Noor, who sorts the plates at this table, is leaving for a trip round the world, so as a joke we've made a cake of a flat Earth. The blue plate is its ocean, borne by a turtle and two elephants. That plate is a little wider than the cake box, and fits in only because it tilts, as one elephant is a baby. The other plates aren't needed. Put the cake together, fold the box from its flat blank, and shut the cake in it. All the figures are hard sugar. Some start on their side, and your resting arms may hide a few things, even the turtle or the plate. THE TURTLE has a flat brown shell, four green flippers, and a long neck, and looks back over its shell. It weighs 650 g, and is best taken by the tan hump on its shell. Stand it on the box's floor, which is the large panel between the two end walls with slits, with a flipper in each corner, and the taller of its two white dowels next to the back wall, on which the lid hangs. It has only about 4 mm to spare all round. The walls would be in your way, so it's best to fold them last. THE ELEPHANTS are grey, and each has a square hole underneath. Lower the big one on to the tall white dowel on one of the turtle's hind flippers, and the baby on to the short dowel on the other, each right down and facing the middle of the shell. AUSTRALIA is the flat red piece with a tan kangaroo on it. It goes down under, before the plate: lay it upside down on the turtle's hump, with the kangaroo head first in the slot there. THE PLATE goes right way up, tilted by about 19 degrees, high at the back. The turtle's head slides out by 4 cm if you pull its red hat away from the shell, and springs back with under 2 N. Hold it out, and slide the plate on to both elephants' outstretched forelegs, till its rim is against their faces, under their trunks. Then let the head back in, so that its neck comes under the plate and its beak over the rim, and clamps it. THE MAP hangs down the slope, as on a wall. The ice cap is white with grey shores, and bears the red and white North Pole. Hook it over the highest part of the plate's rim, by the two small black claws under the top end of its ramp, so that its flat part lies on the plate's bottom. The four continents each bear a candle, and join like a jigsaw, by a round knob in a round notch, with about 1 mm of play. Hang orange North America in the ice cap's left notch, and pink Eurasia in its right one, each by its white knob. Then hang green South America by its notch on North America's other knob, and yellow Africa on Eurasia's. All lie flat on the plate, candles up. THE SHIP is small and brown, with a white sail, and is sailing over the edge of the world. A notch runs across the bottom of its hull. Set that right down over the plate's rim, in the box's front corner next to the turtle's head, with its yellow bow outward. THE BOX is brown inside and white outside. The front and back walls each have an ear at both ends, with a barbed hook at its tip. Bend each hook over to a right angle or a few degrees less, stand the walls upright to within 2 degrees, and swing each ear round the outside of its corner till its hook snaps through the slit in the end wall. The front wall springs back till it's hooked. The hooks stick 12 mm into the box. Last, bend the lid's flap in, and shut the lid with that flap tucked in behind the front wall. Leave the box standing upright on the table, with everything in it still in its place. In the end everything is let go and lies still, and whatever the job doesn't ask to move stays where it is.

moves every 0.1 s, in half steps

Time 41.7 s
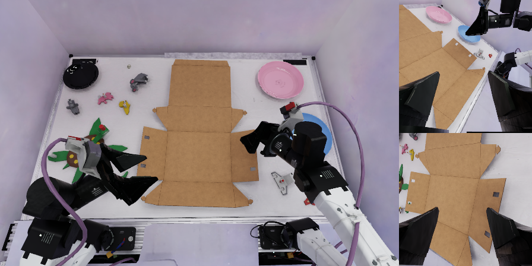C567 R548664314457552574586548516083 L473636283584500555550458424082

R516496501499502494500 L489502505498496503500
R532490503497506491500 L479504512495492507500
R560480505495510482500 L462506520492484511500
R576462509497512476500 L452502520491482516500
R586448514501510471500 L449492518492484519500
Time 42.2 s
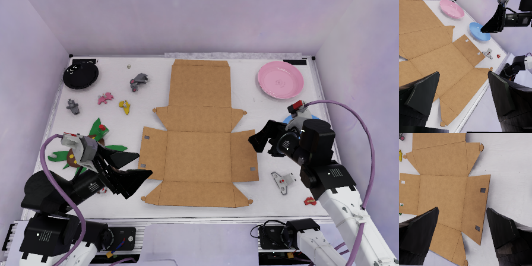C567 R555664314464558573589544509083 L468640287578508562558454433082

R588450510497510469500 L448488515493486520500
R590460504494510467500 L451494514492488521500
R592464501492510465500 L449500513491488523500
R570472498493506471500 L465498505493494520500
R572470499493506471500 L462496505493492520500
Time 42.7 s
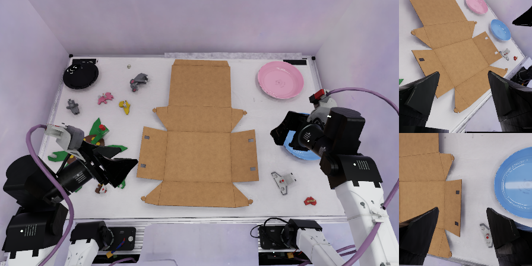C567 R572657316482565574596527500083 L456641292565523572574456448082

R575466501493508471500 L460496509493490520500
R587460505493510468500 L448494515494486523500
R593456506496512468500 L433496526491480528500
R590458504494510467500 L422498531488474531500
R566466500497506473500 L438496523492480526500
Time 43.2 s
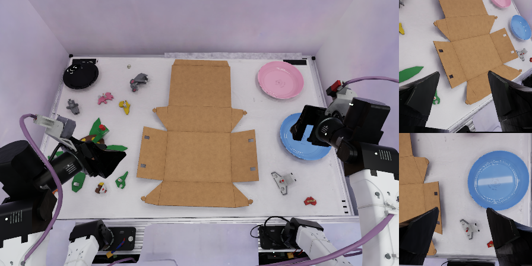C567 R586652317497570572599513492083 L446642297554536576583460461082

R553470501496504478500 L432498524491478528500
R544472499498504482500 L427500524488476531500
R535472502499504484500 L438492523493478527500
R531472505502504487500 L430490527494476530500
R527472504502502487500 L424494528490474532500
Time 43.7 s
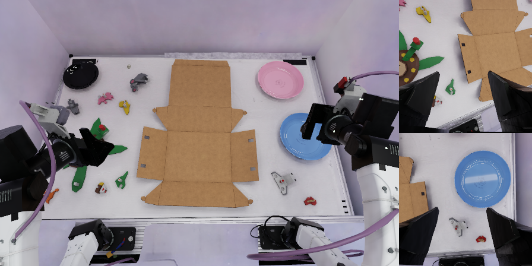C567 R594651316506572569599503489083 L433646302535553577593468479082

R523474506502502490500 L432488524493476527500
R520474507504502491500 L423486529492474529500
R515476506505502493500 L419490529491472530500
R511476505505502493500 L430486527492476529500
R511476505503502495500 L432486528493478527500
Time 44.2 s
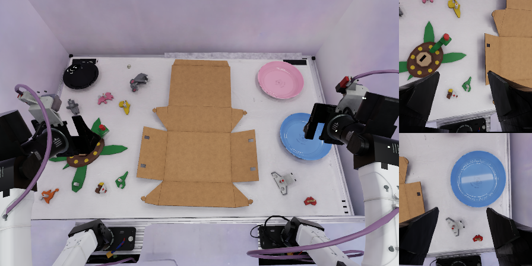C567 R596650316508572568599501488083 L422648308517564575598479496082

R508476506503500495500 L438484523494480525500
R507476507505500496500 L439480521496480524500
R508476506505500496500 L455476515501486520500
R508476506505500496500 L459476513502488518500
R505476506505500496500 L465476512500490517500
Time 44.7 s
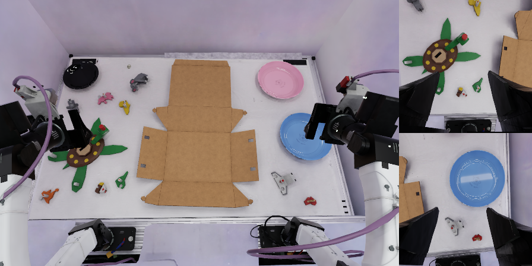C567 R596650316508573568599500488083 L414650310503570571599489507082

R505476506505500496500 L465474515501490516500
R504476508505500496500 L468476514502490514500
R504476508505500496500 L472476512502492514500
R504476508505500496500 L475474512504492512500
R504476508505500496500 L476472513504494512500
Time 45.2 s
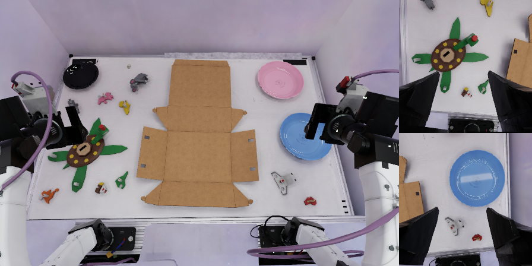C567 R596650316508573568599500488083 L409651312494573568599495513082

R505476506507500497500 L478472511505494511500
R505478506505500496500 L480472511505496511500
R504484505 L484472509506498509500
R502484504 L489472509507498507500
R502484504 L491470509507500507500
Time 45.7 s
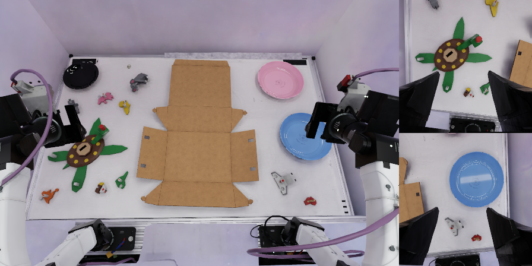C567 R596649316509572568599500488083 L407651313492574567599497515082

R504486505 L491470509507500507500
R505486503 L493470507508500506500
R505484503 L493470507508500506500
R502486504 L494470508508500506500
R502486504 L494470508508502506500
R502486504 L494470508508500506500
R505486503 L493472507508500506500
R502486504 L494472508508500506500
R502486504 L494472508508500506500
R502486504 L494470508508502506500
R505486503 L494472508508500506500
R505486503 L494470508508500506500
R502486504 L494472508508502506500
R502486504 L493472507508500506500
R502486504 L493470507508500506500
R504486505 L495470507508502506500
R502486504 L495472507508502506500
R502484504 L494470508508502506500
R504490498504506498460 L491484509502502504489
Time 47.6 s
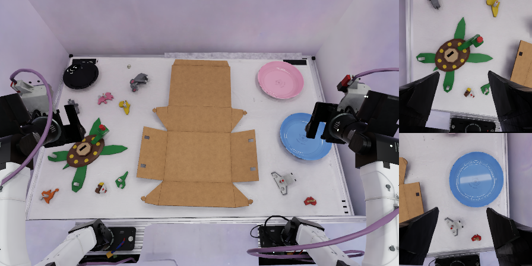C567 R596649316509572568599499488077 L407651313491574567599498516081

R504496491504510498460 L486498510497504505489
R507510476504522498460 L479524512485506504492
R509522462504532501478 L471546514476510503500
R507526461504534501482 L474544513478510504500
R511526464507538500493 L472548512476512503500
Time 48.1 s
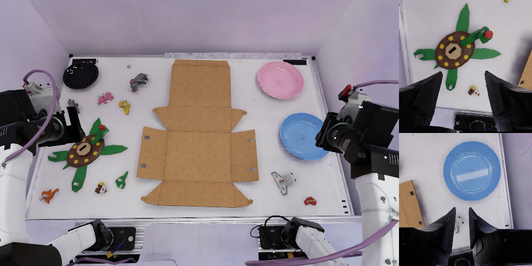C567 R597652311516573566597498478023 L404661314493583556599499514072

R514526466507542500500 L475548512476514503500
R514528466507542500500 L474546513476514503500
R516530460507546500500 L471554514474514502500
R518534457507550500500 L469558513472514502500
R518530464507544500500 L472540512479512502500
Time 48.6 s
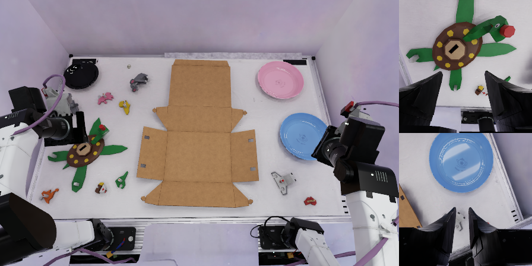C567 R599660302532573560589498455022 L399677315499593536600498508072

R520534458506548499500 L472536512479512502500
R522538452506554499500 L473532511481512503500
R521550439506560499500 L475524512482510505500
R524554431504564498500 L477522508485508504500
R525556425503566500500 L483510503488508504500
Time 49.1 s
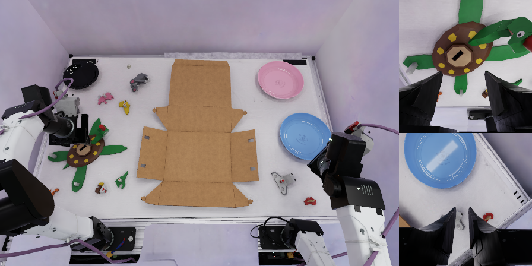C567 R601668293548572550573500432022 L396687316501597523600498503072

R528556422501568498500 L483500503493506503500
R527558419500568497500 L487492505498506503500
R528558417500568497500 L488488504
R522542437499552494500 L491486503
R522538440499548494500 L492486504
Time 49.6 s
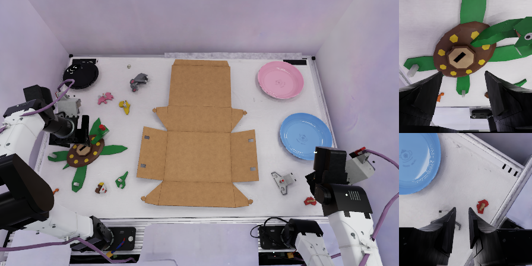C567 R603677282560573532546501411022 L395688316501598521600498501072

R522532444500544493500 L492486504
R522534444497540493500 L492486504
R519530445497538493500 L492486504
R519524452497532493500 L492486504
R517522455497530493500 L495486504
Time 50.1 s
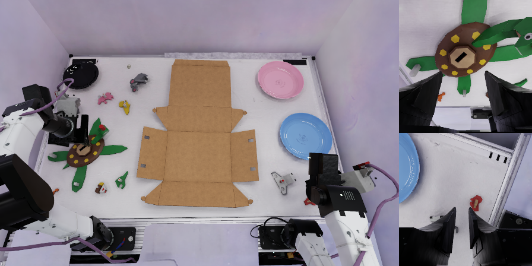C567 R604682277565573521530502404022 L395688317501598521600499501072

R516518460496524492500 L497490500
R516516463494522491500 L500496497
R516516463494520491500
R516516463493518493500
R515514464493516493500
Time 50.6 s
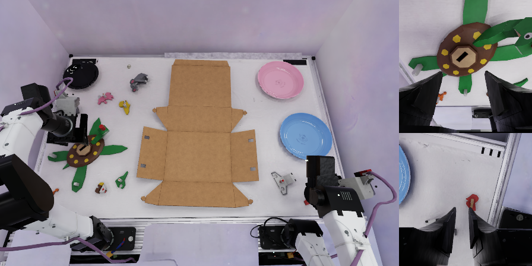C567 R605684274566573516520503402022 L394687317500598521600500500072

R515512464493516493500
R515510469491514491500
R513508470492512490500
R514506473492508490500
R514506473491508491500
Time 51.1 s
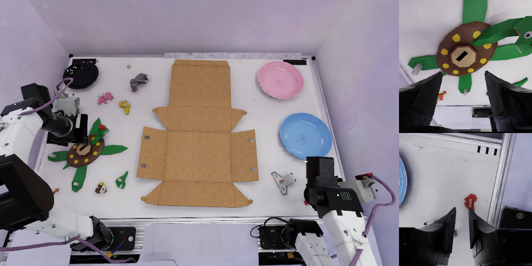C567 R605685273567573513515504401022 L394687317501598521600499500072

R514504473491506491500
R513504475491506491500
R512504476491506491500
R513504475491506491500
R513504475491504491500
R513504475491504491500
R512504476491504491500
R512506476490504490500
R512506476490504490500
R513504475491504491500
R513504475491506491500
R513504475491506491500
R512506476489504492500
R512504476491504491500
R512504476491504491500
R512504476491504491500
R512504476491504491500
R512504476491504491500 L500504503
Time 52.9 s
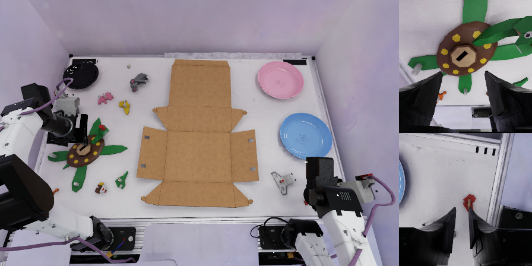C567 R606686272567573512515503401022 L394687317501598521600499500072

R510502478493504493500 L499510502
R510502482493504493500 L499524502
R509502484493504493500 L499538502
R509502484495504494500 L499550502
R509500484495504494500 L501558496
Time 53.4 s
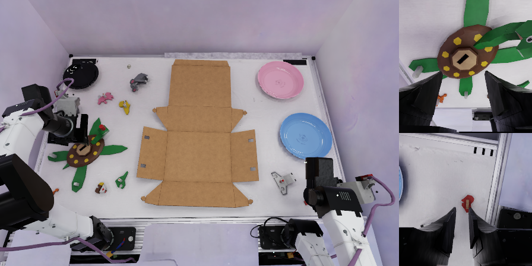C567 R606686271568573511514502401022 L394688318500597523600500500072

R509502484495504494500 L502556494
R509502484495502494500 L501554496
R509502484495504494500 L501550498
R508502486495504494500 L502546497
R508502486493502495500 L503546495
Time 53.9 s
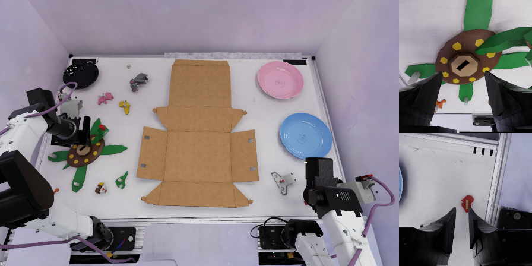C567 R606686271568573511514502401022 L394693318500597523600500500072

R508500486495504494500 L503548492
R508500486495502494500 L503544492494498498500
R508500486495502494500 L504542491494498498500
R508500486495502494500 L504536491494498498500
R508500486495502494500 L506532492
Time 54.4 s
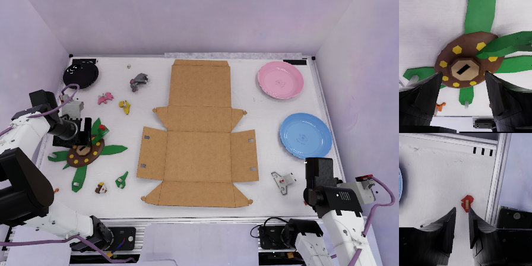C567 R606686271568573511514502401022 L393695318499597523600501500072

R508500486495502494500 L507530490
R508500486495502494500 L507530490495500497500
R508500486495502494500 L507530490495500497500
R506502487495502497500 L507530490495500497500
R504502491 L507530490495500497500
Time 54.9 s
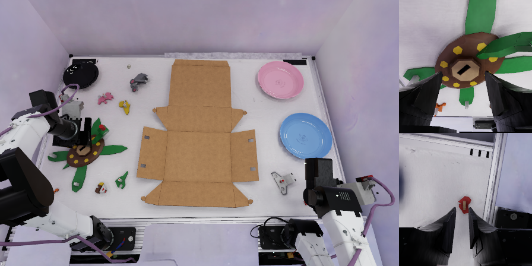C567 R607686270569572509513500401022 L393695318499597523600501500072

R503502495 L507530490495500497500
L507528490495500497500
L505516493
L503504500
hold
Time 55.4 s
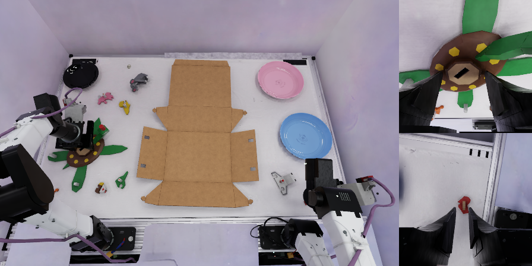C567 R607686270569572509513500401022 L394699317500598520600500500072

hold
hold
hold
hold
L503498500501500498460
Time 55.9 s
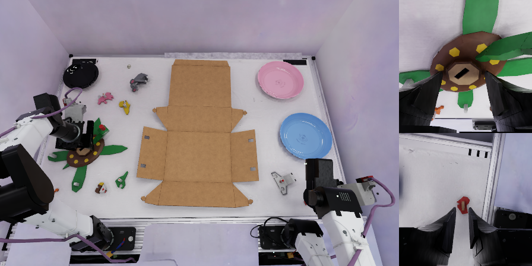C567 R607686269569572509513500401022 L394699317500598520600500500066

L503498500501500498460
L503498500501500498460
L500498500500498500460
L500498500500498500460
L500498500500498500460
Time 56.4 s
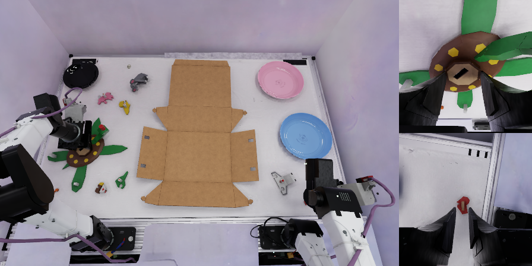C567 R607686269569572509513500401022 L394699317501598520600499500056

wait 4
L500496500
L500494500
L500488500
L500484500
L500480500
L500474500
L500474500
L500476500
L500476500
L500476500
L500476500
L500476500
L500476500
L499478502
L497480508
L495482511508500503490
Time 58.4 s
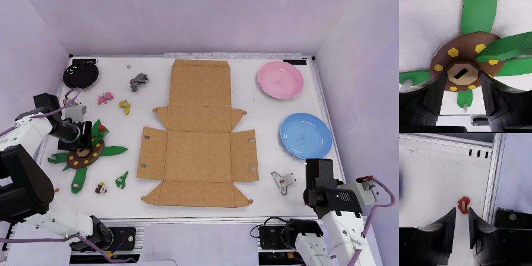C567 R607686270569572509513500401022 L395699315502598517600498501056

L494480513508502503490
L494480513508502503490
L494476513508502503490
L494472513508502503490
L494468513508502503490
L494464515509500504490
L493462517511502505490
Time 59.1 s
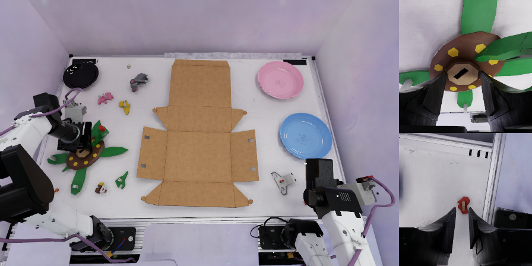C567 R607686270569572509513500401022 L395698314503599515600497501056

L491462520511502505490
L491458520513502506490
L491456520513502506490
L491456520513502506490
L492456519513502506490
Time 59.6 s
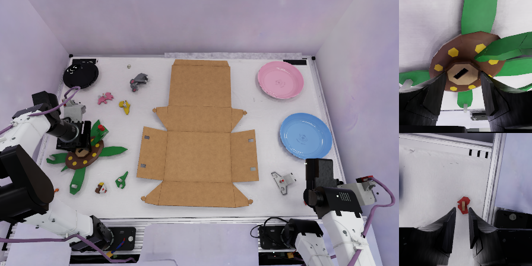C567 R607686270569572509513500401022 L395696314503599514600497501056

L496448519513502506490
L502442521513504506490
L513420519515510506490
L523402519515514506490
L545394517514520505490
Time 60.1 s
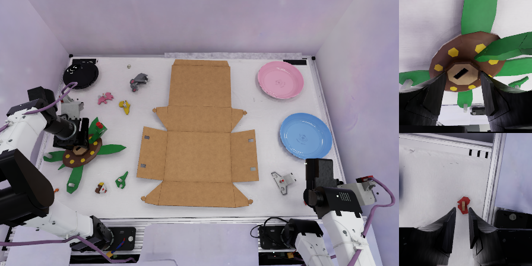C567 R607686270569572509513500401022 L396691314503599515600497501056

L563396515514524505490
L581420510511526505490
L593444504508524503490
L571464503506518502490
L570474505508514503490
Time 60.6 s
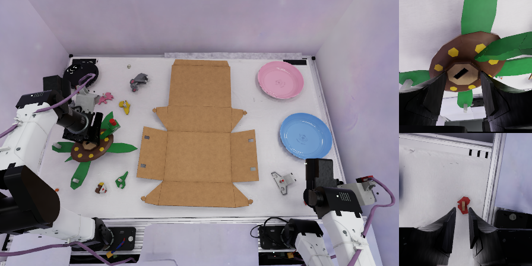C567 R607686270569572509513500401022 L411679316505599516599497484056

L571480506509512501490
L564480506510510502490
L578484503510514502490
L583488500509514501490
L567492498507510500490
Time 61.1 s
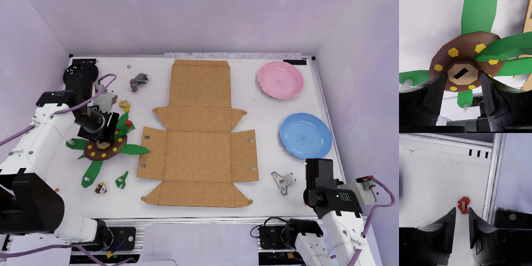C567 R607686270569572509513500401022 L424678316506599516597498475056

L575492501507512500490
L577490502509512501490
L567490503509510501490
L577490502510512500490
L580490505510512500490
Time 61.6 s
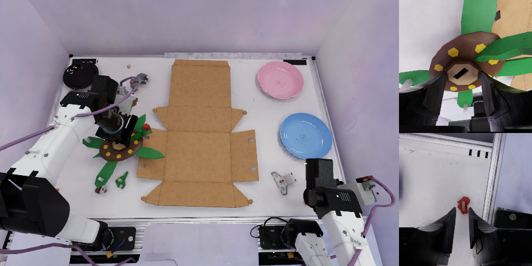C567 R607686270569572509513500401022 L437678315507599515595498468056

L569490506510510500490
L578490508510512500490
L581490513509512497490
L571490518511510498490
L580490522509512497490
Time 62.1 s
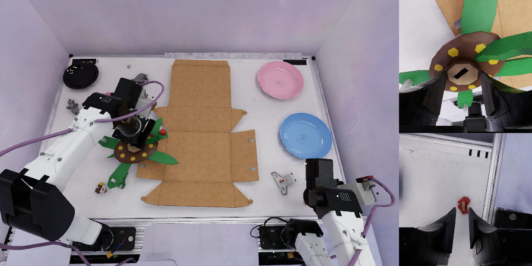C567 R607686270569572509513500401022 L452678313508599515591499459056

L587492522508514499490
L576494521508512499490
L585496518508512499490
L587496515507512497490
L575494518507510497490
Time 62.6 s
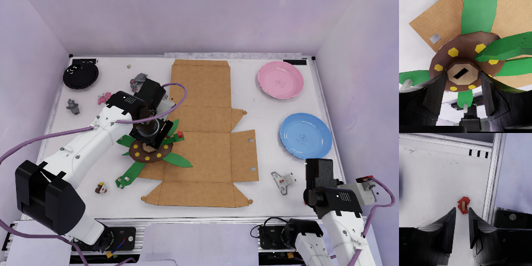C567 R607686270569572509513500401022 L464678313509599514588499452056

L585494518508514496490
L589494516507514497490
L577492515507512497490
L588494513508514496490
L591494510508514496490
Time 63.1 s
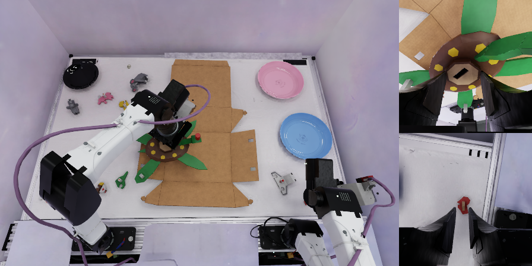C567 R607686270569572509513500401022 L479678314510599513582499443056

L578494511507512497490
L587496512507514497490
L591500510507516497490
L572500509505512496490
L573518507505514496490
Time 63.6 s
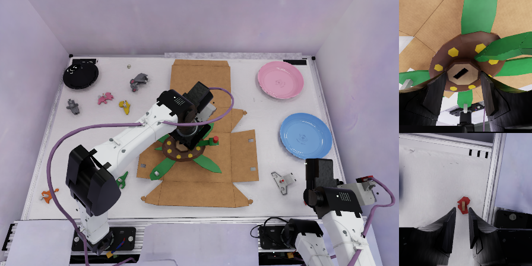C567 R607686270569572509513500401022 L493679315511599512577499436056

L564528506505514496490
L556526510506512495490
L554530513509512494490
L550526516510512492490
L548524519511512491490
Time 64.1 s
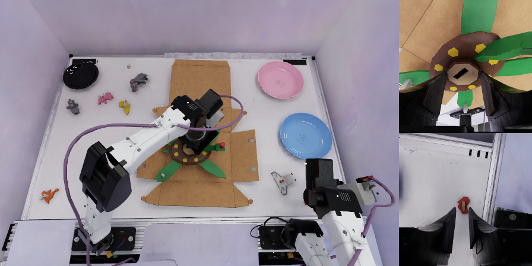C567 R607686270569572509513500401022 L499685313510599510574499433056

L545526519511512491490
L540524516510512492490
L534518514510512492490
L532518510509512494490
L530520509509512494490
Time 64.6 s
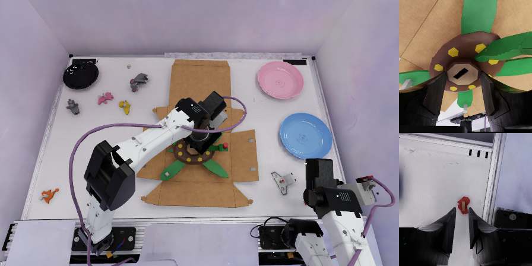C567 R607686270569572509513500401022 L502688315512599512573499431056

L530524509506512495490
L530528506505514496490
L525526506505512496490
L525520506506512495490
L523512506506510495490
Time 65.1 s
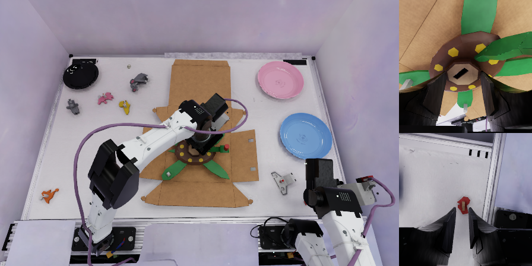C567 R607686270569572509513500401022 L503691315512599511571500430056

L523508506506510495490
L521508505506510495490
L519508504506510495490
L519508504506508495490
L519508504506508495490
L519508504506508495490
L520508502506508495490
L519506504506508495490
L519506504505508496490
L519506504505508496490
L519506504506508495490
L519506504506508495490
L519506504506508495490
L519506504505508496490
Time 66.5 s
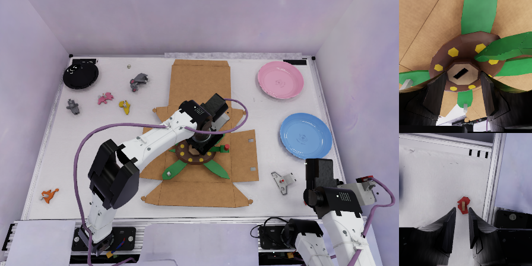C567 R607686270569572509513500401022 L503691315512599512571500429056

L520506502505508496490
L518506503505508496490
L517506504505508496490
L514506505505506496490
L514506505505506496490
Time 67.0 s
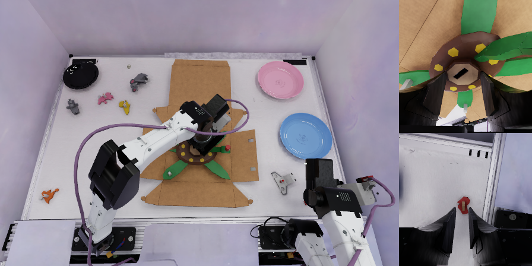C567 R607686270569572509513500401022 L504691315513598512570500429056

L512506504505506496490
L512506504504506498490
L512504504504506498490
L512502504505506496490
L512502504504506498490
L512504504504506498490
L512502504505506496490
L512502504504506498490
L512502504504506498490
L512502504504506498490
L512502504505506496490
L512502504504506498490
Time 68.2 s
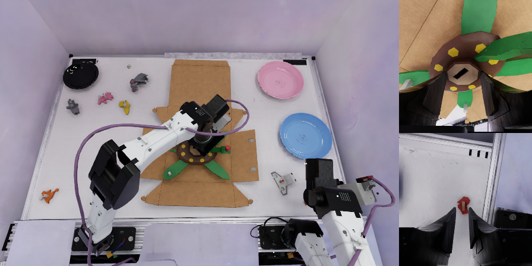C567 R607686270569572509513500401022 L504692315513598512570500428056

L512504504502504497490
L509502504
L509502504
L509502504
L509502504
L509502504
L509502504
L509502504
L508500503
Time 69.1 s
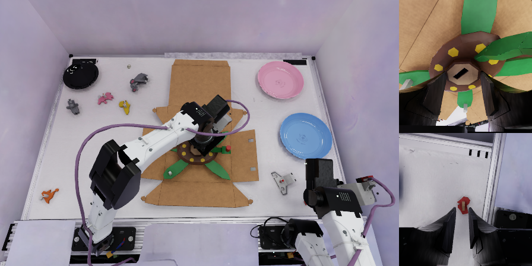C567 R607686270569572509513500401022 L505692315513598513569500427056

L506500502
L504498501
L504498501
L503498500
L503498500
L503498500
L503498500
L503498500
L503498500
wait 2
L503500500
L503504500
L502510501
L500516503
L499518502
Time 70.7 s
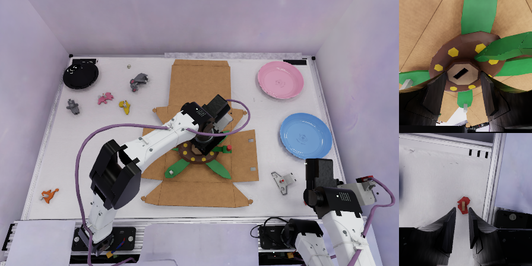C567 R607686270569572509513500401022 L506692316515598514568500427056

L497524500
L496526499
L497526498
L497520498
L496516499
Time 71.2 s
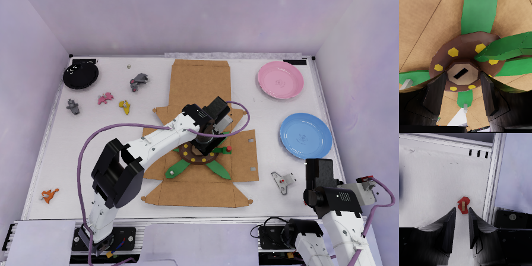C567 R607686270569572509513500401022 L506695316515598514568500427056

L496512499
L496510499
L495510497
L493510495
L493510495
L493508495
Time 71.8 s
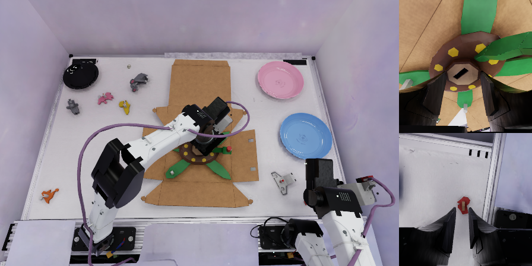C567 R607686270569572509513500401022 L506696317515598514568500427056

L495508497
L495508497
L495508497
L495508497
L495508497
L494506498
L494504498
L497502500
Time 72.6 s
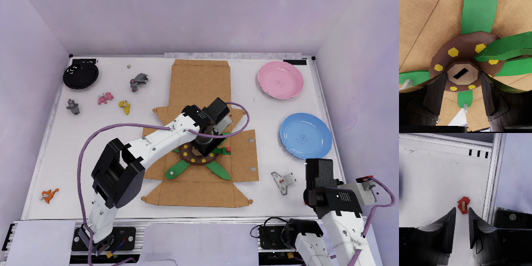C567 R607686270569572509513500401022 L506697316515598513568500427056

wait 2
L497502500
L497504500
L497506500
L498510499
L500514497
L502516497
L502514497
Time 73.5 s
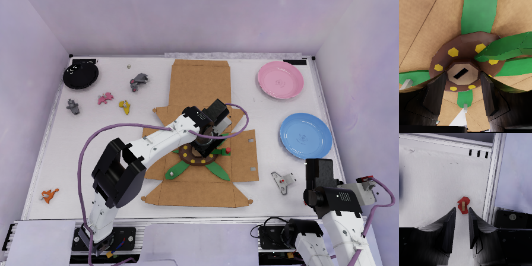C567 R607686270569572509513500401022 L506698316514598513568500427056

L504512498
L504506498
L502506497
L501506498
L501506498
L501506498
L502506497
L501506498
L501506498
L501506498
L501506498
L501506498
L501506498
L501506498
L501506498
L501506498
L501506498500500500516
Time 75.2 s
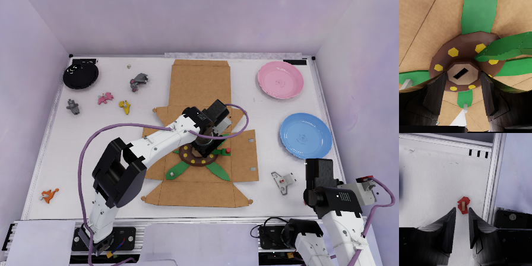C567 R607686270569572509513500401022 L506699316515598513568499427056

L501506498500500500516
L501506498500500500515
L499506494
L497506493
L497506493
L497506493
L497506493
L497504493
L496494492
L496486492
L496476492
L496466492
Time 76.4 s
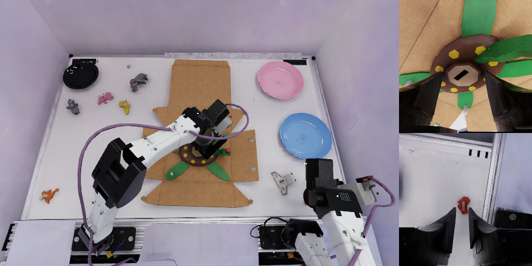C567 R607686270569572509513500401022 L507699316516598514568500427071

L496450492
L495432494
L493410500
L489398502
L465392515507496493500
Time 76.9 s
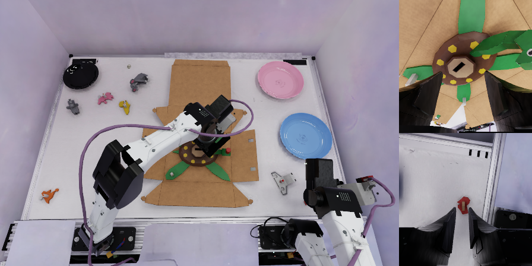C567 R607686270569572509513500401022 L509691316517598515567500426071

L443390529516492484500
L421410547524490480460
L411428567530490475460
L420450583533492474460
L429468587533496474487
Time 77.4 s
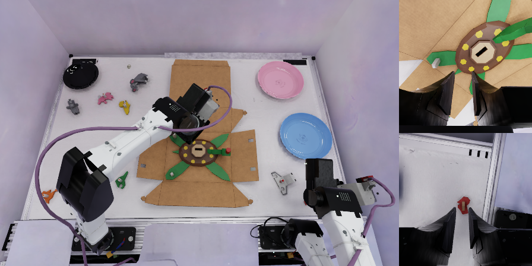C567 R607686270569572509513500401022 L495681323525593527573501431025

L437474587536498474491
L440470585537500472500
L442460586539500471500
L442450594543500469500
L442448594543500469500
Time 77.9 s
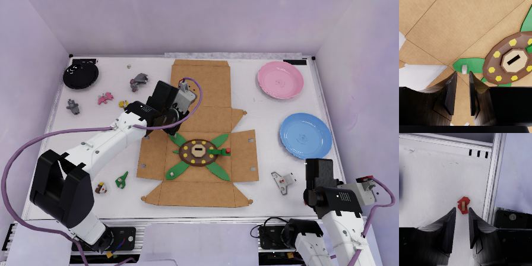C567 R607686270569572509513500401022 L484684333534585540576501435020

L440450592545500470500
L440450592544500472500
L443450589544502472500
L441448588546502473500
L438446589546502473500
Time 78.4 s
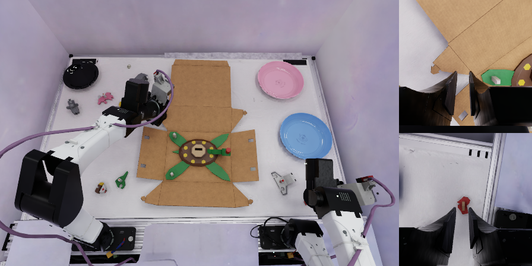C567 R607686270569572509513500401022 L471684346543571556579500439020

L438444586546502473500
L438442589547500474500
L437450587546500473500
L437462583542500475500
L434474581539500476500
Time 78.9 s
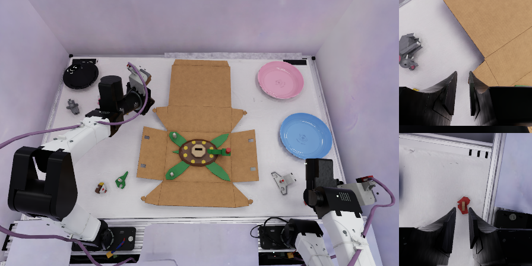C567 R607686270569572509513500401022 L458679361550547573582501443020

L431482578537500475500
L431480574537500475500
L430474576537498475500
L431470574537498475500
L437466569536498476500
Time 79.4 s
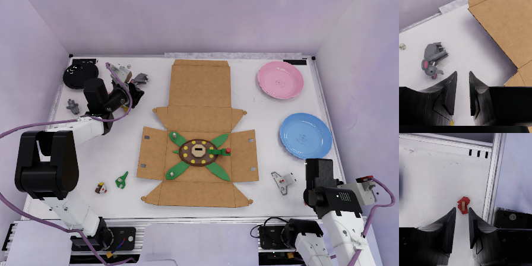C567 R607686270569572509513500401022 L447681371552529580584498446020

L441460566534500480500
L446448563534500482500
L452440559534500487500
L458446546530500489500
L463456540523498492500
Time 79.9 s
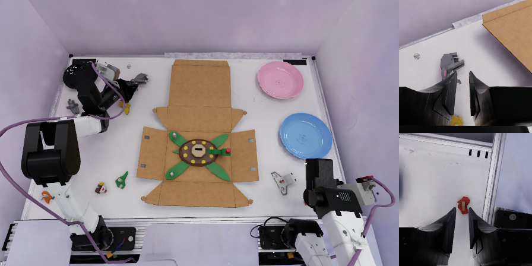C567 R607686270569572509513500401022 L439680380554512584584496447020

L464464534519498494500
L464468534516498494500
L463470532515498496500
L460474533513496495500
L459476530513496495500
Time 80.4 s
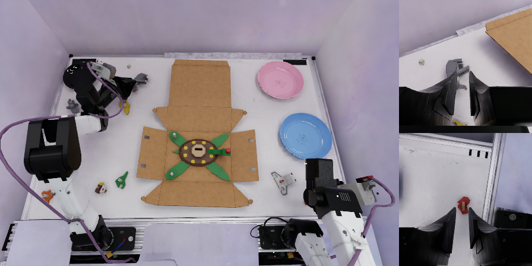C567 R607686270569572509513500401022 L438679383554505584584496446020

L464478526512496496500
L467478523511496498500
L468478521510496500500
L469476520510498500500
L469480520507498500500
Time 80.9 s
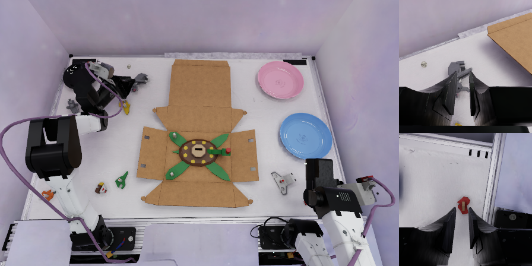C567 R607686270569572509513500401022 L437678384553502584584495447020

L470482518507496500500
L470484518506496502500
L473484518506496502500
L473486518504496501500
L470486518504496501500
L470486518504496501500
L473484518506496502500
L473484518506496502500
L473484518504496501500
L470486518504496501500
L473486518504496501500
L473486518506496502500
L473486518504496501500
L473486518504496501500
L473486518504496501500
L471486517504496501500
L473486518504496501500
L474488516
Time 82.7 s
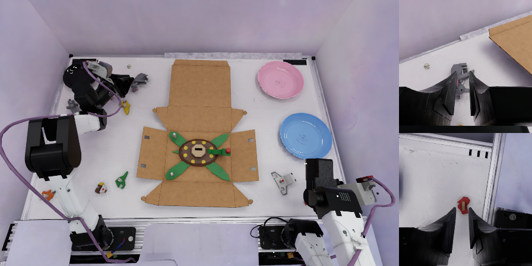C567 R607686270569572509513500401022 L435677385553501585585496447020

L479494512
L480496511
L480496511
L480496511
L480496511
L480496511
L480496511
L484496509
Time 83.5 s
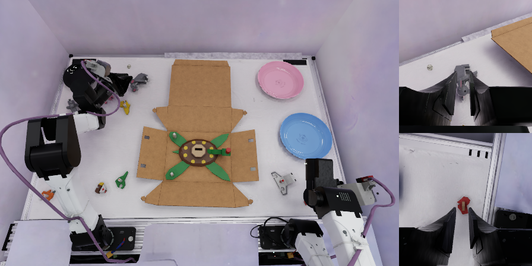C567 R607686270569572509513500401022 L434676386552500585585497448020

L491500503
hold
L503504500
L503504500
L503504500
L503504500
L503504500
L503504500
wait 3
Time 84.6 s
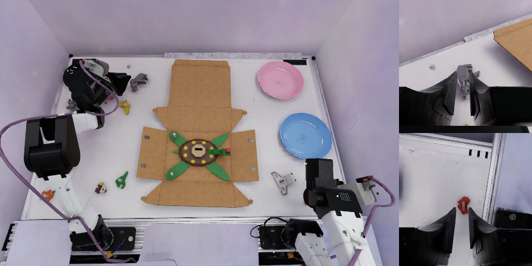C567 R607686270569572509513500401022 L433676386552500585585497448020

hold
hold
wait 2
L499504502
L499510502
L499524502498500496500
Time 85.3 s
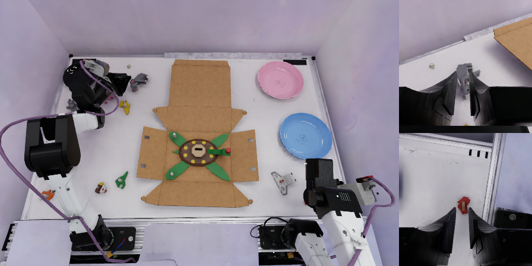C567 R607686270569572509513500401022 L433677386552501585585496448020

L499534502496500495500
L500524503
L504516505
L507504507507500497500
L507498507508500499500
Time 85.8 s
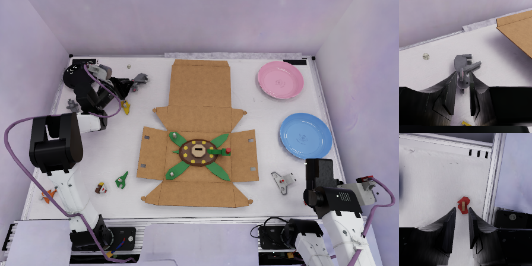C567 R607686270569572509513500401022 L433685386552504585585491448020

L506498509508498499500
L508498510507498500500
L510492514509498501500
L511492515509500501500
L514494515509500501500
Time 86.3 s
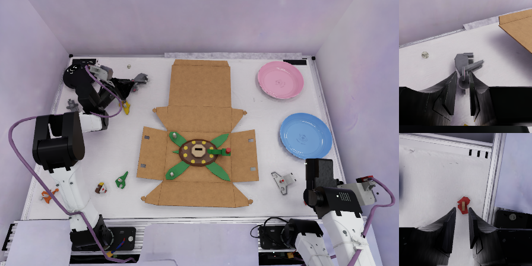C567 R607686270569571509513500401022 L433687388552504585585490448020

L516494511509500501500
L514492508507498500500
L513488506507498500500
L511486505509498501500
L508486506509498501500
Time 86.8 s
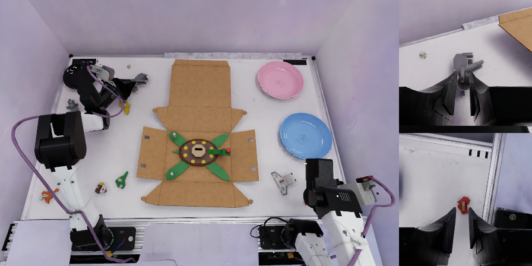C567 R607686270569571509513500401022 L434688388553504585585490448020

L508484506509498501500
L508486506509498501500
L508486506509498501500
L508486506507498500500
L508486506506498502500
L508484506506498502500
L508484506508498503500
L508486506506498502500
L508486506506498502500
L508486506506498502500
L508486506506498502500
L509488504506498502500
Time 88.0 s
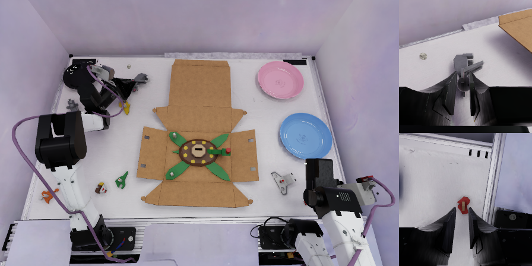C567 R607686270569571509513500401022 L434688388553503585585490448020

L508488503506498502500
L503488502506498502500
L499488502506498502500
L498488503506498502500
L498488503506498502500
L498488503506498502500
L498488503506498502500
L498488503506498502500
L498490503506498502500
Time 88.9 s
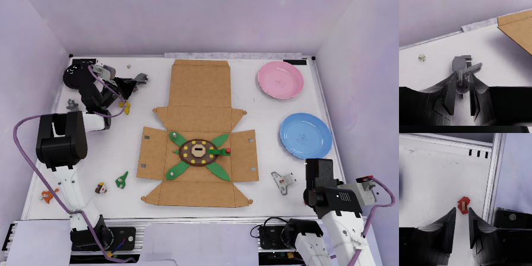C567 R607686270569571509513500401022 L435688389553502585585491448020

L499492502
L499494502
hold
hold
hold
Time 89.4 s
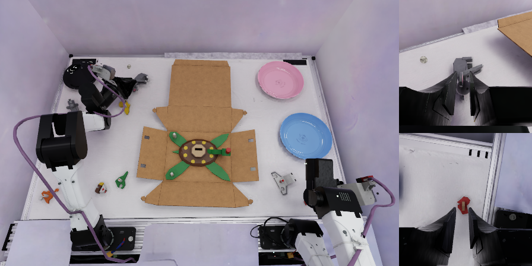C567 R607686270569571509513500401022 L435687389552501585585492448020

L500500500500500500479
L500500500500500500479
L500500500500500500488
hold
hold
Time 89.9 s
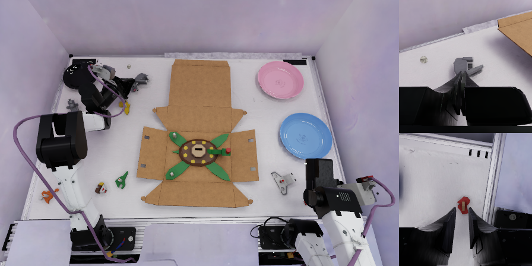C567 R607686270569571509513500401022 L435687389552501585585492448004

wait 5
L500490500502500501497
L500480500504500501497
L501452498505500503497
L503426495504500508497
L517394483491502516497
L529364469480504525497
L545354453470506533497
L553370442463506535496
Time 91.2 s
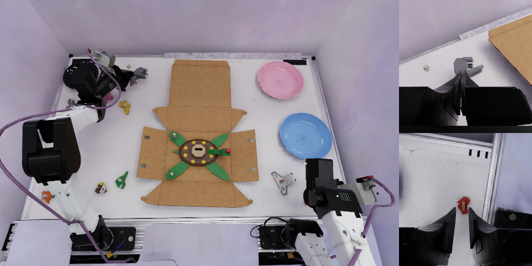C567 R607686270569571509513500401022 L439668387553512584585497447002

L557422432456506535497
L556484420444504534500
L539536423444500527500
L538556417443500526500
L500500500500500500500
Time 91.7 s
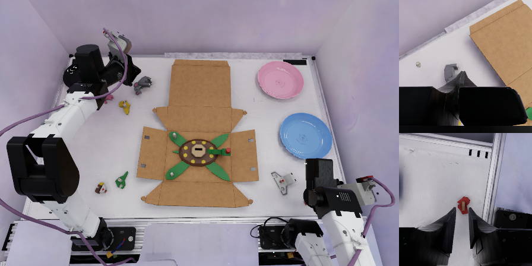C567 R607686270569571509513500401022 L450660379552536578583500445000

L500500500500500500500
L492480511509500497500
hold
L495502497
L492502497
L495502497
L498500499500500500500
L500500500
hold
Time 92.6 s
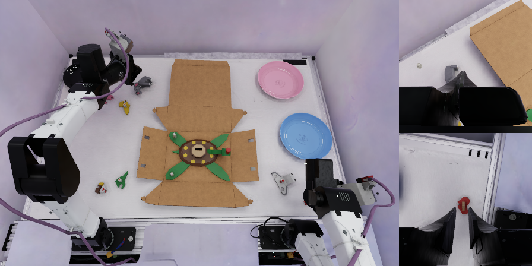C567 R607686270569571509513500401022 L451659380551535578584501445000

hold
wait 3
L490508500503500495520
L481518503507500493520
L462542505517500483518
L452570503520500475500
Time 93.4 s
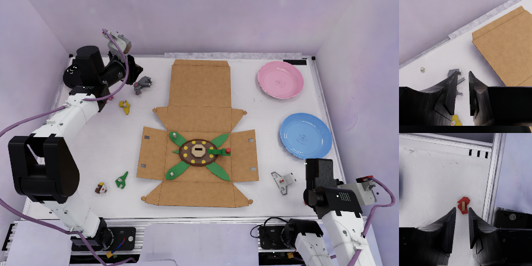C567 R607686270569571509513500401022 L449660381551528581584503446019

L453572501517500475500
L459560503519502477500
L474534502522506479500
L481518499524508480500
L486516495519506484500
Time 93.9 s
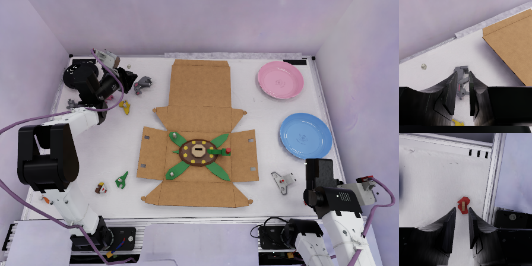C567 R607686270569571509513500401022 L441670383552513584585499447019

L486522492513506485500
L485524490509504487500
L486526488508504489500
L486530485502504490500
L486532485502502490500
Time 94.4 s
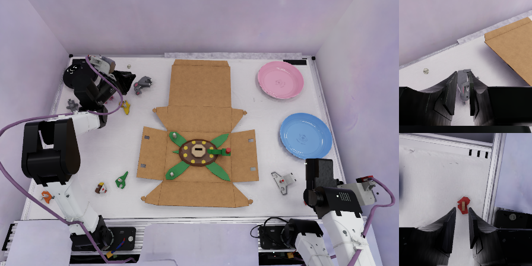C567 R607686270569571509513500401022 L439671384554503584584499446019

L485534487500502490500
L488534486499502492500
L488536486496502492500
L489532485496502492500
L491530484495502494500
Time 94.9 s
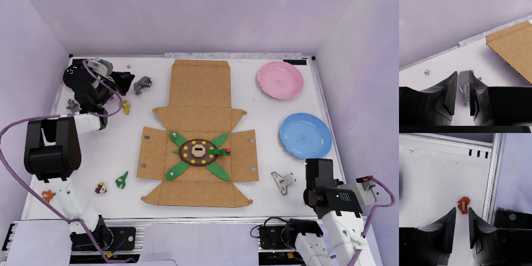C567 R607686270569571509513500401022 L437672384554498584584499446019

L493530483493502495500
L494532484491502496500
L494534484491502496500
L494534484491502496500
L493534485491502496500
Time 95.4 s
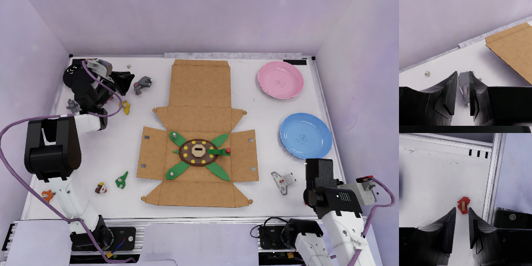C567 R607686270569571509513500401022 L438672384554496584584499446019

L493536485490502498500
L493536485488500496500
L491536484488500496500
L491534484488500496500
L491534484488500496500
L491536484488500496500
L491536484488500496500
L491536484488500496500
L491536484488500496500
L491536484488500496500
L494530488490500498500
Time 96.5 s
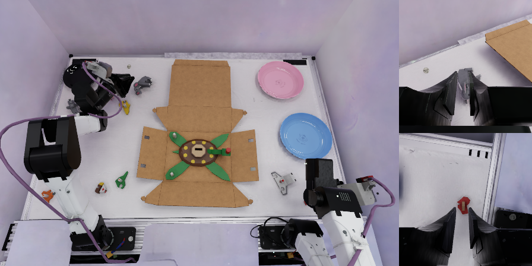C567 R607686270569571509513500401022 L437674383554497584584497446019

L496518492494500498500
L501510496
L502510497
L504508498
L503506500
L503506500
L503506500
L503506500
L503506500
L503506500
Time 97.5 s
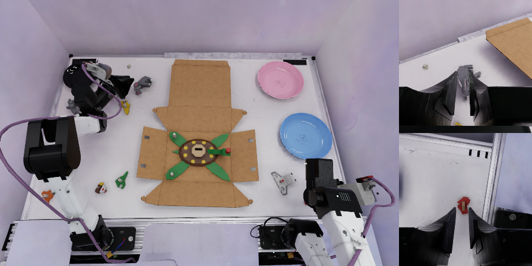C567 R607686270569571509513500401022 L436676382554499584584496446019

L501504498
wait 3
L501506498
L500512500497500498500
L504526501
L507536500493500495500
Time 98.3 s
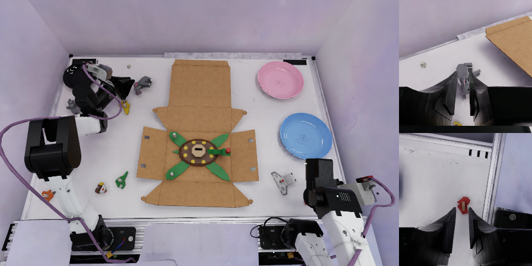C567 R607686270569571509513500401022 L436677382554500584584494446019

L506530502
L502522504
L504514505502498497500
L503508507
L505504511
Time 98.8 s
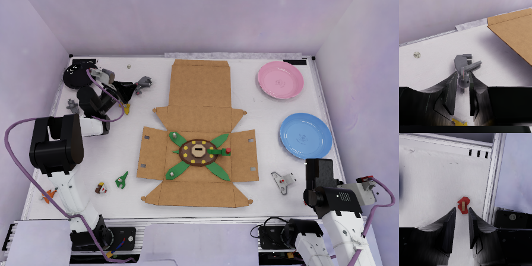C567 R607686270569571509513500401022 L437686382554503584584489447019

L507500515506498499500
L510492517507498500500
L512490521509498501500
L514486525510498502500
L513480524510498502500
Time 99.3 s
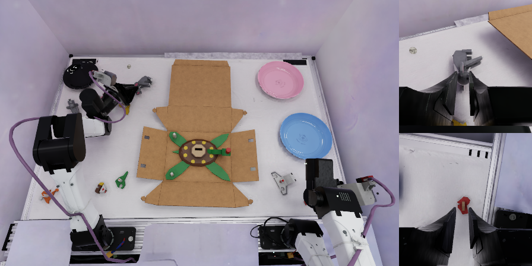C567 R607686270569571509513500401022 L437689382554503584584488446019

L510480521509498501500
L507480517509498501500
L507480517509498501500
L507480517509498501500
L507480517508498503500
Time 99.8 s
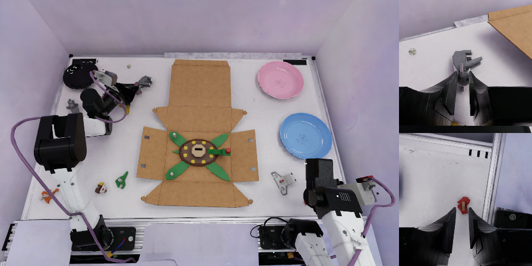C567 R607686270569571509513500401022 L438689383554503584584488446020

L506480516508498503500
L505482513506498502500
L504484512506496502500
L502484511506496502500
L502484511506496502500
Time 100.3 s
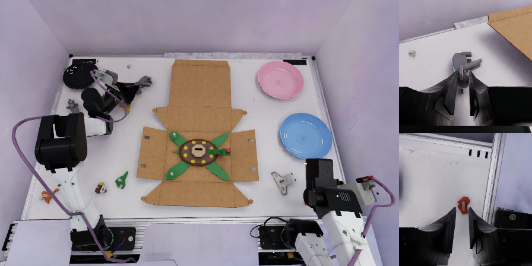C567 R607686270569571509513500401022 L438689383554502584584489446020

L502484511506498502500
L502484511506498502500
L502484511506498502500
L502484511506498502500
L502484511506498502500
L502484511506498502500
L503484509
L503490507
L500494503
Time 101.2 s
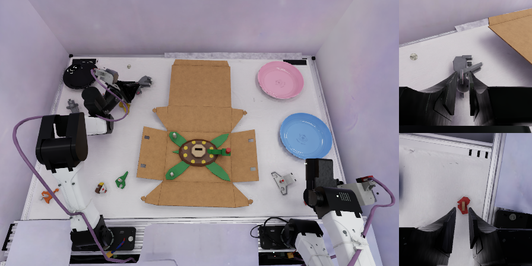C567 R607686270569571509513500401022 L439687385554501584584490447020

L499494502
L499494502
L499494502
L499494502
L499494502
L499494502
L499496502
L500496500
L500496500
L500496500
hold
L495496504501500498500
L491496506501500496500
L491496506
L492500501
L492504497
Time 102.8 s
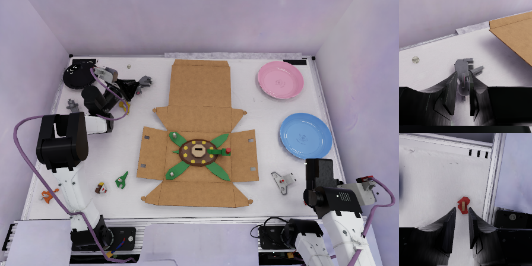C567 R607686270569571509513500401022 L439686386553500585584490447020

L492504497
L492504497
L492504497
L492504497
L492504497
L492504497
L495504497
L497504498
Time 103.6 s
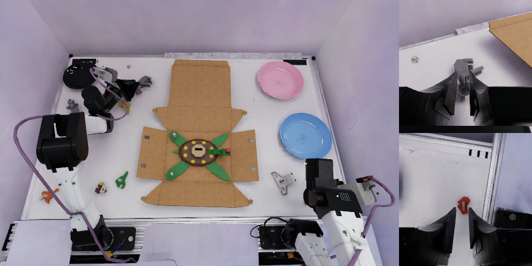C567 R607686270569571509513500401022 L439686386553499585584489447020

L497504498
L498504499
L498504499
L498504499
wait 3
L498502499500500500480
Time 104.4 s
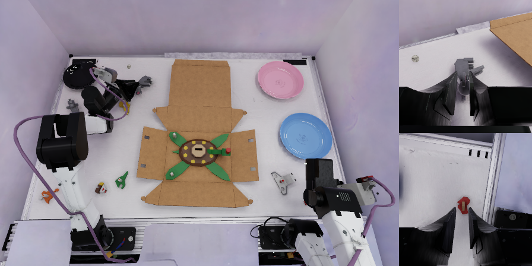C567 R607686270569571509513500401022 L438686386553500585584488447016

L500500497500500500480
L501500498500500500488
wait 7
L500492500502500501496
L498482499503500502496
L504456498504500505496
L509430494504502508496
L520400482491504516496
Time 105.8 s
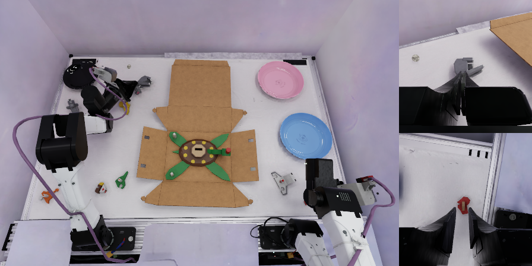C567 R607686270569571509513500401022 L438686386553500585584488447004

L528370471480504525496
L543358457472506534496
L557370447465508539496
L567414439458508539496
L565462431451506539496
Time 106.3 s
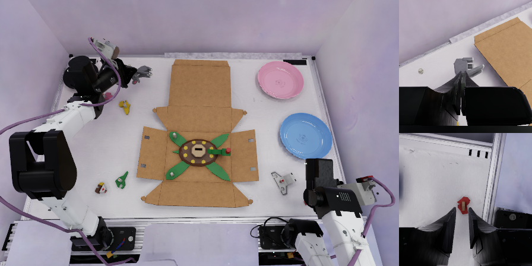C567 R607686270569571509513500401022 L445661381555518582583495445004

L545504436454502531496
L543518428455502530496
L545510424459502530496
L544488430471502528496
L556464427475504529496
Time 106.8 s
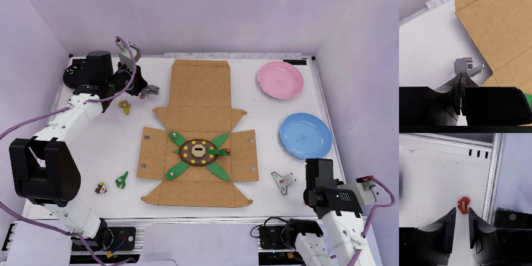C567 R607686270569571509513500401022 L456668370551552569583492445004

L557452425477506530496
L547454433481504528496
L550460425478504528496
L548470417472504529496
L541472424474502526496
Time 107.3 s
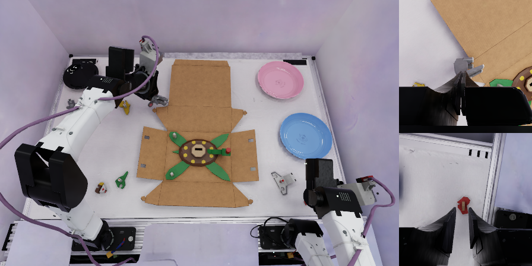C567 R607686270569571509513500401022 L468665359544569557581496442004

L545472422473504528496
L547486418469502530496
L539496423468502529496
L544510419463502528496
L540520415459500530497
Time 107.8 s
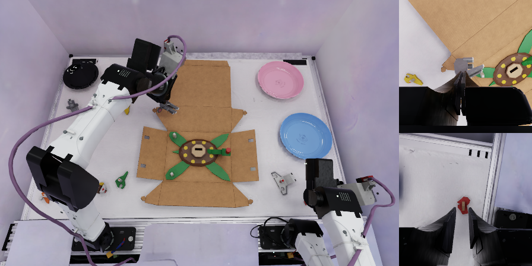C567 R607686270569571509513500401022 L479660350538579548579499438004

L531520417459498530496
L527524423463498528496
L515526430466498525496
L506528439468498524497
L500524451473496521496
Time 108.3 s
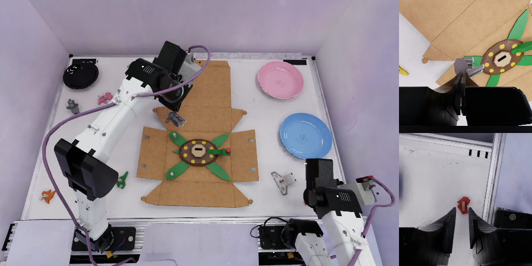C567 R607686270569571509513500401022 L487664342528590532578498437004

L498522457480498518496
L496518461482498515496
L495512465485500514496
L496508471488500511496
L499510473488500511496
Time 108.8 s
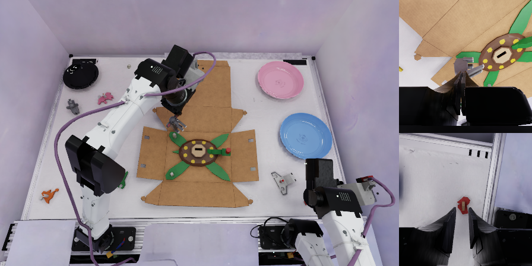C567 R607686270569571509513500401022 L487668339522594525578498438004

L498510472488500511496
L499506473490500510496
L499506473490502510496
L498504474490502510496
L497502476491502509496
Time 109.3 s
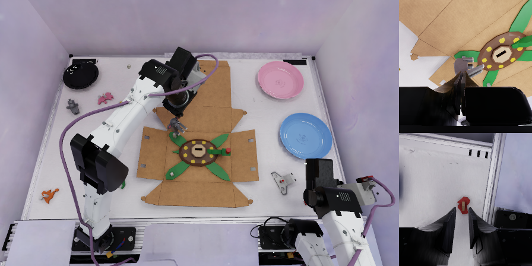C567 R607686270569571509513500401022 L488670338520595522578498438004

L496500478491500509497
L493498475493500507496
L494496477493500507496
L494496477493500507496
L494496477493500507496
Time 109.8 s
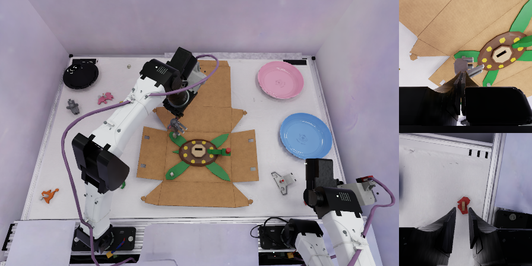C567 R607686270569571509513500401022 L488670338520596522578498438004

L494496477493500507496
L496496478495500507496
L496498478495502507496
L496498478495502507496
L496498478494502505496
L496498478494502505496
L496498478494502505496
L496498478495502507496
L496498478495502507496
L495498479495502507496
L495498479494500505496
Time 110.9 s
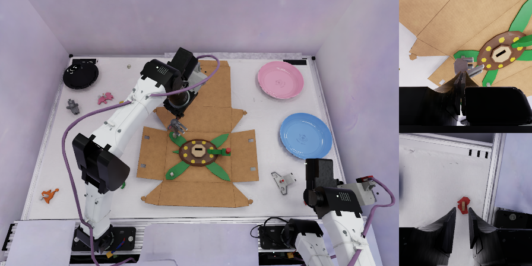C567 R607686270569571509513500401022 L489670337520596522578498438004

L492498480494500505496
L492498480494500505496
L494498481494500505496
L494496481494500505496
L493496483495500507496
L494496484497500505496
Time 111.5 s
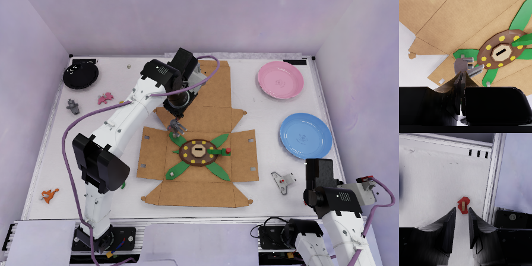C567 R607686269569571509513500401022 L488670337519596521578498438004

L496496485497500505496
L496496485
L496496485
L496496485
L496496485
L496496485
L498496489
L497496493
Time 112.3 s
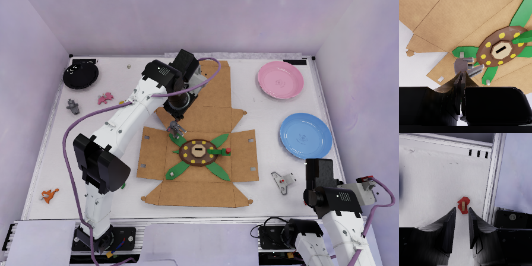C567 R607686269569571509513500401022 L488670335517597519578499438004

L497494498
L498494499
L498494499
L498494499
L498494499
L498494499
L500494500
L498494499
L500494500
L500494500
L500498500
L500502500
L500508500
L502514501
L502518501
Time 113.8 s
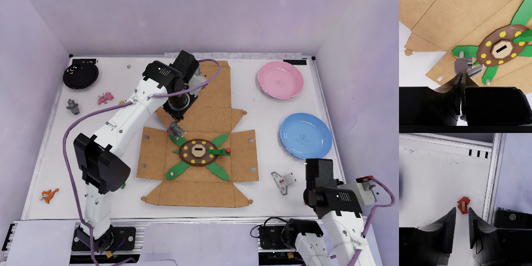C567 R607686269569571509513500401022 L488672335516597518578499438004

L502512504
L504506505
L504500505
L502500504
hold
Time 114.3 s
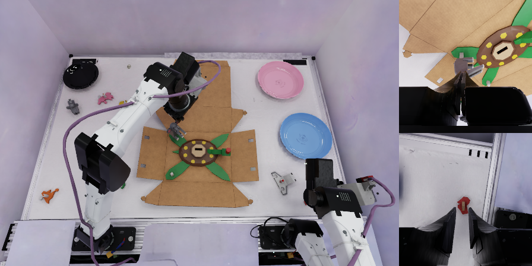C567 R607686269569571509513500401022 L488673335516597518578499438004

hold
hold
hold
hold
L502492501
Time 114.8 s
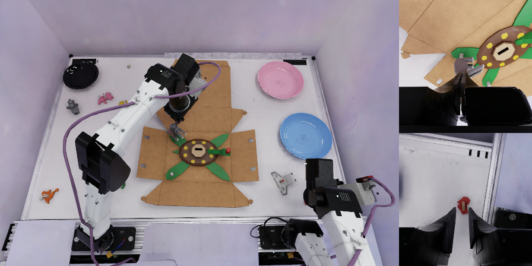C567 R607686269569571509513500401022 L488675335516597518578499438004

L502490501
L502488501
L500486500
L500486500
L501486498
L502488501501500498496
L502488501
L502488501
L502488501
L502488501
L502488501
L502488501
L502488501
L502488501
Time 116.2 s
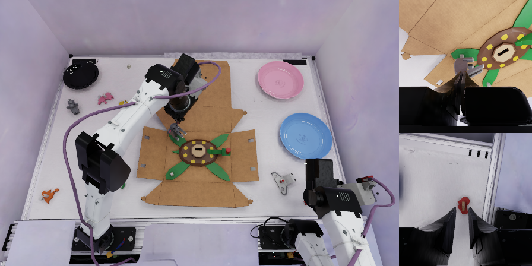C567 R607686269569571509513500401022 L488674336516597519578499438004

L500490500
L500496497
L498500496
L498500496
L498500496
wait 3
L496500499
L491500499
L493500500
L493500500
L493500500
L493500500
L493500500
L493500500
L493500500
L494500498
L494500498
L497500498
L497500498
L497500498
L497500498
L497500498
L497500498
L497500498
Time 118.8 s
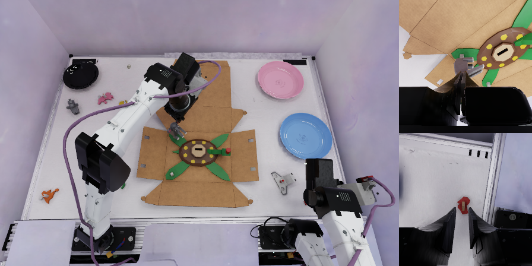C567 R607686269569571509513500401022 L488674336516597519578499438004

L497498498
hold
hold
hold
hold
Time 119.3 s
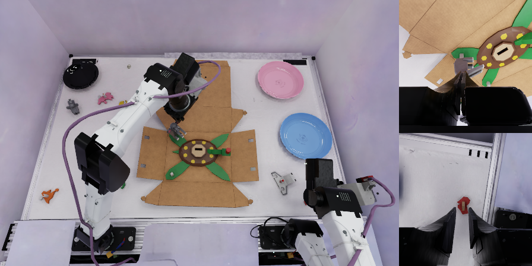C567 R607686269569571509513500401022 L488674335516597519578499438004

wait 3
L500502500
L500504500
L499510502
L500514503499500502496
L502514504
L504516508499500502496
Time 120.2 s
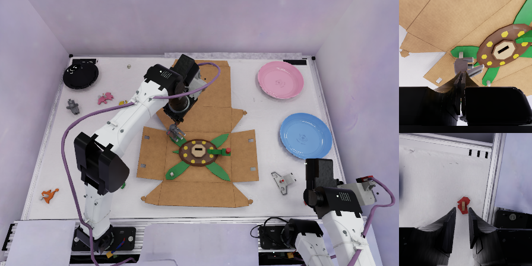C567 R607686269569571509513500401022 L487675334516597517578498438004

L504516508
L504516508
L504516508
L504516508
L504516508
L504516508
L504516508
L504516508
L504516508
L504516508
L504516508
L504514508
L504514508
L504514508
L504514508
L504510508
L504504508501500498496
L504492505505500496496
L504480505508500496496
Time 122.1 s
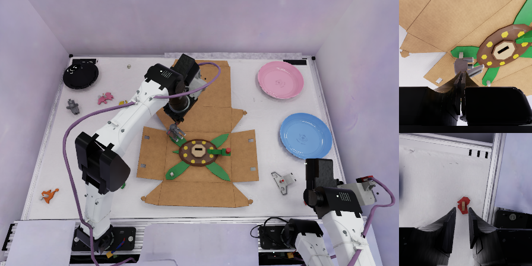C567 R607686269569571509513500401022 L487675334515597517578498438004

L504474505509500494496
L504468505510500492496
L502468504510500492496
L504468505509500494496
L502470504509500494496
L502470501509500494496
L500470500509500494496
L500470500508500496496
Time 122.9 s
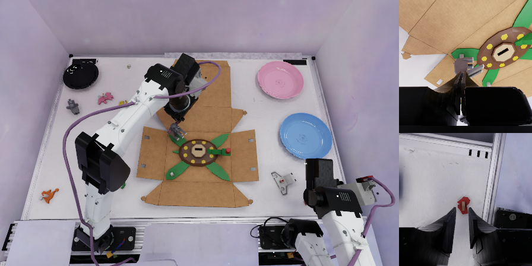C567 R607686269569571509513500401022 L488674335516597518578499438004

L498470499508500496496
L498470496505500496496
L498470496505500496496
L498470496506500495496
L498470496506500495496
L498470496505500496496
L498470496505500496496
L498470496505500496496
L498470496506500495496
L498470496505500496496
L498470496505500496496
L498472496505500496496
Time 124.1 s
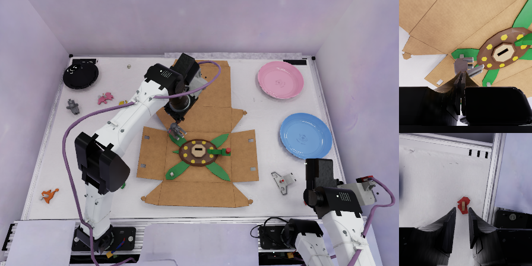C567 R607686269569571509513500401022 L488674335516597519578499438004

L498472496505500496496
L498472496505500496496
L498472496505500496496
L498472496505500496496
L498474496505500496496
L498482496
L498496496
L498510499
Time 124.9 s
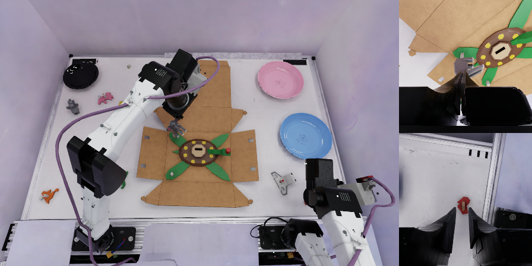C567 R607686269569571509513500401022 L488669335519595523578499438004

L498516499
L498516499
L498516499
L498516499
L498516499
L500516497
L501514498
L502510501
L503508502
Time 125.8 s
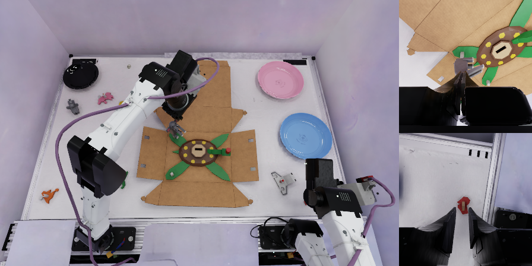C567 R607686269569571509513500401022 L487670335518596522578499438004

L503508502
L503508502
L502508501
L503508502
L503506502
L503506502
L503506502
L503506502
L503506502
L503512502
L503518502497500500496
L503522502
L503526502496502502496
L502526501
L502522501
L502522501
L502522501
L502522501
L502522501
L502522501
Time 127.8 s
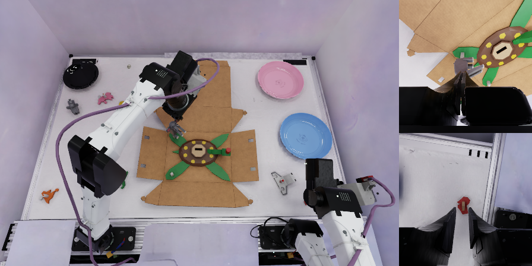C567 R607686269569571509513500401022 L487671335518596522578499438004

L502520501
L502514501
L502504501
hold
L501496498
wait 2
L501496498
L501496498
L501496498
L500496500
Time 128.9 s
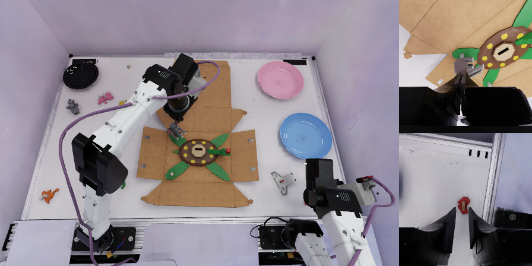C567 R607686269569571509513500401022 L488674335517597520578499437004

L500494500
L502494501
L500496500
L502498501498500499496
L500504500
L500508500497500500496
L500514500496500502496
L500520500495500504496
L500518500
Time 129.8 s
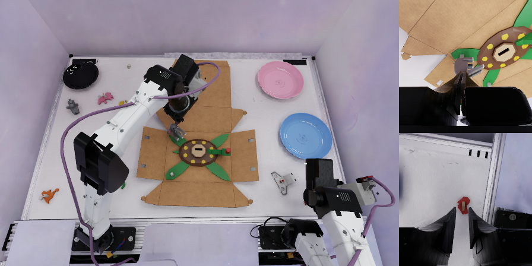C567 R607686269569571509513500401022 L488676335517597518578498437004

L500512500
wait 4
L500500500
L500504500
L500512500
L500520500
L500526500
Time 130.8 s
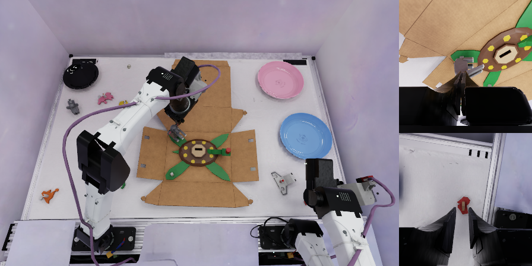C567 R607686269569571509513500401022 L488679335516597517578498437004

L500524500
L500518500
L500516500
L500514500
L500512500
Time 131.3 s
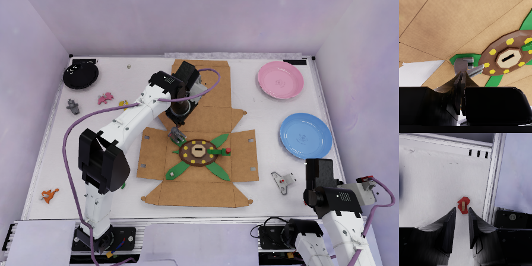C567 R607686269569571509513500401022 L488683335516597517578498437004

L500508500
L500506500
L500506500
L500504500
L500506500
L499506502
L500504500
L500506500
L500506500
L499506502
L499504502
L500504500
L500506500
L500504500
L499506502
L499504502503500500522
L499506502503500500522
L498504499503500500520
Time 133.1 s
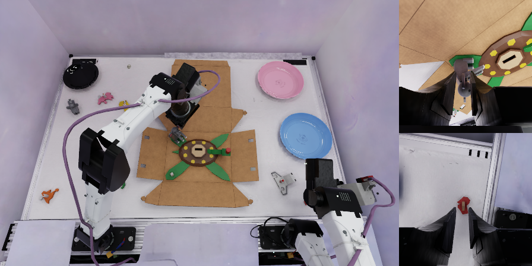C567 R607686269569571509513500401022 L488684335516597516578498437024

L502494501
L500490503
L500488503
L500488503
L500486500
L500486500
L499472502507500497500
L500456503509500494500
L500436503516500491500
L502414501520500489500
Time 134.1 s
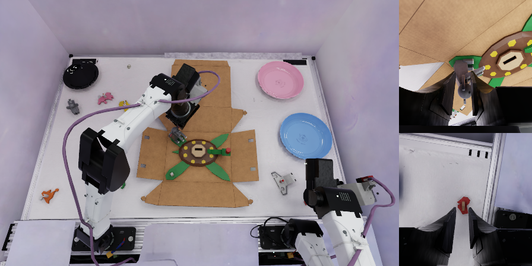C567 R607686269569571509513500401022 L488684335516597517578498437025

L484400506524494487500
L464392509529490486500
L436416514527482489512
L415444521523476492512
L407464528521472495509
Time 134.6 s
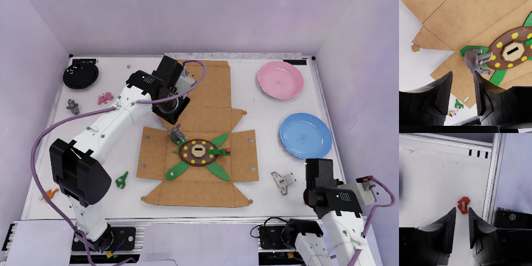C567 R607686269569571509513500401022 L478674336520594528582500443037

L433476526518478495500
L436474526519478497500
L433468526521476498500
L420466527524474497500
L431462525524476497500
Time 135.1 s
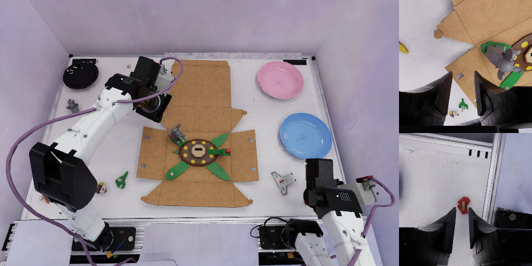C567 R607686269569571509513500401022 L466676338516593532588501453037

L423462529524474497500
L426464529523474499500
L416468529523472499500
L432468524520476499500
L426468526523474499500
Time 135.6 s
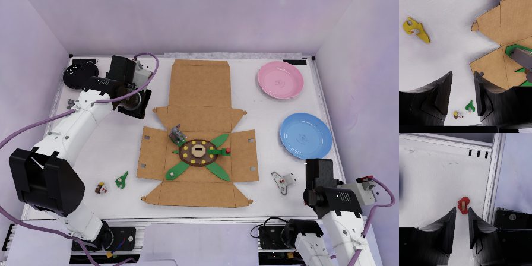C567 R607686269569571509513500401022 L450675342511591540594503466037

L424466528523474499500
L416466526524472500500
L430464524522476500500
L424464525522474500500
L423466527523474499500
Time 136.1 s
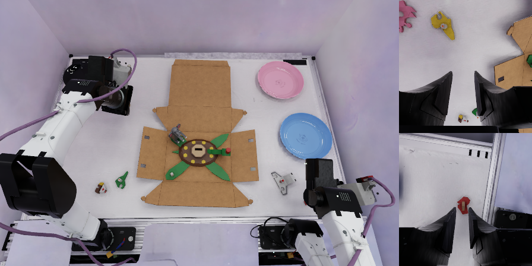C567 R607686269569571509513500401022 L436675345505589546598505480037

L413468527524472500500
L428468523522474500500
L427464524522474500500
L427462527523474502500
L417464528524472500500
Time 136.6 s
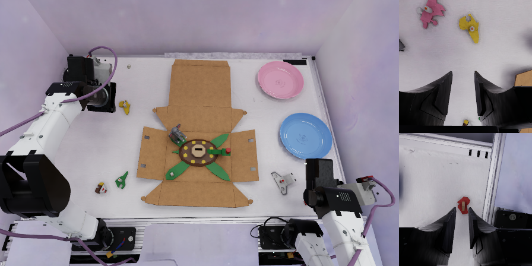C567 R607686269569571509513500401022 L422676348499586551600505493037

L427466524522474500500
L421470523522472500500
L424472525520474499500
L416474529522472500500
L430478524517476500500
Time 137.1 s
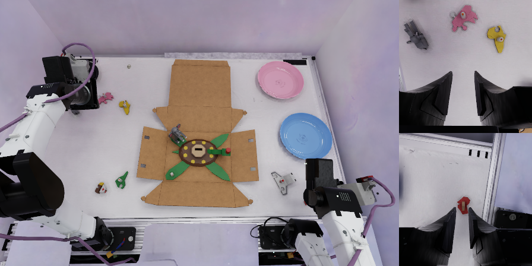C567 R607686269569571509513500401022 L407674350491582556600505508037

L423482529517474500500
L421484533517474500500
L412484539519470501500
L426476539519474501500
L423482541522472503500
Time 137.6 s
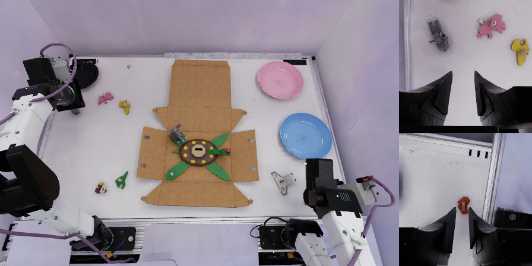C567 R607686269569571509513500401022 L391676351483580557597504524037

L423492541525470503500
L420504542524468504500
L440502536519474504500
L449512528518476503500
L464514524515480503500
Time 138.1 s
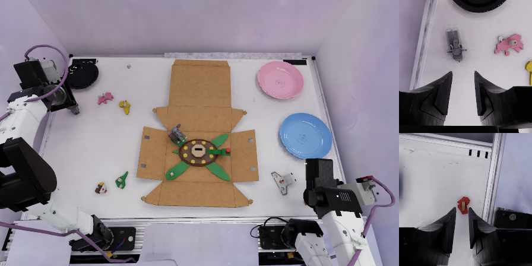C567 R607686269569571509513500401022 L380679355475576560593502536037

L468518521515480503500
L476518517513482502500
L478520514510484502500
L476514513510484502500
L474510513510484502500
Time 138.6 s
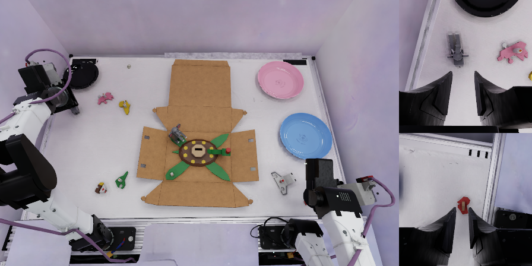C567 R607686269569571509513500401022 L379683357472574561592501540037

L474510513510484502500
L476514510509484501500
L477514508509484501500
L480512508508486503500
L480508508508488503500
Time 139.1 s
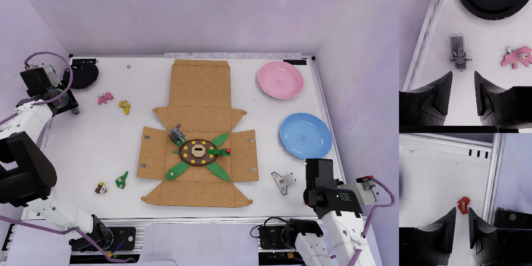C567 R607686269569571509513500401022 L377686357470573562590500544037

L481502509508488503500
L483500507508490503500
L485498507506490502500
L487498505506490502500
L487498505506490502500
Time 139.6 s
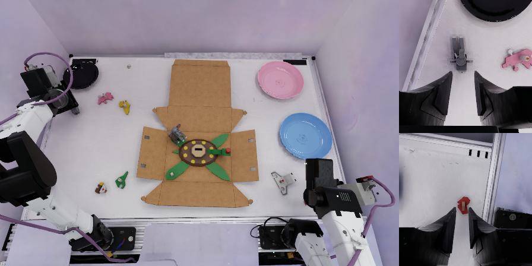C567 R607686269569571509513500401022 L376687358469572562590500545037

L487498505505490503500
L488498504505492503500
L488500504503492502500
L488500504503492502500
L489498505503492502500
L489498505503492502500
L488498504504492501500
L489498505505492503500
L489498505505492503500
L489498505503492502500
L489498505504492501500
L489498505504492501500
L489498505504492501500
L489498505504492501500
L489498505504492501500
L489502505505492503500
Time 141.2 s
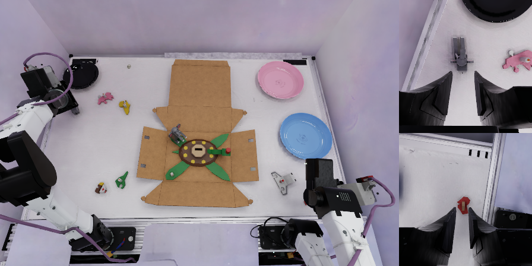C567 R607686269569571509513500401022 L376687358469572562589499546037

L489506505503494502500
L495522504
L500536503
L503534500
L502532501
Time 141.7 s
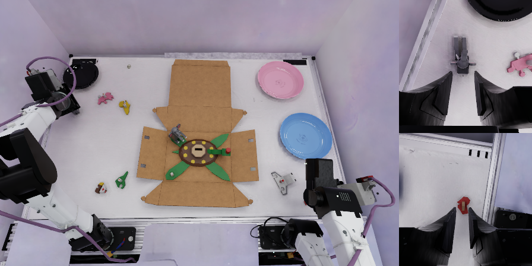C567 R607686269569571509513500401022 L375692357467572561588499548037

L500522503
L498516506
L499518504
L499518504
L502518504
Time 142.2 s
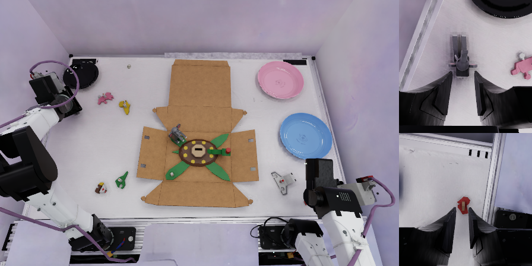C567 R607686269569571509513500401022 L375696358467572561588499548037

L500518503
L500518503
L500514503
L502508501
L502504501
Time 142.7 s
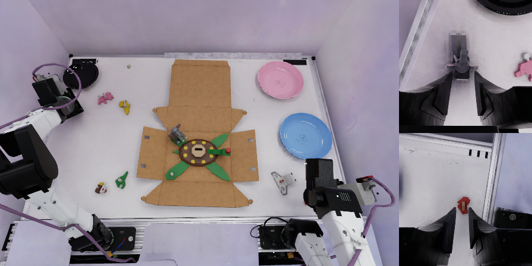C567 R607686269569571509513500401022 L375699358467572561588499548037

hold
hold
hold
hold
L503502500500498500463
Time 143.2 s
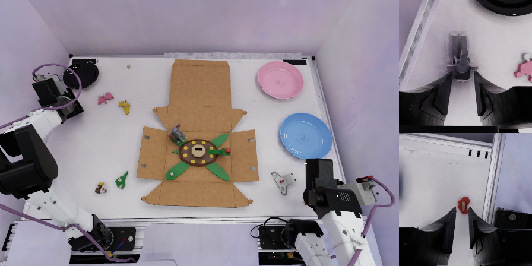C567 R607686269569571509513500401022 L375699358466571562587499548031

L501500498500498500463
L500500500500498500475
L500498500500500500478
L502500501500500500478
L502500501500500500478
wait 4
L499490502502500501490
L499480504505500503490
L503452502508504506490
L506422502511506505490
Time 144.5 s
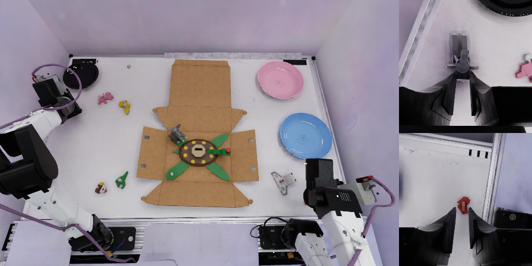C567 R607686269569571509513500401022 L374699358466571562587499550022

L528386488511520505490
L550350477508534506490
L548366477508534506490
L564394471507538505490
L578438462500540503490
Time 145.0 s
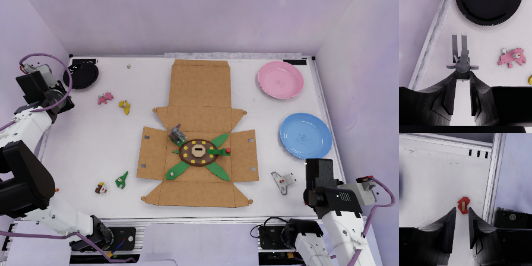C567 R607686269569571509513500401022 L378680355470566569591500540022

L594472449493542500490
L604478446493544500490
L606468450500544500490
L603464450503544502490
L582464462504536501490
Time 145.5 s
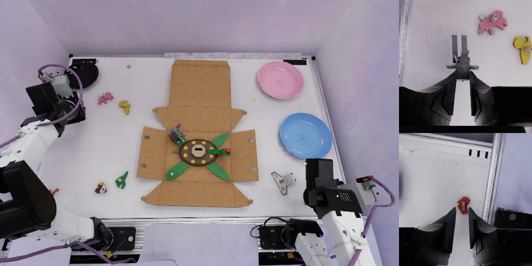C567 R607686269569571509513500401022 L394681345484570570598500522022

L581468464504536501490
L584474461504536501490
L596480450502540501490
L584476461504536501490
L581470464504536501490
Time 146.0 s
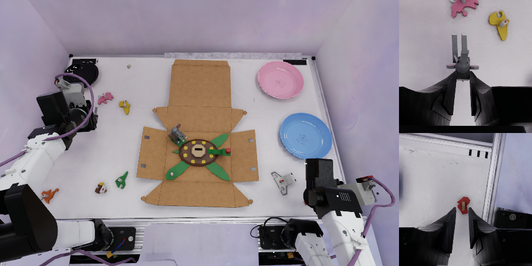C567 R607686269569571509513500401022 L406680338494570571600501508022

L582474460504536501490
L594482449503538500490
L584484454501534498490
L584482454501534498490
L582484452501534498490
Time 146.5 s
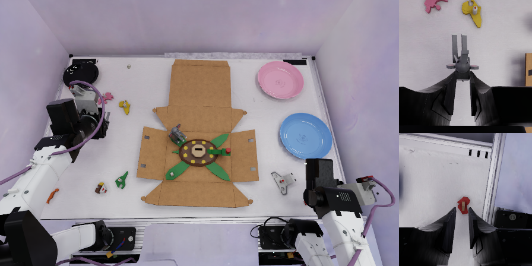C567 R607686269569571509513500401022 L419679331505569572600501492022

L593490443500538500490
L580490451500534500490
L579486450501534498490
L579488450500534497490
L591492439498538499490
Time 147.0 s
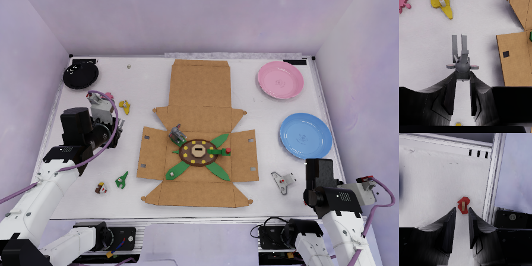C567 R607686269569571509513500401022 L433679323516569570597501476022

L578492447498534499490
L577492446498534499490
L575494445497532498490
L586496436497536498490
L571496444498530499490
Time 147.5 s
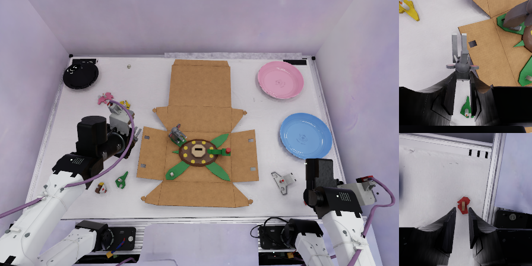C567 R607686269569571509513500401022 L447678315529570566591501459022

L568496445498528499490
L569496443496528499490
L581496437496530499490
L564496447496524499490
L559498446497522498490
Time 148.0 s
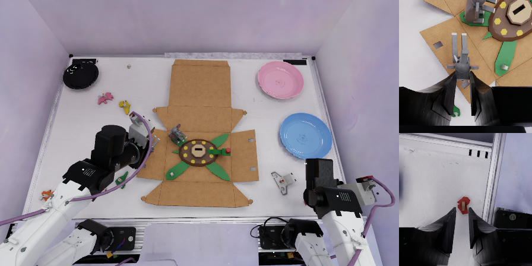C567 R607686269569571509513500401022 L460678307540570559582501443022

L559498446496522499490
L571498437496526499490
L558496448498522499490
L548508456498520499490
L536518462498518499490
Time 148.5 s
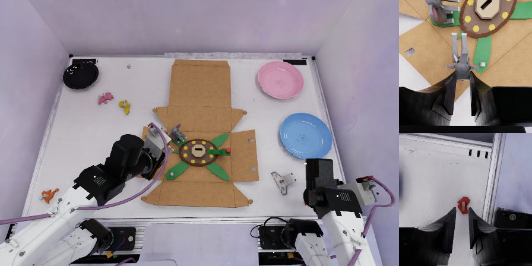C567 R607686269569571509513500401022 L472680298548572551573501431022

L538524466498520499490
L538520473500518497490
L537514482502516497490
L528506488503512495490
L523506492503512495490
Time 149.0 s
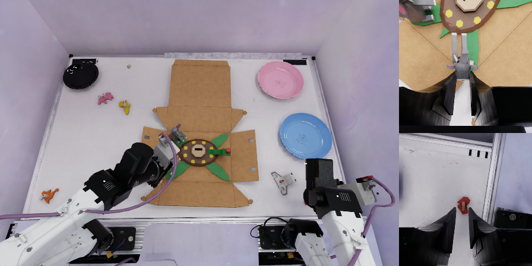C567 R607686269569571509513500401022 L477685293551573546567500426022

L519504494503510495490
L519508494502510497490
L520510492502512497490
L520512492502514497490
L520510492502514497490
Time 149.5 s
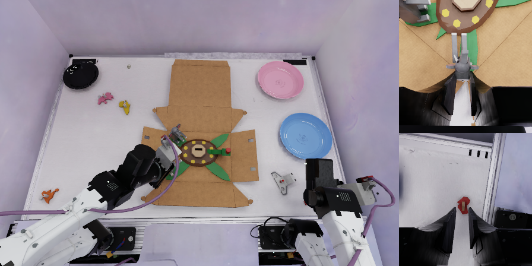C567 R607686269569571509513500401022 L478688293551573545566500425022

L519504491502512497490
L519498491503512495490
L517494493503512495490
L515494493502512497490
L513492492502512497490
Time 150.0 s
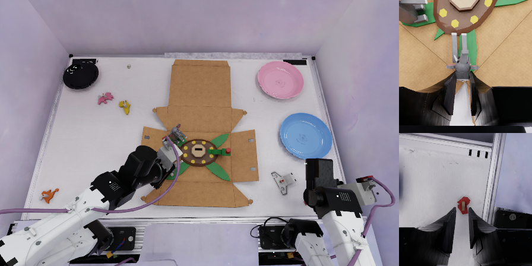C567 R607686269569571509513500401022 L478689293552572545565500424022

L513494492502510497490
L513494492501510496490
L513494492501510496490
L513494492501510496490
L513494492501510496490
L513494492501510496490
L513494492501510496490
L513494492501510496490
L510494492501510498490
L509496494501508498490
L506496495501506498490
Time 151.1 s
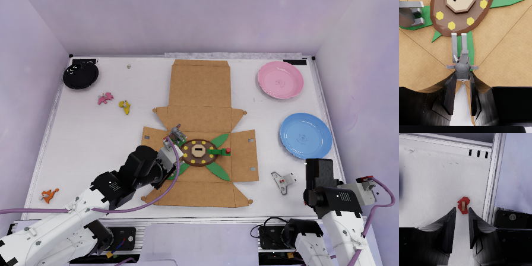C567 R607686269569571509513500401022 L479688292554572543563499422022

L505496496
L504496498
L502496497
L501496498
hold
L501496498
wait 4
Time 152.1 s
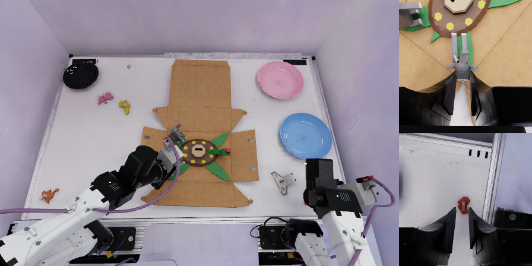C567 R607686269569571509513500401022 L480688292555572543562499421022

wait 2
L503502500
L503508500
L506514499
L506518502
L506516502
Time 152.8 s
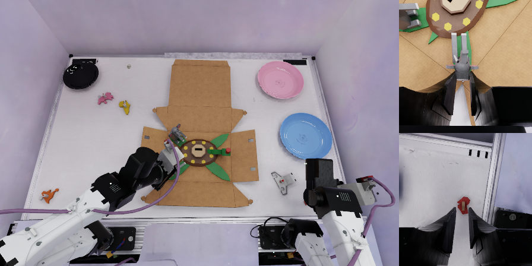C567 R607686269569571509513500401022 L480689291556571543561500421022

L504514505
L502512504
L499510504
L500510503
L499510502
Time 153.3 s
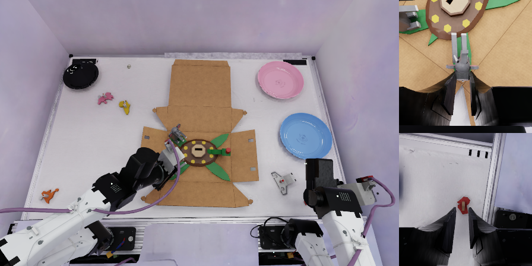C567 R607686269569571509513500401022 L481689292557570543560500420022

L499510502
L499512502
L499512502
L499510502
L499512502496496502490
L498512503496496502490
L498512503496496502490
L498510503
L498510503
L498510503
L496510502499498502490
L495512504500498500490
L495512504
L497510505
L497504508
L497502508
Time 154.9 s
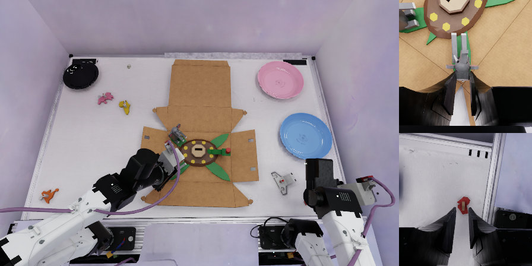C567 R607686269569571509513500401022 L481690291557570543560500420022

L497504508
L495504507
L495504507
L495504507
L497504505
L497504505
L497504505
L497504505
L497504505
L498506503
L498506503500500500490
L498506503
L496506502
L498504503
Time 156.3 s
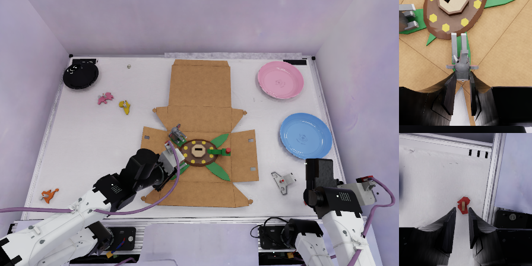C567 R607686269569571509513500401022 L481690291558570543559500420022

L498504503
L498504503
L498504503
L498504503
L496504502
L497504500
L497504500
L498504499
L498504499
L498504499
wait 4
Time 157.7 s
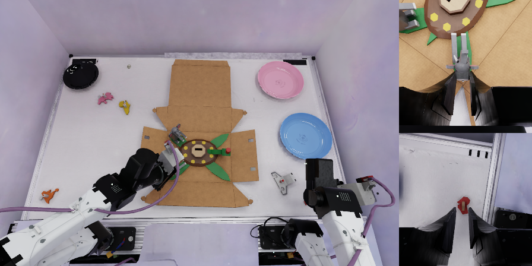C567 R607686269569571509513500401022 L481691292557570543560500420022

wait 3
L500502500
L500504500
L498510499498500503490
L498514499495500504490
L500514497495500504490
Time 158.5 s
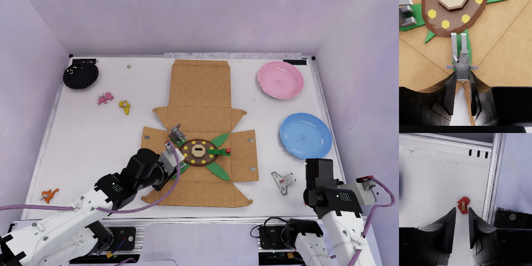C567 R607686269569571509513500401022 L480692291557571542560499420022

L501512496497500505490
L501508496
L498506496
L498504496
L496504495
L496504495
L496504495
L496504495
L496504495
L496504495
L496504495
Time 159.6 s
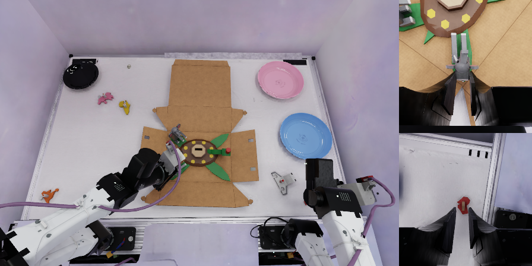C567 R607686269569571509513500401022 L481693292556572542560499420022

L495504497
L495504497
L495504497
L496504495
L496504495
L498506496
L498510496
L498514496
L498520496498500499490
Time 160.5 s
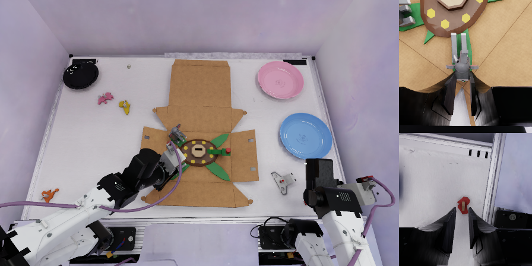C567 R607686269569571509513500401022 L481694292556572542560500420022

L498524496
L498524499
L498526499
L498522499
L498518499
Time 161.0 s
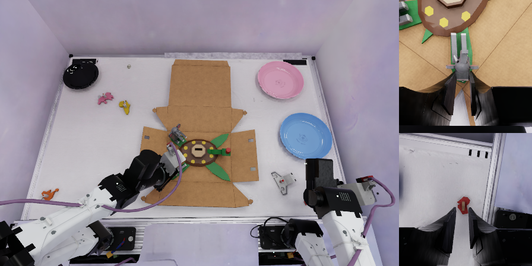C567 R607686269569571509513500401022 L481696292556572542560500420022

L498516499
L498514499
L498512499
L498512499
L498512499
L498512499
L498512499
L498510499
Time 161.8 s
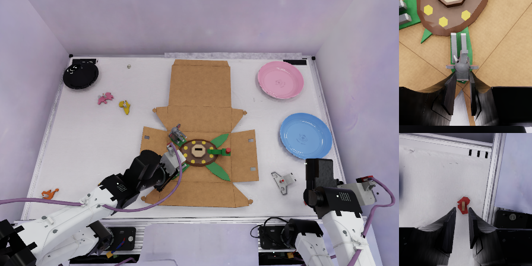C567 R607686269569571509513500401022 L481696292556572542560500420022

L498510499
L498508499
L498508499
L498508499
L498506499
L498506499
L498506499
L498506499
L498506499
L498506499
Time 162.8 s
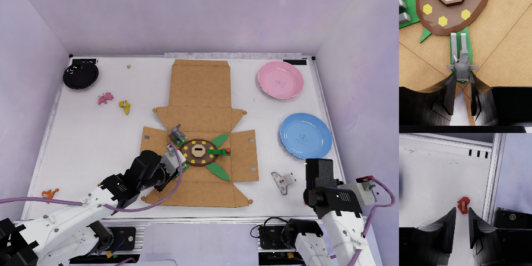C567 R607686269569571509513500401022 L481697292556572542560500420022

L498504499
L500504497
L500504497
L500504497
L500504497
L500504497
hold
L498502499
L500502497
R500504500 L500504497500500500540
R500510500 L500502497500500500540
R500524500 L498502499500500500539
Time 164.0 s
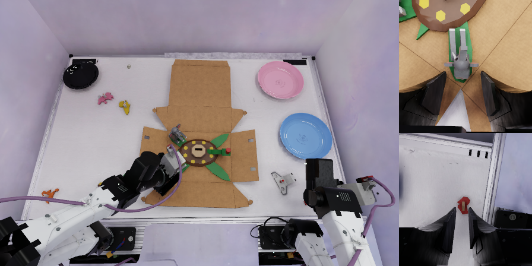C567 R607686270569571509513500401022 L480699291555573541560500420060

R502540501 L504488505502500497505
R502548501 L508472506507500493500
R502548504 L510458510512502489500
R503538507 L514442512518502485500
R501530508 L515430513520502482500
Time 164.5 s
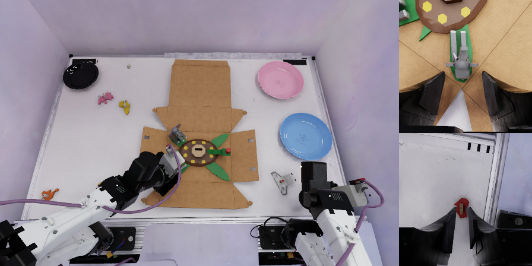C567 R607694269569572508513499401022 L480696291557570543560501420062

R501522508 L518430513520502482500
R501516506 L513448509515502486500
R500514503 L513456506512502489500
R500514500 L511458505512502489500
R501514498 L513454506512502489500
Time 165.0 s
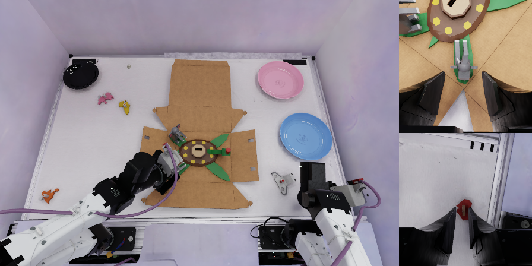C567 R607695270569571509513501401022 L481691292560565547560502420062

R500514497 L513452506514502488500
R500514497 L513452506514502488500
R500514497 L513454506514502488500
R500514497 L511458505512502489500
R500512497 L512462504511502491500
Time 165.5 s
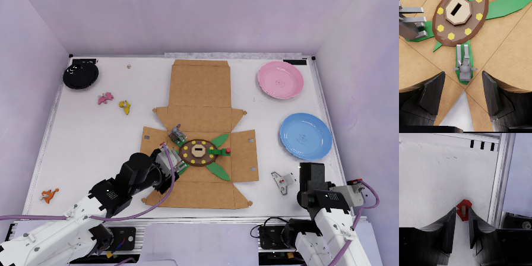C567 R607696270569571509513500401022 L482687293562561549560504420062

R500510497 L512466504509502491500
R500510497 L510470502507502493500
R500510497 L510470502507502493500
R500510497 L509470504507502493500
R500508497 L509470504507502493500
R500508497 L510470502507502493500
R500508497 L510470502507502493500
R501508496 L510470502507502493500
R501508496 L509470504507502493500
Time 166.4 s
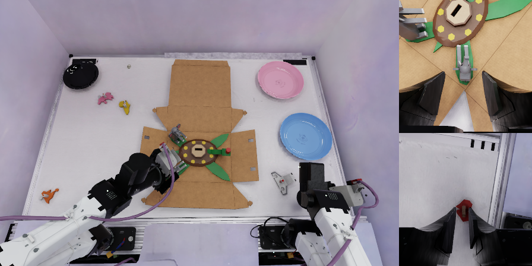C567 R607697270569571509513500401022 L482687293562560550560504420062

R500508497 L509470504507502493500
R500508497 L509472504507502493500
R500508497 L510478502506502495500
R500508497 L510478502506502495500
R500508497 L509478504506502495500
R500508497 L509478504506502495500
R501508496 L508478503506502495500
R500508497 L509478504506502495500
R500508497 L509478504506502495500
R500508497 L509480504506502495500
R500508497 L509480504506502495500
R500508497 L509480504506502495500
R500508497 L508480503505502496500
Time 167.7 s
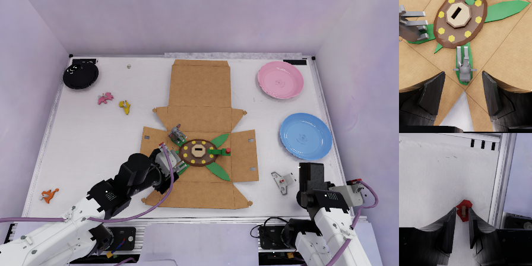C567 R607697270569571509513500401022 L482686293563559550560504420062

R500504497 L509480504506502495500
L508480503505502496500
L508480503505502496500
L508480503505502496500
R500500500500500500478 L508480503505502496500
R500500500501502498478 L508482503505502496500
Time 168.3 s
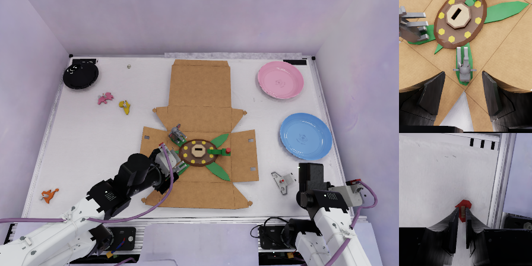C567 R607698270569571509513500401013 L482686293563559550560504420062

R500500500501502498488 L507482505
R500500500500502500495 L507486505
R501500498500502500495 L505488506
R501500498500502500495 L505490506
L505490506
L505488506
L505488506
L505488506
L505488506
L505488506
L504490505
L505490503
L504490505
L504490505
L504490505
L505490503
L505490503
L505492503
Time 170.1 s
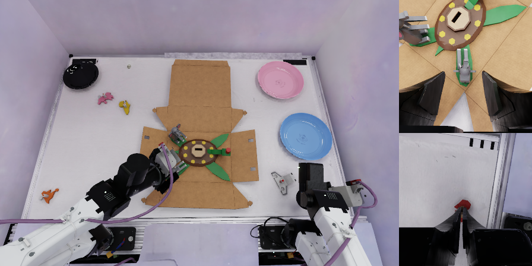C567 R607698270570571508512500401005 L483684293564558551560504420062

L503494502
L503494502
L503494502
L503494502
L503494502
L503494502
L502496501
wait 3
R503494502506502499495 L502494501504502501500
R508486503514506498495 L503486502510506500500
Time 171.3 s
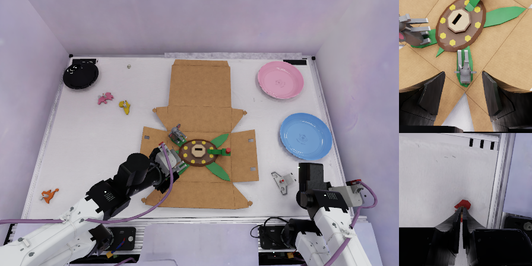C567 R607698270570571508512500401005 L483683293564557551559505419062

R515472506528512495495 L507470505520512502500
R524458507539518493495 L510454507532518503500
R521446508538518498495 L511440508543524505500
R515440506529514503495 L512434511547528506500
R479444517513500519495 L512432514550528506500
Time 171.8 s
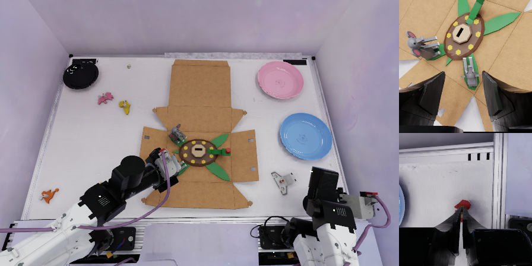C567 R611691270572568514501519402005 L484677294569550553550520416062

R446442535504488532495 L513434516549528507500
R442456538500482532495 L510452514538520505500
R427476534494482537495 L509452511537520506500
R419486529493484541495 L509450511538520505500
R423484529496486537495 L508454510534518504500
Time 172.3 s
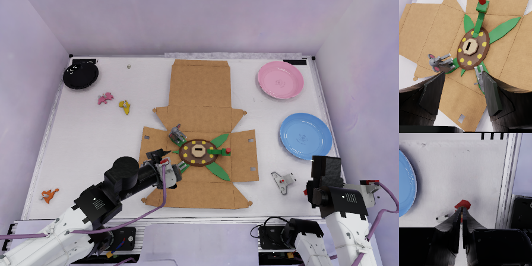C567 R601684275557581516505516401005 L486667296575540552535543417062

R419478536499486540495 L509448511537520504500
R412478536497488542495 L508444513539520503500
R421478533498488538495 L506452512535518502500
R414478535499486540495 L506450512535518502500
R410478535496486544495 L506452512535518502500
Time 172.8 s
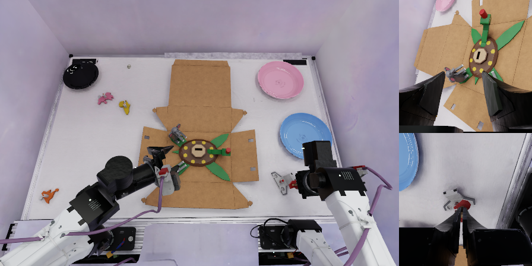C567 R589682281538591513509510401005 L488660296581532549523560423062

R419476532500488539495 L505458511529514503500
R413472537497486542495 L503462509526512501500
R407472535498484545495 L504464508523512502500
R415472534499486540495 L501472508519510501500
R410472535497484542495 L501474508517508500500
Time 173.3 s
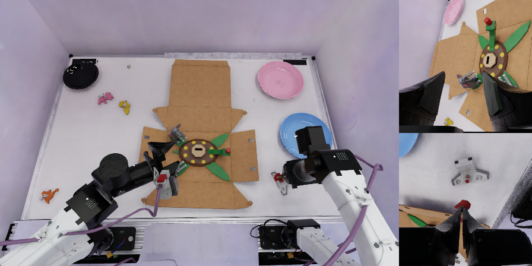C567 R576680287517598510514508401005 L489654297585527546516570431062

R403470535497484547495 L503478507514506500500
R412470531499484540495 L501482506511504498500
R408468534498484545495 L500486507508502499500
R403466535497482547495 L498488506507502497500
R413466534497484542495 L497490508
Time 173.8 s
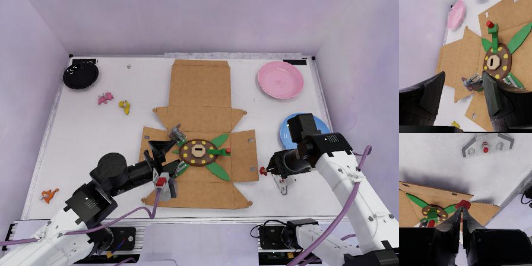C567 R563678292496600504519504402006 L490652297586524544513574434062

R407464535498482545495 L497492508
R402462536498482548495 L497494508
R411462533502482543495 L495494507
R404460536501480547495 L495496507
R402456536500480549495 L495496507
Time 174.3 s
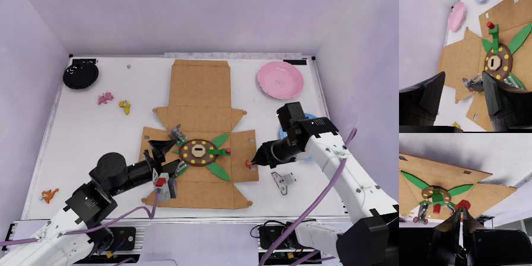C567 R550676297476597496524502403006 L490652297587524544512575435062

R411458533502482546495 L494496508
R404456536501480547495 L495496507
R401454533501478552495 L495496507
R409452532501480547495 L495496507
R405452531500480549495 L495496507
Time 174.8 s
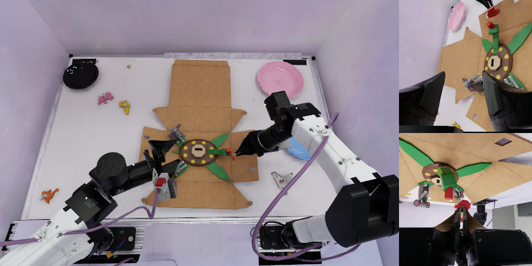C567 R537674304457590489531503405006 L490652297587524544512575435062

R402448529499480553495 L495496507
R410448527501482547495 L495496507
R406448527501480552495 L495496507
R403444527498480555495 L495496507
R414444525502482550495 L498498503
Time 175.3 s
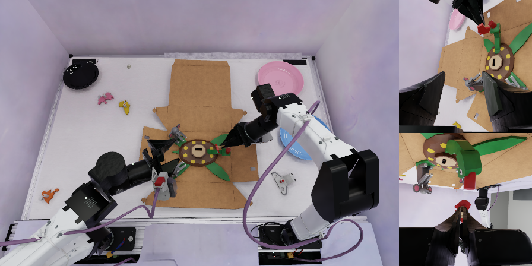C567 R524672310441578481537505407006 L489651298586523545513575435062

R412444524499482550495 L505500503
R414442523499482550495 L509504504
R418440523499482550495 L520512517
R427444517500484546495 L528524529
R448448505501488537495 L528524527
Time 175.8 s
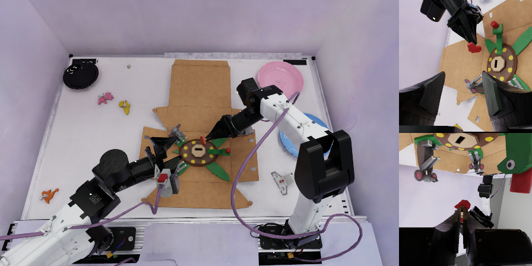C567 R512670315429565473542508410006 L491653301586524545513575435062

R462448502504490532495 L528520527
R467448502505492531495 L526506523
R469452503505492528495 L527504524
R470456501504492525495 L524510522
R473458501504492522495 L520510517
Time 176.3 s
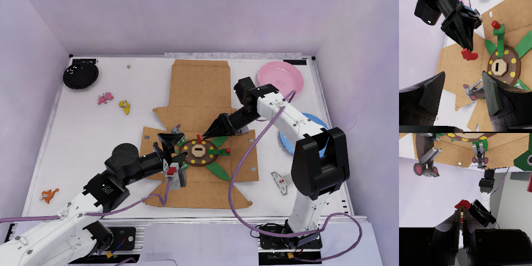C567 R509668316426561471543510410006 L495656305587523544513575435062

R477458498505492521495 L519506515
R477458498505492521495 L517506514
R478460497505494521495 L516508516
R478460497505494521495 L516512516
R479462495505494521495 L514512512
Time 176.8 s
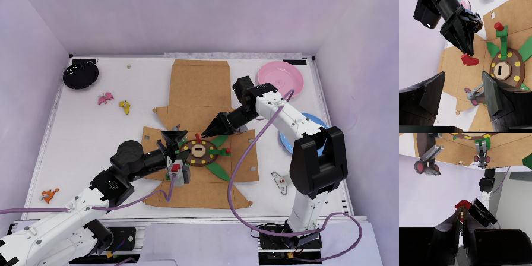C567 R508668317425560471543511411006 L497657307587522544513575436062

R481462496503494519495 L510510510
R482462495503494519495 L507506505
R482464495503494519495 L505506503
R482464495503494519495 L505508503
R483464496505494518495 L505508503
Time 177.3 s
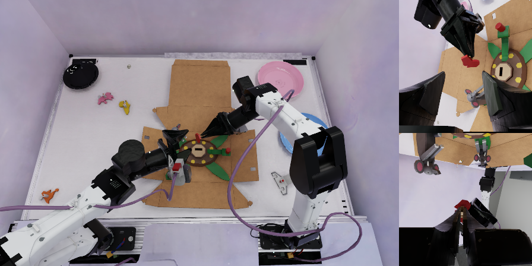C567 R508668316425559471543511411006 L498656308587522544514576436062

R483464496505494518495 L503510502
R483464496505494518495 L503510502
R482464497505494518495 L503512502
R482464497505494518495 L503512502
R482464497505494518495 L503512502
R482464497505494518495 L503512502
R482462497506494519495 L503512502
R483466496505496518495 L503510502
R486470495502496514495 L502506501
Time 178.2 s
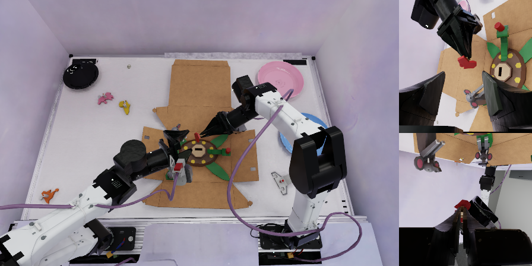C567 R508667317424558471544513411006 L498657308587523545513576436062

R489472495502496514495
R489472495501496513495
R489472495502496514495
R488472496502496514495
R488472496502496514495
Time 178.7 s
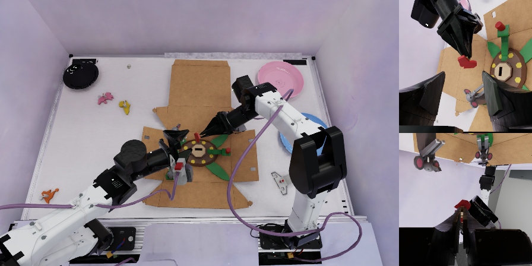C567 R507666317424558471544513411006 L498657308586523545514575436062

R488472496502496514495
R488474496502496514495
R488474496504496512495
R490476498502498511495
R492480497503498509495
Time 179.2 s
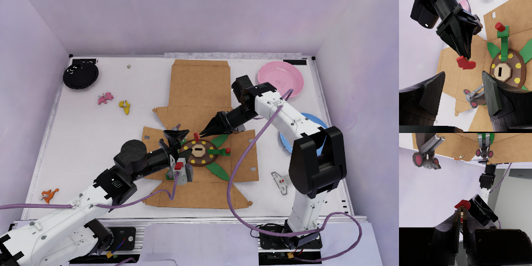C567 R507666316423557470544514411006 L499657308586523545514575435062

R492480497503498509495
R494480498501498508495
R494480498501498508495
R494480498501498508495
R494480498501498508495
R494480498501498508495
R494480498501498508495
R494482498501498508495
R494482498501498508495
R494484498503498507495
R494486498501500506495
R496486499
R496486499
R495486497
R497486498
R497486498
R495486497
R495486497
R497486498
R497488498
R497488498
R497486498
R497486498
R497486498
R497486498
R497486498
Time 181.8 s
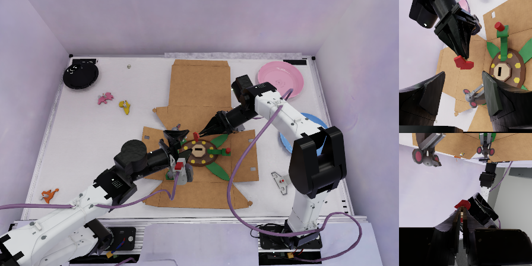C567 R507665316422555470544515412006 L498658308586523545514575435062

R497488498
R497490498
R497492498
R498492499
R498494499
R498494499
R500494500
R500494500
R500494500
R500494500
R500494500
R500494500
R500494500
R500494500 L502502501
R500494500 L503502502
R500494500 L507506507
R500494500 L511508512
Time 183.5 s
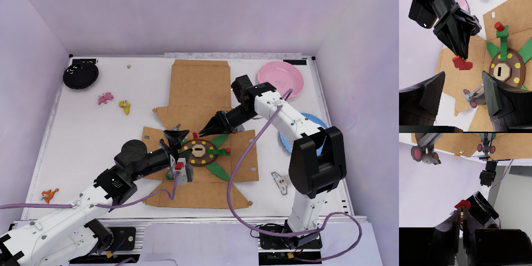C567 R506664316421554470544515412006 L499658308586523545514575435062

R500494500 L514510515
R500494500 L516506516
R500496500 L512496514
L514492515506500495500
L514490515505500493500
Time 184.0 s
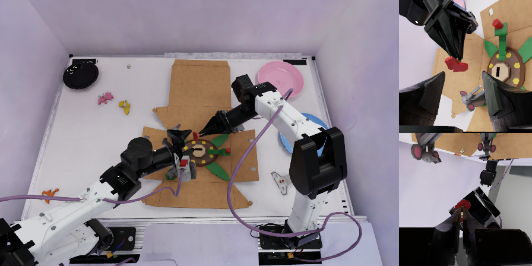C567 R506663316421554470544515412006 L500661310586526545513574433062

L514492515505500493500
L514494515503500495500
L514494515503500495500
L511492512503500495500
L509490509503500495500
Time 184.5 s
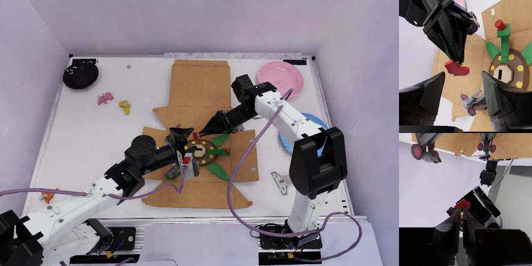C567 R506663316421554470544516412006 L502662312586525545513574434062

L505490506503500495500
L505490506503500495500
L505490506503500495500
L505492503
L505492503
L504492505
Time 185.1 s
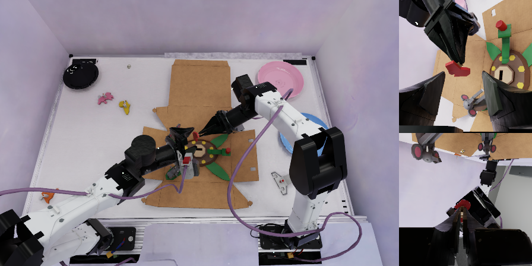C567 R506663316421554470544516412006 L502662312586525545513574434062

L504494505
L505494503
L505494503
L505494503
L504494505
L504494505
L502494504
L503494502
L503494502
L503494502
L503494502
L502496504
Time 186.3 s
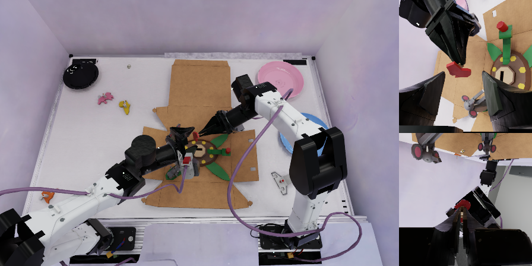C567 R506663316421554470544516412006 L502661312586524545513574435062

L500496503
hold
hold
hold
L500498500498500499460
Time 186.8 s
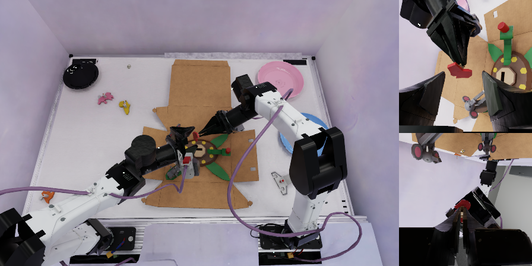C567 R506663316421554470544516412006 L503661313586523545514575435057

L500500500498500499460
L500500500498500499460
L501502498498500499467
L501502498498500499467
L501502498498500499467
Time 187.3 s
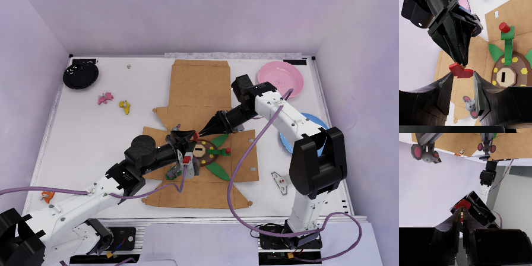C567 R506663316421554470544516412006 L503661313586523546515575435034

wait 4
R500500500500500500514
R500500500500500500514
R500500500500500500512
hold
L497504500
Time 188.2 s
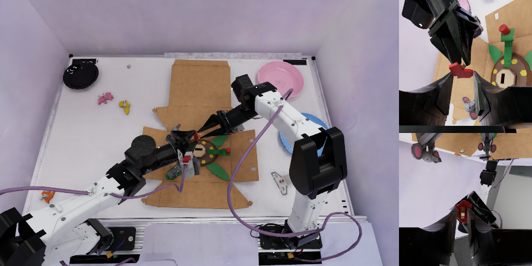C567 R506663316421554470544516412018 L503660313586522546516574434034

L497504500
L497504500
R519498508 L497504500
R533494516 L497504500
R535494517 L497504500
R539498517 L497504500
R536508511 L497504500
R533512508494498498500 L497504500
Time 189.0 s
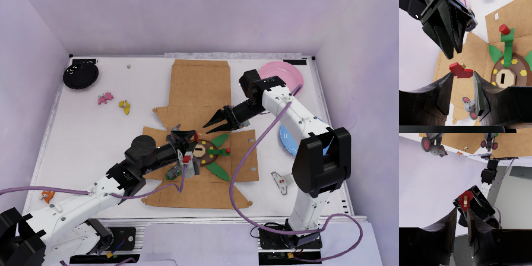C567 R511659319420554473543519412018 L503660313586522546516574435034

R529516508494498498500
R526518508492498497500 L498504499
R523518506492498497500 L498504499
R521518508494498498500 L498504499
R523518506492498497500 L498504499
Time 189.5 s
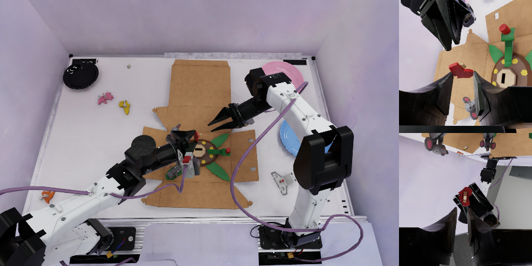C567 R515658320420554473543520412018 L503660313586522546515574435034

R521518508492498497500 L498504499
R517520507492498497500 L498504499
R512522504492498497500 L498504499
R509522501492498497500 L498504499
R507522500492498497500 L498504499
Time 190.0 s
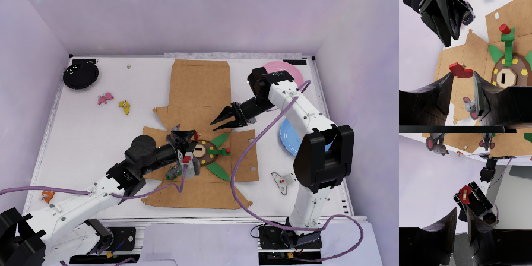C567 R516658321420554472543520412018 L503660313586522546515575435034

R508522503493498495500 L498504499
R508522503493498495500
R507522505495498497500
R508524503493498495500
R508526503492500497500
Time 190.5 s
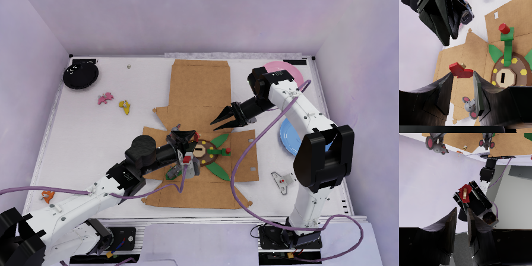C567 R516658321420554472544520412018 L503661313586523545515574435034

R508524503492500497500
R508524503492500497500
R508526503492500497500
R507524505492500497500
R507524505492500497500
R508526503492500497500
R508524503493500495500
R507524505492500497500
R508526503492500497500
R508526503492500497500
R507524505493500495500
R508526503492500497500
R508524503492500497500
R508524503492500497500
R508526503492500497500
R508526503492500497500
R508526503492500497500
R508526503492500497500
R516528501496502492500 L500502500499502504490
R527530499498506489500 L502506501498502510490
R553536491505514479500 L502516501493506524490
R575542484509522470500 L504520505490508535490
R562524485514518473500 L506504509493506527490
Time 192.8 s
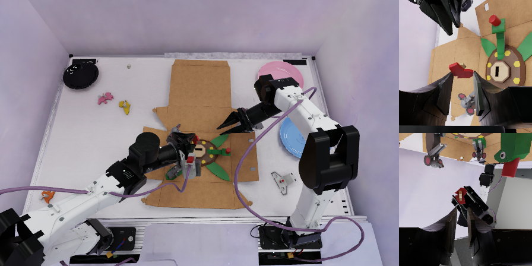C567 R522664320422557474540514409018 L502664312585532543507573432034

R566512493522522469500 L506512509493508531490
R571520493524524466500 L504530505488508538490
R563530490517520468500 L504530505488508535490
R575534491517524465500 L504528505488508538490
R580536497519526462500 L502532501486508541490
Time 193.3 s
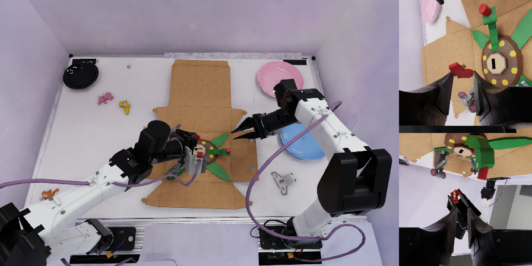C567 R535666316430571492529518406018 L503668313578551535489567427034

R569536492516524467500 L503526502489506536490
R576532492518526464500 L503528502490506539490
R581532496521528463500 L498532499489508544490
R571532496517524465500 L500526500491506538490
R580534497518526464500 L499526502490508542490
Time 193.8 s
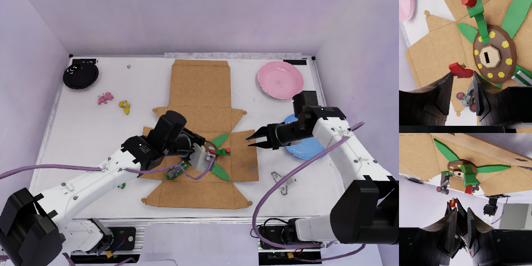C567 R548670313442581508518522404018 L504673314567569527471558423034

R584536498517526461500 L494532498488508545490
R574536495514524466500 L496524499490506539490
R584534495516528463500 L496528499489508541490
R588534496520528460500 L490532493488508545490
R578532496517524465500 L495524497490508539490
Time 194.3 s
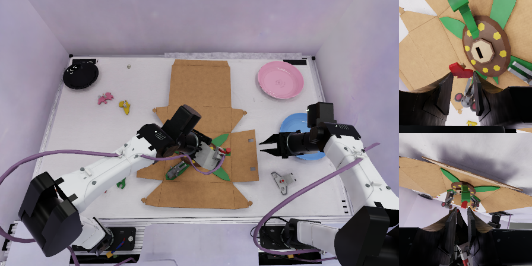C567 R561675310458588522509528404018 L504678315552584518457544422034

R587532497516528463500 L493526495489508544490
R590534500517528461500 L489530492487508547490
R580534497515526464500 L489522495490508542490
R588532496516528463500 L489526492489508544490
R596530499519528459500 L481530489487510547490
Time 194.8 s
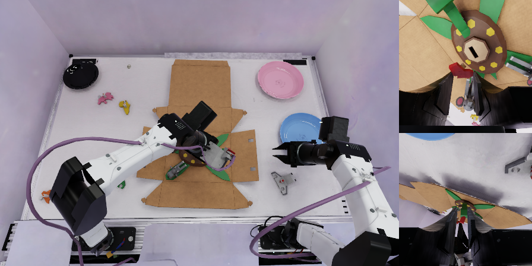C567 R573680307476591534500534406018 L505683316534594510445528421034

R585526501516526463500 L484520491490508542490
R594528498517528461500 L484522491490510542490
R596526499520528458500 L480522486489510544490
R586526499516524463500 L484514489491508538490
R594524498517526458500 L484514489490508535490
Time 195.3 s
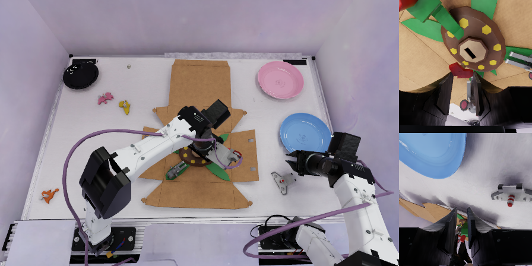C567 R586685304497590543490542410018 L506687316516599504438513423034

R595520500517524458500 L479512485490506532490
R589520499517522461500 L481506489492506529490
R584516498516522463500 L485504490494506525490
R575510504515518464500 L485502487495506521490
R570508505513516468500 L488502486496506519490
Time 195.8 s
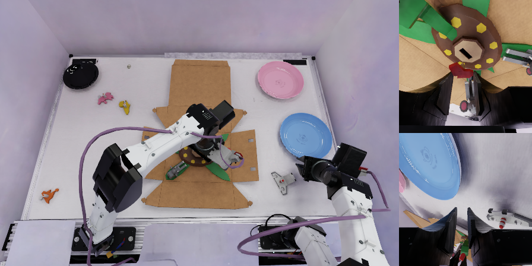C567 R596689302514586548487550414018 L505689316507600500436504424034

R560504505511514471500 L488500489496504517490
R554504506509512472500 L490500490497504515490
R548502504508512474500 L490500490497504515490
R548502502507512476500 L490500490497504515490
R545500502506512477500 L491498491498504513490
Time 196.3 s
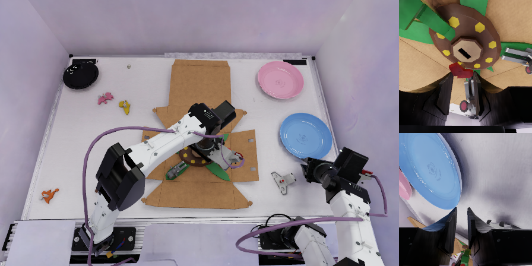C567 R601690302521584550486554417018 L504689316504600499435502424034

R545500502506512477500 L494498491499504512490
R543502501506510477500 L492498490499504512490
R542502500505510479500 L492498490499504512490
R539500500505510482500 L492498490499504512490
R533498501505508482500 L491498491498504510490
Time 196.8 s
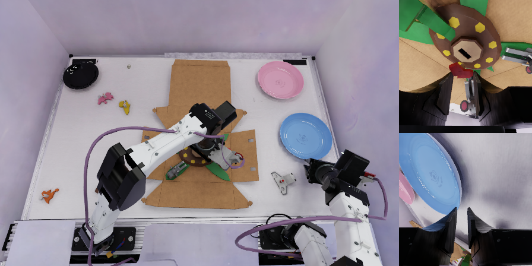C567 R604691301526582551485556418018 L504689316503600499435502424034

R528498502504506483500 L491498491498504510490
R526498501503506485500 L491498491498504510490
R526496501501506484500 L493498493498504510490
R526496501501506484500 L493498493498504510490
R525496503501506484500 L494498491499504509490
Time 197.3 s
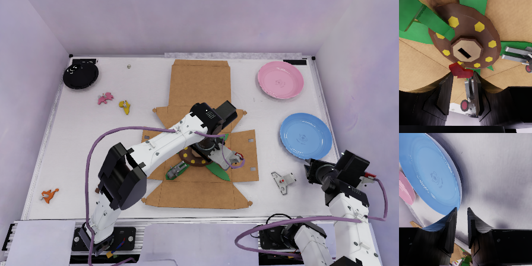C567 R604691301527581551486556419018 L504689316502600499435501424034

R525496503503506485500 L492498490499502509490
R525496503503506485500 L494498491500502507490
R526496501503506485500 L493498493500502507490
R525496503503506485500 L493498493500502507490
R523496502503506485500 L493498493500502507490
R523498502502506487500 L493498493500502507490
R523498502502506487500 L493498493498502506490
R523498502502506487500 L493498493498502506490
R523498502502506487500 L495498494498502506490
R523498502502506487500 L496498495
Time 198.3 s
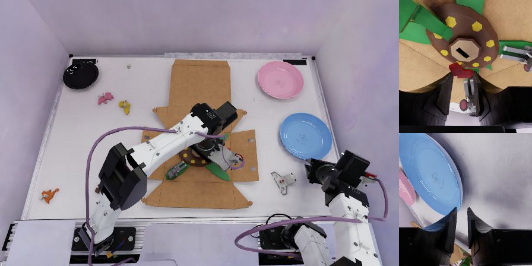C567 R605691301529581552486557419018 L504689316501600499434499425034

R520498502502504487500 L496498495
R516498501501504491500 L498498496
R512498501500502493500 L498500496
R506498502 L498500496
R504500501 L498500496
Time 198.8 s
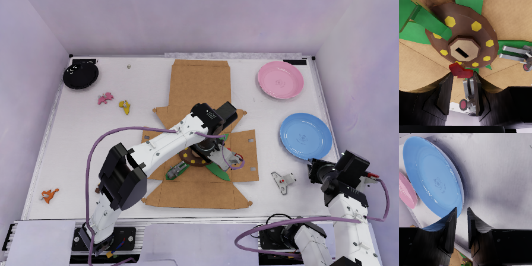C567 R607691301533579551487558419018 L504689316501600499434499425034

L498500496
L498500496
hold
hold
hold
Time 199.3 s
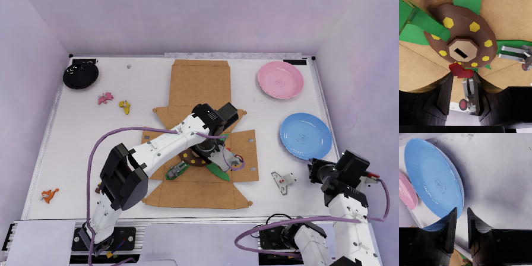C567 R608691301534579551487558419018 L504689315499600498434498425034

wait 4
L502502501
L502506501
L503512500
L503518500
L503522500
L502524497
L501526496
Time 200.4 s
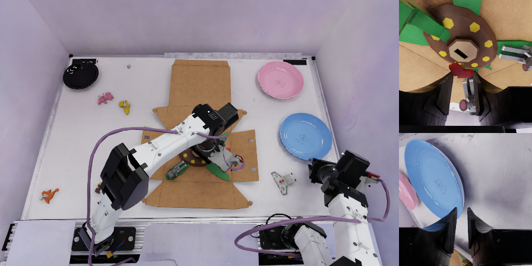C567 R608691301534579551487558419018 L504689315499600498434498425034

L499524494
L498520496
L498518496
L497516498
L497516498
L498516496
L497516498
L497516498
L498516496
L498516496
L497516498
L498516496
L498516496
L498518499
L500520500
L500520500
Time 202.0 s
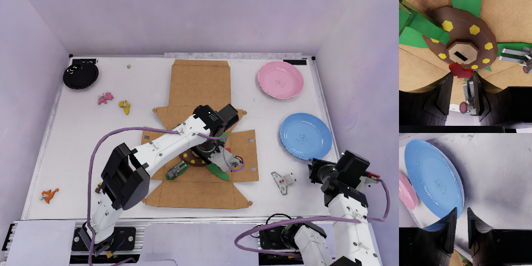C567 R608691301534579551487558419018 L504691315498600498433498425034

L500516500
L500512500
L500510500
L502510501
L500510500
L500510500
L500510500
L500510500
L500510500
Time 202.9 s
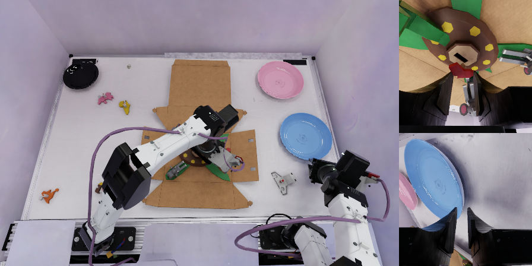C567 R608691301534579551487558419018 L504692315498600498433497425034

L498510499
L498508499
hold
hold
hold
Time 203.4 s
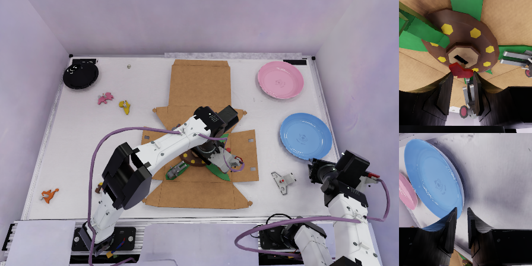C567 R608691301534579551487558419018 L504693315498600498433497425034

hold
L498502499
L498504499
L496510499
L493514500496498502490
L494510501
L497510500
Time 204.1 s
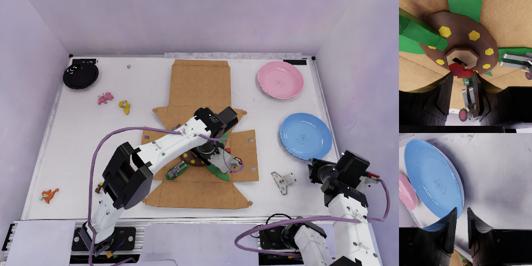C567 R608691301534579551487558419018 L504695315497600497433496425034

L496512499496498502490
L497510500
L497508500
L497506500
L497504500
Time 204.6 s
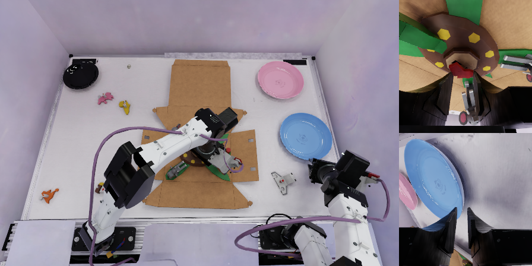C567 R608691301534579551487558419018 L504696315497600497433495426034

L497502500
L497502500
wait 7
L503498500
L505500496501502498490
L505504496
L504506498504500498490
L501508498
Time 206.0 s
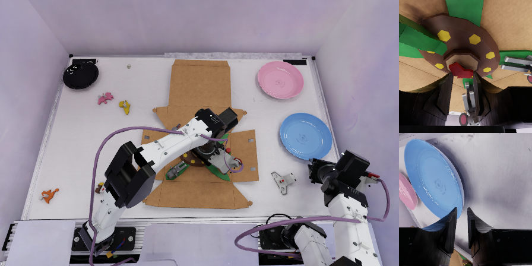C567 R608691301534579551487558419018 L504697315497600497433495426034

L500508497
L500504497
hold
hold
hold
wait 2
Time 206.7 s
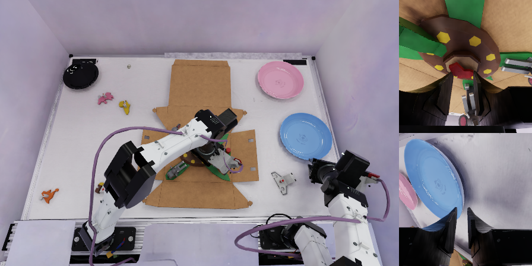C567 R608691301534579551487558419018 L504697315497600497434496425034

hold
hold
hold
hold
hold
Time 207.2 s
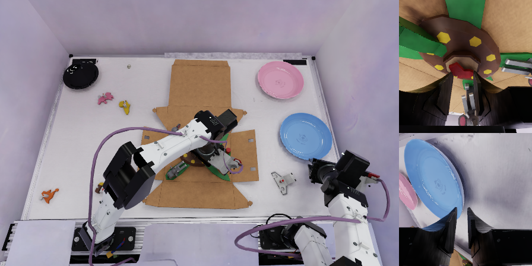C567 R608691301534579551487558419018 L504697315497600498434497425034

hold
R498504503 L500500497500500500514
R495508507 L500500497500500500511
R494518515 L500500497500500500511
R494526525 L503500502
R499528529 L505490503
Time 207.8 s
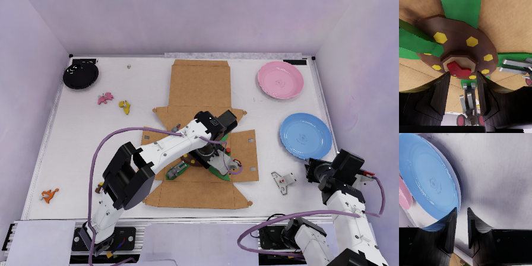C567 R606695303532581550488556418018 L503697314496600498434496425044

R505522531506504499500 L505482503
R508516527507504497500 L503470502
R507518522504504498500 L505462503
R505514518 L507444505
R506504519505504496500 L507430505
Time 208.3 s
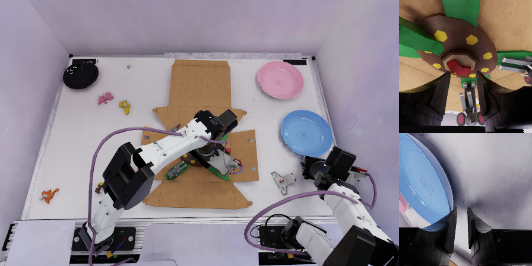C567 R606700306531581550488555418019 L503696314496600498434496425044

R509496516508504496500 L507434505
R506496512505504496500 L502438501
R505496506504504498500 L498442499
R505496506 L500442500
R504496505 L502442501
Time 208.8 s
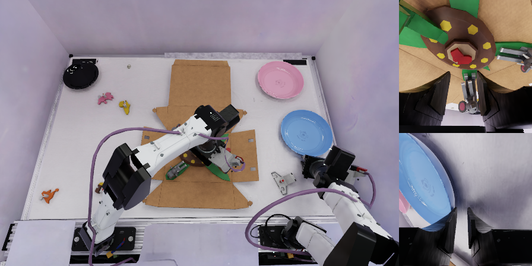C567 R606700307532580551489556418019 L504690314496600498434496425044

R504496505 L502446501
R504496505 L502446501
R504496505 L502448501
R504496505 L502450501
R504496505 L500458500
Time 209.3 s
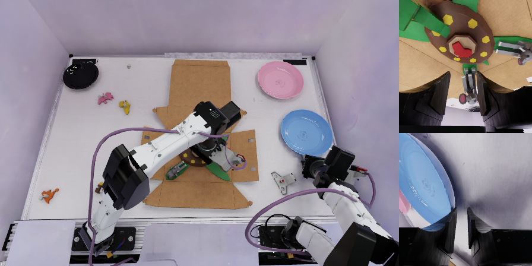C567 R606700307532580551488557419019 L504686315497600498434496425044

R502496504 L500464500
L500470500
L502470501
L503470502
L503470502
L503470502
L503470502
L505470503
L505470503
L505470503
L505472503
L503472502
L503472502
L503472502
L503472502
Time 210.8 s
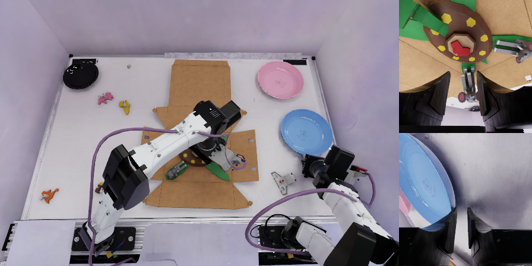C567 R606699308533579551488557419018 L503685314496600498434496425044

L503472502
L503474502
L503478502
L500486500
L500490500
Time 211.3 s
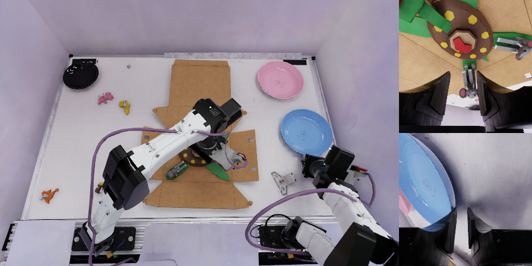C567 R606699308533579551488557419018 L504682315497600498434497425044

L500494500
L500494500
L502494501
L502494501
L502494501
L502494501
L502494501
L502494501
L502494501
L502494501
L500494500
L500496500
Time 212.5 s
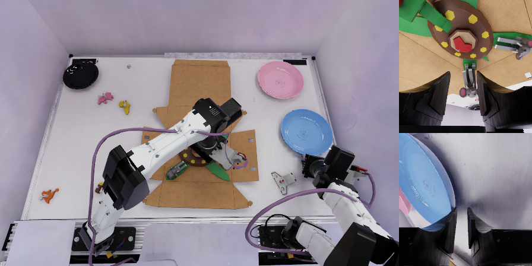C567 R606699308533579551488557419018 L504682315497600499434497425044

hold
hold
R502496497 L496492502500496497474
R503492495 L492488504499490494474
R502482487 L488478506497476491480
R499476477 L484466509496462485500
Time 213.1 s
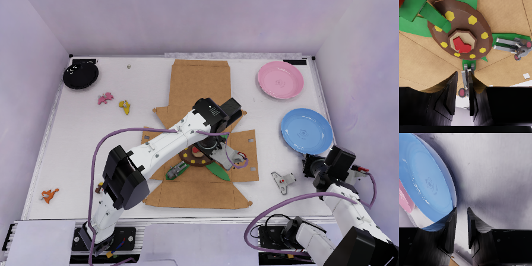C567 R607697308534578553488559420018 L504681315498600498437497423018

R498460474 L480454511497452481500
R501448474493500503500 L478450511496446478500
R509466487492500504500 L477446508494442477500
R517490497492498504500 L482444505494442474500
R508514496489498505500 L485446504493442475500
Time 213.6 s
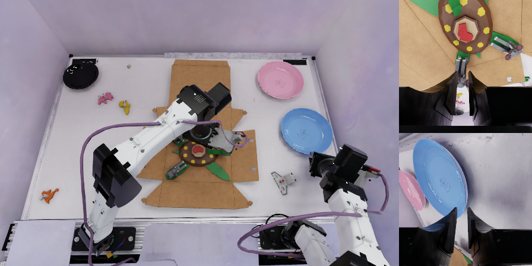C567 R609688307537575554488562422018 L500675317509600497460501409018

R500520493490496508500 L485450504491442474500
R497506498495494504500 L484450506491442474500
R498502499498496503500 L485450507489442473500
R497502500498494503500 L485448507489442473500
R497502500498496503500 L489446509491442472500
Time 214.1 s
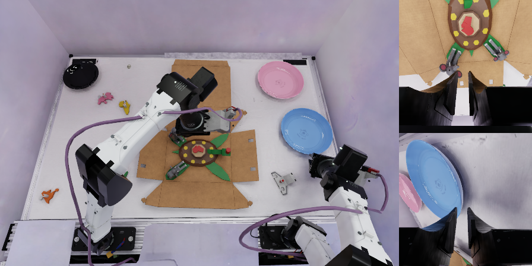C567 R609691306536578552487559420018 L496667318521598497492499400018

R497502500498496503500 L488446506488444472500
R498502499498496503500 L490446508489444470500
R498502499498496503500 L490444508487444469500
R498502499498496503500 L490444508487444469500
R497502500498496503500 L490444510487446469500
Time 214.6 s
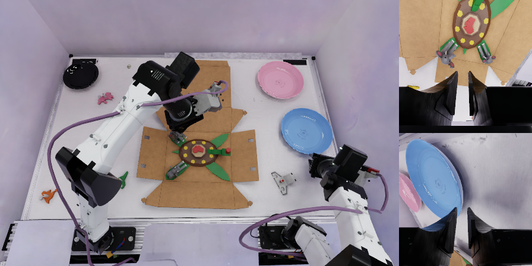C567 R609691306536578552487559420018 L492659319533594500524491403018

R498502499498496503500 L494444513486446468500
L494444515487448466500
L494442515487448466500
L492440514487448466500
L494438515488448465500
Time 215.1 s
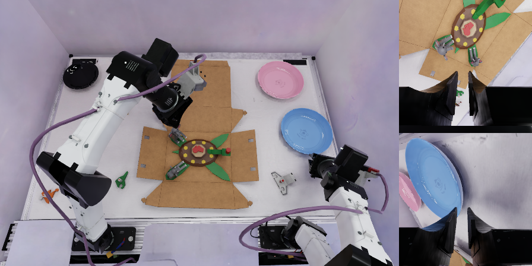C567 R609691306535578552488559420018 L488651320545589504551478417018

L497438518486450464500
L498440520488450462500
L497442522485452462500
L497446522486454464500
L501458520489466470500
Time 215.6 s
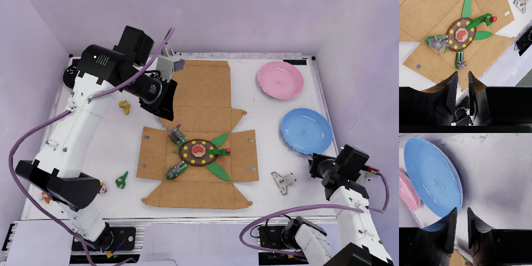C567 R609691306534578552488558420018 L484642322556582511569461439018

L503464519492472473500
L505470518493476475500
L503472519494478477500
L503478517498484482500
L500480517500484483500
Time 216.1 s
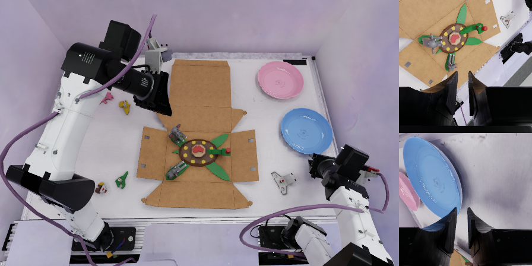C567 R609691306534579552488558420018 L483636323562577515573450454018

L500480517500484483500
L502484518499488484500
L502484518500488486500
L503486519502490487500
L503486519502492487500
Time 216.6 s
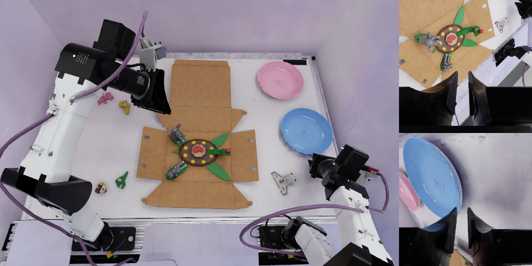C567 R609691306534579552488558420018 L483635323564575517574446460018

L502486518504492488500
L502488518505494489500
L503490517507496490500
L503492517507498490500
L503494517506498492500
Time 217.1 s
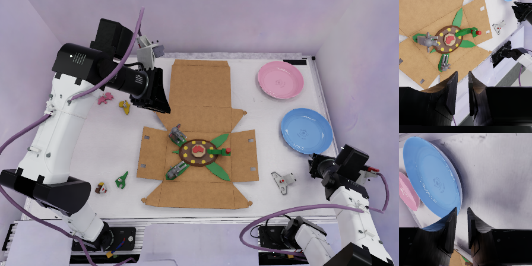C567 R609691306534579552488558420018 L482633323565574518574444463018

L503496517507498493500
L503496517507498493500
L502496518507498493500
L502496518507498493500
L502496518507500493500
L502496518507500493500
L503496517507500493500
L503496517507498493500
L503496517507498493500
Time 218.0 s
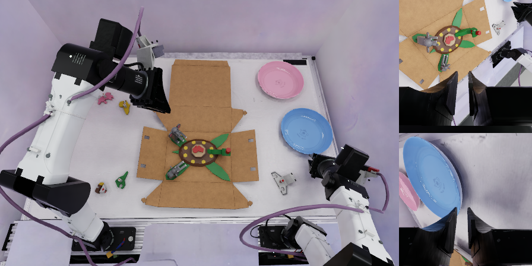C567 R609691306534579552488558420018 L482633323565574518574444463018

L503496517507498493500
L503496517507500493500
L502496518506500495500
L503496517506500495500
L503496517506500495500
L503496517506500495500
L503496517506500495500
L503496517506500495500
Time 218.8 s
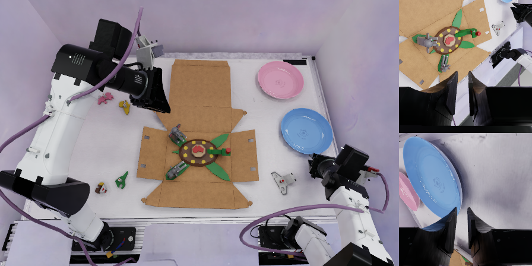C567 R609691306534579552488558420018 L482633323566573518574443463018

R498504506 L503496517506500495500
R498506510 L502498514505500496500
R498516520 L503500509
R501518530 L502502504
R499514529 L502504501
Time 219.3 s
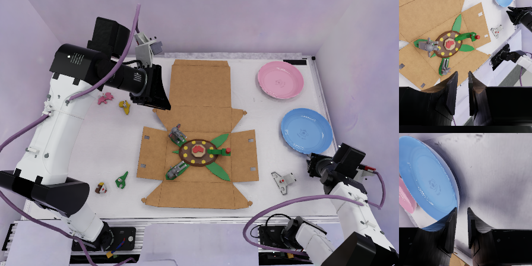C567 R609694307533580550487556418018 L483632325567571521572443461018

R502510528 L502504501
R503504527505500496500 L502504501
R503508524 L502504501
R501512520 L502504501
R497516515 L502504501
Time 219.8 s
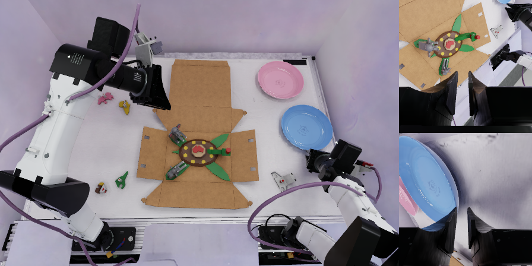C567 R609696311533579551487558419019 L483632325567571521572443461018

R495518511 L502504501
R494518508 L502504501
R496514509 L502504501
R498506510 L502504501
R497504508 L500504500
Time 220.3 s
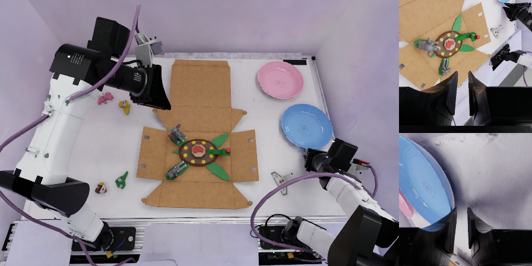C567 R609699313533580550487556418019 L483632325567571521572443461018

R497502505
R496502502 L500504500
R496502502
R494504501
R494504501 L500504500
R494504501 L499504502
R496504499
R496504499
R496504499
R496504499
R496504499
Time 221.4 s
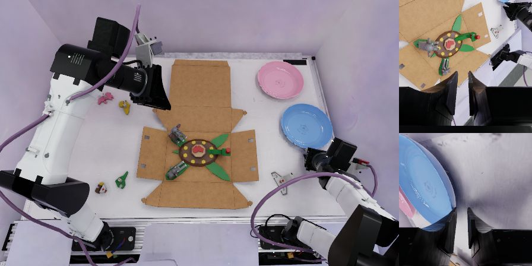C567 R609699314533579551488557419019 L483632325567571521572443461018

R497504498
R498504496
R499506494
R497506493
R497506493
R497506493
R497506493
R497506493
R497506493
R497506493
R497506493
R497506493
R497506493
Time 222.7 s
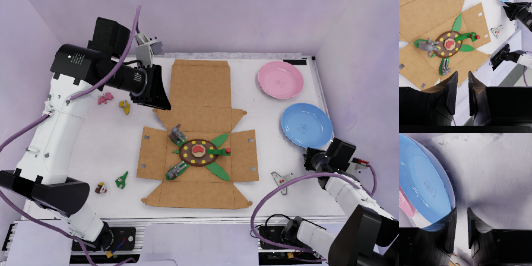C567 R609699314534579551488558419019 L483633325567571521572443461018

R498504496
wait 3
R501496496
R503492492500502500500
R500482486
R499472477
R500454476
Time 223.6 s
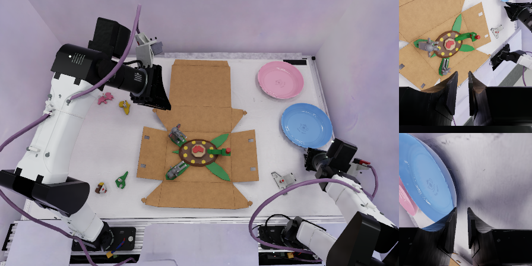C567 R609696313534578553488559420019 L483633325567571520572443462018

R500444476
R505460486
R510472500
R512488511
R511498512
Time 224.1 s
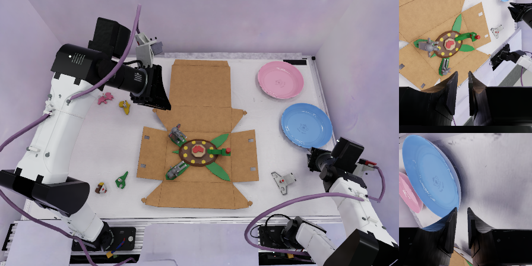C567 R609692311534579551487558420019 L483633325567571520572443462018

R511498515
R511490515
R511482515
R513478516507498497500
R513478516507498497500
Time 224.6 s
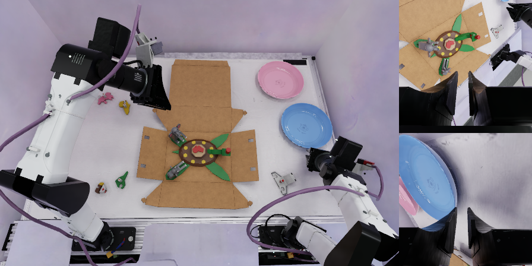C567 R609694311534580549486556418019 L483633325567571520572443462018

R511478515507498497500
R510478514
R510480514
R510480514
R510480514
R510480514
R510480514
R508482513
R504486512
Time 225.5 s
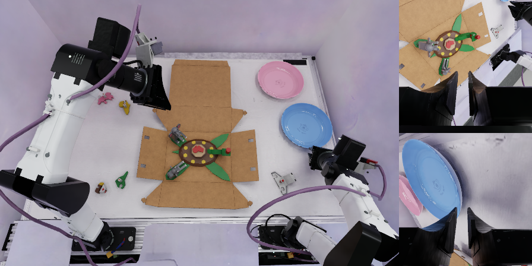C567 R611691313535579551487558419019 L483633325567571520572443462018

R499494504
hold
hold
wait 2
R497504505
R493508510
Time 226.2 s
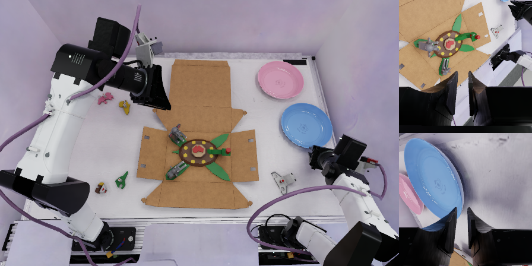C567 R610691313534579551487558420019 L483633325567571520572443462018

R495518518
R496524524
R497522522
R497518522
R501512520
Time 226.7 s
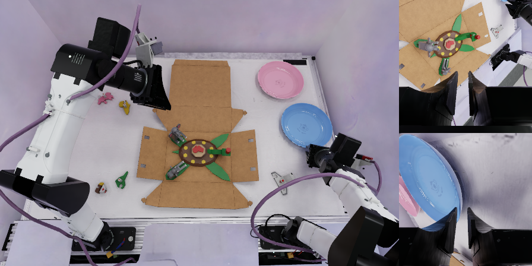C567 R610695316533579551488557419019 L483633325567571520572443462018

R500512517
R501514516
R502514514
R501516513
R502512511
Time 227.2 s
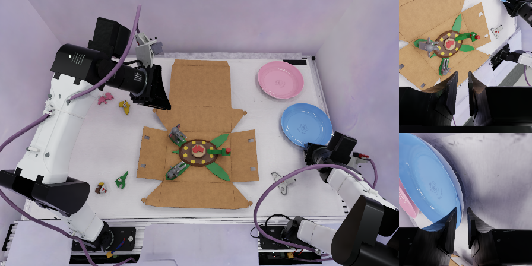C567 R610698318532579552489557419019 L483633325567571520572443462018

R500510510
R503506507
R502506504
R502504501
R502504501
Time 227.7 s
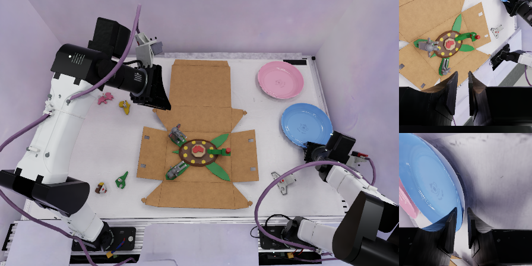C567 R610698319533579552489558419019 L483633325567571520572443462018

R500504500
R501504498
R501504498
R500504500
R501506498
R500504500
R500504500
R501504498
R501506498
R501506498498504499482
R501506498498504499482
R500506497498504499490
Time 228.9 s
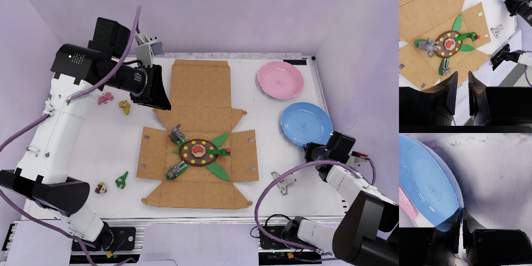C567 R610699319533579552488558420006 L483633325567571520572443462018

R500504500500504500495
R500502500500504500495
R500502500500504500495
hold
hold
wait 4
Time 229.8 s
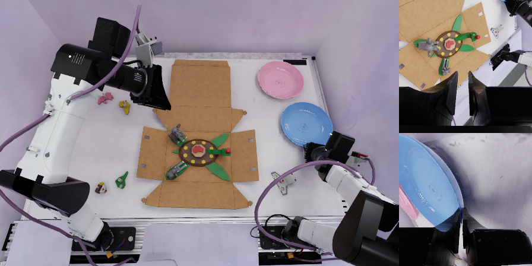C567 R610699320533579552487558420006 L483633325567571520572443462018

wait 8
R500498497
R500492497
R500488497
R500480497
R500472497
R497460498
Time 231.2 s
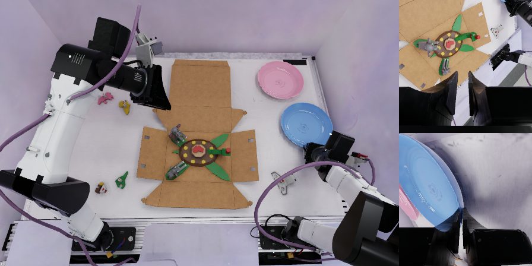C567 R610699319534579551487558419006 L483633325567571520572443462018

R496450499501498498495
R472436498504490498495
R448432491504482498495
R427434483504474498495
R418440477504472498495
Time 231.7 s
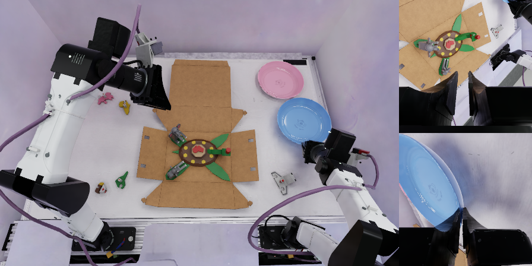C567 R603688318531577556494560420006 L483633325567571520572443462018

R417448472502470497495
R436468473498478499495
R437474468497478498495
R434476466495478497495
R420468464496474495495
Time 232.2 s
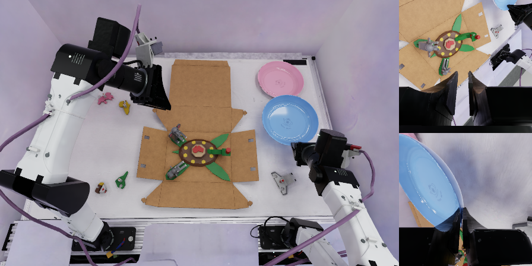C567 R590681315524575562507562422006 L483633325567571520572443462018

R437470471500478497495
R442466472500480497495
R442462474500482497495
R426452473502476497495
R439452479504482498495
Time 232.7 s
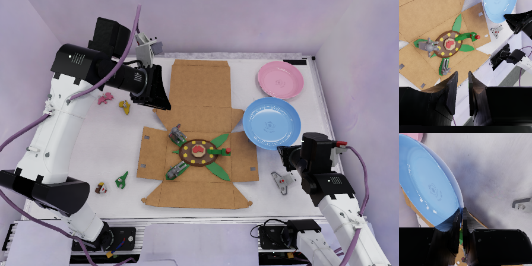C567 R574676310513574566525562425006 L483633325567571520572443462018

R444454478506484499495
R444456475503486500495
R431452474501480498495
R446454479503484500495
R448454481504486498495
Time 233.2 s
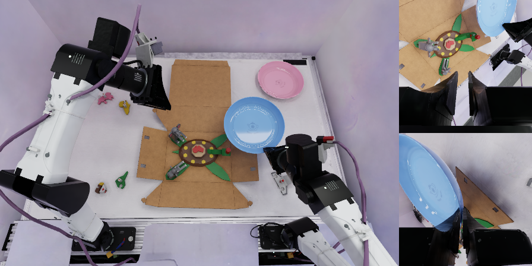C567 R561669307504572569537563432006 L483633325567571520572443462018

R447458478504486498495
R432452472505480496495
R448456481504486498495
R451456483504488498495 L507508497
R451460483502488497495 L516518494
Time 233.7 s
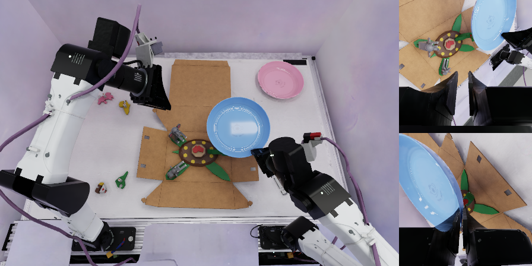C567 R548662302495570571547564439006 L483633325567571520572443462018

R446460479502484497495 L519522494
R448458481502484497495 L527530492
R460464484502490497495 L530522492
R468468487502492497495 L530516492507498497500
R476474488502494497495 L525512496509496497500
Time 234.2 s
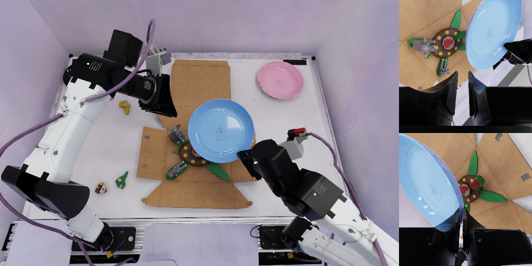C567 R537657299488570571555564447006 L486641324567572516572441463018

R487478494 L523508499509496497500
R493480495501500498495 L520506499508494499500
R495482497 L517504500508494499500
R497484498502500501495 L516504499507494500500
R500484497 L511502498509494501500
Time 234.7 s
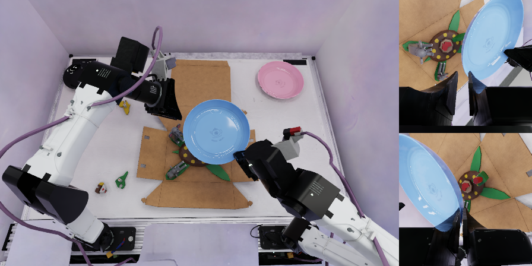C567 R534655298487570571558563448006 L490644323568571516571441462018

R497482498502498501495 L511500498509494501500
R491480496 L509502497509494501500
R492480497 L507500497507496500500
R495482497 L506496499506496502500
R503486500 L503494500506496502500
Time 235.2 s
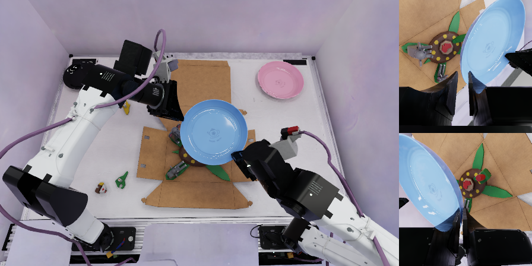C567 R532654298485569571558564450006 L491646323568571517571441462018

R506488499 L504492498506494502500
R503486500 L504494498506494502500
R503488500 L504492498506496502500
R503486500 L502494497506496502500
R504486501 L500494497506496502500
R506486499 L500494497504496501500
R506486499 L502494497504496501500
R506488499 L502494497504496501500
R504488501 L500494497504496501500
R504486501 L501494496504496501500
R504486501 L501494496504496501500
R504486501 L501494498504496501500
R504486501 L502494497504496501500
R504486501 L502494497504496501500
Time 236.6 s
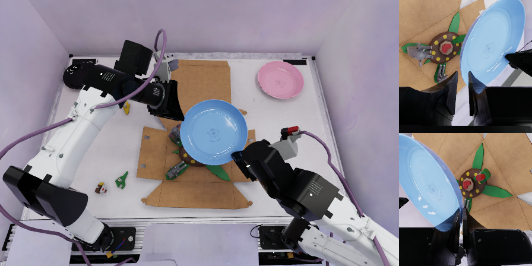C567 R532654298485569571558564450006 L491646323568571517571441462018

R504488501 L501494496504496501500
R504494501 L502494497504496501500
R504498498 L502494497504496501500
L501494496504496501500
L501494498504496501500
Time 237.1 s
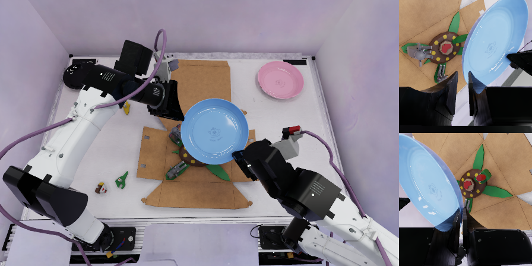C567 R532653298486569571558564449006 L491646323568571517571441462018

L502494497504496501500
L502494497504496501500
L501494496504496501500
L502496497504496501500
L502498497504496501500
L506502495504496501500
L509508494504496501500
L512512494504496501500
L515510493507496500500
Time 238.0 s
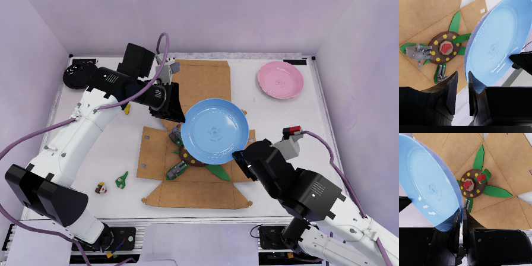C567 R533653297486569571558564449006 L492649323568571516571441462018

L515506496507496500500
L512504496508494499500
L511500498508494499500
L508504499507494500500
L511502498507494500500
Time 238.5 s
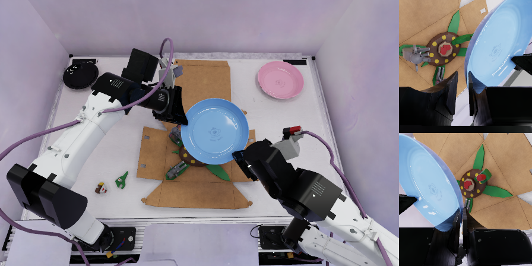C567 R533653297486569571558564449006 L494651322569571517571440462018

L508500499507496500500
L507500497507496500500
L504498498507494500500
L504496498507494500500
L503494495506494502500
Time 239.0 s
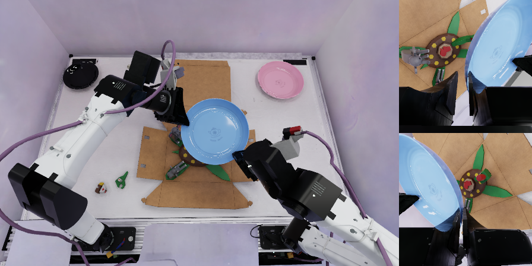C567 R533653297486569571558564449006 L495653323569571517571440462018

L502492497506496502500
L502492497506496502500
L502492497506496502500
L502492497506496502500
L502492497506496502500
L502492497506496502500
L502492497506496502500
L502492497506494502500
L501492496504496501500
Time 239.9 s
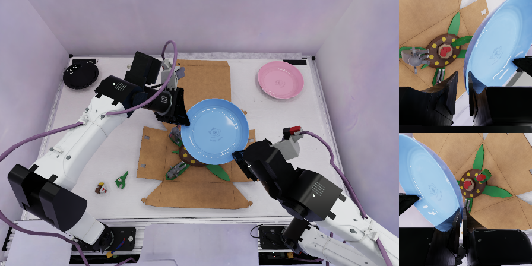C567 R533653297486569571558564449006 L495653322568571518571441461018

L500492497
L499496502
hold
hold
L498500503503496500482
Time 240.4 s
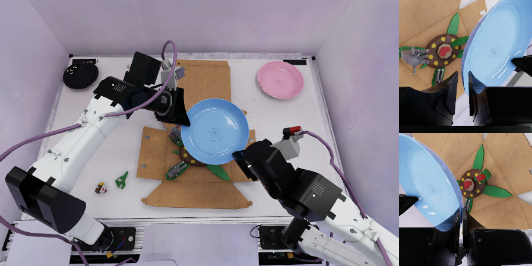C567 R533653297486569571558564449006 L495652322568571519571442461014

L498500503503496500482
L499500502503498500490
L499498502500498500495
L498498503500498500495
L498498503501498498495
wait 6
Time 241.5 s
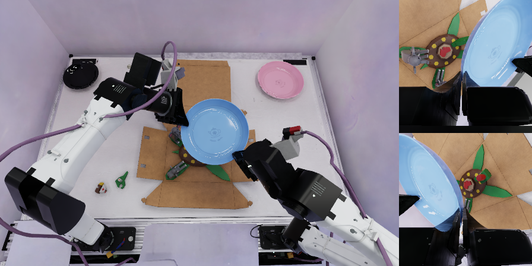C567 R533653297486569571558564450006 L495652322568571519571442461005

hold
hold
R499500502500500500514
R499500502500500500514
R499500502500500500513
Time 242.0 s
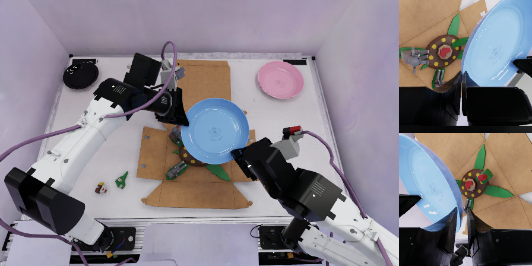C567 R532652298485568572557565450018 L496652322568570520571442461005

R503504500
R504506498
R505508496
R505508496
R514494488
R522480479
R530464467499498494500
R540458457496498492500
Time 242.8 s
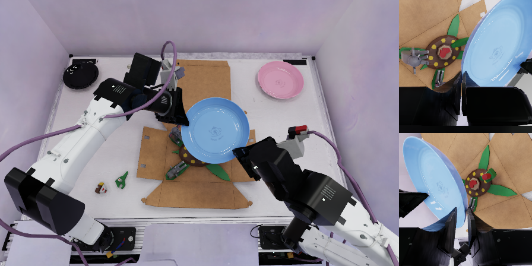C567 R533648297484566573555567451019 L496652322568570520571442461005

R539472459494498491500
R534488465492498490500
R527514472490498486500
R519526479489498485500
R513526485490498486500
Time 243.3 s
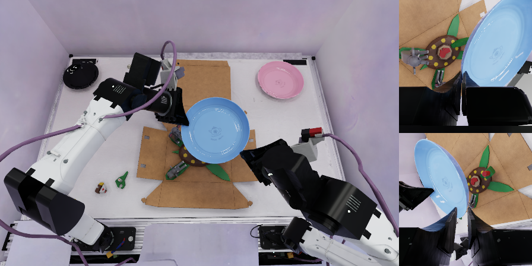C567 R537641293483566573554568451019 L496652322568570520571441461005

R511522488492498487500
R510520490494498488500
R509518491494498488500
R509518491492498490500
R509520491492496490500
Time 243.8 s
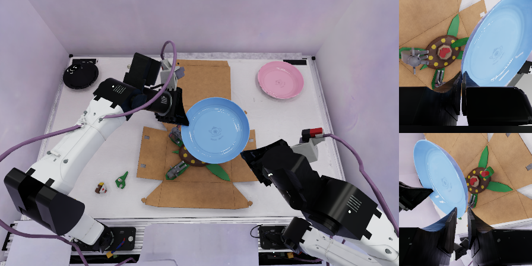C567 R537641293483566573555568451019 L496652322568570520571441461005

R507520490492496490500
R507522490492496490500
R507522490492498490500
R507522490492498490500
R507522490492498490500
R509522491492496490500
R509522491494496488500
R507520490492496490500
R506520492494496491500
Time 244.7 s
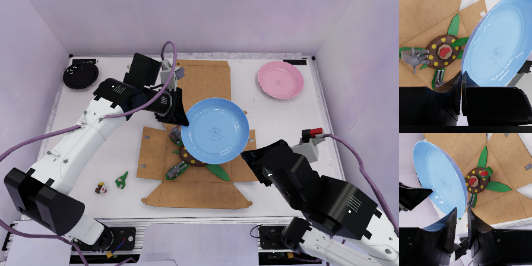C567 R537641292484566573555568451019 L496652322568570520571442461005

R506518492494498491500
R505518493494498491500
R506518492494496491500
R505516493496498492500
R505514493496498492500
R505516493496498492500
R506514495496498492500
R506514495496498492500
R506516495496498492500
R506516495496498492500
R506516495496498492500
R507516497497494491513 L484506499502496501496
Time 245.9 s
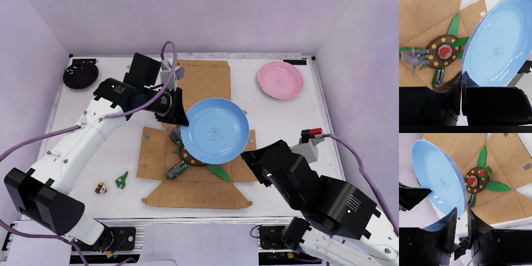C567 R537641292484567573555567451019 L496652322568570520571442461005

R507520500498490489513 L468512497503492500496
R503522502502480487509 L442522489506488499496
R499526504506472485500 L424530486509484497496
R493528503508466486500 L420528488513482495496
R488530504508460486500 L422528492516484494496
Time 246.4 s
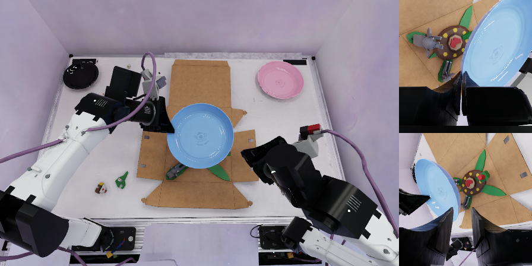C567 R538643293483565574562565457031 L484656318566571525575442468005

R484528506510456485500 L425528496519484494496
R482528505510456485500 L432530496517486493496
R479530505513448485500 L431532494517488493496
R477530506514442483500 L431530494517488493496
R476530510517438483500 L440528495515490493496
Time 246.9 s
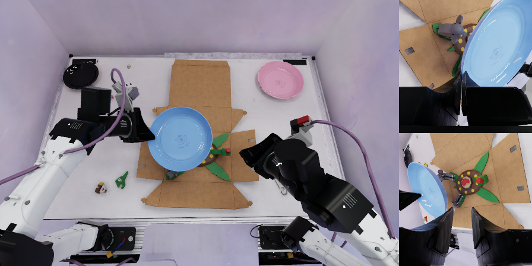C567 R538646295473563573575561474031 L468662315563567538578443474005

R473528508518434481500 L447524495513492495496
R468528507520432482500 L465518498512498494496
R468528507520432482500 L475518497511500495496
R470532508520432482500 L488514499508502496496
R471532507520432482500 L496512499505502496496
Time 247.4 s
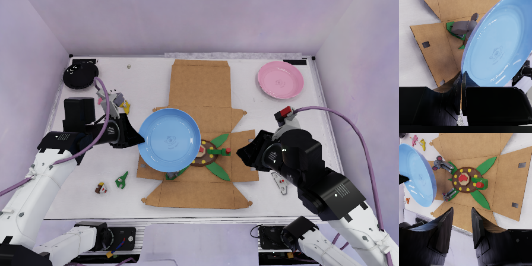C567 R537651298457561567585552508031 L459665313561564546578443476005

R473532508521430483500 L502508501502504497496
R472530505521430483500 L504508501
R472530505523430484500 L504508501
R473530503522430486500 L504510501
R475530504522430486500 L504510501
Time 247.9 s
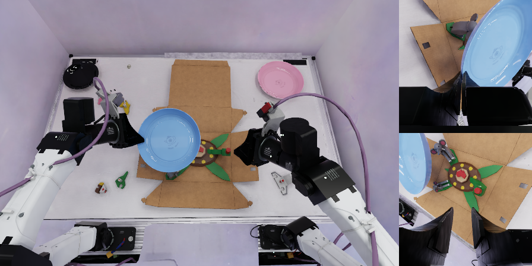C567 R535656301443561556582540540031 L459665313562564546578443475005

R478530504522432486500 L504510501
R476524503524432487500 L504510501
R477516506525432488500 L504510501
R477508508526432491500 L503510500
R476504510527432492500 L501510498
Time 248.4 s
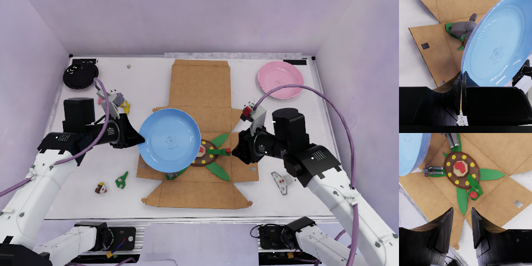C567 R533662304435564541568526568031 L459665313563563546577442474005

R479506505525432493500 L500508500
R480510501521432490500 L499506502
R481512499520432489500 L499506502
R482514497519434491500 L499506502
R483516493516434491500 L499506502
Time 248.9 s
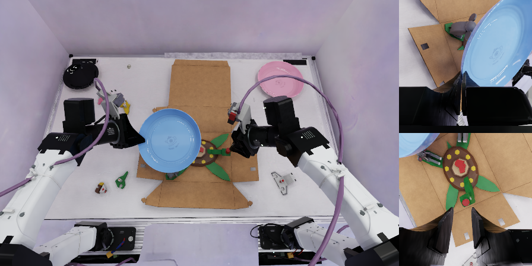C567 R531665308430567526543511590031 L459665313563563546577442473005

R484516489515440493500 L499506502
R484510484509448497500 L500506500
R487510484508454499500 L500506500
R484508484507454500500 L500506500
R484506484504458501500 L500506500
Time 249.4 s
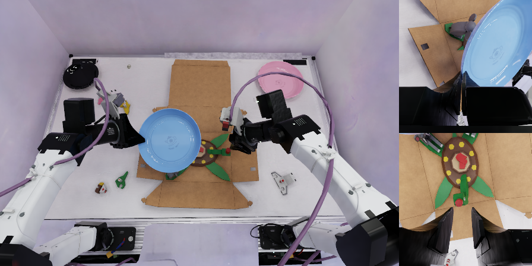C567 R531668310432571516523501597031 L459665313563562546577442473005

R483506483502462501500 L500506500
R483502479499468504500 L500506500
R483500476498472506500 L500506500
R483500476497478508500 L500506500
R483498476494482508500 L499504502
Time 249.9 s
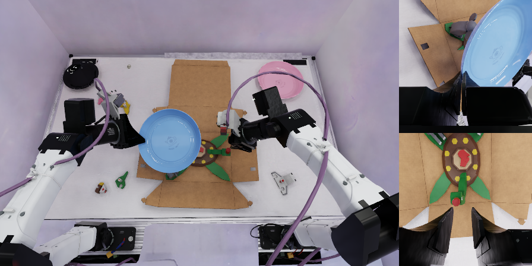C567 R531670311433574510509495599031 L459665313563563546577442473005

R482496477493486510500
R483496479491488509500
R483496479492488511500
R483496479490490510500
R483496479490490510500
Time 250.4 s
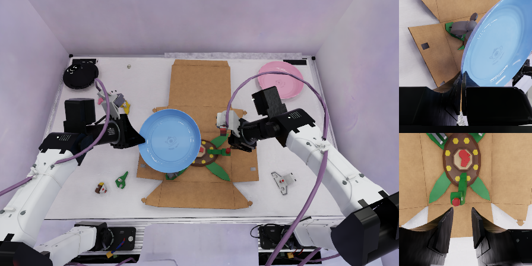C567 R531670311433574509507495600031 L459666313563563545577442474005

R483496479490490510500
R483496479490490510500
R483496479492490511500
R483496479492490511500
R483496479492490511500
R483496479492490511500
R483496479492490511500
R485496480490492510500
R487498484491494509500
R492500487494496505500
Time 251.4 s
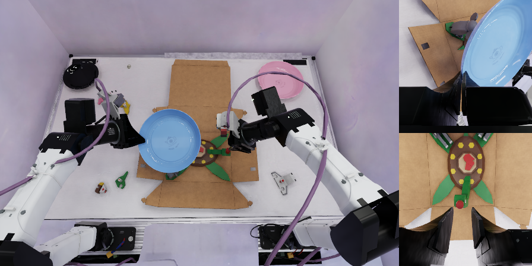C567 R530669309431572505504497600031 L459666313563563545577442474005

R494498491495496504500
R495498494
R495498494
R495498497
R495496497
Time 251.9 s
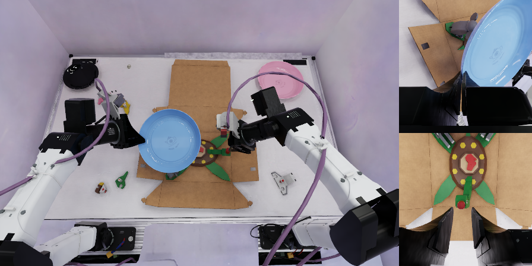C567 R530670309431572504503498600031 L459666313563563545577442474005

R495496497
R495496497
R495496497
R495496497
R495496497
R497496498
R497496498
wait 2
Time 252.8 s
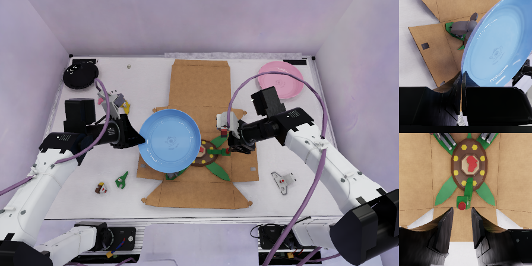C567 R529669308430571502503499600031 L459666313563563545577442474005

hold
R500504500
R500508500
R500518500
R500530500
R500538500
R501546498500502500500
R502546497
R501534498
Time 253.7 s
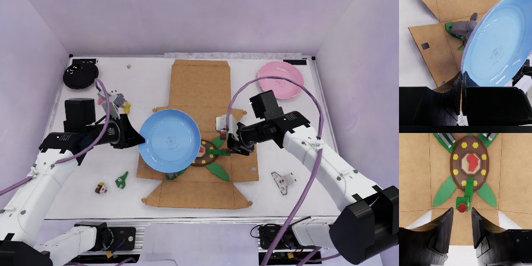C567 R529674308430571503503499600031 L459666313563563545577442474005

R502528501
R502530501
R504536498
R507538497
R507532497
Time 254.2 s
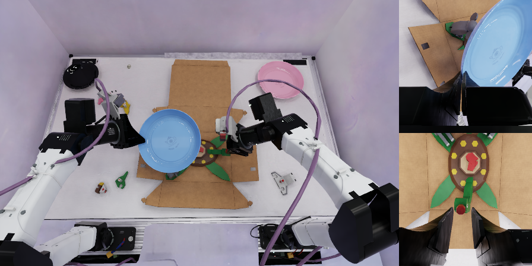C567 R529676309429571503502498600031 L459666313563563545577442474005

R506526499
R505522496
R505520496
R505520496
R506520495
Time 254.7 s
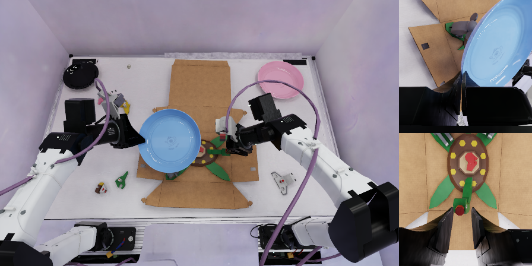C567 R529677309429571503502498600031 L459666313563563545577442474005

R506520495
R506520495
R506520495
R506520495
R506520495
R506516495
R506508499
R503502502
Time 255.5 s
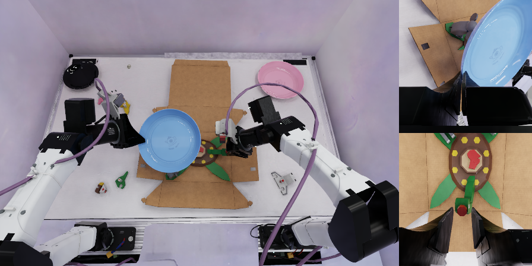C567 R529679308430571503502499600031 L459666313563563546577442474005

R502500504
R503500502
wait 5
R502502501502502501468
R502502501502502501468
R500500500500500500481
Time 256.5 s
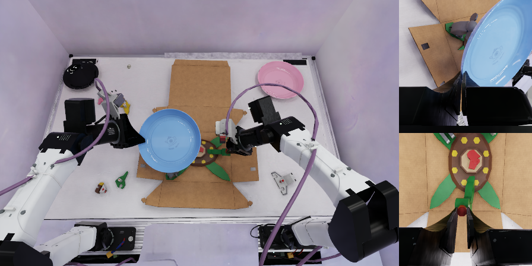C567 R529679308429571503502499600016 L459666313563563546577442474005

R500500500500502500485
R500500500500500500485
R502500501500502500485
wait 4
R503500500 L516502499
R504500501 L529504496
R510500500 L556508497
R516500499 L579514499
R517500500 L574518503502496501496
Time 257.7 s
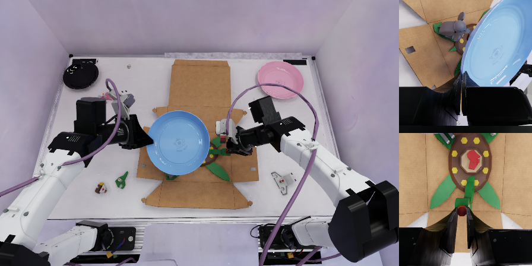C567 R529679308429570503502499600016 L468665312566562542575441470005

R523500499 L571526506502490501496
R526502498 L569534509499486502496
R527502499 L569536509499486502496
R528502498 L564538510499486502496
R528502498 L549540514500486503496
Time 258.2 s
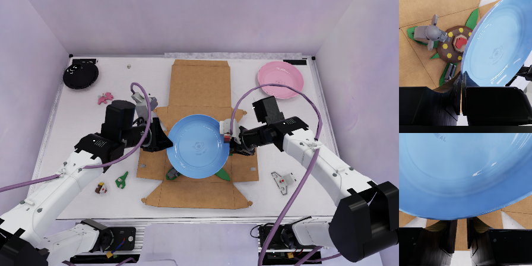C567 R531679308428569503502499600016 L482667311567562541574441469005

R527502499 L536538515503484502496
R526502498 L530536513503486502496
R523502499502502494490 L525532510503488502496
R518502498502502494490 L519524511504490501496
R518502498502502494490 L513526509504492501496
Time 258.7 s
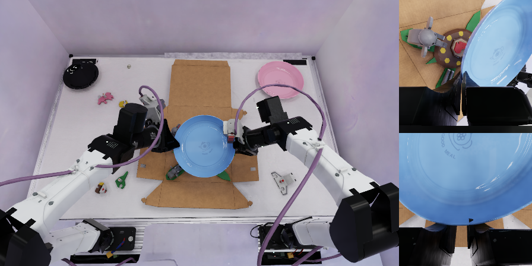C567 R533679308427569503502499600016 L487672312564563543576442472005

R521502498500502493490 L511526505503492500496
R524502497500502493490 L508532506503492500496
R528504498500502493490 L507530505503492500496
R531504497500500493490 L505526503503494502496
R528504498500502493490 L502520504503494502496
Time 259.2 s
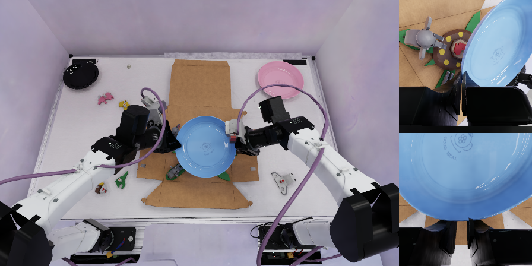C567 R535679308427569503502499600016 L488674312565562543575441472005

R527504497500502493490 L500516503503494502496
R522504496500502493490 L499516504503494502496
R521504498500502493490 L499516504503494502496
R521504498500502493490 L499516504503492502496
R519504497500502493490 L499516502503494502496
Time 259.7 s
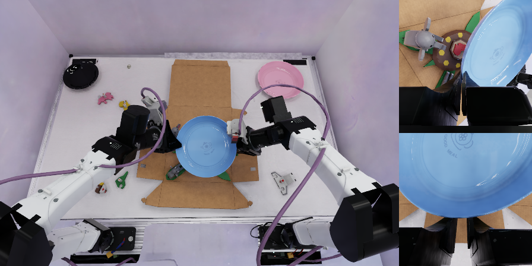C567 R536679308427568503502499600016 L488674313565562543575441472005

R519504497500502493490 L499516502503494502496
R518504498500502493490 L499518502502494504496
R518504498500502493490 L499518502502494504496
R518504498500502493490 L499518502502494504496
R518504498500502493490 L499518502502494504496
R518504498500502493490 L499518502502494504496
R517504497500502493490 L497516500500494503496
R514504498500502493490 L496512502
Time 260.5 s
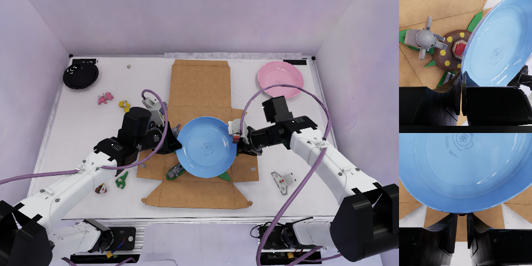C567 R537679308427568503502498600016 L488675312564563544577442472005

R511504498500502493490 L498504503
R511504498500502493490 L499500504
R511504498500502493490
R509502497499502494490
R509502497
R508502496
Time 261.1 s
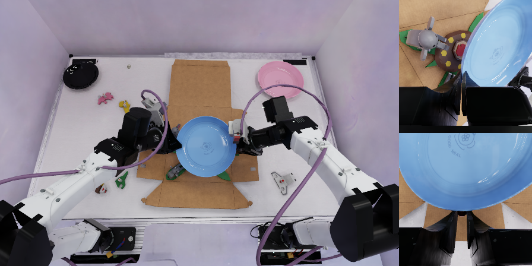C567 R537679308427568503502498600016 L488676313563563545577442473005

R507502497
R507502497499502494490
R507502497499502494490
R507502497499502494490
R507502497499502494490
R507502497
R507502497
R507502497
R506502499
R506502499
R506502499
R506502499
R506502499
R504502501
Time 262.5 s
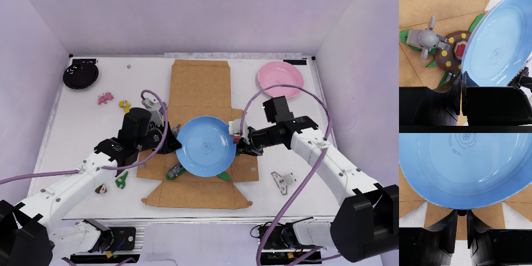C567 R537679308428569503502498600016 L488676313563563546577442473005

hold
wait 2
L500504500
L500508500
L502518501
L503526502
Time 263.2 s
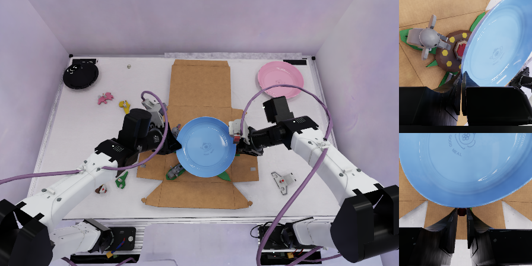C567 R538679308428569503503498600016 L488677313563563545577442473005

L503522502
L503520502
L505514503
L507514505
L507514505
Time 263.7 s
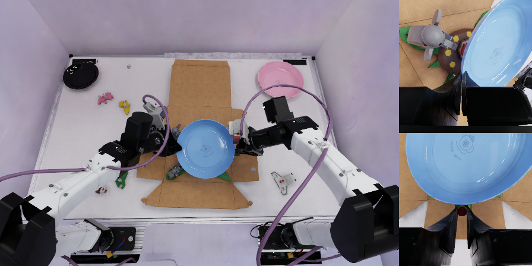C567 R538679308428569503503498600016 L488682313563563545577442474005

L505514503
L506512502502500501496
L506512502
L506508502
L506506502
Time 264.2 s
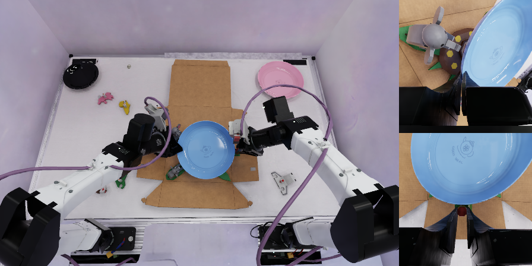C567 R538679308428569503503498600016 L488684313562564545578443474005

L503502502
hold
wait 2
L503502500
L503504500
L500510500
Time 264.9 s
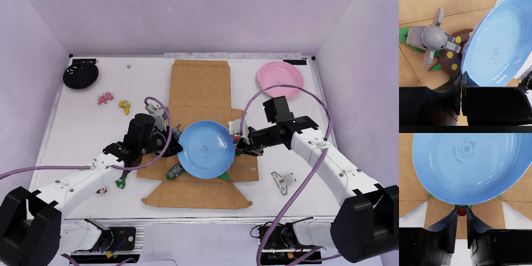C567 R538679308428569503503498600016 L489685313562563546578443474005

L499514502
L497518500
L498518503
L498516503
L497514505
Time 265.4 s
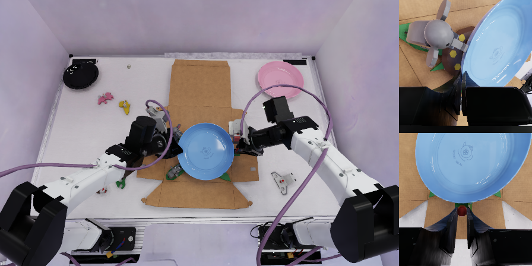C567 R538679308428569503503498600016 L488688313562564545578443474005

L492510504504500501496
L488510506503500502496
L484510506503498507496
L479510505501496508496
L481510503502498511496
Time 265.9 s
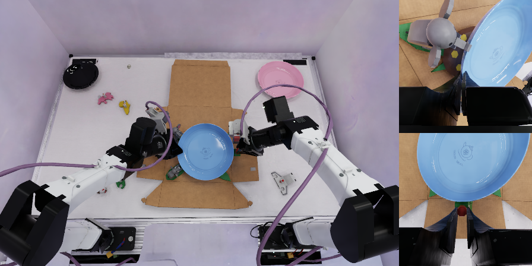C567 R538679308429570503503498600016 L488690313562564546578443474005

L477510501502498514496
L478508500501498516496
L477506498499496516496
L480504498498498513496
L484498499500500510496
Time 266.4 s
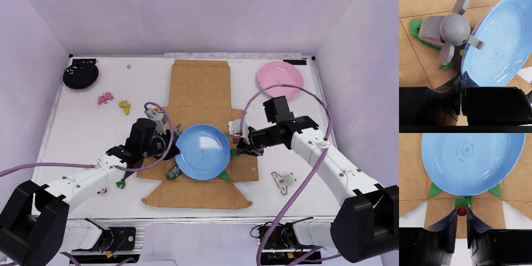C567 R538679308429570503503498600016 L485692313556568547582448477005

L490492500503502507496
L493490503504502505496
L494490501504502505496
L494490501504502505496
L494490501504502505496
L494490501
L494490501
L494490501
L494490501
L496490499
L496490499
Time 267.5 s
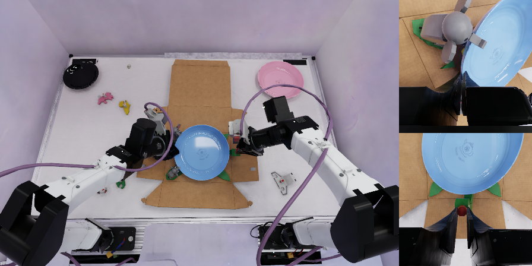C567 R538679308429570503503498600016 L485692313555568547583449476005

L497490500
L499490502
L500490503
L499490504
L499490504
L499490504
L499490504
L500490503
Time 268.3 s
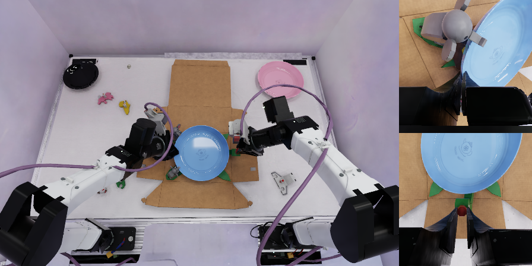C567 R538679308429570503503498600016 L484692312555569547583450476005

L499490504
L499490504
L501492506
L501492506
L501492506
L501492506
L501492506
L501492506
L504492505
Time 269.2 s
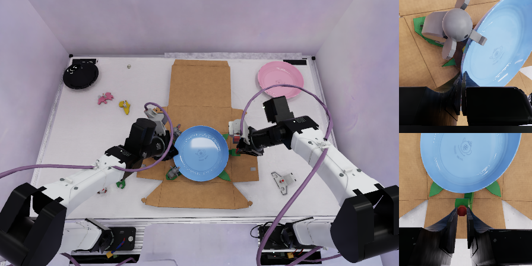C567 R538679308429570503503499600016 L484692312555569547583451475005

L503492507
L504494505
L502494504
L503494502
L503494502
L503494502
L503494502
L503494502
L503494502
L503496502
L503496502
L503498502
L503498502
L503498502
L503498502
L503498502
L503498502
L499498504
L497498505
L492498504
L491498503
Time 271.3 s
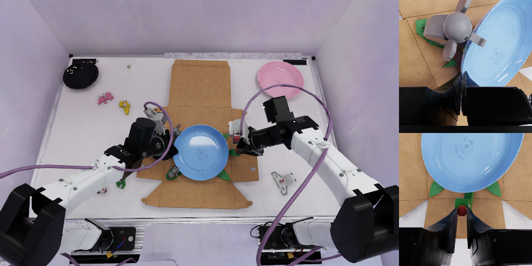C567 R538679308429570503503499600016 L484691313554569548584451476005

L489500502
L488500499
L492500497
L493502495
L497502493
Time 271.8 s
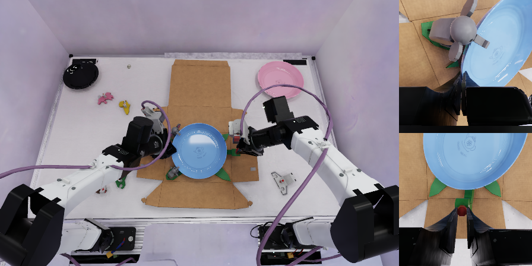C567 R538679308429570503503499600016 L482691314554569548584451476005

L497504493
L497504493
L497504493
L497504493
L497502493
L497504493
L497504493
L497504493
L497504493
L497504493
L497504493
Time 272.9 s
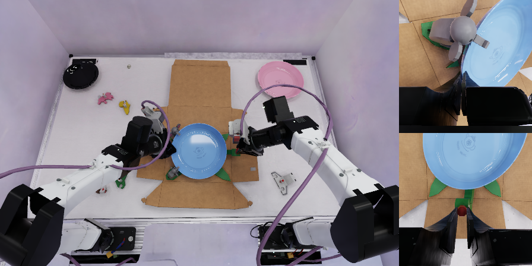C567 R538679308429570503503499600016 L482691314555569548583451475005

L497504493
L499504494
L499504494
L501504496
L501504496
R497500498 L498504496
R492500497500498500490 L500504497
R488500496 L500504497
R482500497 L500504497
R478500500 L500504497
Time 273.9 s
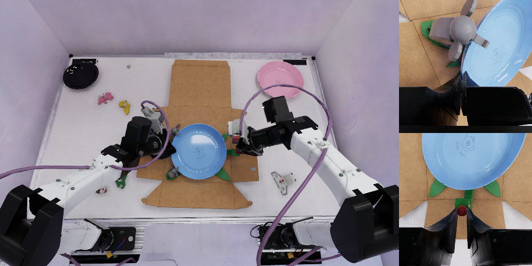C567 R537679308429570503503499600016 L482691313555568548583451475005

R476500500 L500504497
R476500500 L500504497
R476500500 L500504497
R483500500 L500504497
R483500500 L500504497
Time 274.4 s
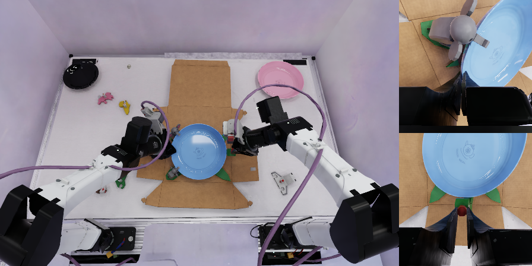C567 R534679308428570503503498600016 L482691313555568548583450475005

R481500499 L500504497
R484500499
R484500499
R484500499
R486500500
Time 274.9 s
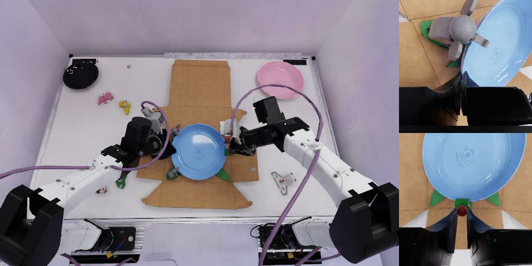C567 R531679308428569503503498600016 L482691313555568548583450475005

R490500500
R494500498
R496500499
R496500499
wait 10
R496500499500500497515
R496500499500500497515
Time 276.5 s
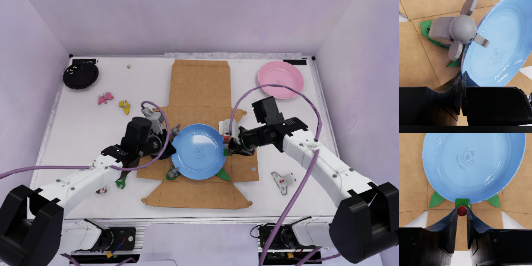C567 R531679308428569503503498600016 L482691313555568548583450475005

R496500499500500497514
R487486494
R483474493503494509500
R480472493505494511500
R480472493505494511500
R479472495505494511500
R480472493505494511500
R479472495505494511500
R479472495505494511500
R479472495505494511500
R479472495505494511500
R479472495505494511500
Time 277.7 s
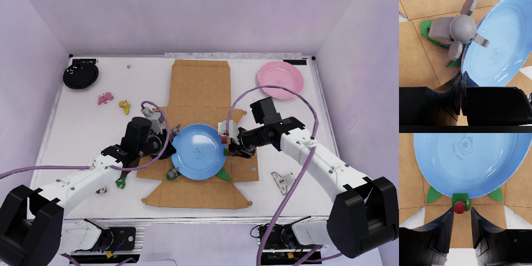C567 R533683309433574503505500600030 L482691313555568548583450475005

R480472493505494511500
R483472496505494511500
R487476498503496509500
R488482499501496508500
R490484500501498508500
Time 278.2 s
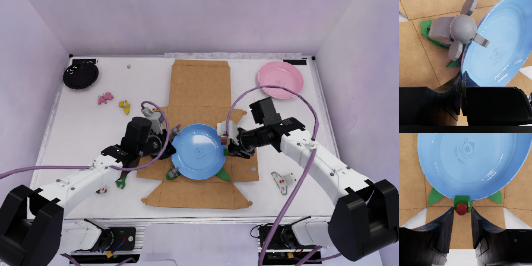C567 R532682308432573503504499600030 L482691313555568548583450475005

R490484500501498508500
R490484500501498508500
R490484500501498508500
R490484500501498508500
R492484501503498507500
R493488503
R497492505
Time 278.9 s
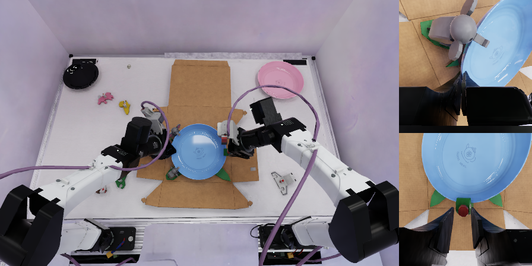C567 R531680308430572503503499600030 L482691313555568548583450475005

R498494506
R498496506
R498496506
R499496504
R499496504
R499496504
R498496506
R498496506
R499496504
R499496504
R499490504 L498500499500500500514
R499482504 L500500500500500500511
R499464504 L498500499500500500509
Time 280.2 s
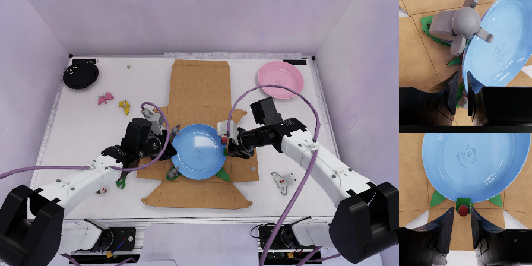C567 R531680307430571503503499600030 L481692312555570546584451476016

R499448504 L503492507
R503432507502504501500 L499476509507500497500
R509428504500510500500 L494468508507500497500
R523440494495526497500 L488458506507500497500
R535452488491540496500 L481448506507500497500
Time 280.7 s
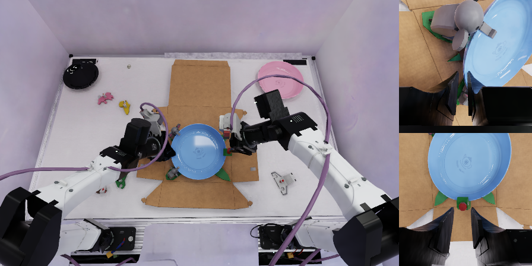C567 R530670308429570506505497600030 L481692311554571546584451477015

R552472485490550493500 L478444507507500497500
R566494485487558491500 L480440508508502499500
R576516482484562489500 L486428510508502499500
R577524488485564487500 L490414510508504499500
R576522492488564486500 L477414508510494500513
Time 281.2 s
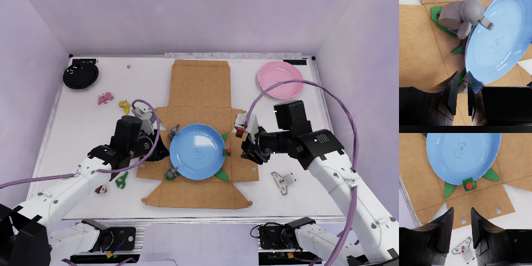C567 R539664302433571521534503594030 L476686309553572545585451480015

R576518497491566489500 L466416503510486502513
R574516498491564489500 L443438494510476507510
R572516499491560489500 L426458490508466510500
R558516504494550488500 L433472495506466509500
R559520500491548489500 L428490488501462508500
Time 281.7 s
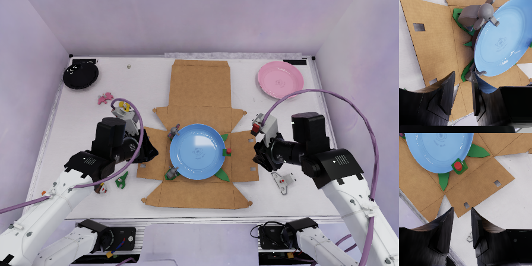C567 R550663298445574540564506577030 L465677306542573554589456491028

R563522493489550488500 L422500482498460510500
R561522494491546489500 L429500487499464509500
R565520491489548488500 L424496486500462510500
R566522490489548488500 L423494485502460511500
R562522492489544488500 L430496488502464511500
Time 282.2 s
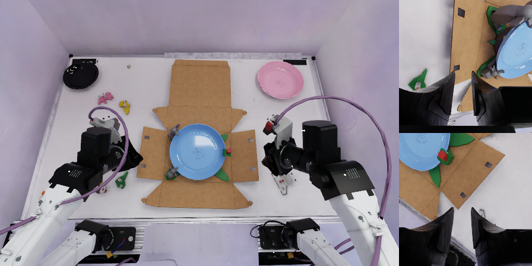C567 R558663296457576549580507559030 L451679301524578558592462513028

R564526489488546489500 L425496485502462511500
R562526487486548488500 L421496484501460513500
R558526490488546489500 L427498486500464510500
R558528490488548486500 L421498484501462513500
R561532489489550488500 L418498482501460513500
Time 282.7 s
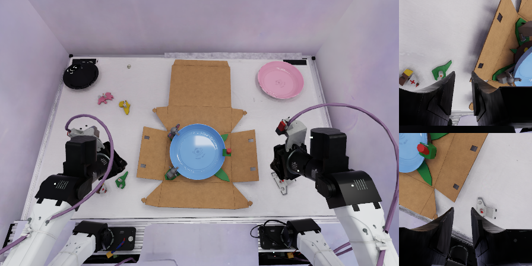C567 R564665293470579554592508539030 L437680296505581559589470534028

R557532491489546488500 L428498484501464513500
R557538491489548488500 L422498482501462513500
R555540492489550488500 L418498482500460514500
R551540494489546488500 L425498485501464513500
R551544497491548489500 L421496481501462516500
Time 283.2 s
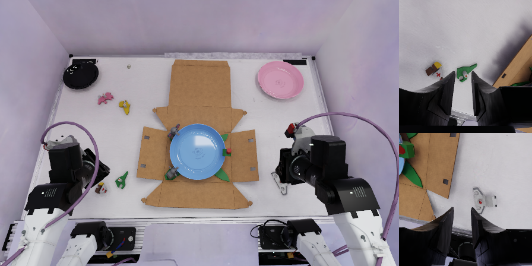C567 R570669290484582555598508517030 L423682291485582555580477555028

R548546497491550489500 L419496480501462516500
R544544499492546487500 L425496485501466516500
R545544505495548487500 L418496482500464517500
R546544508498550486500 L416496480500464517500
R542542510499544487500 L424494483500470517500
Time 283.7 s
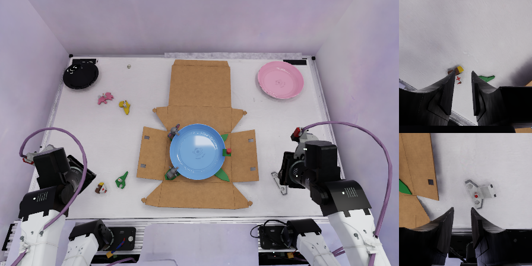C567 R574677287498586551600507493030 L410684285468582547566484574028

R540538509499544487500 L416494480501468520500
R541534511500542486500 L412492483500468522500
R537530514502538487500 L420490488502472521500
R535528510500534486500 L409488490504468522500
R535526510500530486500 L405488492503468524500
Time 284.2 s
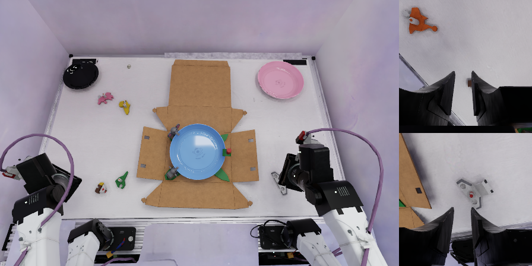C567 R577682286508587548597506475030 L397685279454582535549491587028

R532522510500526486500 L413488495503470524500
R530520509500522486500 L405486492502468526500
R530518509500520486500 L404486491502468526500
R528516509500516486500 L410482493504470525500
R526516508500514486500 L412480493504472525500
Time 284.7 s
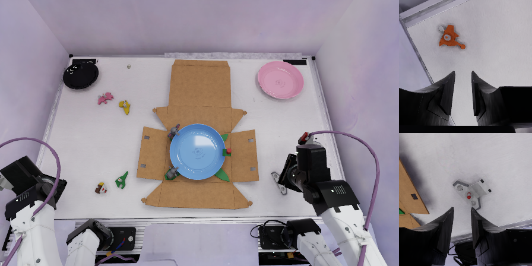C567 R578684286512587547594505467030 L384687273443579520530497595028

R526514508500512486500 L422480499503476524500
R524512507500510486500 L427480500504480522500
R524510507500510486500 L437480503503484519500
R524510507500508486500 L443474504505486521500
R524510507500508486500 L448474508505488521500
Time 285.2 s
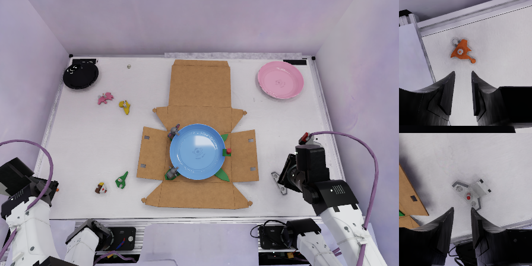C567 R578685287513587547594505465030 L377688271438577513520499598028

R524510507500508486500 L449474506503488519500
R524510507498508486500 L452476506505488518500
R524510507498508486500 L452474506505488518500
R524510507499508487500 L451472507505488518500
R524506507500506486500 L454472510505490518500
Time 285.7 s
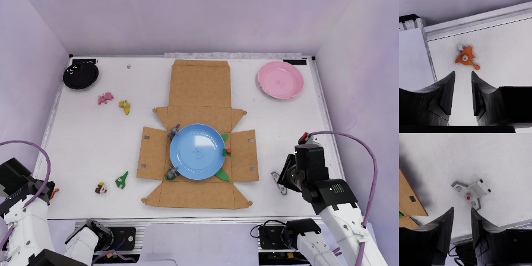C567 R578686286513588546593504465030 L374689269436576508515502599028

R524506507502506487500 L458472512506492516500
R524506507502506487500 L459468513507492517500
R524506507502506487500 L461466514507494517500
R524506507500506486500 L464466514507494517500
R524506507500508486500 L465468515507496517500
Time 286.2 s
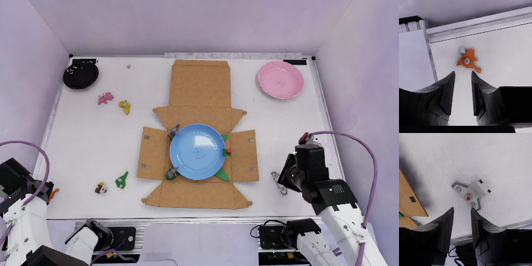C567 R578685287514587546593504464030 L373689269435575507513502599028

R523506506499506487500 L467468516509496516500
R521506505501506488500 L468468514507496515500
R518506505500506490500 L468470514507496515500
R518506505500506490500 L468470514507496515500
R518506505500506490500 L468470514507496515500
R518506505500506490500 L471470514507496515500
R519506504500506490500 L470470515507496515500
R519506504500506490500 L470470515507496515500
R519506504500506490500 L470470515507496515500
R518506503500506490500 L470470515507496515500
R518506503500506490500 L470470515507496515500
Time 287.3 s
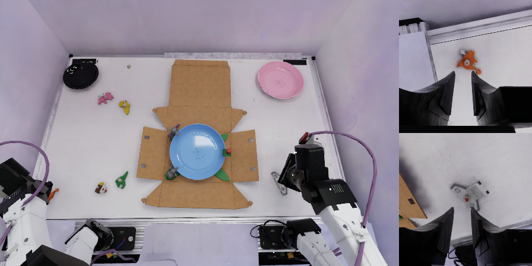C567 R579686287516587547593503464030 L372689269434574506512502599028

R515506503500504490500 L472472515505498513500
R515504503499504492500 L476474513506498512500
R512504504499504492500 L483478510504498508500
R512504504499504492500 L489484505
R512502504500504493500 L492488504
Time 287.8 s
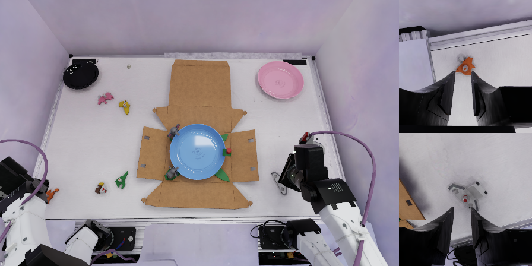C567 R580686287517587546593501463030 L369687270430571507511501599028

R510502502500502493500 L494488505
R510502502500502493500 L495490504
R510502502500502493500 L495490504
R510502502500502493500 L495490504
R510502502500502493500 L495490504
R510502502499502494500 L495490504
R508502503 L495490504
R506502502 L495490504
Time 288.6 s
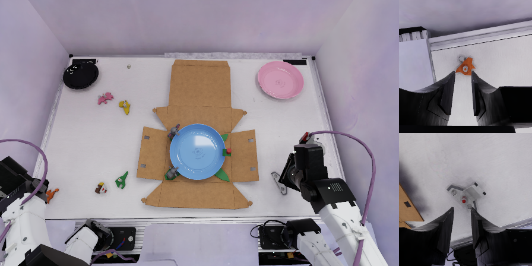C567 R580686287519587546593500462030 L369687270430571507511501599028

R504502501 L495490504
R504500501 L497492505
R504500501 L498494503
R504500501 L498494503
R504500501 L496494502
R504500501 L496494502
L497496500
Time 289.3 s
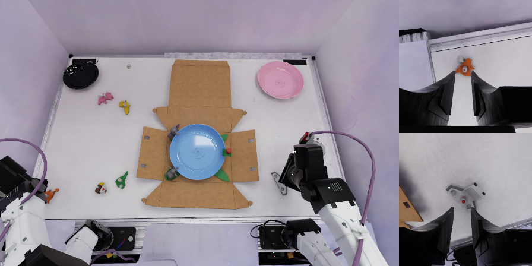C567 R581686287519587546593500462030 L368686271430571507511501599028

L499498502
hold
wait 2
R502504501
R502510501503502500500
R502524501
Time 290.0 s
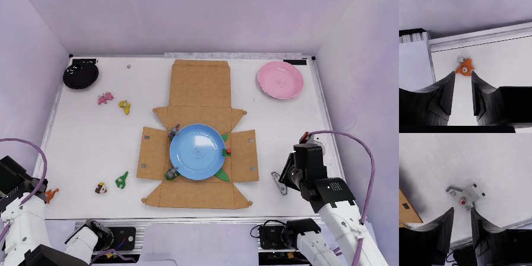C567 R581687288520587546592499462030 L368686271430571507511501599028

R501538498
R502530501
R500526503
R500522507502500501500
R500522507
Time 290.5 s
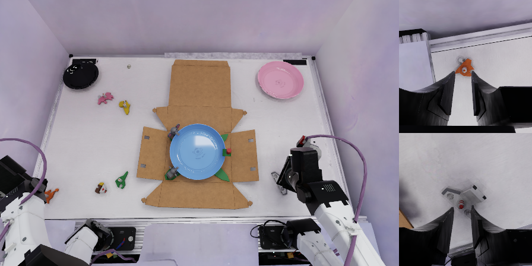C567 R581693287520587545592498462030 L368686271430571507511500599028

R499522504
R498520503
R498518503
R499518502
R499520502
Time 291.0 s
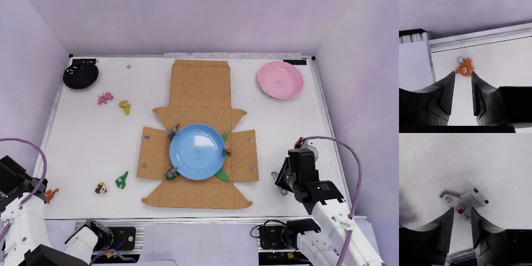C567 R581697287520587545592498462030 L368686271430571507511500599028

R499514502
R499510502
R499504502
R497504500
R498504499
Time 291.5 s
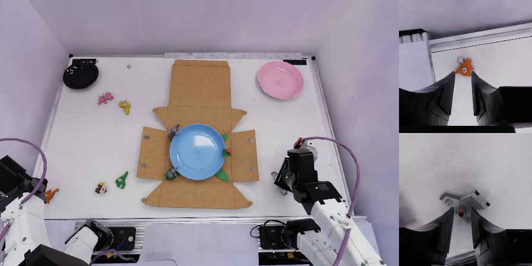C567 R581698288520586546592499462030 L368686271430571507511500599028

R500506497
R500504497
R498504496
R498504496
R498504496
R498504496
R499504494
R501504496
R500504497
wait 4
R500502497499500502470
R500502497499500502470
R498500499502500501482
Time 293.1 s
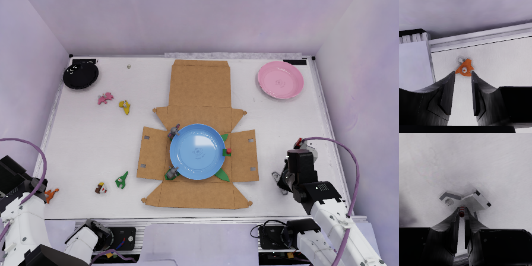C567 R582698288521586546592498462009 L368686271430571507511500599028

R497502498499498502491
R497502498499498502491
R497500498499500502491
R497500498
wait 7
R500492503504500501491
R501484506510502502491
R504462515522504503491
R507442522534504504491
R486412524529490501491
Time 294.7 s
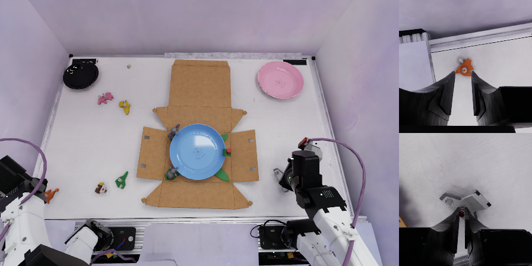C567 R582693290520581555592504460010 L368686271430571507511500599028

R463388525522476496491
R442368528511462491491
R434354535511458488491
R431374532509458484491
R428396530505460482491
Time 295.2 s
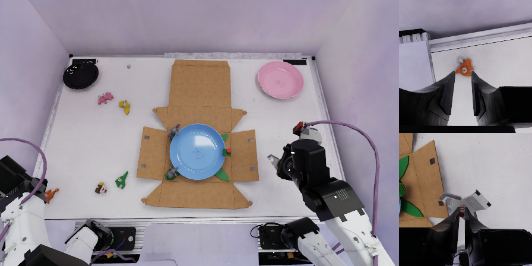C567 R569670296506574566599506484010 L368686271430571507511500599028

R424428528504462483491
R427444532506468485491
R432456535509472487491
R428460537512474489491
R422462545514476490491
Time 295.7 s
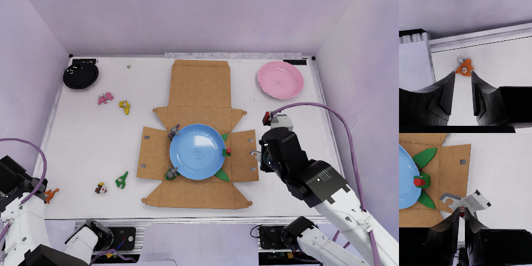C567 R556665299498577564600497506010 L368686271430571507511500599028

R415464553517476493491
R431462550518482495491
R428460550520482499491
R422458553522480500491
R408458558520476499491
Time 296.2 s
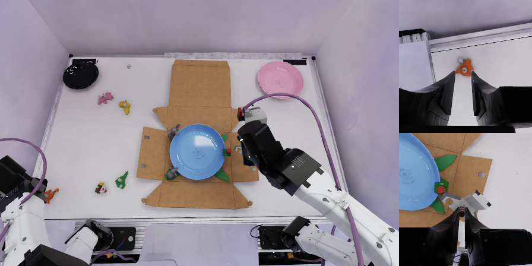C567 R541665305492576564597491522010 L368686271430571507511500599028

R421462550519480501491
R421460550519480501491
R417458549519478501491
R402458553520474499491
R415462548519478501491
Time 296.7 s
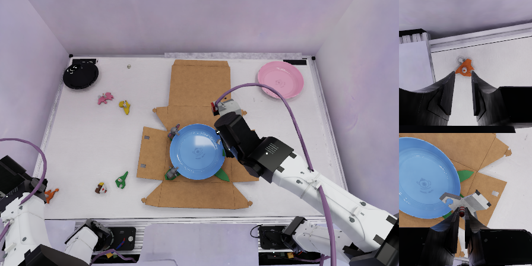C567 R527665312486575564592487536010 L368686271430571507511500599028

R417466545519476501491
R415468545518474503491
R398466551518470503491
R415468541515476503491
R425492533515474503491
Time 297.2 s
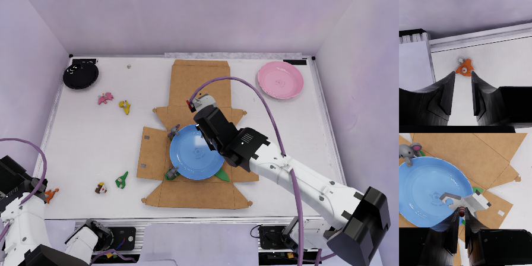C567 R515666318480574564586481547010 L368686271430571507510500599028

R434508527514472505491
R434520527514472505491
R443522522512476504491
R451526514509478501491
R458520512509480504491
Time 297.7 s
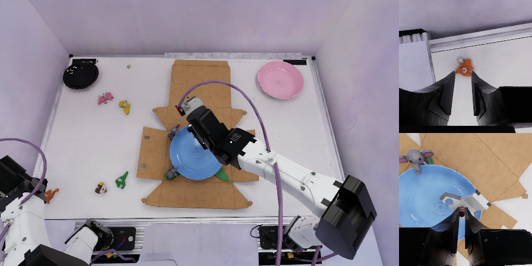C567 R509672321474573564579478557010 L368686271430571507510500599028

R459516513509482504491
R467510509508486506491
R468508507507486505491
R469504505508488506491
R469506505507488505491
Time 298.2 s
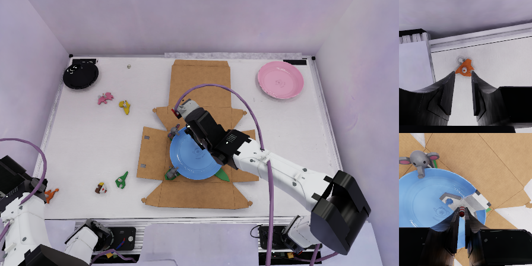C567 R507676323471572563576477561010 L368686271430571507510500599028

R472508505507488505491
R472510505505488503491
R472508505507488505491
R472504505507490505491
R476498503507492505491
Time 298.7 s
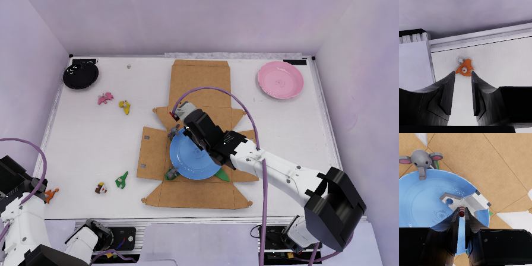C567 R505679323469572563573476564010 L368686271430571507510500599028

R479494502505494506491
R479492502505494506491
R480492501504496505491
R482492502504496505491
R482494502504496505491
R482492502504496505491
R482492502504496505491
R482492502504496505491
R482492502504496505491
R482492502504496505491
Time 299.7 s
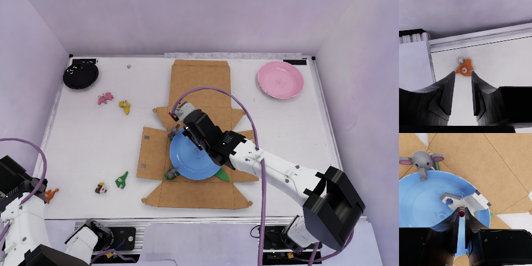C567 R504679323468571563573476564010 L368686271430571507510500599028

R483492500504496505491
R486490502504496505491
R491492503
R496494502
R498494503
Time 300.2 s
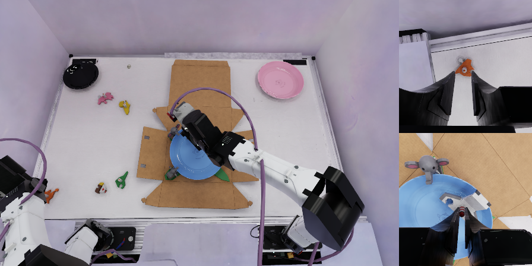C567 R503679323466570563572477565010 L368686271430571507510500599028

R499496502
R499496502
R499496502
R499496502
R499496502
R499496502
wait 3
R500500500
hold
R502506504
R504510508501502498491
R504516508
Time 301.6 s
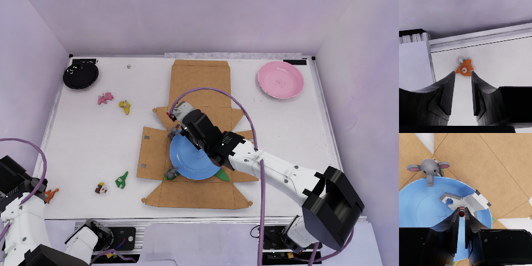C567 R502678324465569563572477565010 L368686271430571507510500599028

R504522508
R506526509
R506526509
R506524509
R508522510498504496491
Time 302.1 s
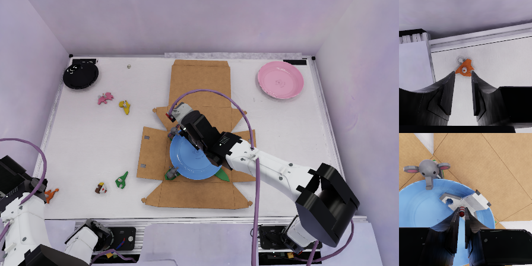C567 R501681325465569563572477565010 L368686271430571507510500599028

R509518509
R510516507
R508508506
R508506506
R508506506
R510506507
R510506507
R510506507
R508506506
R508506506
R507504505
R507504505
R507504505
R507504505
R507504505
R507504505
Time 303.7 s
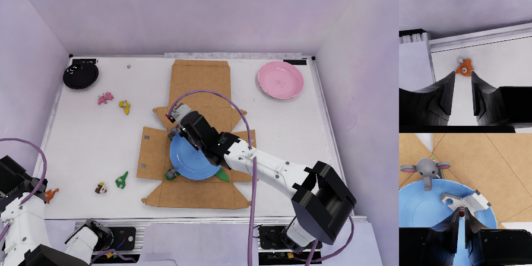C567 R501683325466570563572476566010 L368686271430571507510500599028

R505502503
R505500503
R504498501
R503498502
R503498502
R503498502
R503498502
R504498501
R503498502
R503498502
R504500501
R503498502501500498518 L500504500
R503498502501502498518 L500510500
R503498502501502498516 L500524500
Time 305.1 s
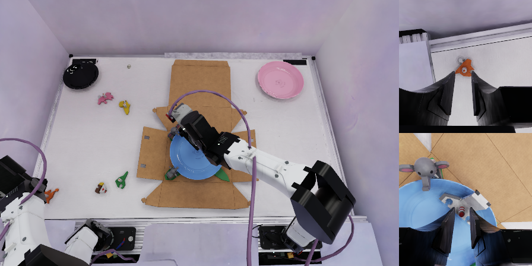C567 R501683325466570563572476565026 L368686271429570507510500599028

R502496501 L498538499
R498482496503498502500 L501552498
R491468491505496506500 L503558495
R490452490509496509500 L502546497
R488440489509496511500 L500532500
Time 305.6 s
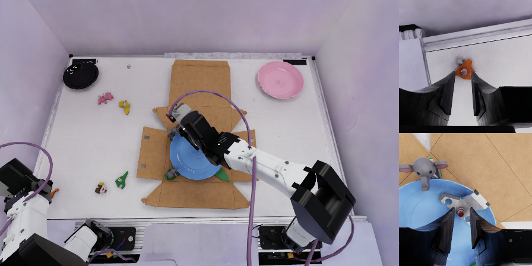C567 R501683325466570563572476565027 L368693271430571507510501599028

R488430489512496514500 L498524499
R488434489511496512500 L501520498
R489440488510496510500 L503522495
R489450488509496509500 L506520495
R489452488509496509500 L506522495
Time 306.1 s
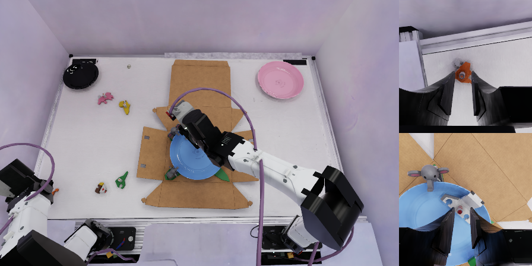C567 R501678325464566565573476564027 L367694272429570508510500599028

R489448488509496509500 L507522493
R490446486510496510500 L507522493
R490446486510496510500 L507522493
R490452486509496509500 L507520493
R491460489507496507500 L509520491
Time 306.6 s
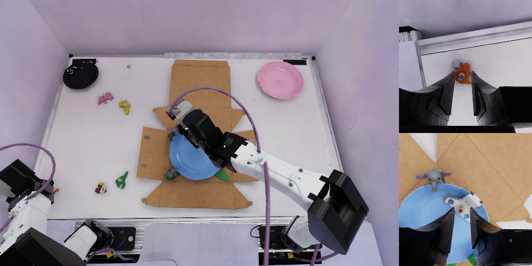C567 R500674325461564567573477564027 L367695272429570508510499599028

R492466490505496506500 L509518491
R492470490505496506500 L509518491
R492470490505496506500 L509516491
R492470490505496506500 L509518491
R494470491505496506500 L509518491
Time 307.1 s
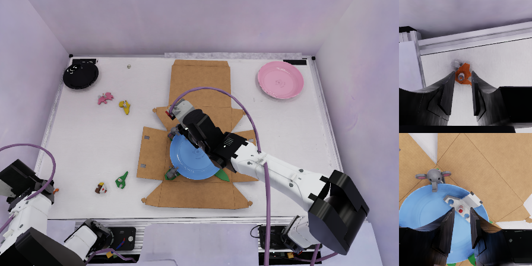C567 R500673324461564567573477564027 L367695272429570508510499599028

R492470490505496506500 L510518490
R494472491504498505500 L510518490
R494480491 L510516490
R494482491 L509516491
R496482492 L509516491
R496482492 L509516491
R496482492 L509516491
R496482492 L509516491
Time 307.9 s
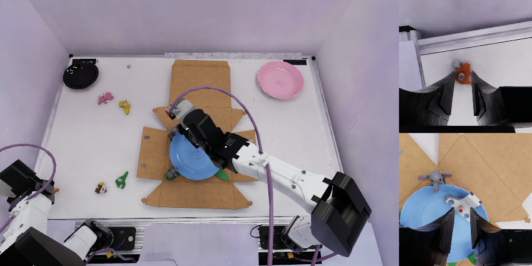C567 R500672324460563567573477564027 L367695272429570508510499599028

R496482492 L509514491
R497484493 L506510495
R498488496 L503504500
R501494498
hold
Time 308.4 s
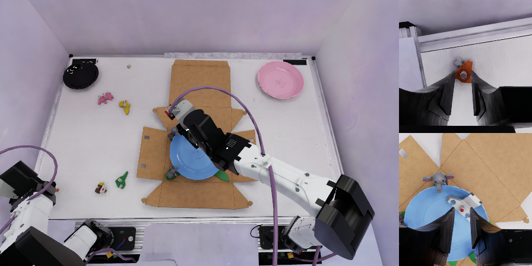C567 R499669323459561568573477565027 L368697271429571507510500599028

hold
hold
L501502498500502500472
L501502498500502500472
L503500500500502500482
L502500501500502500491
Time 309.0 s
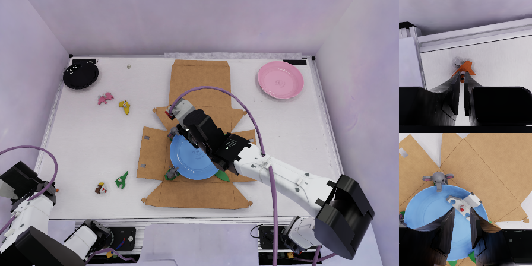C567 R499669323459561568573477565027 L368697271429570507510500599009

L503500500500502500491
L503500500500502500491
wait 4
R516498499499504502500 L500492500502502501491
R534498497498508503500 L496482499505500503491
R562496487495516504500 L494466501509500509491
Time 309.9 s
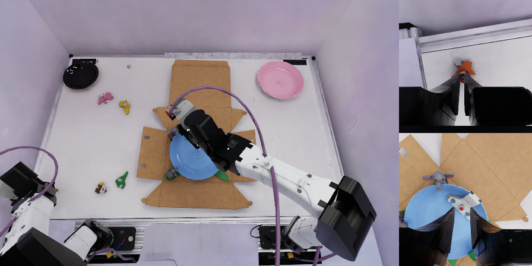C567 R500668322459561568573477564027 L367696271428569508510499600009

R587500480489522505500 L493450503511502512491
R600504479488526504500 L494444505512504514491
R604508477485528504500 L510440507508514510491
R602516473483528503500 L522438510504524505491
R601520471483528503500 L534432514500532503491
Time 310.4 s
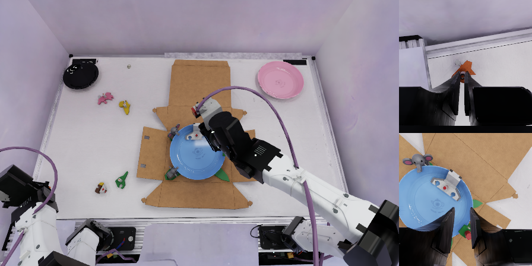C567 R517664319466561571582483554027 L368686271423561516515493599009

R580524476484522501500 L529442515499528502491
R580524476484522501500 L530438521499530502491
R583524475482524502500 L534436524497534500491
R595526472482526502500 L542428527498540503491
R577524473482520502500 L534434524500534503491
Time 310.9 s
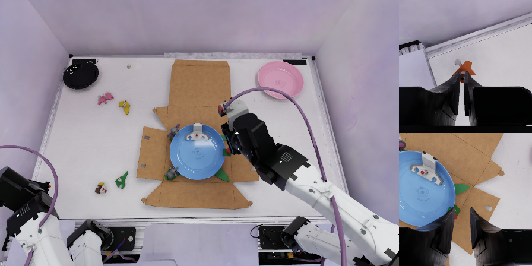C567 R533662316475564573590487542027 L373676272424559528530494595009

R575524469482520502500 L540440526499534504491
R575526467481518503500 L548450526499536502491
R587530463478522504500 L557450530498540503491
R571530469481516503500 L546450525500532503491
R566526468481516503500 L557454530502534504491
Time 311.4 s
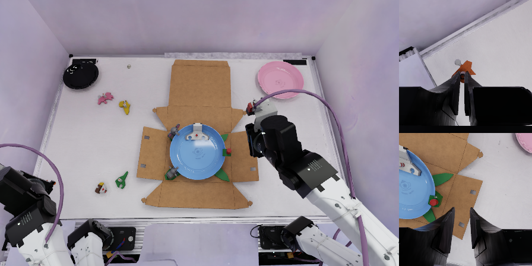C567 R548660312483565574595492529027 L381670276429557541548495588009

R568530465478516504500 L570462532502538504491
R566534465478514504500 L573466532501538506491
R562530467479514505500 L577468529503536507491
R548530470479510505500 L576474524501534508491
R538532473481506503500 L573478522503530507491
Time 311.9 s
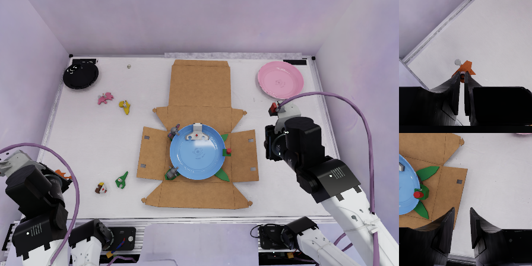C567 R559659309489568573598495519027 L394667282440554559569496573009

R532532476481504503500 L574482520501528506491
R528530478483504503500 L572486519502524504491
R521528480484500501500 L568488518502520504491
R516528484487500501500 L568486518505520503491
R512526486487498501500 L568484518505518503491
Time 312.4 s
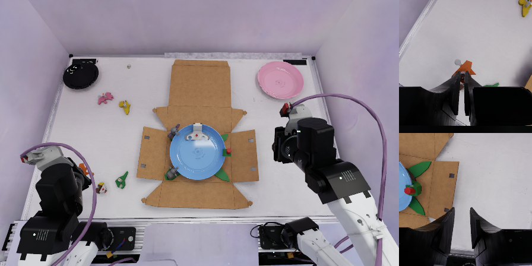C567 R566660306492571570599498513027 L413666288458552574587500550009

R508526489487498501500 L562484519504518505491
R504526491487498501500 L566486521504518505491
R500526493489496502500 L566484524504520505491
R497524493490496500500 L565480526507518505491
R496522495492496501500 L569476531508522503491
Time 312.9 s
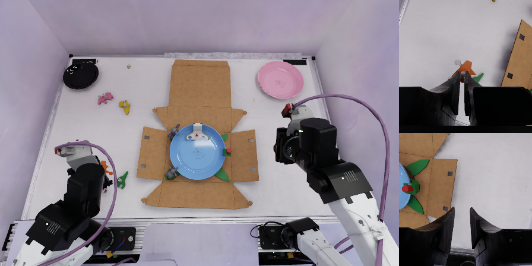C567 R567660305492572569599498513027 L427669291472553580595506530009

R496522495492496501500 L574470537512522501491
R499522494492498501500 L576464538514522500491
R498522496492498501500 L583462541514526500491
R498524496492496501500 L587458543516528499491
R498524496490496500500 L582456543516528499491
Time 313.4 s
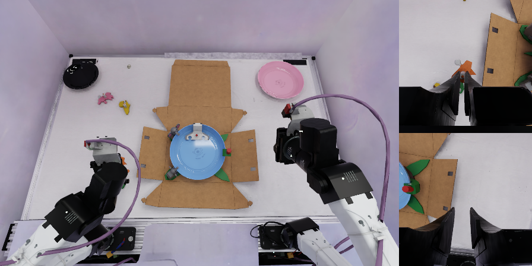C567 R567660305492572569599498513027 L441670295486553584599510511009

R498524496490496500500 L588454545516532499491
R498524496490498500500 L597454546514536498491
R498524496492498501500 L600456543511536498491
R498522496492498501500 L607456543512540496491
R498524496492498501500 L612456542512542496491
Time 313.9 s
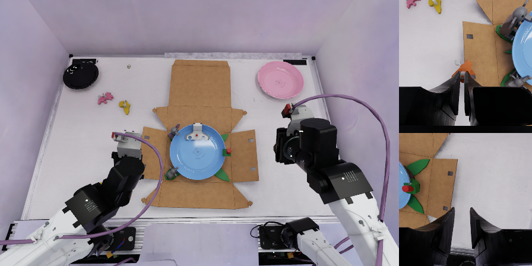C567 R567660305492572569599498513027 L455670301499552585598515491009

R498522496492498501500 L608456541512540496491
R498522496492498501500 L613456540511542495491
R498522496492498501500 L618454541511544495491
R498522496492498501500 L613454537512544494491
R498522496492498501500 L617454538512546494491
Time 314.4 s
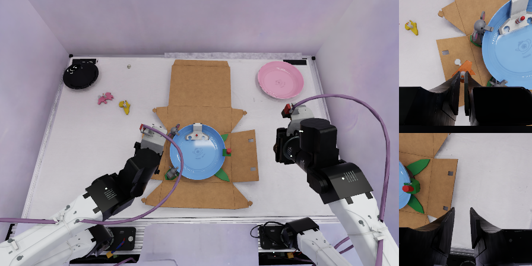C567 R567660305492572569599498513027 L468670306515552584594519472009

R498522496492498501500 L620456538511546495491
R500520497493498500500 L617454535511544495491
R498514499494498498500 L612472535511546495491
R498510499 L600488531511546495491
R500508500 L588496527511544495491
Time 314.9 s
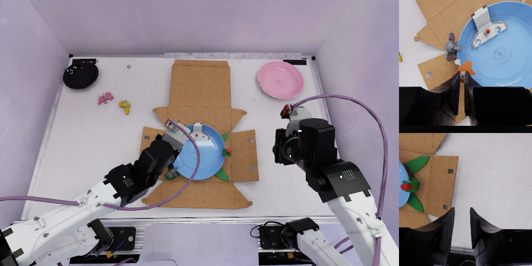C567 R567662305491573567599499514027 L485673311534554577583522449009

R500508500 L575500525509538494491
R501506498 L561496521510532492491
R498506499 L551494518511526491491
R500506500 L541494514509520491491
R500506500 L534500511507518493491
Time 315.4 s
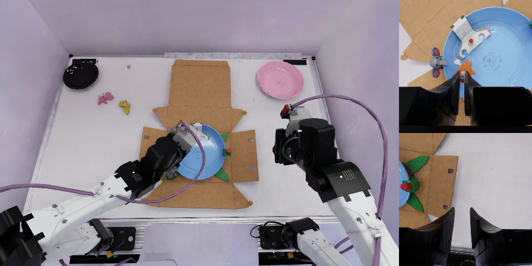C567 R567662305491574567599499514027 L492676314545552573575523437009

R500506500 L529504511503516495491
R500506500 L526506508503514495491
R500506500 L524502507503512495491
R500506500 L523502506503512495491
R500506500 L524502507503512495491
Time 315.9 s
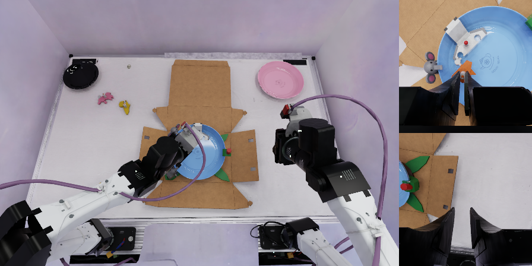C567 R567662305491574567599499514027 L493678314548552570571523434009

R500506500 L521502508503510495491
R500506500 L520502507503510495491
R498506499 L517496504503508495491
R500506500 L515492506503506495491
R500506500 L515492506502504494491
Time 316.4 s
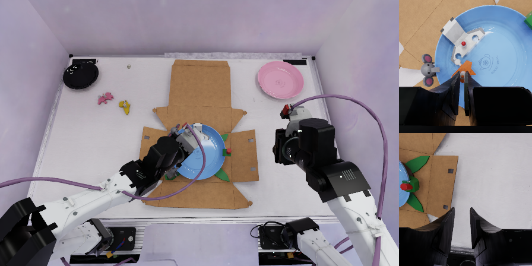C567 R567662305491574567599499514027 L494679314550552569569524432009

R500506500 L514492505502504494491
R500506500 L514492505502504494491
R500506500 L514492505502504494491
R500506500 L514492505502504494491
R500506500 L514492505502504494491
R500506500 L514494505501504496491
R500506500 L509496504
R500506500 L508494503
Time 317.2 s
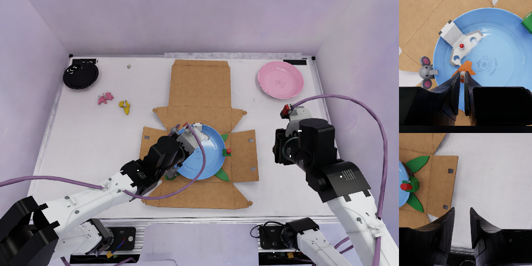C567 R567662305491574567599499514027 L495680314552551568568523431009

R500506500 L505492503
R500506500 L505490503
R500506500 L505490503
R500506500 L505490503
R500506500 L504490505
R500506500 L505490503
R500506500 L505490503
R500506500 L505490503
R500504500 L505490503
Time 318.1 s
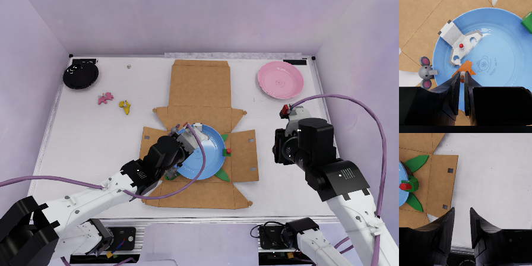C567 R567662305491574566599499514027 L495680314552551568568523431009

L505490503
L505490503
L505490503
L505494506
L503496509
L504500512
L503502517
L503504519
L504500515
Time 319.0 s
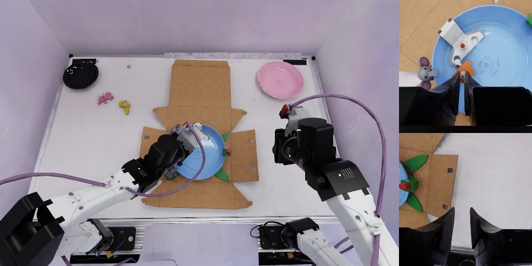C567 R567663305492574566599498514027 L495681316552552568569522431009

L505498513503502500491
L505496513
L505494513
L505494511
L506490509
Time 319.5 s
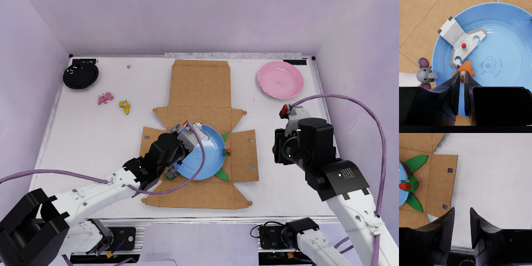C567 R567663305492574566599498514027 L495683317552552568568522430009

L507488507
L505488506
L505490506
L505490506
L505490506
L505490506
L505490506
L504492505
L502494504
hold
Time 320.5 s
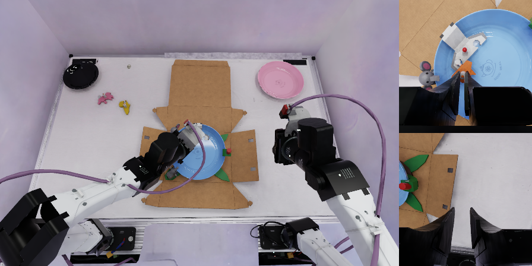C567 R567663305492574566599498514027 L496681318553551568568523430009

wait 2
L500504500497498500491
L500506500
L498512499496500502491
L497518498495500504491
L497518498495500504491
L497518498495498504491
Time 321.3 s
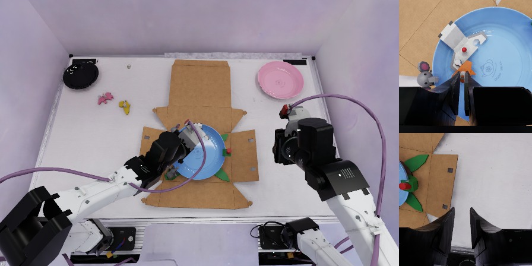C567 R567663305492574566599498514027 L496683318552552568568523430009

L498512496
L498506496
L498504496
L497504498
L497504498
L497506498
L498506496
L496506495
L496506495
L495506497
L495506497
L495506497
L495506497
L497500498500498500491
L497496498
L498484496502500497491
L501472496505500496491
L501472496505500496491
L501470496505500496491
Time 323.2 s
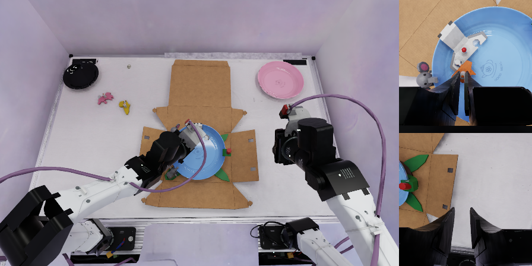C567 R567663305492574566599498514027 L496683318552552567568523430009

L500474497505500496491
L498478496
L498480496
L498480496
L498480496
L498480496
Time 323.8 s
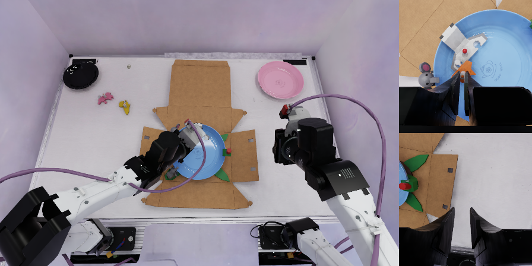C567 R567663305492574566599498514027 L496681318553550568568523430009

L498484496
L498494496
L499504494
L499510494
L498510496
L498510496
L499510494
L499510494
L498510496
L498510496
L498510496
L499516494
L497522493
L497524493
L497526493
L497526493
L497526493
L497526493
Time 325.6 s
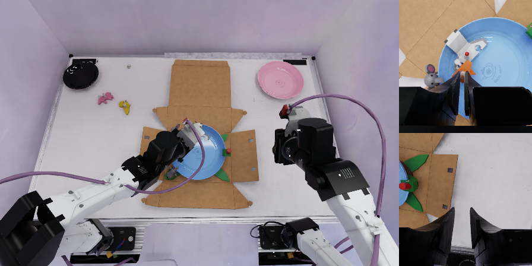C567 R567663305492574566599498514027 L496678318554548569568523431009

L497526493
L497524493
L498522496
L500514497
L501508498
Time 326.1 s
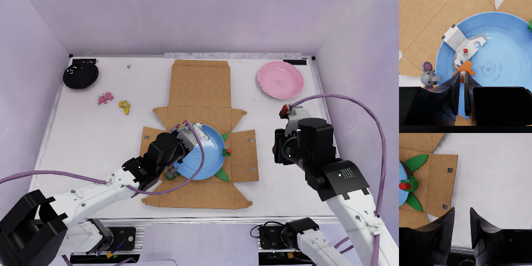C567 R567663305492574566599498514027 L496681318554549569568523431009

L501508498
L501508498
L501508498
L500510497
L500508497
L500510497
L500510497
L500510497
L500510497
L498510499
L498512499
L500510500
L500506500
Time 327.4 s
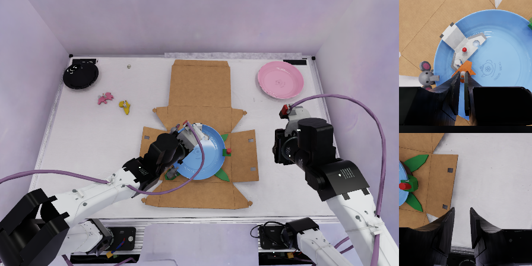C567 R567663305492574566599498514027 L496682318554549569568523430009

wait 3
L500504500
L500506500499498502491
L500510500498498503491
L498516499497498505491
L497514500
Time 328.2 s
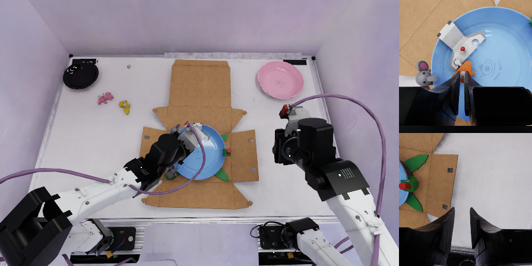C567 R567663305492574566599498514027 L496683317553550568568523430009

L497510500
L497506500
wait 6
L499504502
L500504503
L498504503
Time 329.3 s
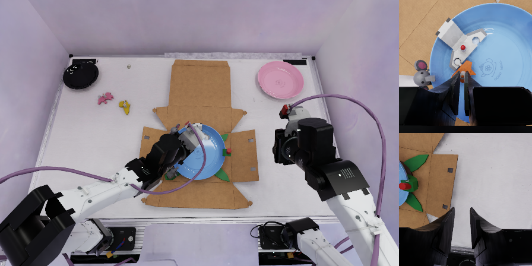C567 R567663305492574566599498514027 L496684318552551568568523431009

L497504505
L495502504
L495500504
L495500504
L496500502
L495500504
L495500504
L496500502
L496500502
L495500504
L495500504
L496500502
L496500502
L495500504
L495500504500500500526
L495500504500500500526
L496500502500500500524
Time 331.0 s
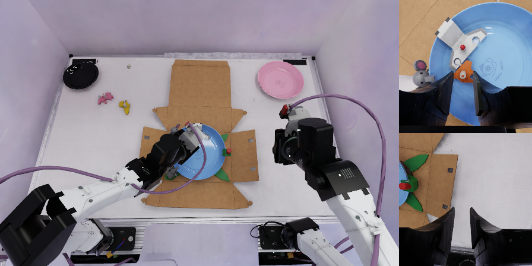C567 R567663305492574566599498514027 L496685318552551568568523431034

L495500504
L495500504
L497500505
L497500505
L498498503
L498496503
L502482501503502495500
L507466497507502493500
L511446495511504488500
L513426492515506486500
L508396496515502481500
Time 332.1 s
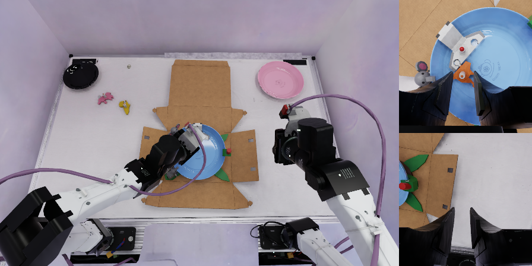C567 R567663305492574566599498514027 L496683317553550569568523430035

L500378500515498481500
L473398518505492486493
L449422535496486492493
L431444550486480495494
L418466550482478497500
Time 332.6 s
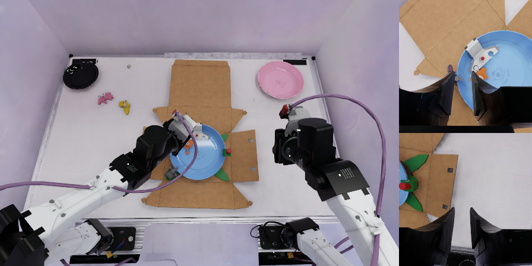C567 R567663305492574566599498514027 L490668323550543575575522437028

L421474543481482496500
L425478541482486495500
L446476528485492494500
L448474532486492492500
L447478534483492493500
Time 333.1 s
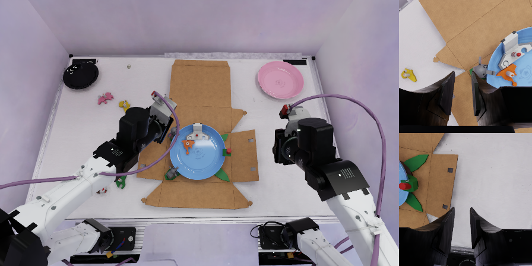C567 R567663305492574566599498514027 L476668330541550577582518445028

L437482541483488493500
L446488535485490494500
L447492531482490495500
L445492533482490495500
L436488543480488493500
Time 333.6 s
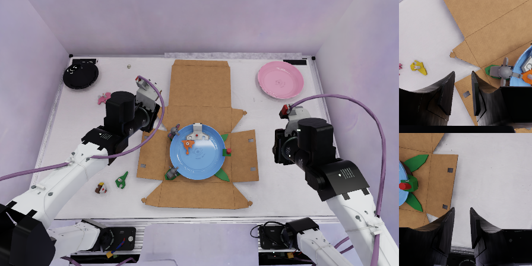C567 R567663305492574566599498514027 L463667339533556576587513453028

L444486534485490494500
L444488532483490496500
L442490530482490495500
L435488540482488495500
L443488533485490494500
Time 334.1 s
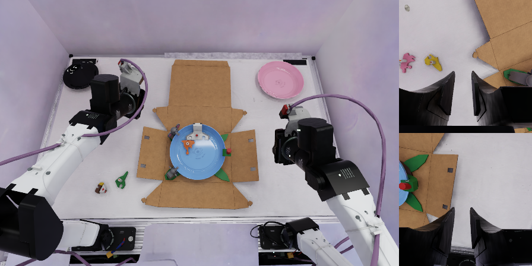C567 R567663305492574566599498514027 L450667348524562575592509463028

L441490529483490496500
L442490528482490495500
L434486539482488495500
L443488529486490495500
L438492525483490496500
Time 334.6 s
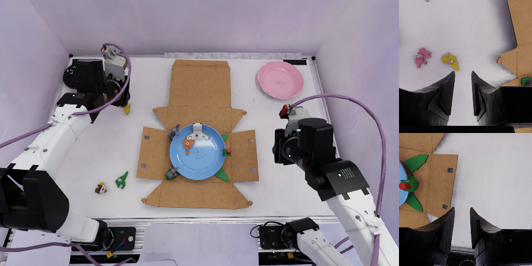C567 R567663305492574566599498514027 L437667357517567572596506472028

L440492524482490495500
L430488537482488495500
L442488528483490496500
L437494520482490495500
L437494520481490496500
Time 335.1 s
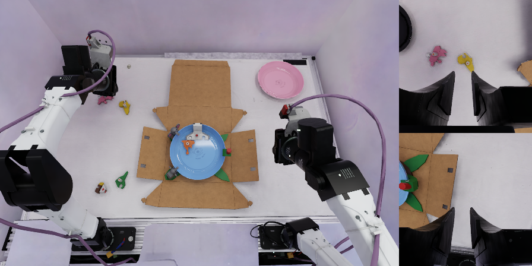C567 R567663305492574566599498514027 L425667365510573568598504481028

L431490530481488496500
L442492520483490496500
L436508514479486495500
L437524510476484496500
L434526517476482496500
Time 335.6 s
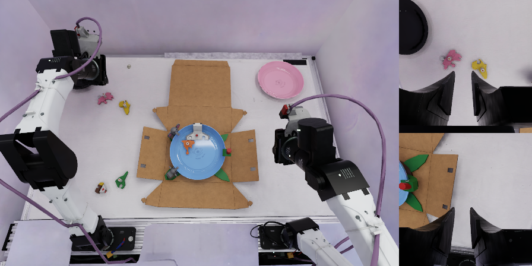C567 R567663305492574566599498514027 L414668374505577563599502489028

L443548512476480496500
L451556497476478496500
L461554490479480495500
L472532491486484495500
L475518494491486496500
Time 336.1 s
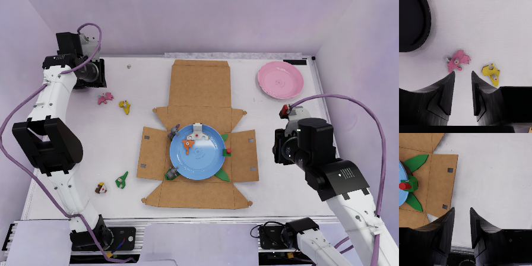C567 R567663305492574566599498514027 L408680376501584554600501497028

L475508497493486495500
L474506499495486497500
L475504497495488497500
L479506492493490495500
L479504495493490495500
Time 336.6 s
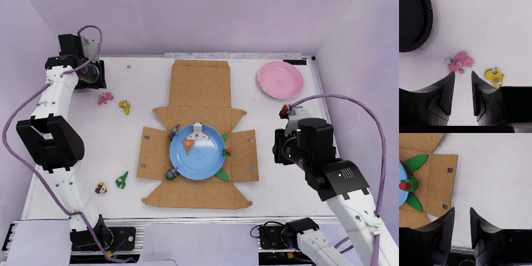C567 R567663305492574566599498514027 L406684378499585553600501501028

L479502495495490497500
L480504493493490495500
L480504491493490495500
L481502492493490495500
L482496490495492497500
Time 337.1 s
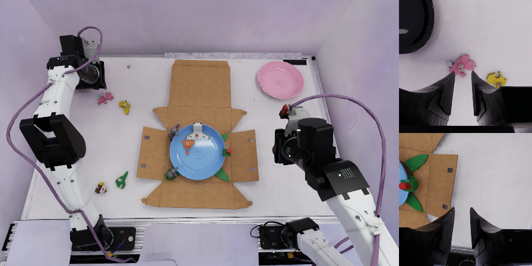C567 R567663305492574566599498514027 L405687379498586552600501503028

L484492489495492497500
L486488488497494498500
L486486488498494496500
L488486489498494496500
L488486489498494496500
L488488489498494496500
L488488489498494496500
L488488489498494496500
L488488489498494496500
L488488489498494496500
L488488489497496498500
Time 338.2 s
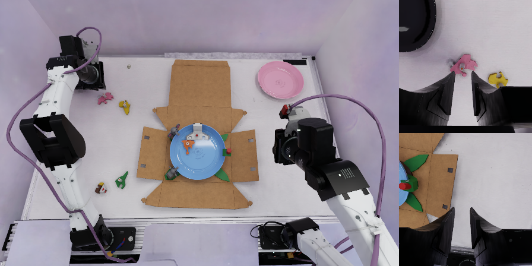C567 R567663305492574566599498514027 L404687378497586551600501505028

L491486491
L498488496
L503492500
L504496498
L503496500
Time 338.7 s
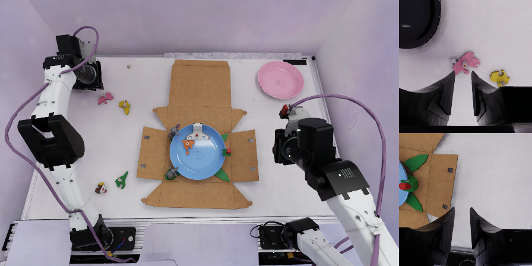C567 R567663305492574566599498514027 L402686377496587550600501506028

L504494501
L504494501
L504494501
L503494502
L503494502
L503494502
L504496501
L504496501
L504498501
L502502501
L502508501
L502522501501500498500
L503536502
L502536501
L502534501
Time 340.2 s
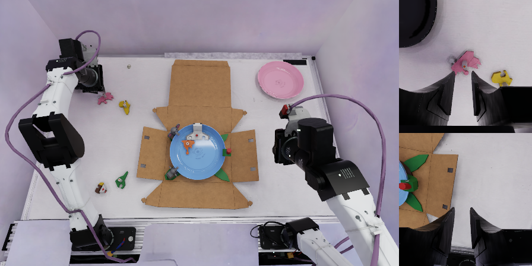C567 R567663305492574566599498514027 L402690376497588548600500507028

L501524508504498501500
L501524508
L500520507
L500522507
L499524504
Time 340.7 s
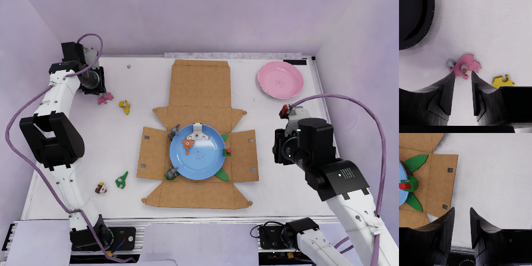C567 R567663305492574566599498514027 L402694377496587549600500508028

L502526504
L502526504
L502522504
L500518503
L500516503
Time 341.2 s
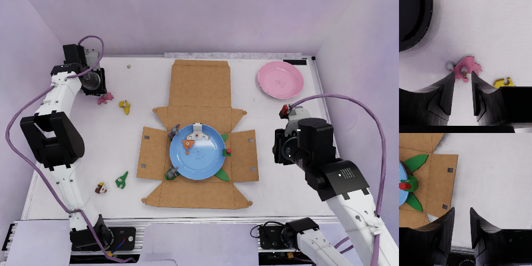C567 R567663305492574566599498514027 L402696377496587550600500508028

L502516501
L503516500
L501516498
L501516498
L501516498
L501516498
L501516498
L503516500
L504516498
L504514498
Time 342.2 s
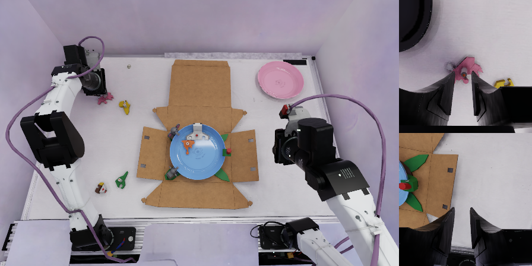C567 R567663305492574566599498514027 L402696377496587550600500508028

L501510498
L500508500
L500506500
L502506501
L500506500
L502506501
L500506500
L502506501
L500506500
L502506501
L500506500
L502506501
L502508501
L502508501
L502508501
L500508503
L502508501
L500508500
L500508500
L500508500
L500508500
L500508500
L501508498
L501508498
L500508500
L500508500
L503508500
L507508500500502500500
L507508500
L506508499
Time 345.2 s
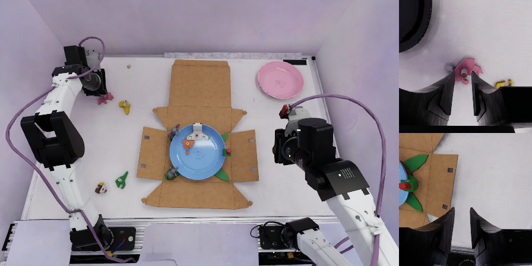C567 R567663305492574566599498514027 L402697377496586550600500508028

L506506499
L504506501
L504504501
L506504502
L504504501
L504504501
L504504501
L504504501
L504504501
L504504501
L506504499
L506504499
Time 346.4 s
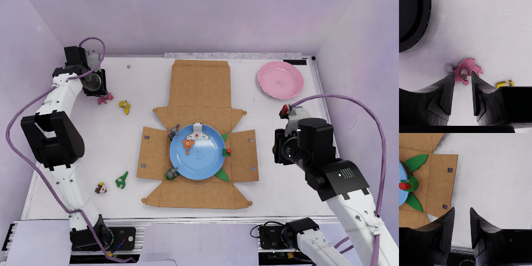C567 R567663305492574566599498514027 L402698377496586550600500508028

L504502501
L504498501
L504498501
L504498501500502500472
L504498501500502500472
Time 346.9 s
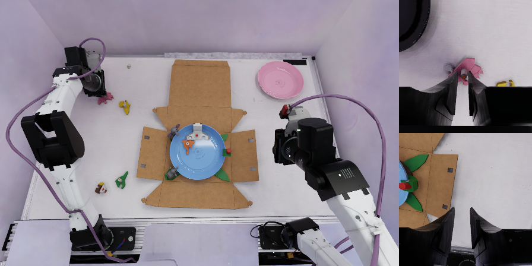C567 R567663305492574566599498514027 L402698377496587550600500508017

L504498501500502500483
L504498501500502500491
L504498501500502500491
L504498501500502500491
hold
L503498502
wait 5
L502488501502500501491
L502478504504500501491
L505450503508502503491
L508422503512504504491
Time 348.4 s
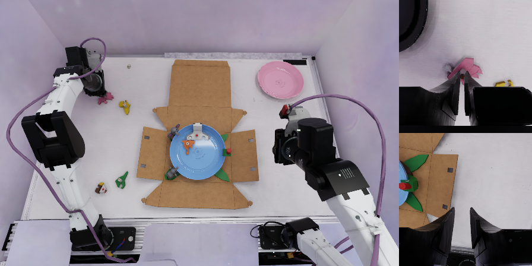C567 R567663305492574566599498514027 L403698377496587550600500507010

L527380489514510505491
L542338478515516506491
L537344482517514504491
L543328477518518505491
L545330470517518504491
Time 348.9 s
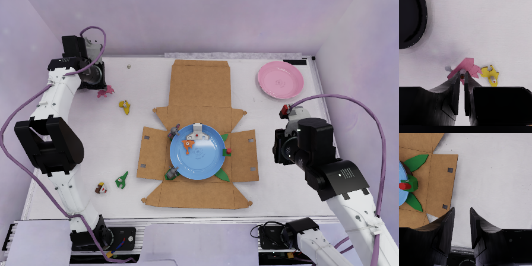C567 R567663305492574566599498514027 L409681376498584554600502500010

L557336457512522504491
L546368462510518502491
L554364457510520502491
L562372450510520502491
L573370441510522502491
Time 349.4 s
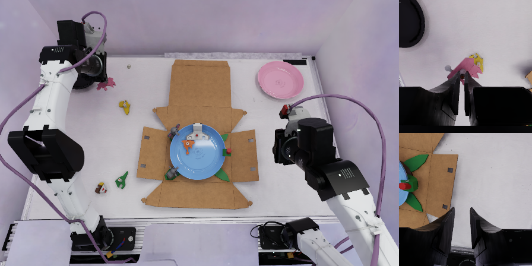C567 R567663305492574566599498514027 L418665372502583556599504490010

L585382435510522502491
L586392433513520502491
L574410439513518502491
L566440437509514501491
L564460440508512503491
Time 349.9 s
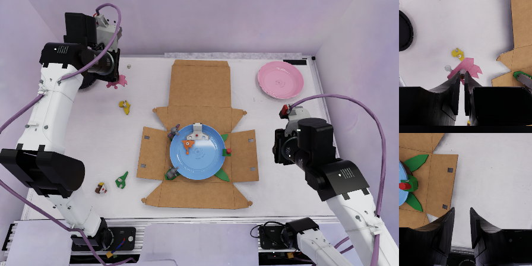C567 R567663305492574566599498514027 L435649363510579560597506477010

L567474439505512503491
L547472460508506503491
L547462467513506502491
L547462467516504501491
L558468455516504501491
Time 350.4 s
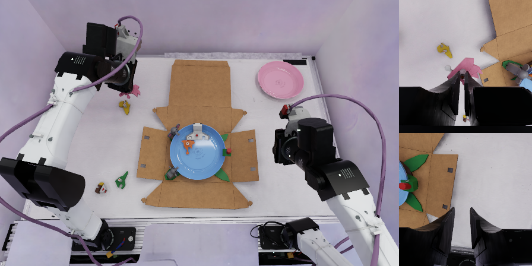C567 R567663305492574566599498514027 L448650354514581557594507467010

L551464462516502499491
L554462465517502497491
L552462468517500497491
L559470461516502499491
L550472467514502498491
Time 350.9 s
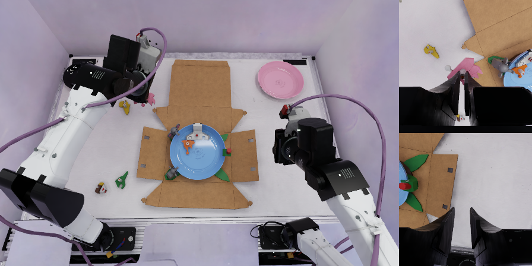C567 R567663305492574566599498514027 L462650345517580557591510459010

L550470467514502498491
L549468468516500499491
L559470461516500499491
L548470466514500498491
L548470466515500496491
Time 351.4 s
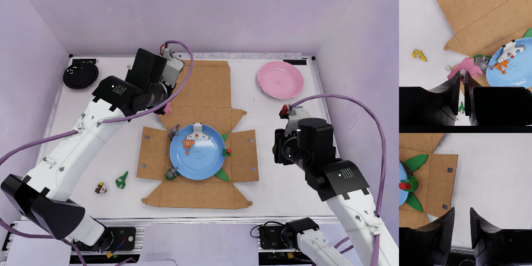C567 R567663305492574566599498514027 L476650337521579557586512451010

L546470469515498496491
L556472461515500496491
L547472467513500495491
L546480469513500495491
L543486469512500496491
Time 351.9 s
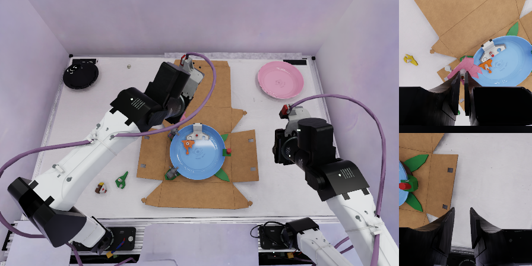C567 R567663305492574566599498514027 L489650330525578558583514446010

L550490467514502498491
L560502464515504496491
L557516467515504496491
L546522476513502495491
L540526484515502493491
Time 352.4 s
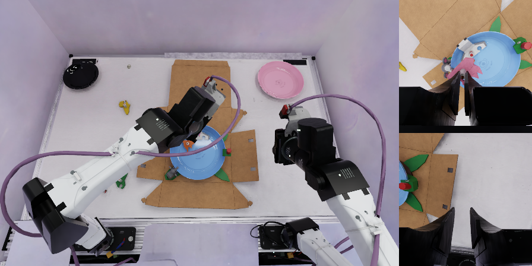C567 R567663305492574566599498514027 L501658321528578556576518438010

L540532491516502491491
L540544491516504491491
L540548491516504491491
L539546496516504491491
L534538504516502491491
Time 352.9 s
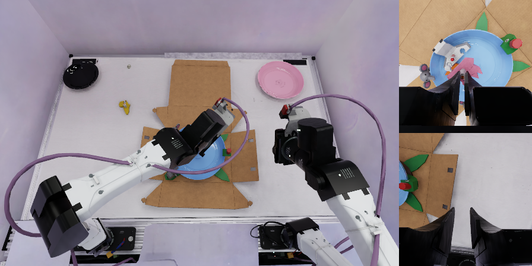C567 R567663305492574566599498514027 L509670315532576556572519433010

L525526510515500493491
L521526512513500495491
L515526510512500496491
L511528508511500498491
L510524507508500499491
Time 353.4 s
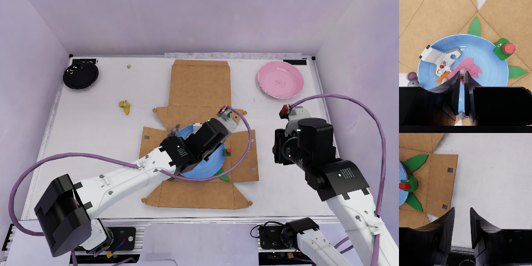C567 R567663305492574566599498514027 L513676314536573558570520432010

L509520509507500500491
L506514509507498500491
L503516507507500500491
L502518504507500500491
L502520504506500502491
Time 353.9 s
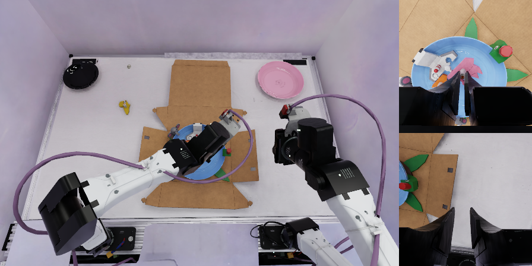C567 R567663305492574566599498514027 L514678314537573558569520431010

L501514506506498502491
L500510507506498502491
L496506509507496500491
L493502510507496500491
L491504509506496502491
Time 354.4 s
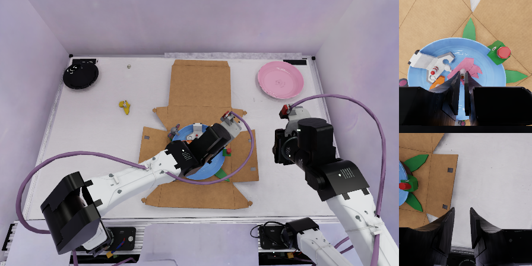C567 R567663305492574566599498514027 L515680314537572558569520430010

L493502507506496502491
L493502507506496502491
L493502507504496501491
L493502507
L493502507
L493502507
L493504507
L493502507
L494500505
L495498507
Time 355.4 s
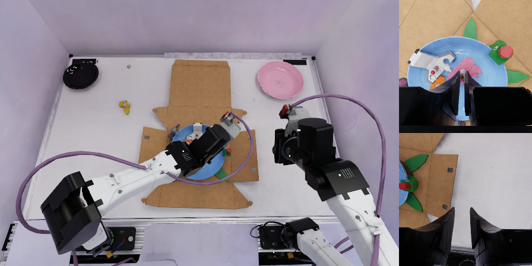C567 R567663305492574566599498514027 L515680314537572559569521431010

L495498507
L495498507
L497498505
L497498505
L497498505
L497500505
L497500505
L496500502
L496500502
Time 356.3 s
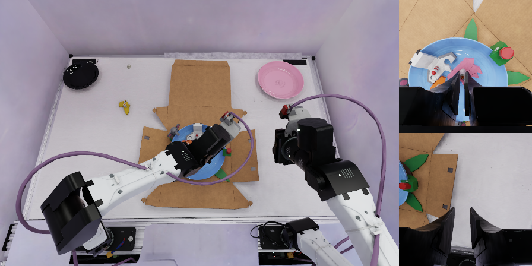C567 R567663305492574566599498514027 L515680315536572560570522432010

L496500502
L496498502
L498498503
L498498503
L498498503
hold
L495500507
L495502511
L494506515
L496510517
L496516519
L497516515
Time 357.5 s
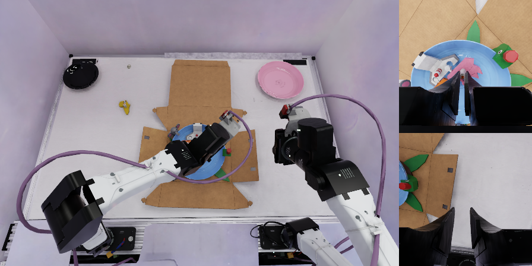C567 R567663305492574566599498514027 L514681317536571561570523432010

L498516510
L499514509
L500510507
L499510504
L500510503
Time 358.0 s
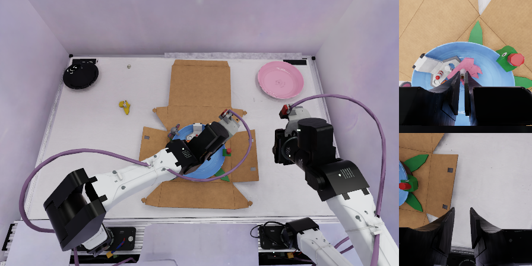C567 R567663305492574566599498514027 L514681318536571561570523433010

L502510501
L500510500
L500510500
L500508500
L500508500
L500508500
L500508500
L500508500
L500508500
L500508500
L501504498
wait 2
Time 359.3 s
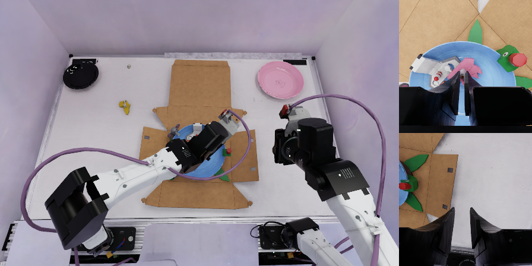C567 R567663305492574566599498514027 L514683318536571560570522432010

hold
hold
L504500498
L505500496
L505500496
hold
hold
hold
L500500500
L498500503
L498498503
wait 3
L499502502
L499504502499500502491
L500508500
L498514499496500502491
L498514499
L498510499
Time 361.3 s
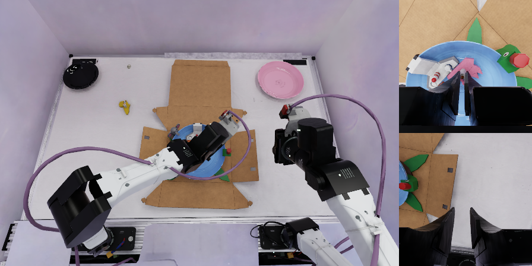C567 R567663305492574566599498514027 L514684318535572559569522431010

L500506500
L500504500
L500504500
hold
hold
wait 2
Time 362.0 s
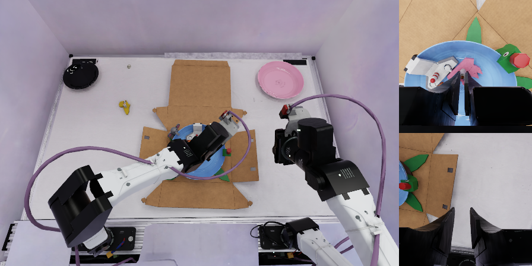C567 R567663305492574566599498514027 L514685318536573559569522431010

hold
L501502498
L504504498503500500491
L504504498
L502504497
hold
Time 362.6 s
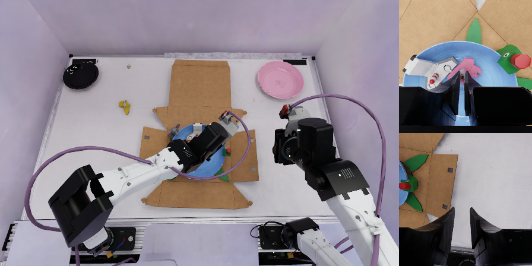C567 R567663305492574566599498514027 L514686318536572559569521431010

hold
hold
hold
L498500499502500501522
L498500499502500501522
L498498499502500501520
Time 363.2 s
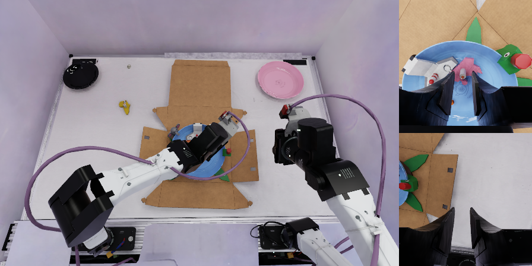C567 R567663305492574566599498514027 L514686318536572559569521431030

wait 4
L500496500
L500494500
L504480498504500498500
L506464495506502495500
L510444492510502490500
L515424489512504486500
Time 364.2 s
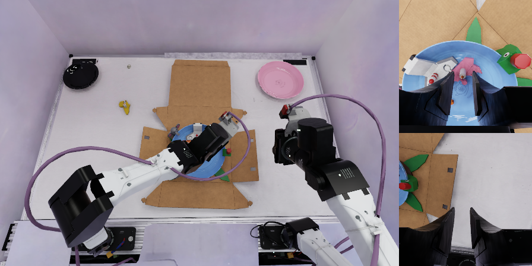C567 R567663305492574566599498514027 L515685318536572560569522431031

L506410485513498482500
L498400482513494478500
L469424478508478481500
L445452474500462483500
L426480473494450484500
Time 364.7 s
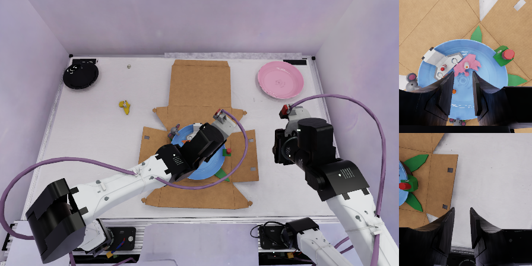C567 R567663305492574566599498514027 L512674315538565566577519438031

L416494470490444486500
L407498469489440488500
L406494471489438488500
L404494470489438488500
L402496468489436488500
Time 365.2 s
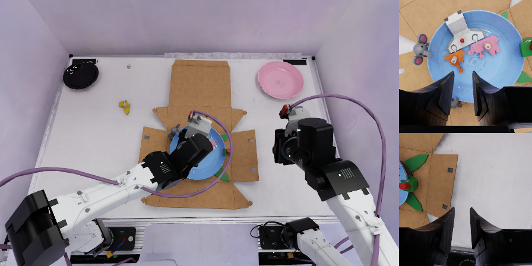C567 R567663305492574566599498514027 L497676310519567572593510465031

L399500466488436489500
L395502466487436491500
L392504466489436492500
L388506465489434492500
L388506465487434494500
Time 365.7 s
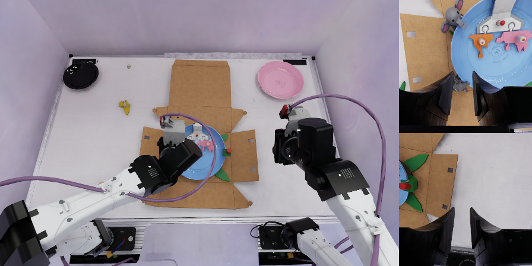C567 R567663305492574566599498514027 L483677304500571570600502498031

L386506464487434494500
L387506463489434495500
L387506460488436496500
L386506457488436496500
L386504457488436496500
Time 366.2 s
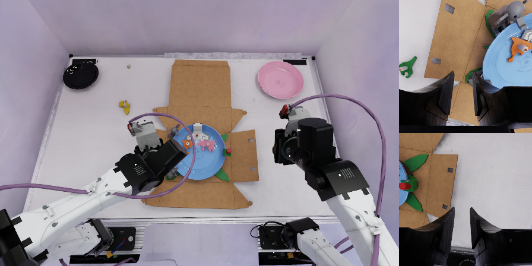C567 R567663305492574566599498514027 L468679300481576562594496533031

L387506455487436498500
L388506454487438498500
L391508450487438498500
L391508446485440497500
L395508444483442496500
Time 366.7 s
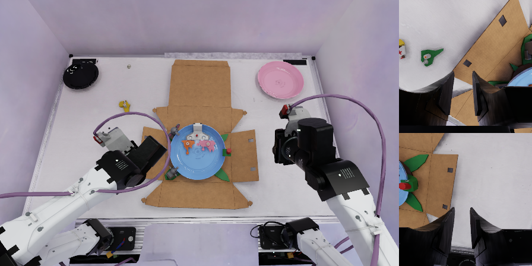C567 R567663305492574566599498514027 L452680296465579550578494562031

L402508444482444495500
L429508448482458497500
L438508449481464496500
L445508449483468496500
L444508451483468496500
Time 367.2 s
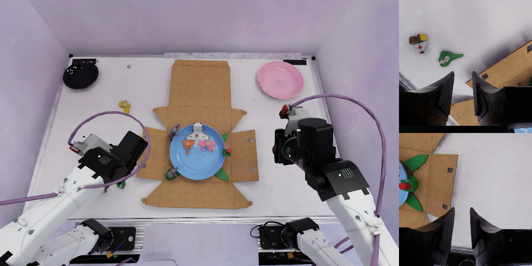C567 R567663305492574566599498514027 L438681292457583535556494582031

L452504454485472497500
L465510459485478497500
L474516460484480499500
L478520462484480499500
L482514466487484498500
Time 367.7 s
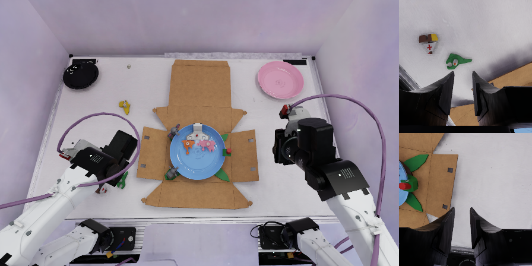C567 R567663305492574566599498514027 L434683290455585529546495588031

L481516467486484500500
L481518467486486500500
L485516470486486500500
L486516471486488500500
L488516475487488501500
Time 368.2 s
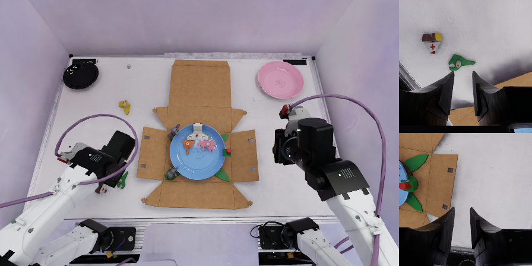C567 R567663305492574566599498514027 L432685288455586524541496591031

L488514475488490499500
L490510476488492499500
L492506477490492500500
L493504478490494500500
L493504478490494500500
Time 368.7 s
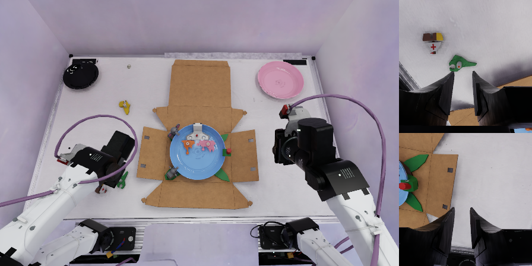C567 R567663305492574566599498514027 L432686288454586523538496592031

L492504477489496502500
L492504477489496502500
L492504477489496502500
L492504477489496502500
L492504477489496502500
L492504477489496502500
L493504478490496500500
L493504478490496500500
L492504477490496500500
L492502477489496502500
L492502477489496502500
L493502478491496503500
L493502478492496501500
L492502480492496501500
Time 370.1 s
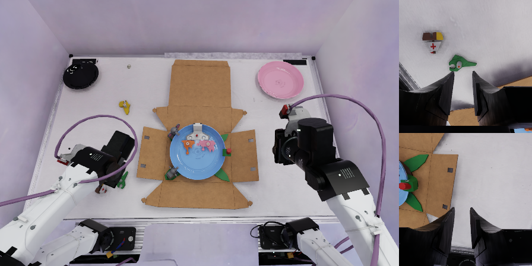C567 R567663305492574566599498514027 L432686288455586522537496593031

L492502480491496503500
L493502478491498503500
L492502477489498502500
L490502479491498503500
L490502479491498503500
L493502478491498503500
L492502477489498502500
L490502479489498502500
L490502479491498503500
L493502478491498503500
L492502477489498502500
L492502477489498502500
L490502479489498502500
L493502478491498503500
L493502478491498503500
L492502477489498502500
L490502479489498502500
L490502479491498503500
L493502478489498502500
L492502477489498502500
L492506477489498502500
L493512478491498503500
L495526479491500503500
L498538482492500501500
L498532486493498503500
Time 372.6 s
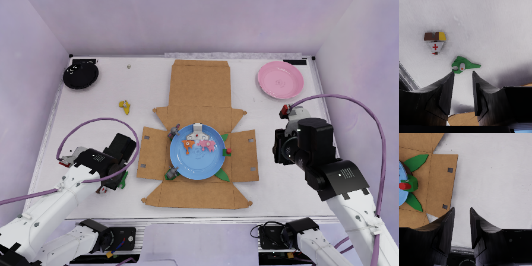C567 R567663305492574566599498514027 L431690286454586520537499593031

L500528493
L501524496
L500524493
L500522490
L500520493
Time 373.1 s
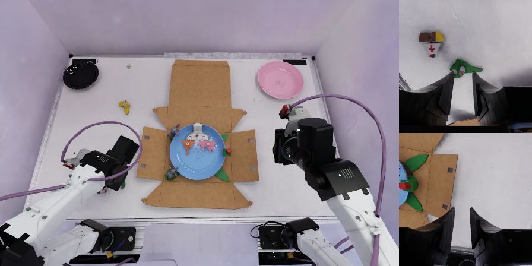C567 R567663305492574566599498514027 L431695287454586520536498593031

L500518493
L500518490
L500518490
L500514490
L500510490
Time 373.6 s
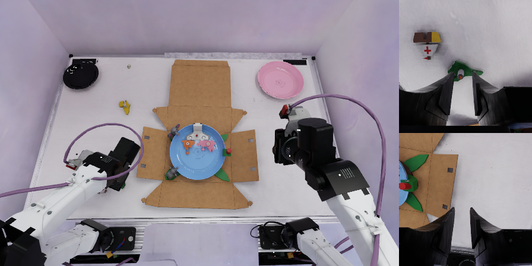C567 R567663305492574566599498514027 L431698287454586520536498593031

L498506489
L499502487
L498502486
L498502486
L498502486494500501500
L498502486494500501500
L496502485494500501500
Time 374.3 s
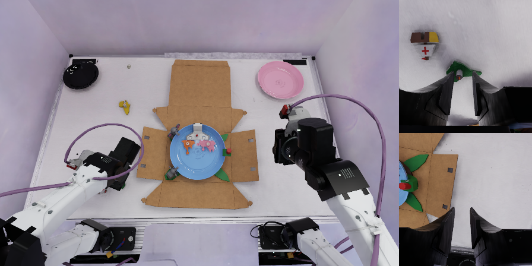C567 R567663305492574566599498514027 L432698288454586521536497593031

L496502485494500501500
L496500485494500501500
L498500486494500501500
L498498486494500501500
L498498486494500501500
L498498486494500501500
L498498486494500501500
L498498486494500501500
L498498486494500501500
L498498489
L500498490
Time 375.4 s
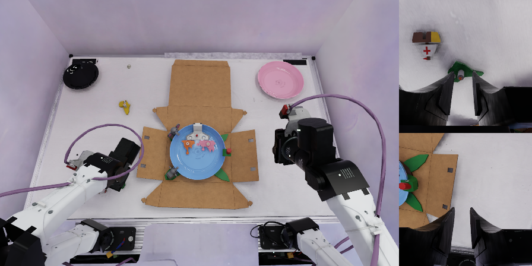C567 R567663305492574566599498514027 L431698287454586519536498593031

L500498493
L501498496
hold
hold
hold
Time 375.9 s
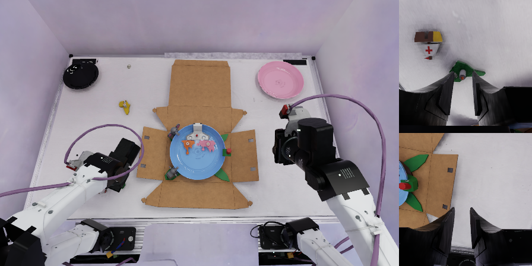C567 R567663305492574566599498514027 L431698286454587519536499593031

hold
hold
hold
hold
hold
hold
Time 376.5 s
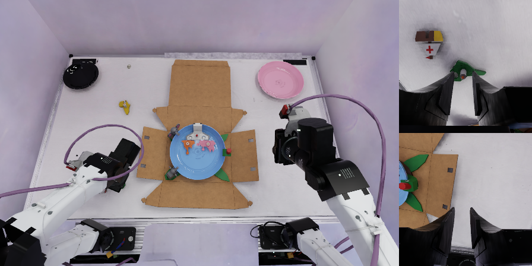C567 R567663305492574566599498514027 L431698286454587519536499593031

L500500503500502500469
L499500502500500500469
L500500503500502500480
L500500503500502500491
L500500503500500500491
L500500503500502500491
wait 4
L503492507506502499491
L505484511509502497491
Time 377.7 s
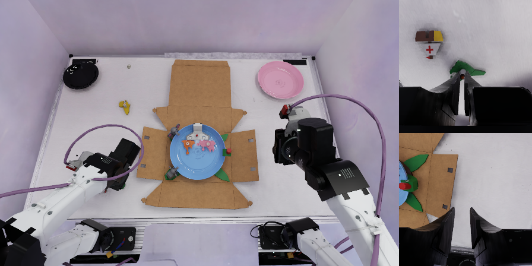C567 R567663305492574566599498514027 L431698286454587519536499593009

L510464517520504492491
L513446524530506489491
L511434520526520494491
L508432513518534503491
L503434507506546512491
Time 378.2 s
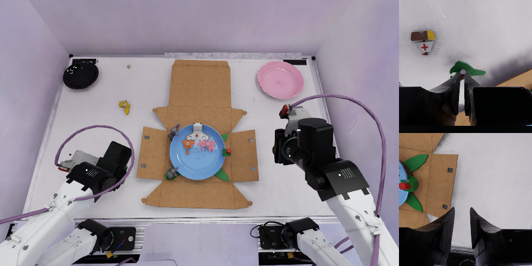C567 R567663305492574566599498514027 L433689288460585534541483590009

L501432508503554517491
L502428511502556518491
L503430509502558521491
L512436511502560521491
L519444511502562521491
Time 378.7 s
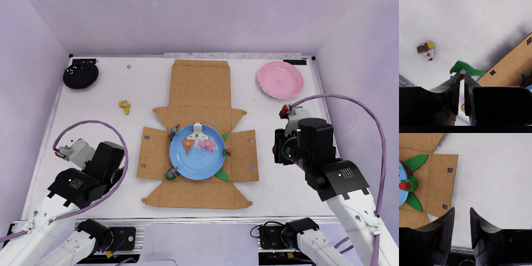C567 R567663305492574566599498514027 L434678288467582548568485572009

L527452514503560519491
L536458518503560519491
L548464522505560518491
L558470526507560515491
L567474530508558513491
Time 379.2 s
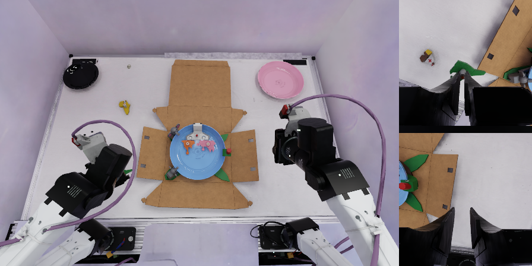C567 R567663305492574566599498514027 L440673288477580556590496543009

L574478534510556510491
L580478539510556510491
L582478543511556508491
L584476544514556508491
L587474543515558506491
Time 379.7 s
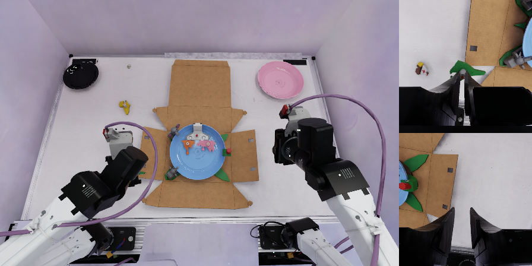C567 R567663305492574566599498514027 L452674290492579561600506506009

L590472543514558505491
L592472543514558505491
L594472544515558503491
L595474539515558503491
L595472539515560503491
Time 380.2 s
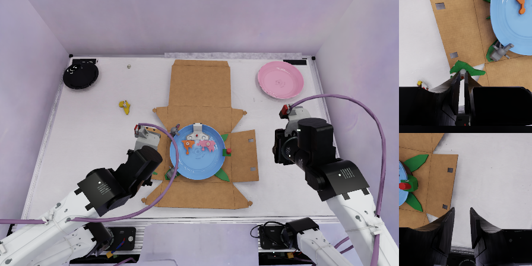C567 R567663305492574566599498514027 L462674292505579561596513475009

L597470539515560503491
L599470540513560502491
L600470538513560502491
L600472538514560500491
L601472537514562500491
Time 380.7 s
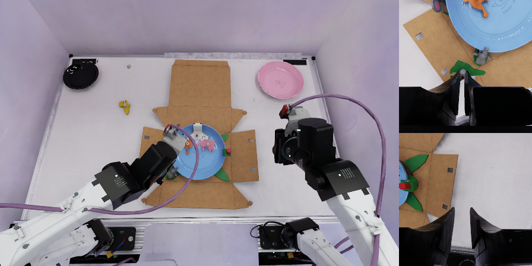C567 R567663305492574566599498514027 L476674295521580556579520442009

L601472534514562500491
L602470535514562500491
L604470533514562500491
L602472532514562500491
L593482531514562500491
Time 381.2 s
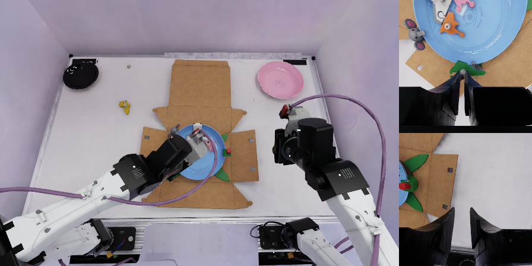C567 R567663305492574566599498514027 L487674297532582548556525421009

L581492530512562501491
L567508527512562501491
L558516526512562501491
L548508526513546495491
L539512525512540494491
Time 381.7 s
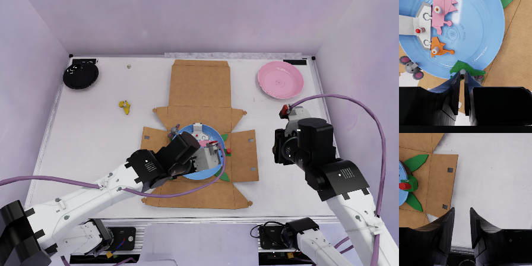C567 R567663305492574566599498514027 L495678298541584535523528407009

L531516522509534494491
L525526520508532496491
L520524517505524496491
L521522515505522496491
L520516517505520493491
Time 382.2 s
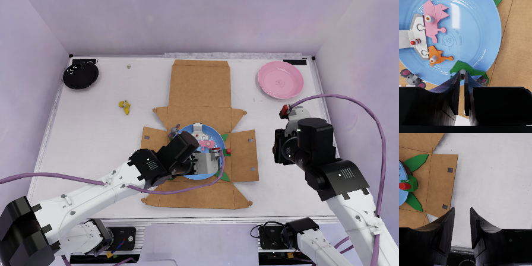C567 R567663305492574566599498514027 L496681298544584530508530405009

L522518518505520493491
L519520515505518493491
L519520515503516495491
L519516515505514493491
L519512515505512493491
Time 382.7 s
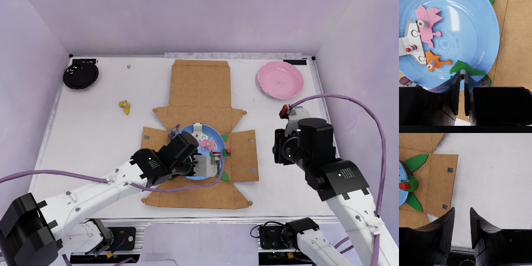C567 R567663305492574566599498514027 L496684299545585527500530405009

L517508517503508492491
L519506515503506492491
L519506515503504492491
L517504514503504492491
L517502514502504490491
L516502516502504490491
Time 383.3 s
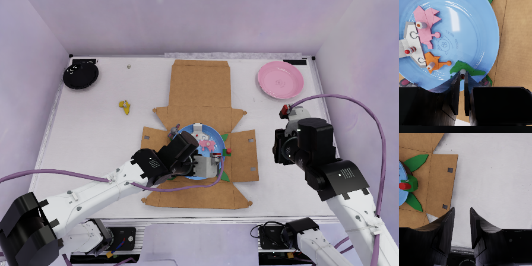C567 R567663305492574566599498514027 L496684299545585526498530405009

L517502514502504490491
L516502516503502492491
L517502514503502492491
L517502514503502492491
L516502516503502492491
L516502516503502492491
L516502516503502492491
L516502516503502492491
L516502516503502492491
L516502516503502492491
L515502513503502492491
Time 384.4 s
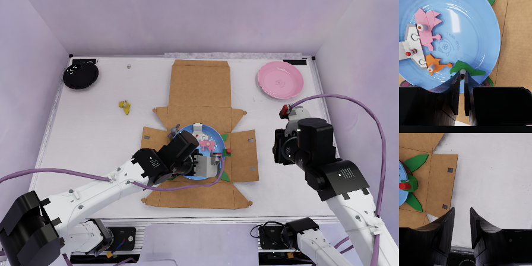C567 R567663305492574566599498514027 L497685299547585526498531405009

L512500511503502492491
L508498506
L503500502
hold
hold
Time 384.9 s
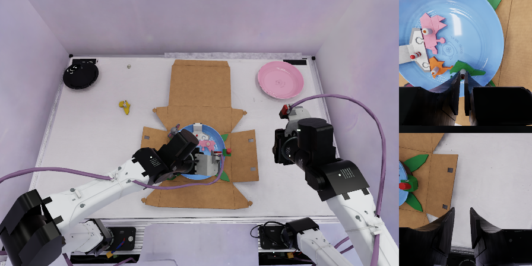C567 R567663305492574566599498514027 L498684301549583527498532405009

hold
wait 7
L500500503
L501502506
L502504511
L502508514
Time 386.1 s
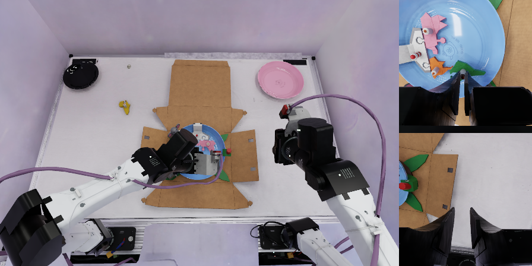C567 R567663305492574566599498514027 L498685301550583527498532405009

L503512517
L505510513
L507508515500500503491
L509504516
L510502514
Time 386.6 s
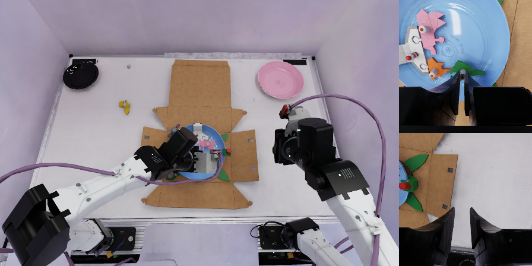C567 R567663305492574566599498514027 L497688303548584526498530405009

L510494514
L511488512
L511486512
L511486512
L511486512
L511486512
L511486512
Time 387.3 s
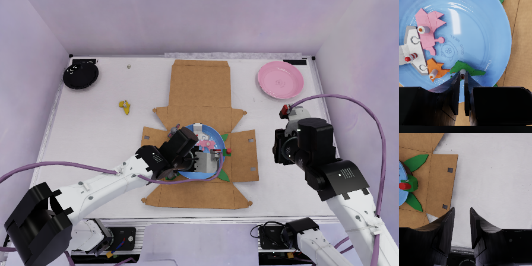C567 R567663305492574566599498514027 L497688303548584526497530405009

L508488510
L505494506
L504496505
L504496505
L504496505
L504496505
L504496505
L504496505
L504494505
L504494505
L504496505
L502498504
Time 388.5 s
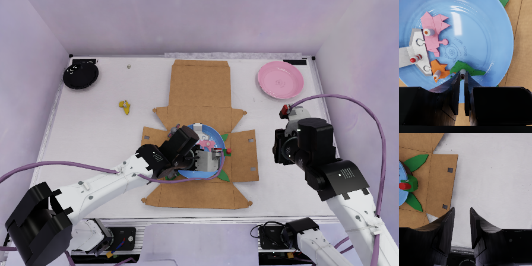C567 R567663305492574566599498514027 L498687304549583526498531405009

L500498503
L500496503
L502496504
L500496503
L502496504
L500496503
L500496503
L500496503
L500496503
hold
L500498503
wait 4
L497504500
L497506500499500502491
L497510500496500502491
L498516499
L500516497495500504491
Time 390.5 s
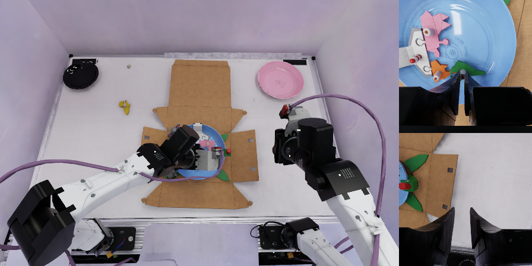C567 R567663305492574566599498514027 L498688305548584526498531405010

L499512494
L501508496
L501504496
L501502496
L501502496
L501502496
L501502496
L501502496
L501502496
L499502494
L498502496
L498502496
L498502496
L498502496
L498502496
L498504496500502500491
L500504497502502497491
L498506496503502495491
L497506498503502495491
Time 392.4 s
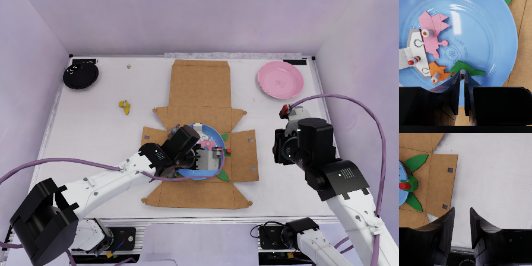C567 R567663305492574566599498514027 L499689305548584526498531405009

L496508495503504495491
L495506494
L495506494
L495504494
L492504494
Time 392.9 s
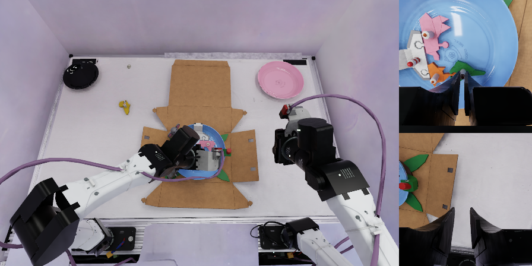C567 R567663305492574566599498514027 L499690305549583526497532405009

L492504494
L493504493
L493504493
L493504493
L493504493
L493504493
L493502493
L495496497
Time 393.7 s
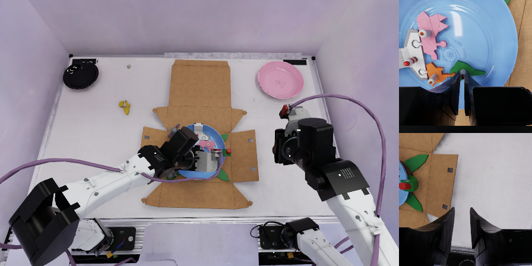C567 R567663305492574566599498514027 L498691305549583526497532405009

L495496497
L497496498
L498496496
L498496496
L498496496
L498496496
L498496496
L498496496
hold
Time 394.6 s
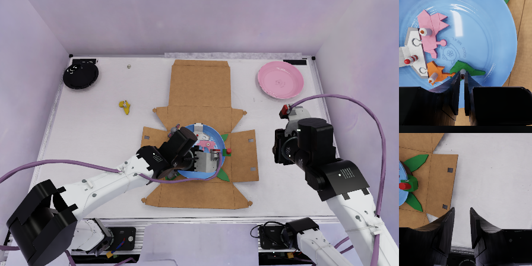C567 R567663305492574566599498514027 L498690305550582527497532405009

hold
hold
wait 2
L498502499499498502526
L500502500499498502526
L500502500499500502524
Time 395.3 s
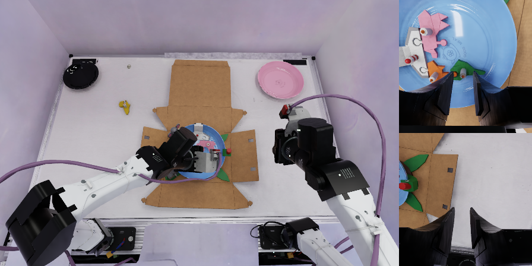C567 R567663305492574566599498514027 L498690305550582527497532405034

hold
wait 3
L501500498
L502500497
L509484494502502497500
L516472491505504493500
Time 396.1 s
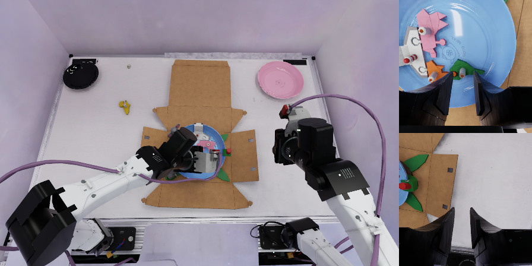C567 R567663305492574566599498514027 L498690304550583526497532405035

L522454486510506490500
L528440481512510486500
L530424477514510483500
L528418478513508482500
L501406498505494486500
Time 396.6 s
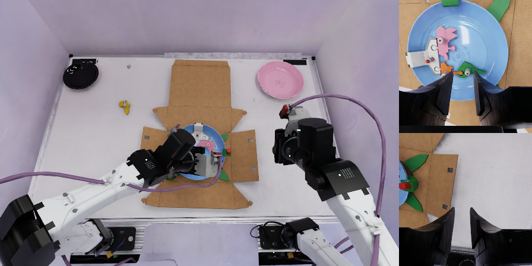C567 R567663305492574566599498514027 L501679302558576530496539408035

L479394520495478489500
L456414545491470491493
L439440560489466492493
L424478557485466497494
L447496534486478500500
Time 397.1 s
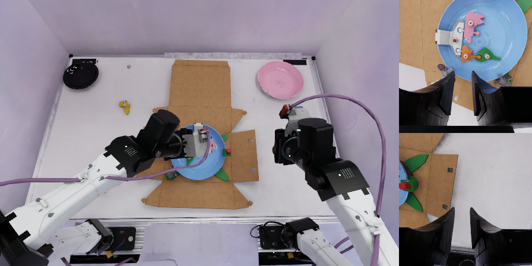C567 R567663305492574566599498514027 L491667311555575538513536408028

L456492535488480496500
L457488543489480495500
L447490558487476494500
L456492552489478495500
L457502551487478494500
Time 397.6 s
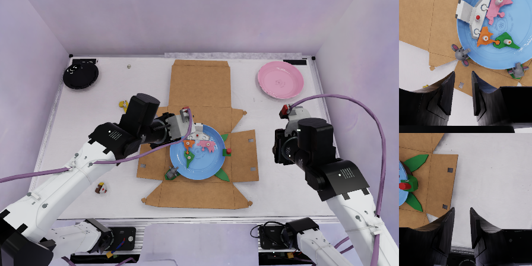C567 R567663305492574566599498514027 L480665319550576542527532409028

L456506550486478495500
L447504558485476494500
L455500554489478495500
L455500551489480495500
L454502548486480495500
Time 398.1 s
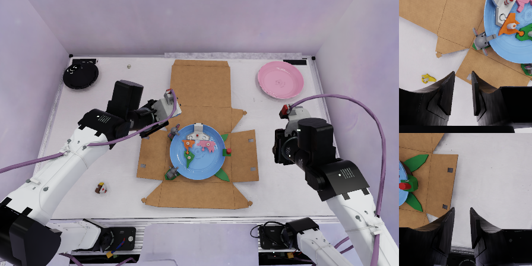C567 R567663305492574566599498514027 L469665328546577544540526412028

L447502558485476494500
L455502551489478495500
L453506550486478495500
L451506549486478495500
L445502562486476492500
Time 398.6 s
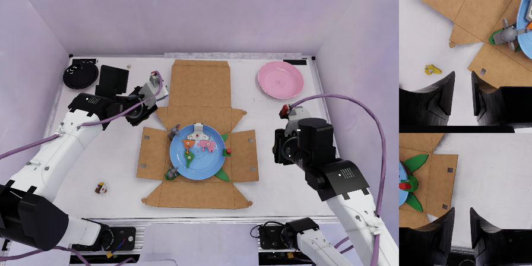C567 R567663305492574566599498514027 L458665338541579546553521417028

L450506551487478494500
L450508548486478495500
L451508546485478494500
L446504557486476492500
L452508547487478494500
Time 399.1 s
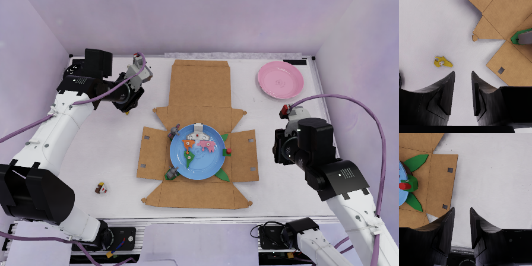C567 R567663305492574566599498514027 L447664349536580548565516425028

L446516545485476494500
L449520545485476494500
L443520558483472493500
L443544553483470493500
L447566544480468493500
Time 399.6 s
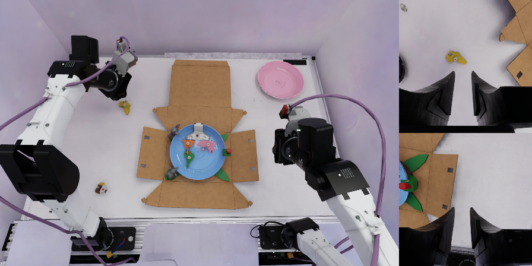C567 R567663305492574566599498514027 L435667359531582548576509435028

L459580530482470495500
L474560523486476495500
L478548528494478498500
L478540531497480500500
L478540536499480502500
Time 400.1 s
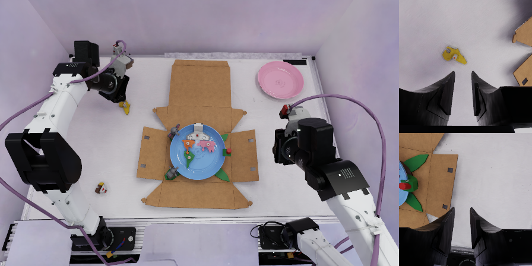C567 R567663305492574566599498514027 L432676360529585544582501443028

L477542530499482502500
L478540528498484503500
L479532527500486503500
L480532525499486502500
L481534523499486502500
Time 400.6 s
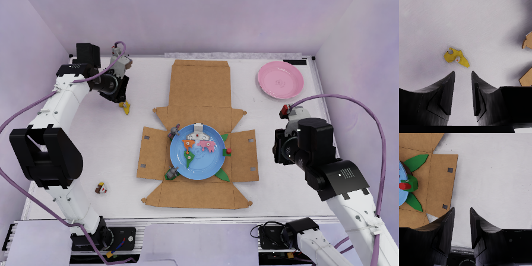C567 R567663305492574566599498514027 L430680362527586544585500448028

L480534522498486503500
L481534523498488503500
L482530522498488503500
L483526520500490503500
L485518521502490504500
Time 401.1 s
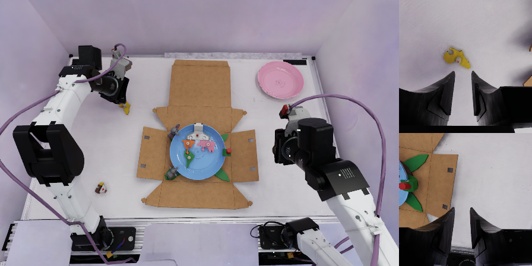C567 R567663305492574566599498514027 L429684363526587543587498451028

L485512521502492504500
L487512518502492504500
L489512516500494503500
L487512515502494504500
L489512516502494504500
L489514516500494503500
L487514515500494503500
L487514515500494503500
L489514516500494503500
L489514516500494503500
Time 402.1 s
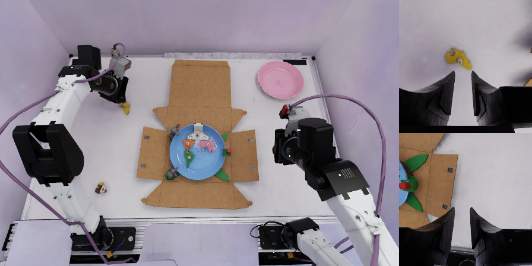C567 R567663305492574566599498514027 L429684363526586543587499451028

L490514515500494503500
L490514515500494503500
L490514515500494503500
L490514515500494503500
L490514515500494503500
L490512515500494503500
L491506513
L493498510
L497492508
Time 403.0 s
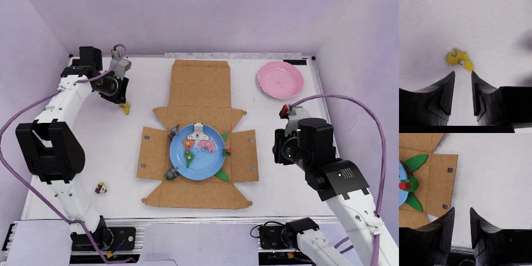C567 R567663305492574566599498514027 L428687364524587543589499454028

L499492509
L498492506
L498492506
L498492506
L498492506
L498492506
L498492506
L499494504
L499496504
hold
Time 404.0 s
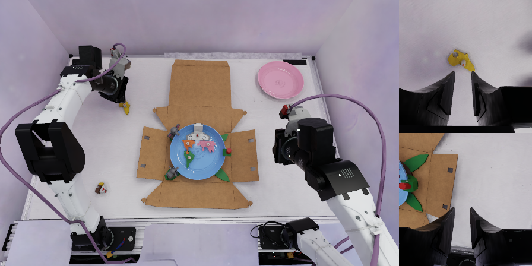C567 R567663305492574566599498514027 L427686365523587544589499454028

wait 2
L499504502
L499508502
L503522502
L506538499
L506540495
L505550489
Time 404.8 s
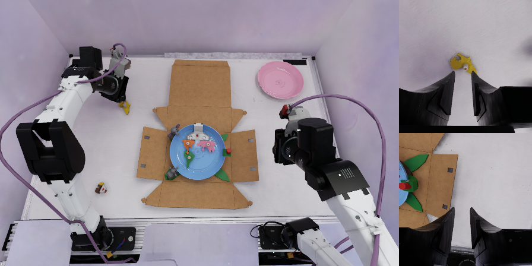C567 R567663305492574566599498514027 L427687367523585547589501454028

L502550490
L502546490
L502546490
L504542488
L504540488
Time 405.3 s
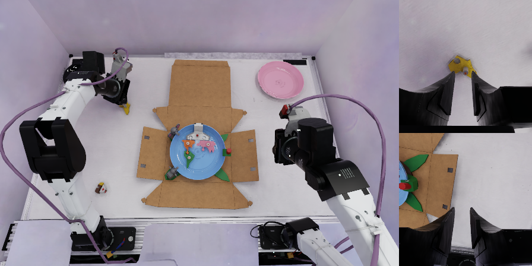C567 R567663305492574566599498514027 L427692367523586546589501454028

L504540488
L503540485
L503536485
L504534483494502501500
L503528485
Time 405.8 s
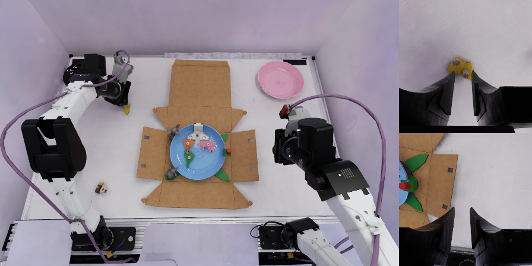C567 R567663305492574566599498514027 L427695367523585547589501455028

L503526485
L504524483494502501500
L504524483494502501500
L505524482493502500500
L505524482493502500500
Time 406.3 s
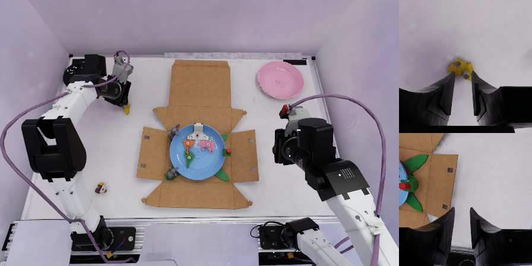C567 R567663305492574566599498514027 L427695367522585547589502455028

L504522483493502500500
L505522482493502500500
L504522483493502500500
L504522483493502500500
L504522483493502500500
L504522483493502500500
L504520483494502501500
L504518483494502501500
L505516486
L503508492
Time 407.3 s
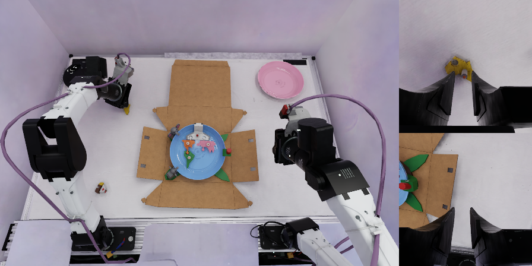C567 R567663305492574566599498514027 L427697366523586545589501455028

L505506493
L505506493
L505506493
L505506493
L505506493
L505504493
L504502498
L503498500
L504496501
L504498501
L504498501
L504496501
L504496501
L504496501
L504496501
L504496501
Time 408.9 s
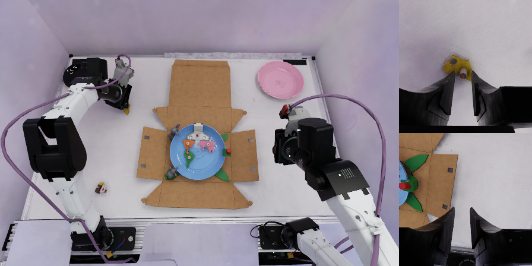C567 R567663305492574566599498514027 L427698365522587544589500455028

L504496501500502500472
L504496501500502500472
L503496502500502500482
L502498501500500500492
L503498500500500500492
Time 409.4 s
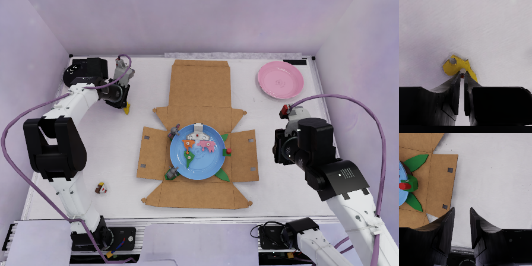C567 R567663305492574566599498514027 L427698365522587544589501455009

L503496500500502500492
hold
L503496500
L503496500
hold
L503498500
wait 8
L503488502503500500491
L503478502
L508450503510502500491
L513420502514502500491
L531380487517506500491
L543342474519508501491
L533360477517506500491
L537362468514504500491
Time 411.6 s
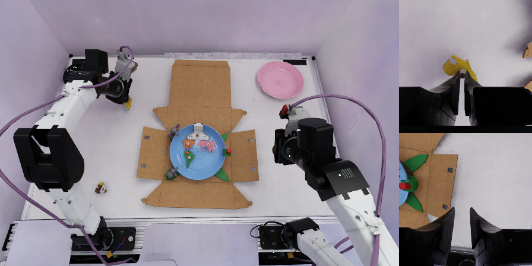C567 R567663305492574566599498514027 L433684363524584548586504450010

L540374460512504501491
L555386446509504501491
L571380437512506501491
L575394435516504499491
L569424433513500499491
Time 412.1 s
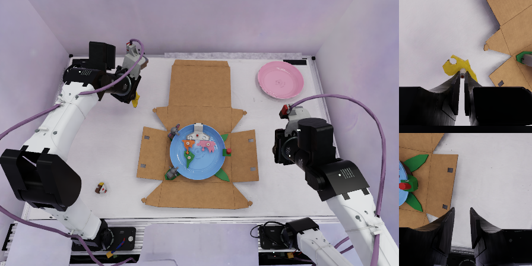C567 R567663305492574566599498514027 L448665353528581552581509442010

L558460431507496497491
L555480438506494499491
L558486445507492497491
L560478452512492496491
L545470470515492496491
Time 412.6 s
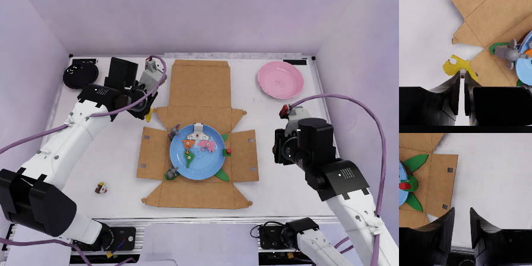C567 R567663305492574566599498514027 L462665339529582549577510437010

L544466475516490494491
L547468474517490493491
L558474462516492494491
L548474470515492493491
L547470472516492494491
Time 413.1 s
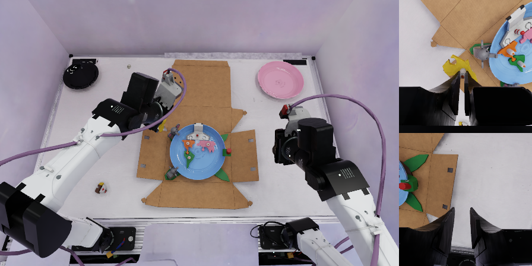C567 R567663305492574566599498514027 L474665330531581550575512435010

L547470474517490493491
L557474464516490494491
L548474470513492492491
L548472473514490490491
L546472473514488490491
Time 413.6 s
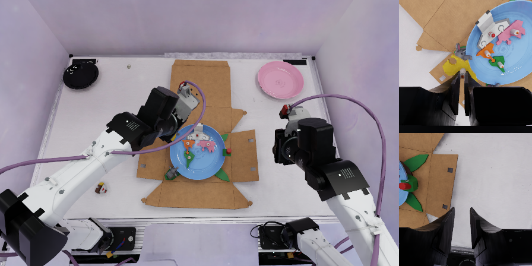C567 R567663305492574566599498514027 L484664322532580551572515432010

L557474464516488491491
L549474471514490490491
L546482473514490490491
L543490477514488490491
L548496473516490491491
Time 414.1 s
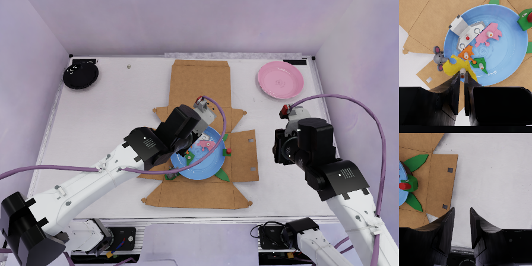C567 R567663305492574566599498514027 L496666312533578553570518431010

L555512470515492489491
L549530478515492489491
L542542488515490489491
L537542496515488489491
L535538505515488489491
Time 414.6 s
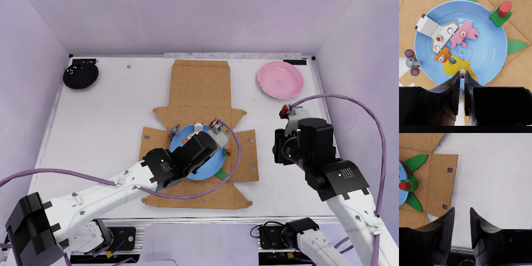C567 R567663305492574566599498514027 L504674303535576555566521428010

L531534512512488489491
L524530514510488490491
L520522514510490490491
L514514515510490490491
L512512514509490491491
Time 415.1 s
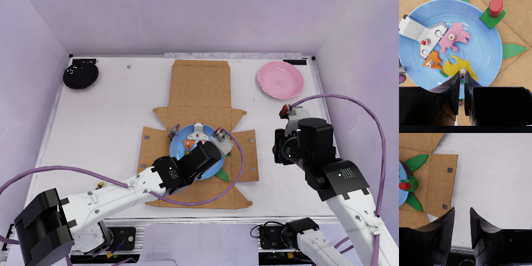C567 R567663305492574566599498514027 L508681302536574557566522428010

L512510514509490491491
L512512514507490493491
L510516510506490492491
L509516511505490493491
L506512512505488493491
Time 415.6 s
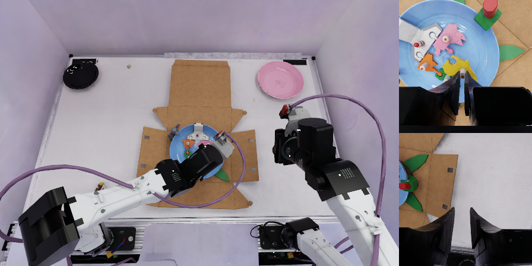C567 R567663305492574566599498514027 L509683301537573557566523428010

L505506513505488493491
L504502512505488493491
L502500514505490493491
L501500513505490493491
L501500513505490493491
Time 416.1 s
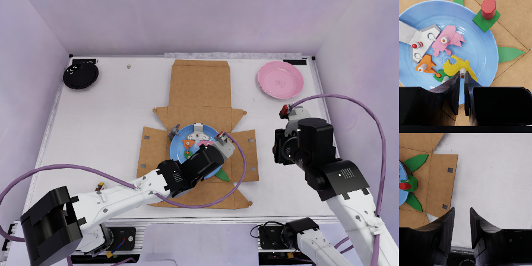C567 R567663305492574566599498514027 L510684302537573558566523428010

L499500512503490495491
L501500513503490495491
L501500513503490495491
L501500513505490493491
L501500513505490493491
L501500513503490495491
L501498513503490495491
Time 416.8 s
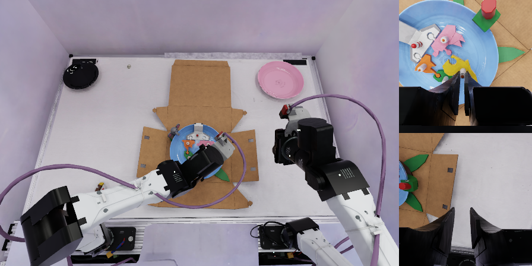C567 R567663305492574566599498514027 L510684301538572558566523428010

L501498513503490495491
L501498513503490495491
L501498513503490495491
L501498513503490495491
L501498513503490495491
L500496510503492495491
L500496507502496497491
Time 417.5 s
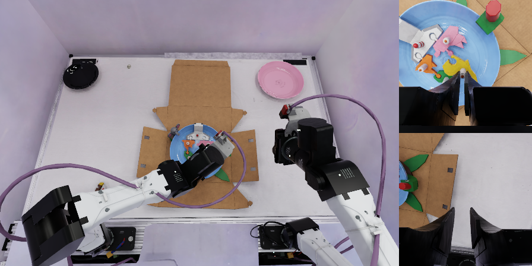C567 R567663305492574566599498514027 L510684302536571560569523431010

L499498504
L499498504
L499498504
L498498503
L498498503
L498498503
L499498504
L498500503
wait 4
L495502507
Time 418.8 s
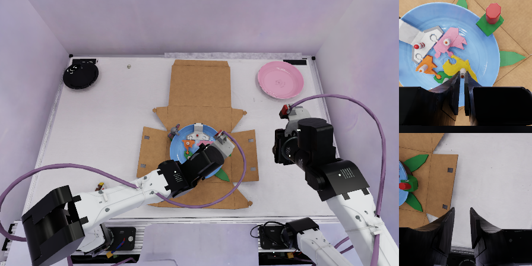C567 R567663305492574566599498514027 L510684303537571560569522431010

L495504511500498500491
L496506517
L497508518
L497512522
L499510516
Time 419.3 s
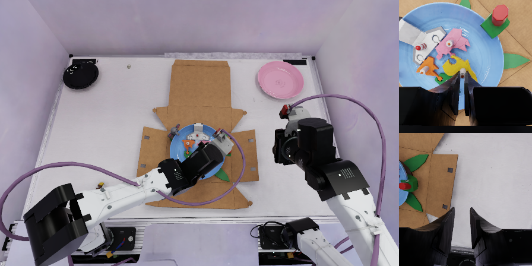C567 R567663305492574566599498514027 L510685304536571561570522432010

L501508516
L504508515
L504506512
L503504509
L504500505500506500491
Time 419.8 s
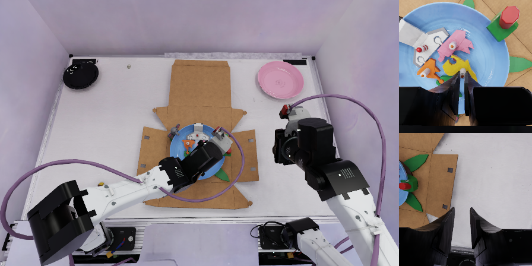C567 R567663305492574566599498514027 L509687307535571562571523434010

L505498503500506500491
L505498503500506500491
L503500502499506502491
L503500502499506502491
L503500502499506502491
L503500502499506502491
L503500502499506502491
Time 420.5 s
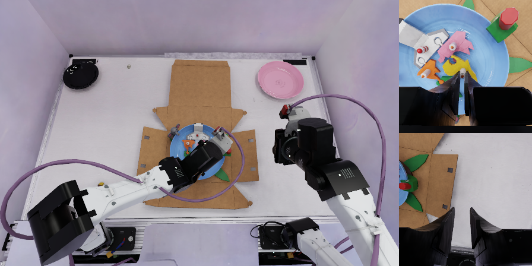C567 R567663305492574566599498514027 L509687307535570562571523433010

L503500502497506500491
L504498501
L504496501
L506496499
L504494501
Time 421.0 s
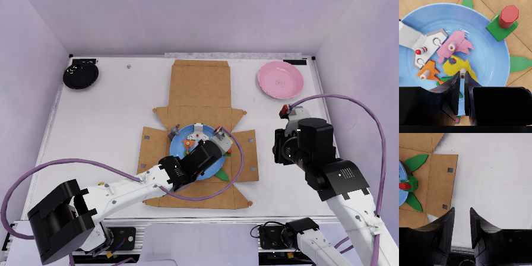C567 R567663305492574566599498514027 L509687307536571560570522432010

L506496499
L508496496
L508496496
L507496497
L504494501
L504494501
L504494501
L506494499
L504494501
L504494501
L504494501
L504494501
L504494501
L504494501
L503494500
L501496498
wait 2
L500502497
L500504497
L498510499
L496514499498498503491
L496516499
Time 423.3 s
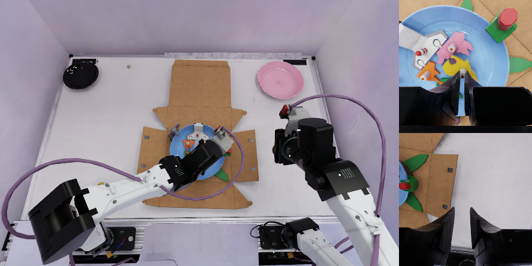C567 R567663305492574566599498514027 L510687307536571560569522432010

L496516499
L497510500
L497506500
L497504500
L497506500
L497504500
L497504500
L497504500
L497504500
L497504500
L497506500
L497504500
L497504500
L497504500
hold
L497504500
L497504500
L497506500502500497491
L499506502503500495491
L499506502503500495491
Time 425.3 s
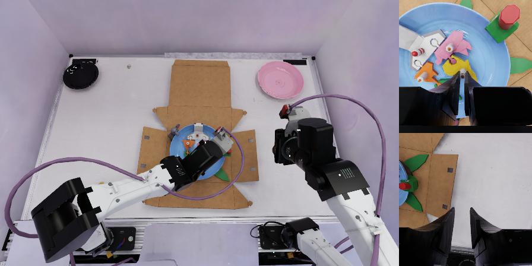C567 R567663305492574566599498514027 L510689307536571560569522432010

L497506500
L497504500
L496504499
L496506499
L494506498
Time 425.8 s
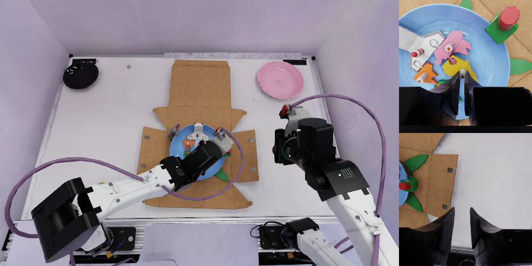C567 R567663305492574566599498514027 L510689307537571560570522432010

L494506498
L495506497
L495506497
L495506497
L494506498
L494504498
L494504498
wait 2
L498500499501500498524
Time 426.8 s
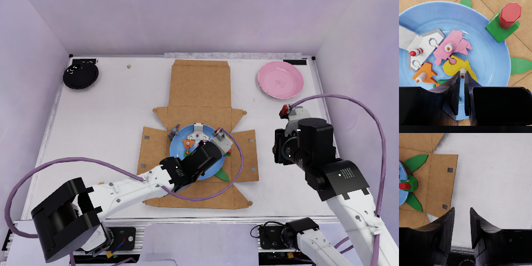C567 R567663305492574566599498514027 L510690307537571560570522432010

L498500499501502498524
L498500499501500498522
hold
hold
hold
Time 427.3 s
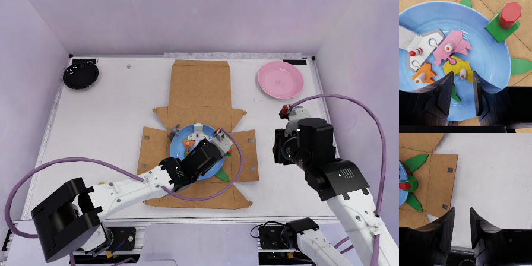C567 R567663305492574566599498514027 L510690307537570561570522432033

L496498499
L496496499
L498494499
L505478496503502495500
L510462492507504490500
L513442492509504487500
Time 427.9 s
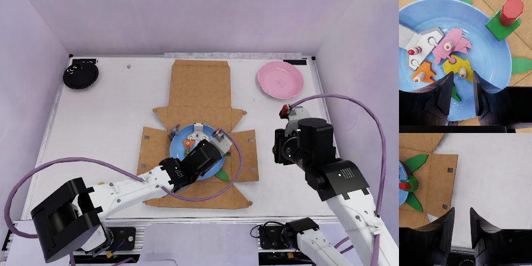C567 R567663305492574566599498514027 L509690307537570561570522432033

L516422491513506482500
L506412487513510482500
L493414483510514485500
L462442474504520501521
L437472468497528515521
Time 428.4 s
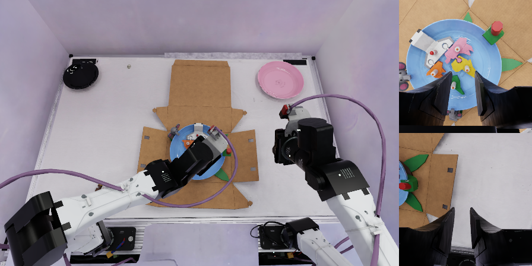C567 R567663305492574566599498514027 L509677305547562563569519430045

L425498467493528524515
L412516465488530531500
L408522460486534534500
L415520458486536534500
L410516457486536534500
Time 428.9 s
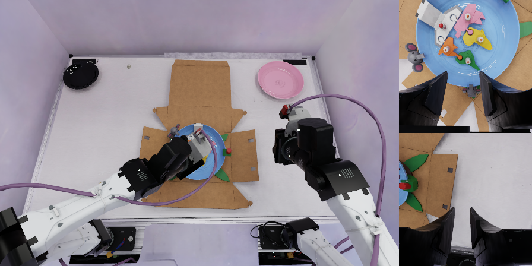C567 R567663305492574566599498514027 L495677302545571555558524422053

L408518453486538534500
L411520453486538534500
L408522450483538535500
L408520450483540535500
L411522450483538532500
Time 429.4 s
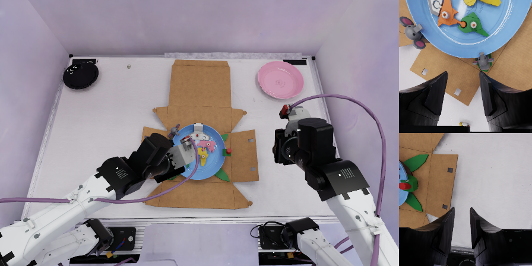C567 R567663305492574566599498514027 L477678298539581543539527412053

L406522446482538533500
L407522445482540533500
L411520445480538532500
L408522443480540532500
L408522440480540532500
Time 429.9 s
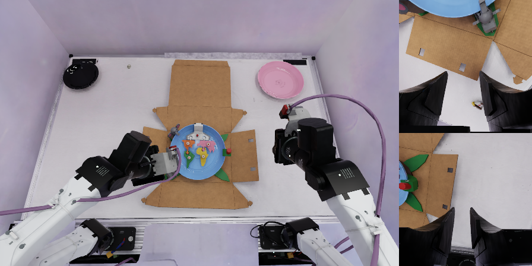C567 R567663305492574566599498514027 L461680294530590532521527406053

L412520441478540531500
L410520440478540531500
L410518440475542532500
L414518442475540529500
L413518439475540529500
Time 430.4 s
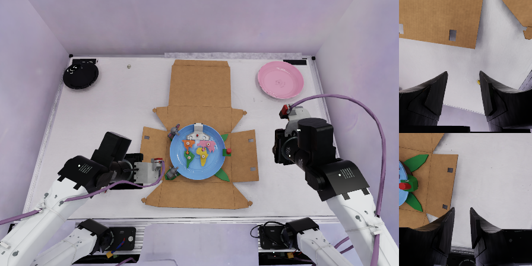C567 R567663305492574566599498514027 L446682290519595523503523403053

L411518438475542529500
L414516438475540529500
L416514439477540530500
L422514443477538530500
L429514445476534527500
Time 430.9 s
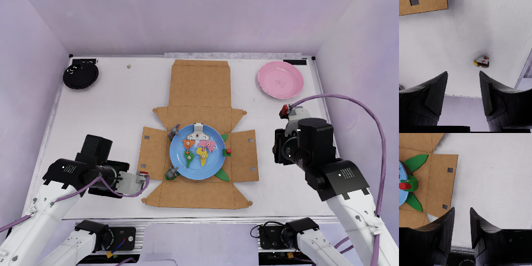C567 R567663305492574566599498514027 L431684284508599514485515402053

L438512449477530523500
L456508455479526517500
L468514458480524515500
L479518461481520513500
L480522462482518512500
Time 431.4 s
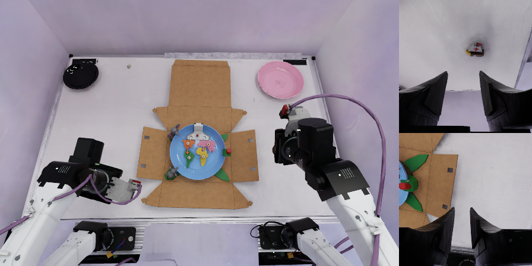C567 R567663305492574566599498514027 L422685282499600509473509404053

L482520466483514510500
L483518471486514510500
L484518474487512508500
L483518476487512508500
L487514476488510506500
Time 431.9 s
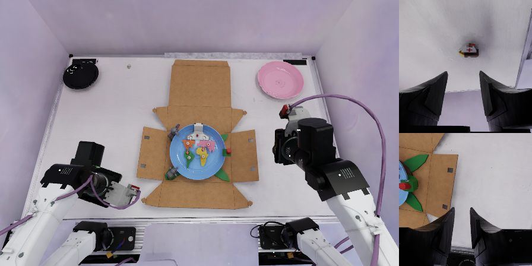C567 R567663305492574566599498514027 L420689280495600506468504405053

L490508479488510506500
L495506479488508504500
L496504478488506504500
L497504476489506502500
L497506476487506501500
L497506476487504501500
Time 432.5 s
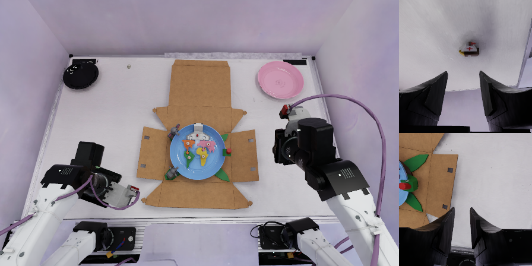C567 R567663305492574566599498514027 L419689280493600507466504406053

L500504476487504501500
L500506476487504501500
L498506474487504501500
L498506474487504501500
L498506474487504501500
L500506476487504501500
L498506474487504501500
L498506474487504501500
L498506474487504501500
L499506473487504501500
L499506473487504501500
L500504476487504501500
L500504476487504501500
L499504477487504501500
L499502477487504501500
L499502477487504501500
L499504477487504501500
L499502477489504502500
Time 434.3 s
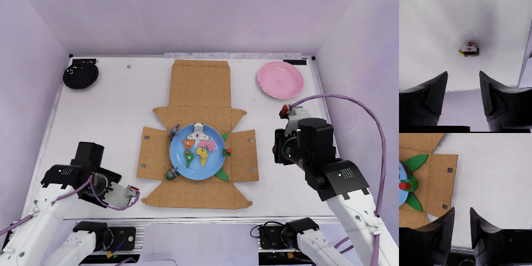C567 R567663305492574566599498514027 L419690280493600506466504406053

L500502478489504502500
L499502477489504502500
L499504477489502502500
L499504477489502502500
L499502477487502501500
L499504477487502501500
L499504477487502501500
L499504477487502501500
L499502477487502501500
L499504477487502501500
L499504477487502501500
L499502477487502501500
L499504477487502501500
L499504477487502501500
L499502477490502500500
L499502477489502502500
L499504477487502501500
L499504477487502501500
L499504477487502501500
L499504477487502501500
L499504477487502501500
L499504477487502501500
L502508477489504502500
L503514478489504502500
L500528478491504503500
L501538481492504504500
L502532487495504504500
L503530492495504504500
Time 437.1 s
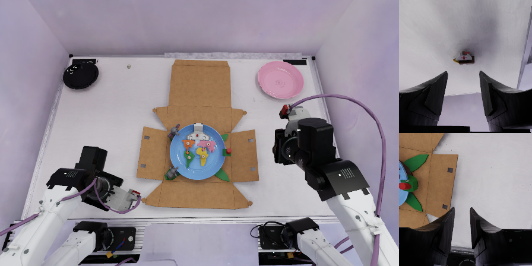C567 R567663305492574566599498514027 L419694278492600505464502407053

L502526497
L502526494
L500524490495500504500
L499522492
L497520491
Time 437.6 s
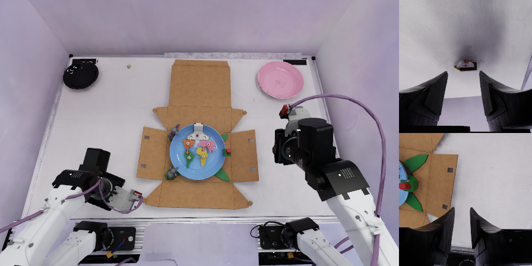C567 R567663305492574566599498514027 L419698279492599506464502407053

L498522489
L498520489
L498518489494500501500
L498512489494500501500
L498508489494500501500
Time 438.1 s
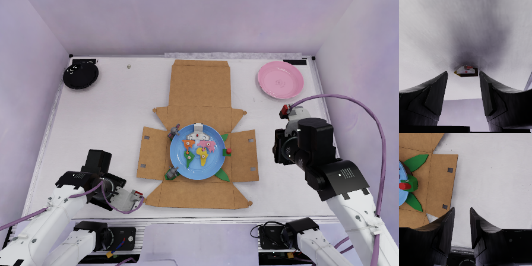C567 R567663305492574566599498514027 L419701279491599507464503407053

L499506487492500501500
L499506484492500501500
L497504483492500501500
L499504484492500501500
L499504484492500501500
L499504484492500501500
L499504484492500501500
L499504484492500501500
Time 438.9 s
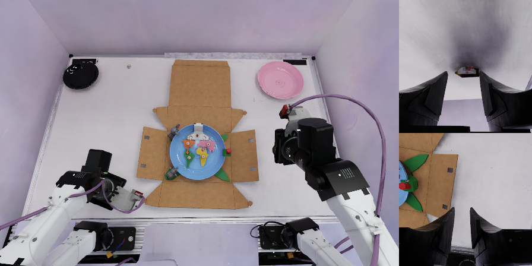C567 R567663305492574566599498514027 L419701279491599507464503407053

L499504484492500501500
L499502484493500500500
L499502487
L500500490
L498500489
L498500489
L498500489
L500500490
L500500490
L499500492
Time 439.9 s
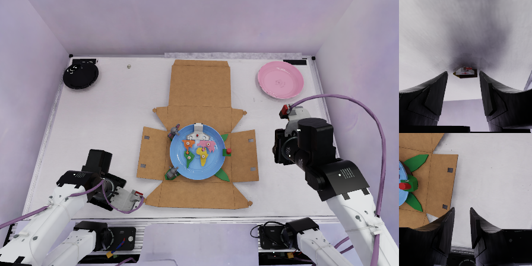C567 R567663305492574566599498514027 L419702279491599505464502407053

L499500492
L499500494
L500500493
L499500494
L499500494
L499500494
L499500494
L499500494
L499500494
L501500496
hold
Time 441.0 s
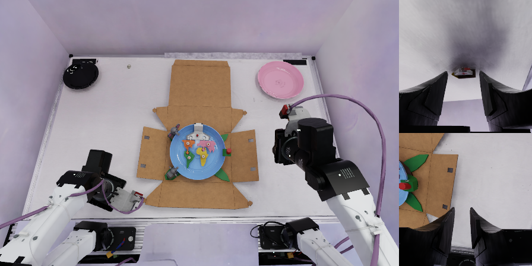C567 R567663305492574566599498514027 L419702278491599504464501407053

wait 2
L502498497
L506496495501504498500
L508496496
L507496497
L507498497
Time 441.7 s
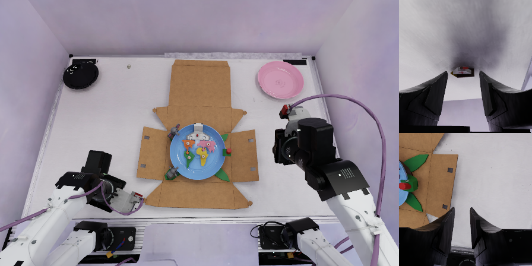C567 R567663305492574566599498514027 L419701277491599505464501407053

L507500497
L506500499
L507500500
L507500500
L507500500
L506500502
L506500502
L506500502
L506500502
L506500502
L504500501
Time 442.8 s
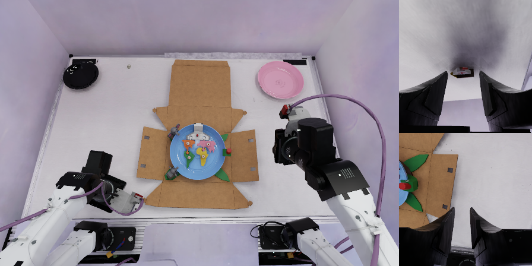C567 R567663305492574566599498514027 L419701277491599504463501407053

L504500501
hold
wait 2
L503500500501500498460
L503500500501500498460
L503500500501500498460
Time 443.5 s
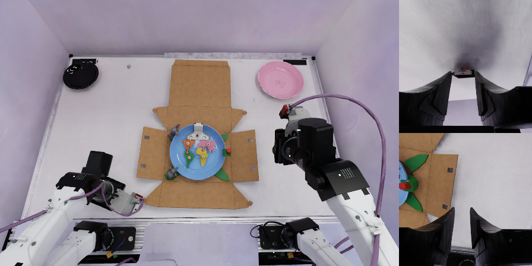C567 R567663305492574566599498514027 L419701277491599505462501407039

L502500501501500498461
L502502501501500498461
L503502500501500498461
hold
hold
hold
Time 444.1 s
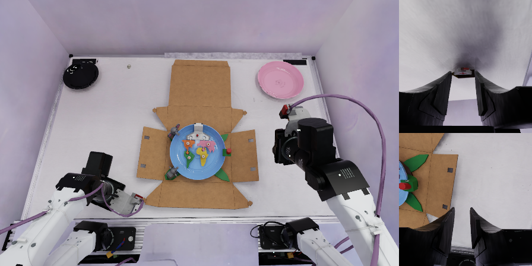C567 R567663305492574566599498514027 L419701277491599505462501407039

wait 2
L497494505504496498490
L491488509509492497490
L484472516521486498490
L475458522531482497490
L479456527530480492490
L485462529524478483490
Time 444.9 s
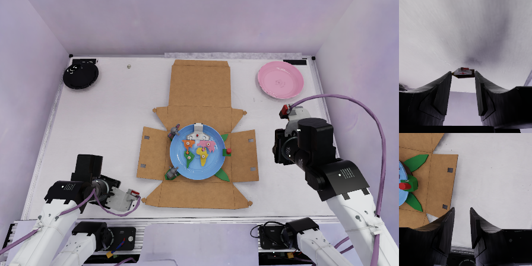C567 R567663305492574566599498514027 L417696280493598519470517406039

L503476534510482468490
L518478544504484456490
L529476559504488449490
L537478562505490445490
L540480562506492443490
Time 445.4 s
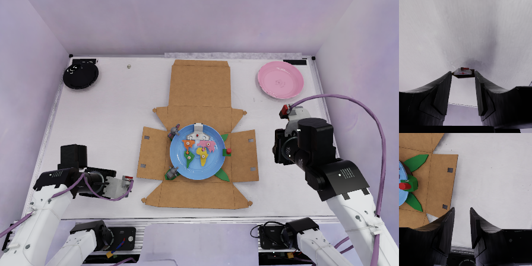C567 R567663305492574566599498514027 L419696284515597517489519402039

L539474564508492442490
L539472566508490442490
L540474565507490441490
L541474560508490440490
L541472560506488439490
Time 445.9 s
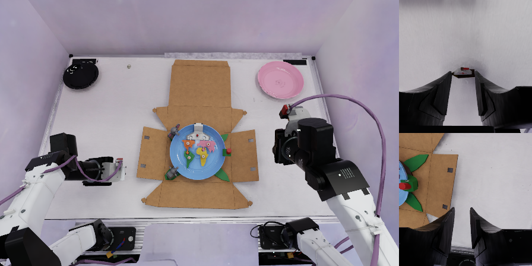C567 R567663305492574566599498514027 L424695292543588519504519402039

L538470561506486439490
L539468564509486438490
L537468562507486437490
L535468561507484437490
L533466565506482436490
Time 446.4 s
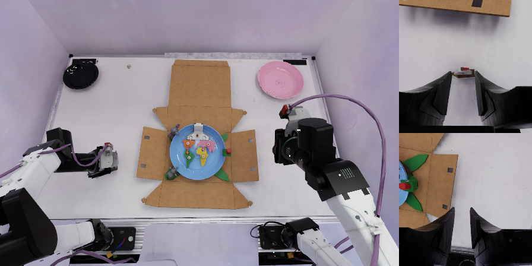C567 R567663305492574566599498514027 L430694300568570522517514402039

L533464565505482437490
L524466553507484451490
L519466553508486457490
L514466549509486460490
L510470548507486461490
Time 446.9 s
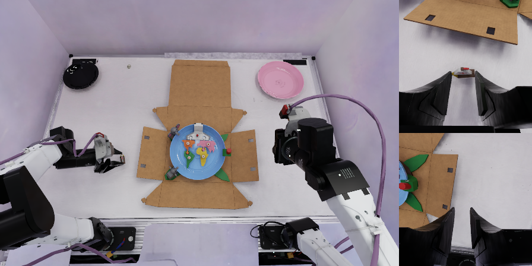C567 R567663305492574566599498514027 L435693305582551526526506404039

L507472546508486464490
L505470545508486467490
L502470543509488472490
L503472541508490474490
L501474540509492477490
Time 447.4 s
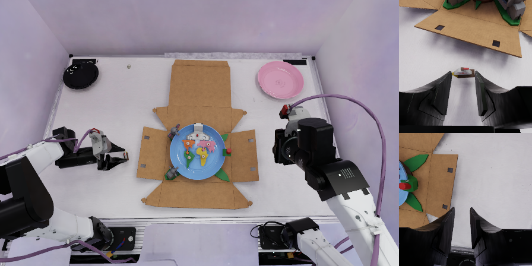C567 R567663305492574566599498514027 L438692308587540529531502405039

L501476537508492479490
L498478535507492483490
L495478531508492486490
L495478528508494489490
L494480525508494489490
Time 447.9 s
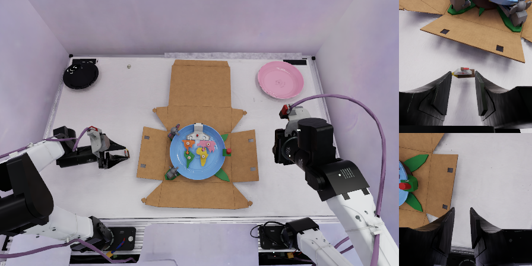C567 R567663305492574566599498514027 L438691310588536531533500406039

L494482523507496490490
L494482523507496490490
L494482523506496492490
L494482523506496492490
L494480523507496493490
L494480523507496493490
L494480523509496491490
L494480523509496491490
L494482523507496493490
L494482523507496493490
L492482521507496493490
L492482521507496493490
L492482521507496493490
L492482521507496493490
L492482521507496493490
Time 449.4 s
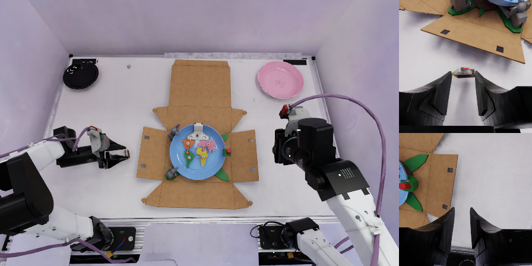C567 R567663305492574566599498514027 L438691310588535531534500406039

L492482521507496493490
L493484520507496493490
L498488513505498493490
L498494506
L497496505
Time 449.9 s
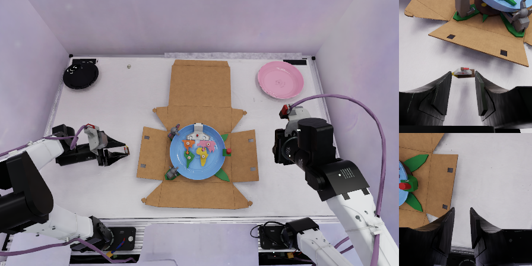C567 R567663305492574566599498514027 L438689312589532533534502406039

L498498503
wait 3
L497502500
L497506500
L497516500
L499522502
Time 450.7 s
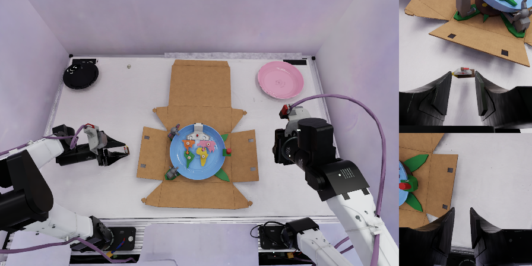C567 R567663305492574566599498514027 L438690312589531533535500406039

L499528502
L500530500
L500526497
L502526494
L503526492
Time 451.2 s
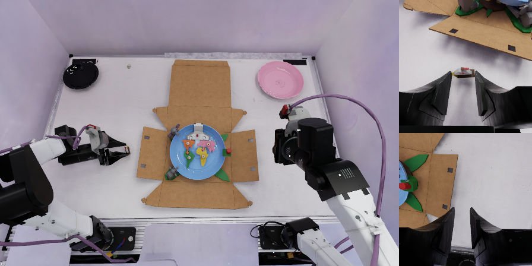C567 R567663305492574566599498514027 L437693314589531534535502406039

L504528491
L504526491
L505522489
L504520491
L505516489
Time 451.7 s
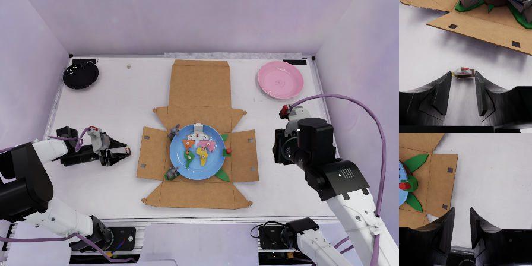C567 R567663305492574566599498514027 L437696314589531534535502406039

L504514488
L505512486
L504510488
L504510488
L506510487
L505510489
L505510489
L505508486
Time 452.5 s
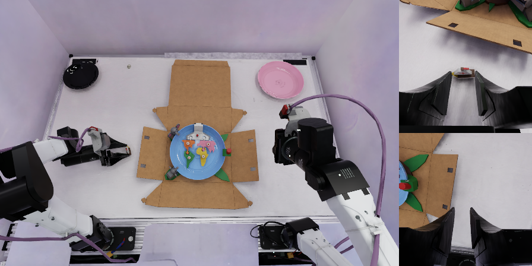C567 R567663305492574566599498514027 L437697314589531534535503406039

L505510486
L505510486
L506508487
L506508487
L505510486
L505508486
L505508486
L505508486
L505510486
L505510486
L505508489
L504506491
L504506491
L504506491
L504506491
L503506492
L503506492
L503506492
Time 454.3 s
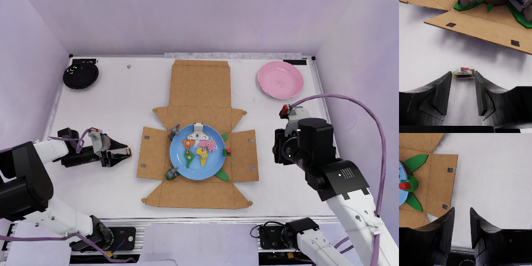C567 R567663305492574566599498514027 L438697313589530534535502406039

L502506494
L502506494
L502506494
L502506494
L502506494
L502506494
L502506494
L501506496
L499506494
L501506496
L499506494498500503530
L499506494498500503530
L501506496498500503529
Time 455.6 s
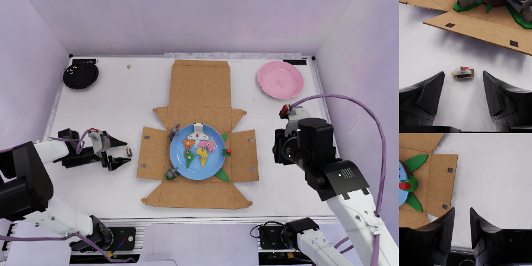C567 R567663305492574566599498514027 L438697313589530534535502406067

L500506497
L498504499
L497504498
L498504496
L497502498
L495502497
L489490502504496505500
L481476506509494509500
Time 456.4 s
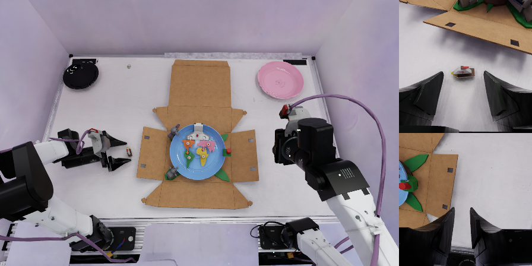C567 R567663305492574566599498514027 L438697313589530534535502407068

L478460511515494510500
L474444516521494515500
L473430518526492516500
L472422515527490517500
L479426512520478514500
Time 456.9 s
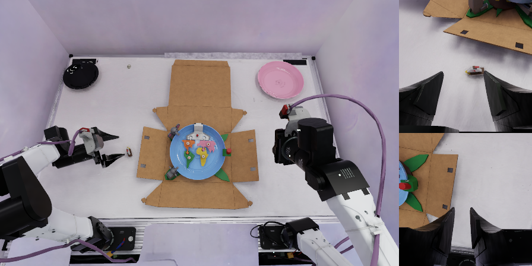C567 R567663305492574566599498514027 L433687316585530543540517410068

L490434508509468509500
L495444507498458503500
L487446518492448501500
L482450526488442499500
L481452528487438498500
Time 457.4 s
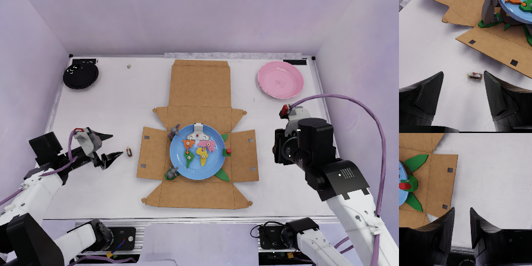C567 R567663305492574566599498514027 L434678313575530559556518419068

L479450530488434496460
L478450528488432496460
L484456523490428498464
L485464519489426495492
L492478511489424495495
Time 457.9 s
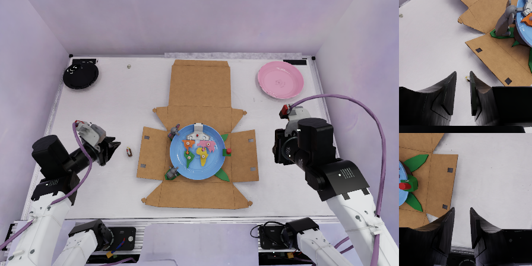C567 R567663305492574566599498514027 L436671314555535576578511438023

L493486507490422493500
L488496506490418493500
L482502505493416493500
L470514508493414493500
L462520510493412493500
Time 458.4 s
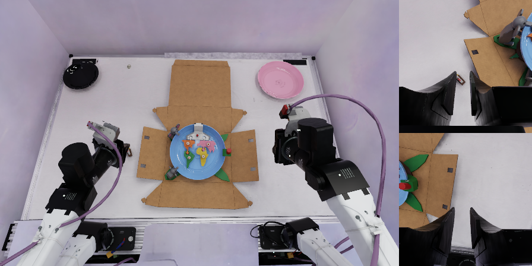C567 R567663305492574566599498514027 L443672312531542585593505464023

L453524511495412494500
L451524514497412493500
L451512514502428497500
L454506514505432496500
L458498515509438497500
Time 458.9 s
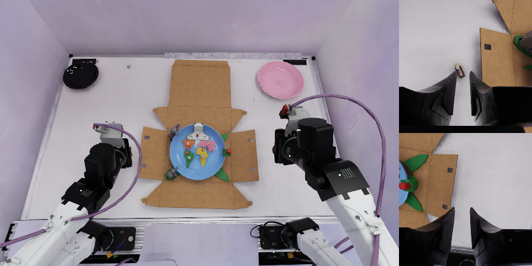C567 R567663305492574566599498514027 L441681311500552585600502499023

L465496515509444497500
L470492515511450498500
L473484518514452498500
L476476520517456497500
L481472521518460498500
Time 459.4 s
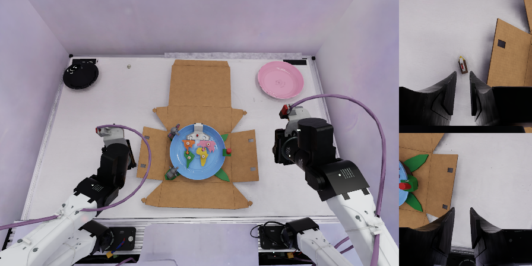C567 R567663305492574566599498514027 L439688310484557581598503518023

L481464523518462498500
L483458527520466499500
L484458526520468499500
L486458524520474499500
L485460521519478501500
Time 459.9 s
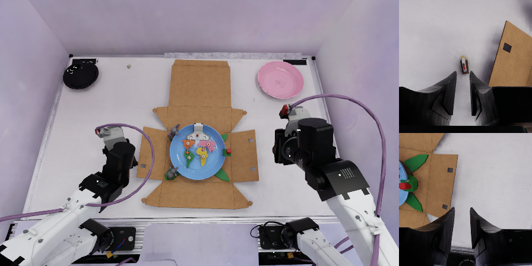C567 R567663305492574566599498514027 L438689310477558578596502527023

L487458522520480502500
L488456524519482504500
L488456524519482504500
L488456524519484504500
L490454525520484502500
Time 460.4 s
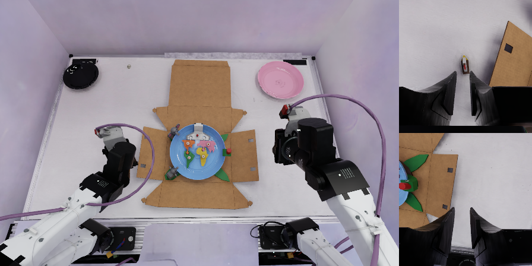C567 R567663305492574566599498514027 L438689310475558578596502529023

L488456524520484502500
L488456524520484502500
L488456524519484504500
L488456524519486504500
L488454524519486504500
L488456524519486504500
L490456525519486504500
L490456525519486504500
L490456525519486504500
L490456525519486504500
L488456524519486504500
L490458522518486503500
L489468516516488501500
L489474512513488502500
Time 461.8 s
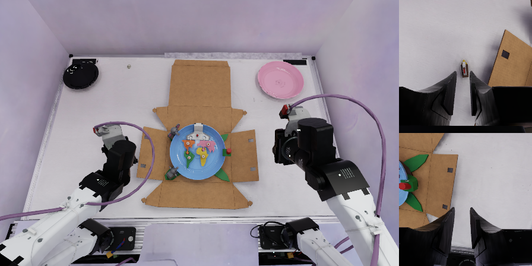C567 R567663305492574566599498514027 L438686311474555579595502531023

L490478510513490502500
L490478510513490502500
L490478510512490501500
L490478510512490501500
L490478510512490501500
L490478510512490501500
L490478510510490502500
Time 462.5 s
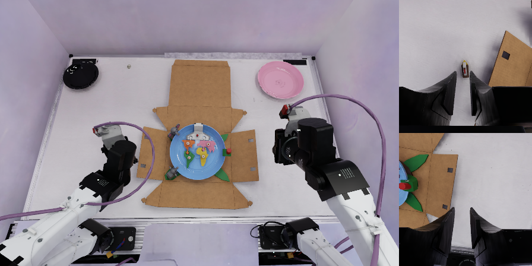C567 R567663305492574566599498514027 L437686312472554579595502532023

L492480511510492502500
L495480511510494502500
L496482509509494501500
L494484508509494501500
L494484508509494501500
L494484508509494501500
L494484508509494501500
L494484508509494501500
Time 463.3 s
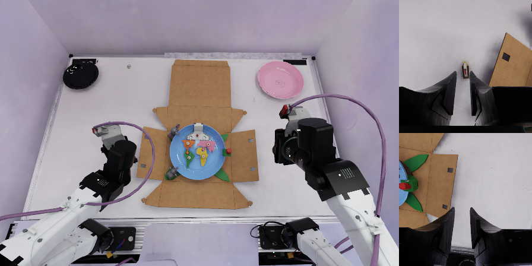C567 R567663305492574566599498514027 L437685312471553580594502533023

L496484509509494501500
L496486509507496500500
L498488506506496499500
L497490505
L498492503
L498492503
L498492503
L498492503
L498492503
L498494503
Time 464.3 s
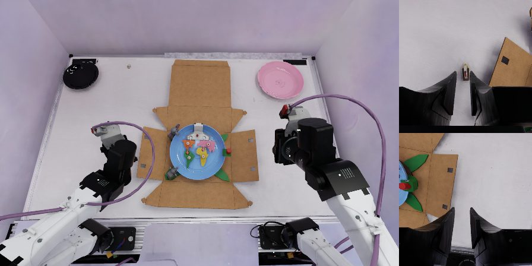C567 R567663305492574566599498514027 L437684313470551580594501534023

L498494503
L499496502
L499496502
L499502502
L500508503
L500522503
L502538501500496500500
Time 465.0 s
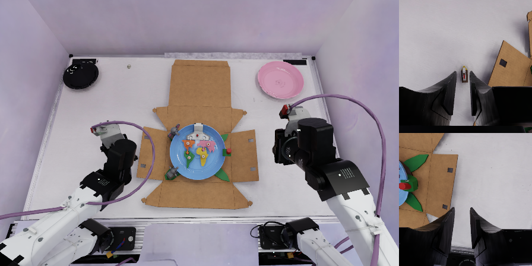C567 R567663305492574566599498514027 L437683314470550581594500535023

L500540497
L499548492
L495546489499496502500
L495544489
L492544490
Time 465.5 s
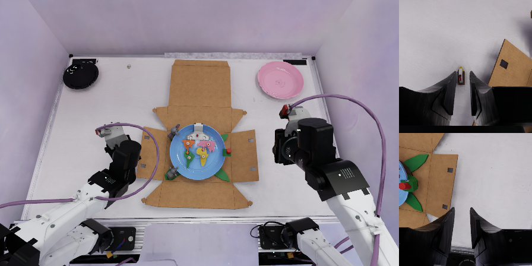C567 R567663305492574566599498514027 L438688315468549581593499537023

L490538490
L489536492
L487538491
L484540491495498504500
L484536489493498503500
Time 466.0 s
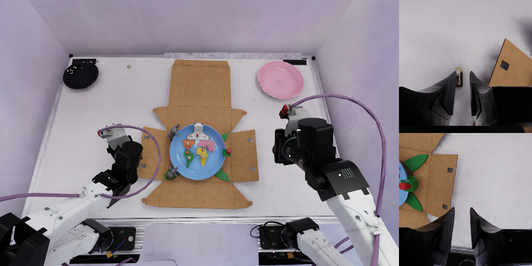C567 R567663305492574566599498514027 L439691316468547582593498537023

L486532485493498503500
L484534481489500505500
L485534480489500505500
L483534479489500505500
L483534479489500505500
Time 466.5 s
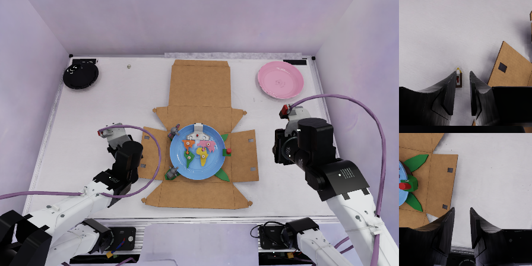C567 R567663305492574566599498514027 L439691317469547583593497537023

L483534479489500505500
L483534479489500505500
L483534479489500505500
L483534479488500506500
L482534477488500506500
L483534476488500506500
L483534476488500506500
L483534476488500506500
L482534477488500506500
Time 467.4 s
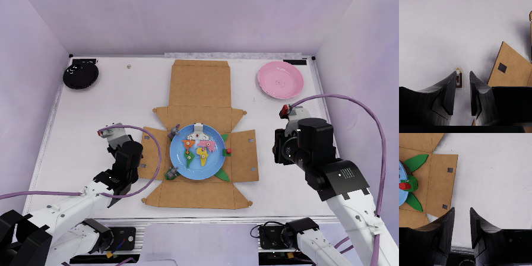C567 R567663305492574566599498514027 L439691317469546583593496537023

L482534477488500506500
L484534477487500505500
L486534478487500505500
L486534478487500505500
L486534478487502505500
L486534478487502505500
L486534478487502505500
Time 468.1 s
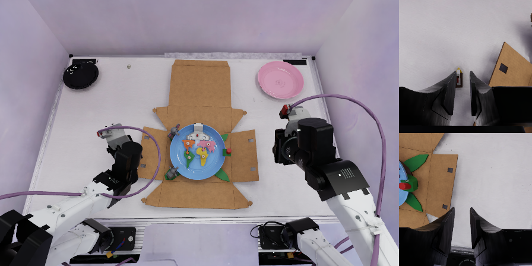C567 R567663305492574566599498514027 L439691317468546583592496538023

L486534478487502505500
L489534478487502505500
L489532478487502505500
L489534478484502506500
L489532478484502506500
L500500500500500500500
hold
hold
hold
hold
L500500500
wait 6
L501502498
L503504500
L498512496496498502500
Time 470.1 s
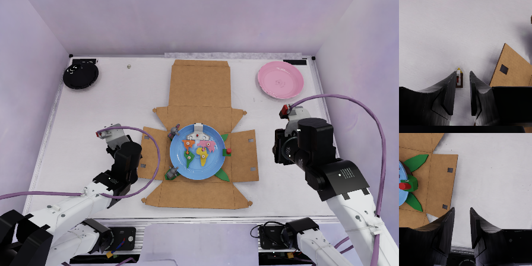C567 R567663305492574566599498514027 L438691317468545583592495538023

L493516495493496503500
L493518495491496503500
L495524494489498502500
L495530489486498502500
L496532488484498501500
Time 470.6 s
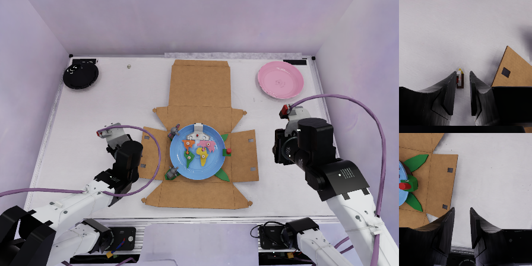C567 R567663305492574566599498514027 L437691318465544583591497540023

L496534485484498501500
L497534483484500501500
L497534481484502501500
L497534481483502503500
L497534481483502503500
L497534481483502503500
L497534481484502501500
L497534481484502501500
L497534481484502501500
L497534481484502501500
L497534481484504501500
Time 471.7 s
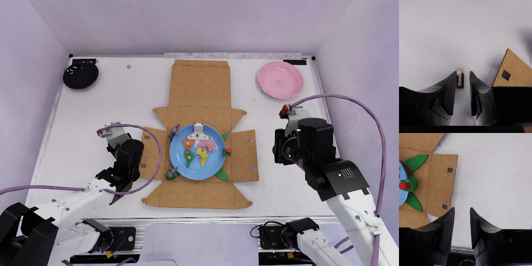C567 R567663305492574566599498514027 L437691319463544582590497542023

L498534479483504503500
L498534479483504503500
L498534479483504503500
L498534479483504503500
L498534479483504503500
L498534479483504503500
L498534479483504503500
L498534479483504503500
L498534479484504501500
L498534479484504501500
L498534479483504503500
L498534479483504503500
L498534479483504503500
L498534479484504501500
L498534479484504501500
L498534479484504501500
L497534481483502503500
L497534481483502503500
L497534481483504503500
L496534478484504501500
L496534478484504501500
L496534478484504501500
L496532478484504501500
L498534479484504501500
L496534478484504501500
L496532478484504501500
L495534482484502501500
L493534485484498501500
L494534488484498501500
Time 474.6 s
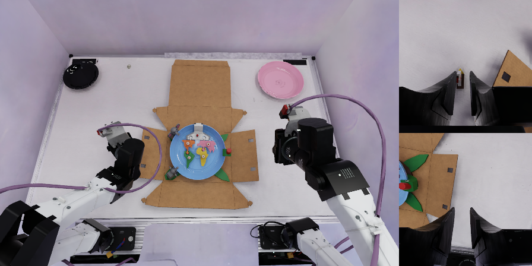C567 R567663305492574566599498514027 L437691319462544581590497543023

L492534487484498501500
L494534484483500500500
L495534479483500500500
L495534479482502502500
L496534478483502503500
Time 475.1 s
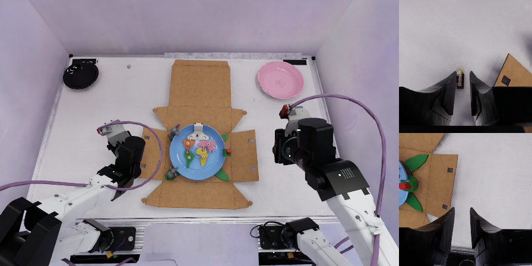C567 R567663305492574566599498514027 L437691320460544580589497545023

L496534478483504503500
L496534478484504501500
L496534478484504501500
L496534478484504501500
L496534478484504501500
L496534478484504501500
L496534478484504501500
L496534478484504501500
L496534478484504501500
L496534478484504501500
L496534478484504501500
L496534478484504501500
L496534478484504501500
L496534478484504501500
L496534478484504501500
L496534478484504501500
L496534478484504501500
L496534478484504501500
L496534478484504501500
L496534478484504501500
L496534478484504501500
L496534478484504501500
L496534478484504501500
L496534478484504501500
L498534479484504501500
L498520486492502501500
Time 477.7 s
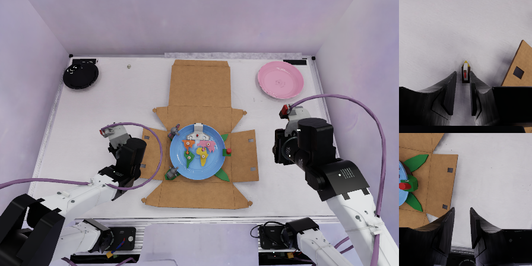C567 R567663305492574566599498514027 L436696317461551577590503544023

L503496502
L504494505
L504492505
L502494504
L504494505
L504494505
L504492505
L504492505
L504494505
L504492505
L503492509
L504492512
L504492515
L504492515
L504492515
L504492512
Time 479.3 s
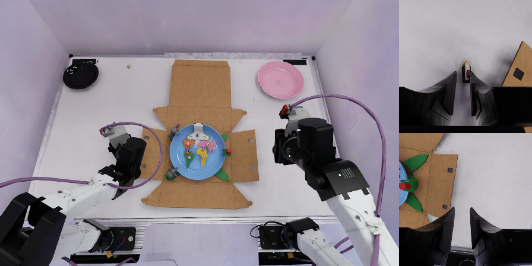C567 R567663305492574566599498514027 L436696317461551577590503544022

L504490512
L505490511
L505492511
L505490511
L505490511
L505492511
L505490511
L505490511
L505490511
L505490511
L505490511
L505490511
L505492511
L503492509
L504492508
L504490508
L504490508
L504490508
L504490508
L504490508
L503492507
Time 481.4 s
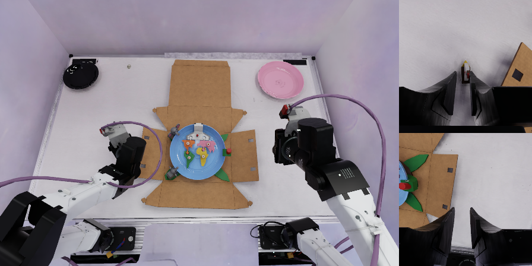C567 R567663305492574566599498514027 L436696318461551576590502544022

L503492507
L503492507
L503492507
L503492507
L503492507
L503492507
L503492507
L503492507
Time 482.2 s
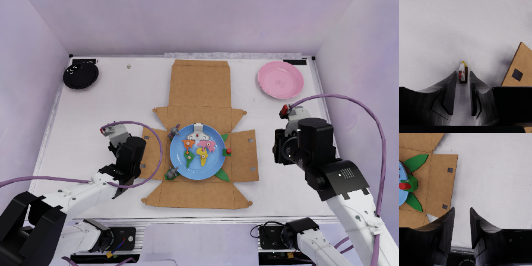C567 R567663305492574566599498514027 L436696318461551577590503544022

L503492507
L502494504
L500496503
hold
hold
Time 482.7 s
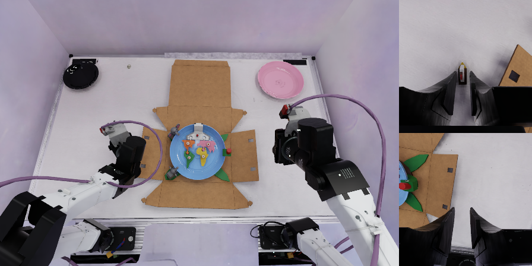C567 R567663305492574566599498514027 L436696319462550577590502544022

L500498500501500498477
L500498500501500498477
L500498500501500498486
L498500499500500500495
L498498499502500501495
L498498499502500501495
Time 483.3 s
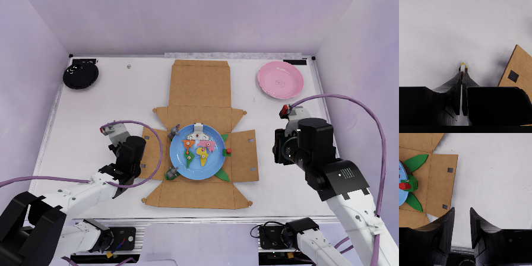C567 R567663305492574566599498514027 L436695319462550578590501543006

hold
hold
L497500498
L497500498
L498502496
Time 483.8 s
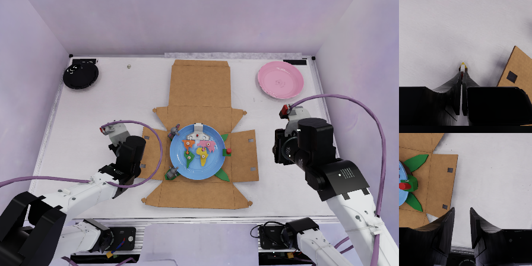C567 R567663305492574566599498514027 L437695319462550578590501543006

L496502495
L496502495
L496502495
L496502495
L496502495
L496502495
L496502495
L496502495
L494494498503498500495
L493484500505498496495
L491460503512498496495
L488436506518500495495
L492420504512516504495
L493416500504530512495
L503428492491542523495
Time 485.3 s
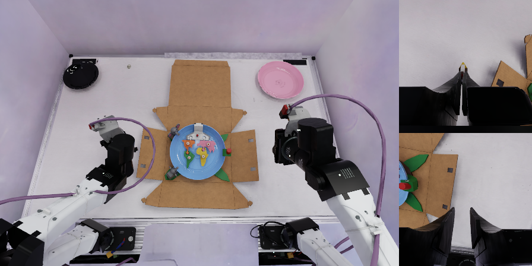C567 R567663305492574566599498514027 L435683322465542584591495540006

L515438489485550529495
L538454485483554532495
L552470478482556533495
L567488471482556533495
L582498467483558532495
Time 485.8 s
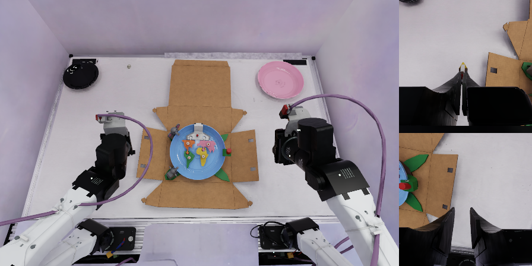C567 R567663305492574566599498514027 L439673320483542589598512513006

L587502466484556530495
L587500466487554530495
L587494466488552528495
L586492467491552528495
L585494466491552528495
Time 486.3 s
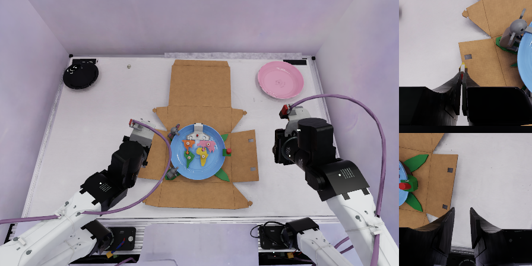C567 R567663305492574566599498514027 L457673314507548587592530476006

L585500466489552526495
L585504466488552528495
L585508466487552530495
L584506464487552530495
L584506464488552531495
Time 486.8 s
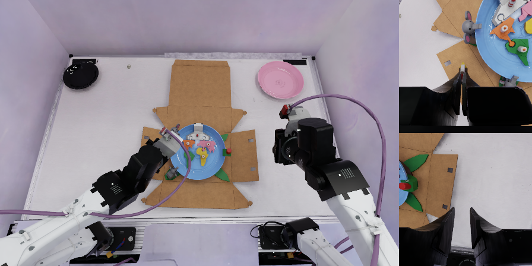C567 R567663305492574566599498514027 L473673308525556579575541448006

L584506461489552529495
L584506461489552529495
L582508460487552530495
L582506460487552530495
L582506460487552530495
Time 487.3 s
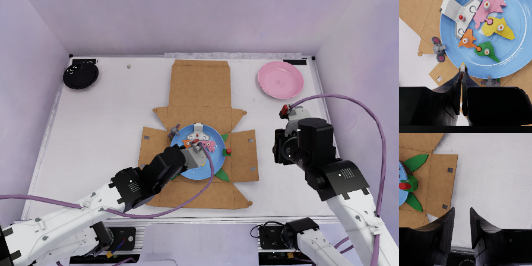C567 R567663305492574566599498514027 L487673304537563568551547428006

L580508456487554530495
L579510453488554531495
L578512452488554531495
L578512452488554531495
L575510452485554531495
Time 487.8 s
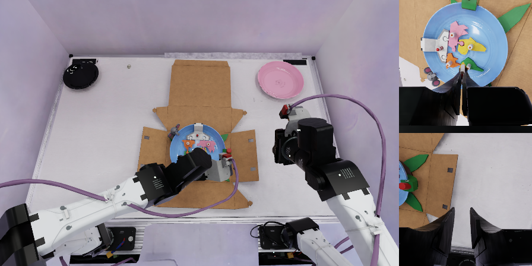C567 R567663305492574566599498514027 L505673298544574551516549415006

L573510451485554531495
L573510448485556531495
L569512446487556532495
L569516443486556534495
L566516444486556534495
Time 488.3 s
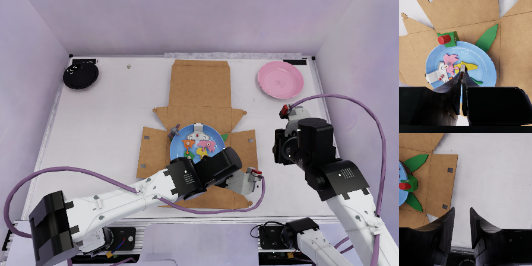C567 R567663305492574566599498514027 L521672293545582534482546413006

L561516445483554535495
L534516451485542529495
L517532455485542529495
L501546460487540530495
L501546464487536525495
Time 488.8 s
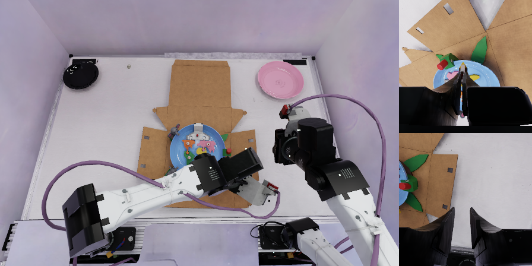C567 R567663305492574566599498514027 L529674290541589521458539418006

L499546470487532522495
L495540472487528518495
L494530477490524515495
L495524479489518512495
L494524481490516510495
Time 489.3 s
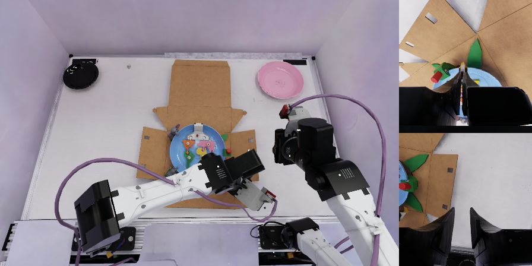C567 R567663305492574566599498514027 L530680289535593514443533424006

L493526483489514512495
L493522483490512510495
L490524483490512510495
L490522483489510509495
L490518483489508509495
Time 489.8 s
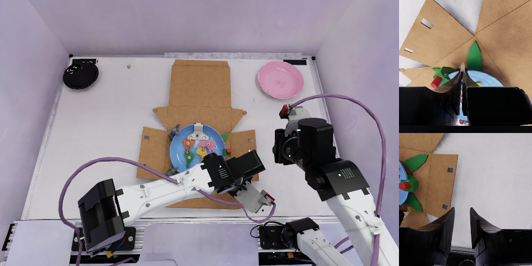C567 R567663305492574566599498514027 L531683288534593511438531428005

L490518483489506509495
L488518482489506509495
L490512483490504508495
L490510483491504506495
L490510483491502506495
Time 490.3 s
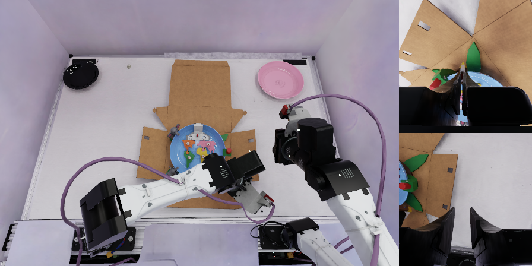C567 R567663305492574566599498514027 L531684288533594510436530429005

L490510483490502508495
L489510485490502508495
L489510485491502506495
L489510485491502506495
L490510483491502506495
L489510485490502508495
L489510485491502506495
L489510485491502506495
L490510483491502506495
L490510483491502506495
L489510485491502506495
L489510485491502506495
L489510485491502506495
L489510485491502506495
L489510485491502506495
L489510485491502506495
L492508487492502504495
L494506491495500504495
L496506495
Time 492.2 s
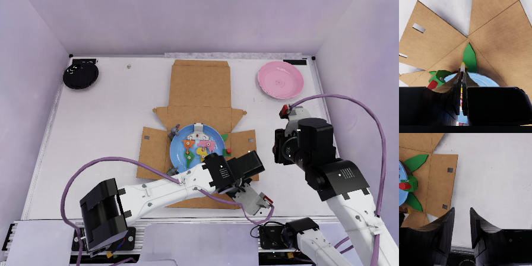C567 R567663305492574566599498514027 L530684286532595507435527429005

L498506496
L497504498
L498504499
L498504499
L498504499
L500504497
L500502497
L500504497
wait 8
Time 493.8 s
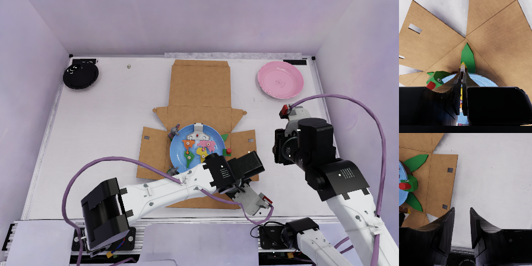C567 R567663305492574566599498514027 L529685286530595506434525429006

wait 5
L498502503
L497504505
L494508508499500502495
L492512511
L489516512500502503495
L491514509
L494514505
L494514501
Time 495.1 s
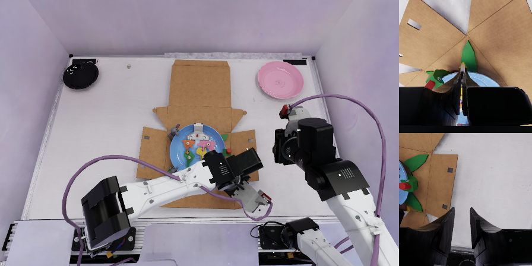C567 R567663305492574566599498514027 L529686288530595506435525428006

L494514501
L494514501
L494514501
L494514501
L494514501
L494510501
L499504502
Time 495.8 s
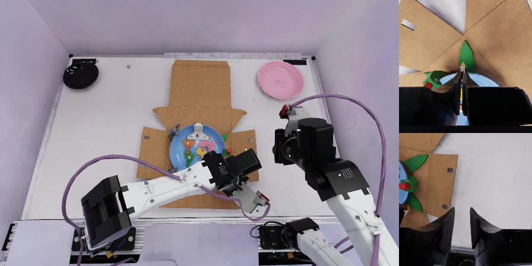C567 R567663305492574566599498514027 L528687288529596505434524429006

hold
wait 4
L499502502
hold
L497506505
L494510508
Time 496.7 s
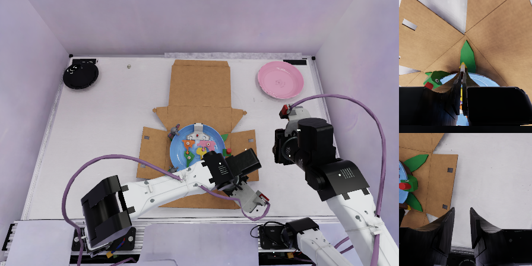C567 R567663305492574566599498514027 L528688288529595506434524429006

L490512510502502501495
L490512510
L494508508
L498504506
L500502507
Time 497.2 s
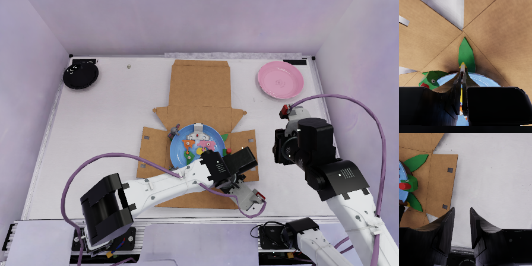C567 R567663305492574566599498514027 L526690290529596506433524430006

L499502504
hold
hold
hold
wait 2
R498508499498502506500 L498498499500502500524
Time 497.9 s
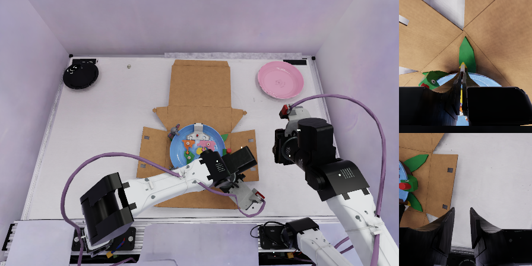C567 R567663305492574566599498514027 L526690290529596506433525430006

R497514498495502511500 L500498500500502500524
R491534491487502522500 L501498498500502500521
R486552488480504532500 L503496495
R479570485473504542500 L508482489501504496500
R470576484470504550500 L511470484502506494500
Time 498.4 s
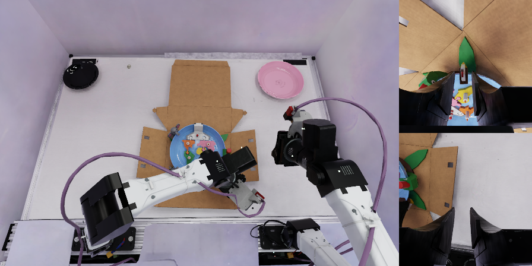C567 R568670303485579559599512509027 L526690290529596506432524431029

R466572486472502554500 L515454479505506489500
R463566486474502555500 L521438470508508486500
R464556489479500551500 L524418463508510481500
R462546491482500546500 L524400458509508477500
R467534492485500539500 L501410474503494475500
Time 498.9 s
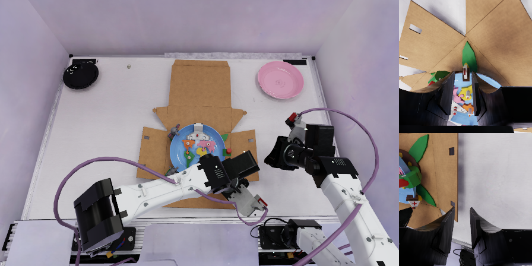C567 R565682301466581547593538501027 L529684286534594506431530434029

R470526494490500532500 L478428487496480475500
R476518496492498526500 L452454498487464476500
R480514493492498521500 L444468507482454477500
R483510493495498518500 L441470518480448476500
R486508492495498514500 L444468517479446473500
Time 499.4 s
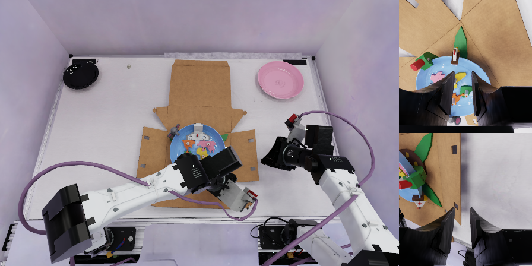C567 R563685301458579545588547499027 L518680286540591507448529420029

R487508491496498512500 L446468514478446472500
R489508492496500509500 L448468512478446472500
R490508490494500508500 L449468513478446472500
R491508489494500508500 L449470513479446473500
R491506489495498507500 L448472512479446473500
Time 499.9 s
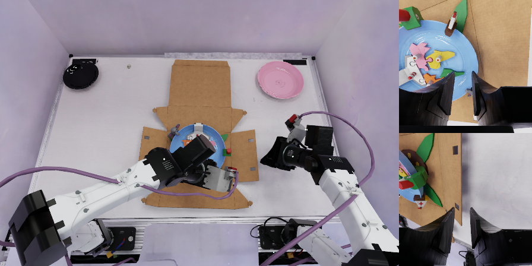C567 R563685302457578545588548499027 L506680289546588510476523406029

R491506489495498507500 L448474512479448473500
R491506489495498507500 L449474513478448472500
R491506489495498507500 L449474513478448472500
R491506489495498507500 L449476513479448473500
R492506490495500507500 L450476512479448473500
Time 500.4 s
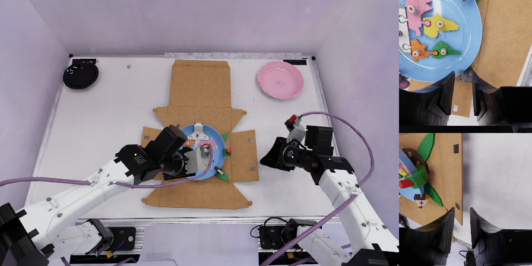C567 R562685301456578544587549499027 L491679293551584515513510401029

R493506493497500505500 L449478513478448475500
R495502497 L449478513478448475500
L448480515478450475500
L448482512480450476500
L446480511480452476500
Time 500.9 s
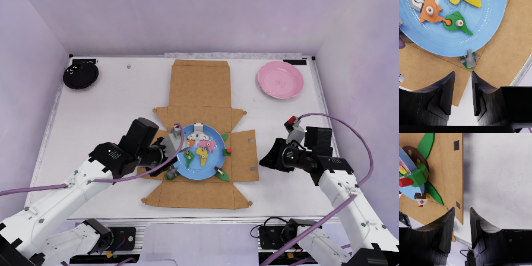C567 R562685300455578543586551498027 L478679296554581522545494411029

L447480509480452476500
L446482511480452476500
L444484507477452477500
L443488504476452478500
L443488502474452477500
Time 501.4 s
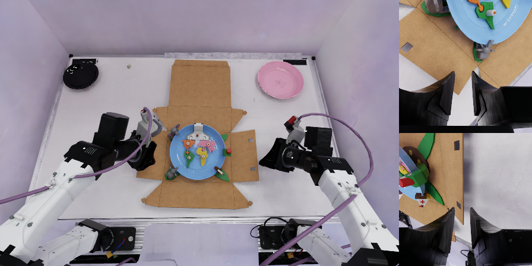C567 R561685300455578543586551498027 L464678301554578531569479431029

L444490500473454479500
L444490500473454479500
L444490500473454479500
L444490500474454477500
L455500498474454477500
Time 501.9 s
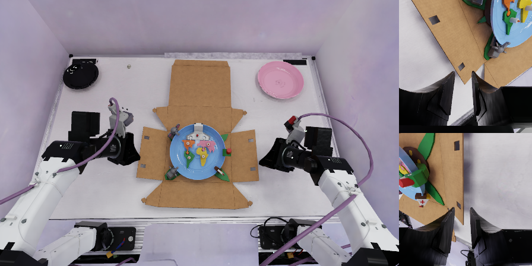C567 R561685300455578543586551498027 L452677303552577537583465456029

L465510498474454477500
L487512494478468482500
L501520496481472485500
L507520500486476485500
L508524503489476488500
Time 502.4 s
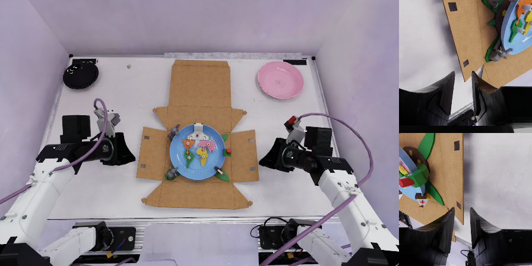C567 R561685300455578543586551498027 L447681302550578539587454481029

L505518506491480489500
L505514511494482491500
L502512514496482492500
L502510511497484493500
L500508510496486495500
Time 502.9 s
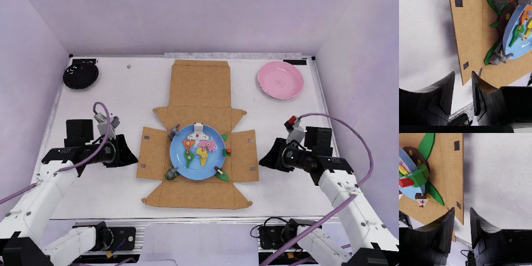C567 R561685300455578543586551498027 L448685301550577539586450490029

L500508510496486495500
L499508512498486496500
L499508509498488496500
L499504509498490499500
L498500510500492500500
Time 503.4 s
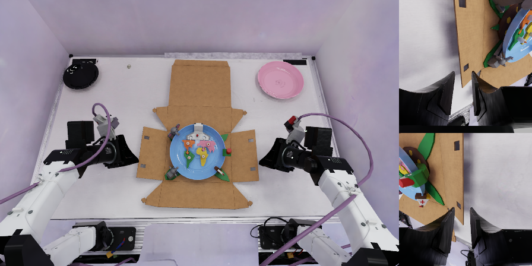C567 R561685300455578543586551498027 L448686302550577540585448495029

L499498509500494500500
L497500508
L497500508
L497500508
L497500508
L497500508
L498498506
L497498505
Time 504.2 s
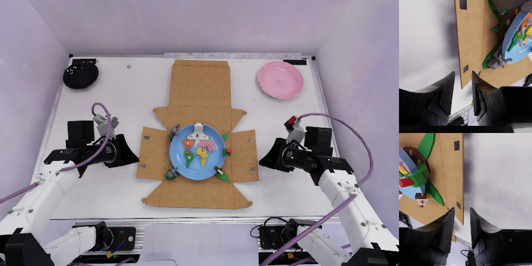C567 R561685300455578543586551498027 L448686302550577540585447496029

L497498505
L498498503
L498498503
L498498503
L496500502
L496500502
L498498503
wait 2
L498498503
L498498503
R496506499 L502502501
R491510499 L507508500
R487520498 L512518501
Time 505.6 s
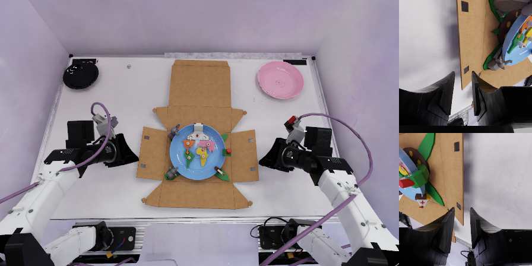C567 R561686300455578544586551498027 L448687303549577542585447498029

R481526496 L517526497
R482528497 L519528497502502501500
R487524501 L518524498
R492520504 L515518503
R491518506 L514516505
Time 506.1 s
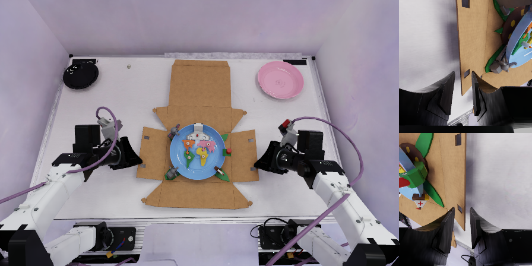C567 R558690299453577543585553498027 L450691302549577542585447498029

R492520504 L513516502
R493518503 L512516501
R498516503 L510512500
R499512504 L508508499
R502508504 L507506497
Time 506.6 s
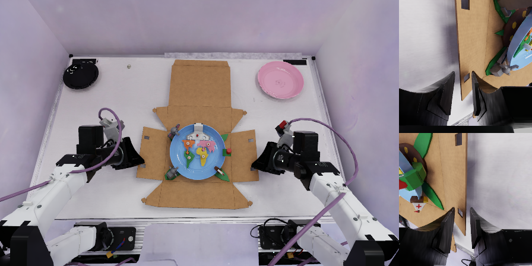C567 R556692300453577543585553498027 L451693303548577542585448498029

R502508501 L505504496
R502506501 L505504496
R503508500 L505504496
R503506500 L505504496
R503506500 L505504496
R503508500 L505504496
R503508500 L505504496
R503508500 L505504496
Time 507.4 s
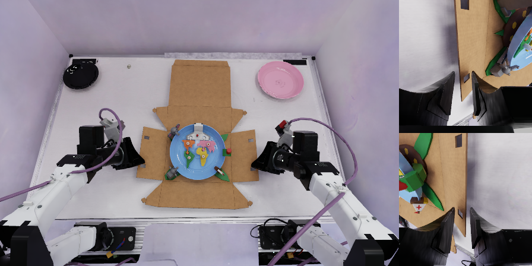C567 R556692300453577544585553498027 L451693303548576543585448497029

R504506498 L505502496
R502506497 L503504495
R501506498 L503504495
R501504498 L502502497
R503504500 L502502497
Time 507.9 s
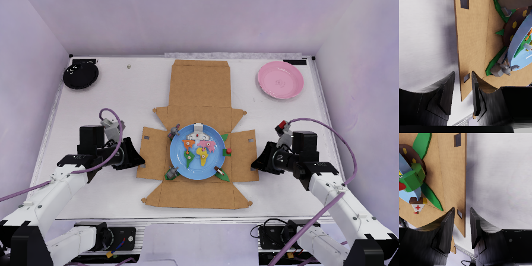C567 R556692300454577543585552498027 L452693303548577542585448497029

R503504500 L504502498
R503504500 L504502498
R503504500 L502502497
R503504500 L502502497
L502502497
L504502498
L502502497
L502502497
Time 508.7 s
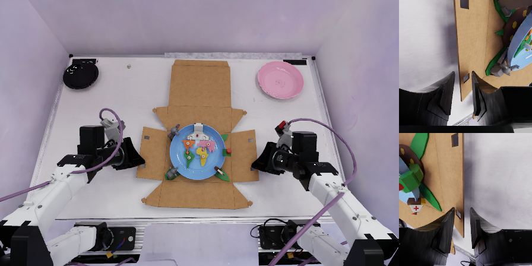C567 R557693300455578544586551498027 L452693303548577542585448497029

R496496499 L507498497502502501495
R491490499500500497500 L509494497500502503495
R483480500501500491500 L519482497500502510500
R477468501500500486500 L526470498501500516500
R473456503502502480493 L530458499502498521500
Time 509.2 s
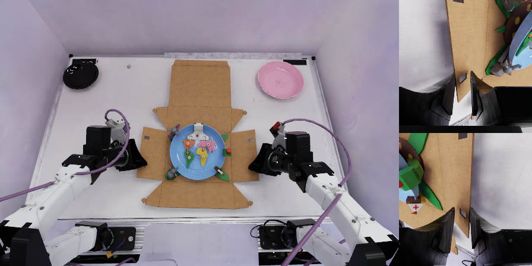C567 R554693298459581541589546499026 L454694301544580540588453496024

R475444512503506475493 L530442506504496525500
R465438512504506473492 L540436506504498525493
R455434512504504476500 L547436506504498525493
R449438513503504478500 L553438505504498522494
R448444512502504480500 L560444505505498521500
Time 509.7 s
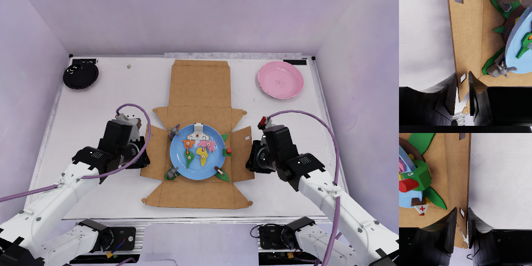C567 R548686298478588542597525500019 L459687301525587542597474496019

R448454512502506477495 L560452505502498521495
R448460512502506477495 L557462506501496523495
R458466512502506487500 L543472505501494516500
R459472513502506490500 L541476504502494511500
R462476512504506491500 L538480505503494509500
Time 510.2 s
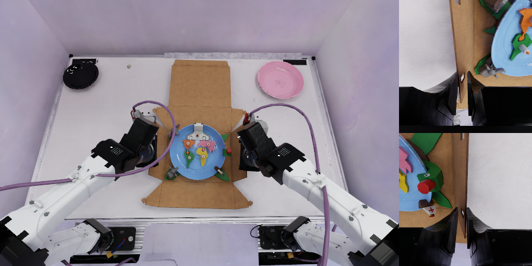C567 R543683299492591541600509499015 L465683301511590542599490496015

R459474513504504491500 L543478505501496508500
R456474513503504495500 L545478505503500507500
R459476513504504498500 L543480505502500504500
R462478512 L538482505
R460478511505502503500 L540482506501500498500
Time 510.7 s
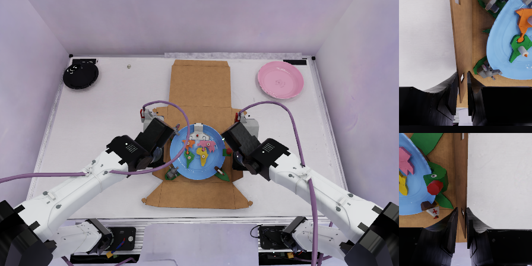C567 R540682299504591541600497498015 L468682301500591542600502497015

R458478512505502503500 L543484505502500497500
R459480513504502505500 L541484504
R459480513503500507500 L540484506503500495500
R462480512503502507500 L538484505503500495500
R464482509504500508500 L537484506502500494500
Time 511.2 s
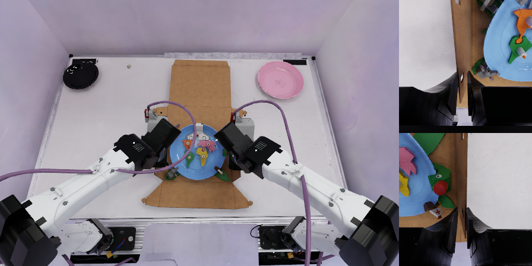C567 R538682299508591541600493498015 L470682301496591542600506497015

R466482510503500509500 L535484505501502491500
R468482512504500512500 L533486506502502490500
R469482510504500512500 L533486506502502490500
R469482510504500512500 L533486506502502490500
R468482512504500512500 L533486506502502490500
R469482510504500512500 L533486506502502490500
R469482510504500512500 L533486506502502490500
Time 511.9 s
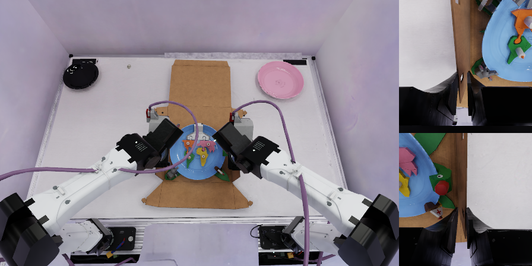C567 R537682299508591541600492497015 L471682301495591542600507497015

R469482510504500512500 L530486506502502490500
R469482510504500512500 L523486506502502490500
R469482510504498512500 L515488506501500491500
R470482511504498512500 L513488506503500492500
R476482510503498509500 L513488506503502492500
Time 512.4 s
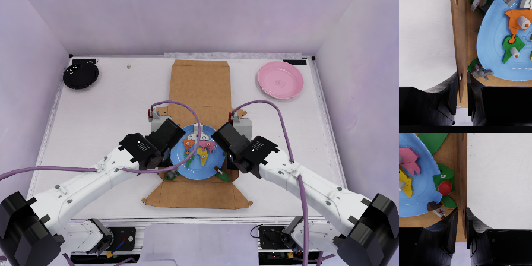C567 R536682299508591541600493497015 L473681301496591542600505497015

R479484512503500509500 L513488506503502492500
R480484511504500508500 L513488506503502492500
R482484512504500508500 L513488506503502492500
R482484512504500508500 L513488506503502492500
R482484512504498508500 L513488506503502492500
R482484512504498508500 L513488506503502492500
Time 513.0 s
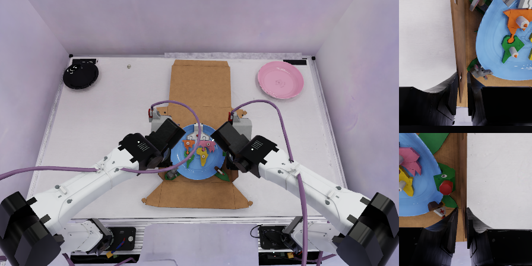C567 R536682299508591540600493497015 L473681301497591542600504497015

R482484512506498509500 L511490505503502495500
R482484512506498509500 L505490506
R482484512506498509500 L503492507
R482484512506498509500 L503490507
R482484512506498509500 L503492507
R483484510506498509500 L503492507
R485484511504498508500 L503492507
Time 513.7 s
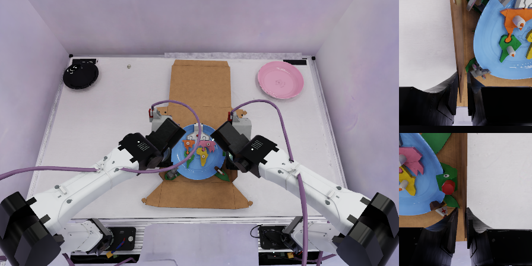C567 R535682299506591540600494497015 L474681301498591541600503497015

R488486511505500506500 L503492507
R490488510505500503500 L503492507
R496490509 L503492507
R496490509 L503492507
R496490509 L503492507
R497490508 L503492507
R497490508 L503492507
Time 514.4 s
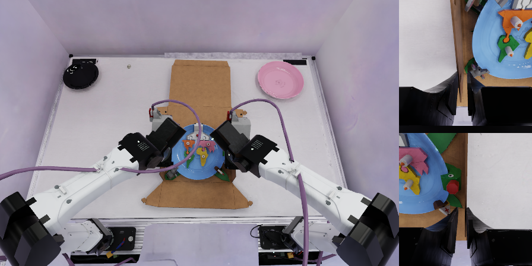C567 R534681299504591540600496498015 L474681301499591542600502496015

R499492509 L499494504
R499492509 L496498502
R499492509 L496498502
R499492509
R499492509
R499492509
R499492509
R500494507
R504498505
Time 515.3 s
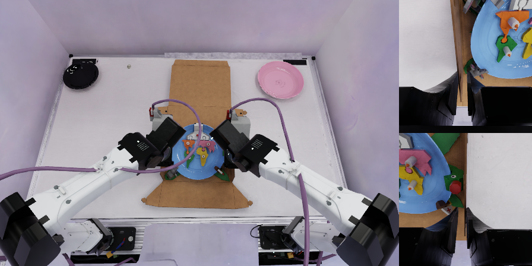C567 R533680300503591541600497498015 L475680302500591542600502496015

R505500503
R505500503
R505500503
R505500503 L497502498
R505500503 L495506497
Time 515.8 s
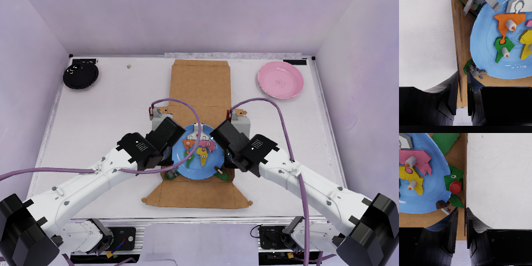C567 R533680300503591541600497498015 L475679302501590544600501496015

R505500503 L496506495
R505500503 L496506495
R505500503503500500509 L495506497496498502509
R503500502503500500509 L495506497496498502509
R504500501501500498507 L495506494496498502507
R509502497 L490508490495498504500
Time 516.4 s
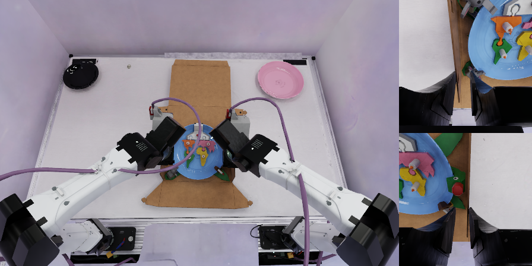C567 R532680300502591542600499498024 L476679303502589545600500496023

R511502495 L490508490495498504500
R509502497 L490508490495498504500
R509490497503500500500 L490496490497498500500
R509478497505500503500 L490484490501498498500
R508456496513500509500 L491464489507498493500
R507438493517500514500 L491448489511500488500
R504440481516492511506 L488438499507498483512
R505456465515484503506 L480438508502498480512
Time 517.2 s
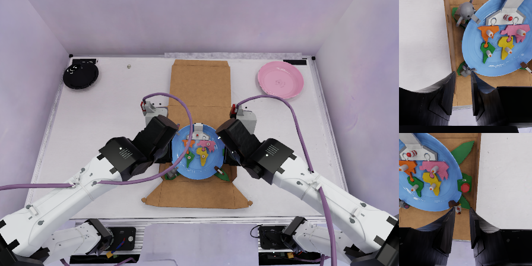C567 R530669302491584554599510500027 L478667305513582555599488494030

R513486460506484492505 L477462508495498487509
R518510454501478481500 L471492531489498485500
R524528448498476472500 L475516546484502481500
R525536444498472467500 L479526561482504480500
R526540438501470464500 L483530573483506476500
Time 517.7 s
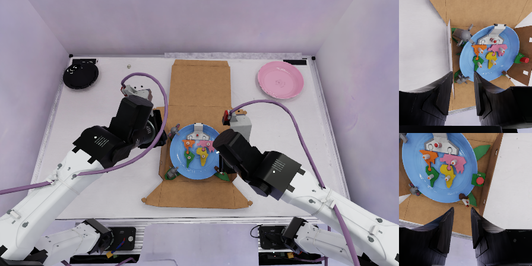C567 R525663296482579559598510516029 L474659315525577559595470499035

R531542439502470462500 L493534576482510473500
R533540442502470462500 L497534571482510470500
R533540445503470461500 L497530574483510469500
R535540446503470461500 L497528578484510467500
R537540448505470462500 L499528575485510465500
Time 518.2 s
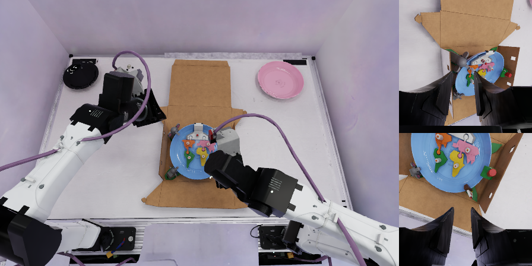C567 R521663287476576560593500536029 L472659333540572557587451499035

R539542447506470460500 L498530577485510465500
R540540450507470459500 L497532574485510462500
R540540453507472459500 L498528572485510462500
R539542454508470457500 L497528574483508461500
R544544455508470457500 L496528575483506459500
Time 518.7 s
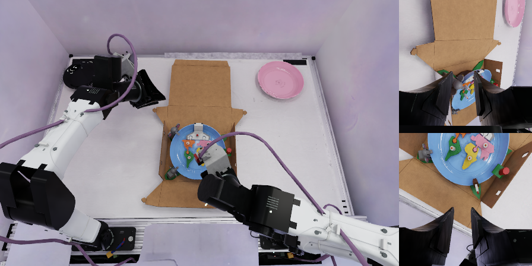C567 R518663278470574560584490554029 L471659350556561556575434497035

R547544457508472457500 L496528573480506459500
R547546457511470456500 L494542571479506456500
R546548459513468453500 L492552570479506453500
R548550466512472455500 L494556554478506458500
R547552472514472456500 L494572547479506456500
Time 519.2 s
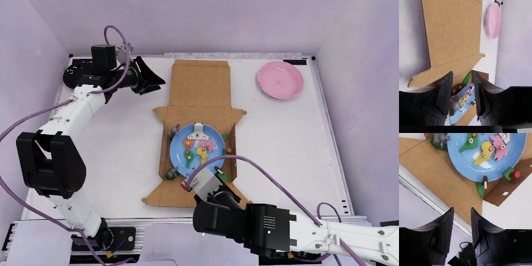C567 R515664270464573559571480568029 L470662365568549555560420498035

R548558477515470454500 L495582543480506455500
R547558479514472456500 L495580538484504457500
R541562480515468457500 L490596535482504456500
R538568480520464458500 L488606531481504457500
R538566488517470461500 L489594516481504465500
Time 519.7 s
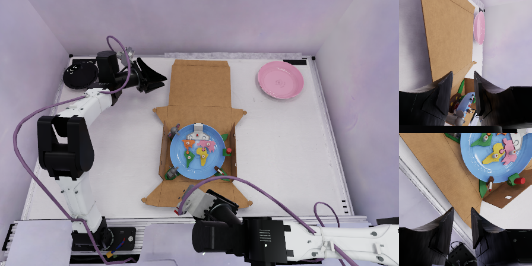C567 R515669264460572557552466579029 L470672376578531554538407498035

R536572486519466459500 L487596508479504468500
R531572490520464460500 L488588504479504471500
R535566495519472462500 L487572498482504477500
R536570494517470461500 L485576494481504482500
R536566498518472464500 L483572493479504485500
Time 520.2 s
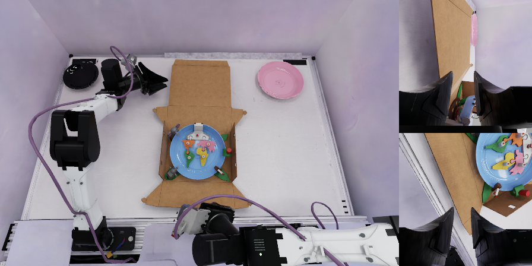C567 R514676260456571554532456584029 L471678380582520553525403498035

R537568496518472464500 L483568493479502488500
R538566498518474464500 L481570492478502490500
R536560501516478467500 L481568492479502492500
R538556505515482469500 L481564492480502493500
R540552506513486470500 L481562492479502495500
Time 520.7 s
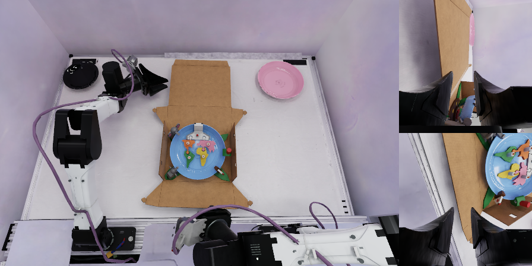C567 R513680258452571552518450585029 L471680380584517552521402498035

R543552505512488469500 L481560492479500495500
R544554504512486469500 L481558492481500496500
R545554505512488469500 L481558492481500496500
R547552506512490469500 L480560491480500498500
R546548508511492471500 L481562489478502497500
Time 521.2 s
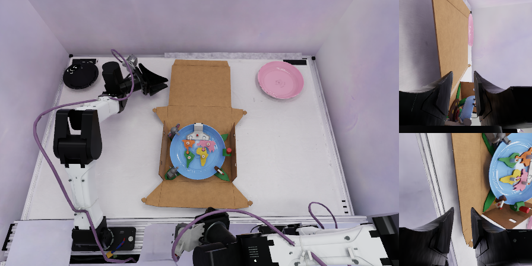C567 R512683257451571551511447584029 L471680380584516553520402497035

R548544509509494472500 L481562489477502498500
R548544512509496472500 L481562489477502498500
R551544511508498474500 L481562489477500498500
R551542511508500474500 L481564489477500498500
R552542512507500473500 L481564489477500498500
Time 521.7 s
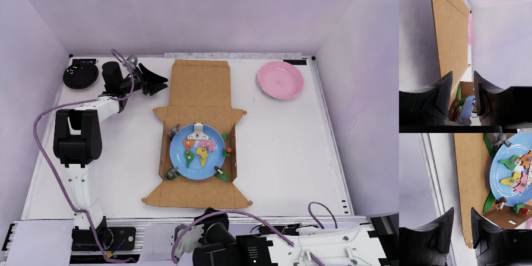C567 R512683256450570550509446584029 L471679380584515552520402497035

R552542512507500473500 L481564489477500498500
R551542514507500473500 L481564489477500498500
R551542514507500473500 L481564489477500498500
R552542512507500473500 L482560490478500500500
R551542514507500473500 L488546489481500499500
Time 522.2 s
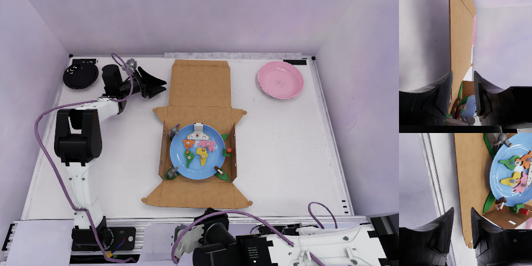C567 R512683256450570550509446584029 L469685380583518552520402503035

R551542514507500473500 L497526491488502499500
R552542512507500473500 L503508492494502498500
R552542512507500473500 L503504492
R551542514507500473500 L505506493
R551542514507500473500 L505506493
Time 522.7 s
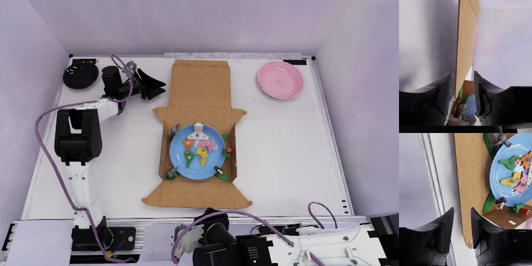C567 R512683256450570550509446584029 L468687380583519552519402505035

R552542512507500473500 L505506493
R551542514507500473500 L503506492
R552540512507500473500 L503506492
R551542514507500473500 L505506493
R552542512507500473500 L505506493
R552542512507500473500 L503506492
R552542512507500473500 L502506494
R500500500500500500500 L500500500500500500500
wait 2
R504502501
R509504501
R509504501
R510504502
R509504501
R509504501 L497500500
R509504501
R510504502
R509504501
R509504501
R509504501
R509504501
R509504501
R509504501
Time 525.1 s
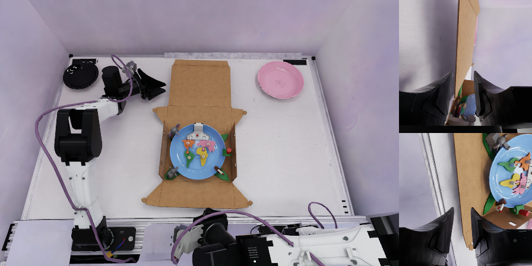C567 R511683256448569550510446584029 L468687380584519551519402505035

R509504501
R507504500
R504502501
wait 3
R500500500
R496498499500500503500
R491496499
R491496499
R493496500
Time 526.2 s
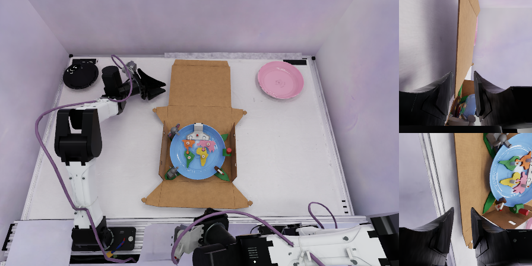C567 R511683256449570550509446584029 L468687380584519551519402505035

R493498500
R494498501
R494498501
R494498501
R494498501
R494498501
R494498501
R494498501
R494498501
R496498499
hold
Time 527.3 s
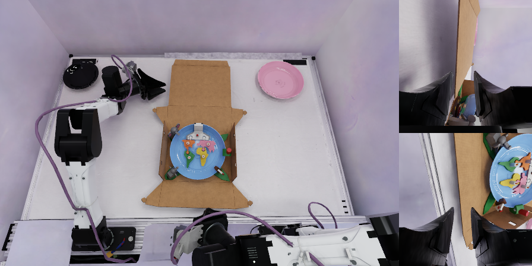C567 R511683256449570550509446584029 L468687380584519551519402505035

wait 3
R502502501 L502502497
R504502501 L505506493497502500500
R510508502501500496500 L505506493
R517512504501500491500 L505506493
R524518504502500490500 L503504495
R530522506503500485500 L503504495
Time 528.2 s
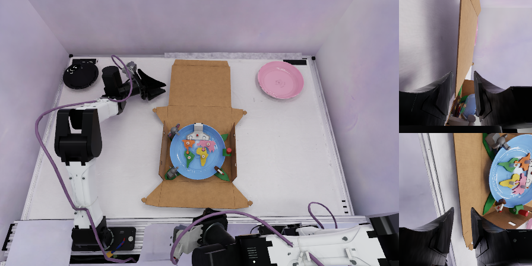C567 R510683256449569550510446584029 L468687379584520551519402506035

R535526510504500483500 L503502495
R541530511504502481500 L502502497
R541530511504502481500 L502502497
R545534512505502479500 L502502497
R545536512505502479500 L502502497
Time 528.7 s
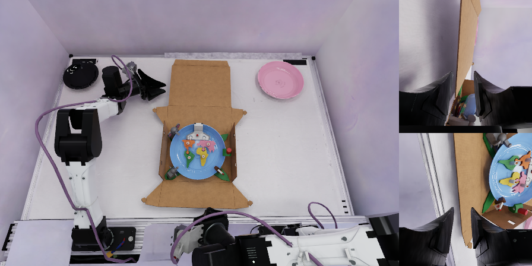C567 R512683257451570551508445583029 L468687379584520551519402506035

R544534511504502481500 L502502497
R544534511504502481500 L501502496
R544534511504502481500
R544534511504502481500
R544532511504502481500
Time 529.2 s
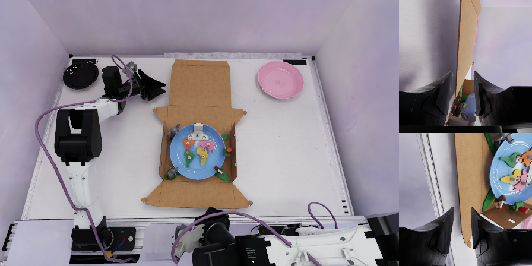C567 R513684257453571552507444583029 L468687379584520551519402506035

R539530510503500482500
R538528509503500482500
R538528509501500484500
R536528508501502484500
R536528508501502484500
R536526508501502484500
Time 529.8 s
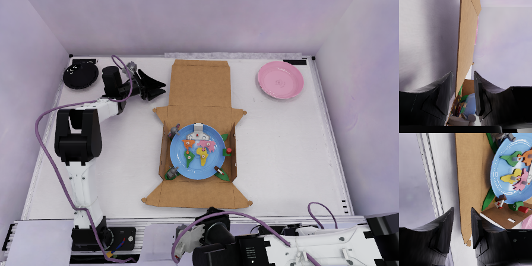C567 R514685257453571552506444582029 L468687379584520551519402506035

R535526510502502487500
R533524508502502487500
R533524508502502487500
R533524508502502487500
R533524508502502487500
R533524508502502487500
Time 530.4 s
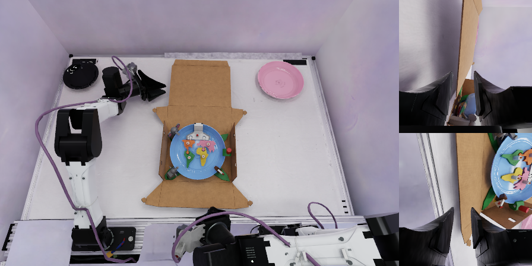C567 R515686257455572552505443582029 L468688379584520550519402507035

R529520508501502488500
R521514505500502493500
R510506502
R505502503
hold
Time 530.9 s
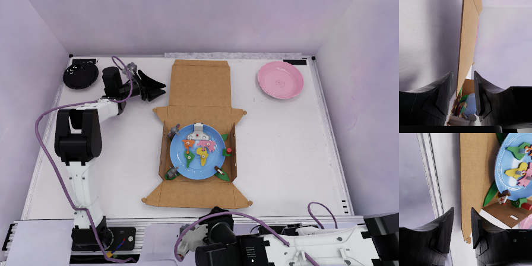C567 R518688258458574553502443582029 L468688379584520550519402507035

hold
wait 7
R499502502 L508500503
R499508504 L517500504
R501520513 L530506513
R496526517500498500500 L540510520
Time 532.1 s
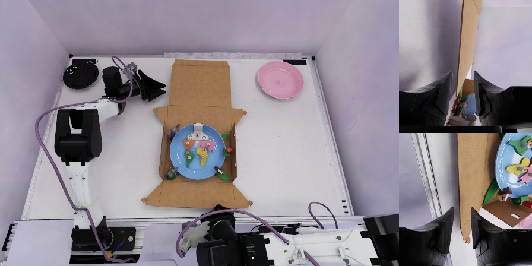C567 R519689259460574554503442582029 L468688379584520550519402507035

R489520512 L538510522
R483516507498496503500 L539512527503500500500
R481518503497494505500 L534516528
R483522503496496502500 L527516531
R486522502 L527516528
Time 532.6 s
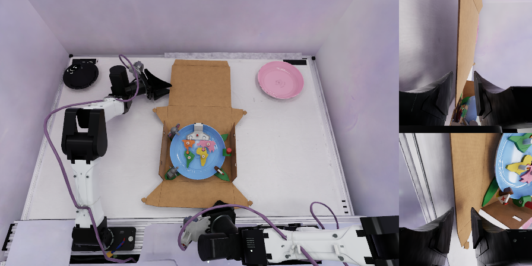C567 R520692263461574555504441581029 L474689380585519548520402505035

R483518500496496502500 L525514527
R482514497496494502500 L525512527
R483512496496494502500 L525512527
R485510494496494502500 L523512526
R487510494496496502500 L521512522
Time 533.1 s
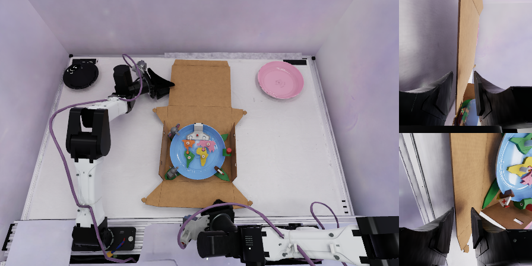C567 R520694264461574555503441581029 L477690382586519548520402504035

R487510494 L516510519
R487508494 L512510518
R487508494 L512508518
R487508494 L510508517
R487508494 L510510517
R487508494 L510510517
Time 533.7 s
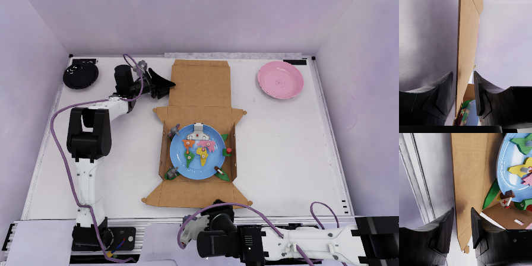C567 R520694264460574555503441581029 L477690382585519548520402504035

R489506495 L510510517
R492502494 L510508517
R495500497 L510510517
R497498498 L510508514
L509506511
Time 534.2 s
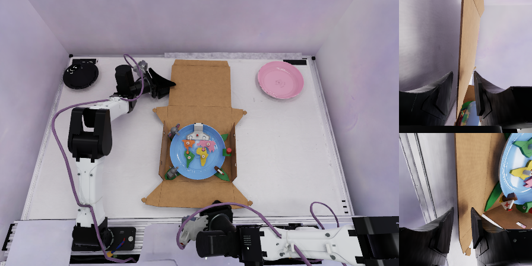C567 R519695263460574553502442582029 L477690383585519549520402505035

L509504511
L508504510
L508504510
L507504507
L505504506
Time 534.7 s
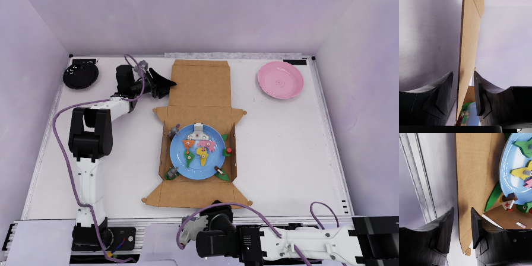C567 R519695263460574553502442582029 L478691384585519549519402505035

L504502508
L504502508
L504502508
L505504506
L504504505
L504504505
L504504505
L504504505
L504504505
L504504505
L502502504
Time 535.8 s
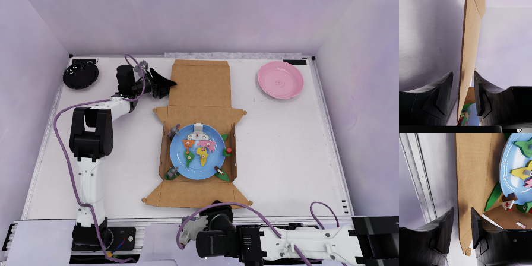C567 R519695263460574553502443582029 L478691384584520550519402506035

hold
L500496503
L500496503
L500496503
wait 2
L500494500502500501486
L501492498503502500487
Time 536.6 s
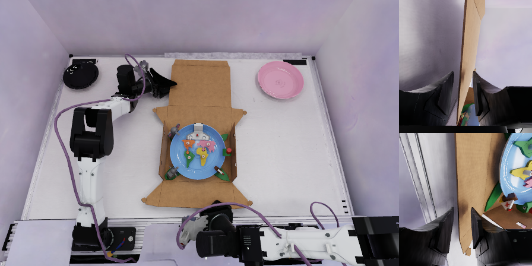C567 R519695263460574553502443582029 L478691385584520550519402506032

L498486496506504502490
L493480495509504501500
L493472493512506501500
L494464488516510501500
R498490506494500501494 L494454484522514503500
R500480514489500502494 L493444478528518502500
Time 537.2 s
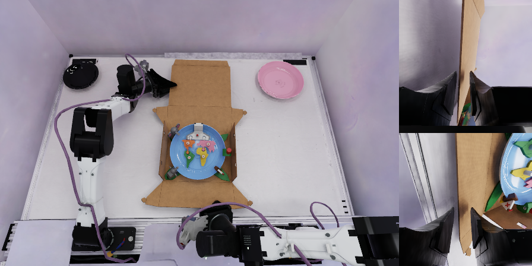C567 R519695263460575553502443582029 L479691384585519549520402504022

R498468523484500501495 L492428470537522504500
R501458527480498501500 L491414464543526505500
R499456529477494498500 L489402456549528507500
R503458531474494499500 L489390449553530508500
R505464531472492498493 L491384440556534507500
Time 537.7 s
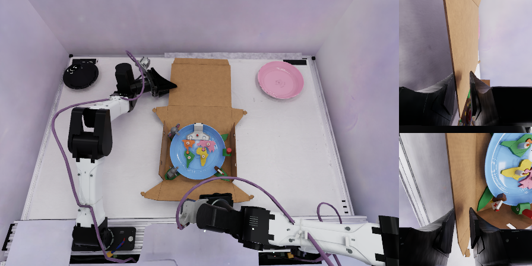C567 R518688269459580543507455589024 L479688381589516543523403488022

R508470527469490495493 L491378433558536508500
R508474527469488495495 L492380428559538510500
R508478527466488496500 L491386423558538511500
R506488526465488495500 L494392418557538513500
R504492525462486495500 L495398413555538512500
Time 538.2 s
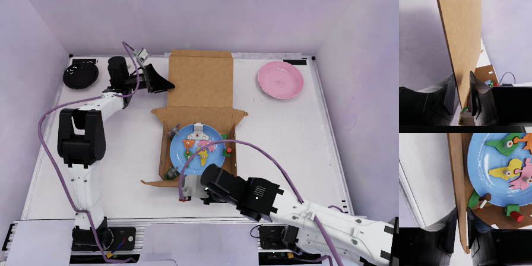C567 R518681279458587527509475596018 L479676373594512532526414457022

R503496524463486496494 L494404411554538513500
R503498524465486498494 L495410406553538515500
R503502517471486497500 L494416403553536515500
R503504509475488497500 L495420399553536515500
R504504505481488499500 L496424394550536516500
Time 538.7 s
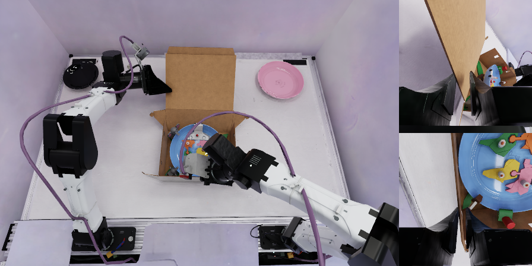C567 R519679285458590510507492599013 L477668364596518523529433432022

R504504505484490499500 L498428391550536516500
R503504507487492498500 L502432392544534514500
R501504506488494499500 L504438396539532510500
R501504506494494498500 L509446411528526505500
R501504506 L508452418522522503500
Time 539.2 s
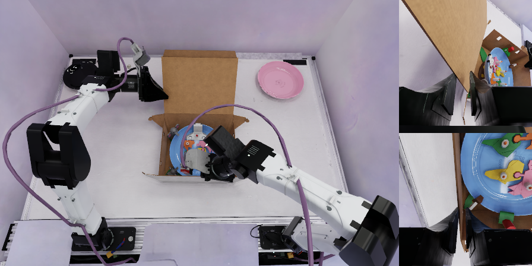C567 R519679286458591503505499600013 L476664355595525517527453416022

R501502506 L511456422518520503500
R501502506 L510458429513518499500
R501502506 L510460429510516500500
R503502507 L512460430508516499500
R501504506 L513462433504514498500
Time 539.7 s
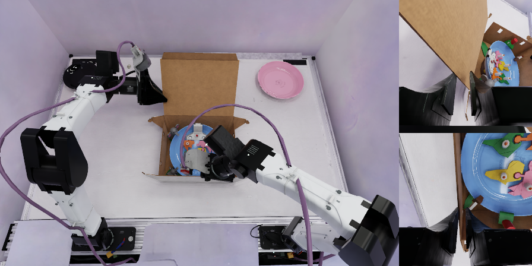C567 R519679286458591502503500600013 L476662351595528516526466410022

R501504506 L511462432504514498500
R501504506 L512464430504514498500
R501504506 L512464430502514497500
R501504506 L514464431502514497500
R501502506 L513466436501512496500
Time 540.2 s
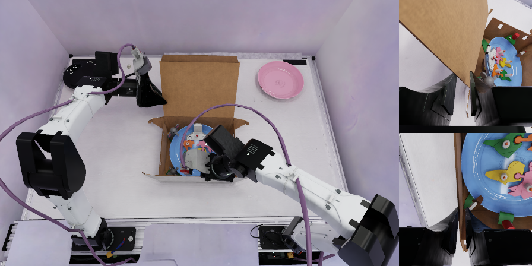C567 R519679286458591501503500600013 L475662349594531516525472407022

R501502506 L514466439497512493500
R501502506 L512466440495512494500
R501502506 L515468444495512494500
R501502506 L515468444493512493500
R501502506 L515468444491510491500
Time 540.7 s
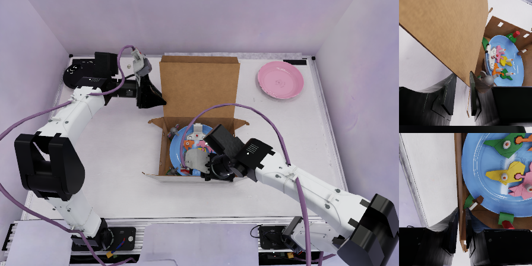C567 R519679286458591500502501600013 L475662348594531516525474407022

R499502504 L515468444491510491500
R499502504 L515466444491510491500
R499502504 L515468444491510491500
R499502504 L515468444491510491500
R499502504 L513468446491510491500
R499502504 L513468446491510491500
R499500504 L513468446491510491500
R499500504 L513468446491510491500
R499502504 L513468446491510491500
R499500504 L514470449491510491500
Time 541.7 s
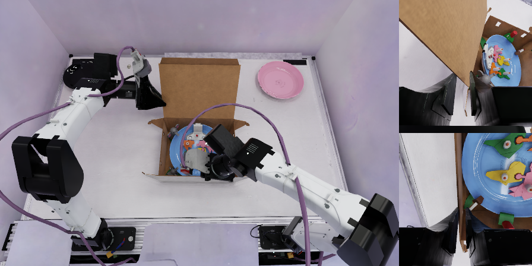C567 R519680286458591500502501600013 L475661346593532516525473407022

R499500504 L513472460493510493500
R499500504 L514476473497510491500
L514478480500510490500
R499500504 L514478483500510490500
L514480483500510490500
L514478483501510491500
L514478483500510490500
L514478483500508490500
L514478483500508490500
L514478483500510490500
L514480483501510491500
L513480485501508491500
L510478482501508491500
L505478482501506491500
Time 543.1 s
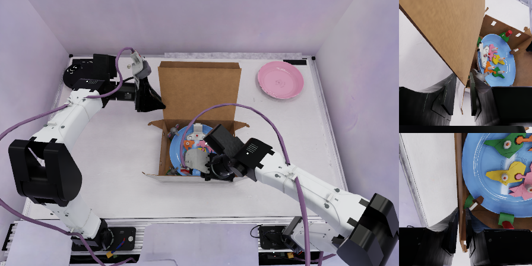C567 R519680286458591500502501600013 L475660343593532515524471407022

L504478481501506491500
L500478478503506492500
L501478484504506491500
L502478487504506491500
L502478490503506492500
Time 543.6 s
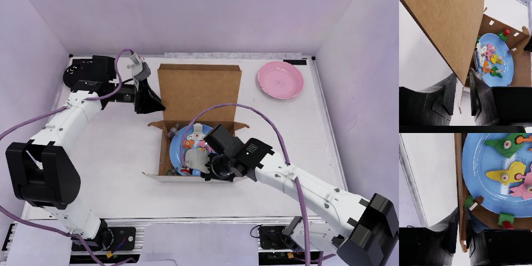C567 R519680286458591500502501600013 L475660342594532514524471407022

L501480491504506491500
L503480492504506491500
L503480492504506491500
L503480492503506492500
L503480492503506492500
L503480492504506491500
L503480492504506491500
L503480492503506492500
L503480492503506492500
L503480492503506492500
L503480492503506492500
L503480492503506492500
L503480492503506492540
L503480492501504491540
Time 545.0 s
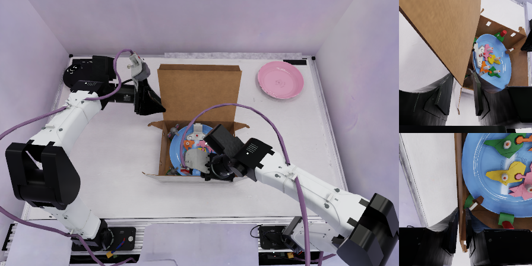C567 R519680286458591500502501600013 L476659341594531513522471407032

L501484498503502495529
L495502511
L490518518501494506500
L490520518501494506500
L490520518501494506500
L490520518501494506500
L490520518501494506500
L487518518501494506500
L483514517501494506500
L469502517501494506500
L451490517499494504500
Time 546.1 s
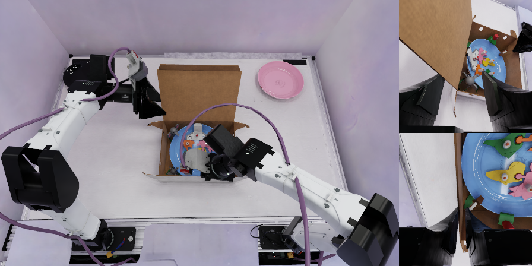C567 R519680287458591501502500600013 L476654338596526510518472406062

L441478515498494506500
R499500494 L435472516499494504500
R498500489 L439488506494494505500
R499500487494498501500 L442510499487494508500
R499500487494498501500 L450532487479488517500
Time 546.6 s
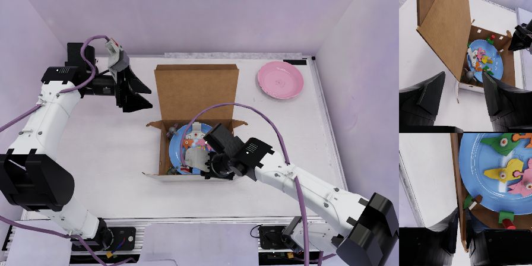C567 R519680288459591503503498600013 L467643338596526513520476405062

R499500487494498501500 L453542480475482522500
R499500487494498501500 L461554465474476531500
R499500487494498501500 L462562454471468541500
R499500487494498501500 L463562445471462548500
R499500487494498501500 L462560454473456552500
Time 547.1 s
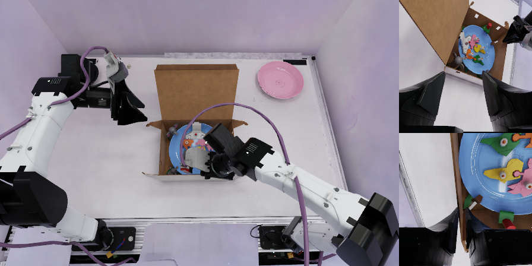C567 R519680288459591503503498600013 L463647327590540518532466412062

R499500487 L464566458475456553460
R498500489 L463574462472454554460
R500500490 L458578466471452555460
R500500490 L455578466471450555476
R500500490 L454574465471448555480
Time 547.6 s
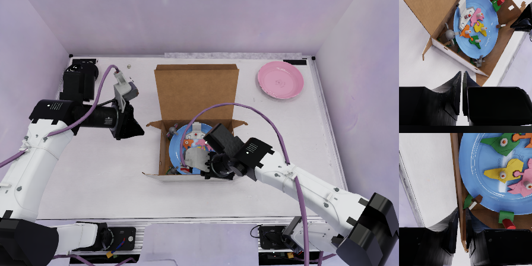C567 R519680288459591503503498600013 L462654314574563524555465424003

R500500490 L451572461474448555494
R501500491 L450570460474446555500
R501500491 L448570456473446557500
R500500490 L446570455471446555500
R500500490 L444570451470446557500
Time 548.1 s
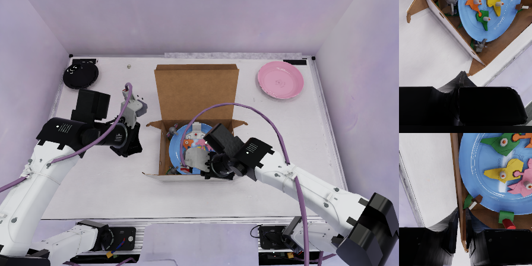C567 R519680288459591503503498600013 L460662302551582526576472442000

R501500491 L442570447470444557500
R501500491 L441566444472444558500
R500500490 L442564447474446558500
R500500490 L441564452477448557500
R501500491 L445570464482454551500
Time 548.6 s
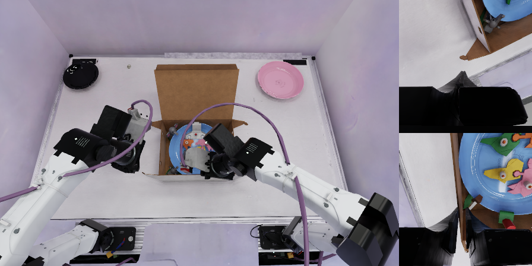C567 R519680288459591503503498600013 L457670289525595519591483462000

R501500491 L448572476486462544500
R500500490 L452558491494470537500
R500500490 L459552506499476529500
R501500491 L467548516503482524500
R501500491 L471548521505486521500
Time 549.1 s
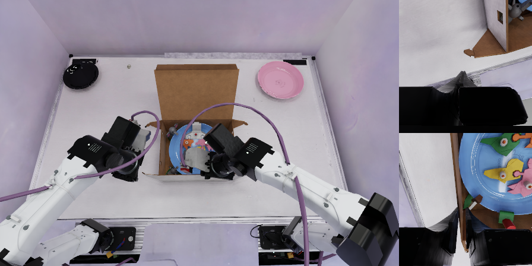C567 R519680288459591503503498600013 L454678284514598513596490472000

R501500491 L473544525506488519500
R501500491 L474540526508490520500
R501500491 L474538526508490520500
R501500491 L473540525506490519500
R501500491 L474540523506490519500
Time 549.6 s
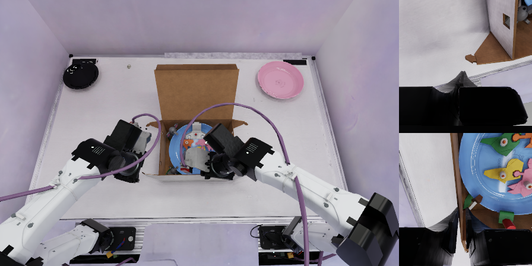C567 R519680288459591503503498600013 L454682284514598514596490473000

R501500491 L474538523505490521500
R501500491 L474532523505490521500
R501500491 L474528523505490521500
R501500491 L472526522503490519500
R501500491 L472526519503490519500
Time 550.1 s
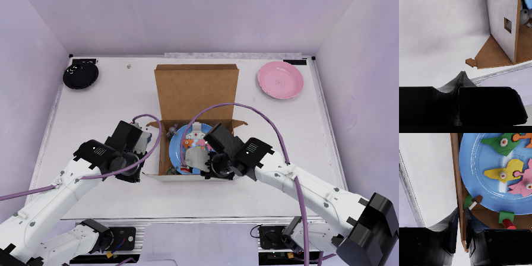C567 R519680288459591503503498600013 L454683285514598515596490473000

R500500493 L472526519502490521500
R500500493 L473526518502490521500
R502500494 L473526518502490521500
R502500494 L470526518503490519500
R502500494 L470526518503490519500
R502500494 L470526518503490519500
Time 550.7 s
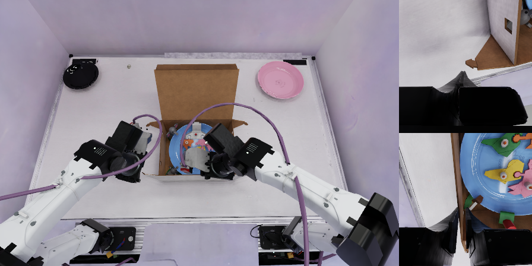C567 R519680288458591502503499600013 L454683285514598515596490473000

R502500494 L472524519503490519500
R502500494 L472522519503490519500
R502500494 L472522519503490519500
R503500495 L472522519503490519500
R502500497 L472522519503490519500
L472522519503490519500
L473520518503492519500
L475516514503492517500
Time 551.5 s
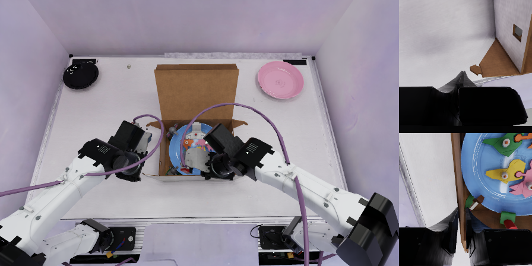C567 R519680287458591502503499600013 L453685286511598515597493475000

L480508511504494512500
L484504509503496509500
L484502506504498508500
L485502504504498508500
L485502504504498508500
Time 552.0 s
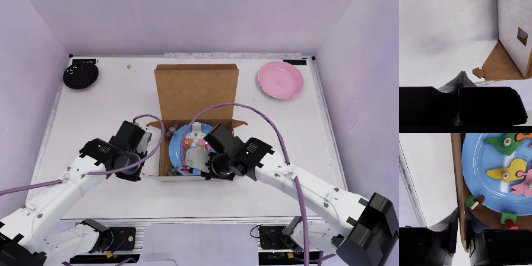C567 R519680287459591501503500600013 L453686286509598515597495476000

L485500507504498508500
L485500507504498508500
L485500507504498508500
L485500507504498508500
L487500505503498507500
L487500505503498507500
L489500505503498507500
L489500505503498507500
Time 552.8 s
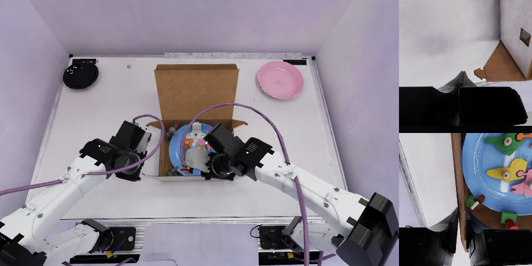C567 R519680287459591501503500600013 L452686286508598516597496476000

L489500505503498507500
L491500503
L491498503
L492500504
L492500504
L493500503
L493500503
L493500503
L492500504
L493500503
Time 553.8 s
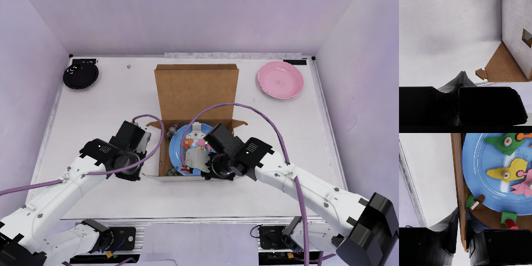C567 R519680287459591501503500600013 L452686287506598516597498476000

L493500503
L493498503
L494500501
L496500502
L494500501
L494500501
L494500501
L499500502
L502500504
L512500504
L521500505
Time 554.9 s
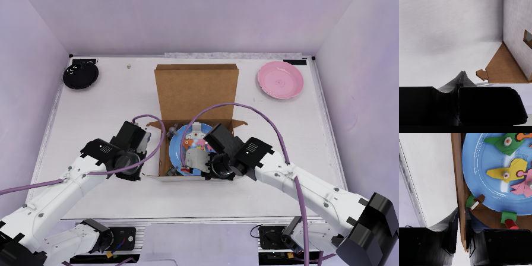C567 R519680287459591501503500600013 L452687287505599516597499477000

L527498507502498501500
L528494512
L525490517506496499500
L525488520506496499500
L528486519505498496500
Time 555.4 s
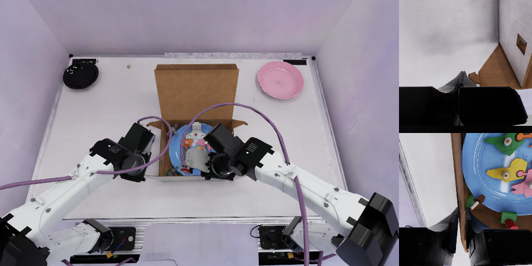C567 R519680287459591501503500600013 L455688286502599515598501478000

L529486518505500496500
L531486515503500495500
L530486513503500495500
L524486514503500495500
L520486514505500496500
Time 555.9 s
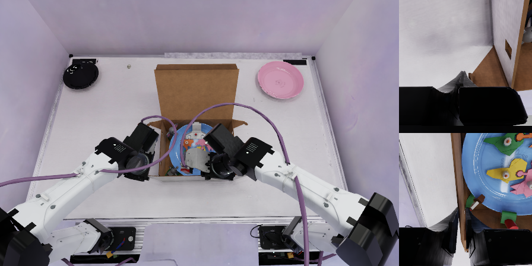C567 R519680287459591501503500600013 L457688287502599515598501478000

L518486513505500496500
L518486513503500495500
L518486513503500495500
L518486513503502495500
L518486513503502495500
L518486513503502495500
L518486513503502495500
L518486513503502495500
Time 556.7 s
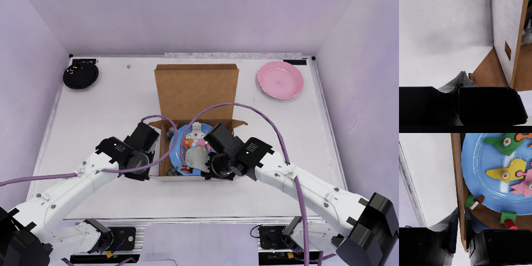C567 R519680287459591501503500600013 L457688287502599515598502478000

L518488510503500495500
L514492505502500494500
R502502497 L510496502
R502502497 L510498500
R502502497 L510498500
R502502497 L510498500
R502502497 L510498500
R504502498 L510498500
R504502498 L509498501
R504502498 L509498501
R502502497 L509498501
R502502497 L509498501
R502502497 L510498500
R502502497 L509498501
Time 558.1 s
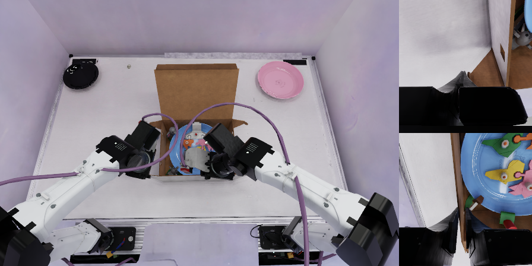C567 R519680287458591502503499600013 L458687288502599517598502478000

R502502497 L507498500
R502502497 L504498501
R502502497 L504500501
R502502497 L504500501
R502502497 L504500501
R504502498 L504500501
R504502498 L504500501
R502502497 L504500501
R502502497 L504500501
R502502497
R504502498
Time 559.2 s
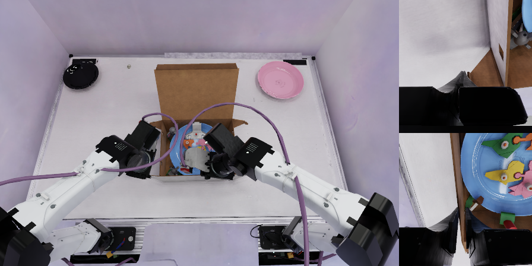C567 R519680287458591502503499600013 L459687288503599517598500478000

R502502497
R502502497
R502502497
R502502497
R502502497
R502502497 L497498500
R502502497 L493496503
R502502497 L488488504
R502502497 L481482506
R504502498 L479466510
R504502498 L476452513504502505500
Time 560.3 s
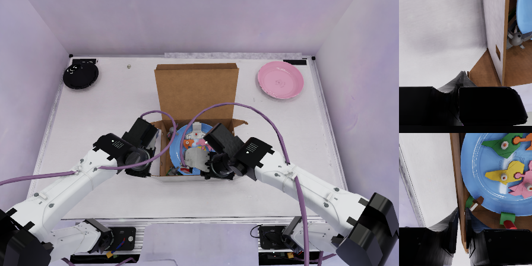C567 R519680287458591502503499600013 L460685290508598516598495480000

R502502497 L475442512503504509500
R502500497 L471440504501504513500
R502502497 L463458494497502515500
L457478485495502518500
L453496477492502521500
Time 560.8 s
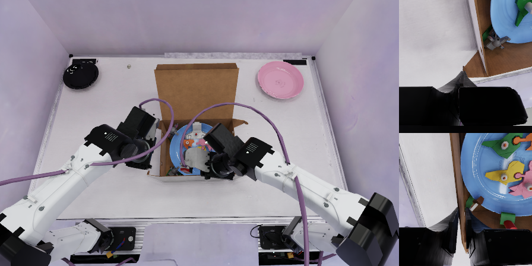C567 R519680287458591502503499600013 L463676294513597520597491479000

L452500478492502521500
L454498482495502521500
L455498483495502521500
L455498483495502521500
L454498485495502521500
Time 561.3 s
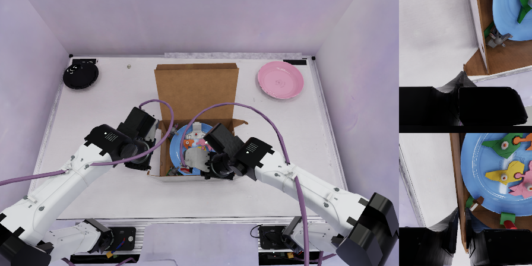C567 R519680287458591502503499600013 L462676293512597519597492479000

L456498486496502519500
L456498486496502519500
L458498487496502519500
L456498486496502519500
L458498487496502519500
L455498488498502520500
L455498488498502520500
L455498488498502520500
L455498488498502520500
L455498488498502520500
L459498489496502519500
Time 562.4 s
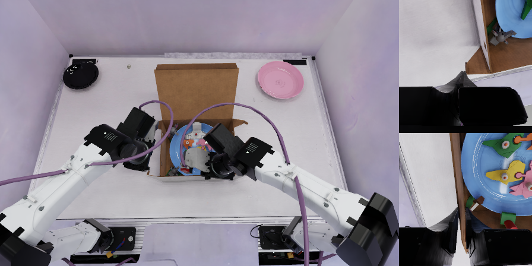C567 R519680287458591502503499600013 L461676292510598517597494478000

L467498492499500516500
L476496496501500513500
L483496500501498508500
L484496501503498507500
L486496502503498507500
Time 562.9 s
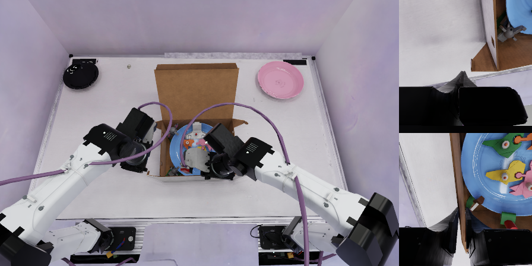C567 R519680287458591502503499600013 L459677291507599515597496478000

L487496501503498507500
L489496502503500507500
L489496502503500507500
L489496502503498507500
L489496502503498507500
L489496502503498507500
L489496502504498505500
L489496502504498505500
L489496502503498507500
L489496502503498507500
L492498494503500507500
L493500485504500505500
L496506468
L497512449
L500524434498498506500
L501530432497494508500
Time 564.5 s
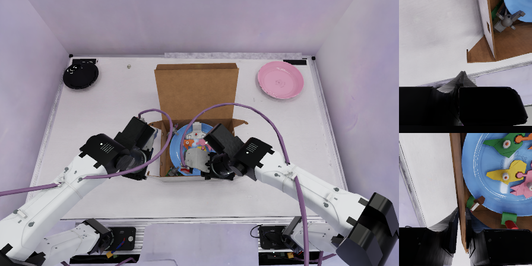C567 R519680287459591501503500600013 L460676284508598517597496475000

L503538446497492508500
L505546457498492506500
L509548477500490507500
L513546492503490507500
L515532510504490505500
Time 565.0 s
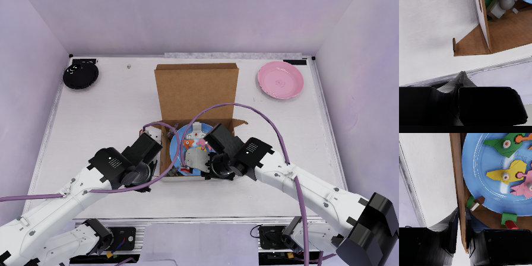C567 R519680287459591501503500600013 L462681278508598516597497475000

L512526521504490505500
L505522528501488506500
L505514535503486507500
L503506544504480505500
L506500551505474503500
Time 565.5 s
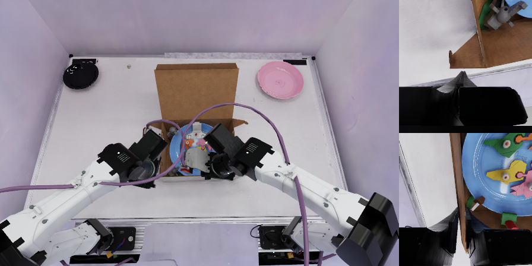C567 R519680287459591501503500600013 L464683281506599515598497479000

L508502552505468503500
L511504547504464505500
L510506546503464507500
L506506548503464507500
L502506543504470505500
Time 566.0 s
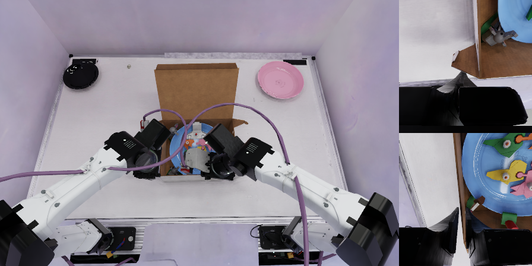C567 R519680287459591501503500600013 L466682286503599513600498493000

L498508545507472505500
L496508544505474506500
L496506544505476506500
L497506539505480506500
L496508534505482506500
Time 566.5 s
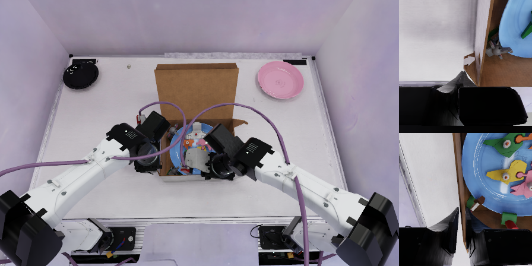C567 R519680287459591501503500600013 L466682291501599513600499504000

L497508532505482506500
L496508534503480507500
L497508529503482507500
L496508524503486507500
L494508515503488507500
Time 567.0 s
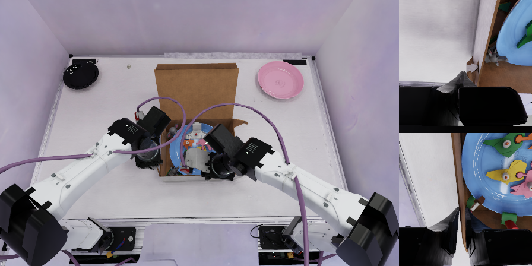C567 R519680287459591501503500600013 L466682295499599513599499510000

L495508514503490507500
L496508512501490506500
L496508512501492506500
L495508511501492506500
L496508509501492506500
L496508509501492506500
L496508509501492506500
L496508509501492506500
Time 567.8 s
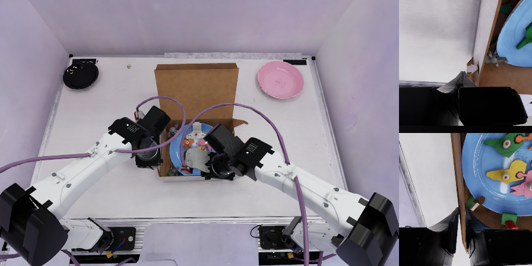C567 R519680287459591501503500600013 L466682295499599513599500511000

L496508509502494504500
L496508509502494504500
L497506505
L498504506
L498504506
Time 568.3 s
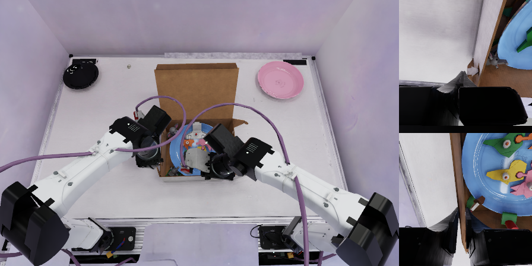C567 R519680287459591501503500600013 L466682295497599514599501513000

L498504506
L499504504
L499504504
L499504504
L499504504
L499504504
L500504503
hold
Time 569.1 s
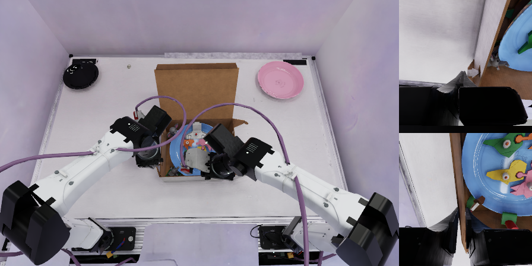C567 R519680287459591501503500600013 L466683296496599514599502514000

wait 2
L504494501504502498500
L506488499507502497500
L507470500513502492500
L508452499518504488500
L511432498526504484500
L512420494528506481500
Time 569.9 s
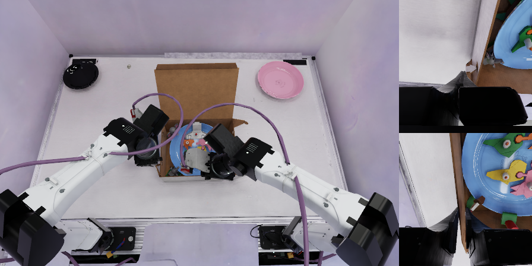C567 R519680287459591501503500600013 L466678297500598521599497514000

L511436491523506484500
L510458490514506490500
L507480490506504495500
L504490491
L508490489503506500540
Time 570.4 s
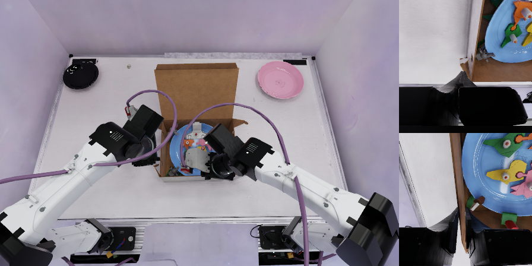C567 R519680287459591501503500600013 L467672297505596528599491513000

L510490485503508500540
L514490483503510500537
L514490483503510500506
L510490485503508500500
L508490489503506500500
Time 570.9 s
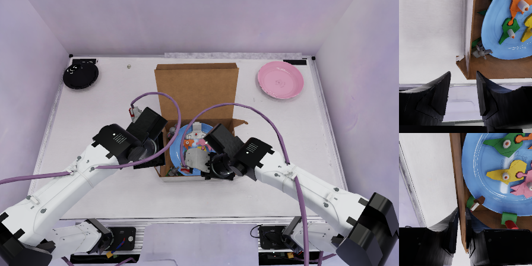C567 R519680287459591501503500600013 L469672295506596528599491510043

L504490491503506500500
L503490492
L503490492
L503490492
L503490492
L501490491
L501490491
L500490493
L499490494
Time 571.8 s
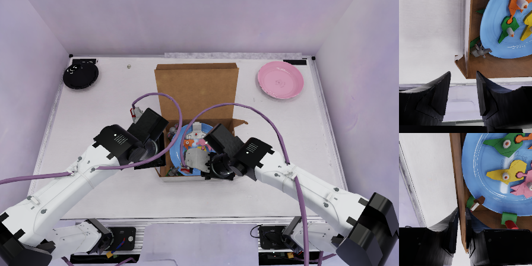C567 R519680287459591501503500600012 L470672295507596528599491509043

L499490494
L499490494
L499490494
L499490494
L499490494
L499492494
L498496496
L497500498
L497502498
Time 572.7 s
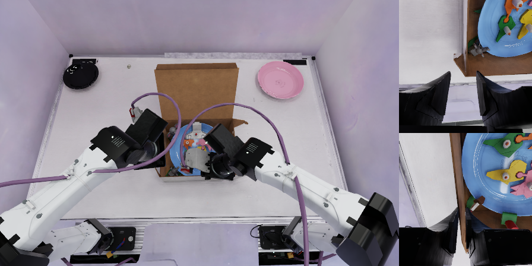C567 R519680287459591501503500600012 L470671294508595530599489508043

L497502498
L497502498
L497502498
L497502498
L497504498
L497502498
L497502498
R502500501 L497508498496500502500
R500500503500498500500 L497514498495500504500
R502500504502494501500 L498526499491500506500
R504500505502492501500 L500534497487500508500
R504500508502492501500 L500542497485500511500
R504500505499494502500 L500536497486500510500
R502500504 L498532496487502508500
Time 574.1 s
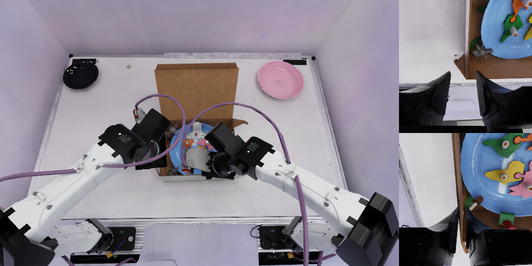C567 R520680288458591501500499600012 L470674294505597525599493508043

R503500502499494502500 L498528496490500508500
L498530496488500506500
R502500504 L498534496487500508500
R502502504498496499500 L499532494487502508500
R502502504 L499528494490502508500
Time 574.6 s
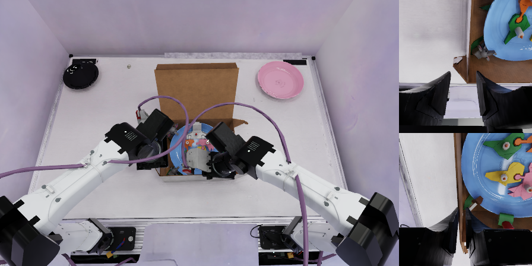C567 R520680288457590500498499600012 L470677294502597522600496508043

R502502504 L499522494491500506500
R502500504 L498518496492500504500
R502500504 L498516496492500504500
R502500504 L498516496493500503500
R502502504 L498514496493500503500
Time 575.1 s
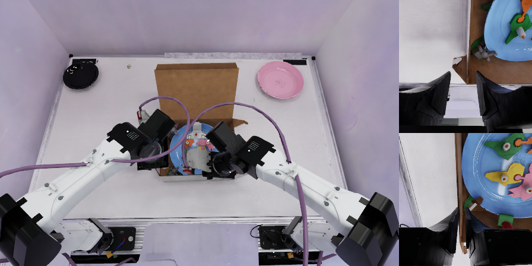C567 R520680288457590500497499600012 L470678294502598521600497508043

R502500504 L498514496493500503500
R502500504 L498514496493500503500
R502500504 L498514496493500503500
R502500504 L498514496493500503500
R502500504 L498514496495500504500
R502500504 L498510496
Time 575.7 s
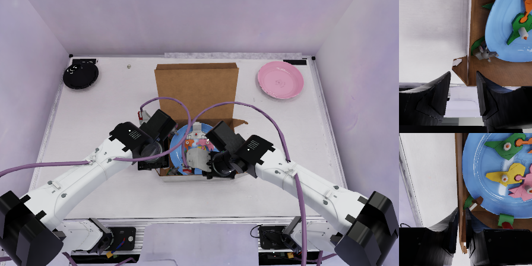C567 R520680288457590499497500600012 L470679294500598520600498508043

R502500504 L500506497
R502500504 L500504497
R502500504 L500504497
L500504497
L500504497
L500502497
L500502497
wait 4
L501502496497502500485
L502504497497502500485
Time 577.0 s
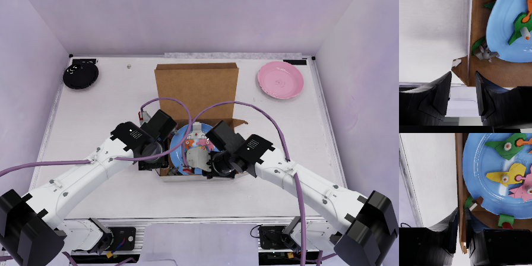C567 R520680288457590498497501600012 L470680294500598519600499508034

L506506495497504500478
L510506492497506500489
L513506492498506499488
L510508490496506502494
L511510488494504501495
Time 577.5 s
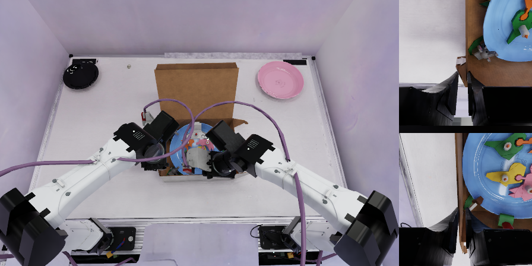C567 R520680288458591498497501600012 L471680294500598519600499506016

L508512486493504503500
L508510489494504501500
L509506491
L509506491497502498494
L510506490497502498494
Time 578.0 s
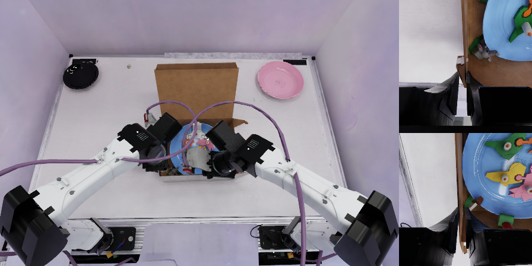C567 R520680288458591498497500600012 L472681293498598518600501504012

L509506491496502499494
L504506491
L504506491
L504506491
L504504491496502499491
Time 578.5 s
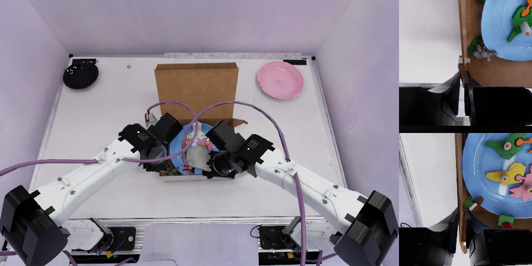C567 R520680288458591498497500600012 L473681293499598518600501503008

L504504491496502499491
L500504490496502499495
L499504492496500499495
L499504492496500499495
L498504489
L499504492
L499504492
L499504492
L499504492
L498504489
L497504491
L497504491
L497504491
L497504491
R500500500500500500512 L497504491
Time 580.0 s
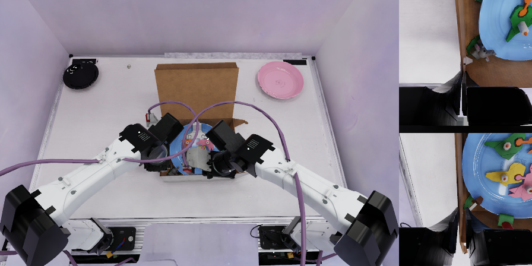C567 R520680288458591499497500600014 L473681293499598518600500503005

R500502500500500500512 L497504491
R500500497500500500508 L499504492
R497500491 L499504492
R498500489 L497504491
R496500488496498502500 L497504491
R496488488498498506500 L499504492497502500519
R495476489501498508500 L499504492497500500519
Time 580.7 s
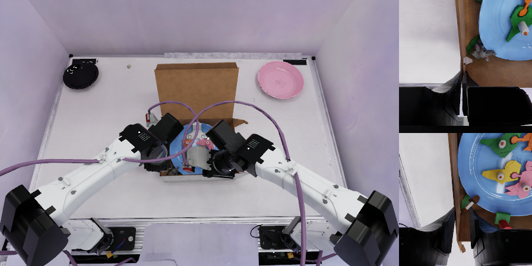C567 R520680290459591501498498600024 L473681292499599517600500503014

R495454489509498516500 L497494493500500497517
R497434491514498522500 L497482500506500495500
R502414497517508524500 L498462506515500489500
R508408503516516526500 L499442509523500484500
R522436520508530520476 L498418510527500482500
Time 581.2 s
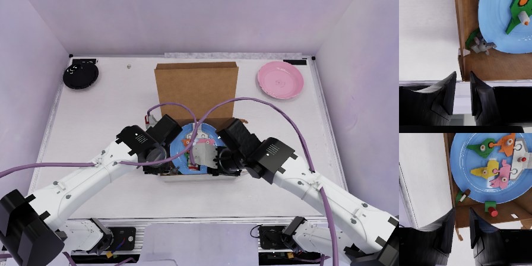C567 R522668292450586515503485599019 L473678290503598518600497502023

R532462535500542517476 L499406512529498483500
R536484540495544514486 L489404529528498491500
R532492537495542514500 L482400551531496495500
R525496527495536514500 L475402563534496497500
R521498522495532514500 L458424581536494501476
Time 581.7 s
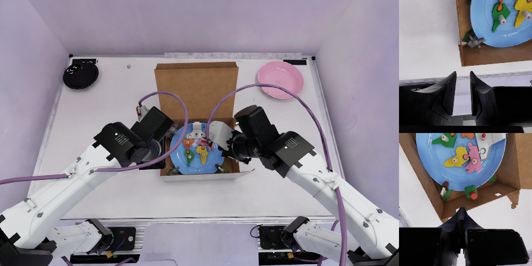C567 R530664303452582531531482593000 L473666293508596527600491501019

R522502520494532515500 L443446592538494505476
R522506520492532514500 L437460605539494507486
R516510509494524513500 L454462594538498505500
R514510508494522513500 L458462602541498504500
R515510510494524513500 L460462609542500503500
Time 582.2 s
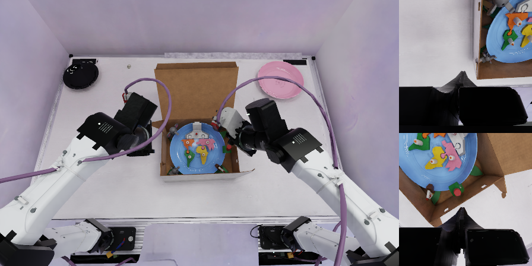C567 R534664310455580541547482586000 L464664302504594535600494503000

R522510518494528513500 L452464620545498505500
R515508513495524511500 L458466609541496504500
R514512512494524513500 L459470611540498506500
R514514515494524513500 L457472614540498506500
R520516521494528513500 L449472623543496505500
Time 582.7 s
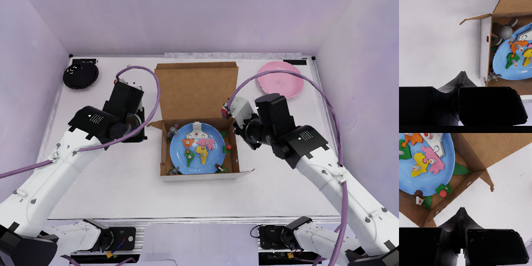C567 R540662317460576551563483575000 L457663317503588547600496502000

R514518515492522511500 L454470607540496506500
R513522519492526511500 L459486603541496507500
R514522522491528513500 L462506600543498508500
R518520527492530514500 L458520598543496508500
R524518536494536515500 L456536594541494507500
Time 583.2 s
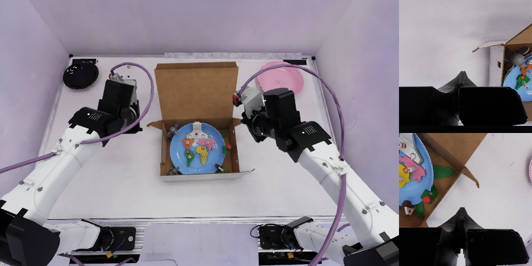C567 R546663323468575558577486562000 L450669327501583556600498501000

R525512542497538515500 L463538591544492507500
R518510537499532516500 L474526582543494505500
R522504545500538517500 L480524571538494505500
R525498554502542518500 L483518566535492502500
R529498564503548519500 L482512561532492503500
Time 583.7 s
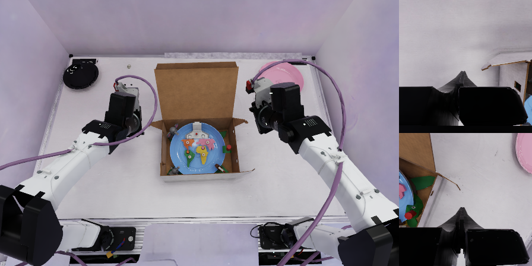C567 R553665331478574563589489544000 L449682331500578562600499500000

R531500568505552521500 L481512555528492502500
R525518559506552519500 L482496551526492501500
R519536550506552519500 L481484548526492501500
R506552536506542516500 L482472546526492501500
R501562523504532515500 L482470543523492502500
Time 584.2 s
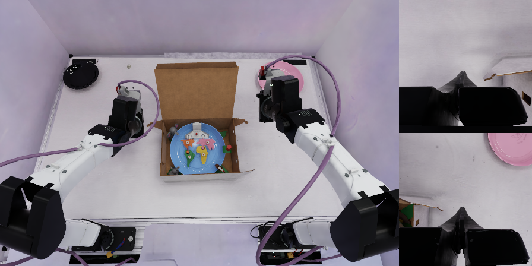C567 R560670343496571571599494512000 L449688333501576564600499500000

R497562508501520513500 L481470538520492502500
R493558500500512510500 L480472535520492502500
R490550498500506510500 L480474535519492504500
R488546496500502507500 L480474535519492504500
R487544494497500508500 L480474535519492504500
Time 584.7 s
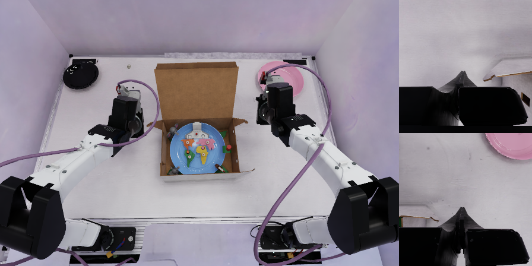C567 R561677344500570572600496504000 L449687334501576565600499500000

R486540492498500506500 L480474535519492504500
R485538490497498505500 L480474535519492504500
R485540487495498507500 L480474535519492504500
R485540487495498507500 L479474534518492503500
R483540486495498507500 L483476532518492503500
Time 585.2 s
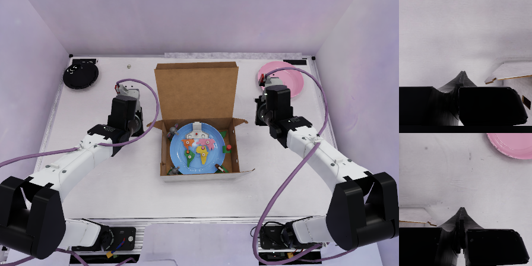C567 R561680345500569573600496504000 L447686335499574567600500502000

R483536486494496505500 L487480525514494500500
R485530487494498505500 L493482520512496501500
R486526485494498505500 L496484517510496500500
R486524485494498505500 L496486517510498500500
R487522484495498507500 L497486515510498500500
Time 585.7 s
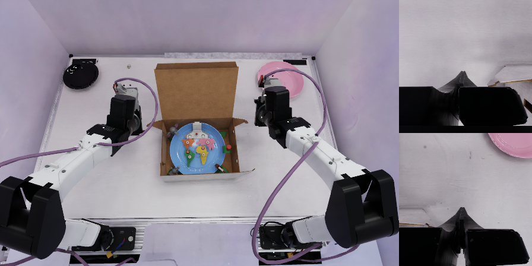C567 R561682345500569572600497504000 L447686336498573568600500503000

R487522484495498507500 L497486515510498500500
R487522484494498505500 L497486515508498499500
R485524482494496505500 L497486515508498499500
R485522482494496505500 L497484515508498499500
R485522482494496505500 L497484515508498499500
R485522482494496505500 L497484515508498499500
R485522482494496505500 L497484515508498499500
R485522482494496505500 L497484515508498499500
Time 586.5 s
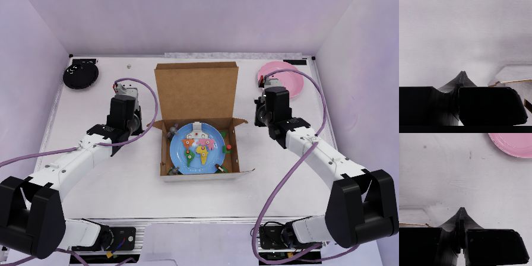C567 R561682345500569572600497503000 L447686336498573568600500503000

R487520484494498505500 L497484515508498499500
R486514488497498505500 L498486513508498499500
R486506495 L500488510507498500500
R488504496 L501490506
R487502498 L500494503
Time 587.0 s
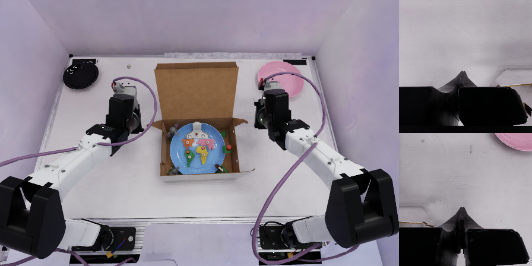C567 R561684343500570571600498503000 L446685338497571571600500504000

R488502496 L502496501
R488502496 L502496501
R488502496
R488502496
R488502496
R488502496
R492502497
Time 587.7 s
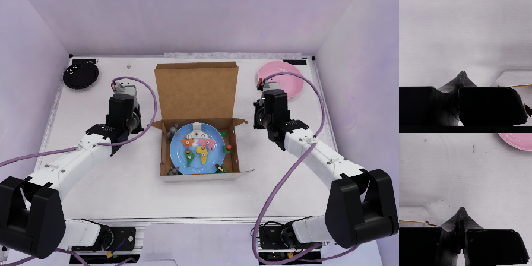C567 R560684343498570571600498504000 L446685338497570571600500505000

hold
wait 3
R497500500 L507498497
R494500498 L512498496
R485500497 L521498495
R477500494 L530498492
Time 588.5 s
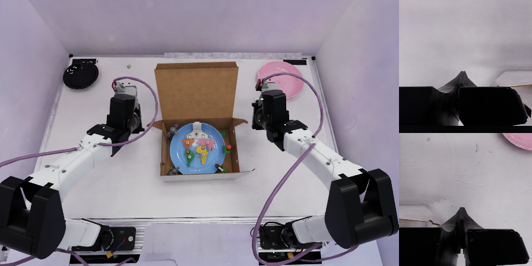C567 R558685343497570571600499505000 L446685338496570571600501505000

R473498493 L536498491
R475498494 L536498491
R479498495 L533500491498496496500
R483498496500506497500 L531500490497496498500
R494498498500508497500 L523500494497496498500
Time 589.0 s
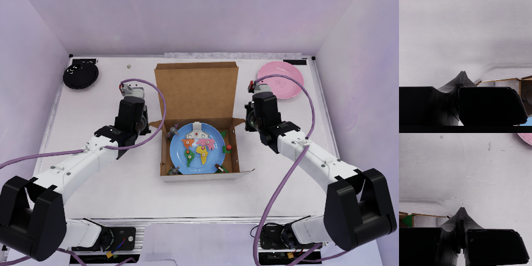C567 R552685341496570571600500506000 L453684337497569572600501504000

R491498499498506499500 L522500493496496499500
R490498498 L521500495496496499500
R490498498 L519500497496496499500
R490498498 L524500497
R491498499498504496500 L528500498
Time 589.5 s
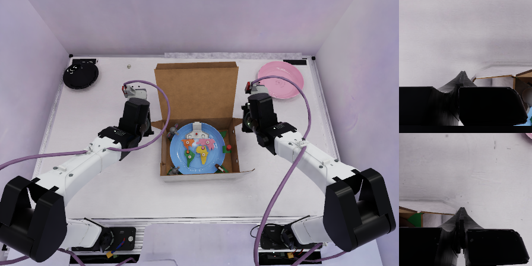C567 R549685340495570571600501506000 L454684336495570572600502505000

R496498499499504494500 L527500499
L523500502
R497498500 L516498501
R497498500 L512498504
R497498500 L510498502
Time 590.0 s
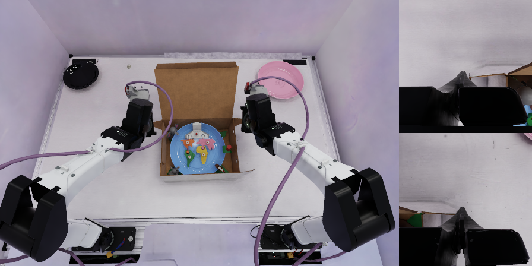C567 R549685340497570572600500504000 L457684335496569572600501505000

R497498500 L510500502
R497498500 L510500502
R497496500 L512500501
R496494502 L509500501
R497492505 L510500500
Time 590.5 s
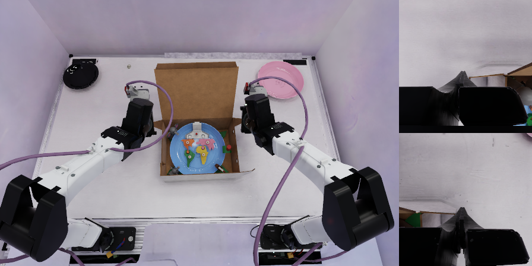C567 R549685339498571571600498504000 L457684335496569572600500505000

R497492505 L509500501
R497492505 L509500501
R497492505 L509500501
R495492504 L510500500
R497492505 L510500500
R497492505 L509502501
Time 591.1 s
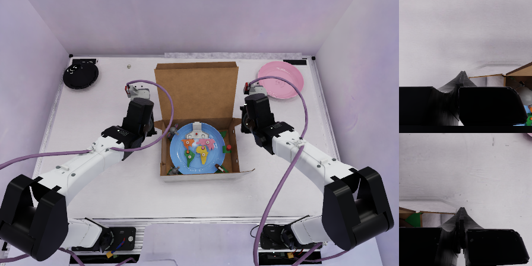C567 R549685339499571570600498504000 L457684336496570572600500505000

R497492505 L507502500
R497492505 L507502500
R497494505 L506502499
R497494505 L506502499
R497494505 L506502499
R497494505 L507502500
R497494505 L507502500
R497494505 L506502499
R497494505 L506500499
R497494505 L506500499
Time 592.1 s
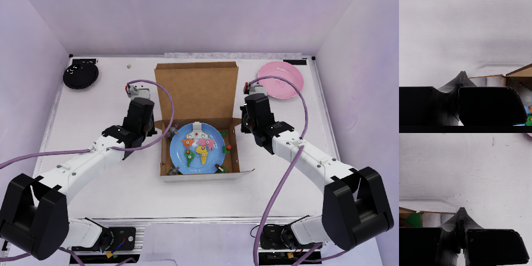C567 R549685339499571570600498504000 L457684336495570571600501506000

R497494505 L506500499
R496496502 L506500499
R496498502 L506500499
R496498502 L506500499
R496498502 L506500499
R496498502 L506500499
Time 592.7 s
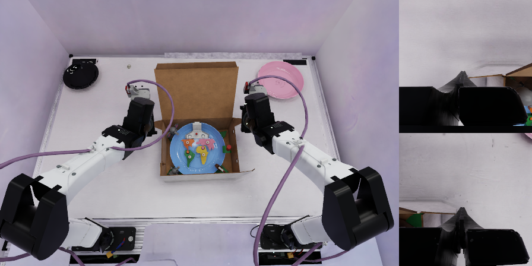C567 R549685340499571570600498504000 L457684336495570571600501506000

R496498502 L506502499
R496498502 L504502501
R496498502 L504500501
R496498502 L506500502
L506500502
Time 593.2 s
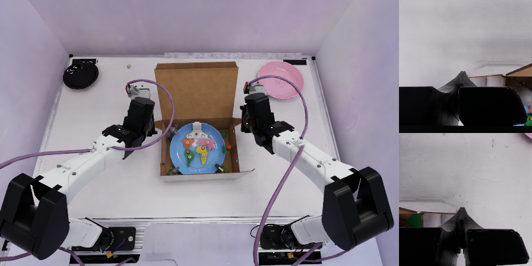C567 R549685340499571570600498504000 L457684335495571571600501506000

L504500501
L506500502
L504500501
L506502502
L506500502
L506500502
L506500502
R504496501 L500498500
R509494501502502501500 L496498499
R516488499 L491492496
R522484496 L484486491
R524470490 L482472487
R526456487 L481460482
R524440480 L488442479
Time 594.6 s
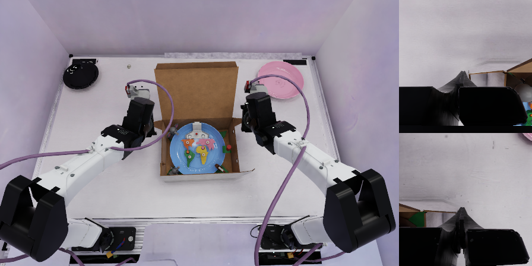C567 R548682340496570571600500505000 L457683334495572570600501506000

R520432475 L494428481
R524450473495502497500 L496436485
R526476469490502493500 L492452487
R528502466487504491500 L491474484
R530514467487504491500 L492486487
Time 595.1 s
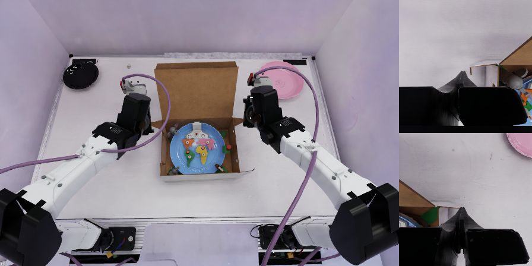C567 R548673340494567574600502506000 L456676333495571570600501506000

R528512471489504492500 L494486491
R528508473490504493500 L496482495
R529508476490504493500 L495482497
R529508476490504493500 L497482498
R529506476493504493500 L497480498
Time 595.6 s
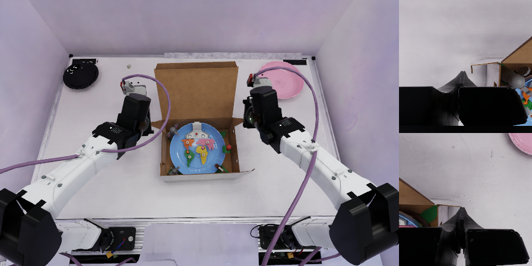C567 R548673339494568573600502506000 L456676332495572569600502506000

R529506476493504493500 L497480498
R528506478493504493500 L497480498
R528506478493504493500 L497480498
R528506478493504493500 L497480498
R528506478493504493500 L497482498
R528506478493504493500 L498486499
R527506479493504493500 L498494499
R526508484493504493500
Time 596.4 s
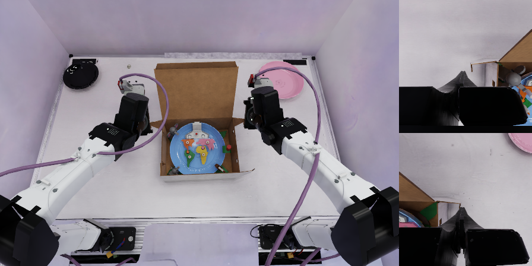C567 R548672338494569572600502506000 L456673332495570571600500506000

R521512488495504494500
R519516491495504494500
R516514494496504495500
R516512494496504495500
R516514494496504495500
R516514494496504495500
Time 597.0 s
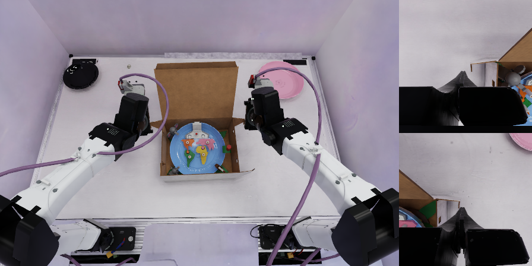C567 R549672337495570572600501506000 L456673332496570571600500506000

R516512494496504495500
R516512494496504495500
R515512496496504495500
R515512496498504496500
R517510497498504496500
R517510497498504496500
R515510496498504496500
R517512497498504496500
R515510496498504496500
R515510496498504496500
R517512504 L497502508501500498500
R518512513501502498500 L496504517504500498500
R512516532506500502500 L499506536509504494500
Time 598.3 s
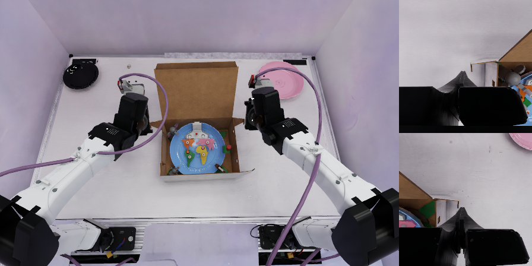C567 R549672337495570572600501505000 L456673332496570571600499506000

R506518551510498507500 L503508556513506492500
R495524567514494512500 L508512572517510490500
R490530574514490512500 L514520578520512489500
R492526558510492510500 L515514562516512491500
R485522553511490508500 L520514555516512491500
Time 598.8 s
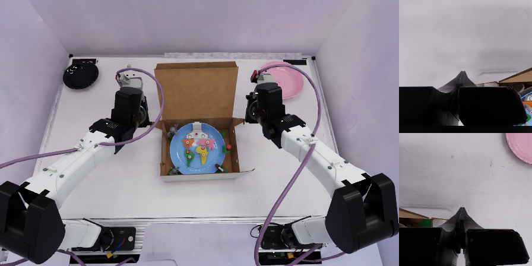C567 R549675346490565575600507507000 L456675342503565576600493502000

R483518549511492508500 L522516549515510493500
R485518543510492507500 L519520543513508495500
R486524534507494505500 L519526533509508497500
R487522525506494502500 L517526524507506497500
R487522522504494501500 L517528517504506498500
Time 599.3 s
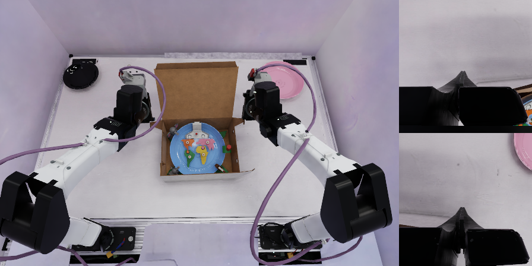C567 R546677350485562577599510511000 L458676347507560579600490498000

R487526518503494500500 L516536511
R490530515 L515538510
R488532514 L514538508500504500500
R486532512 L515538506
R486530510 L515534503500506500500
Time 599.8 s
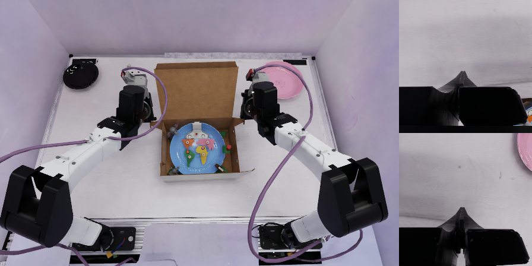C567 R545679352484561578599511512000 L459678349508560580599490498000

R490526508 L515530503
R494522505 L513526502
R498520506 L512526501
R497522505 L512526501
R498522503 L510526500
R498522503 L510526500
R498522503 L510528500
R498522503 L510528500
R498522503 L510526500
R498522503 L510526500
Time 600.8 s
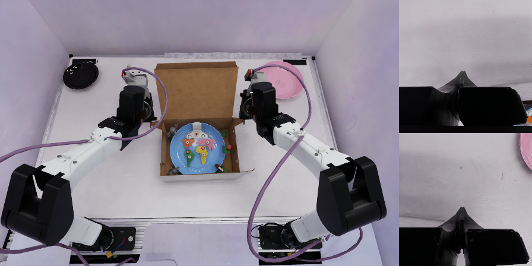C567 R544679352484560578599511512000 L460678349509560580599489497000

R498522503 L510526500
R498522503 L511528498
R499518502 L510526500
R501510498 L510528500
R501504498 L510526500
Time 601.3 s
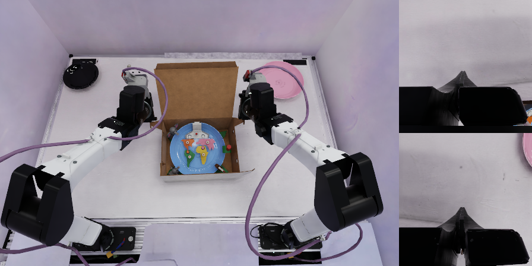C567 R544682353484561578599510513000 L460678349509560580599489497000

R501504498 L511528498
R502506497 L511526498
R502506497 L510526500
R502506497 L510526500
R502506497 L510526500
R502506497 L510526500
R501506496 L510526500
R501506496 L509524497
R502506497 L508516496
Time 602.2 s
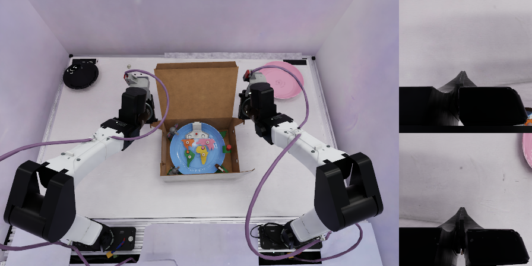C567 R544681353484560578599510513000 L460682349509561579599490496000

R502506497 L506504499
R501506496 L503496502
R501506496 L503496502
R501506496
R502506497
R502506497
R500506490500498500500 L505498493
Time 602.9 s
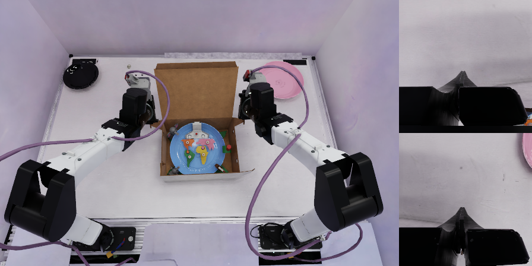C567 R544681353484560578599510513000 L461682349510560579599490496000

R499504484 L505498489
R496502471498496499500 L507496476502504501500
R495494462500494500500 L508490467
R496484471 L506482475
R497482466 L505484465500504500500
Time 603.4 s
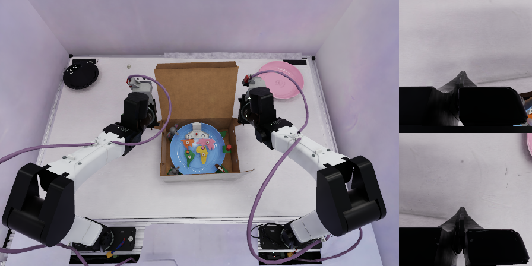C567 R543683350483561577598510514000 L462683346511560580599490493000

R497486466 L502486465
R500490466 L501490464
R500492466498496499500 L501490464497504500500
R501494467 L500494466
R501496467 L498496464
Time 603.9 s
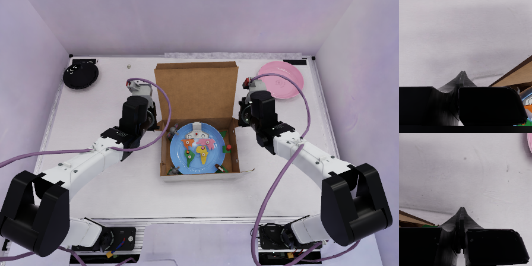C567 R543681346481560578598510516000 L463681343513559580599490492000

R502498465 L498496464
R503498468496496499500 L498496467
R503500471 L499498470496502502500
R503502475 L497500476
R503502478 L496500478
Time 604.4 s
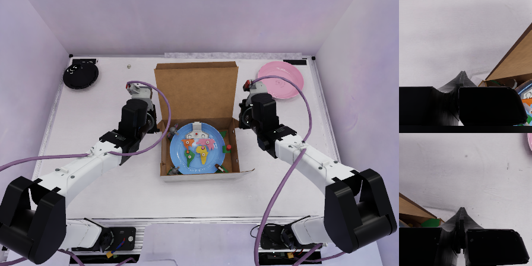C567 R543681344481559578598510517000 L463681340514558580599490490000

R502502480 L497500481
R502502480 L497500481
R502504480 L497500481
R502504480 L497500481
R502502480 L495500482
R502502480 L496502488
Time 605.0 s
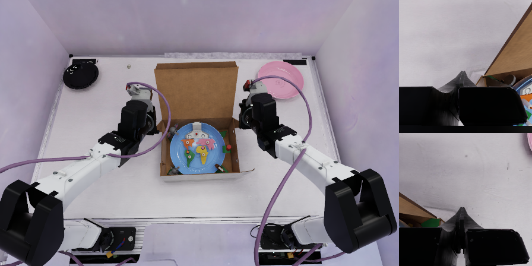C567 R543681344481559578598510517000 L463680338514559580599490490000

R502502480 L495504494
R502502480 L497504498
R502504480 L497504498
R503504482 L497504498
R502504487 L497502498
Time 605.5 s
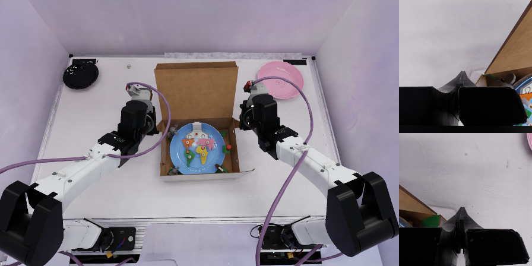C567 R543680343481559578598510517000 L463680338514559579599490490000

R500506490 L497502498
R501506491 L497502498
R501506491 L497504498
R501506491 L497504498
R501506491 L497502498
R501506491 L497502498
R501506491 L497504498
R501506491 L497504498
R500506493 L497504498
R499506494 L497502498
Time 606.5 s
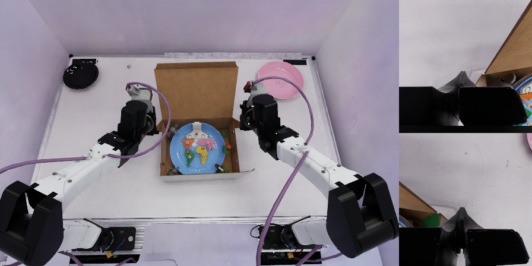C567 R544680343481560578598510517000 L463680338514559579599490490000

R501506496 L497502498
R501506496 L497502498
R499506494 L497502498
R501506496 L496502499
R501506496 L498502499
R501506496
R501506496
R499506494
R496506495 L501502498
R493506493 L504502498500502500500
R487506491498496499500 L511502495
R481506489 L516502494500504500500
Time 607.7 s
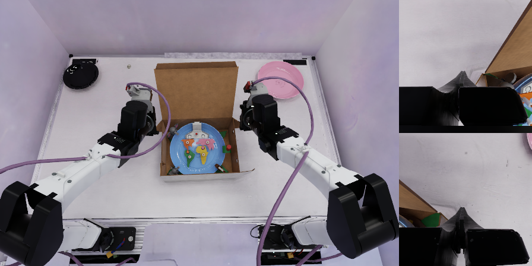C567 R543680342481560578598509517000 L463680338514560579599491490000

R476506488497494500500 L520502492498506499500
R475508487497494500500 L526502491498508499500
R476508488497492500500 L526502491498508499500
R476508488496494502500 L526502491498508499500
R478508490498494503500 L521502495498506499500
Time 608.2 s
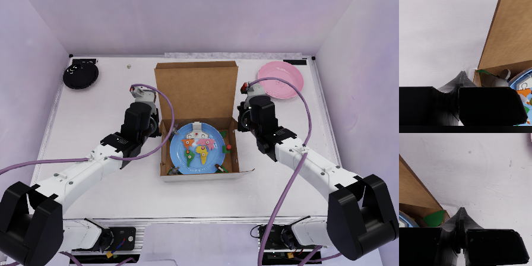C567 R541680341480560578598508519000 L466681336515560578599491487000

R481508492498494503500 L516500499
R483508493 L512500501
R485508494 L512496504
R485508494 L511494505
R485508494 L511494505
R485508494 L511494505
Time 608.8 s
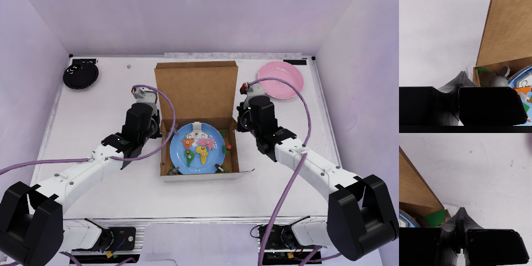C567 R541680341480560577598508520000 L466681335515561577599492487000

R485508494 L511494505
R486508495 L511494505
R491506499 L510494507
R497504500 L510494507
R499504502 L510494507
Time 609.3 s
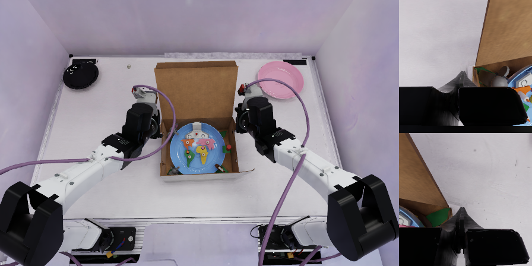C567 R539680340478560577597508522000 L467681335516561577599492487000

R499504502 L508494506
R499504502 L507494507
R499504502 L507494507
R499504502 L507494507
R499504502 L507494507
R500504503 L507494507
R500504503 L507494507
R500504503 L507494507
R500504503 L507494507
R500502503 L507494507
R500504503 L507494507
R500502503 L507494507
R500504503 L505494506
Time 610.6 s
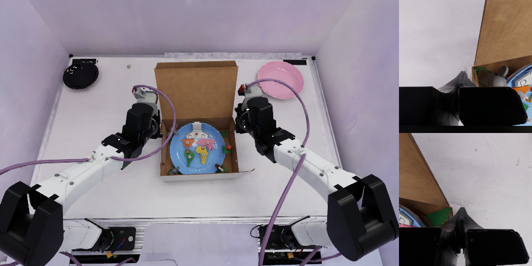C567 R539680340477560576597509522000 L467681335516561577599491486000

R500504503 L504494508
R500504503 L504494508
R500504503 L504494508
R500502503 L504494508
R500502503 L504494508
R502502504 L503494507
R502500504 L503494507
R502500504 L501496506
R502500504 L501496506
R502500504 L502494504
R502500504 L502494504
R502500504 L502496504
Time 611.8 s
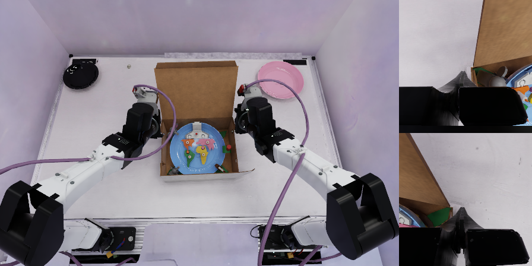C567 R539681340476561576597510522000 L467681335517561577599491486000

R504496505 L501496506
R504494505 L501494506
R504494505 L502494504
R504494505 L502496504
R508486506503504500500 L497488508505500496500
R511478508506506499500 L493480510508498496500
R517460507509506501500 L489462509511496495500
R521442508510506502500 L484444509513496495500
R519428497509506501500 L485428497509496497500
R519412487507504500500 L486414488506496499500
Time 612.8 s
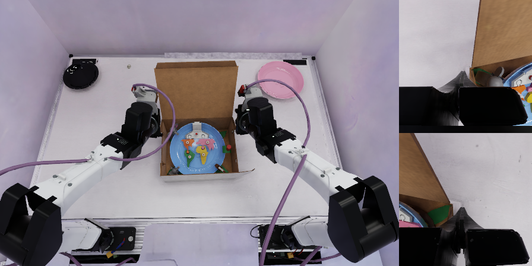C567 R539680338476562575597510522000 L468678336518560578598490485000

R515410489507508500540 L484420484502494501540
R512412496508510499540 L483442479499490504540
R507426505511516498536 L483478476495484507537
R493438507514516500507 L483500476494478508506
R490442510519518501500 L477502484499472509500
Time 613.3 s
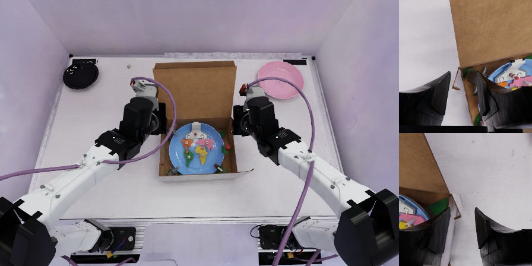C567 R540676334482565574598507517042 L471669334518558579598489485043

R497442515522522500500 L474496492503468509500
R494442515522524500500 L472494498506466509500
R490444515523524502500 L470496501506464509500
R489444516524522504500 L470498501506466509500
R486446517523522506500 L469502503505466511500
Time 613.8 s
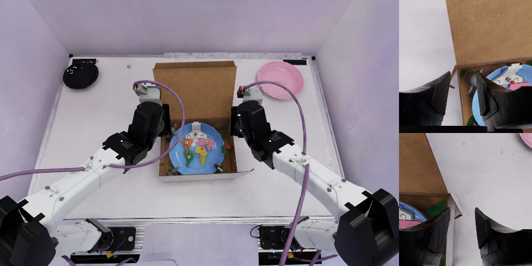C567 R540675334494562578600501507043 L473669333509556582599491495043

R486448520520516509500 L467502502503470509500
R489450519519512508500 L466500503503476509500
R509450528518514505500 L464500502501480508500
R515450530519516504500 L466500500500482510500
R515450530519514501500 L468500500500484507500
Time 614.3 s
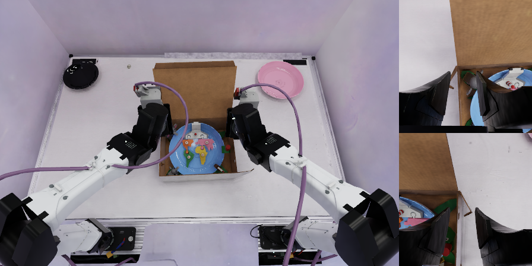C567 R536675332492562578600504507043 L473669333504555584600492501043

R515450530519514501500 L468500500499486509500
R514452529519512501500 L470502498499486509500
R514452529519512501500 L468504497499486509500
R514452529519512501500 L468504497499486509500
R512452528519512501500 L468504497499486509500
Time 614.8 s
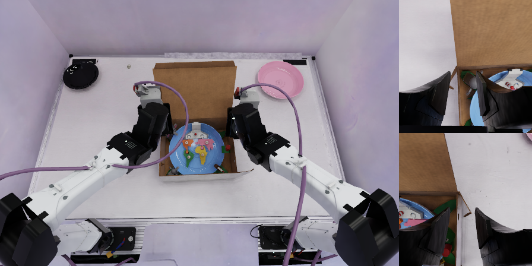C567 R537675333493561579600504506043 L473668334504554584600492501043

R513454526516512501500 L468504497499488509500
R513454526516512501500 L468504497499488509500
R513454526516512501500 L468504497499488509500
R513454526517510500500 L468506497499488509500
R513454526517510500500 L470504498499488509500
R513454526517510500500 L471504497499488509500
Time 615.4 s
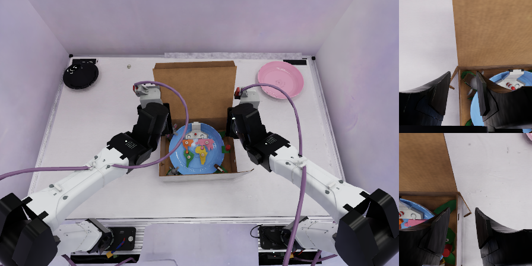C567 R537675333493561579600504506043 L472668334503554584600492502043

R513454526517510500500 L472504498497488508500
R513454526517510500500 L475504497498490506500
R513454526517510500500 L477504498498490506500
R512456525516510501500 L477502498498490506500
R510458521513508502500 L477502498498490506500
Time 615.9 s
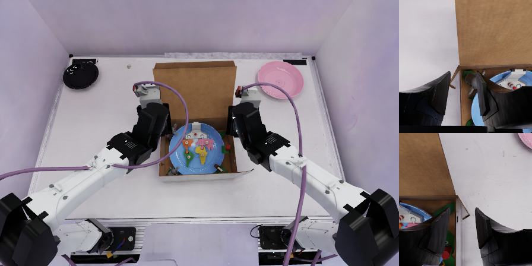C567 R537673334495559581600503503043 L472669333502555584600493503043

R506466516510506502500 L477502498498490506500
R508476510507504500500 L478502500501490506500
R507480507506502502500 L478502500501490506500
R505480506 L480500501499492504500
R504480508 L483502500499494504500
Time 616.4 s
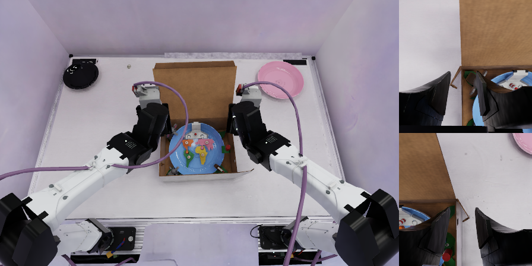C567 R537671335496557582600504502043 L471669333500555584600494504043

R504482505 L484502499499494504500
R504482505 L486502500500494503500
R504482505 L484502499500494503500
R504482505 L484502499500494503500
R504482505 L486502500499494504500
R502482504 L486502500499494504500
R502482504 L484502499500494503500
R502482504 L486502500500494503500
R502482504 L486502500500494503500
R502482504 L486502500500494503500
R502484504 L486502500500494503500
R502488504 L486502500500494503500
R502494504 L486502500
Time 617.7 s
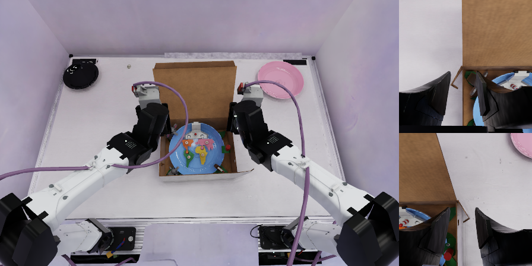C567 R537669336496555583600505502043 L470668333498555584600495505043

R502500501 L488502499
L491504499
L491504499
L492504497
L492504497
L492504497
L492504497
L492504497
L492504497
L495504497
L495504497
R498506499498500499500 L494510498496500502500
R498512499 L491514499
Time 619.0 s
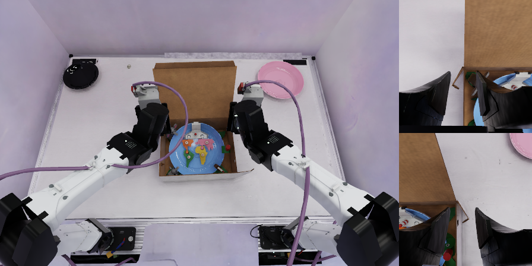C567 R538669336496555583600504502043 L470668334497554584600495507043

R496522499495500497500 L490526498492498504500
R494532498492498494500 L491534496491500506500
R494540498490498493500 L493542495488500506500
R496540499490500493500 L493540495488500506500
R497540498490500493500 L493540495488500506500
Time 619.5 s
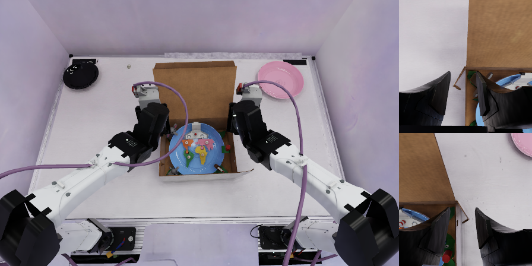C567 R538671336497556583600503502043 L469671334496556583600497507043

R497538498490500493500 L492538494489500505500
R495538497490500493500 L493536495491500503500
R494542498490498493500 L493538495489502505500
R495538497490498493500 L495536494489502505500
R495532497492498494500 L497534493491502503500
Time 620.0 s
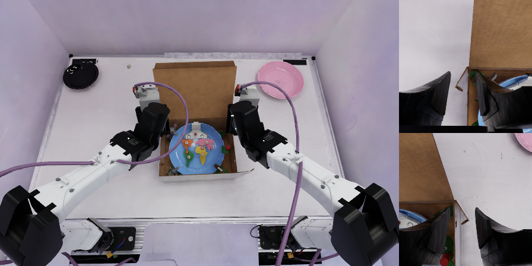C567 R538674336498559581600501502043 L468673334494558581600499508043

R493526495493498495500 L499530492492502504500
R493524495493498495500 L499528492493502503500
R495524497493500495500 L499526492493502503500
R495524497493500495500 L497526493493502503500
R493524495493498495500 L499522494493502503500
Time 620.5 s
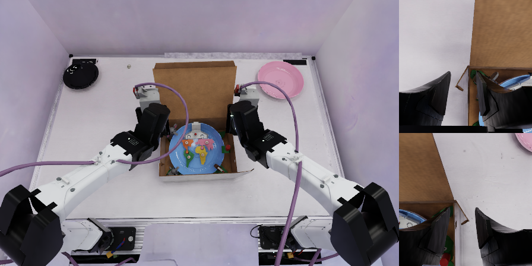C567 R538675336498559581600501502043 L467674334494559581600499509043

R493522495495500497500 L501522496493502503500
R495522497495500497500 L499522494493502503500
R495522497495500497500 L499522494494502501500
R493522495495500497500 L499520494494502501500
R493522495495498497500 L501520496494502501500
R495522497495500497500 L499520494494502501500
R493522495495500497500 L499520494494502501500
R493522495495500497500 L501520496494502501500
R495522497493500495500 L502520494494502501500
R493522495493500495500 L501520496494502501500
R493522495495500497500 L499520494494502501500
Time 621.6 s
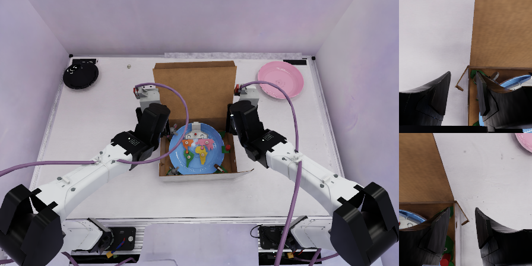C567 R537674336498559581600501502043 L467675334494559581600499509043

R495524494493500495500 L499520494494502501500
R496526492493500495500 L499520494494502501500
R496526492493500495500 L501520496494502501500
R496526492493500495500 L501520496494502501500
R496526492493498495500 L501518496494502501500
R496524492493500495500 L501516496
R497524493493500495500 L501516496
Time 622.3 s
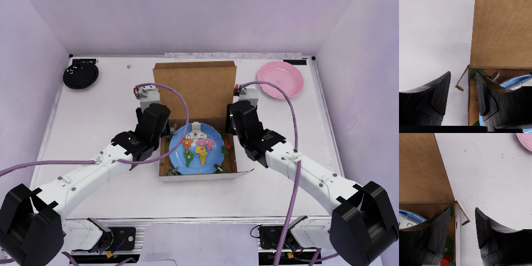C567 R537675336498559581600501502043 L467675334493559580600499509043

R497520493495500497500 L501516496
R499520494495500497500 L501516496
R499518494495500497500 L501516496
R499518494495500497500 L501516496
R499520494495500497500 L501514496
R499520494495500497500 L501512496
R499520494495500497500 L502506497
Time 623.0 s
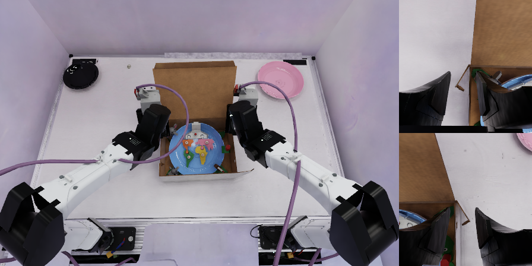C567 R537675336498559581600501502043 L467677333493560579600500508043

R499520494495500497500 L504502498
R499518494 L504502498
R499518494
R499512494
R501508496
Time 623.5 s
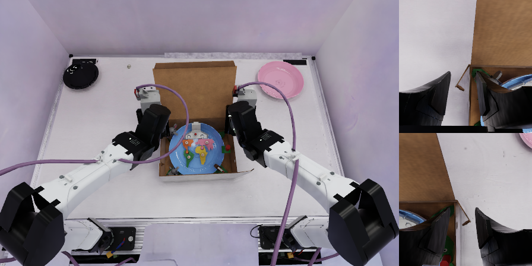C567 R537676336498560580600500503043 L467677333493560579600500508043

R501508496
R501508496
R501508496
R502508497
R502506497
R504506498
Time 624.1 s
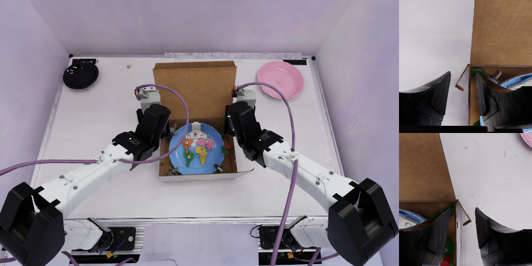C567 R537677336498560580600500503043 L467677333494561579600500508043

R504504498
R502504497
R502504497
R502504497
R502504497
R502504497
R502504497
R502504497
R502506497497500500484 L503500500500502500485
R501506496497500500484 L507502497500502500485
R496508495497498500479 L509504497499504502478
R493510493496498499489 L511506495499504502489
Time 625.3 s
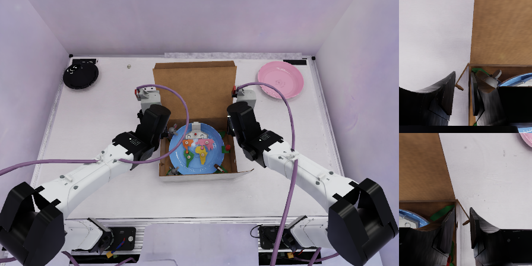C567 R537677336498560580600500503025 L467677333494561579600500508026

R491512491496496499489 L513506495499504502488
R489514492496496499494 L509508494498504503494
R489516492496496499495 L509510494497504505495
R491518491494496498500 L507512493497504505500
R490518490493496500495 L509512491497504505495
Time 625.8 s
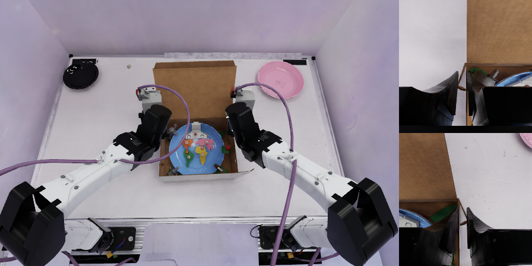C567 R536677336499560580600499503015 L469677333495561579600499507016

R490520490493494500495 L509514491497504505495
R490520490493494500490 L509514491497504505490
R490520490493494500500 L509516491495504507500
R494520491493496500500 L506516492495504507500
R501520491491498499500 L501516491495502507500
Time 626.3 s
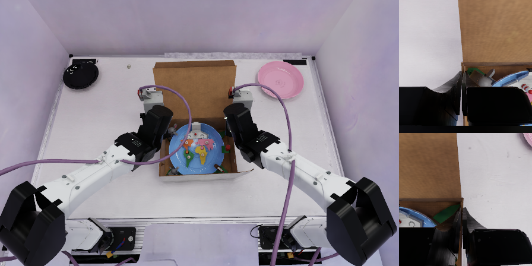C567 R534677336497559580600499504005 L470677333497560580600498506005

R501520491491498499500 L501516491495502507500
R501520491491498499500 L501516491495502507500
R501520491491498499490 L501516491495502507490
R501520491491498499495 L501514491495502507495
R501520491492498497495 L501514491495502507495
R501518491492498497496 L501514491494502505495
R501518491492498497496 L501514491494502505495
R501518491492498497496 L501514491494502505495
R501518491492498497496 L501514491494502505495
R501518491492498497496 L501514491494502505495
R501518491494498498496 L501514491494502505495
R501518491494498498496 L500514493495502504495
R501518491494498498496 L500514493495502504495
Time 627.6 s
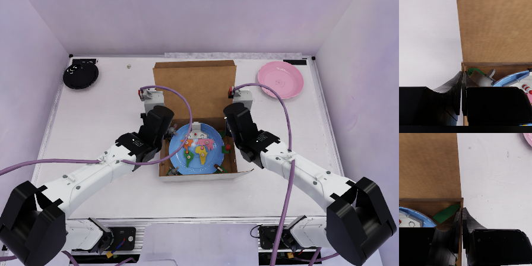C567 R534677336497560580600499504005 L470677333496560580600500506005

R501518491494498498496 L500514493495502504495
R501518491494498498496 L500514493495502504495
R501518491494498498496 L500514493495502504495
R501518491494498498496 L500514493493502503495
R501518491494498498520 L500514493493502503519
R501518491494498498520 L500514493493502503519
R501516491494498498517 L500514493493502503518
R500494500 L503494500
R499480504507500505500 L505480503506502495500
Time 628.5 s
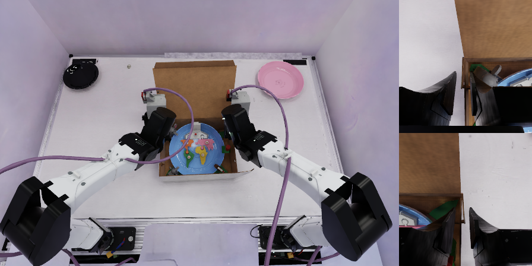C567 R534682334498565576600497506024 L469681331494564577600504505023

R499480504507500505500 L505480503506502495500
R499480504507502505500 L505480503506502495500
R501468506510502507500 L505472503507502493500
R501456508514502508500 L506460502511502491500
R500436510519502511500 L506440502515502489500
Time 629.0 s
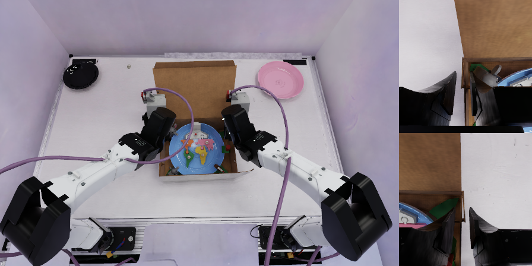C567 R534682333497566575600497507024 L469681331494564577600503505023

R500414510524502514500 L506422502520502485500
R501398498527502517500 L506408495523500484500
R501386491530504516500 L505404486523500484500
R508400467518502513500 L504400473521500488500
R515420447507500507500 L500396466519500491500
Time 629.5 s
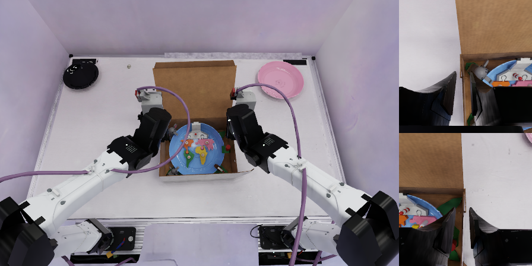C567 R534672330493561579600502508024 L471669328501558581600497501023

R519444452 L494412474515498493500
R528460453496500499500 L490402490519498494500
R534472455488496499500 L488388506522498493500
R540478450482494497500 L490366515526500494500
R532470464487494501500 L491372516526500494500
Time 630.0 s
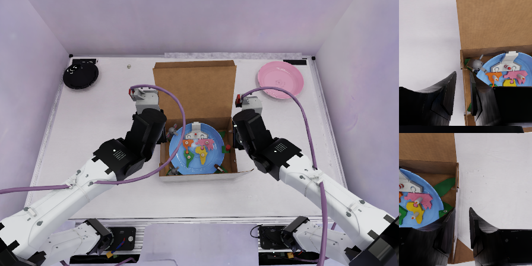C567 R540671319494571570600499510024 L471658324504556583600496498023

R531462466490494500500 L490366515526502494500
R528458466488492499500 L489370512525502496500
R529454462487490501500 L489364509525504496500
R524450473493490503500 L489378509523504494500
R526454469492490501476 L488374506523504494476
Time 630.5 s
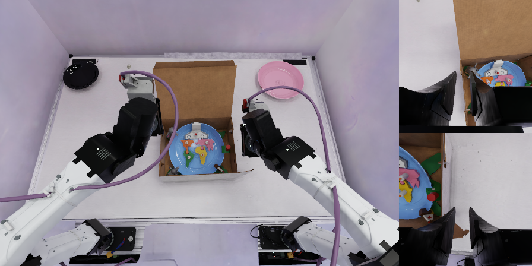C567 R546672310494582557599498513019 L472643325507549587600495494019

R527458465490488500476 L489372505523506494476
R530460460487488498486 L491362506526508494485
R525458471493488500500 L491380506525506493500
R529460462488488499500 L494382515525506493500
R535462454485486497500 L498382528526508494500
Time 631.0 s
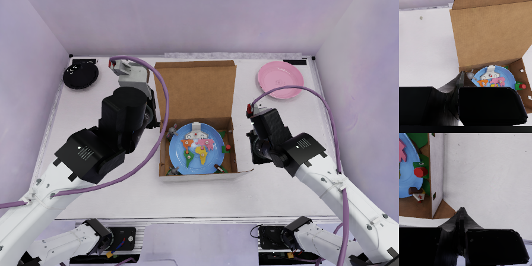C567 R551671302494590543598497518000 L472630325512544589599495489000

R535464456485486497500 L500384532526508494500
R531474459485484497500 L514404556526508494500
R527484465482484497500 L524430573524508497500
R525492468482484497500 L533442589525510496500
R516506484484486499500 L539438598529510493500
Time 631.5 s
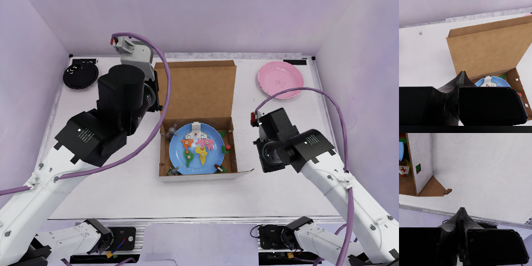C567 R558672292496597523597498525000 L476622335517539591599496483000

R507522497488486499500 L541424599534510490500
R501534508491488499500 L542410600538510488500
R500526510497490500500 L530408579536508486500
R501534513503494502500 L527410580536508486500
R499534516509496504500 L524412578535508488500
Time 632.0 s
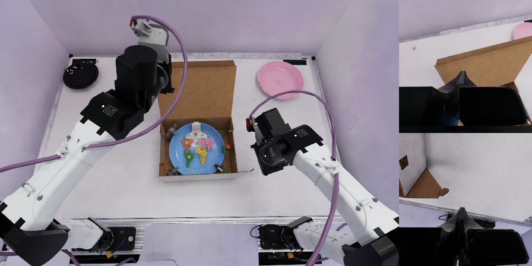C567 R558678289498599512595499530000 L483621349522533592597497478000

R498536520512496504500 L527410580535508488500
R497524522515496503500 L519418564532506488500
R496518527515498503500 L514424554530504489500
R496514527515498503500 L510420546530504489500
R497512525514498505500 L508414547531502490500
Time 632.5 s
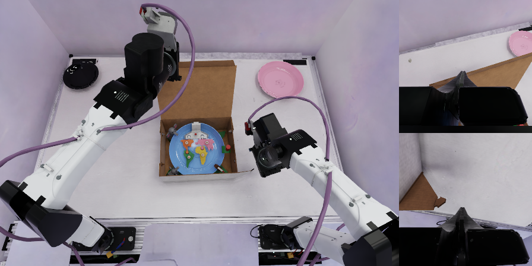C567 R559684289498599512595499530000 L488620358526528592596497474000

R497512522512498504500 L507418546530502489500
R498510520512498504500 L503424541528502491500
R498506520512498504500 L499428533526500491500
R499502519512498504500 L497426529526500491500
R499500519512498504500 L498424530526500491500
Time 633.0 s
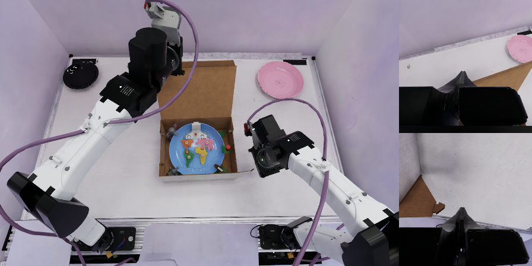C567 R558686290498599512595499530000 L490619362528526592596497472000

R499500519512498504500 L499422533527500489500
R499500519512498504500 L499426533527500489500
R500500517510498502500 L495430528524500490500
R499498519510498502500 L491430523523500492500
R500498517510498502500 L491428520523500492500
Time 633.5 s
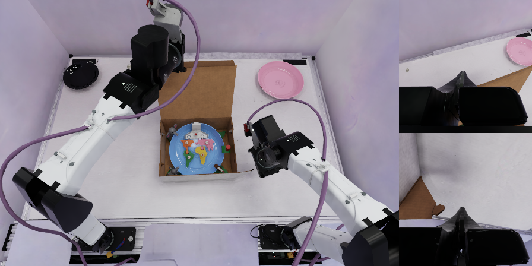C567 R558687290497599513595499530000 L492619364529525593596497471000

R500496517510498502500 L490426518524498490500
R500496517513498502500 L490430518521498490500
R500496517512498501500 L490432518521498490500
R500496517510498502500 L490432518521498490500
R500494517512498504500 L490434515521498490500
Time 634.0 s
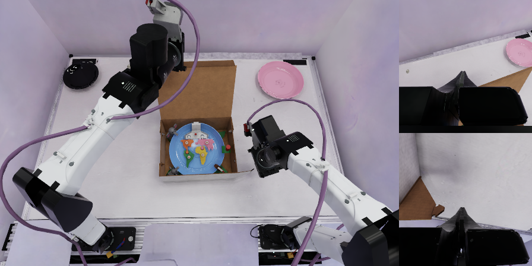C567 R558687290497599512595499530000 L492618364529524593596497471000

R499494519512498504500 L490434515521498490500
R497494518512498504500 L490434515521498490500
R499494516512498504500 L490434515521498490500
R499494516510498502500 L490434515521498490500
R500494517510498502500 L490438515520498492500
R500494517510498502500 L495446511517498493500
R500494517510498502500 L498462506512500496500
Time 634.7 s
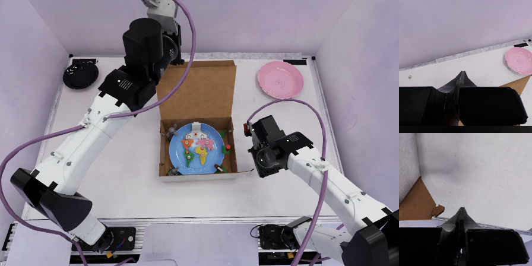C567 R558687290497599512595499530000 L490612366529517594596496472000

R499494516510498502500 L502480501507500497500
R499494516510498502500 L502486501
R499494516510498502500 L502486501
R500494514510498502500 L502488501
R500494514510498502500 L502488501
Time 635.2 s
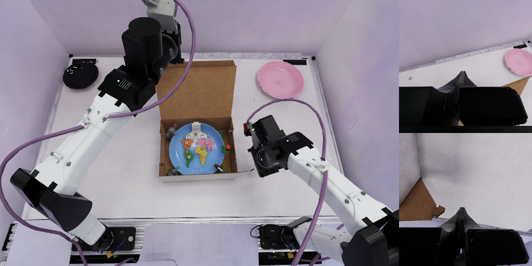C567 R558687290497599513595499530000 L490611366529516594596496472000

R498494513510498502500 L502488501
R499494512509498501500 L502490501
R499494512509498501500 L502488501
R499494512508498503500 L502490501
R499494512508500503500 L502488501
R499494512508498503500 L502488501
R499494512509498501500 L502488501
R499494512509500501500 L502490501
R499494512509500501500 L502490501
R499494512508500503500 L502490501
R499494512508500503500 L502492501
R499494512508500503500 L500492500
R499494512509498501500 L500492500
R499494512509498501500 L502492501
R500494510509500501500 L500494500
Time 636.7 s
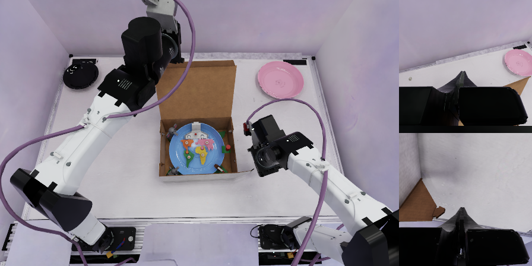C567 R558687291497599514595499531000 L490611366529515595596496472000

R500494510508500503500 L500492500
R500494507508500503500 L500494500
R500494507508500503500 L502494501
R500494507506498502500 L500494500
R500494507506498502500 L500494500
R500492507508498503500 L500494500
R500492507508500503500 L500494500
R500494507509500501500 L500494500
R501494508509500501500 L500494500
R501492508509500501500 L500496500
R499492509508500503500
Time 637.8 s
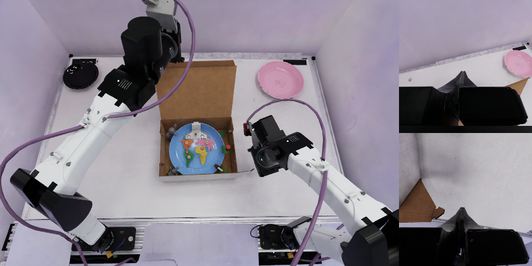C567 R558687291497599514595499531000 L490610367529514595596496472000

R499492509508500503500
R499492509508500503500
R499492509508500503500
R499492509508500503500
R499490509508500503500
R500492507506500502500
R501494506
R499496504
R499498504
R499496504
R499496504
R499496504
R499496504
R499496504
R499496504
R499496504
R499498504
R495496504
R491496503503498500500
R482496505
R475496507
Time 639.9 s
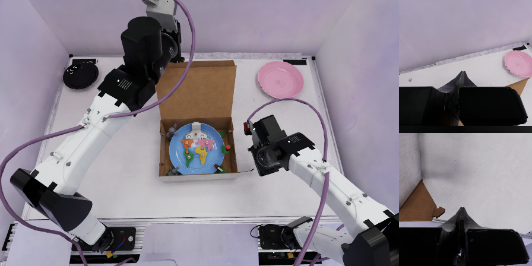C567 R558687291496599516595499531000 L490610367529514595596496472000

R467496509502498501500
R465496512
R471496514
R474498513
R475498512
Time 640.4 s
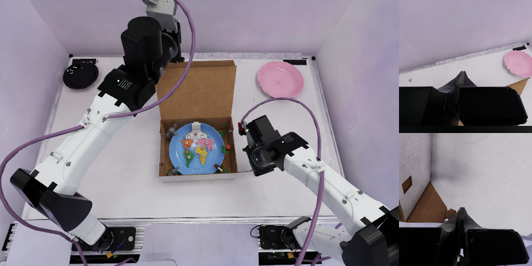C567 R554687292495599516594499533000 L490610367529514595596496472000

R475498512
R472498509
R468498507
R474498506
R479498505
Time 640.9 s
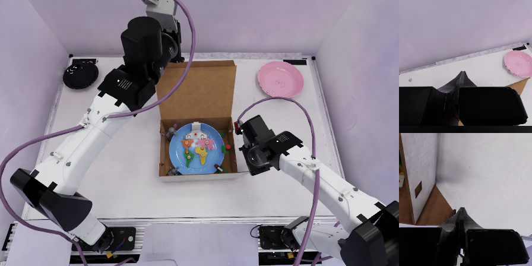C567 R551687292496598517594498533000 L490610367529514595596496472000

R484498506
R487498505
R487498505
R487498505
R487498505
R487498505
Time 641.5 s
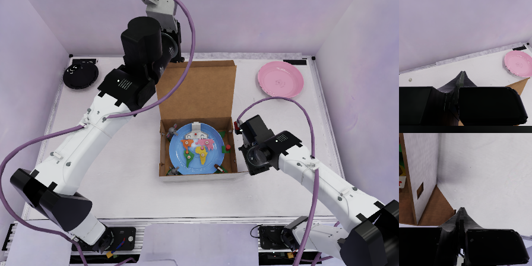C567 R551687292496598517595498532000 L490610367529514595596496472000

R489498505
R492498504
R493498503
R494498501
R494498501
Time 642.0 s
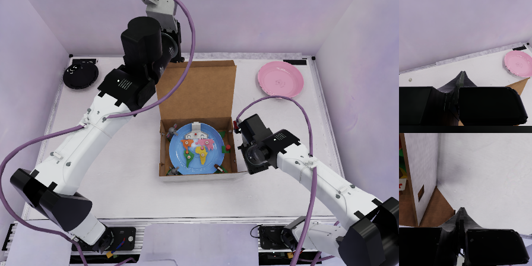C567 R550686293497599517595497532000 L490610367529514595596496472000

R494498501
R493498500
R493498500
R494498501
R494498501
R494498501
R493500500
R493500500
R494500501
R494500501
R493500500
R493500500
R494500501
R494500501
R494498501
R493498500
R493500500
R494500501
R494500501
R494500501
R494500501
R494500501
R494500501
R494500501
R494500501
R499498502
R502496504
R508488506
R514480508
R516468509
R520458507
R522452503
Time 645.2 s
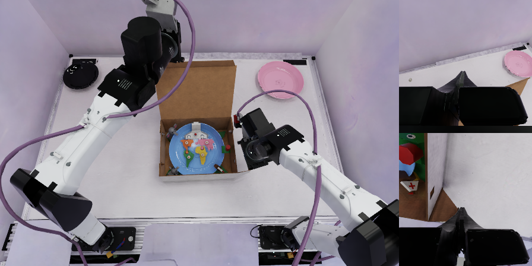C567 R548681296492598519595502531000 L490610367529514595596496472000

R527450499496498492500
R531468490494498488500
R535484485492500487500
R535500481490500486500
R534504482490500486500
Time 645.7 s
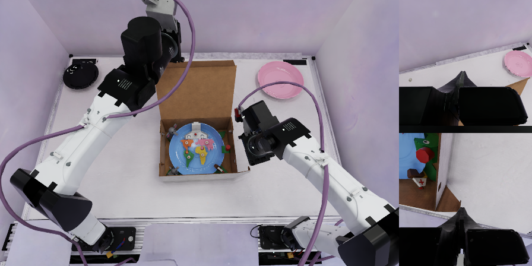C567 R548675297491598520595502531000 L490610367529514595596496472000

R534504487494500488500
R531502490495500489500
R531502490495500489500
R531502490495500489500
R531502490495500489500
R531502490495500489500
R531502490495500489500
R530502492495500489500
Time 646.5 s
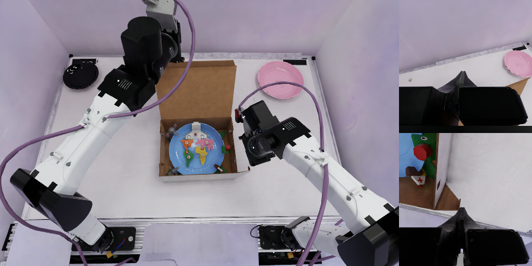C567 R548675297491598518595503531000 L490610367529514595596496472000

R527502492497498491500
R521502495499498492500
R515502496500498493500
R514502498500500493500
R514502498500500493500
R514502498500500493500
R514502498500500493500
R514500498500500493500
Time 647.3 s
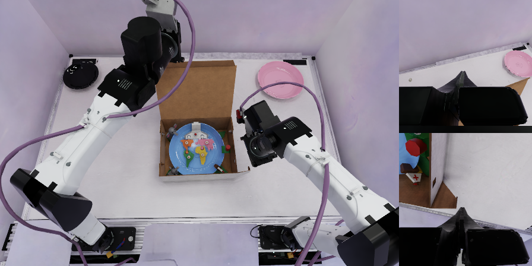C567 R550675296493598516595501531000 L490610367529514595596496472000

R513500499
R510502500
R507500500
R507500500
R507500500
R507500500
R506500502
R504500501
R504500501
R504500501
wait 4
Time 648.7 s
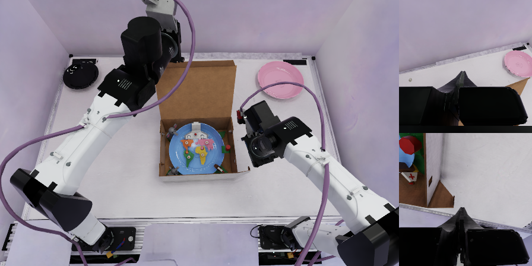C567 R551675296495599516595499532000 L490610367529514595596496472000

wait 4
R499502492 L500502500
R497504483 L501506498
R498510464 L502512501
R501514447 L502520501
R499520431 L500520500
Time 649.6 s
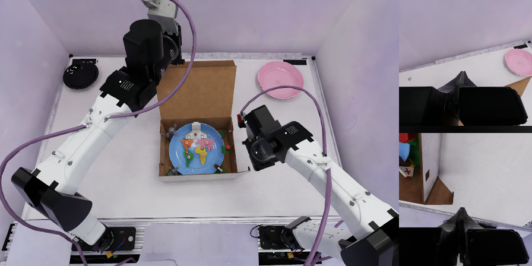C567 R552676292496599516595498533000 L490613367529516595596496472000

R495520431 L500518500500500500500
R490530444 L498512499
R484538457 L498506499
R478540475 L498506499
R474540489 L500504500
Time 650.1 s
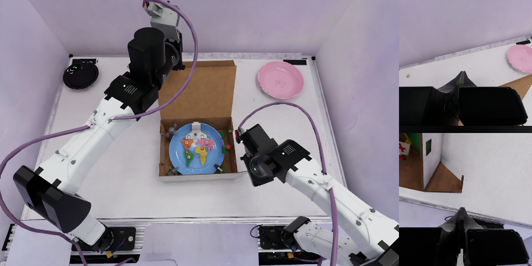C567 R551681282497599515594498534000 L490619367528518594596497472000

R472528505503504502500 L500496500
R472522515 L501488498
R478516524502508501500 L500488497
R481508531502512501500 L500488497
R480498540505518503500 L498490499
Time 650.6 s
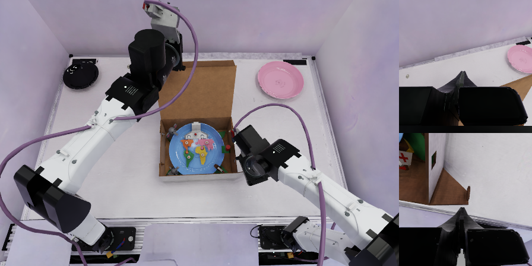C567 R548684283498599514595497532000 L491619367529517594596496472000

R478492548507522505500 L498490499
R478494548507530505500 L498490499
R476498544504536505500 L500490497
R476500542503538502500 L500490497
R476500542502536501500 L500490497
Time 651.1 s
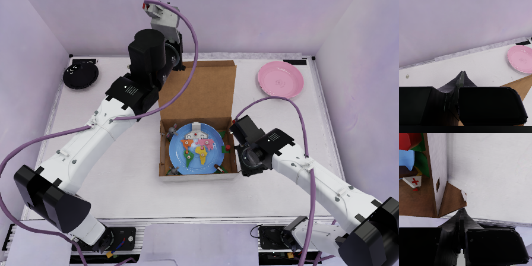C567 R545683290500599515598497517000 L491619367529517594596496472000

R479500537502530501500 L498490499
R483500535503526502500 L500490497
R487500530503524502500 L500492497
R487498530502522501500 L500492497
R487498530502522501500 L498492499
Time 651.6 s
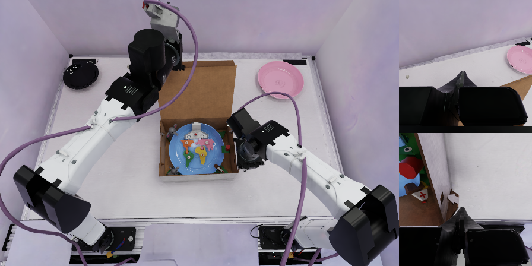C567 R543683295503599513600497505000 L490618367529516594596496472000

R487498525502520501500 L498494499
R491500520502518501500 L498494499
R492500514502512501500 L498494499
R492500511502510501500 L498494499
R493502507502506501500 L498494499
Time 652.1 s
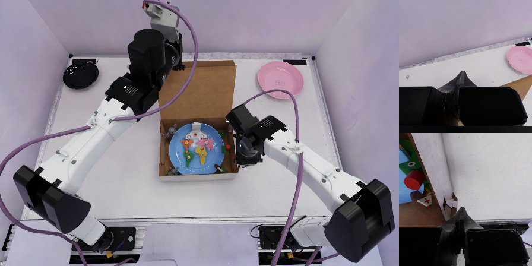C567 R543682297504599513600496499000 L490618367529516594596496472000

R493502507 L500494497
R493502507 L500494497
R491502506 L500496497
R493502507
R493502507
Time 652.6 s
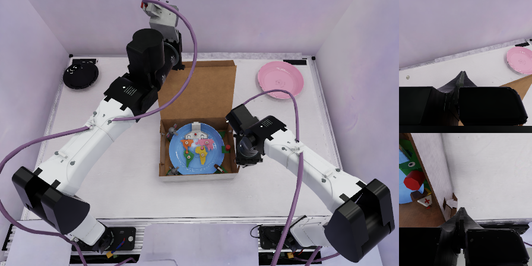C567 R543682297504599513600496499000 L490618367529515595596496472000

R493502507
R491502506
R491502506
R493500507
R493500507
R493500507
R491500506
R491500506
R492500504
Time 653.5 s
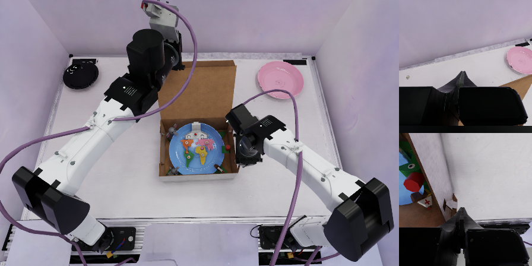C567 R543683297505599513600496498000 L490618367529515595596496472000

R494500505
R494500505
R494500505
R492500504
R492500504
R494500505
R495500504
R494500505
R495500504
R495500504
R495500504
R495500504
R495500504
R495500504
R495500504
R495492504503502502500
R494486505507502505500
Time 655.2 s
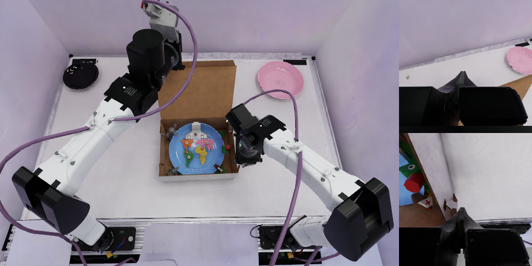C567 R543683298505599514600496496000 L490618367529515595596496472000

R492468504513500509500
R492450501518498513500
R492432501525498517500
R493420500528496519500
R494438498523496516500
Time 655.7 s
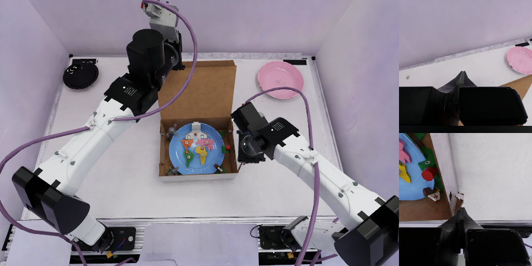C567 R542674299498597525600504496000 L490618367529515595596496472000

R495460497515496510500
R496482495507496505500
R496492495
R494494491502494501540
R491492489502494501540
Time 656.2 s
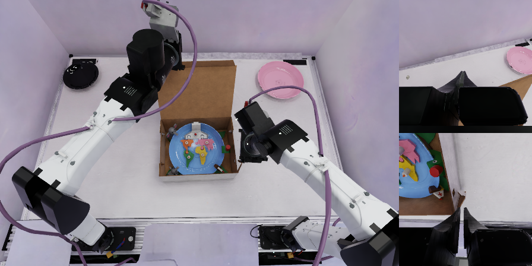C567 R541672299495596528600506496023 L490618367529515595596496472000

R488492486502492501536
R484494484502490501506
R488492486502492501500
R491494489502494501500
R496492492
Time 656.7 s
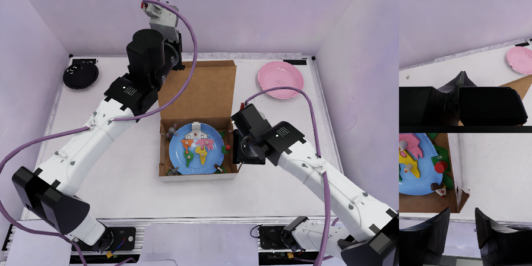C567 R540672298494596528600506499043 L490618367529515595596496472000

R497492493
R497494493
R497492493
R497492493
R497492493
R497492493
R497492493
R497494493
R499494494
R501494496
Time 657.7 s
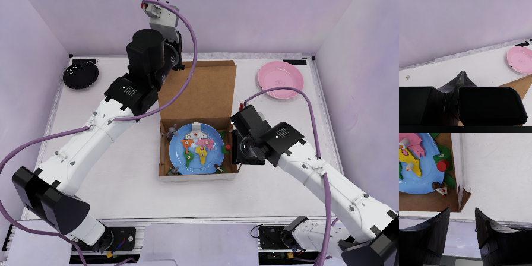C567 R539671297494596528600507500043 L490618367529515595596496472000

R502496497
R501496498
R502498497
R502498497
R502498497
R502498497
R502498497
R502498497
R502498497
R502498497
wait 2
R502504497498498499500
R502510497495498497500
R502524497490498493500
R501534496487498491500
R501540496485498490500
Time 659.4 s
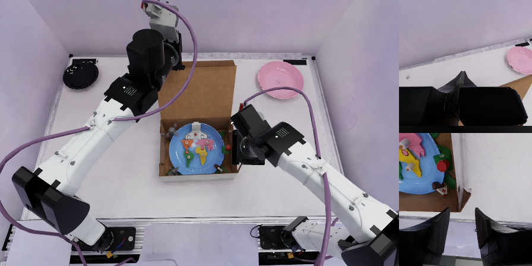C567 R539672297494596527600506500043 L490618367529515595596496472000

R501536496487498491500
R501530496489498492500
R501528496489498492500
R501532496487498491500
R501536496487498491500
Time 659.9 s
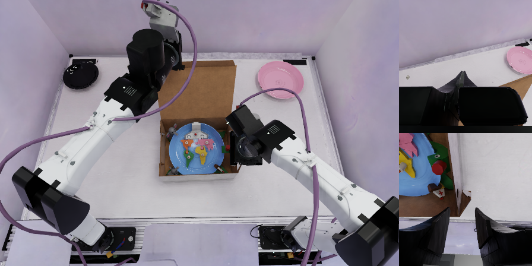C567 R539676297497597523600503500043 L490618367529515595596496472000

R501530496489498492500
R501524496490498493500
R501520496492498494500
R502518497493498495500
R502516497493498495500
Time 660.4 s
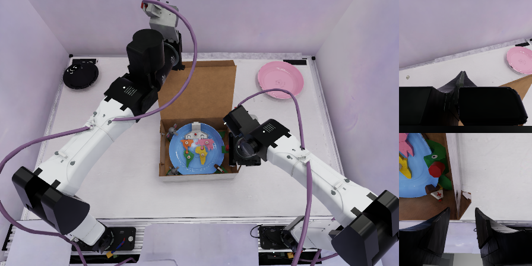C567 R539678297499598521600501500043 L490618367529515595596496472000

R502516497493498495500
R502514497493498495500
R502514497493498495500
R502514497493498495500
R502514497493498495500
R502514497493498495500
R502514497495498497500
R502508497
R502502497
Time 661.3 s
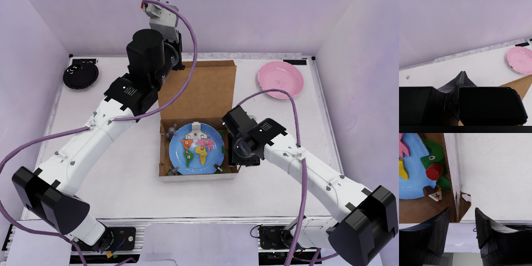C567 R539679297500598519600500501043 L490618367529515595596496472000

hold
hold
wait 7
R498502496498500499485
R497504493498500499485
R496506492497498498479
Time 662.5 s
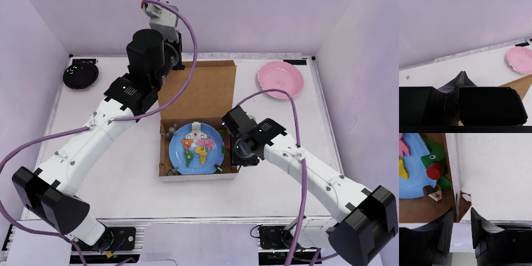C567 R538679296500598519600499502028 L490618367529515595596496472000

R492508490497496498489
R492510490497496498488
R491512489495496497494
R491514489495496497500
R492516490492498497500
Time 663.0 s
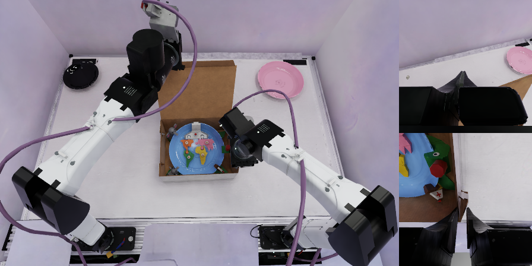C567 R538679296501598519600498504015 L490618367529515595596496472000

R492516490492498497500
R492514490494498498500
R491512491496498499494
R490510493496498499494
R490510493496498499494
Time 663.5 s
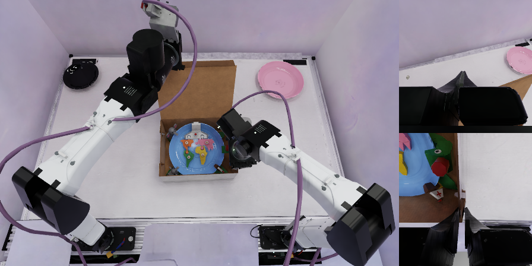C567 R537680295501598518600498506010 L490618367529515595596496472000

R495510494
R495510494
R497510493
R499510494494500498494
R499508494496500499494
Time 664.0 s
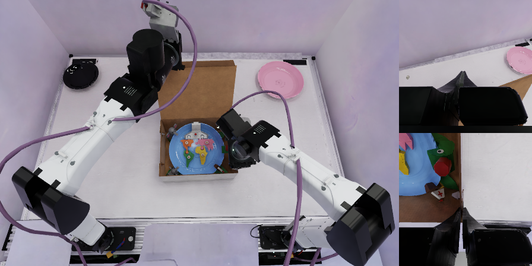C567 R536680295501598518600498506005 L490618367529515595596496472000

R499508494496500499495
R499508494496502499495
R499508494496502499495
R499508494
R499508494
R499508494
R499508494
R499508494
R501508496
R501508496
R501508496
R501508496
R501508496
R501508496497500498519 L500504500
R501508496497500498519 L500508500
R501498496500500500517 L504520498498502499500
R501480498507502505500 L508526496
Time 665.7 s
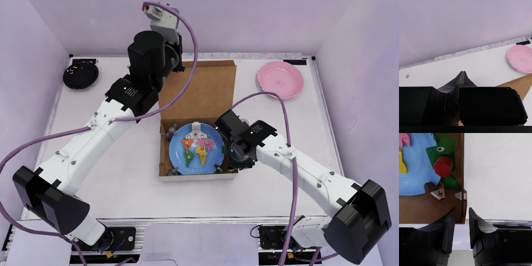C567 R536682294501599515600498507023 L490620367529517594596496472000

R502456501515502510500 L506528495
R500438503523502516500 L506526495
R500418503526502518500 L505514496505502496500
R502410504525502517500 L506516495
R499432502530496513500 L507518497
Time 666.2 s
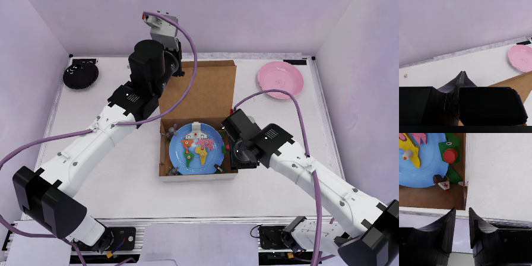C567 R536673293494597523600505507023 L490623366529514595596496472000

R492450504537488514500 L507518497
R487464508547482516500 L507518497494502501500
R488478514555480516500 L507518497494502501500
R487484522560478515500 L507520497494502501500
R481482531565478516500 L507518497494502501500
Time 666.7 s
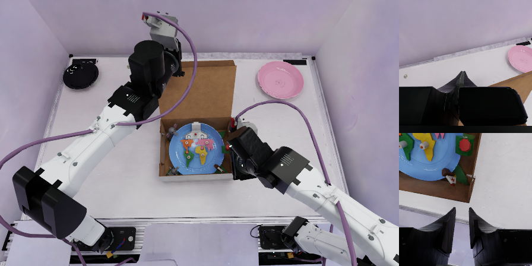C567 R534671289482590540597510522023 L490623366529514595596496472000

R478478536568478518477 L507518497494502501500
R475474539569478519477 L507520497494502501500
R474470540568480521486 L507520497494502501500
R471466541570480522500 L508520496494502501500
R473462539566482521500 L507520490494502501500
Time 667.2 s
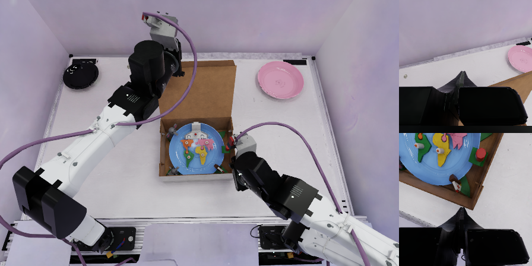C567 R532675288466574559591508541000 L490623366529514595596496472000

R472458537563484522500 L509520484494502501500
R475454536557488520500 L508524479494502501500
R478454536550492520500 L510526475493502503500
R482454533542496517500 L513528475493504503500
R485458531536498515500 L513532478493502503500
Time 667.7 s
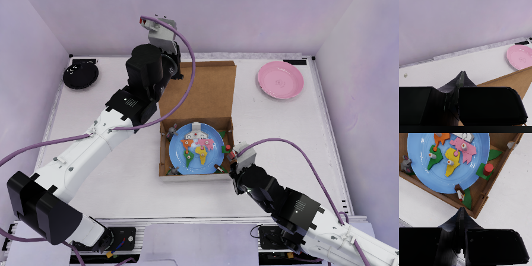C567 R529675289455558568585504552000 L489623363529513595596495471000

R489458526530500513500 L513536478493502503500
R493460524525502513500 L514542480493502503500
R494462523522504513500 L514546480491502503500
R495464521519504511500 L514548483489502505500
R496468519518504510500 L513548485489500505500
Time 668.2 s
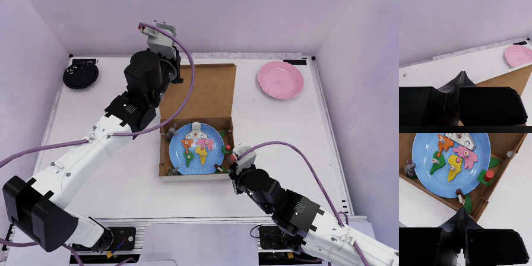C567 R529674290453553570584503554000 L489623361530511595595495470000

R498468520516506509500 L514548488489500505500
R496468519515506510500 L514546490489500505500
R499470519515506510500 L513544492487502505500
R497468518515506510500 L515544493487502505500
R497468518515506510500 L515544493487502505500
R497470518515506510500 L515546493487502505500
R499470519515506510500 L515544493487502505500
R499470519515506510500 L515544493487502505500
R499470519515506510500 L515544493487502505500
R499470519515506510500 L515544493487502505500
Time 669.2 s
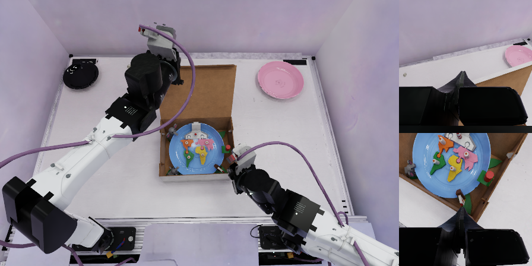C567 R528674290453553570584503555000 L489623360529510595596495471000

R499470519515506510500 L515544493487502505500
R499470519515506510500 L512544494487502505500
R499470519515506510500 L511542495488502504500
R499472516513506509500 L507538497489502505500
R498478513510504507500 L504534501491502503500
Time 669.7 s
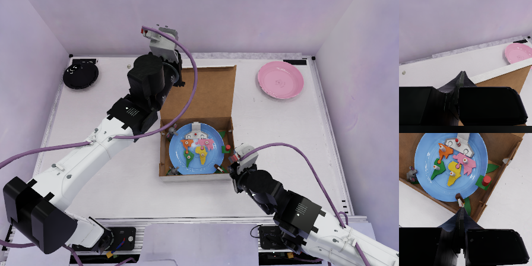C567 R528671292452548573585503553000 L490624359529512595596495471000

R499488509505502503500 L504534501492502504500
R499494504 L504532501492502504500
R501496506 L504532501492502504500
R502496504 L504530501492502504500
R500496503 L504530501492502504500
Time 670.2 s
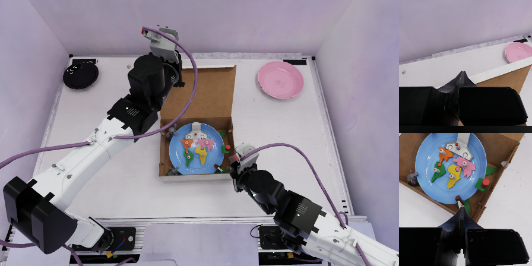C567 R528670292452547574585503553000 L490625359529513595596495471000

R499496502 L504530501493502503500
R499496502 L504528501493502503500
R499496504 L504528501493502503500
R499496504 L503526502493502503500
R499496504 L503524502493502503500
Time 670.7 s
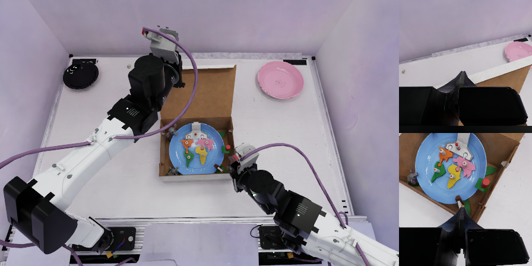C567 R528670292452547574585503553000 L490626359529513595596495471000

R500496503 L503524502493502503500
R500496503 L503524502493502503500
R500496503 L503524502493502503500
R499496502 L503524502495502504500
R499496502 L503522502
R499496502 L505520503
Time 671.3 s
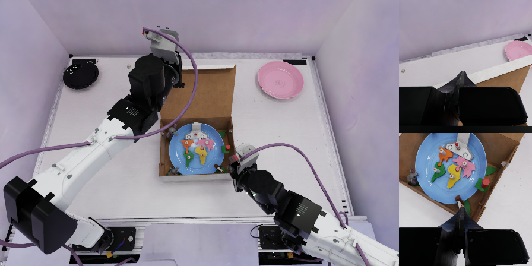C567 R528670292452547574585503553000 L490626359529514595596495471000

R500496503 L505520503
R499496502 L503520502
R499496502 L503520502
L505520503
R500496503 L505520503
R500496503 L503520502
R500498503 L503520502
R499496502 L503520502
R499496502 L505520503
L505518503
L503518502
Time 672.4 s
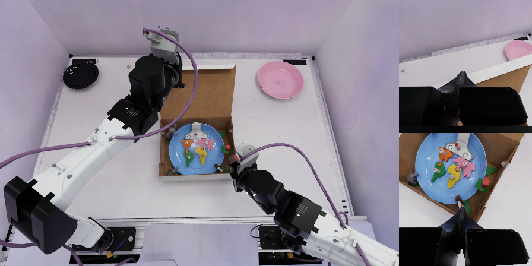C567 R528670292452547574585503553000 L490626359530514594596495471000

L503518502
L505516503
L504516505
L504514505
L504514505
L504514505
L504514505
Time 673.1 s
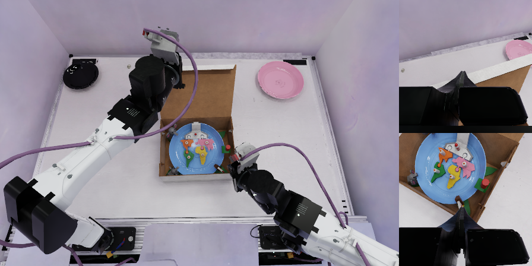C567 R528670292452547574585503553000 L490627359530514594596495471000

L504514505
L502514504
L502512504
L503508502
L502504501
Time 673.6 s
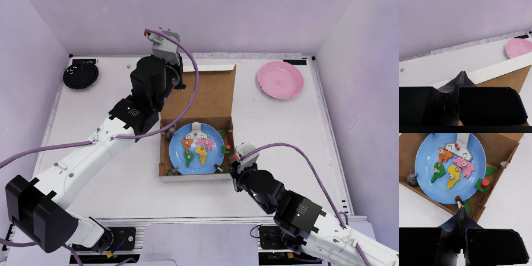C567 R528670292452547574585503553000 L491628359530515594595495470000

L500504503
L500504503
L500504503
L502504501
L500504503
L500504503
L500504503
L502504501
L502504501
R499504502 L502502501
R499508502500500497500 L500500500
R500522503496502492500 L498496499501500498500
R503538502492502487500 L498490496
R501546498490500483500 L494486498
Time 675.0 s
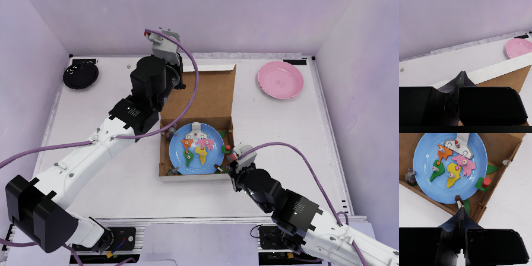C567 R528672292453548574585502553000 L491628359530515594595495470000

R500544497491498484500 L490482500501498498500
R495532489494496488500 L489480505500496497500
R490520486496494492500 L489478512497496498500
R487512481498492496500 L490478522491494499500
R482510477498490496500 L487480532488492499500
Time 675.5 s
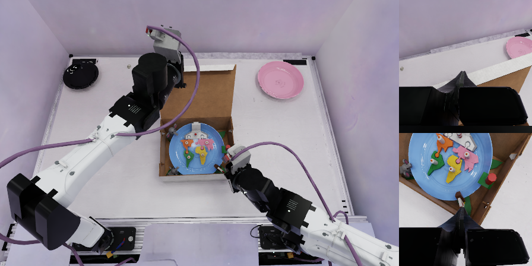C567 R526676291454553571583499555000 L492628360530519594596496471000

R484510477498490496500 L487484540484490499500
R486514478496490495500 L483484542482490497500
R491514481496492495500 L481488538480488498500
R495516482495494494500 L480488532480488498500
R497516483495496494500 L480492525478488497500
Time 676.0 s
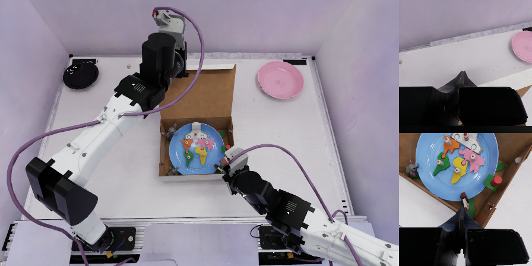C567 R525675290451552570582499558000 L492631367525533591597494475000

R499518484495496494500 L481494521475488497500
R494510481495494497500 L481496516473488496500
R492502477498492499500 L481498513473488496500
R488492472500488503500 L479494505481490496500
R486486468501488506500 L481488499488492496500
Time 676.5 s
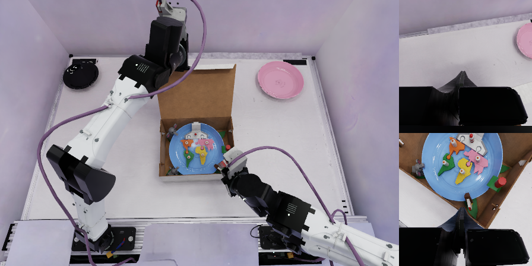C567 R523674288448550569580499560000 L492634371522548585598490481000

R493490475499492504500 L481482496495494497500
R493500475497492500500 L481480496500494497500
R493510475498492496500 L482480497
R491512474496490495500 L484480499
R493512475496490495500 L483480500
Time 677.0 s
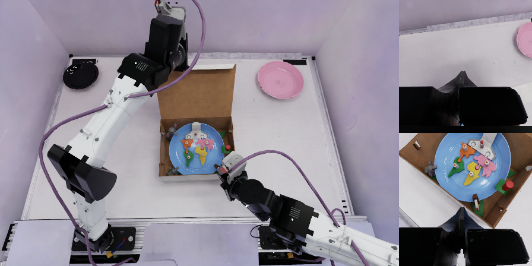C567 R520672285443547567576501565000 L491634371521549585598489482000

R495514479496492495500 L483482500
R494516477496492495500 L481480499
R493516475495492494500 L483480500
R497516481495494494500 L483480500
R500516486495496494500 L483480500
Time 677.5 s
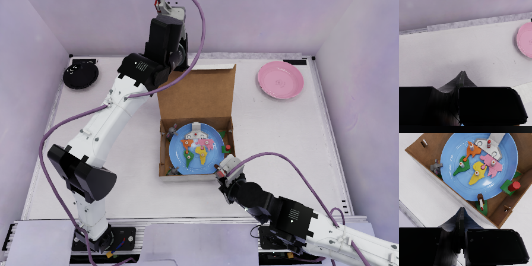C567 R519672283440547565574501567000 L491634371521549585598489482000

R502516490497498493500 L483480500
R502516490497498493500 L483480500
R502516490497498493500 L483480500
R504516491496500495500 L483480500
R506516492496500492500 L484480499
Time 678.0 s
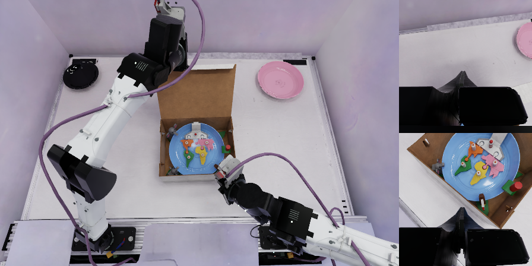C567 R518672282439547564573501568000 L491634371521549584598489482000

R506516495497500493500 L486480500
R508516496497500493500 L488480499
R505514496496500495500 L491480499
R505514496496502495500 L493480500
R505512496496502495500 L493480500
R505512496496500495500 L493480500
R505512496 L493480500
R505512496 L493480500
R505512496 L493480500
R505512496 L493480500
R505512496 L493480500
R505512496 L493482500
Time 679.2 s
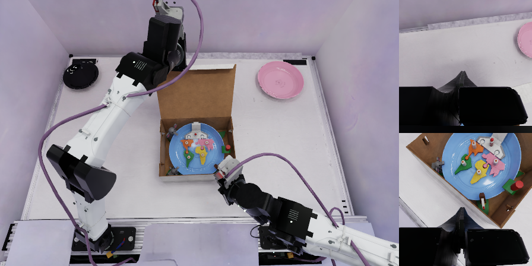C567 R518672282440548563573501569000 L490634371521550584598489483000

R505510496 L493480500
R504508498 L496480499
R504506498 L496480499
R501504498 L496480499
L497480500
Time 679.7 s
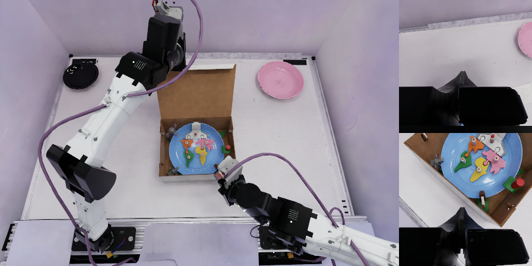C567 R519673282440550563573500569000 L490634371520550584598489483000

L497480500
L497480500
L497482500
L497482500
L497480500
L497482500
L497482500
L497482500
L497482500
L497482500
L497482500
L499482502
L499482502
L499482502
L499482502
L497482500
L497482500
L499482502
L499482502
L497482500
L499482502
R502472501502506501500 L499482502
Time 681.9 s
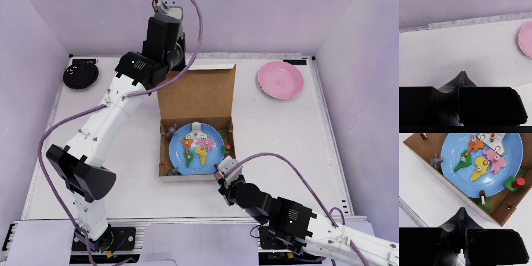C567 R519673281441550563573500569000 L490634370520550584598489483000

R503446502502512501500 L497482500
R522436525504518505500 L499482502
R543440550505524506500 L499482502
R559466558503526502500 L499482502
R560508557503526500500 L499482502
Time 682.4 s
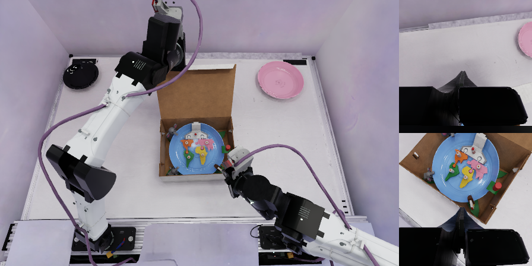C567 R524665288448548571581502558000 L490634370520550584598489483000

R544536545502520501500 L499482502
R528540529503512502500 L499482502
R516552516500504497500 L499482502
R501546506497500493500 L499484502
R493544503494496491500 L500484500
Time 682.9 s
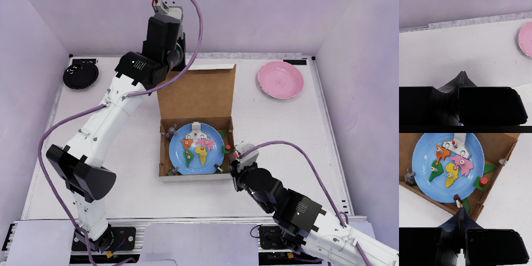C567 R529671292455550574586502551000 L490634370520550584598489483000

R494554501492496487500 L499482502
R495546494494494488500 L500484500
R492536490497494491500 L499484502
R489524485499490494500 L499484502
R485518482502488497500 L499482502
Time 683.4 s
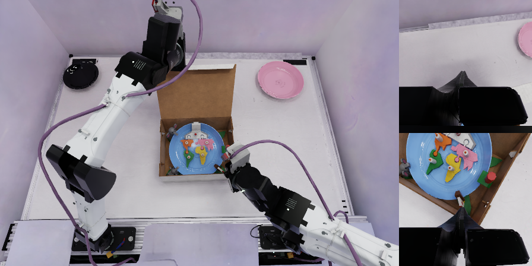C567 R527676292456556570584499554000 L490634370520550584598489483000

R487516481501488498500 L499484502
R484518477500488497500 L499484502
R487520476501488496500 L499484502
R490522476499488494500 L500484500
R497524481497490493500 L499484502
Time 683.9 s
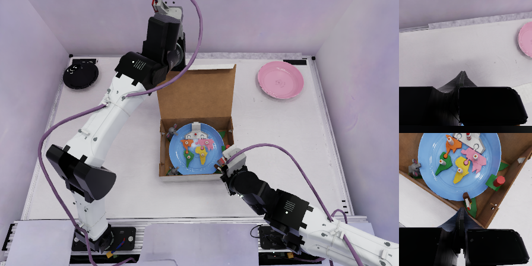C567 R523675289451553569581499558000 L490634370520550584598489483000

R503526485497492493500 L499484502
R506526487496494492500 L499482502
R507526490496496492500 L500482500
R503518485498494496500 L499484502
R501508481500492500500 L499484502
R497498476502490504500 L499484502
R496488475504488508500 L499482502
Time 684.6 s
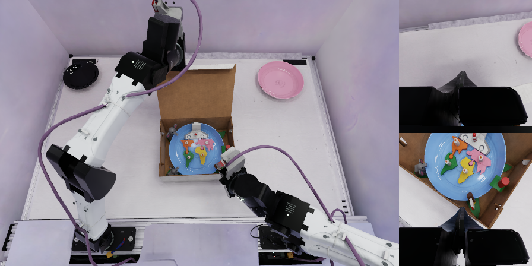C567 R522674288449552568580500560000 L490634370520550584598489483000

R496494475504488505500 L499484502
R496504475502488501500 L499482502
R494516477500488497500 L499484502
R498520479499490494500 L499482502
R498520482499492494500 L499482502
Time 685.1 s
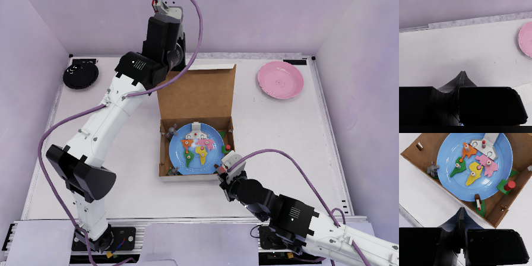C567 R520671285443548566576502565000 L490634370520550584598489483000

R498522479499492494500 L500484500
R498524479499492494500 L499484502
R500524486499494494500 L499484502
R506524492499496494500 L499484502
R508524496500498493500 L499484502
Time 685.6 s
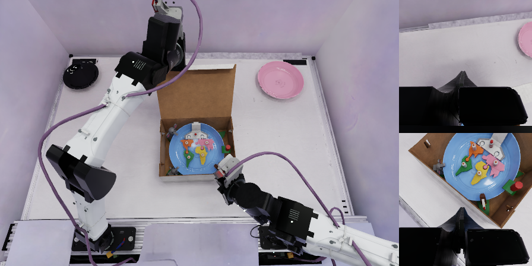C567 R518671282440548564574502568000 L490634370520550584598489483000

R509522497499498494500 L499484502
R509522497499498494500 L499484502
R508522496499498494500 L500484500
R509522497499498494500 L500484500
R509522497499498494500 L500488500
R509522497499498494500 L500492503
R509522497499498494500 L502496504
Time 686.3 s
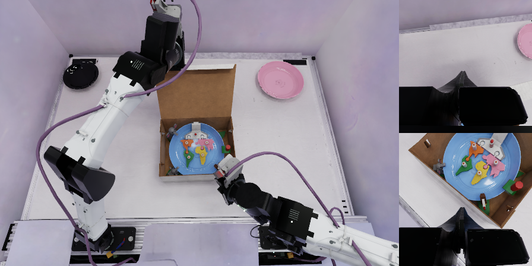C567 R518671282440548564573502568000 L489632370520549585598489484000

R509522497499498494500 L502498504
R507518497 L502498504
R503508500 L502498504
L502498504
L502498504
L502498504
L502498504
L502498504
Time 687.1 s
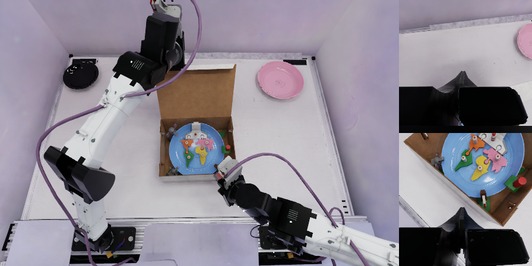C567 R519674281440551562573501569000 L489632370520549585598489484000

L502498504
L507502493497500500500
L510504482
L510506465490500500500
L508508450484498501500
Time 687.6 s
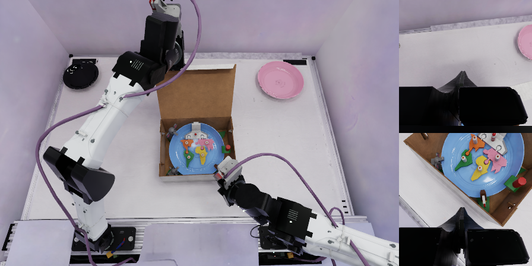C567 R519674281440551562573501569000 L489632370519549585598489484000

R500502500 L510510434480498501500
R500504500501500498500 L514510424477498501500
R502512501498502496500 L513510422477498501500
R502518504497502493500 L509512421479496502500
R503524507497504491500 L507518420479496502500
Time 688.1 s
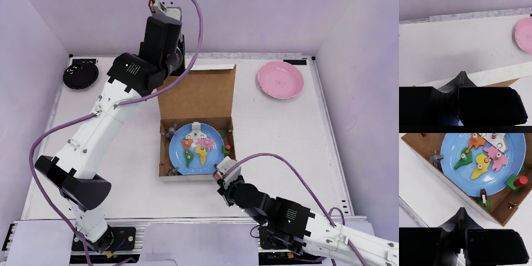C567 R519675281442552562573500569000 L490628360518553583598488486000

R504526505495502489500 L508526415479498502500
R504522505497502491500 L509536411479498502500
R504516505497502493500 L507542410478498504500
R500508503 L508548405481498503500
R500504503 L509546404483498503500
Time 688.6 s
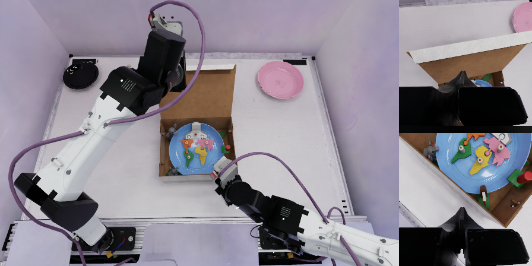C567 R519679281445557561573498568000 L491629345518559579598488486000

L507550403485496504500
L509542406489496502500
L510546412490494500500
L509552414490494500500
L510556419491494499500
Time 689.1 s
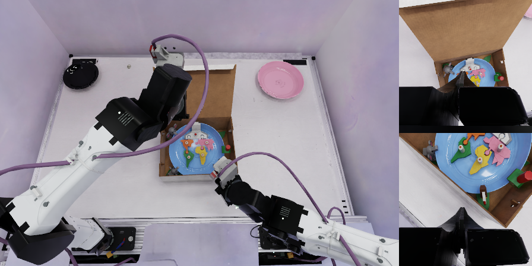C567 R519679281445557561573497568000 L492634326518562576598488486000

L511558422493494500500
L510562426493492500500
L510564426493492500500
L509568431493492500500
L506572431493492500500
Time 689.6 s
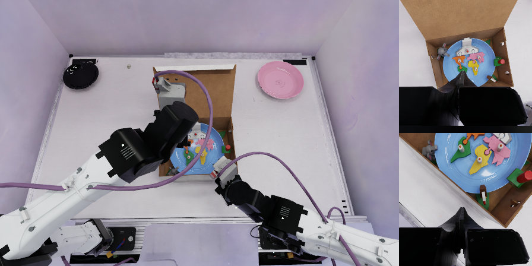C567 R520680282445557561573497568000 L493642313518564575598488486000

L507578437493492500500
L507582441494492501500
L506586450494492501500
L504582459493492503500
L504562473496492502500
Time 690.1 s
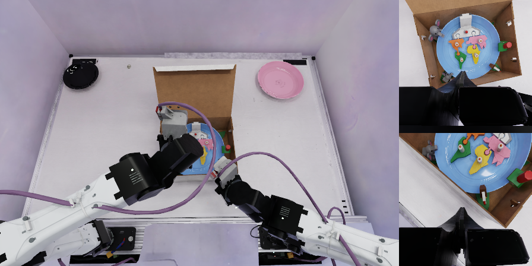C567 R520680282445557561573497568000 L493655301518566573598487487000

L504554481497492500500
L501550484499494502500
L499548484498494503500
L500546486497496505500
L501542488498496503500
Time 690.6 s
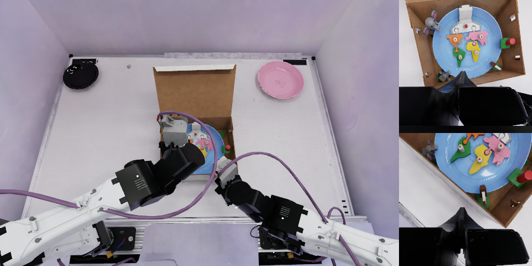C567 R520680282445557561573497568000 L494660299518566573598486489000

L498542489497496505500
L496544488495496507500
L496542488498498506500
L498538489498498506500
L496540488497498508500
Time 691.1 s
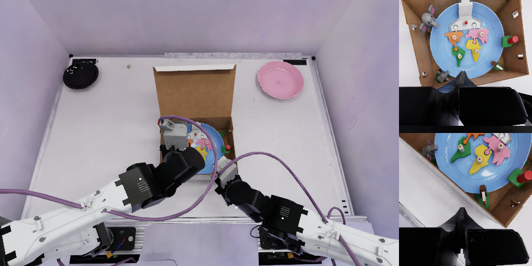C567 R520680282445557561573497568000 L494664298518565573598485489000

L495536489497496508500
L495534489495496507500
L494536488495498507500
L492534490494498508500
L494532491496498509500
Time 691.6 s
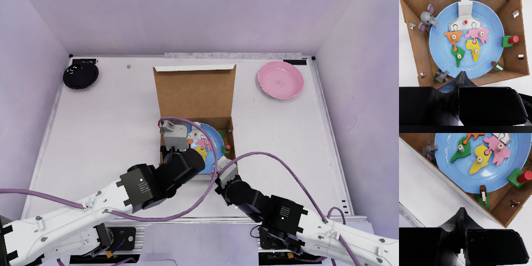C567 R519679282445557561573497568000 L495665298518565574598485489000

L494528491496498509500
L495528489496498509500
L494528491496498509500
L494528491496498509500
L494528491496498509500
L494528491496498509500
L494528491496498509500
L494528491494498508500
L493528493494498508500
L492524494495498507500
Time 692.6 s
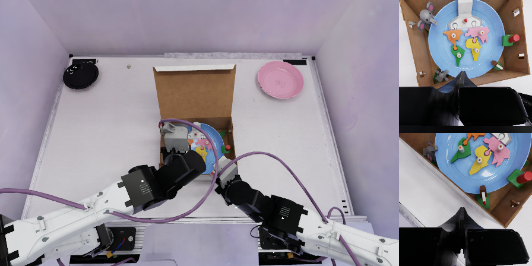C567 R519679282445557561573497568000 L495665298518565574598485490000

L493522495495498507500
L493520495497498508500
L495516497497500508500
L495516497497500508500
L495518497495500507500
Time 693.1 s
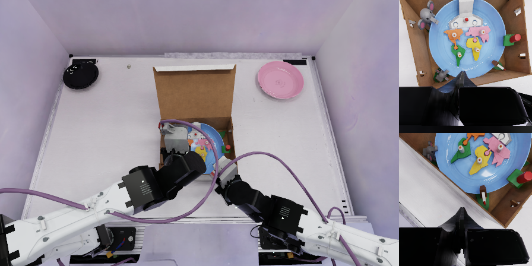C567 R519679282445557561573497568000 L495666297517565574598485490000

L495518497495500507500
L495516497495500507500
L495518497495500507500
L495518497495500507500
L495518497495500507500
L495518497495500507500
L495516497495500507500
L495516497495500507500
L494512498497500505500
L495508497
L495508497
L495508497
L491492506
L488478514500498503500
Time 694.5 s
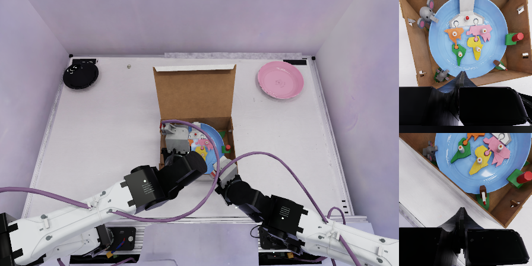C567 R519679282445557561573497568000 L494667297516566573599486490000

L484438533505500503500
L484398550510500500500
L485358567514502498500
L484348569516506499500
L479354561512510504500
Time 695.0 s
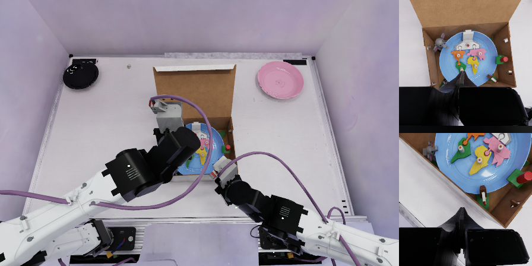C567 R519679282445557561573497568000 L492647308516559579598484493000

L480364557510512507500
L481382562509514509500
L480392567510514510500
L478408580511514508500
L480416588514516508500
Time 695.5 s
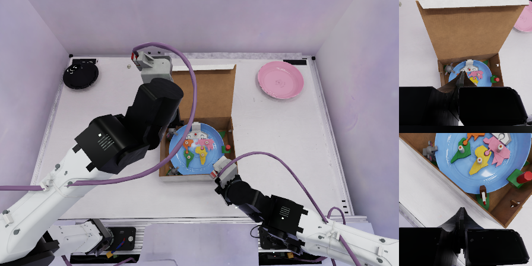C567 R519679282445557561573497568000 L488624323515551585599485491000

L484432589515516506500
L488444587515518506500
L497448581518518503500
L501446586520518499500
L502444592522516496500
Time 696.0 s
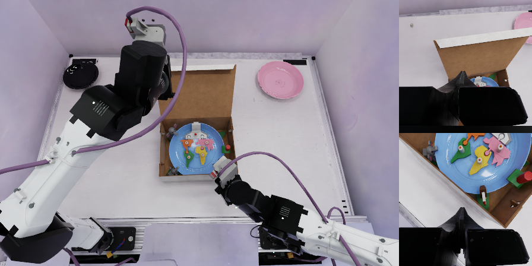C567 R519679282445557561573497568000 L482619339515548586599491488000

L502446584523516494500
L503452587523516494500
L503460590522516493500
L508456576521514495500
L507466578519514494500
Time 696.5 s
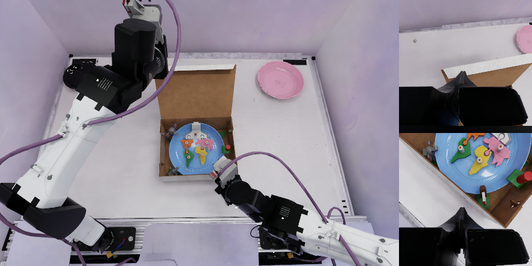C567 R519679282445557561573497568000 L480619355516544589599491486000

L508474576518514495500
L508480576516512494500
L506486575513512495500
L506494561509510494500
L510496548506510495500
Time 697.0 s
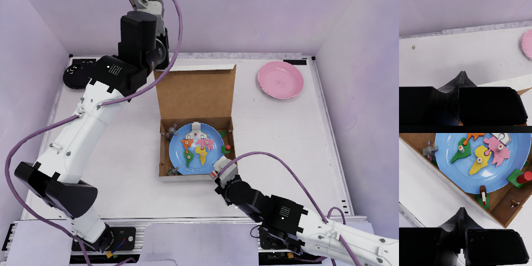C567 R519679282445557561573497568000 L479625366517544588599491485000

L512496538505508493500
L513494534505508493500
L509488526505508493500
L507490522502506494500
L505488521502506494500
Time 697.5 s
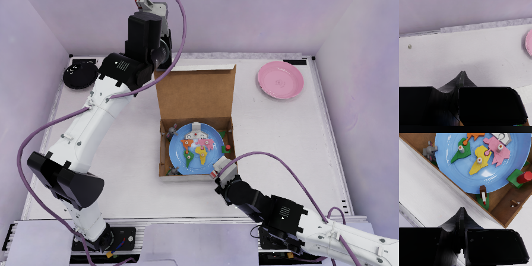C567 R519679282445557561573497568000 L480630371517547587599491485000

L506490516500504493500
L503496509497504493500
L502500504493504493500
L503498502492504494500
L502490504495504494500
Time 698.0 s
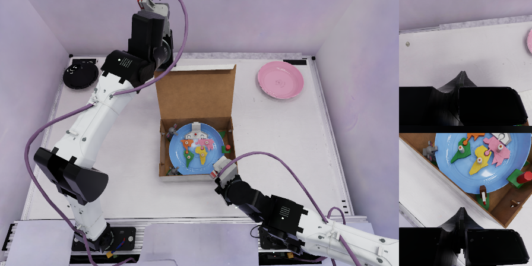C567 R519679282445557561573497568000 L481633372517550585599491486000

L504492501495504494500
L507494497495504494500
L507492497497504493500
L507486500500506493500
L505484503500506493500
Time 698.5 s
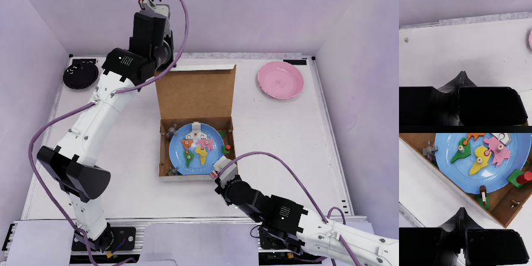C567 R519679282445557561573497568000 L481634371516554583599491487000

L505482503502506494500
L505482503503504492500
L507482505503504492500
L505482503503504492500
L504482505503506492500
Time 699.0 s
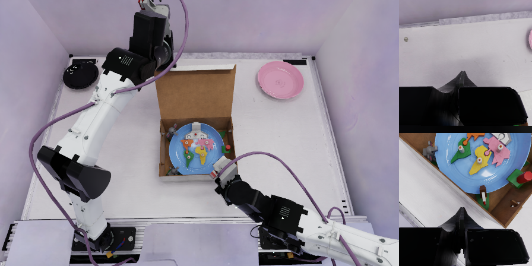C567 R519679282445557561573497568000 L481634371516554583599490487000

L504482505503506492500
L505482503503506492500
L507482505503506492500
L507482505503506492500
L505482503503506492500
L505482503503506492500
L505482503503506492500
L507482505503506495500
L507482505503506495500
L505482503503504495500
L504482505503504495500
L504484505503504495500
L505484503503504495500
L502484504503504495500
L502484504503504495500
L504484505503504495500
L502484504503504495500
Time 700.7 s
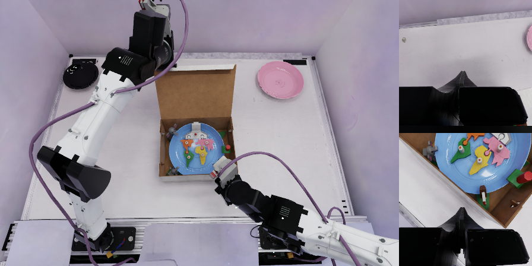C567 R519679282445557561573497568000 L481634371517554582598489486000

L502484504503502495500
L502484504503502495500
L502484504503502495500
L502484504503504495500
L502484504503504495500
L502484504
L501484506
L501484506
L499484504
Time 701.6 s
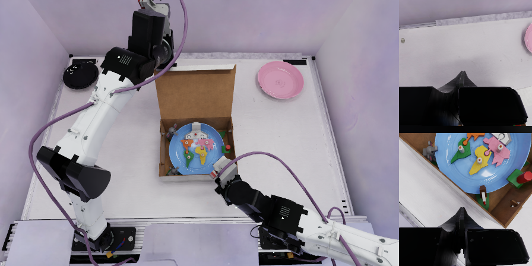C567 R519679282445557561573497568000 L482633371519553582598488485000

L499490504
L500490503
L500490503
L500490503
L500490503
L500490503
L500490503
L499490504
L499494504
L500496503
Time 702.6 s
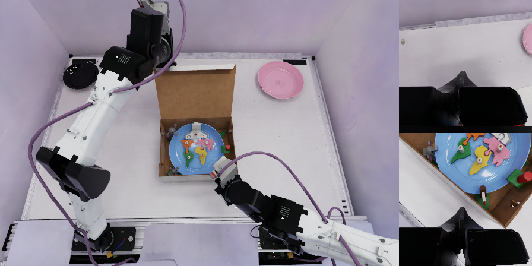C567 R519679282445557561573497568000 L482632371519553583598488485000

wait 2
L502502501
L501504498
L501510496499500502500
L501516491
L501522488
L500524486496498502500
L499504484
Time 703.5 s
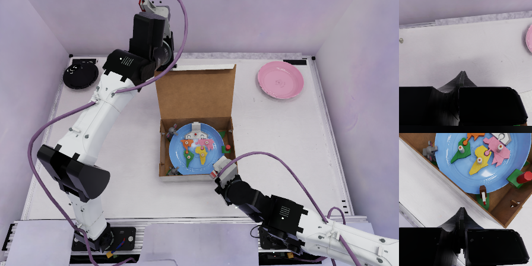C567 R519679282445557561573497568000 L481636372519553583598488485000

L498504479
L498502474
L499502470
L499500460
L500500451493500503500
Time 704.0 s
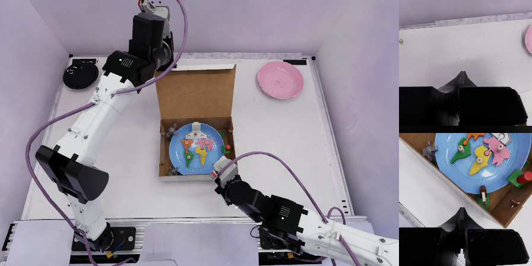C567 R519679282445557561573497568000 L481636372519552583598487485000

L500498441492498501500
L501500435491498503500
L500502430489498505500
L503504426489500505500
L502506421488500504500
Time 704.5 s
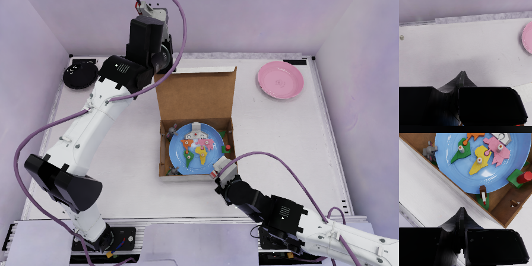C567 R519679282445557561573497568000 L482633366519551584598486486000

L502510416487500505500
L503516412484500506500
L503522409484500506500
L502528403481500506500
L502534399480500508500
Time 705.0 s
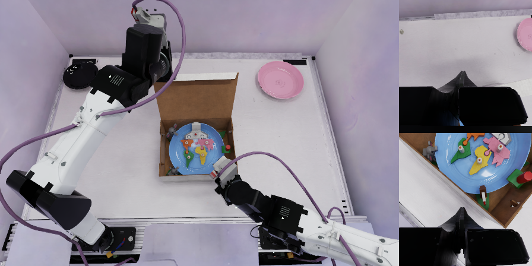C567 R519679282445557561573497568000 L482629356519551584598485487000

L503540397479500510500
L503546395477500508500
L501552393476502510500
L502556392474502509500
L503562395473502511500
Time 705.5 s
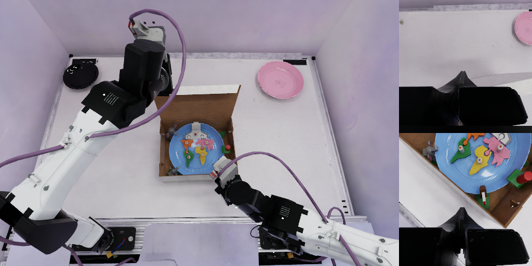C567 R519679282445557561573497568000 L483628344518551584598485488000

L503566395473502511500
L502570396473502511500
L502572396473502511500
L502576396473502511500
L501578401473502511500
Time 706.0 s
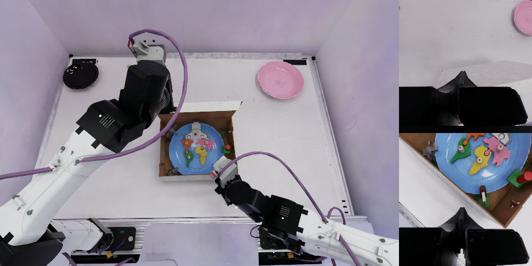C567 R519679282445557561573497568000 L484630333518553583598484489000

L498572418475502512500
L494572428475502512500
L494568435478502511500
L495568433478502511500
L493566437479502512500
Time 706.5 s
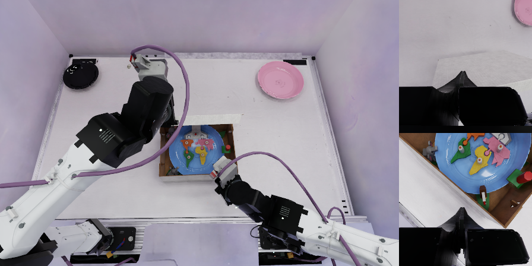C567 R519679282445557561573497568000 L485633324518557580598483490000

L492560445481502513500
L491558450481502513500
L489556449481502513500
L491558447481504513500
L490558444482504512500
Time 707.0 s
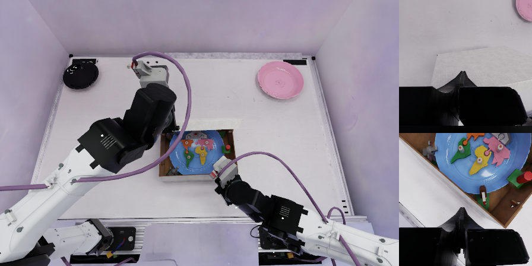C567 R519679282445557561573497568000 L486635321518558579598483490000

L489554449482504512500
L489550456484502513500
L488546462484502513500
L488546465486502512500
L488544465486504512500
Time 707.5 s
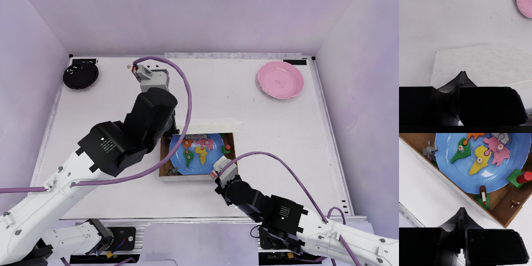C567 R519679282445557561573497568000 L486636319518559579598483490000

L488544465486504512500
L488544468486502512500
L488544468486502512500
L488544468486502512500
L488544468486502512500
L488544468486504512500
L488540472486502512500
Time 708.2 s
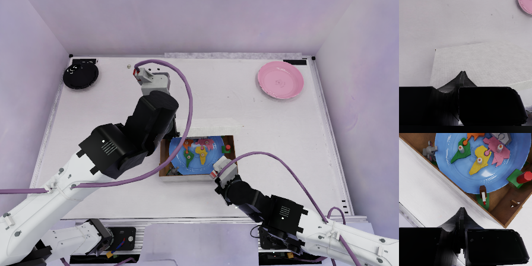C567 R519679282445557561573497568000 L486637317518560578598483490000

L487534476489502512500
L486534478489502512500
L486534478489502512500
L486534478489502512500
L486534478489502512500
L486532478489502512500
L488530479490502510500
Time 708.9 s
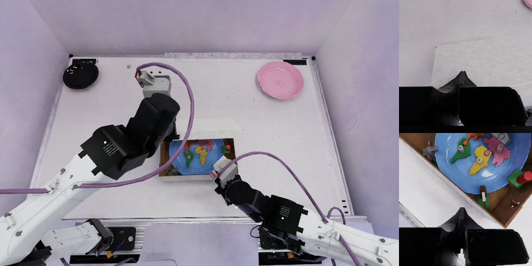C567 R519679282445557561573497568000 L486639316518562577598485490000

L490518486493500507500
L491510491497500505500
L493506493
L493506493
L493506493
L492506494
L492506494
L492506494
L493506493
L492506494
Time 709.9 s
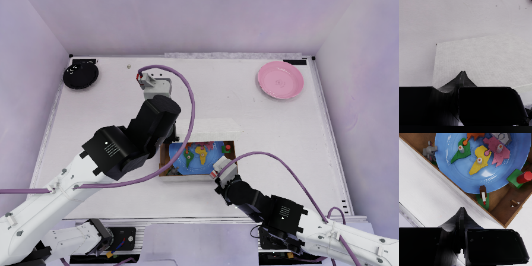C567 R519679282445557561573497568000 L485641315517564575599486490000

L493504495
L495500497
L495500497
L494500498
L495500497
L495500497
L494500498
L494500498
L495500497
L494500498
L494500498
L495506489
L495510482
L498524462499500502500
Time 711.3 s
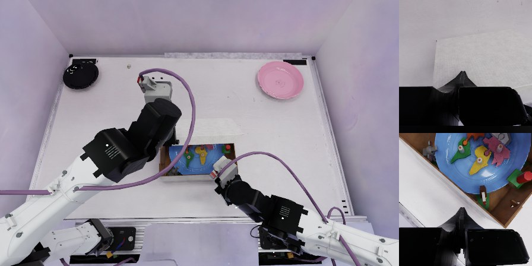C567 R519679282445557561573497568000 L485643313517565574599487489000

L498530450499498502500
R502498501 L500540441
R502496501502502501500 L501542442501496498500
R504490505502502504500 L503550446
R504482508503504507500 L504554452498496496500
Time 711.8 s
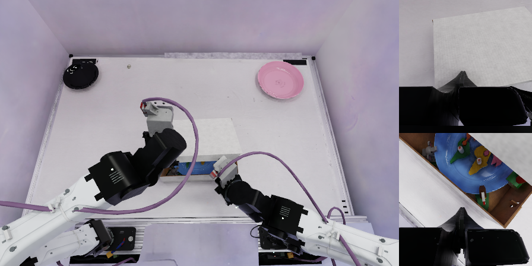C567 R520679282445557562573497568000 L484653301515566574599490489000

R504482508503504507500 L506540470
R505482506504504508500 L507538476
R504484505503502507500 L508536481
R504486505504502505500 L509534484
R504490505 L510534485
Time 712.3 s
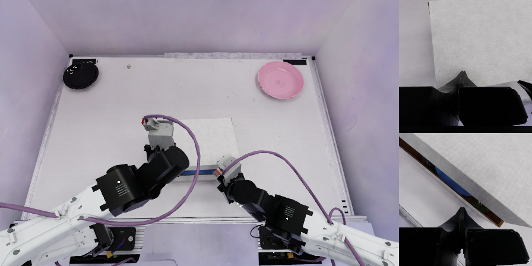C567 R520676283444554564575499566000 L484660297514566574599489491000

R502494501 L510528490
R500496500 L509526491
R500496500 L510524492
R502496501 L509524494
R502496501 L509520494
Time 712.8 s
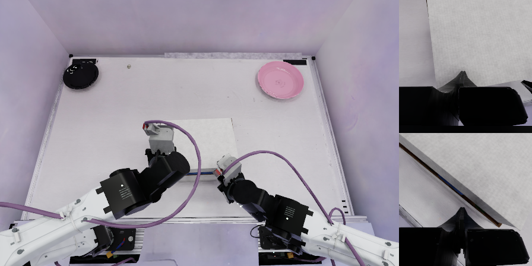C567 R520676283444553564575499566000 L484663296514566574599489491000

R500496500 L509522494
R500496500 L509522494
R502496501 L509520494
R502496501 L509516497
R502496501 L509512497
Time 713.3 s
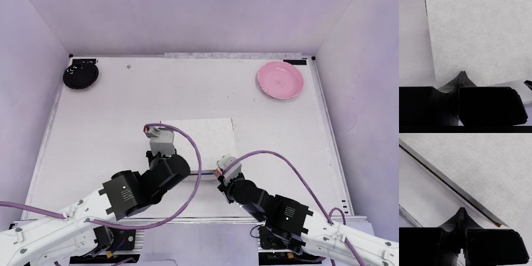C567 R520676283444553564575499566000 L484666295514566574599489491000

R500496500 L509510497
R500496500 L509510497
R502496501 L509510497
R502496501 L509510497
R500496500 L509510497
R500496500 L509508497
R500496500 L508506499
R502496501 L508506499
R502496501 L508504499
R502496501 L508504499
L508504499
L507504500
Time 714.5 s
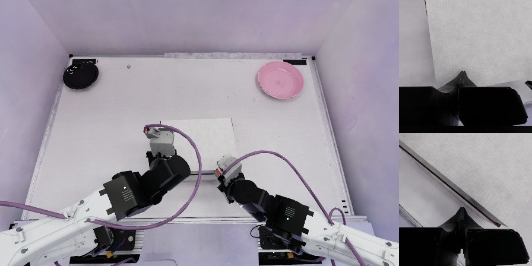C567 R520676283444553564575499566000 L484667295514565574599489492000

L508504499
L507504500
L507504500
L507504500
L507504500
R503502502500502500500 L507504500
R504502505 L507504500
R511500512500506500500 L507504500
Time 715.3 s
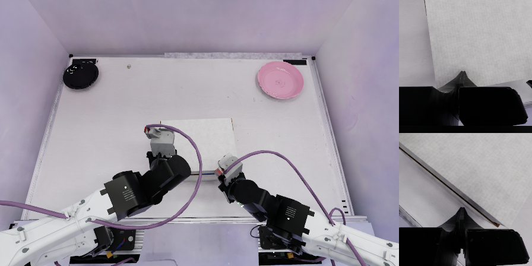C567 R521675284445553565576499565000 L484667295514566574599489491000

R513500516500508500500 L506502499
R512500514500508500500 L506498499
R510502510500506500500 L504498501
R510500510500506500500 L504498501
R512502514499506502500 L504498501
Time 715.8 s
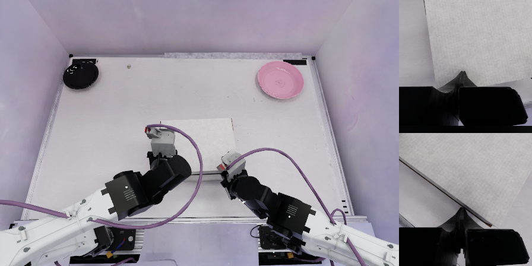C567 R523675286447552567578499562000 L484667295513566574599489491000

R512502511499506502500 L504498501
R512502511500506500500 L504498501
R510502510500506500500 L504498501
R509504509 L504498501
R509504509 L504498501
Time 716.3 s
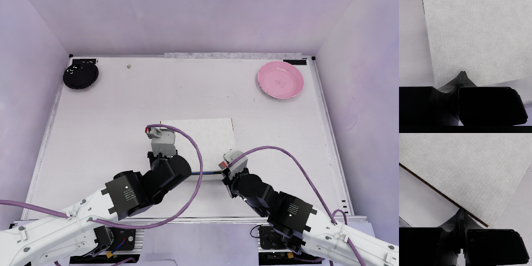C567 R524675288448552568580500561000 L485668295514566573599489491000

R507504507
R505504506
R507504505 L499496502
R507504505
R507504505
R505504506
R505502506
R507504505 L499496502
R507502505
R507502505
R507504505
R505502506 L499498502
R504502505 L499500502
R504504505 L500504500
R505502506 L500508500
R505502506 L500514500
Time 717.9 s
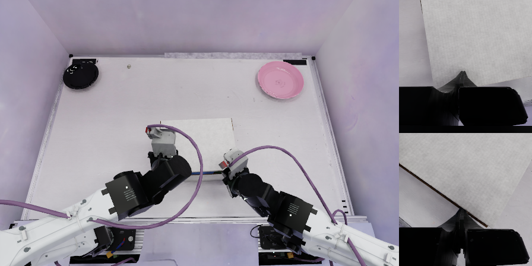C567 R524675288448552568580500560000 L486668295515566574599488491000

R505502506 L498518499
R504504505 L497522498499500502500
R504502505 L493526495
R504502505 L492526494
R502502504 L492528494497500505500
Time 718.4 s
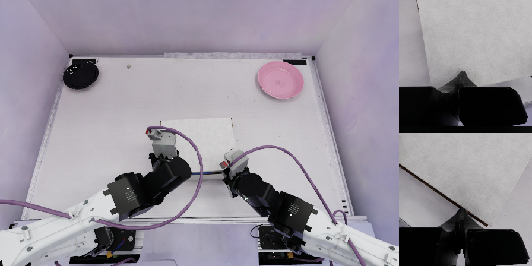C567 R524675288449552568580500560000 L486669295517565574598486490000

R502502504 L490524493495500507500
R502502504 L490522493495500507500
R502502504 L490520493494500508500
R502502504 L490520493494500508500
R502502504 L490520493495500507500
R502502504 L490520493495500507500
R502502504 L490520493494500508500
R502502504 L490520493494500508500
R502502504 L490520493494500508500
R500502503 L490520493495500507500
R500502503 L490520493495500507500
R500502503 L490520493495500507500
R500502503 L490520493495500507500
R502502504 L490520493495500507500
R502502504 L490520493495500507500
R500502503 L490520493495500507500
R500502503 L490520493495500507500
R500502503 L490520493495500507500
R502502504 L490520493495500507500
R502502504 L490522493495500507500
R500502503 L490524493495500507500
R500502503 L490526493494500508500
R500502503 L490526493494500508500
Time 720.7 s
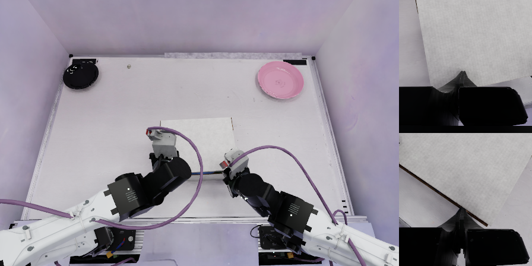C567 R524675288449552568580500560000 L487669295517564575598485490000

R502502504 L490528490494500508500
R502502504 L490530490494500508500
R500502503 L491530491494498508500
R500502503 L490532490493498507500
R500502503 L490532490493498507500
R500502503 L490534490493500507500
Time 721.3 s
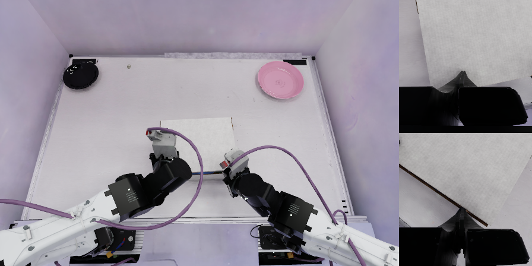C567 R524675288449552568580500560000 L487670295517564575598485491000

R493502495500498500500 L490536490493500507500
R488502486500492500500 L490536490491500509500
R480500479500488500500 L491534489491500509500
R477500474500486500500 L491532489491500509500
R475500470500484500500 L491530489491500509500
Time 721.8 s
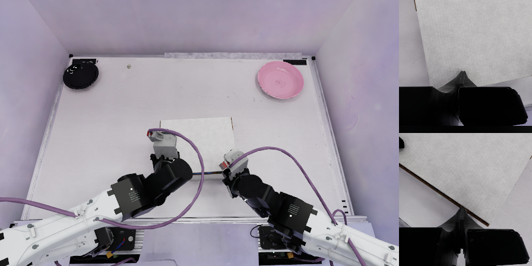C567 R524675287448551569580499560000 L487672295516564575599485491000

R478500472500486500500 L490522490494500508500
R479502471498484499500 L488516489495500507500
R479504471497484500500 L490516490495500507500
R477504467496482499500 L490514490495500507500
R479504468496482499500 L490514490495502507500
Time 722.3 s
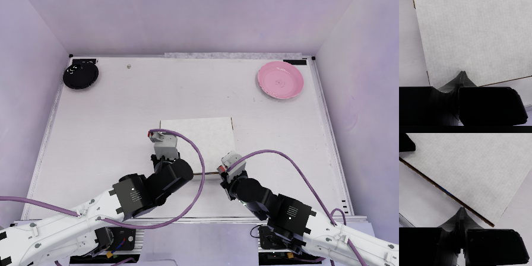C567 R522674286446550568578499563000 L487673295516565574599485492000

R480504469496482499500 L489512492495500507500
R483504471497484498500 L489512492495500507500
R482504473497484498500 L489512492495500507500
R484504474496484499500 L489512492495500507500
R487504476496486499500 L489512492495500507500
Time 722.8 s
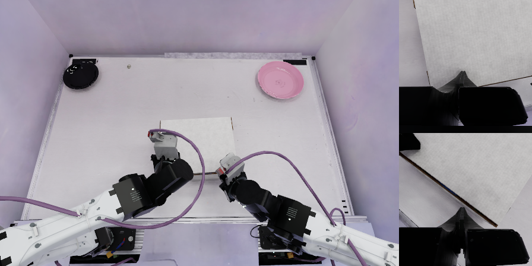C567 R521674285445550567577499564000 L487673295516565574599485492000

R487504476496486499500 L489512492495500507500
R487504476496486499500 L489512492495502507500
R487504476496486499500 L489512492495502507500
R487504476496486499500 L490510493498500506500
R487504476496486499500 L491504499
R488504479496488499500 L492500501
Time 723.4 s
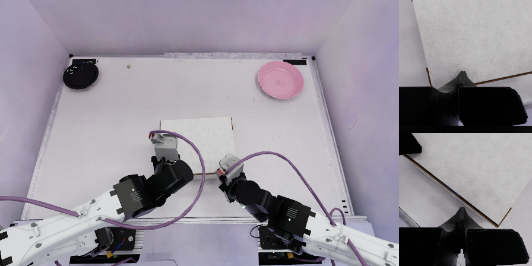C567 R520674284444550566576499565000 L487674293516567572599486491000

R493504483496490499500 L492498504
R495504489497494498500 L492498504
R499502492 L492498504
R500502493 L493498503
R499502494 L492498504
R501502496 L492498504
R501502496 L493498503
R501502496 L493498503
R501502496 L492498504
R501502496 L492498504
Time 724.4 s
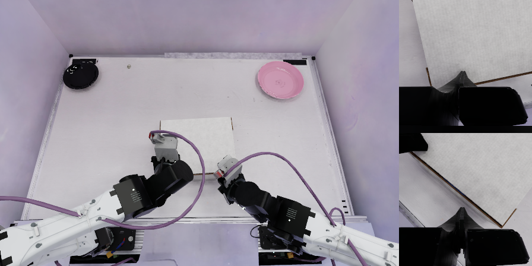C567 R519674283441551563573500568000 L487674293516567572599486491000

R501502496 L493498503
L493498503
L492498504
L492498504
R498496499 L492498504
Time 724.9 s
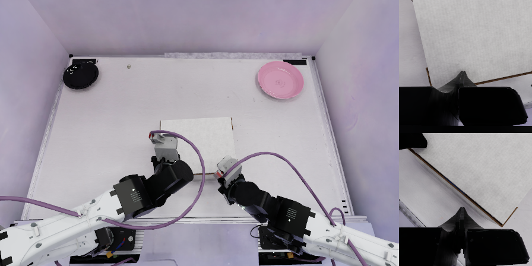C567 R520675282442552563573499568000 L487674293516567572599486491000

R498496499 L493498503
R497496500 L493498503
R497494500 L492498504
R497494500 L492498504
R497488500502500504540 L491492506
R498480499504500508540 L488488506503496500500
R500462500507500515540 L487470508506496495500
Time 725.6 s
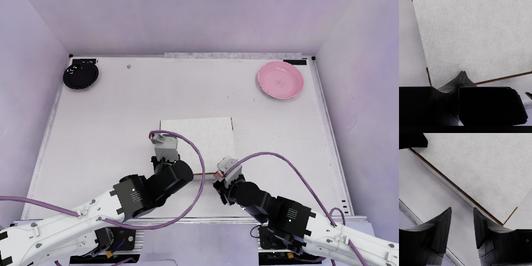C567 R520674282441551562573500569040 L487674293516567572599486491000

R503446500510500521512 L484456509510496490500
R506436499513500524508 L481430509515494481500
R507436497513500524500 L484404513522494472500
R506450499509502519500 L481386523528490463540
R506466499507502515500 L480384532530486460540
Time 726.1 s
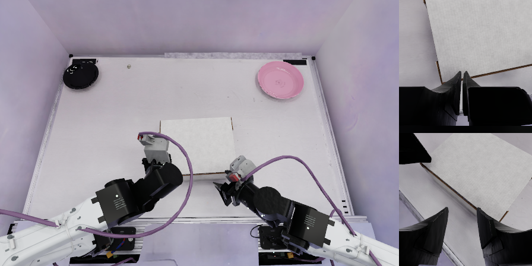C567 R520663281434537565572506569049 L482668291520564574598481491022

R503478500504502508500 L478400536527484465540
R502488501 L479414537525484471512
R500494503 L483424535522486476508
R502496504 L484426533522486476500
R502496504 L485426531522486476500
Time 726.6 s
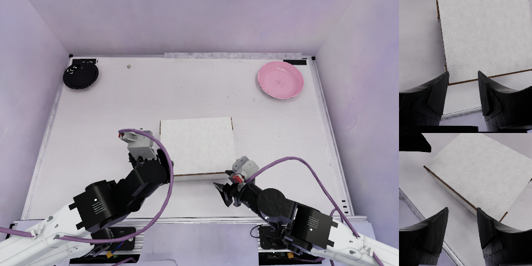C567 R520661281433535565571506570049 L478661293521558579596473495049

R502496504 L489428529522488476500
R502496504 L489430529520488478500
R502496504 L492432529519488479500
R502496504 L492432529519488479500
R502496504 L492430529522490479500
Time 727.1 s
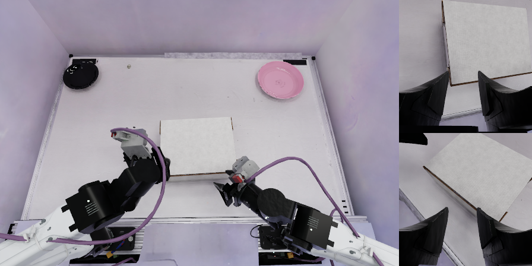C567 R521661281433535566572506569049 L476659294520557580596471497049

R500496503 L495430528522490479500
R500496503 L498432528522490479500
R499496502 L502436526519492479500
L503440527518492481500
L503440527520492482500
L504440525520492482500
L504440525520492482500
L503440527518492481500
L502440526518492481500
L503440527520492482500
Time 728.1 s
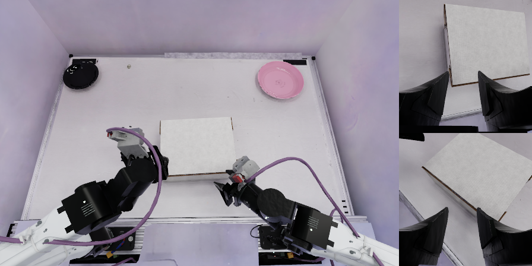C567 R521661281434535566572506569049 L475658294520556581595470498049

L504440525520492482500
L504440525520492482500
L503440527518492481500
L502440526520492482500
L502440526520492482500
L504440525520492482500
R499496502 L503440527518492481500
L503440527518492481500
L503440527520492482500
L504440525520492482500
L504440525520492482500
L503440527518492481500
L502440526520492482500
R500500500 L500500500500500500500
L500500500
L498498503
L505478511507498493500
L512462518512496486500
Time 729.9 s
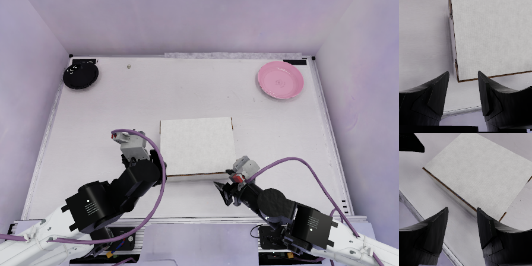C567 R521661281434534567572506569049 L473663292517562577597476498049

L512456521515496486500
R500504500 L514456522515496486500
R501504498 L514456522516496484500
R501504498 L514456522516496484500
R503504500 L512464518512496486500
R501504498 L506484509506498495500
R501504498 L504492505502500497500
R503504500 L505490506503498495500
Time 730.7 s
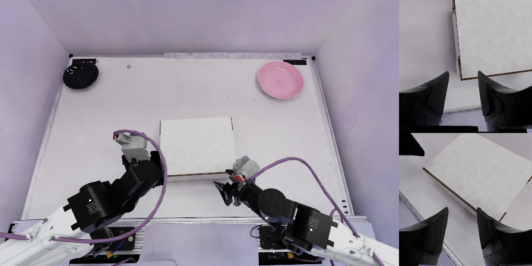C567 R520661281434534567572506569049 L472665291515564575598478499049

R503504500 L509478511509498491500
R501504498 L513466516512498486500
R501504498 L515462520515498486500
R501504498 L515460520515496486500
R503504500 L517460521515496486500
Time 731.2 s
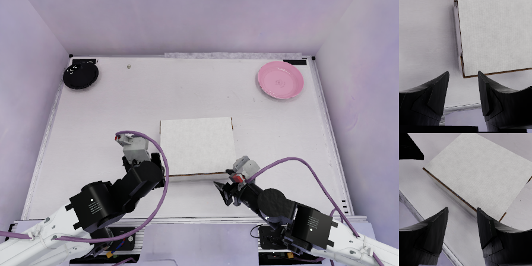C567 R520661281434534567572506569049 L471667290514567573598481498049

R501504498 L517458521515496486500
R501504498 L516458523516496484500
R503504500 L516458523516496484500
R501504498 L516458523516496484500
R501504498 L516456523516496484500
R503504500 L516458523516496484500
R501504498 L516458523516496484500
R501504498 L516456523516496484500
R501504498 L500500500500500500500
R503504500
R503504500
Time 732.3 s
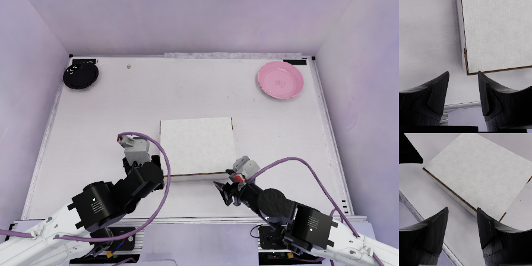C567 R520661281434534567572506569049 L469671288512571570599486498049

R501504498 L509480511507498493500
R501504498 L516468519512498486500
R503504500 L518466520512498486500
R503504500 L518466520512498486500
R500504500 L518466520514498488500
R500502500 L517466521514498488500
L517466521514496488500
L517466521514496488500
L517466521514496488500
L517466521514496488500
L515466520514496488500
L515466520514498488500
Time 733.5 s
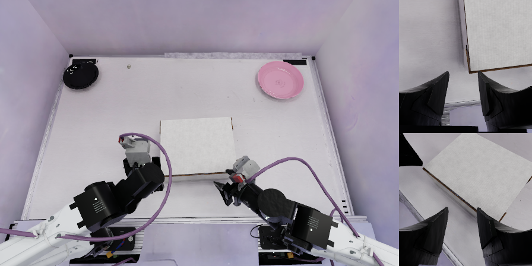C567 R520661281434534567572506569049 L469672287511572569599486498049

L513466519512498489500
L512468518512498489500
L510470517511498491500
L510470517511498491500
L510470517511498491500
L510470517511498491500
L510470517511498491500
L509470516511498491500
L509470516511498491500
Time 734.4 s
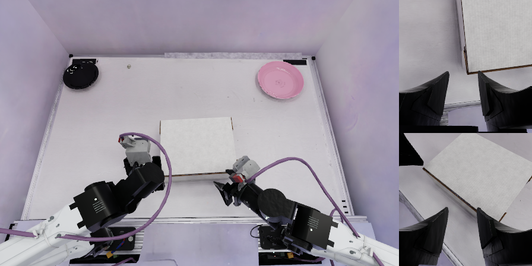C567 R520661281434534567572506569049 L470671287512571569599485498049

L507472515510498492500
L505474513509498494500
L505476513509498494500
L505476513509498494500
L505476513509498494500
L505476513509498494500
L505476513509498494500
L504478512508498496500
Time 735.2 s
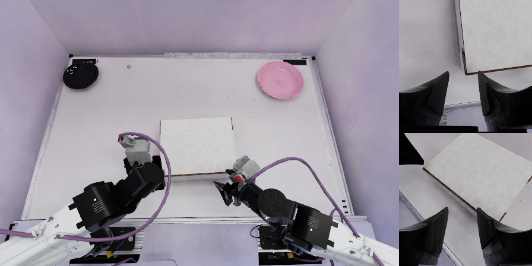C567 R520661281434534567572506569049 L471670288514570570599483498049

L502478511508498496500
L502480511508498496500
L502480511508498496500
L502480511507498497500
L502482511507498497500
L500482510507498497500
L500482510507498497500
L500482510507498497500
L500482510507498497500
L500482510507496497500
L501482508505498496500
L501486508
L503488507
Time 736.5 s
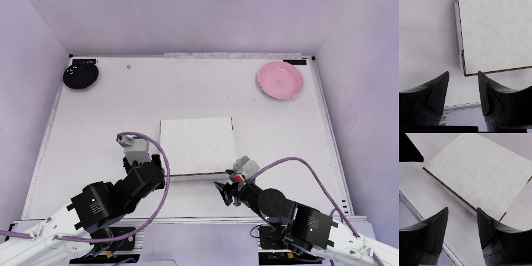C567 R521661281434534567572506569049 L471669289514568572598482498049

L501490506
L502492504
L502492504
L501492506
L501492506
L501492506
L504490505
L507488505504500498500
L506482509506498495500
L504480512507496493500
L504474515509496491500
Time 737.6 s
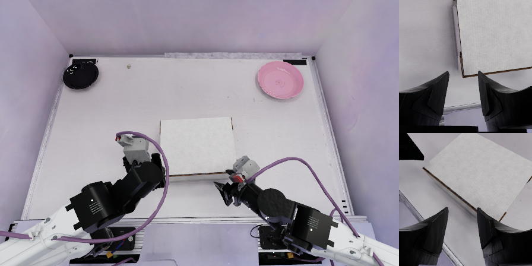C567 R521661281434534567572506569049 L471667289515567573598480498049

L505470518510496490500
L506468519511496491500
L506468519511496491500
L506470519511496491500
L505470518511496491500
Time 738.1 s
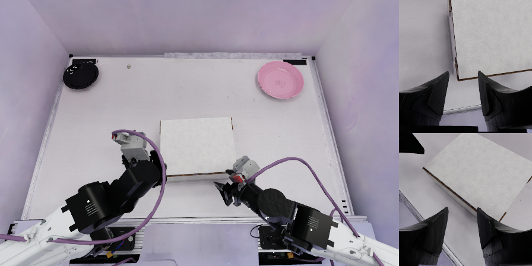C567 R521661281434534567572506569049 L473663292518562577597475498049

L505470518511496491500
L505470518510496492500
L503472517509496494500
L503474517509496494500
L501476516507496493500
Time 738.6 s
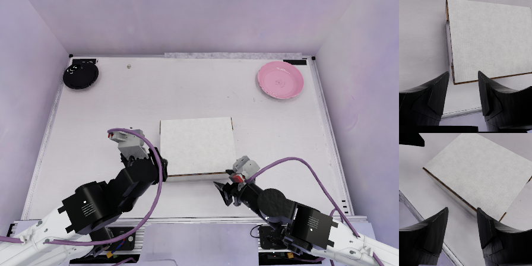C567 R521661281434534567572506569049 L474659293519558580596471498049

L502480514506496495500
L501480513506498495500
L502482511506498495500
L500486510505498496500
L500488507
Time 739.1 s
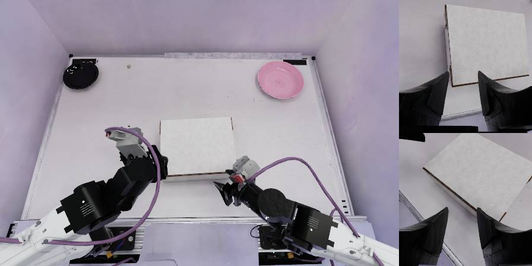C567 R521661281434534567572506569049 L474657295519556581595469499049

L500492507
L500492507
L501492506
L499492504
L499492504
L498492506
L499494504
L501492506
L501492506
L499494504
L499494504
L499494504
L499494504
L499494504
L499494504
L499494504
L499494504
L499494504
L500496503
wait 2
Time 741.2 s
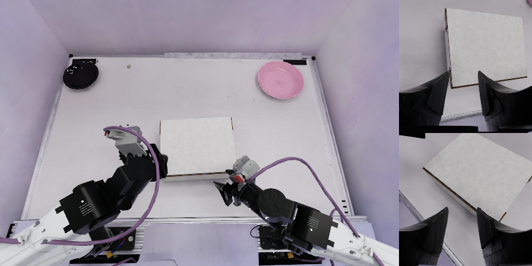C567 R521661281434534567572506569049 L474656295519554582595468499049

hold
hold
hold
hold
hold
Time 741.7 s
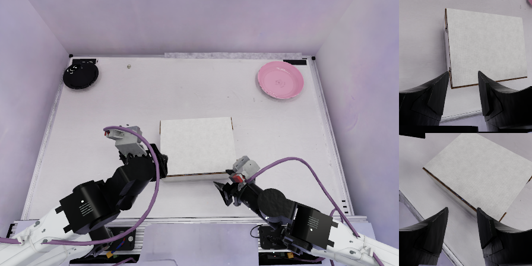C567 R521661281434534567572506569049 L474656295519554582595468499049

hold
hold
hold
hold
hold
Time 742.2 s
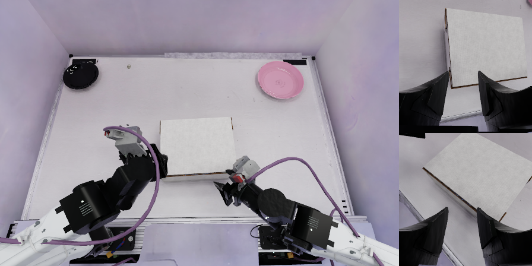C567 R521661281434534567572506569049 L474656295519554582595468499049

done
